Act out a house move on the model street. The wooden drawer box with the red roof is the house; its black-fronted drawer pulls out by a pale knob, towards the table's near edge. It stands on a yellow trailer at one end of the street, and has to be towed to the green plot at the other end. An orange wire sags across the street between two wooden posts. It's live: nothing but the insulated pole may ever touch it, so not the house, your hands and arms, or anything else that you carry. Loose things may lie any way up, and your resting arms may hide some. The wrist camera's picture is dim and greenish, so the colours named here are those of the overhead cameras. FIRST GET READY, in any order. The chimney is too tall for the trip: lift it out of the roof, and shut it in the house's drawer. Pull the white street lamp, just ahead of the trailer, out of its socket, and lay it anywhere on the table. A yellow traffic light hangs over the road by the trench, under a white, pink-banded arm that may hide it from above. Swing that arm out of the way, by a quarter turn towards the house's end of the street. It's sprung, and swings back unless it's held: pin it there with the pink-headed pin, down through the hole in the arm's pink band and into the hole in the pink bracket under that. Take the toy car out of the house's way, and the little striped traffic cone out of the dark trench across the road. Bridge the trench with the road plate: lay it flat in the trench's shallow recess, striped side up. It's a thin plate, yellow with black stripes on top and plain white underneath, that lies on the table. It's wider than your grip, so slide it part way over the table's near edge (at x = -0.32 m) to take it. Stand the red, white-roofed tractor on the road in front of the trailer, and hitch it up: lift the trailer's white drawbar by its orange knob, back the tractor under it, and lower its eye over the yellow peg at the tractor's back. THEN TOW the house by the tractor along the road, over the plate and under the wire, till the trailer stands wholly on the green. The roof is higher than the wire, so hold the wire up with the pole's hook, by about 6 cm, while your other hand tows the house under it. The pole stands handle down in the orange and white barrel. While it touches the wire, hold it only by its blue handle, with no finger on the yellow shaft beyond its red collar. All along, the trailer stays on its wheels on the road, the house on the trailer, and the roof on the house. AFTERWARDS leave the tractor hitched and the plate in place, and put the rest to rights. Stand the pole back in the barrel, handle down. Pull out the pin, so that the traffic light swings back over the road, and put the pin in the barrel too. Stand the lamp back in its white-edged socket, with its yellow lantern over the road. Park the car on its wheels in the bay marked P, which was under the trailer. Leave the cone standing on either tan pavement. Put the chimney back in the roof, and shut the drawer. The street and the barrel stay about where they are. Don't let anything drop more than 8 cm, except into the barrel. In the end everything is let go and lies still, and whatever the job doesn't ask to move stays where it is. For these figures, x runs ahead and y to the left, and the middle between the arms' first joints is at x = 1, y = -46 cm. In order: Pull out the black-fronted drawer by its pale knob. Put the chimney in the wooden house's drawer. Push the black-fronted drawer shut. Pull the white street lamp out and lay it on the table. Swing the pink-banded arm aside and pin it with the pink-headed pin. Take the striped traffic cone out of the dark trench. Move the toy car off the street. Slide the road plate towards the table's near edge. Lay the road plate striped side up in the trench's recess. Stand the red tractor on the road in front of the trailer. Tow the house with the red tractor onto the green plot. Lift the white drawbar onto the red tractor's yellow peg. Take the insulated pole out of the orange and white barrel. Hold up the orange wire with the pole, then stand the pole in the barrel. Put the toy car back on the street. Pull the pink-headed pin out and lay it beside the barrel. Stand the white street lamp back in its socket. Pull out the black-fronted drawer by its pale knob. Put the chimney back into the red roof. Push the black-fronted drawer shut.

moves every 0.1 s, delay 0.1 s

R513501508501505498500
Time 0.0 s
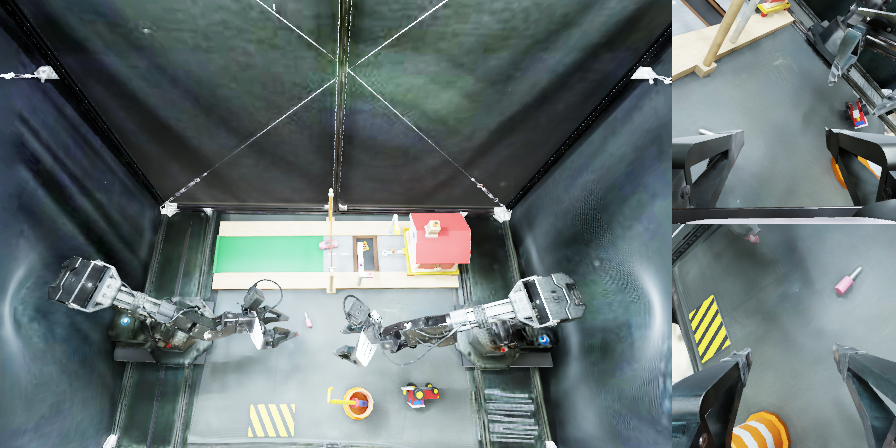C564 R510769297424565502538542583063 L480772309589543515460559570064

R526502516502510496500
R532498519504512497500
R534496520504512497500
R535496522505512496500
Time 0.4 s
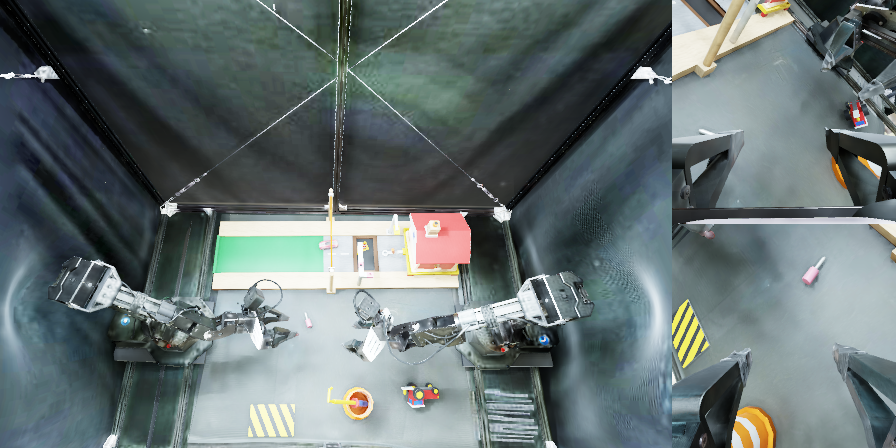C564 R518771302429569513551538577063 L480772309589543515460559570064

R534497522504513496500
R534497522504513496495
R536499522504513496495
R535499521504513496500
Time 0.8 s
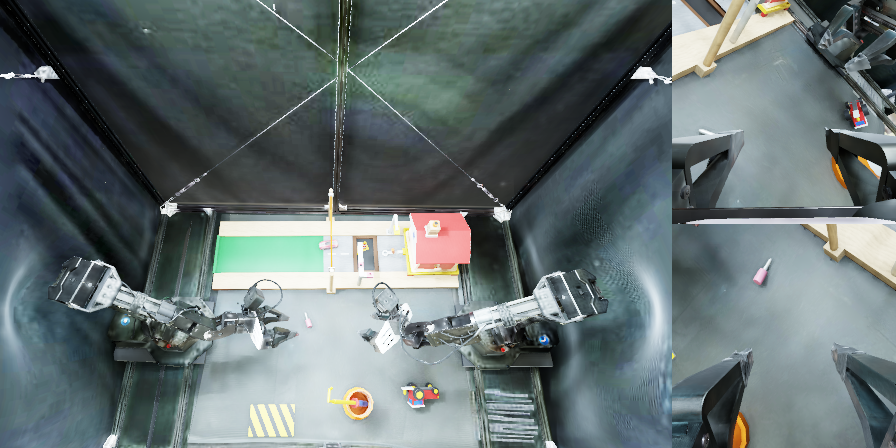C564 R531771310436572527565531569060 L480772309589543515460559570064

R535499521504513496500
R536500521504513496500
R535500521504513496500
R535501522504514495500
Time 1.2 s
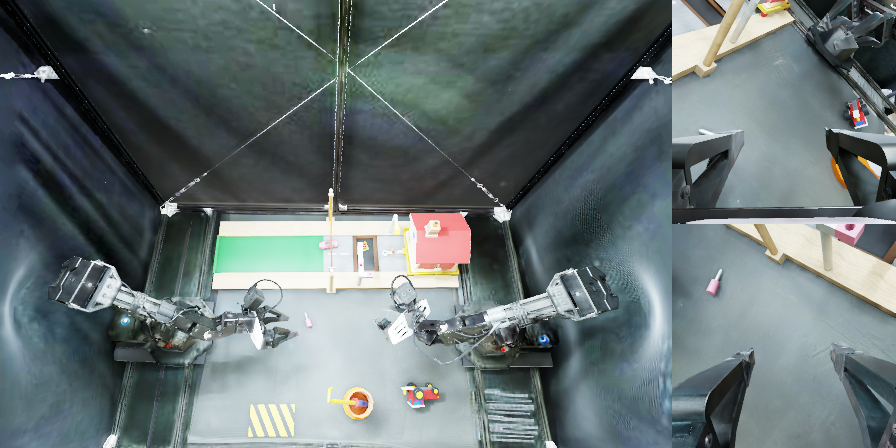C564 R543771318446574540577525559059 L480772309589543515460559570064

R536501522504514495500
R536502521504513495495
R536501521504513495494
R536501522504514495500
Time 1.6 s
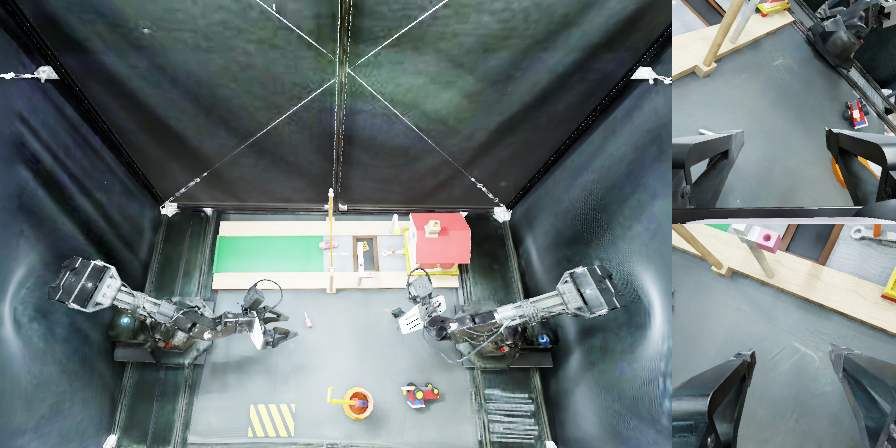C564 R555772326458575551587518546055 L480772309589543515460559570064

R535502522504514495500
R536502524503514495500
R537502525503515494500
R537502525504515494500
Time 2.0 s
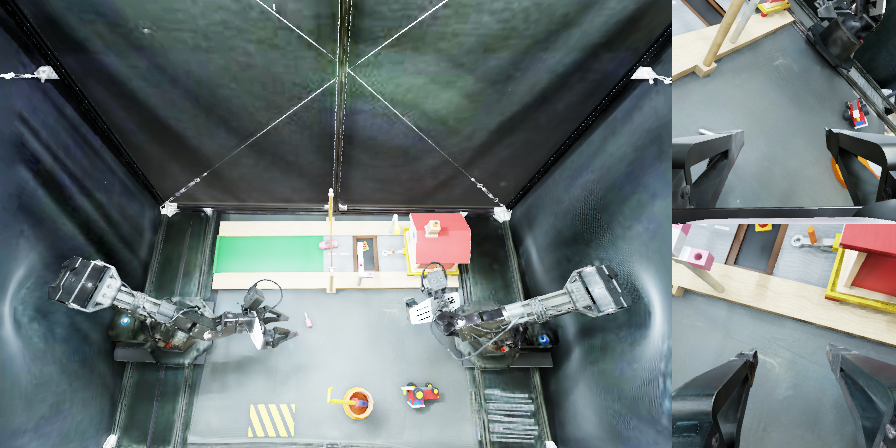C564 R567772333471575560594512532053 L480772309589543515460559570064

R537502524504515494500
R535502522504514494500
R532501521504513495500
R526502517503510496500
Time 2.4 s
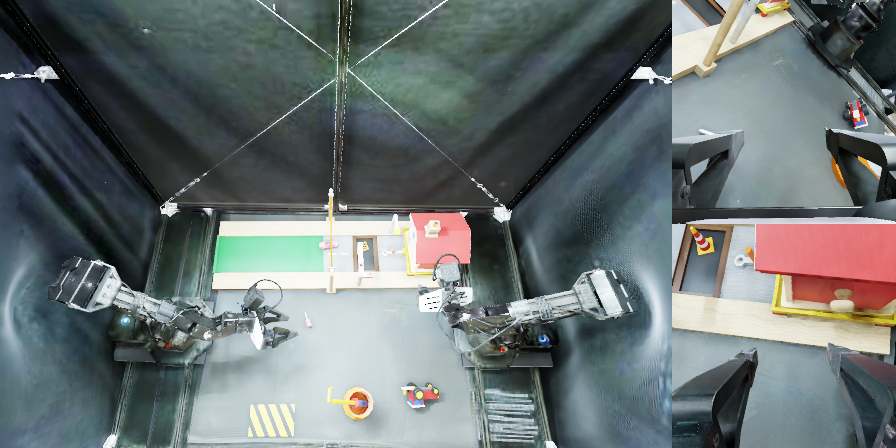C564 R579772340486574566599505516053 L480772309589543515460559570064

R519506513502508497495
R515509510502506497495
R512510508502504497500
R509508508502504497500
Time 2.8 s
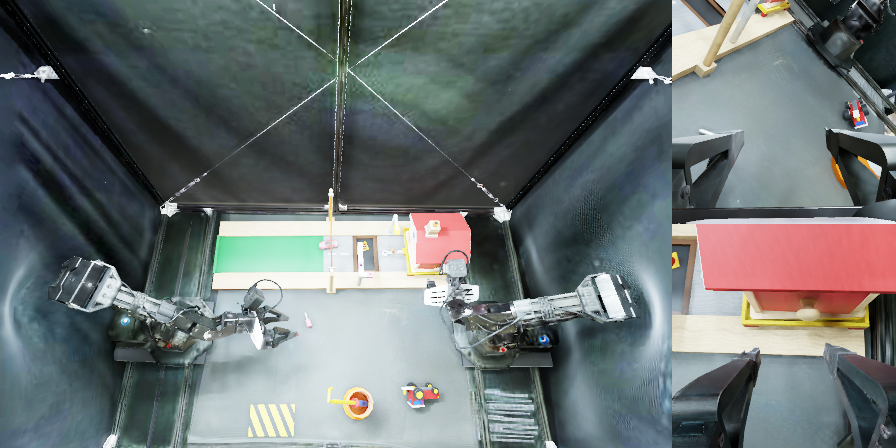C564 R585774343493573568600502508049 L480772309589543515460559570064

R508507507502503498500
R508507507502503498500
R507506506502503498500
R507506506502503497500
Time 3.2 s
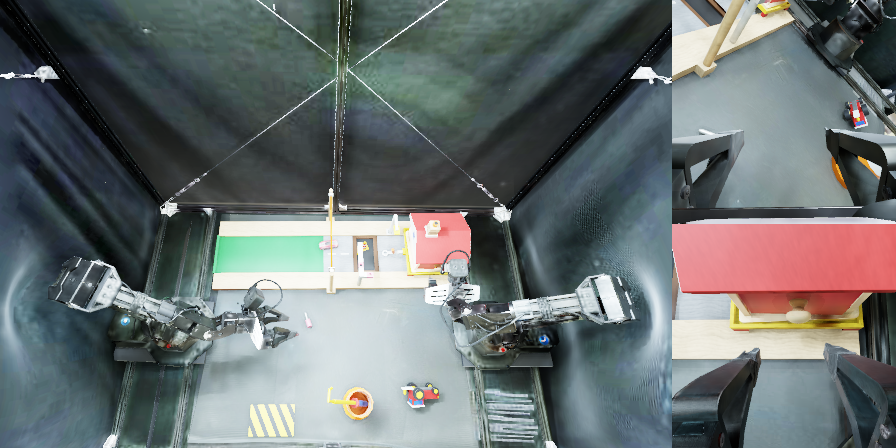C564 R588777345496573569600502505049 L480772309589543515460559570064

R506505506502502497500
R504503505502501498500
R503501504
R503501503
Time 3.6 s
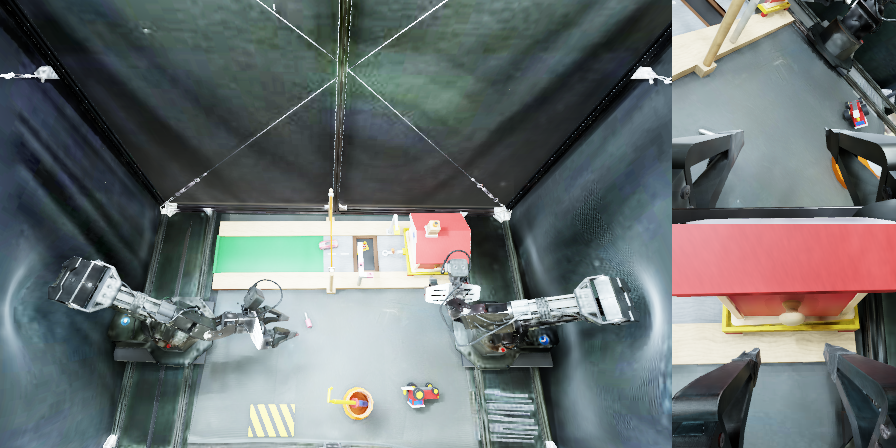C564 R589778346498572569600500503049 L480772309589543515460559570064

R502501503
R502500502
R502500502
R502500503
R502500503
R502500503
R502500503
R502500502
R502500502
R502500503
R502506511
R502512518
R502516523
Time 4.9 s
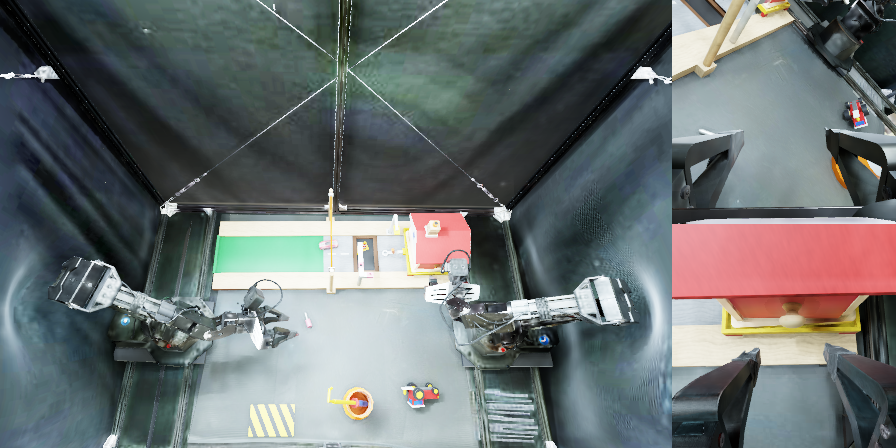C564 R589779347498572569600501503049 L480772309589543515460559570064

R502517524
R502513518
R502509512
R501505506
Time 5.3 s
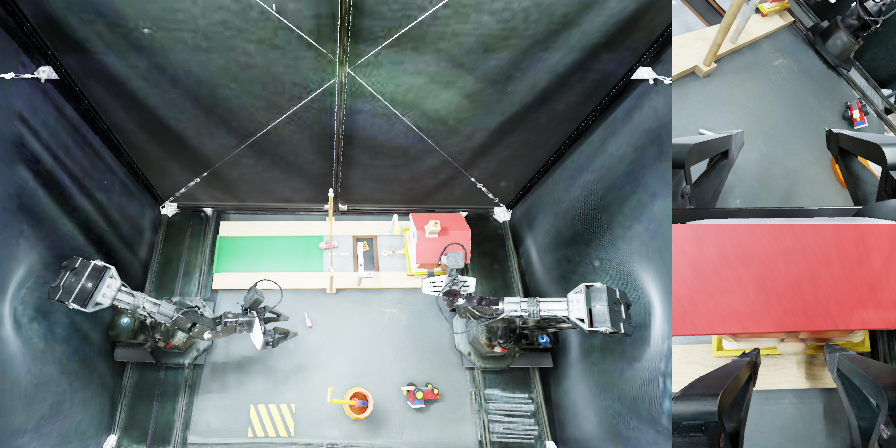C564 R589784354498572569600501502049 L480772309589543515460559570064

R502503504
R503502502500501498460
R503501502500501498460
R503501502501501498465
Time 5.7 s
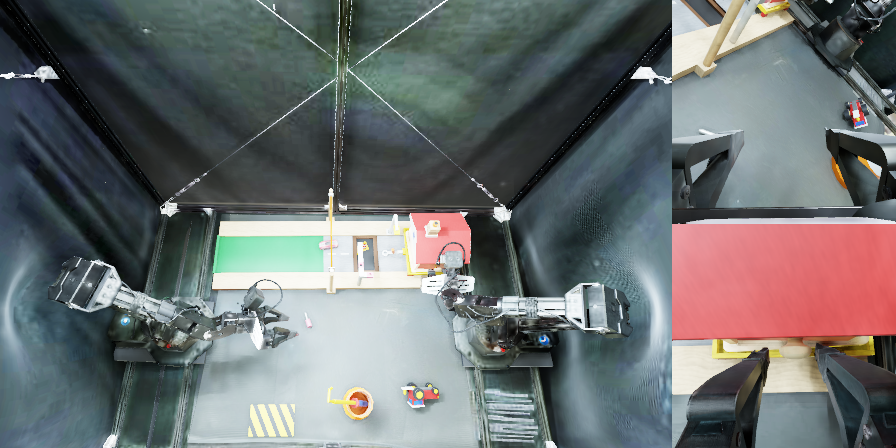C564 R589785355498572569600501502030 L480772309589543515460559570064

R502501502501501498476
R502501502501500498476
R502500502501501499476
R502500490
R502501477
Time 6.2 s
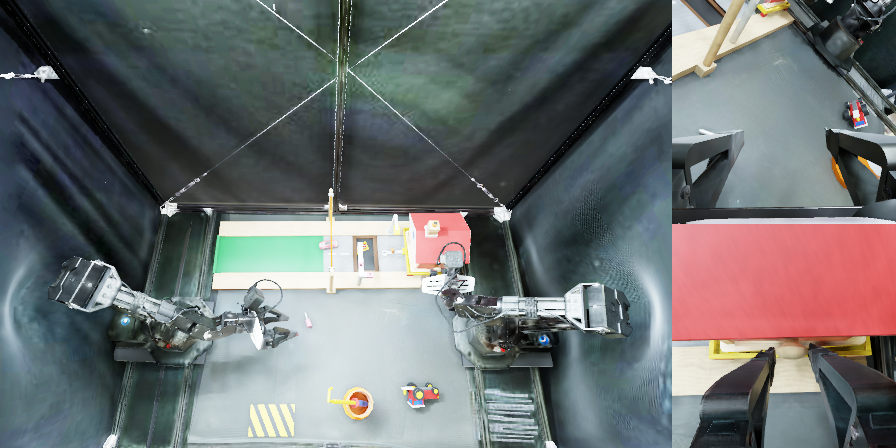C564 R589785355498572569600501502025 L480772309589543515460559570064

R502501468
R503500465
R503500468
R503500473
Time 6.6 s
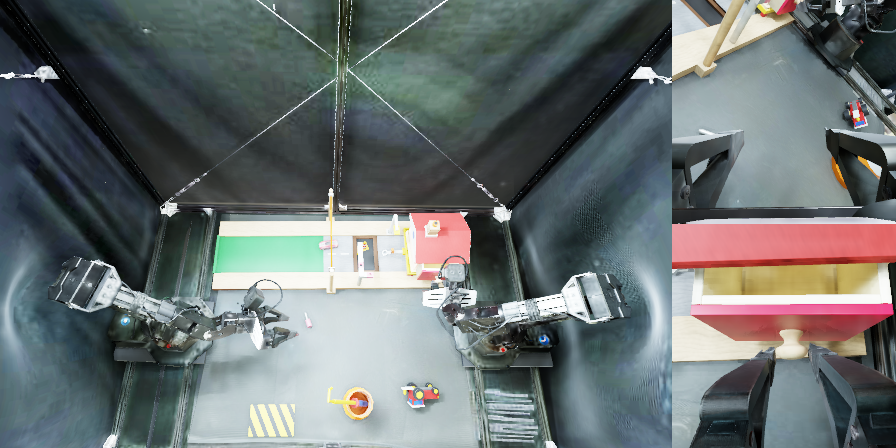C564 R589785343498572570600501502025 L480772309589543515460559570064

R503500479
R502500488
R501499490
R501499490
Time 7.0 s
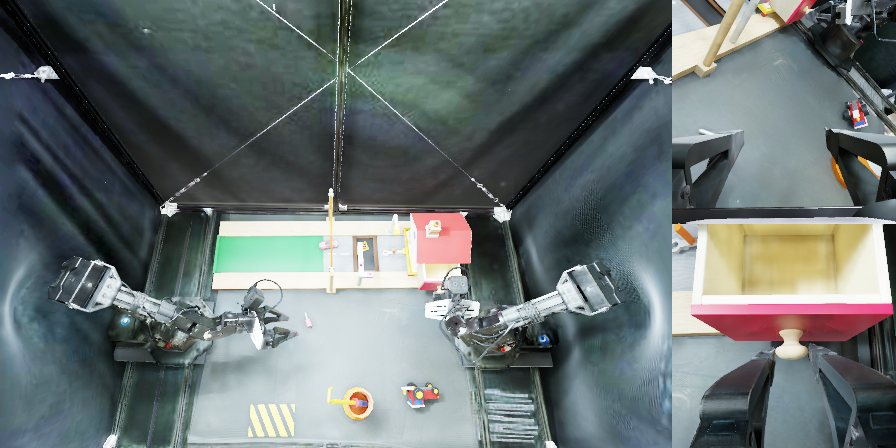C564 R590785337498571570600501502025 L480772309589543515460559570064

R500499489
R500499491
R501499492
R501499492
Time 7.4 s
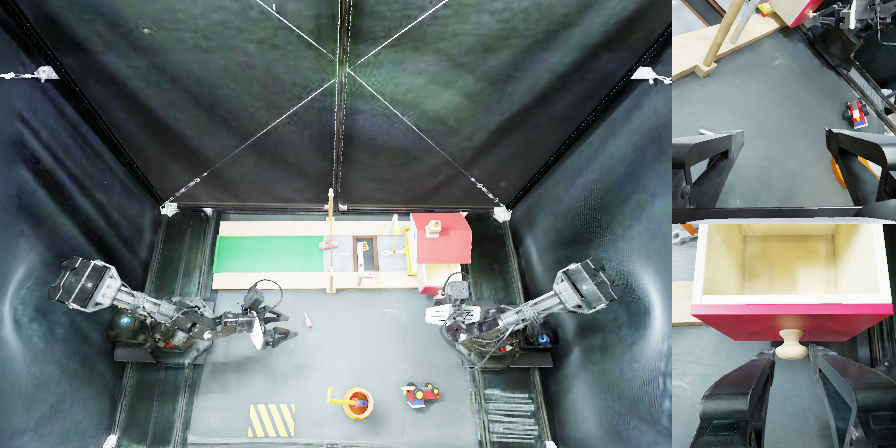C564 R590785333498571570600501502025 L480772309589543515460559570064

R501499492
R501499494
R500499497
hold
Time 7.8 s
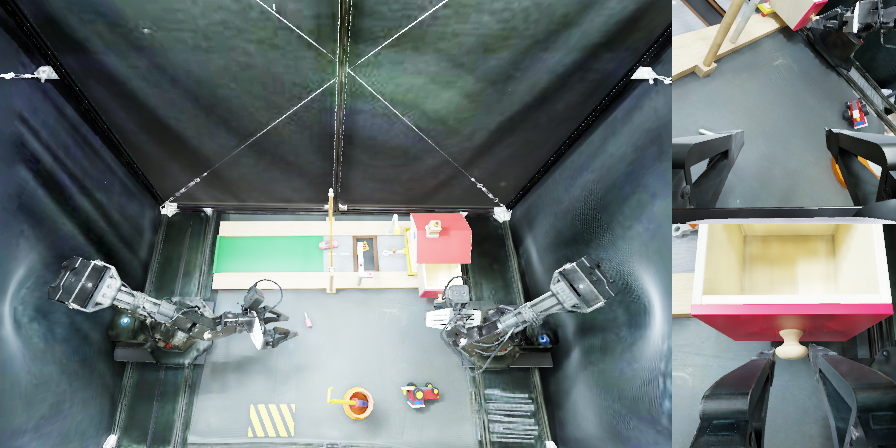C564 R590785331498571570600501502025 L480772309589543515460559570064

hold
hold
hold
hold
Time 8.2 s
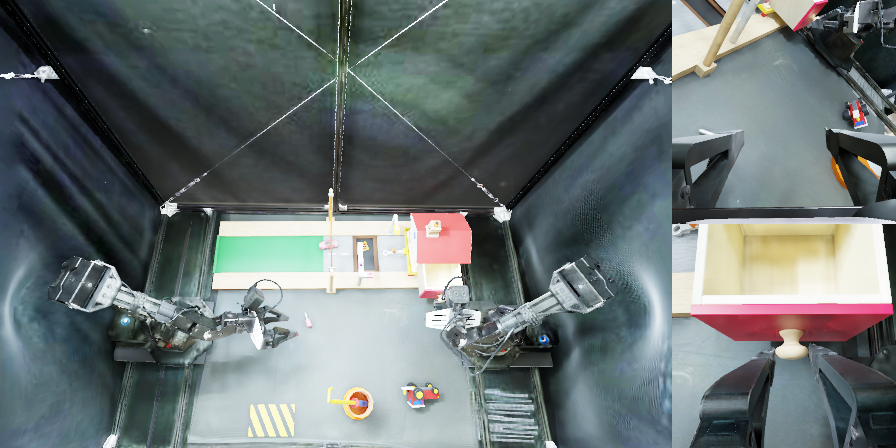C564 R590785330499571570600500501025 L480772309589543515460559570064

hold
hold
hold
hold
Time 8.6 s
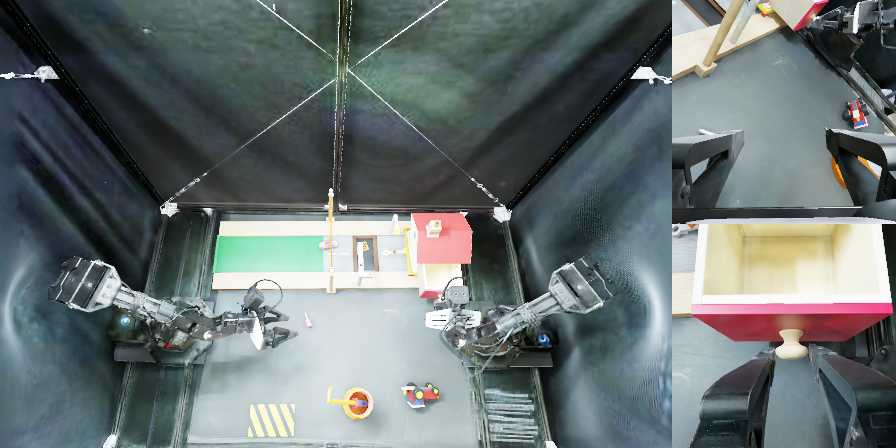C564 R590785330500571570600499501025 L480772309589543515460559570064

hold
hold
R500500501500500500526
R500500500500499500526
R499500500500499500521
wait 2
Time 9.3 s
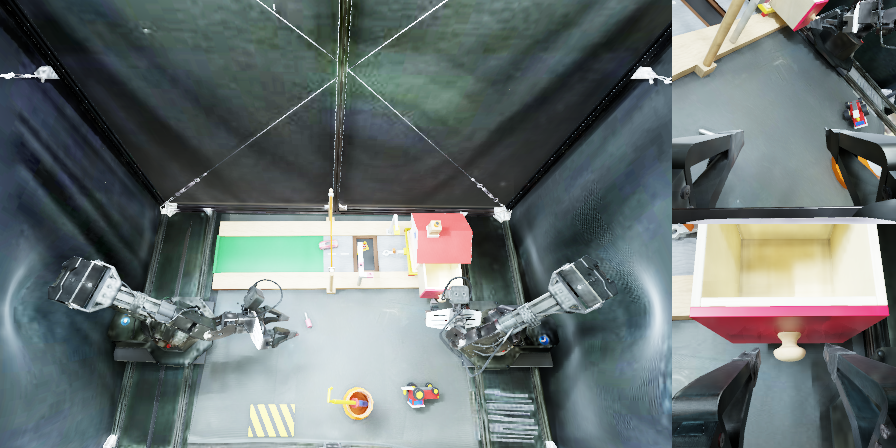C564 R590785331501570571600499500049 L480772309589543515460559570064

hold
hold
R499483493
R499465488
R499450491495500500500
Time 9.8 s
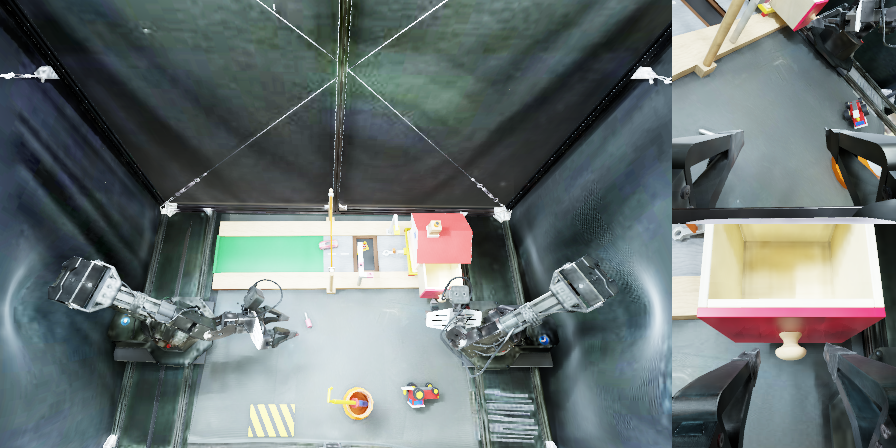C564 R590781330500570571600498501049 L480772309589543515460559570064

R498444497491501500500
R495443511488502501500
R493444520487503502500
R491448531486503502500
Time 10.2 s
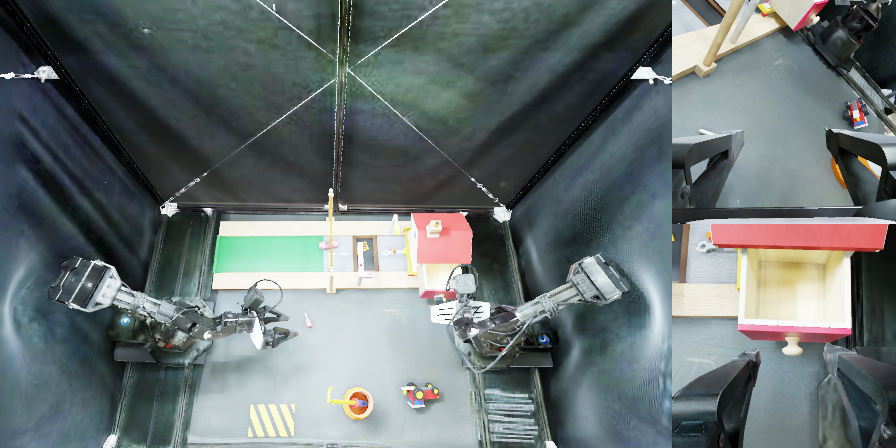C564 R588763330500577563600496504049 L480772309589543515460559570064

R489451536486503502500
R487457543487503503500
R486460547487503504500
R487470545488502504500
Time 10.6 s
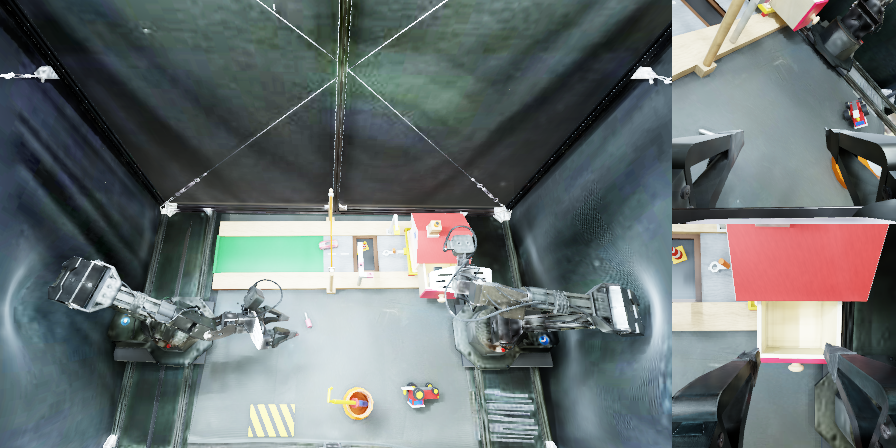C564 R584747343502587549600496504049 L480772309589543515460559570064

R489477542490502504500
R489482538491501503500
R490484538492501503500
R492487537493501503500
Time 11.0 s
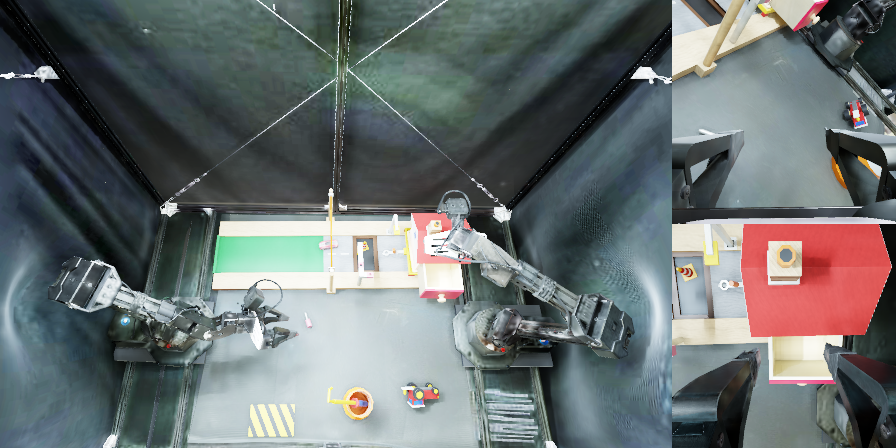C564 R581740358502593536600497503049 L480772309589543515460559570064

R494490533494501503500
R495491527495501503500
R496493516497501503500
R496498512499501503500
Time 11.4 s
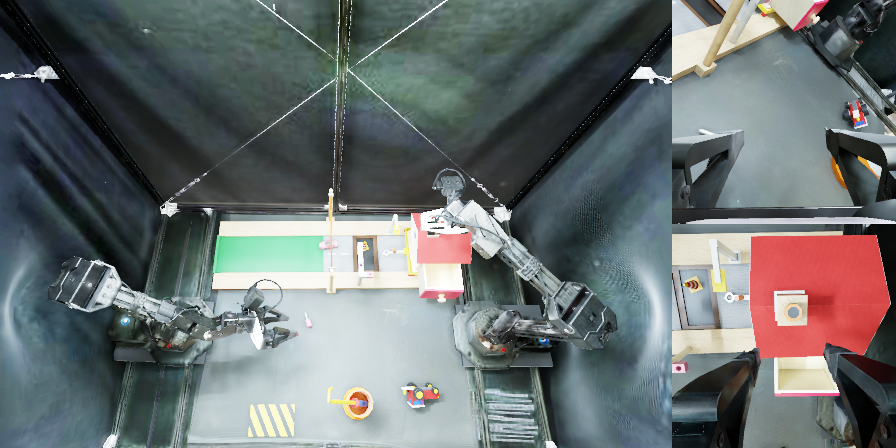C564 R580738368502596528600497502049 L480772309589543515460559570064

R496502510499500503500
R497504511
R499503510500500502500
R497502509
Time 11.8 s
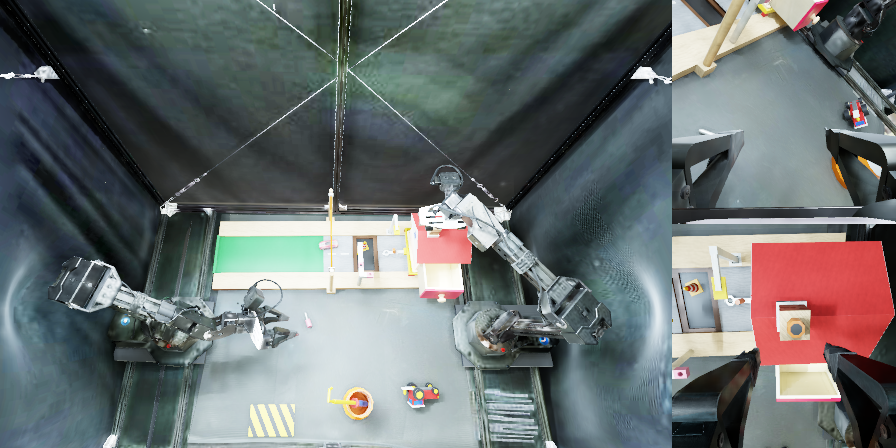C564 R580740371502597526600498502049 L480772309589543515460559570064

R497501508500500502500
R497501508
R497501508500501503500
R498499507500501503500
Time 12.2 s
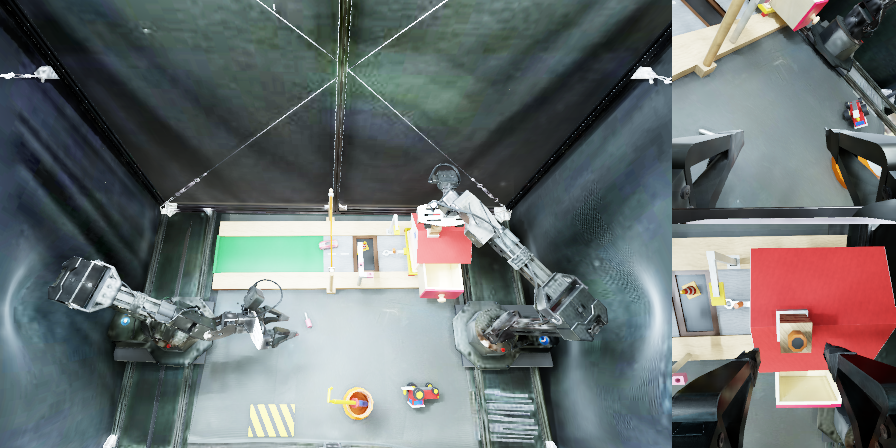C564 R580742373502597524600497502049 L480772309589543515460559570064

R498497505501500503500
R497495503502500503500
R497495502502500503500
R497494501501500503500
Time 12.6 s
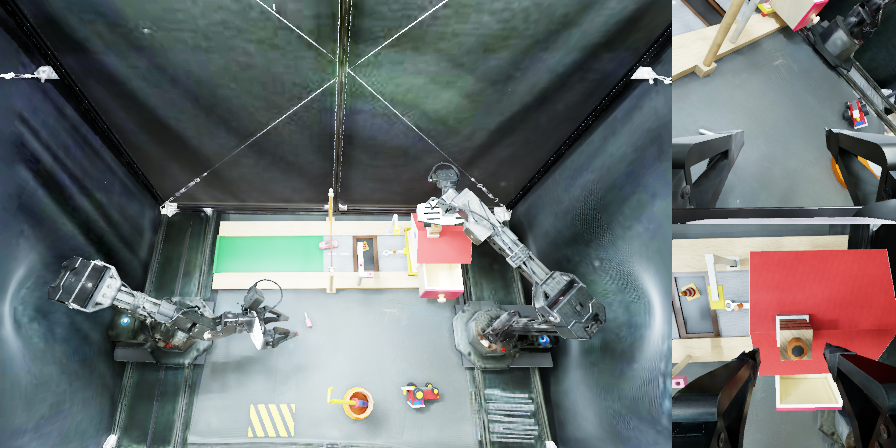C564 R580743374502597523600497502049 L480772309589543515460559570064

R498494501
R498495502
R498494502502501502500
R498494502
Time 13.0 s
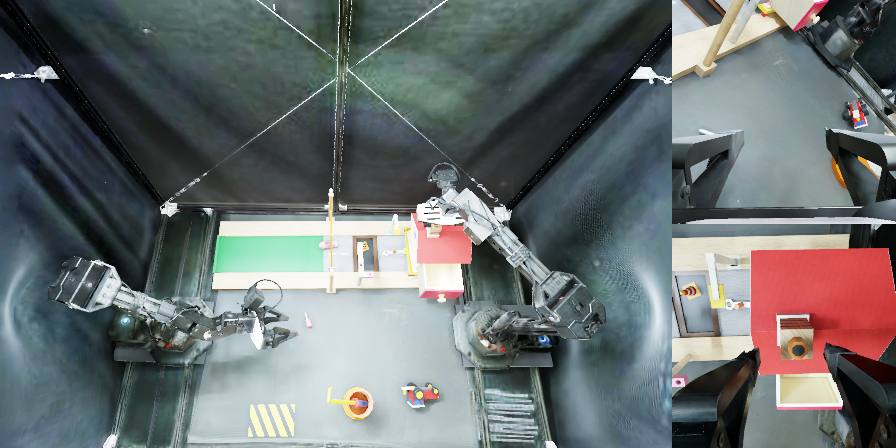C564 R580743374502597523600498502049 L480772309589543515460559570064

R498494502
R498494502502500502500
R498495502
R498494502502501503500
R498494502502501503500
R497495502502501502500
R498502502502500502500
R499507502502501503500
R501510501
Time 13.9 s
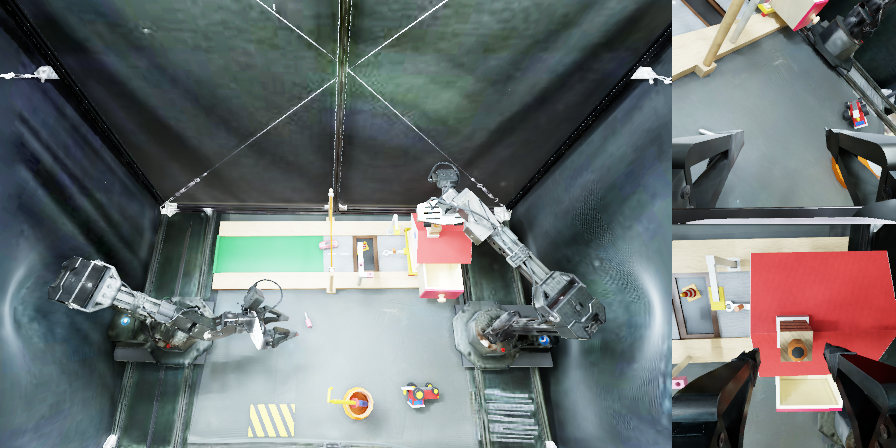C564 R580743375502597523600498502049 L480772309589543515460559570064

R500505500
R500504500
R501504501
R501505500
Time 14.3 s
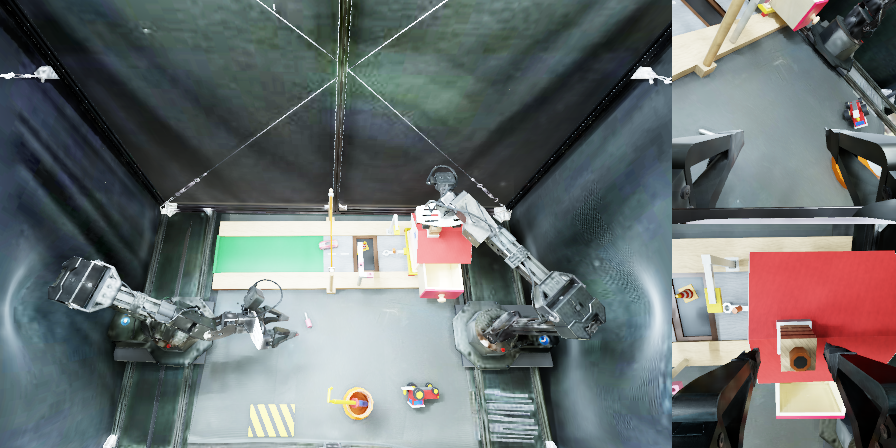C564 R580747375502597523600498503049 L480772309589543515460559570064

R501505500
R501505500501501502500
R501503500501502502500
R501500500502502503500
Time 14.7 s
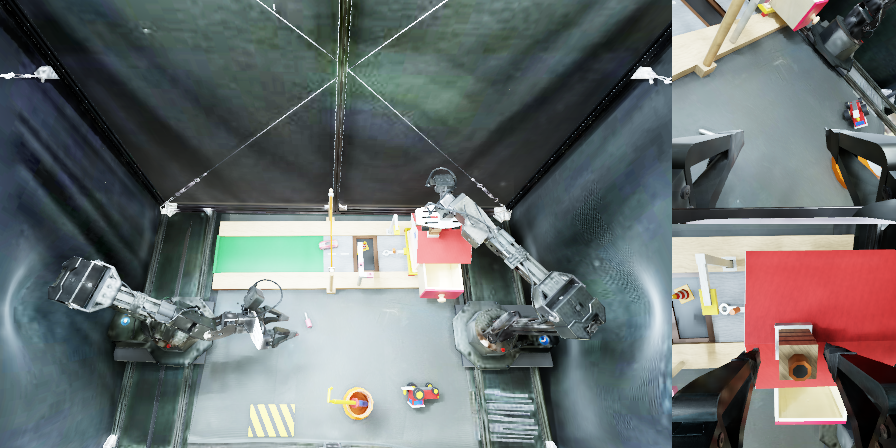C564 R580750375502597523600497503049 L480772309589543515460559570064

R500498500502502503500
R500496500501501502500
R501496500
R500495500502501503500
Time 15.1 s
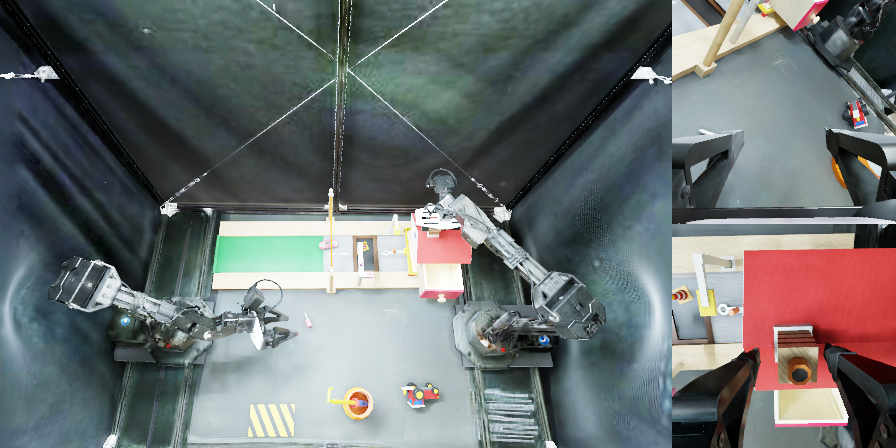C564 R580751375502597523600497502049 L480772309589543515460559570064

R500495501502501503500
R500495500502501502500
R500495500
R500495499
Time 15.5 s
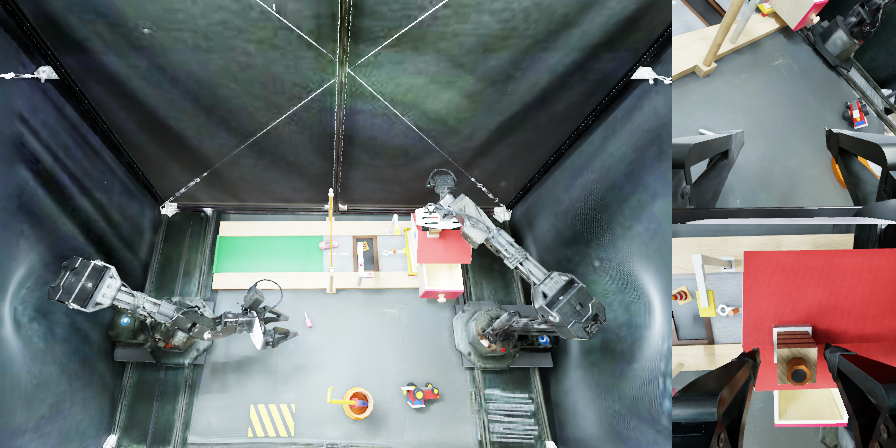C564 R581751375502597523600497502049 L480772309589543515460559570064

R500495500501501503500
R500496499501501503500
R499495499501501503500
R499495499
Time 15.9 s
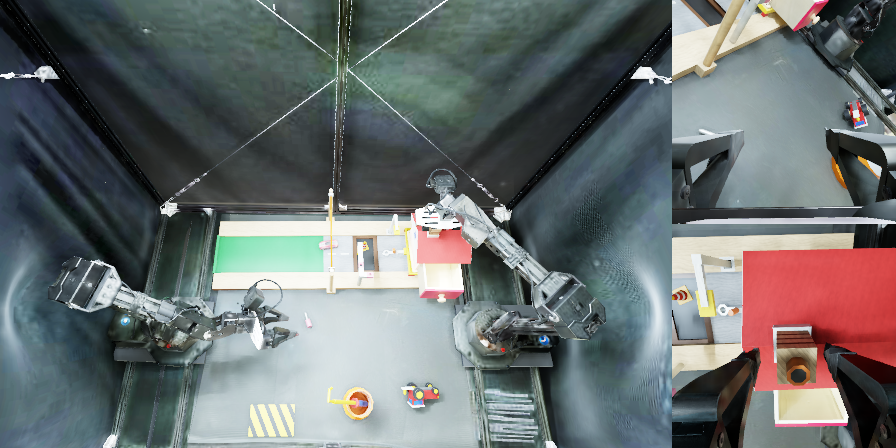C564 R581751375502597523600498502049 L480772309589543515460559570064

R500495500502501502460
R499495500502501502460
R499495500502501502464
R499495500502501503473
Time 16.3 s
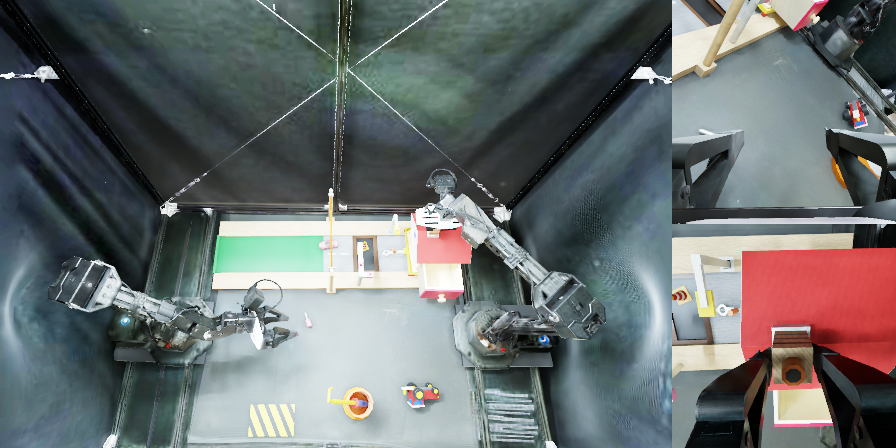C564 R581751375502597523600497502028 L480772309589543515460559570064

R499495500502501503473
R500495500502501502473
R499495499
R499495500
R499495499
R499495499
R499495499
R499495499
R499495499
R499496500
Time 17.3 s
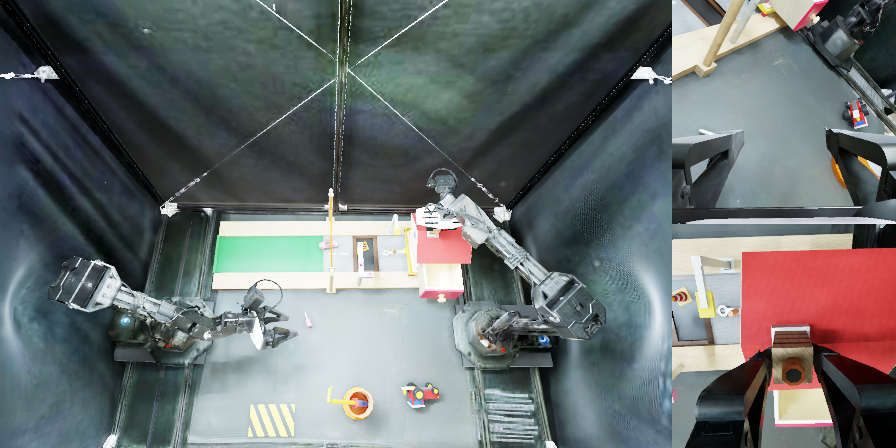C564 R581750375502597523600498501028 L480772309589543515460559570064

R499498500
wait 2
R499494499
R499487499
R499482500
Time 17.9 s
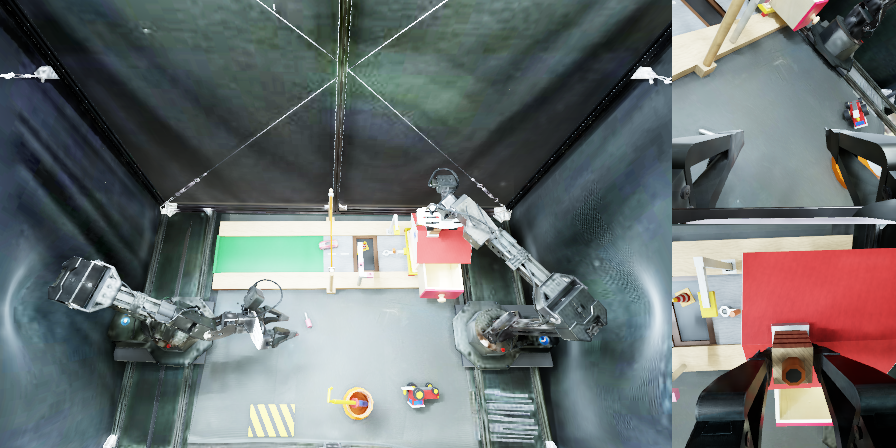C564 R581750375501597524600498501028 L480772309589543515460559570064

R499479501
R501473491
R504467481
R505479470
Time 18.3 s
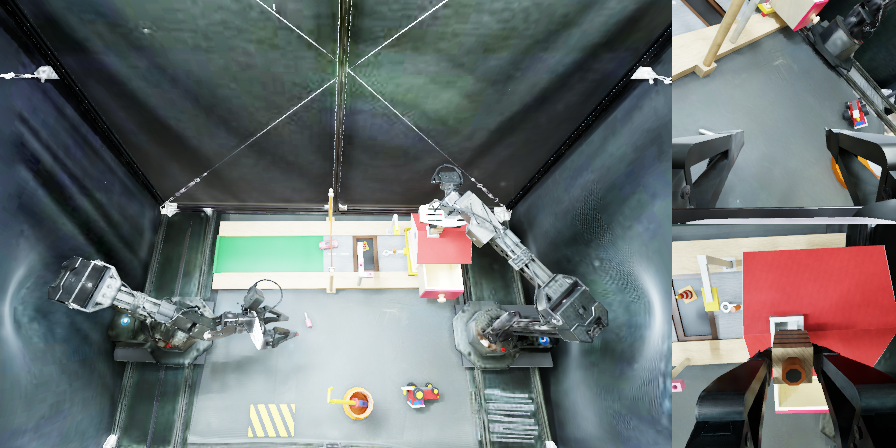C564 R582743373502597524600498500028 L480772309589543515460559570064

R506494464
R508506461
R506506475
R506512476
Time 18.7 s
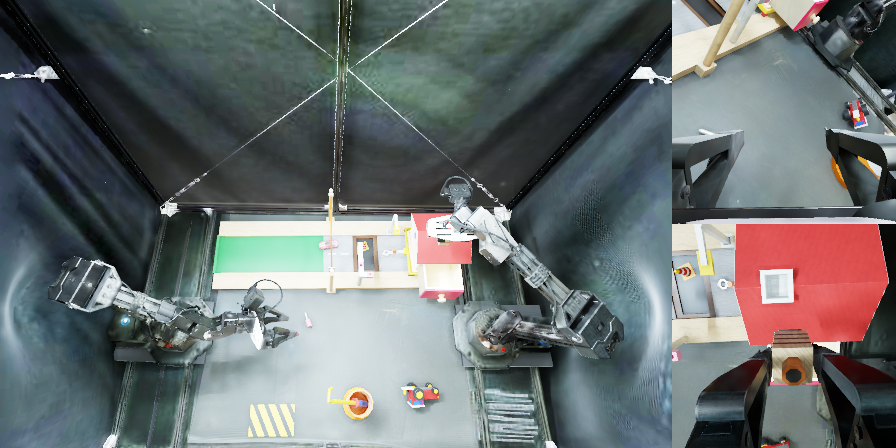C564 R584740361500597525600500500028 L480772309589543515460559570064

R507519473
R507523468
R506530472
R505535477499498499490
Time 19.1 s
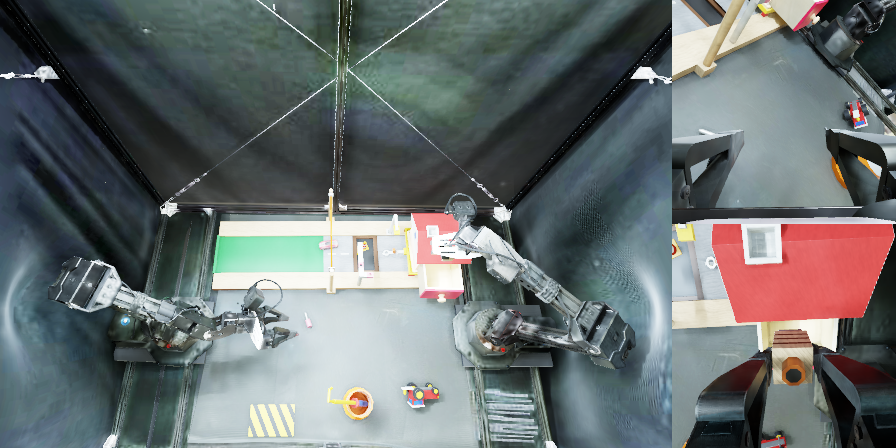C564 R587745353500597525600500500028 L480772309589543515460559570064

R505538480
R503541487
R501543493
R500539497
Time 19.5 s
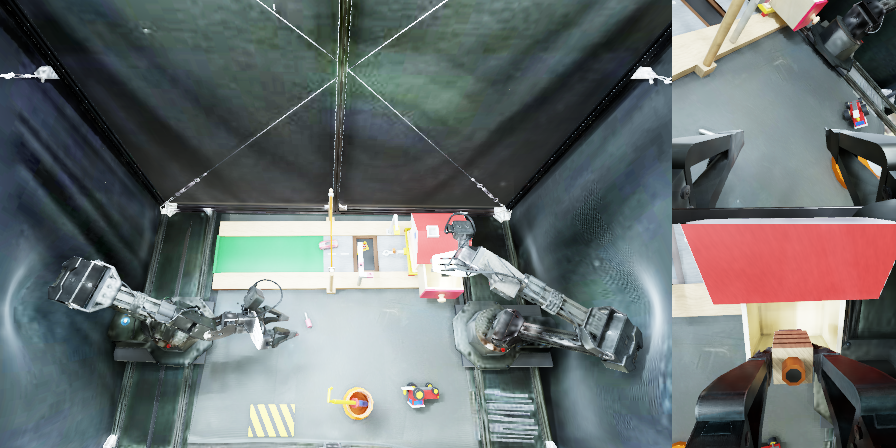C564 R589759345499597525600501501028 L480772309589543515460559570064

R500537498
R500536499
R500534500
R500522500
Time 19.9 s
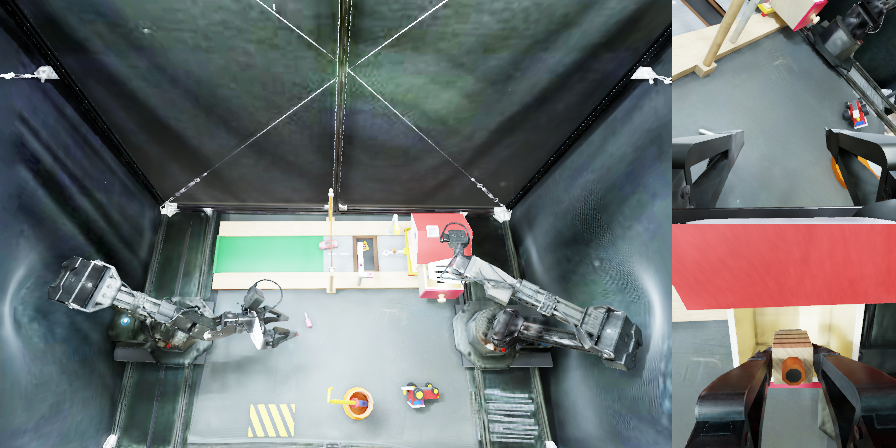C564 R589769344499597525600501500028 L480772309589543515460559570064

R500519500
R501519499
R500518499
R501516499
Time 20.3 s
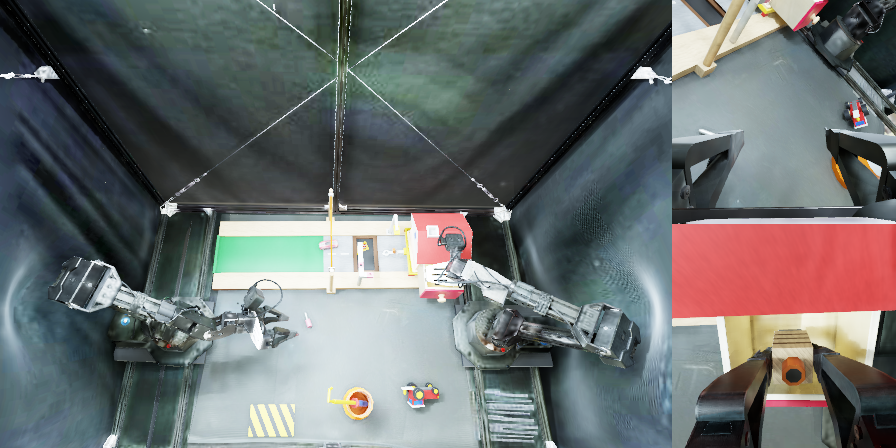C564 R589776344499597525600501500028 L480772309589543515460559570064

R500514499
R501514499
R501513499
R501513499
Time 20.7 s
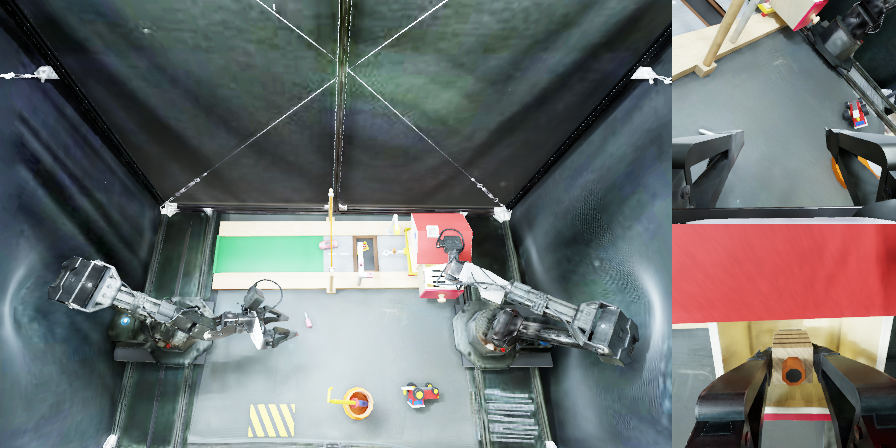C564 R589780344499597525600501500028 L480772309589543515460559570064

R501512499
R501508499
R501506499
R501505498
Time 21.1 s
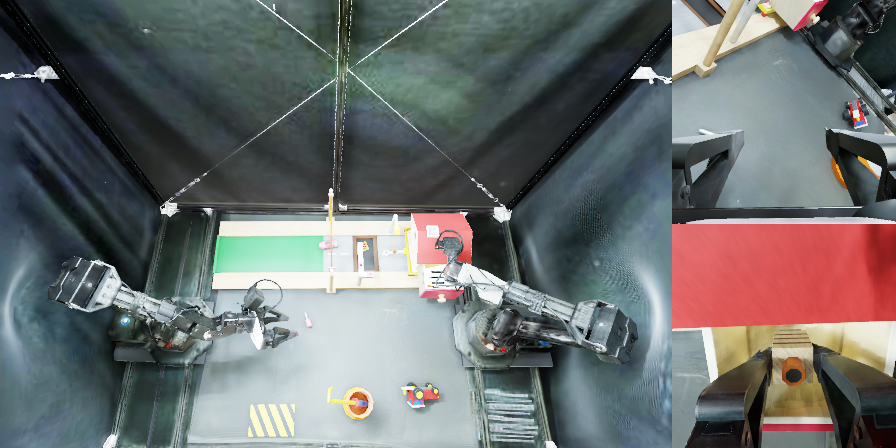C564 R589782345499597525600501501028 L480772309589543515460559570064

R501504499
R501504499
R501505498
R502504499
R501504499
R501505499
R501504499
R501504499
R501504499
R501504499
R502504499499499498516
R501504499499499498516
R501503499499499498513
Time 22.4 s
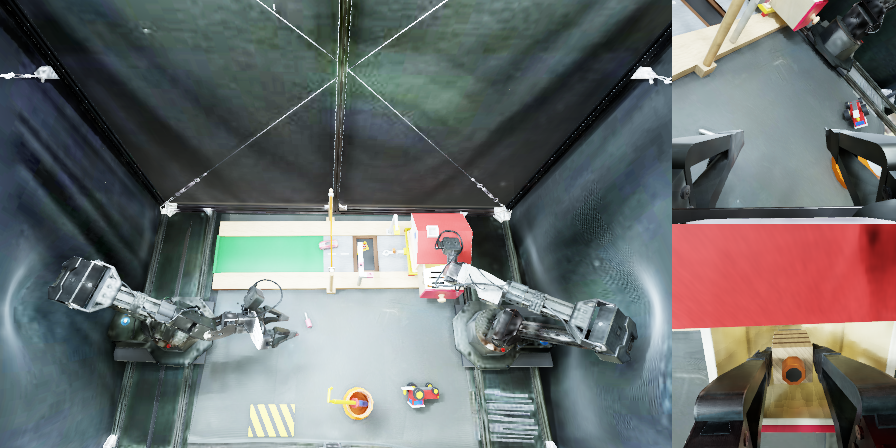C564 R589782344499597525600501500035 L480772309589543515460559570064

R501503499
R501503499
R501503499
R501503499
R501483499
R501463499
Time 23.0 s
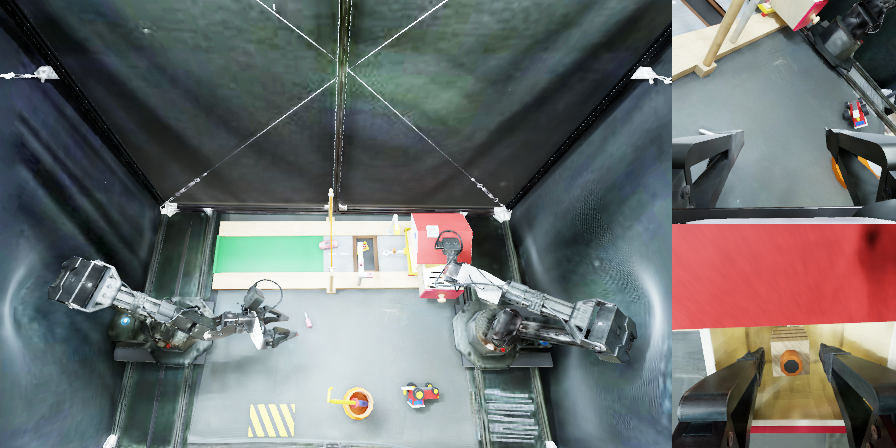C564 R589782344500597525600500501042 L480772309589543515460559570064

R499448500
R498444501
R498456487506500501493
R498467474513500501493
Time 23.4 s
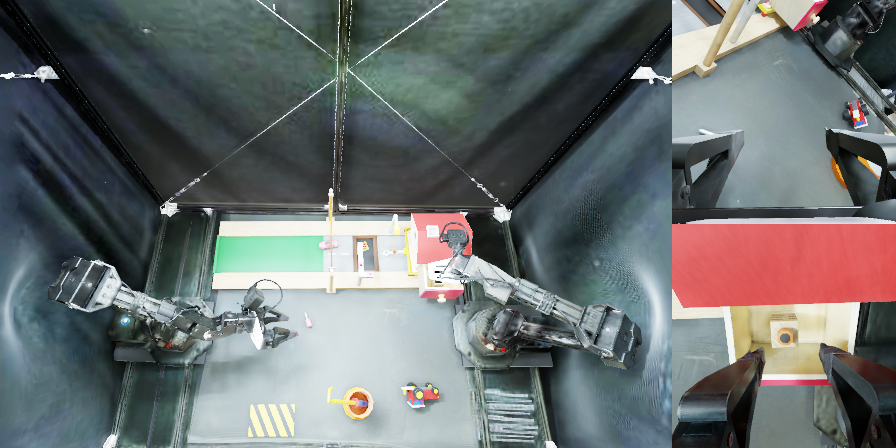C564 R590767344502597525600498500041 L480772309589543515460559570064

R497482478511498501500
R498497477512497500489
R503509475515501499490
R501511472514498499494
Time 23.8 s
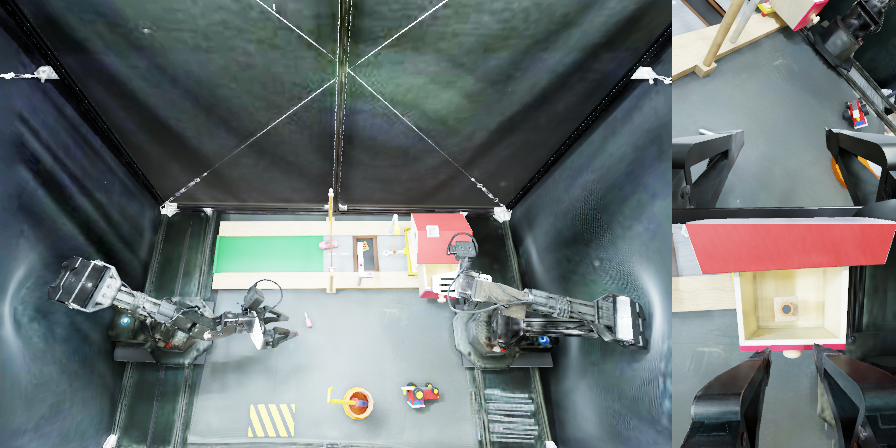C564 R589762335500592539600500499029 L480772309589543515460559570064

R501517475516497498489
R503523479518500498489
R502522481516498497494
R502526485516498497492
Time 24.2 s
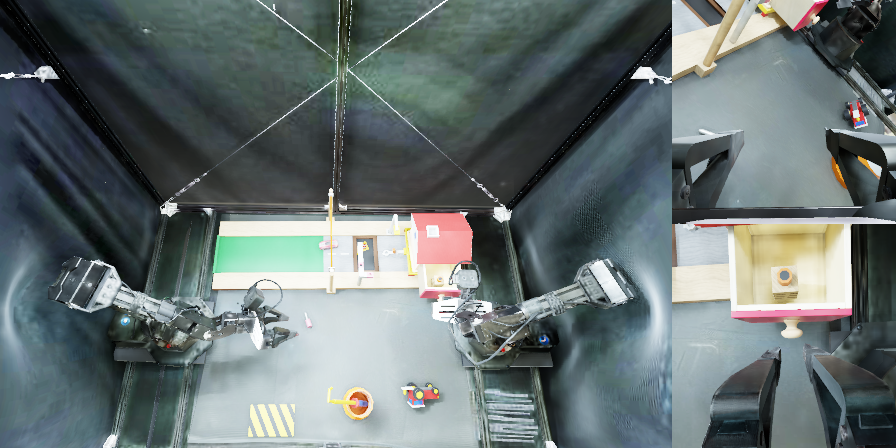C564 R589768325499583555600501500016 L480772309589543515460559570064

R503532488517500498493
R502529490515499498500
R502527505509498498500
R502527519505500498500
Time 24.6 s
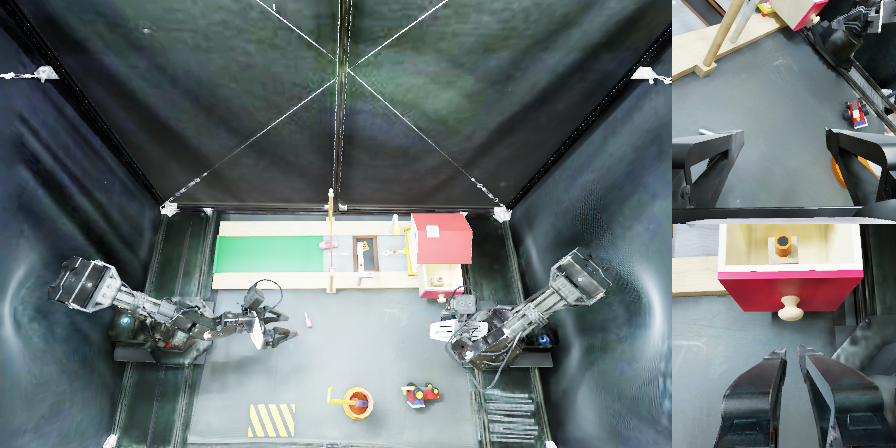C564 R589778320499573568600500501008 L480772309589543515460559570064

R503518533503501498500
R503508541502502499500
R503502534
R504500534
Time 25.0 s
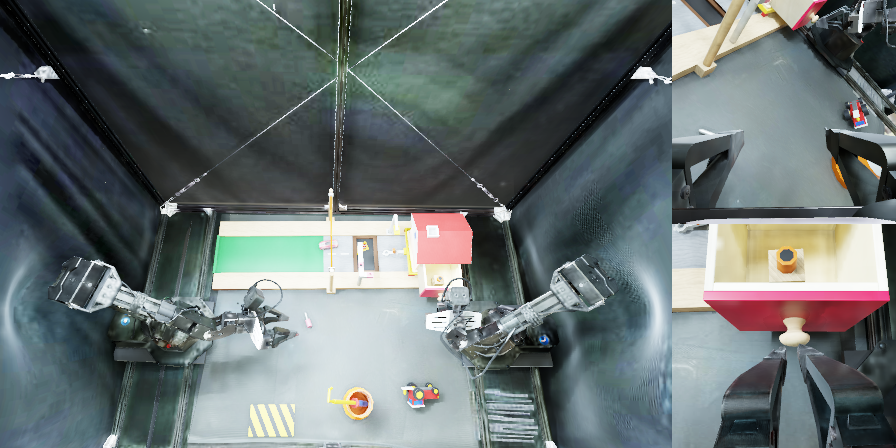C564 R589783330499572569600500501008 L480772309589543515460559570064

R504500536
R504499533
R504500529
R503500525
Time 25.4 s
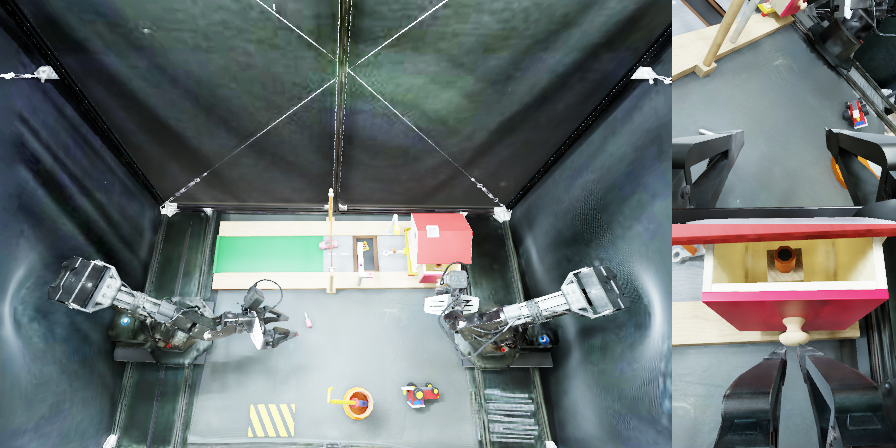C564 R589784340499572569600500501007 L480772309589543515460559570064

R504500523
R504500519
R504500516
R503500513
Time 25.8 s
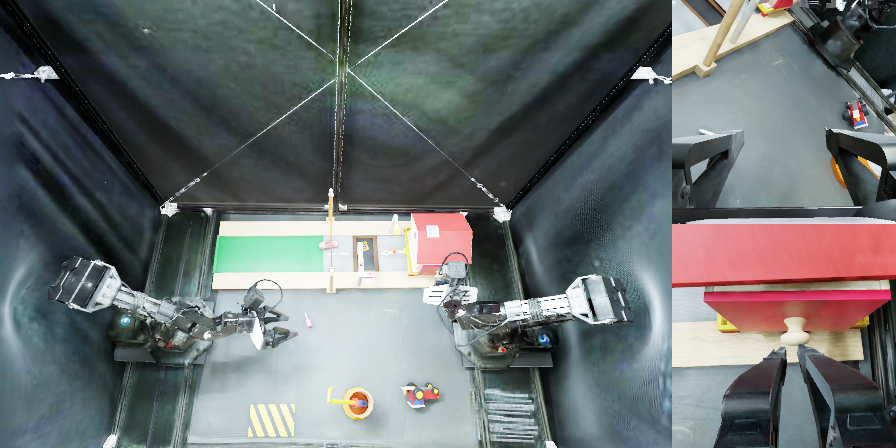C564 R589784347499572569600501501007 L480772309589543515460559570064

R504500512
R504500511
R503500511
R503500511
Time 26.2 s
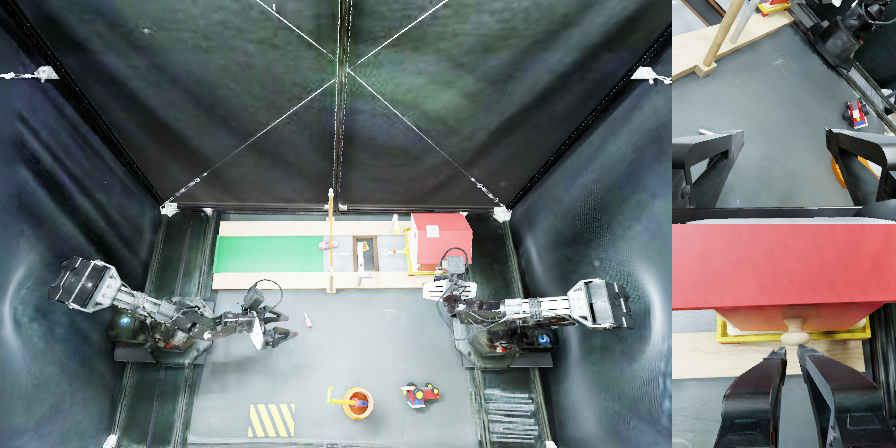C564 R589784350499572569600501501007 L480772309589543515460559570064

R503500508
R502500505
R502500503
R503499504
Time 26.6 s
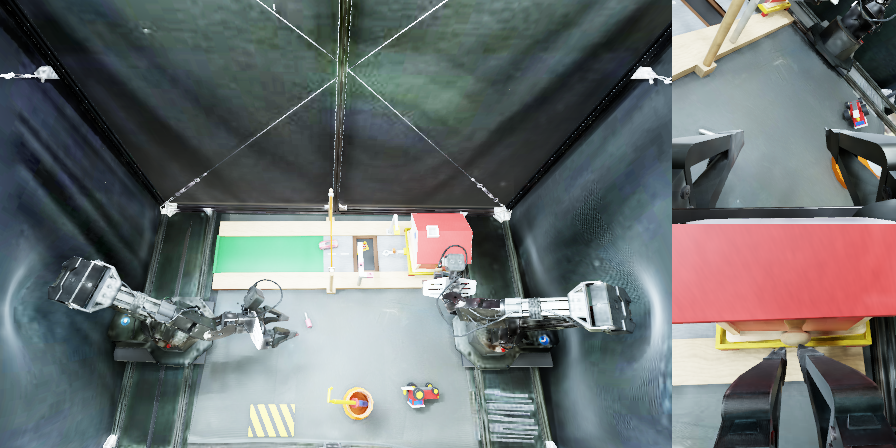C564 R589784352499572569600501501007 L480772309589543515460559570064

R503499503
R503500503
R503499503
R503499503
R503499503
R503499504
R502499503
R502499503
R503499503
R503499504
R502485489500501498500
R501470475499501499500
R496452474492500500500
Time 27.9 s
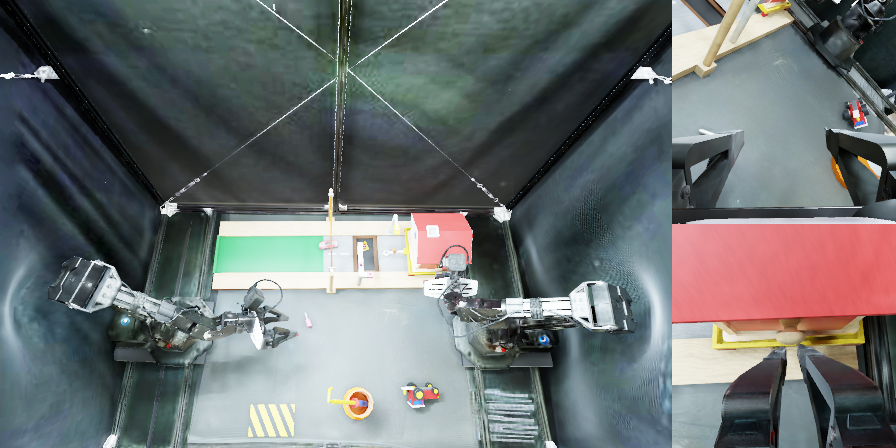C564 R590781350501572569600499500007 L480772309589543515460559570064

R492442479486499500500
R488438494483502501505
R482437503482503501505
R474444518481503501507
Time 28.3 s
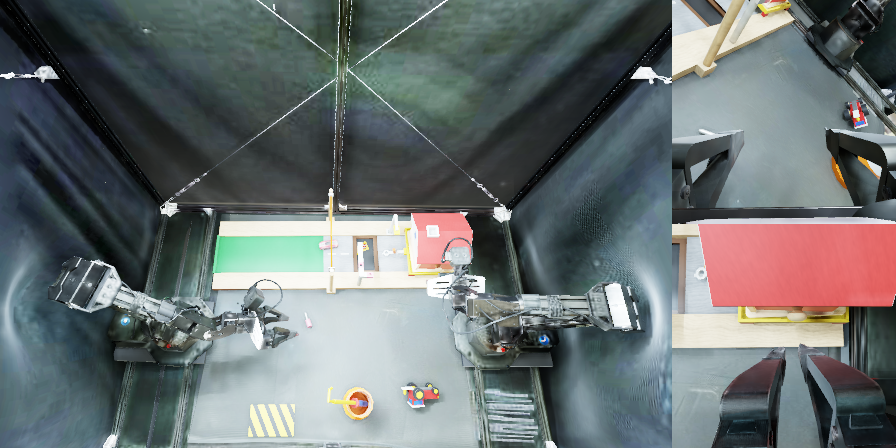C564 R587765344500580559600497504009 L480772309589543515460559570064

R468452528481503501500
R469467534484503502505
R471478534487502503500
R473485533488501502500
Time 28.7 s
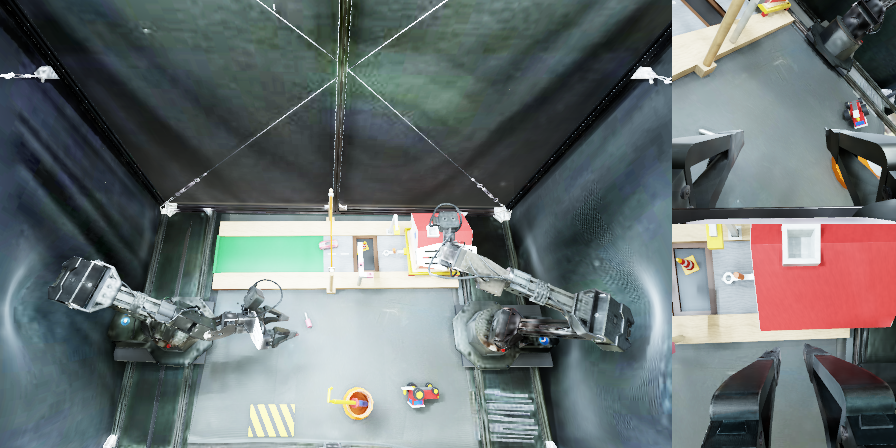C564 R577747353502592538600497501017 L480772309589543515460559570064

R480490523492501502500
R482495525492501502500
R480497529491500502500
R479498536490501502500
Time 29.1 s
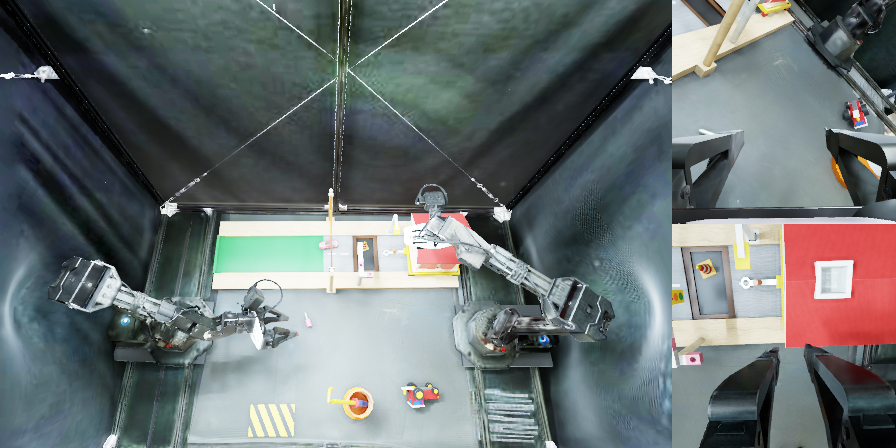C564 R569745362502596526600498502018 L480772309589543515460559570064

R485498527493501502500
R485502526493501502507
R483504529491500502507
R483507535490500502500
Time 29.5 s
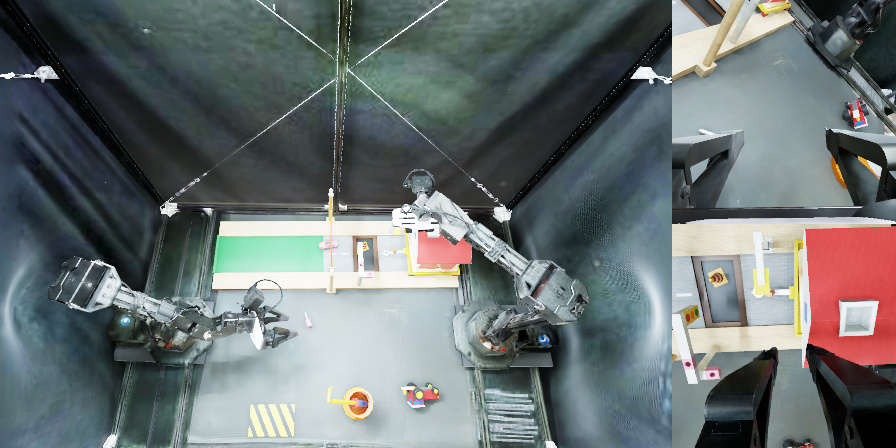C564 R564747372502599515600498502022 L480772309589543515460559570064

R489503527493501502500
R490507525493501502500
R489510527492500502500
R489513530491500502500
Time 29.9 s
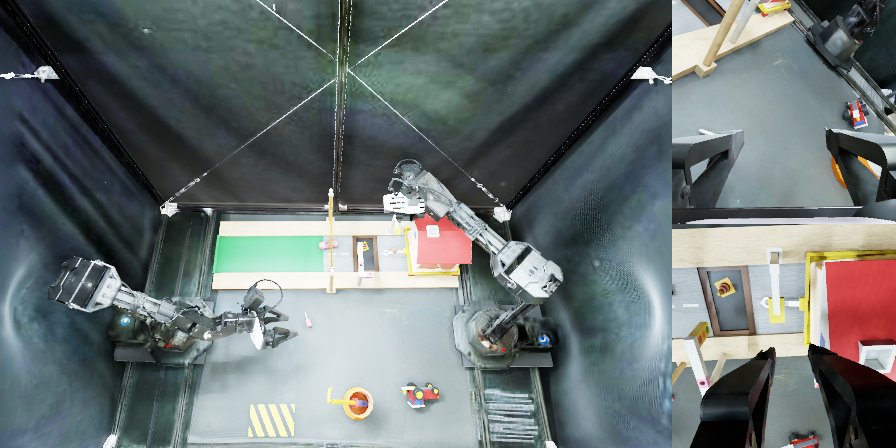C564 R559752382503600504600497502024 L480772309589543515460559570064

R493509525493501502500
R495508517496501503505
R495508512498500503505
R496507509
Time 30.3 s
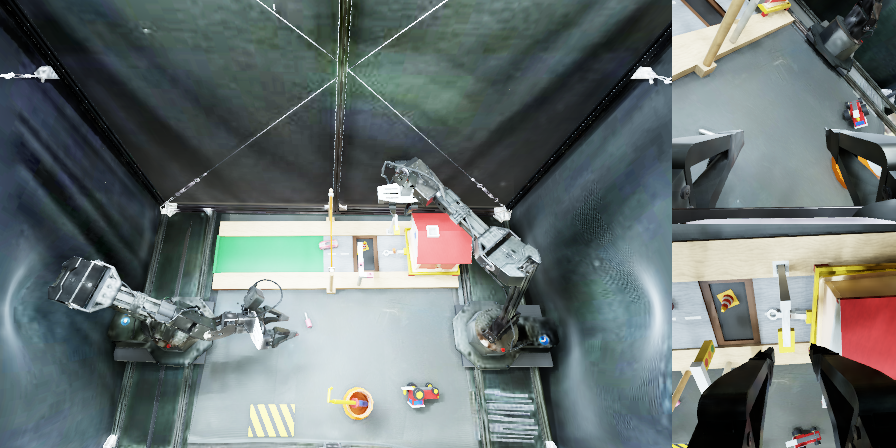C564 R557759389503600494600497501027 L480772309589543515460559570064

R497504508500500502500
R497502507
R498501507500500503500
R498499507500500503500
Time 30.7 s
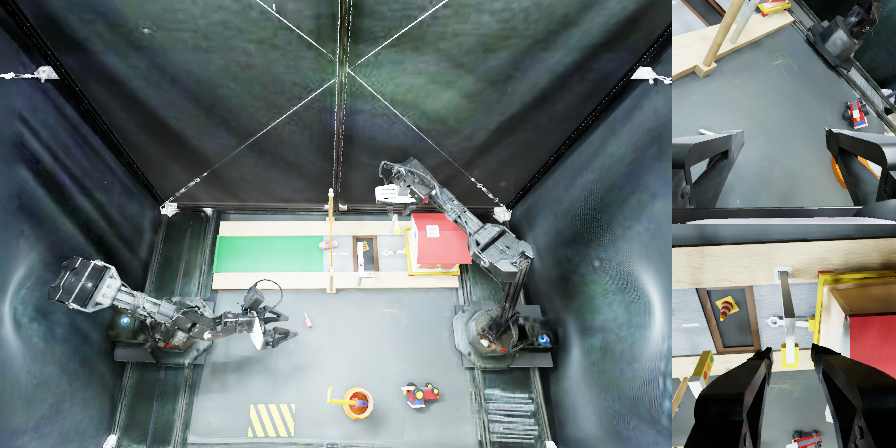C564 R557764391503600492600497501029 L480772309589543515460559570064

R498498506
R498498506
R498497506
R498494504
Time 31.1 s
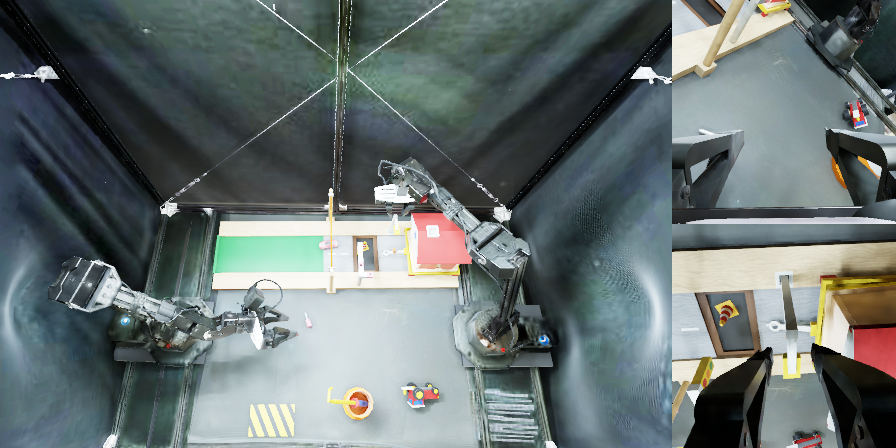C564 R557766392503599491600497501029 L480772309589543515460559570064

R498493503
R499492503
R499492503
R499492503
R499491502
R499491502
R499492502
R499492502
R499492503
R499492502
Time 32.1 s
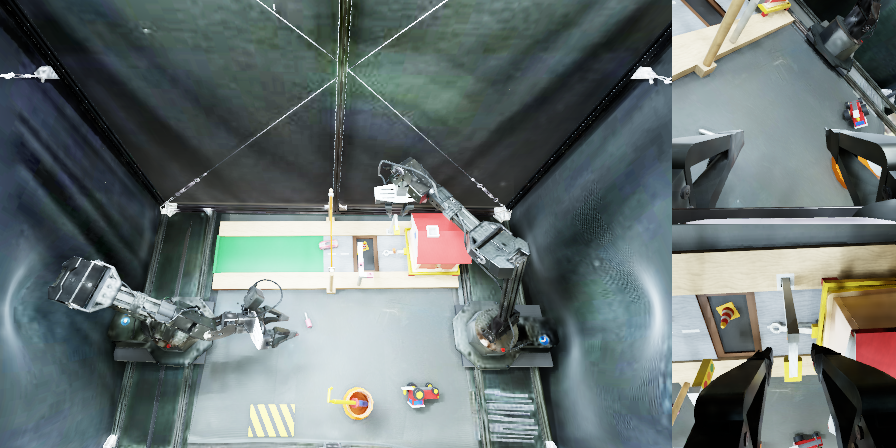C564 R556767393503600491600497501029 L480772309589543515460559570064

R499492502
R499492501
R499493501
R499494501
R499493501
R499494501
R499493501
R500493501
R499493501
R499494501
R499493501
R500494501
R500503501
R500510501
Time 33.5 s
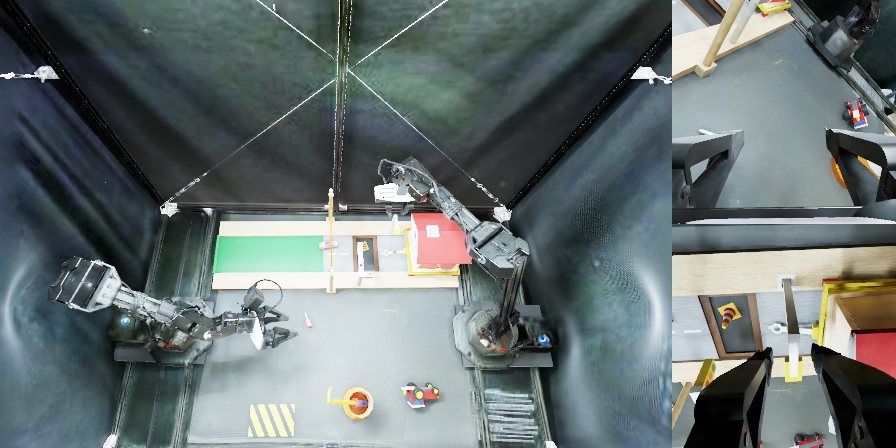C564 R556766393502600491600498501029 L480772309589543515460559570064

R501514501
R502510500
R502510499
R502511499
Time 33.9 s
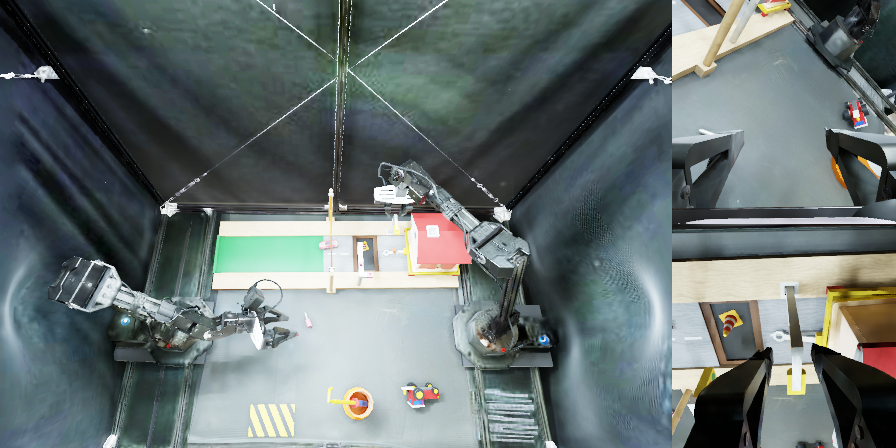C564 R556770394501600493600499501029 L480772309589543515460559570064

R502511499
R502510500
R502510499
R502510500499501500500
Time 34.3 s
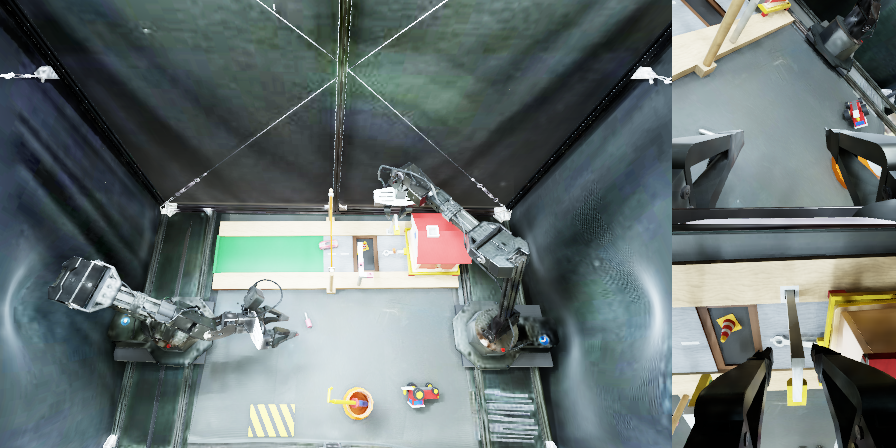C564 R556773394501600493600499501029 L480772309589543515460559570064

R502510499
R502506499
R502504498
R501502499
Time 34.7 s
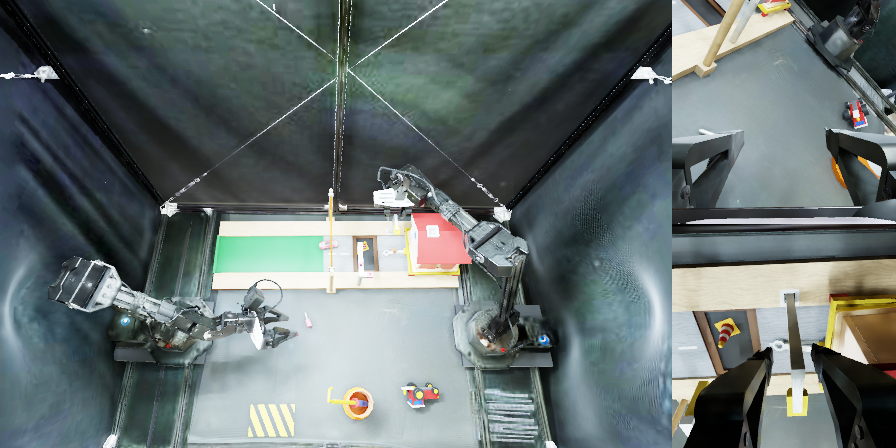C564 R556775394501600492600499501029 L480772309589543515460559570064

R502502499
R501502498
R501501498
R502501499
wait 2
R501500499499500500471
R501500499499500500471
R501500499499500500484
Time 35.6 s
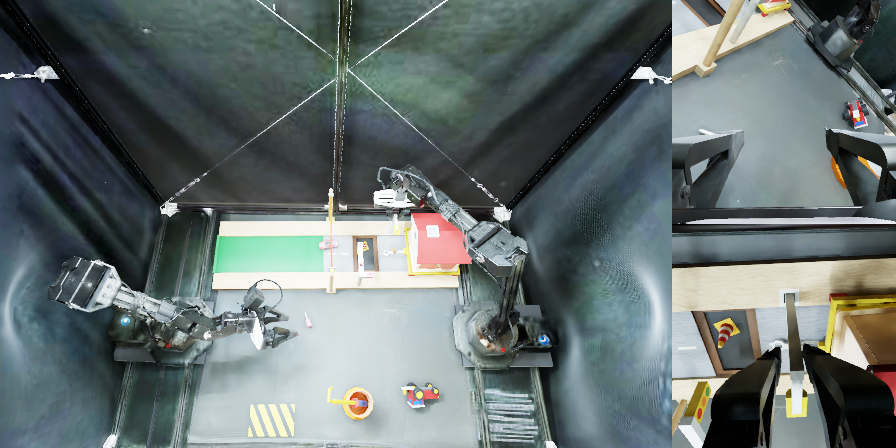C564 R556776394501600492600499500013 L480772309589543515460559570064

R500501499500500500491
R499501499500499500491
R500500500500499500491
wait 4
R500495499
R499489499
R499483500
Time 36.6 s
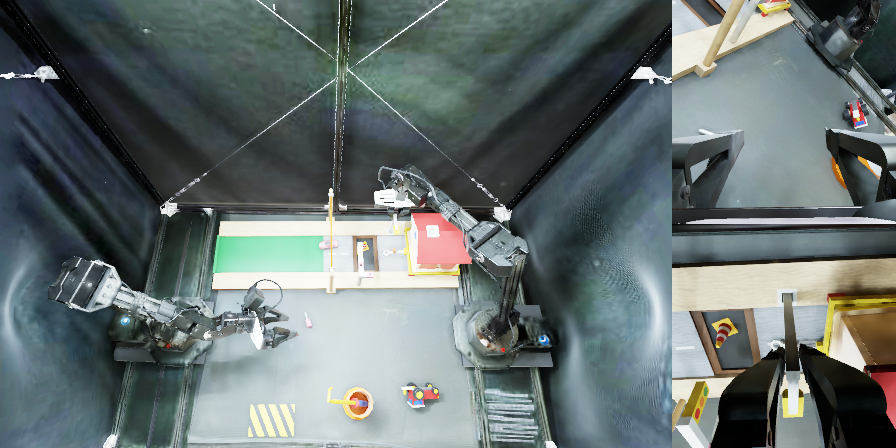C564 R557776394501600491600499501010 L480772309589543515460559570064

R499478500
R495467492504501501491
R491456483508500501491
R487459471512500501491
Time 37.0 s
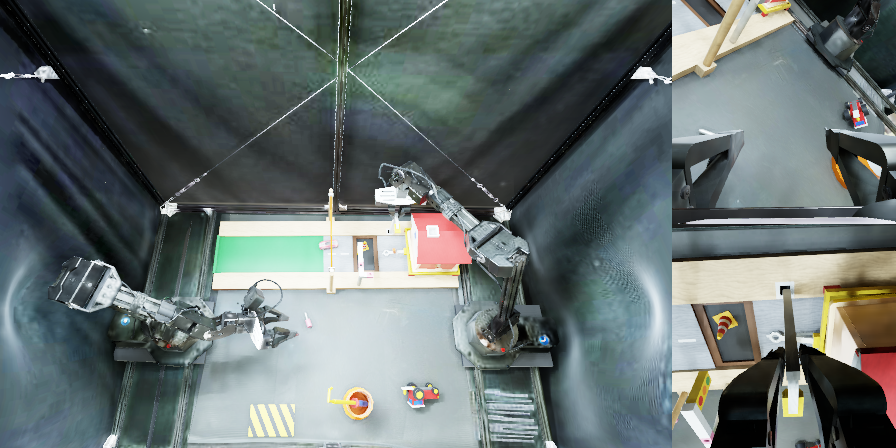C564 R557770393502600492600498500010 L480772309589543515460559570064

R484469463514499502491
R486480459515499501491
R491487472511499501491
R495491471511499501491
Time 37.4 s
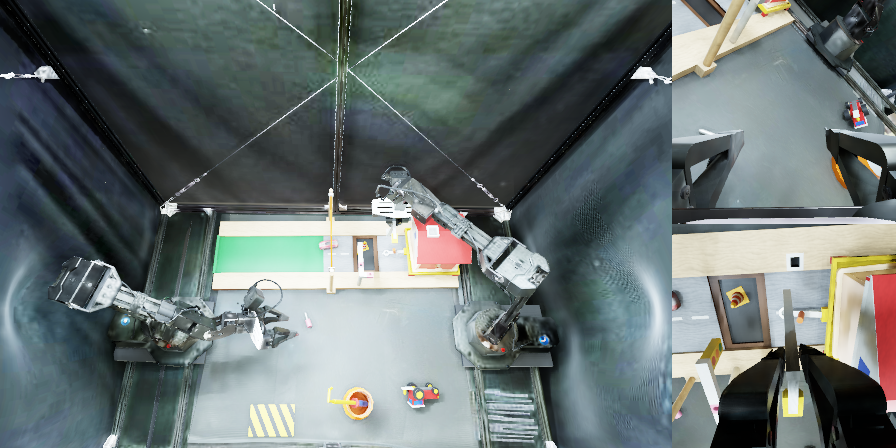C564 R552762381502600506600498500010 L480772309589543515460559570064

R498494467512500501491
R497493460515499501491
R496494470510498501491
R499497471510499500491
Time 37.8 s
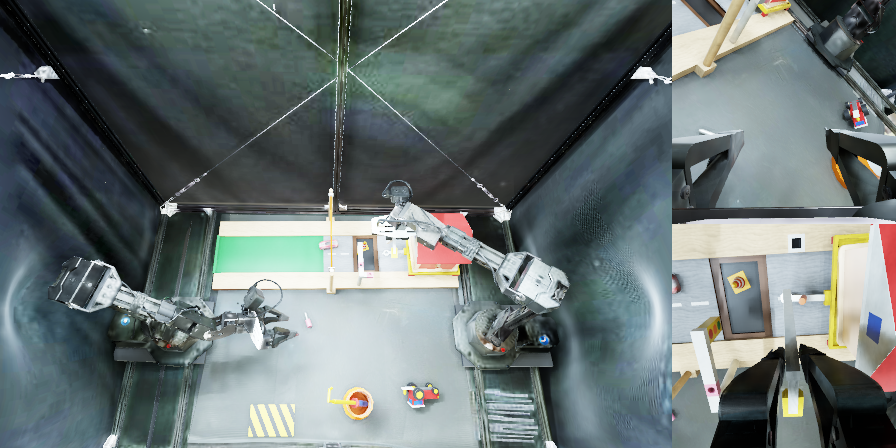C564 R552761369501598519600499500010 L480772309589543515460559570064

R503500469512501500491
R501500460514499501491
R499499470510497501491
R502501472510498500491
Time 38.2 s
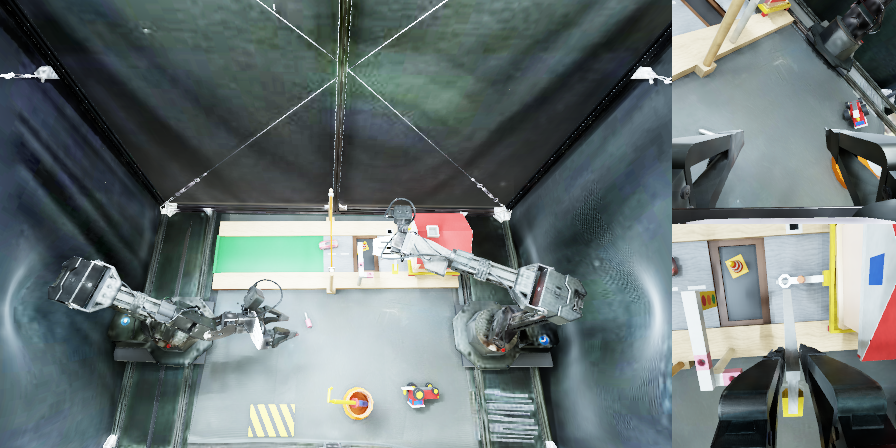C564 R552761358501595531600499499010 L480772309589543515460559570064

R506503471512500500491
R505505462514499500491
R502503470511498500491
R504504473511498499491
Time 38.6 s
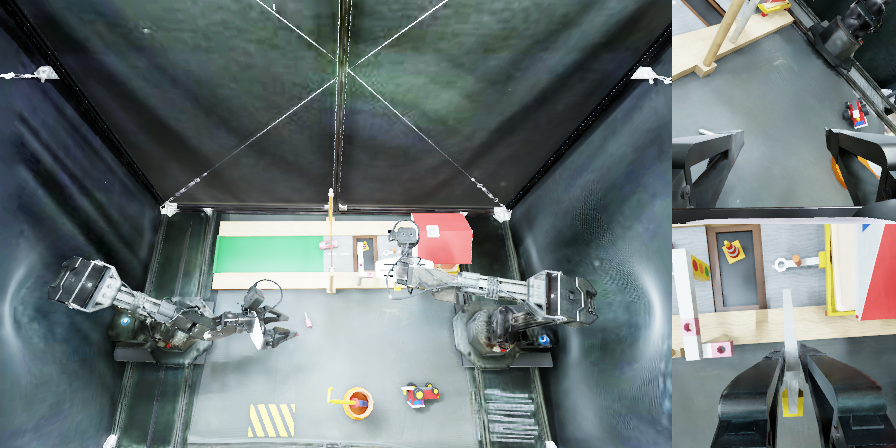C564 R554763347501590543600499499010 L480772309589543515460559570064

R508507471512499499491
R508508463514499499491
R505505473510498500491
R507506475511498499491
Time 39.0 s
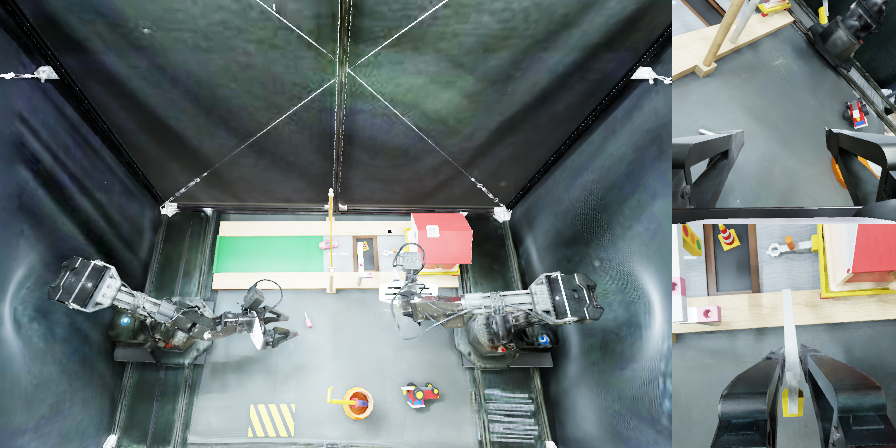C564 R556765336501584554600499499010 L480772309589543515460559570064

R510509473512500500491
R512512465514499499491
R508509474511498498491
R510511476512498498491
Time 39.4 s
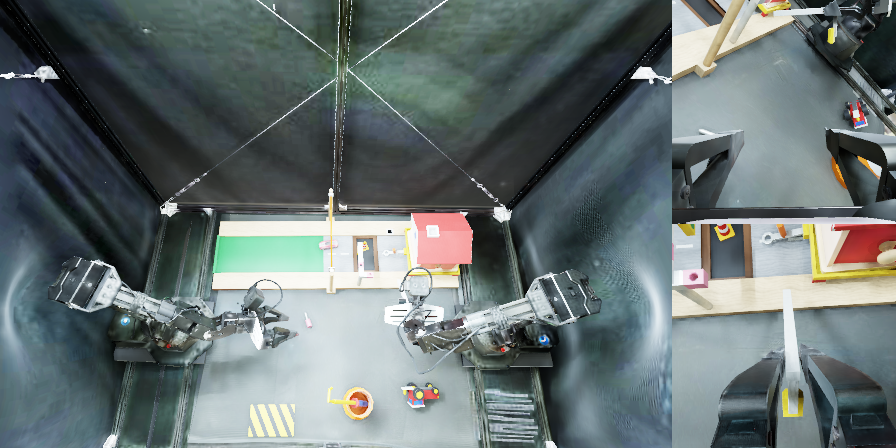C564 R559768325500577564600500499010 L480772309589543515460559570064

R513514475513500498491
R514517467515499498491
R510512476512498498491
R513512479512498498491
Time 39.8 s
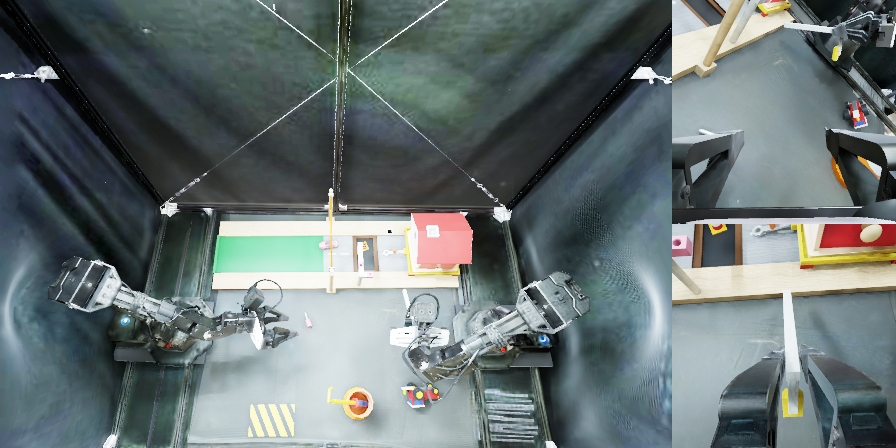C564 R563773316501568574600500499010 L480772309589543515460559570064

R516516478513500499491
R519519472515499499491
R515514479512498498491
R514516485510499498491
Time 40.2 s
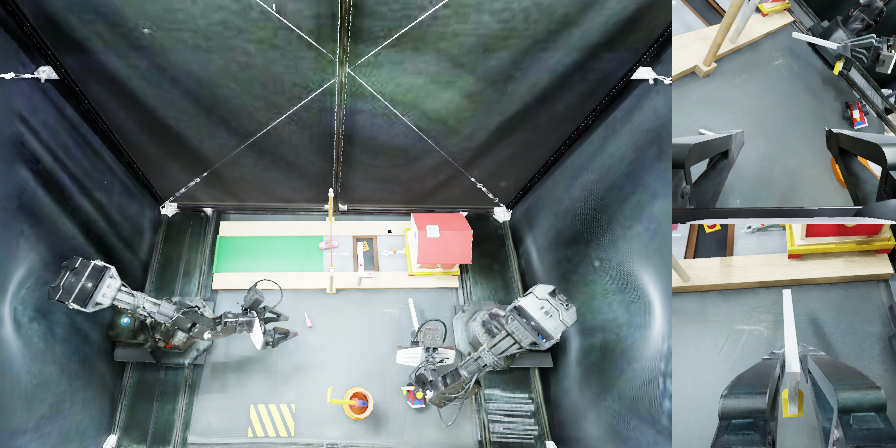C564 R568778307501558582600500499010 L480772309589543515460559570064

R514519489509500499491
R513520489509500499491
R511517490508499499491
R507510495506499499491
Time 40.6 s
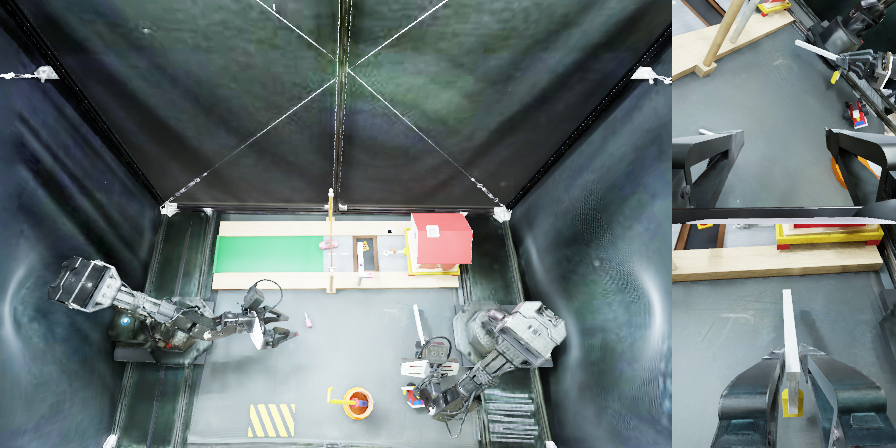C564 R572784303502550586600500498010 L480772309589543515460559570064

R504509498503499499491
R503509500
R502510501
R502509501
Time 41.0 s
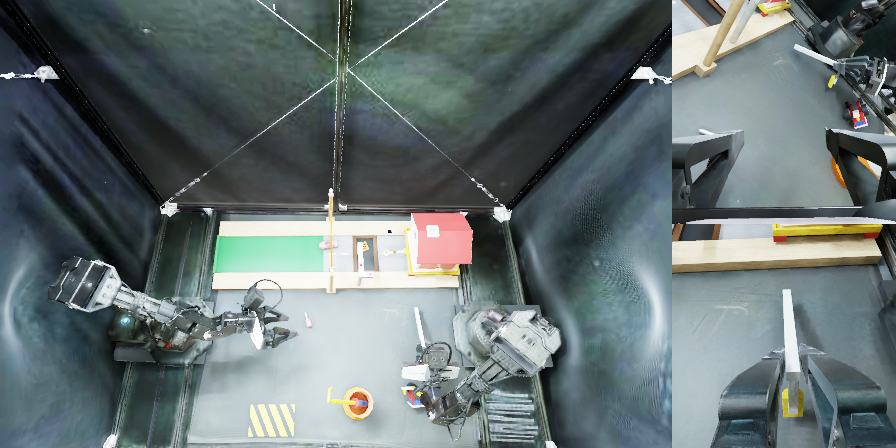C564 R573788302502549587600499499010 L480772309589543515460559570064

R503508502503499500491
R503508502503499500491
R502508502503500500491
R502506502503499500491
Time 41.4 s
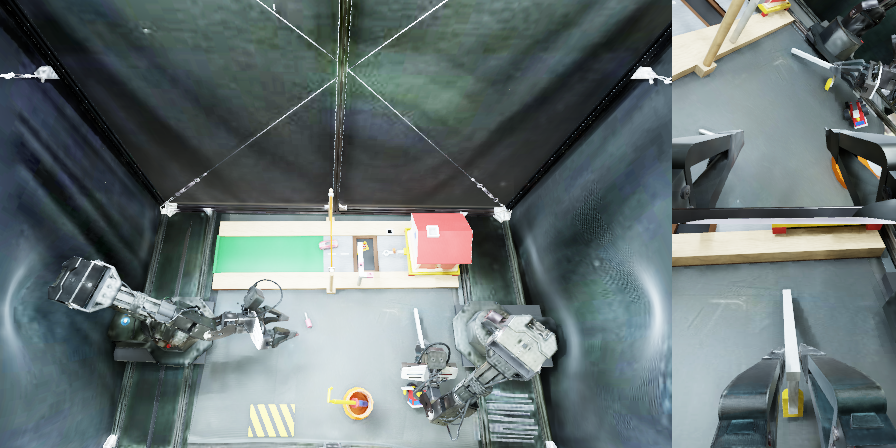C564 R573791302502549587600499498010 L480772309589543515460559570064

R502503502
R502500502
R502500502
R502500502
R502500502
R502500502
R502500502
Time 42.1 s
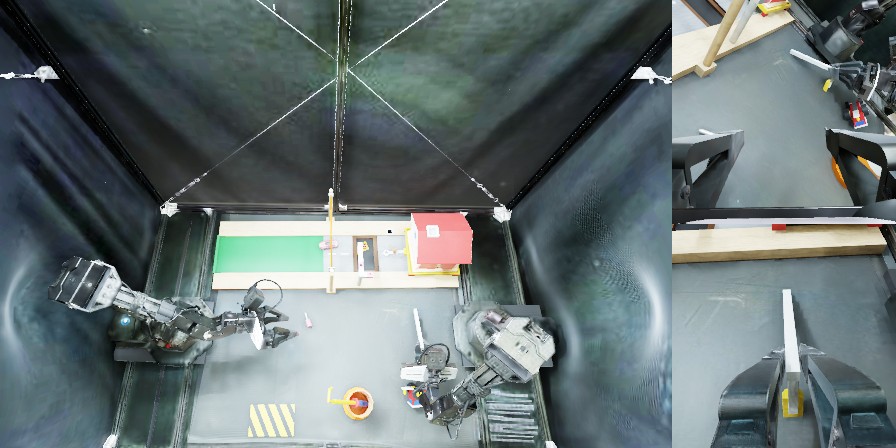C564 R573792302502549587600499499010 L480772309589543515460559570064

R502500502
R502500501
R502500502
R502500502
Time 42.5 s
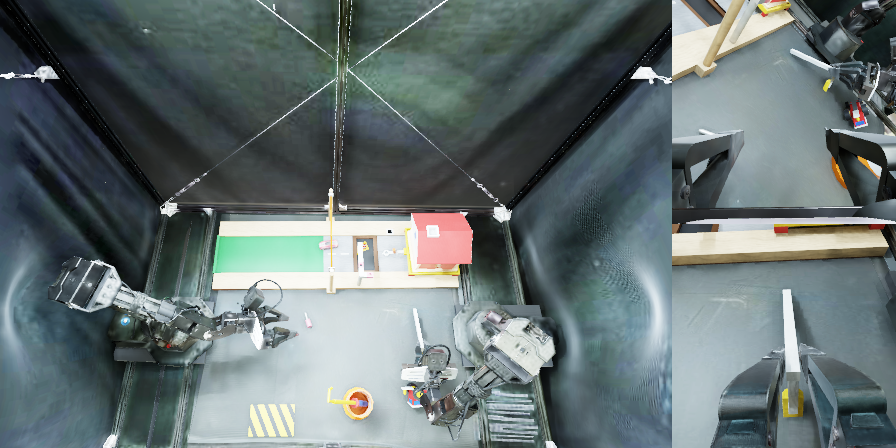C564 R573792302500547588600500500010 L480772309589543515460559570064

R502500502
hold
R502501501
R502500501500501499521 L494498514502500501500
R502501501500501499521 L489496528504500503500
R501500501500501500516 L485497538506500504500
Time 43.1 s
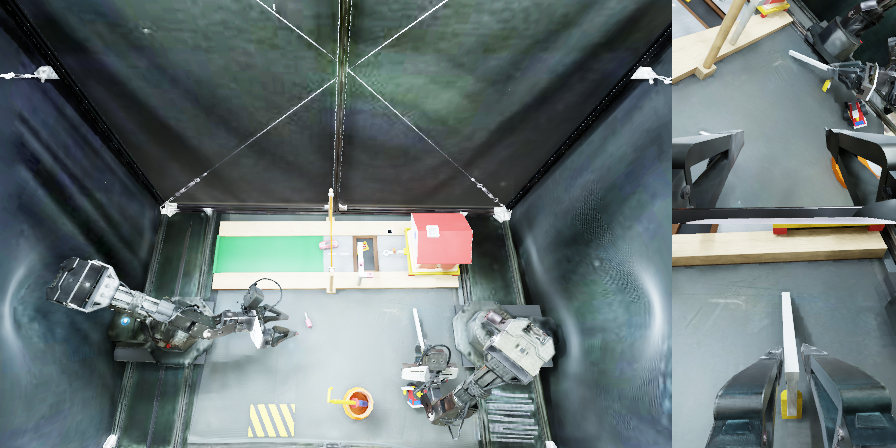C564 R574792302501547588600499500020 L479771311589543515461558571064

R499486501499501499500 L483498539507499506500
R498472501 L482498538509499507500
R497463501498501499500 L482498536509499507500
R493468503493501496500 L483497538509498509500
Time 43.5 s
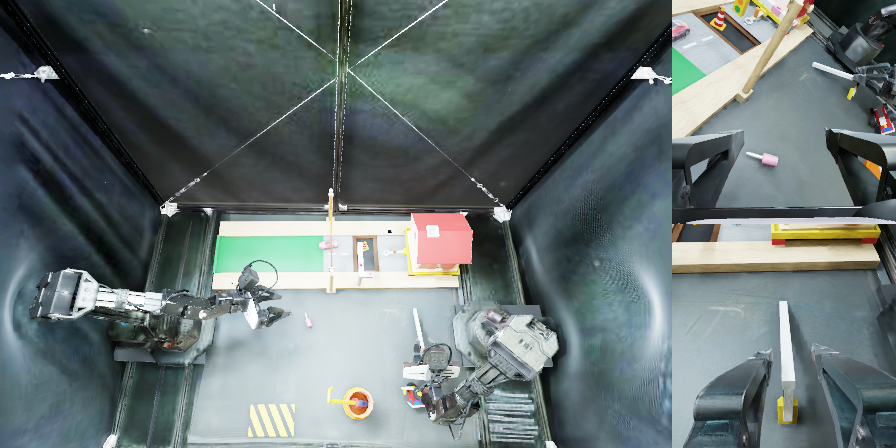C564 R574787303502546589600497500029 L474769325586547520456549576064

R490476506488501492500 L484496539509498511500
R488483507488502492500 L488494534508498510500
R486485508487502492500 L489492532509499510500
R489490504490501495500 L494493520507499508500
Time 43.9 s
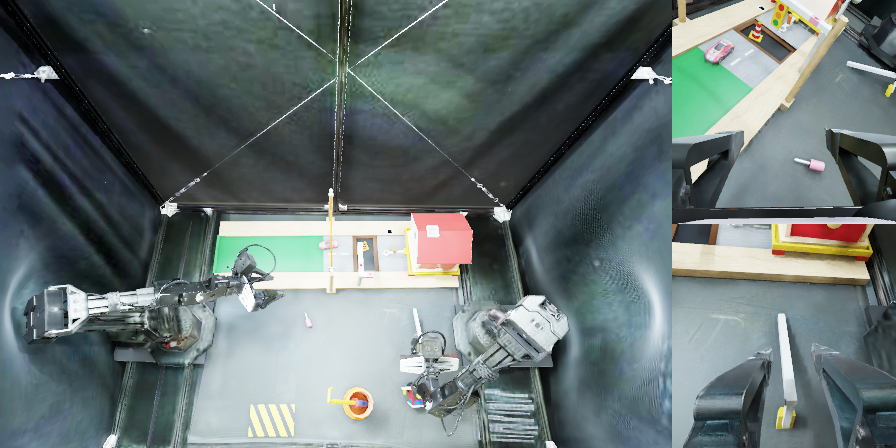C564 R572780305508554584599485500029 L468769337580554526450536579064

R488489505489500494500 L492493526508498511500
R489491503491500496500 L494494520508499509500
R485488506488499494500 L491493528509499512500
R482486509485497491500 L489494532509499515500
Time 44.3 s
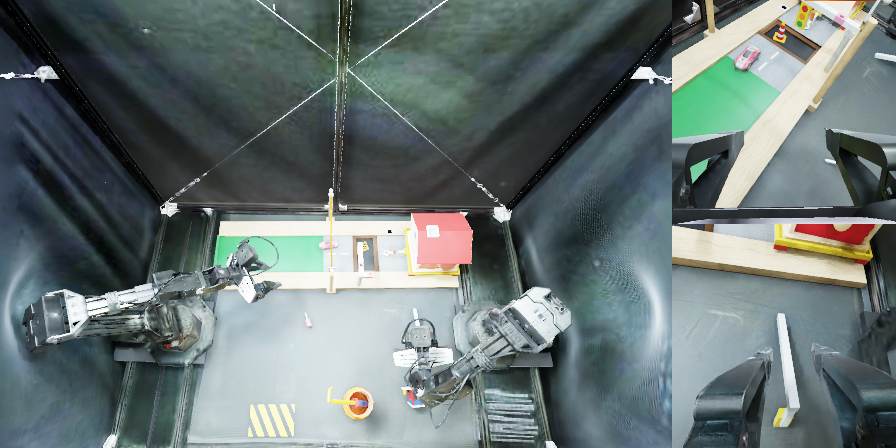C564 R570778308514561578597474503029 L464767345573561531446522581064

R479484512483494490500 L487493538509498517500
R478483512483493490500 L487492538508498518500
R477483511483491491500 L492494524505499512500
R476483511484490492500 L497495512502499505500
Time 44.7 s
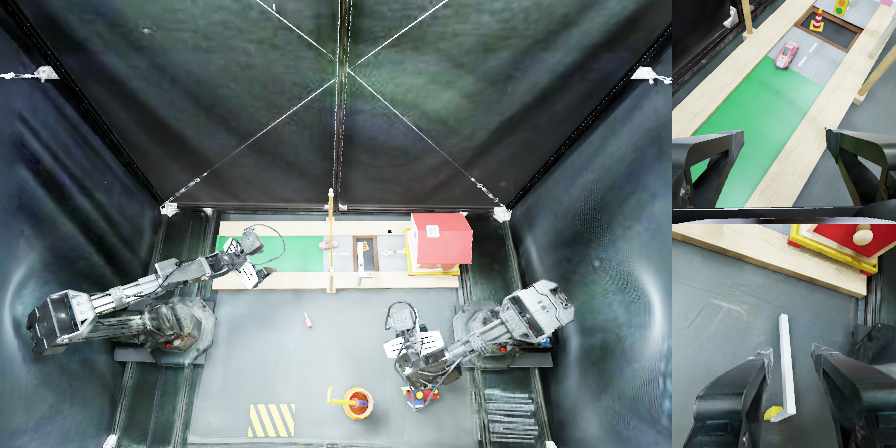C564 R564775312520572567589459517029 L460766356559571538443503582064

R476484511485488494500 L501496504
R476484511485487494500 L502495502
R475484510487485495500 L502496502
R474484510488485496500 L502496502
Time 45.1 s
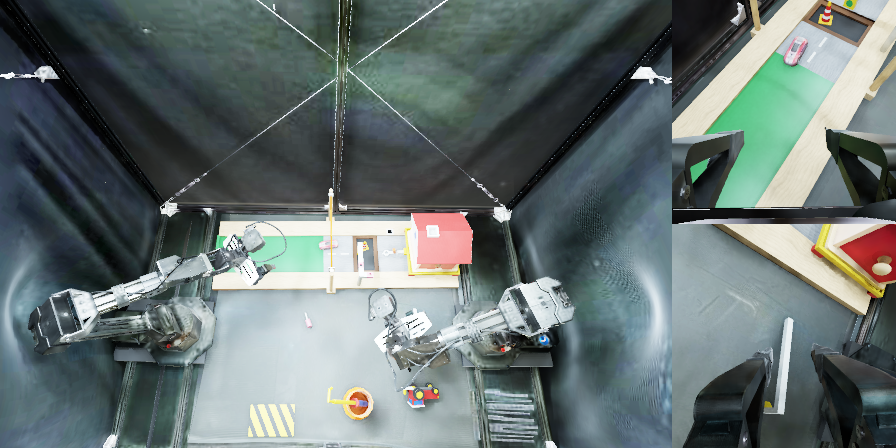C564 R558772316521580556578451540029 L459766358556573539443500582064

R474485509488484496500 L502496502
R474487509489483496500 L503495502
R474489509490483496500 L502496502
R474489508490482496500 L502496502
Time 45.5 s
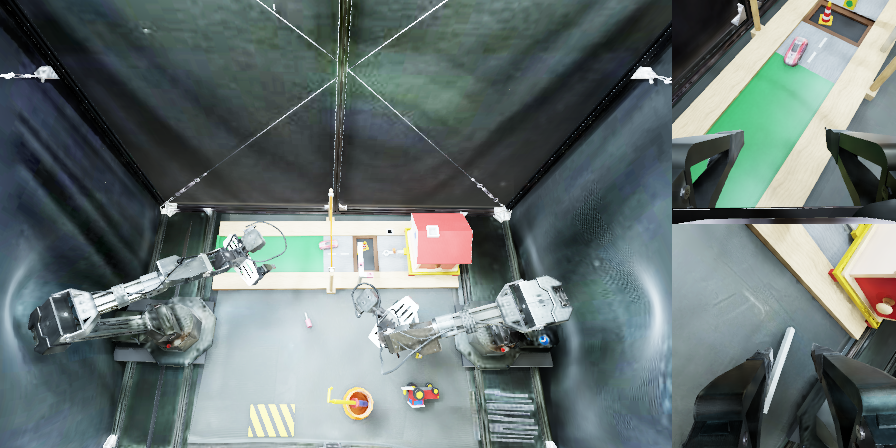C564 R551769319519585549562451562029 L459766358556573539443500582064

R474490507491482496500 L502496502
R473490506492481497500 L502496502
R473491505492481497500 L502496502
R473491504492481498500 L502496502
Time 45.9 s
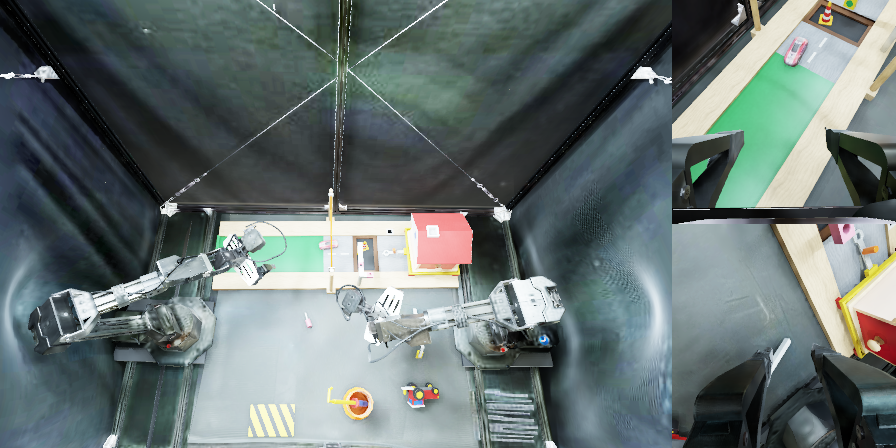C564 R545767321516589543539454580029 L459766358556573539443500582064

R474492505493481498505 L502496502
R474493504493481498505 L502496502
R474493503494480498500 L502496502
R474494502494480499500 L502497501
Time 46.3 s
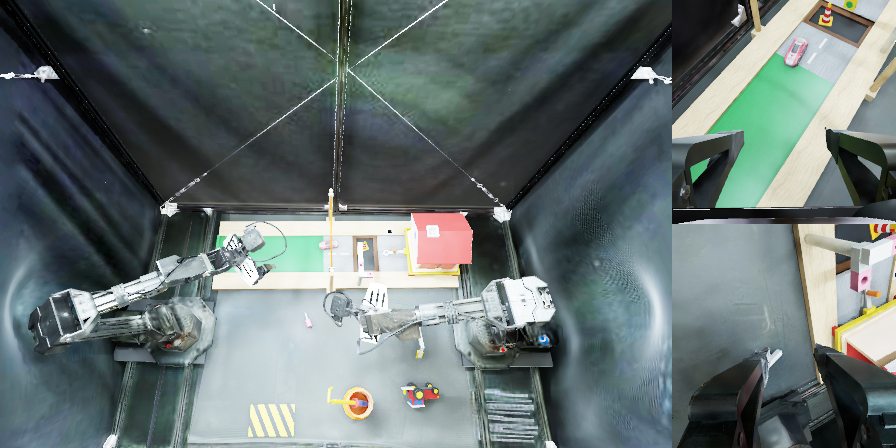C564 R538767322513591539514460590034 L459766358556573539443500582064

R475494501494480499500 L502498501
R475494501494480499500 L501499500
R475495500495480499500
R475495499495479499500
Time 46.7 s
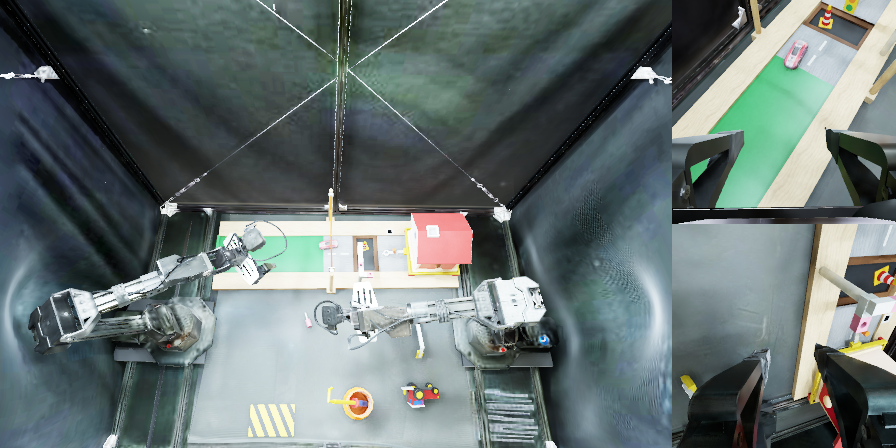C564 R532768322510593535487467593034 L459765358557572539443500582064

R475495499495479499500
R476495499495479499500
R476496498495480500500
R477496498496480500500
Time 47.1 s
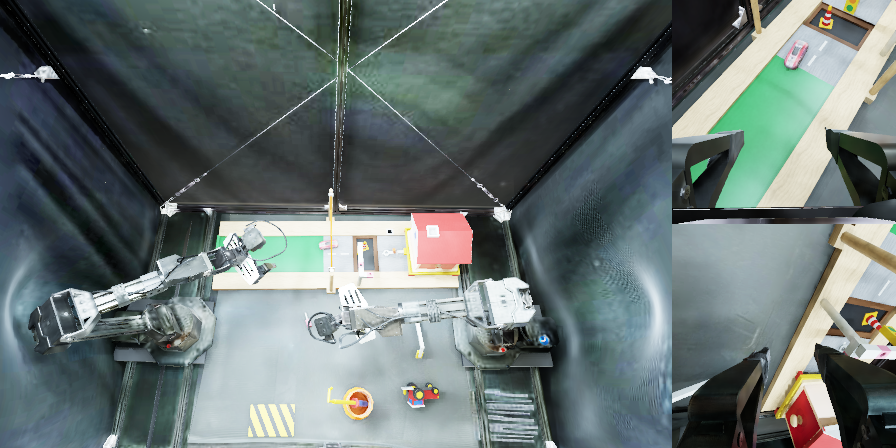C564 R526770321508595531460474588034 L459765358557572540443500582064

R477496497496479499500
R477496497496479499500
R478497496496479500500
R478497496496479500500
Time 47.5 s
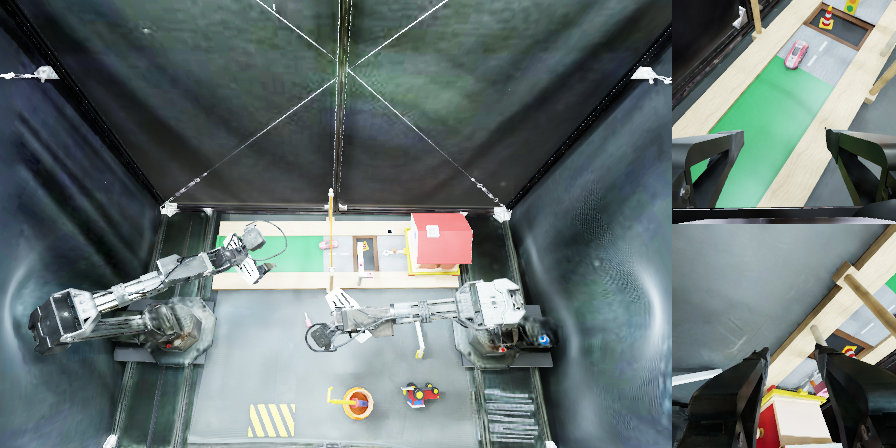C564 R520772320506596529436481575034 L459765358557572540442500582064

R478497495496479500500
R478497495496479500500
R478497494496479501500
R479497493496479500500
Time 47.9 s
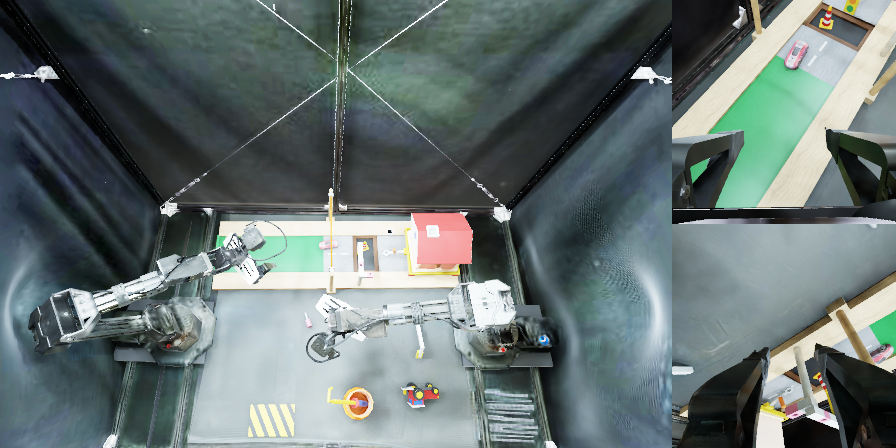C564 R516775318504597526418489555034 L459765358557572540442500582064

R479497494496479500500
R479497493496478501500
R480497492496478501500
R480497492497478501500
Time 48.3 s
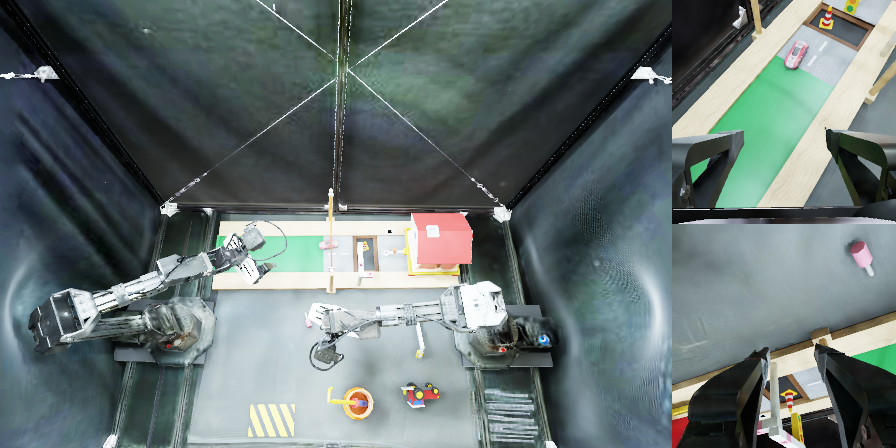C564 R511778316503597522405495531034 L459765358557572540442500582064

R480497492497479501500
R480497490496478501500
R480497488496477501500
R481497488497478501500
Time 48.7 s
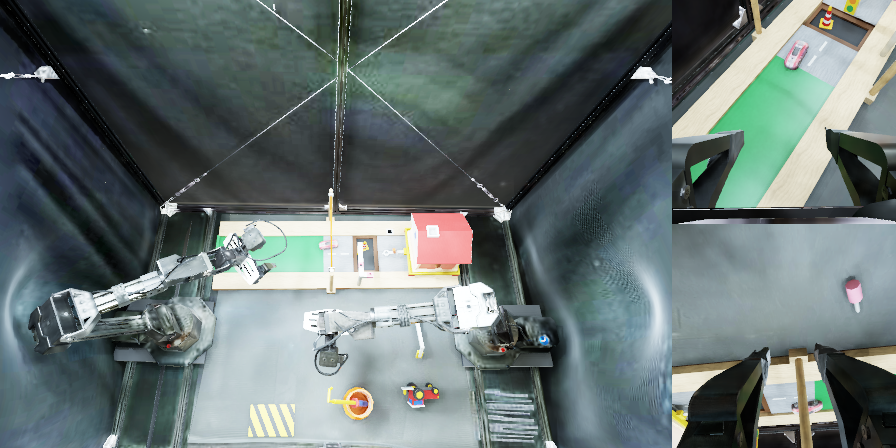C564 R507782315501598519400501505034 L459765358557572540442500582064

R481497488497478502500
R481497487497477502500
R483499489497483503500
R486500491498490503500
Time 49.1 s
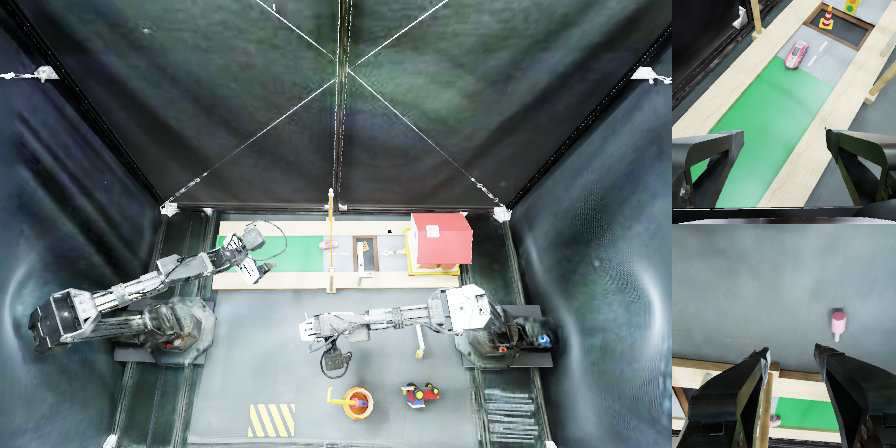C564 R503785312500599516402504478034 L459765358557572540442500582064

R488498493498494504500
R489497494498495504500
R490497494498495504500
R491498495499495503500
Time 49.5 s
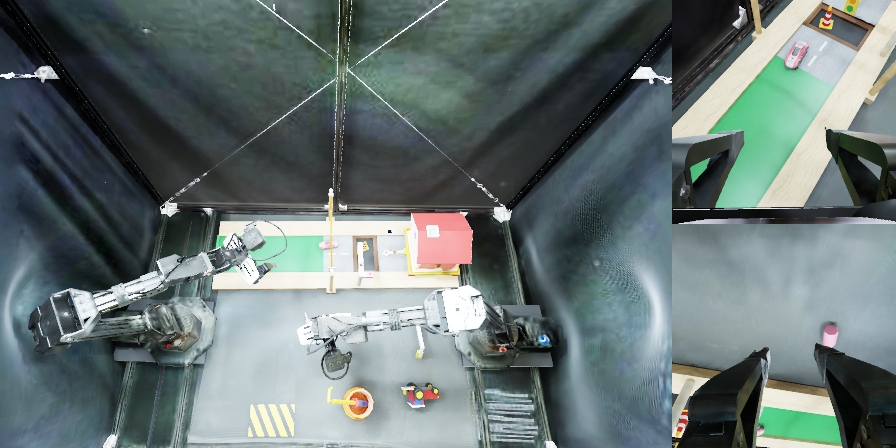C564 R501789311499599515404504471034 L459765358557572540442500582064

R493498495499495503500
R493498495499496503500
R494494495499497503500
R495493495499498502500
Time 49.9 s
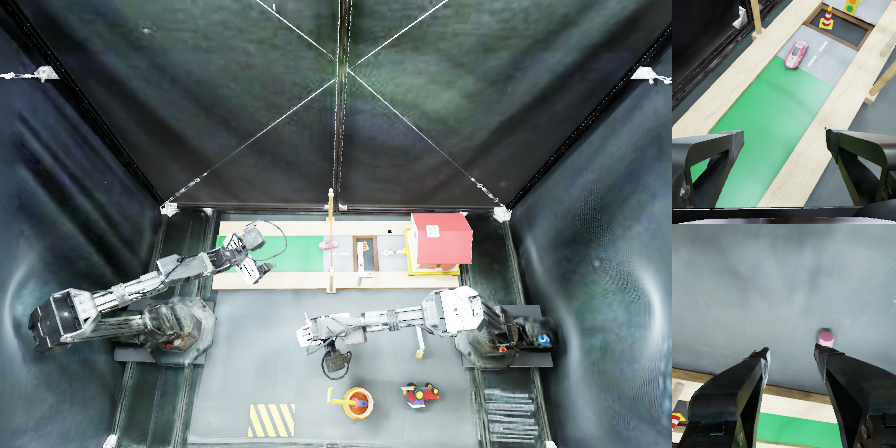C564 R501791311498599515405503468034 L459765358557572540442500582064

R495491495499498503500
R494490495499498503500
R494490495499498503500
R495490496499498503500
R494490496499498503500
R494490495499498503500
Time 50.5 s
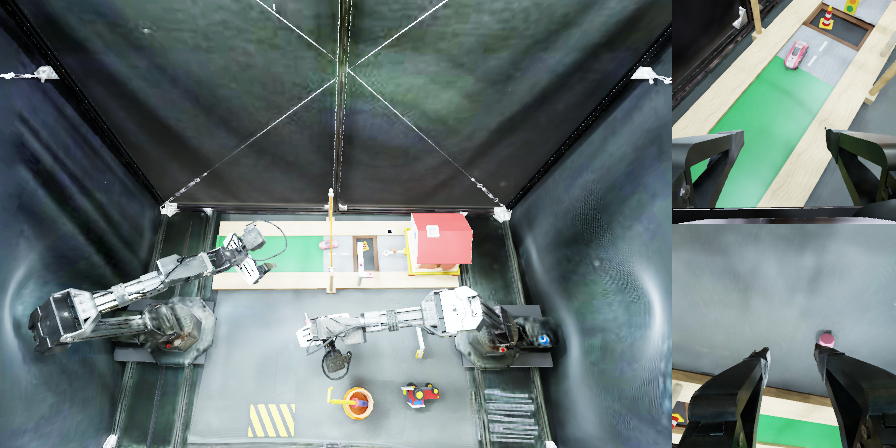C564 R501791311499599515406504467034 L459765358557572540442500582064

R494490495499499503500
R494490496499499503500
R495490496499499503500
R494490496499499504500
R494490495499499503500
R482495502499499503500
R471501509499498503500
R469500513499499504500
R473501513499500504500
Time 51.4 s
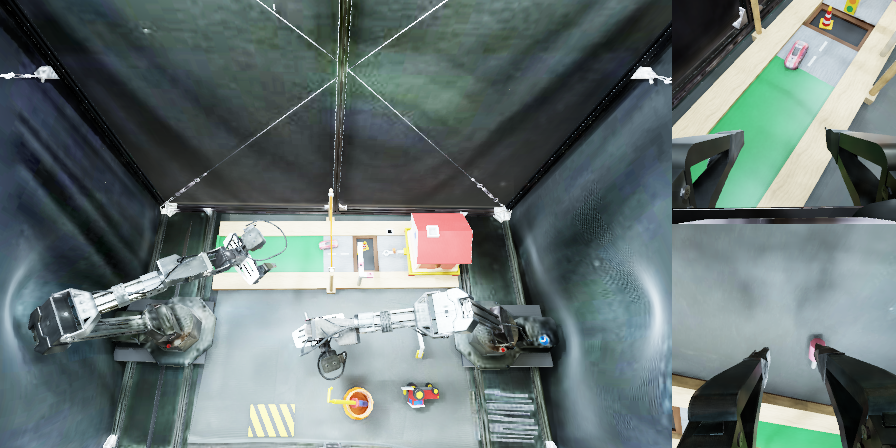C564 R497795311500599515406505466034 L459765358557572540442500582064

R477502511499500504500
R479503508499500504500
R483498506499500505500
R487496503499499505500
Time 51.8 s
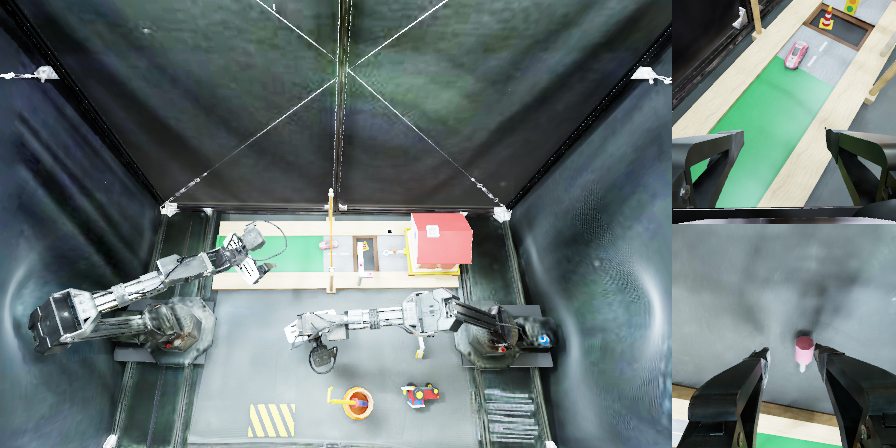C564 R492800315500599515406505466034 L459765358557572540442500582064

R490496502499499505500
R490495502499500505500
R492496502499500504500
R494498503499500503500
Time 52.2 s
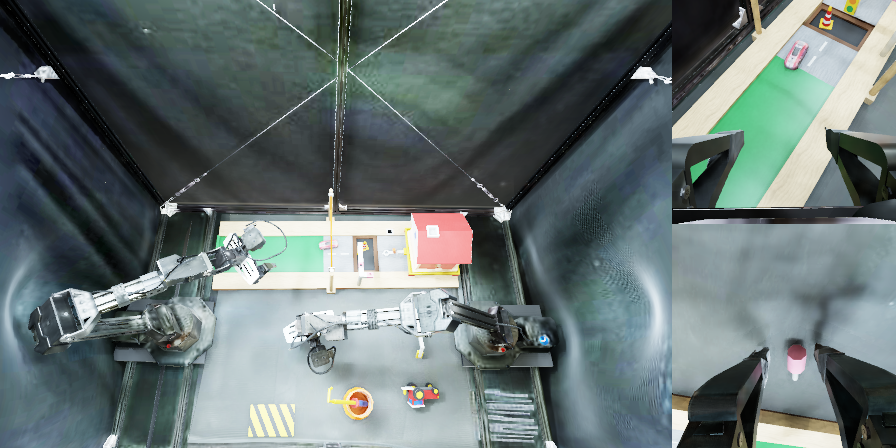C564 R490803315498599514406503466034 L459765358557572540442500582064

R495498502
R495498502499500503500
R495497502
R496498502
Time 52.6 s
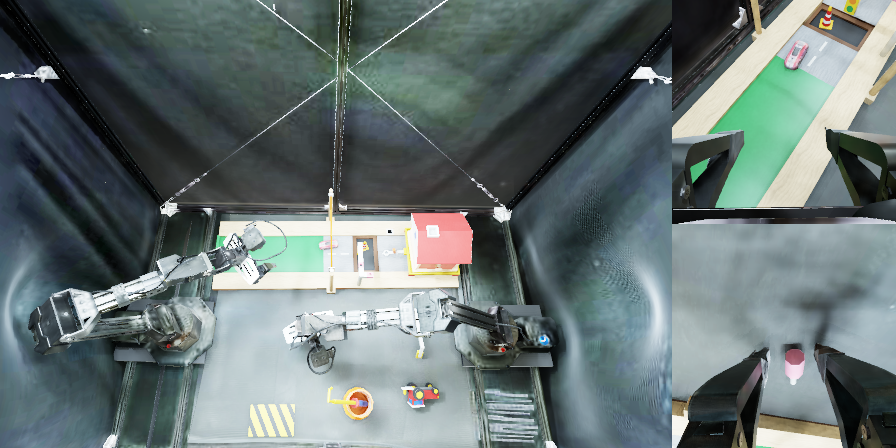C564 R490804315497599514406503465034 L459765358557572540442500582064

R496498502
R497498502
R496497502
R496498502
R497498503
R496497502
R497497502
R497498502
R497498502
R497498502
R497498502
R497498502
R496497503
R495497503
R495497503
R495496503
R495497503499500502466
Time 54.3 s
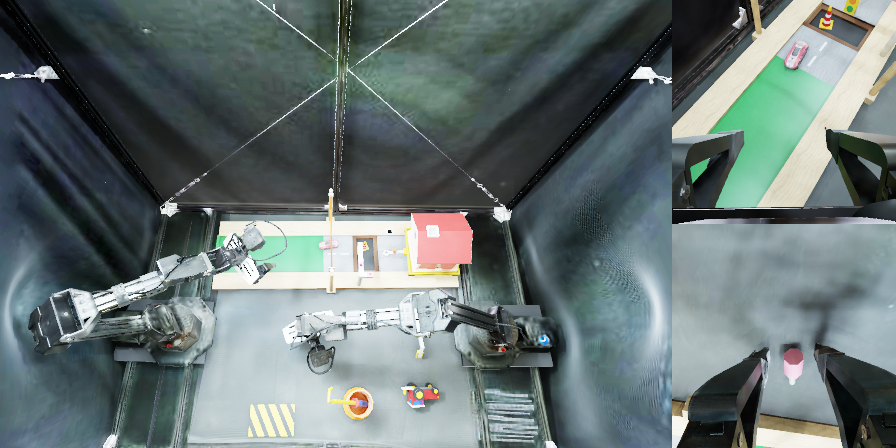C564 R489804315497599514406502465034 L459765358557572540442500582064

R495497503499500502466
R497497504499500501480
R497496504499501501486
R497496504499501501486
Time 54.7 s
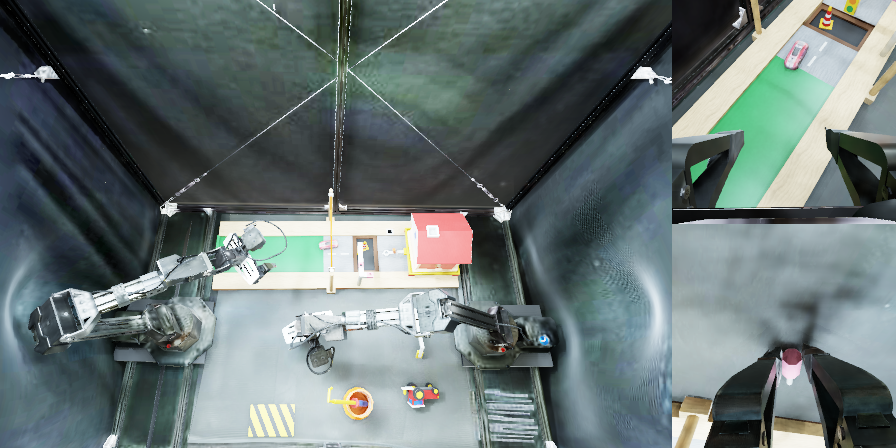C564 R489804315496599514406502465014 L459765358557572540442500582064

R497497504499501501486
R497496504
R497497504
R497497504
R497496504
R497496504
R497496504
R497496504
R497496504
R497496505
R497496504
R497496504
R497496504
R497496504
R497497503
R498497503
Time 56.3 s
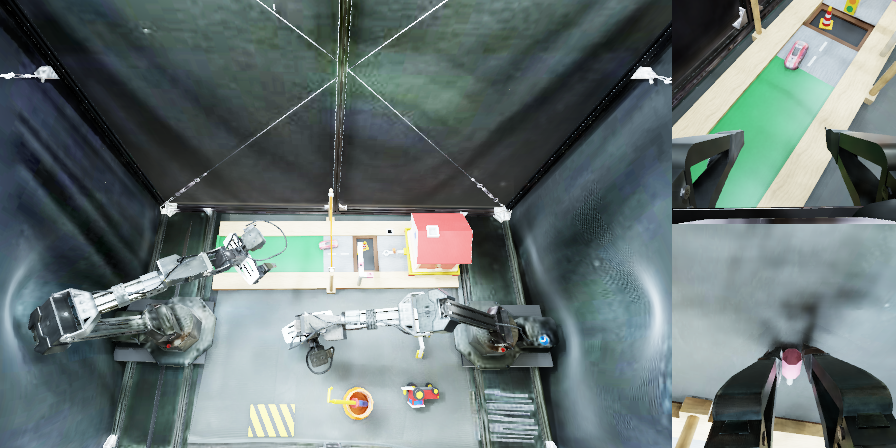C564 R489804315497599514406502466014 L459765358557572540442500582064

R498497503
R497497504
R500477504499502503490
R503458504498504504490
R507453507496510509490
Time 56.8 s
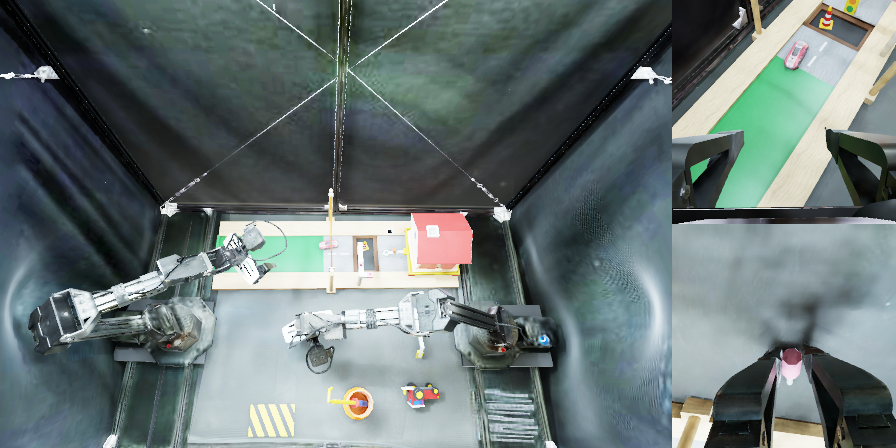C564 R489803315498599513406502467014 L459765358557572540442500582064

R508451506494514514490
R508458504493517517490
R509462504492517517490
R510464502492517517490
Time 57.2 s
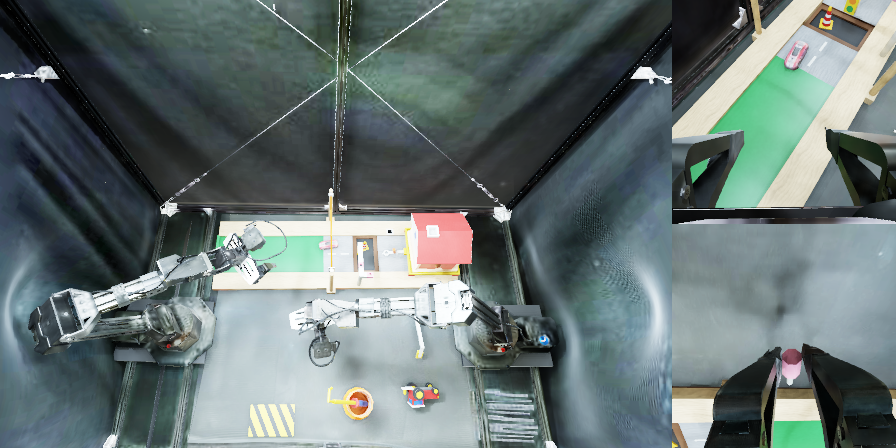C564 R493794318491599508402492482014 L459765358557572540442500582064

R510464501493517517490
R511465499493517517490
R511466498492517517490
R511466499492518517490
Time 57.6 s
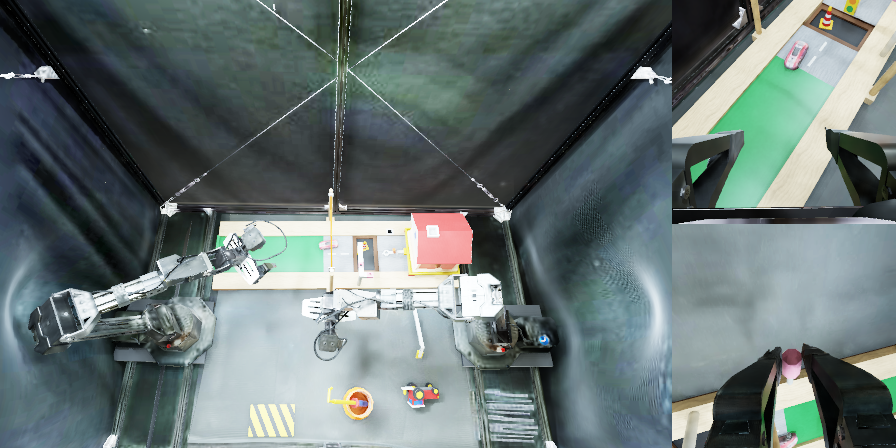C564 R499786320474597503404474508014 L459765358557572540442500582064

R511466500492518517490
R511466498492518517490
R512467497492517516490
R512468498492517516490
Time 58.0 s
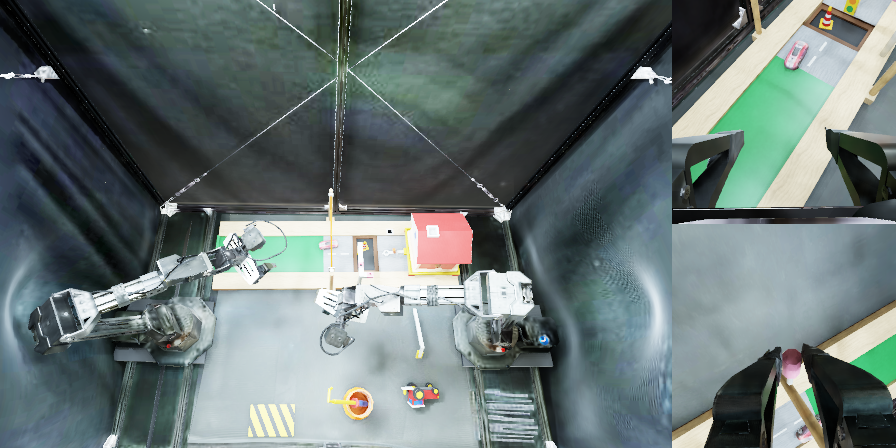C564 R504779320460592502414461532014 L459765358557572540442500582064

R512469498493518516490
R512469499493518516490
R512470499493517516490
R512469500493517517490
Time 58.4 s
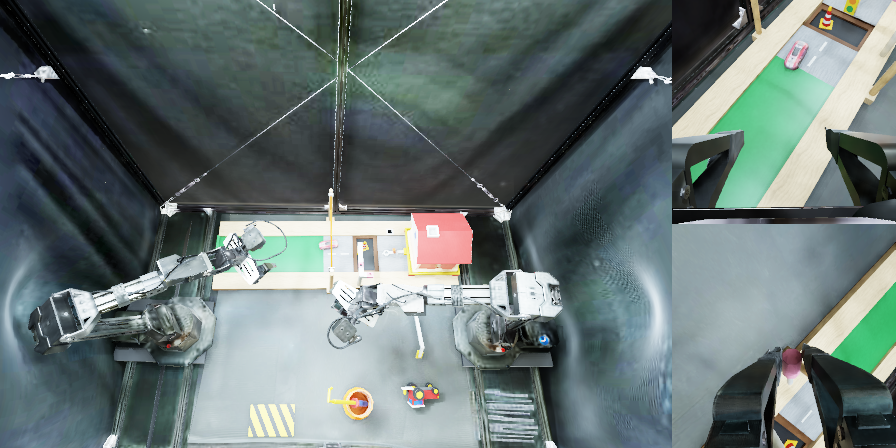C564 R508772321448586504428454552014 L459765358557572540442500582064

R512470500493516516490
R512472500493516516490
R512472500493516516490
R512473501494515516490
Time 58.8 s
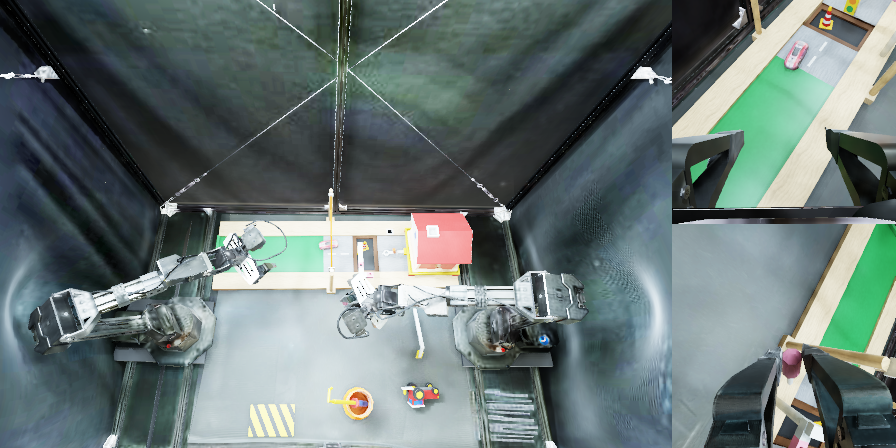C564 R515764323436576511454450574014 L459765358557572540442500582064

R511473501494514515490
R510475504494514515490
R510475506494515515490
R509477508494515515490
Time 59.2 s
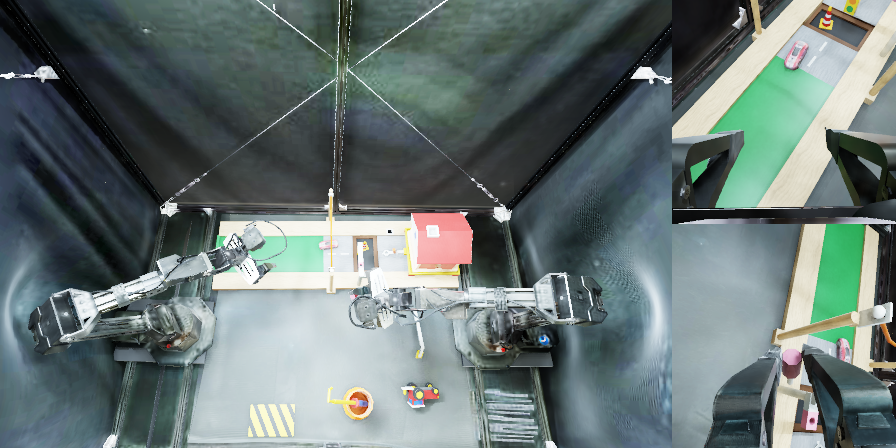C564 R519757327428566521481453586014 L459765358557572540442500582064

R508478508495514515490
R507480510495513515490
R506482512495513514490
R505484514495514514490
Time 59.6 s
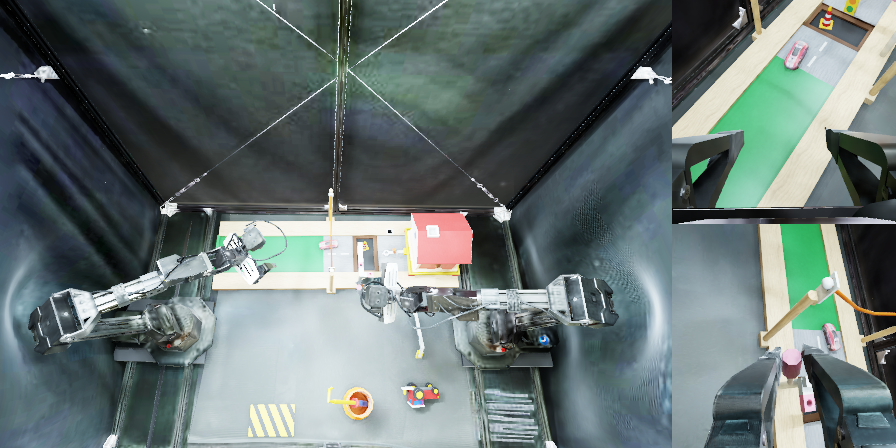C564 R523752332424557532509460591014 L459765358557572540442500582064

R505486518495515514490
R505487520496515513490
R504489521495515513490
R503490522495515513490
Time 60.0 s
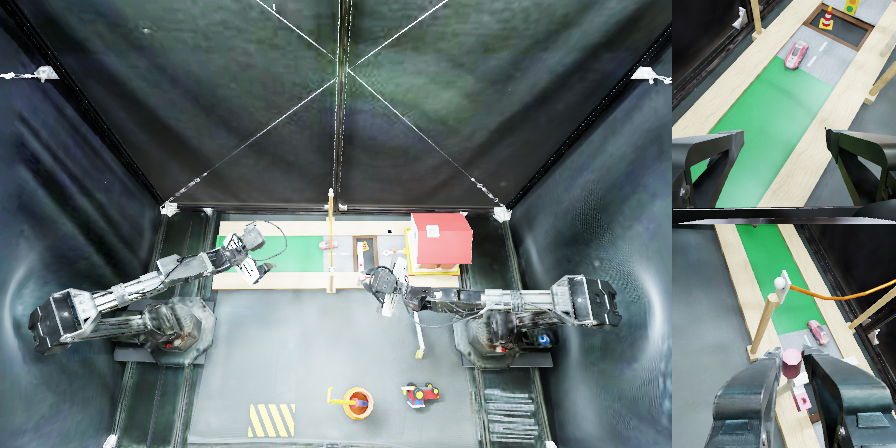C564 R525749339424548544534472590014 L459765358557572540442500582064

R502491523495515513490
R501494523495515512490
R501497523495516511490
R500502523494516511490
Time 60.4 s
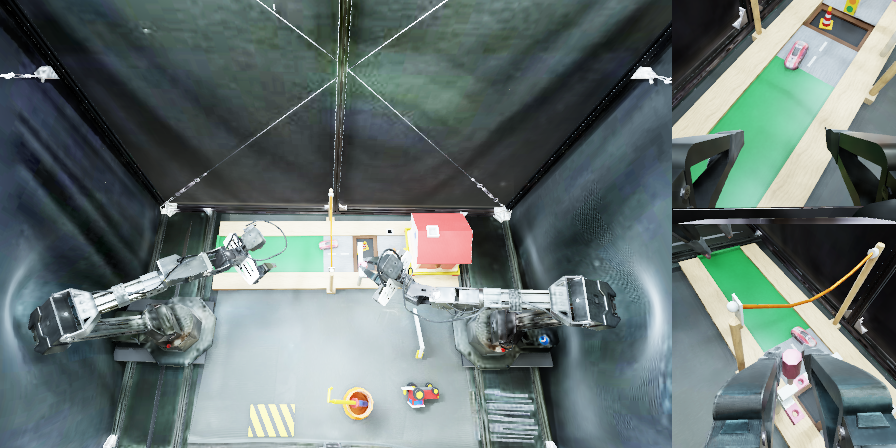C564 R527747348428540556556487582014 L459765358557572540442500582064

R499505521495515511490
R497503514497509507490
R497506506500504503490
R496509501
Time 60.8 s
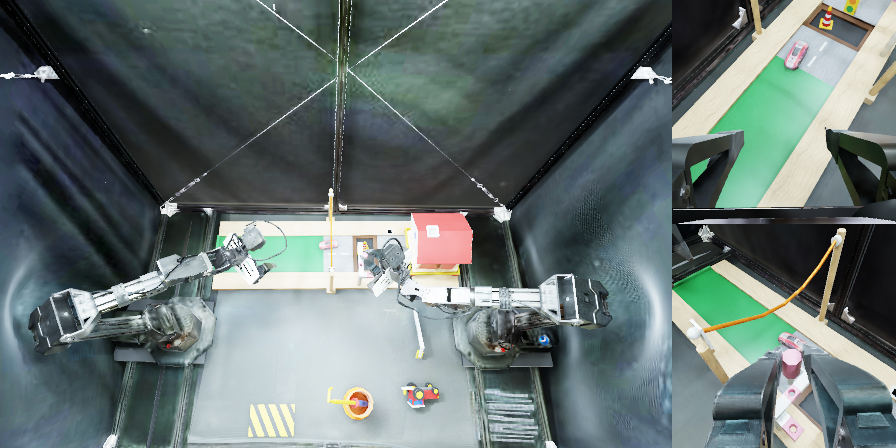C564 R527749354434537565570500571014 L459765358557572540442500582064

R497511499
R497511498
R497509498
R498508498500499501490
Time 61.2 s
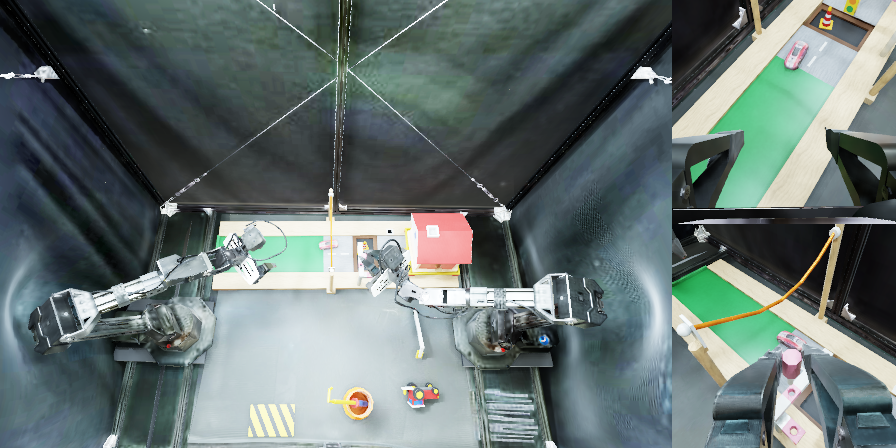C564 R527752355434537566571500570014 L459765358557572540442500582064

R498508499
R498508499
R498506499
R498503498
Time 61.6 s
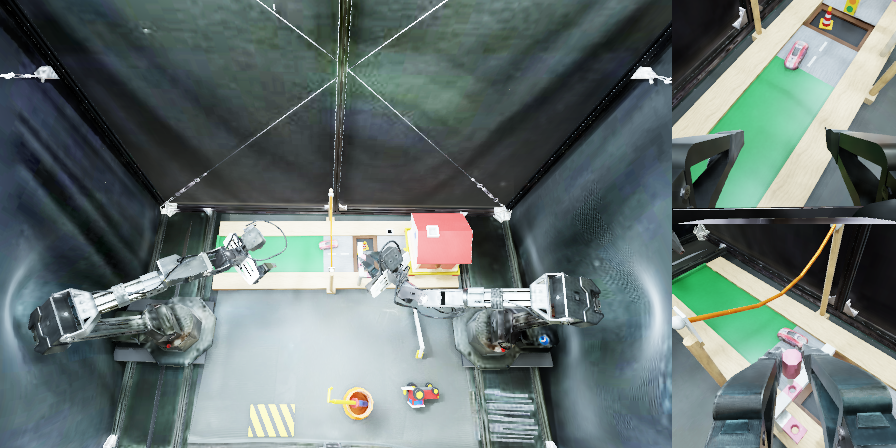C564 R527755355434537566571501570014 L459765358557572540442500582064

R498501498
R498500498
R498500498
R498500498
R498500498
R498500498
R498500498
hold
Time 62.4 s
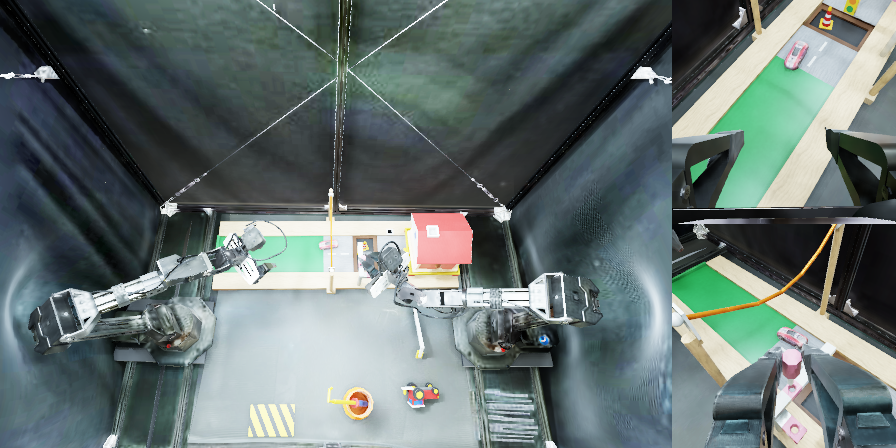C564 R527756355434536566571501570014 L459765358557572540442500582064

hold
hold
R499503500501500500490
R499505500
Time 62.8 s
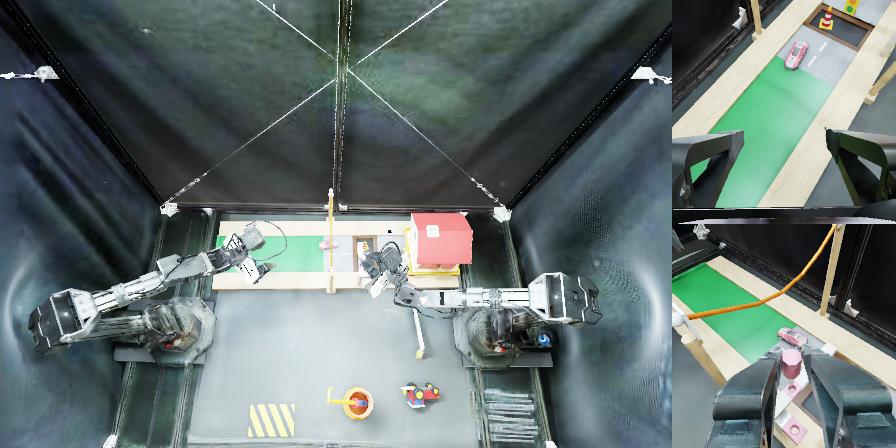C564 R527756355434536566571501571014 L459765358557572540442500582064

R500508500502500500490
R500509500
R499509500502500501490
R499507499
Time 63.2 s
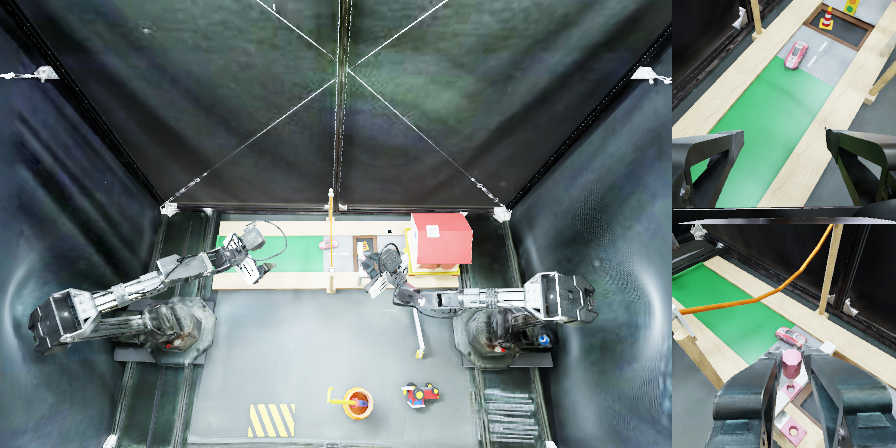C564 R527758356434535567571500570014 L459765358557572540442500582064

R499504499
R499501498
R499501498
R500501498
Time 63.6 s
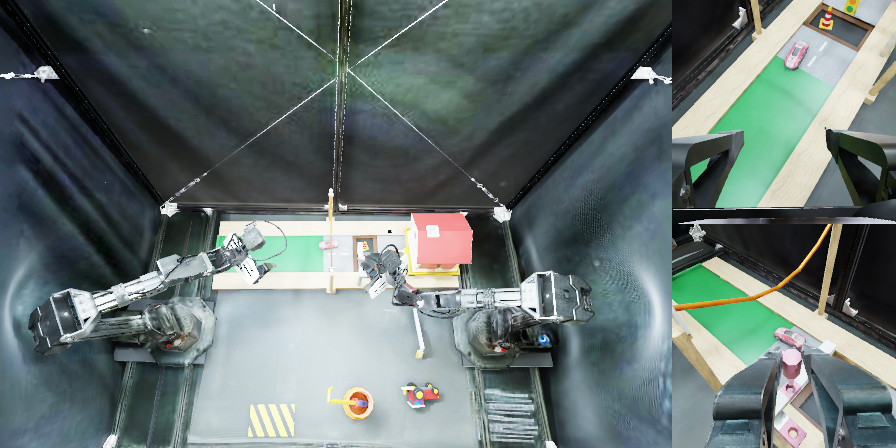C564 R527759356434533568572500570014 L459765358557572540442500582064

R500500498
R500500498
R500500498
R500500498
R500500498
R500500498
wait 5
R500500500
R500502500
R500503501
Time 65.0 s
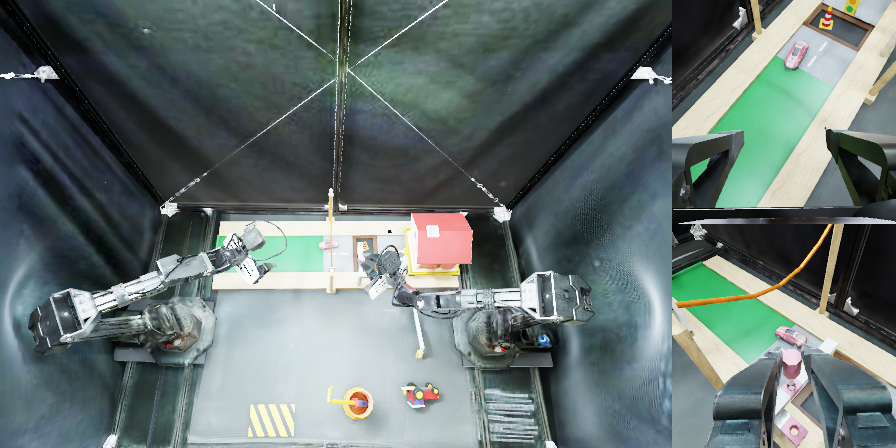C564 R527760356434534567571500570014 L459765358557572540442500582064

R500504501
R500507501
R500510501
R500508501
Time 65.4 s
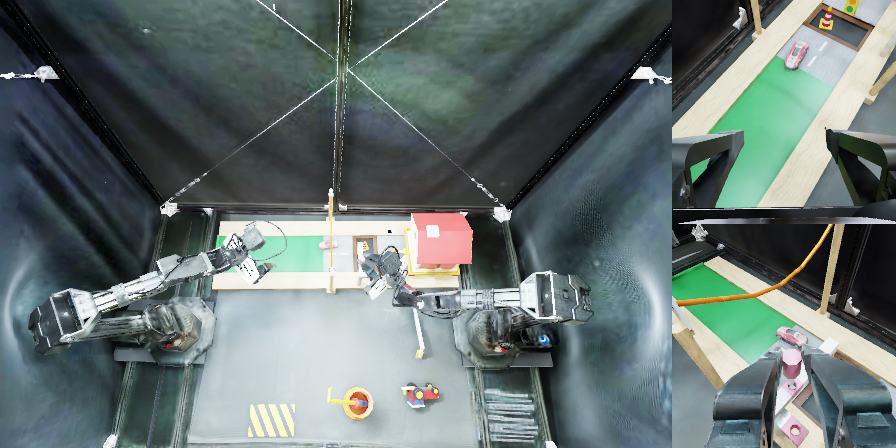C564 R527760356434533567571500570014 L459765358557572540442500582064

R500506501
R500504501
R500504501
R500504501
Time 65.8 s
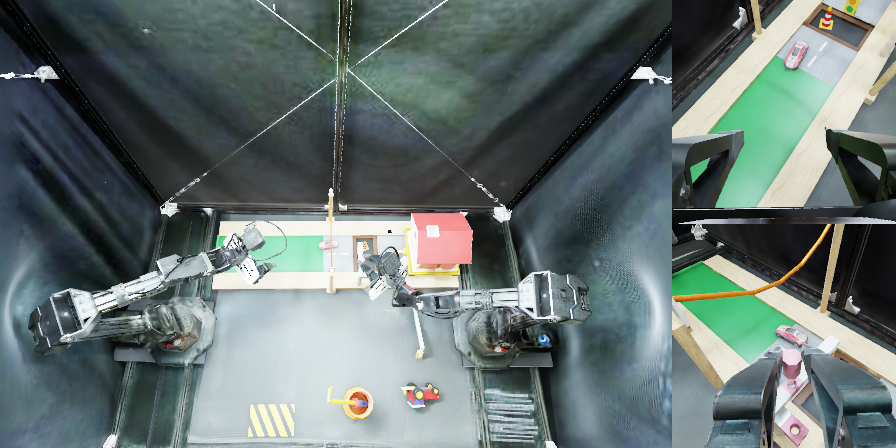C564 R527761356434533567571500570014 L459765358557572540442500582064

R500504501
R500504501
R500504500
R500503501
R500502501
R500502501
R500503501
R500503501
R500502501
R500502501
R500502501
hold
R500502501
R500502500
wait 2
R501503501
R501502501
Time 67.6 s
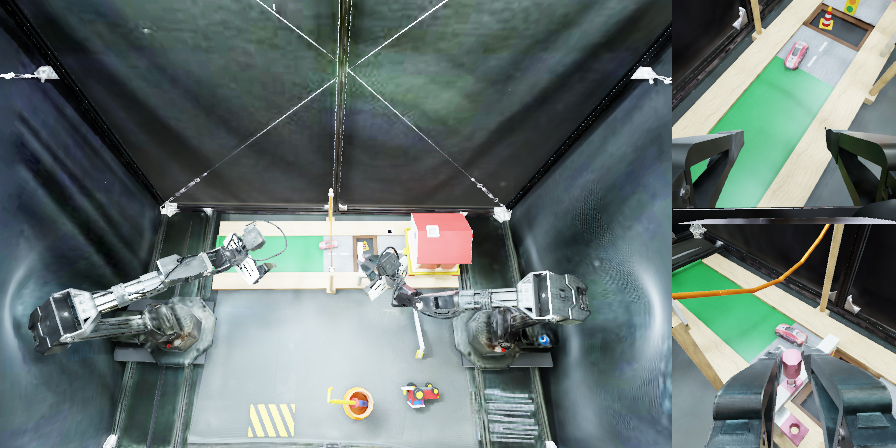C564 R527762356434533567571500570014 L459765358557572540442500582064

R504503500
R506502500
R508499500
R509497498
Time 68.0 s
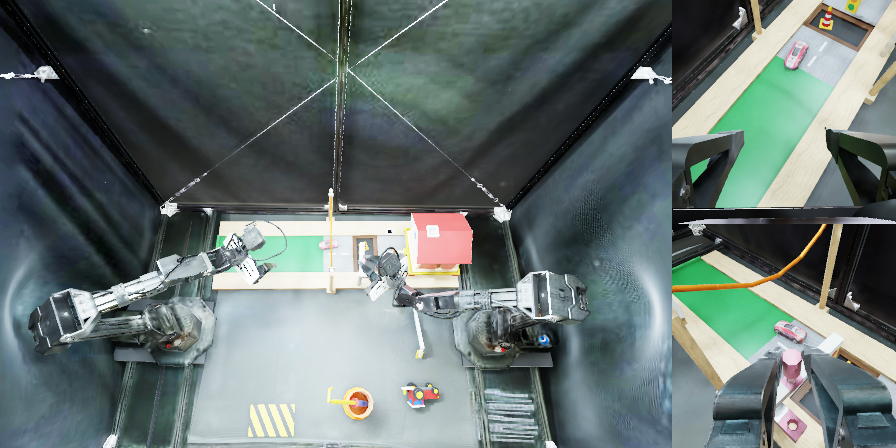C564 R527763356434534567571499570014 L459765358557572540442500582064

R509496498
R509495496
R508495495
R508496494
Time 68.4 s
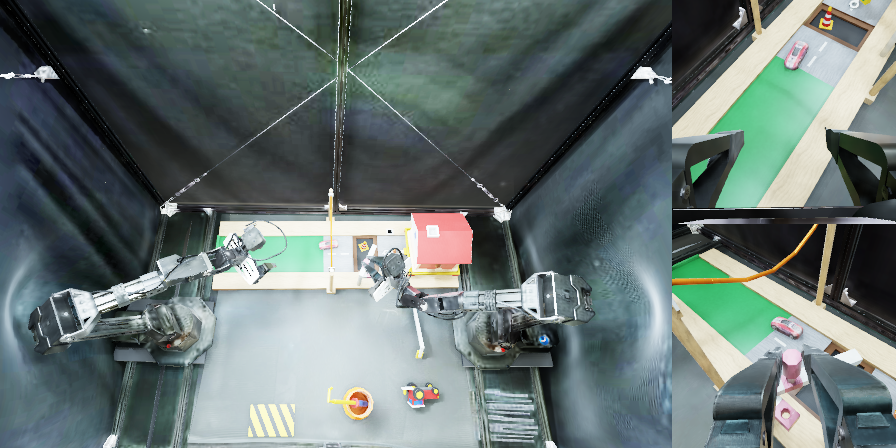C564 R530763355434534567572500570014 L459765358557572540442500582064

R505496496
R503496497
R502496498
R501497498
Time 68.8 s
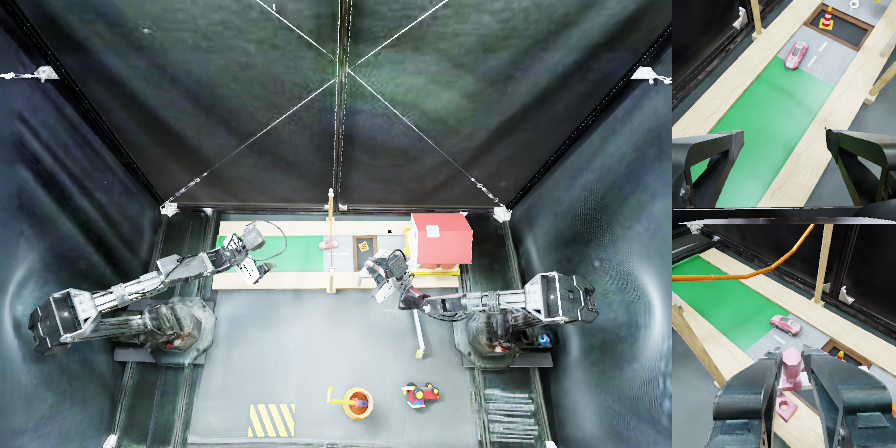C564 R531763354434534567572500570014 L459765358557572540442500582064

R501497499
R500496498
R501496499
R501496499
R500497499
R501496499
R501496499
R500496499
R500497498
R501497499
R501496499
R502497497
R504496495
R505497492
R505497491
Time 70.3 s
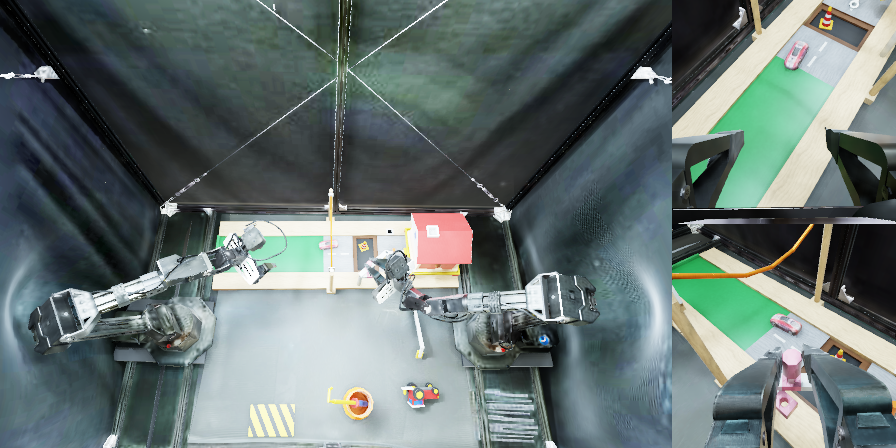C564 R532763353435534567572500570014 L459765358557572540442500582064

R504498493
R502498493
R502498493
R501498493
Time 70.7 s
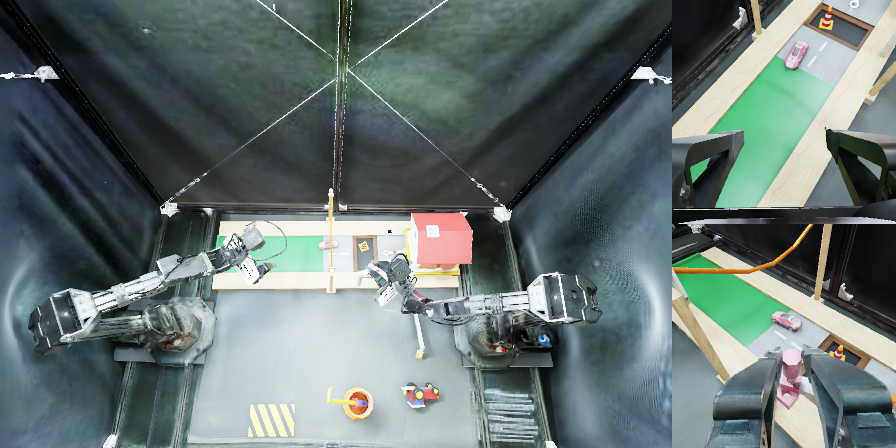C564 R533763351435534568572500569014 L459765358557572540442500582064

R500498494
R500498495
R500498496
R500498496
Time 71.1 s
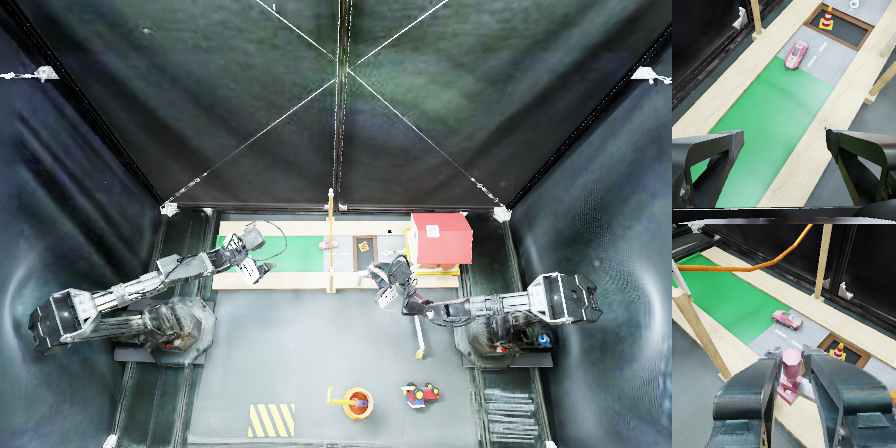C564 R533763350435534568572500569014 L459765358557572540442500582064

R500498496
R500498496
R500498496
R500497497
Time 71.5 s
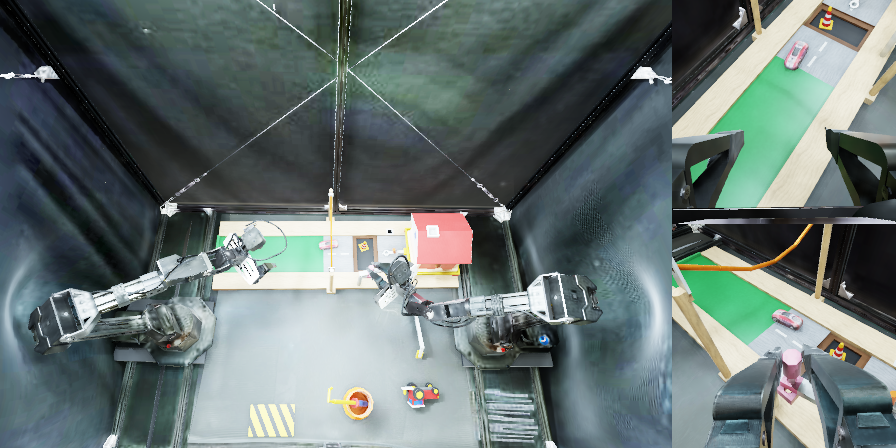C564 R533763350435534568572500569014 L459765358557572540442500582064

R500497497
R500498497
R500498497
R500497497
R499498497
R499498497
R499498495
R499498494
R499498494
R499498495
R499499496
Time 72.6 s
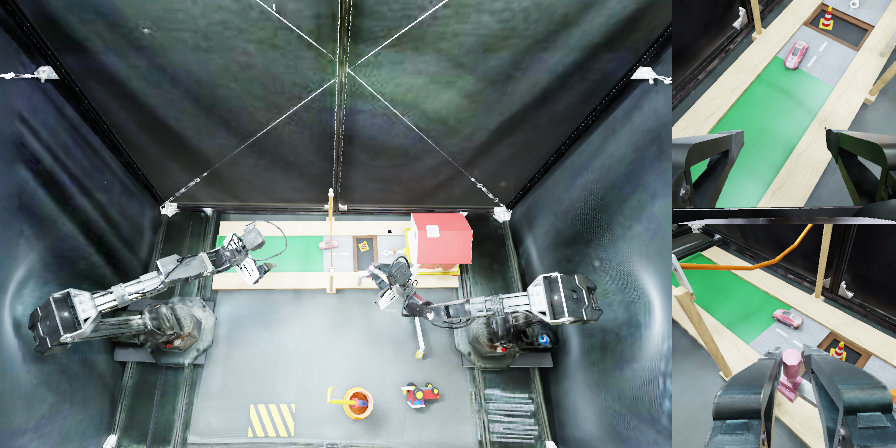C564 R533763350435534568572500569014 L459765358557572540442500582064

R499501497
R499503496
R499504497
R499504497
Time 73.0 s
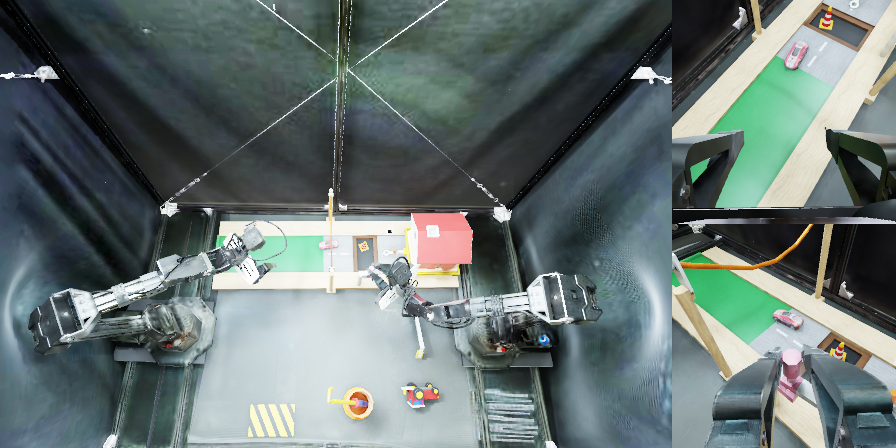C564 R533763350435533568572500569014 L459765358557572540442500582064

R499505497
R499505497
R499504497
R499504497
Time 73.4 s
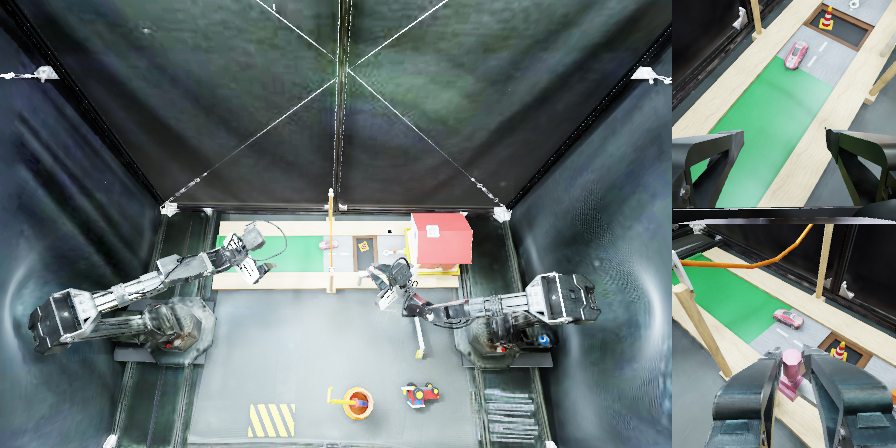C564 R533764350435533568572500569014 L459765358557572540442500582064

R499504498
R499504498
R499503498
R499503497
R499503497
R499503498
R499503498
R499503498
R500503498
R500503498
R499505498
R499506498
R499508497
R499509497
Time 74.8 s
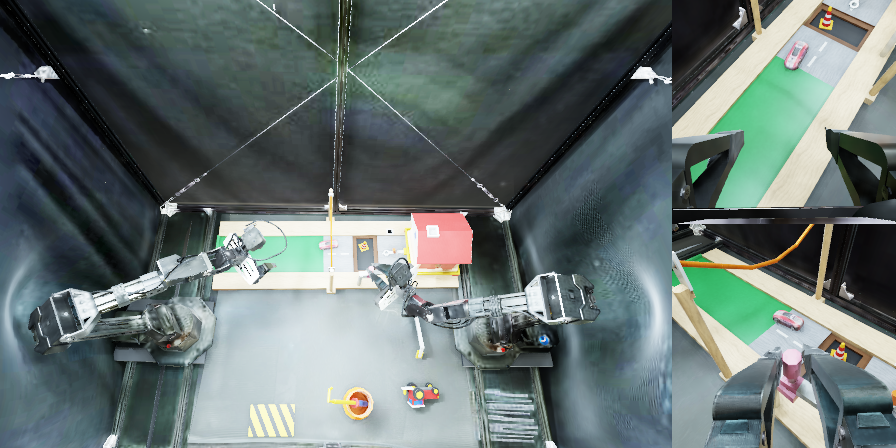C564 R533764350434532568572500569014 L459765358557572540442500582064

R499511497
R500511498
R499511498
R499509499
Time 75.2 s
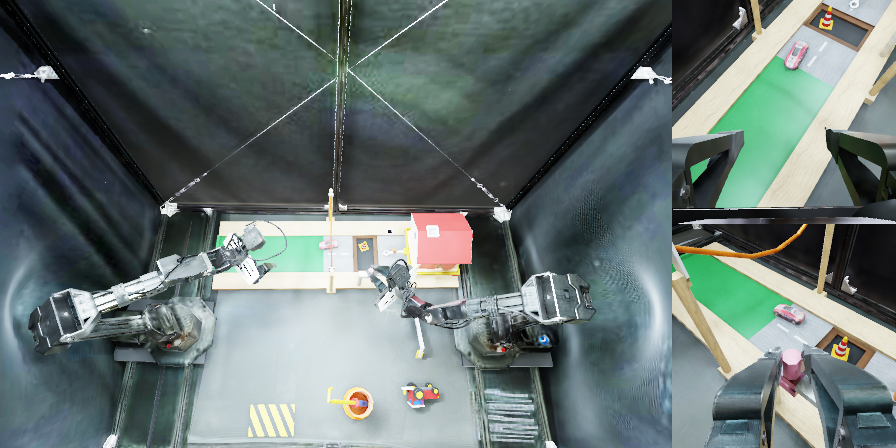C564 R533767349435533568572500569014 L459765358557572540442500582064

R500506499
R499506498
R500505499
R500505499
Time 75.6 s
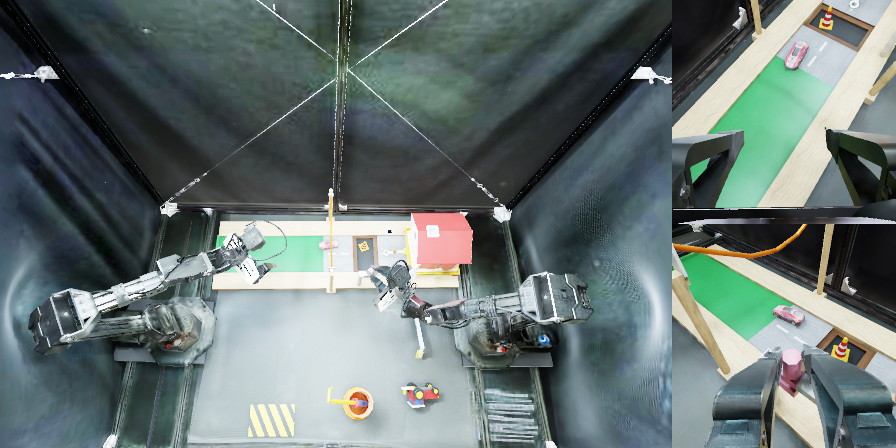C564 R533767349434532568572500569014 L459765358557572540442500582064

R499506498
R499506498
R500505499
R500505498
R500505498
R500505499
R500505498
R500506498
R500505498
R500506498500499498523
R500505499500499498523
R500505499500499498517
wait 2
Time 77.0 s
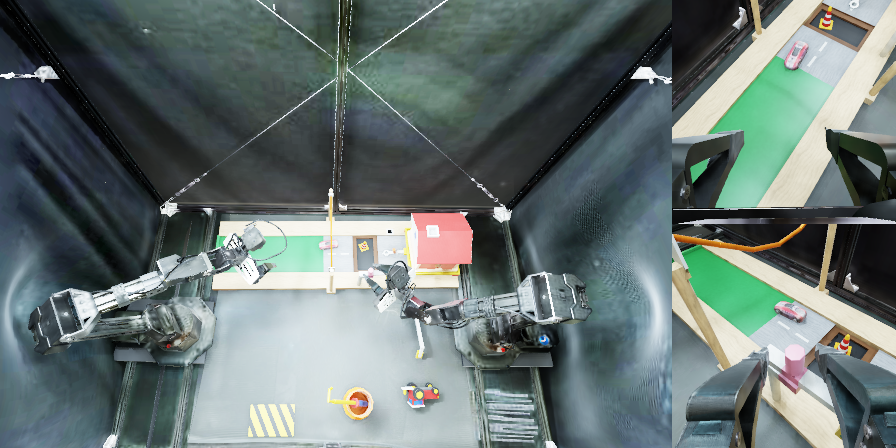C564 R533768349434533567571499570035 L459765358557572540442500582064

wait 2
R501482500
R500463500
R487454511493502498500
R474458520487504495500
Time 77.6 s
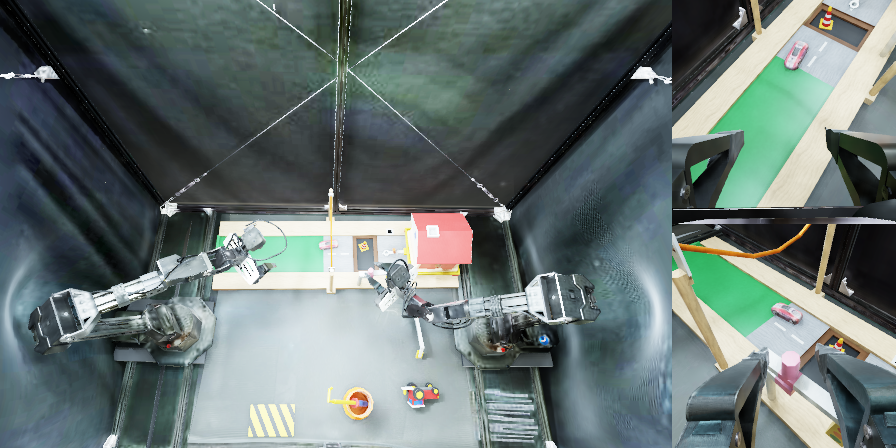C564 R533764349435536567571495571035 L459765358557572540442500582064

R480478532485506494500
R490495538485506495500
R496507537486505495500
R498511536487505496500
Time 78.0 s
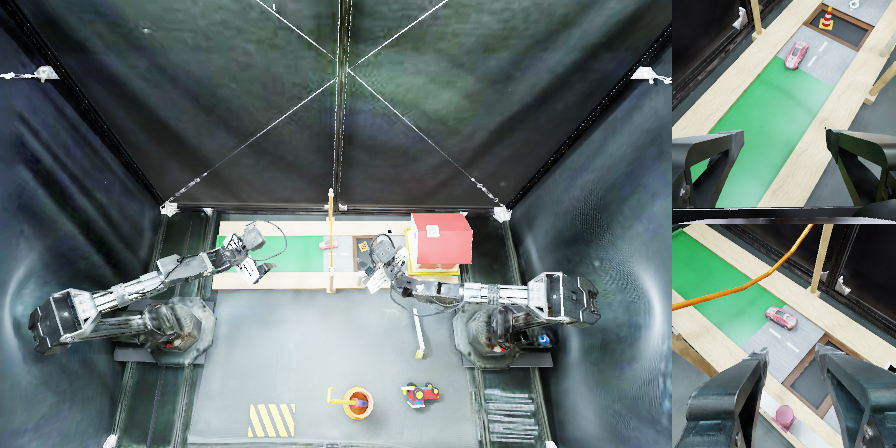C564 R528759359444553563573497568035 L459765358557572540442500582064

R500513535487505496500
R502514535488504495500
R503514535488504495500
R503514535488505496500
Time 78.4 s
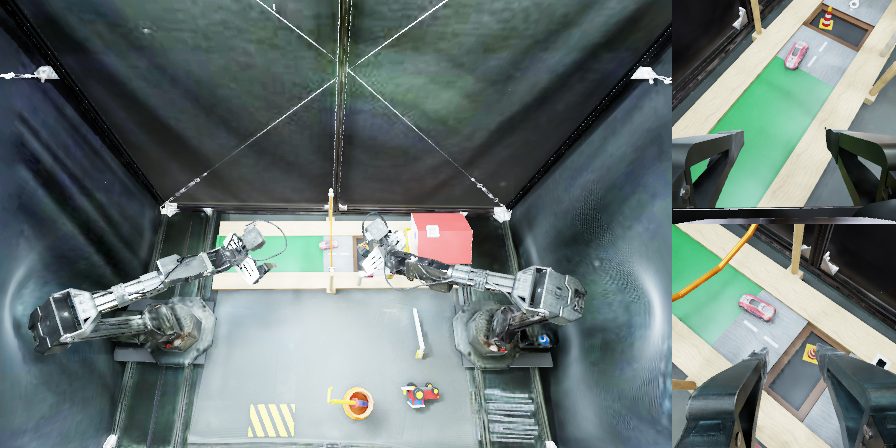C564 R530767371453568557576498565035 L459765358557572540442500582064

R502513535488505496500
R502512535488505496500
R502511535489505496500
R501508532491505497500
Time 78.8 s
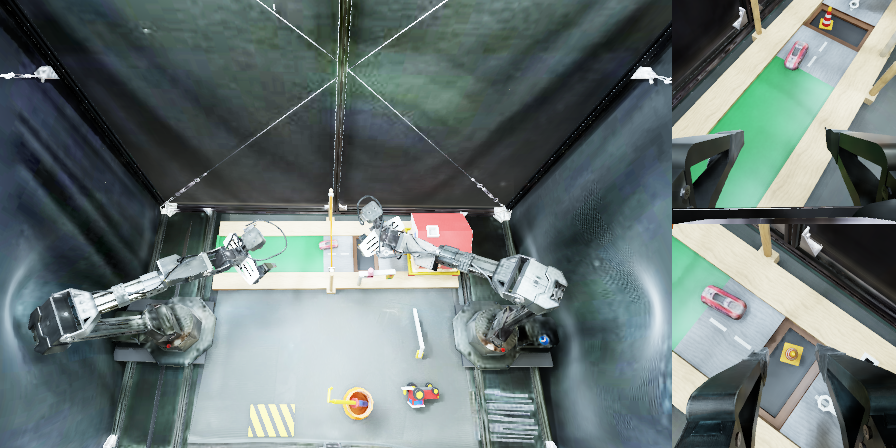C564 R533775382464580548578499562035 L459765358557572540442500582064

R499503526493504499500
R497503518496503500500
R496503514498502501500
R496503513499501501500
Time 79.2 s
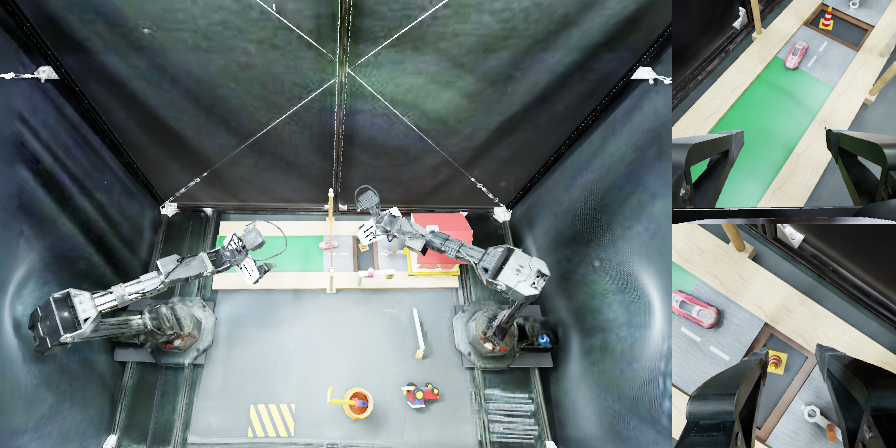C564 R534780389470586542581500559035 L459765358557572540442500582064

R496500513
R496498512500501502500
R496496511
R496496510500501502500
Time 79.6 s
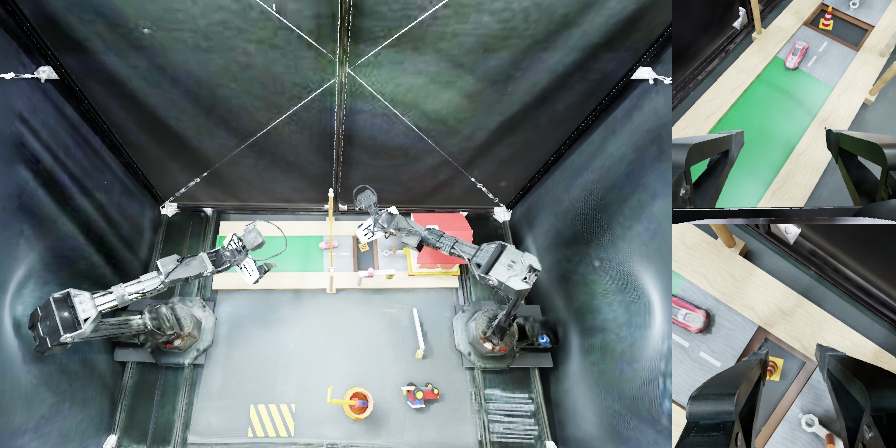C564 R534785391472588540581500558035 L459765358557572540442500582064

R495496510
R495496510501501502500
R496493509
R496490507502500503500
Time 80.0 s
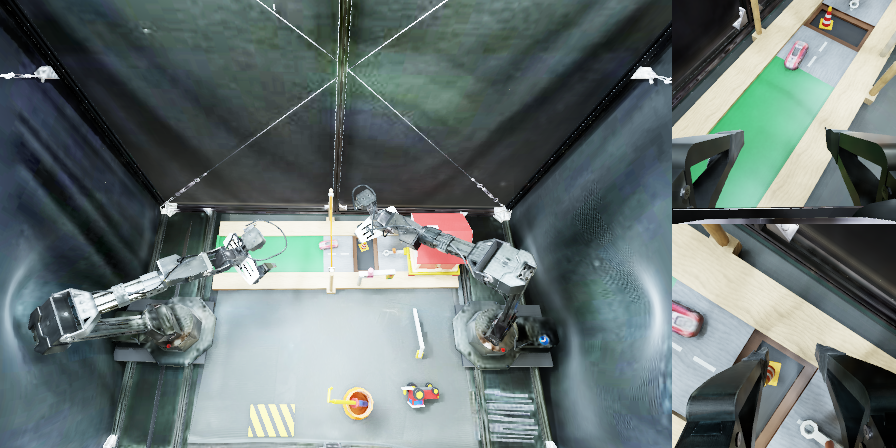C564 R534788392474589538582500558035 L459765358557572540442500582064

R495488507502500503500
R495488507502500503500
R495488507502500503500
R495488507502500503500
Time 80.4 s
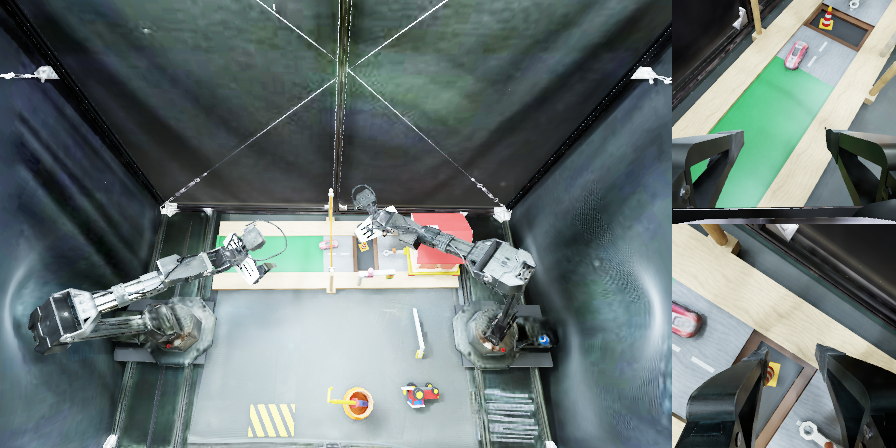C564 R534788392474589538582499558035 L459765358557572540442500582064

R496488507502501503500
R496488507502501503500
R496488506502501503500
R496488507502500503500
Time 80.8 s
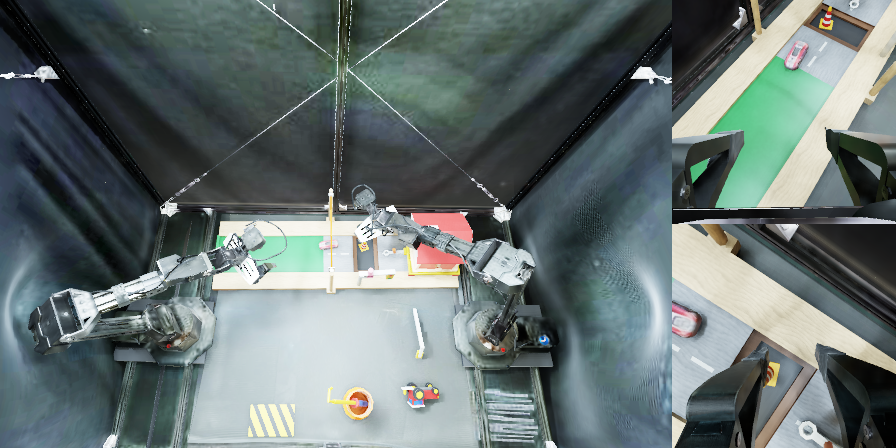C564 R535788393474589538581499558035 L459765358557572540442500582064

R495488507502500504500
R495488507502501504500
R495488507502501504500
R495488506502500503500
R495488506502500503500
R495494492502501503500
R495500480503501503500
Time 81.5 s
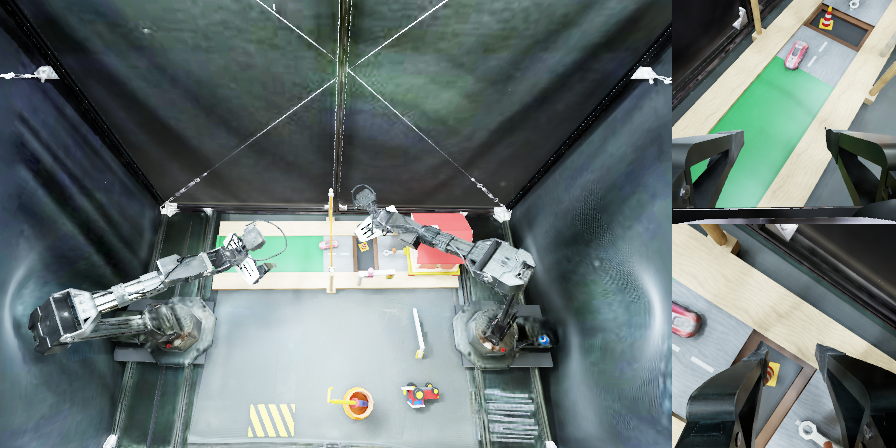C564 R535788393474589538582499557035 L459765358557572540442500582064

R494501474502499503500
R491500476503498504500
R493501484503499504500
R494501487502499504500
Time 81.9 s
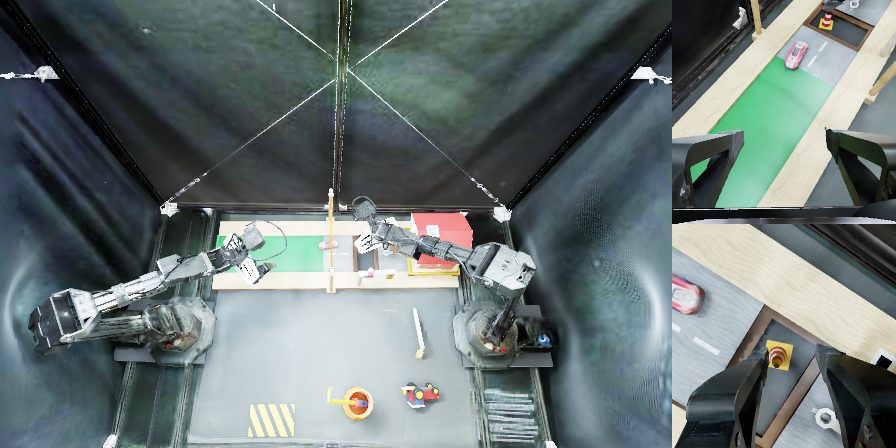C564 R535793385475589538582499557035 L459765358557572540442500582064

R494498492502499504500
R494498496502499504500
R494499499502499503500
R495501500501499503500
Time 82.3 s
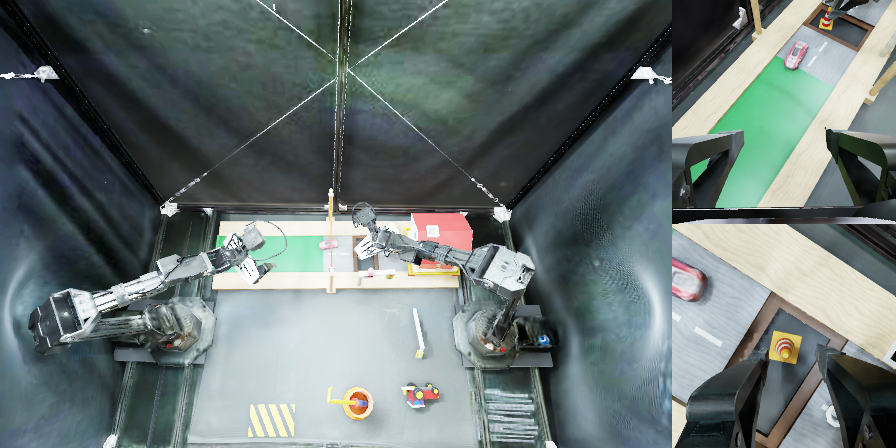C564 R535796382474588539582499557035 L459765358557572540442500582064

R495502499
R495503499
R496504500
R495503500
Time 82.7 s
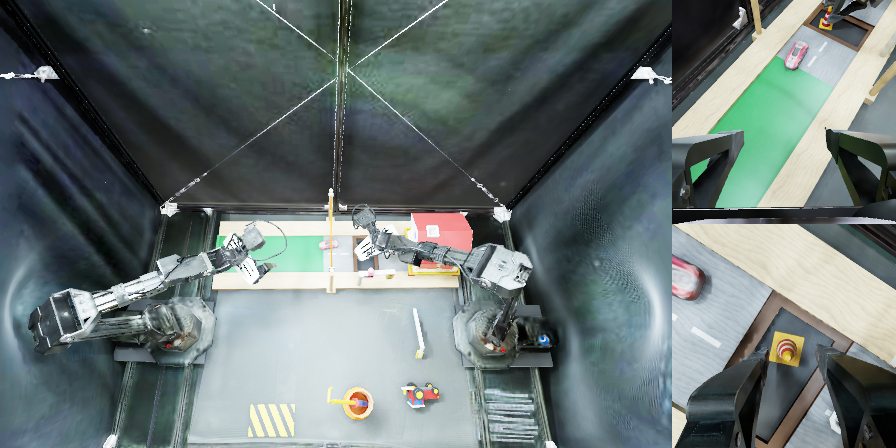C564 R535799382473588539582499558035 L459765358557572540442500582064

R495500500
R496497500
R496495500
R496494500
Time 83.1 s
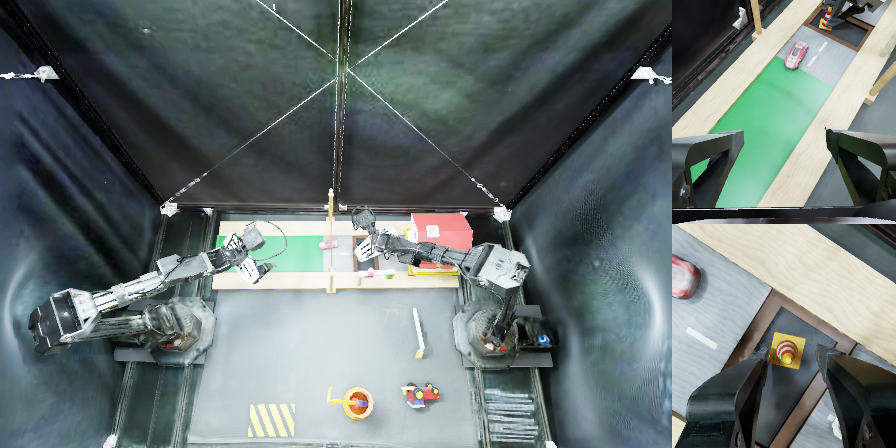C564 R534801382473588539582499558035 L459765358557572540442500582064

R496494500
R496495500
R496494500
R496494500
R496495500
R496495500
R496495500
R495494500
R495494500
R495494500
R495494500
R494493500
R493492500
R494492501
R494493501
R494492502502500502464
R494492502502500502464
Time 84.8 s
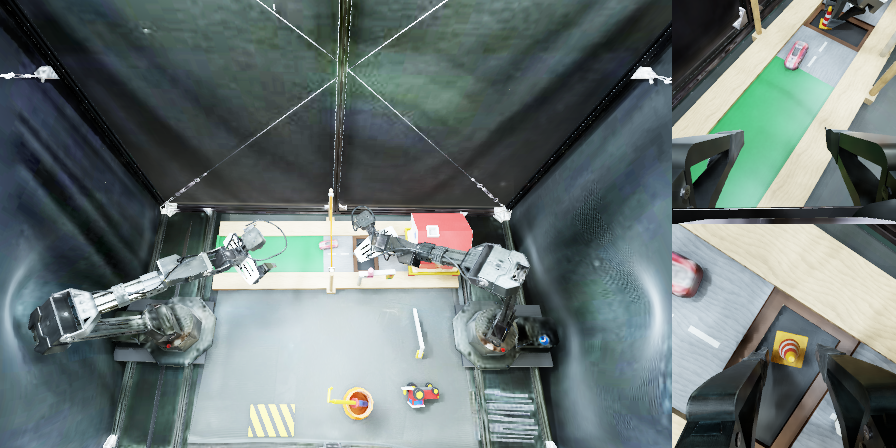C564 R534801381473588539582500557028 L459765358557572540442500582064

R495493502501500501479
R495493502501500502487
R495493503501500502487
R495494502501500502487
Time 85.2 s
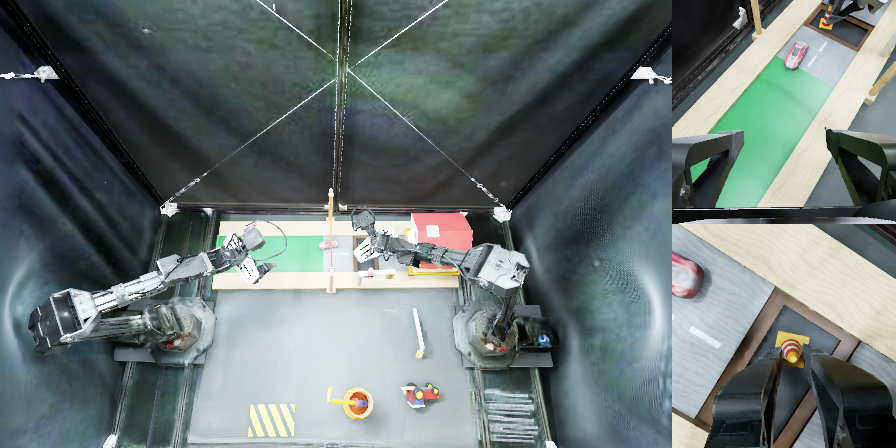C564 R534801381473588539582500557014 L459765358557572540442500582064

R495494502
R495493502
R495493502
R495493502
R495494502
R496494502
R497495501
R497495502
R497495501
R497495502
R497495502
R497496501
R498496501
R497496501
R497496501
R498496501
R498496501
R498496501
R501478504501501501490
R504460507501503501490
R508462521501510501490
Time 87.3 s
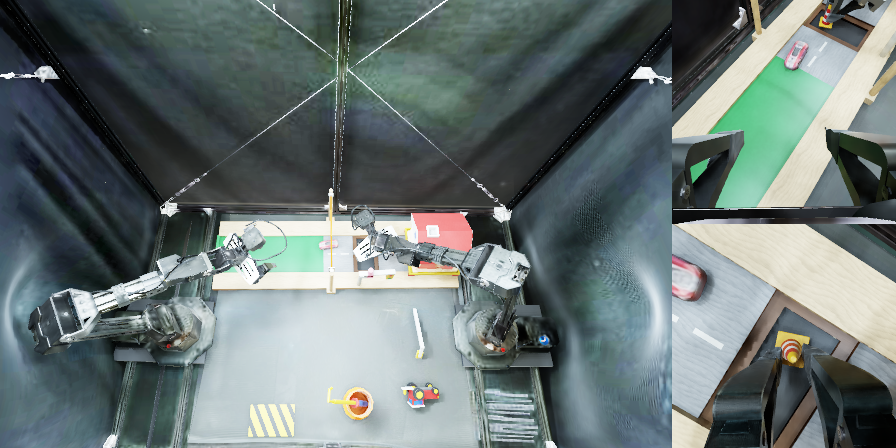C564 R534798382474588539583500556014 L459765358557572540442500582064

R513477534501516502490
R513489532501514501490
R514496532501514500490
R512499528500514500490
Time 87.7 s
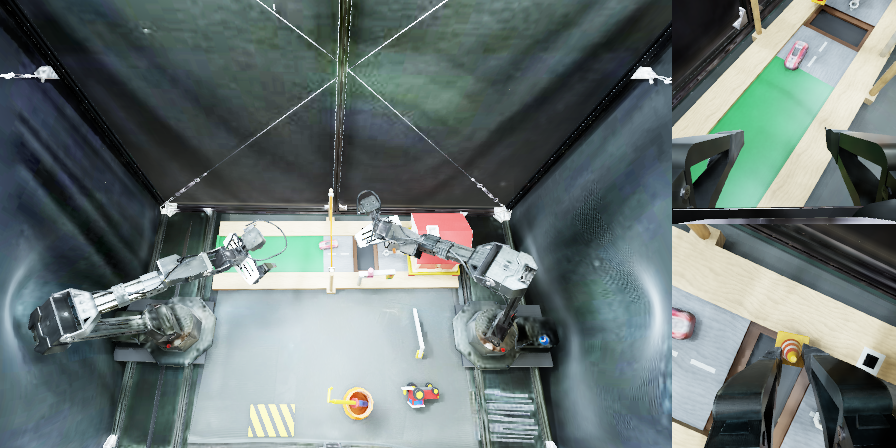C564 R537790390479588543590500544014 L459765358557572540442500582064

R511499527501513500490
R511499524501510500490
R508504517501507500490
R506508511500504500490
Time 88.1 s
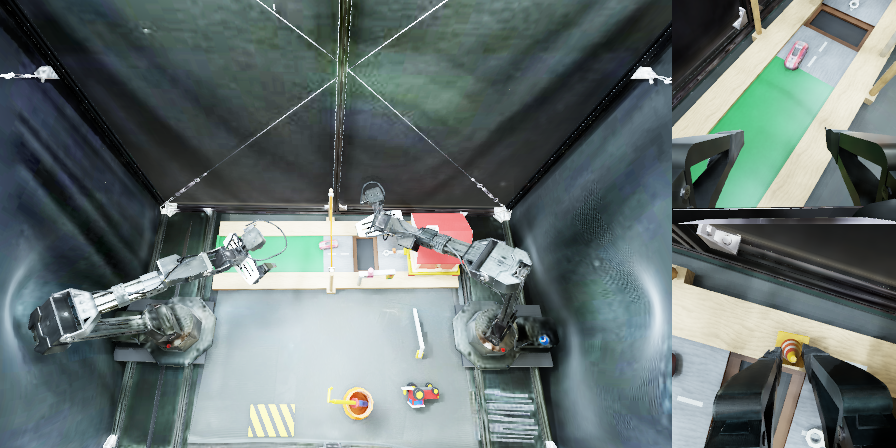C564 R539791396484587546595500532014 L459765358557572540442500582064

R504509509
R503508508500502500490
R503507508
R503507507501503500490
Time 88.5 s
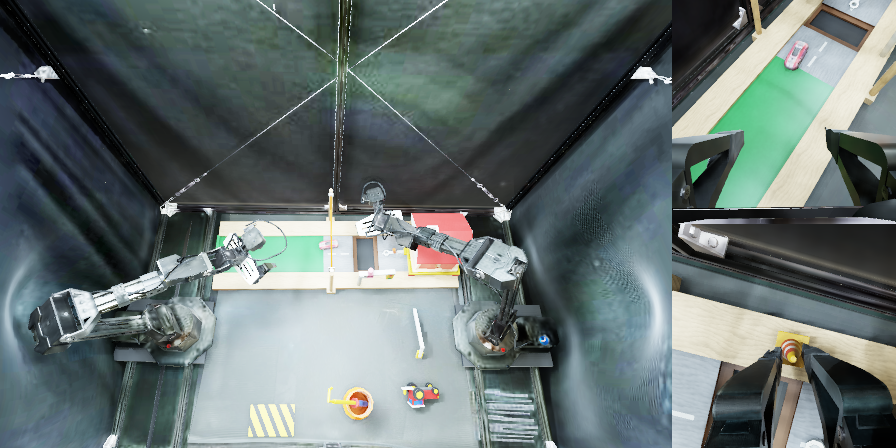C564 R540794398486588546596500529014 L459765358557572540442500582064

R503507508
R503504507
R503502505
R503500505
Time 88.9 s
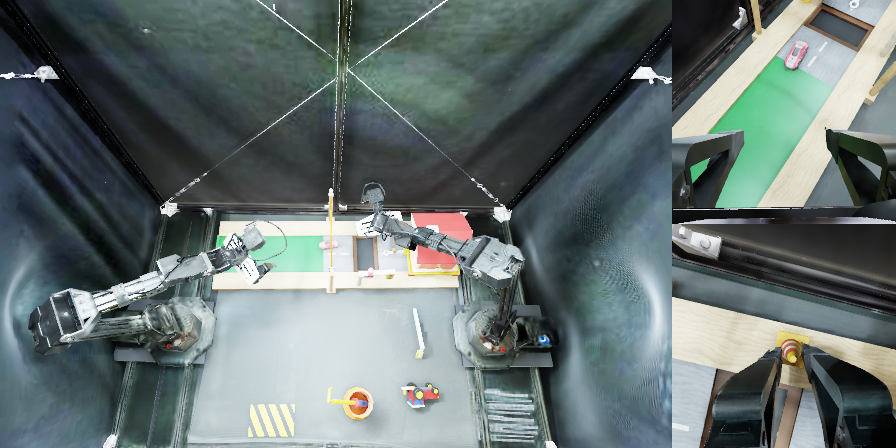C564 R540796399487587547596500528014 L459765358557572540442500582064

R503500505
R503500505
R504500504
R503500505
R503500505
R504499505
R504500504
R503499504
R503499504
R504500504
R504499505
R503499504
R503499504
R504501504
R504499505
R503499504
R503499504500501500521 L512503509501504498500
R503499504500501500521 L524507516502507496500
R503499504500501500515 L532507523502507493500
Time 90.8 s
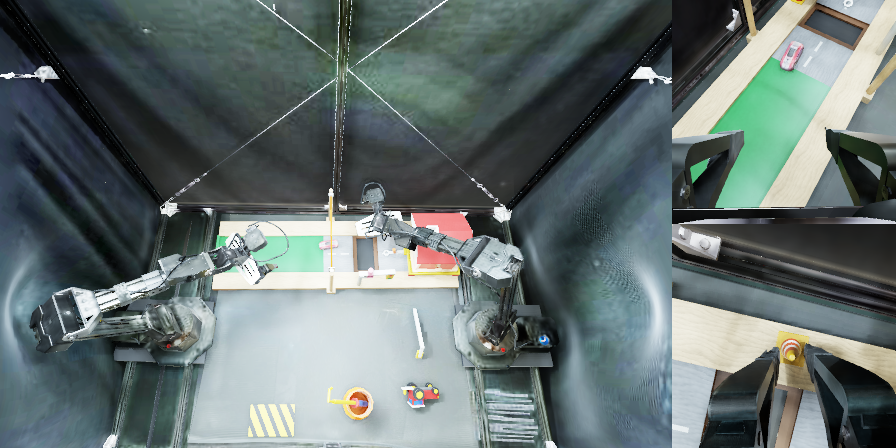C564 R540796399487587547596500527025 L462766359559572537447499585064

R503499504 L523502518501503494500
R503489504 L524499520500503493495
R503480504 L529498523501506493495
R502470505 L534499528501506492500
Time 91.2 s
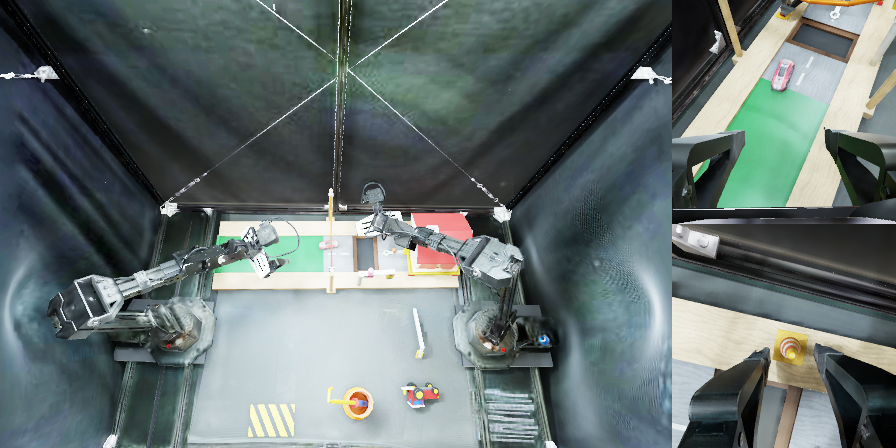C564 R540796399488588546596499527033 L471769365566568533456499590061

R502472505 L523497521499501493500
R501470506 L524501518498502493500
R502467505 L530505517500505493500
R502463505 L535507519500507492500
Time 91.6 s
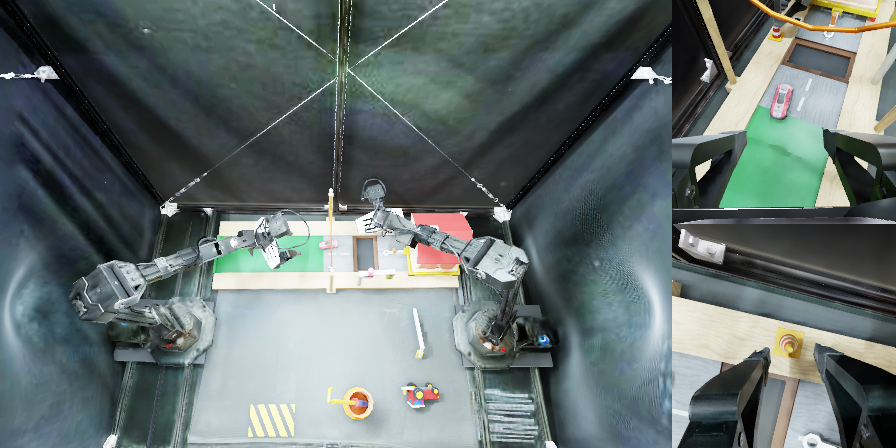C564 R541790399488588545596499527033 L480772371572563528463500593060

R502470506 L524502514499503493500
R502480506 L524505510499503493495
R502488505 L528511508501506493495
R502489505 L530513507501507492500
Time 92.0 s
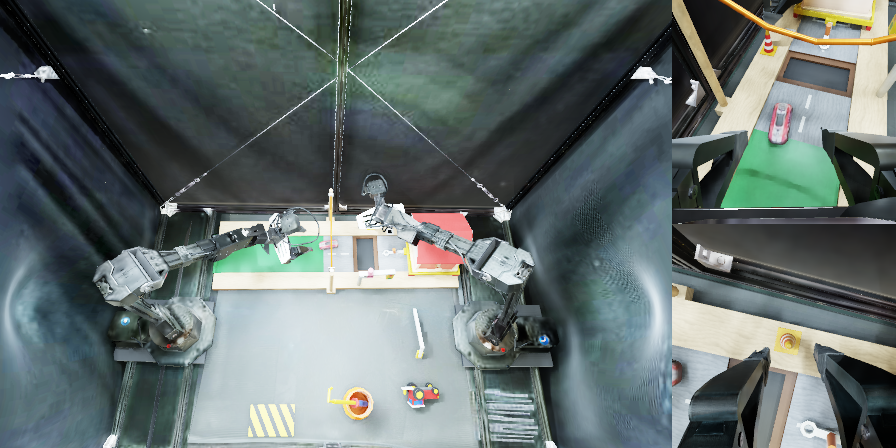C564 R541784399488588545596499527033 L490777376577559524471500596057

R502489505 L525508505500505493500
R502489505 L518506504499503494500
R502489505 L513506502500502495500
R502489505 L510505501500502495500
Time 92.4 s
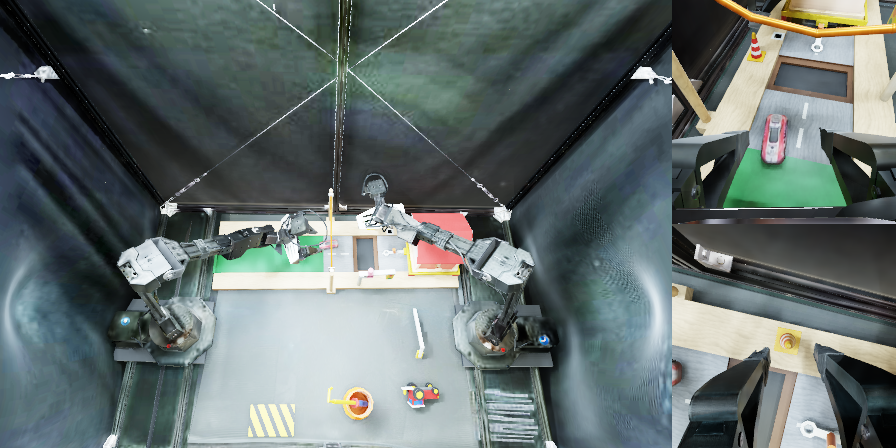C564 R541784399488588545596499527033 L497783377581556519477501597055

R501492504 L509503501500502495500
R501495503 L508501501500502496500
R500497501 L507499502500501496500
R499497501 L506497502501501496500
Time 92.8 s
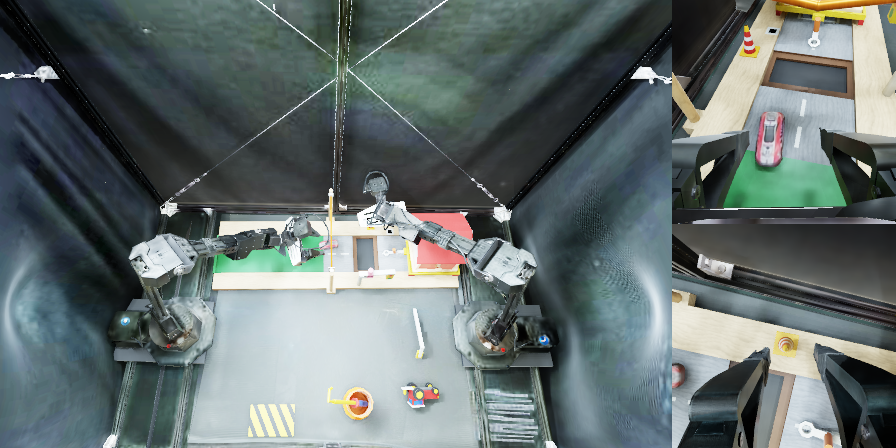C564 R541782400487588546596500527033 L499788377582554517479501598055

L506498502501501496500
L506497502501501496500
L505496502501500497500
L505492502501500497500
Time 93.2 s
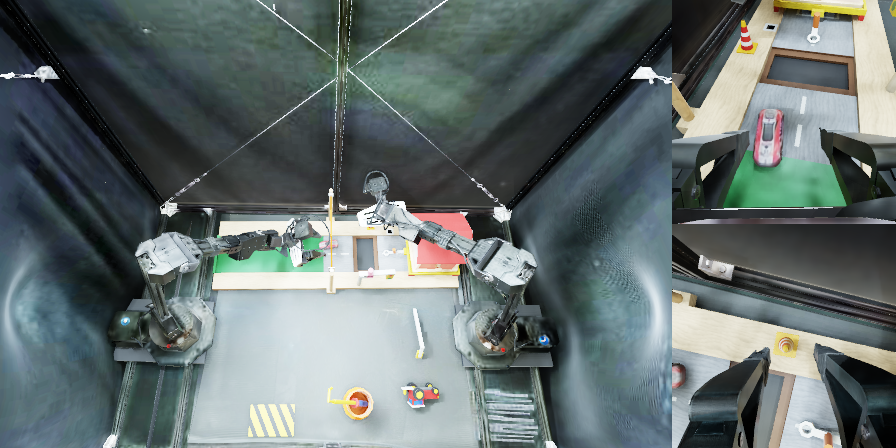C564 R541782400487588547596500527033 L499791377583554516480501598055

L504491501500500497500
L504490502501501497500
L503490502501501497500
L503490501501501497500
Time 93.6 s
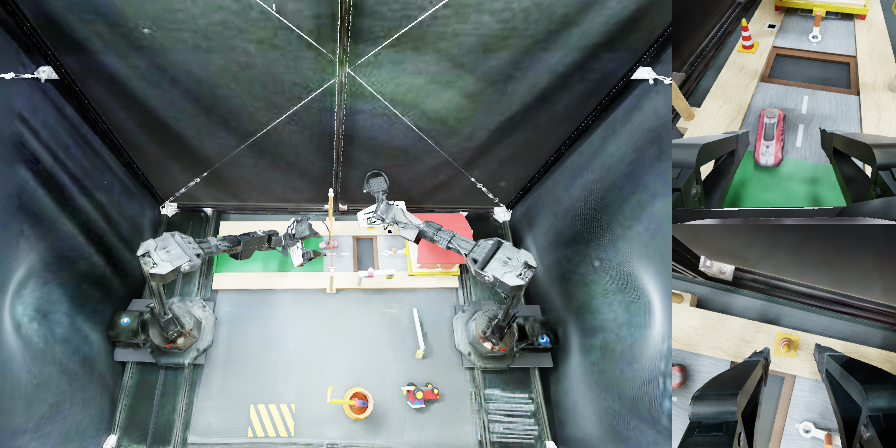C564 R541781400487588547596500527033 L500791377583554516480501598055

L503489500501500497500
L503490501500500497500
L503490501500500497500
L503490500501501497500
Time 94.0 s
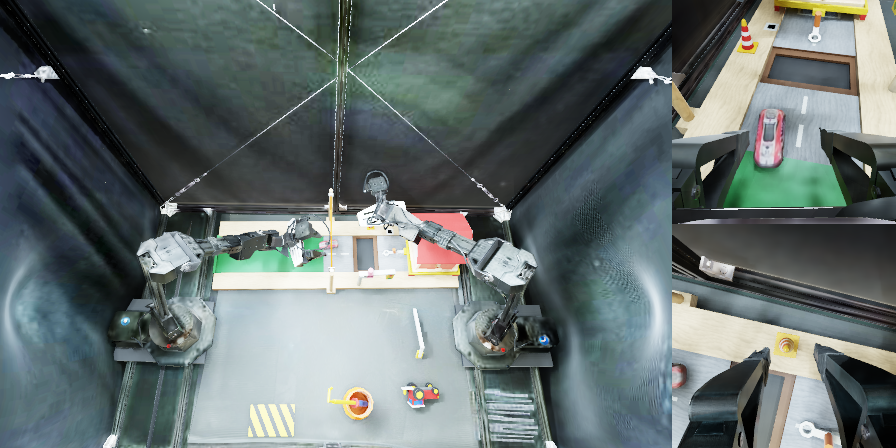C564 R541781400487588547596500527033 L500791377583554516480501598055

L503490501501500497500
L503489500501500497500
L503490500501501497500
L503491500501501497500
L503490500501501497500
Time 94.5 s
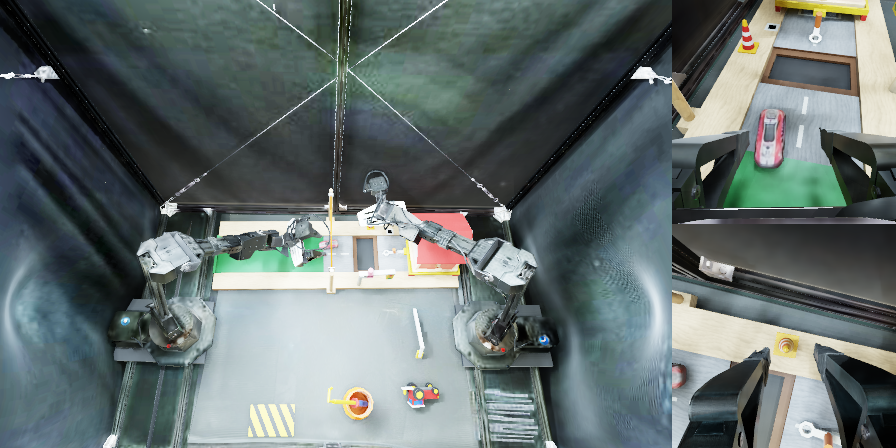C564 R541781400487588547596500526033 L500791377583553517480501598055

L505494503501494497500
L507498507500487497500
L508506504500488498500
L507512498499492498500
L504512499499494498500
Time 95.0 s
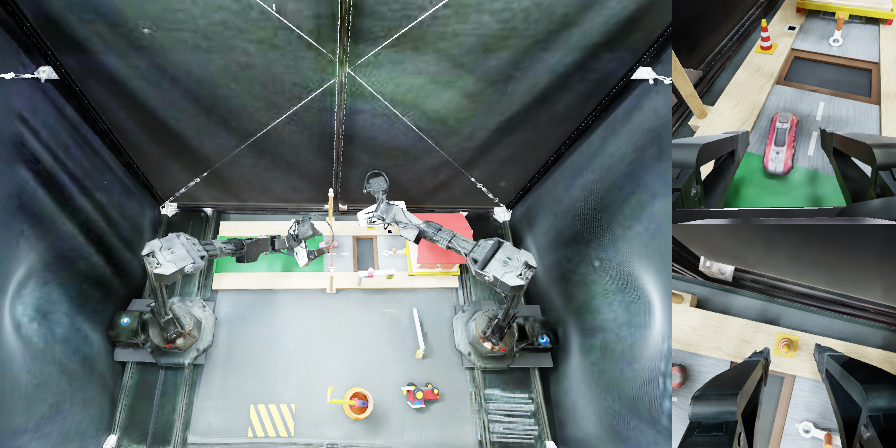C564 R541781400487588547596500526033 L502793380581553527469499595055

L501506499499496498500
L501503498499498497500
L501502496
L502503496
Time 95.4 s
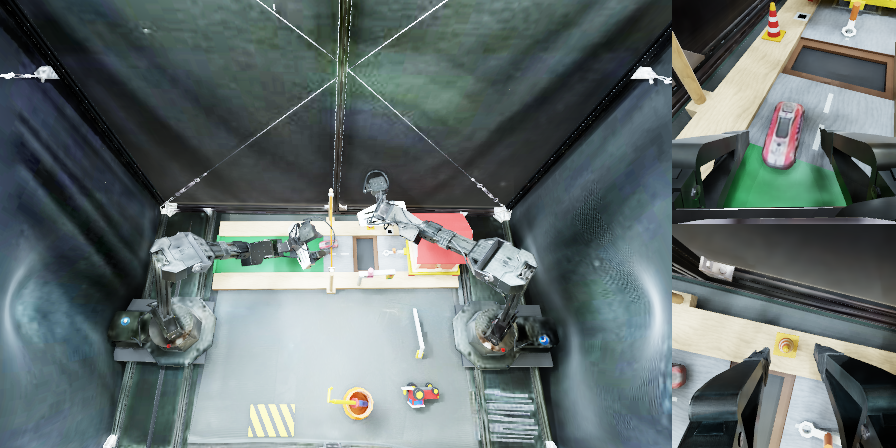C564 R541781400487588547596500526033 L502798381579553531464500593055

L502503496
L502502497
L502502497
L502499497
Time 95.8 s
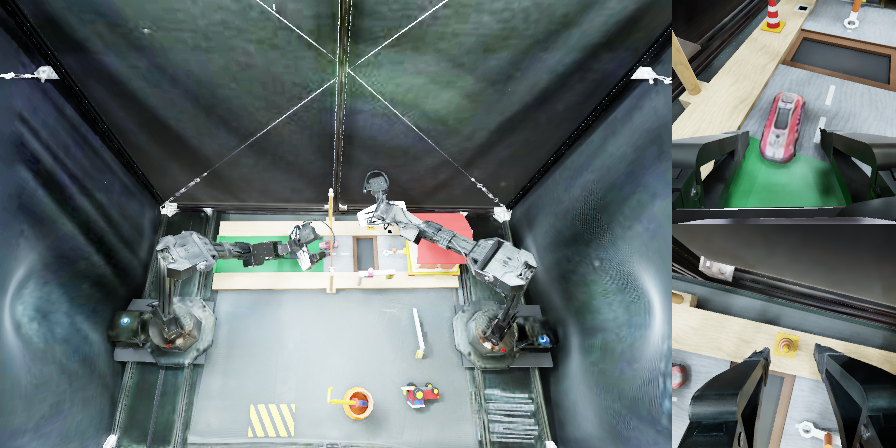C564 R541781400487588547596500526033 L502801381579553531464500593055

L501498497
L500498497
L500499497
L500498497
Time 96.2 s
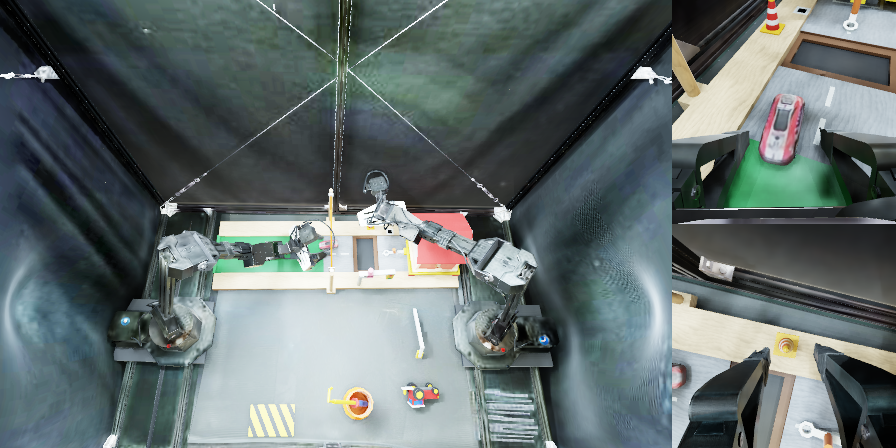C564 R541781400487588547596500526033 L502801381580552531464500593055

L500498497
L500499497
L499499497
L500499496
L499499497
L499499496
L499499496
L500499497
L500499497
L500499497
L500499496
L500499497
L500499497
L500499497
L500499497
L500499497500501500460
L500499497500501500460
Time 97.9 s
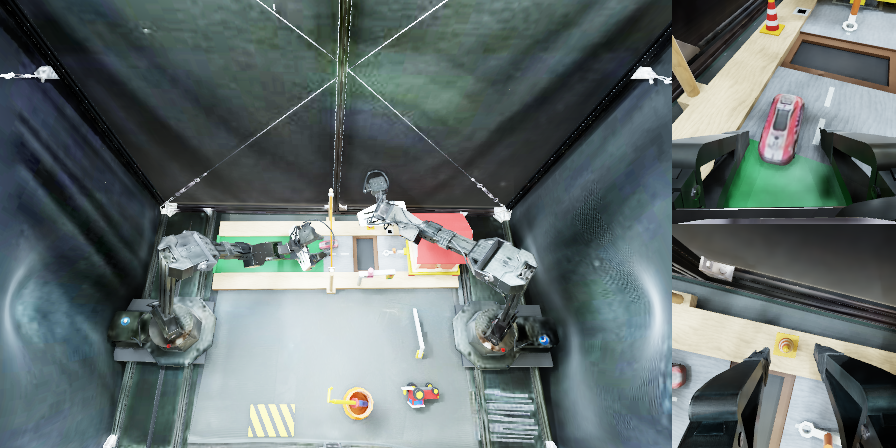C564 R541781400487588547596500527033 L502801381580551531464501593048

L500498498500501500460
L500498497500501500472
L500498499500500500472
L500499498500500500472
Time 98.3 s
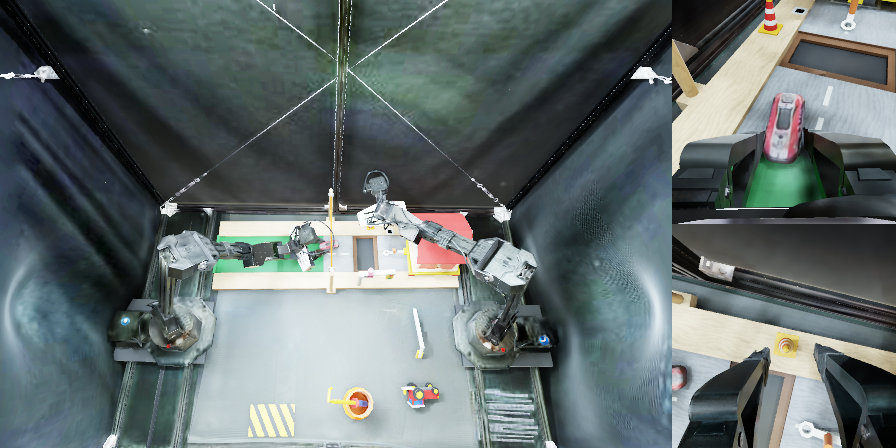C564 R541781400487588547596500527033 L502801381580552530464500593029

L501499498
L501498498
L500499498
L501498498
L500499498
L500499498
L501498498
L500499498
L500499498
L500499498
L500499498
L500499498
L501498498
L500498499
L501498498
L501498498
L501498498
L501498499
L500498498
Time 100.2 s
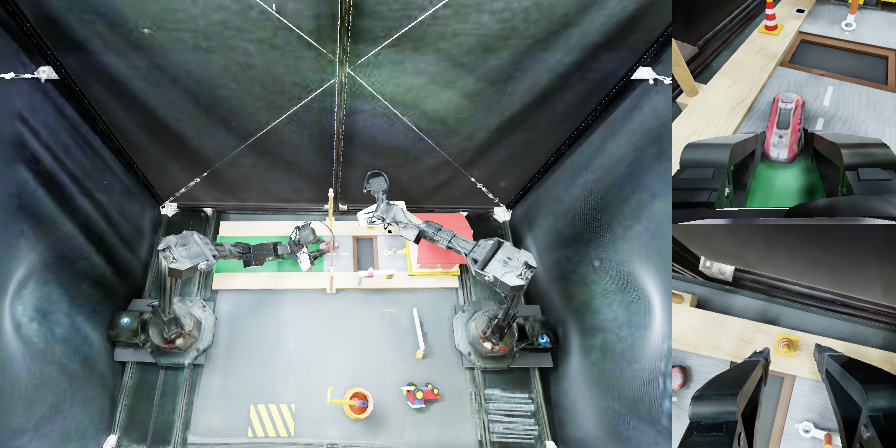C564 R541781400487588547596500527033 L502801380580552531464500593029

L501498499
L501498499
L501498499
L500498499
L500498498
L499480496500501499490
L497462493500503499490
L492464483501507499490
L486476474502511498490
L481489468501513499490
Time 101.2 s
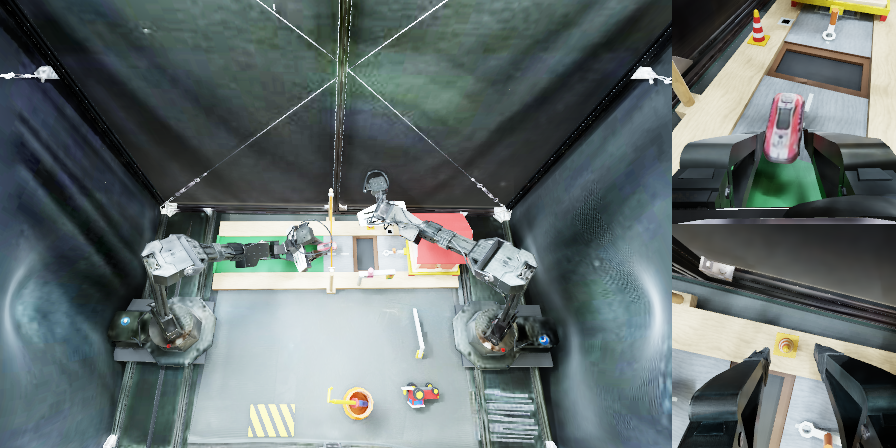C564 R541781400487588547596500527033 L500794375581553525470501595029

L488491480501508498490
L489492481501507498490
L487493476501509498490
L485494469501512498490
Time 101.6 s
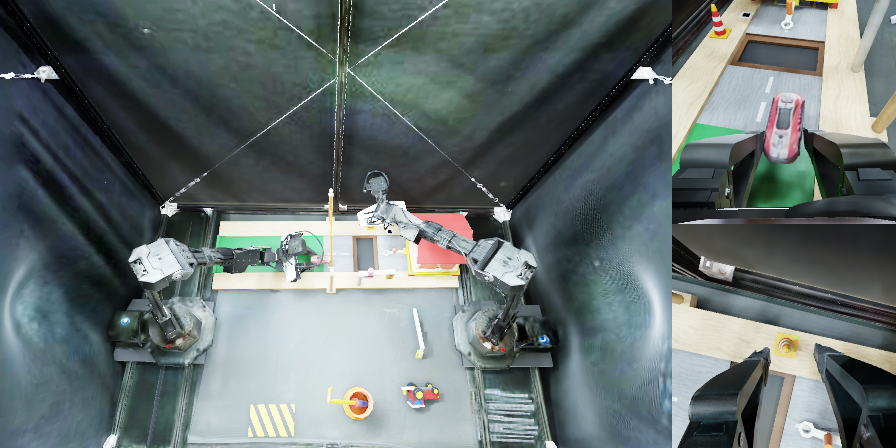C564 R541781400487588547596500527033 L495793364583553514483501598029

L490494479500508497490
L491495478500508498490
L491495472500510498490
L490496465500512498490
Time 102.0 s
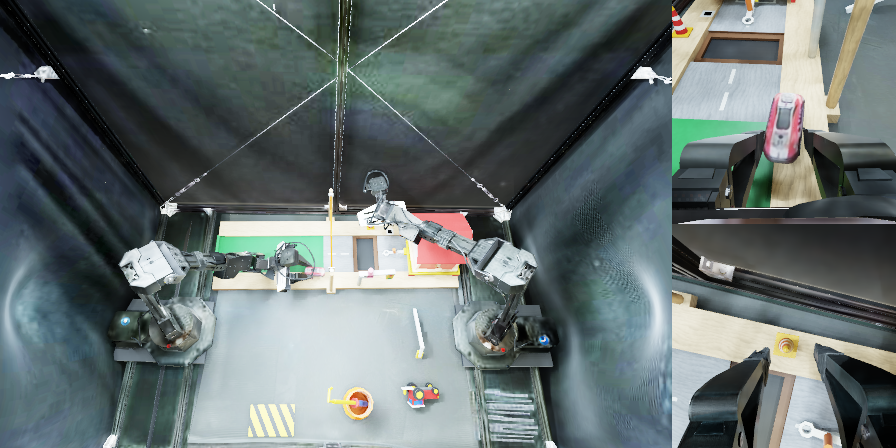C564 R541781400487588547596500527033 L490793354585553504495501600029

L495496475500508498490
L497496473500509498490
L496497468500511499490
L496498460500513499490
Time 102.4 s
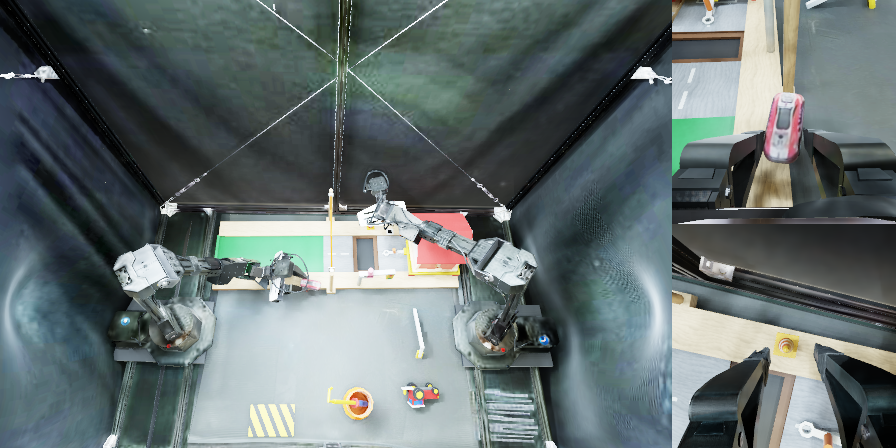C564 R541781400487588547596500527033 L488793345585552495505502600029

L498497473500509498490
L501498473500509498490
L503499469500510499490
L505499460500513499490
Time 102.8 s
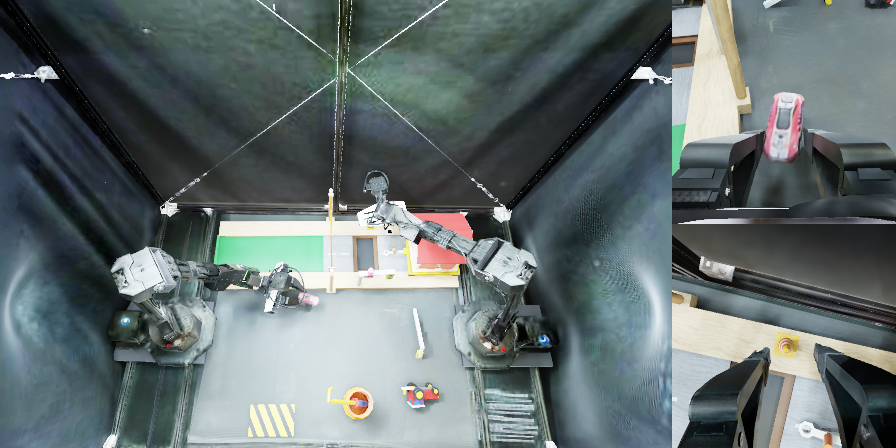C564 R541781400487588547596500527033 L487793332584552482520502598029

L504498472500509499490
L512499477500509499490
L521500476499511499490
L528500472499513498490
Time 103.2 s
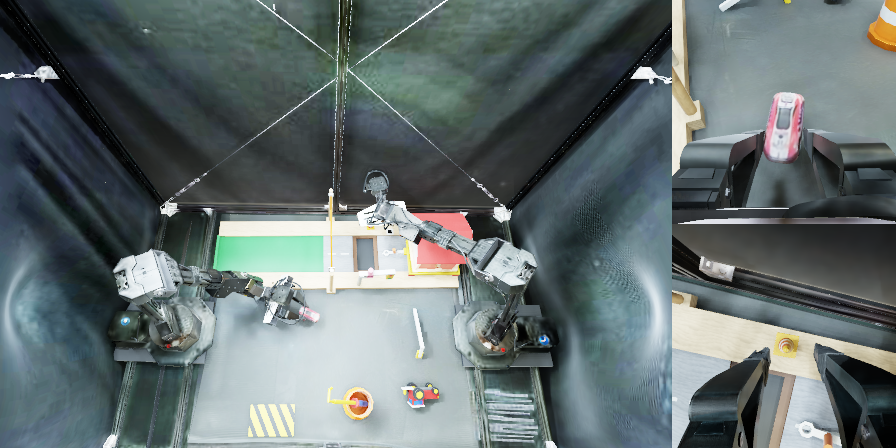C564 R541781400487588547596500527033 L489794321580552471533501594029

L532503483500512498490
L531506496500510498490
L528507504499508498490
L524505506499506498490
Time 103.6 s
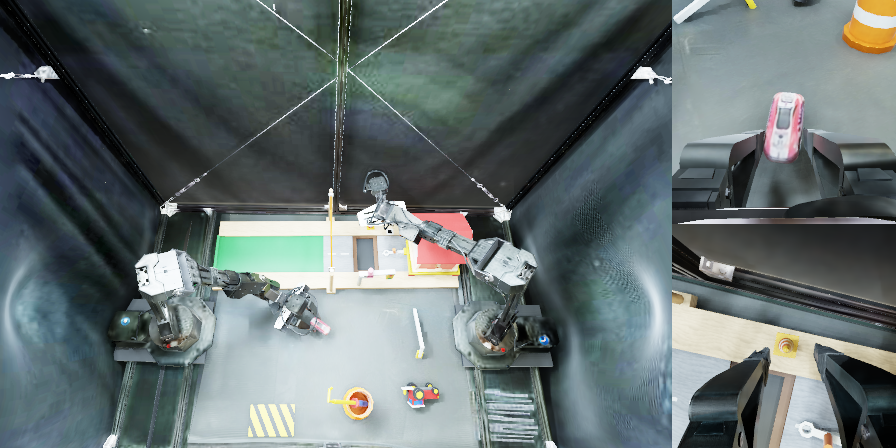C564 R541781400487588547596500527033 L498797314575552459547502588029

L516506507
L510506507
L507506507
L507504508
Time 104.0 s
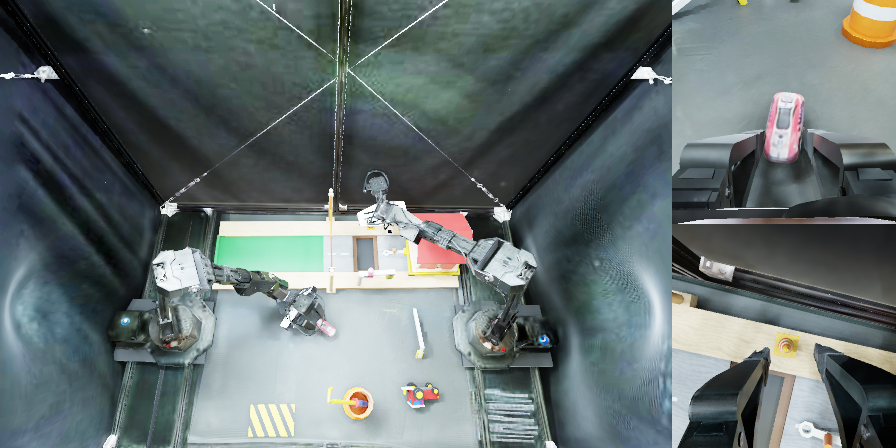C564 R541781400487588547596500527033 L501800313573552455551502586029

L506504508
L506504508
L506504508
L506502508
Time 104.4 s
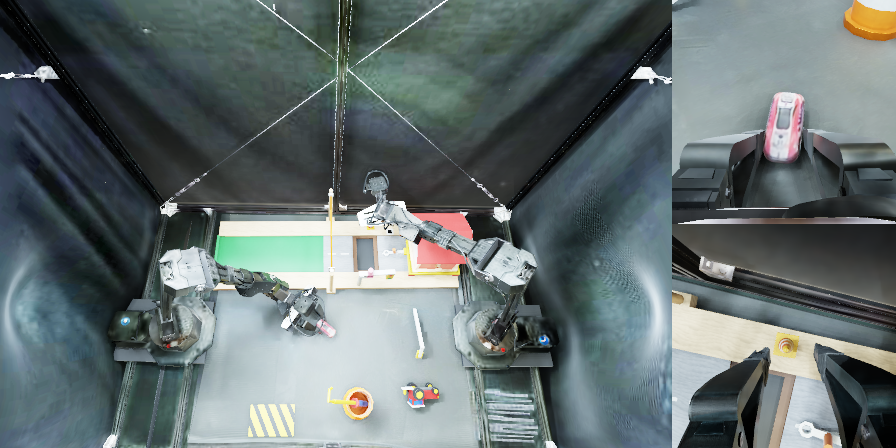C564 R541781400487588547596500527033 L501803313573552455552502586029

L506499508
L505499509
L505500508
L505499508
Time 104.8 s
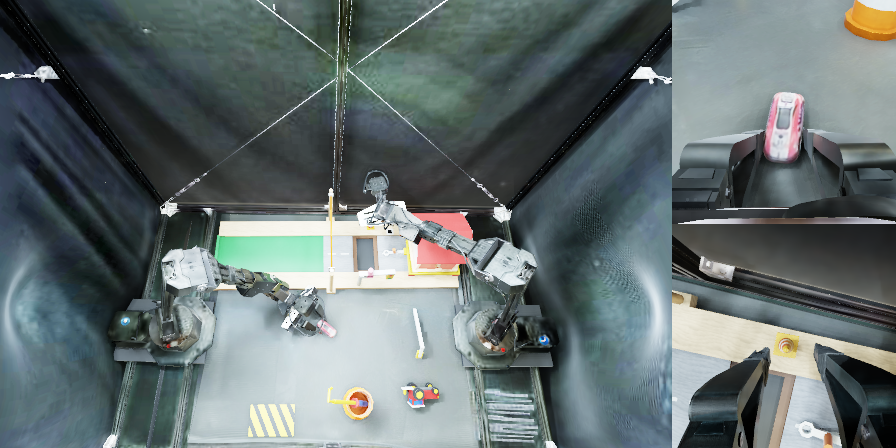C564 R541781400487588547596500527033 L502804313573551455552502586029

L504499508
L504499508
L504499508
L504499508
L504499508
L503500507
L502500505
L501500503
hold
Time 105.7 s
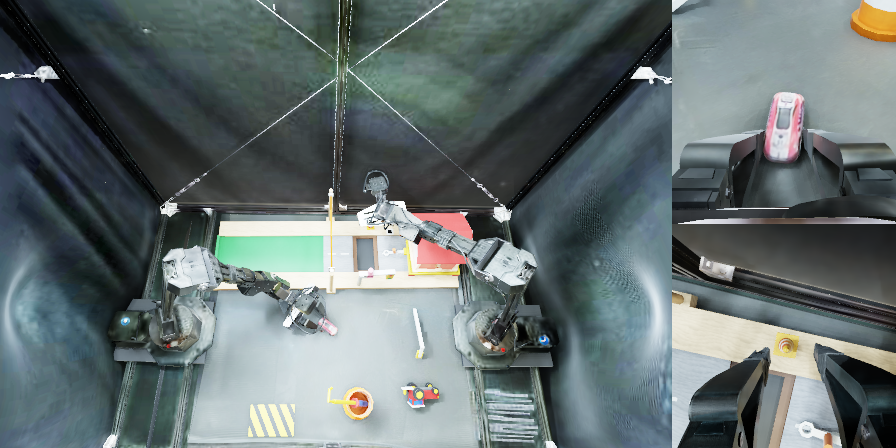C564 R541781400487588547596500527033 L502804315574551456551502586029

hold
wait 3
L501499501500500500521
L501499500500500500521
L500499500500500500518
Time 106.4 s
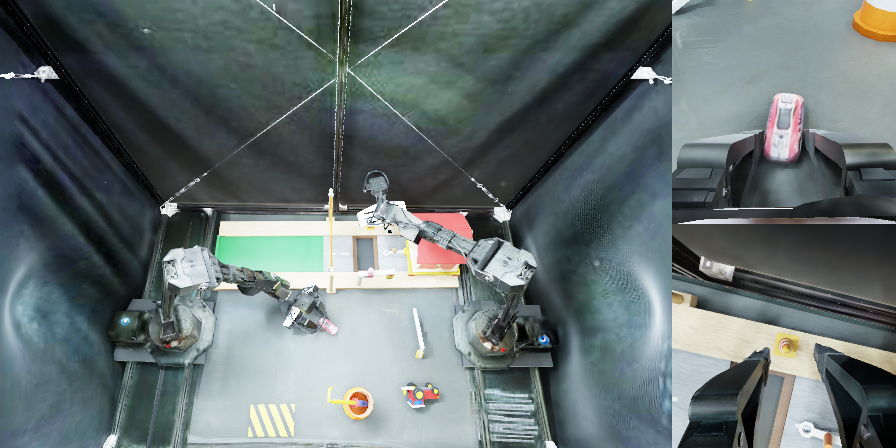C564 R541781400487588547596500527033 L503804315574551456550502586038

hold
hold
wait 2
L500481498
L500462499501500501500
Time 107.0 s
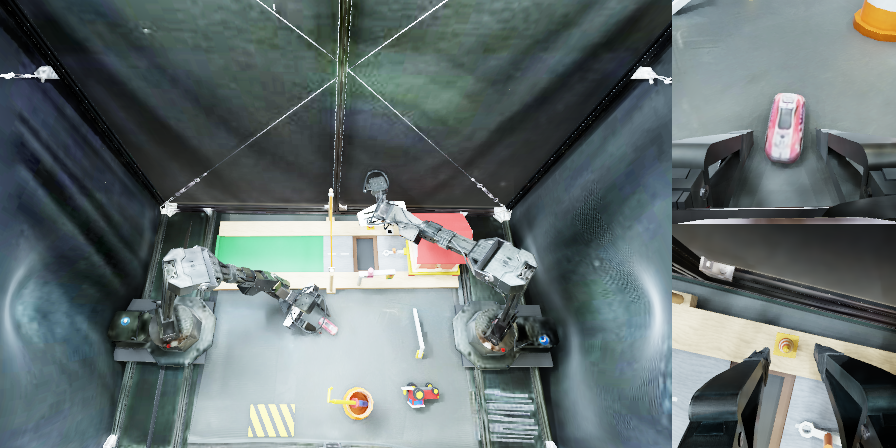C564 R541781400487588547596500527033 L503803316574551456550502587049

L493462489507506503500
L487472477512512504500
L483484468515516506500
L481490465515517506500
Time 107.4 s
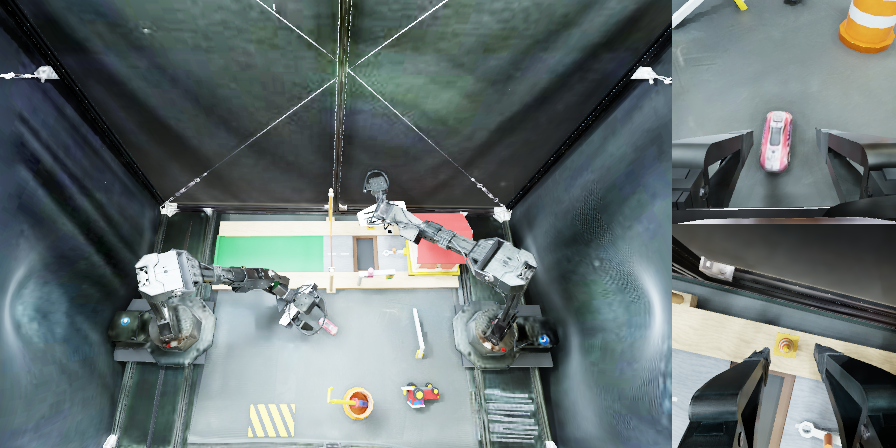C564 R541781400487588547596500527033 L500794314570556456553500585049

L480494466516517507500
L479495467516517507500
L480496467516517507506
L481495468516517506506
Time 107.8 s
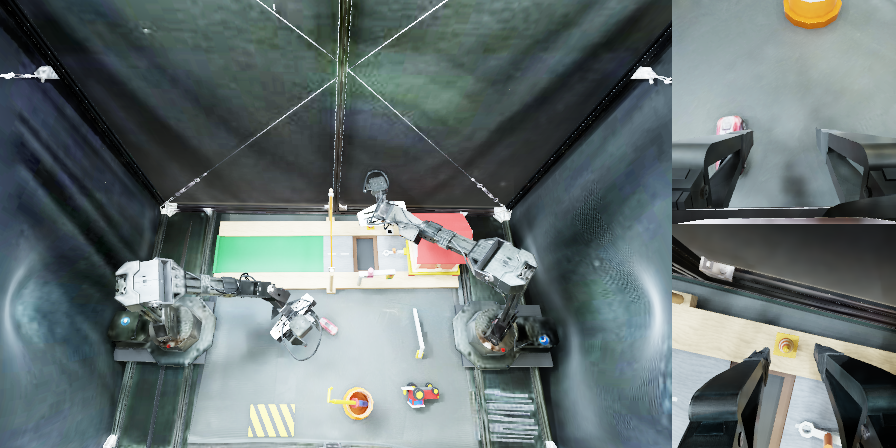C564 R541781400487588547596500527033 L492792302553572455570493571050

L482495469516517506505
L484493469516517505500
L484494470516517505500
L483494470515517506500
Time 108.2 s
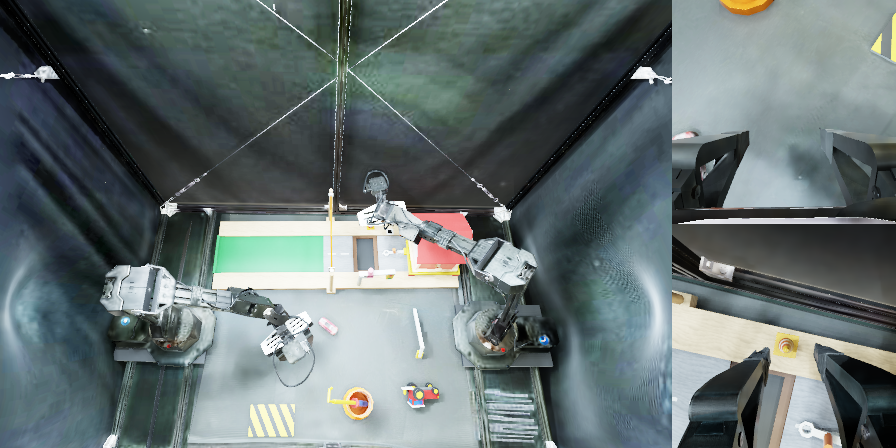C564 R541781400487588547596500527033 L485792292536585461583490555055

L484494470515517506500
L484494470515517505500
L484494469515517505500
L484495469515517506500
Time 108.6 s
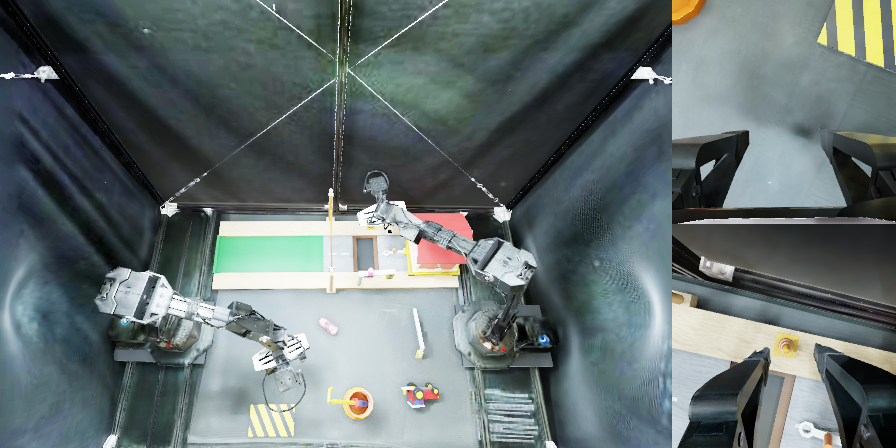C564 R541781400487588547596500527033 L478791282520594471592491537055

L483496469515516506506
L483498469515516506506
L484498470513516506500
L487498473511514506500
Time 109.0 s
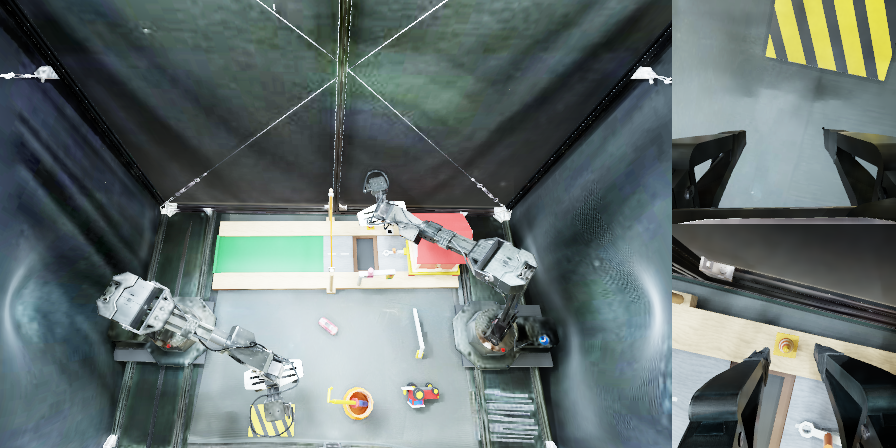C564 R541781400487588547596500527033 L471790273507599486598495518061

L490499478509511504500
L493503484507508502500
L496506487505506501500
L498507490503504501500
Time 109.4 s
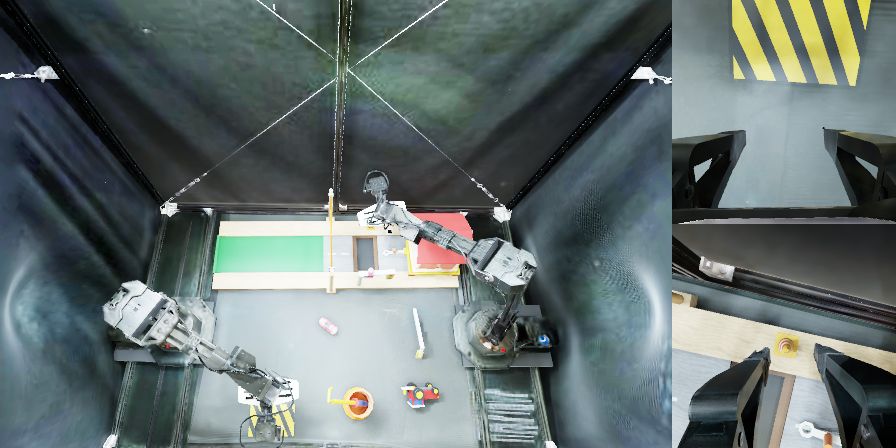C564 R541781400487588547596500527033 L467791267500600496600500506061

L499506491502503500500
L499506491502503500500
L499506490501503500500
L499506490501503500500
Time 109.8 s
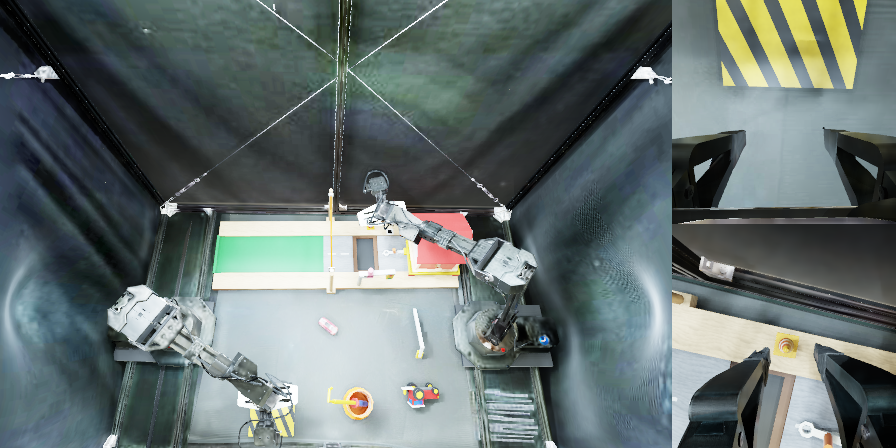C564 R541781400487588547596500527033 L466794266498600500600502503061

L500504491501503499500
L501501492
L502499493
L502499494
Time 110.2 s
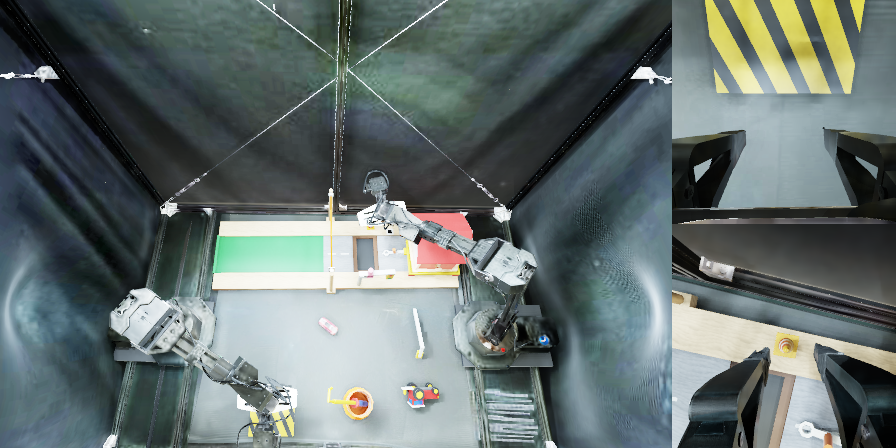C564 R541781400487588547596500527033 L465796265497600501600503502061

L502499494
L502499494
L502499494
L502498494
L502498494
L502498494
L502498494
L502498494
L501499496
L500499497
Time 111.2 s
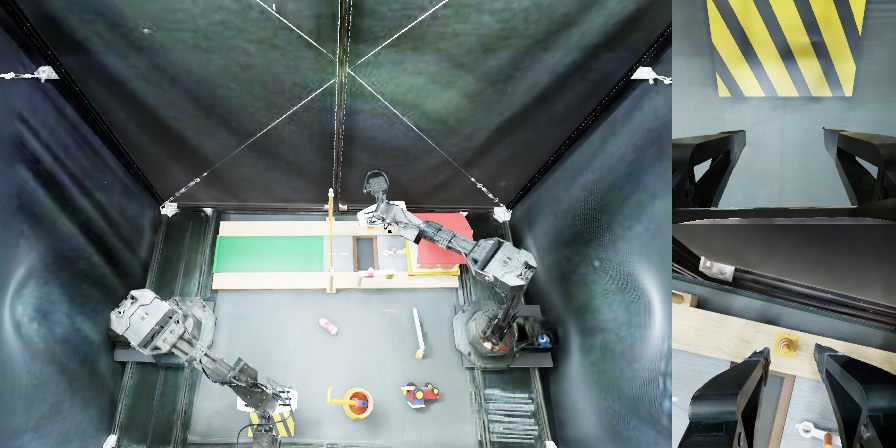C564 R541781400487588547596500527033 L465796264498600501600502501061

hold
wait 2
L501509499
L501519500
L500526500
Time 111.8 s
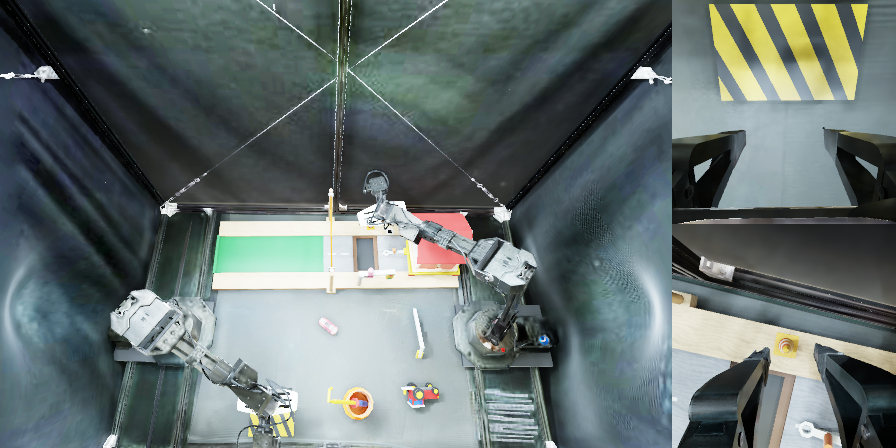C564 R541781400487588547596500527033 L466797263499600500600501500061

L497528501
L496521496
L496511489501502502500
L497506485501504502500
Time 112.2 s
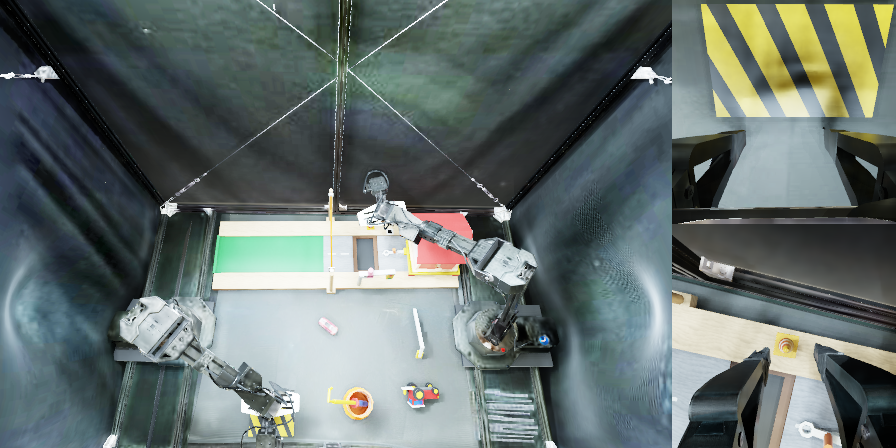C564 R541781400487588547596500527033 L467804262499600500600501500061

L499502482500506501500
L499502481500507501500
L499502480500508501500
L497503486500505501500
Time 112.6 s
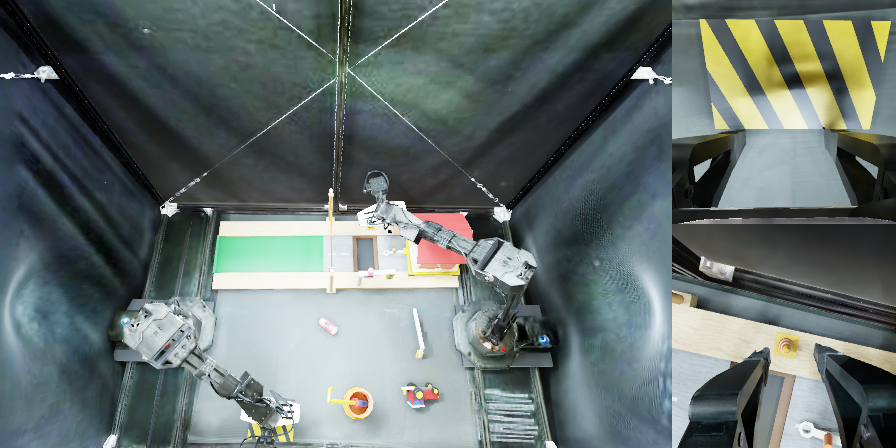C564 R541781400487588547596500527033 L467804256499600501600501494061

L496503487500505501500
L497503487500505501500
L496504486500505501500
L496503490500503501500
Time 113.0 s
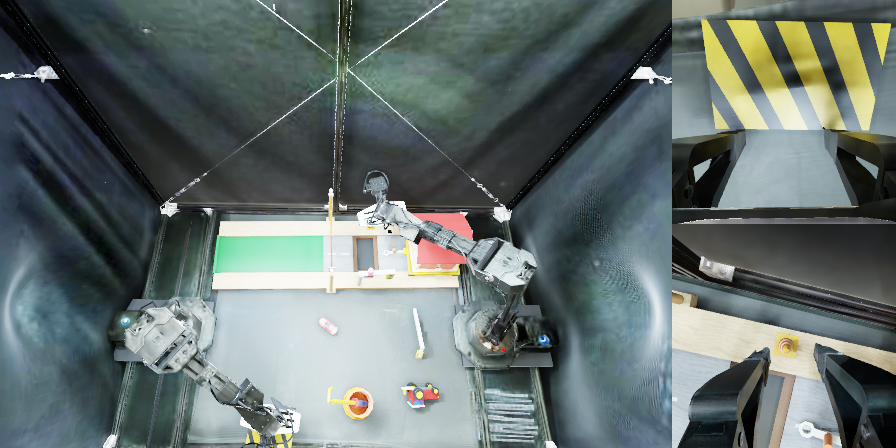C564 R541781400487588547596500527033 L468804252499600501599501489061

L495504491500503501500
L496504490500504501500
L495504489500504501500
L495504488500504501500
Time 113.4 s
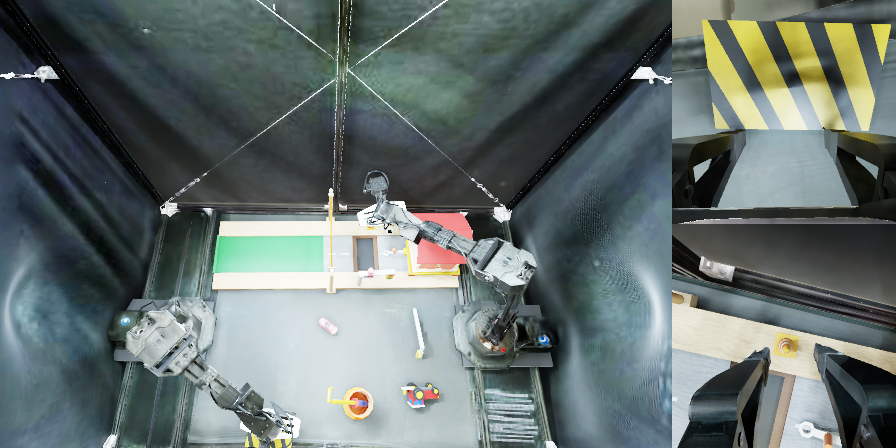C564 R541781400487588547596500527033 L468804250499600501599501486061

L495505491500504501500
L495504493500503501500
L495505495
L495504496
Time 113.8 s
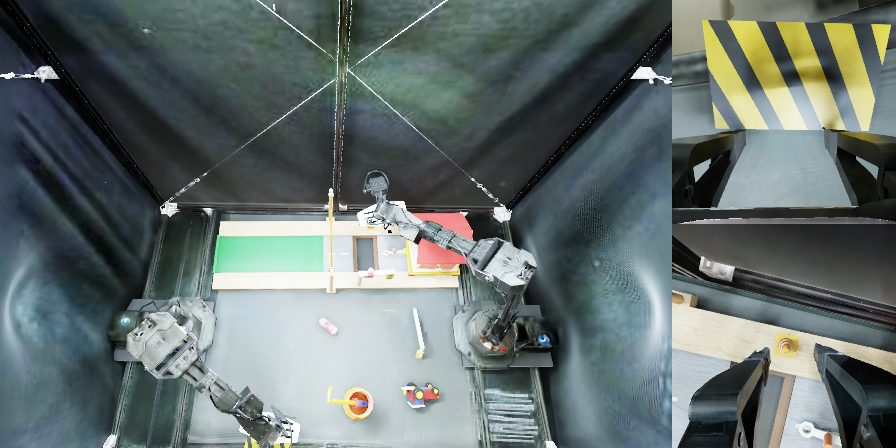C564 R541781400487588547596500527033 L468804248499600501599501483061

L495504496
L495504497
L495504497
L495504497
L495504497
L495504497
L495504497
L495505497
L495504497
L495504497
L495504492500503501500
L495504488500504501500
L494504486500505501500
L494505490500504501500
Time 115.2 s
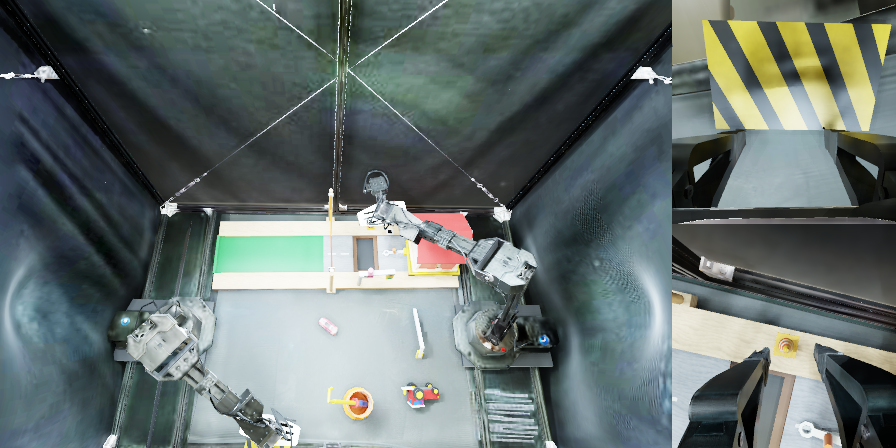C564 R541781400487588547596500527033 L468804246499600501598501481061

L494504490500503501500
L494504489500504501500
L494504488500504501500
L494504488500504501500
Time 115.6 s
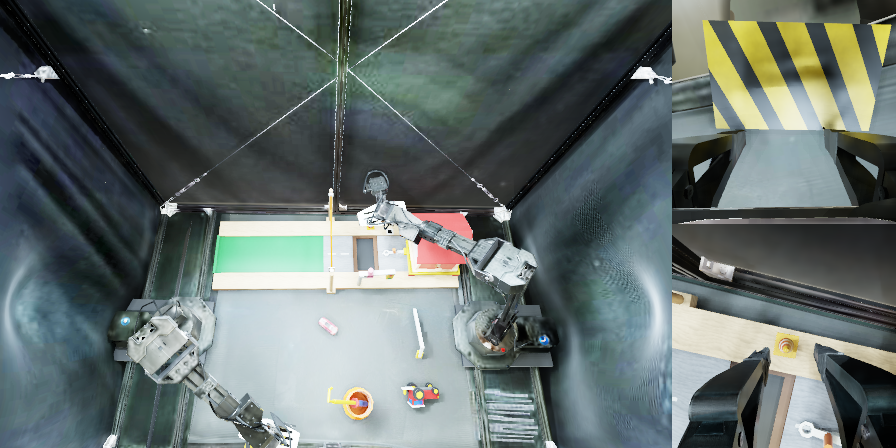C564 R541781400487587547596500527033 L468804244500600501598501478061

L493504490500504502500
L494505493
L494504495
L495504496
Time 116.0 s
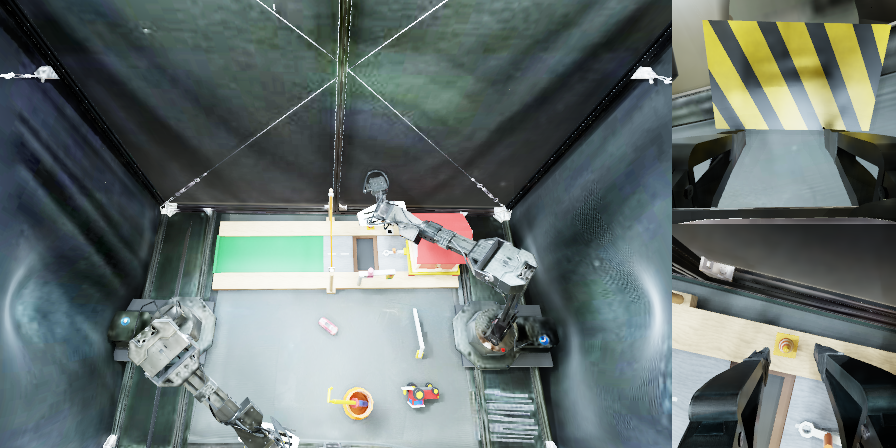C564 R541781400487587547596500527033 L468804242499600501597501475061

L495504497
L495504497
L495504497
L494504497
L494504497
L494504497
L494504497
L494504497
L494504497
L494504497
L495504496
L494504497
L494504497
L496485503
L497467509501500501500
L500460516506496496500
L505462522510492490500
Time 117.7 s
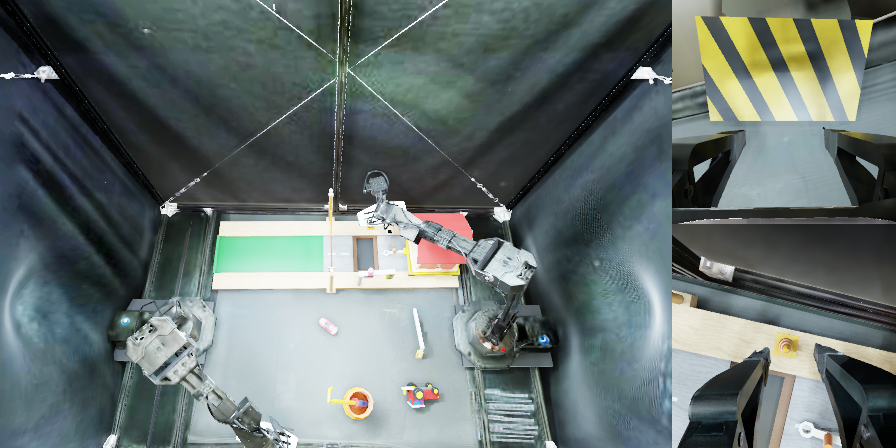C564 R541781400487587547596500527033 L467799244498600504597503476061

L506471520513491487500
L505476517513492485500
L507480505512493483500
L509481495512494482500
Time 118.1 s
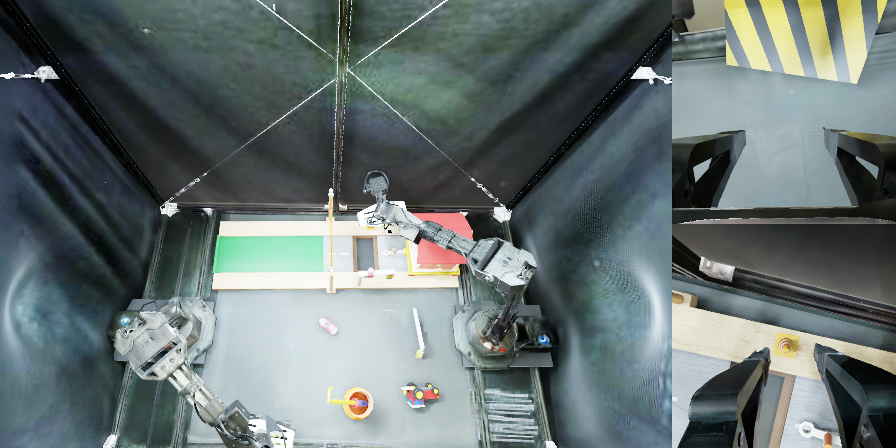C564 R541781400487587547596500527033 L469791250511597519599491487061

L510486486511496480494
L509492480511497480494
L508497479511497479494
L508498478510497479500
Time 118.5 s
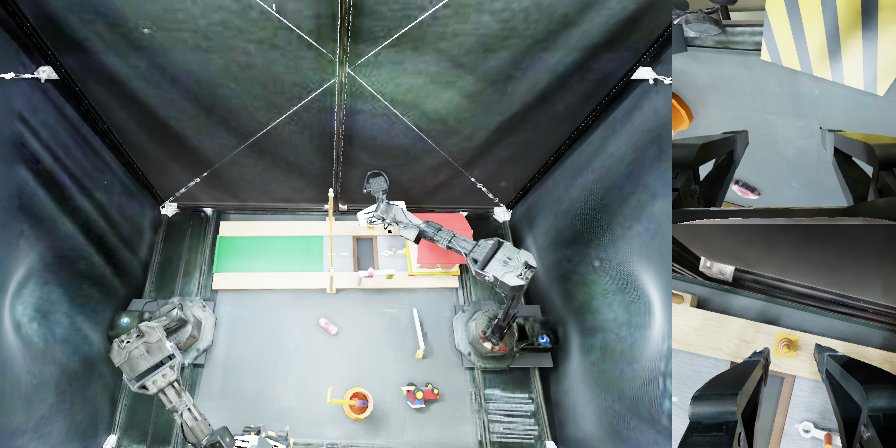C564 R541781400487587547596500527033 L471787245532589534595470491056

L507498478508498478500
L507500479507498478500
L507500480506499477500
L507499480505499476500
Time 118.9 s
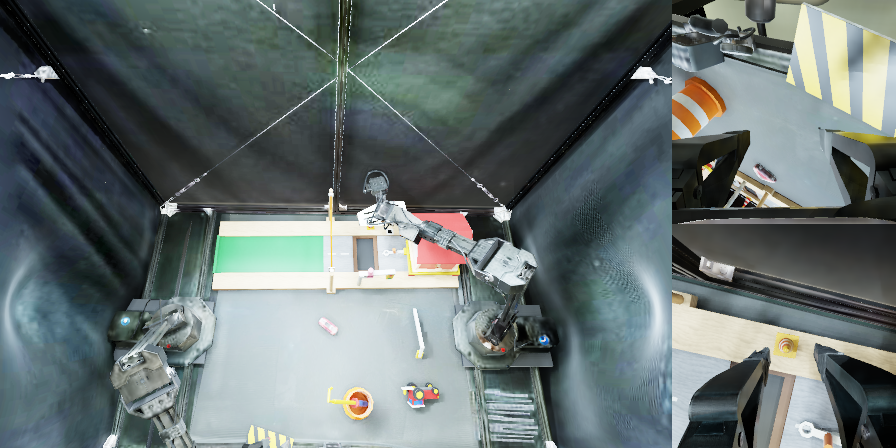C564 R541781400487587547596500527033 L473788237552574543584447490054

L506499479503500476494
L507499480502500476494
L507499481501501476495
L506499481500502476500
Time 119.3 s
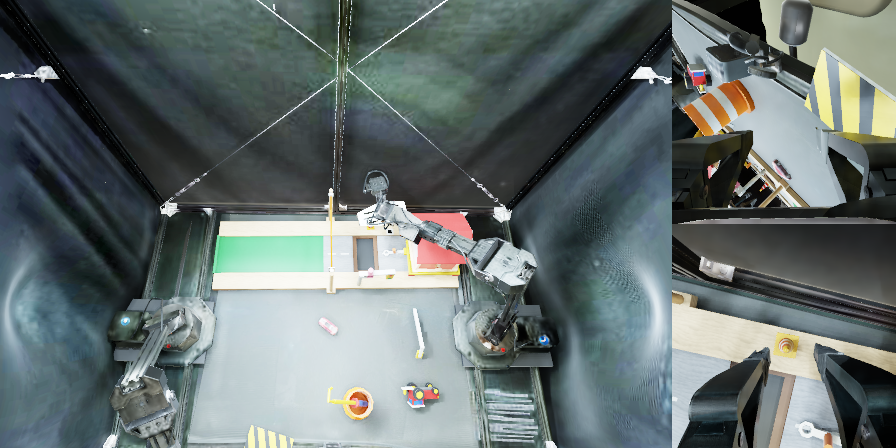C564 R541781400487587547596500527033 L475790229570555545566426488049

L506499480499503476500
L505500480498504476500
L504499480496504476500
L504499480495505476500
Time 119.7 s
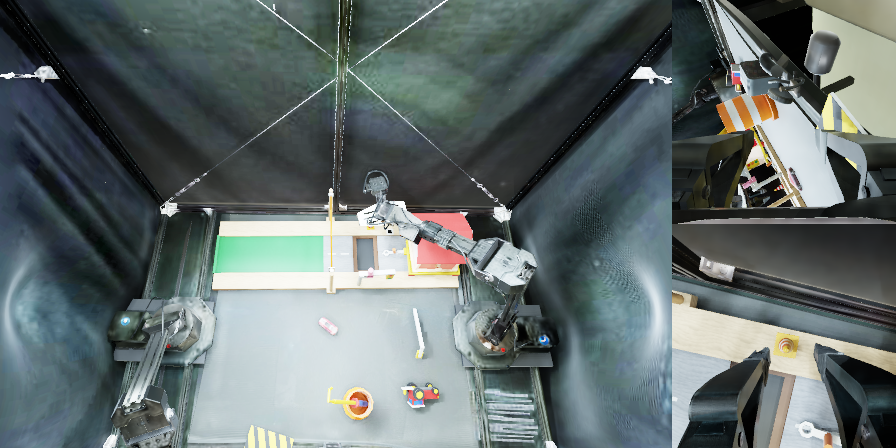C564 R541781400487587547596500527033 L476792222584535542543410488047

L503497487497504484500
L503496489497504486495
L503496489496504486495
L503497490496504486500
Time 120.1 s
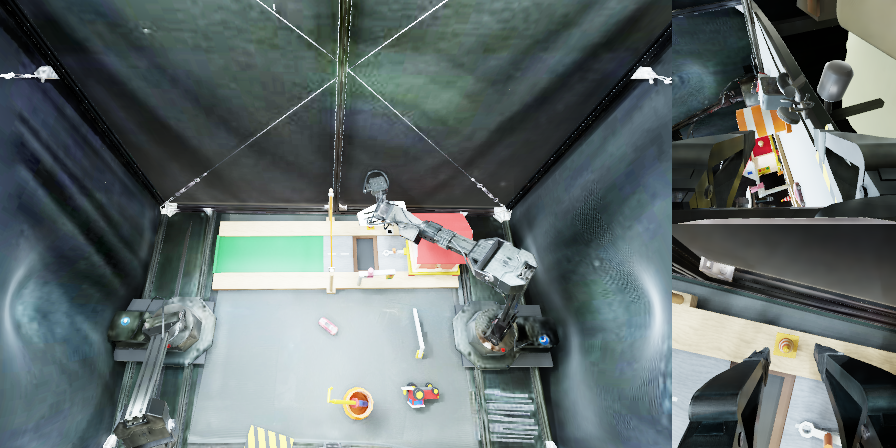C564 R541781400487587547596500527033 L476794217591519536524403491044

L501495492497503490500
L501495493497503491500
L502495493496503491500
L501496492496504490500
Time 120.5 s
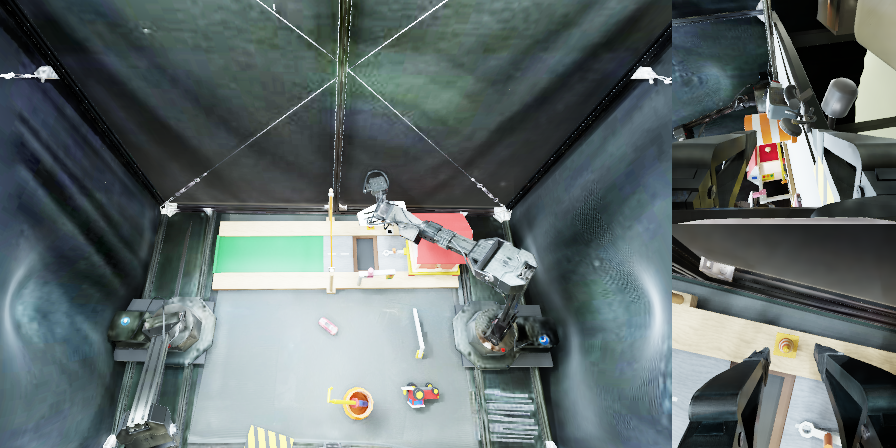C564 R541781400487587547596500527033 L477795214594510531513401493043

L501495491496504490500
L501495491496504490500
L501493495497502493500
L500493498499501496500
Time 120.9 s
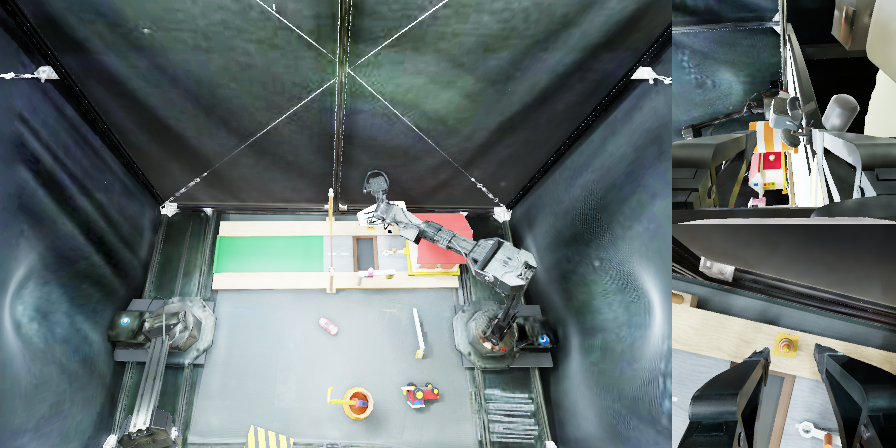C564 R541781400487587547596500527033 L477796212596504527505400496043

L501492499
L501493500
L501493500
L501493500
L500493500
L501493500
L501492500
L500493500
L501493500
L501493500
L501493500
L500506505499500498493
L499516509499501498493
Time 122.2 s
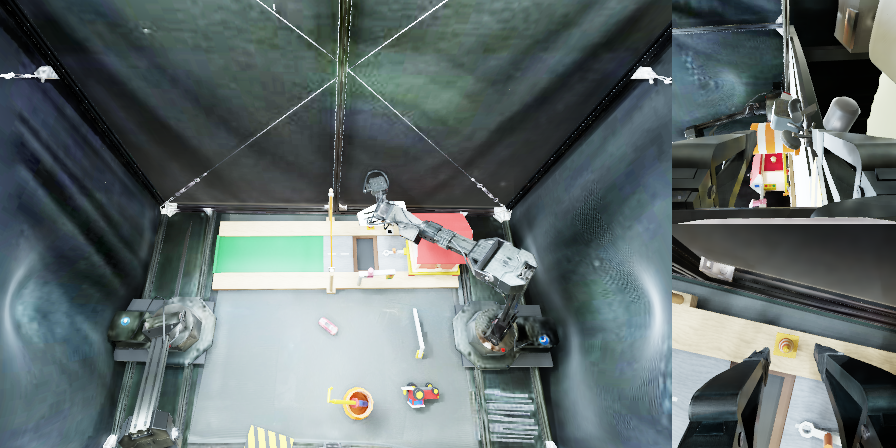C564 R541781400487587547596500527033 L477796211597502526503400497042

L499518510
L499513514
L498509517
L498506518
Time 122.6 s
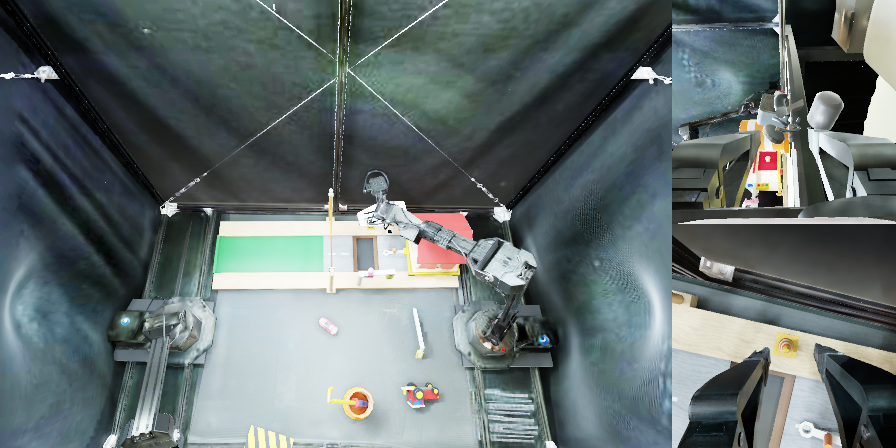C564 R541781400487587547596500527033 L476802215597501525502400498037

L499502513
L500498512500500499495
L500496511
L500495512
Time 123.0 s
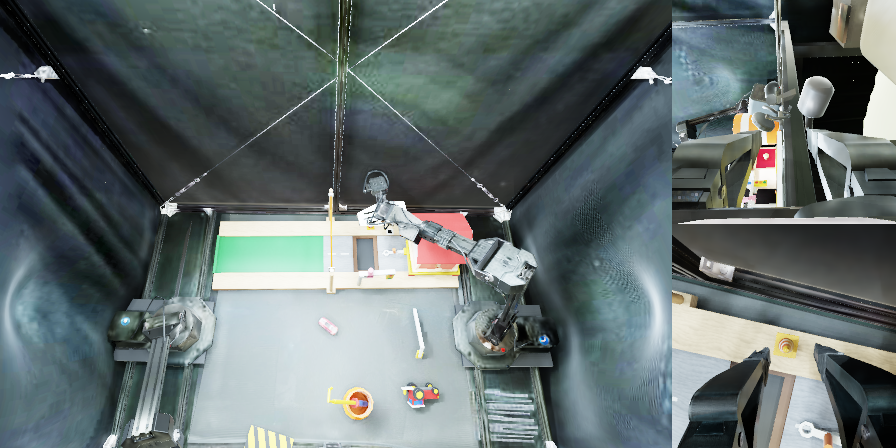C564 R541781400487587547596500527033 L475805219597501525502400497034

L500492510
L500490510
L500491510
L501491508
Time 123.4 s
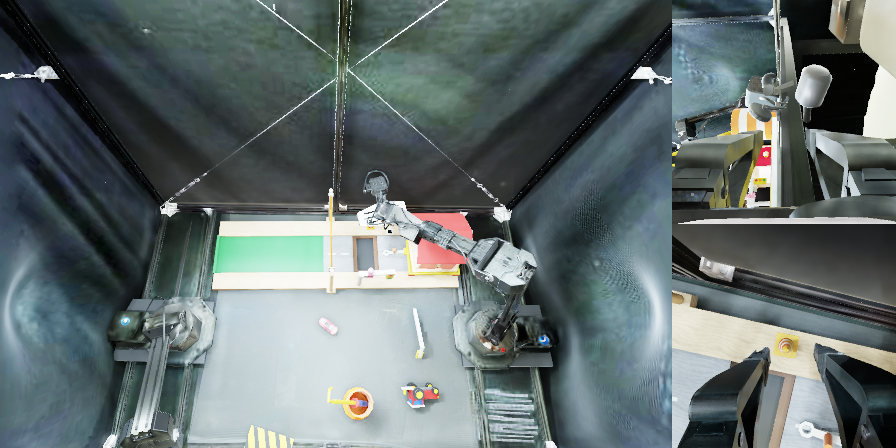C564 R541781400487587547596500527033 L475805221597501525502400497033

L501491505
L502491503
L502491503
L502491503
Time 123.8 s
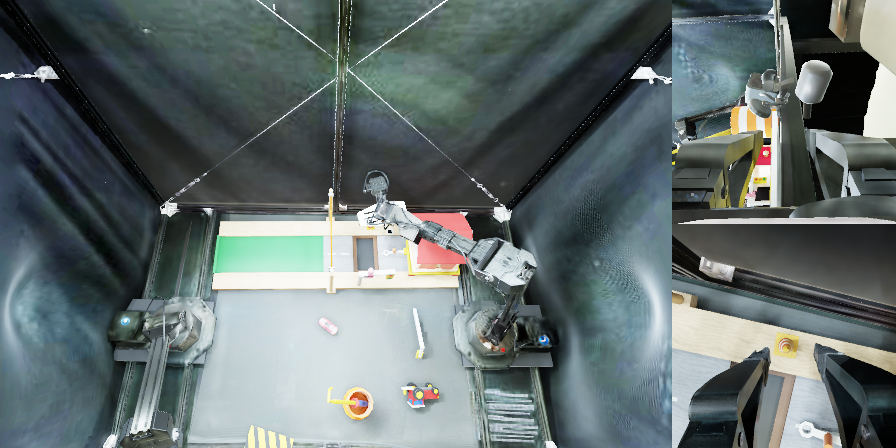C564 R541781400487587547596500527033 L474805223597501524502400497033

L502491502
L502491502
L502491503
L502491503
L502492503
L502491502
L502491502
L502492503
L502491503
L503489505
L504486507
L503487505
L503489504
L503492504499499499468
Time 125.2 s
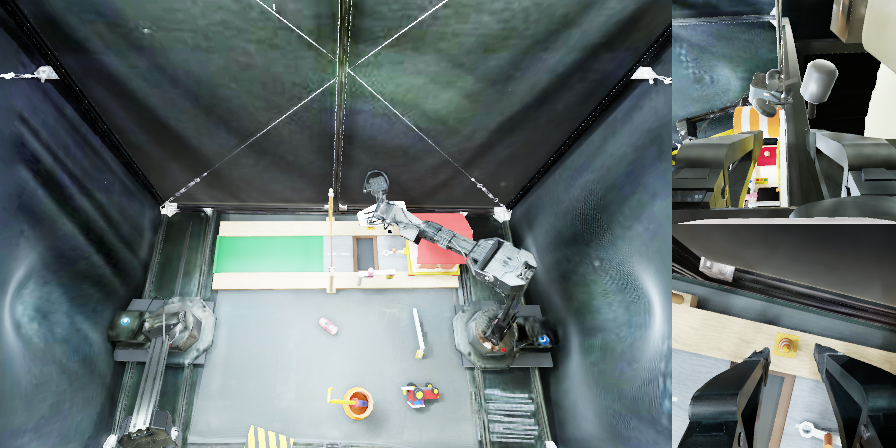C564 R541781400487587547596500527033 L474804223597501524502400497033

L504491505499499499468
L503492505499499499482
L503493505
L504493506
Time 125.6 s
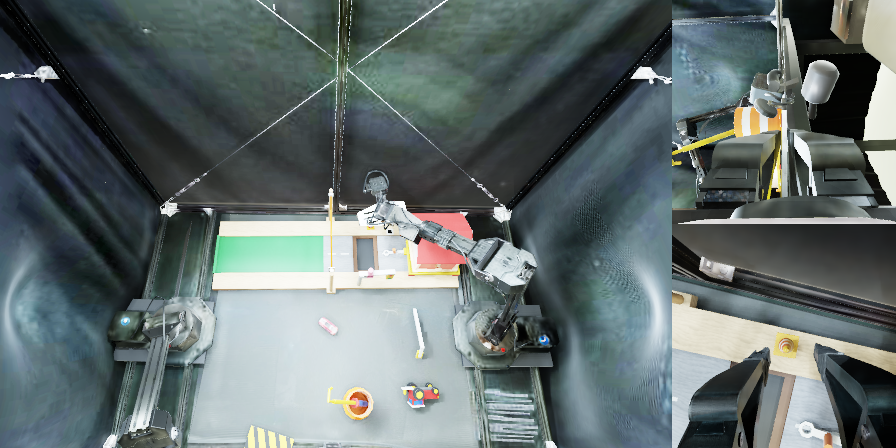C564 R541781400487587547596500527033 L474804223597501524502400497004

L503493505
L504493506
L503493505
L503493505
L503492505
L503493505
L503493505
L503493505
L503493505
L503493505
L503493504
L502493503
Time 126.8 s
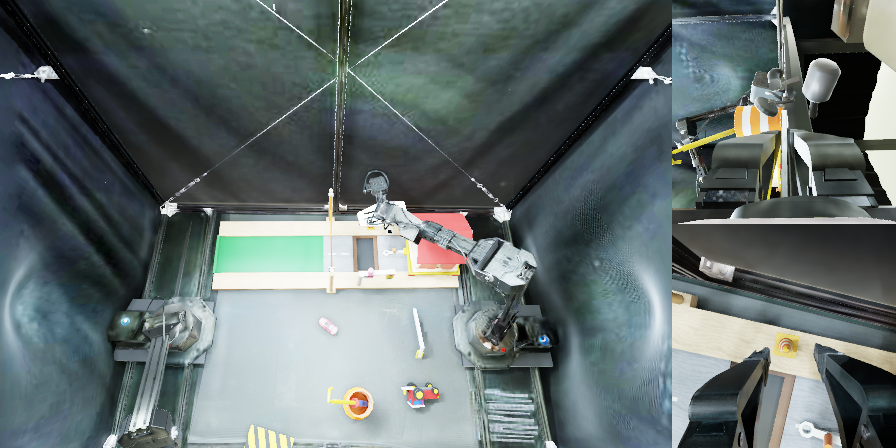C564 R541781400487587547596500527033 L475803223597501524501400498004

L501496502
L501498501
L501499502
L501499502
L501499502
L501499502
L501499502
L501499502
L501499502
L501499501
L501499502
L501499502
R498483492496494504500 L501482502
R496469484492488508500 L501466502
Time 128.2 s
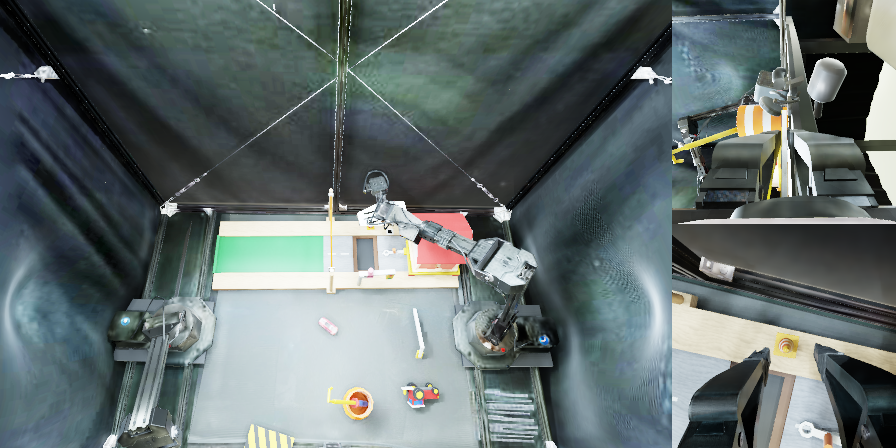C564 R541781400486588546596500528033 L475801224597500524501400498004

R494457477491486512500 L501452505501500501498
R491456472490486514500 L500449507502501502498
R489463470491487512500 L501454512504502503498
R489471471492489510500 L503461517505503504498
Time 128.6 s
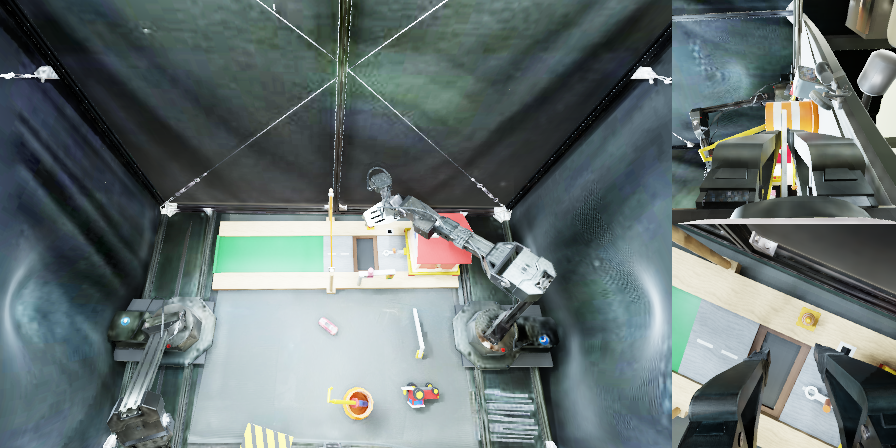C564 R539770393471590533589513543033 L475787225597501525502400497004

R490475474492490509500 L504465520505504504498
R493482482494494507500 L503478514504503503498
R493483482495494507500 L505479514504503503498
R492481479495492507500 L508477516506504504498
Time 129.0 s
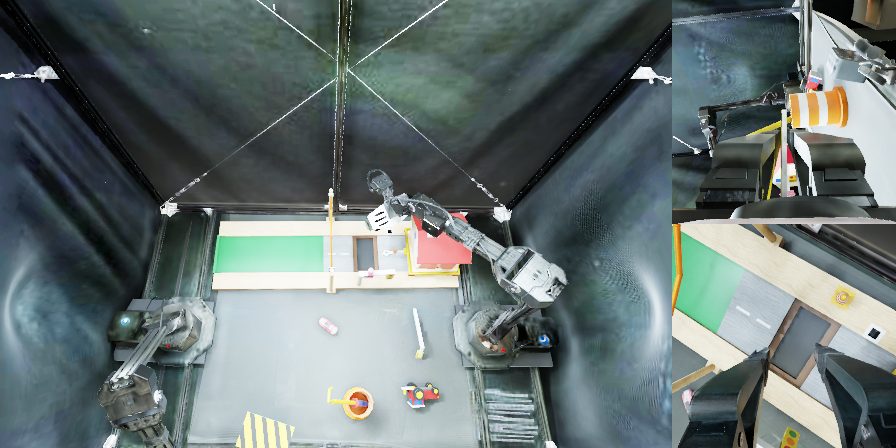C564 R536762383458589519581527552033 L477773232597504522506400492004

R492480474494490508500 L511472521506505504498
R493485481495493506500 L509481515504503503498
R494486480494493506505 L509482515505503503498
R493486477493491507505 L511480516506504504498
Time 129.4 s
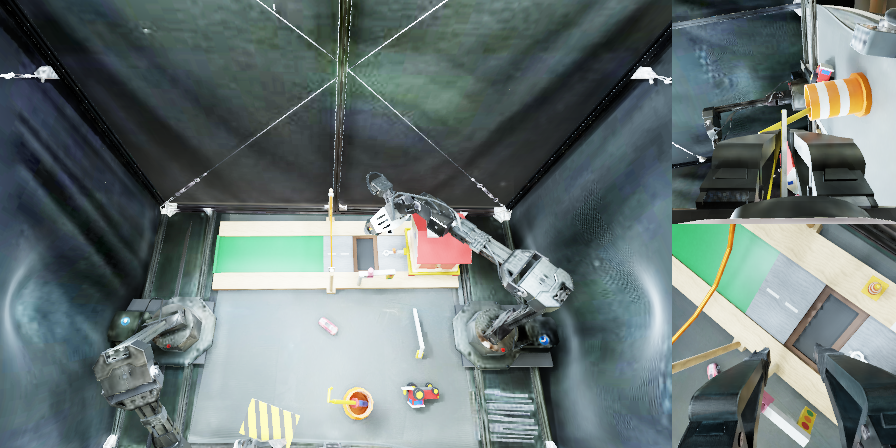C564 R534757376450586510573536558034 L480764239598507519510401487004

R492481473493490508500 L514476521506505505498
R494487480495493506500 L511483515504503503498
R493487479495493506500 L512484514505504503498
R492486475494491507500 L515483516506505504498
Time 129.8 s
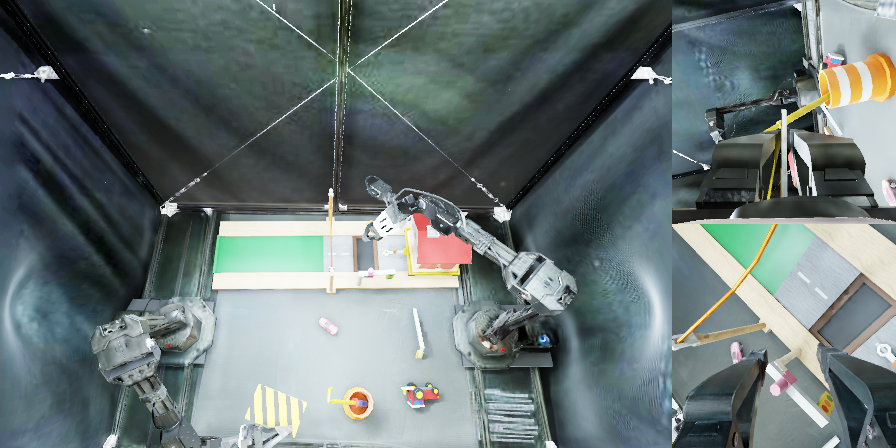C564 R531752368444583499564545562038 L484756247598510517513403482004

R491484470493489508500 L518478520506505505498
R493488478494492506500 L514486515505503503498
R493490476493492505500 L515487514505503503498
R491487472493490506500 L517486514506505504498
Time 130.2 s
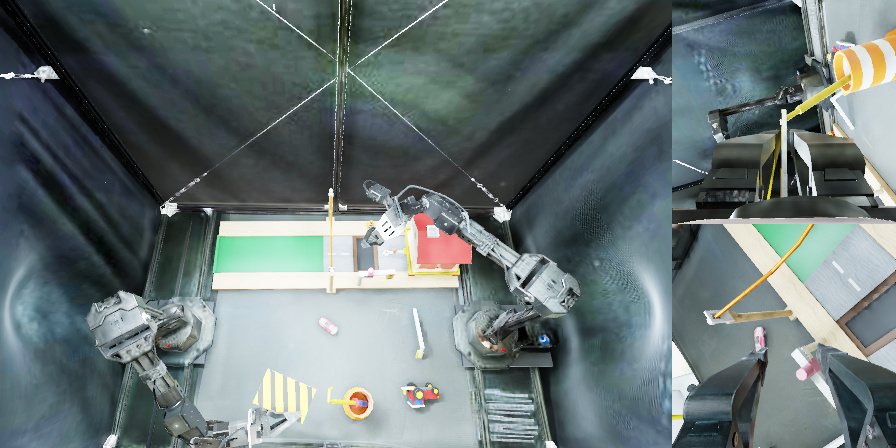C564 R530747361439578488554553565038 L489748254598514514517404476004

R490484468493489508500 L521481519506505505498
R491487475495491506500 L516487514505503504498
R491487474494491506500 L517489513505504504498
R490486471493490507500 L521487513505505504498
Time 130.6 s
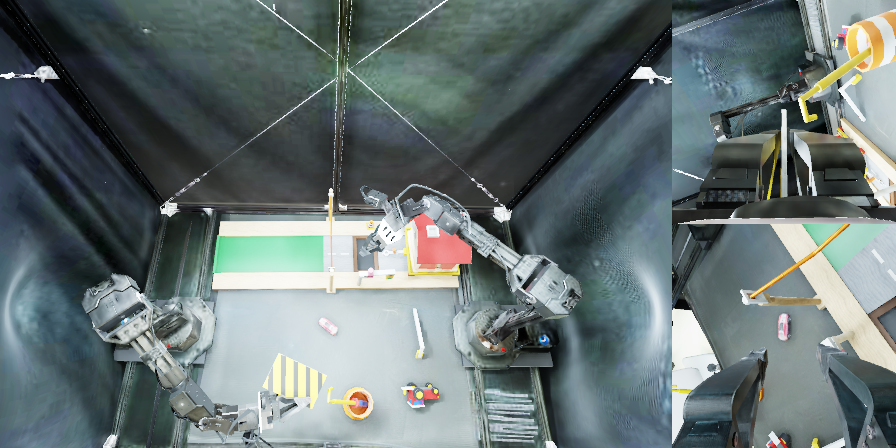C564 R527743353435573476544561566038 L495742262598517512520407470004

R489484468493488508500 L526483518505504504498
R491487475495491507500 L521486513504503503498
R491486474495491507505 L523487511503503503498
R491484471494490508505 L527486510504505503498
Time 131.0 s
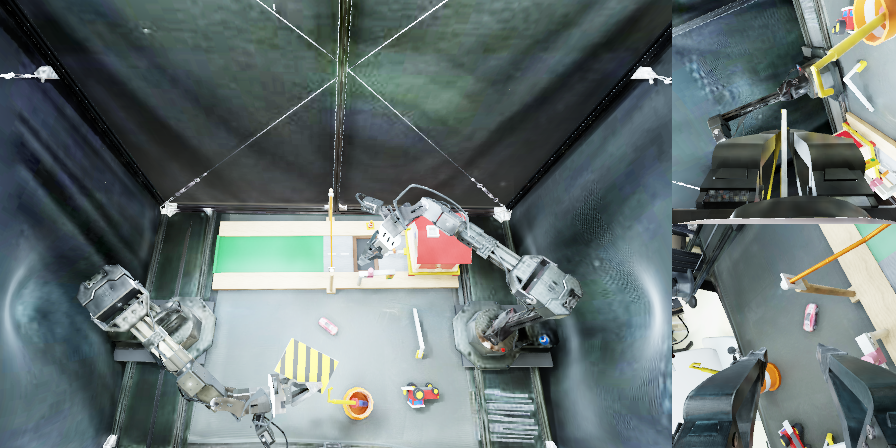C564 R525739345434567466534567566038 L501738269597521510524409465004

R490482466492488508500 L532484516504505504498
R492487473494490506500 L525488511503503503498
R491484472494489507500 L524500507502503502498
R489481467492487509500 L525512503502504502498
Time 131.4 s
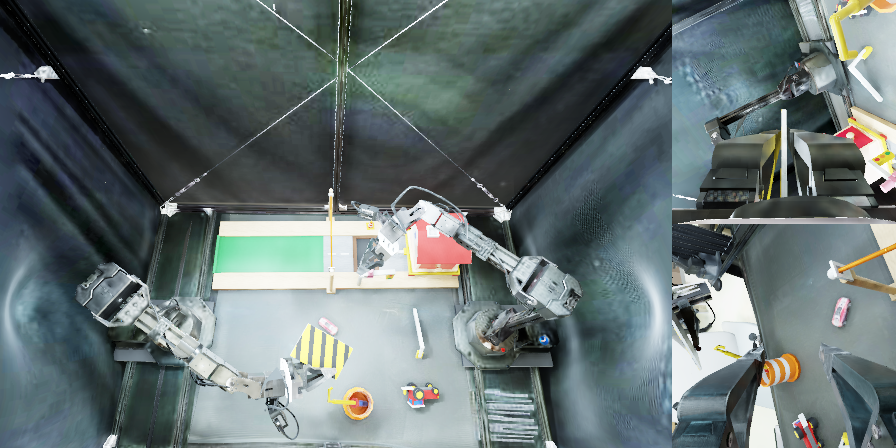C564 R523734336433558454521574564042 L510734277596525508527413459004

R489482468492488508500 L524516503503504503498
R488484466491488508500 L517512500502503502498
R487483465490487509500 L510507493
R488484469491487508500 L507504490
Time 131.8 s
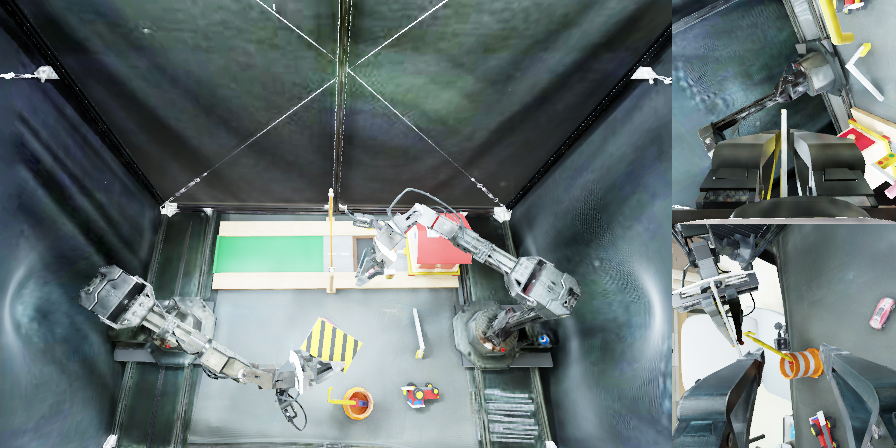C564 R521728326435548441505580559042 L514737280596527507527414457003

R489484470492488508500 L506504490
R490485473493489507500 L506504491
R490486474493490507500 L506504490
R492488478494491506500 L506504491
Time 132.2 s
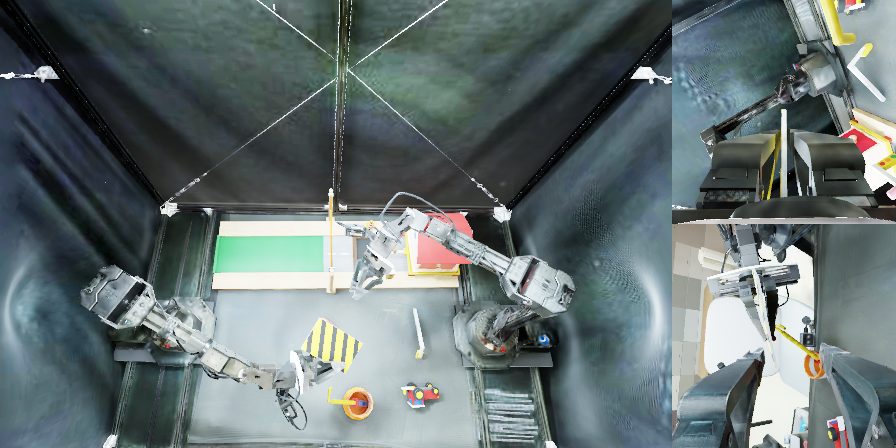C564 R518722316440538430492585553042 L515737280596527506527414457003

R493493485495493504500 L506504491
R494498487495494503500 L506504491
R494501488496495503500 L504503493
R494503488496495504500 L503501495
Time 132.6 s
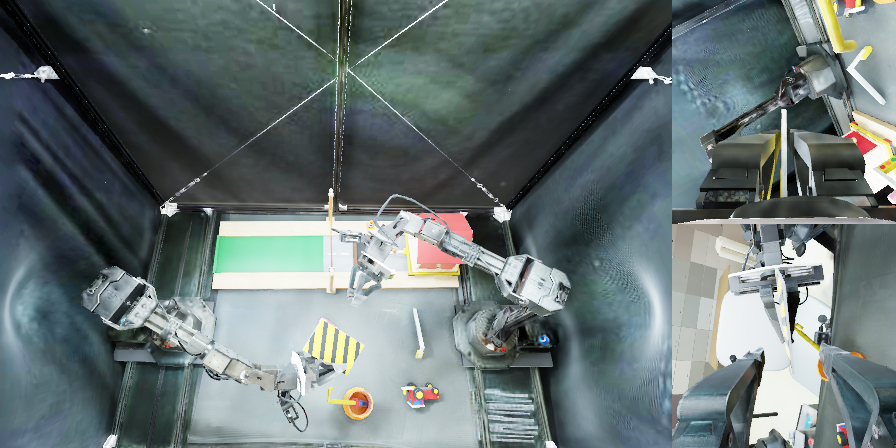C564 R517720312443532424485586548042 L516738279596527506527414456003

R495505489496495503500 L501501496
R496507489496496502500 L500500497
R496508488495496501500 L500500498
R496507489496496501500 L500500497
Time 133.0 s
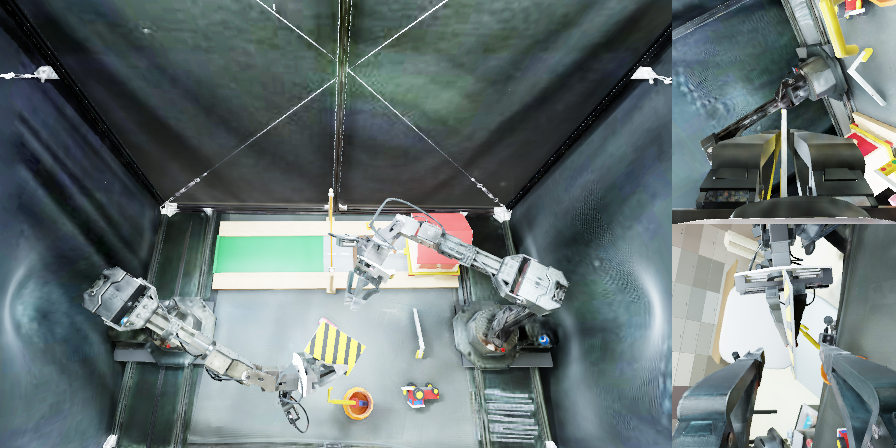C564 R516720309445529422479586546042 L516738279596527505527414456003

R497506492496496500500 L500500497
R498504494497497500500
R498504496497498500500 L500499498
R497503496 L500499497
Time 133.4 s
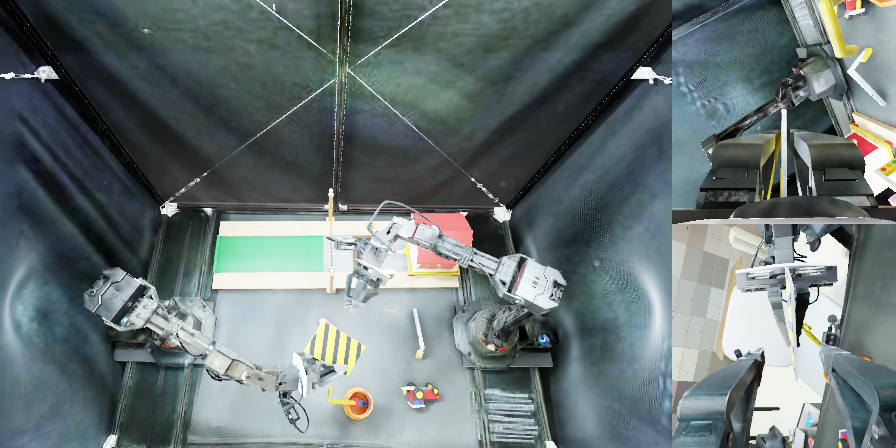C564 R515721308446527420478587545042 L516738279596527505527414456003

R497503496
R497504496 L500501498
R498504496 L500500498
R498503496 L500501498
R498503496 L500500498
R498504496 L500500498
R498503496 L500500498
R498503497 L500500498
R500503498 L500500498
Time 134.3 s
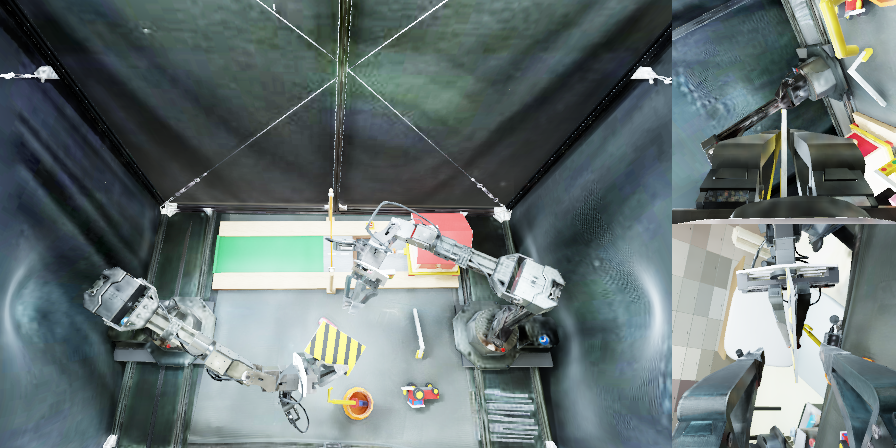C564 R515721307447526420477587543042 L516738279596527505527414456003

R500502499 L500500498
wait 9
R495503491
R490506484500500501500
R487507478500501501493
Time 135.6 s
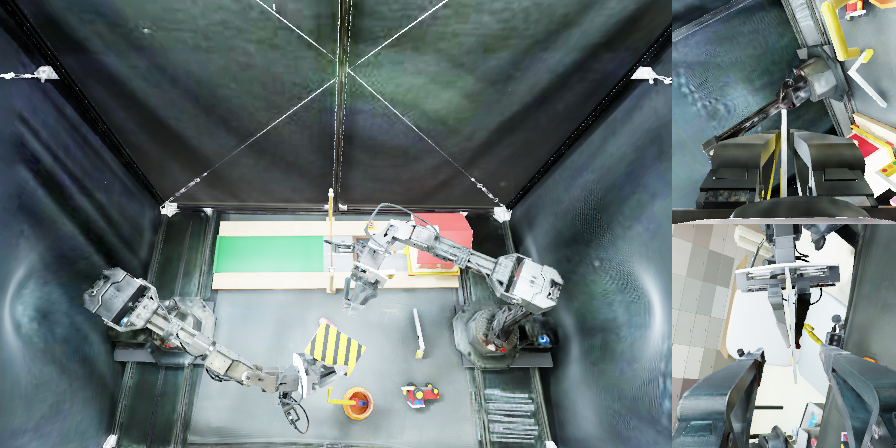C564 R514722305447525419477588542042 L516738278596527505527414456003

R488508480501501501493
R491505486
R493504490500501501494
R494504492500501500494
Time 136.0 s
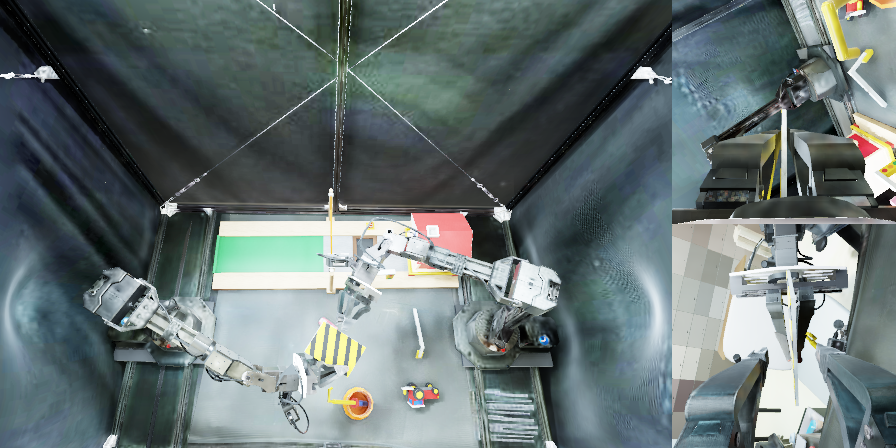C564 R511725299447525419476587543036 L516738278596527505527414456003

R494503492
R495502493
R495503494
R496502495
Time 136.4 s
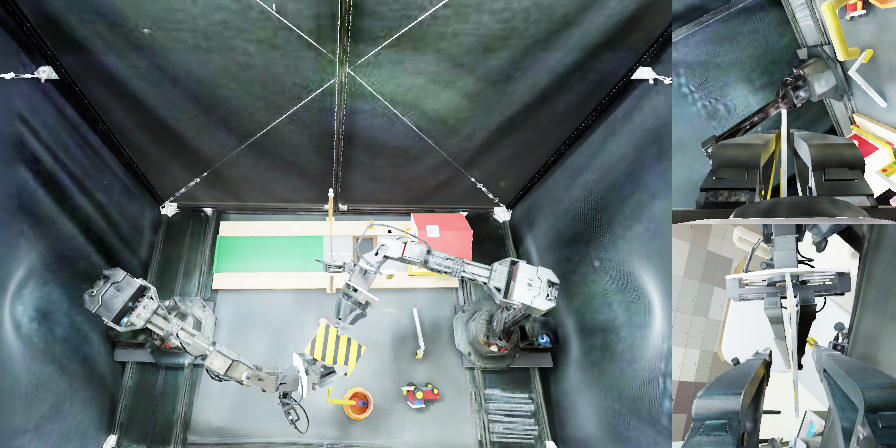C564 R509726295447525419476587543030 L516738278596527505527414456003

R496502495
R496502495
R498501497
hold
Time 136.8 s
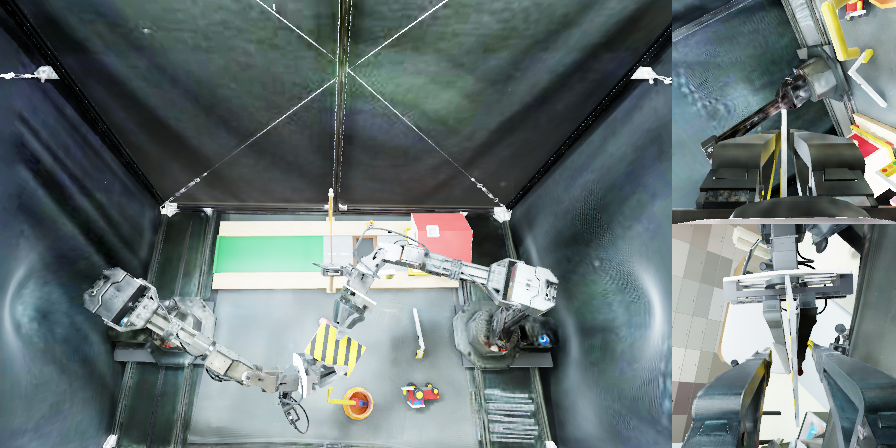C564 R508727293447525419477587543030 L516738278596527505527414456003

hold
hold
R500500501500500501469
R500500500500500501469
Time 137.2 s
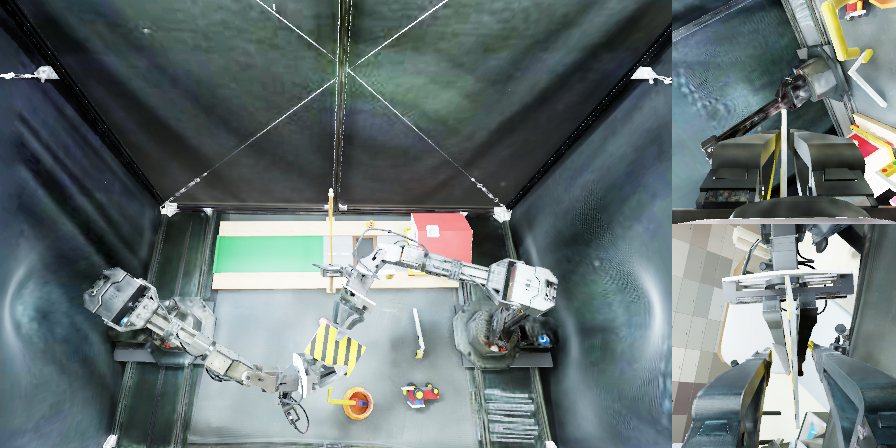C564 R507727293447525419476587543023 L516738278596527505527414456003

R500500501500500500484
hold
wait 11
L500500501500500500538
L499500500500500500538
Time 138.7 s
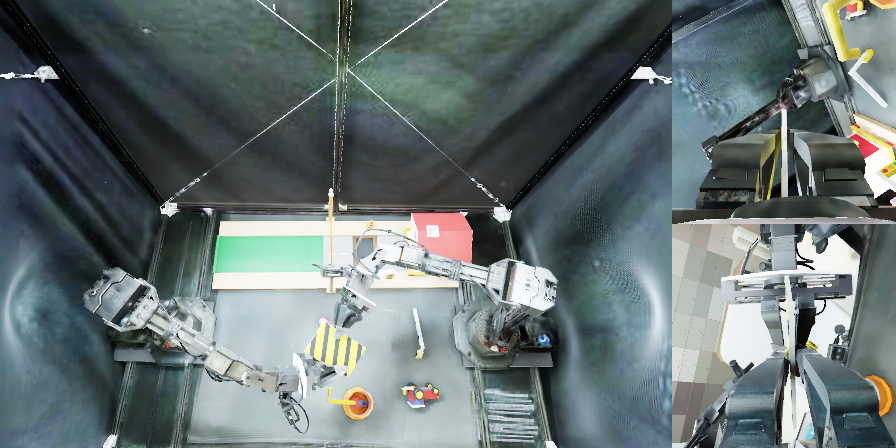C564 R507727293446525419477587543004 L516738278596527505527414456008

L500500500500500500527
R499498501 L499500500500500500508
hold
R499498501
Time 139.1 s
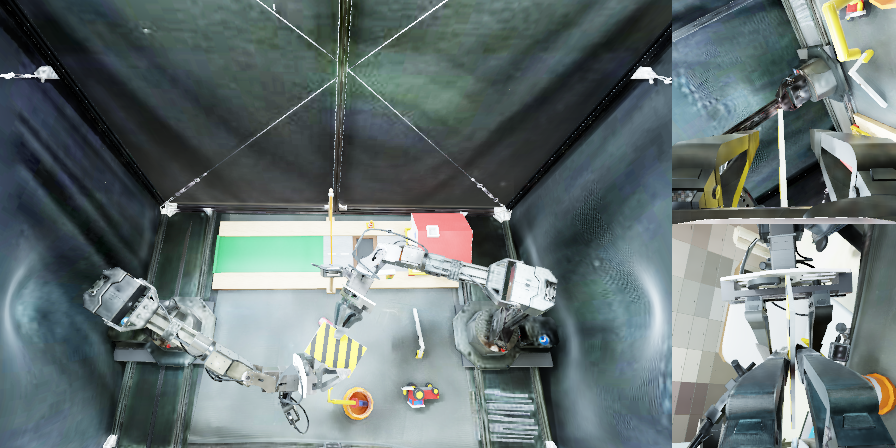C564 R508727293447525419477588542004 L516738278596527505527414456039

hold
L485498497
L471494494
L466494493
L465491495499500500500
L464488500498499500500
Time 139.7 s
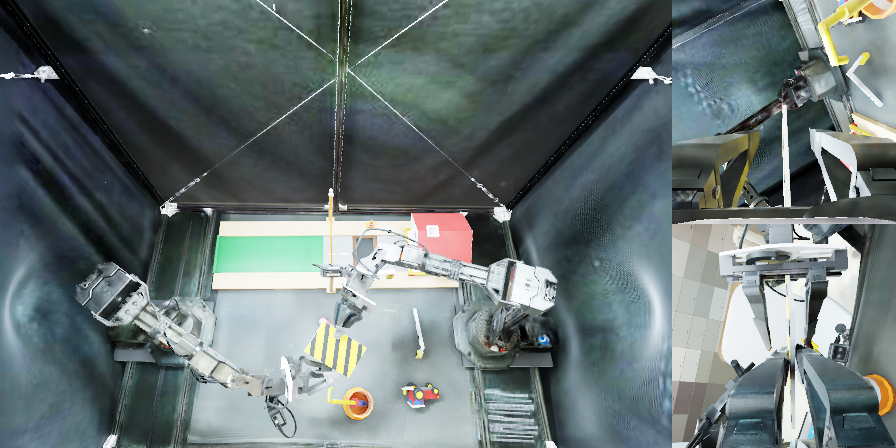C564 R507727293447525419477587543004 L508735276596527504526414457039

L468487501
R503504512501504497497 L479480507494499500500
R507509524501508494497 L488473513490498500500
R510511534501512491497 L493467518488498500500
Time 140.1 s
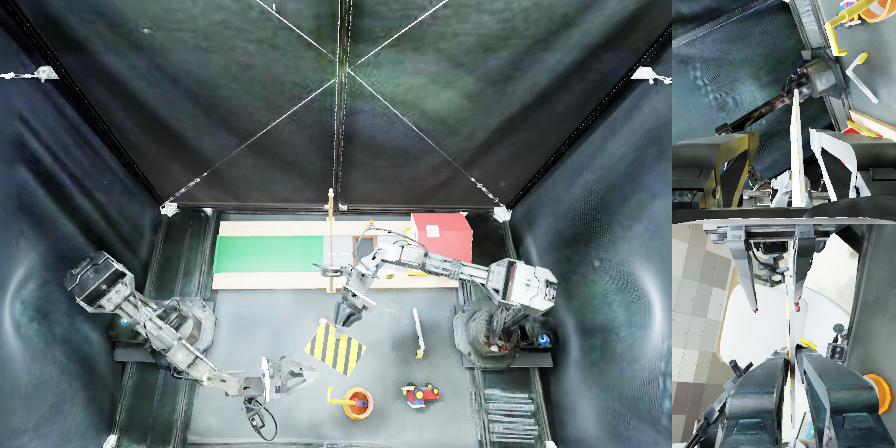C564 R507728295446527420478587544004 L498729276596527504526412461039

R510507525500509493497 L498474515491498499500
R511504524500508493497 L499471516490498498500
R512503527500509492497 L499468518489498499500
R514503533501511491497 L499460521486498498500
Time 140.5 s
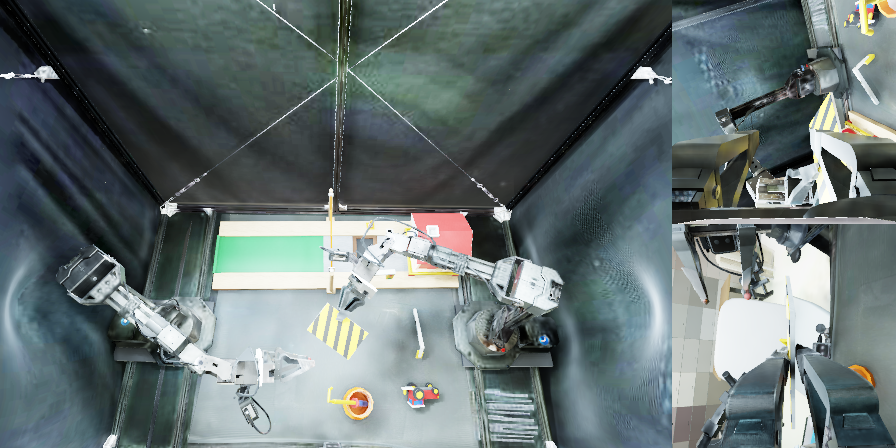C564 R509731305440532427491588546004 L496719281596527502526407473039

R511503525501509493497 L500470516489498498500
R511502525501509493497 L500471516490498498500
R512501526500509491497 L499469518489498499500
R514500533501511490497 L499464523487498498500
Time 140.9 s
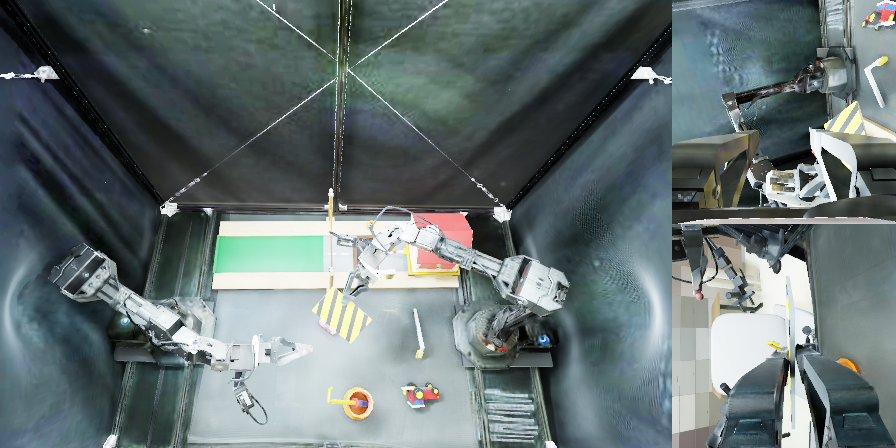C564 R512732316435539434505588547004 L495709287597526501526404486039

R511498526501508493497 L500472518489498498500
R510495525502508494497 L499474519489498498500
R511495528501509493497 L498471522488499498500
R512495534502511492497 L498466528486498498500
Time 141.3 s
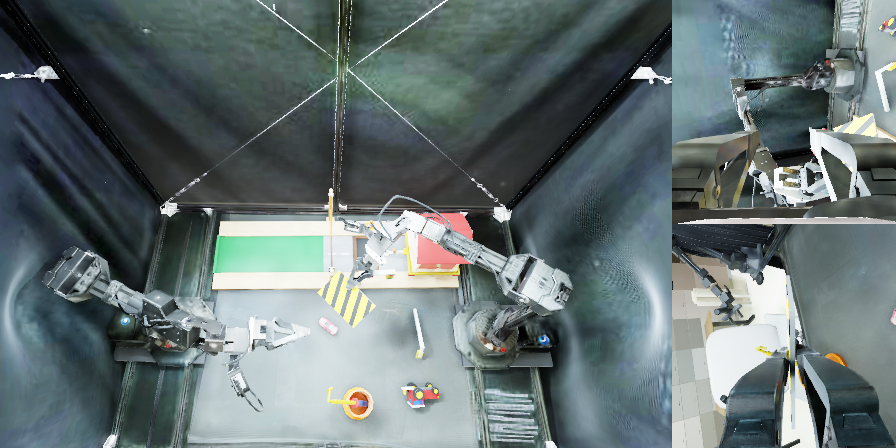C564 R515733325433545441518587546004 L494701292597525500525403497039

R510494527502509495497 L500474521489498498500
R509495526502508494497 L499478522489498498500
R510495529501509493497 L498479525488499498500
R512497534501511491497 L497475534485498497500
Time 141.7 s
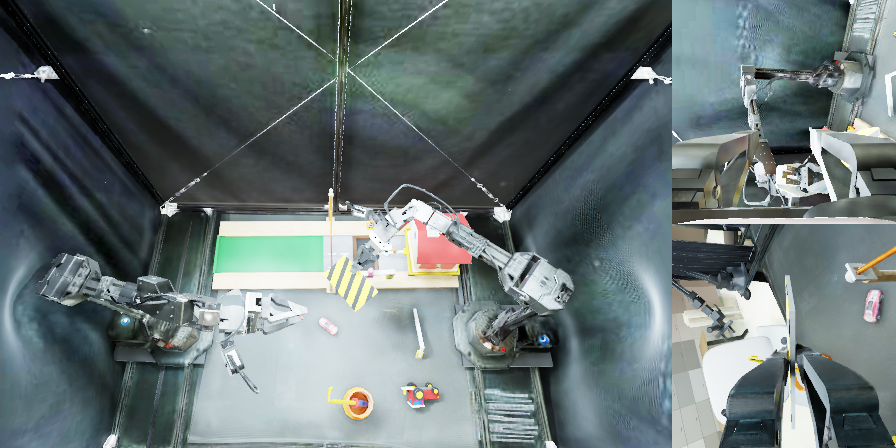C564 R519733336432553449532584545004 L492691301597523498524403511039

R509499528501509494497 L499481527488498498500
R509503528501509493497 L498487527487498498500
R509505531501510492497 L497493531486499498500
R510507536500511490497 L496494542484497498500
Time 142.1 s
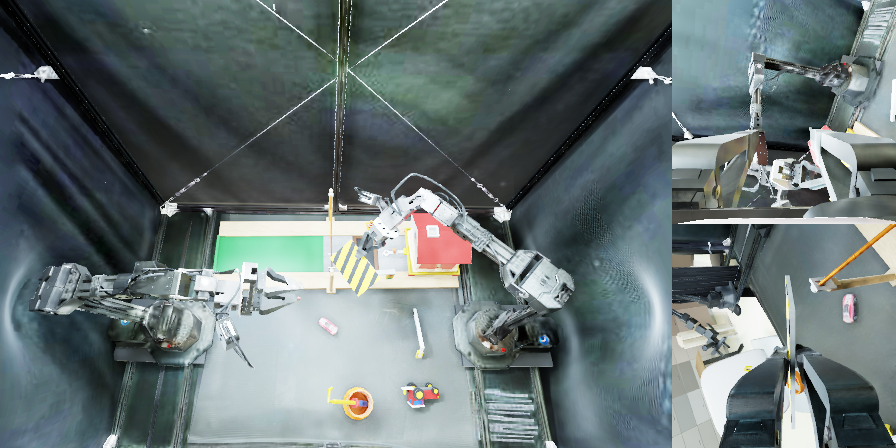C564 R522732346431559458543580542004 L490686311598522496522406525039

R508506528500509493497 L498495532487497498500
R508510527500509492497 L499505527487498498500
R508513529501510491497 L498513527486499498500
R510515534501512490497 L497521538484497499500
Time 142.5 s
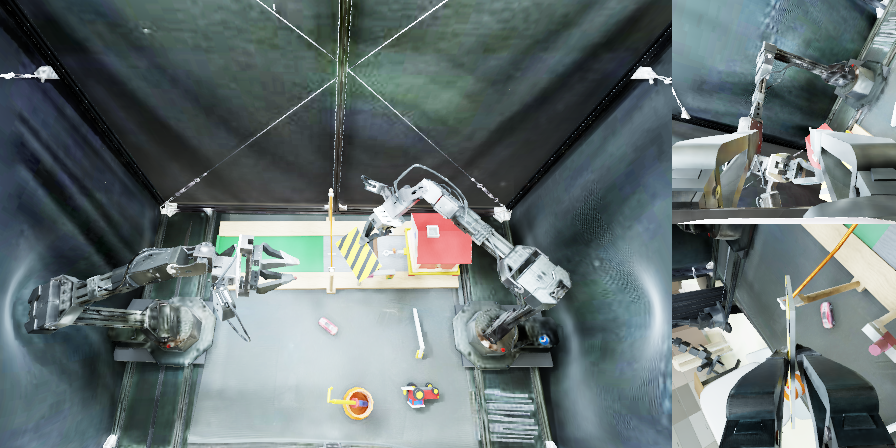C564 R525734355433565464553576538004 L489684321598519496519409537039

R508511527501509493497 L499519530487497500500
R507515525501509493497 L500523525487498499500
R507521525500510492497 L500530523486499499500
R508525528500512491497 L499535531484497499500
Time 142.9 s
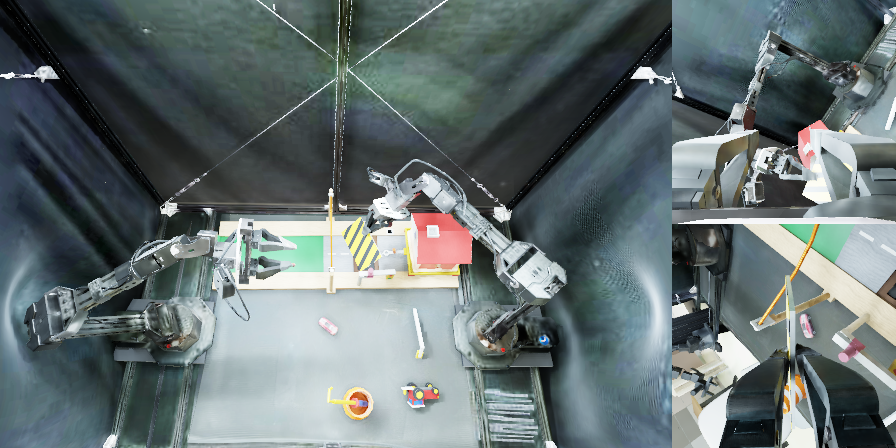C564 R528739365437572473565569532004 L486691331599516495516415550039

R506518522501509493497 L500527525487497500500
R506522518501509492497 L500529522487497500500
R505527517501510492497 L500535521486498500500
R505534518501512490497 L499541526484498500500
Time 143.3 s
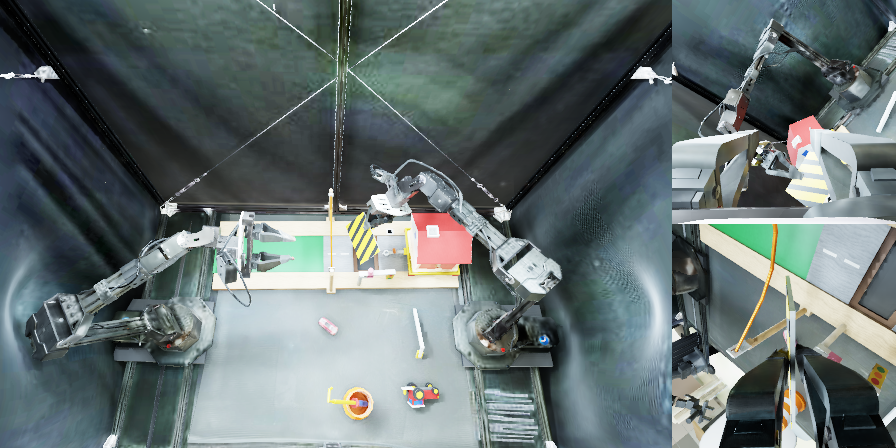C564 R530746372441578481574562525004 L485699338599513495513422561039

R505528512500509492497 L500531522487498500500
R504531507500508492497 L500531520487498499505
R503535505500509491497 L500536519486498499505
R503541505500511489497 L498542523484497499500
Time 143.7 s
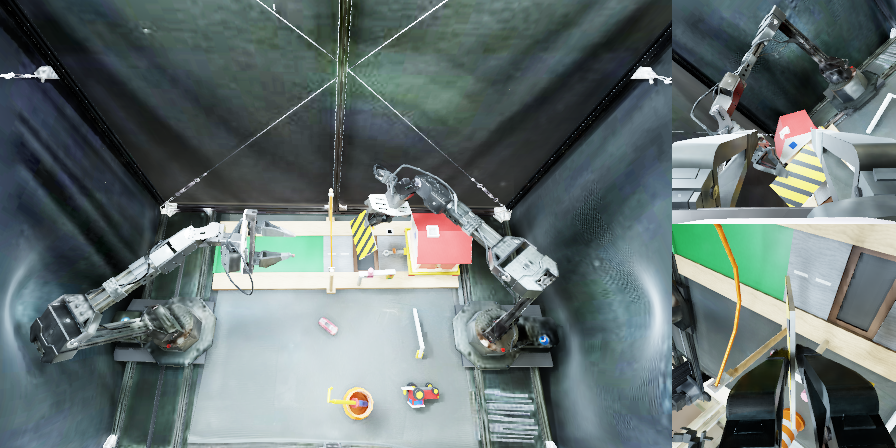C564 R531755377446583489582555516004 L484709344599511495512431572042

R502531502500508492497 L499532520487497500500
R502532500500507492497 L498532518487497500500
R502537500500508492497 L498537518486497499500
R502542500500509491497 L497543520485497499500
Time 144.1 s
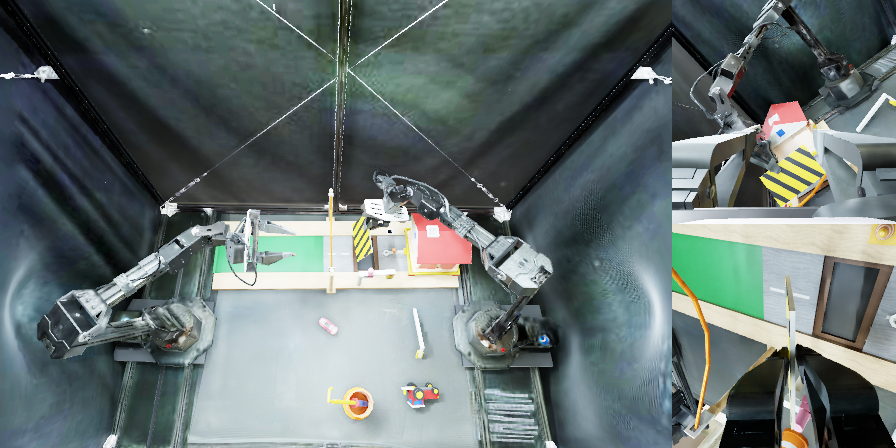C564 R532765379453588494588547507004 L483720350599510496510442581044

R501532498500507493497 L498532516488498499500
R502528498500504495497 L498532515488498499500
R502528497500502497497 L497537516487497499500
R502532497500501497497 L496543519485497499500
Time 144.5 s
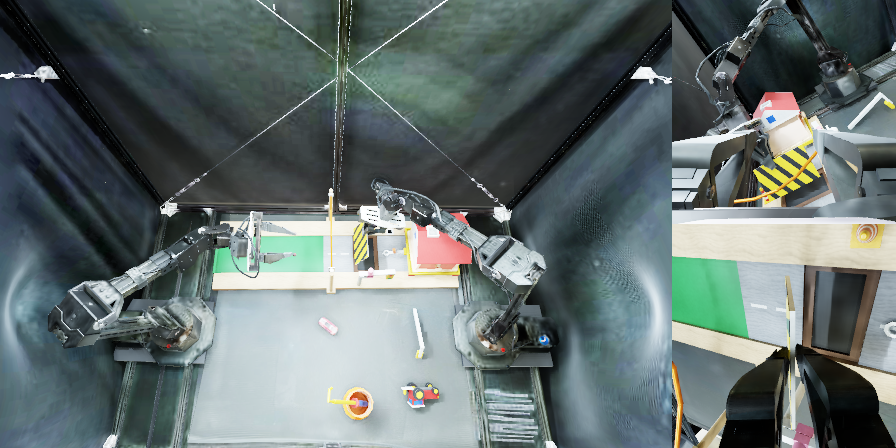C564 R531775380458591498591542501004 L483732354600509496508453588044

R501524497 L497531515488497499500
R501515496 L496532514488497499500
R501508496 L497537514487497498500
R502506496 L496542517485497498500
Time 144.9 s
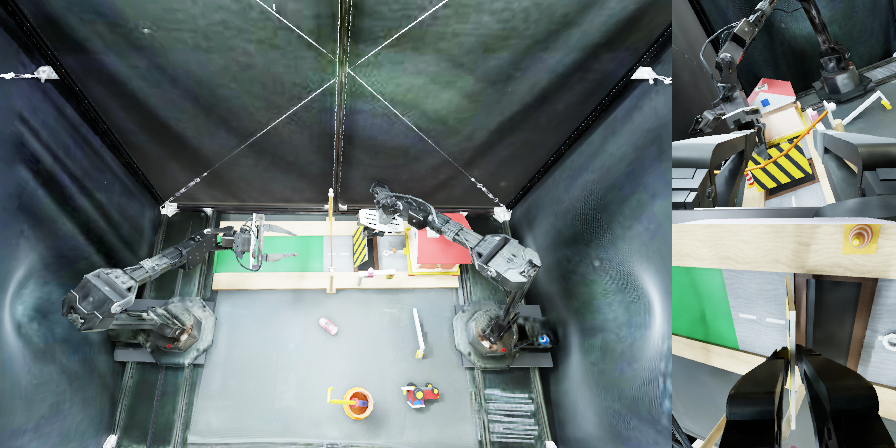C564 R532781380459591499591541500004 L482743358600507497506465593044

R502506496 L496532513489497499500
R502505496 L495532512489497499500
R502504496 L495537512488497499500
R502505496 L495540514486497499500
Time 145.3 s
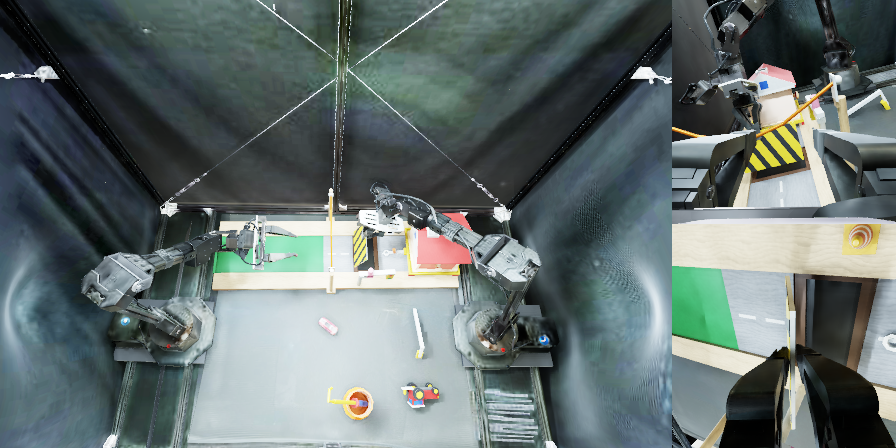C564 R532781380459591499591541500004 L482754362600505498503477597044

R502506495 L495531511489497499500
R502504496 L495527510491497499500
R502505496 L495524508492497499500
R502504496 L495524508492497499500
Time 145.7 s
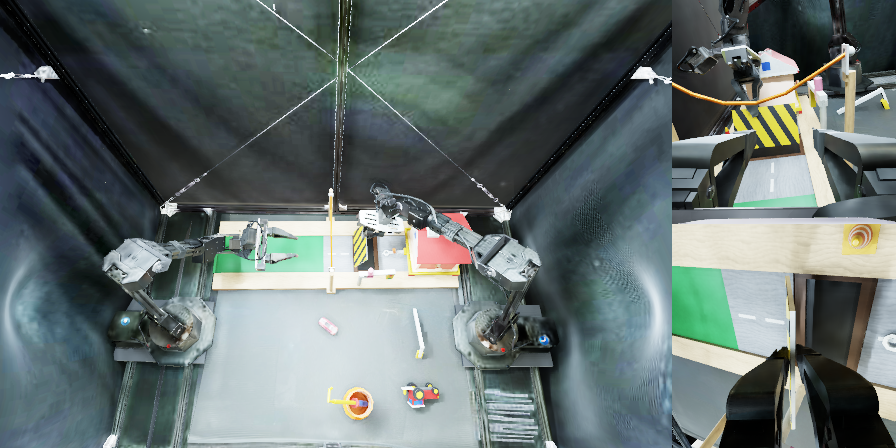C564 R532781380459591499591541500004 L481764365600504499501490599044

R502504496 L496520507494498499500
R502505496 L496516506495498499500
R502505496 L496512505496498499500
R502504496 L497510505497498499500
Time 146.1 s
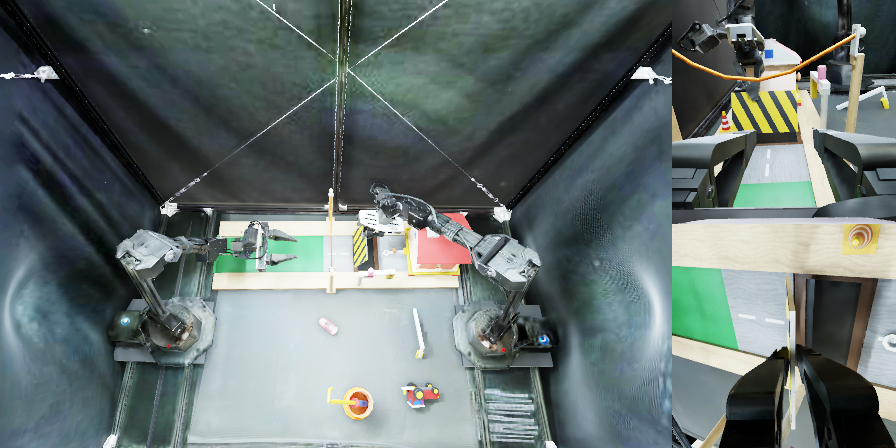C564 R532781380459591499591541500004 L480771366600504500500497600044

R502504496 L497509505497498499500
R502505496 L497509506497498499500
R501503496 L497508507498498499500
R501503497 L497505506
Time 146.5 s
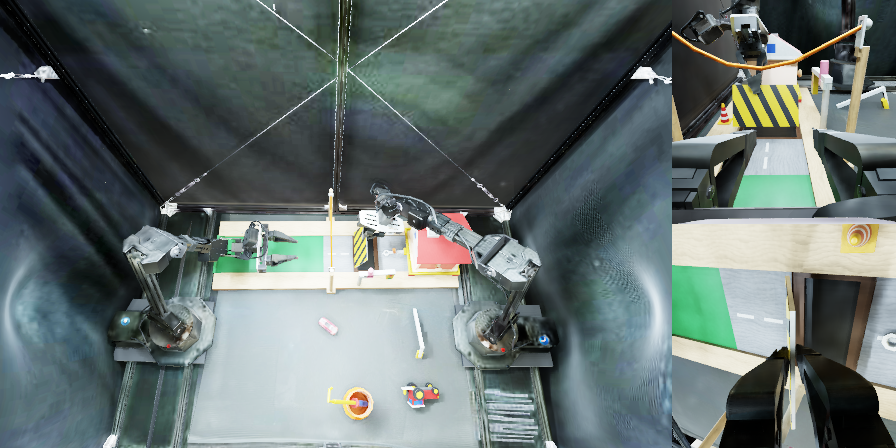C564 R532782380460591498591540500004 L480774367600504500500501600044

R501503497 L497503505
R501502497 L498501504
R501502498 L498500504
R502503498 L498500504
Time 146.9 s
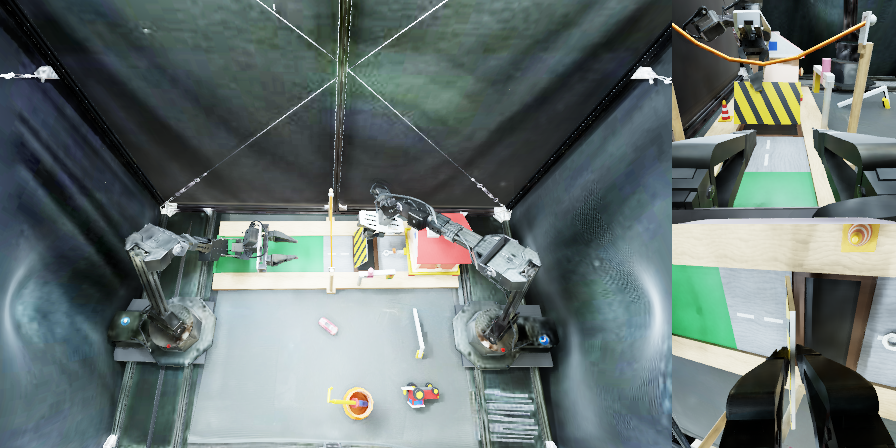C564 R532782380460591498591540500004 L480775368600504501499502600044

R501502498 L497500503
R501503497 L497501503
R502503498 L498500503
R501503498 L498501502
R501503497 L498500502
R501502498
R501503497 L498500502
R501502497 L498501502
R502503498 L499501502
R502503498 L498501502
R501503498 L498500502
R501502497 L498500502
R501503497
R501502498 L498500502
R501502498 L499500502
R501502498 L499500501
R501502498 L498501501
R501503497 L498500501
R502504498
R501503497
R501502497
R501502498
R501503498
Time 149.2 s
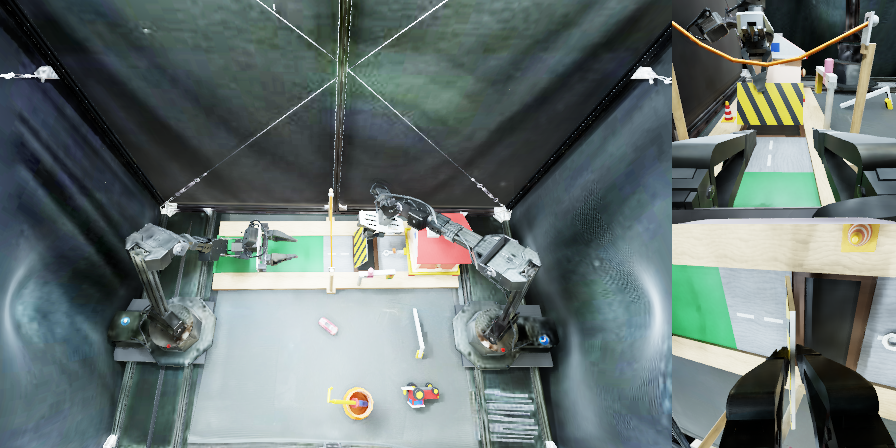C564 R532782380460591498591540500004 L480775368600503502498501600044

R501502498
R501502498
R502503498
R502507498
R502512497
R502511497
R501512496
R500511497
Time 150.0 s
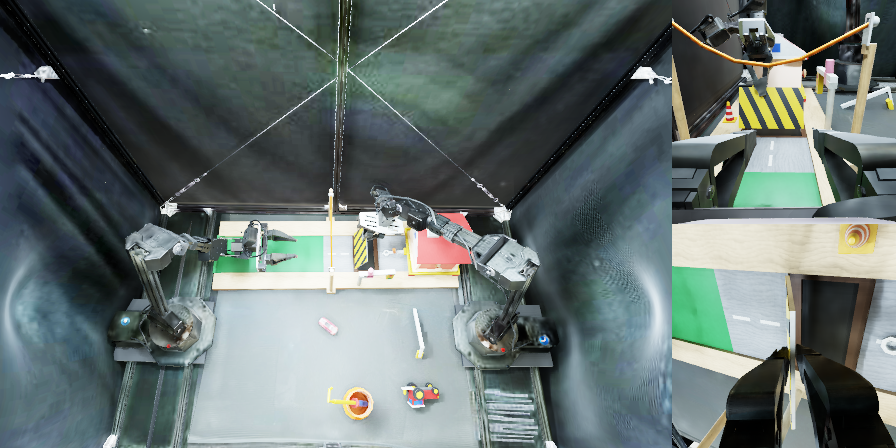C564 R532784380460591499591540500004 L480775369600503502498501600044

R501510497
R500509497
R500510497
R501510497
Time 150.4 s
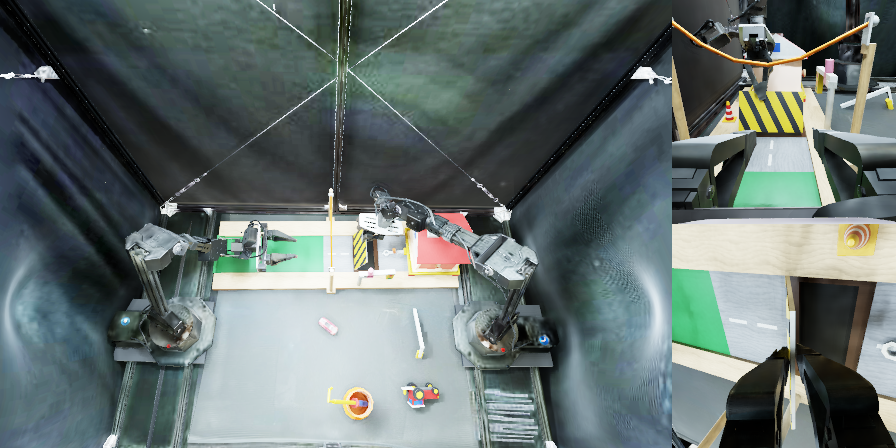C564 R532786380459591499591541500004 L479775368600503502498501600044

R499510496
R499512496
R499511495
R500511495
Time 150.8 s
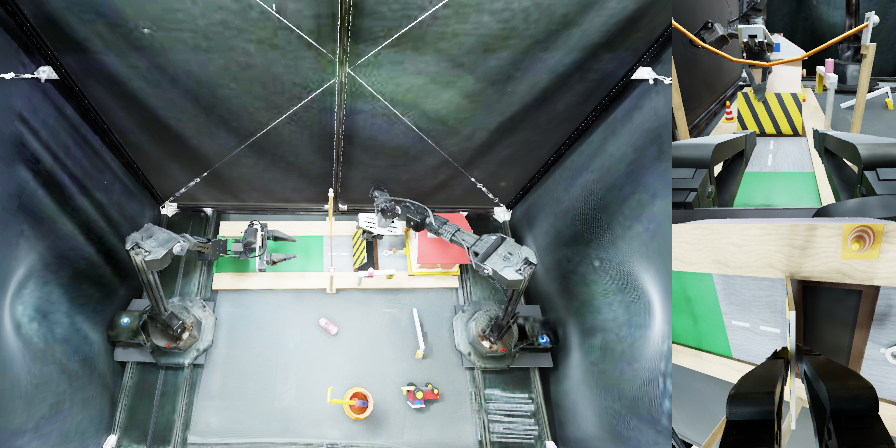C564 R531786380458591500591542500004 L479775368600503502498501600044

R501510495
R501511495
R501511495
R501511495
R501511495
R501511495
R501511495
R501511495
R501511495
R501510495
R501511495
R501511495
R502507493
R503503492
R503503492
R503504493
R503505493
R503507493
R503508493
R503510493
R503509493
R503509493498500498497
R503509493498500498497
R503509492498499497497
R503509492498499497497
R503509493
R502509493
R503509493
R502509493
R502509493
R502509493
R502509493
R502509493
R503508493
R503508493
R503509493
R503505493
R503500493
R502496493
R502492493
R501493495
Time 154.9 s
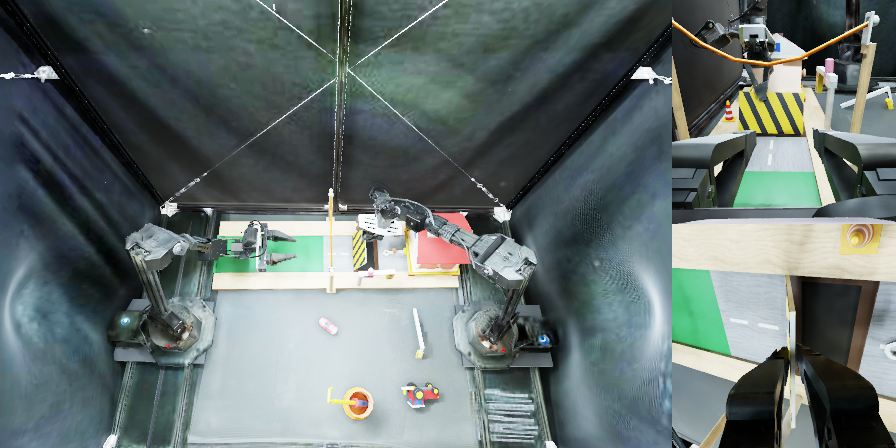C564 R532786379460592498592540500004 L479775368600503502498501600044

R499492499
R498491500
R498492500
R499491501
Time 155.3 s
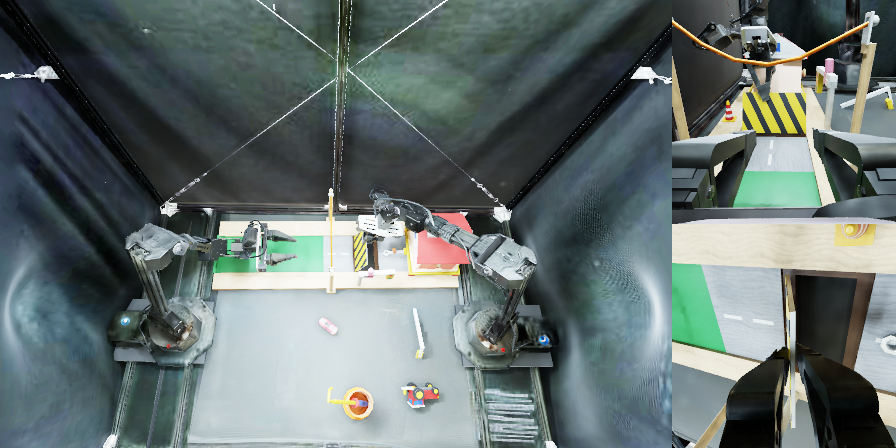C564 R532787378462592497592538499004 L479775368600503502498501600044

R498491500
R498492500
R498492500
R498492500
R498492501
R498493501
R498492501
R498494500
R498494500
R498493501
R498493500
R498493500
R498494500
R498493500
R498493501
R498494500
R498493500
R498493501
R498494500
R498493500
R498494500
R498494500
R498494500
R498494500
R498494500
R498493501
R498496500
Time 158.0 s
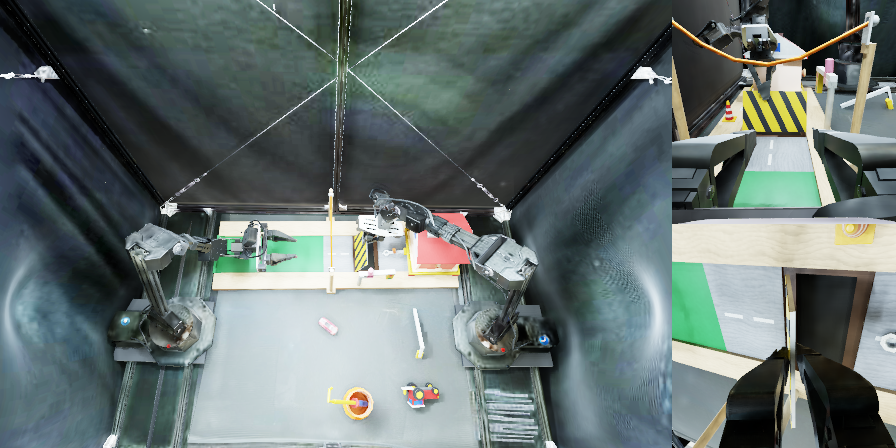C564 R532786377462592497592538500004 L479775368600503502498501600044

R500497502
R500497503
R501497504
R500498503
R500497504
R500497504
R500498503
R500498503
R501498504
R500497504
R501498505
R500499507
R501500509
R501501510
R501505509
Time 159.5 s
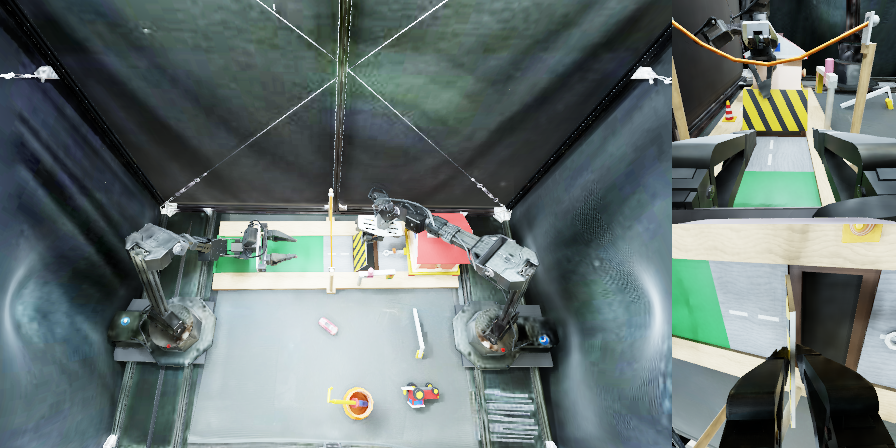C564 R531785377461592497592539501004 L479775368600503502498501600044

R502509508
R503513507
R503514507
R503512506
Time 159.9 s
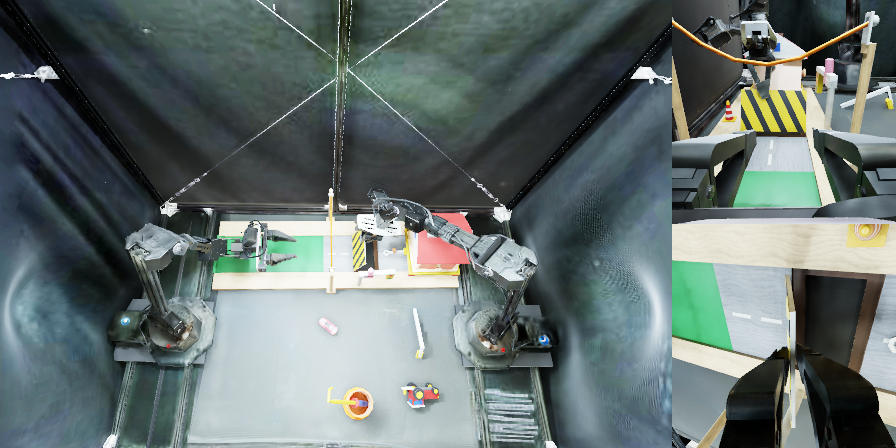C564 R531785378460592498592540501004 L479775368600503502498501600044

R504511505
R505509505
R505509504
R505509504
R505509504
R505509504
R505509504
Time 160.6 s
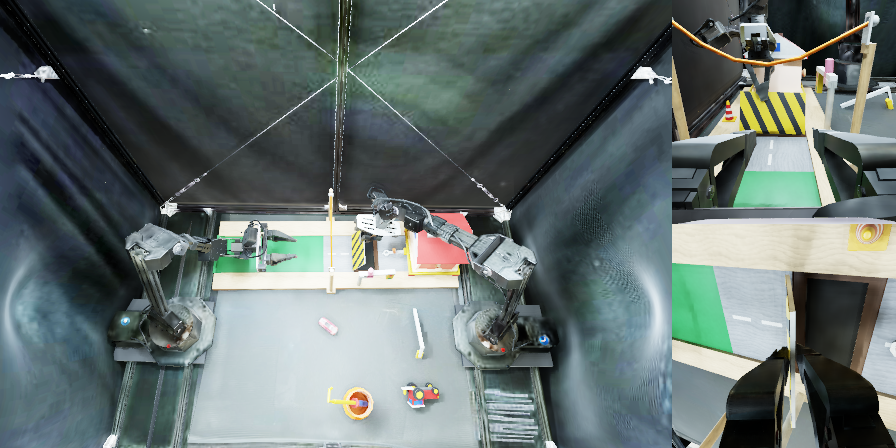C564 R530786379460592498592540501004 L479775368600503502498501600044

R505507504
R504505502
R503504502
R503504501
R503504501
R503504502
R503504501
R503504502
R503503502
R503504501
R503504501
R503504501
R503503501
R503504501
R503504501
R503504501
R503503502
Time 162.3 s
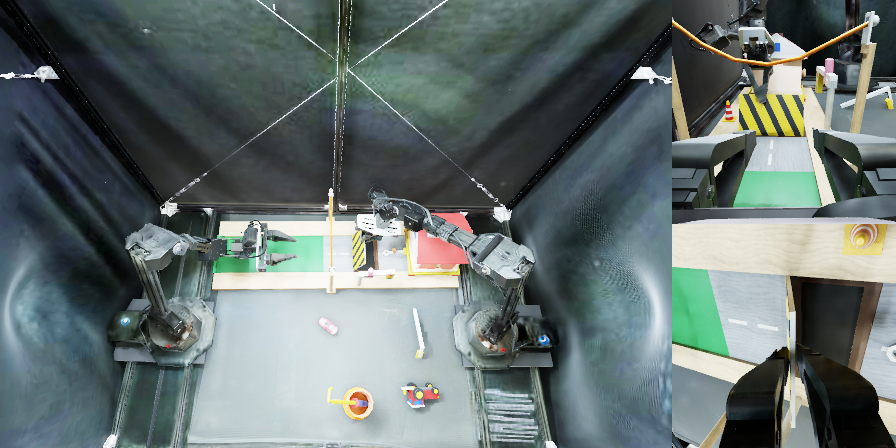C564 R531787379460592498592540500004 L479775368600503502498501600044

R502502501
R502502501
hold
R501501501
hold
R499501501
R498502502
R498503501
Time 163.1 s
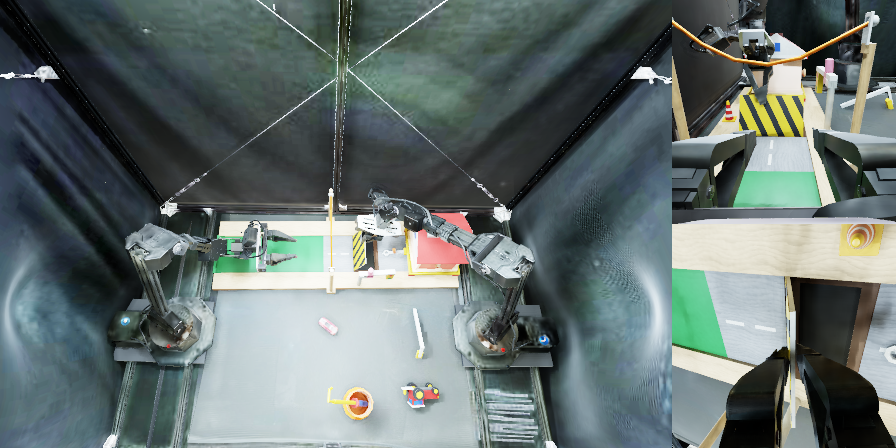C564 R531788379461592497592539500004 L479775368600503502498501600044

R497500501
R498501501501500500514
R497501501501500500510
R498500501500500501506
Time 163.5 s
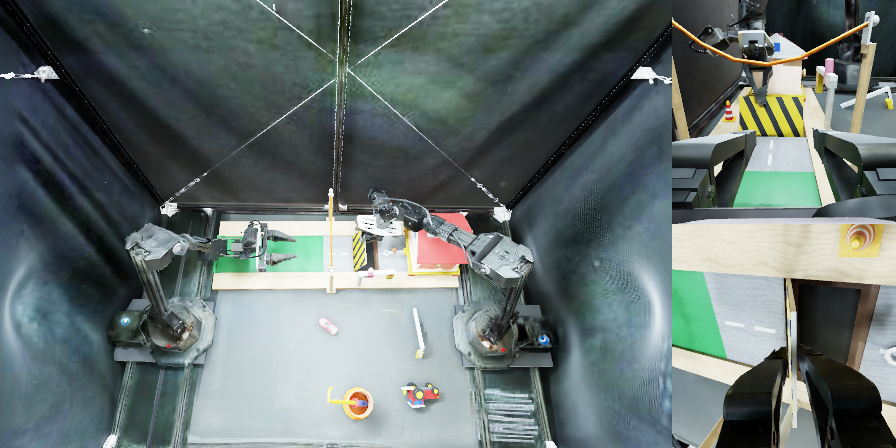C564 R531788380461592498592539500010 L479775368600503502498501600044

hold
hold
hold
R502504500500500496525
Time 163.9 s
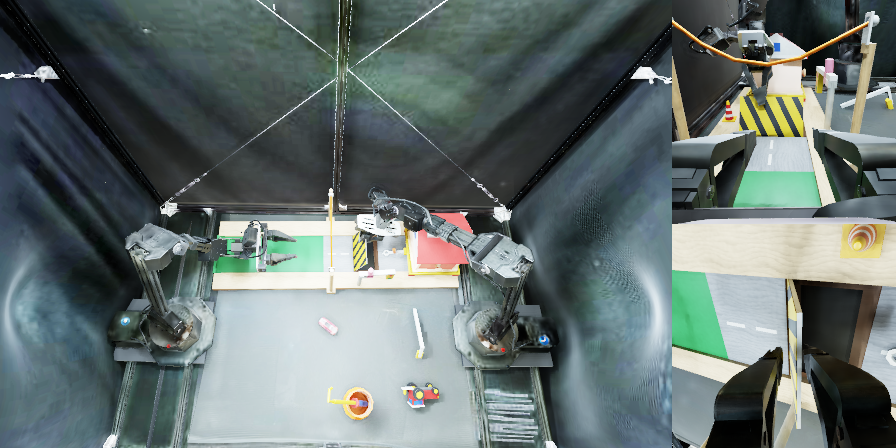C564 R531788380460592498592540500013 L479775368600503502498501600044

R504508499500500492525
R504509500501500490525
R501508500501499492513
R500508499501499494512
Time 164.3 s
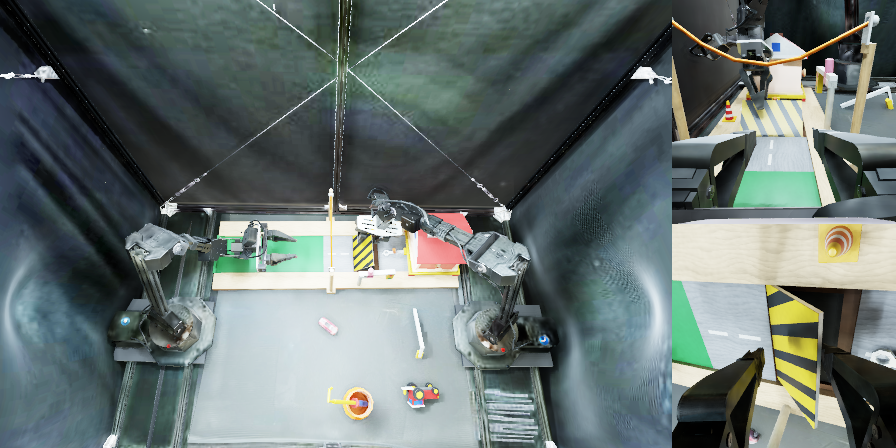C564 R534792380468595498595532499045 L479775368600503502498501600044

R501508498501499494507
R502507499501499495506
R502507499501499496500
R503504499
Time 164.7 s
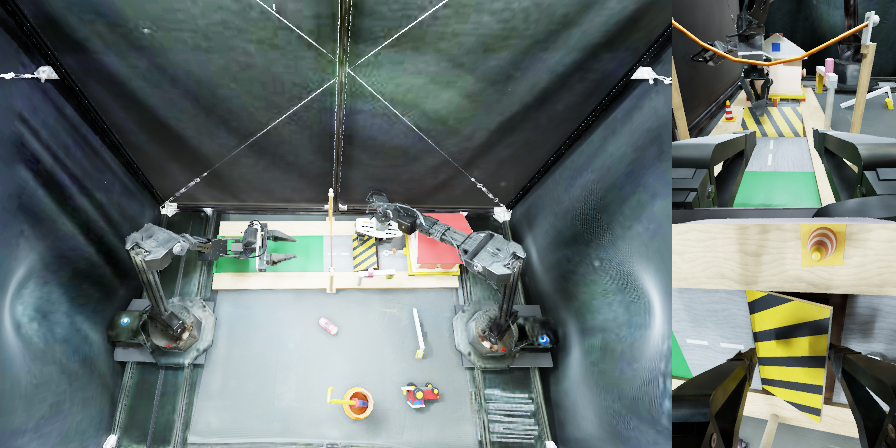C564 R536795380475597498597525499056 L479775368600503502498501600044

R504501498
R505501498
R507500499
R508497500
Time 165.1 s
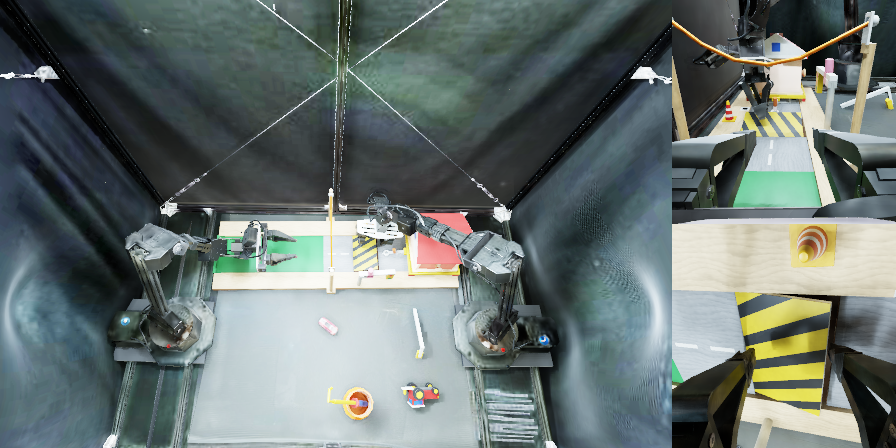C564 R537797380477597497597523500057 L479775368600503502498501600044

R508496500
R505493501
R502492501
R501492501
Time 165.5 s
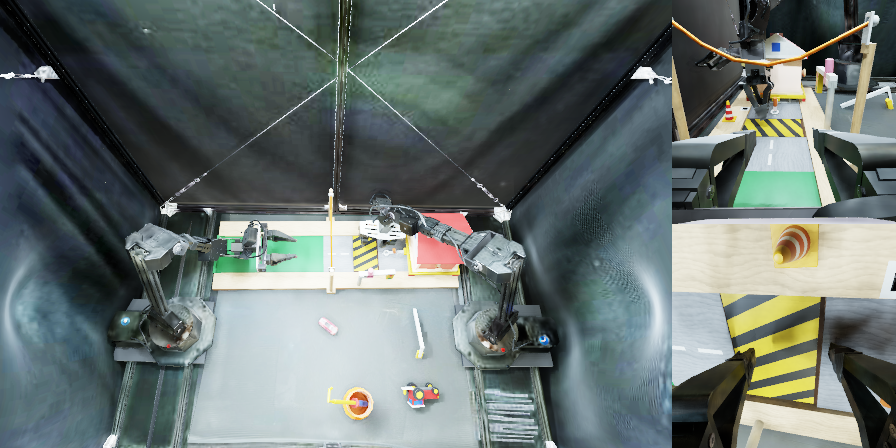C564 R540798379478597497597522500057 L479775368600503502498501600044

R500492500
R500492501
R500493501
R499492501
R500492501
R500493501
R500493501
R500493500
R500493500
R500492501
R497473501
R495454500
R493438500505497502500
R493432499508494502500
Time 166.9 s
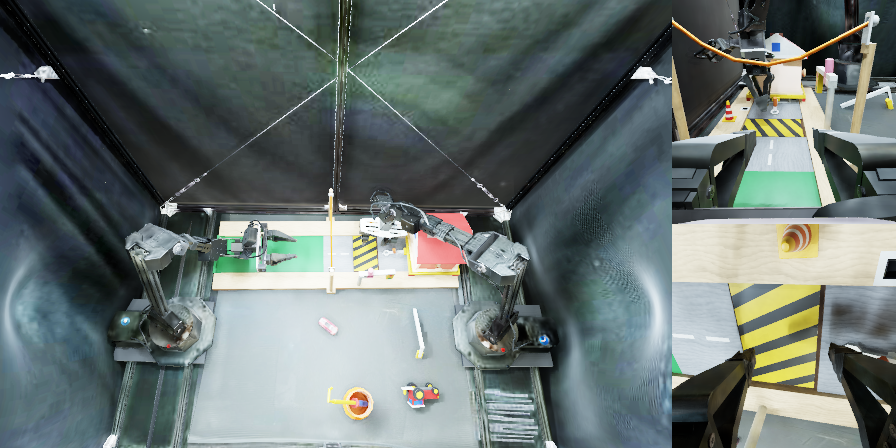C564 R540791379478597496598522500057 L479775368600503502498501600044

R495433491511488503500
R497437485513484503500
R500443477514481502500
R501448471514480502500
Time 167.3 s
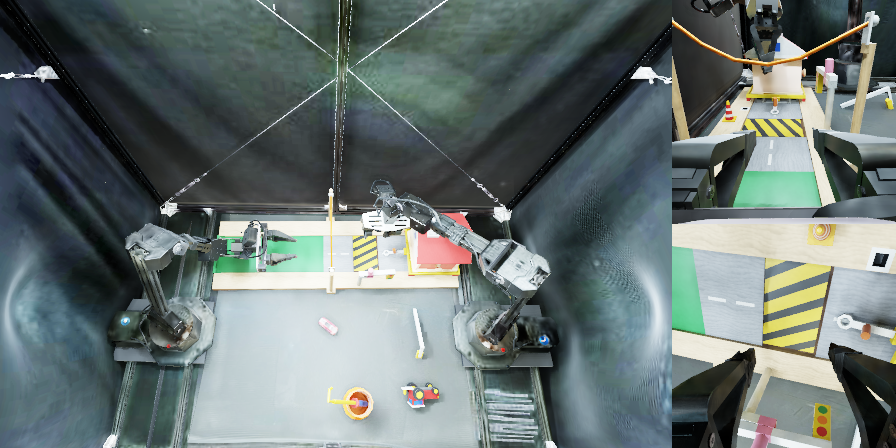C564 R539772377476597504596523516057 L479775368600503502498501600044

R504459465512480500500
R505469462510480499500
R505480471507486498500
R505484469506485498500
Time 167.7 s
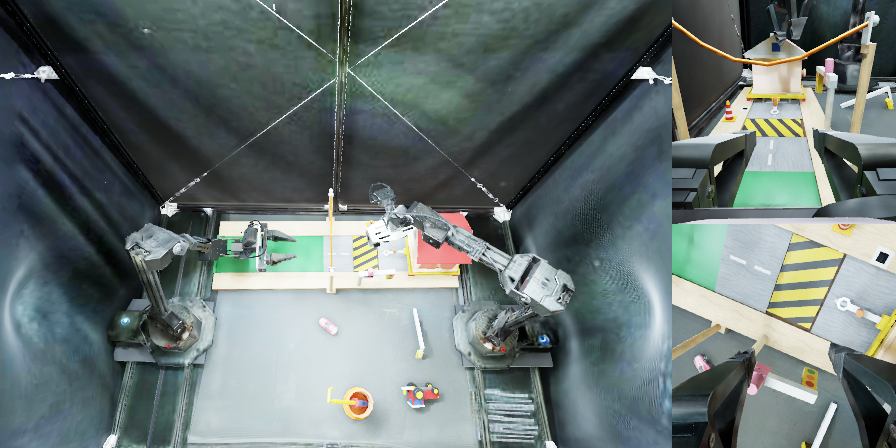C564 R541759366474596511589520541057 L479775368600503502498501600044

R507487465506483497500
R505489471505487498500
R505492469505485497500
R507494465505482496500
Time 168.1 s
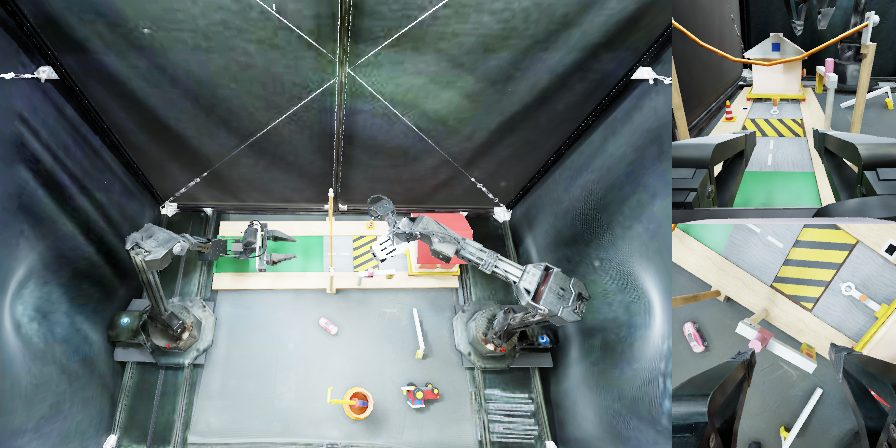C564 R543755356474596512581515557057 L479775368600503502498501600044

R505495472504487497500
R505497471504486496500
R507499467505483495500
R507500460506479495500
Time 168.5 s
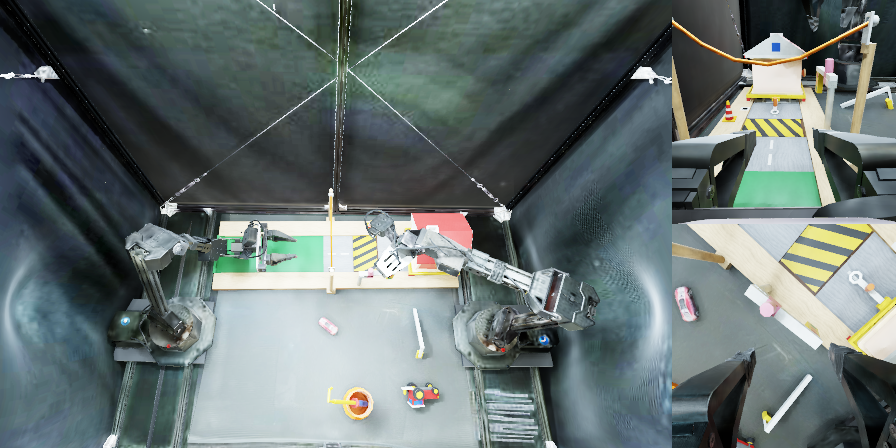C564 R545753347476596512570508571057 L479775368600503502498501600044

R507500459506478495500
R508502461505478495500
R508503462505478494500
R508504464505478494500
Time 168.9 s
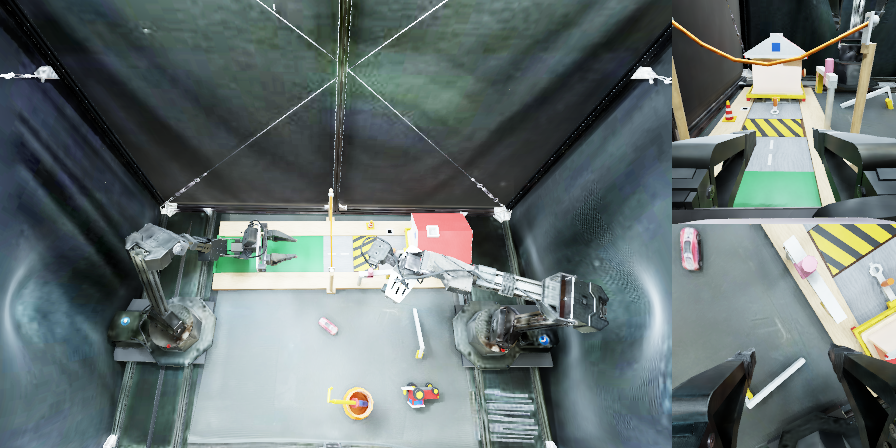C564 R547754333479597512549500587057 L479775368600503502498501600044

R508505464506478494500
R508506465506478494500
R508507466506478493500
R507507467506478493500
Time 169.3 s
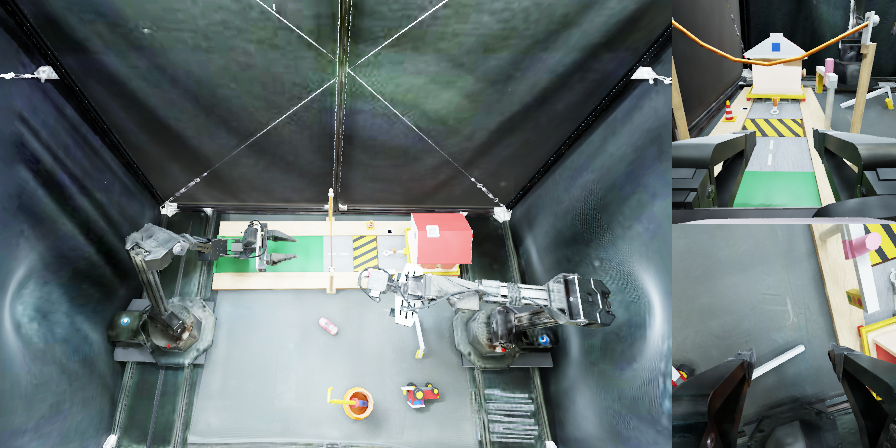C564 R550755321482598513523492597057 L479775368600503502498501600044

R507507468505479494500
R507508468506479494500
R507509469506479494500
R508509469506478493500
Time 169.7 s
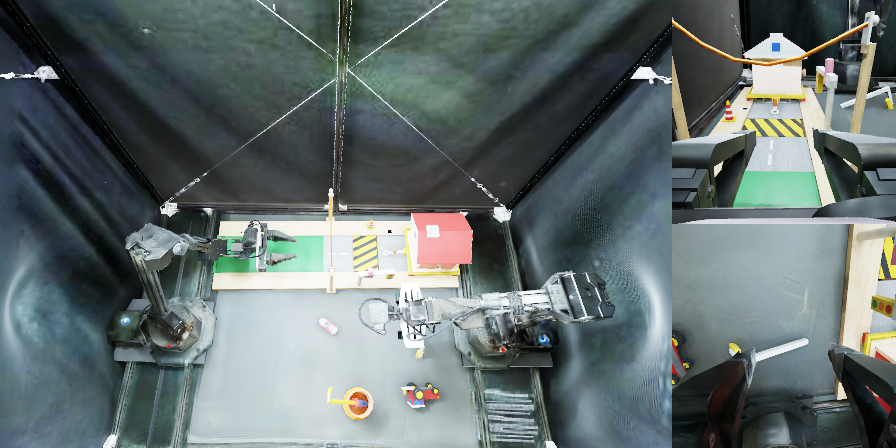C564 R552757310485598514496485599057 L479775368600503502498501600044

R507510470507478493500
R507512470507479492500
R507513470508479492500
R508514470508479492500
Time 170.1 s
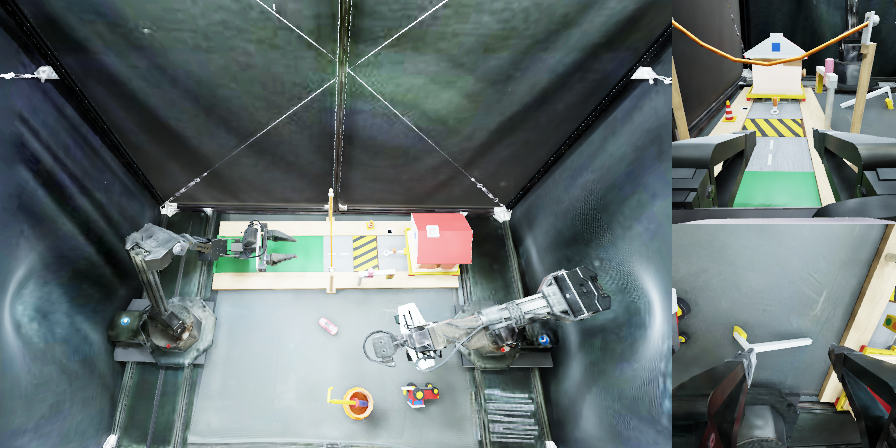C564 R555759299488598517470480593057 L479775368600503502498501600044

R508513470508478492500
R507513471508479493500
R507514472509479493500
R507513471510479493500
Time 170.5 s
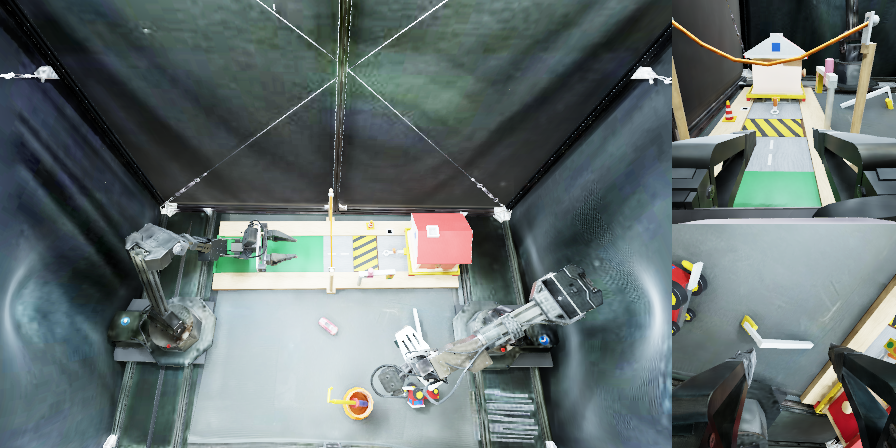C564 R557763289490597523445476580057 L479775368600503502498501600044

R507513471510479493500
R506512470510479494500
R505511469510480494500
R505511469510480495500
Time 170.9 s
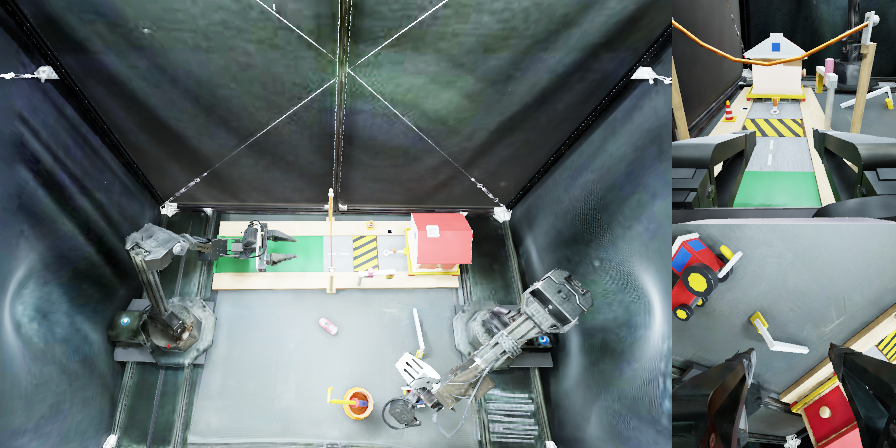C564 R560768280492595531425474560057 L479775368600503502498501600044

R506512469510480495500
R506512469510480495505
R506513469511480495505
R507514472512480495500
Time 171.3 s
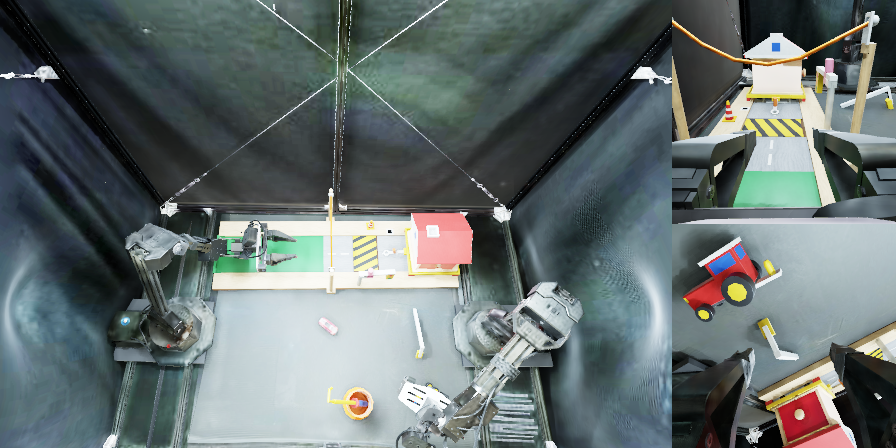C564 R563773270490591540411474537060 L479775368600503502498501600044

R507515475513481495500
R508517480514482495500
R508517486514483495500
R505511491510489497500
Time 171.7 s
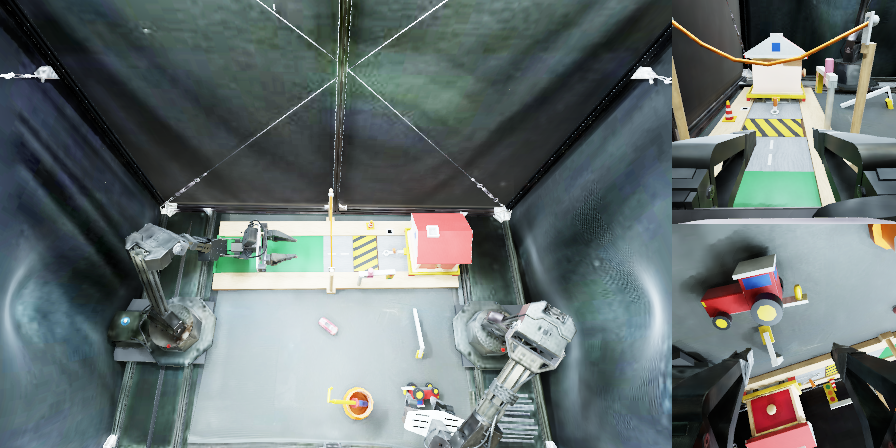C564 R565779263486585550403478512061 L479775368600503502498501600044

R503510494506493498500
R501511496504495499500
R501511496504496500500
R502511497504496500500
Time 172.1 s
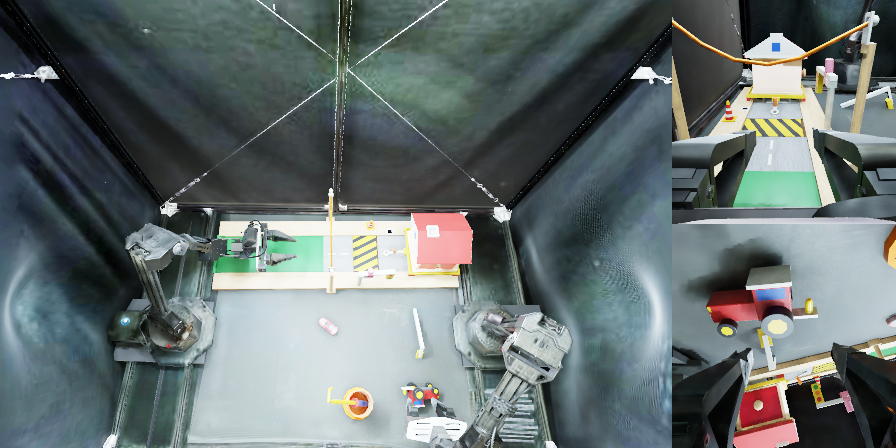C564 R566783262485582555402480503061 L479775368600503502498501600044

R503510498503497499500
R503509499503497499500
R504509500504497499500
R504509500504497500500
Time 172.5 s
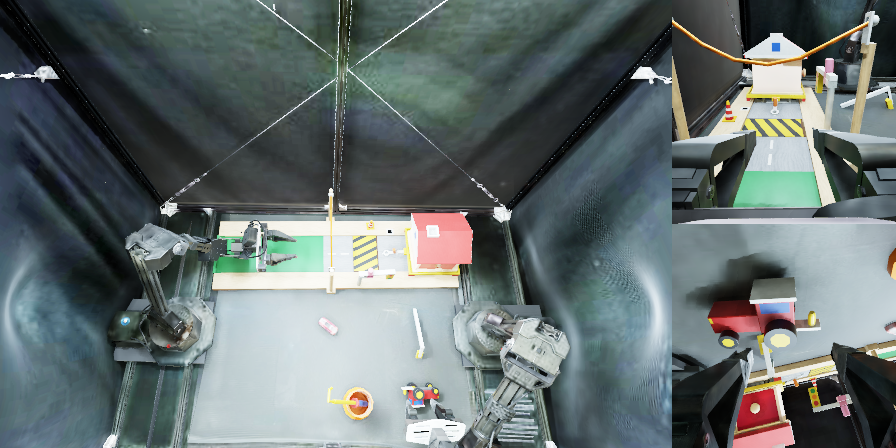C564 R566786261485581556402481500061 L479775368600503502498501600044

R504507499503497500500
R503504500502498500500
R502502500
R502502501
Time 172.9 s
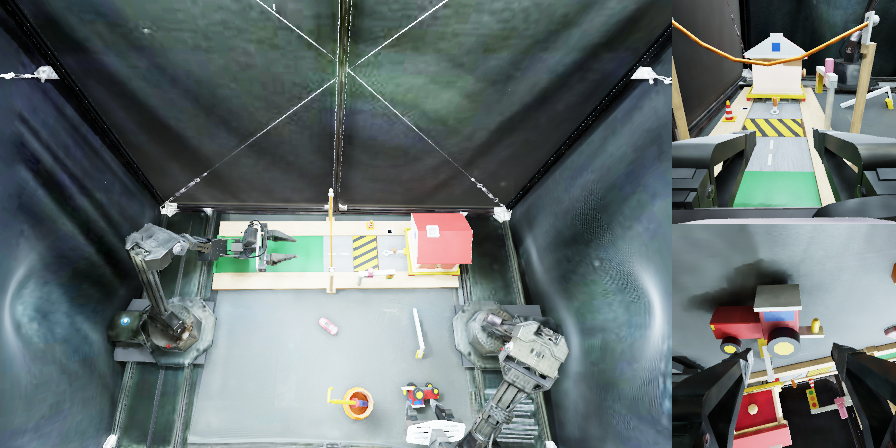C564 R567788261484580557402482498061 L479775368600503502498501600044

R502501501
R503501501
R503501501
R503501501
R503501501
R502501501
R502501500
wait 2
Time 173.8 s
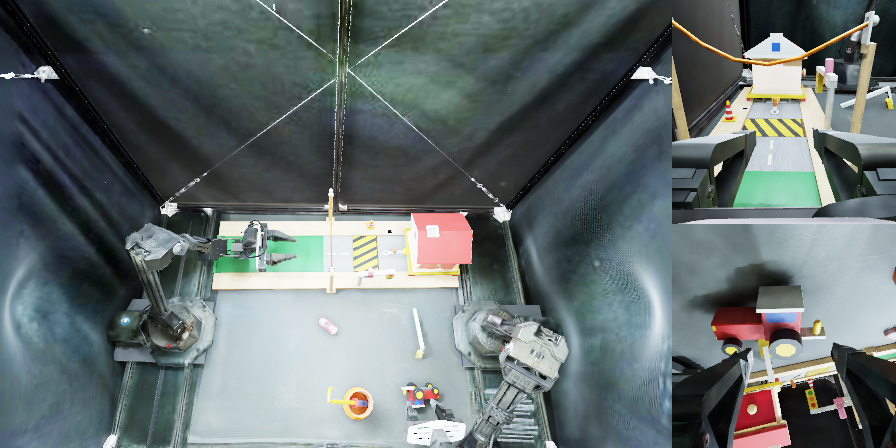C564 R567788261484580557402482497061 L479775368600503502498501600044

hold
R501507500
R501514499501499500500
R501514500
R500512500
R500511500
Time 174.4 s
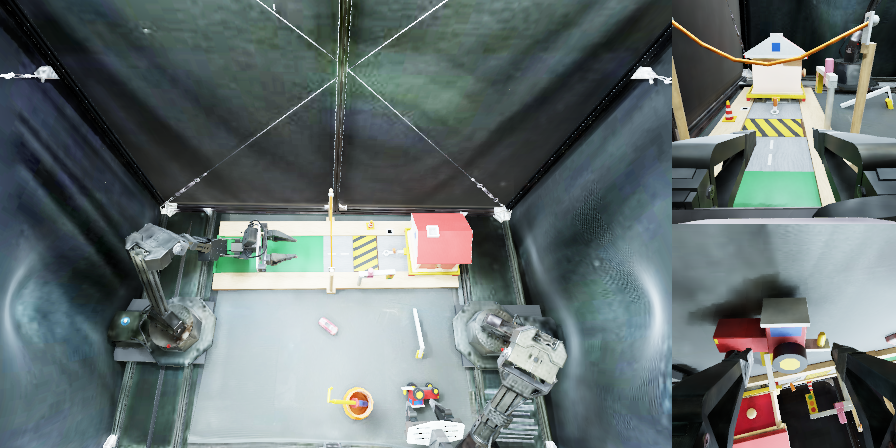C564 R567792261483580558402482496061 L479775368600503502498501600044

R500510500
R501509499
R501508499
R501508499
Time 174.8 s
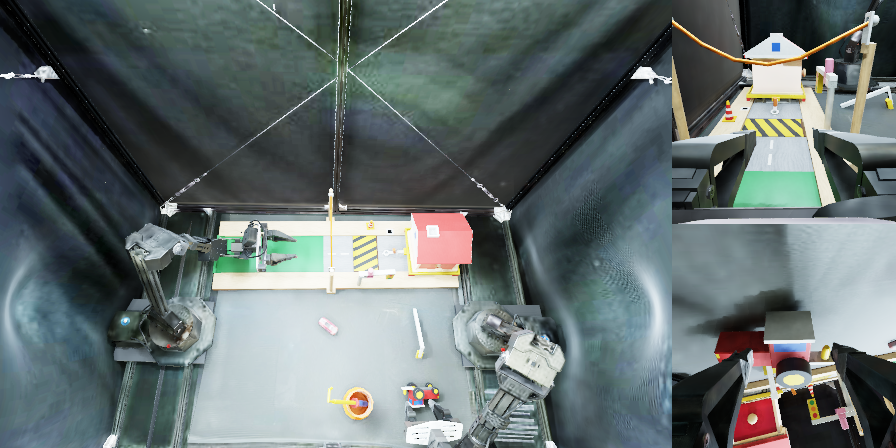C564 R568795260483580558402482496061 L479775368600503502498501600044

R500508500
R500505500
hold
R500500501500499501460
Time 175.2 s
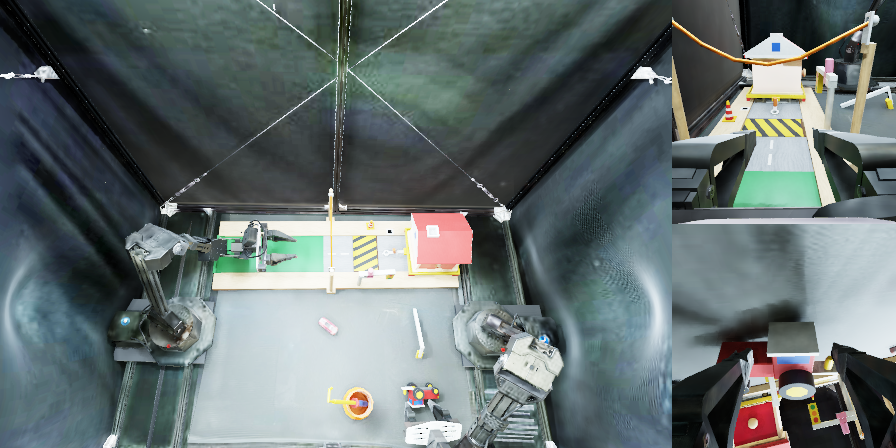C564 R568797260483580558402482496061 L479775368600503502498501600044

R500500501500499501460
R500499500500500500460
R500499499500500500462
R500499500500500500462
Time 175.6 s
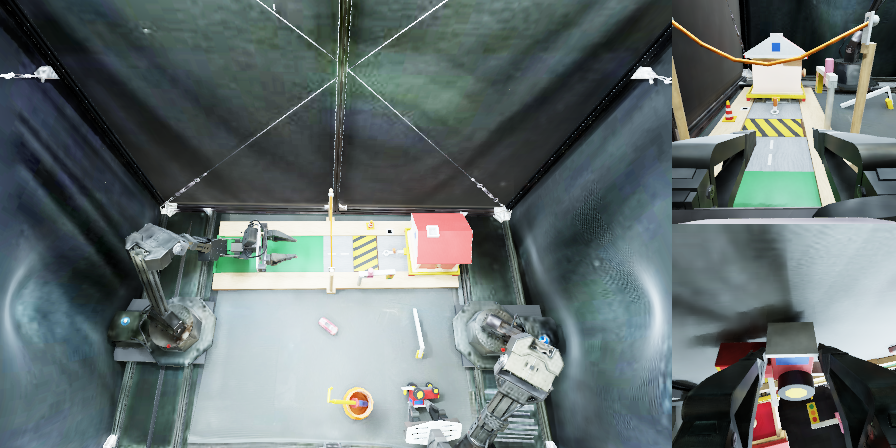C564 R568798260482579559402482495039 L479775368600503502498501600044

R500500500499500500462
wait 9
R499480501500502502490
R498461502499503504490
R495461505496507511490
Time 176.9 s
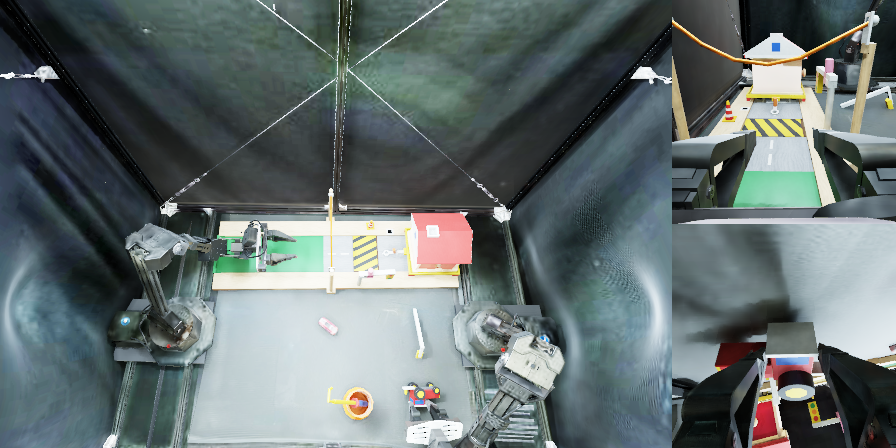C564 R568795261482579558402481496039 L479775368600503502498501600044

R491471506494510516490
R490481508494511518490
R491486511494512518490
R490487511494512519490
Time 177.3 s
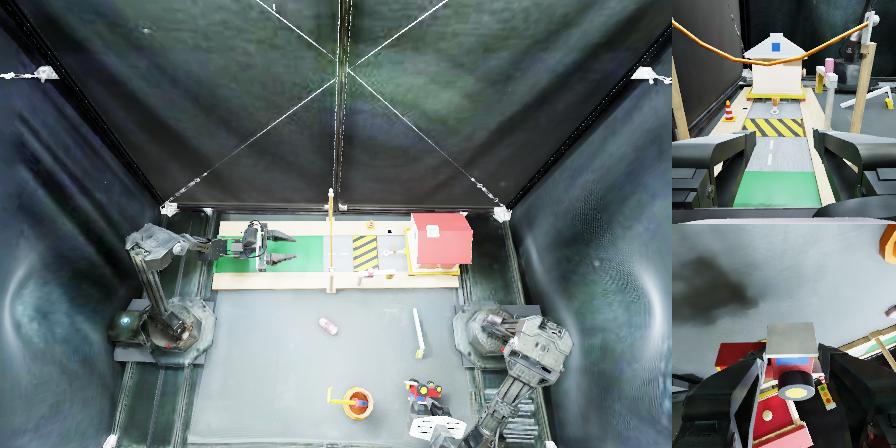C564 R566786263475579556407465509039 L479775368600503502498501600044

R489488512494512519490
R489488513494512519490
R489489513494512518490
R488489513494512519490
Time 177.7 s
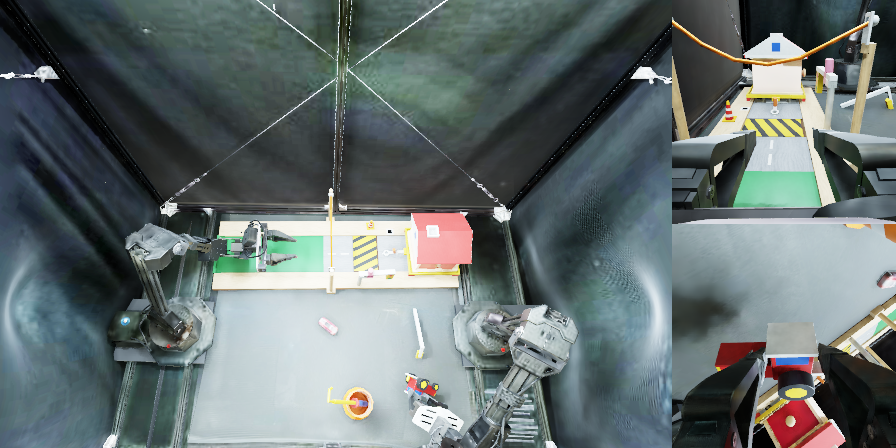C564 R564783267466577554420447526039 L479775368600503502498501600044

R488490513494512519490
R489490514494512519490
R488490514494513519490
R488491514494513519490
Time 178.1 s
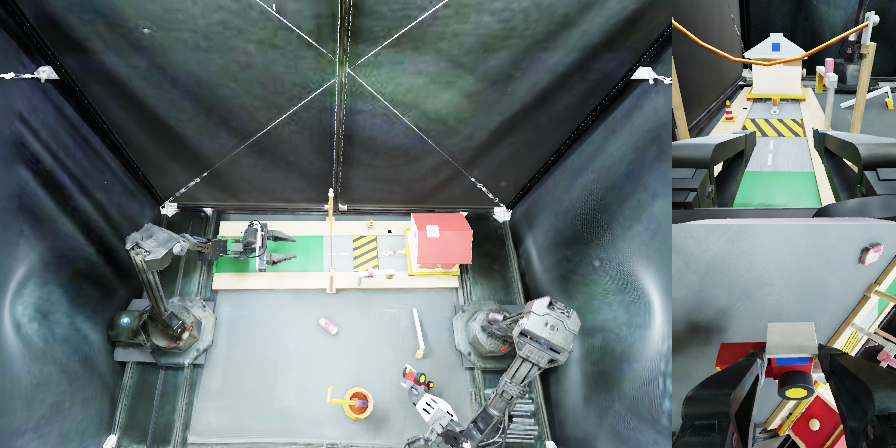C564 R561781271458573553438434542039 L479775368600503502498501600044

R488491515495512519490
R488492515495512519490
R487492514495512519490
R487493515495512519490
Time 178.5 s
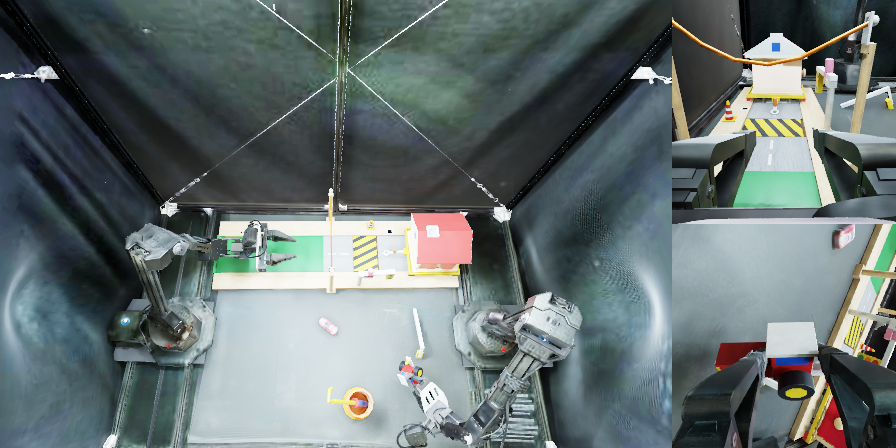C564 R558780275450567555461426556039 L479775368600503502498501600044

R487493515495512519490
R488494515494513519490
R488495515495513519490
R488495515495513519490
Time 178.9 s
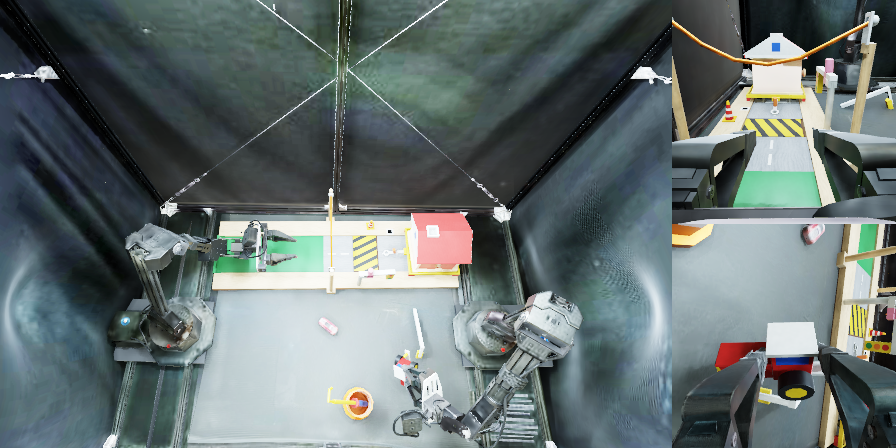C564 R555779279445561557487426566039 L479775368600503502498501600044

R488496515495512519490
R488499516496512519490
R488500517497513518490
R488500516497513518490
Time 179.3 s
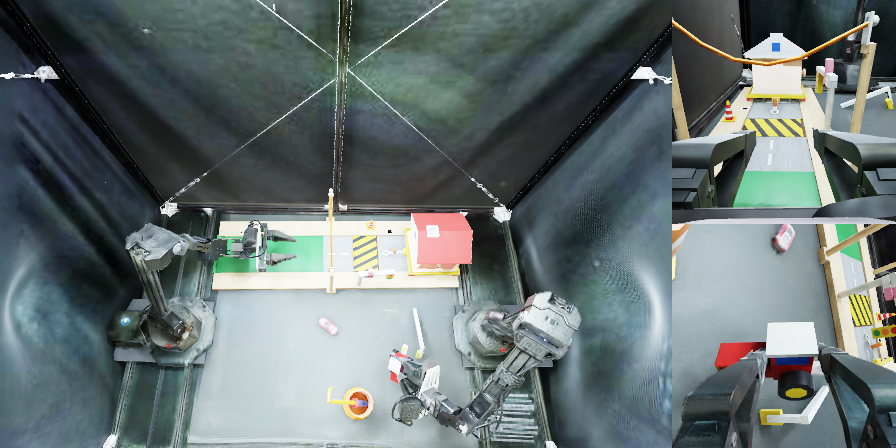C564 R552778284441553561515433573039 L479775368600503502498501600044

R489501516497513518490
R489502516497512518490
R489502516497512518490
R489502516497513518490
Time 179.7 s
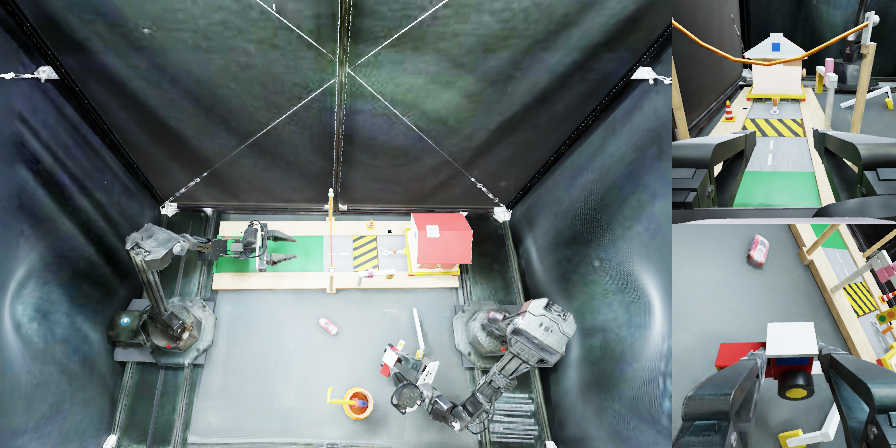C564 R549779288441546566540445573039 L479775368600503502498501600044

R489502516497513518490
R490503516497513518490
R490504515497513518490
R489503514497513519490
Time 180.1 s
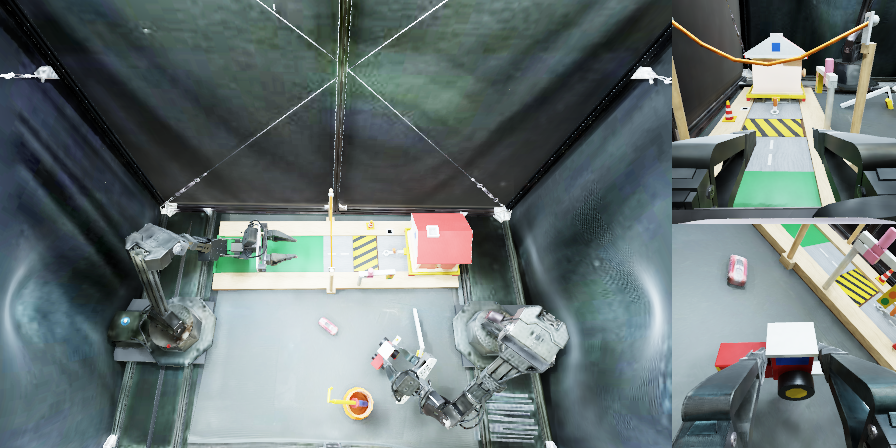C564 R546781293443538573562461568039 L479775368600503502498501600044

R488503512496512519490
R488503512496512519490
R489504512496512519490
R489510512496512517490
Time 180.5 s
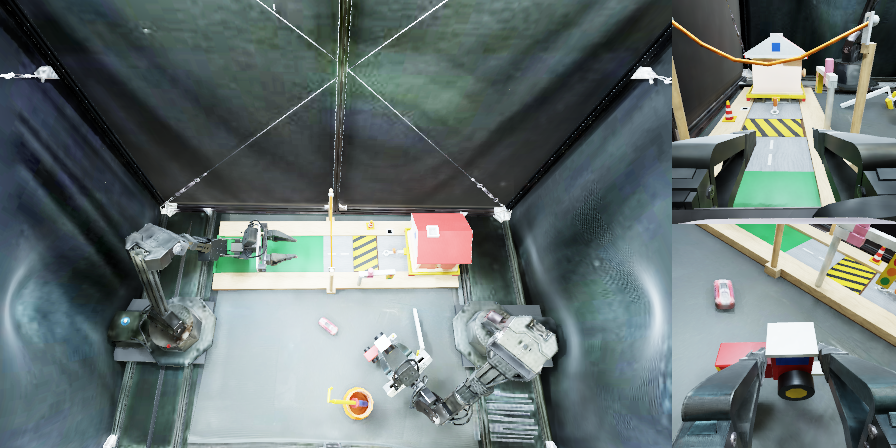C564 R544783298448532579578481560039 L479775368600503502498501600044

R490514510497511515490
R492512508499508511490
R494510504500504507490
R495509502501501504490
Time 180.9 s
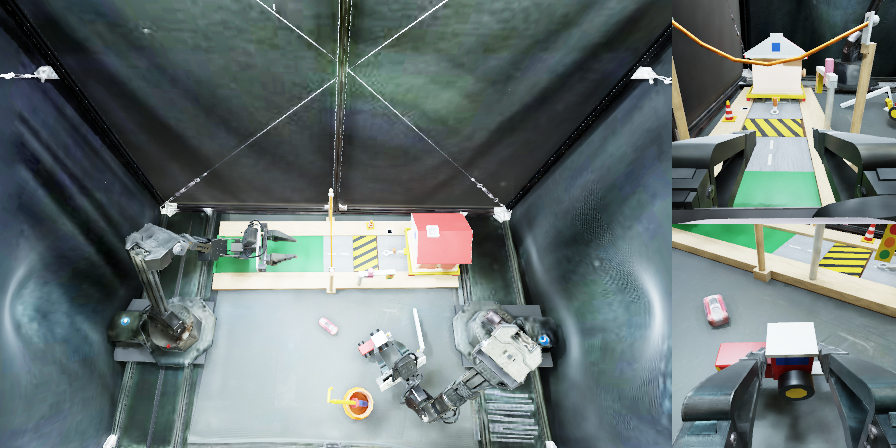C564 R542787301452529583586496551039 L479775368600503502498501600044

R496509500
R496508500
R496507500
R496507500
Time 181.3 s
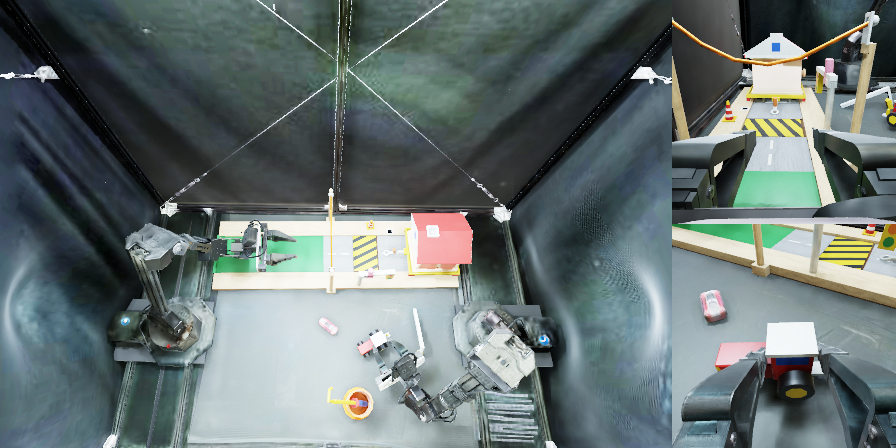C564 R542791301452528583587498550039 L479775368600503502498501600044

R496507500
R496505501
R496502501
R497501500
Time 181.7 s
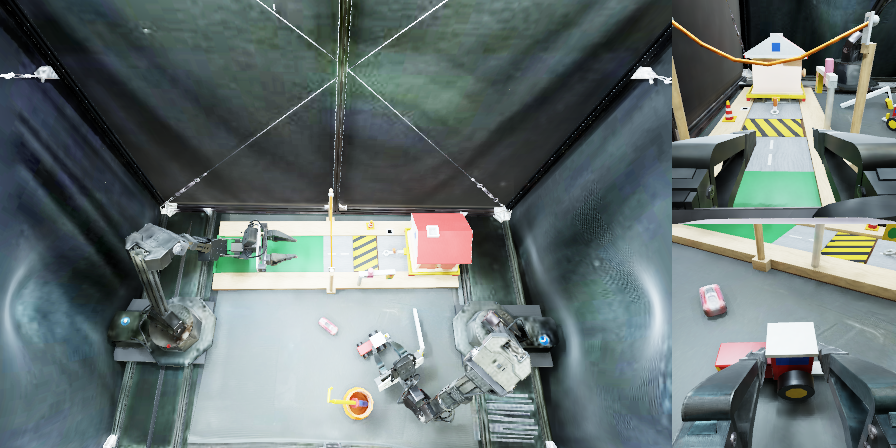C564 R541794301452528583586499550039 L479775368600503502498501600044

R497500501
R498500501
R498500502
R498500501
R498500501
R498500501
R498500501
R498500502
R498500501
hold
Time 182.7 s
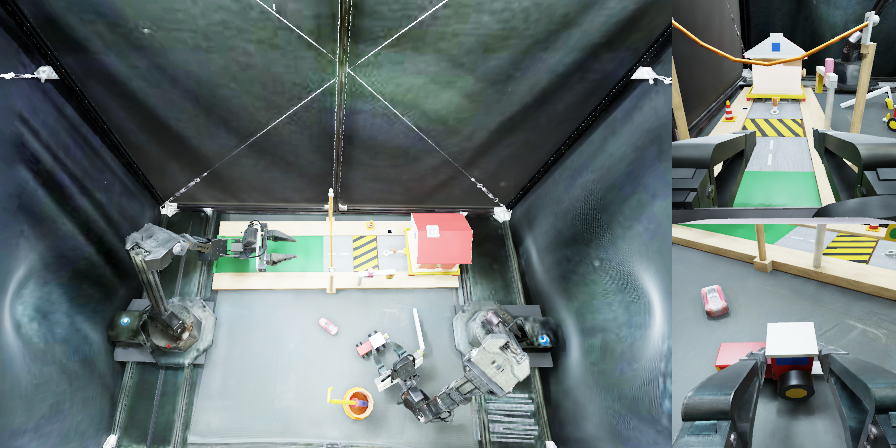C564 R541794301452527583586499550039 L479775368600503502498501600044

hold
hold
hold
R500500502
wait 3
R500500500501501500520
R500500500500501500520
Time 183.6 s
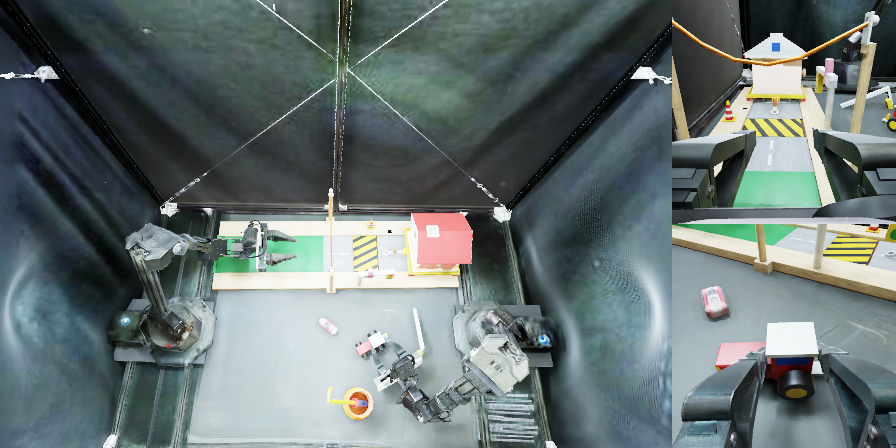C564 R541794301452527584587499550039 L479775368600503502498501600044

R500500500500501500517
hold
hold
hold
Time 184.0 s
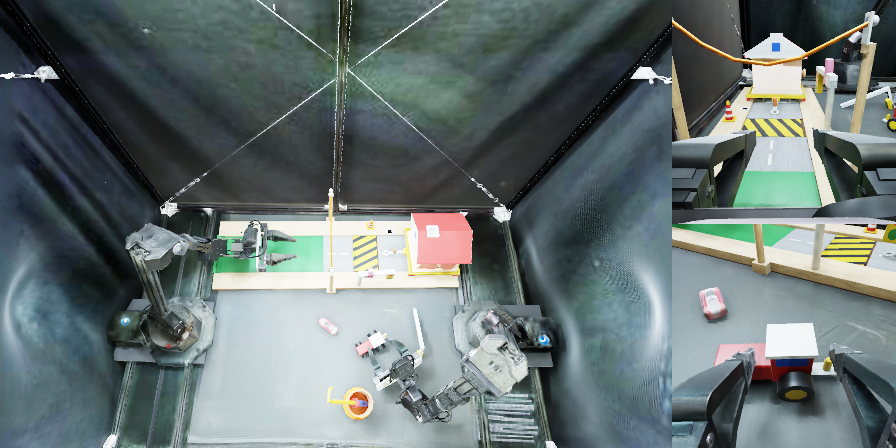C564 R541794301453526584587499549058 L479775368600503502498501600044

hold
R501480500499500500500
R501460500498501500500
R505461501491506503500
R510475502486510504500
R512487502482512504500
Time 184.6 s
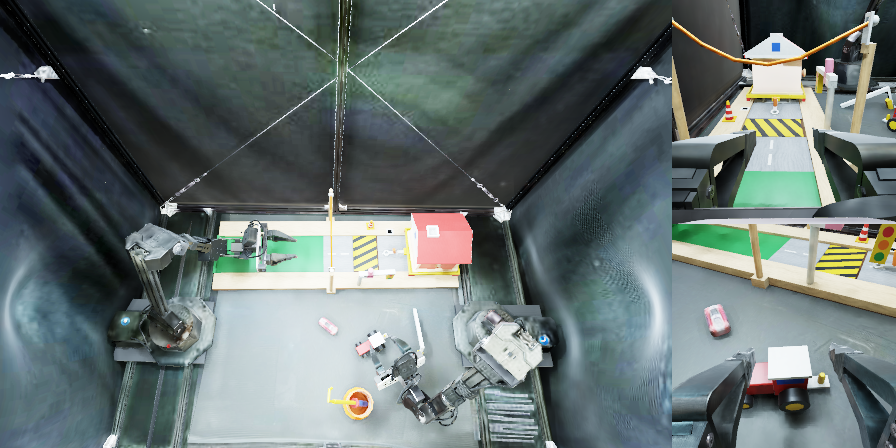C564 R542785301456530585589502545058 L479775368600503502498501600044

R512492501481513504500
R511494500481514504500
R511494499481514504500
R510494499480514504500
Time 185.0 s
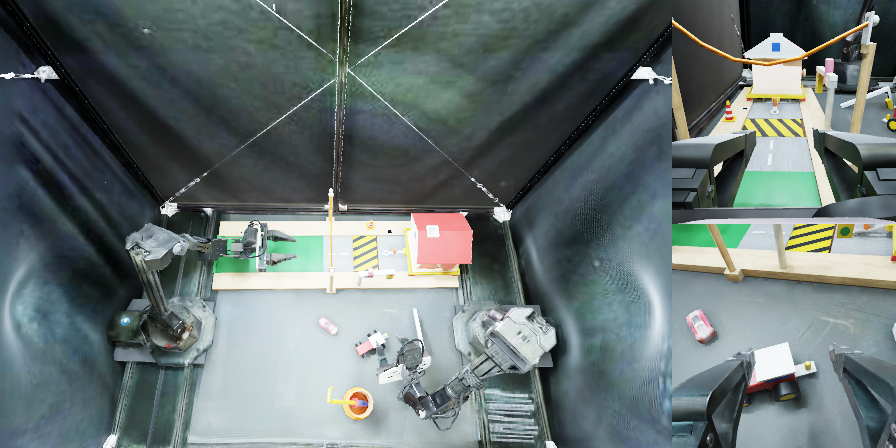C564 R546782302468545583595512530058 L479775368600503502498501600044

R510494499480514505500
R510495499481514505500
R511495498481514505500
R510495498481514505500
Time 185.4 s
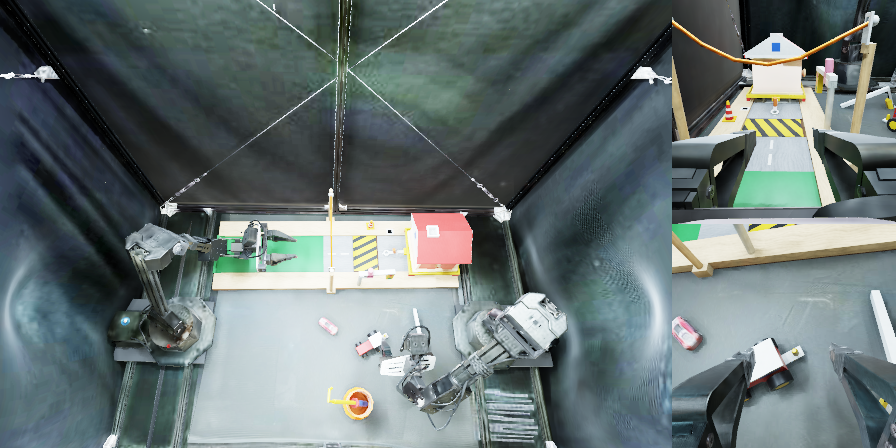C564 R551781302482563575598520507058 L479775368600503502498501600044

R509494498481515505500
R507493498481515506500
R505493499482515506500
R501493499483515506500
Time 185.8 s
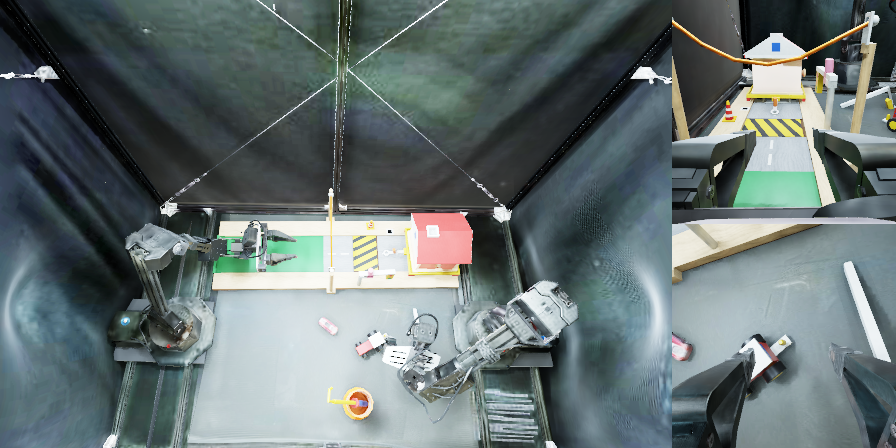C564 R555780302492578562596524484058 L479775368600503502498501600044

R497493499483516506500
R493494498483517506500
R490495498484517506500
R487496498484517505500
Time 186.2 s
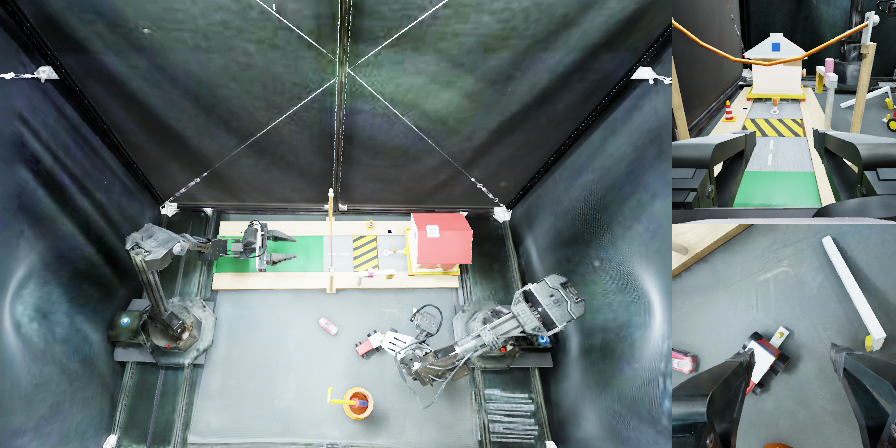C564 R555779302499588547589523460058 L479775368600503502498501600044

R486496498484517505500
R485496497484517505500
R485497498485517505500
R484498497485517505500
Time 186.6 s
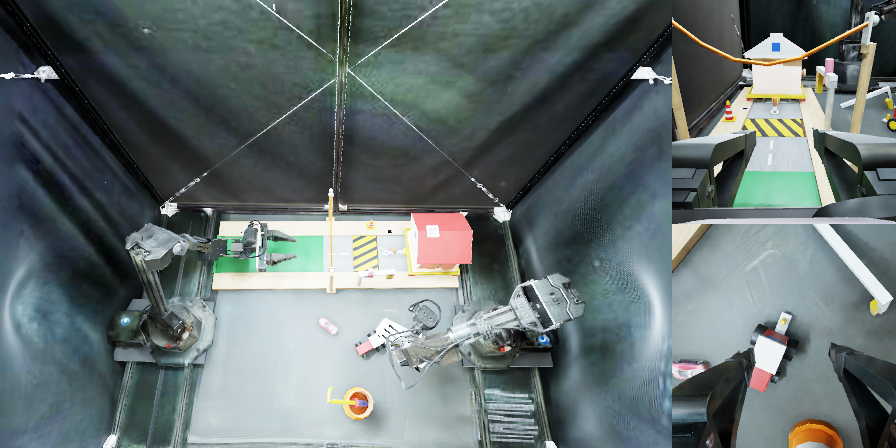C564 R551778302503595532578518440058 L479775368600503502498501600044

R484499498485517504500
R484499497485517504500
R484499497485518504500
R487504498489513504500
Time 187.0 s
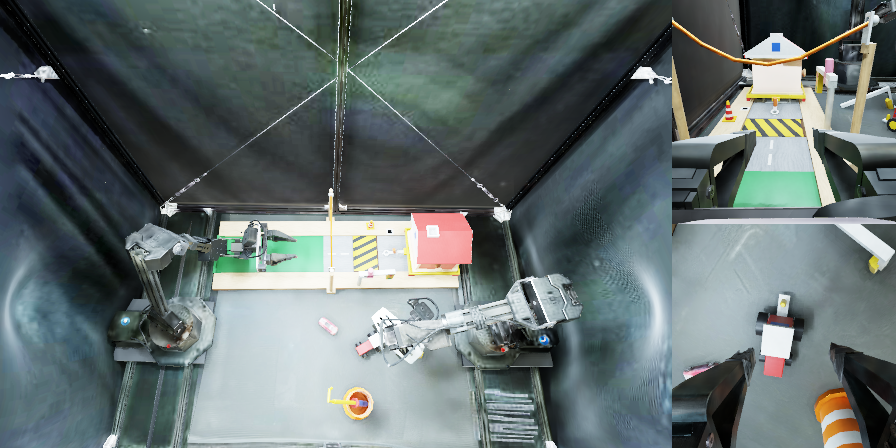C564 R547778301504599512561507421058 L479775368600503502498501600044

R490507498493508503500
R493509498495505502500
R495510497496504501500
R497511499497504500500
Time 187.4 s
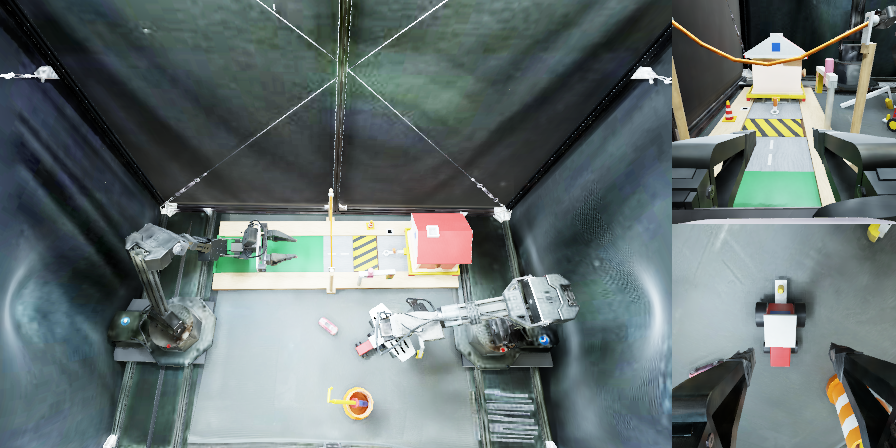C564 R543779301502600503552501415058 L479775368600503502498501600044

R498511500497503500500
R498511499497503500500
R499508499
R500505499
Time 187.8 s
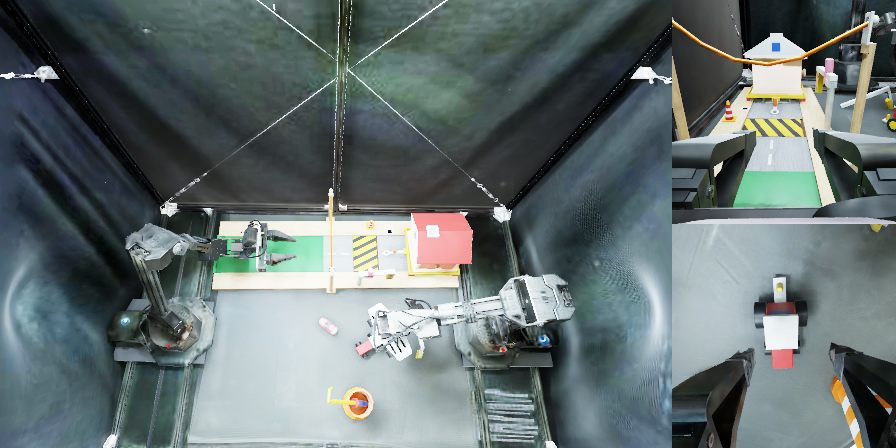C564 R542782301501600499549499413058 L479775368600503502498501600044

R501503499
R501503499
R501503500
R501503500
R501503500
R500502499
R501503499
R501502500
R500502499
R501502500
R501502500
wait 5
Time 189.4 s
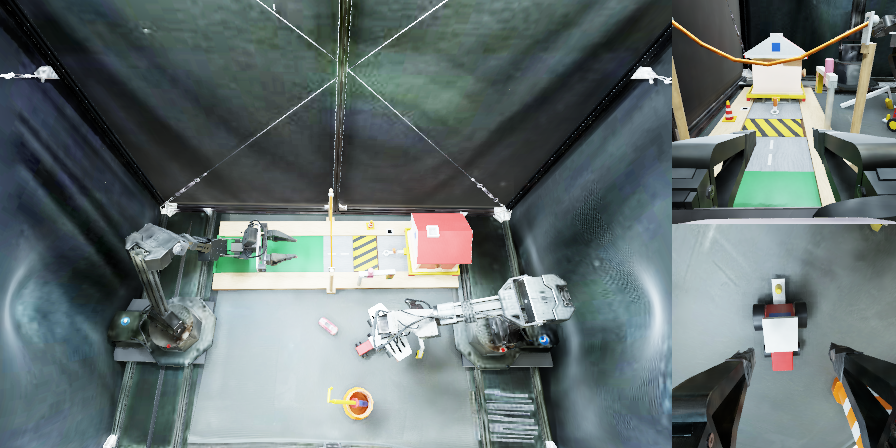C564 R543783301502600499548498412058 L479775368600503502498501600044

hold
R494510500
R490517501
R487519502
R490514502
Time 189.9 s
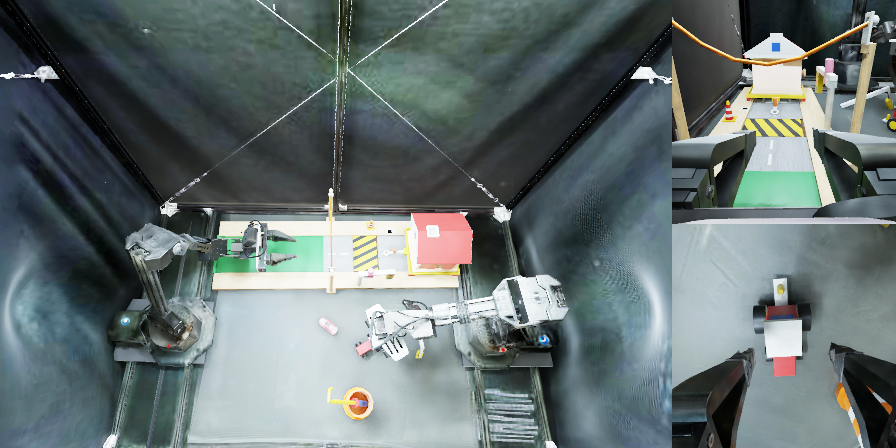C564 R541787301502600499548498412058 L479775368600503502498501600044

R493511501
R495508500
R497509500
R498509500
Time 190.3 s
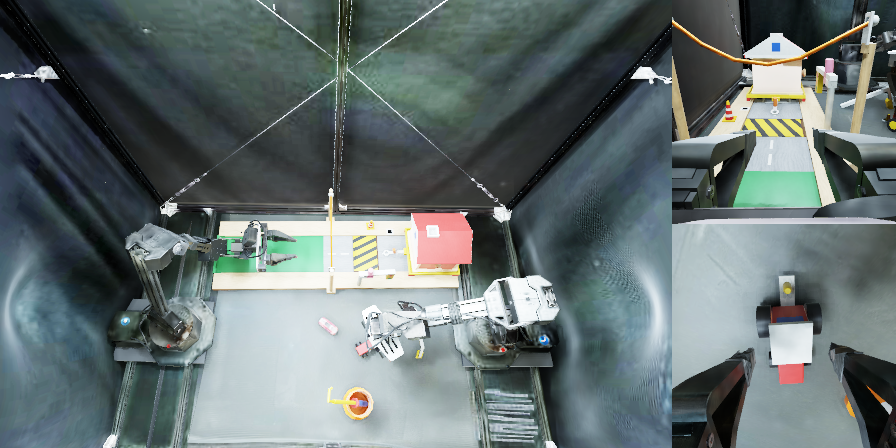C564 R539791301502600499548498412058 L479775368600503502498501600044

R499509500
R500508500
R501508500
R501506500
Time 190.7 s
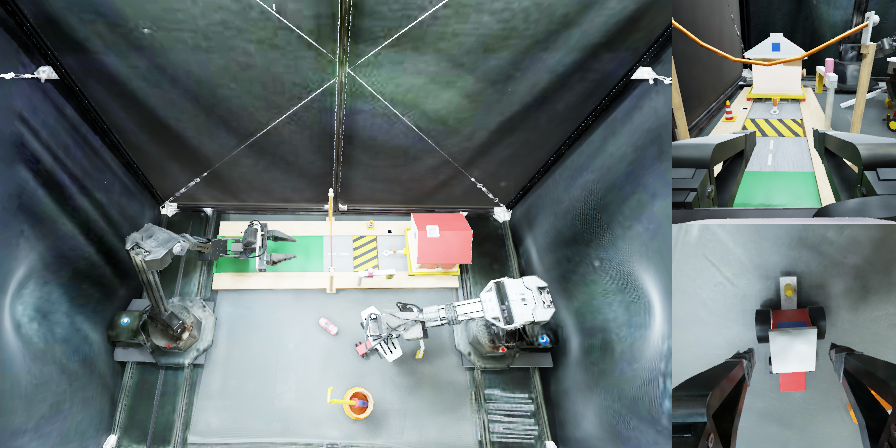C564 R539794301502600498548498412058 L479775368600503502498501600044

R500502500
R501501501
R500500501
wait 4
R500499500501499500460
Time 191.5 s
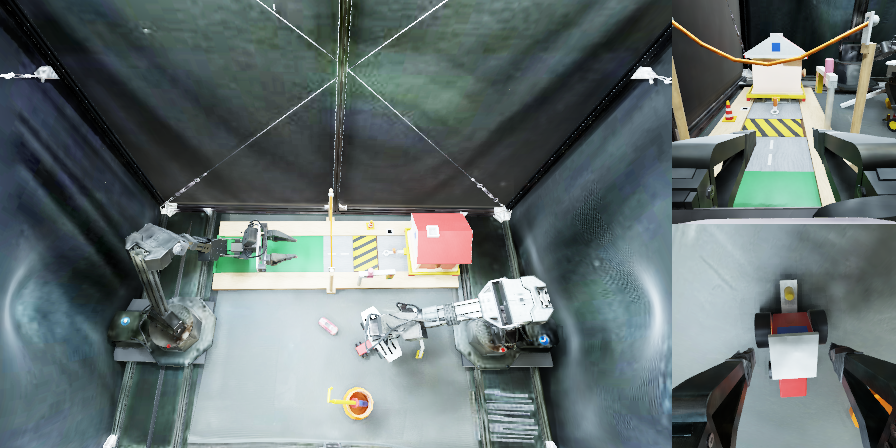C564 R539796301502600498548498412058 L479775368600503502498501600044

R500499500501499500460
R500499500500500500460
R500500500500500500467
R500500499500500500467
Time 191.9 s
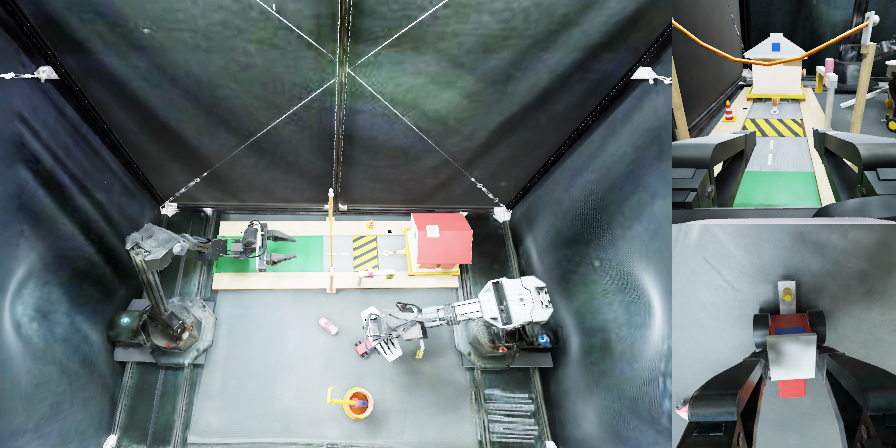C564 R539796302502600499548498412034 L479775368600503502498501600044

R500499499500500501467
hold
hold
hold
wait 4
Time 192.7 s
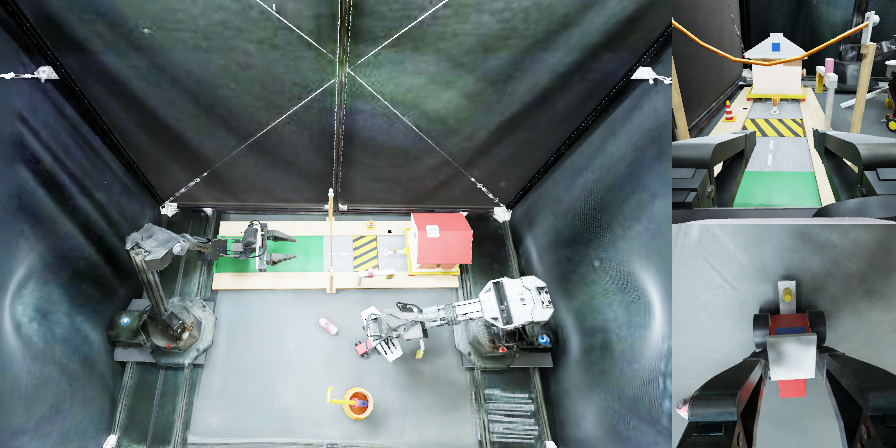C564 R539796302501600499548498412034 L479775368600503502498501600044

hold
R500480501
R500462503
R496447516500503501490
R493442528500505502490
R492442539500507503490
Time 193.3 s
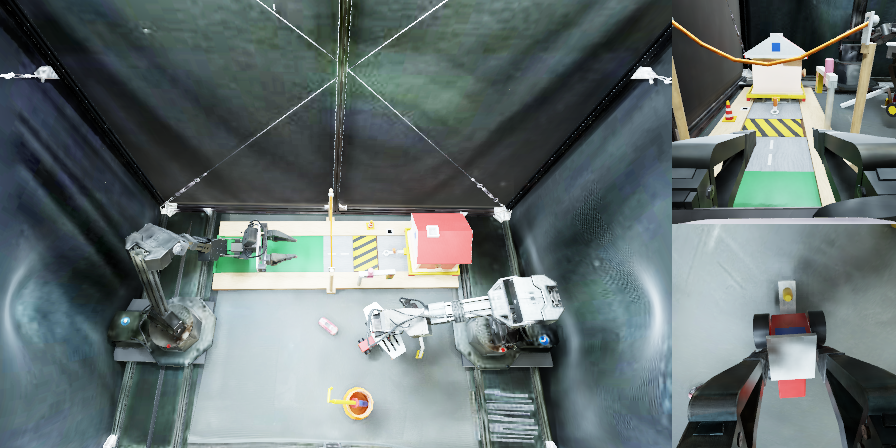C564 R540785304504600499547497412034 L479775368600503502498501600044

R493444542500508503490
R493445543500508503490
R493445544500507503490
R493447546500507503490
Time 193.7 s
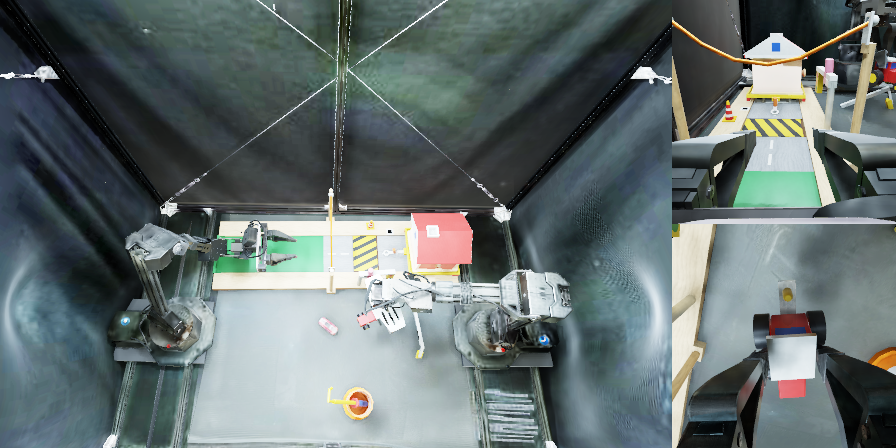C564 R539768319504600499539498408034 L479775368600503502498501600044

R493448548500508503490
R493452550500508502490
R493458552500508501490
R493468548500507501490
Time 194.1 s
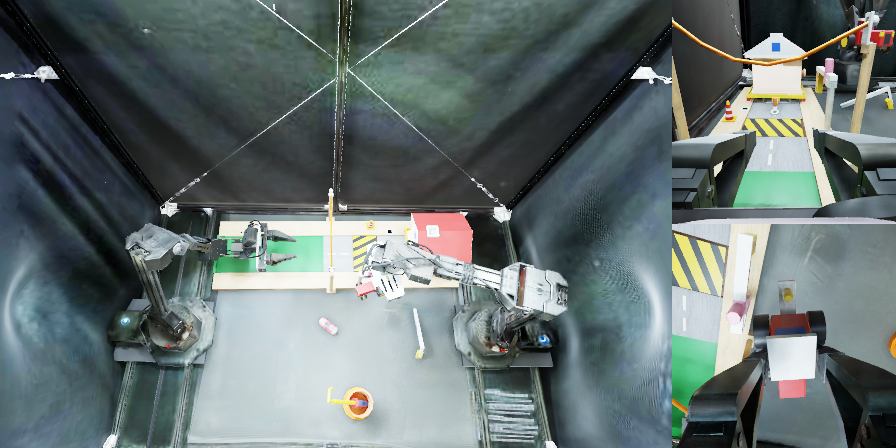C564 R538753334502600499531498405034 L479775368600503502498501600044

R493476544500506501490
R492481542500505502490
R493487527500503502490
R494496527500503502490
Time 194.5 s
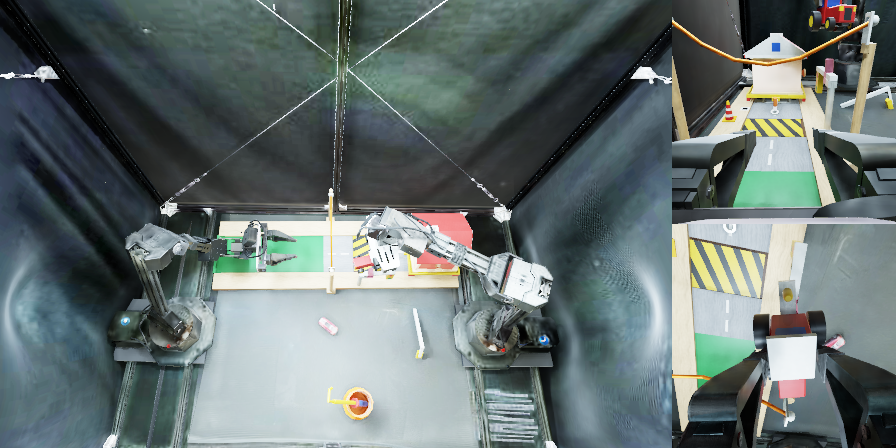C564 R536745351502600498523497403034 L479775368600503502498501600044

R492503532501503502490
R492506539501505502490
R493515538501506501490
R492523532501505502490
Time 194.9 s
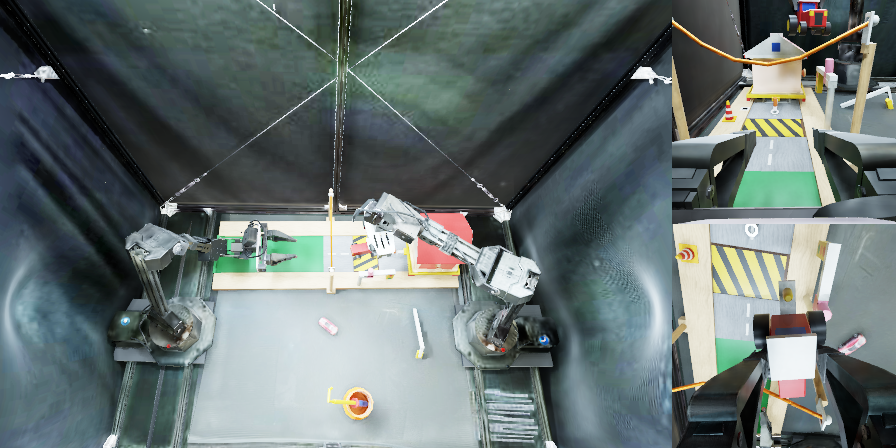C564 R534748361503600497518497402034 L479775368600503502498501600044

R491528527501504502490
R494518517501503502490
R496523512500503501490
R496530510500504500490
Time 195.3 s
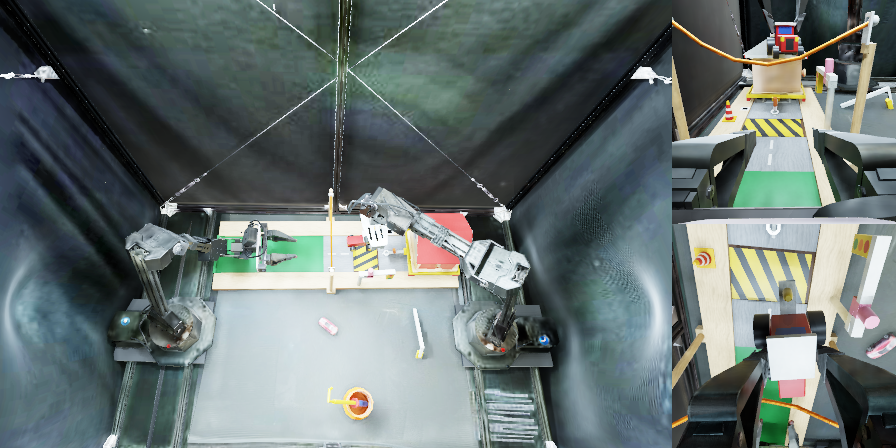C564 R532756369501600498513498401034 L479775368600503502498501600044

R495537512500505500490
R496524509501504501490
R497525508501504501490
R496531507501505501490
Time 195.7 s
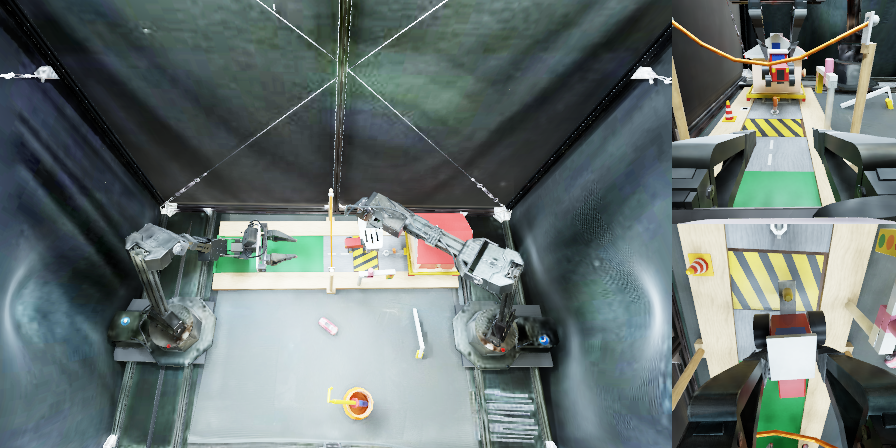C564 R531767371501600498509498400034 L479775368600503502498501600044

R496538508500506501490
R498525506500504501490
R499523505500503500490
R498522504
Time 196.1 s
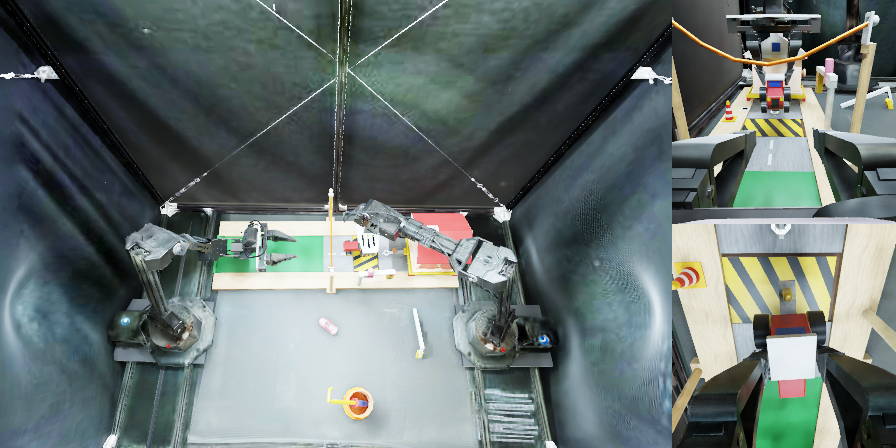C564 R531778373501600498504498400034 L479775368600503502498501600044

R497523504501503501490
R498519504501503501490
R498515503
R499512502
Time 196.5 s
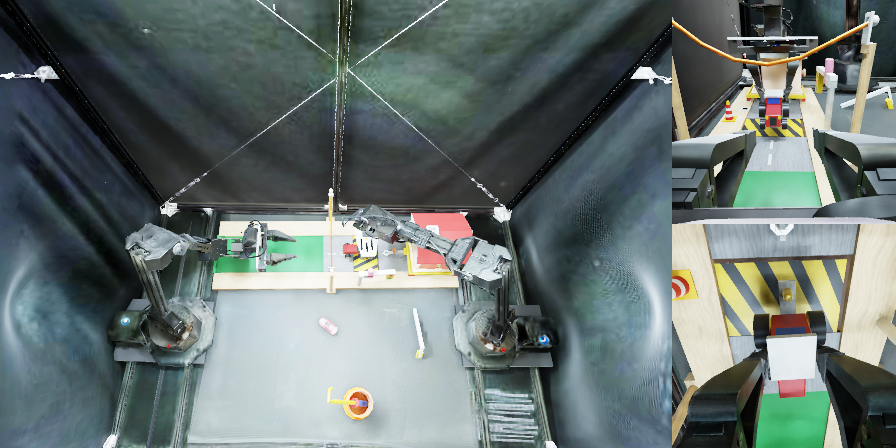C564 R530786373501600498502498400034 L479775368600503502498501600044

R498510502
R498507502
R498507502
R499507502
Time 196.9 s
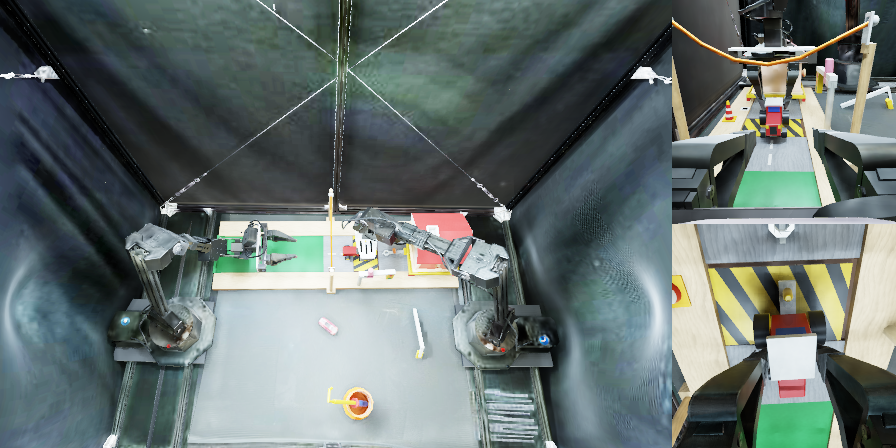C564 R530790373501600498502498400034 L479775368600503502498501600044

R499507502
R499505502
R499501502
R498500502
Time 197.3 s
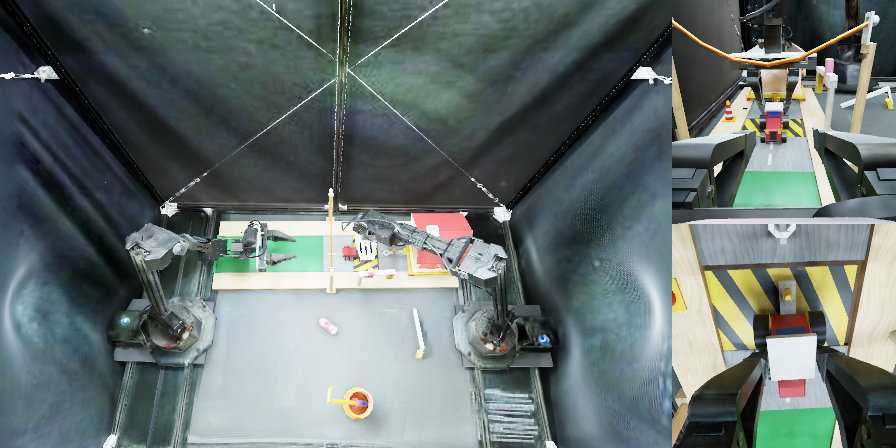C564 R530793373501600498502498400034 L479775368600503502498501600044

R499500502
hold
R499500502
hold
R499500502
hold
hold
hold
hold
R499500502
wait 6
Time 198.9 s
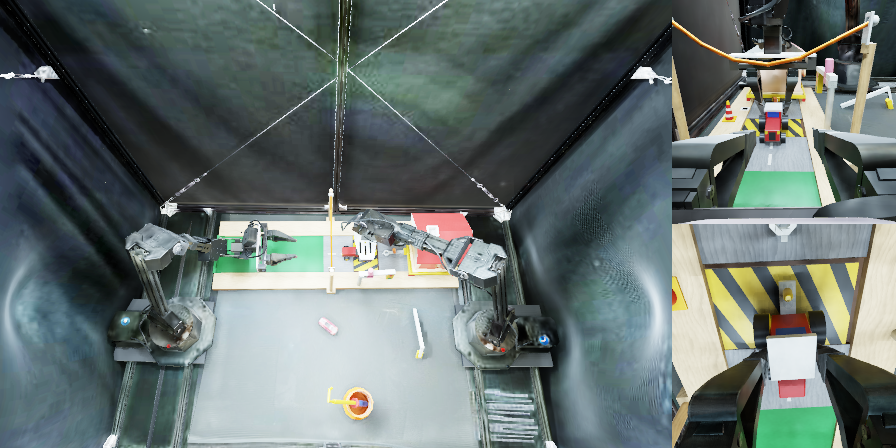C564 R530793373501600498501498400034 L479775368600503502498501600044

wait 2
R500500500500500500520
R500500500500500500520
R500500500500500500517
R500497500
R500497500
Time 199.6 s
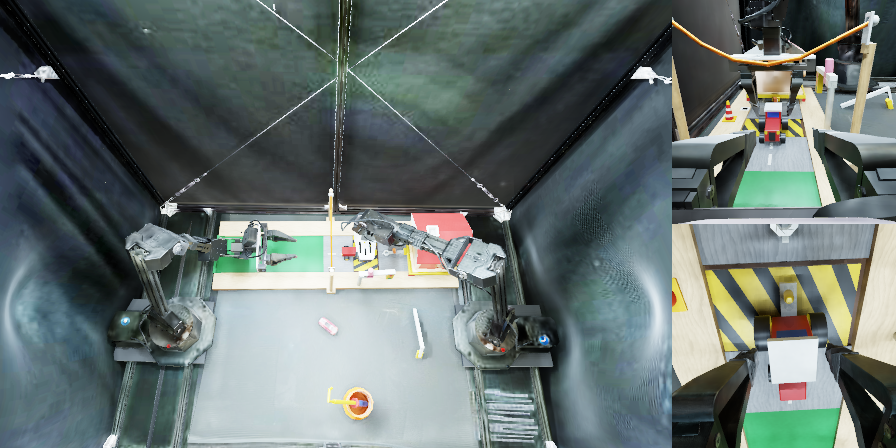C564 R530793374501600498501498400052 L479775368600503502498501600044

R500497500
R499498500
R500483499500498501500
R500468499
R499461500501497501500
R499465500502489501500
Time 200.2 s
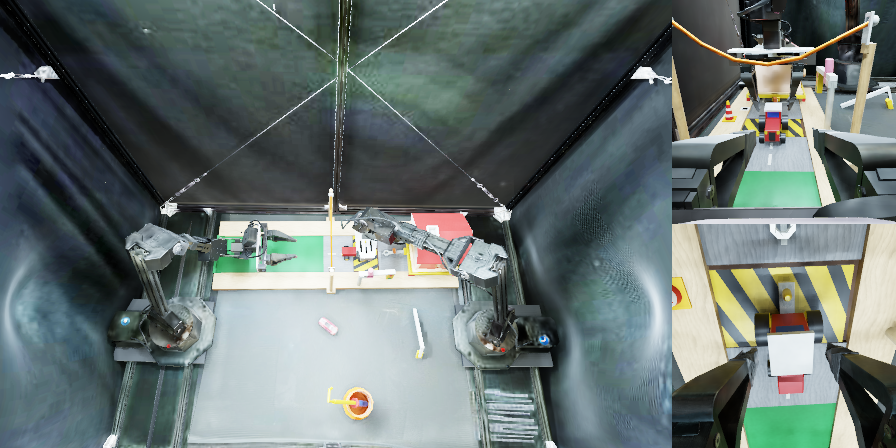C564 R530789373502600497502497400052 L479775368600503502498501600044

R502473501502482501500
R502479500502478500500
R503481501502477500500
R505484501502477500500
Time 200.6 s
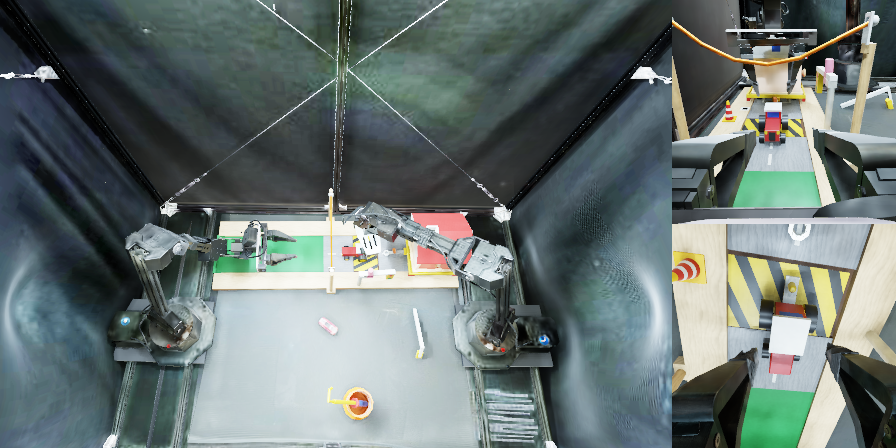C564 R531782373503600498523498403052 L479775368600503502498501600044

R505485501502478500500
R506486501502478499500
R508487501502478499500
R509487501501478499496
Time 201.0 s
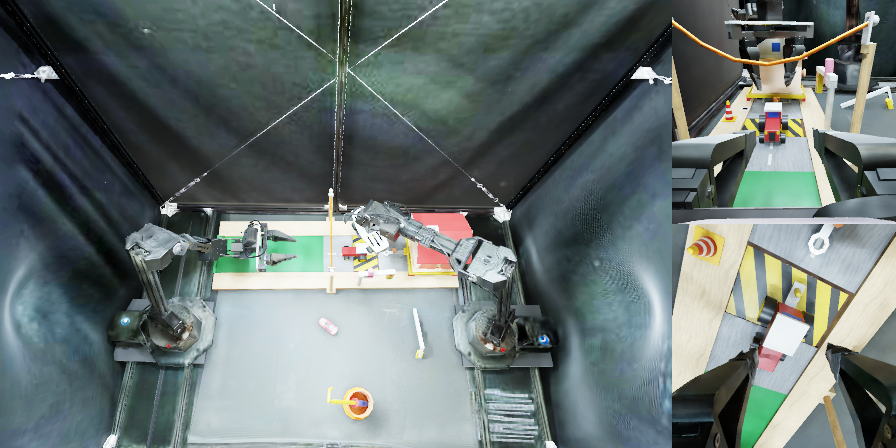C564 R533779374504600500550498413052 L479775368600503502498501600044

R510489501501478498500
R511492500501478497500
R511493499500477497500
R511493499500477497500
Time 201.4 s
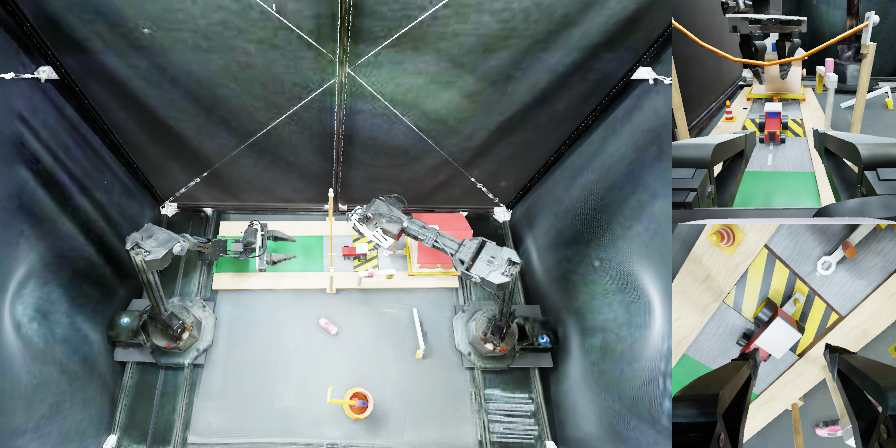C564 R536777374506600502572497431049 L479775368600503502498501600044

R511493500500478497500
R512494500499478497500
R512494499499478497500
R512494500499478497500
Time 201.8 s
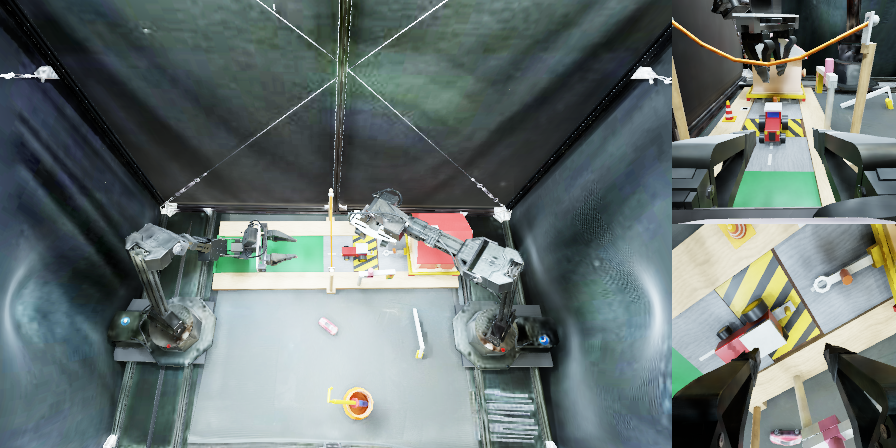C564 R539777374509600502589493454049 L479775368600503502498501600044

R512495500499478496500
R512496499499478496495
R512495499498478496495
R511496499498478496500
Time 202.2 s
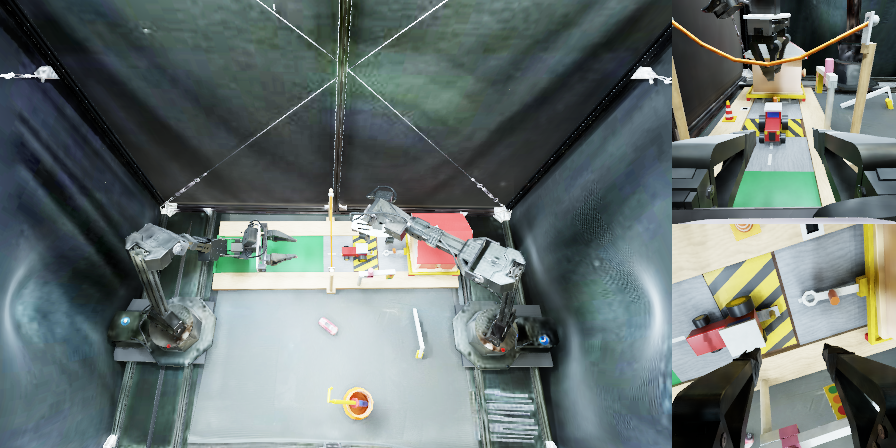C564 R543776374513599503597488481046 L479775368600503502498501600044

R511495500498478496500
R511496500497478496500
R511497500497479497500
R512498500497479496500
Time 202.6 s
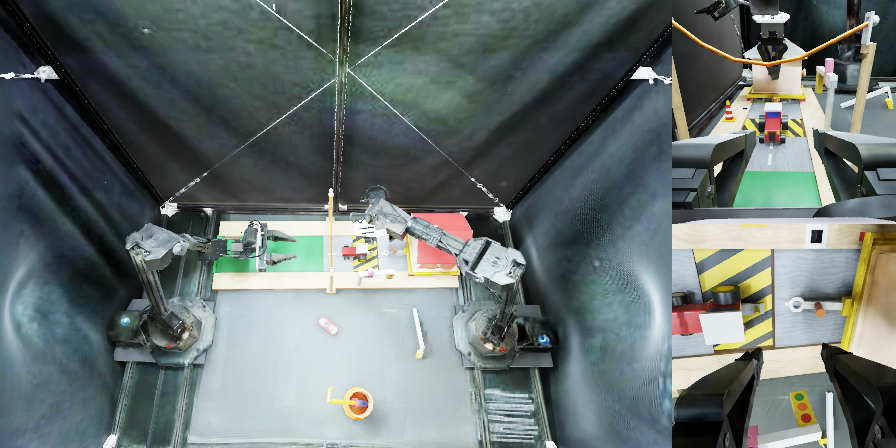C564 R546776374517598503598482510045 L479775368600503502498501600044

R512497500497479496500
R511498499496478496500
R511498499496478496500
R511499499495479496495
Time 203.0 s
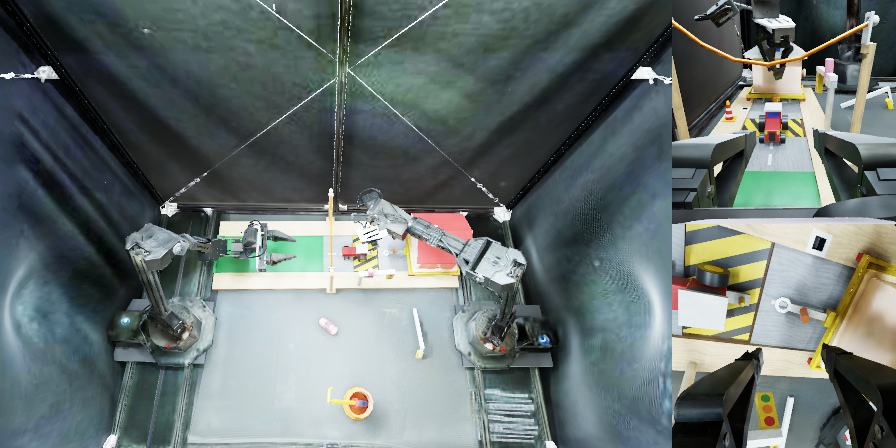C564 R550777374521598503591479537045 L479775368600503502498501600044

R510499499495479496495
R510501500495479495500
R510502499494479495500
R510503498494479495500
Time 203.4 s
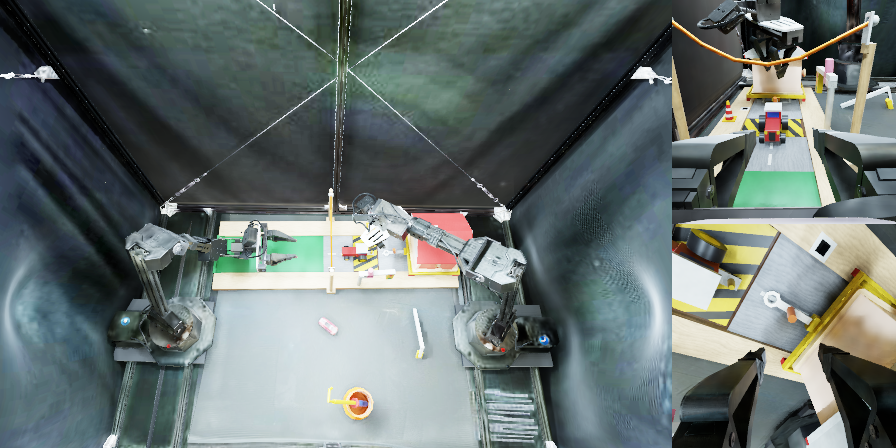C564 R553777375525597503576478561040 L479775368600503502498501600044

R510505498493479495500
R509507498492479494500
R509508499492479494500
R508510499492480494500
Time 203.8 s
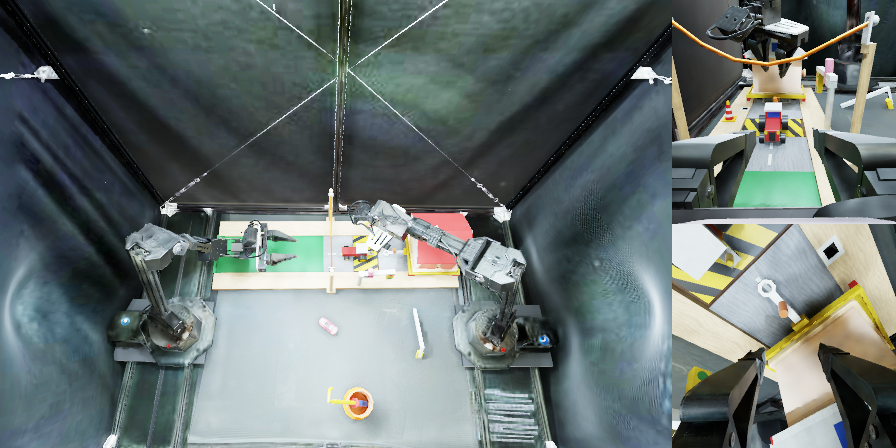C564 R555778375529596502556481581040 L479775368600503502498501600044

R508510499492480493500
R507510498492482494495 L515505502
R506509497493485495495 L529509504
R504509497493486495500 L540512505
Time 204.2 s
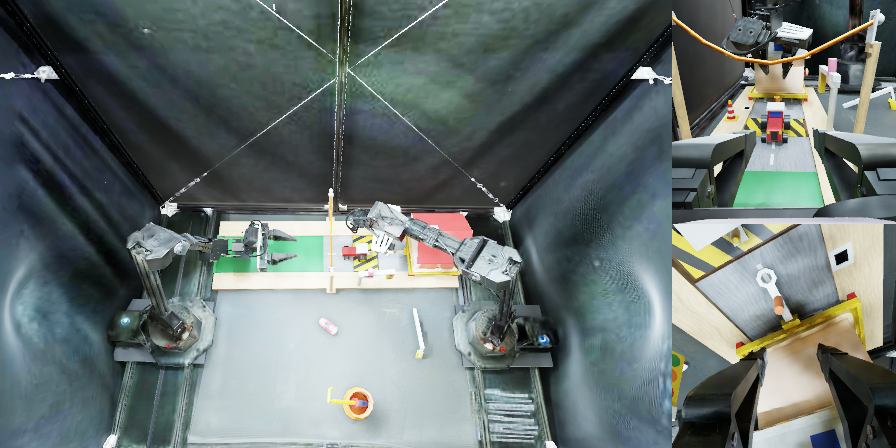C564 R558780375534594502535485593037 L481776369600503503497502600044

R503507497495490496500 L531509503
R503507497495490497500 L530509505
R501507497494489497500 L534509508
R502508497493488496500 L539510506
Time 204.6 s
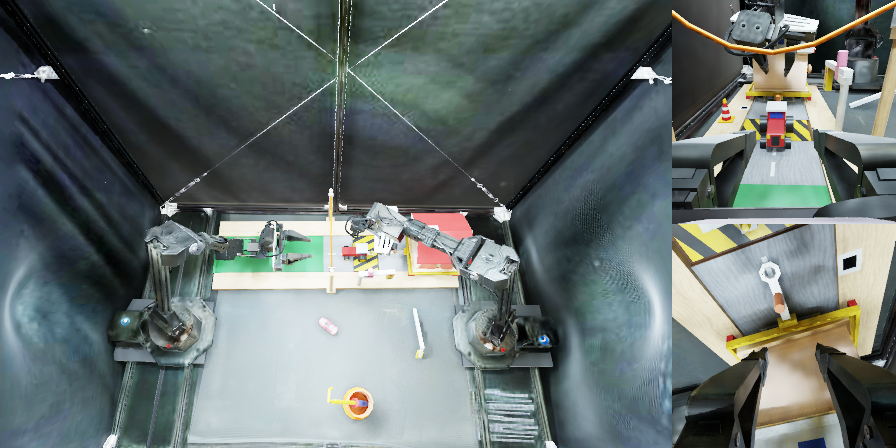C564 R559781375537593501522490597036 L492780371600503502498502600044

R502507497495490496500 L531507503
R500505498496491498500 L526506503
R499505497496492498500 L523505505
R499505496496492498500 L522504504
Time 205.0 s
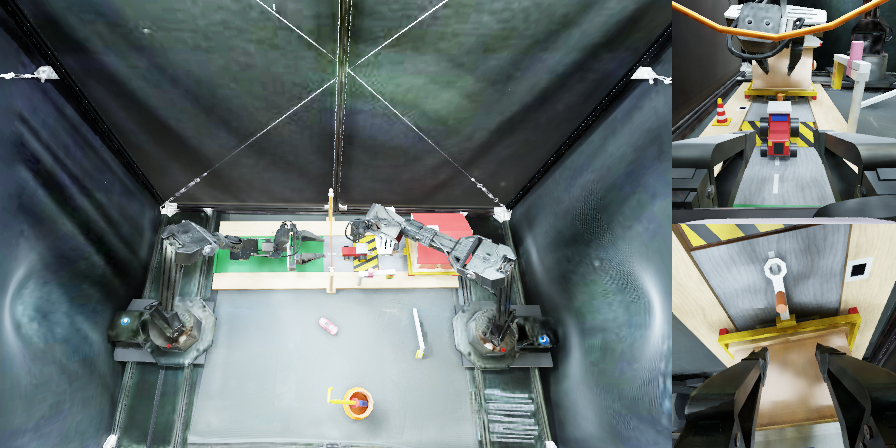C564 R560783376540592500511495599036 L502784372600504502498502600044

R499504496497493498500 L520503502
R498504496497494498500 L517501502
R498504496497495498500 L515500501
R498504496497495498500 L513499501
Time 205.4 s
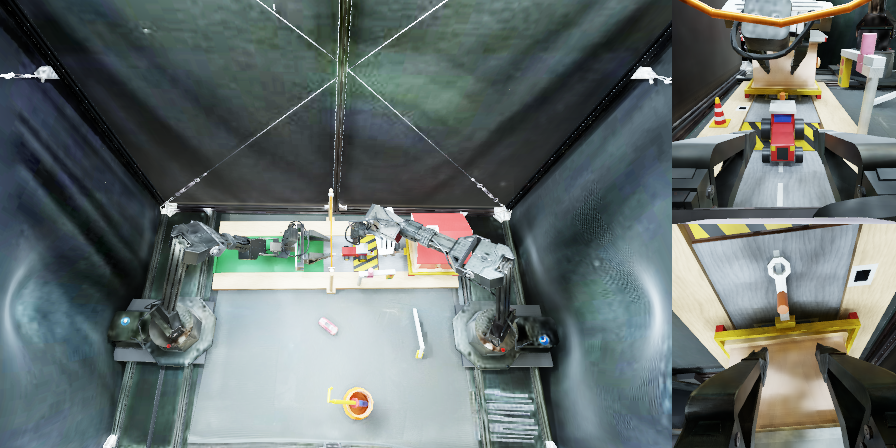C564 R560784376541591500505498600036 L507786373600504502498501600044

R498503497498495499500 L512500501
R497502497498496499500 L512500500
R497503496498496499500 L512499500
R497502497498496499500 L510497500
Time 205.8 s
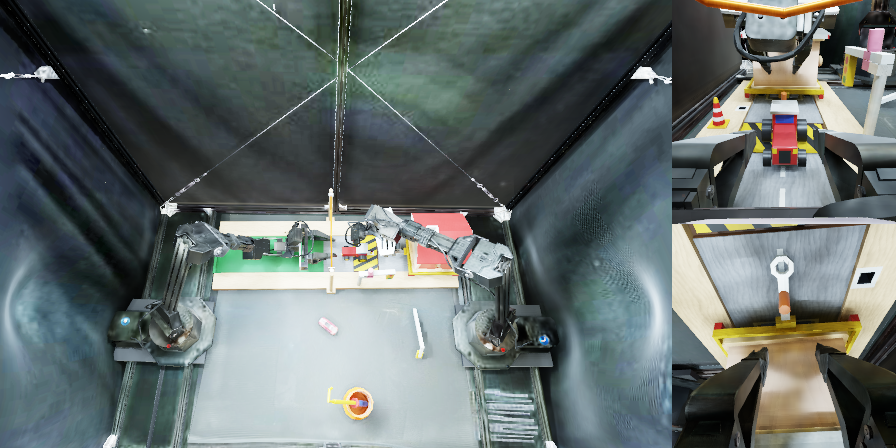C564 R561784376542591500502499600036 L510787374600504502498501600044

R496502497499497500500 L507497499
R497501497 L505496500
R497501497 L505496500
R497501496 L504496500
R497501496 L504497500
R497501497 L504497499
R497501497 L504496500
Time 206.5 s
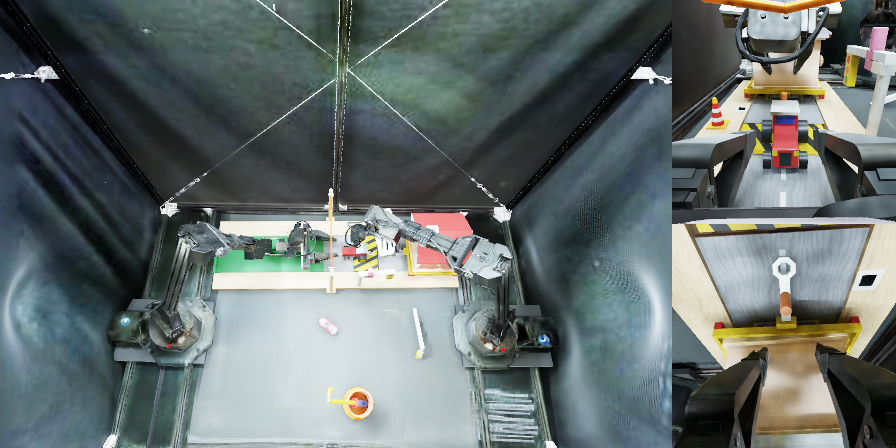C564 R560784375542591500501500600036 L511787374600504502498501600044

R498501498 L504496500
L504496499
L504496500
L504496500
L504496500
L503496499
L504496500
L503496499
L503497500
L503497499
R500509500 L506503499
R500516500 L509508499
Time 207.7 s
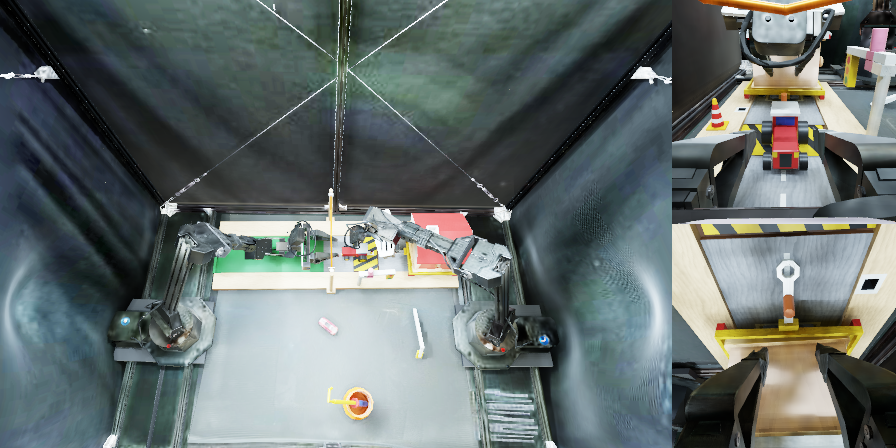C564 R560785375543590500499500600036 L512787374600504502498501600044

R501517499 L510508498
R502516498 L509506499
R503515497 L509504499
R503513497 L508504499
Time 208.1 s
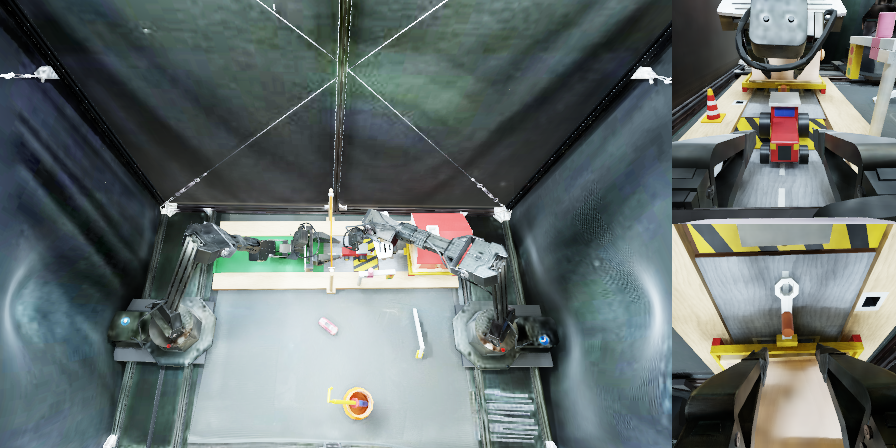C564 R559790375542591500498500600036 L514791374600504502497502600044

R503512497 L507503499
R503511497 L506502498
R503510497 L506500499
R503509498 L506501499
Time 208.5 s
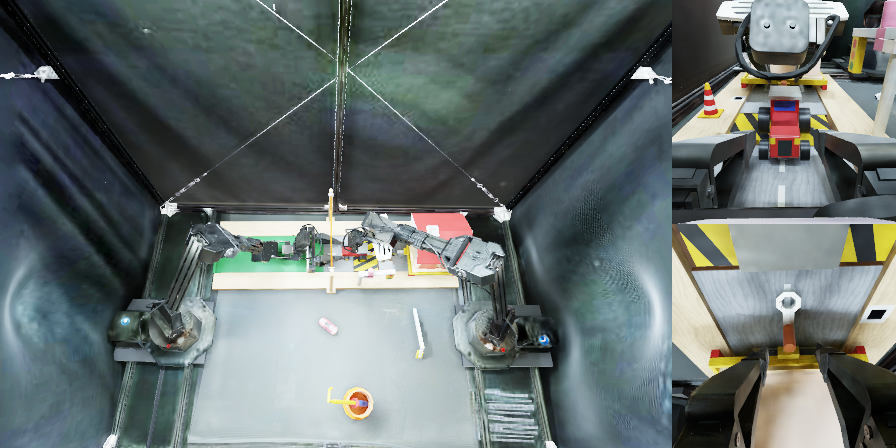C564 R559793375542591500498500600036 L516793374600504502497502600044

R504509497 L506502499
R503506498 L505500499
R503504498 L504497499
R503503498 L503497498
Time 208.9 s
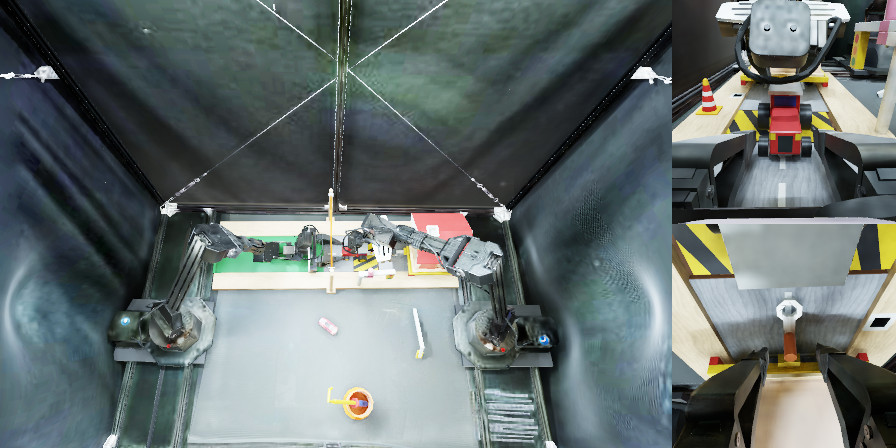C564 R559795375542591500498501600036 L516795374600505502497502600044

R504502498 L503496499
R504502498 L503496499
R503501498 L503496499
R502501498 L503496499
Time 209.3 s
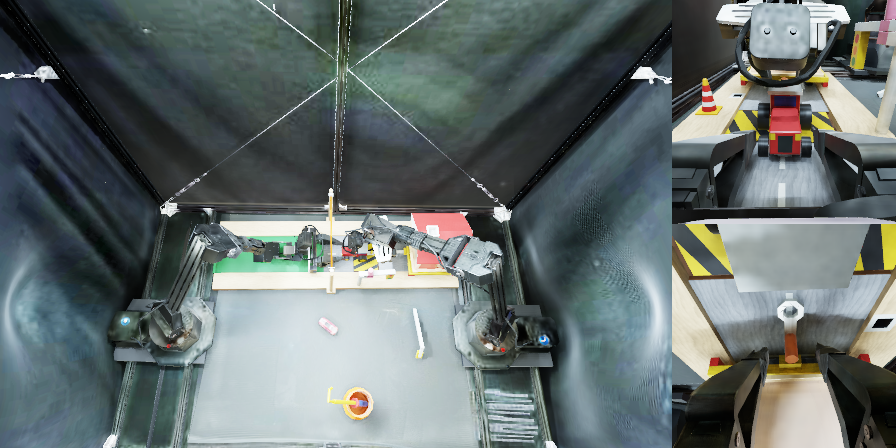C564 R559795375542591500499501600036 L517795374600504502497502600044

R502501498 L503496499
R503501498 L503496499
R502500499 L503496499
R502501498 L502497498
R502501498 L502497498
R502501499 L501497500
R502501498 L501498500
R502501498 L501498501
R502501498 L501498501
R502501499
R502501499
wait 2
R502501499
hold
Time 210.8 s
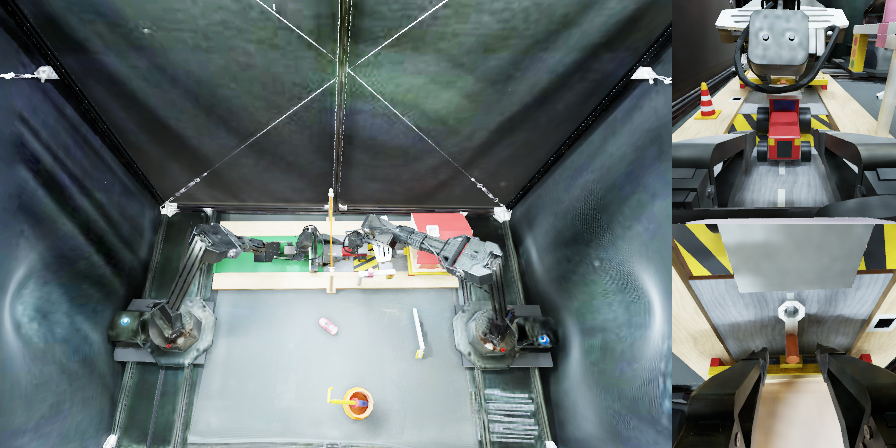C564 R559796374542591500499501600036 L517794374600504502498501600044

hold
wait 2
L498499500499499498500
L497498500499499497500
L497500499500500498460
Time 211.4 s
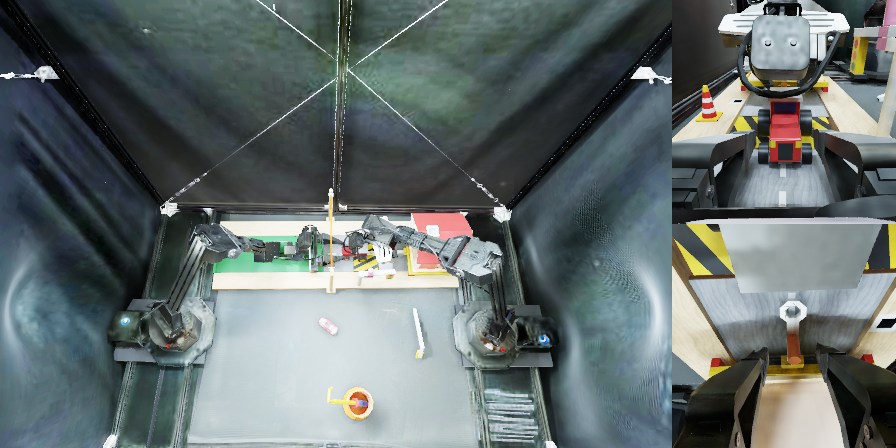C564 R560796374543590500499501600036 L517793374600502503497501600044

L498502498500500499460
L498504498499500500470
L497504499499500501476
L498504499499500501476
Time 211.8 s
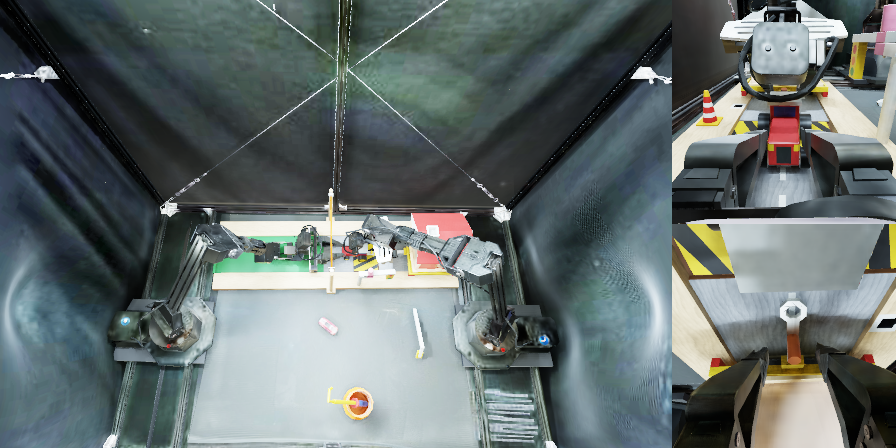C564 R560796374543590500499501600036 L517793374600499503497501600025

L498504499499500501476
L498504499
L498504499
L498504499
L498504499
L498504499
L498503499
L498503499
L498503499
L498503499
L499502499
L499502499
L499502499
L499502499
L499502499
L499502499
R500499500500500500495 L499502499
R499500500500500500495 L499502500
R499499500500500500495 L499502500
R499499500500500500495 L499502500
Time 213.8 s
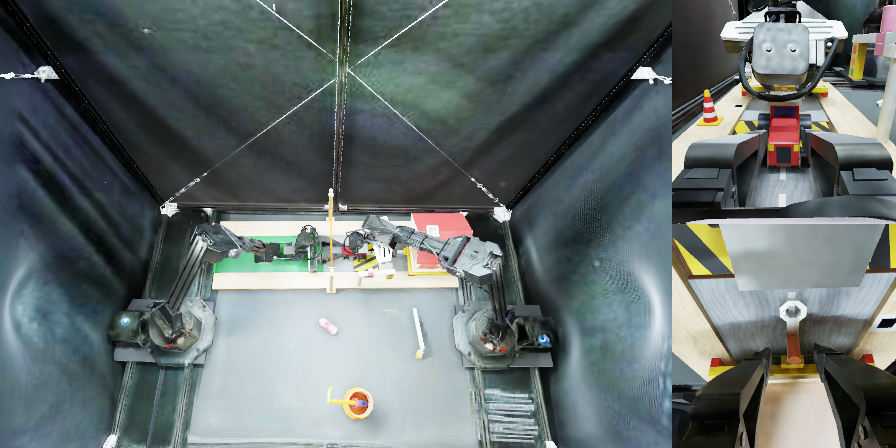C564 R560796374543590500499501600031 L517793374600499503497501600025

R500500500500500500495 L500502499
R499500500500500500495
R499500500500500500495 L500502499
R499500500500500500495 L500502499
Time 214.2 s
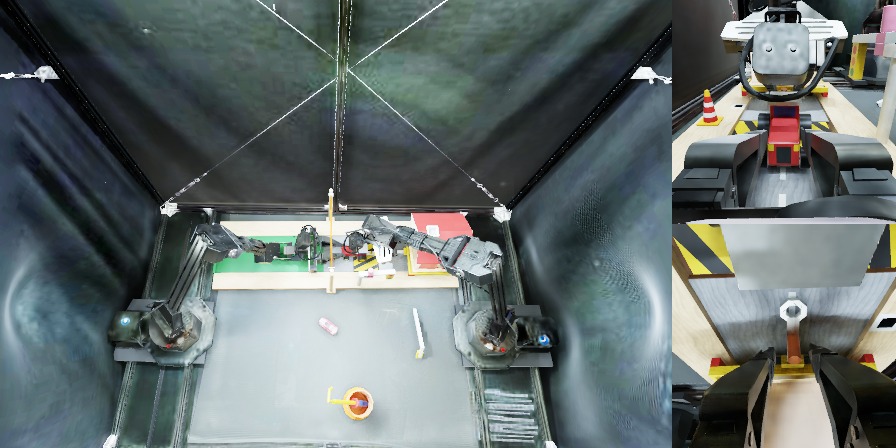C564 R560796374543590500499501600024 L517793374600499503497501600025

R499500500500500500495 L499502500
R498500500500499500495 L499502500
R499500500500500500495 L500502499
R499500501500500500495
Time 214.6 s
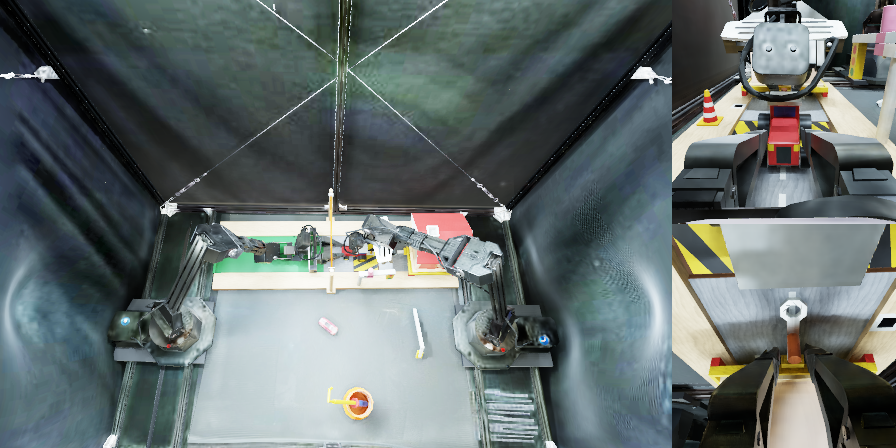C564 R560796374543590500499501600017 L517793374600499503497501600025

R499500500500500500495
R499500500500500500495
R499500500500500500495
R499500500500500500495
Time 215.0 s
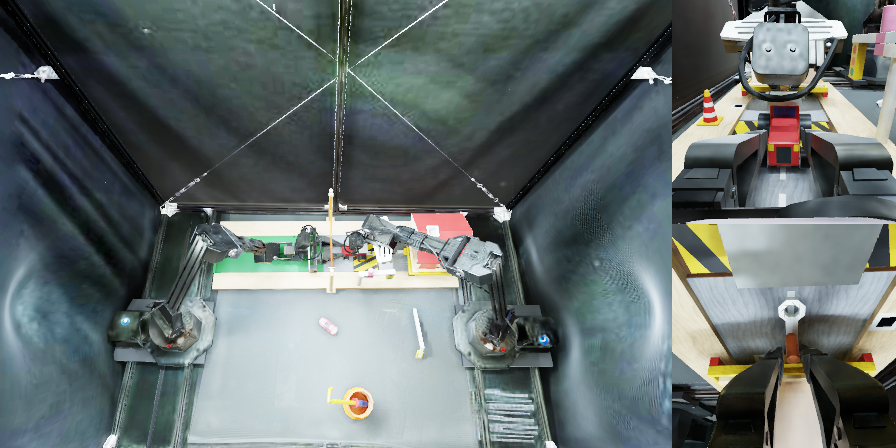C564 R560796374543590500499501600011 L517793374600499503497501600025

R498500499500500501495
R498500500500500500495
R498499500500500500495
R500496500500500507508
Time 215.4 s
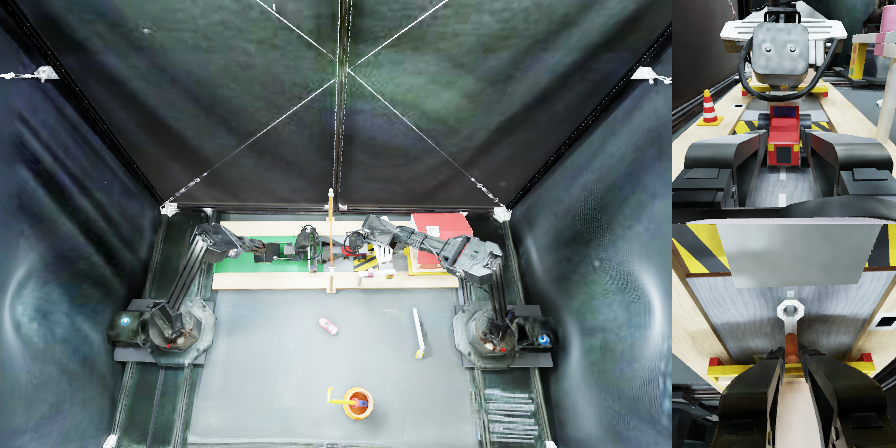C564 R560796374543590500499500600010 L517793374600499503497501600025

R501493500500500514500
R504489499499500518500
R505488499499500519500
R507488500500500518500
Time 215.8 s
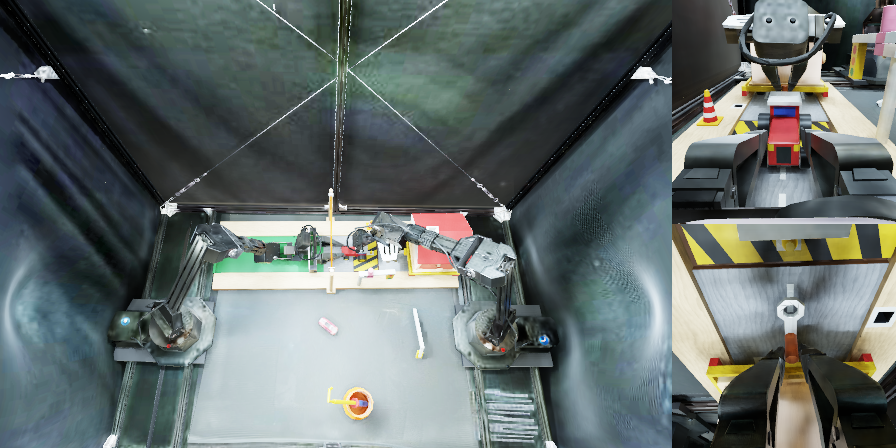C564 R561794374529596500499501600010 L517793374600499503497501600025

R508489500500500518500
R506493500500500511500
R503496500500501505500
R501498500
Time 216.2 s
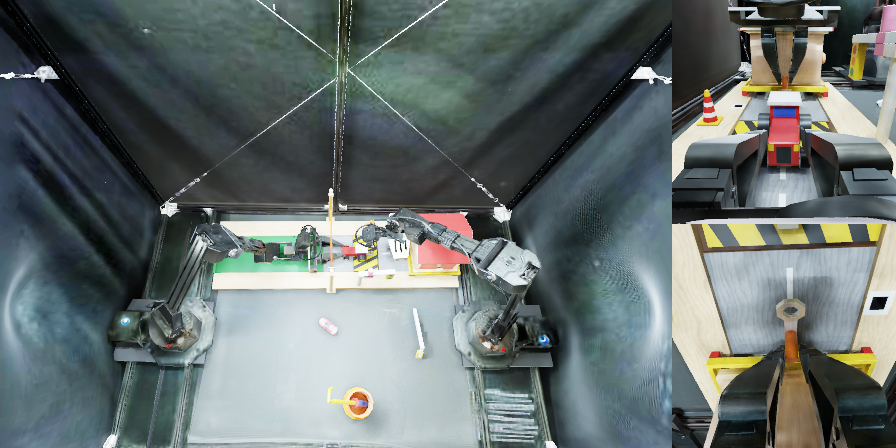C564 R563791374512599499499501600010 L517793374600499503497501600025

R501498500
hold
R500498500
hold
hold
R500498500
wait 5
R497499500 L503502499
R494499500 L507501500
R491499500 L510502500
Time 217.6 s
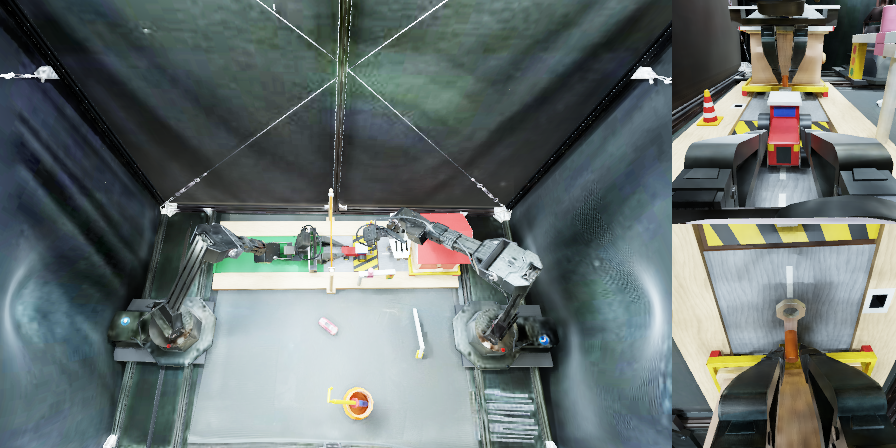C564 R563791374511599499499501600010 L517793374600499503497501600025

R489499500 L513503500
R486500501 L514502499
R484501501 L514503499
R487502501 L510502500
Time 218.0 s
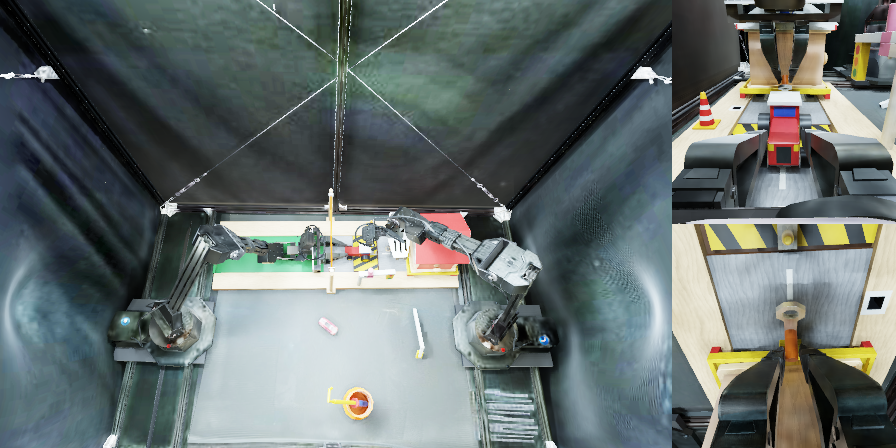C564 R561790374511599499500501600010 L520793374600499503497501600025

R488503501 L509502500
R487503500 L509503500
R488503501 L507503499
R488505500500499495500 L505502500
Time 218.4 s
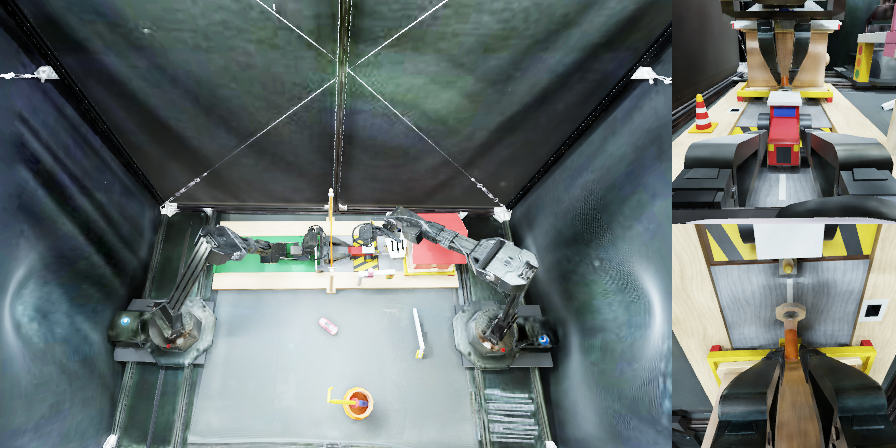C564 R560790374512599499500501600010 L522793374600499503497501600025

R488507500500499490500 L503503500
R490507500500499491500 L503502500
R493506500500499495500 L503502500
R494505500 L503503500
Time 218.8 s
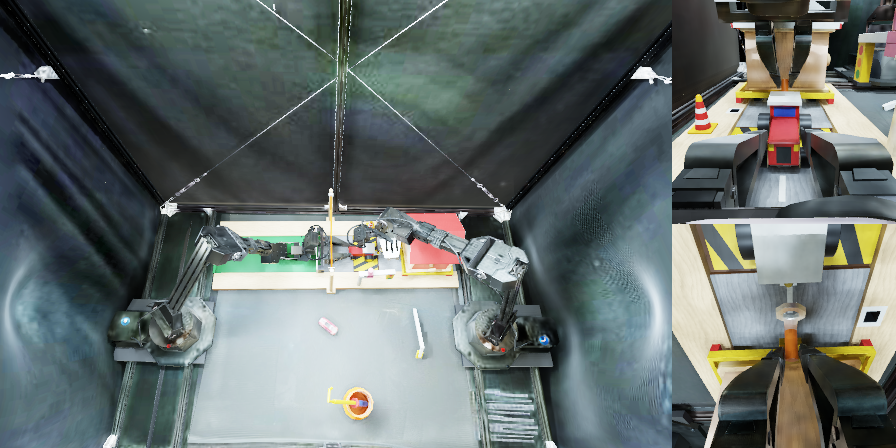C564 R558790374519598499500501600010 L523793374600499503497501600025

R495505500 L503502500
R495505500 L503503500
R494505500 L503503500
R495505501 L503503500
R495505500 L503503499
R494505500 L503503499
R494505500 L503503499
R496505500 L503503499
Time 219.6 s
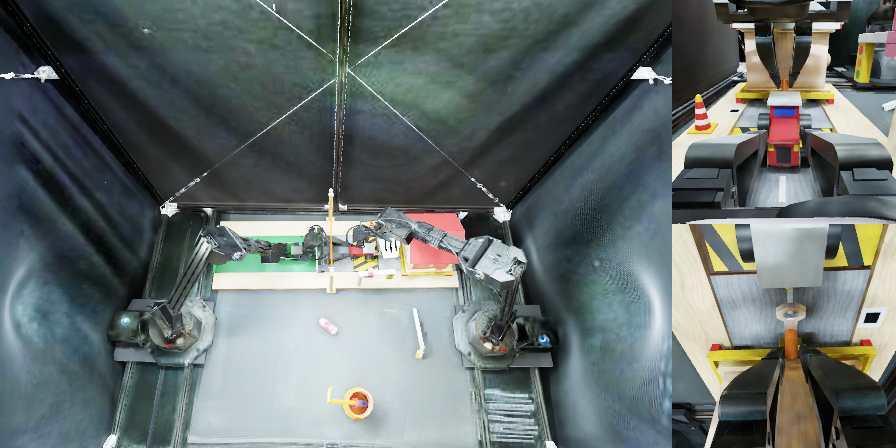C564 R557791374520598499500501600010 L523793374600499503497501600025

R496504500 L503503500
R497505500 L503503499
R497505500 L503503499
R497505500 L503503499
R497505500 L503503500
R497505500 L503503499
R497504500 L503503499
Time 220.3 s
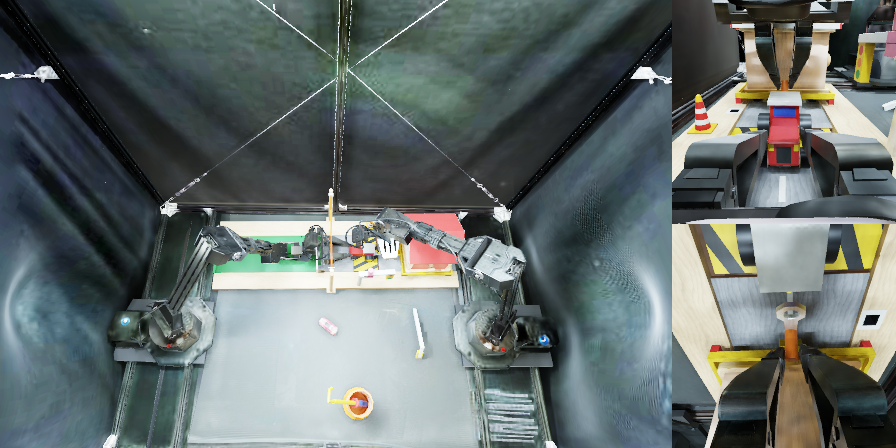C564 R557791374520598499499501600010 L523793374600499503497501600025

R499503500 L503503500
L503503499
L503503499
L503503500
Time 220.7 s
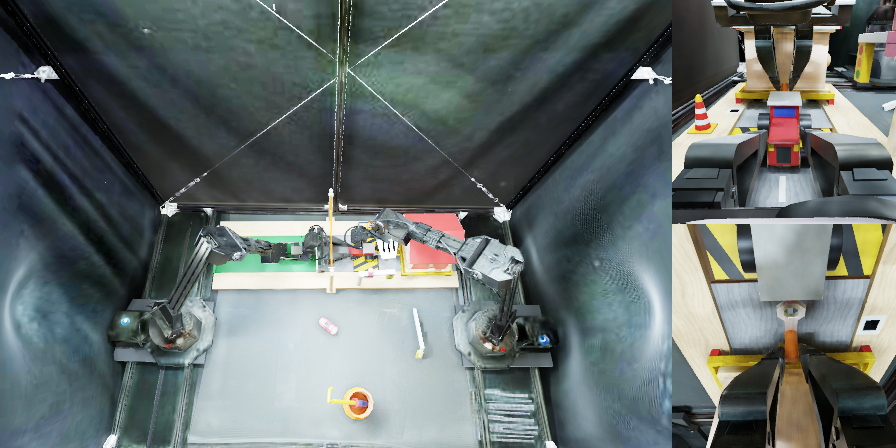C564 R556792374520598499499501600010 L523793374600499503497501600025

L503503499
R499501500500500498500 L503503499
R498502500500500496500 L504504500
R497502500500500495500 L504505499
R497503500500500495500 L503504500
R497502500501500495500 L503504499
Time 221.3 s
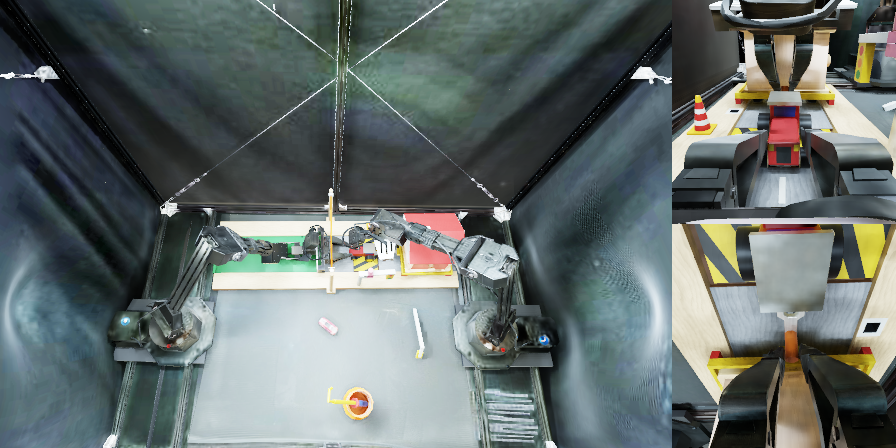C564 R555792374525597499499501600010 L523793374600499503497501600025

R497502500500500495500 L503505499
R497503500500500494500 L503505500
R498504499500499493500 L502504500
R498505500500499493500 L502504499
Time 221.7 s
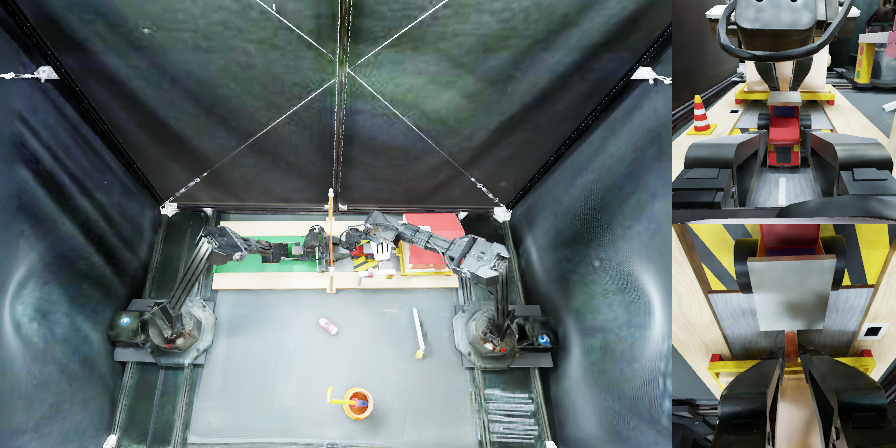C564 R554794374531595499499501600010 L524793374600499503497501600025

R499505500500499493500 L502504499
R499503500500500496500 L502504499
R499502500 L502504499
R500502500 L502505499
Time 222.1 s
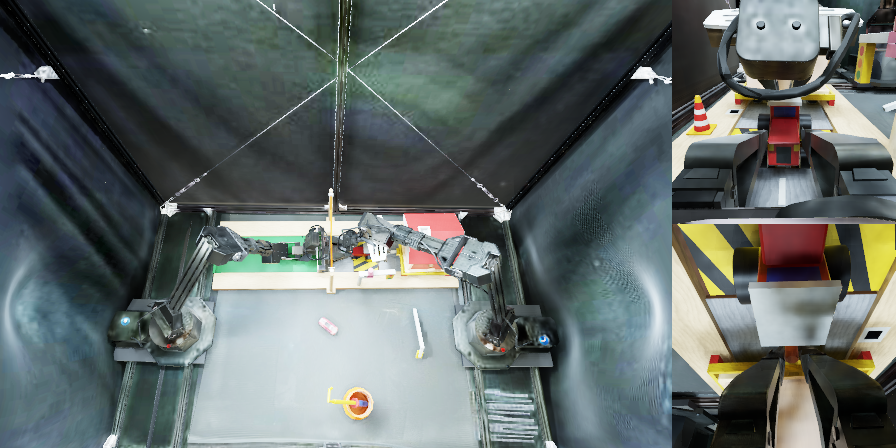C564 R554794374538593500499501600010 L524793374600499503497501600025

R499502500 L502505499
R500502499 L502504500
R499502500 L502504499
R500502500 L502505500
R499502500 L502504499
R500503500 L502504500
R499502500 L502505500
R499502500 L502504500
R499502500 L502504500
R500503500 L502505500
R499502499 L502504499
L502504500
R500502500500500500524 L502504500
R499502500501500500524 L502505500
R500500499501500500514 L502504499
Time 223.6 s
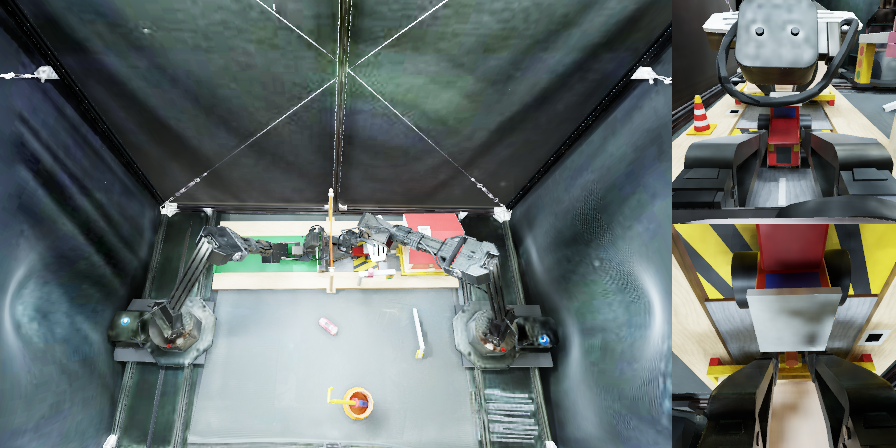C564 R554795374538593499499501600025 L524793374600499503497501600025

L502505499
R501498499 L502504500
R501498499 L502504499
R501498499 L502504499
R506479499500500506500 L502504500
R510461498500500512500 L502505500
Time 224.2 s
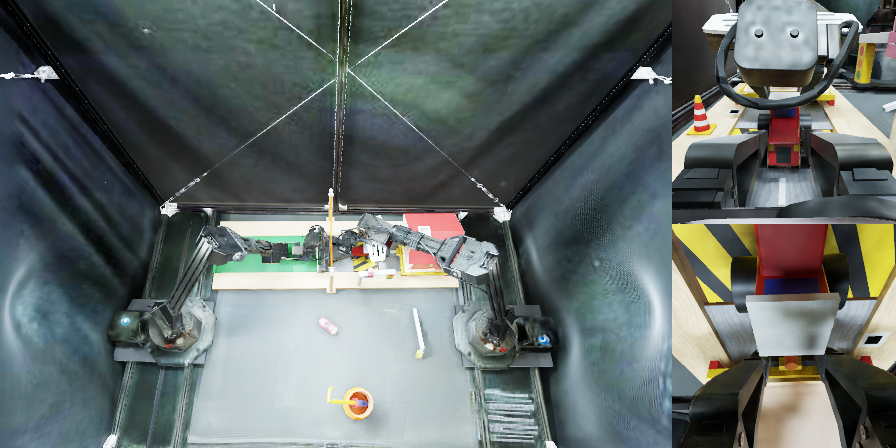C564 R553795374537593500499501600033 L524793374600499503497501600025

R508443493500500516500 L502505500
R505435489500500517500 L502504500
R499438475499500515500 L502505500
R494442464498499515500 L502504500
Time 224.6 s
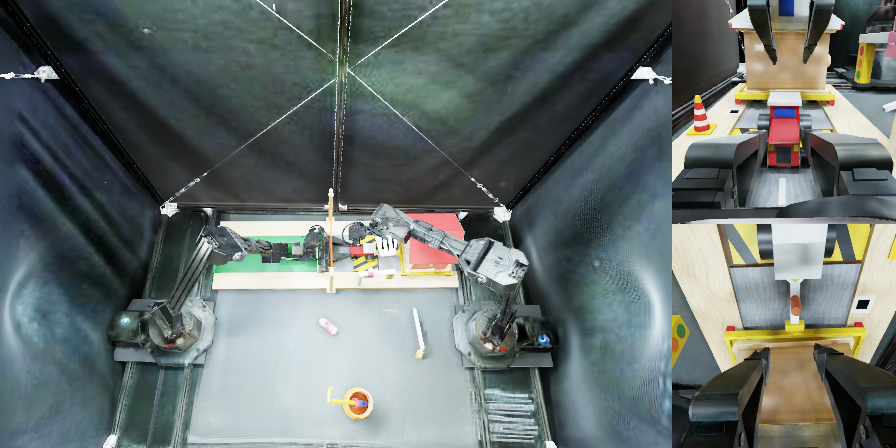C564 R554779372520598499499501600033 L524793374600499503497501600025

R489450454498499515500 L502504500
R486456446498498515500 L502504500
R487467448498498513500 L502504499
R489475454498499511500 L502504500
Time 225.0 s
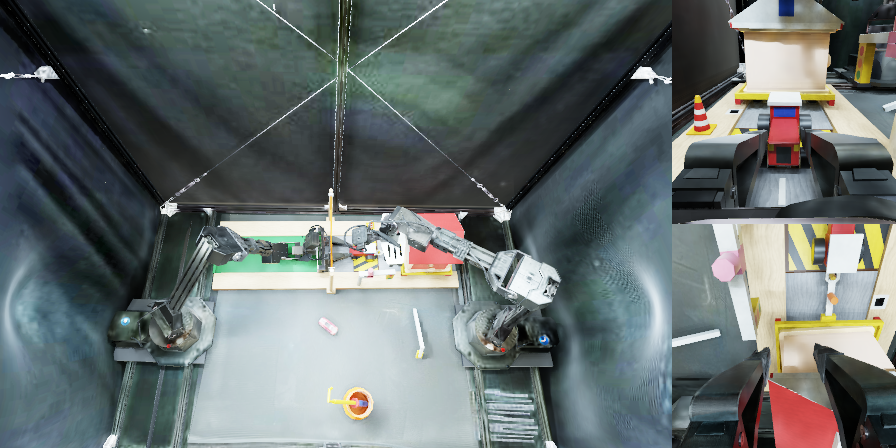C564 R550762357503600497498503600033 L524793374600499503497501600025

R490480459498500510500 L502504500
R494487472499500507500 L502505500
R493489471499499507500 L502504500
R492489466499499508500 L502504500
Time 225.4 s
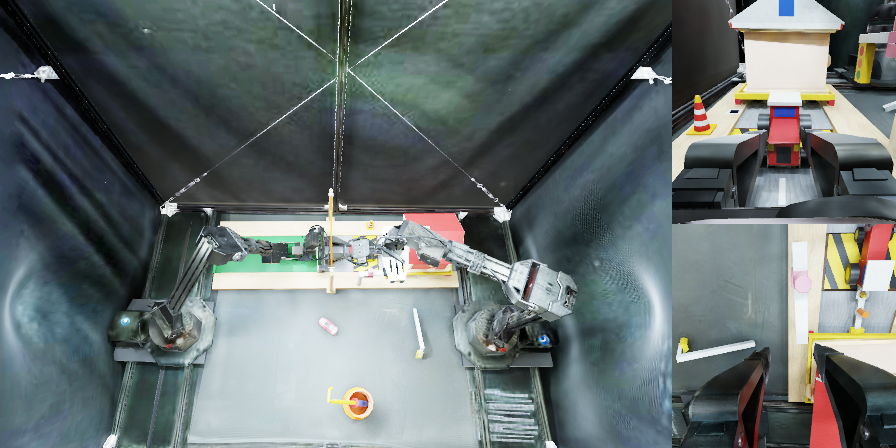C564 R546756345493600495497504600033 L524793374600499503497501600025

R490487460499499509500 L502504500
R493490469499499507500 L502504499
R493492470499499506500 L502504500
R492493467499500507500 L502505500
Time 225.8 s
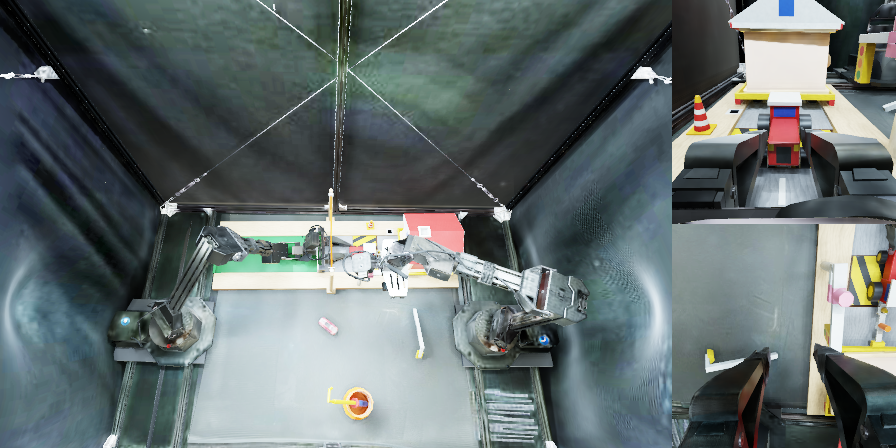C564 R542753333484599494496505600033 L524793374600499503497501600025

R489491460499499509500 L502505500
R493493470499499507500 L502504500
R493495470499499507500 L502504500
R492495467498500508500 L502504500
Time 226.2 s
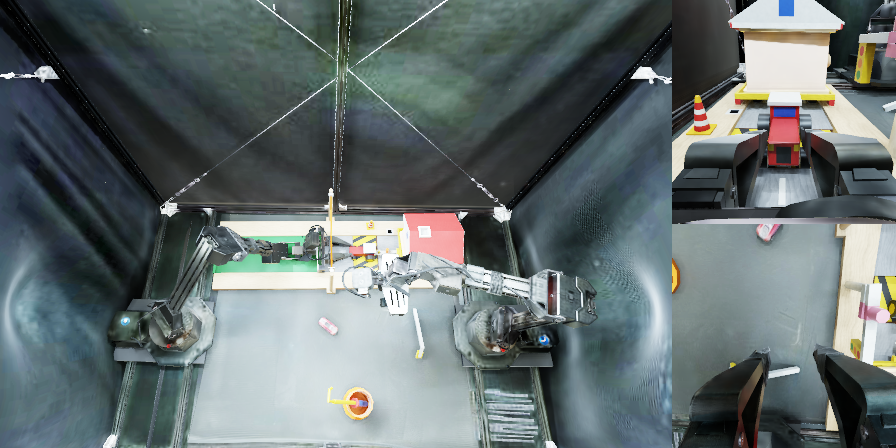C564 R539750322476597494496505600033 L524793374600499503497501600025

R489493460499498509500 L502504500
R493495470499498506500 L502505500
R493497471499499506500 L502504500
R491497468499500508500 L502505500
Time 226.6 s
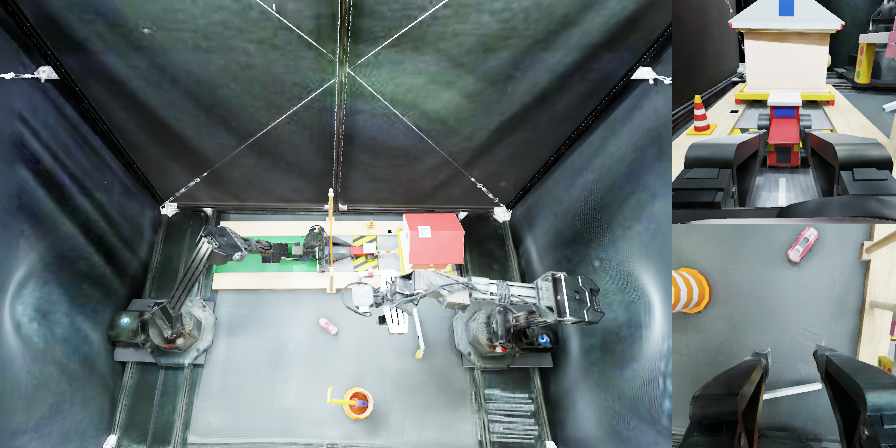C564 R535749311468594492494507600033 L524793374600499503497501600025

R489497460499499509500 L502505499
R493498470500498507500 L502504500
R493498472500499507500 L502504499
R491499469499500507500 L502504499
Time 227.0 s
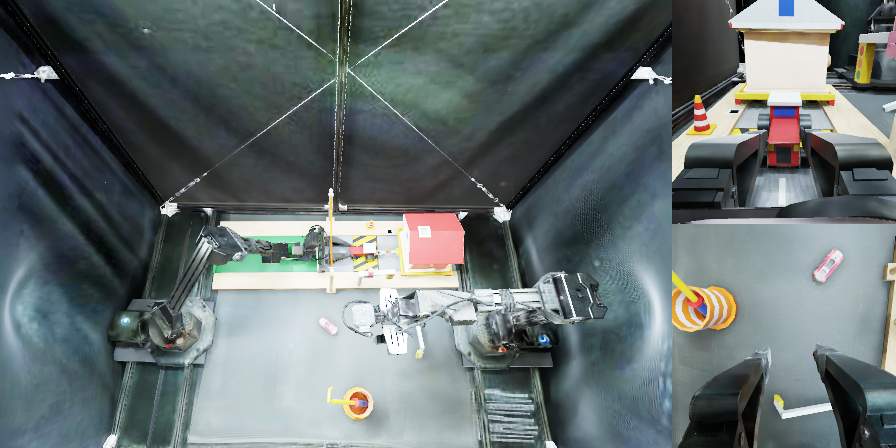C564 R532748299460591491493507600033 L524793374600499503497501600025

R489498461499499509500 L502504500
R493500470500498506500 L502505500
R492502472500498506500 L502504500
R490504470500499507500 L502504500
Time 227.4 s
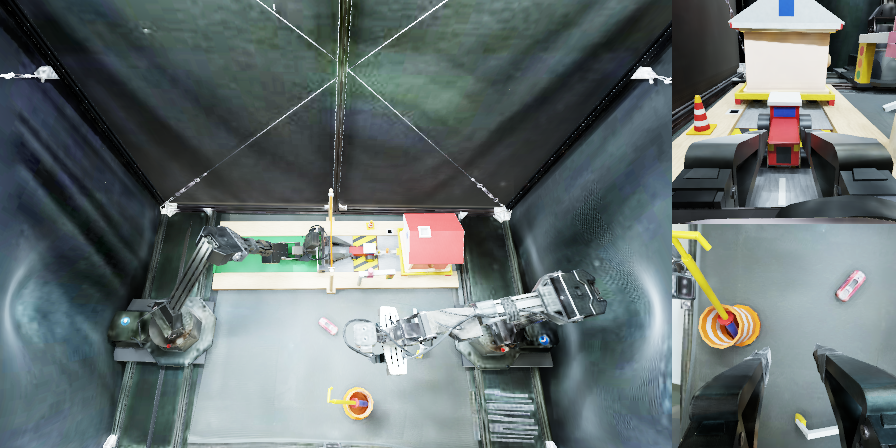C564 R528747288452587489493508599033 L524793374600499503497501600025

R488505462500499508500 L502505499
R492506471500499506500 L502504500
R492509472500498506505 L502505500
R490511471500499507505 L502504500
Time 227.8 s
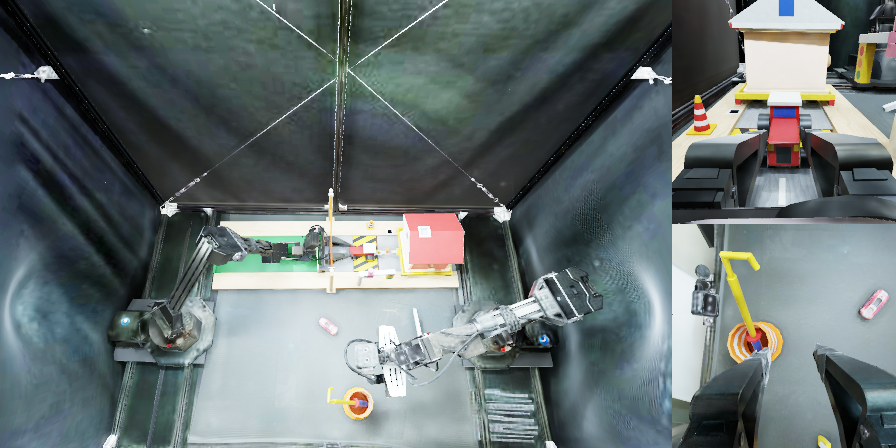C564 R525747277445583488492509599033 L524793374600499503497501600025

R490511467500499507500 L502504500
R492510471501498506500 L502504500
R494513480501498504500 L502504500
R495516487501499503500 L502504499
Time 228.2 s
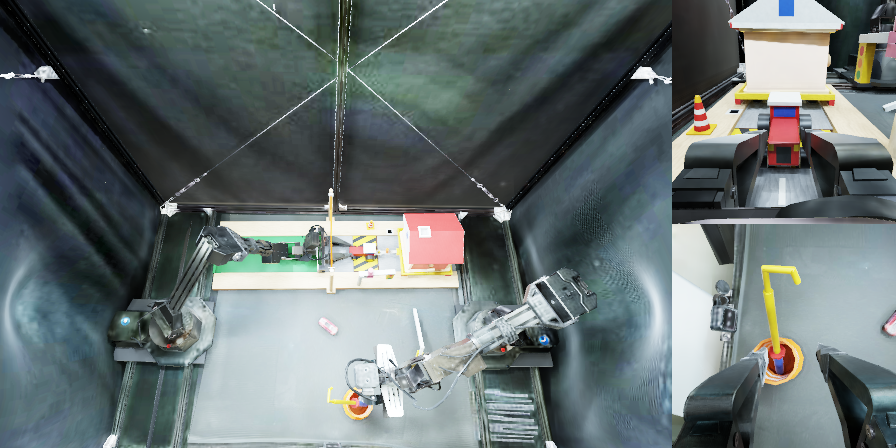C564 R522750266438577487491509599037 L524793374600499503497501600025

R497517491 L502504500
R498515492501499502500 L502504500
R499513494 L502504500
R500512494 L502504500
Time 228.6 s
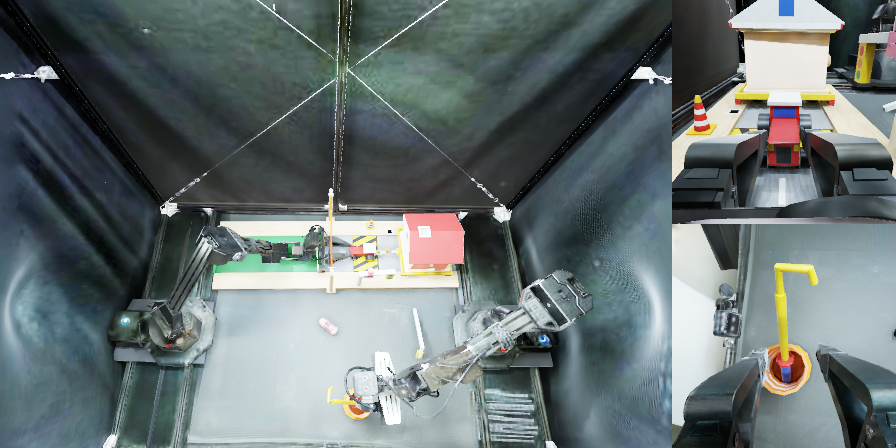C564 R520754263436575487491509599037 L524793374600499503497501600025

R499511495501499501500 L502504500
R500511495 L502504500
R499511494 L502504500
R500509496 L502505500
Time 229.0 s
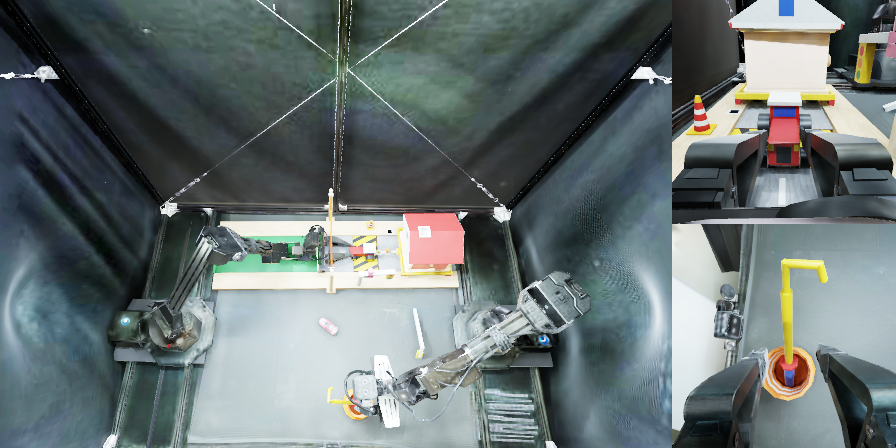C564 R520756262435575487490509599037 L524793374600499503497501600025

R501506498 L502504500
R501504500 L502504500
R502504499 L502504500
R501504500 L502504500
R501504499 L502504500
R502504500 L502504500
R502504500 L502504500
R501503499 L502504500
R501502499 L502504500
R501503499 L502504500
R501503499 L502504500
R501503499 L502504500
R501503499 L502504499
R501503499 L502504500
R501503499 L502504500
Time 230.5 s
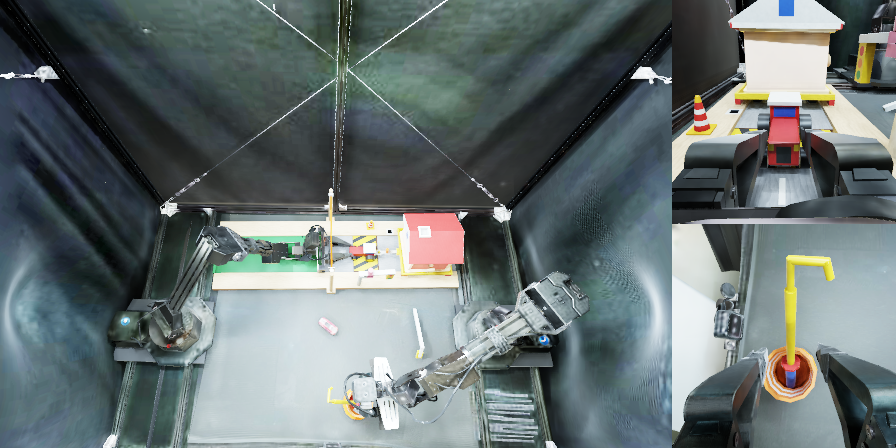C564 R520757261435575487490509599037 L524793374600499503497501600025

R501503500 L502504500
L501504500
L502504500
L502504500
R494509499 L502504500
R489516499 L501504500
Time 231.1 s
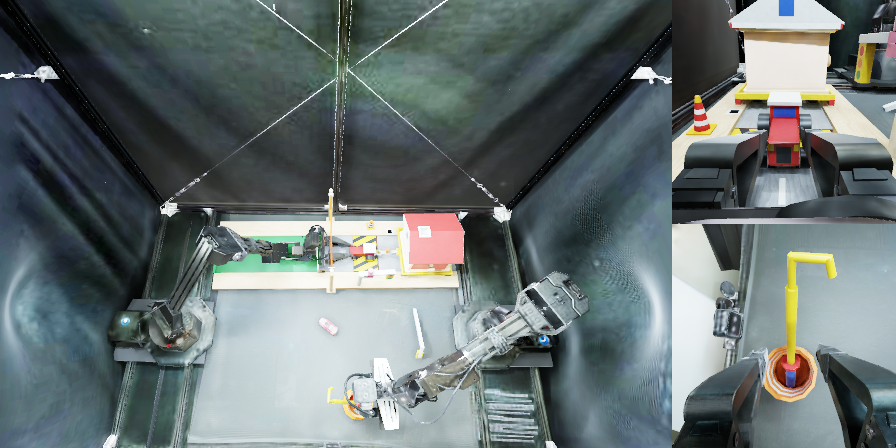C564 R520758261435575487490508599037 L524793374600499503497501600025

R489516499 L502504500
R489514501 L502504500
R490512502 L502504500
R490510504 L502504500
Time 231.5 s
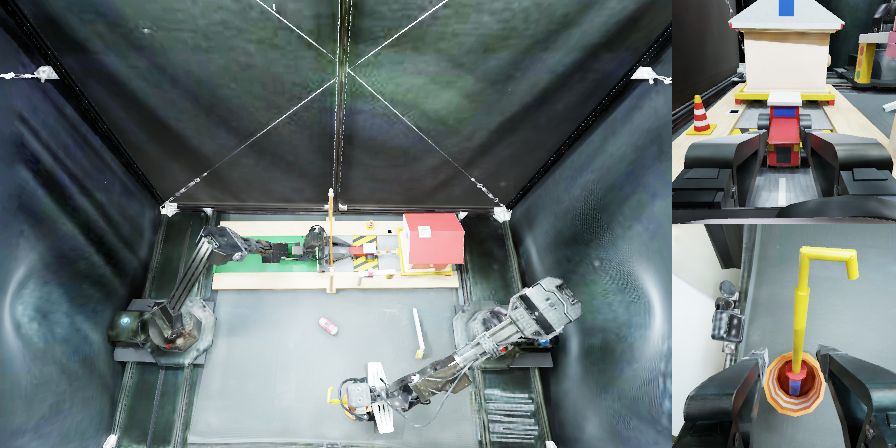C564 R517764259435575486488508599037 L524793374600499503497501600025

R491507504 L502504500
R492506504 L502504500
R492505503 L502504500
R493503503 L502504499
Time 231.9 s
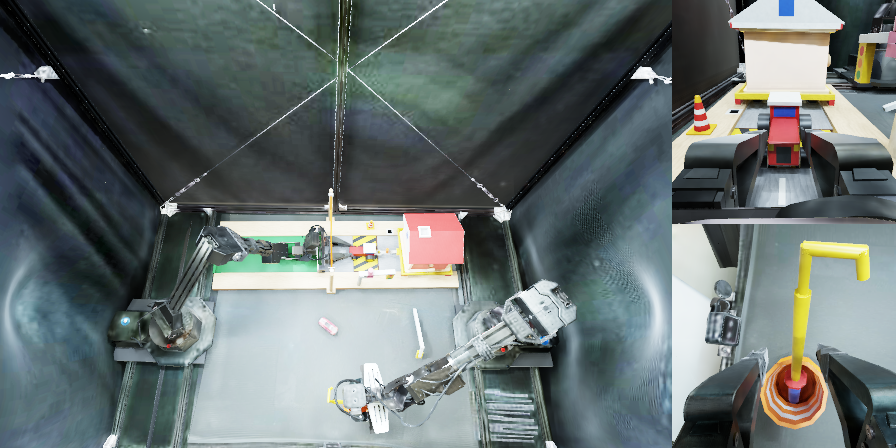C564 R515768258436575486488508599037 L524793374600499503497501600025

R493501503 L502504500
R492500503 L502504500
R493499504 L502504499
R494496504 L501504500
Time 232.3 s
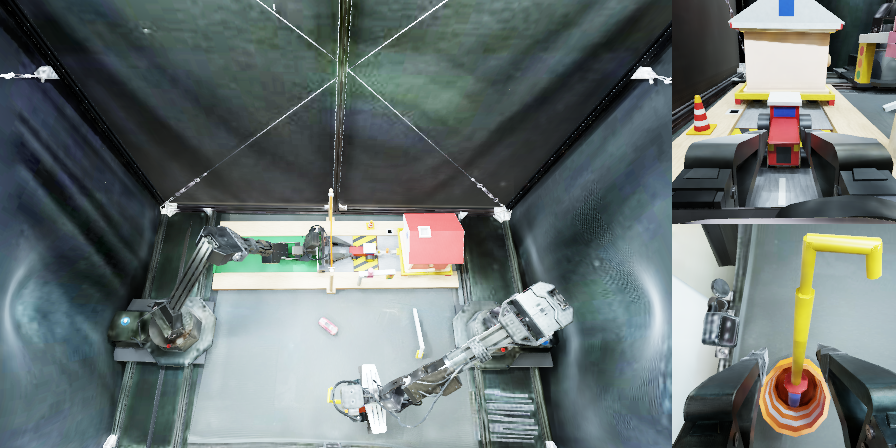C564 R514770258436576487488508599037 L524793374600499503497501600025

R495495504500501502462 L502504500
R495494504500501502462 L502504500
R495495504500501501477 L502504500
R496496503499501501491 L502504499
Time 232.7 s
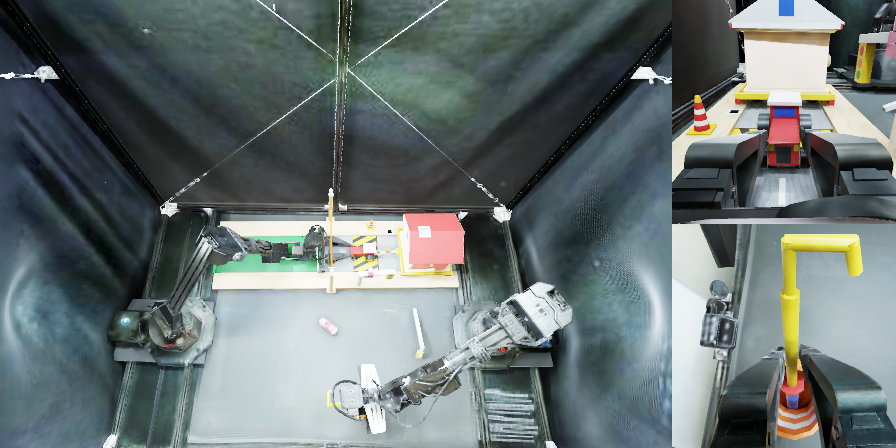C564 R514770258436575487488507599010 L524793374600499503497501600025

R496495503499501501491 L502504499
R496496503499501501491 L502504500
R496496503 L502504500
R496496503 L501504500
R496495503 L502504500
R496496503 L502504499
R496496503 L502504500
R496496504 L502505499
R496496503 L502504499
R496496503 L502504500
R496496503 L502504500
R496496503 L502504500
R496495503 L502504500
R496495503 L502504500
R497496503 L502504500
R497496502 L502504499
R497496502 L502504500
R497496502 L502504500
R497496503 L502504500
R497496502 L502504500
R497496503 L502504499
R497480503 L502504499
R497465503 L502504500
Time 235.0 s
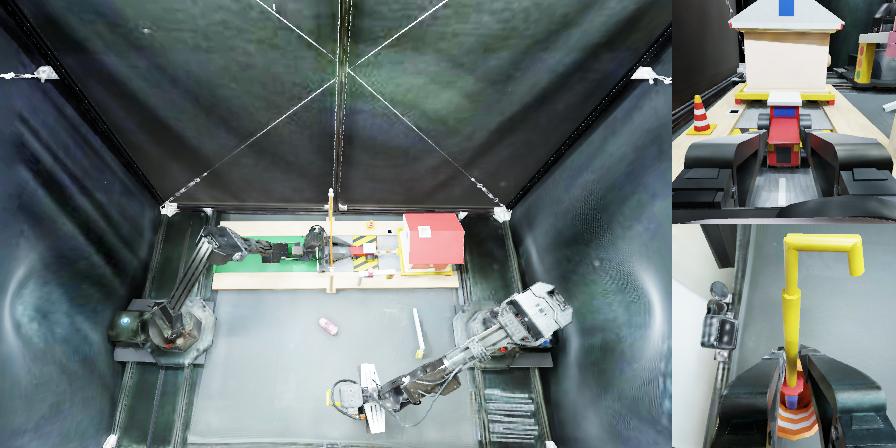C564 R514770259436575487489508599010 L524793374600499503497501600025

R499453502 L502504500
R501446500 L502504500
R501445500 L502504500
R501446501 L502504500
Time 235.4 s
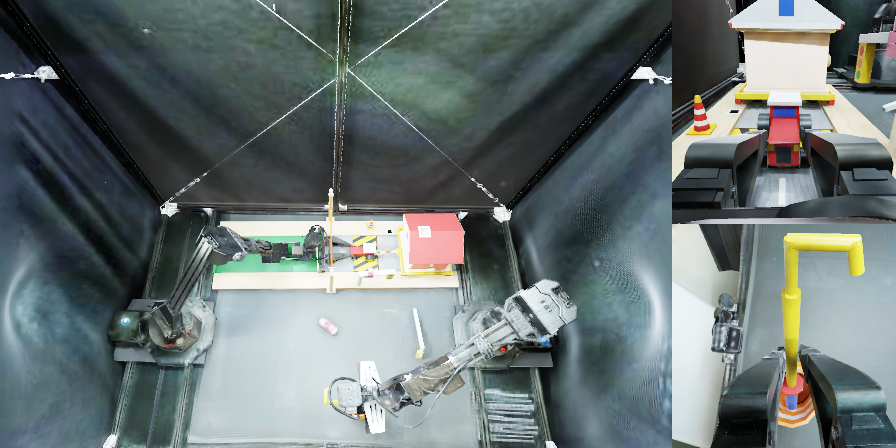C564 R513757259436576488490507599010 L524793374600499503497501600025

R502446501 L502504500
R502445500 L502504500
R503457504500498498491 L502504500
R504469508501496494491 L502505499
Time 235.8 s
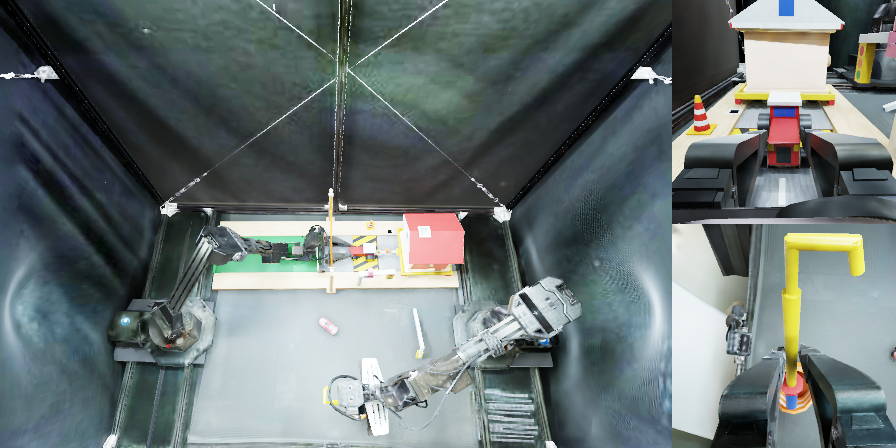C564 R512742259437576487489507599010 L524793374600499503497501600025

R504495514502494489491 L502504499
R503519517503493485491 L502504499
R503522512502495487491 L502504500
R503525512502494487491 L502504499
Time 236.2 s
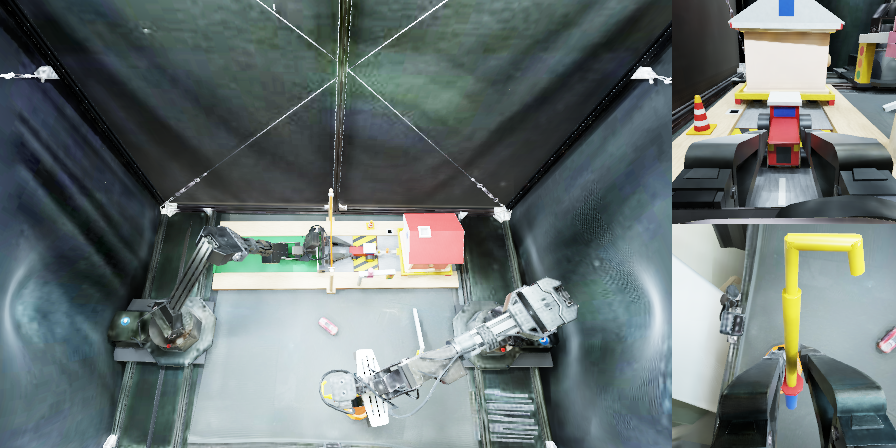C564 R513742264448584486483506598010 L524793374600499503497501600025

R504529512502492485491 L502504500
R503523510502494488491 L502504499
R502524513502495487491 L502504500
R503528512502492485491 L501504500
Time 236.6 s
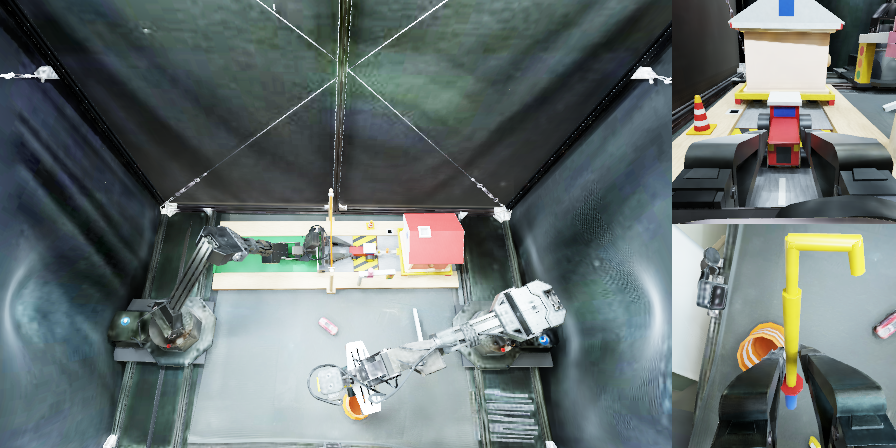C564 R514752269463592486476505597010 L524793374600499503497501600025

R504523509502493488491 L502504500
R503524512502494487491 L502504500
R504528513503493485491 L502504500
R504522510502494488491 L502504499
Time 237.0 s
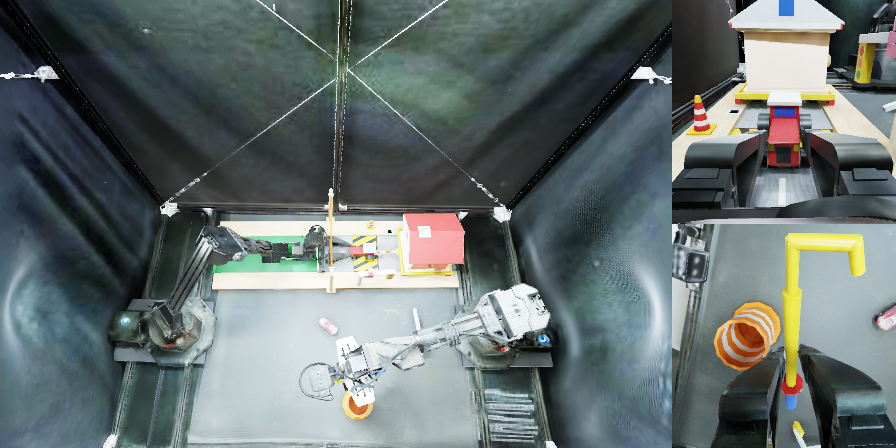C564 R515760273478597487470506595010 L524793374600499503497501600025

R503523512502494488491 L502504500
R503527513502492486491 L502504500
R503522511502494488491 L502504500
R504523512502494487491 L502504500
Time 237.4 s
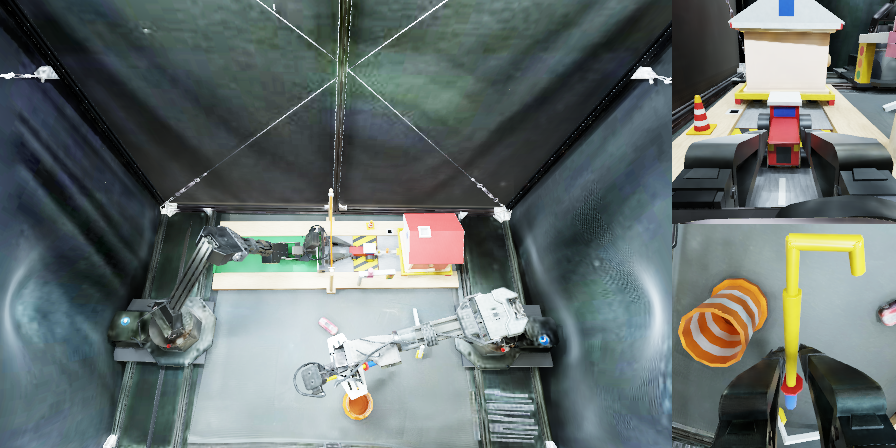C564 R516772278498599490462508592010 L524793374600499503497501600025

R504526513502492485491 L502504500
R504521510502493488491 L502504500
R504522513502494487491 L502504500
R504526514503492485491 L502504499
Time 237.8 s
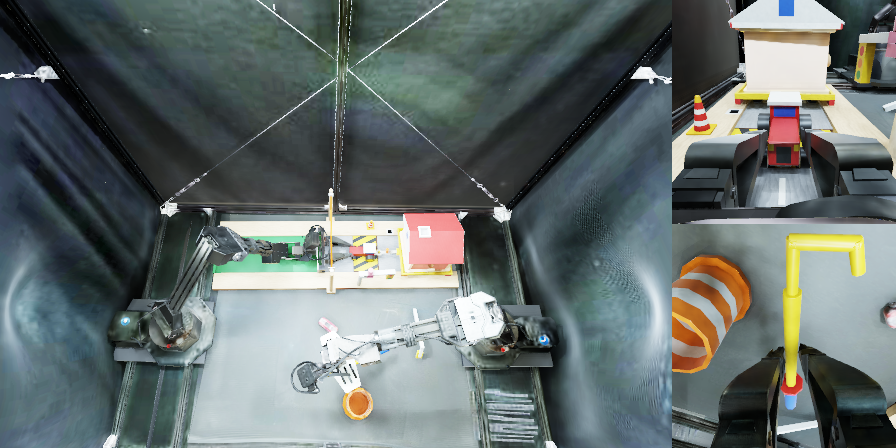C564 R517782283514599494457512589010 L524793374600499503497501600025

R504521511502493488491 L502504499
R503519509501495491491 L502504499
R502518507501496493491 L502504500
R503519507501496493491 L502504500
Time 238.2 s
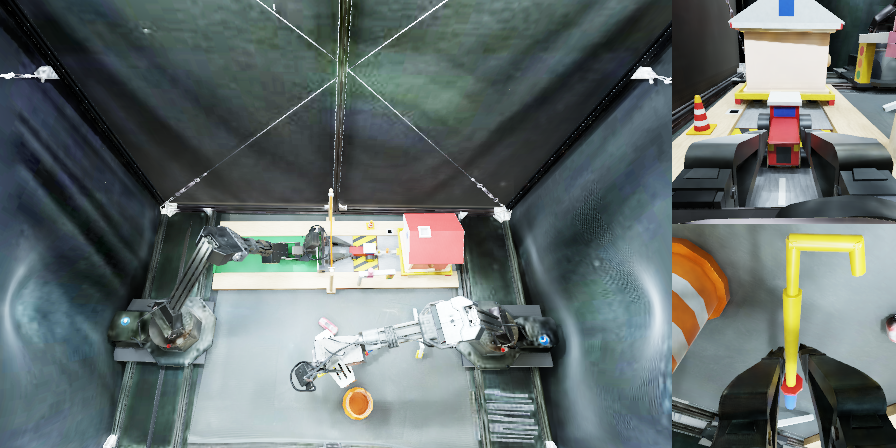C564 R518791287528596498453515587010 L524793374600499503497501600025

R502514505501497494491 L502504500
R502510502500498497491 L502504500
R501508501 L502504499
R501506500 L502504499
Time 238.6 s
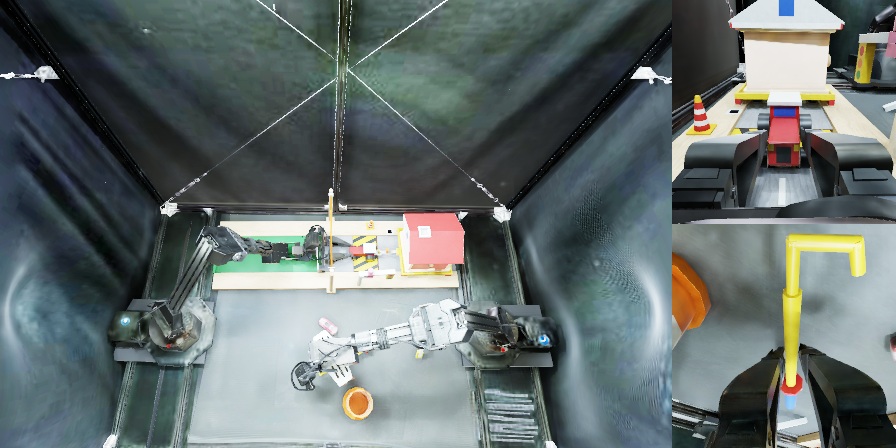C564 R518798289533594500451517586010 L524793374600499503497501600025

R503505500 L502504500
R504506500 L502504500
R504505499 L502504500
R505506500 L502504500
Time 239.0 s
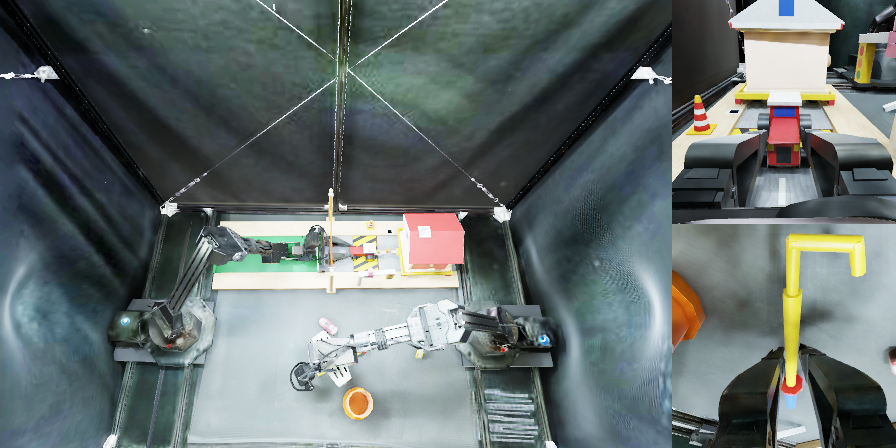C564 R517800288532595500451516586010 L524793374600499503497501600025

R505505500 L502504500
R505503500 L501504500
R505502500 L501504500
R505502500 L502504500
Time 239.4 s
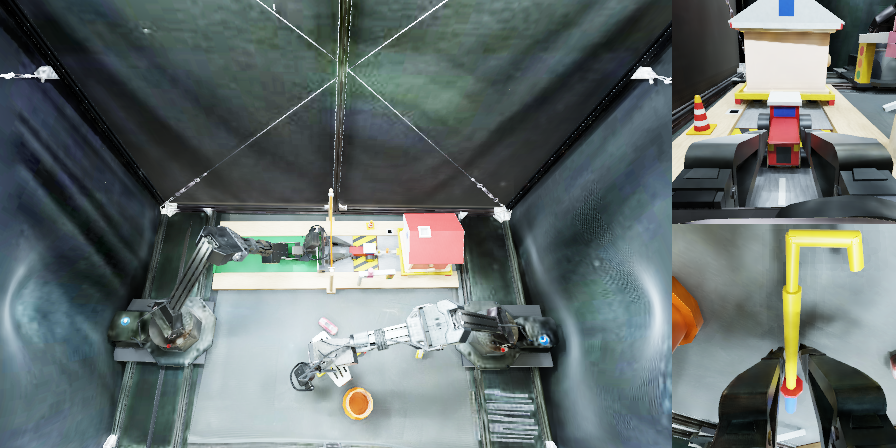C564 R517801288532595500451517586010 L524793374600499503497501600025

R505502500 L502504500
R504501500 L502504500
R504500500 L502504500
R504500500 L502504500
R504500500 L501504500
R504500500 L502504500
R504500500 L501504500
R503500500 L502505500
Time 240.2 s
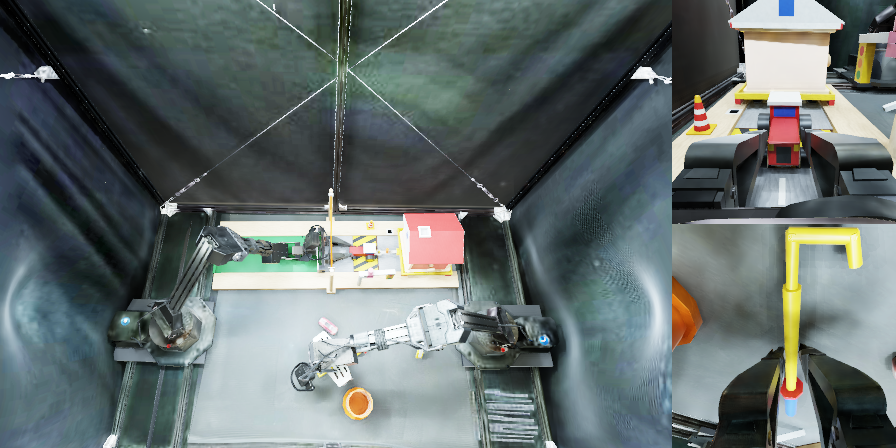C564 R518802288533594500451517585010 L524793374600499503497501600025

R502500500 L501504500
L502504499
L502504500
R501499500500500499521 L502504500
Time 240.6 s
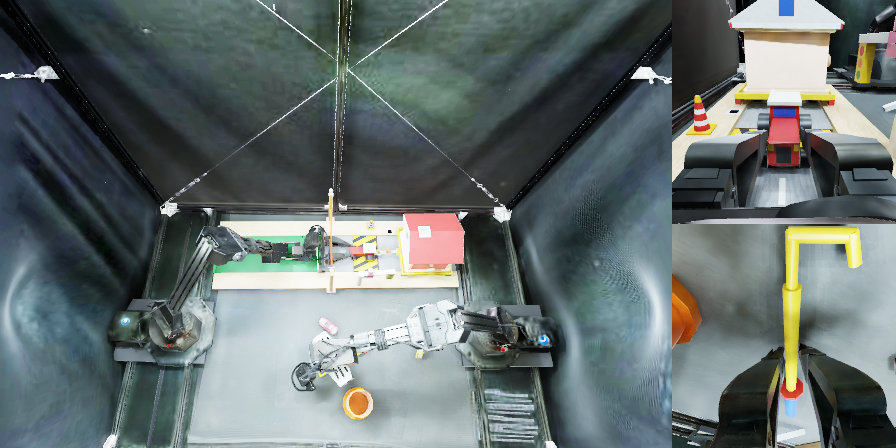C564 R518802289533594500451517585010 L524793374600499503497501600025

R501499499500500499521 L501504500
R500499500500500500515 L502504500
R498498500 L502504500
R498498500 L502504500
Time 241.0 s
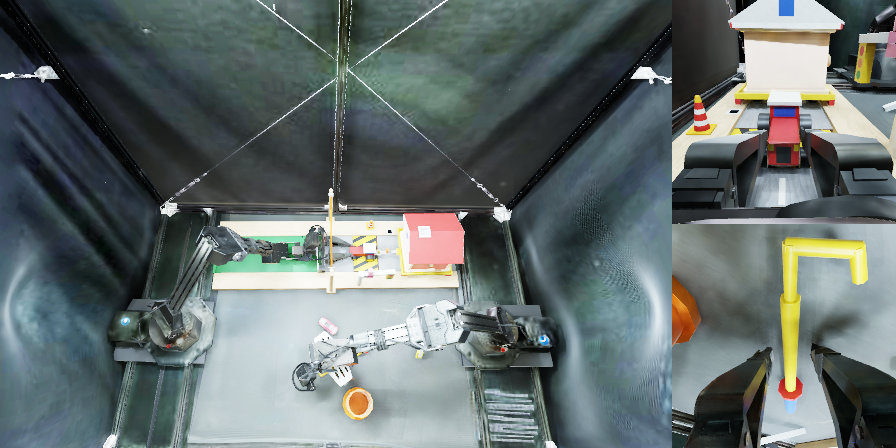C564 R519803289535594500451518585029 L524793374600499503497501600025

R499498500 L502504500
R499498499 L502504500
R499481499 L502504499
R499464500 L502504500
R505455508499500507500 L502504500
R511450516499501515500 L502504499
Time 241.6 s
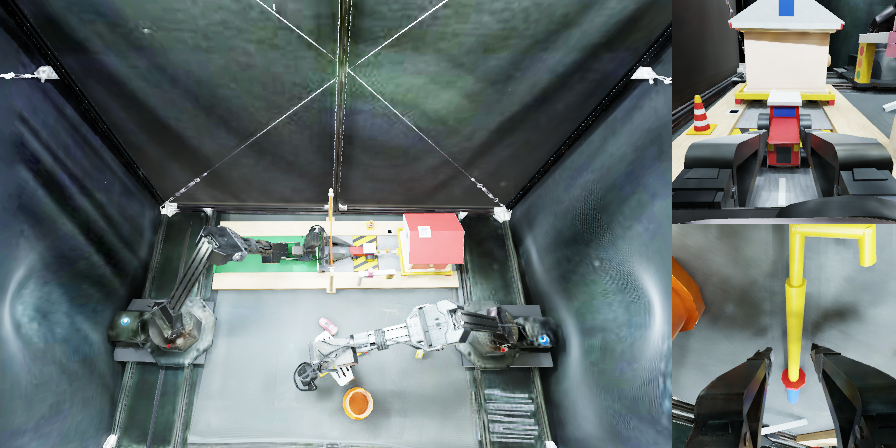C564 R521799289537593501451519585029 L524793374600499503497501600025

R518459525499501519505 L502504500
R522471528499501519505 L502504500
R519480523499501515500 L502504500
R518486522499502514500 L502504500
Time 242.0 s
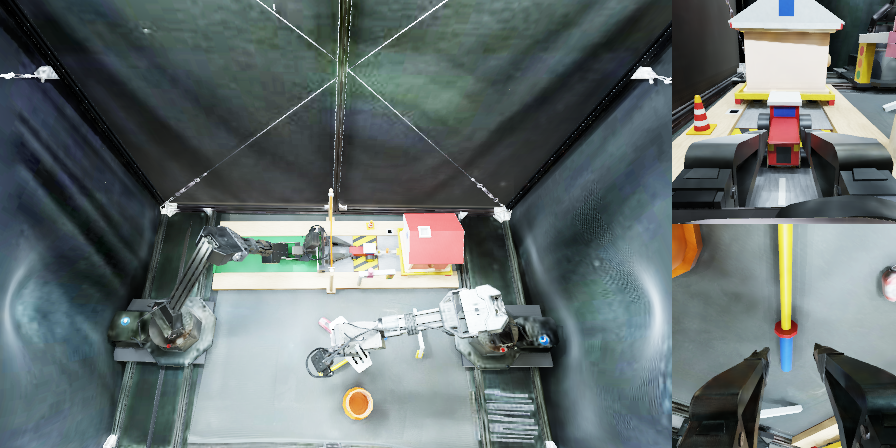C564 R527788297520598499449511585033 L524793374600499503497501600025

R519490520499501513500 L502504499
R516491519499501513500 L502504499
R513492516499501511500 L502504500
R508498512500501508505 L502504500
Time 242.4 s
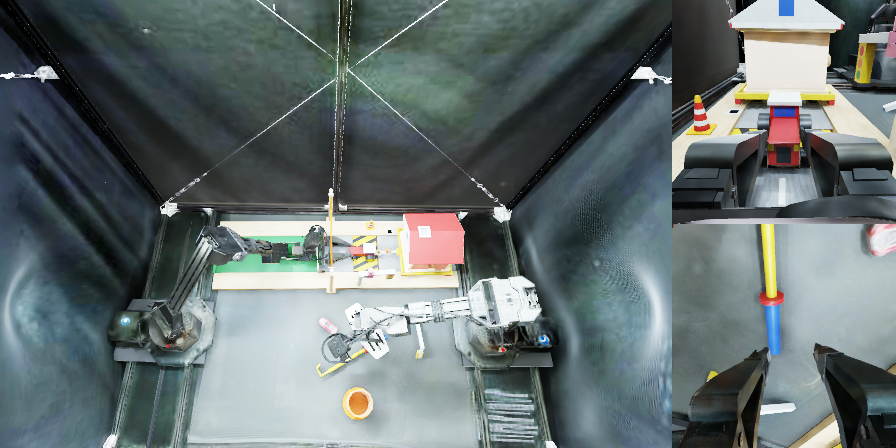C564 R534786304506600497449505586033 L524793374600499503497501600025

R505503507500501506505 L501504500
R503505505500501505500 L501504500
R502504504500501504500 L502504500
R501503504500500504500 L502504500
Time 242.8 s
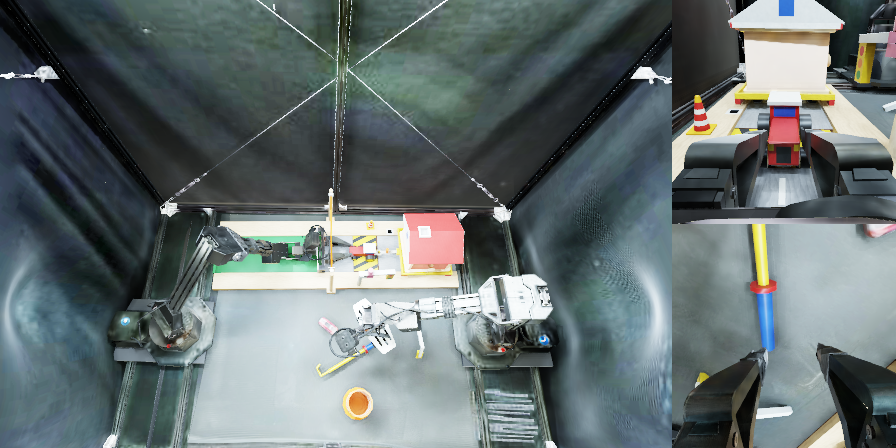C564 R537788307501600497449503586038 L524793374600499503497501600025

R501502504500500504500 L502504500
R500502504500501504500 L501504500
R501502504499501503500 L502504500
R499499502 L502504500
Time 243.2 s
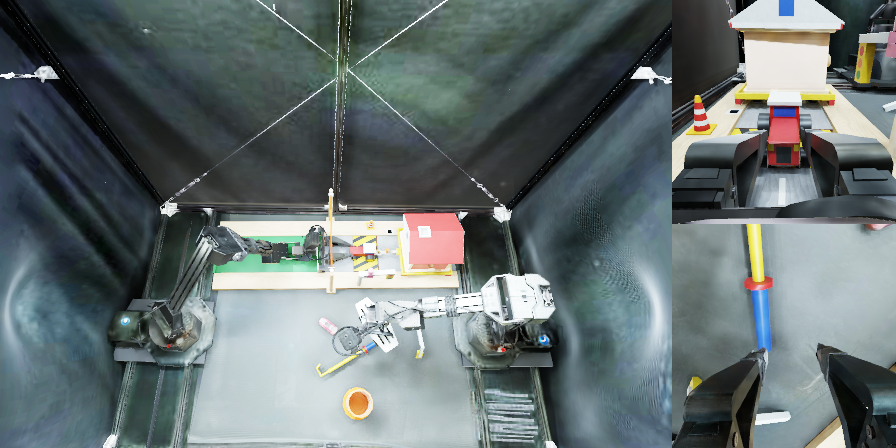C564 R538790308498600497449501586038 L524793374600499503497501600025

R498497501 L501504500
R498497500 L502504500
R497496500 L502504500
R497496500 L501504500
R498496500 L501504500
R497496500 L502504500
R497496500 L502504500
R497496500 L501504500
R498496500 L501504500
R498496500 L502505500
R497496500 L502503500
R497496500 L501504500
R497496500 L502504500
R497503488 L502504500
R497509478 L502504500
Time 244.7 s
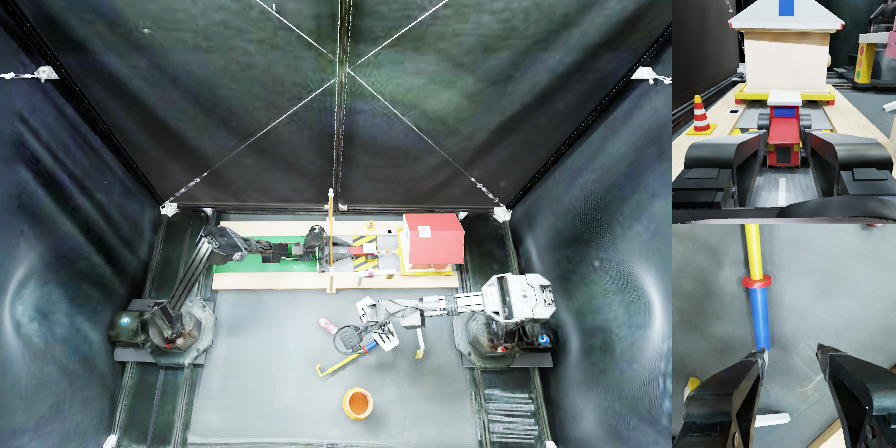C564 R538791308497600497449502586038 L524793374600499503497501600025

R498510476 L502504500
R499515481 L502504500
R500519489 L502504500
R500520493 L502504500
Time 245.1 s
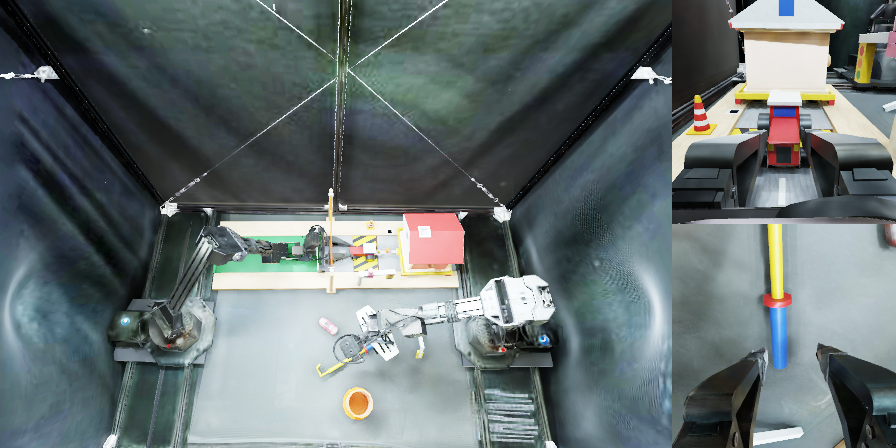C564 R538793303495600496449501586038 L524793374600499503497501600025

R500515495 L502504499
R500513496 L502504500
R500512496 L502504500
R500512496 L502504500
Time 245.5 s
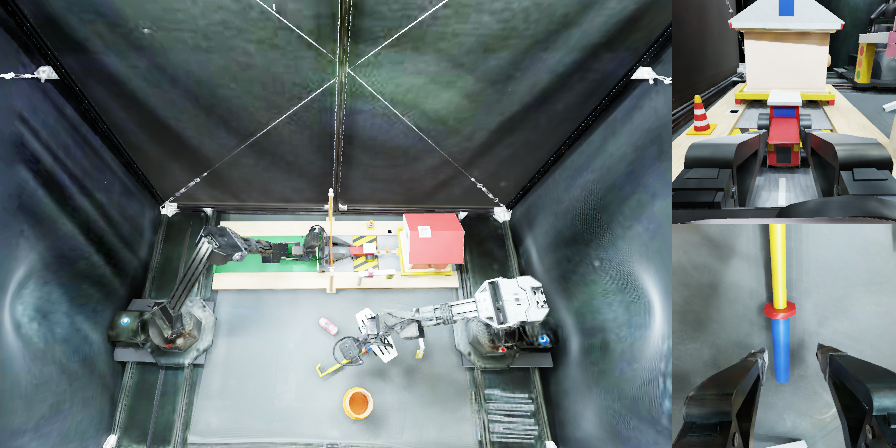C564 R538798302495600496450501586038 L524793374600499503497501600025

R500512496 L502504500
R501512497 L502504500
R501512496 L502504499
R501509496 L501504500
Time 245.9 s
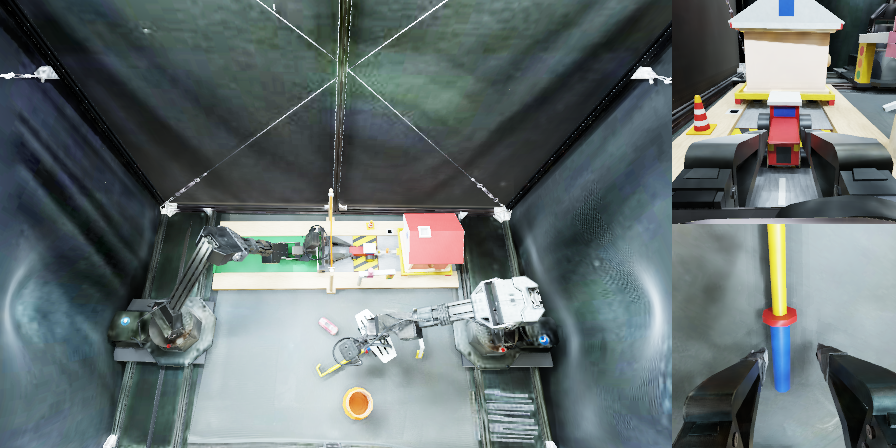C564 R538801302495600496450501586038 L524793374600499503497501600025

R500506497 L502504500
R500504497 L502504500
R501503497 L502504500
R501503497 L501504500
R500503497 L502504500
R500503497 L502504500
R501503496 L502504500
R500503497 L502504499
R500503497 L501505500
R501503497 L502504500
R501503497 L501504500
R500503497 L501504500
R500503497 L502504499
R500504495 L502504499
R501506493 L502504499
R501505494 L502504500
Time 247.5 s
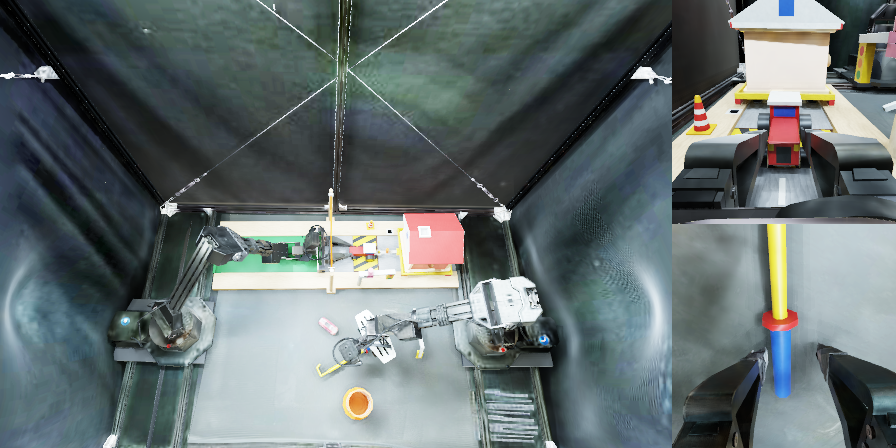C564 R538803302495600496450501586038 L524793374600499503497501600025

R501504495 L502504500
R501504497501500499462 L502504500
R501503497501500499462 L502504499
R501504496500500499477 L502504500
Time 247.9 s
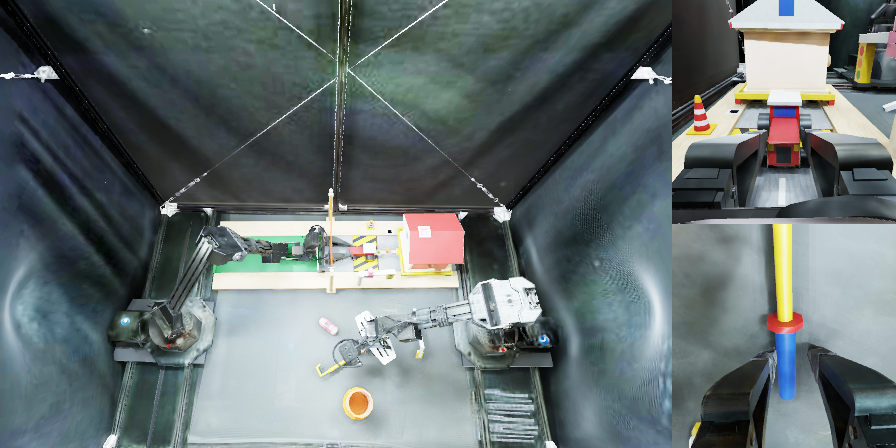C564 R538803301495600497450501586019 L524793374600499503497501600025

R501503497500500499486 L501504500
R501503497500500499486 L501504500
R501503497500500499486 L501504500
R501503497 L502504500
R501503497 L502504500
R501503497 L502504500
R501503497 L501504500
R501503497 L502504499
R501503497 L502504500
R501503497 L502504500
R500503497 L502503500
R501503496 L502504500
R501503497 L502504500
R501503497 L502504500
R500504497 L502504499
R501503497 L502504500
R502488499501500499490 L497504499
R502473500 L491504500
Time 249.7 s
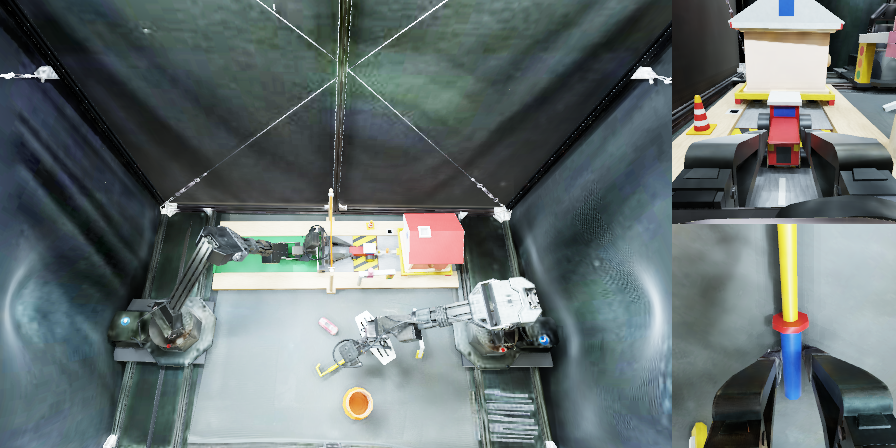C564 R538803301496600497450501586015 L524793374600499503497501600025

R500467500 L489504500
R503463504505497502490 L487503499500500502490
R509461508509495502490 L486503499
R514460509511494502490 L485504499
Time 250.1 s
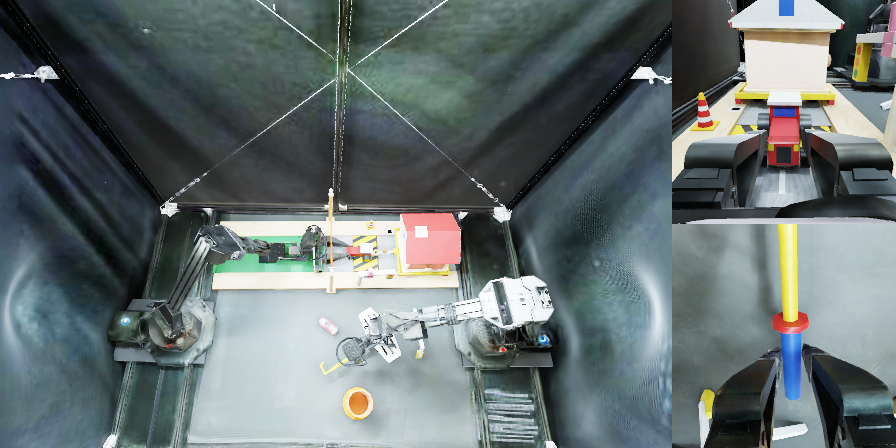C564 R541794303499600500448499585015 L520793374600500503497501600025

R517462511511494501490 L485504500
R520465513512494500490 L486503500
R521466515513494499490 L486503499500501502490
R513477509509496500490 L490503499
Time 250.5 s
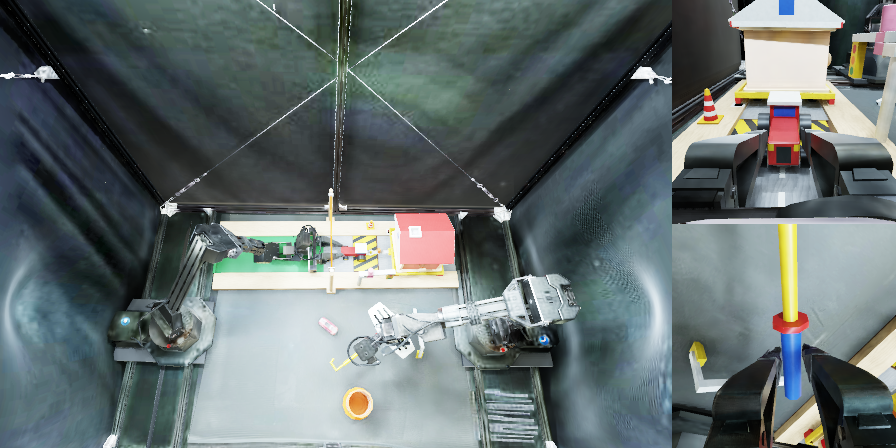C564 R547781308498599514441488580015 L516793374600500503497501600025

R512477511509495500490 L490503500
R514473515510495499490 L488503500
R517468519512494499490 L486503499
R511478513509495499490 L489503499
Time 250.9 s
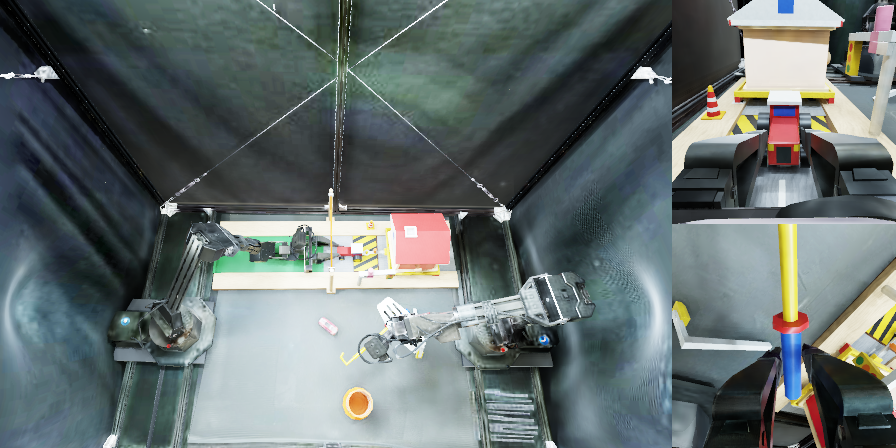C564 R553772313498597525437479575015 L513793374600501502498501600025

R509478514509495500490 L490502499
R510474518511494500490 L488503499
R512469522513493499490 L486502499
R509478514509495499490 L490502499
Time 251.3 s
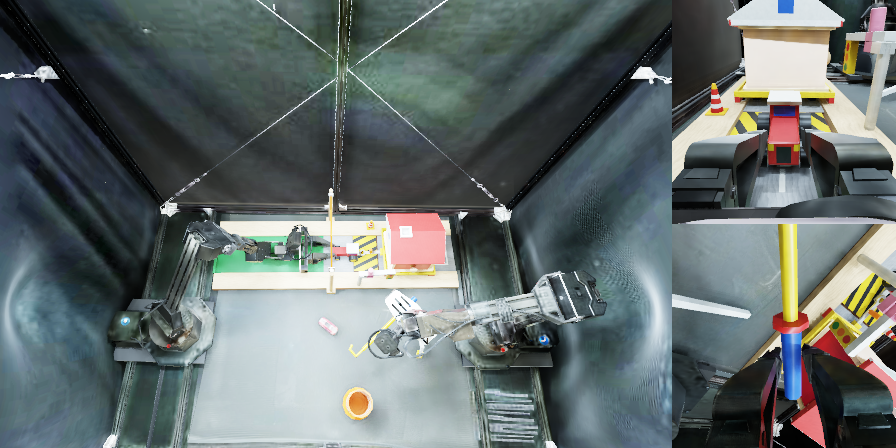C564 R557763320497593536432472568015 L509793374600501502498501600025

R507479517509495500490 L495502500
R506475521511494500490 L498502500
R508470527513494499490 L498502500
R505479519509496499490 L498502500
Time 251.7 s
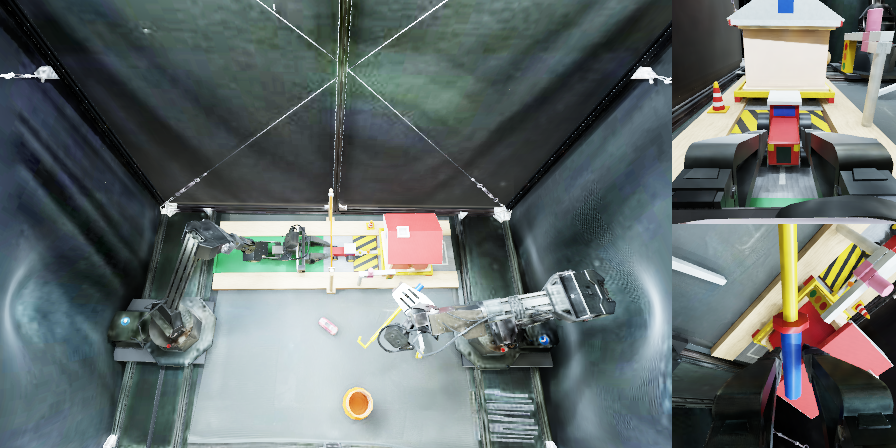C564 R560755326494589546427465558015 L508793374600501502498501600025

R504478522509497500490 L498503500
R503474527511496500490 L498502500
R504469532513495500490 L499503499
R501477523509497501490 L498502500
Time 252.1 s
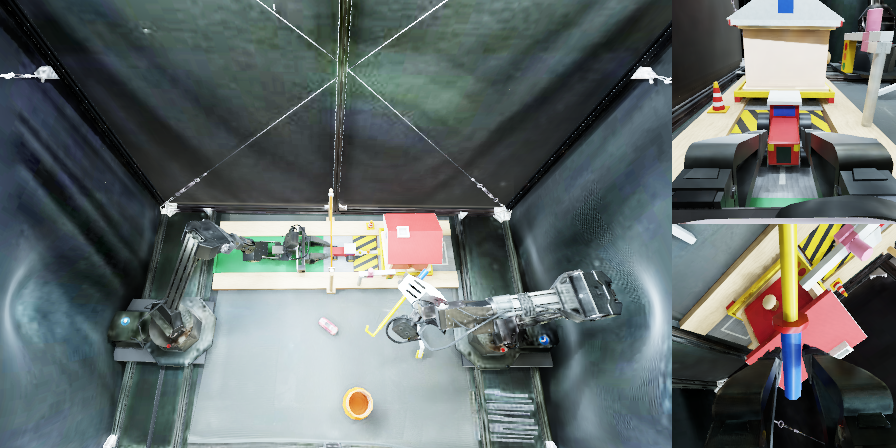C564 R563748334493583555422460549015 L508793374600501502498501600025

R499477524510497501490 L498502500
R497475529511496501490 L498502500
R497470535513495501490 L498503500
R497478525510497501490 L499503499
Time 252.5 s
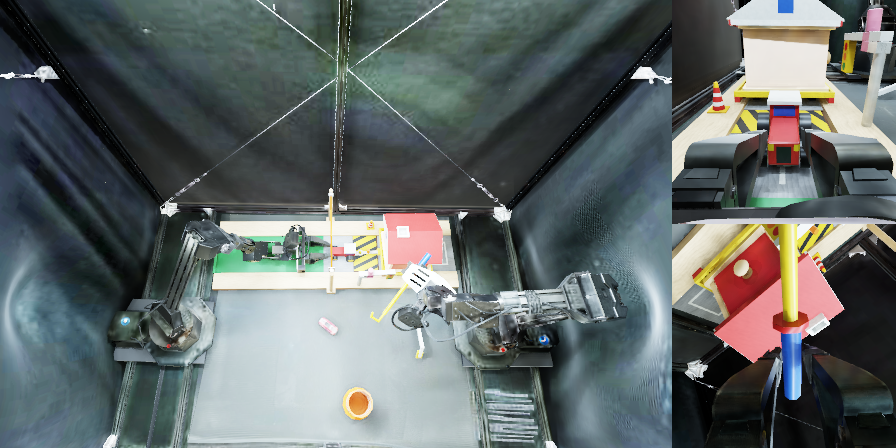C564 R564741343490576564419456539015 L508793374600501502498501600025

R495479526510497501490 L499502499
R492477530511495501490 L498502500
R492474538513494501490 L499503499
R493479527510497501490 L499502499
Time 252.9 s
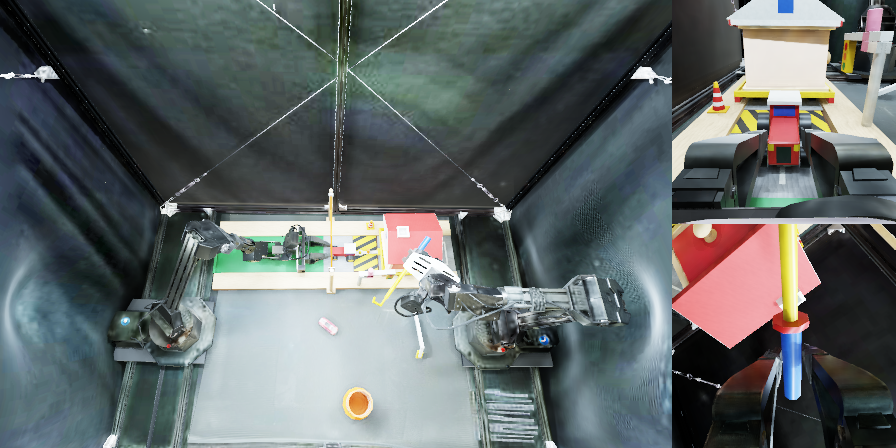C564 R563735353486569571416453529015 L508793374600501502498501600025

R490481528510497501490 L498503500
R486481532512495501490 L498503500
R484480539514494500490 L498503500
R488487528510496500490 L498502500
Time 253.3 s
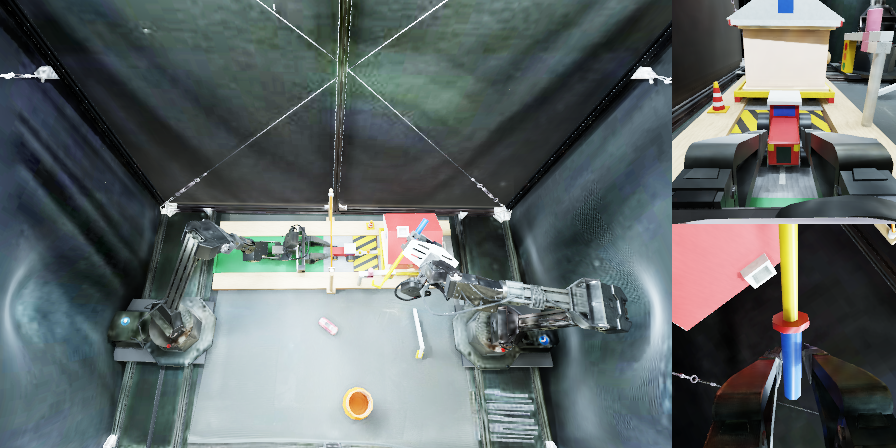C564 R561729363481559578415450518015 L508793374600501502498501600025

R483491527509496499490 L498503500
R478492531511494499490 L498502500
R475492538514494499490 L498503500
R482493528510496500490 L499501500
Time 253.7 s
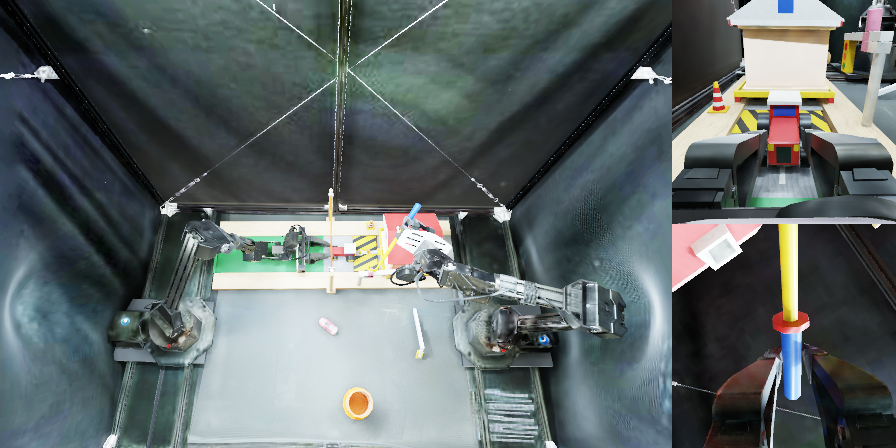C564 R556727373476550583414449506015 L508793374600501502498501600025

R478499524510496499490 L499502499
R472502525511495499490 L498503500
R469505528512494499490 L499503499
R477503522509496499490 L499502499
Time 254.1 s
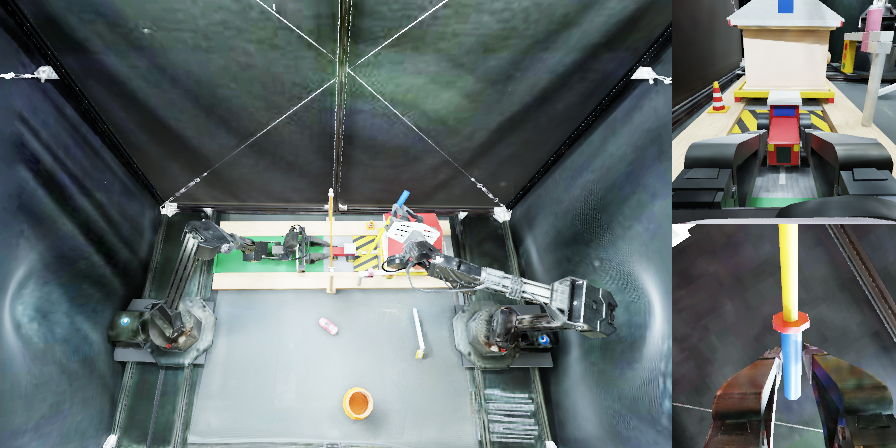C564 R549727382471540587414449495015 L508793374600501502498501600025

R480505517508496499490 L498503500
R480507513508496499490 L498503500
R481508512507496499490 L498502500
R484508510506497499490 L498503500
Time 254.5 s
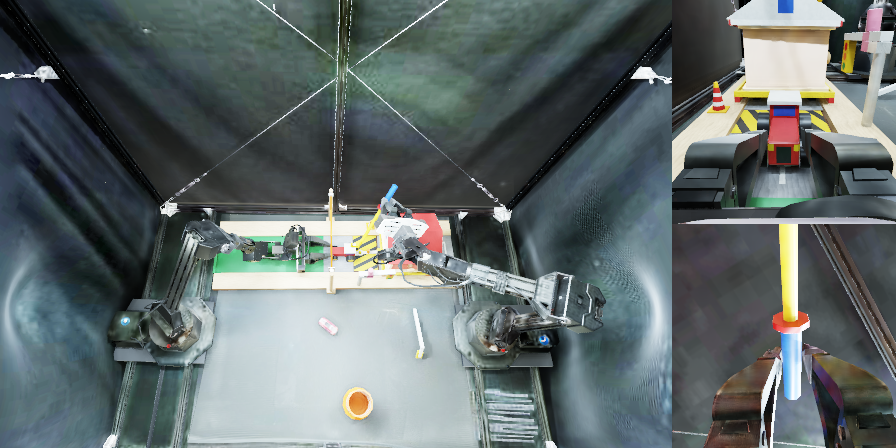C564 R543729387467532589414450486015 L508793374600501502498501600025

R487507509505498499490 L499503499
R489506507504498499490 L498502500
R490504506503499499490 L498502500
R491505506503499499490 L498503500
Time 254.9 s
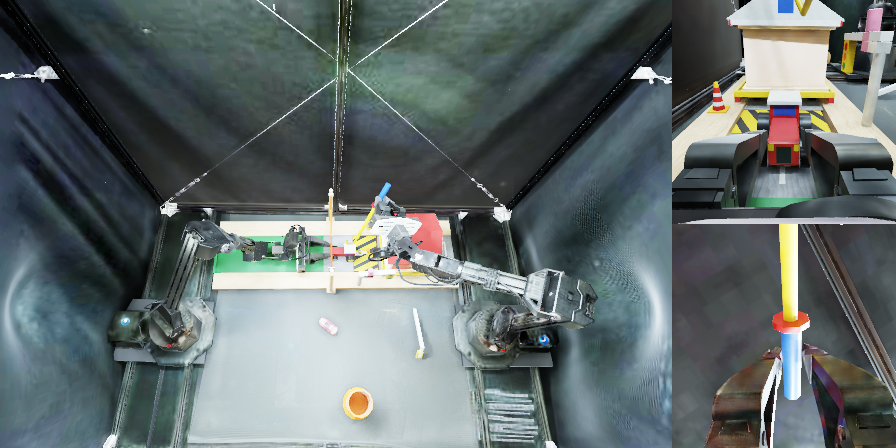C564 R539731390465528589414452481015 L508793374600501502498501600025

R490504506503499500490 L499503499
R491503506504499500490 L499502499
R493502505 L499503499
R495501504 L498502500
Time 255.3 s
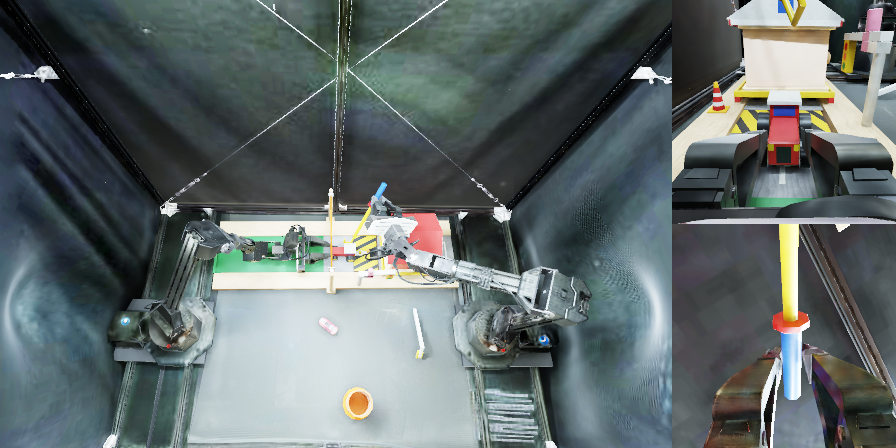C564 R537732391464525590414453479015 L508793374600501502498501600025

R497500503 L498502500
R498500503 L499503499
R497499502 L499503499
R498500502 L498502500
R498500502 L499502499
R498500502 L499502500
R498500502 L499503499
R498500502 L499502499
R498500502 L499502499
R498500502 L499503499
R497500502 L499502500
R498500502 L499502500
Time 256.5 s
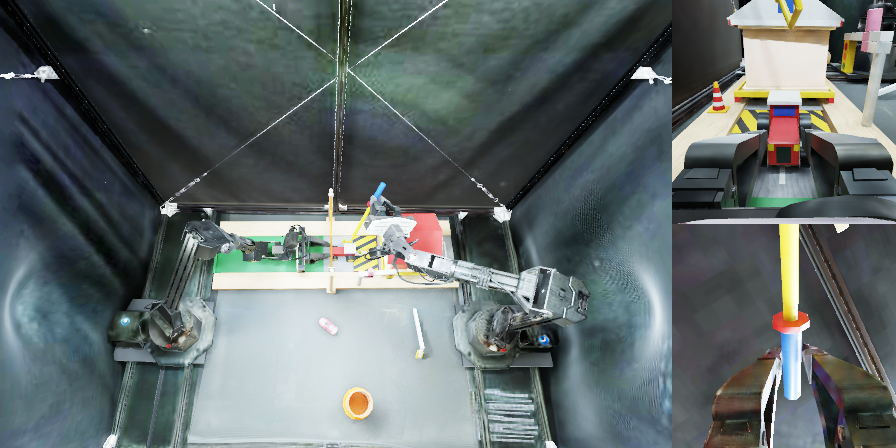C564 R536733391464525590414453478015 L508793374600501502498501600025

R498498501 L498503500
R498499501 L499503499
R498498501
R499498502 L498503500
R499497501 L499502499
R490504500500500502490 L499502499
R482509499499501503490 L498503500
R475507498
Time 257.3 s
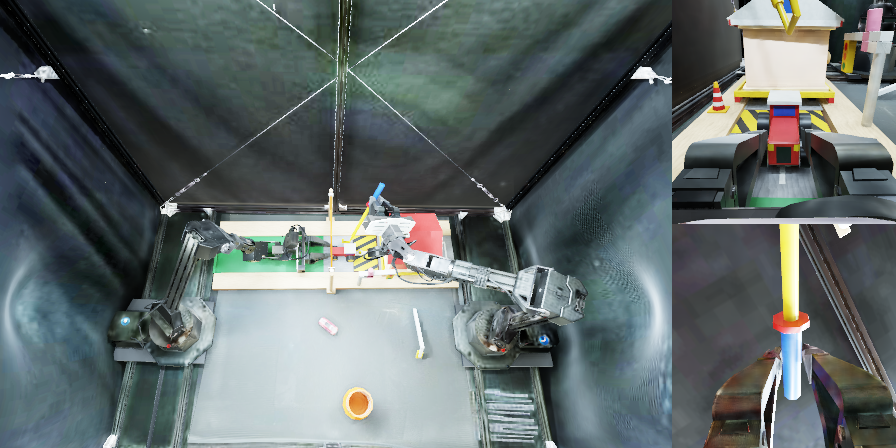C564 R535735392464525590414453480015 L508793374600501502498501600025

R471502497 L499502499
R470497496 L499502499
R471495497
R479484497 L499502500
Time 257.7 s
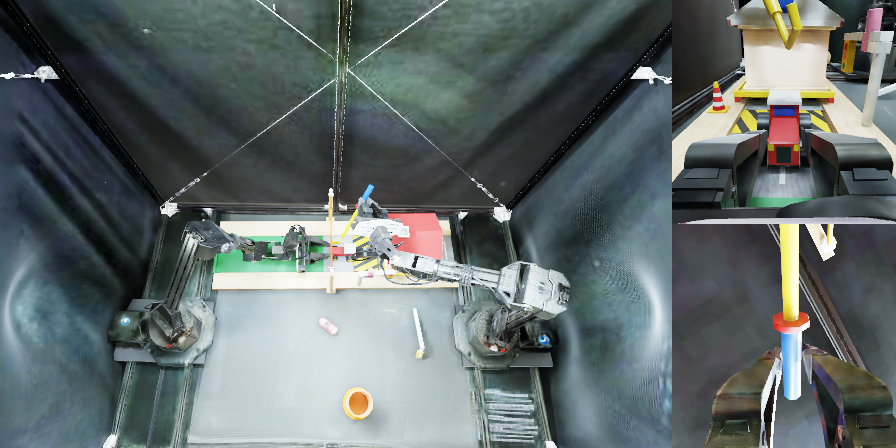C564 R527737392465526590415452481015 L508793374600501502498501600025

R487475497 L499502499
R493469497 L499502499
R496465496 L498503500
R498461496501499503490 L498502500
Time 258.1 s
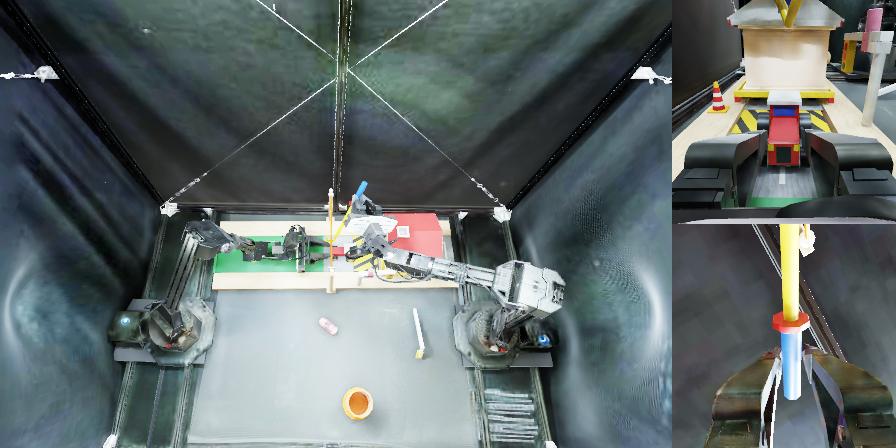C564 R524733392465526590414453481015 L508793374600501502498501600025

R500459496501500504490 L499502500
R500459495501499504490 L499503499
R501459495501499503490 L499503499
R501458495501499504490
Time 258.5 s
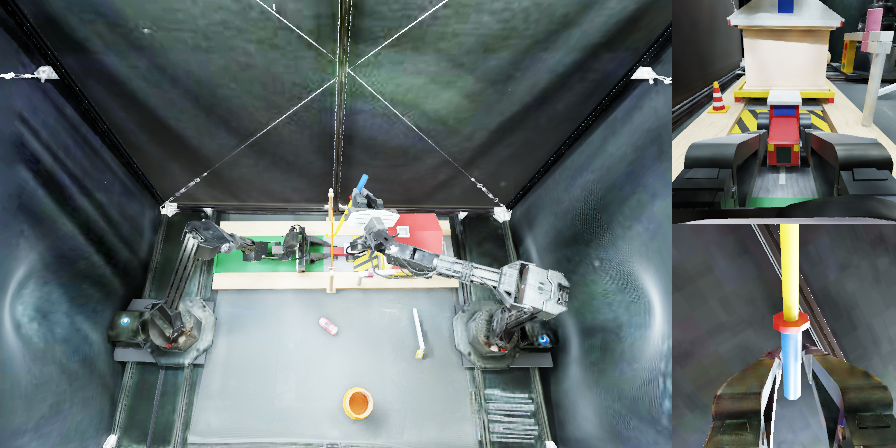C564 R523723392465527590414453481015 L508793374600501502498501600025

R502458496501499504490 L499502499
R502464496501499504490 L499502499
R502471497501500503490 L498503500
R502475497501500503490 L499503499
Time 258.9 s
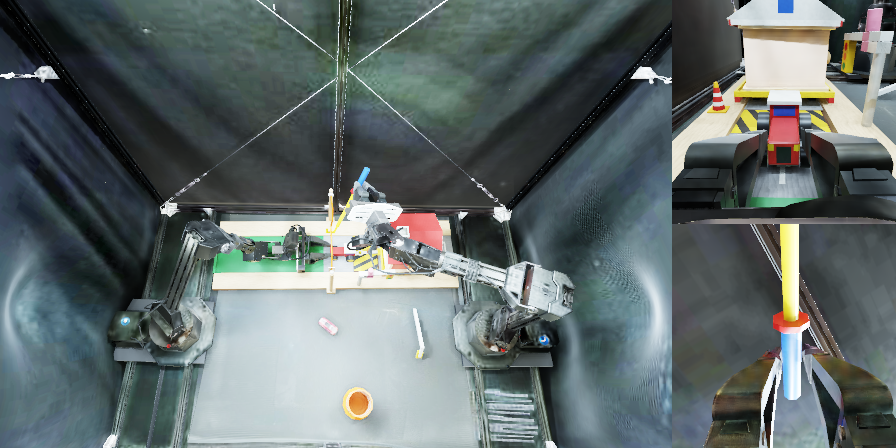C564 R524715392465527590414453480015 L508793374600501502498501600025

R502476497502500503490 L499502500
R501480497502499503490 L499502499
R501483497502499503490 L498503500
R501485497501499503490 L499502499
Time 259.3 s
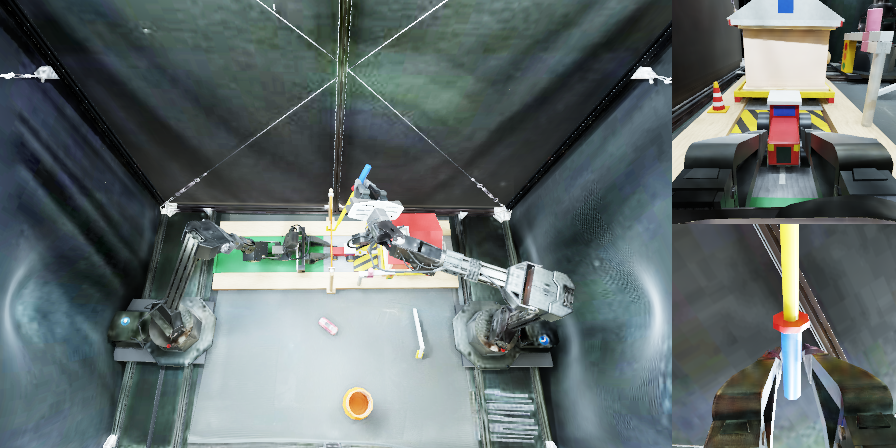C564 R524712392465527590414453481015 L508793374600501502498501600025

R501484497502499503490 L499503500
R501484497502499503490 L499502500
R500485497502499503490 L499502499
R501485497502499503490
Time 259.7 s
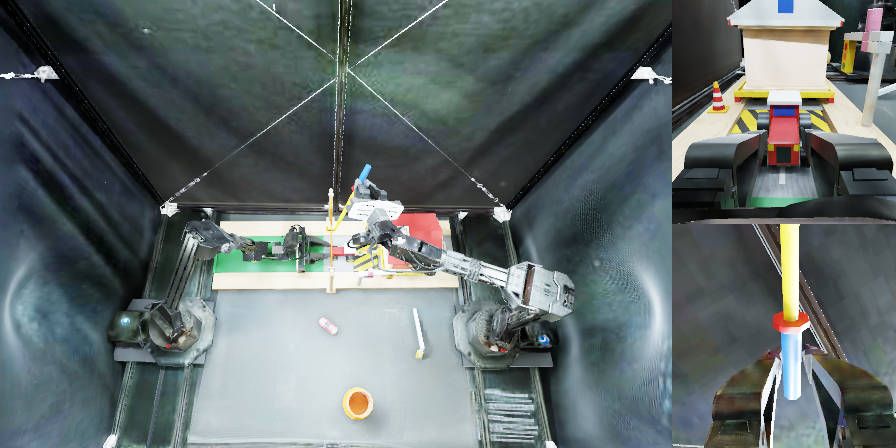C564 R524712392465527590414453481015 L508793374600501502498501600025

R501485497502499502490 L498503500
R501485497502499502490 L499502500
R500486497501499503490
R501485497501499503490 L499503499
R501485497502499503490 L499502500
R501486498502500503490 L499502499
R501484498502500503490 L499503500
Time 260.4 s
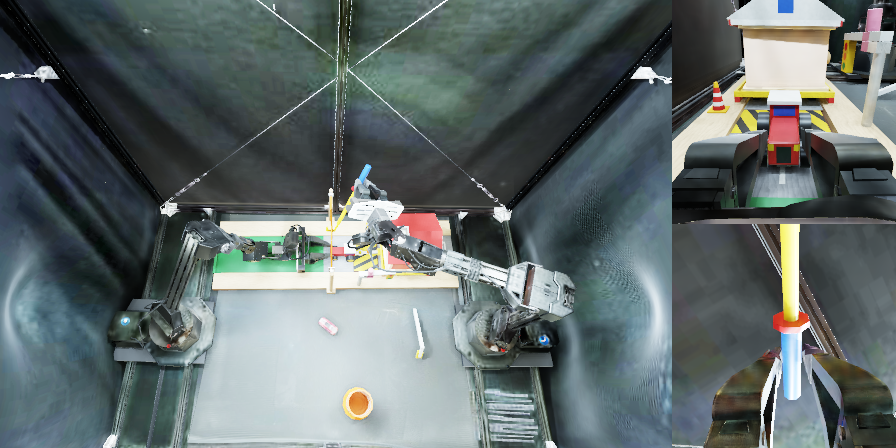C564 R524712392465527590414453481015 L508793374600501502498501600025

R500486498502499503490 L499503499
R500485497502499503490 L499502499
R500487497 L499502499
R501487498 L499503499
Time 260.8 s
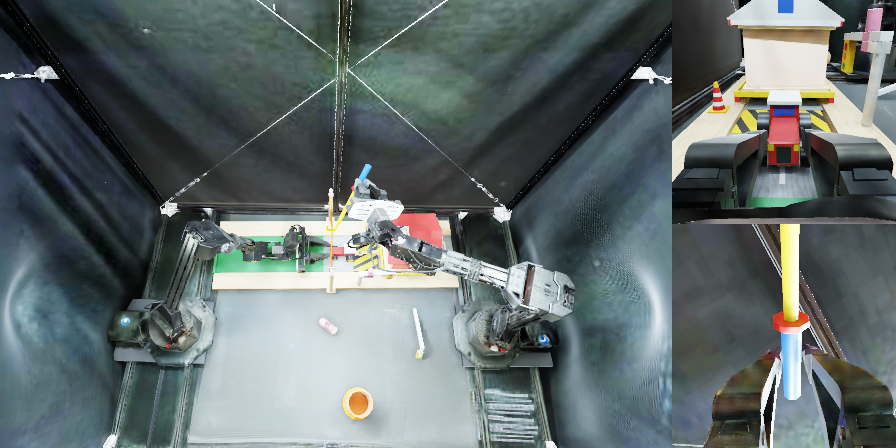C564 R524712392465527590414453481015 L508793374600501502498501600025

R501486497502500503490 L499503499
R501487498
R501486497501499503490
R500487497501499503490 L499502499
R500487497 L499502499
R501486497502500503490 L499502500
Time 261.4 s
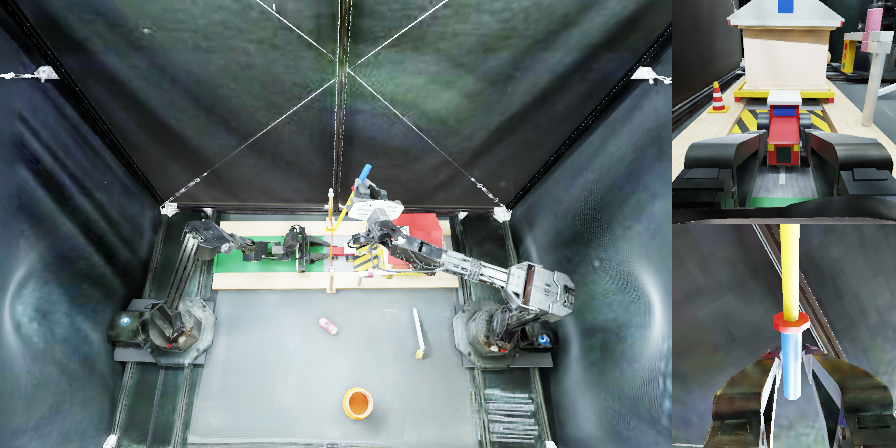C564 R524712392465527590414453481015 L508793374600501502498501600025

R500487497502499503490 L499503500
R500486497502499503490 L499503499
R500487497
R501488497 L499503499
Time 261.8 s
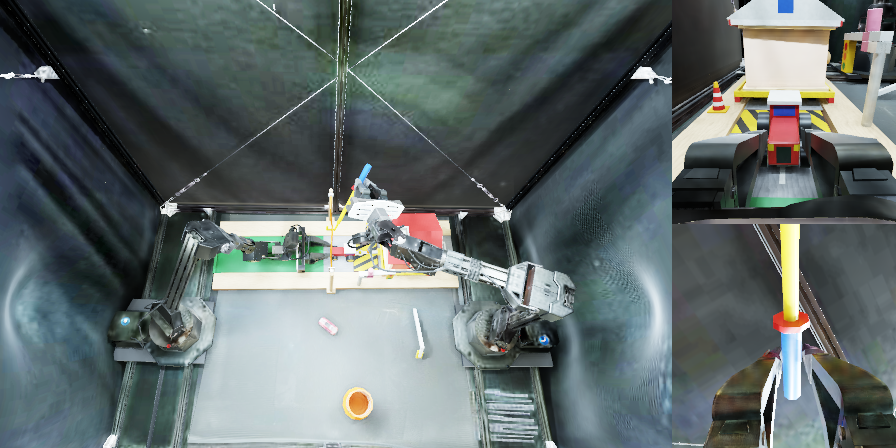C564 R524711392465527590414453481015 L508793374600501502498501600025

R500488497 L498502500
R500487497 L498503500
R500488497 L499502499
R500488497 L499502499
R501487497 L499502500
R500487497 L499503500
R501488497 L499502500
R501486497 L499502499
R500487497 L499502499
R501488497 L499502499
R501486497 L499502500
R500484497 L498503500
R500482497 L499503499
R501480497 L499502500
R501481497
R501480497 L499502500
R501482497 L499502500
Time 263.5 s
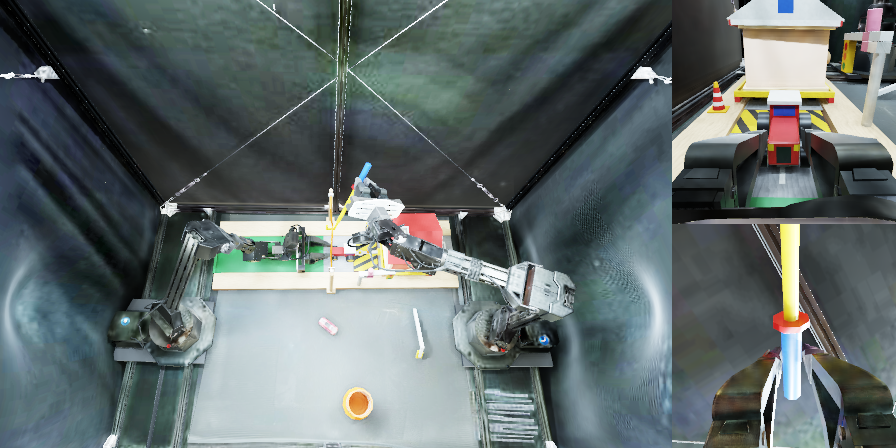C564 R524710392465527590414453481015 L508793374600501502498501600025

R501484497 L499503499
R501485497 L499502500
R501485497
R501485497
R501486497 L499502500
R501485497 L499503499
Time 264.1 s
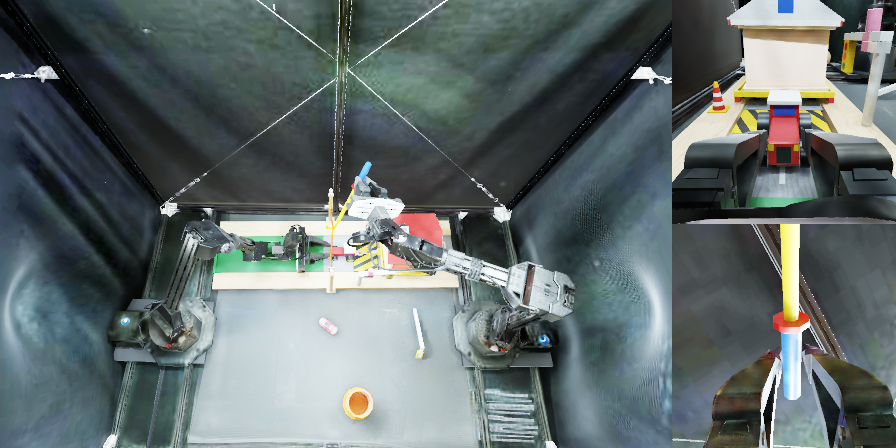C564 R524709392465526590414452481015 L508793374600501502498501600025

R501488497 L499502499
R500490497 L499502500
R500490497 L499503499
R500491497 L499502500
R500491497 L498502500
R500491497
R500491497 L499502500
R500491497 L499502499
R500491497 L499503499
R500491497 L499502500
R500491497
R500491497 L499502500
R500491497 L499502500
R500491497 L486503500500500503490
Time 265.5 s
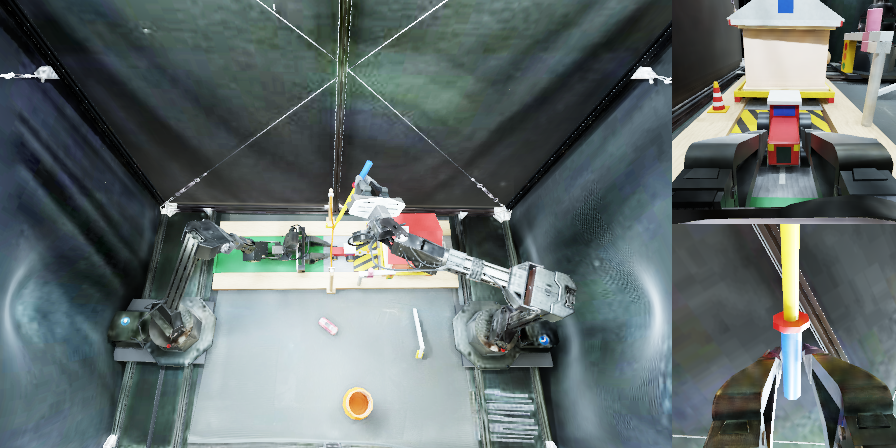C564 R524708392465526590415452481015 L508793374600501502498501600025

R500491497 L474503499500500505490
R499493497 L465503500500500509490
R499494498 L463503500500500511490
R499494498 L463502500500500513490
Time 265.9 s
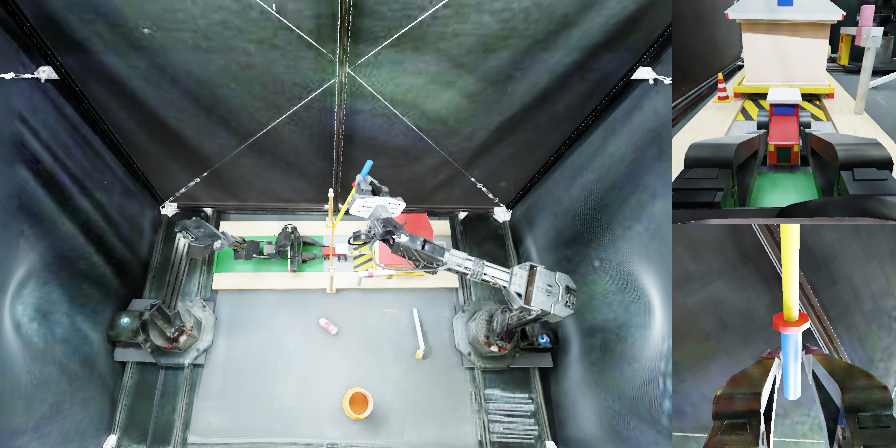C564 R524707392465525590415452480015 L499793374600508502498501600026

R499495498 L463503501500500513490
R499494498 L463503501499500513490
R499495498 L463502501499500513490
R499495498 L463502500499500513490
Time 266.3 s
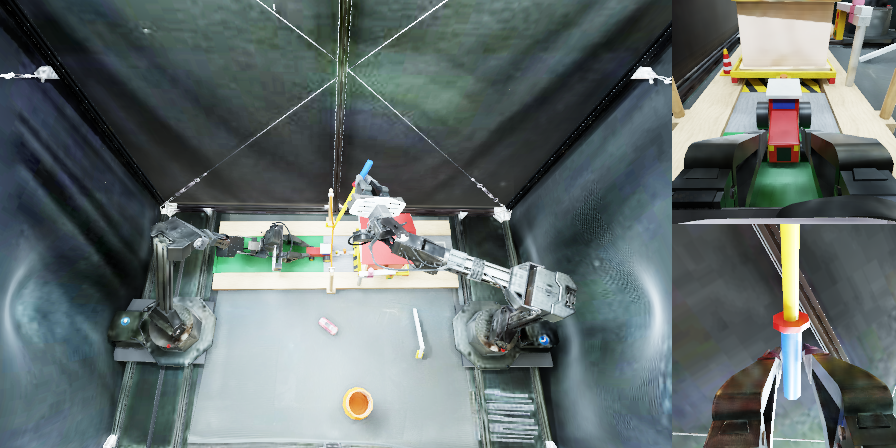C564 R524707392465525590415452480015 L488793373598521501498501600026

R499495498 L463502500500500513490
R499495498 L462503500500500513490
R499495498 L463502500500500513490
R499494498 L463502500500500513490
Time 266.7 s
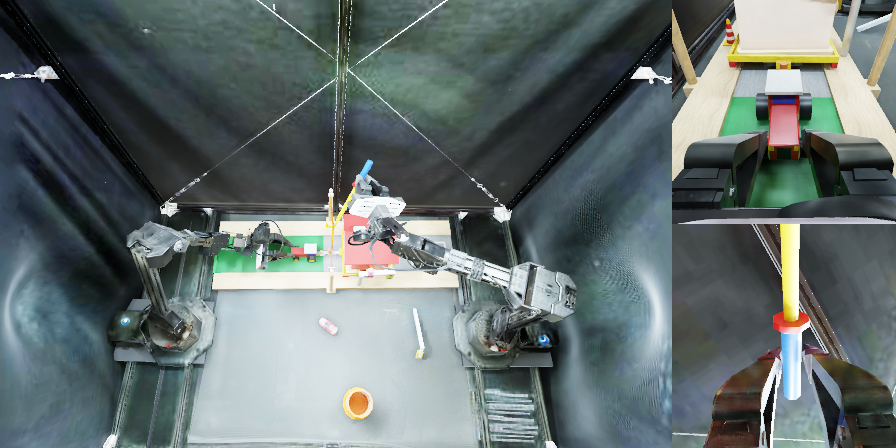C564 R524707392465525590415452480015 L474793373593538501498502600026

R499495498 L463502500500500514490
R499494498 L463502500500500513490
R499495498 L462502500500500513490
R499495498 L462502500500500513490
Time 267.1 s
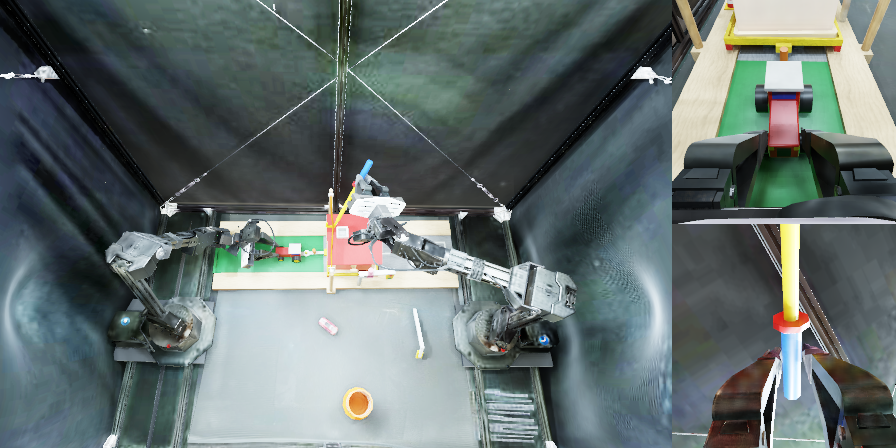C564 R524707392465525590415451480015 L461794373585552501498502600026

R500495498 L463502500500500513490
R499496498 L463502500501500513490
R499496498 L463502500500501513490
R499496498 L462502501500500513490
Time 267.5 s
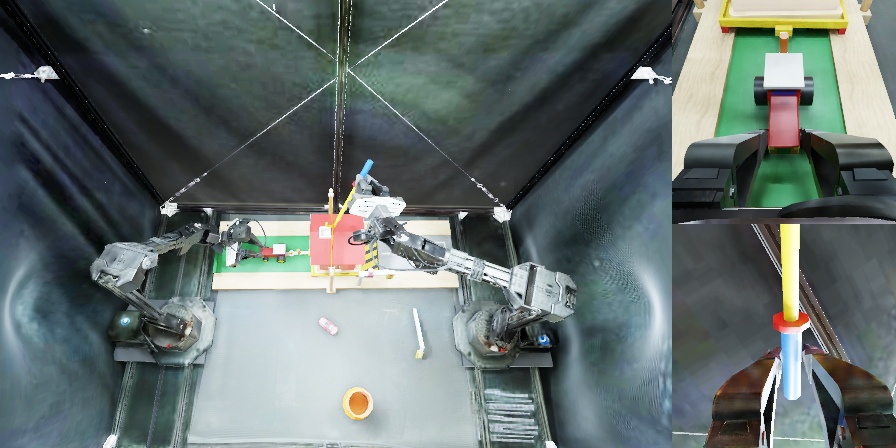C564 R524706392465525590415451480015 L449794372576565501498502600026

R499496498 L462502501500501513490
R499496498 L463502500500501513490
R499497499 L462502501500501513490
R499497498 L462502501500501510490
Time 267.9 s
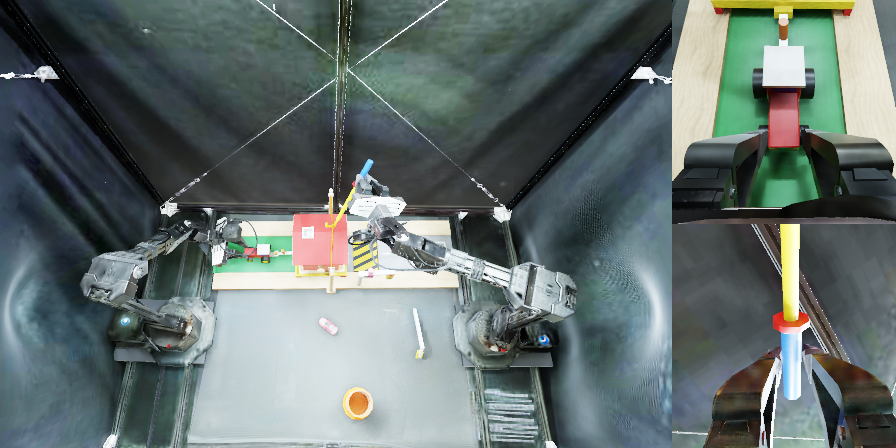C564 R524706392465525590415451480015 L436794372565576500498501600026

R500498498 L463501502500501508490
R499499499 L465501501499500505490
L470501501
L475501502
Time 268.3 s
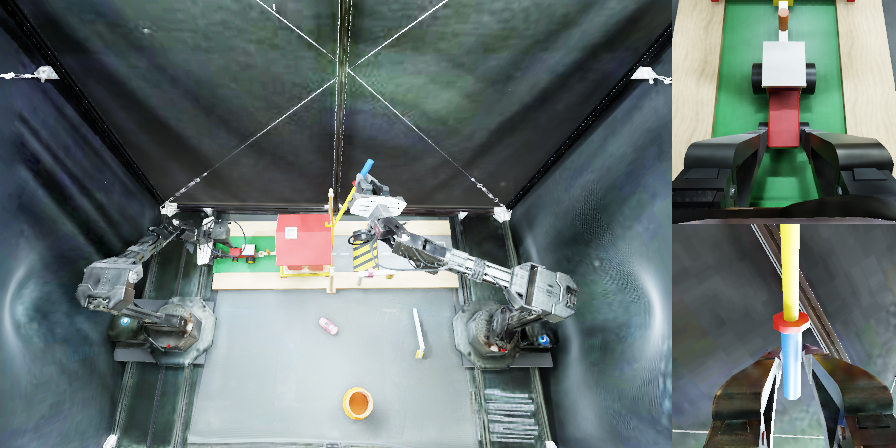C564 R524705392464525590415451480015 L424794372558581500498501600026

L484500503
L487500502
L488500502
L487500502
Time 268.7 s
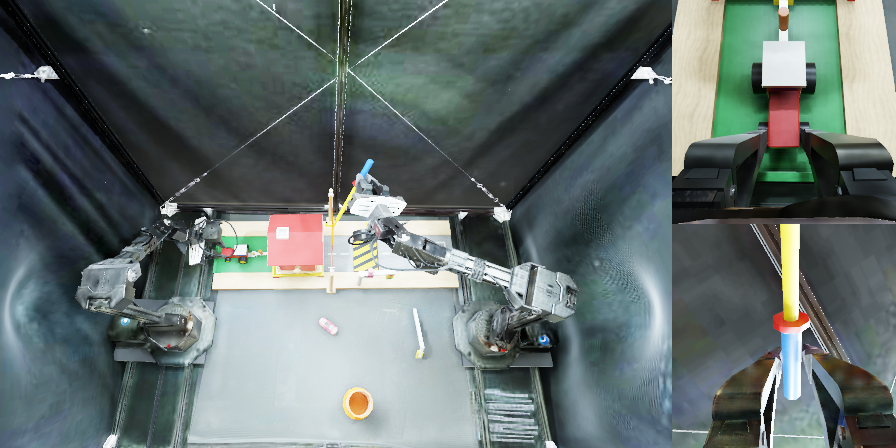C564 R524705392464524590415451480015 L418794371558582500498501600026

L488500503
L490500503
L490500503
L490500503
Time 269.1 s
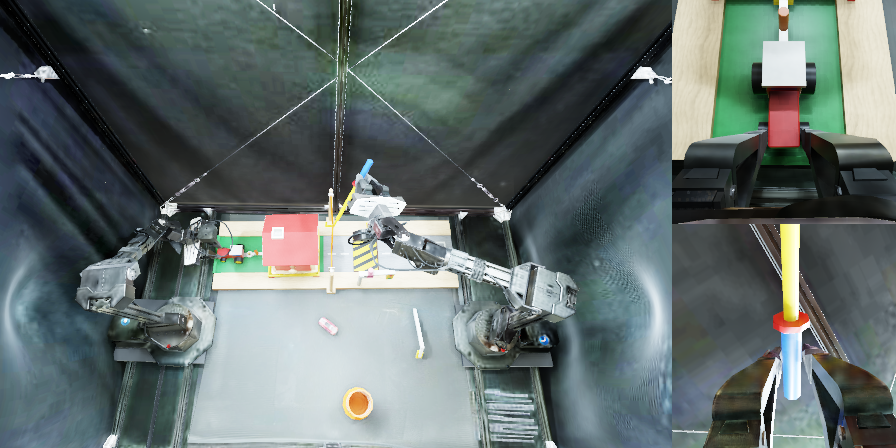C564 R524705392464524590415451480015 L415794371558582500498501600026

L492500503
L494500503
L497500503
L498500503
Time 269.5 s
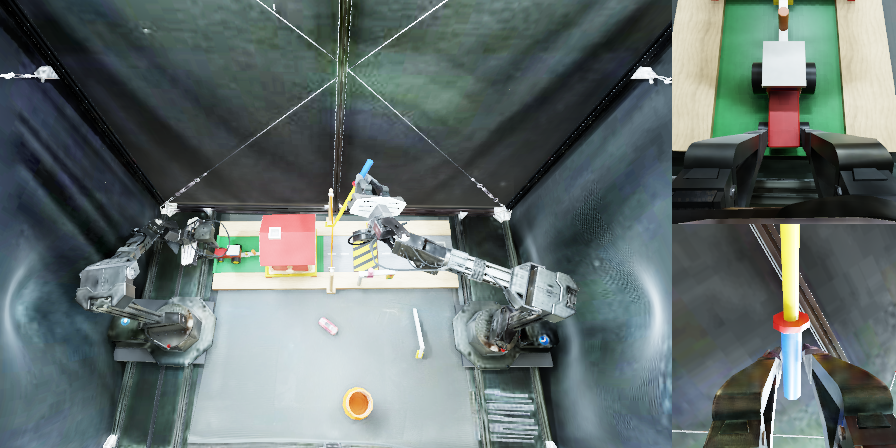C564 R524705392464524590415451480015 L413794371558582500498501600025

L498500503
L498500503
L498500503
L498500503
L498500503
L498500503
L498500503
L498500503
L498500503
L498500503
R500511500 L498500503500501500522
R499521500 L498500503500501500522
R499530500 L496490503499500499517
R500534500 L494478505
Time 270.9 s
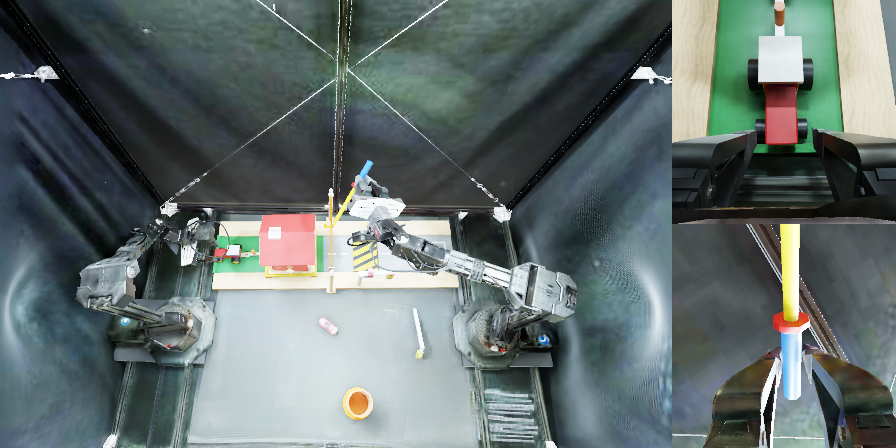C564 R524707391464523590416450479015 L413795370557582498499503600044

R500537500 L492469507
R499539501499500497490 L491466509
R498540501499500496490 L494475508
R499541501499500497490 L497485508
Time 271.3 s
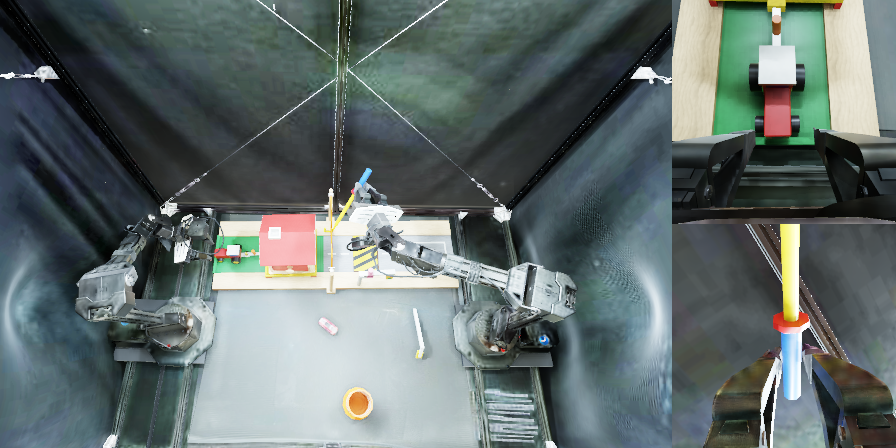C564 R524716391463523590417449479015 L410787370557582497499504600045

R499541501499500497490 L499491508
R500540501499500497490 L499493508
R500541501499501497490 L500493509
R501540501499501497490 L500493509503499499500
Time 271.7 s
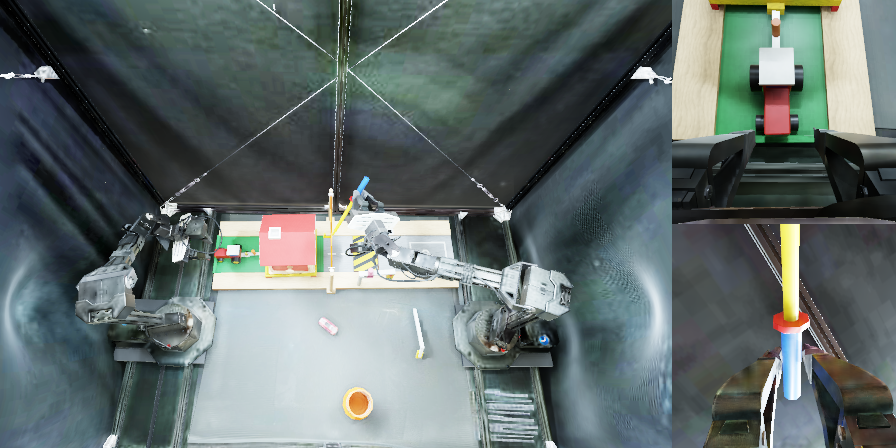C564 R524726391463523590417449479015 L410786370557582497499504600045

R504538501499501497490 L500493508
R508534501499501497490 L500493508
R516525501499501497490 L500494508
R522518502499501497490 L500494508
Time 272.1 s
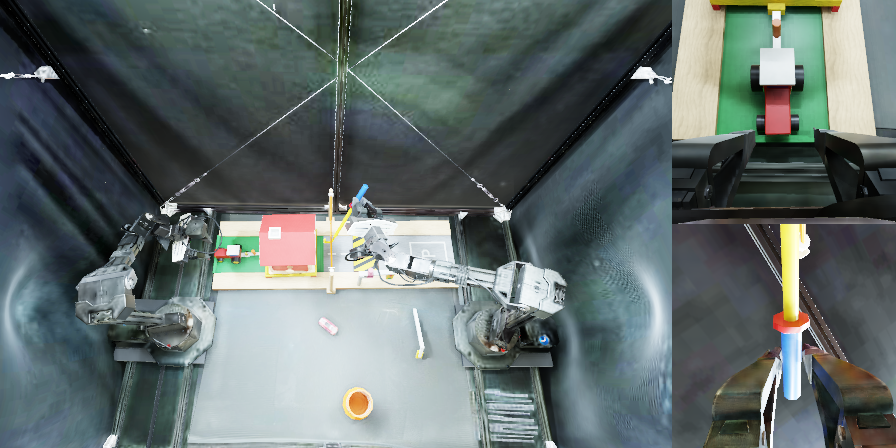C564 R524735391463523590416449479015 L410786370557582498499504600045

R528508503 L500494508
R530501505 L500495507
R526502505 L500494508
R522502504 L500495507
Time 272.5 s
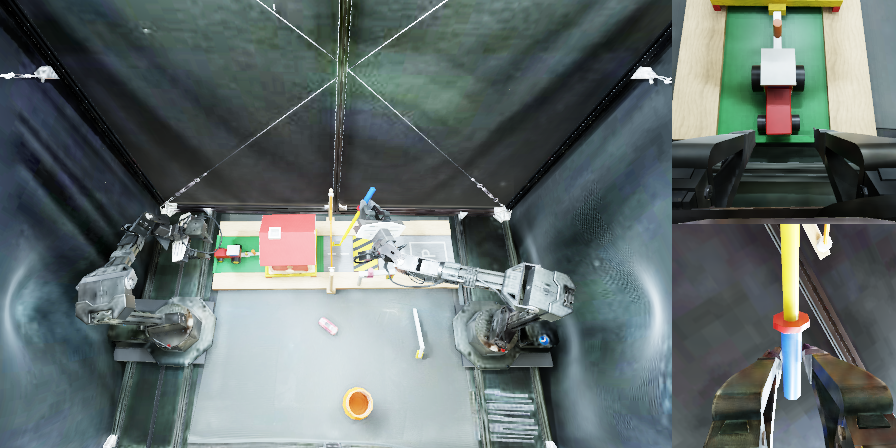C564 R530737390462524589416451478015 L410786370557582498499503600045

R519502503 L500495507
R518502503 L500495506
R517503504 L500495506
R517504504 L500495507
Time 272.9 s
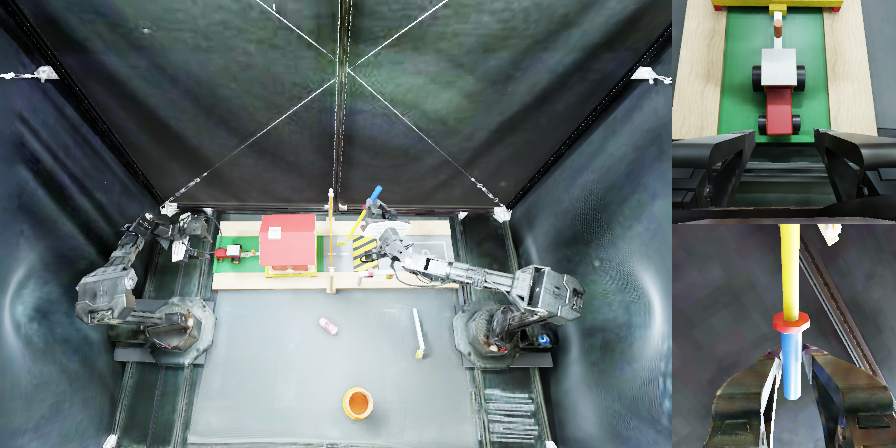C564 R534735390462524589416450478015 L410786370557582498499503600045

R516505504499502498490 L500495506
R516504504 L500495506
R513505503 L500495506
R511507504499502498490 L500495506
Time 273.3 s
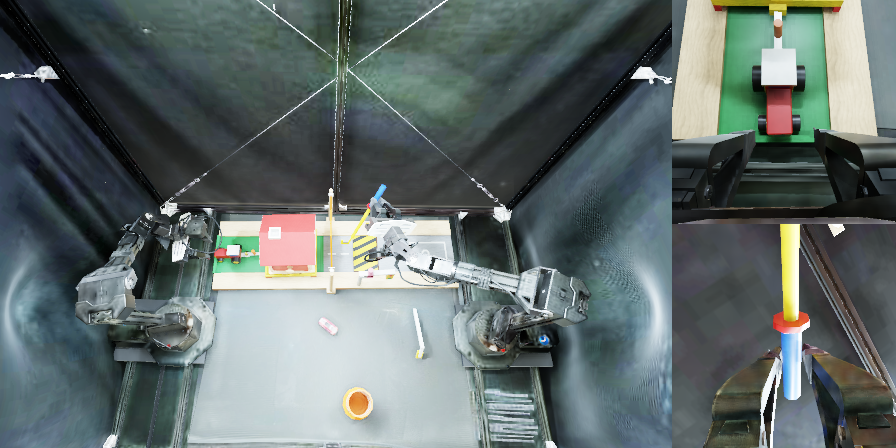C564 R537734390462524589417450478015 L410786370557582498499503600045

R509508503499502498490 L500495507
R509508503499502498490 L500496505
R508508504499502498490 L500498502
R508507504499502498490
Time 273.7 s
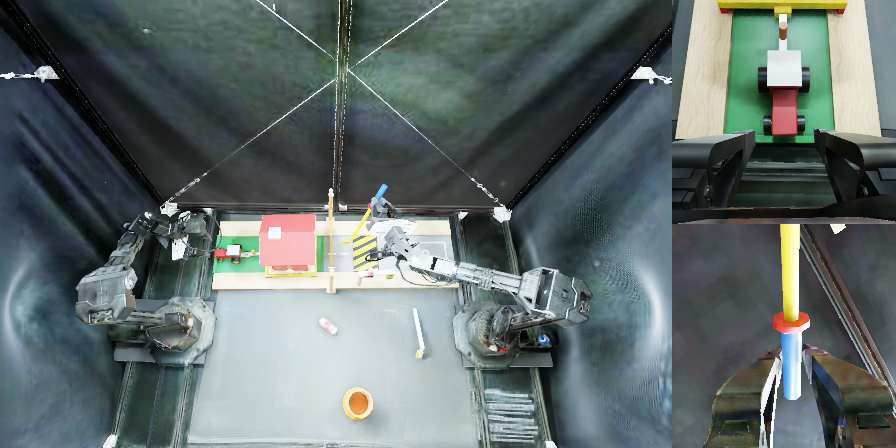C564 R537733390462524589417450478015 L409785371558582499498502600045

R509508504499502498490 L500498502
R508508503499502498490 L501499502
R508507503 L501499501
R508507503
R508507504499503499490
R508508504499503499490
R508508503
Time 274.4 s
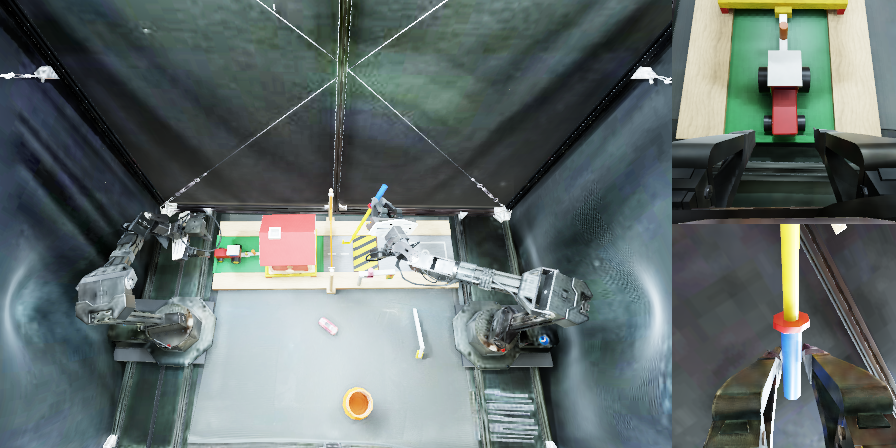C564 R537733391462524589416450478015 L409785372558582499498502600045

R507507503
R507508503
R516509491494503504490
R525509479489504510490
R522508480490503509490
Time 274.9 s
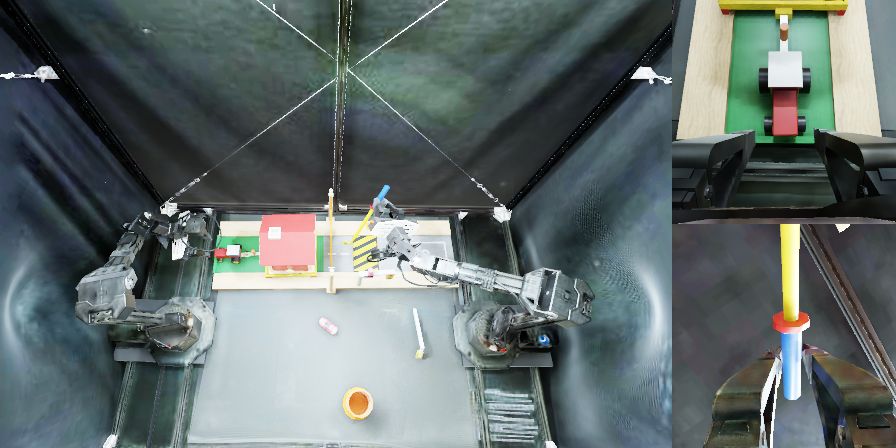C564 R540734389463525589418446481015 L410785372558581500498502600045

R520510475489503510490
R522512471487503512490
R517513477489503509490
R515513474488503510490
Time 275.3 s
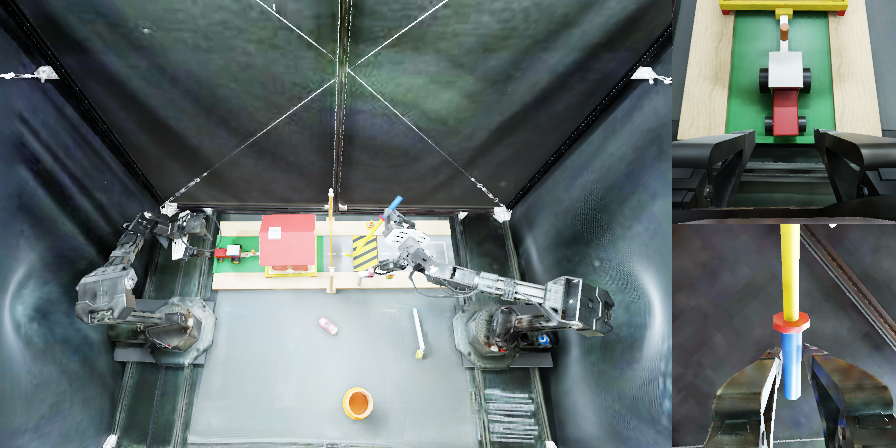C564 R546733380460530587427433490015 L410785372558581500498502600045

R516515469487504512490
R513514474489503509490
R510516472489502509490
R510517468487504511490
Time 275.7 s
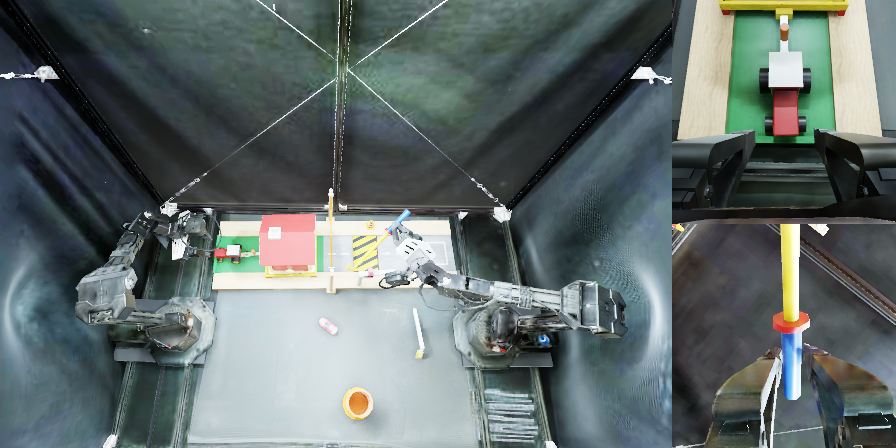C564 R550734370458535584437422501015 L410785372558581500498502600045

R507516473489503508490
R504517471489502508490
R504518468487503510490
R502517473490503507490
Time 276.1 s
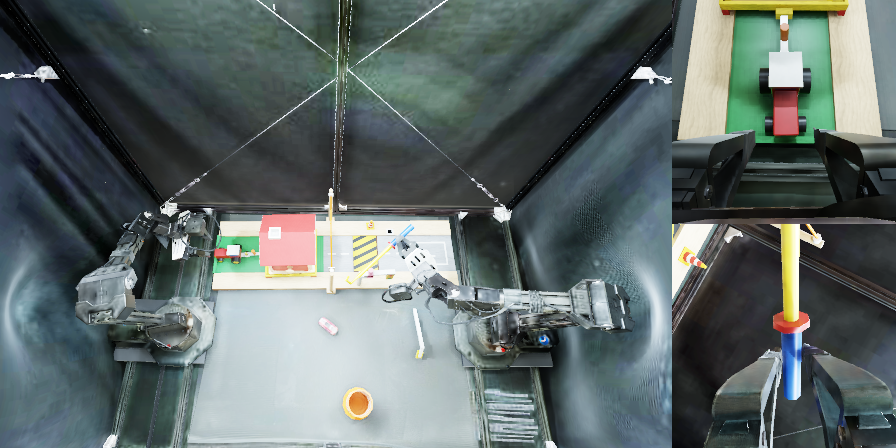C564 R551735360454539580450414513015 L410785372558581500498502600045

R500516471490503508490
R500518468488503510490
R499516473490502507490
R497516472490502508490
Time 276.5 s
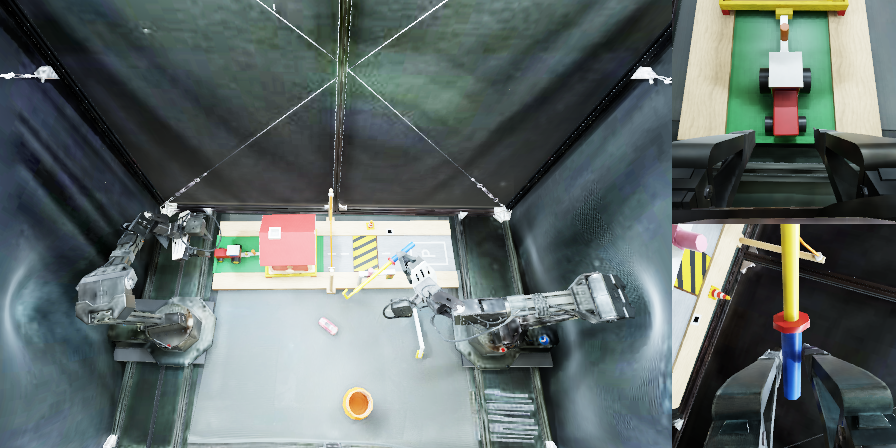C564 R550737348450542576463411525015 L410785372558581500498502600045

R496518469488504510490
R496516474491502507490
R494517472491502507490
R493519470489504509490
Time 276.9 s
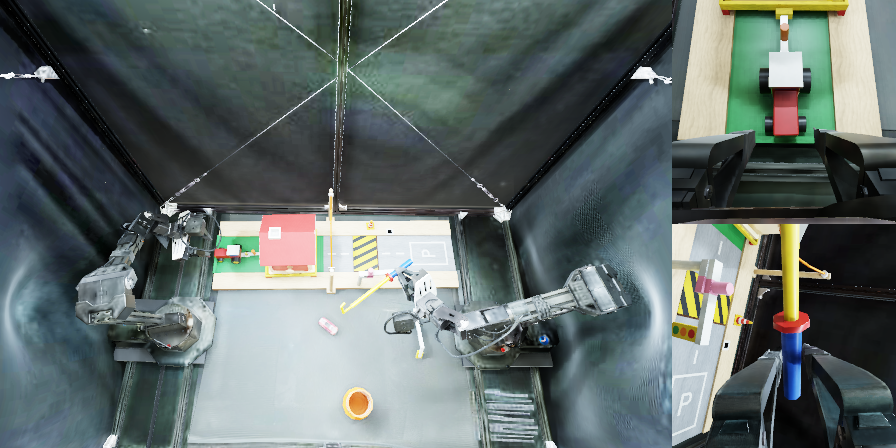C564 R549739338445544571477410538015 L410785372558581500498502600045

R494517474492502506490
R492516472492502507490
R490517470489504510490
R491514474492502507490
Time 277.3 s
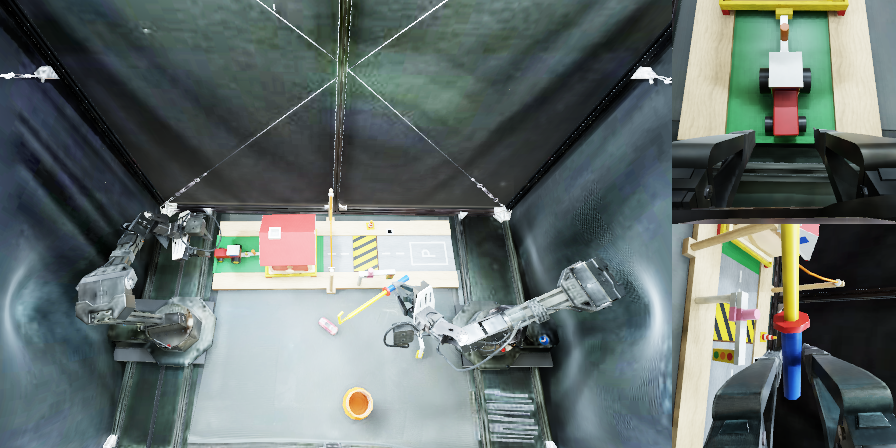C564 R546742328441545567491414550015 L410785372558581500498502600045

R490512473492502508490
R487512470490503511490
R489511475493502508490
R489511473493502508490
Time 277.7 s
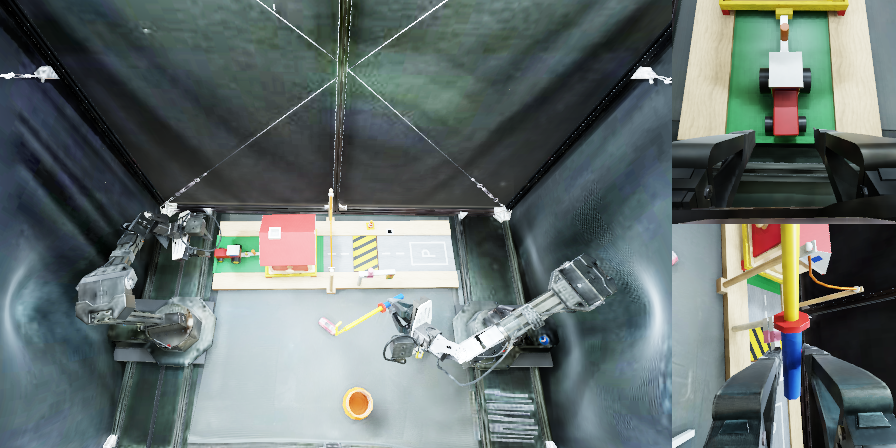C564 R542745318436546562503421561015 L410785372558581500498502600045

R487512470490503511490
R489511475493502509490
R489511473493502509490
R487512470491503511490
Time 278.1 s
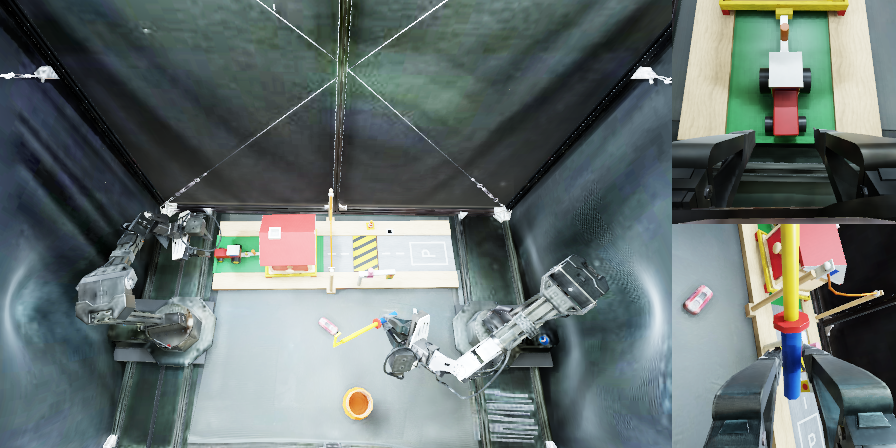C564 R539747308432544558515430570015 L410785372558581500498502600045

R489511476493503509490
R488510474493502510490
R487511471491503512490
R490510475494502509490
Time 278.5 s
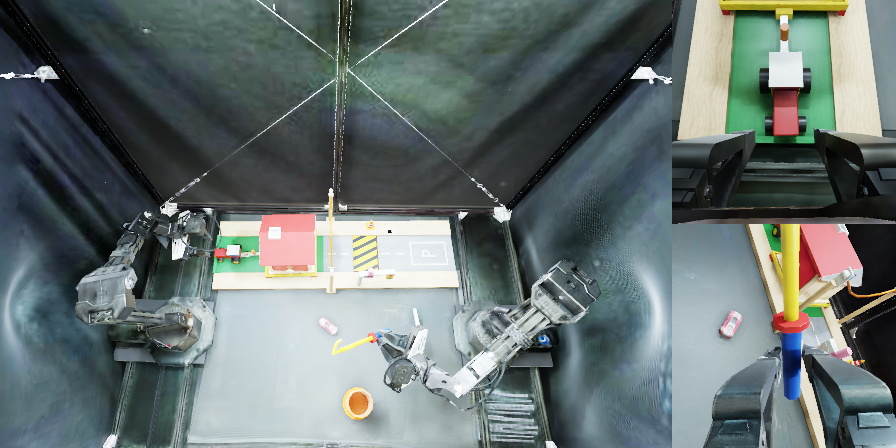C564 R535749298427541555527443578015 L410785372558581500498502600045

R490510473493502509490
R488511470491503512490
R491511476493502509490
R491510474493502510490
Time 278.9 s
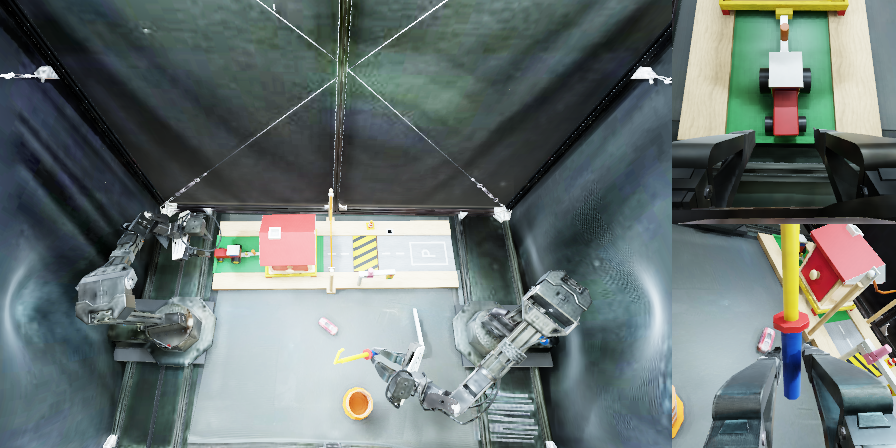C564 R531751287423537552536458583015 L410785372558581500498502600045

R489511470491503512490
R492509475494502509490
R492510474494502510490
R491510470491503513490
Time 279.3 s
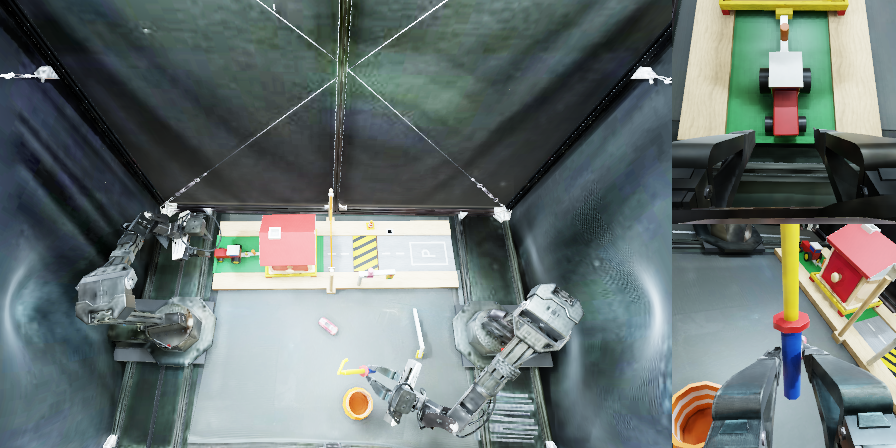C564 R527753277420533550543474586015 L410785372558581500498502600045

R493510476494503509490
R494511473494502510490
R494512470491503512490
R496511476493502510490
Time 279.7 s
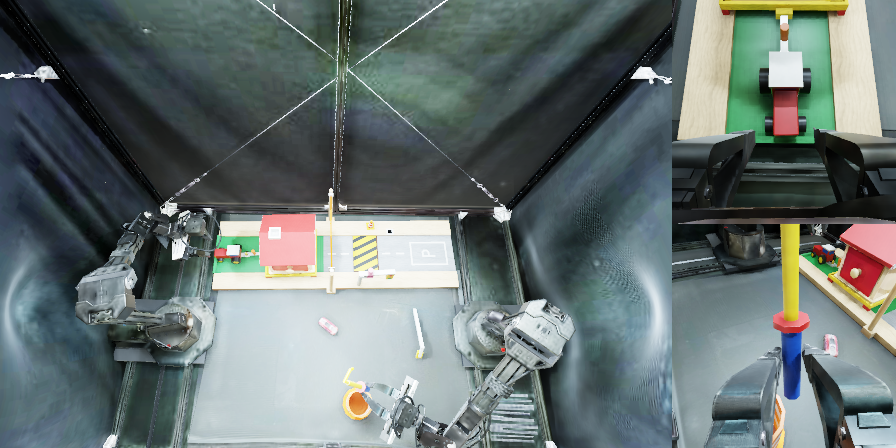C564 R525755269417528549548488587015 L410785372558581500498502600045

R498520484497501506490
R498527492499502504490
R499528495500501503490
R500520498
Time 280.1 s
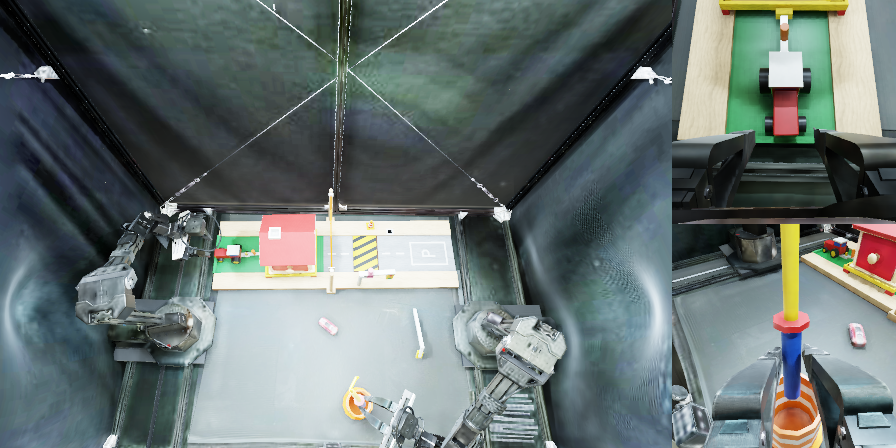C564 R523762260416523548550502587015 L410785372558581500498502600045

R501517500
R501517502
R502517503
R502517503
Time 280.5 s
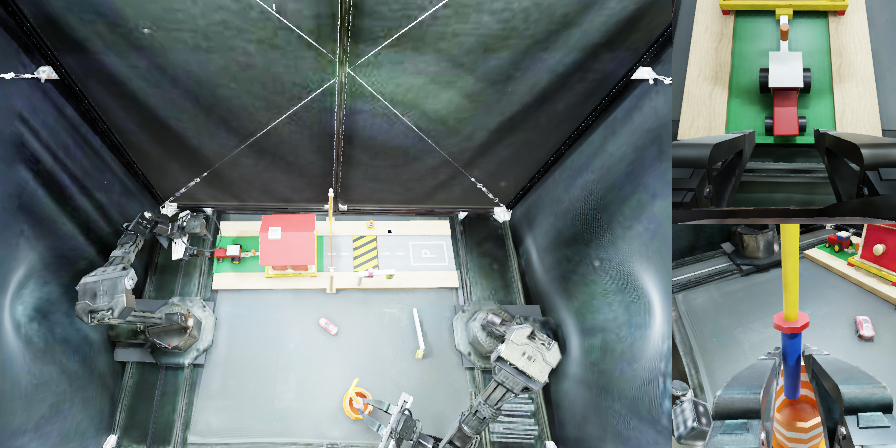C564 R523766259415522548550504587015 L410785372558581500498502600045

R502516504
R503515505
R503515505
R503516506503501499490
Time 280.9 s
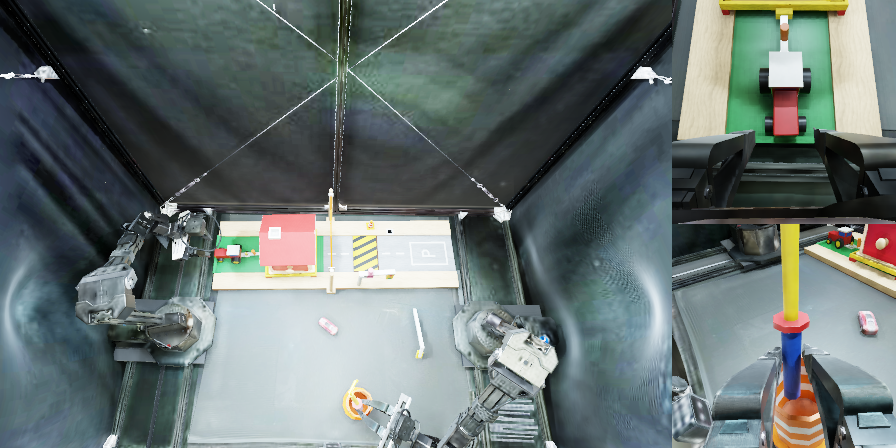C564 R522769259415522548550504587015 L410785372558581500498502600045

R503512506503501499490
R503510506503501499490
R504507506
R503507506503501499490
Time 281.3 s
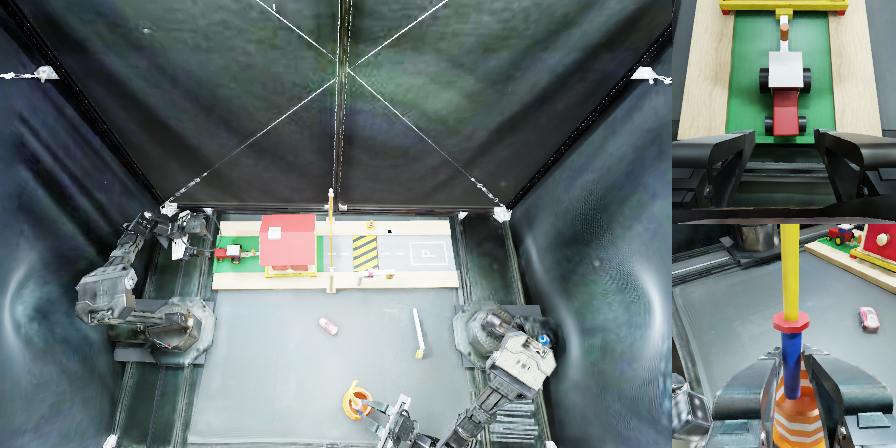C564 R522771259415522548550504586015 L410785372558581500498502600045

R503506506
R503506507503501499490
R503506506
R504506506
R503506507503501499490
R503506506
R503506506
R503506507503501499490
R503505507
R503506506
R503506507503501499490
R503506506
R503506506503501499528
R503506506503501499528
R503506506503501499522
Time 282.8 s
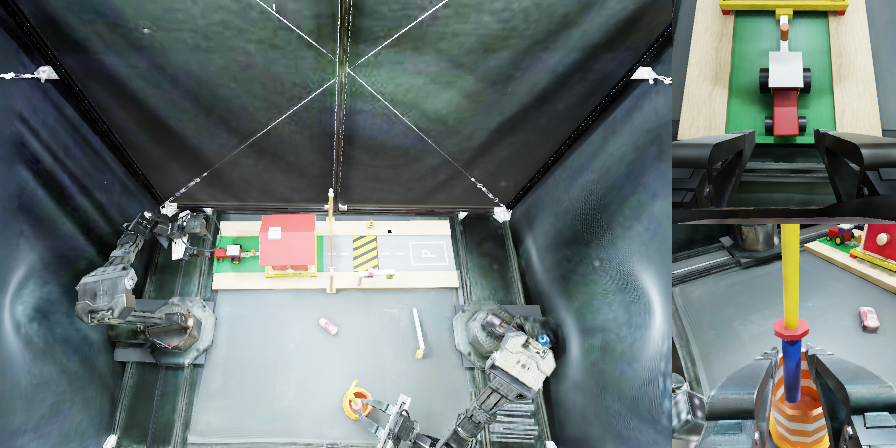C564 R522771259415522548550504586029 L410785372558581500498502600045

R503505507
R503506506
R503506506
R503506506
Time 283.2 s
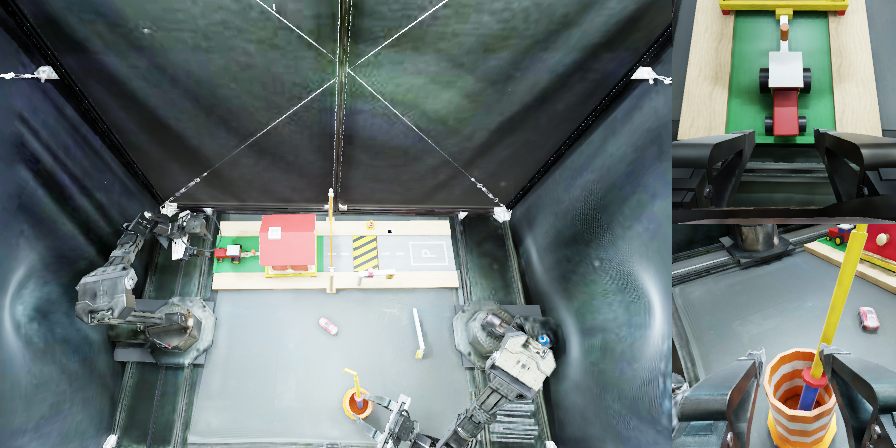C564 R523771259415522548550504586042 L410785372558581500498502600045

R503506506
R503506506
R503506506
R503506506
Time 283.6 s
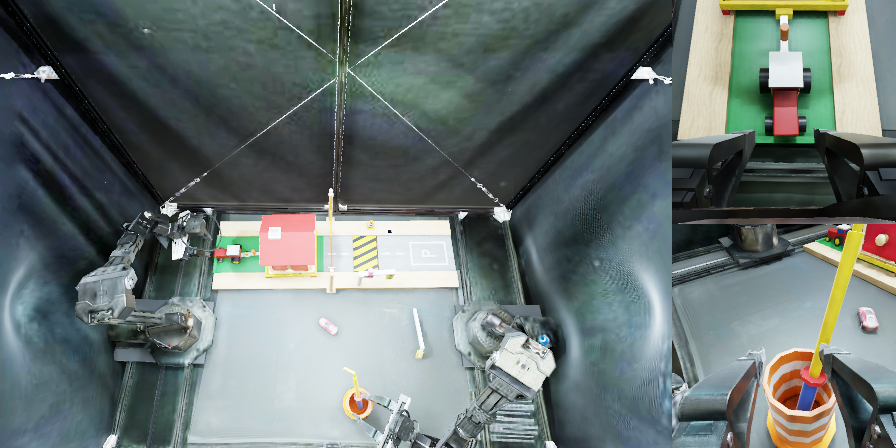C564 R523772259415522549550503586042 L410785372558581500498502600045

R515502498
R528499490
R526499490
R529496493500500498500
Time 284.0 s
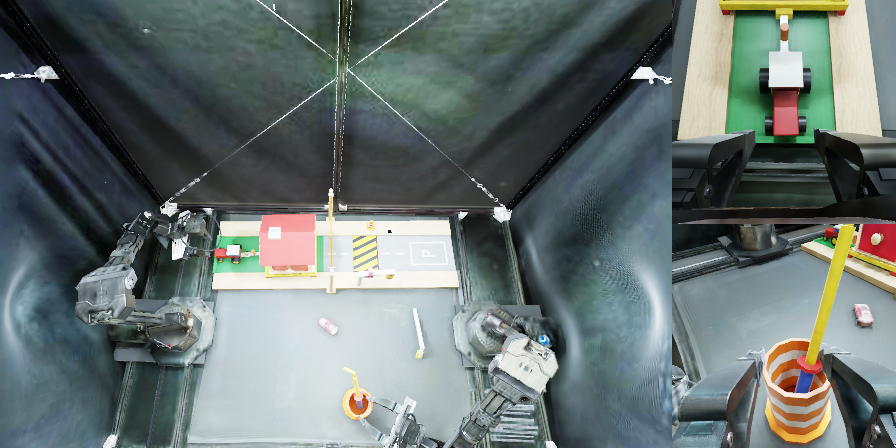C564 R527771256415522549550503586042 L410785372558581500498502600045

R532494500499501496500
R520494516497502493500
R506498532495502491500
R494500545494503489500
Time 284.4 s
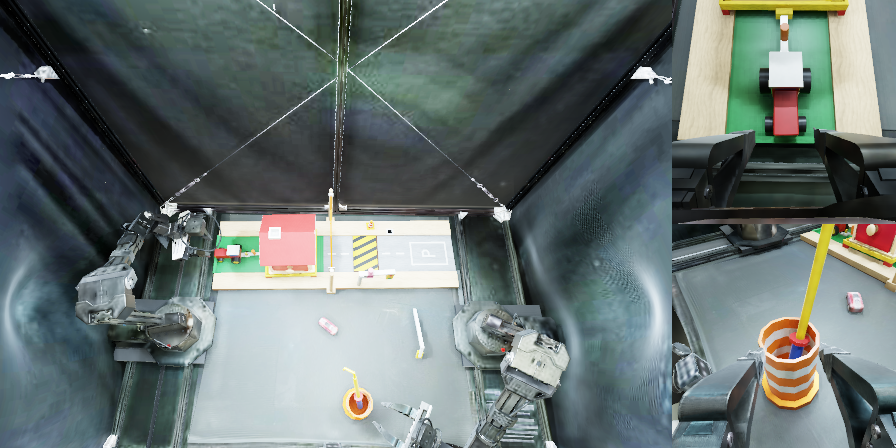C564 R535770255416528547549502587042 L410785372558581500498502600045

R494502538496503492500
R494502537496503492500
R494503539496502490500
R491503547495503489500
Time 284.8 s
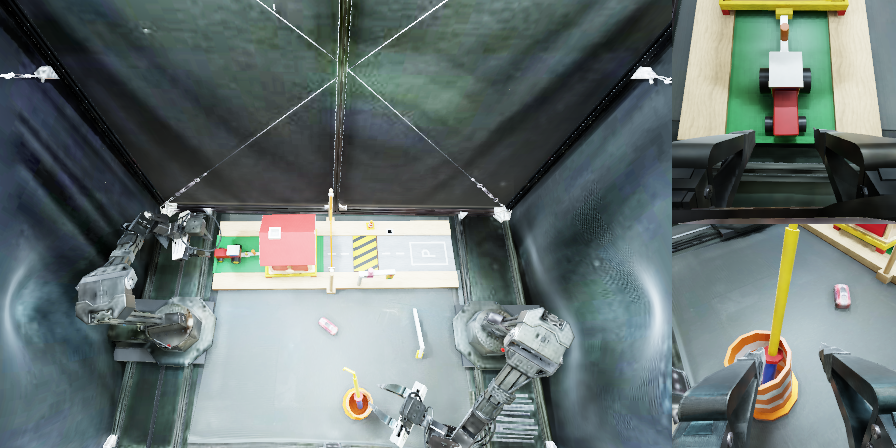C564 R533770266421540546551503586042 L410785372558581500498502600045

R494503537496503492500
R494504535496503492505
R493505536495502490505
R490505545494503489500
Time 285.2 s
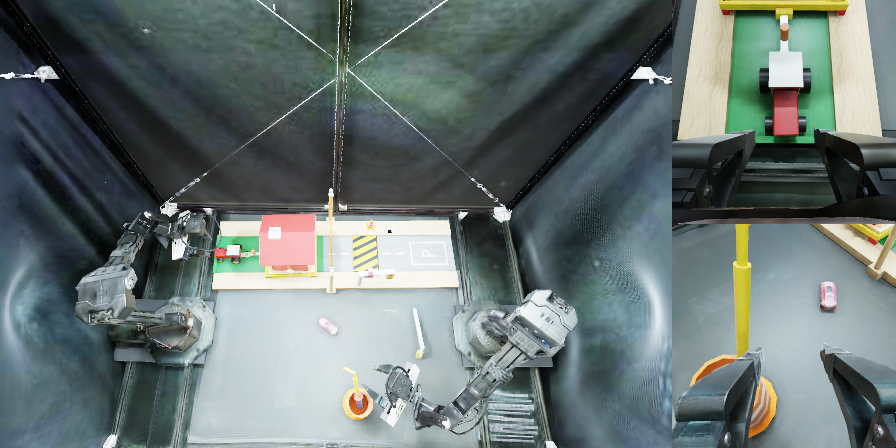C564 R529769277426551544553503585045 L410785372558581500498502600045

R494505536495503492500
R494506534495503492500
R492508535495502490500
R489508543494503488500
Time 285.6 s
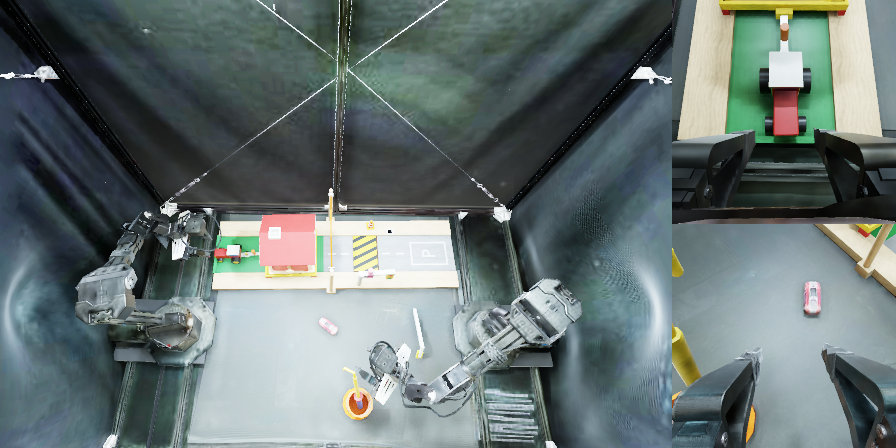C564 R526771289433561542554502584046 L410785372558581500498502600045

R491504533495504492500
R488505529494503493500
R485507529493502492500
R481510537492503490500
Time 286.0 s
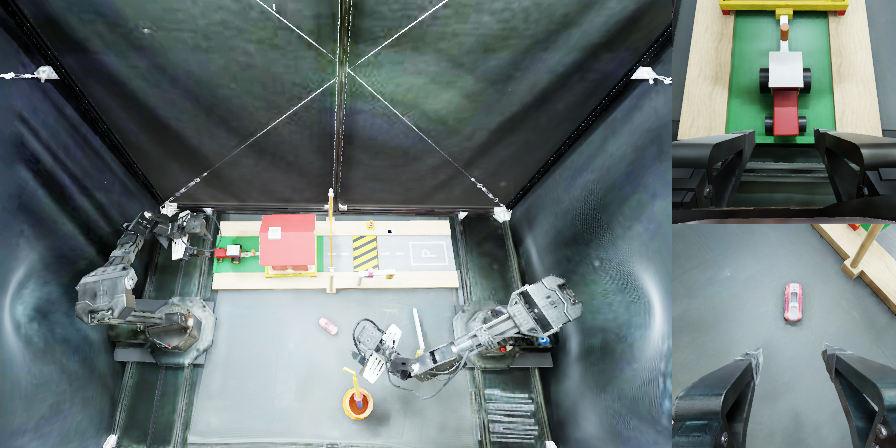C564 R522772299441570539555500583046 L410785372558581500498502600045

R487510529494504493500
R484516522494504492506
R479521517493502490506
R477523521493503490500
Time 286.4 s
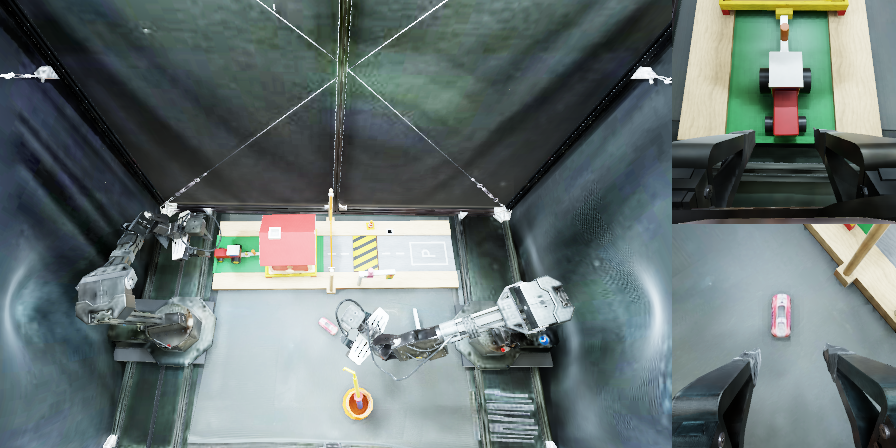C564 R516775308449579535557500582050 L410785372558581500498502600045

R482519520494504493500
R488520511495503495500
R492520505496502496500
R494520503497501497500
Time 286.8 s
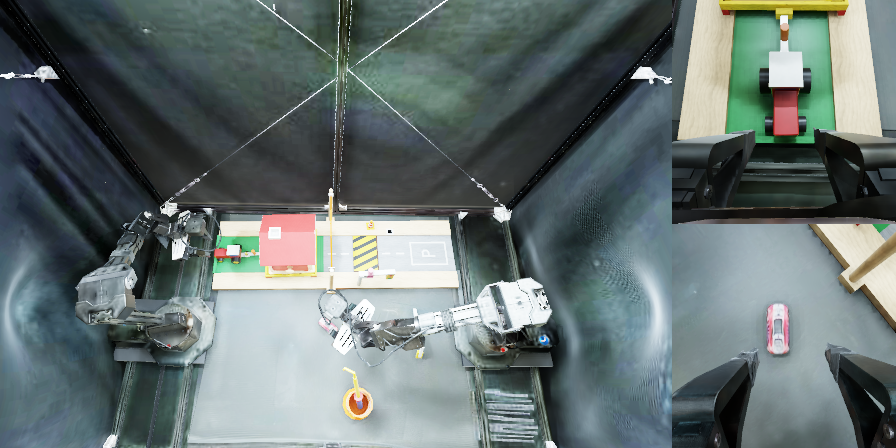C564 R510781313457584532559499581051 L410785372558581500498502600045

R495516504498501498500
R496514505
R496512504499501498500
R496511504
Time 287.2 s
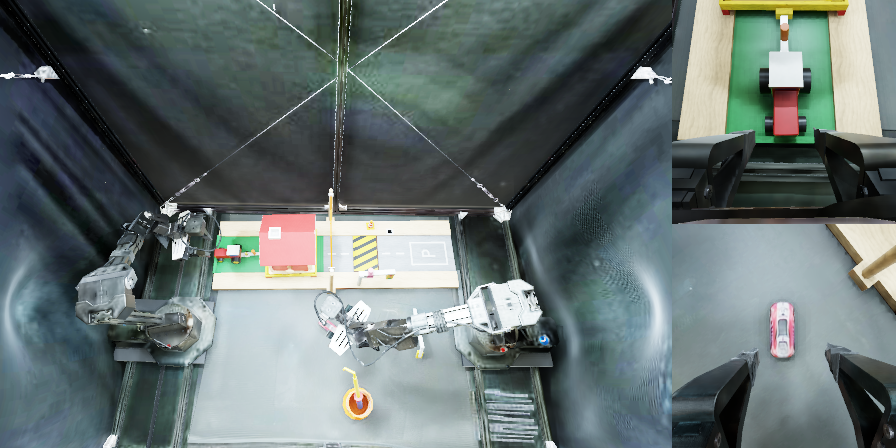C564 R508786313459586530559499581051 L410785372558581500498502600045

R497511504498502498500
R497511504
R498509504
R499506504
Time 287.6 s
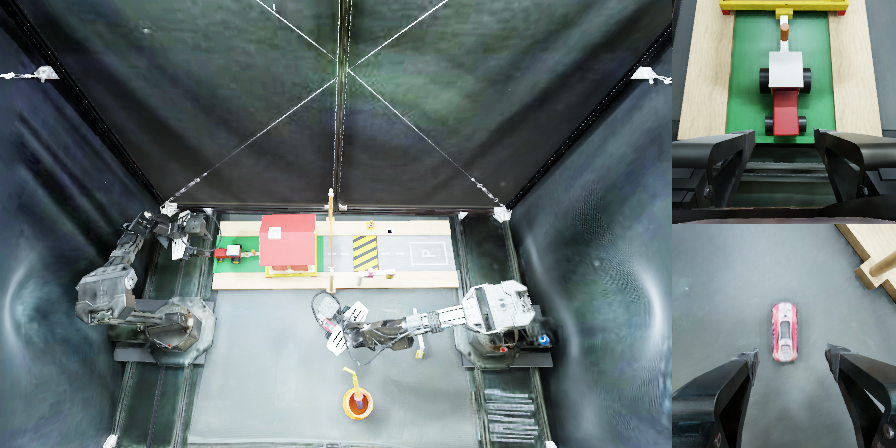C564 R507789313461587530559499580051 L410785372558581500498502600045

R499504504
R500503504
R499502504
R500502504
R500503504
R500503504
R500502504
R500503504
R500503504
R500503504
R500503504
R500502504
R500501502
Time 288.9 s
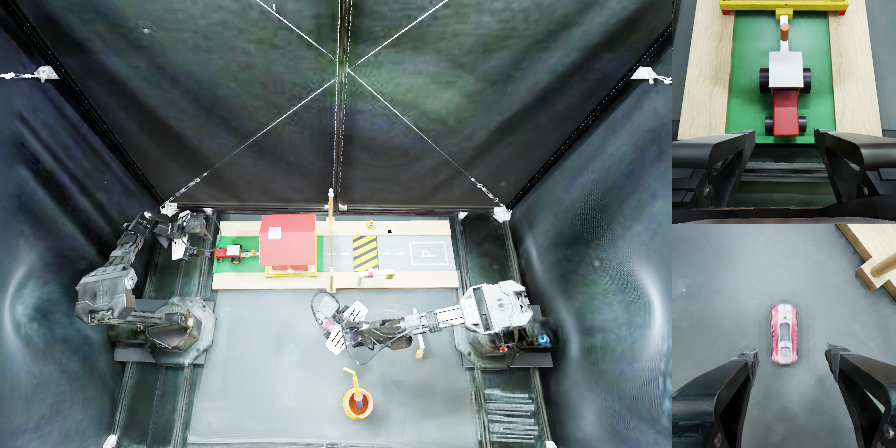C564 R507790313461587530560499580052 L410785372558581500498502600045

R501502503
R500501503
R500501502
R500501503
R500501502
R500502502
R501502502
R501502502
R500501502
R501502502
R495511502
R490519502500500499500
R488521503
R491516504
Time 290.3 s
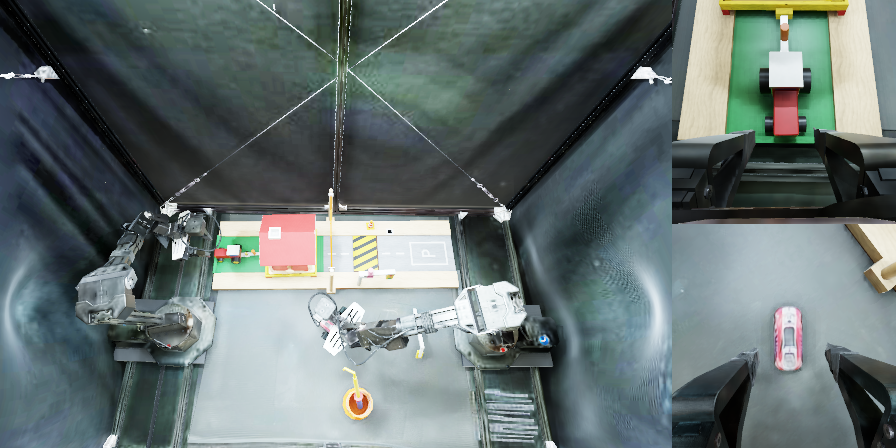C564 R505794313462587529559499581052 L410785372558581500498502600045

R495513503
R498513503
R499512502
R501511503
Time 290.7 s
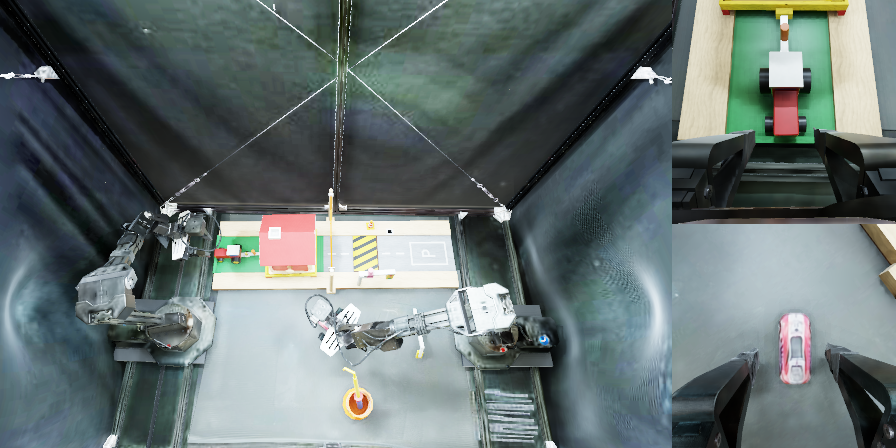C564 R503798313461587529559499581052 L410785372558581500498502600045

R502511503
R502511503
R504513504
R504511503
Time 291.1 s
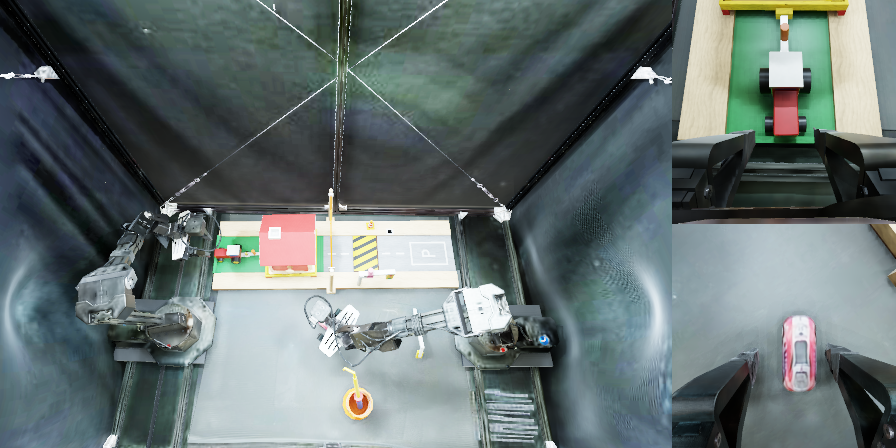C564 R502801313460587529559499581052 L410785372558581500498502600045

R504508503
R505506503
R505505503
R505505503
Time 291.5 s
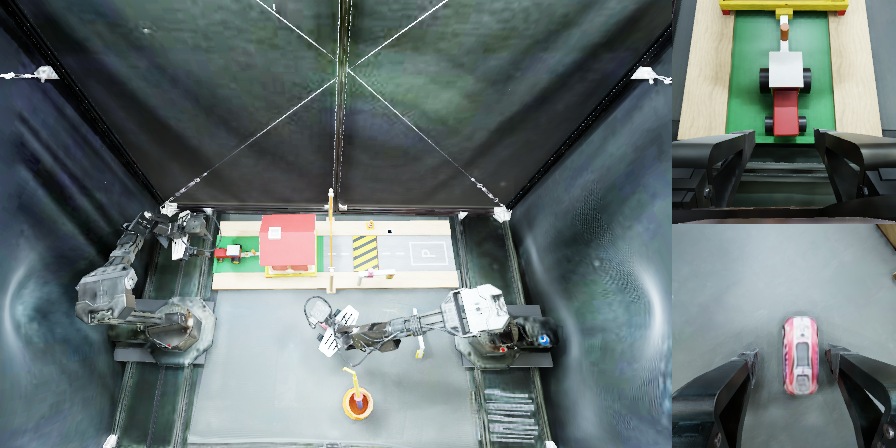C564 R502802313460587529559499581052 L410785372558581500498502600045

R505505503
R505505503
R505505503
R505505503
R505504503
R503502502
hold
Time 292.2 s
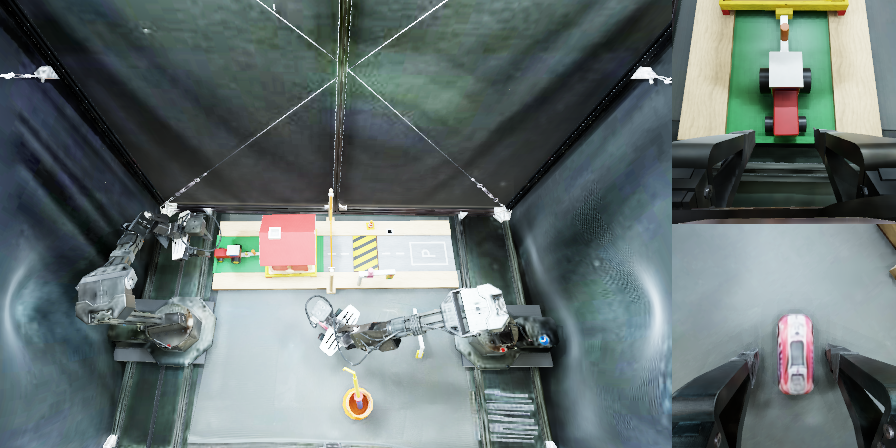C564 R503803314461587530560499580052 L410785372558581500498502600045

hold
R501500500500499500460
R501500500500499500460
R500499500500500500462
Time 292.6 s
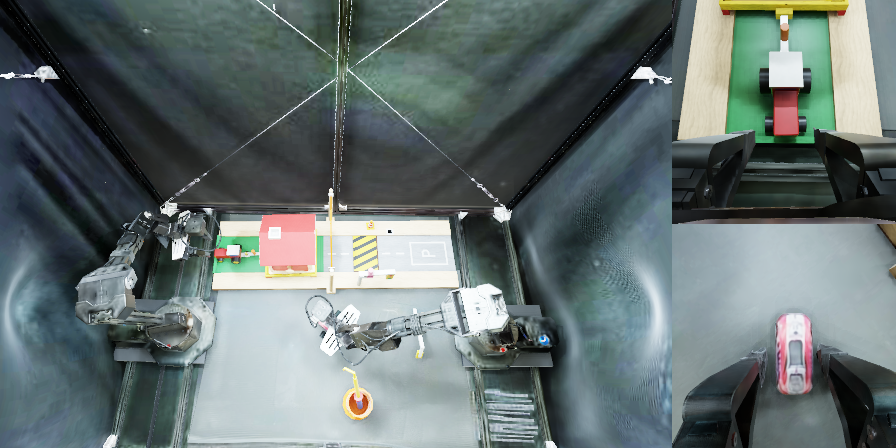C564 R503803314461587529559499580034 L410785372558581500498502600045

R500500500500500500472
R500499500500500500472
R500499500500500500472
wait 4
R503479498500498500490
R507460497500496499490
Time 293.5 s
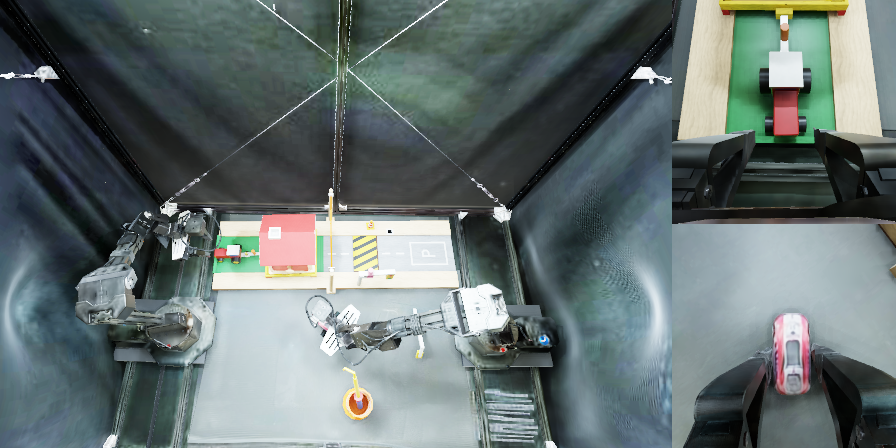C564 R503803314462588529559499581029 L410785372558581500498502600045

R517457492501490497490
R526465487501485495490
R520479488500488496490
R524485487500487496490
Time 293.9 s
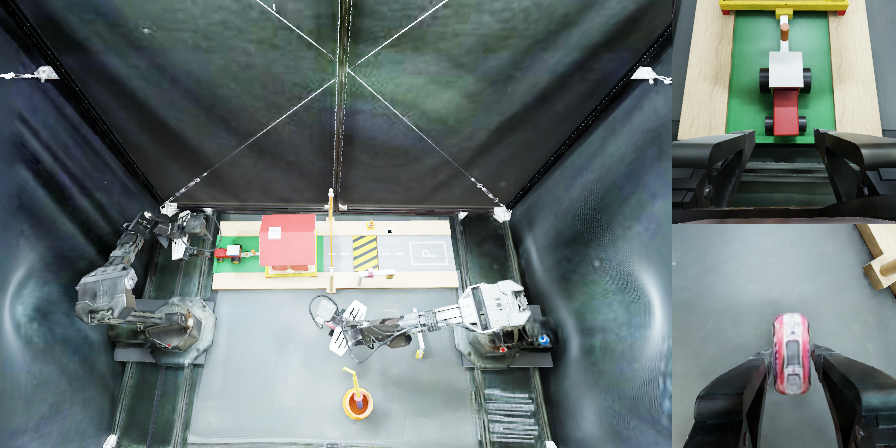C564 R509793313464589527550495586029 L410785372558581500498502600045

R531486487500483494490
R525487488500487496490
R527488491500487496490
R533489494500485495490
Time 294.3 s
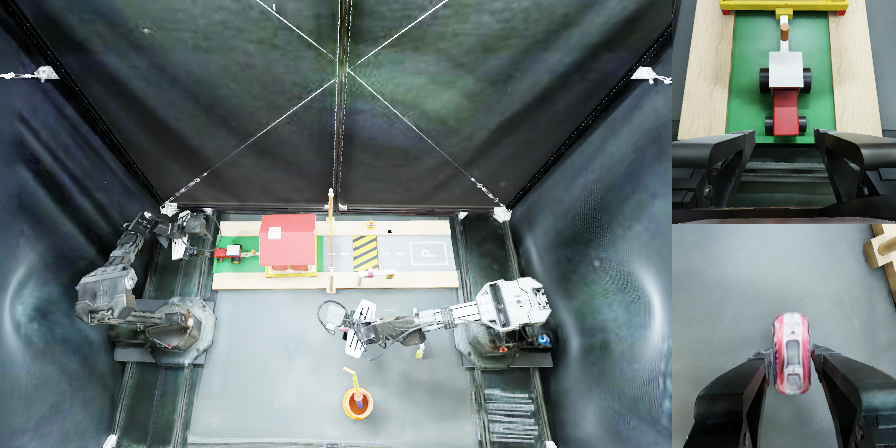C564 R519789310467592520533491594029 L410785372558581500498502600045

R530490496499487496490
R531491503499488496490
R535493508499488495490
R538493511499488495490
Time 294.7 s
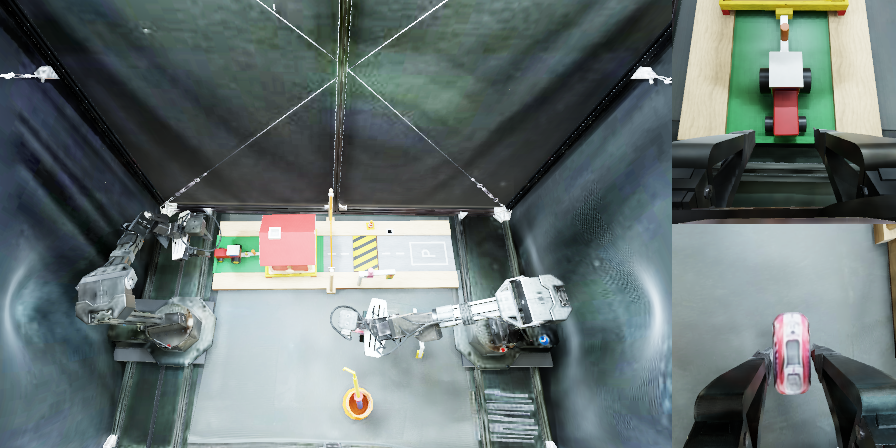C564 R530786310469594514514490598029 L410785372558581500498502600045

R526495507498493497490
R525497511498495498490
R528499516498494498490
R533499521497493497490
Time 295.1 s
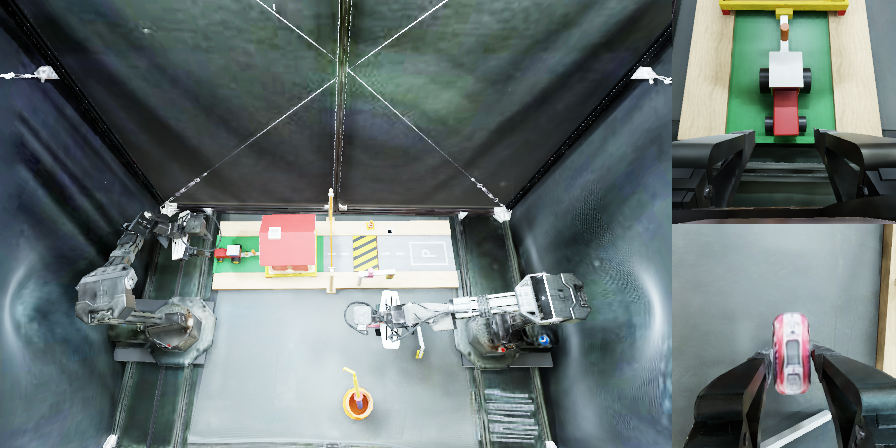C564 R541784314472596510503491600029 L410785372558581500498502600045

R526499517498496498490
R525501518497498498490
R526501520497497499490
R529502526496498499490
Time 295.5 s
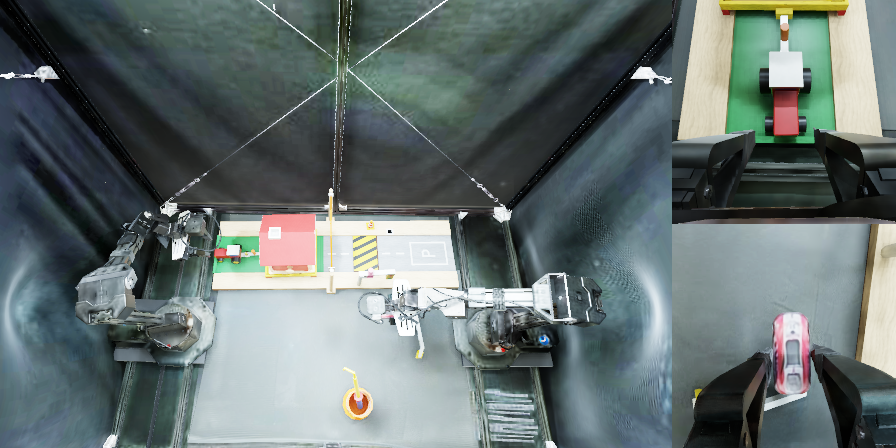C564 R551784321474596506495493600029 L410785372558581500498502600045

R523503520497500499490
R521503520496501500490
R523504523496500500490
R526505529496502500490
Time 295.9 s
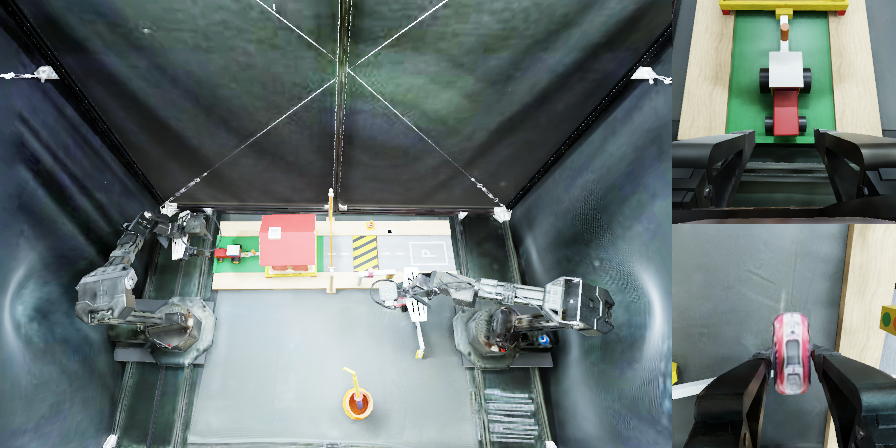C564 R559784329474597502493496600029 L410785372558581500498502600045

R521505522496503500490
R519505522496503502490
R520506525496503503490
R523506531496505503490
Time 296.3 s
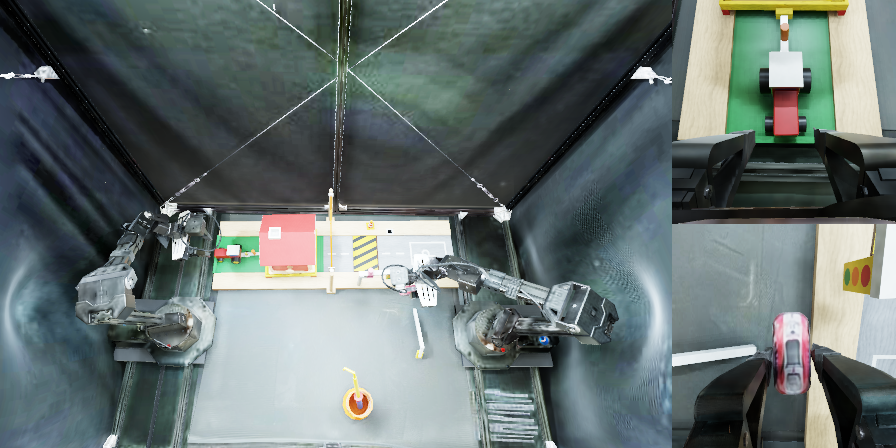C564 R566785338473596499494499600029 L410785372558581500498502600045

R518505524496505502490
R517507523495503503490
R517509525495502504490
R520509532496504505490
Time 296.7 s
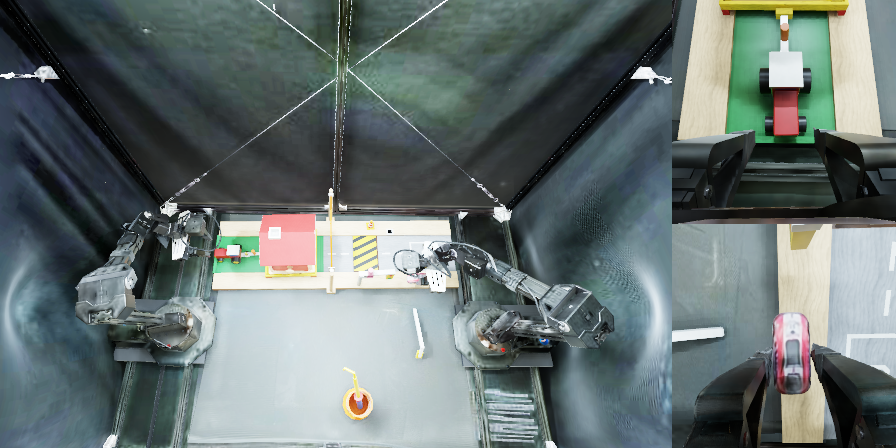C564 R574786349469595497497502600029 L410785372558581500498502600045

R514506526497504504490
R512504527498503506490
R512505530499500507490
R517506537499502508490
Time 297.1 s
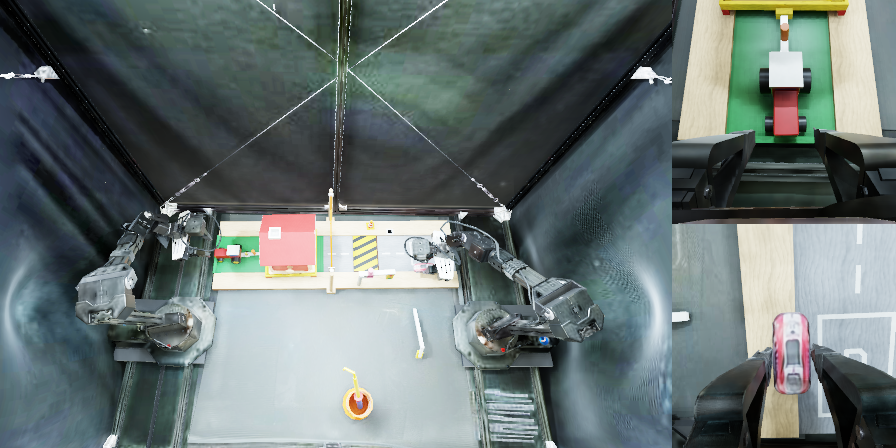C564 R580788358463593496499504600029 L410785372558581500498502600046

R513505529499502507490
R510508526500501507490
R508511524501500507490
R508512525501500507490
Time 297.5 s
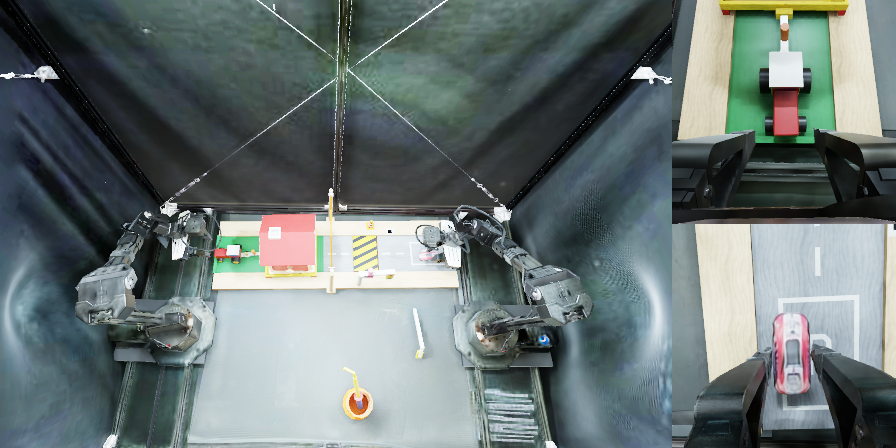C564 R585790368456590497499503600029 L410785372558581500498502600046

R507511522501501506490
R503506515501501504490
R500508508
R498510504
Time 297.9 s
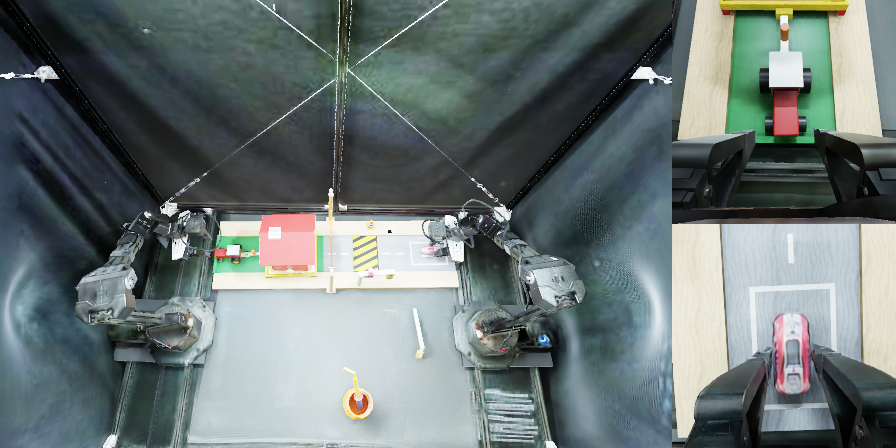C564 R588794374451587499499501600029 L410785372558581500498502600046

R497512502
R498512501
R498512499
R498512498
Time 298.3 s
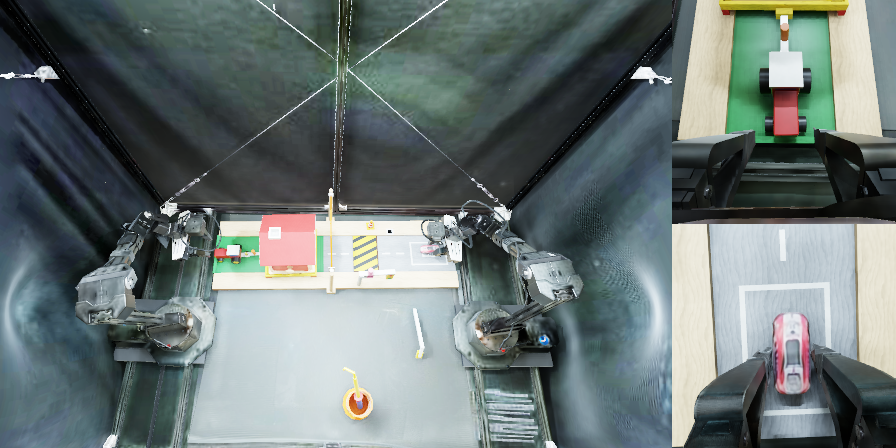C564 R588796376451587500499499600029 L410785372558581500498502600046

R499512497
R499511497
R499508497
R499505497
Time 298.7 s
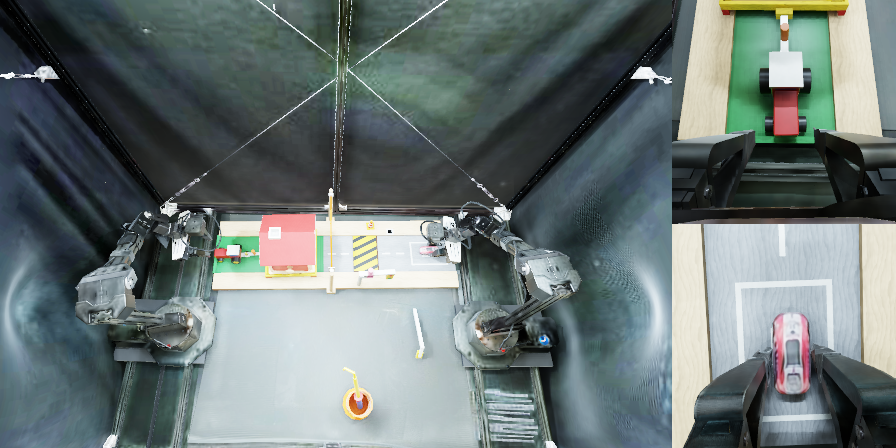C564 R588799376451587500499499600029 L410785372558581500498502600046

R499504497
R499504497
R499504497
R499504497
R499503497
R499503497
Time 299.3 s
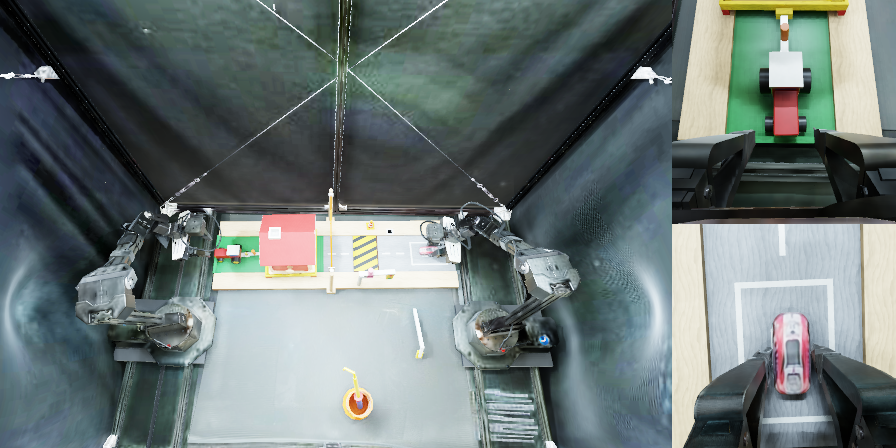C564 R588800376450587500499500600029 L410785372558581500498502600046

R499502498
R499502498
hold
R500501498
R500501499499500500521
R499501499499500500521
R499501499499500500517
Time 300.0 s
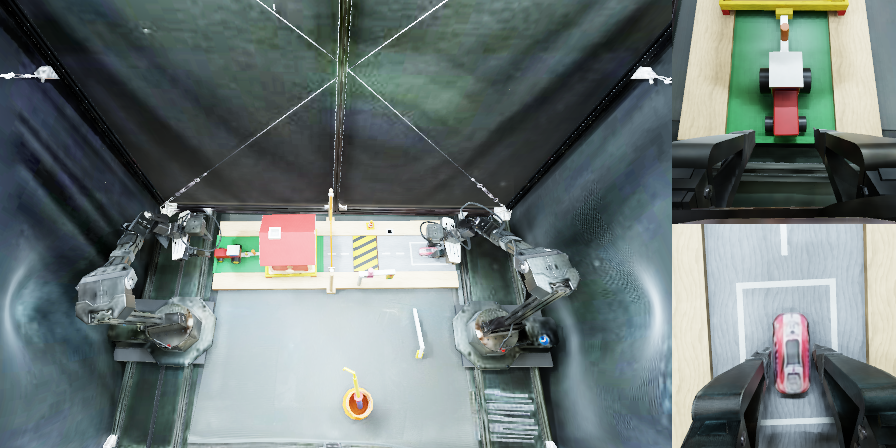C564 R588800375450587499500501600038 L410785372558581500498502600046

hold
hold
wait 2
R499482499
R499464499
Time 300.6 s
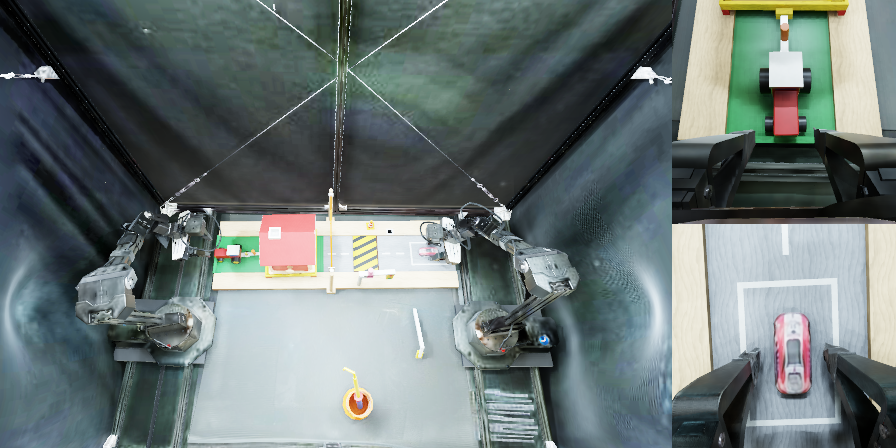C564 R588800375450587498500502600048 L410785372558581500498502600046

R485451500502502501500
R471448500503505502500
R458452494503506502500
R451455489503506502500
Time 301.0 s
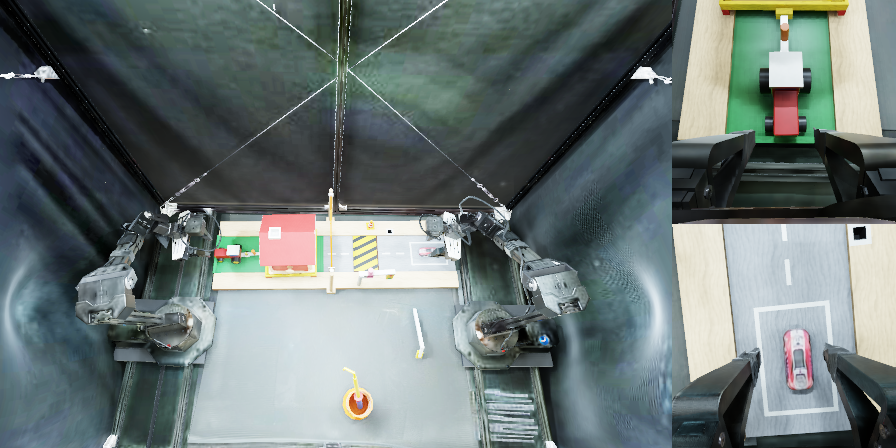C564 R583786373450586500506504600048 L410785372558581500498502600046

R450458486504506503495
R449459484504506503495
R450460482504507503494
R449460480504507503500
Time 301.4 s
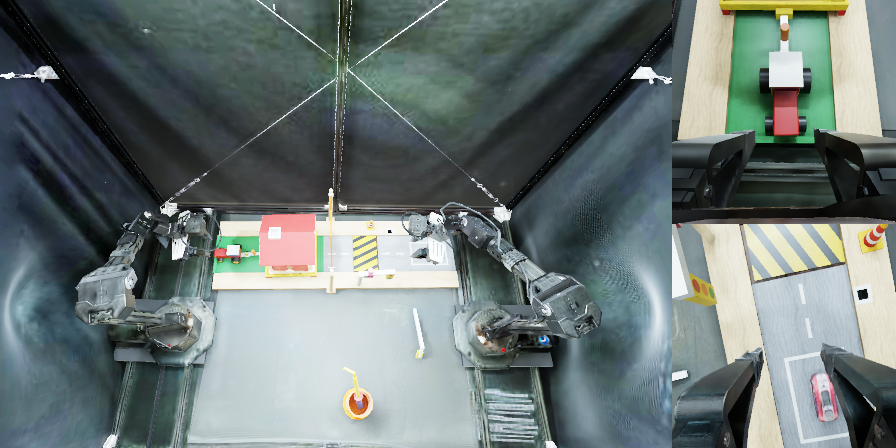C564 R566774367449586504516505599044 L410785372558581500498502600046

R455464482505505503500
R460468484505504503500
R464470487504504503500
R459466484504505504500
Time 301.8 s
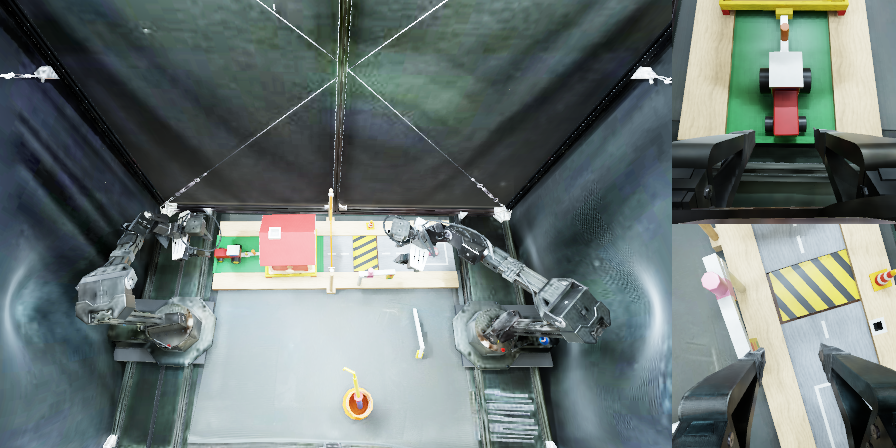C564 R552765359449586510524504597041 L410785372558581500498502600046

R453462481504507504500
R461472485504504504495
R474486491504501503495
R484495499503501503500
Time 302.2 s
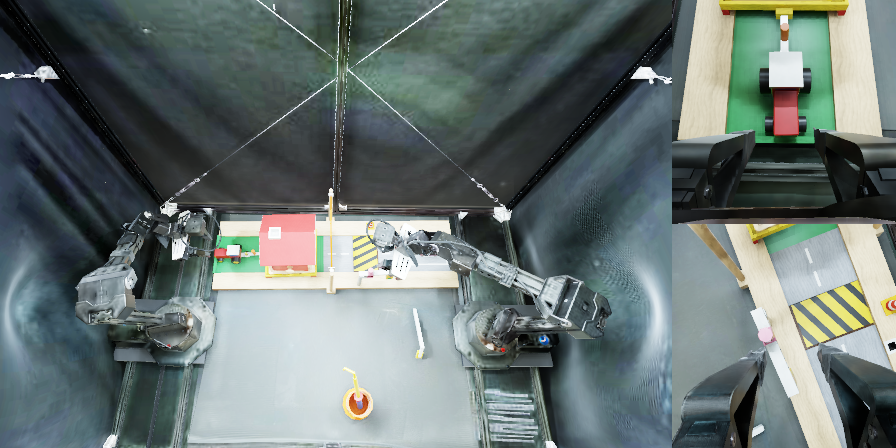C564 R540757353448584515531502595038 L410785372558581500498502600046

R487496501502501503500
R487497498502501502500
R487497497
R486496498502500502500
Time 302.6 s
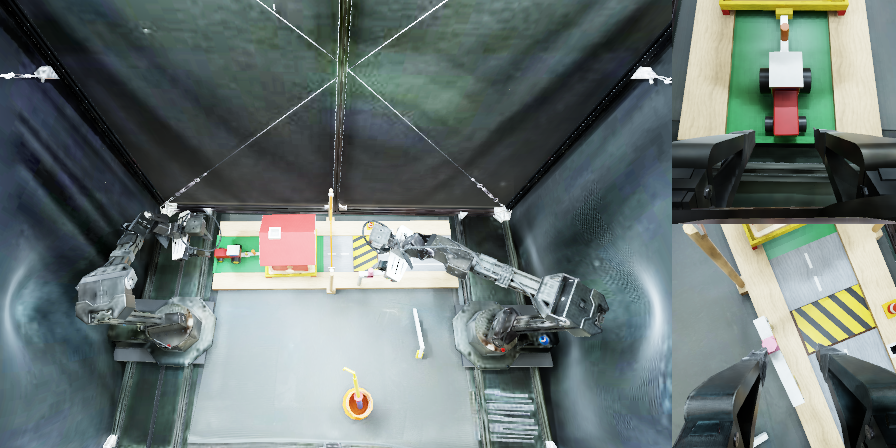C564 R538757352449584517533502594037 L410785372558581500498502600046

R488495499502500503500
R491493500502500503500
R493493501502500503500
R494493500
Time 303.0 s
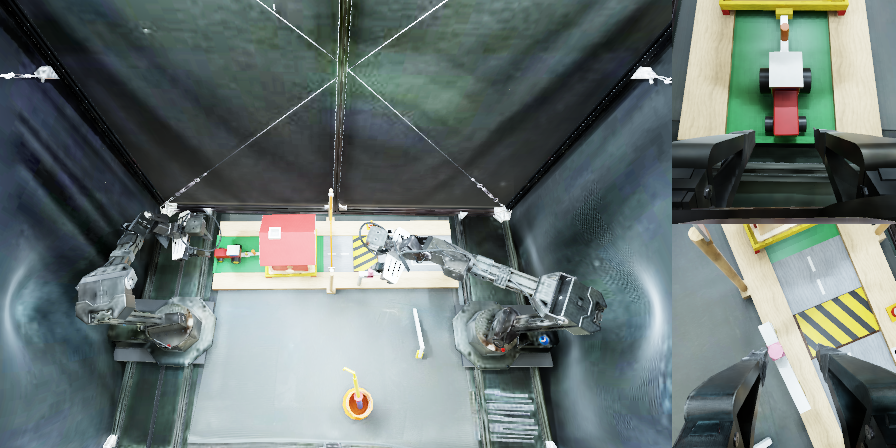C564 R536758352449584518534501594037 L410785372558581500498502600046

R494494501
R495494500
R495494500
R495494500
R495494500
R495494500
R495494500
R495494500
R495494500
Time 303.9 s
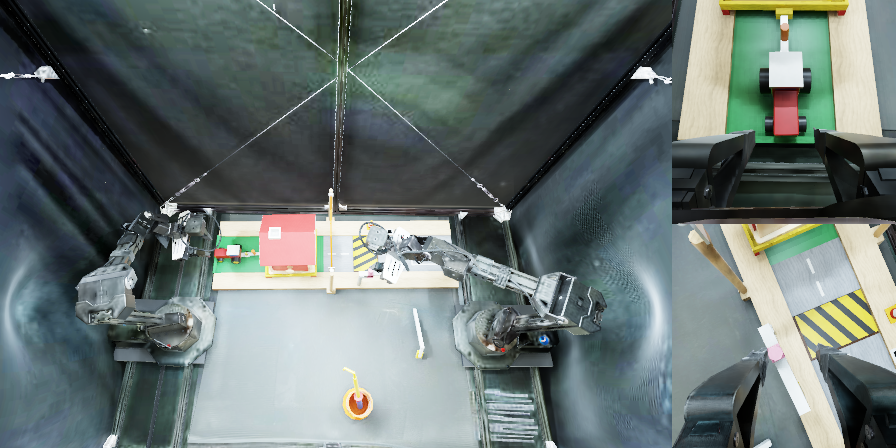C564 R535758352448583518534501594037 L410785372558581500498502600046

R497495500
R498497500
R498497501
R499497501
R499497501
R499498500
R499497501
R499498500
R498498500
R499498500
R498497500
R499498500
R498497500
R499506495
R498514491
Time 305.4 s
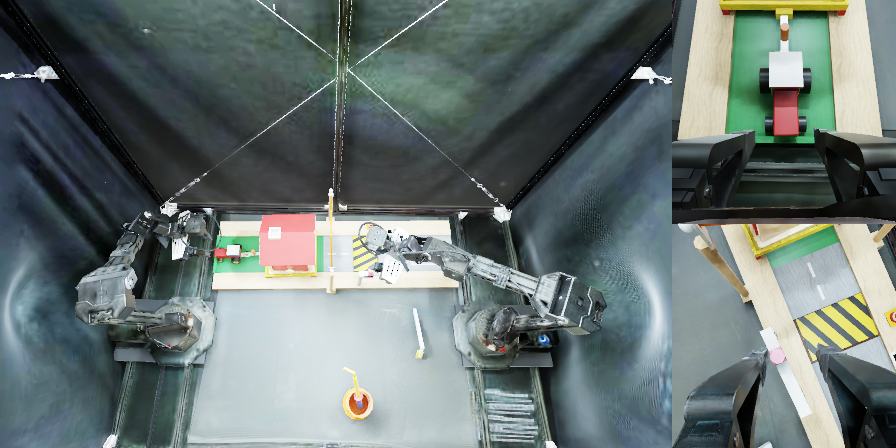C564 R534757352447583519534501594037 L410785372558581500498502600046

R500519488
R501517490
R502516494
R502515497
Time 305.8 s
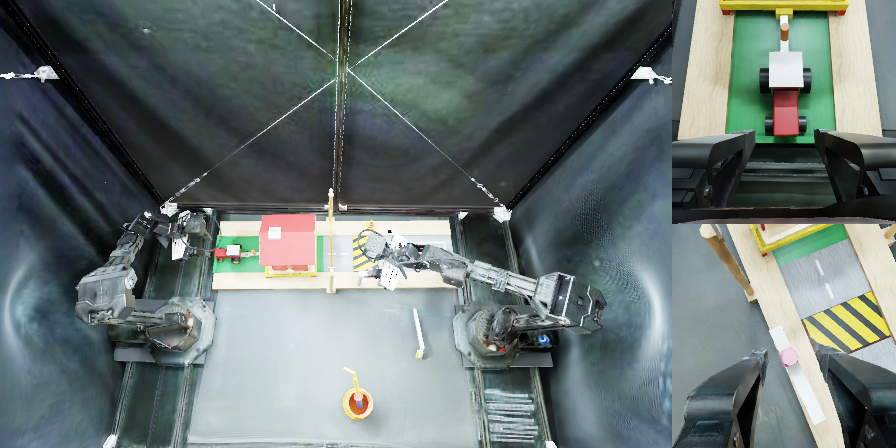C564 R533762348446582519534501594037 L410785372558581500498502600046

R502515499
R502515499
R502514499
R502514499
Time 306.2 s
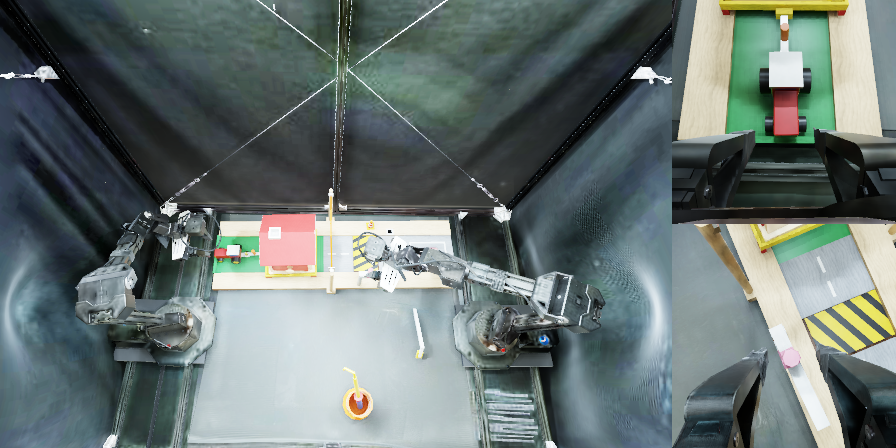C564 R533765348446582519534500594037 L410785372558581500498502600046

R502514499
R503512498
R503509498
R502506498
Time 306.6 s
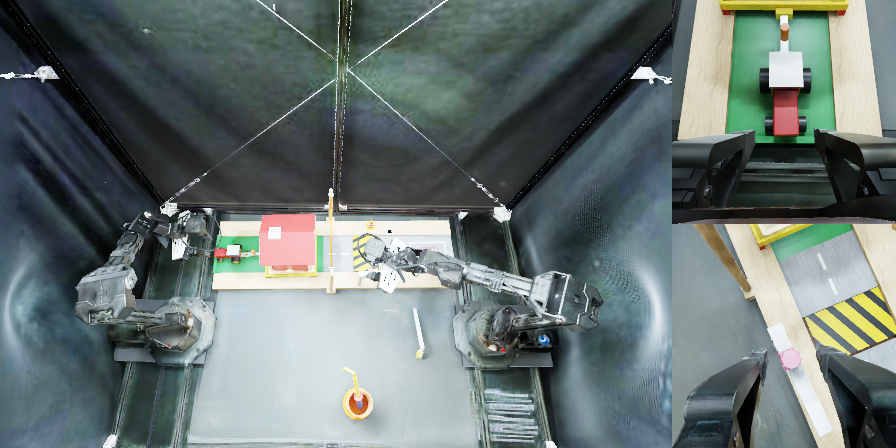C564 R533767348446582520535500594037 L410785372558581500498502600046

R502506498
R502506498
R502506499
R502505499
R503505499
R503505499
R502505498
R502505498
R502504499
R503505499
R503505499
R503507498
R504508498
R503508498
R503506498
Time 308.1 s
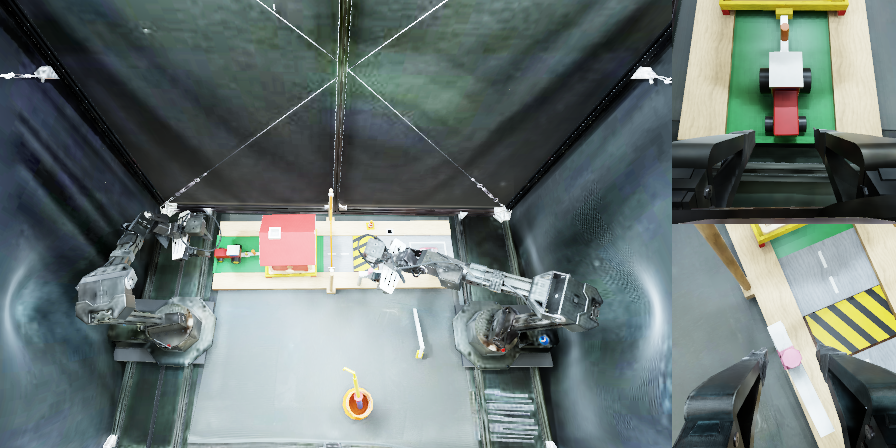C564 R534768348446582519535501594037 L410785372558581500498502600046

R503505499499499499463
R503505499499499498463
R503505499499499498478
R503506499500500498486
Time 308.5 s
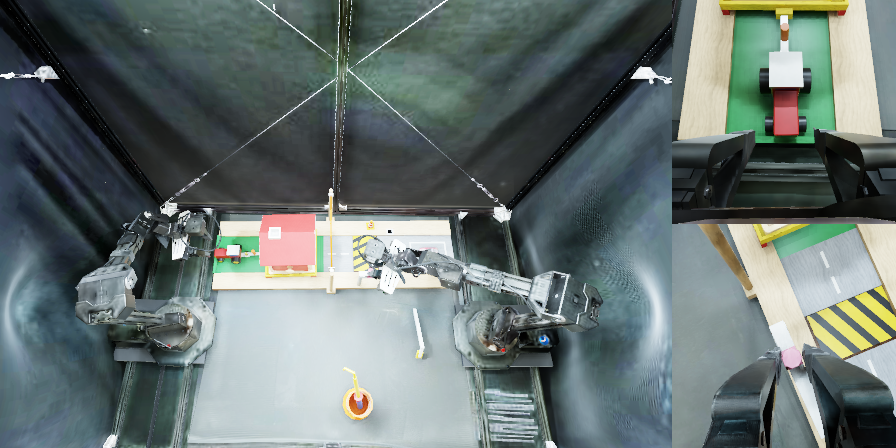C564 R534768348446582519534501594015 L410785372558581500498502600046

R503505500500500498486
R503505500499500498486
R503506500
R503505500
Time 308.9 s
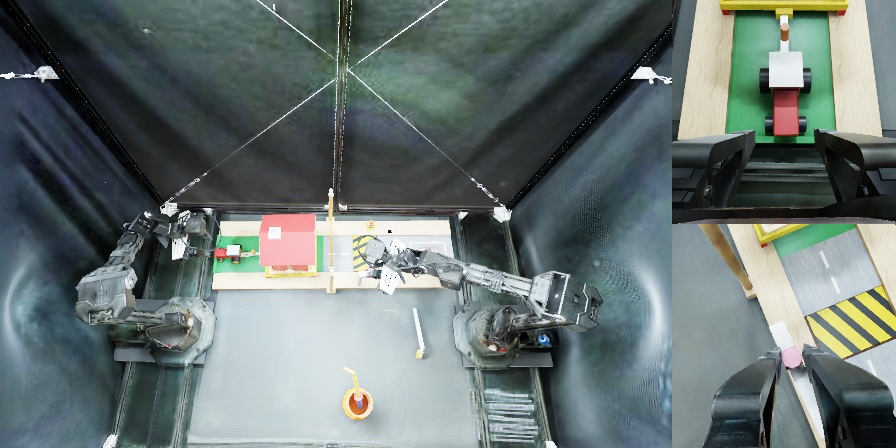C564 R534768348446582519534501594015 L410785372558581500498502600046

R503505500
R503505500
R503505500
R503505500
R503505500
R503505500
R503505500
R503505500
R503505500
R502504500
R502504500
R503505500
R503495500
R502485501
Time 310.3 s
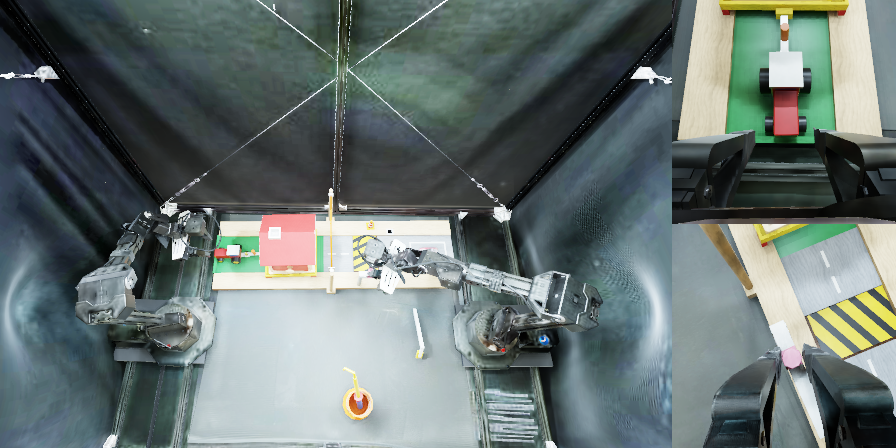C564 R534768348446582518534501594015 L410785372558581500498502600046

R501476501
R500468501
R503462490501501502490
R506459479502503503490
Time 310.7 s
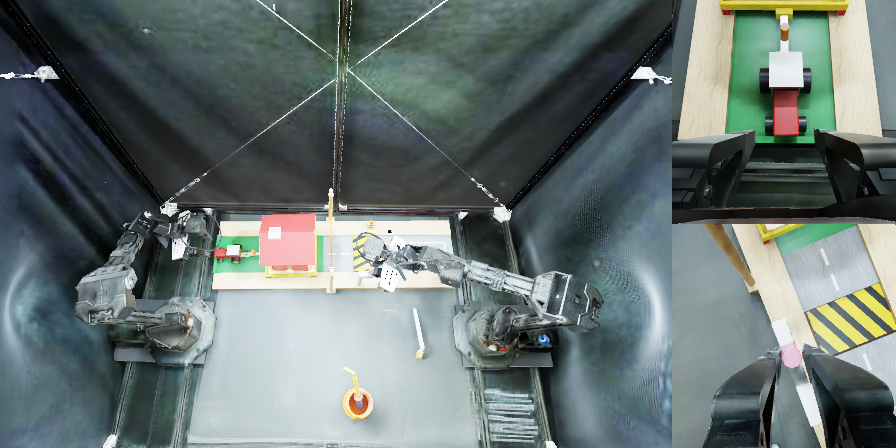C564 R535763347449584517534501594015 L410785372558581500498502600046

R505471466502502503490
R503482460502501503490
R505492459502502502490
R505497472
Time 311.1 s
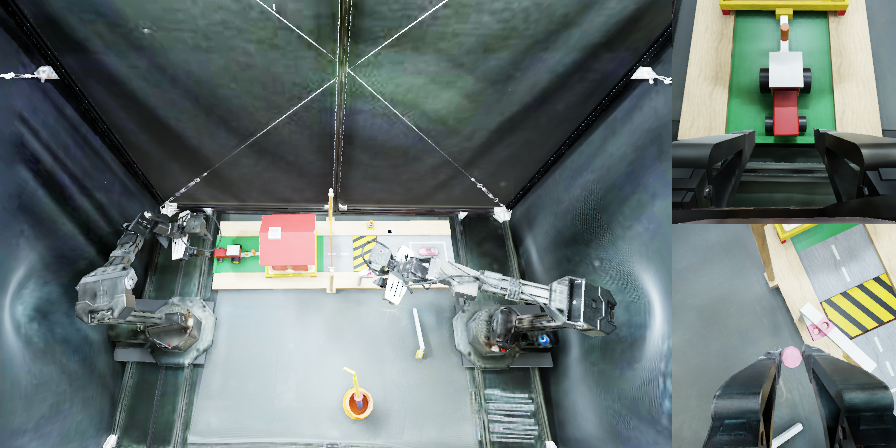C564 R536756336449584519538502593015 L410785372558581500498502600046

R504498472
R503499468502502502490
R502499460502502502490
R502498470
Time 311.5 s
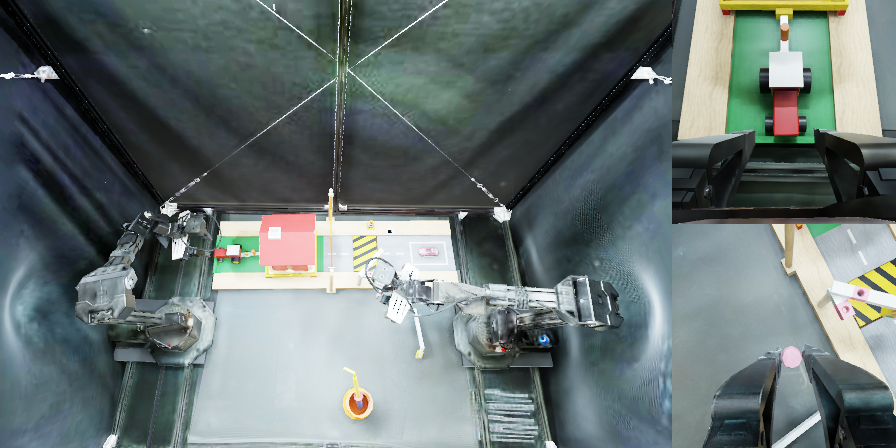C564 R538756325450584522541501591015 L410785372558581500498502600046

R501498472502500501490
R501499470501503501490
R500500460
R499500470
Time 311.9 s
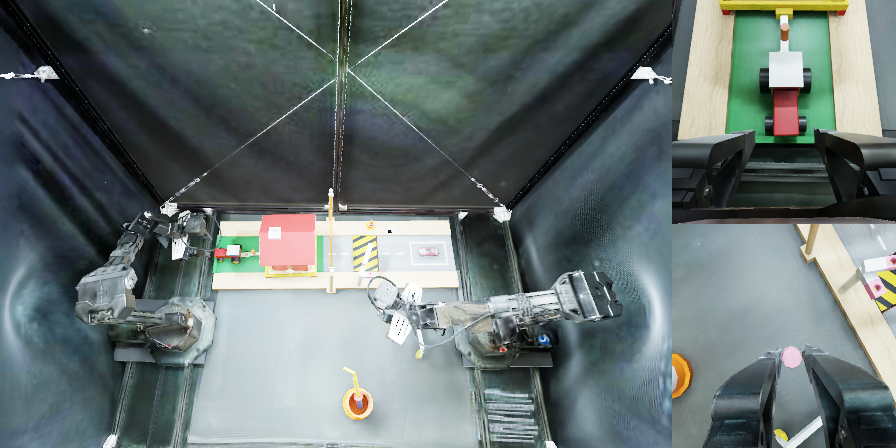C564 R539757313450584523544501590015 L410785372558581500498502600046

R497500472502501501490
R495499469501503502490
R494498459501502502490
R494497469
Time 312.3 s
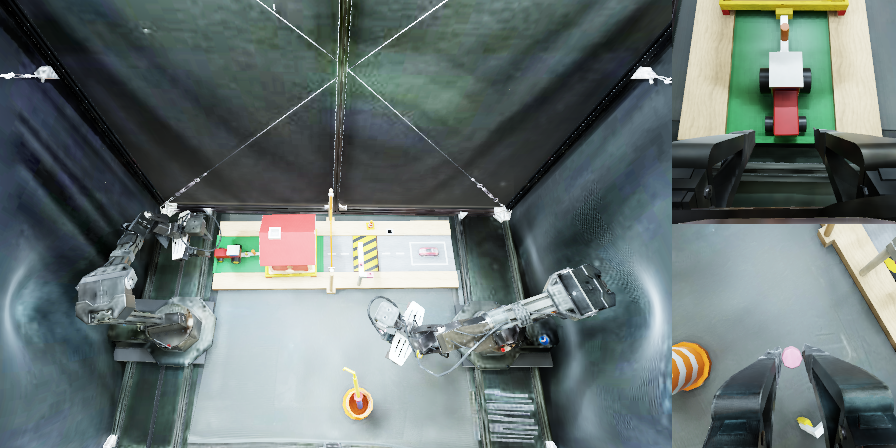C564 R539758302452584525547500588015 L410785372558581500498502600046

R494497470501501502490
R492496467501502502490
R491497460501502502490
R493497470
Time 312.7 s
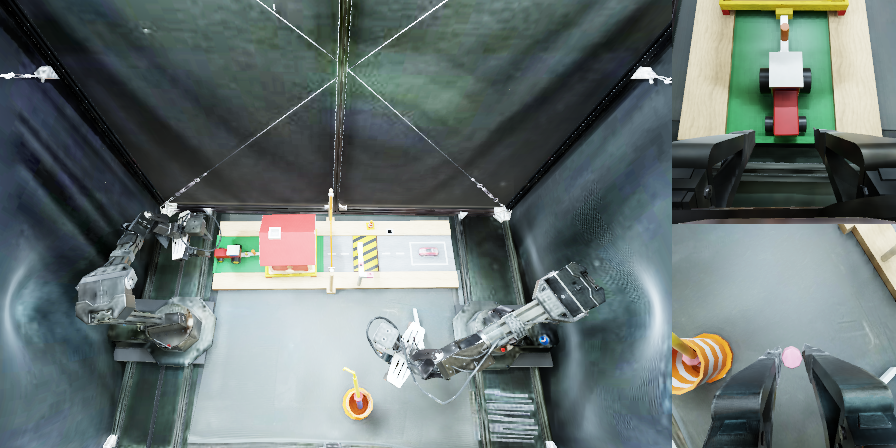C564 R538759292453584527549499587015 L410785372558581500498502600046

R492497471501501502490
R489497467501502502490
R488497459500502502490
R491496469
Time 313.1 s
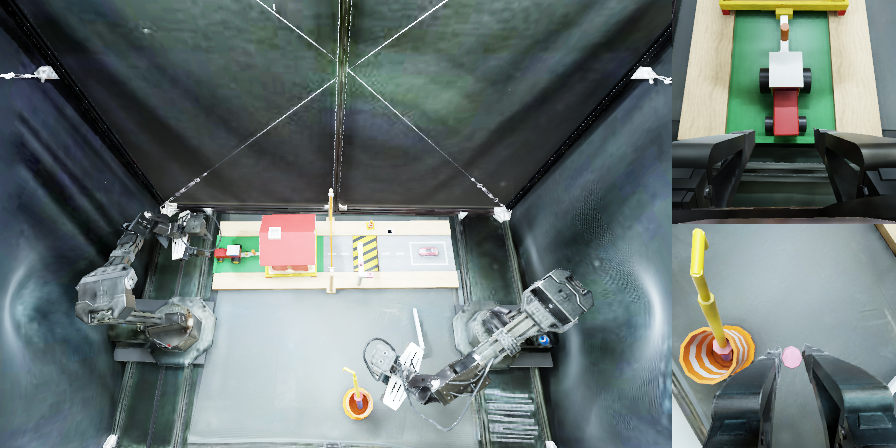C564 R536760279454584530552498586015 L410785372558581500498502600046

R489496471500501503490
R485496468500502503490
R483497461500503503490
R488496471
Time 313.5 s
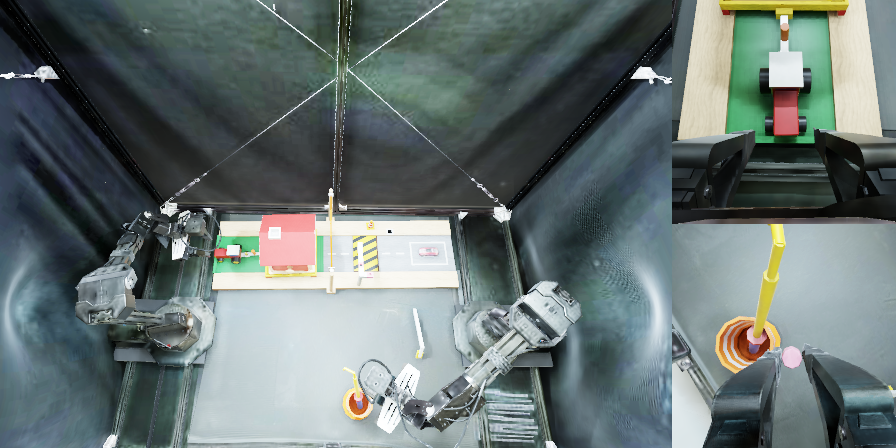C564 R532762268455584531554498584015 L410785372558581500498502600046

R486501477
R484505481500501503490
R483506481500502503490
R486502484499501503490
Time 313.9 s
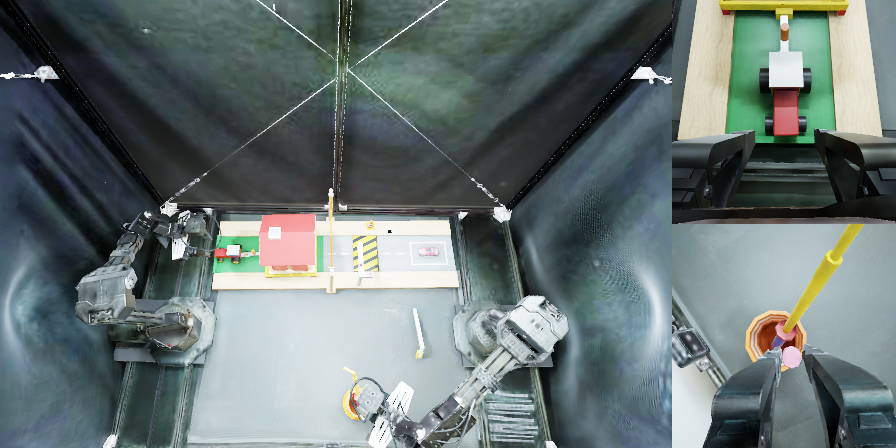C564 R528765260456584533556497583015 L410785372558581500498502600046

R491503491
R495504494499500503490
R496504497500499503490
R498504498
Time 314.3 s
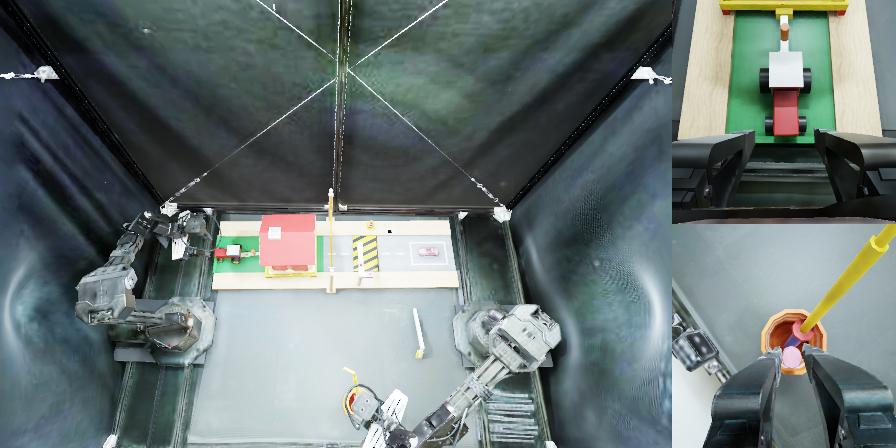C564 R526769257456584533557498582015 L410785372558581500498502600046

R499504499
R500505499
R500504499
R500504499
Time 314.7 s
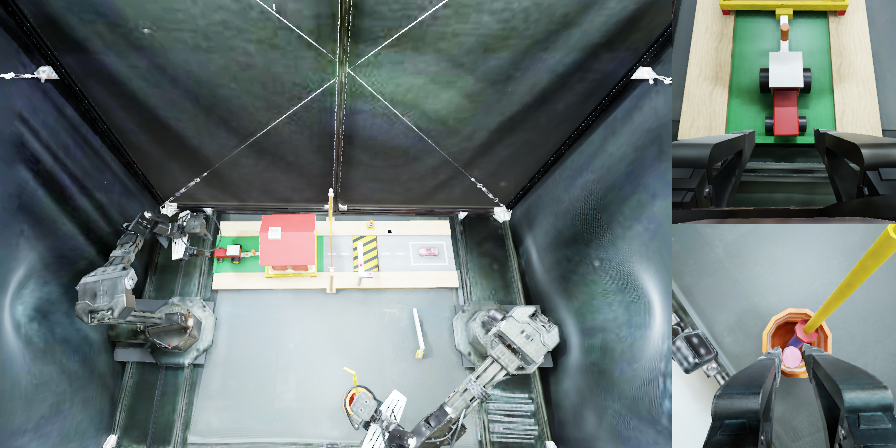C564 R525772257456583533557498582015 L410785372558581500498502600046

hold
R500498499
R500496499
R500496499
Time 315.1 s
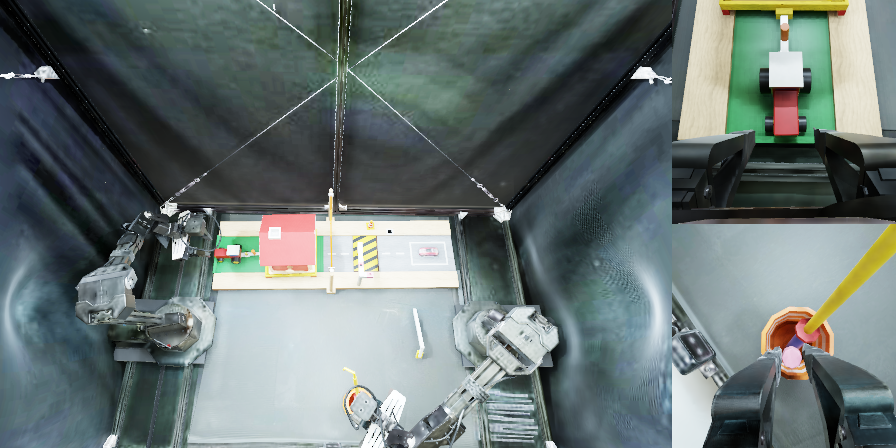C564 R525773257456583533557498582015 L410785372558581500498502600046

R500497499
R499496499
R500496500
R500497500
R500496499
R500496500
R500496500
R500496500
R500496500
R500496500500500501515
R500496499499500501515
R500496499499500501512
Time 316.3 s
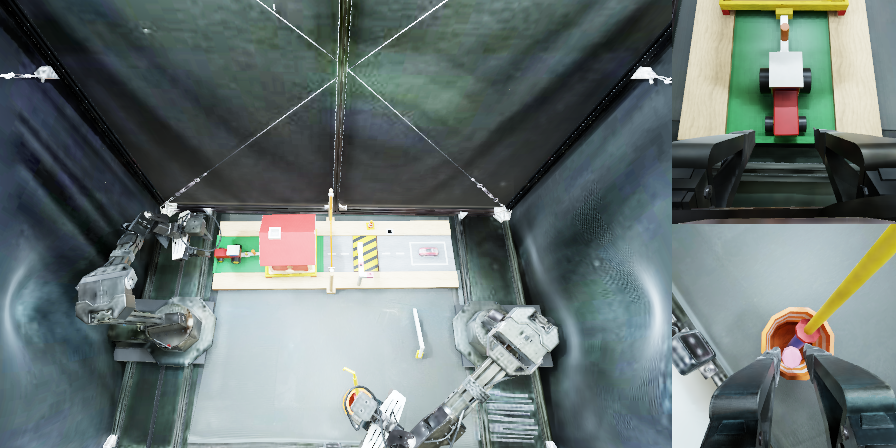C564 R525773257455583533557498582022 L410785372558581500498502600046

R500496499
R500496499
R500496499
R500496499
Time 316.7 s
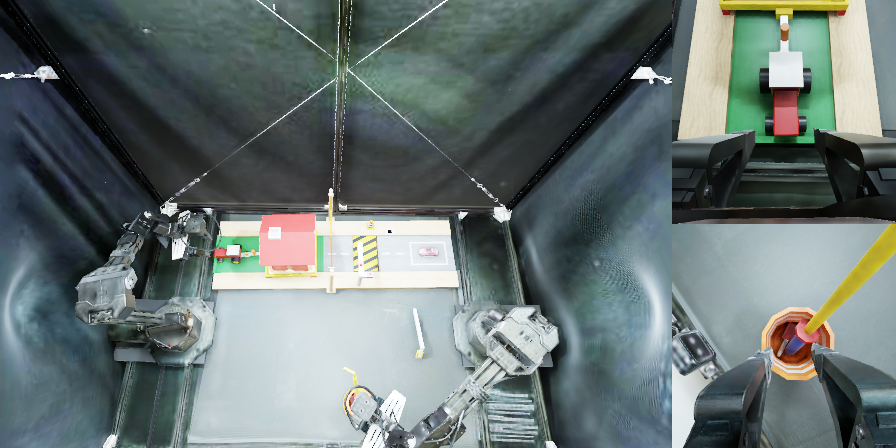C564 R525773257455583533557498582029 L410785372558581500498502600046

R500496499
R500496499
R501477501
R501459502
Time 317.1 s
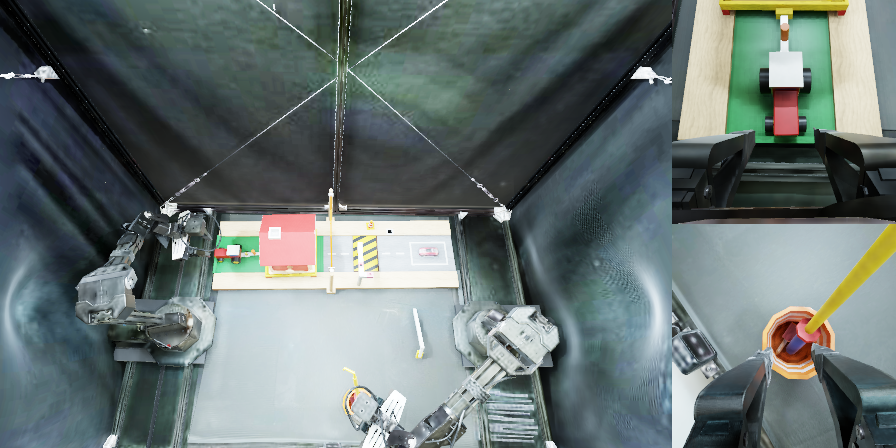C564 R526772257455583533557498582029 L410785372558581500498502600046

R511466511503507503500
R521483521506513504500
R520496518506511503500
R522504521507512502500
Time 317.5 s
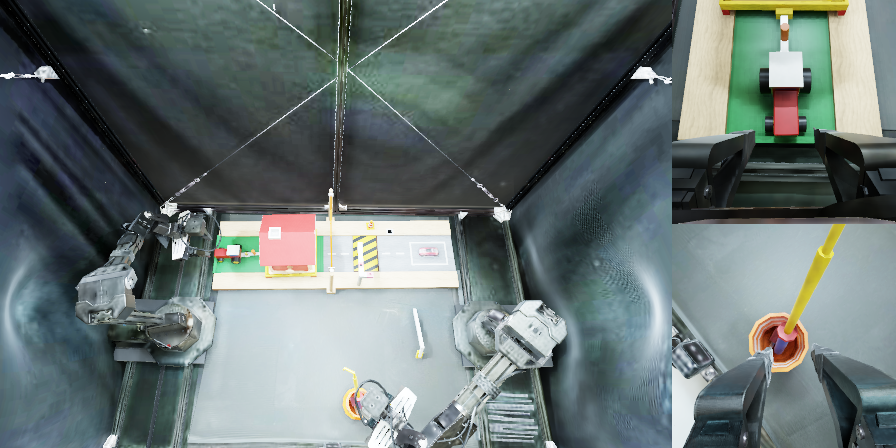C564 R529763260455581538563498578029 L410785372558581500498502600046

R525508526508514503500
R521508522507512503500
R523508523507512503500
R525509527508514503500
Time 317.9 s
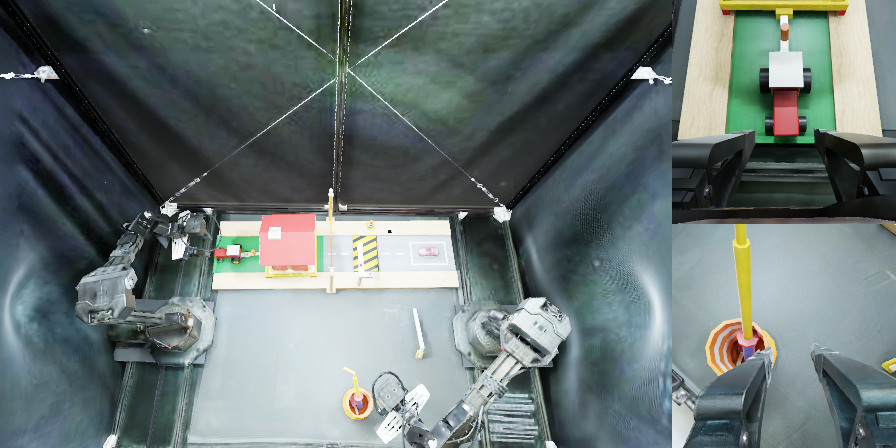C564 R538765268460575552576496565029 L410785372558581500498502600046

R522508523508512502500
R523509524508512502500
R527510526509514502500
R523508523507512502500
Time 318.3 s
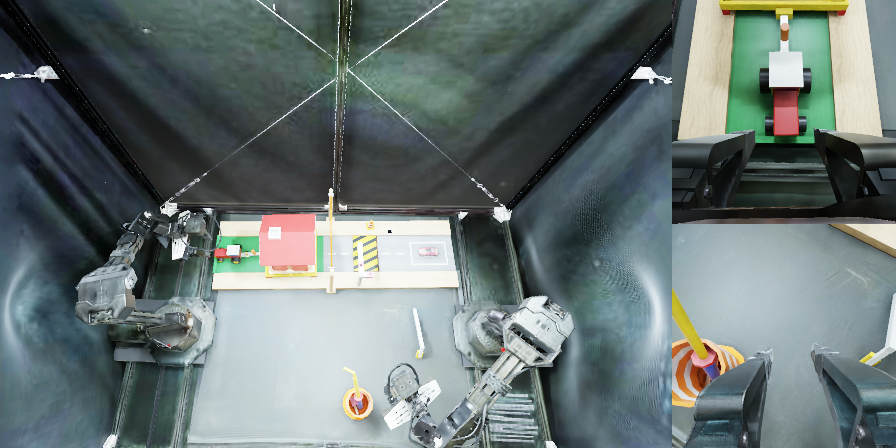C564 R545768275465570562584495553029 L410785372558581500498502600046

R524509524508513502500
R527510527509515502500
R523509523508513501500
R525510523508513501505
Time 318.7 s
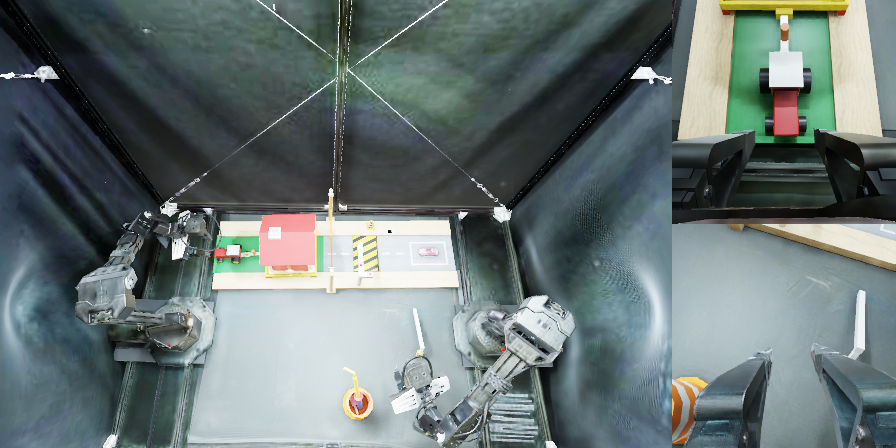C564 R554770284475563574593495535029 L410785372558581500498502600046

R529511526509515502505
R525510523508513501500
R524510523508512500500
R525511523508513500500
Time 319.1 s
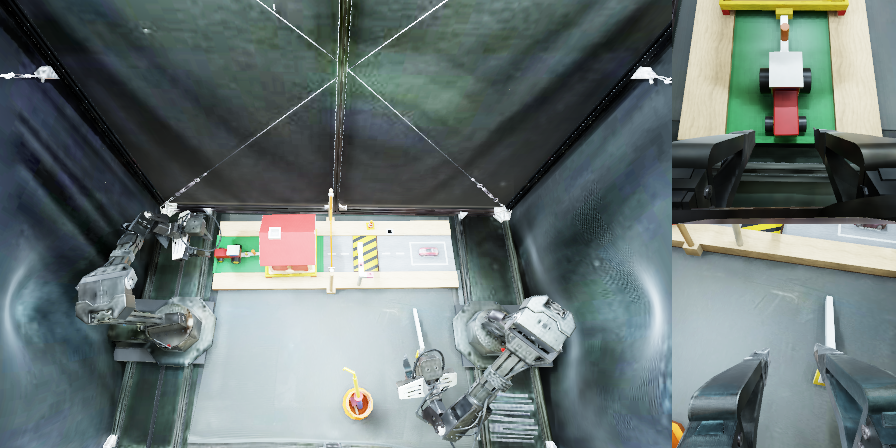C564 R562773291485557581598498520034 L410785372558581500498502600046

R525511524508513500500
R517508519507509499500
R512511514506507498500
R510514512505506498500
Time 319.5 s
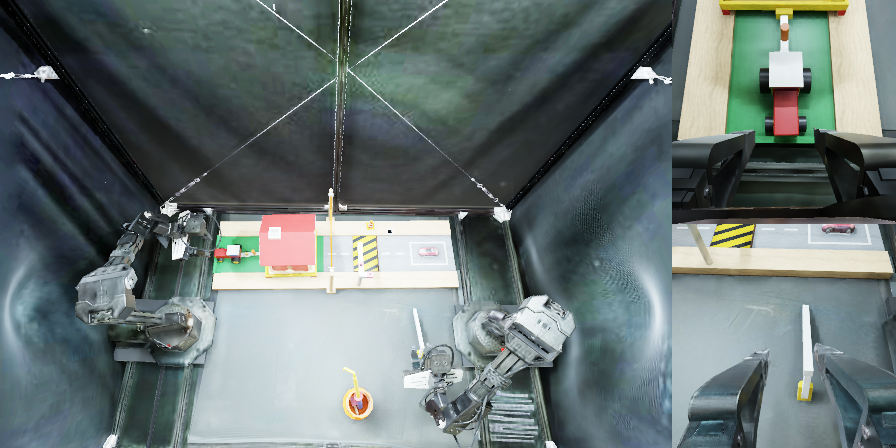C564 R569775297492552585600500509034 L410785372558581500498502600046

R509515511505505498500
R508514510504505497500
R508512509504504497500
R507511509504504497500
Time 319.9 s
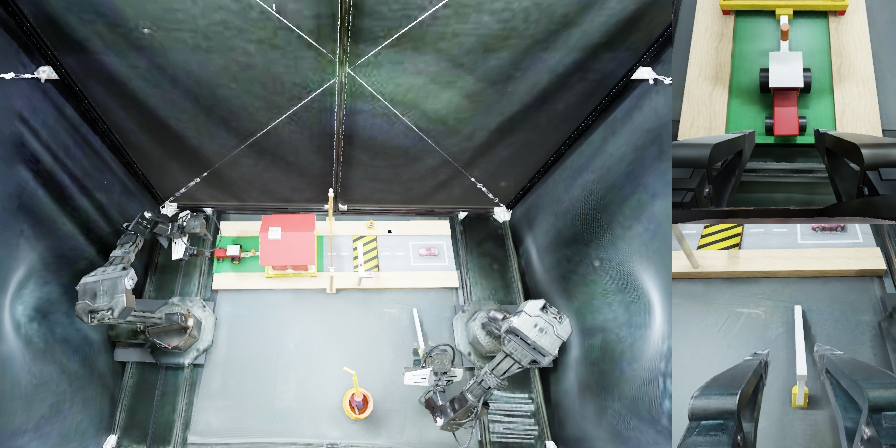C564 R571778299496550586600501505034 L410785372558581500498502600046

R507511509504504498500
R507511509504504498500
R507510509504504497500
R506507507503503497500
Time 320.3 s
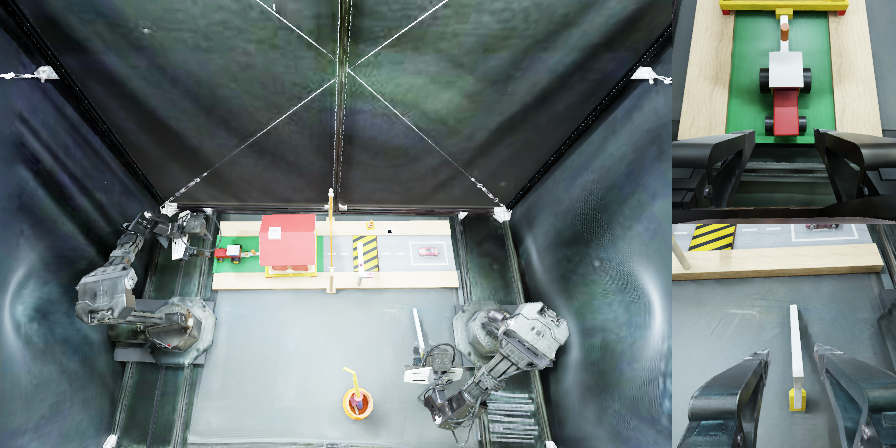C564 R572781300497549587600502502034 L410785372558581500498502600046

R505505507503502497500
R504504506503502497500
R503504506503502497500
R504503506503502497500
R503503506503502498500
R504503506503502498500
R504503506503502497500
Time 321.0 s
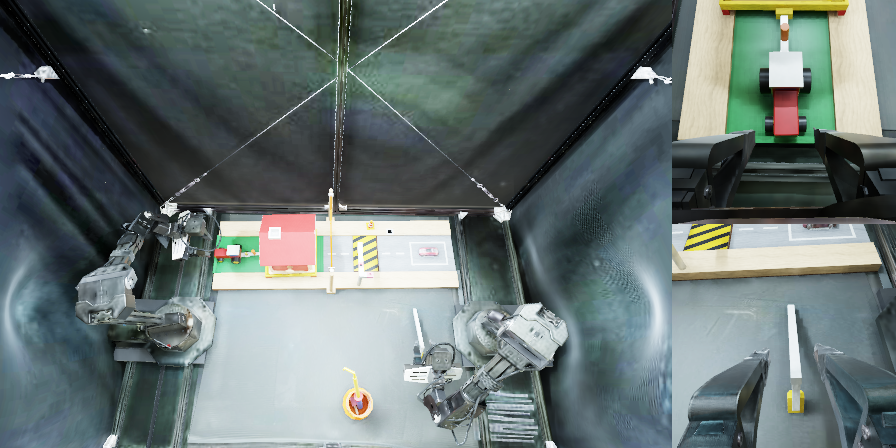C564 R572782300498549587600501501034 L410785372558581500498502600046

R504503505503501497500
R504503505503501497500
R504503505503501497500
R503503505503502497500
R503503506503502497500
R503502505503501498500
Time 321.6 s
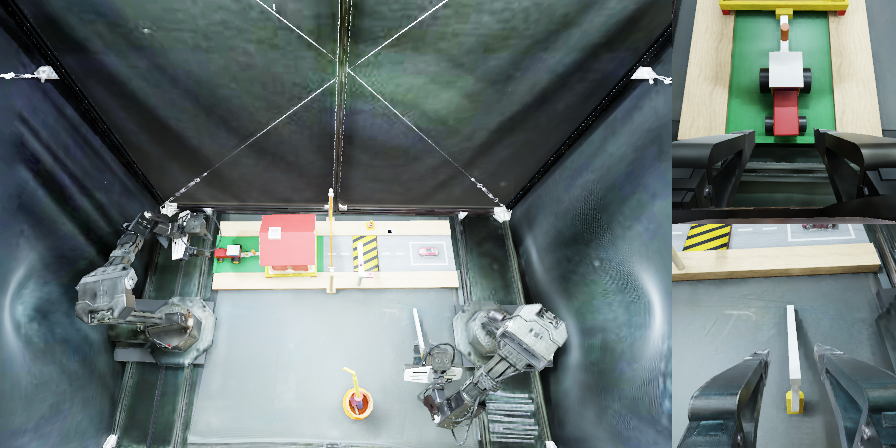C564 R572782300499549587600501501034 L410785372558581500498502600046

R502502504502501498500
R502502504502501498500
R502501504502501498500
R503502504502501498500
R502501504502501498500
R502501503502501498500
R502501504502501498500
R502501503502501498500
R502501503502501498500
R502501503502501498500
R502501503502501498500
R502510503
R502516504502501498500
R502516504502501498500
R502514504502501498500
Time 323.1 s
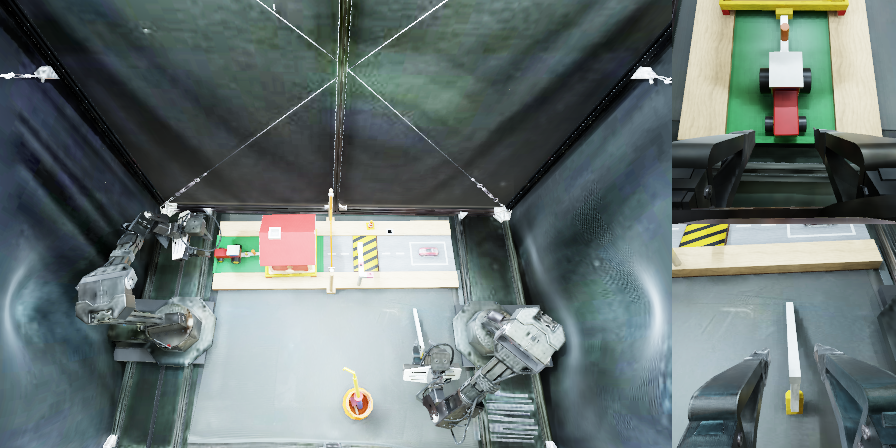C564 R573785301499549587600500501034 L410785372558581500498502600046

R502513504502501498500
R503512504502501498500
R503511504502502499500
R503510504502502499500
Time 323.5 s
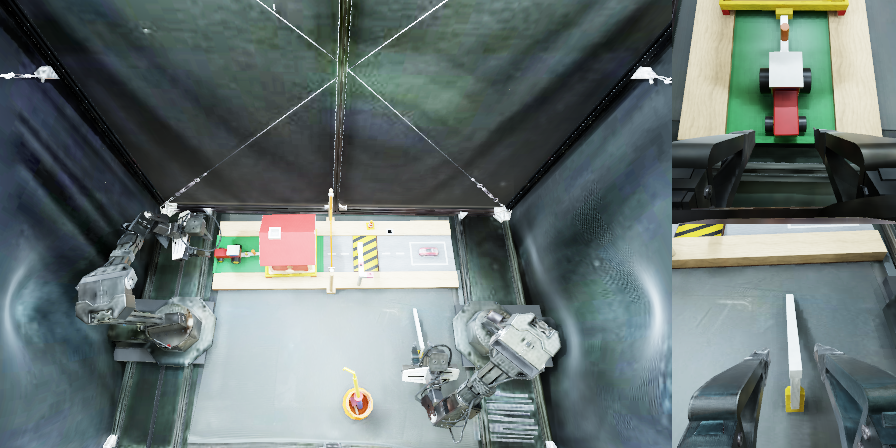C564 R573789300499549587600500501034 L410785372558581500498502600046

R502508504502501498500
R503507505502501498500
R502508505
R502506504502501499500
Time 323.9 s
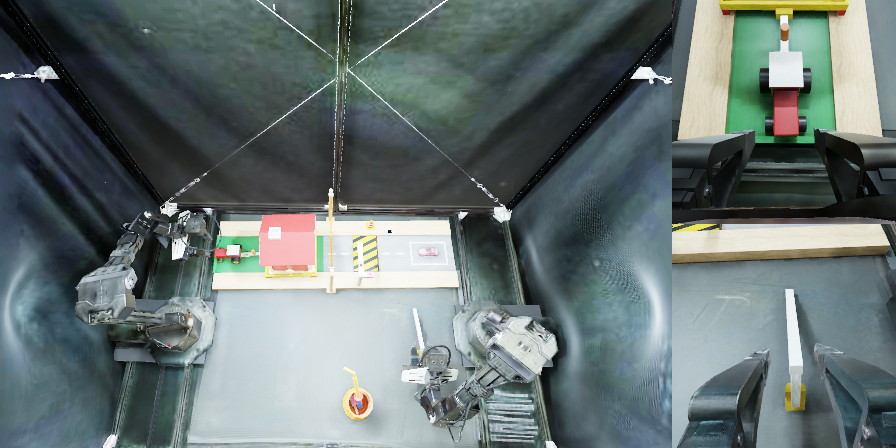C564 R573791300499549587600500501034 L410785372558581500498502600046

R503504505503501498500
R503502505503501498466
R503502505502501499466
R502501505502501499480
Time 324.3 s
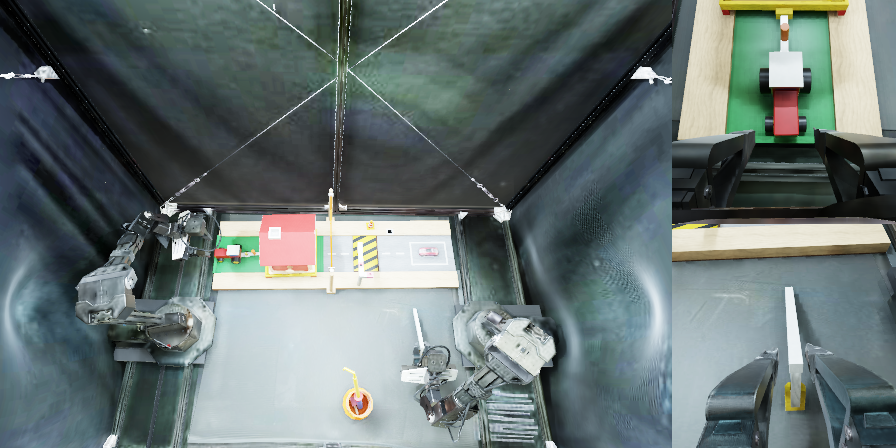C564 R573792300500548587600500500015 L410785372558581500498502600046

R502501504502501499491
R502501504502501499491
R502501504502501499491
R502501504
R502501504
R502501504
R502501504
R502501504
R502501504
R502501504
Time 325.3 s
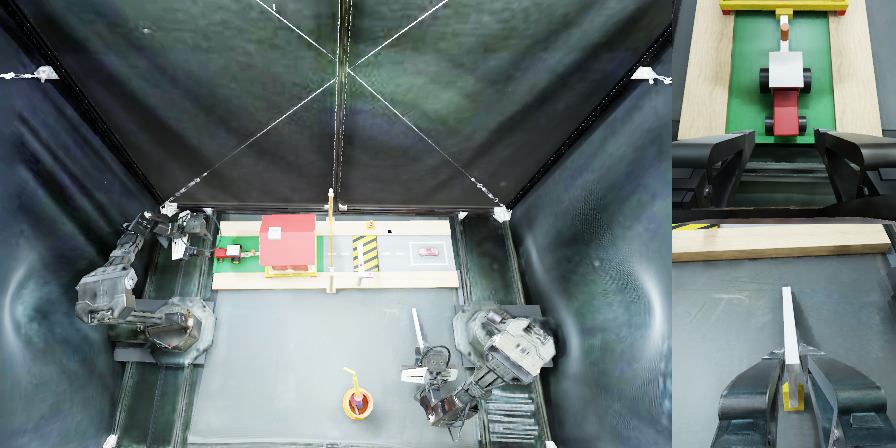C564 R573792301500548588600500500010 L410785372558581500498502600046

R502501503
R501501502
R501501502
R501501502
R501501502
R501501502
R501501502
R501501502
R501501502
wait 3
R500482503
R500463505498500499491
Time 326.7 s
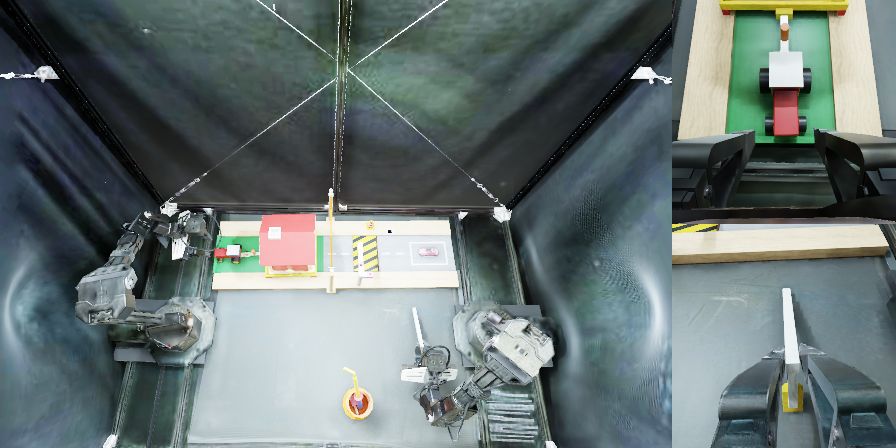C564 R573792301501547588600499500010 L410785372558581500498502600046

R494455521491500500491
R488459536484500501491
R487470543483500502491
R489478541485500503491
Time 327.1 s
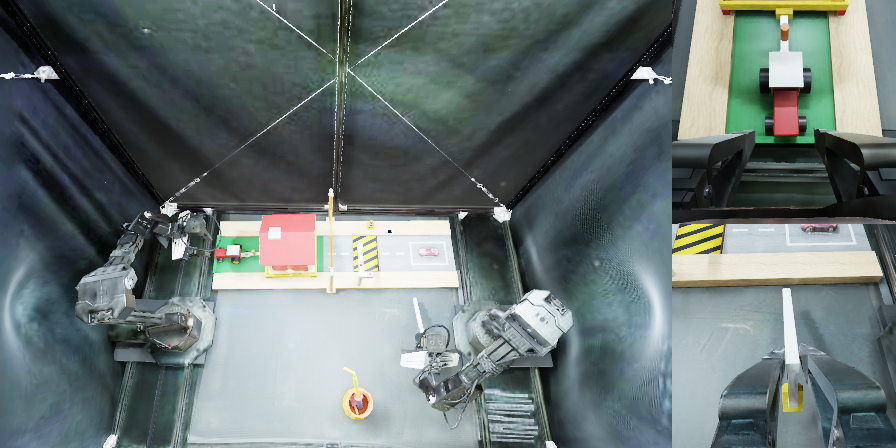C564 R571780310503557582600497499010 L410785372558581500498502600046

R490482537486499502491
R492487524491499502491
R492487525491499502491
R491486527489497502491
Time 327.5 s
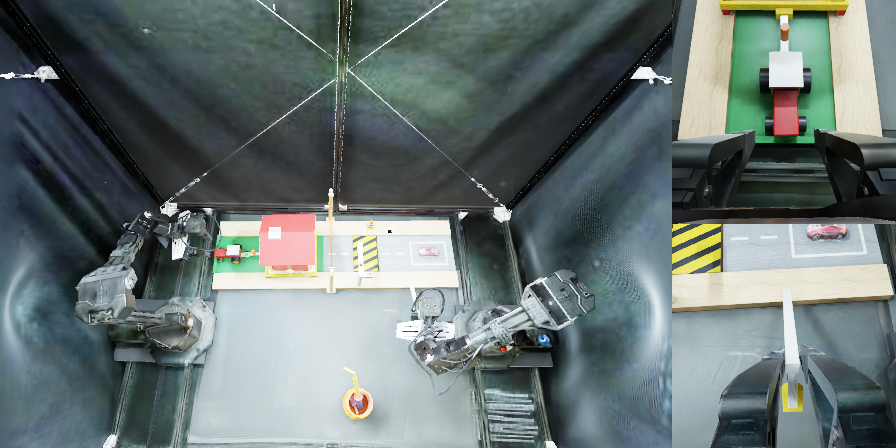C564 R569775322504568573600497497010 L410785372558581500498502600046

R490484535487499503491
R492487525491500503491
R489486524491500504491
R487484527489498504491
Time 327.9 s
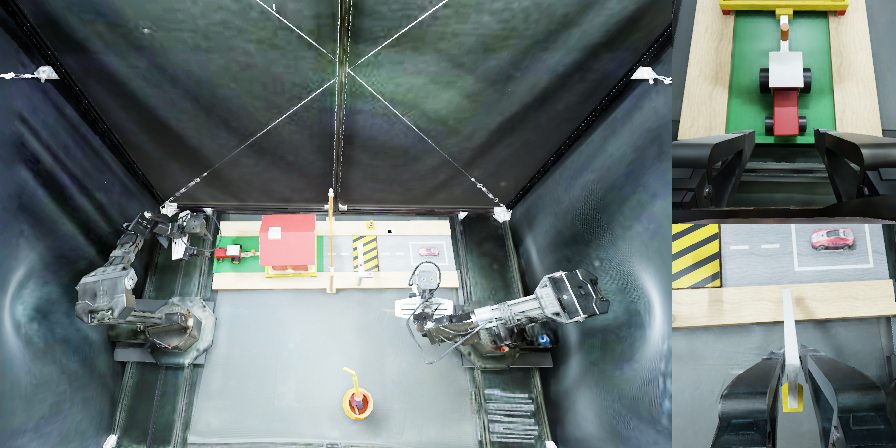C564 R568773333505578562600495499010 L410785372558581500498502600046

R486482536487500504491
R488484526491500504491
R488484525491500505491
R486483528489498504491
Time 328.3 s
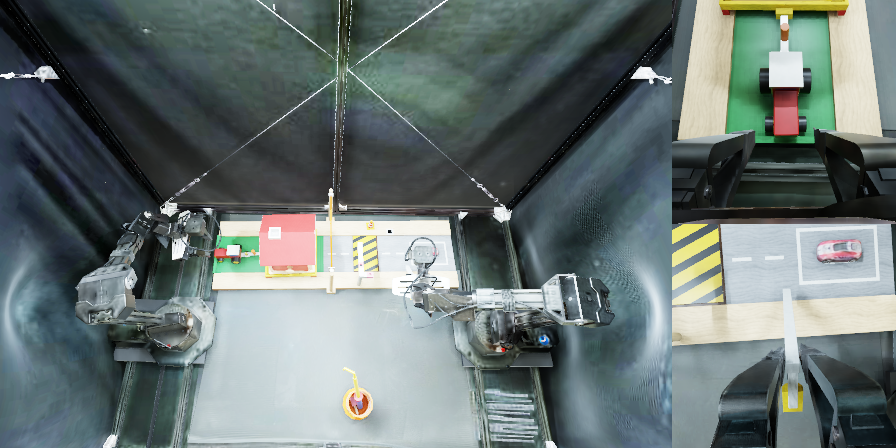C564 R566770343505586551600495499010 L410785372558581500498502600046

R486481538488500504491
R488485527492500504491
R487485526492500504491
R485485529490498503491
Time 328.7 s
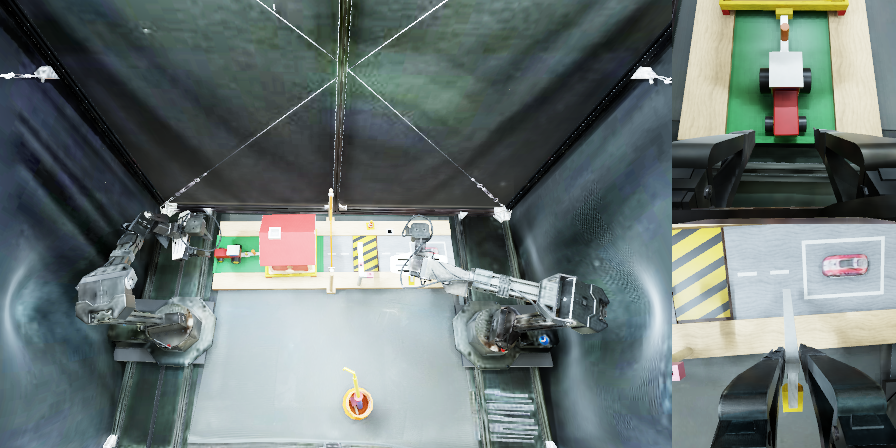C564 R565767353504592538600496499010 L410785372558581500498502600046

R487482540488500503491
R490485529493500504491
R489485528493500504491
R486484531491498503491
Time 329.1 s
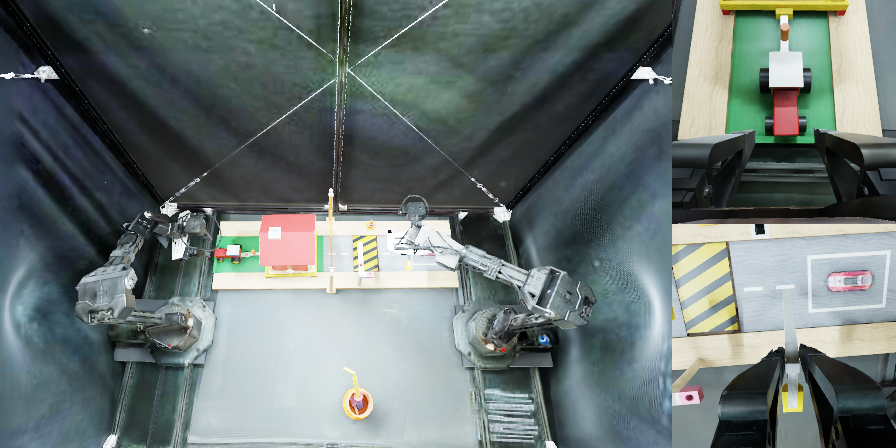C564 R563764364504597525600496499010 L410785372558581500498502600046

R487482540489499503491
R491484529493500503491
R490484529493500504491
R487483532491498504491
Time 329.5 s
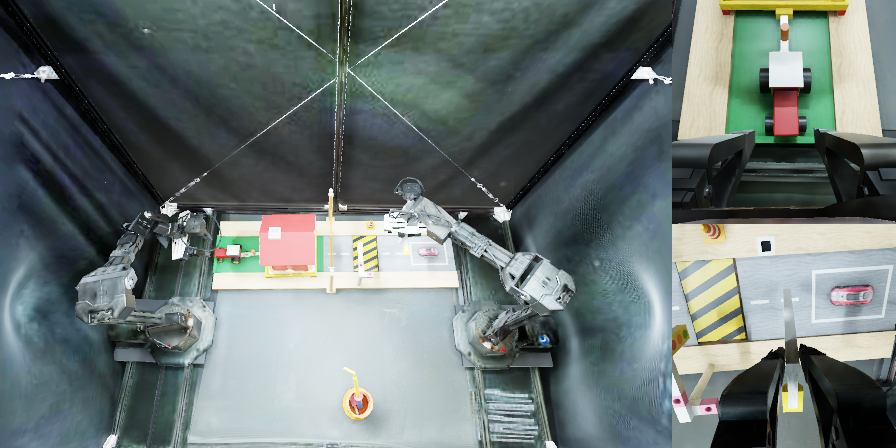C564 R561762374504599512600496499010 L410785372558581500498502600046

R489482540489499503491
R492484530494499503491
R492490525495499503491
R489493524495498504491
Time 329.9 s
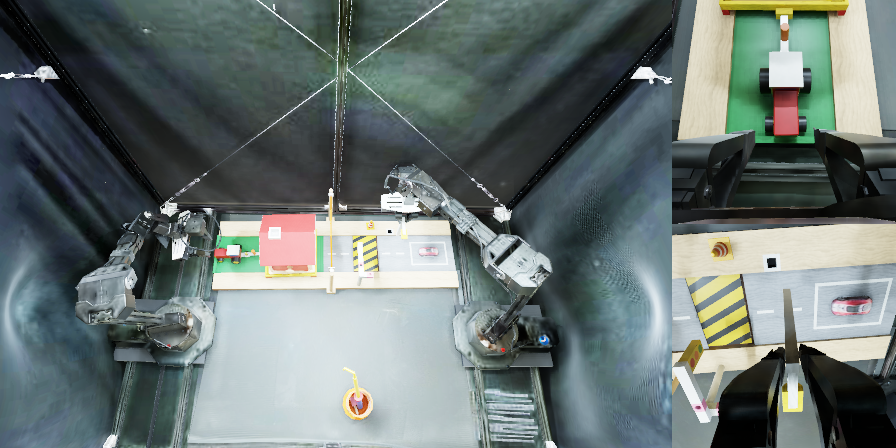C564 R560761385504600498600496499010 L410785372558581500498502600046

R490494525495498503491
R493493522497499503491
R493495513500499503491
R493498506502498504491
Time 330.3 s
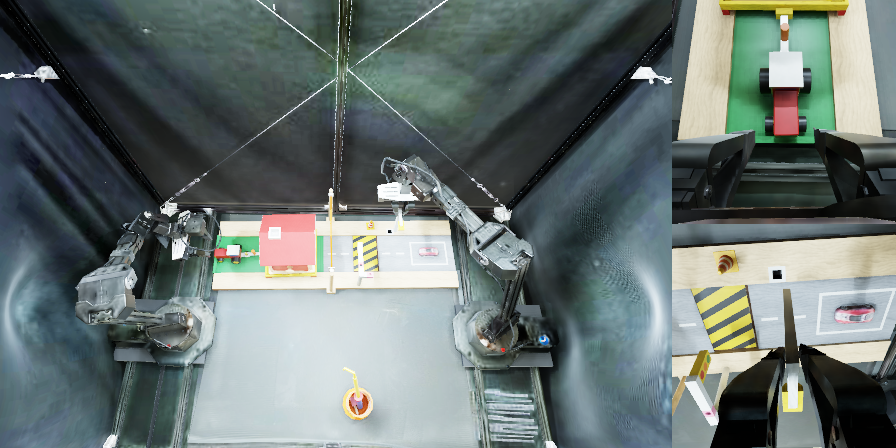C564 R559763392504599489600496500010 L410785372558581500498502600046

R492498504503498504491
R494499503503498503491
R496500502502498502491
R496500501502498502491
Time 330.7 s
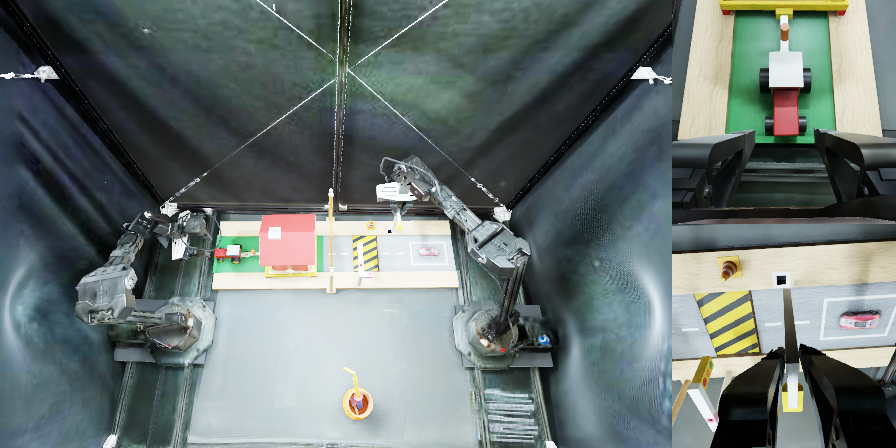C564 R558765393503599489600497500010 L410785372558581500498502600046

R496500501502499502491
R495499502502499502491
R496496502502499502491
R495493502503499503491
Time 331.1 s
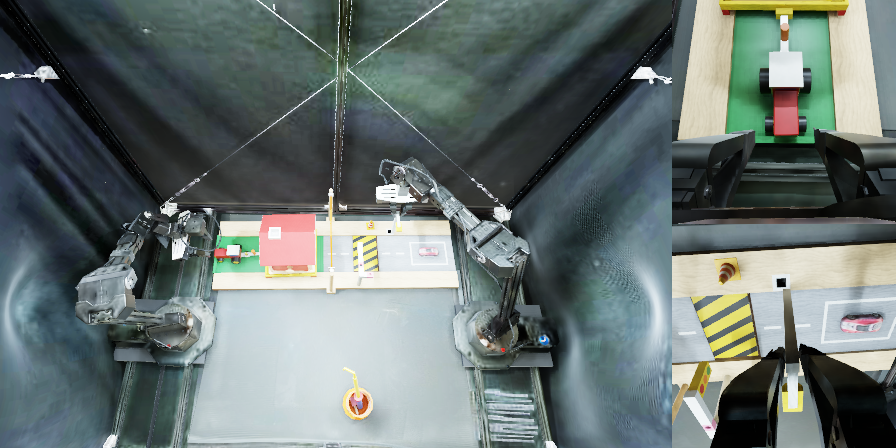C564 R558768393503599489600497500010 L410785372558581500498502600046

R496492501503499503491
R496490501503499503491
R496489502503499503491
R495489502503499503491
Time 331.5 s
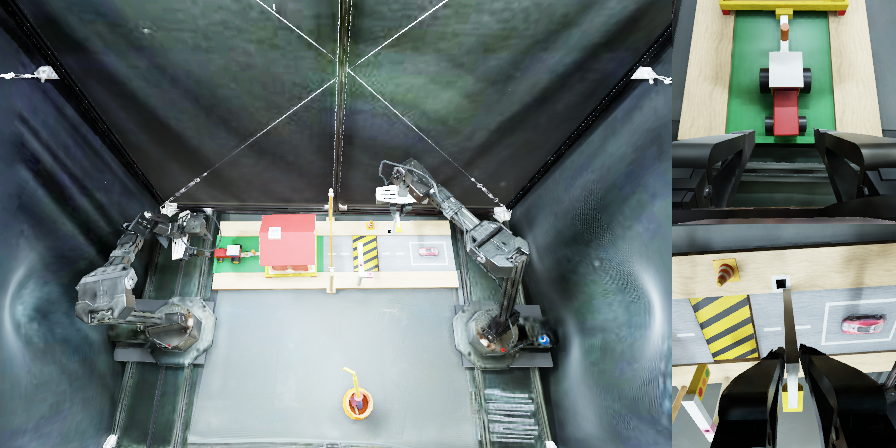C564 R558769393503599489600497500010 L410785372558581500498502600046

R495488502503499503491
R495488501503498503491
R495488501503498503491
R495488501503498503491
R495488501503499503491
R495488501503499503491
R495489501503499502491
R496492501503499502491
R496495502503499503491
R497495501503499503491
R497493500503499502491
R497490501503499502491
R496489500503499502491
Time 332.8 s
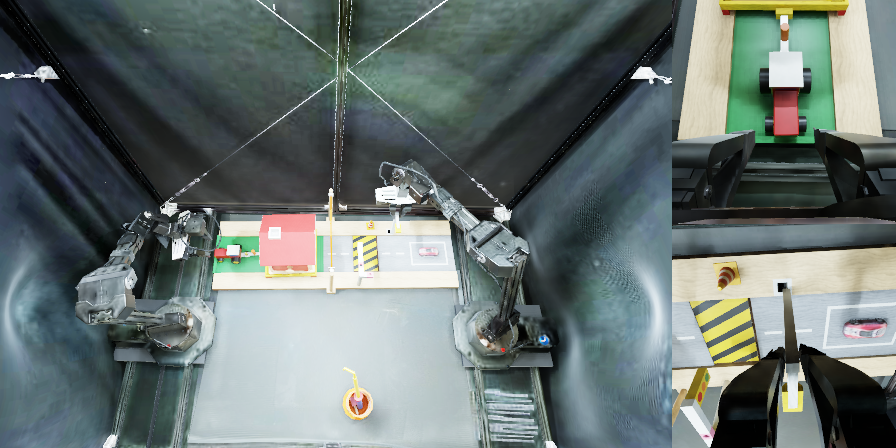C564 R558771393503599490600497500010 L410785372558581500498502600046

R496489500503499502491
R497489501503499502491
R497489501503499502491
R497489501503499502491
R497489501503499502491
R497489501503499502491
R496489500503499502491
R497489501503499502491
R497489501503499502491
R497489501503499502491
R496491502502499502491
R496494503502499502491
R495496503502499502491
R494498504502499502491
R494497504502499502491
R495498503502499502491
R495498503502499502491
R495498503502499502491
R495497503502499502491
R495498503
R495497503502499502491
R495498503502499502491
R495497503502499502491
R495498503
R495497503
R495498502
R495497503
R496498503
R496498503
R495497503
R495498502
R494498504502499502491
R493498505503499503491
R493498505503499503491
R494498505503499502491
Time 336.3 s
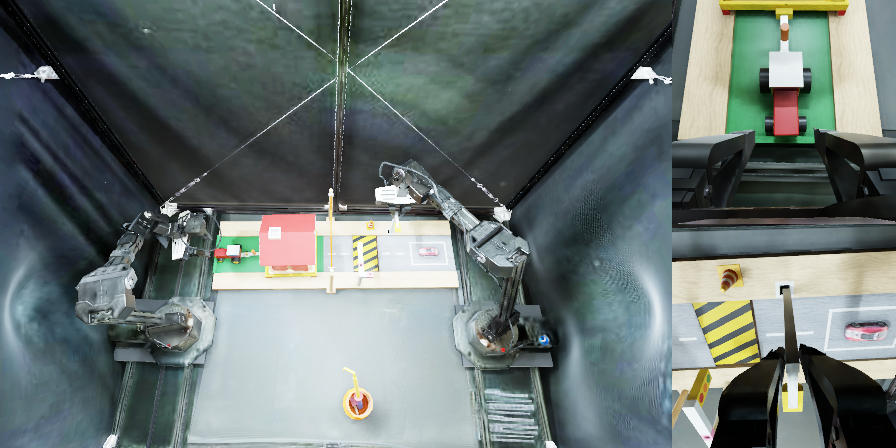C564 R557771394501600491600499501010 L410785372558581500498502600046

R496498502
R496498502
R497498502
R497498502
R497498502
R497498502
R497498502
R497498502
R497497502
R497498502
R497498502
R497499501
R498501501
R498504501
R498506501
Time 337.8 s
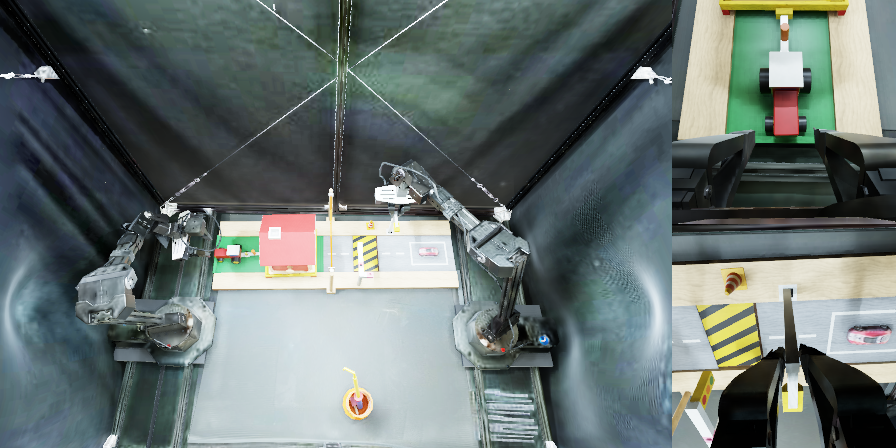C564 R557771394500600492600500501010 L410785372558581500498502600046

R498508502
R498511501
R498511501
R497510502
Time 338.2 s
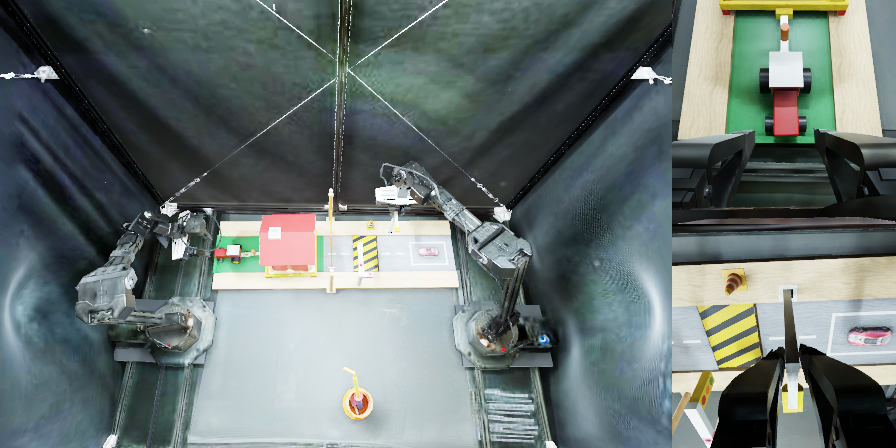C564 R557771394499600493600501500010 L410785372558581500498502600046

R497510501
R497510501
R498510501
R497510501
R497510500
R498510501
R498510501
R498510501
R497510500
R497510500
R498510501
R497511500
R498510501
R497507501
R497505501
R497501501500499501491
R497497502
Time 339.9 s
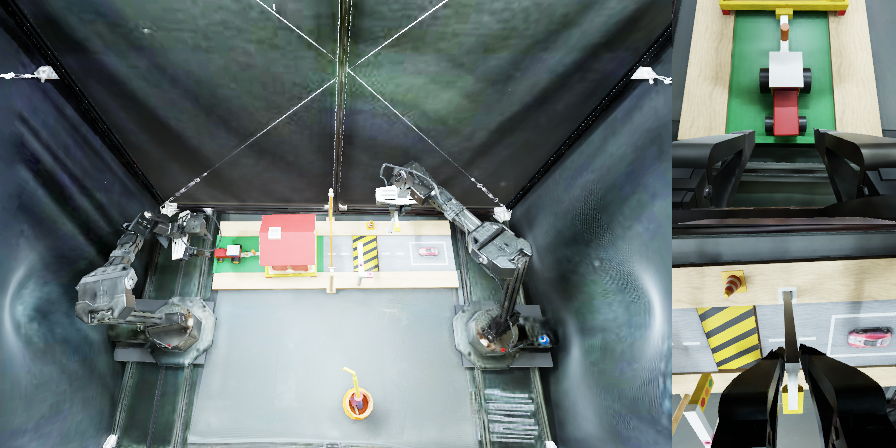C564 R557772394500600494600500501010 L410785372558581500498502600046

R497492502502499502491
R496489501
R496489502503499502491
R496490502
R495490501
R496490502
R497490502
R497490502
R496491502
R496491501
R496491501
R497491502
R496491502
R496491502
R496491502
R496491502
R497492502
R497492502
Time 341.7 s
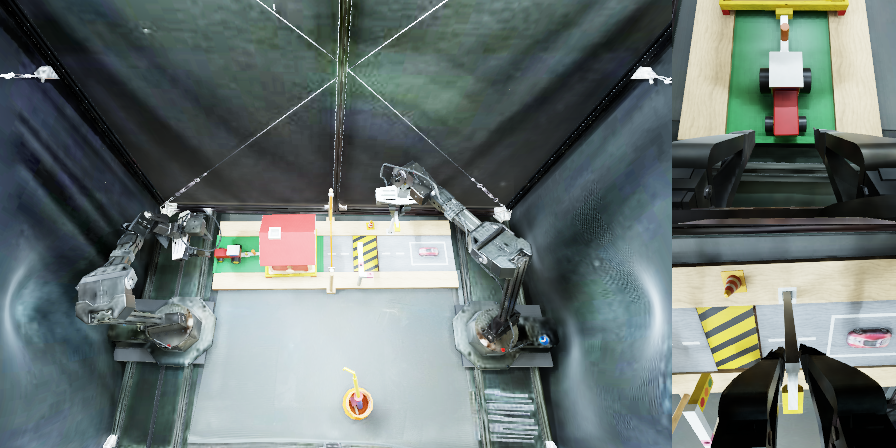C564 R557771395499600494600501501010 L410785372558581500498502600046

R497494501
R498497499
R498497500
R498498500
R498498500
R498498500
R498498500
R498498500
R498498499
R498498500
R498498500
R498498499
R498498499
R499500498499500500491
R500502497
R500502498
R500502498
R500502498
R500502498
R500502498
R501502498
R501502498
R500502497
R501502498
R501502498
R500502498
R501502498
R500502498
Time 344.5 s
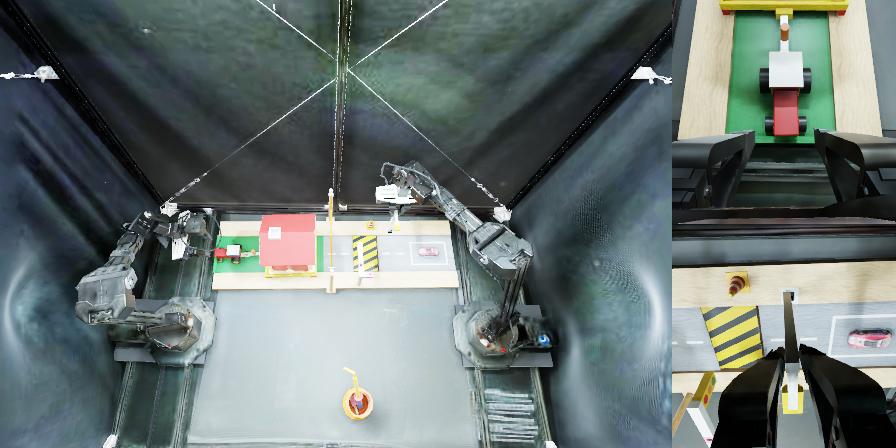C564 R557770395499600495600501501010 L410785372558581500498502600046

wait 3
R501503498499500499491
R502506497498500498491
R502505497
R502505498
R501505498
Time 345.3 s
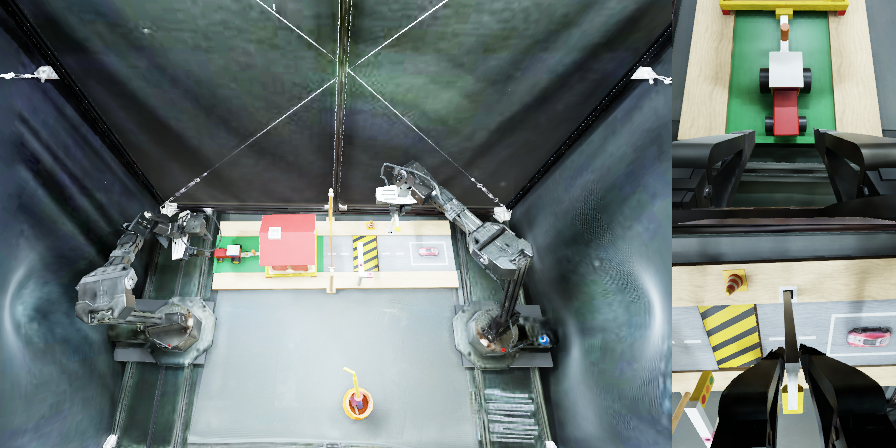C564 R557770394499600494600501501010 L410785372558581500498502600046

R501505498
R501504499
R500504499
R500504499
R500504499
R500504499
R500504499
R500504499
R500504499
R500503499
R500503499
R500504499
R500504499
R500506500
R499508500
R499511500
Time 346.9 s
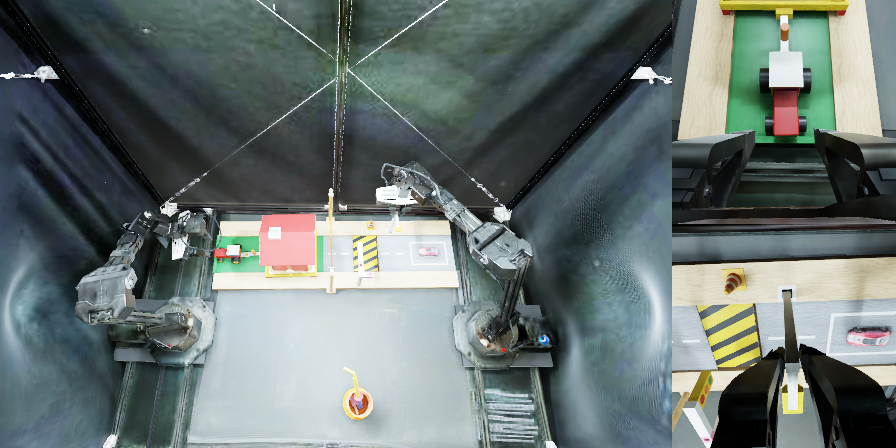C564 R557771394499600494600501501010 L410785372558581500498502600046

R500513500
R500514499
R500515499
R499513500
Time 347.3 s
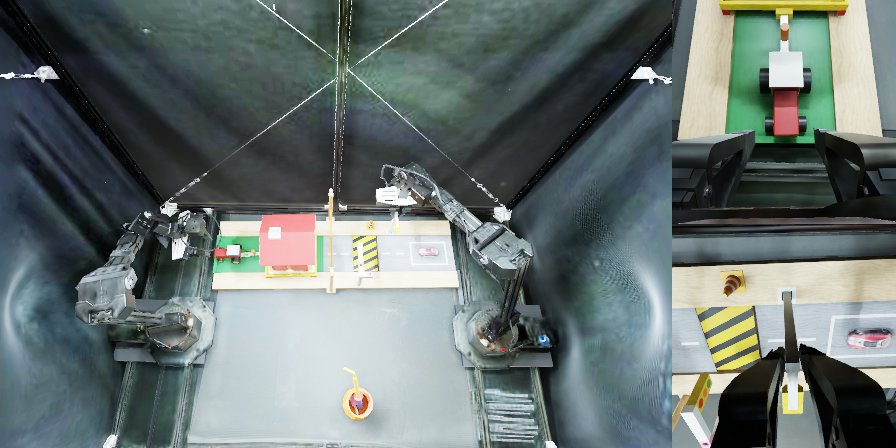C564 R557772394499600494600501501010 L410785372558581500498502600046

R499510500
R499508500
R499508500
R499507500
R499508500
R499507500
R499507500
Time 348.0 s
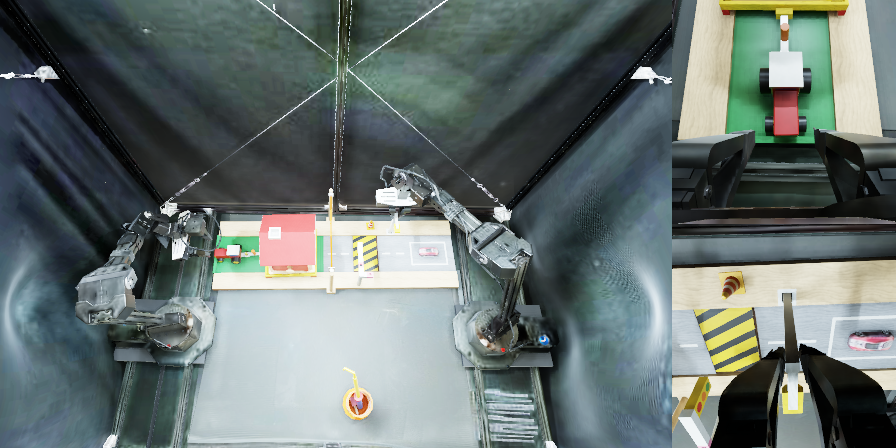C564 R557773394499600494600501501010 L410785372558581500498502600046

R499505500
R500503499
R500503499
R500503499
R500503499
R500503499
R500503499
R500503499
R500503499
R500503499
R500503499
R500503499499500499527 L512493495500494499500
R500502499500500500527 L525487490501487499500
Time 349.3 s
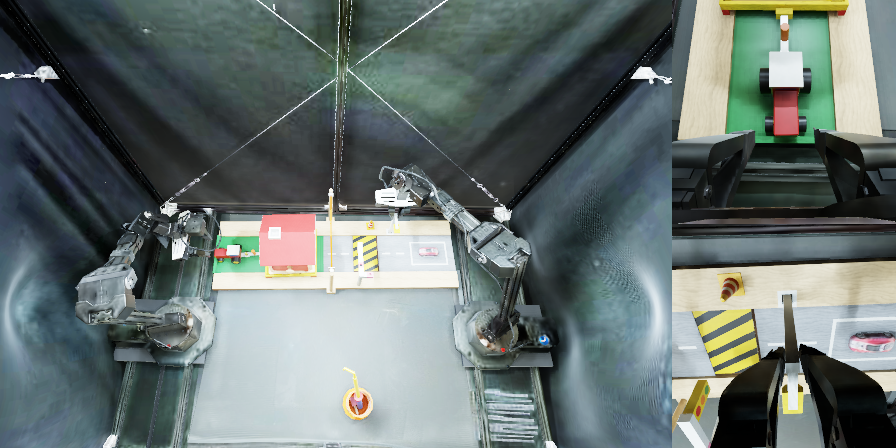C564 R557774394500600493600500501010 L410785372558581500498502600046

R500501499500500500520 L528486488502488499500
R500480499 L532482486502486498500
R501459499 L534478485502482498500
R501452496503503507500 L539472483503480498500
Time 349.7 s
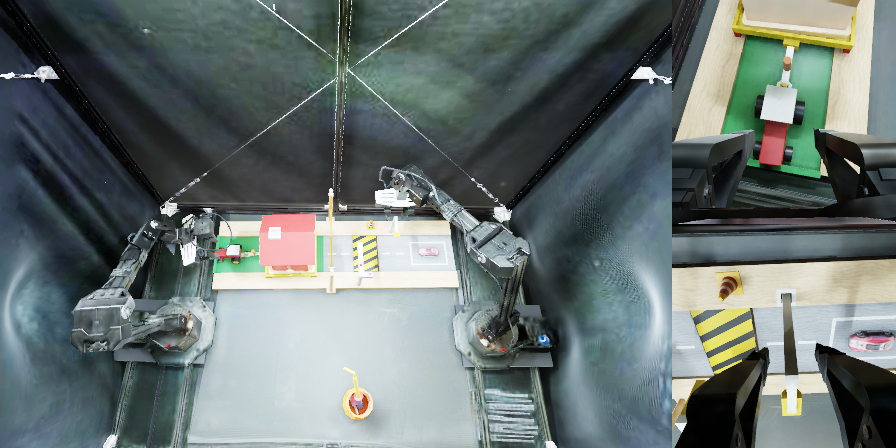C564 R557773394501600492600499501035 L419778368557581512478501597046

R504452493506507514500 L539470482503481498500
R506461492507509517500 L535471485503482499500
R510473492506510517500 L531473487504484499500
R509482494505509514500 L523478491504488500500
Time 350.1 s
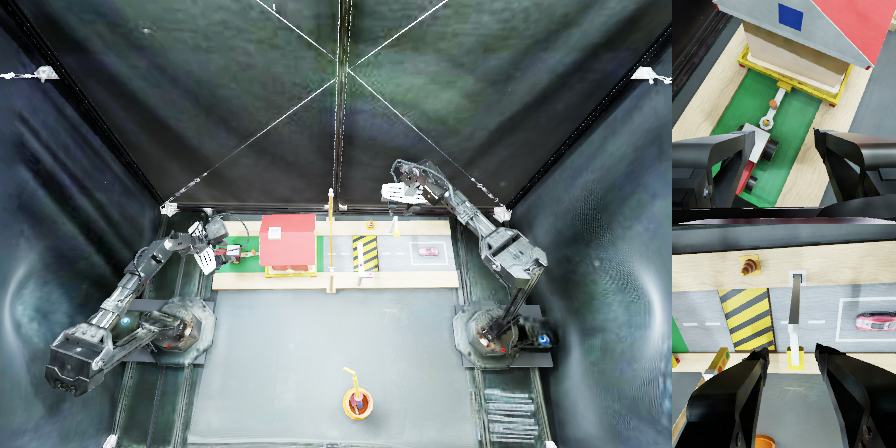C564 R557761391487599497599513496035 L432769362553580527452502588046

R508483493505509514500 L524475494505489500500
R508483492505509515500 L526471496506486499500
R507484493505508513500 L525472496506489499500
R507485493505508513500 L527471495507490500500
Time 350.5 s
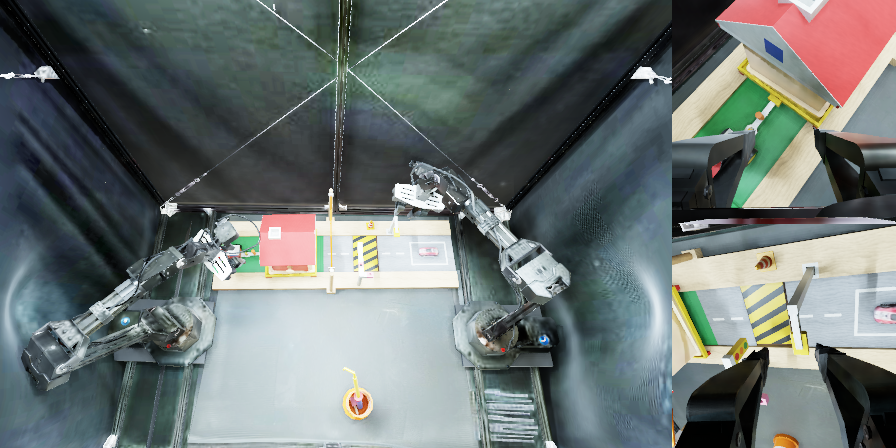C564 R559757388470595504595530487035 L440762357546580537436501577046

R507485492505508515500 L527470496506487500500
R507486494505507513500 L526474495506490500500
R508486493505507513500 L528474495506490500500
R507486492505508515500 L530473495506486500500
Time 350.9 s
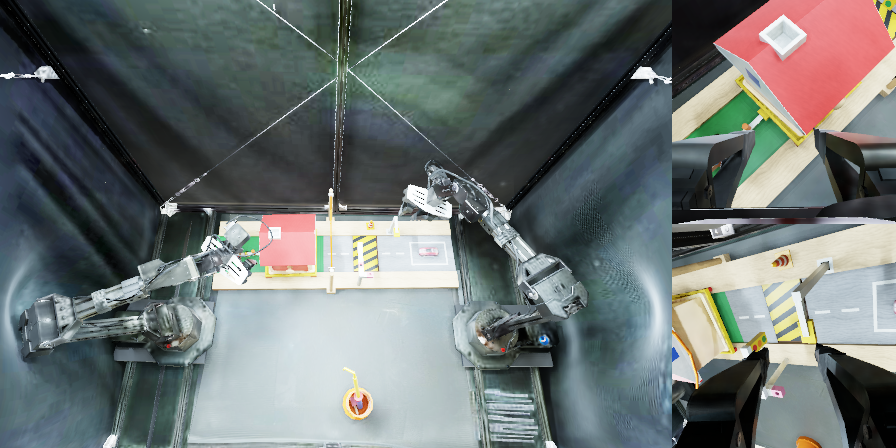C564 R561753385456589511587545480035 L448754354539579547424499565046

R507487493505507513500 L528476494505488500500
R507487494505508513500 L531479491506488499500
R507486492505508515500 L534482491505485499500
R506488494504507513500 L531485491505489499500
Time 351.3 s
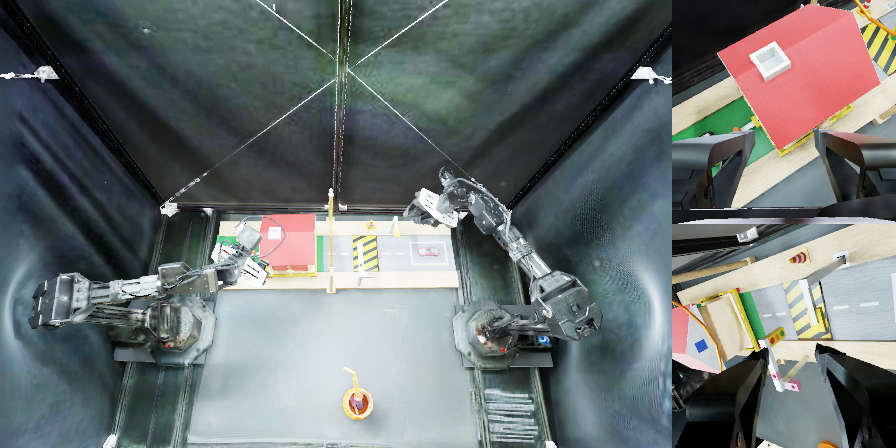C564 R562750382446582519578558476035 L456749351531578555414497552046

R507488494504508514500 L530496491505488499500
R507488492505509516500 L532504492505484498500
R507490494504507512500 L526504493504488498500
R507490495504507512500 L521512495504489498500
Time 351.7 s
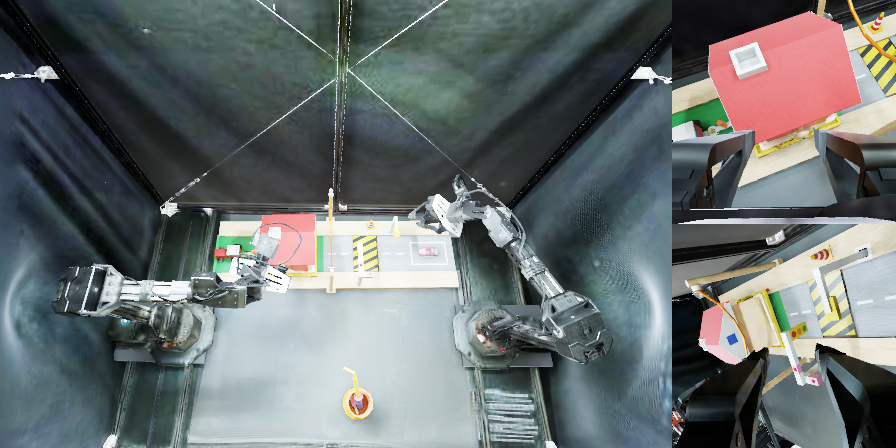C564 R564745379433568530562573472035 L467750346518576563406495533046

R506490493504507514500 L517521498504486497500
R506490495504507512500 L515521498504488498500
R504495499502505507500 L512523498504489498500
R503498501501502503500 L509525499504488498500
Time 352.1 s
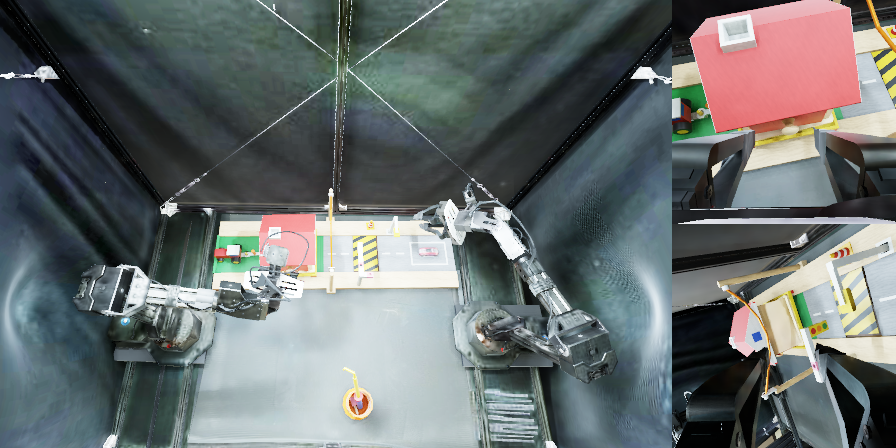C564 R566741376427557538549582471035 L471759345508574567401496516046

R502501502 L508525500504488498500
R502501502 L506521501504492499500
R502501502 L505516501503496499500
R501501502 L504513501503498499500
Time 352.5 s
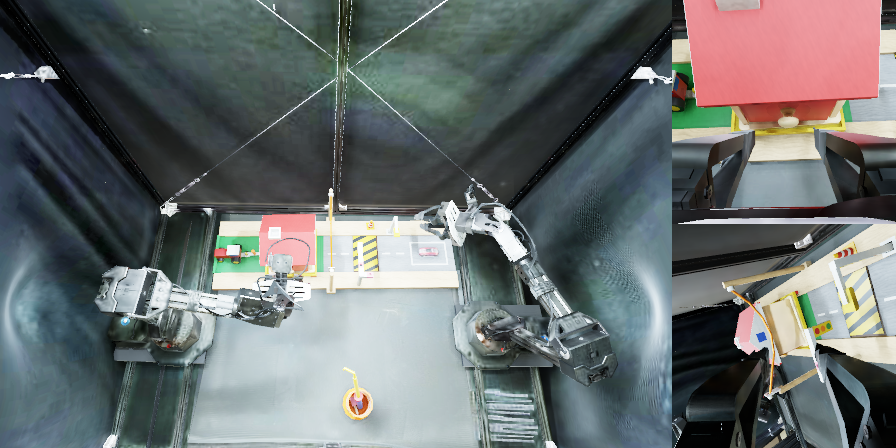C564 R566741376427555540547583471035 L472768344499573569400497502046

R501501502 L503511501
R502501502 L501509502503500500500
R502501503 L501507502
R501501502 L501506501502500500500
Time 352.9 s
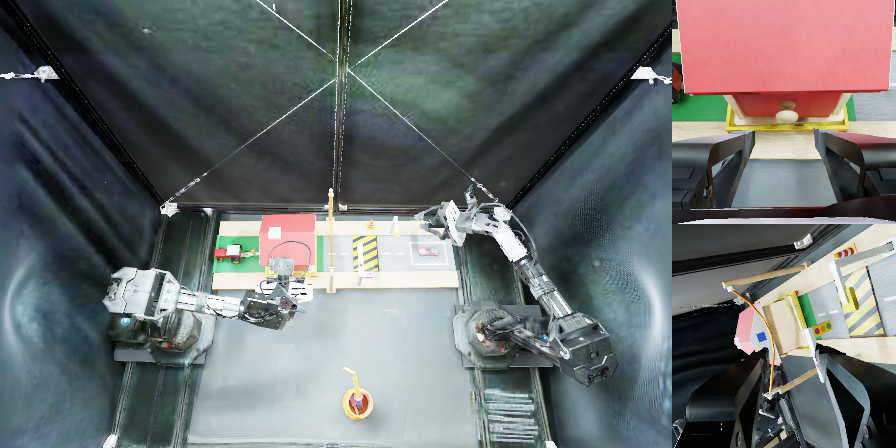C564 R566741376427555540547583471035 L473773344496572569400497498046

R501501502 L501505501
R501501502 L501506501502500500500
R502501503 L501504501
R502501503 L501501501
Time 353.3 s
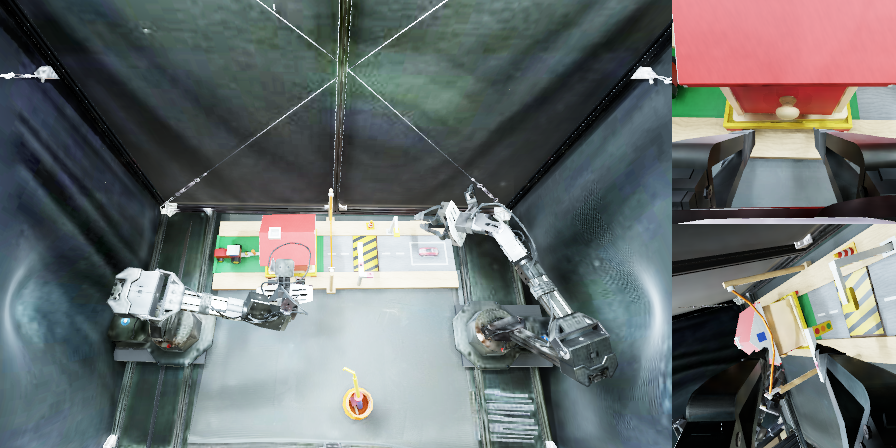C564 R566741376427555540547583471035 L473776344495572569400497496046

R501501503 L501499502
R501501502 L501498502
R501502502 L502498502
R501502502 L501497502
R502501503 L501497502
R501502502 L501497502
R501501502 L501497502
R501501502 L501497502
R501501502 L501497502
R502501503 L501497502
R501501502 L501498501
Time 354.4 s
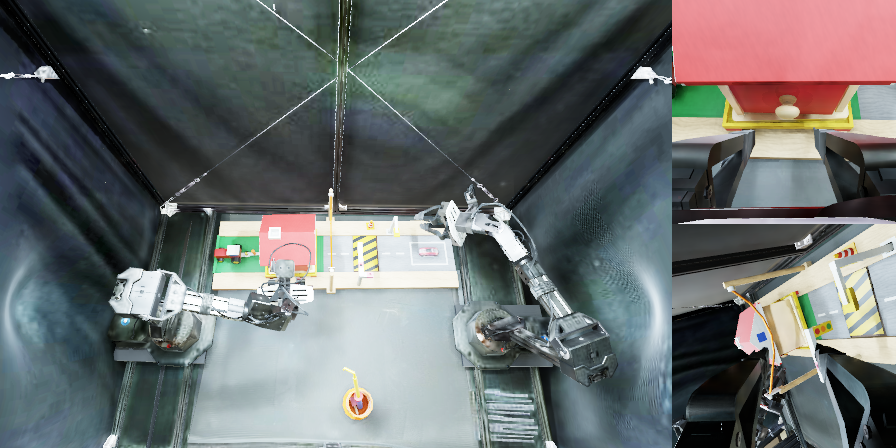C564 R566741376427555540547583472035 L473777344495572570400497496046

R501502502 L501498501
R501501502 L501498500
R501501502 L501505508
R501501502 L501513516
R501501502 L500518523
L498520526
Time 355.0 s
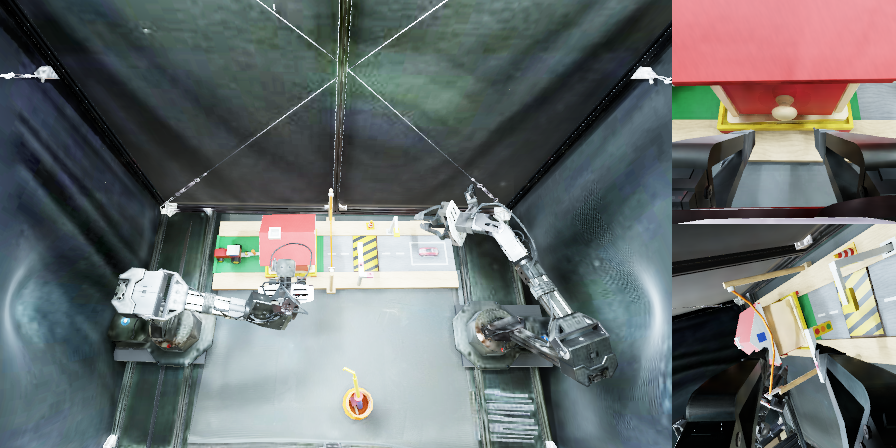C564 R566741376427555540547583472035 L473780346496572570400498497046

R501502502 L498514521
L499508513
L499503507
L499501505
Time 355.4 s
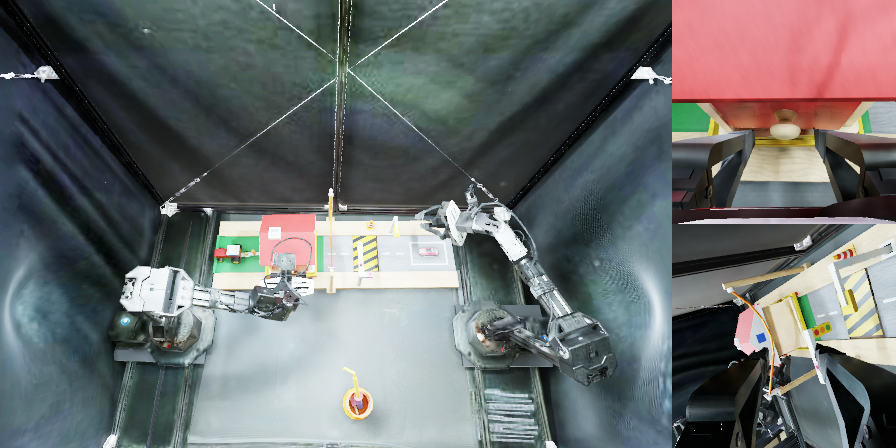C564 R566741376427555540547583472035 L473785352496572570400498497046

L498499504501499500460
L498499504501499500460
L499498504501499500468
L499498504501499500477
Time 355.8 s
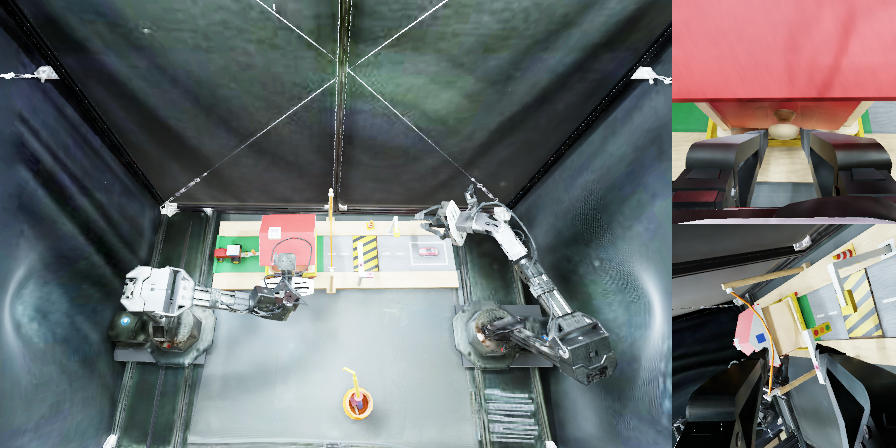C564 R566742376427555540547583471035 L473785352496572570400498497024

L499499504501500500477
L498499504501499500477
L499498492
L499499478
L499499468
L500499464
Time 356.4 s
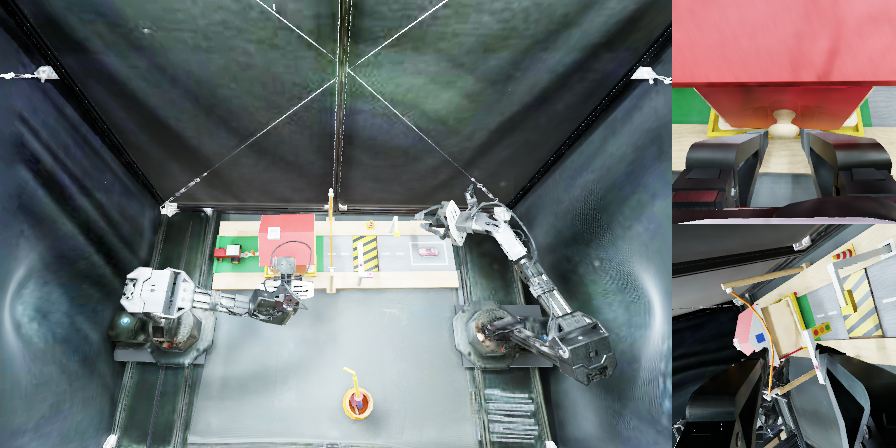C564 R566742376427555540547583471035 L473785348496571570400498496024

L500499467
L501499471
L501498477
L501498486
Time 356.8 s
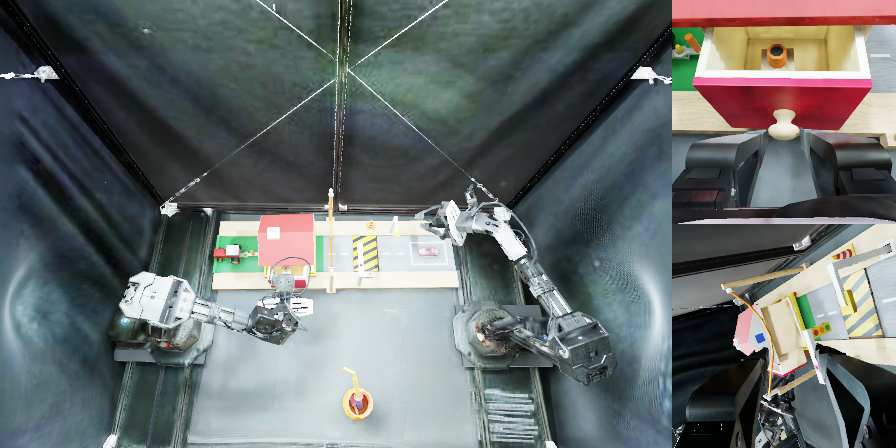C564 R566742376427555540547583471035 L473785338496571570400498496024

L501499489
L502498489
L501498488
L502498489
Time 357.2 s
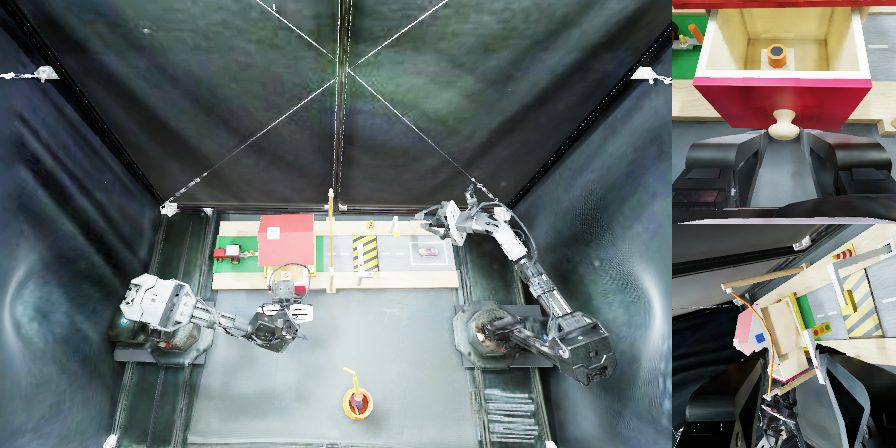C564 R566742376427555540547583471035 L473785333495571571400498496024

L502498491
L501498491
L501498491
L501498492
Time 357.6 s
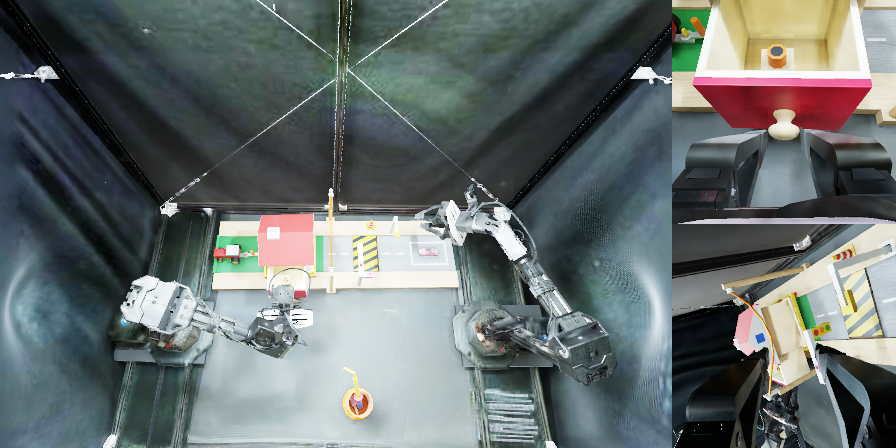C564 R566742376427555540547583471035 L473785330495571571400498496024

L501498495
L502498497
L502499499
L501499499
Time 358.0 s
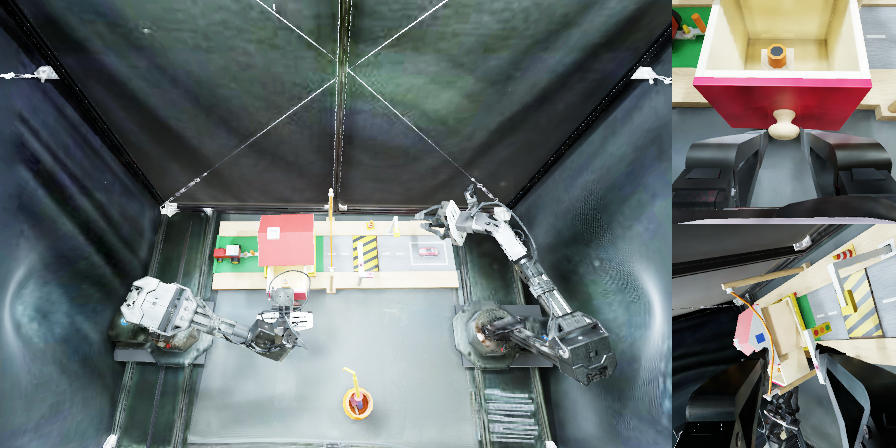C564 R566742376427555540547583471035 L473785328495571571400498496024

L501498499
L501498499
L501498499
L501498499
L501498499
L502498499
L501498500
L501498499
L501498500
L501498500
hold
L501499500500501500527
L501498500500501499527
L501498500501501499521
L501498500501501500505
L501498500
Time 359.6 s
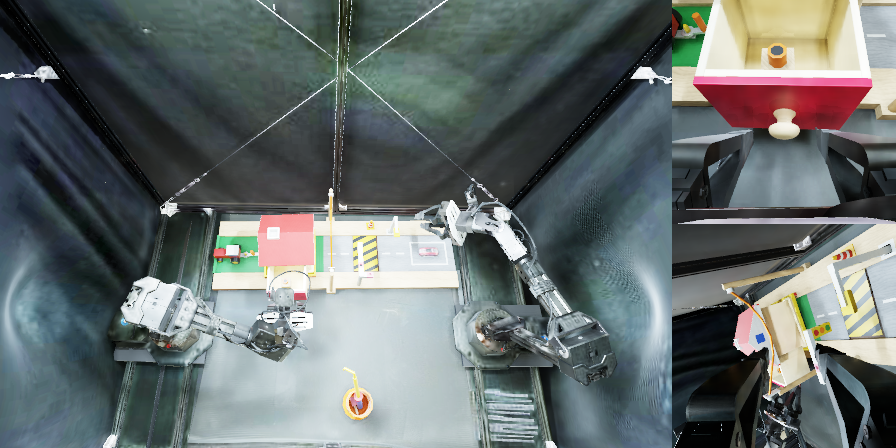C564 R566742376427555540547583471035 L473785328495571570400498496049

L501498500
L502498500
L502483495
L501467489
L503456491494500498500
L503453496488499497500
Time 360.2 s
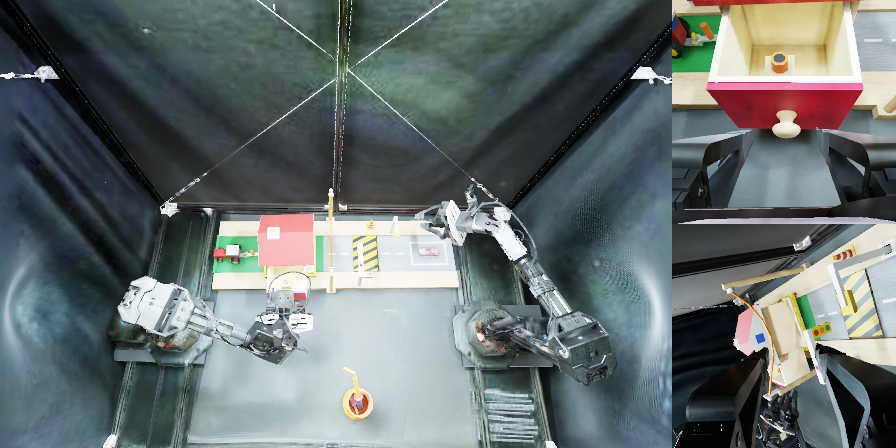C564 R566742376427555540547583471035 L473779326495571571400496497050

L502458509483498497500
L502463520481497497500
L502469529481496496500
L503474532481496496500
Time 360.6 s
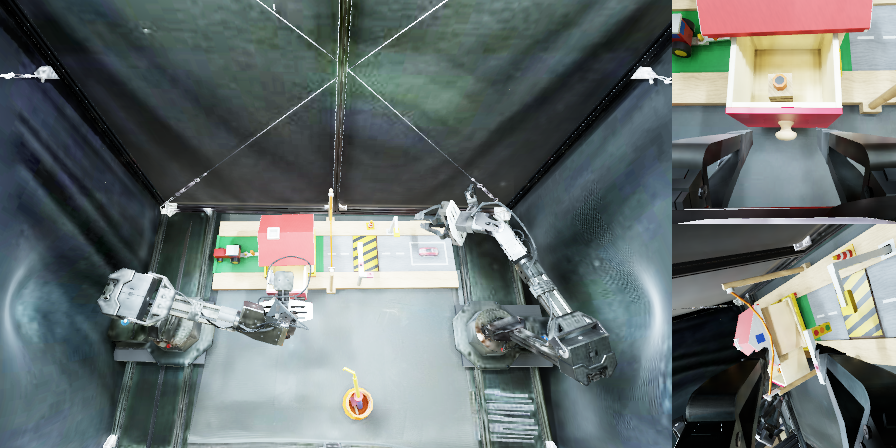C564 R566742376427555540547583471035 L473767328494583555400495497050

L503483522488497496500
L503488521489497496495
L504490519489499497495
L504489524489498496500
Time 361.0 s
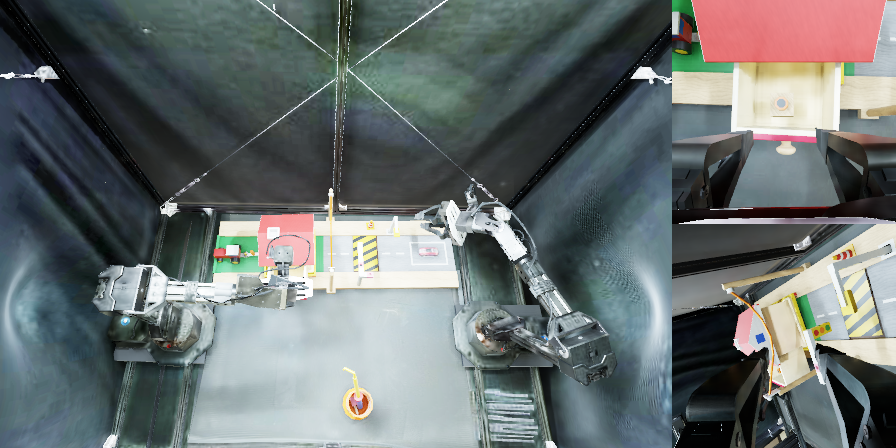C564 R566742376427555540547583471035 L473763335493592539400495495047

L503491519492498496500
L503498513495499497500
L505502509497500497500
L504504508498499497500
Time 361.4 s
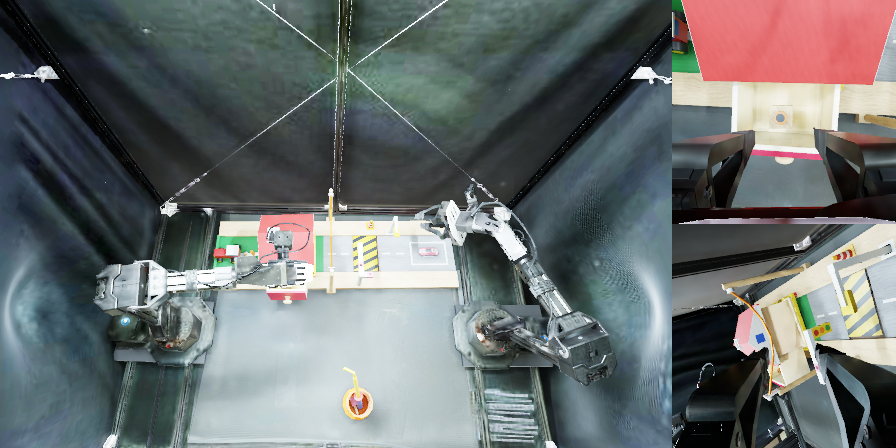C564 R566742376427555540547583471035 L473762340494595530400496494046

L503506509498499498500
L501507508
L501508508498500499500
L500509508497499500500
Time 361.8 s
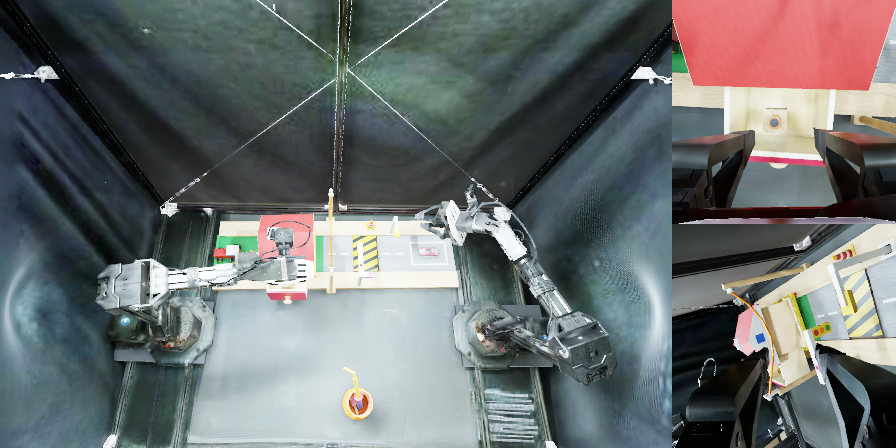C564 R566742376427555540547583471035 L474763342496596527400498493046

L500507507
L500504505
L500502503
L500501503
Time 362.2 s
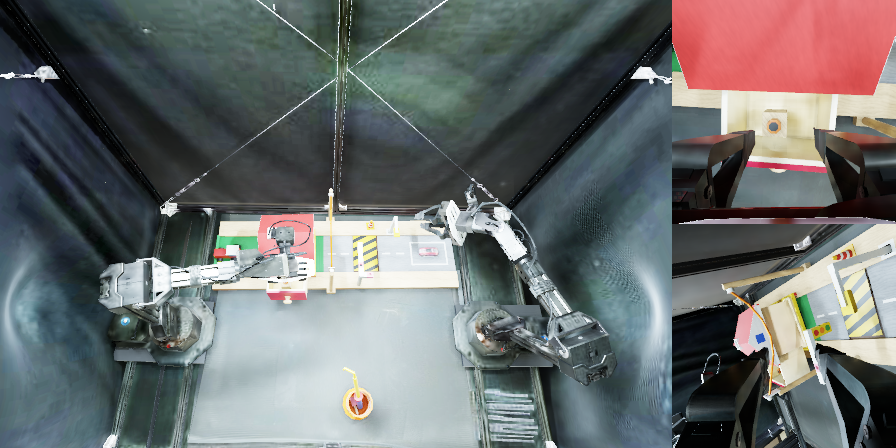C564 R566742376427555540547583471035 L474765343495597525400497493046

L500501503
L500501503
L500501504
L500500503
L499501504
L500500503
L500500503
L500501503
L500501503
L500500504
L499501504
L500500503
L494513501500503499500
L488525498500506499500
L490519499501505498500
L494517501
L498518502
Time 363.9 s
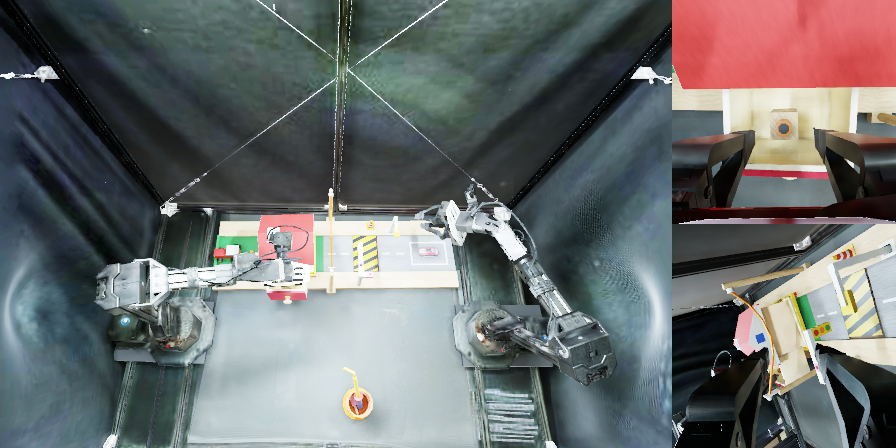C564 R566742376427555540547583471035 L471772342497597525400497498046

L500519502
L500513502
L500512502
L500512502
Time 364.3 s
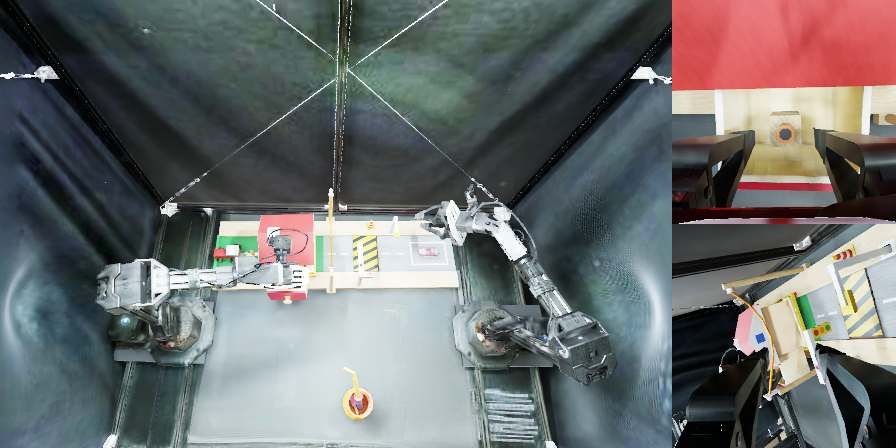C564 R566742376427555540547583471035 L471777342498597525400498499046

L500513502
L500511502
L499510502
L499510502
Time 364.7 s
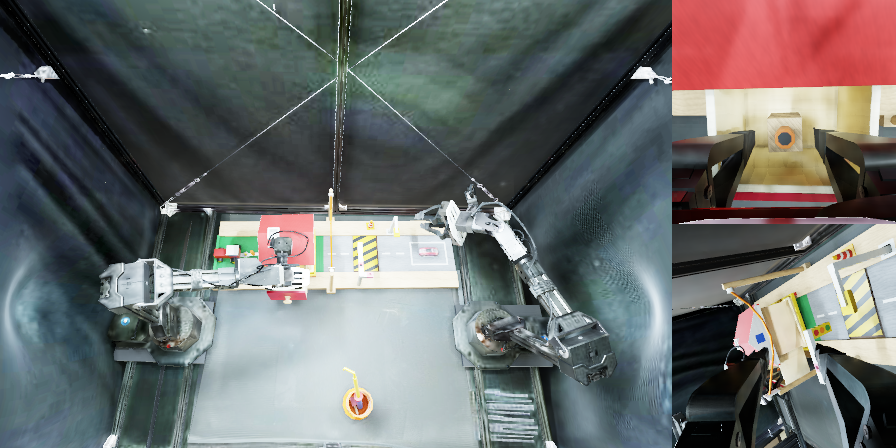C564 R566742376427555540547583471035 L471781342498597525400498499046

L499510502
L499508502
L500505502
L500502502
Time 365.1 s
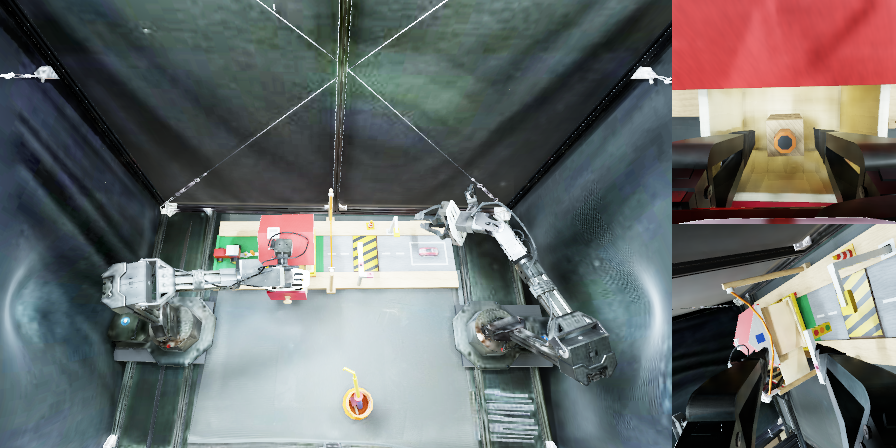C564 R566742376427555540547583471035 L471783342498597525400498499046

L499502502
L499501502
L499502502
L499501502
L500501502
L500501502
L499501502
L500501502
L499501502
L499502502
L500502502
L499501503
L499501503500499500460
L500501502500499500460
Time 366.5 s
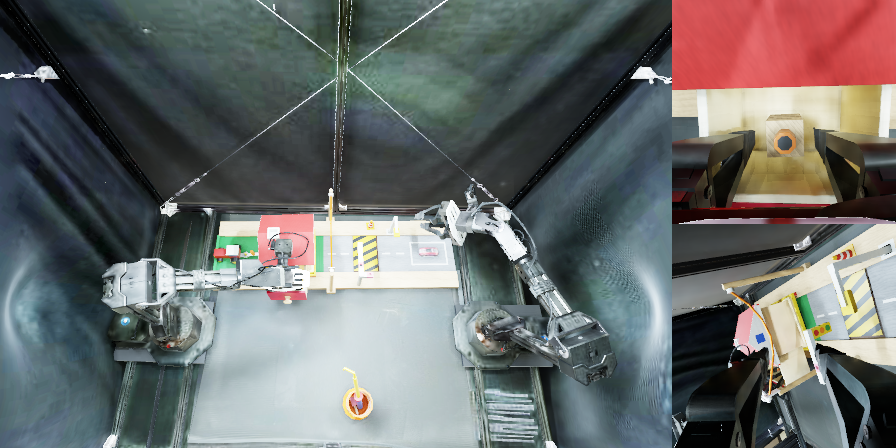C564 R566742376427555540547583471035 L471783342498597525400498499046

L500501502500499500469
L500501502500500500474
L500501501500500500474
L501501502500499500474
L500500502
L500501502
hold
L500501502
hold
L500501502
L500501502
L500501502
L500501502
L500501502
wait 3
L500481502
L500461501
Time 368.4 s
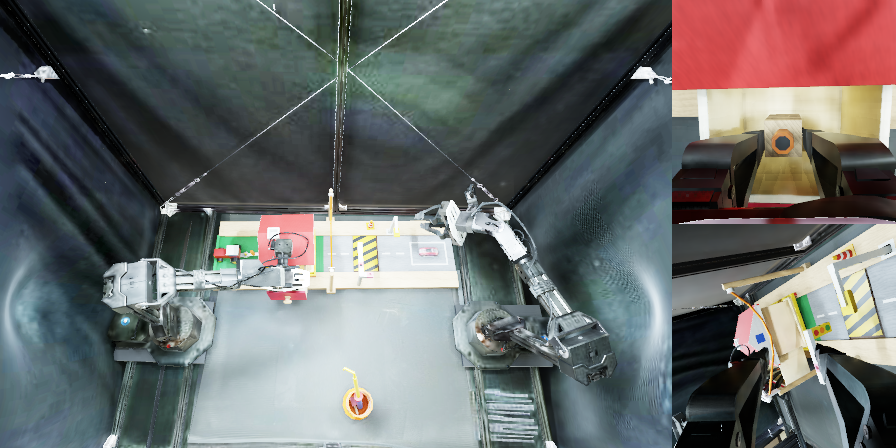C564 R566742376427555540547583471035 L470783342497597525400497498027

L501444502
L502437502
L496434498501500497490
L491432497501500497490
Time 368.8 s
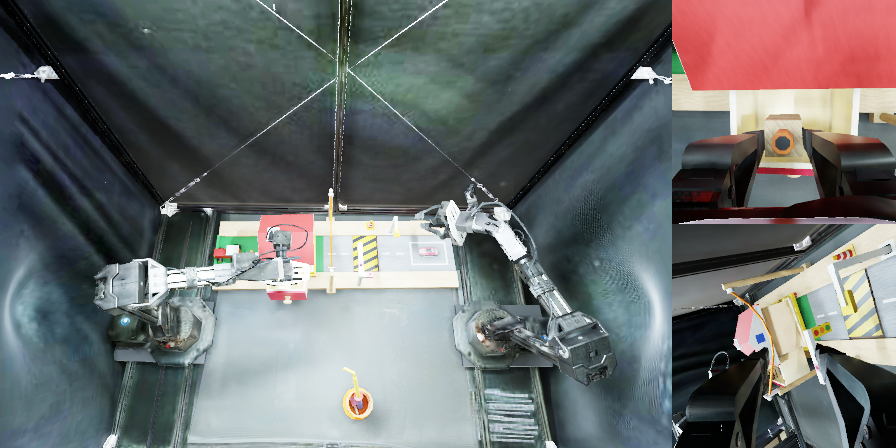C564 R566742376427555540547583471035 L470767342495597525400496497027

L488436514
L487442531
L487449549501498497490
L486454557501497498490
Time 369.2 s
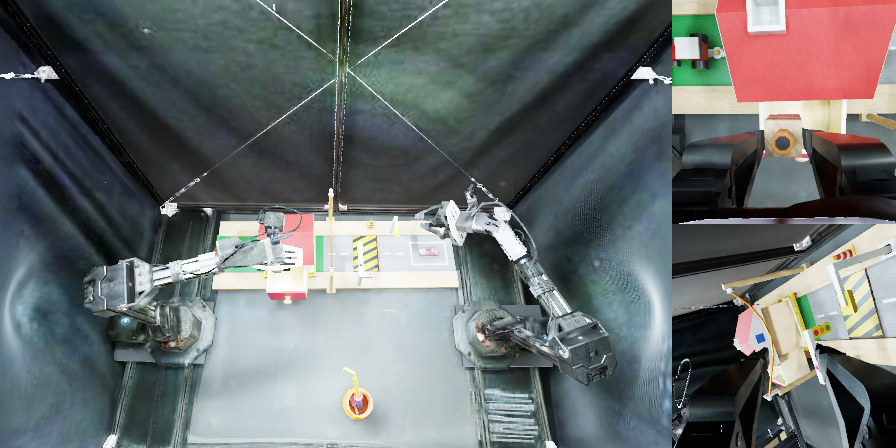C564 R566742376427555540547583471035 L466748348496597524400496499027

L491466552501497498490
L495478543
L497484534
L498487528
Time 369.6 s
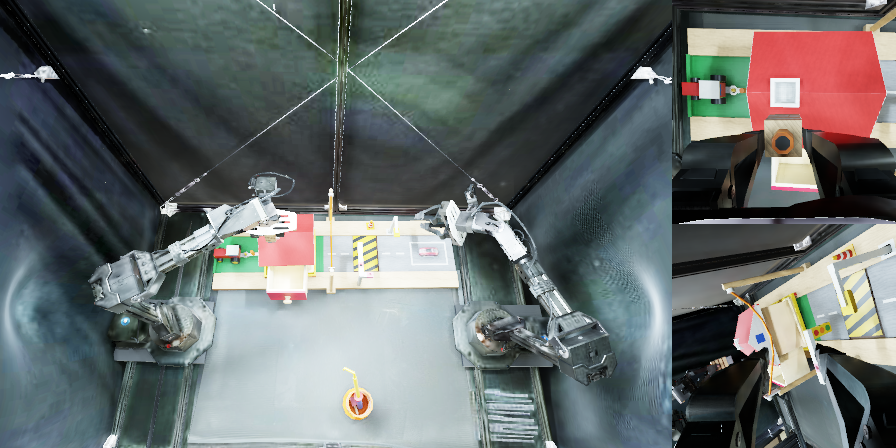C564 R566742376427555540547583471035 L463738365496597524400497495027

L499490517
L500499509
L501505504
L502508502
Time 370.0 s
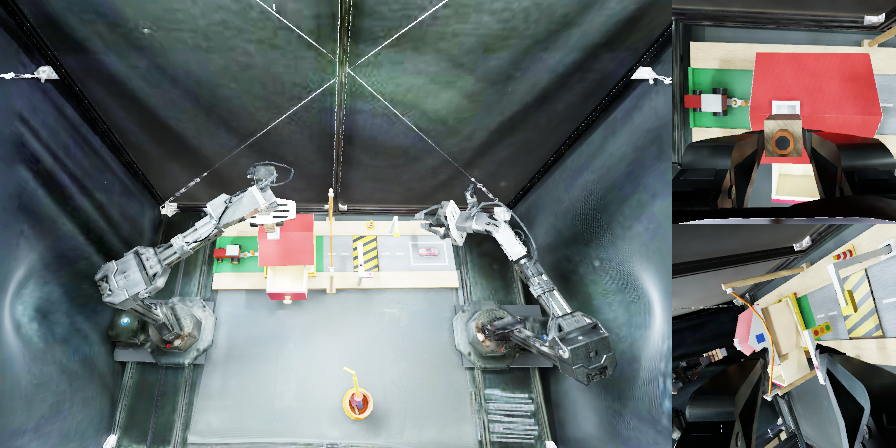C564 R566742376427555540547583471035 L463737371496597524400497495027

L500508501
L499507501
L499506501
L498506502
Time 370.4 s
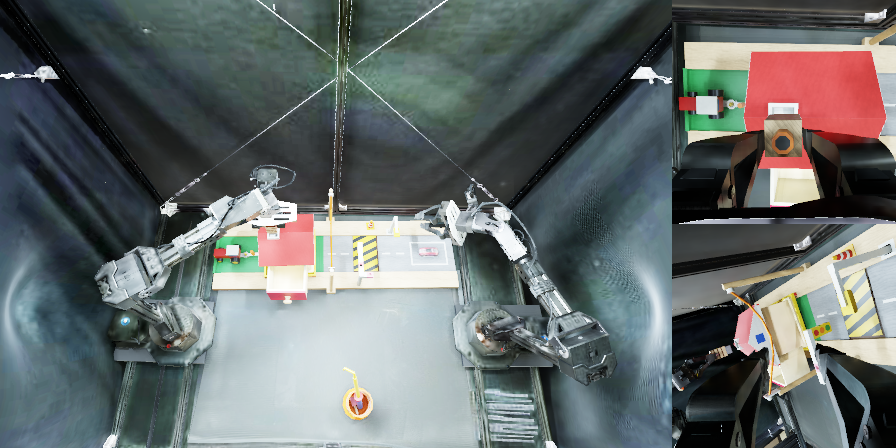C564 R566742376427555540547583471035 L463741371496597524400497496027

L498505502
L498502501
L498499501
L499497500
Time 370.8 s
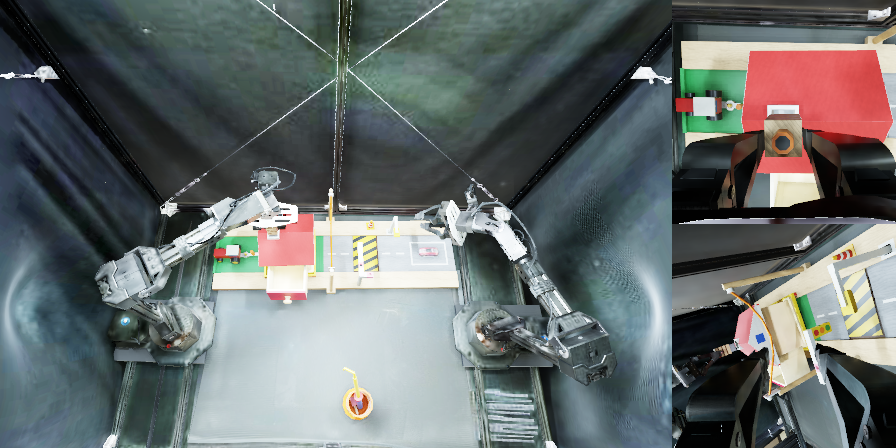C564 R566742376427555540547583471035 L463744371496597524400497496027

L498496500
L498496500
L498496501
L499495500
L499495500
L498495500
L499495500
L499495500
L499495500
L498495500
L499495500
L498496500
L499496500
L499496500
L498499501501502499490
L498501503502503500490
L497502503502503500490
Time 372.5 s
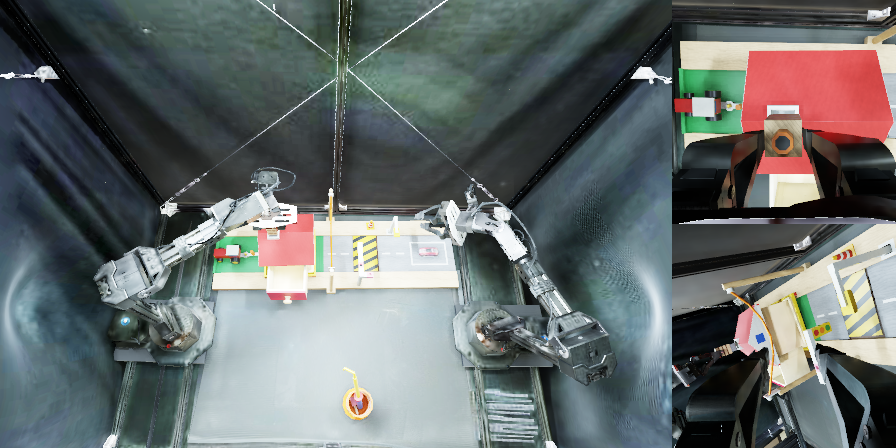C564 R566742376427555540547583471035 L463744372496597524400497497027

L497500502502502500490
L498498501
L498496501
L498496501
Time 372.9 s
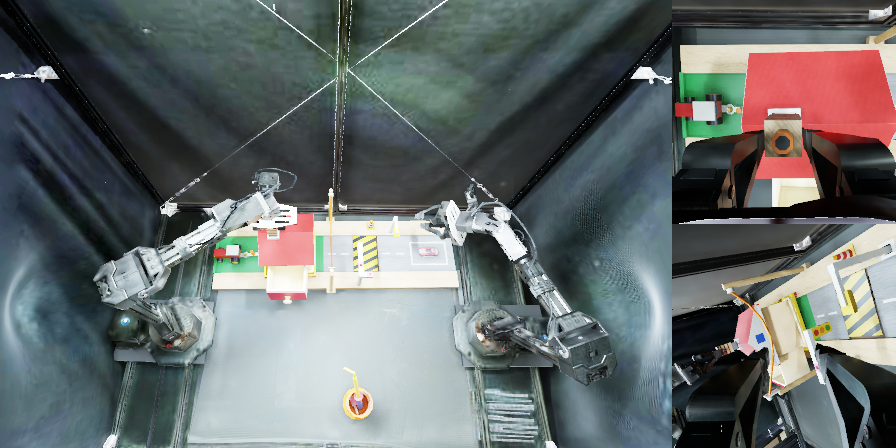C564 R566742376427555540547583471035 L463745372496597525400496498027

L498496501
L498496501
L498496501
L498496501
L499496501
L499496500
L498497500
L499497500
L499498501
L499498501
L499498501
L499498500
L499497501
L499497500
L499498500
L499498500
L499498501
L499500501
L499504500
L499505500
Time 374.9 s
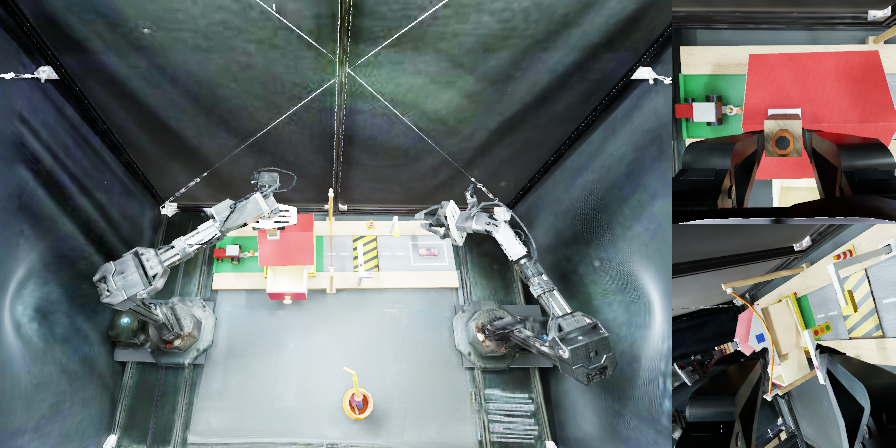C564 R566742376427555540547583471035 L463746372496597525400496499027

L499506500
L499504500
L499504500
L499505501
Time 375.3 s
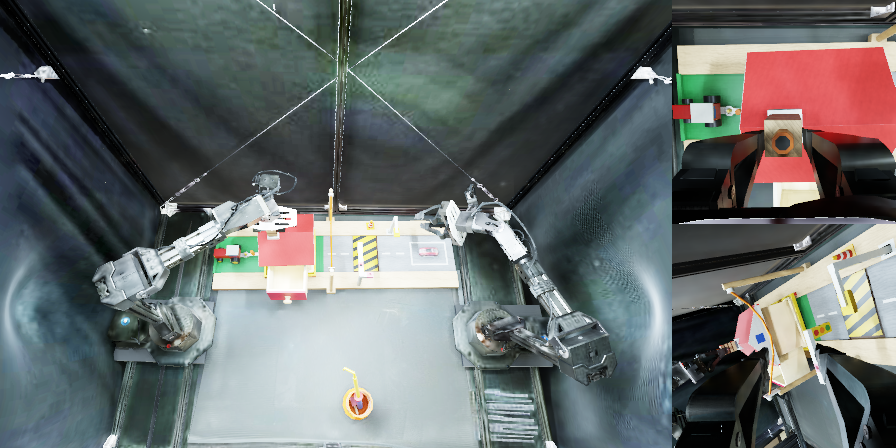C564 R566742376427555540547583471035 L463748372496597525400496499027

L499505500
L499502500
hold
hold
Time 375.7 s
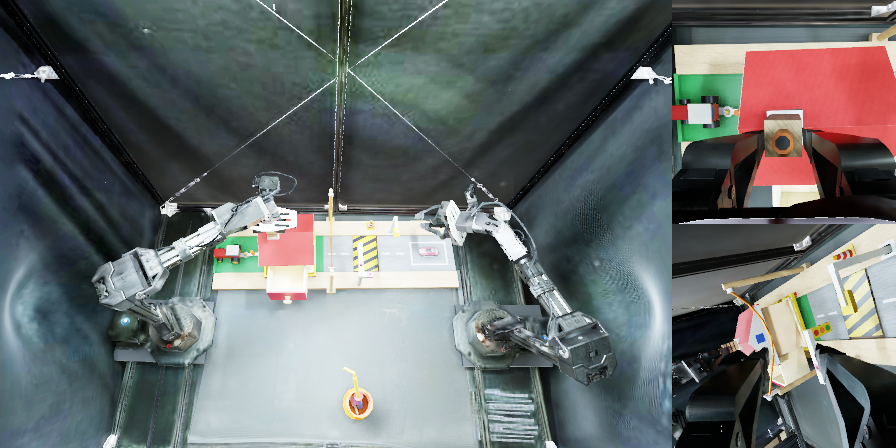C564 R566742376427555540547583471035 L462750372497597526400497499027

hold
hold
hold
L500500500500501500524
L499499501500500500524
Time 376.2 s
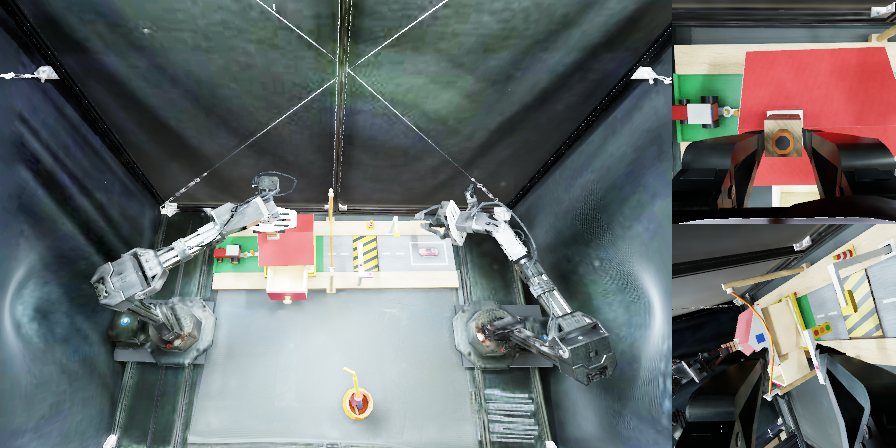C564 R566742376427555540547583471035 L462750372497597526400497499027

L499500500500500500519
hold
hold
hold
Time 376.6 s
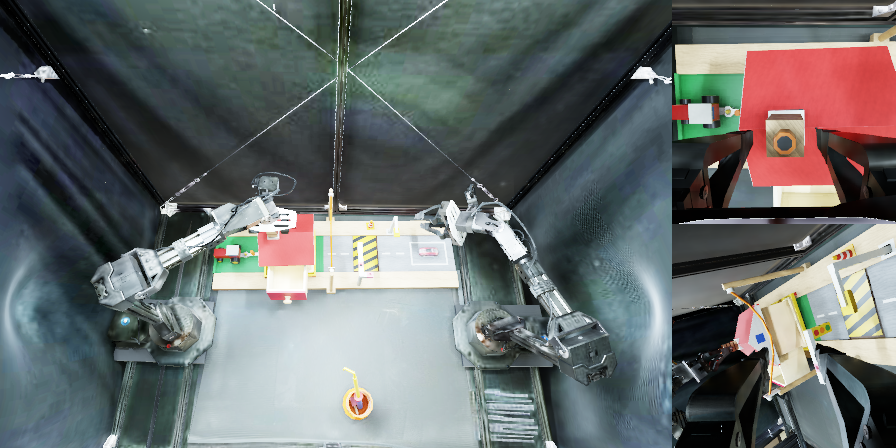C564 R566742376427555540547583471035 L462750372497597526400497499049

L501498501
L501479499
L501460496
L505465483504500499493
L509480469507501499493
L513491458509502499500
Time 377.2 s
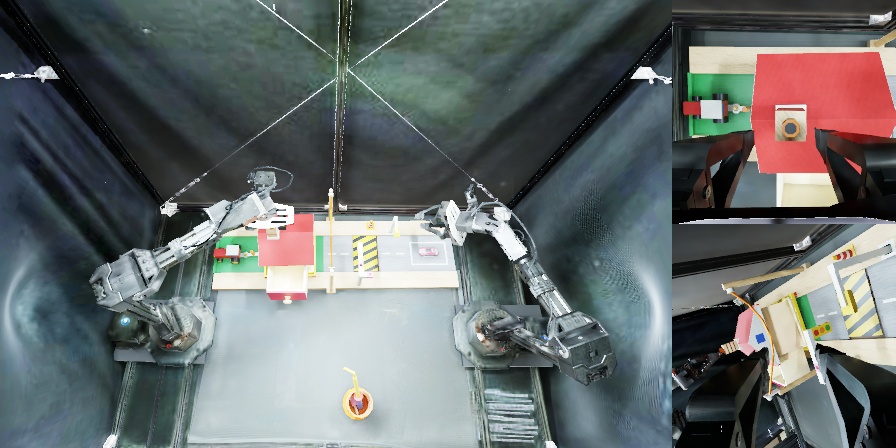C564 R566742376427555540547583471035 L462741370496596528400497497045

L509498467506502500500
L507504469506501501492
L506508468507500501492
L508510461507501501495
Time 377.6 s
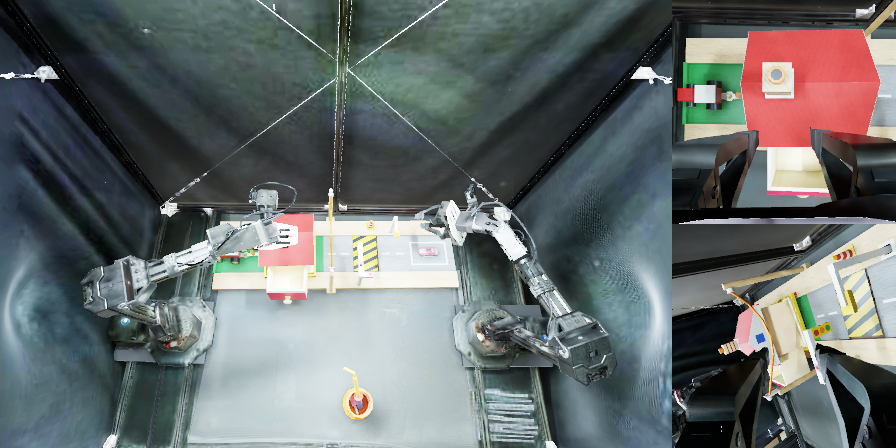C564 R566742376427555540547583471035 L465740358496593537400498497038

L508507468506502500500
L507512471506502501492
L506517471507500501493
L507521466508501501500
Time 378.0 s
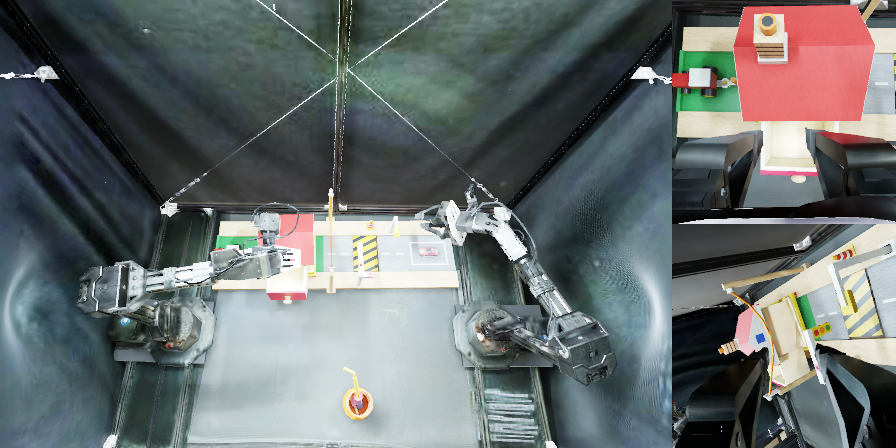C564 R566742376427555540547583471035 L467743347497589545400498496031

L507516472506502501500
L505521475507501502492
L506527476508500502492
L507532471508501502495
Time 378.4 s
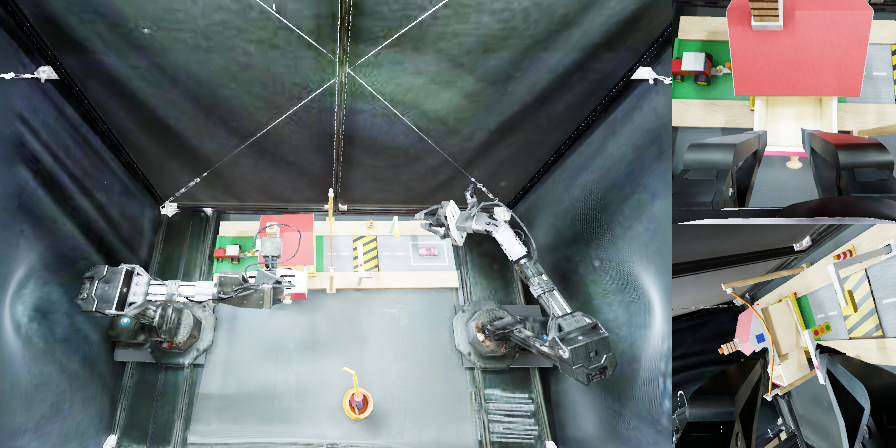C564 R566742376427555540547583471035 L469749337497585552400499495024

L505526477506502502500
L504526480507502502492
L505531480508501502492
L505536476509501503495
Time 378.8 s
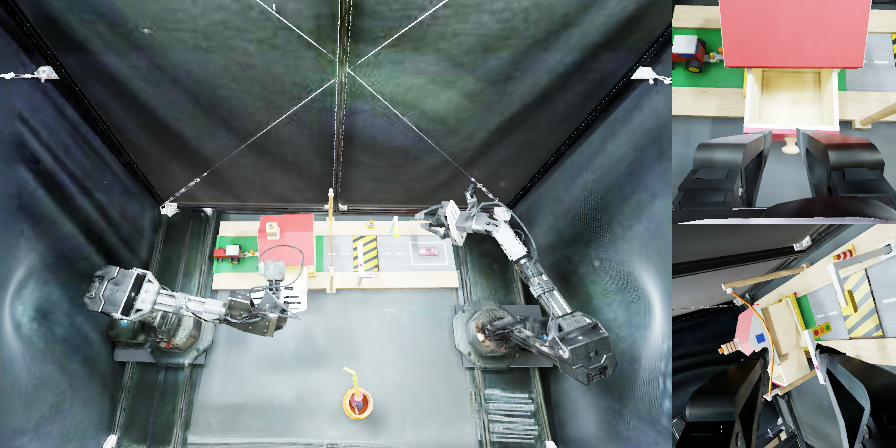C564 R566742376427555540547583471035 L470757330497581558400500496018

L504528481507501503500
L503529484507501503494
L502534485508500502495
L502539482509501502500
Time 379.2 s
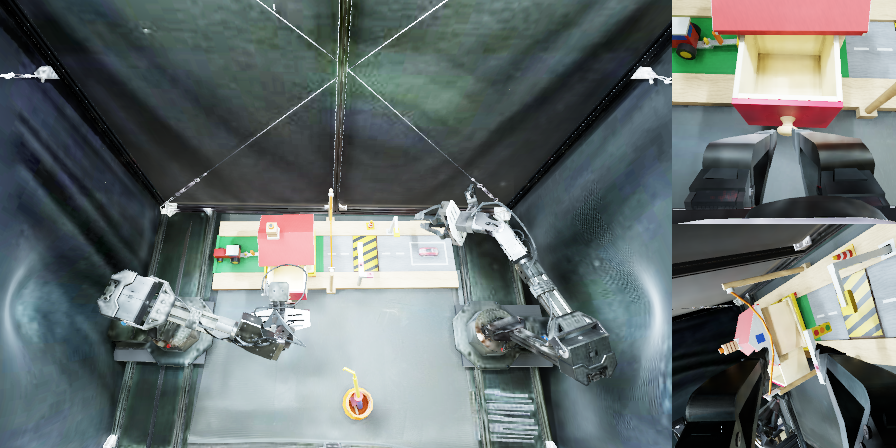C564 R566742376427555540547583471035 L472769323496576565400499495009

L501529486506502502500
L500528500504502502500
L499532512503501502500
L498524527502500502500
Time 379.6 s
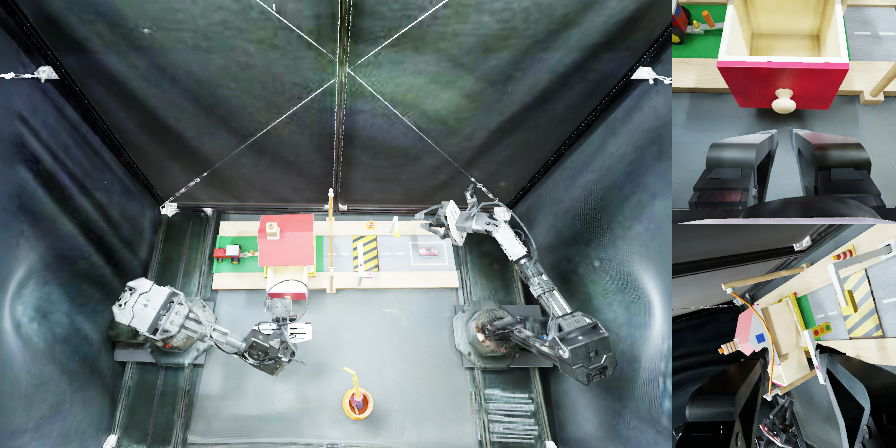C564 R566742376427555540547583471035 L473779320498572570400500497008

L497512539
L497504534
L497501534
L498500534
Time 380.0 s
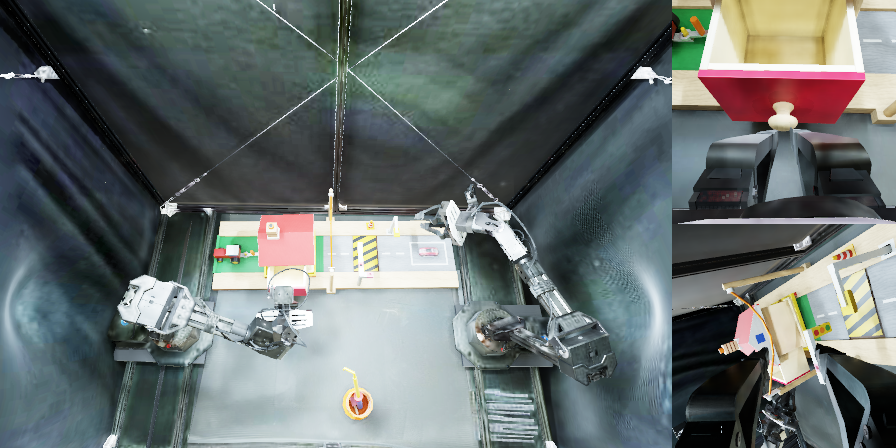C564 R566742376427555540547583471035 L473784330497571570400499496008

L497500532
L497500529
L497500525
L497499522
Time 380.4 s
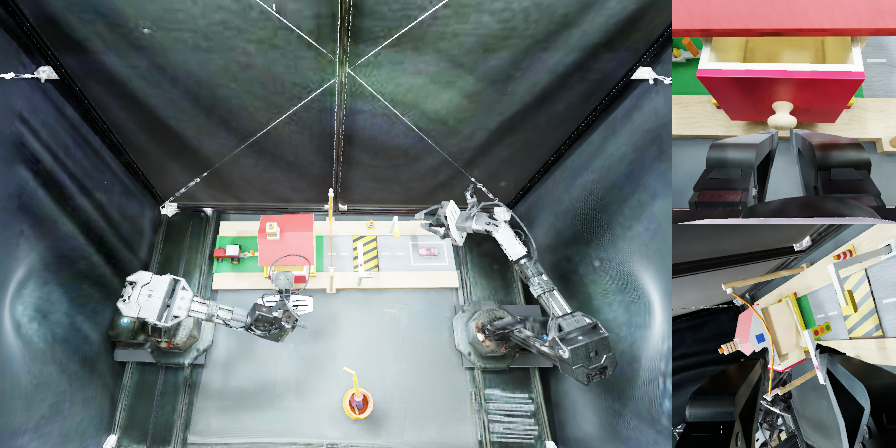C564 R566742376427555540547583471035 L473784339497571570400499496008

L497499520
L496500516
L497500513
L497500512
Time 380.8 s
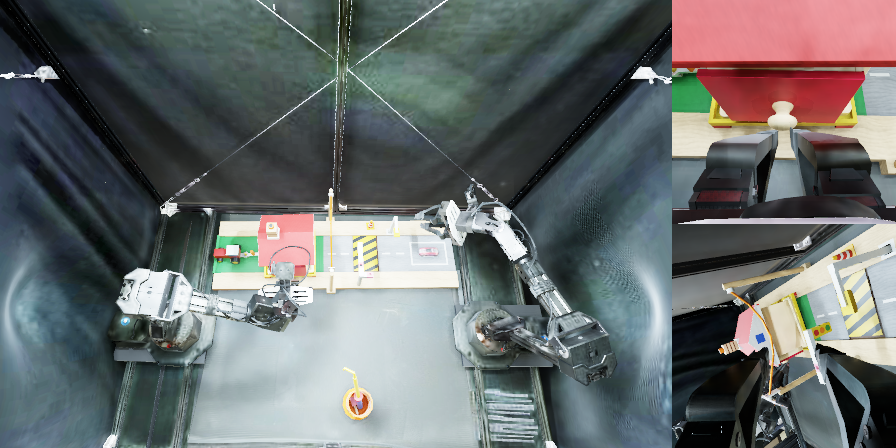C564 R566742376427555540547583471035 L473784346497571570400499496008

L497500512
L497499512
L497499511
L497500508
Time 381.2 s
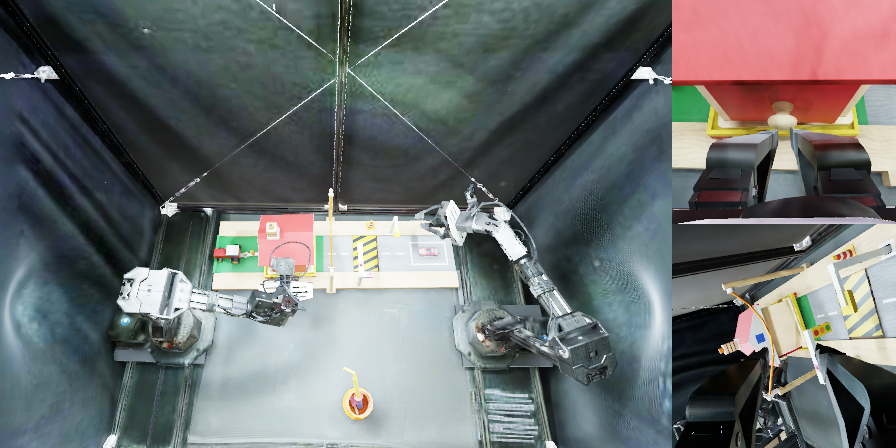C564 R566742376427555540547583471035 L473784349497571570400499497008

L498500505
L497500504
L497499504
L497499504
L497500504
L497500504
L497500504
L497499504
L497499504
L497499504
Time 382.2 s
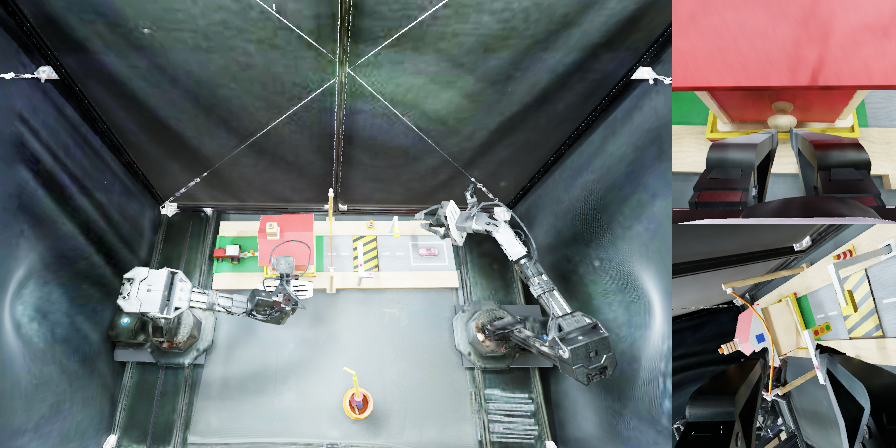C564 R566742376427555540547583471035 L473784350497571570400499497008

L497500504
L497500504
L497500504
L497499503
L497500503
L498500503
L499499503
L499499503
L499499503
L498500503
L498499503
L499500503
L498500503
L499500503
L498500503
L499488488
L499477473
L502474460500500500521
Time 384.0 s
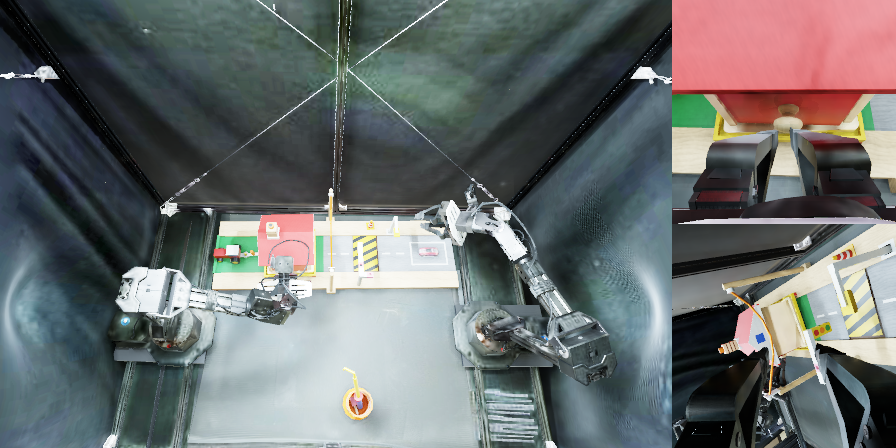C564 R566742376427555540547583471035 L471782350494570571400497495008

L508477451499502498521
L508481453498503498512
L507487465498502498500
L507489470498502498522
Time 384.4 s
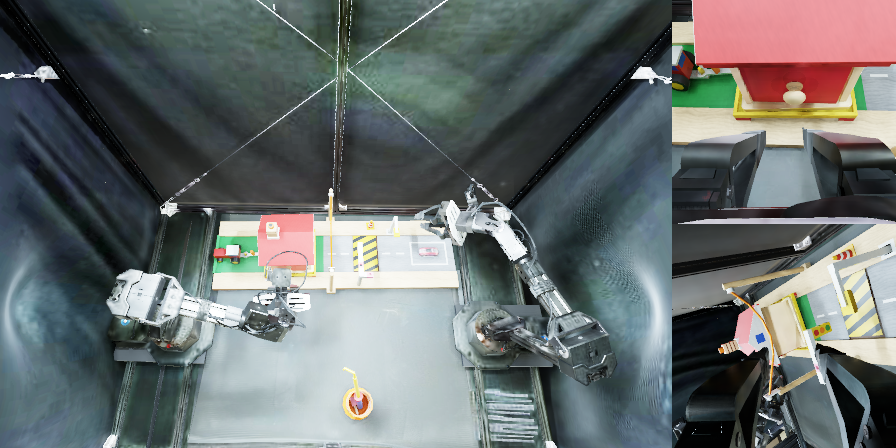C564 R566742376427555540547583471035 L470775338493570571400496495028

L506490472499501497522
L506490472499502497512
L506491473498502497500
L507492477498502498500
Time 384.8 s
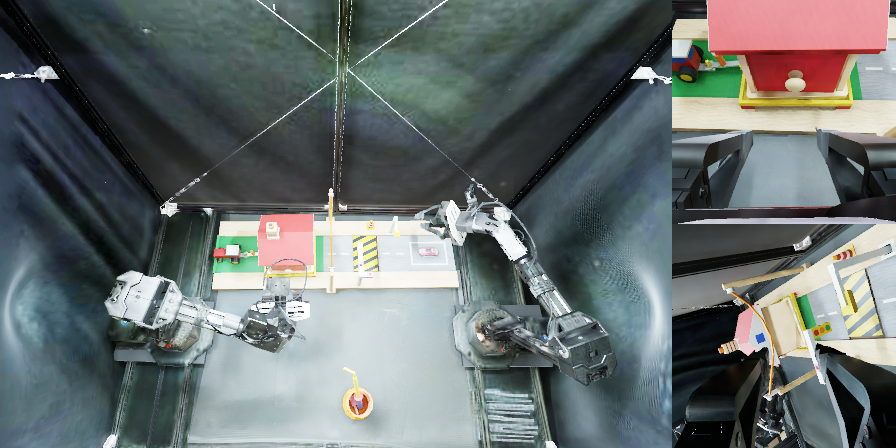C564 R566742376427555540547583471035 L470772332493569572400496494049

L507494479498502498500
L506495480499502498500
L506495480499502498500
L506496480498502498500
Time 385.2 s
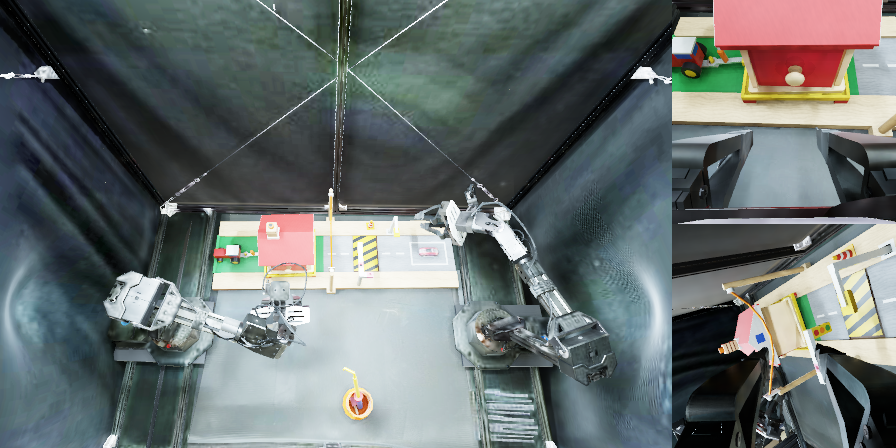C564 R566742376427555540547583471035 L471770329493569572400496494049

L506497481498502498500
L506498484498502498500
L505499486499502498500
L506499488499502498500
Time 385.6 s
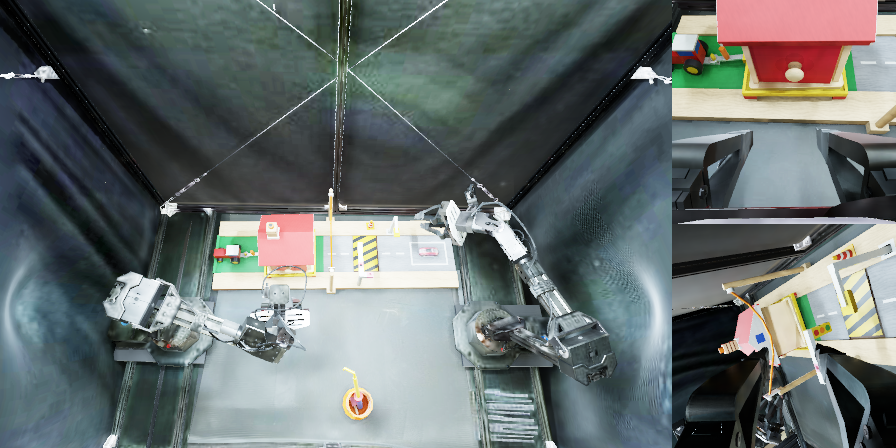C564 R566742376427555540547583471035 L471769327493569572400496494049

L505499488499503498500
L506500488498503498500
L505500489498502498500
L505500489498502498500
L505499488499502498500
L505500488499502498500
L505500489498502498500
L506499489499503499500
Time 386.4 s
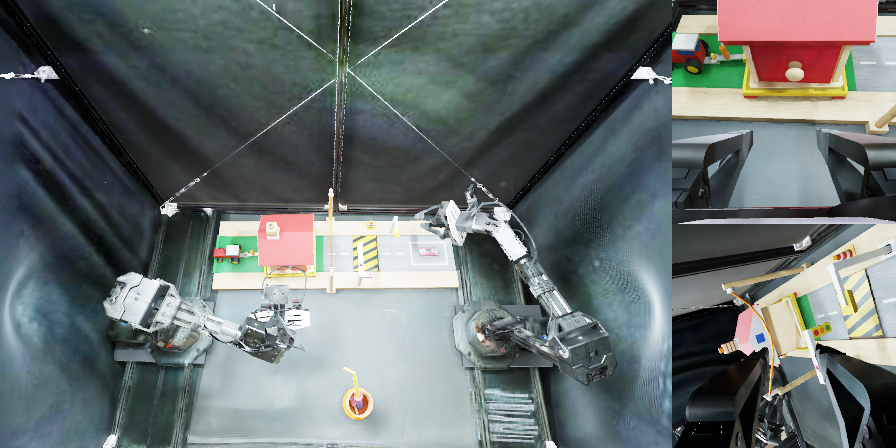C564 R566742376427555540547583471035 L471769327493569572400497494049

L506499489499503499500
L505500489498502498500
L506500489498503498500
L506499489499503498500
L505499489499502498500
L505499489
L505500489498502499500
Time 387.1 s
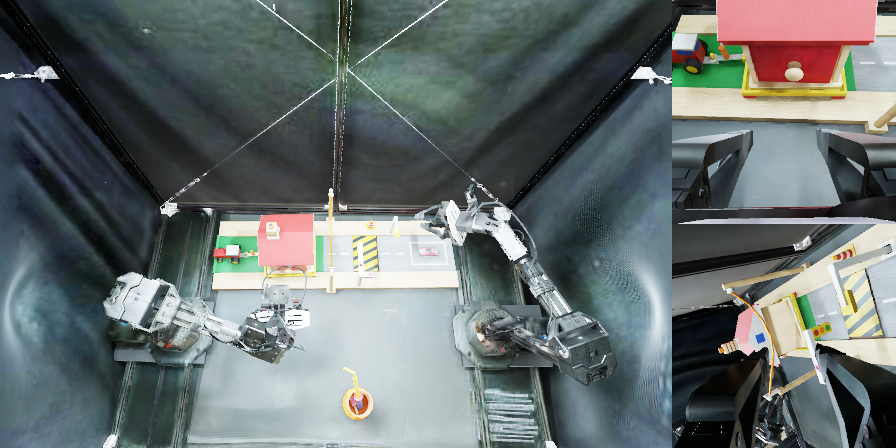C564 R566742376427555540547583471035 L471769327493569572400497494049

L505500489498503499500
L506499489499503498500
L505499489499502498500
L505500489498502498500
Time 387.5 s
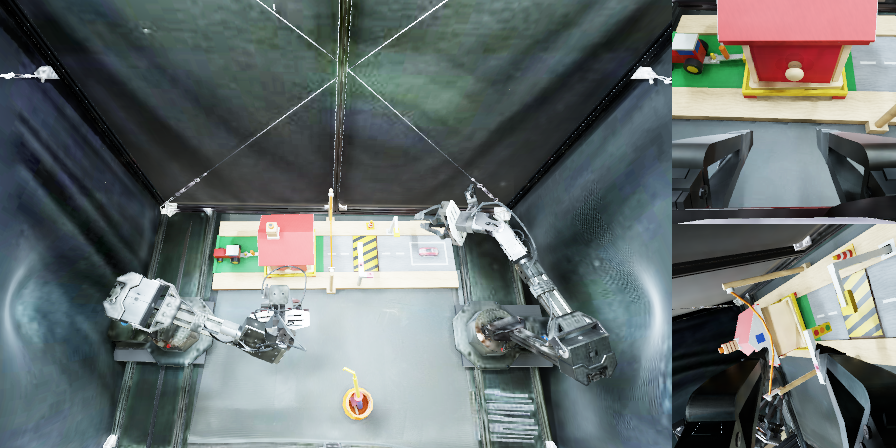C564 R566742376427555540547583471035 L471769327493569572400497494049

L506499488498503498500
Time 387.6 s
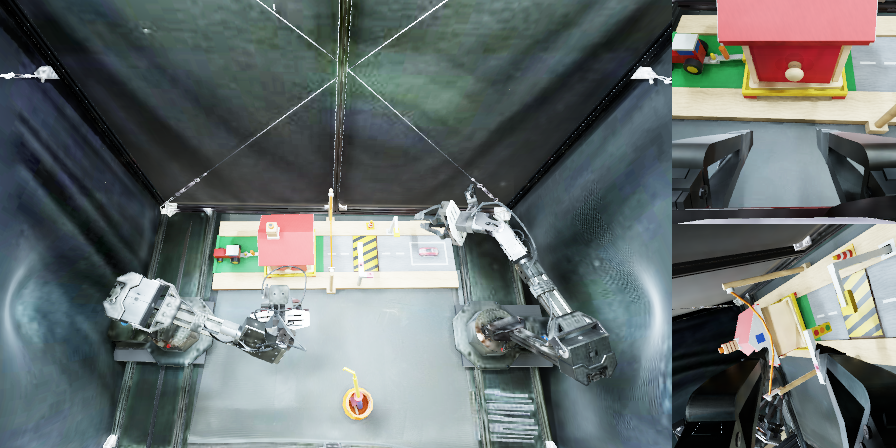C564 R566742376427555540547583471035 L471769327493569572400497494049

done
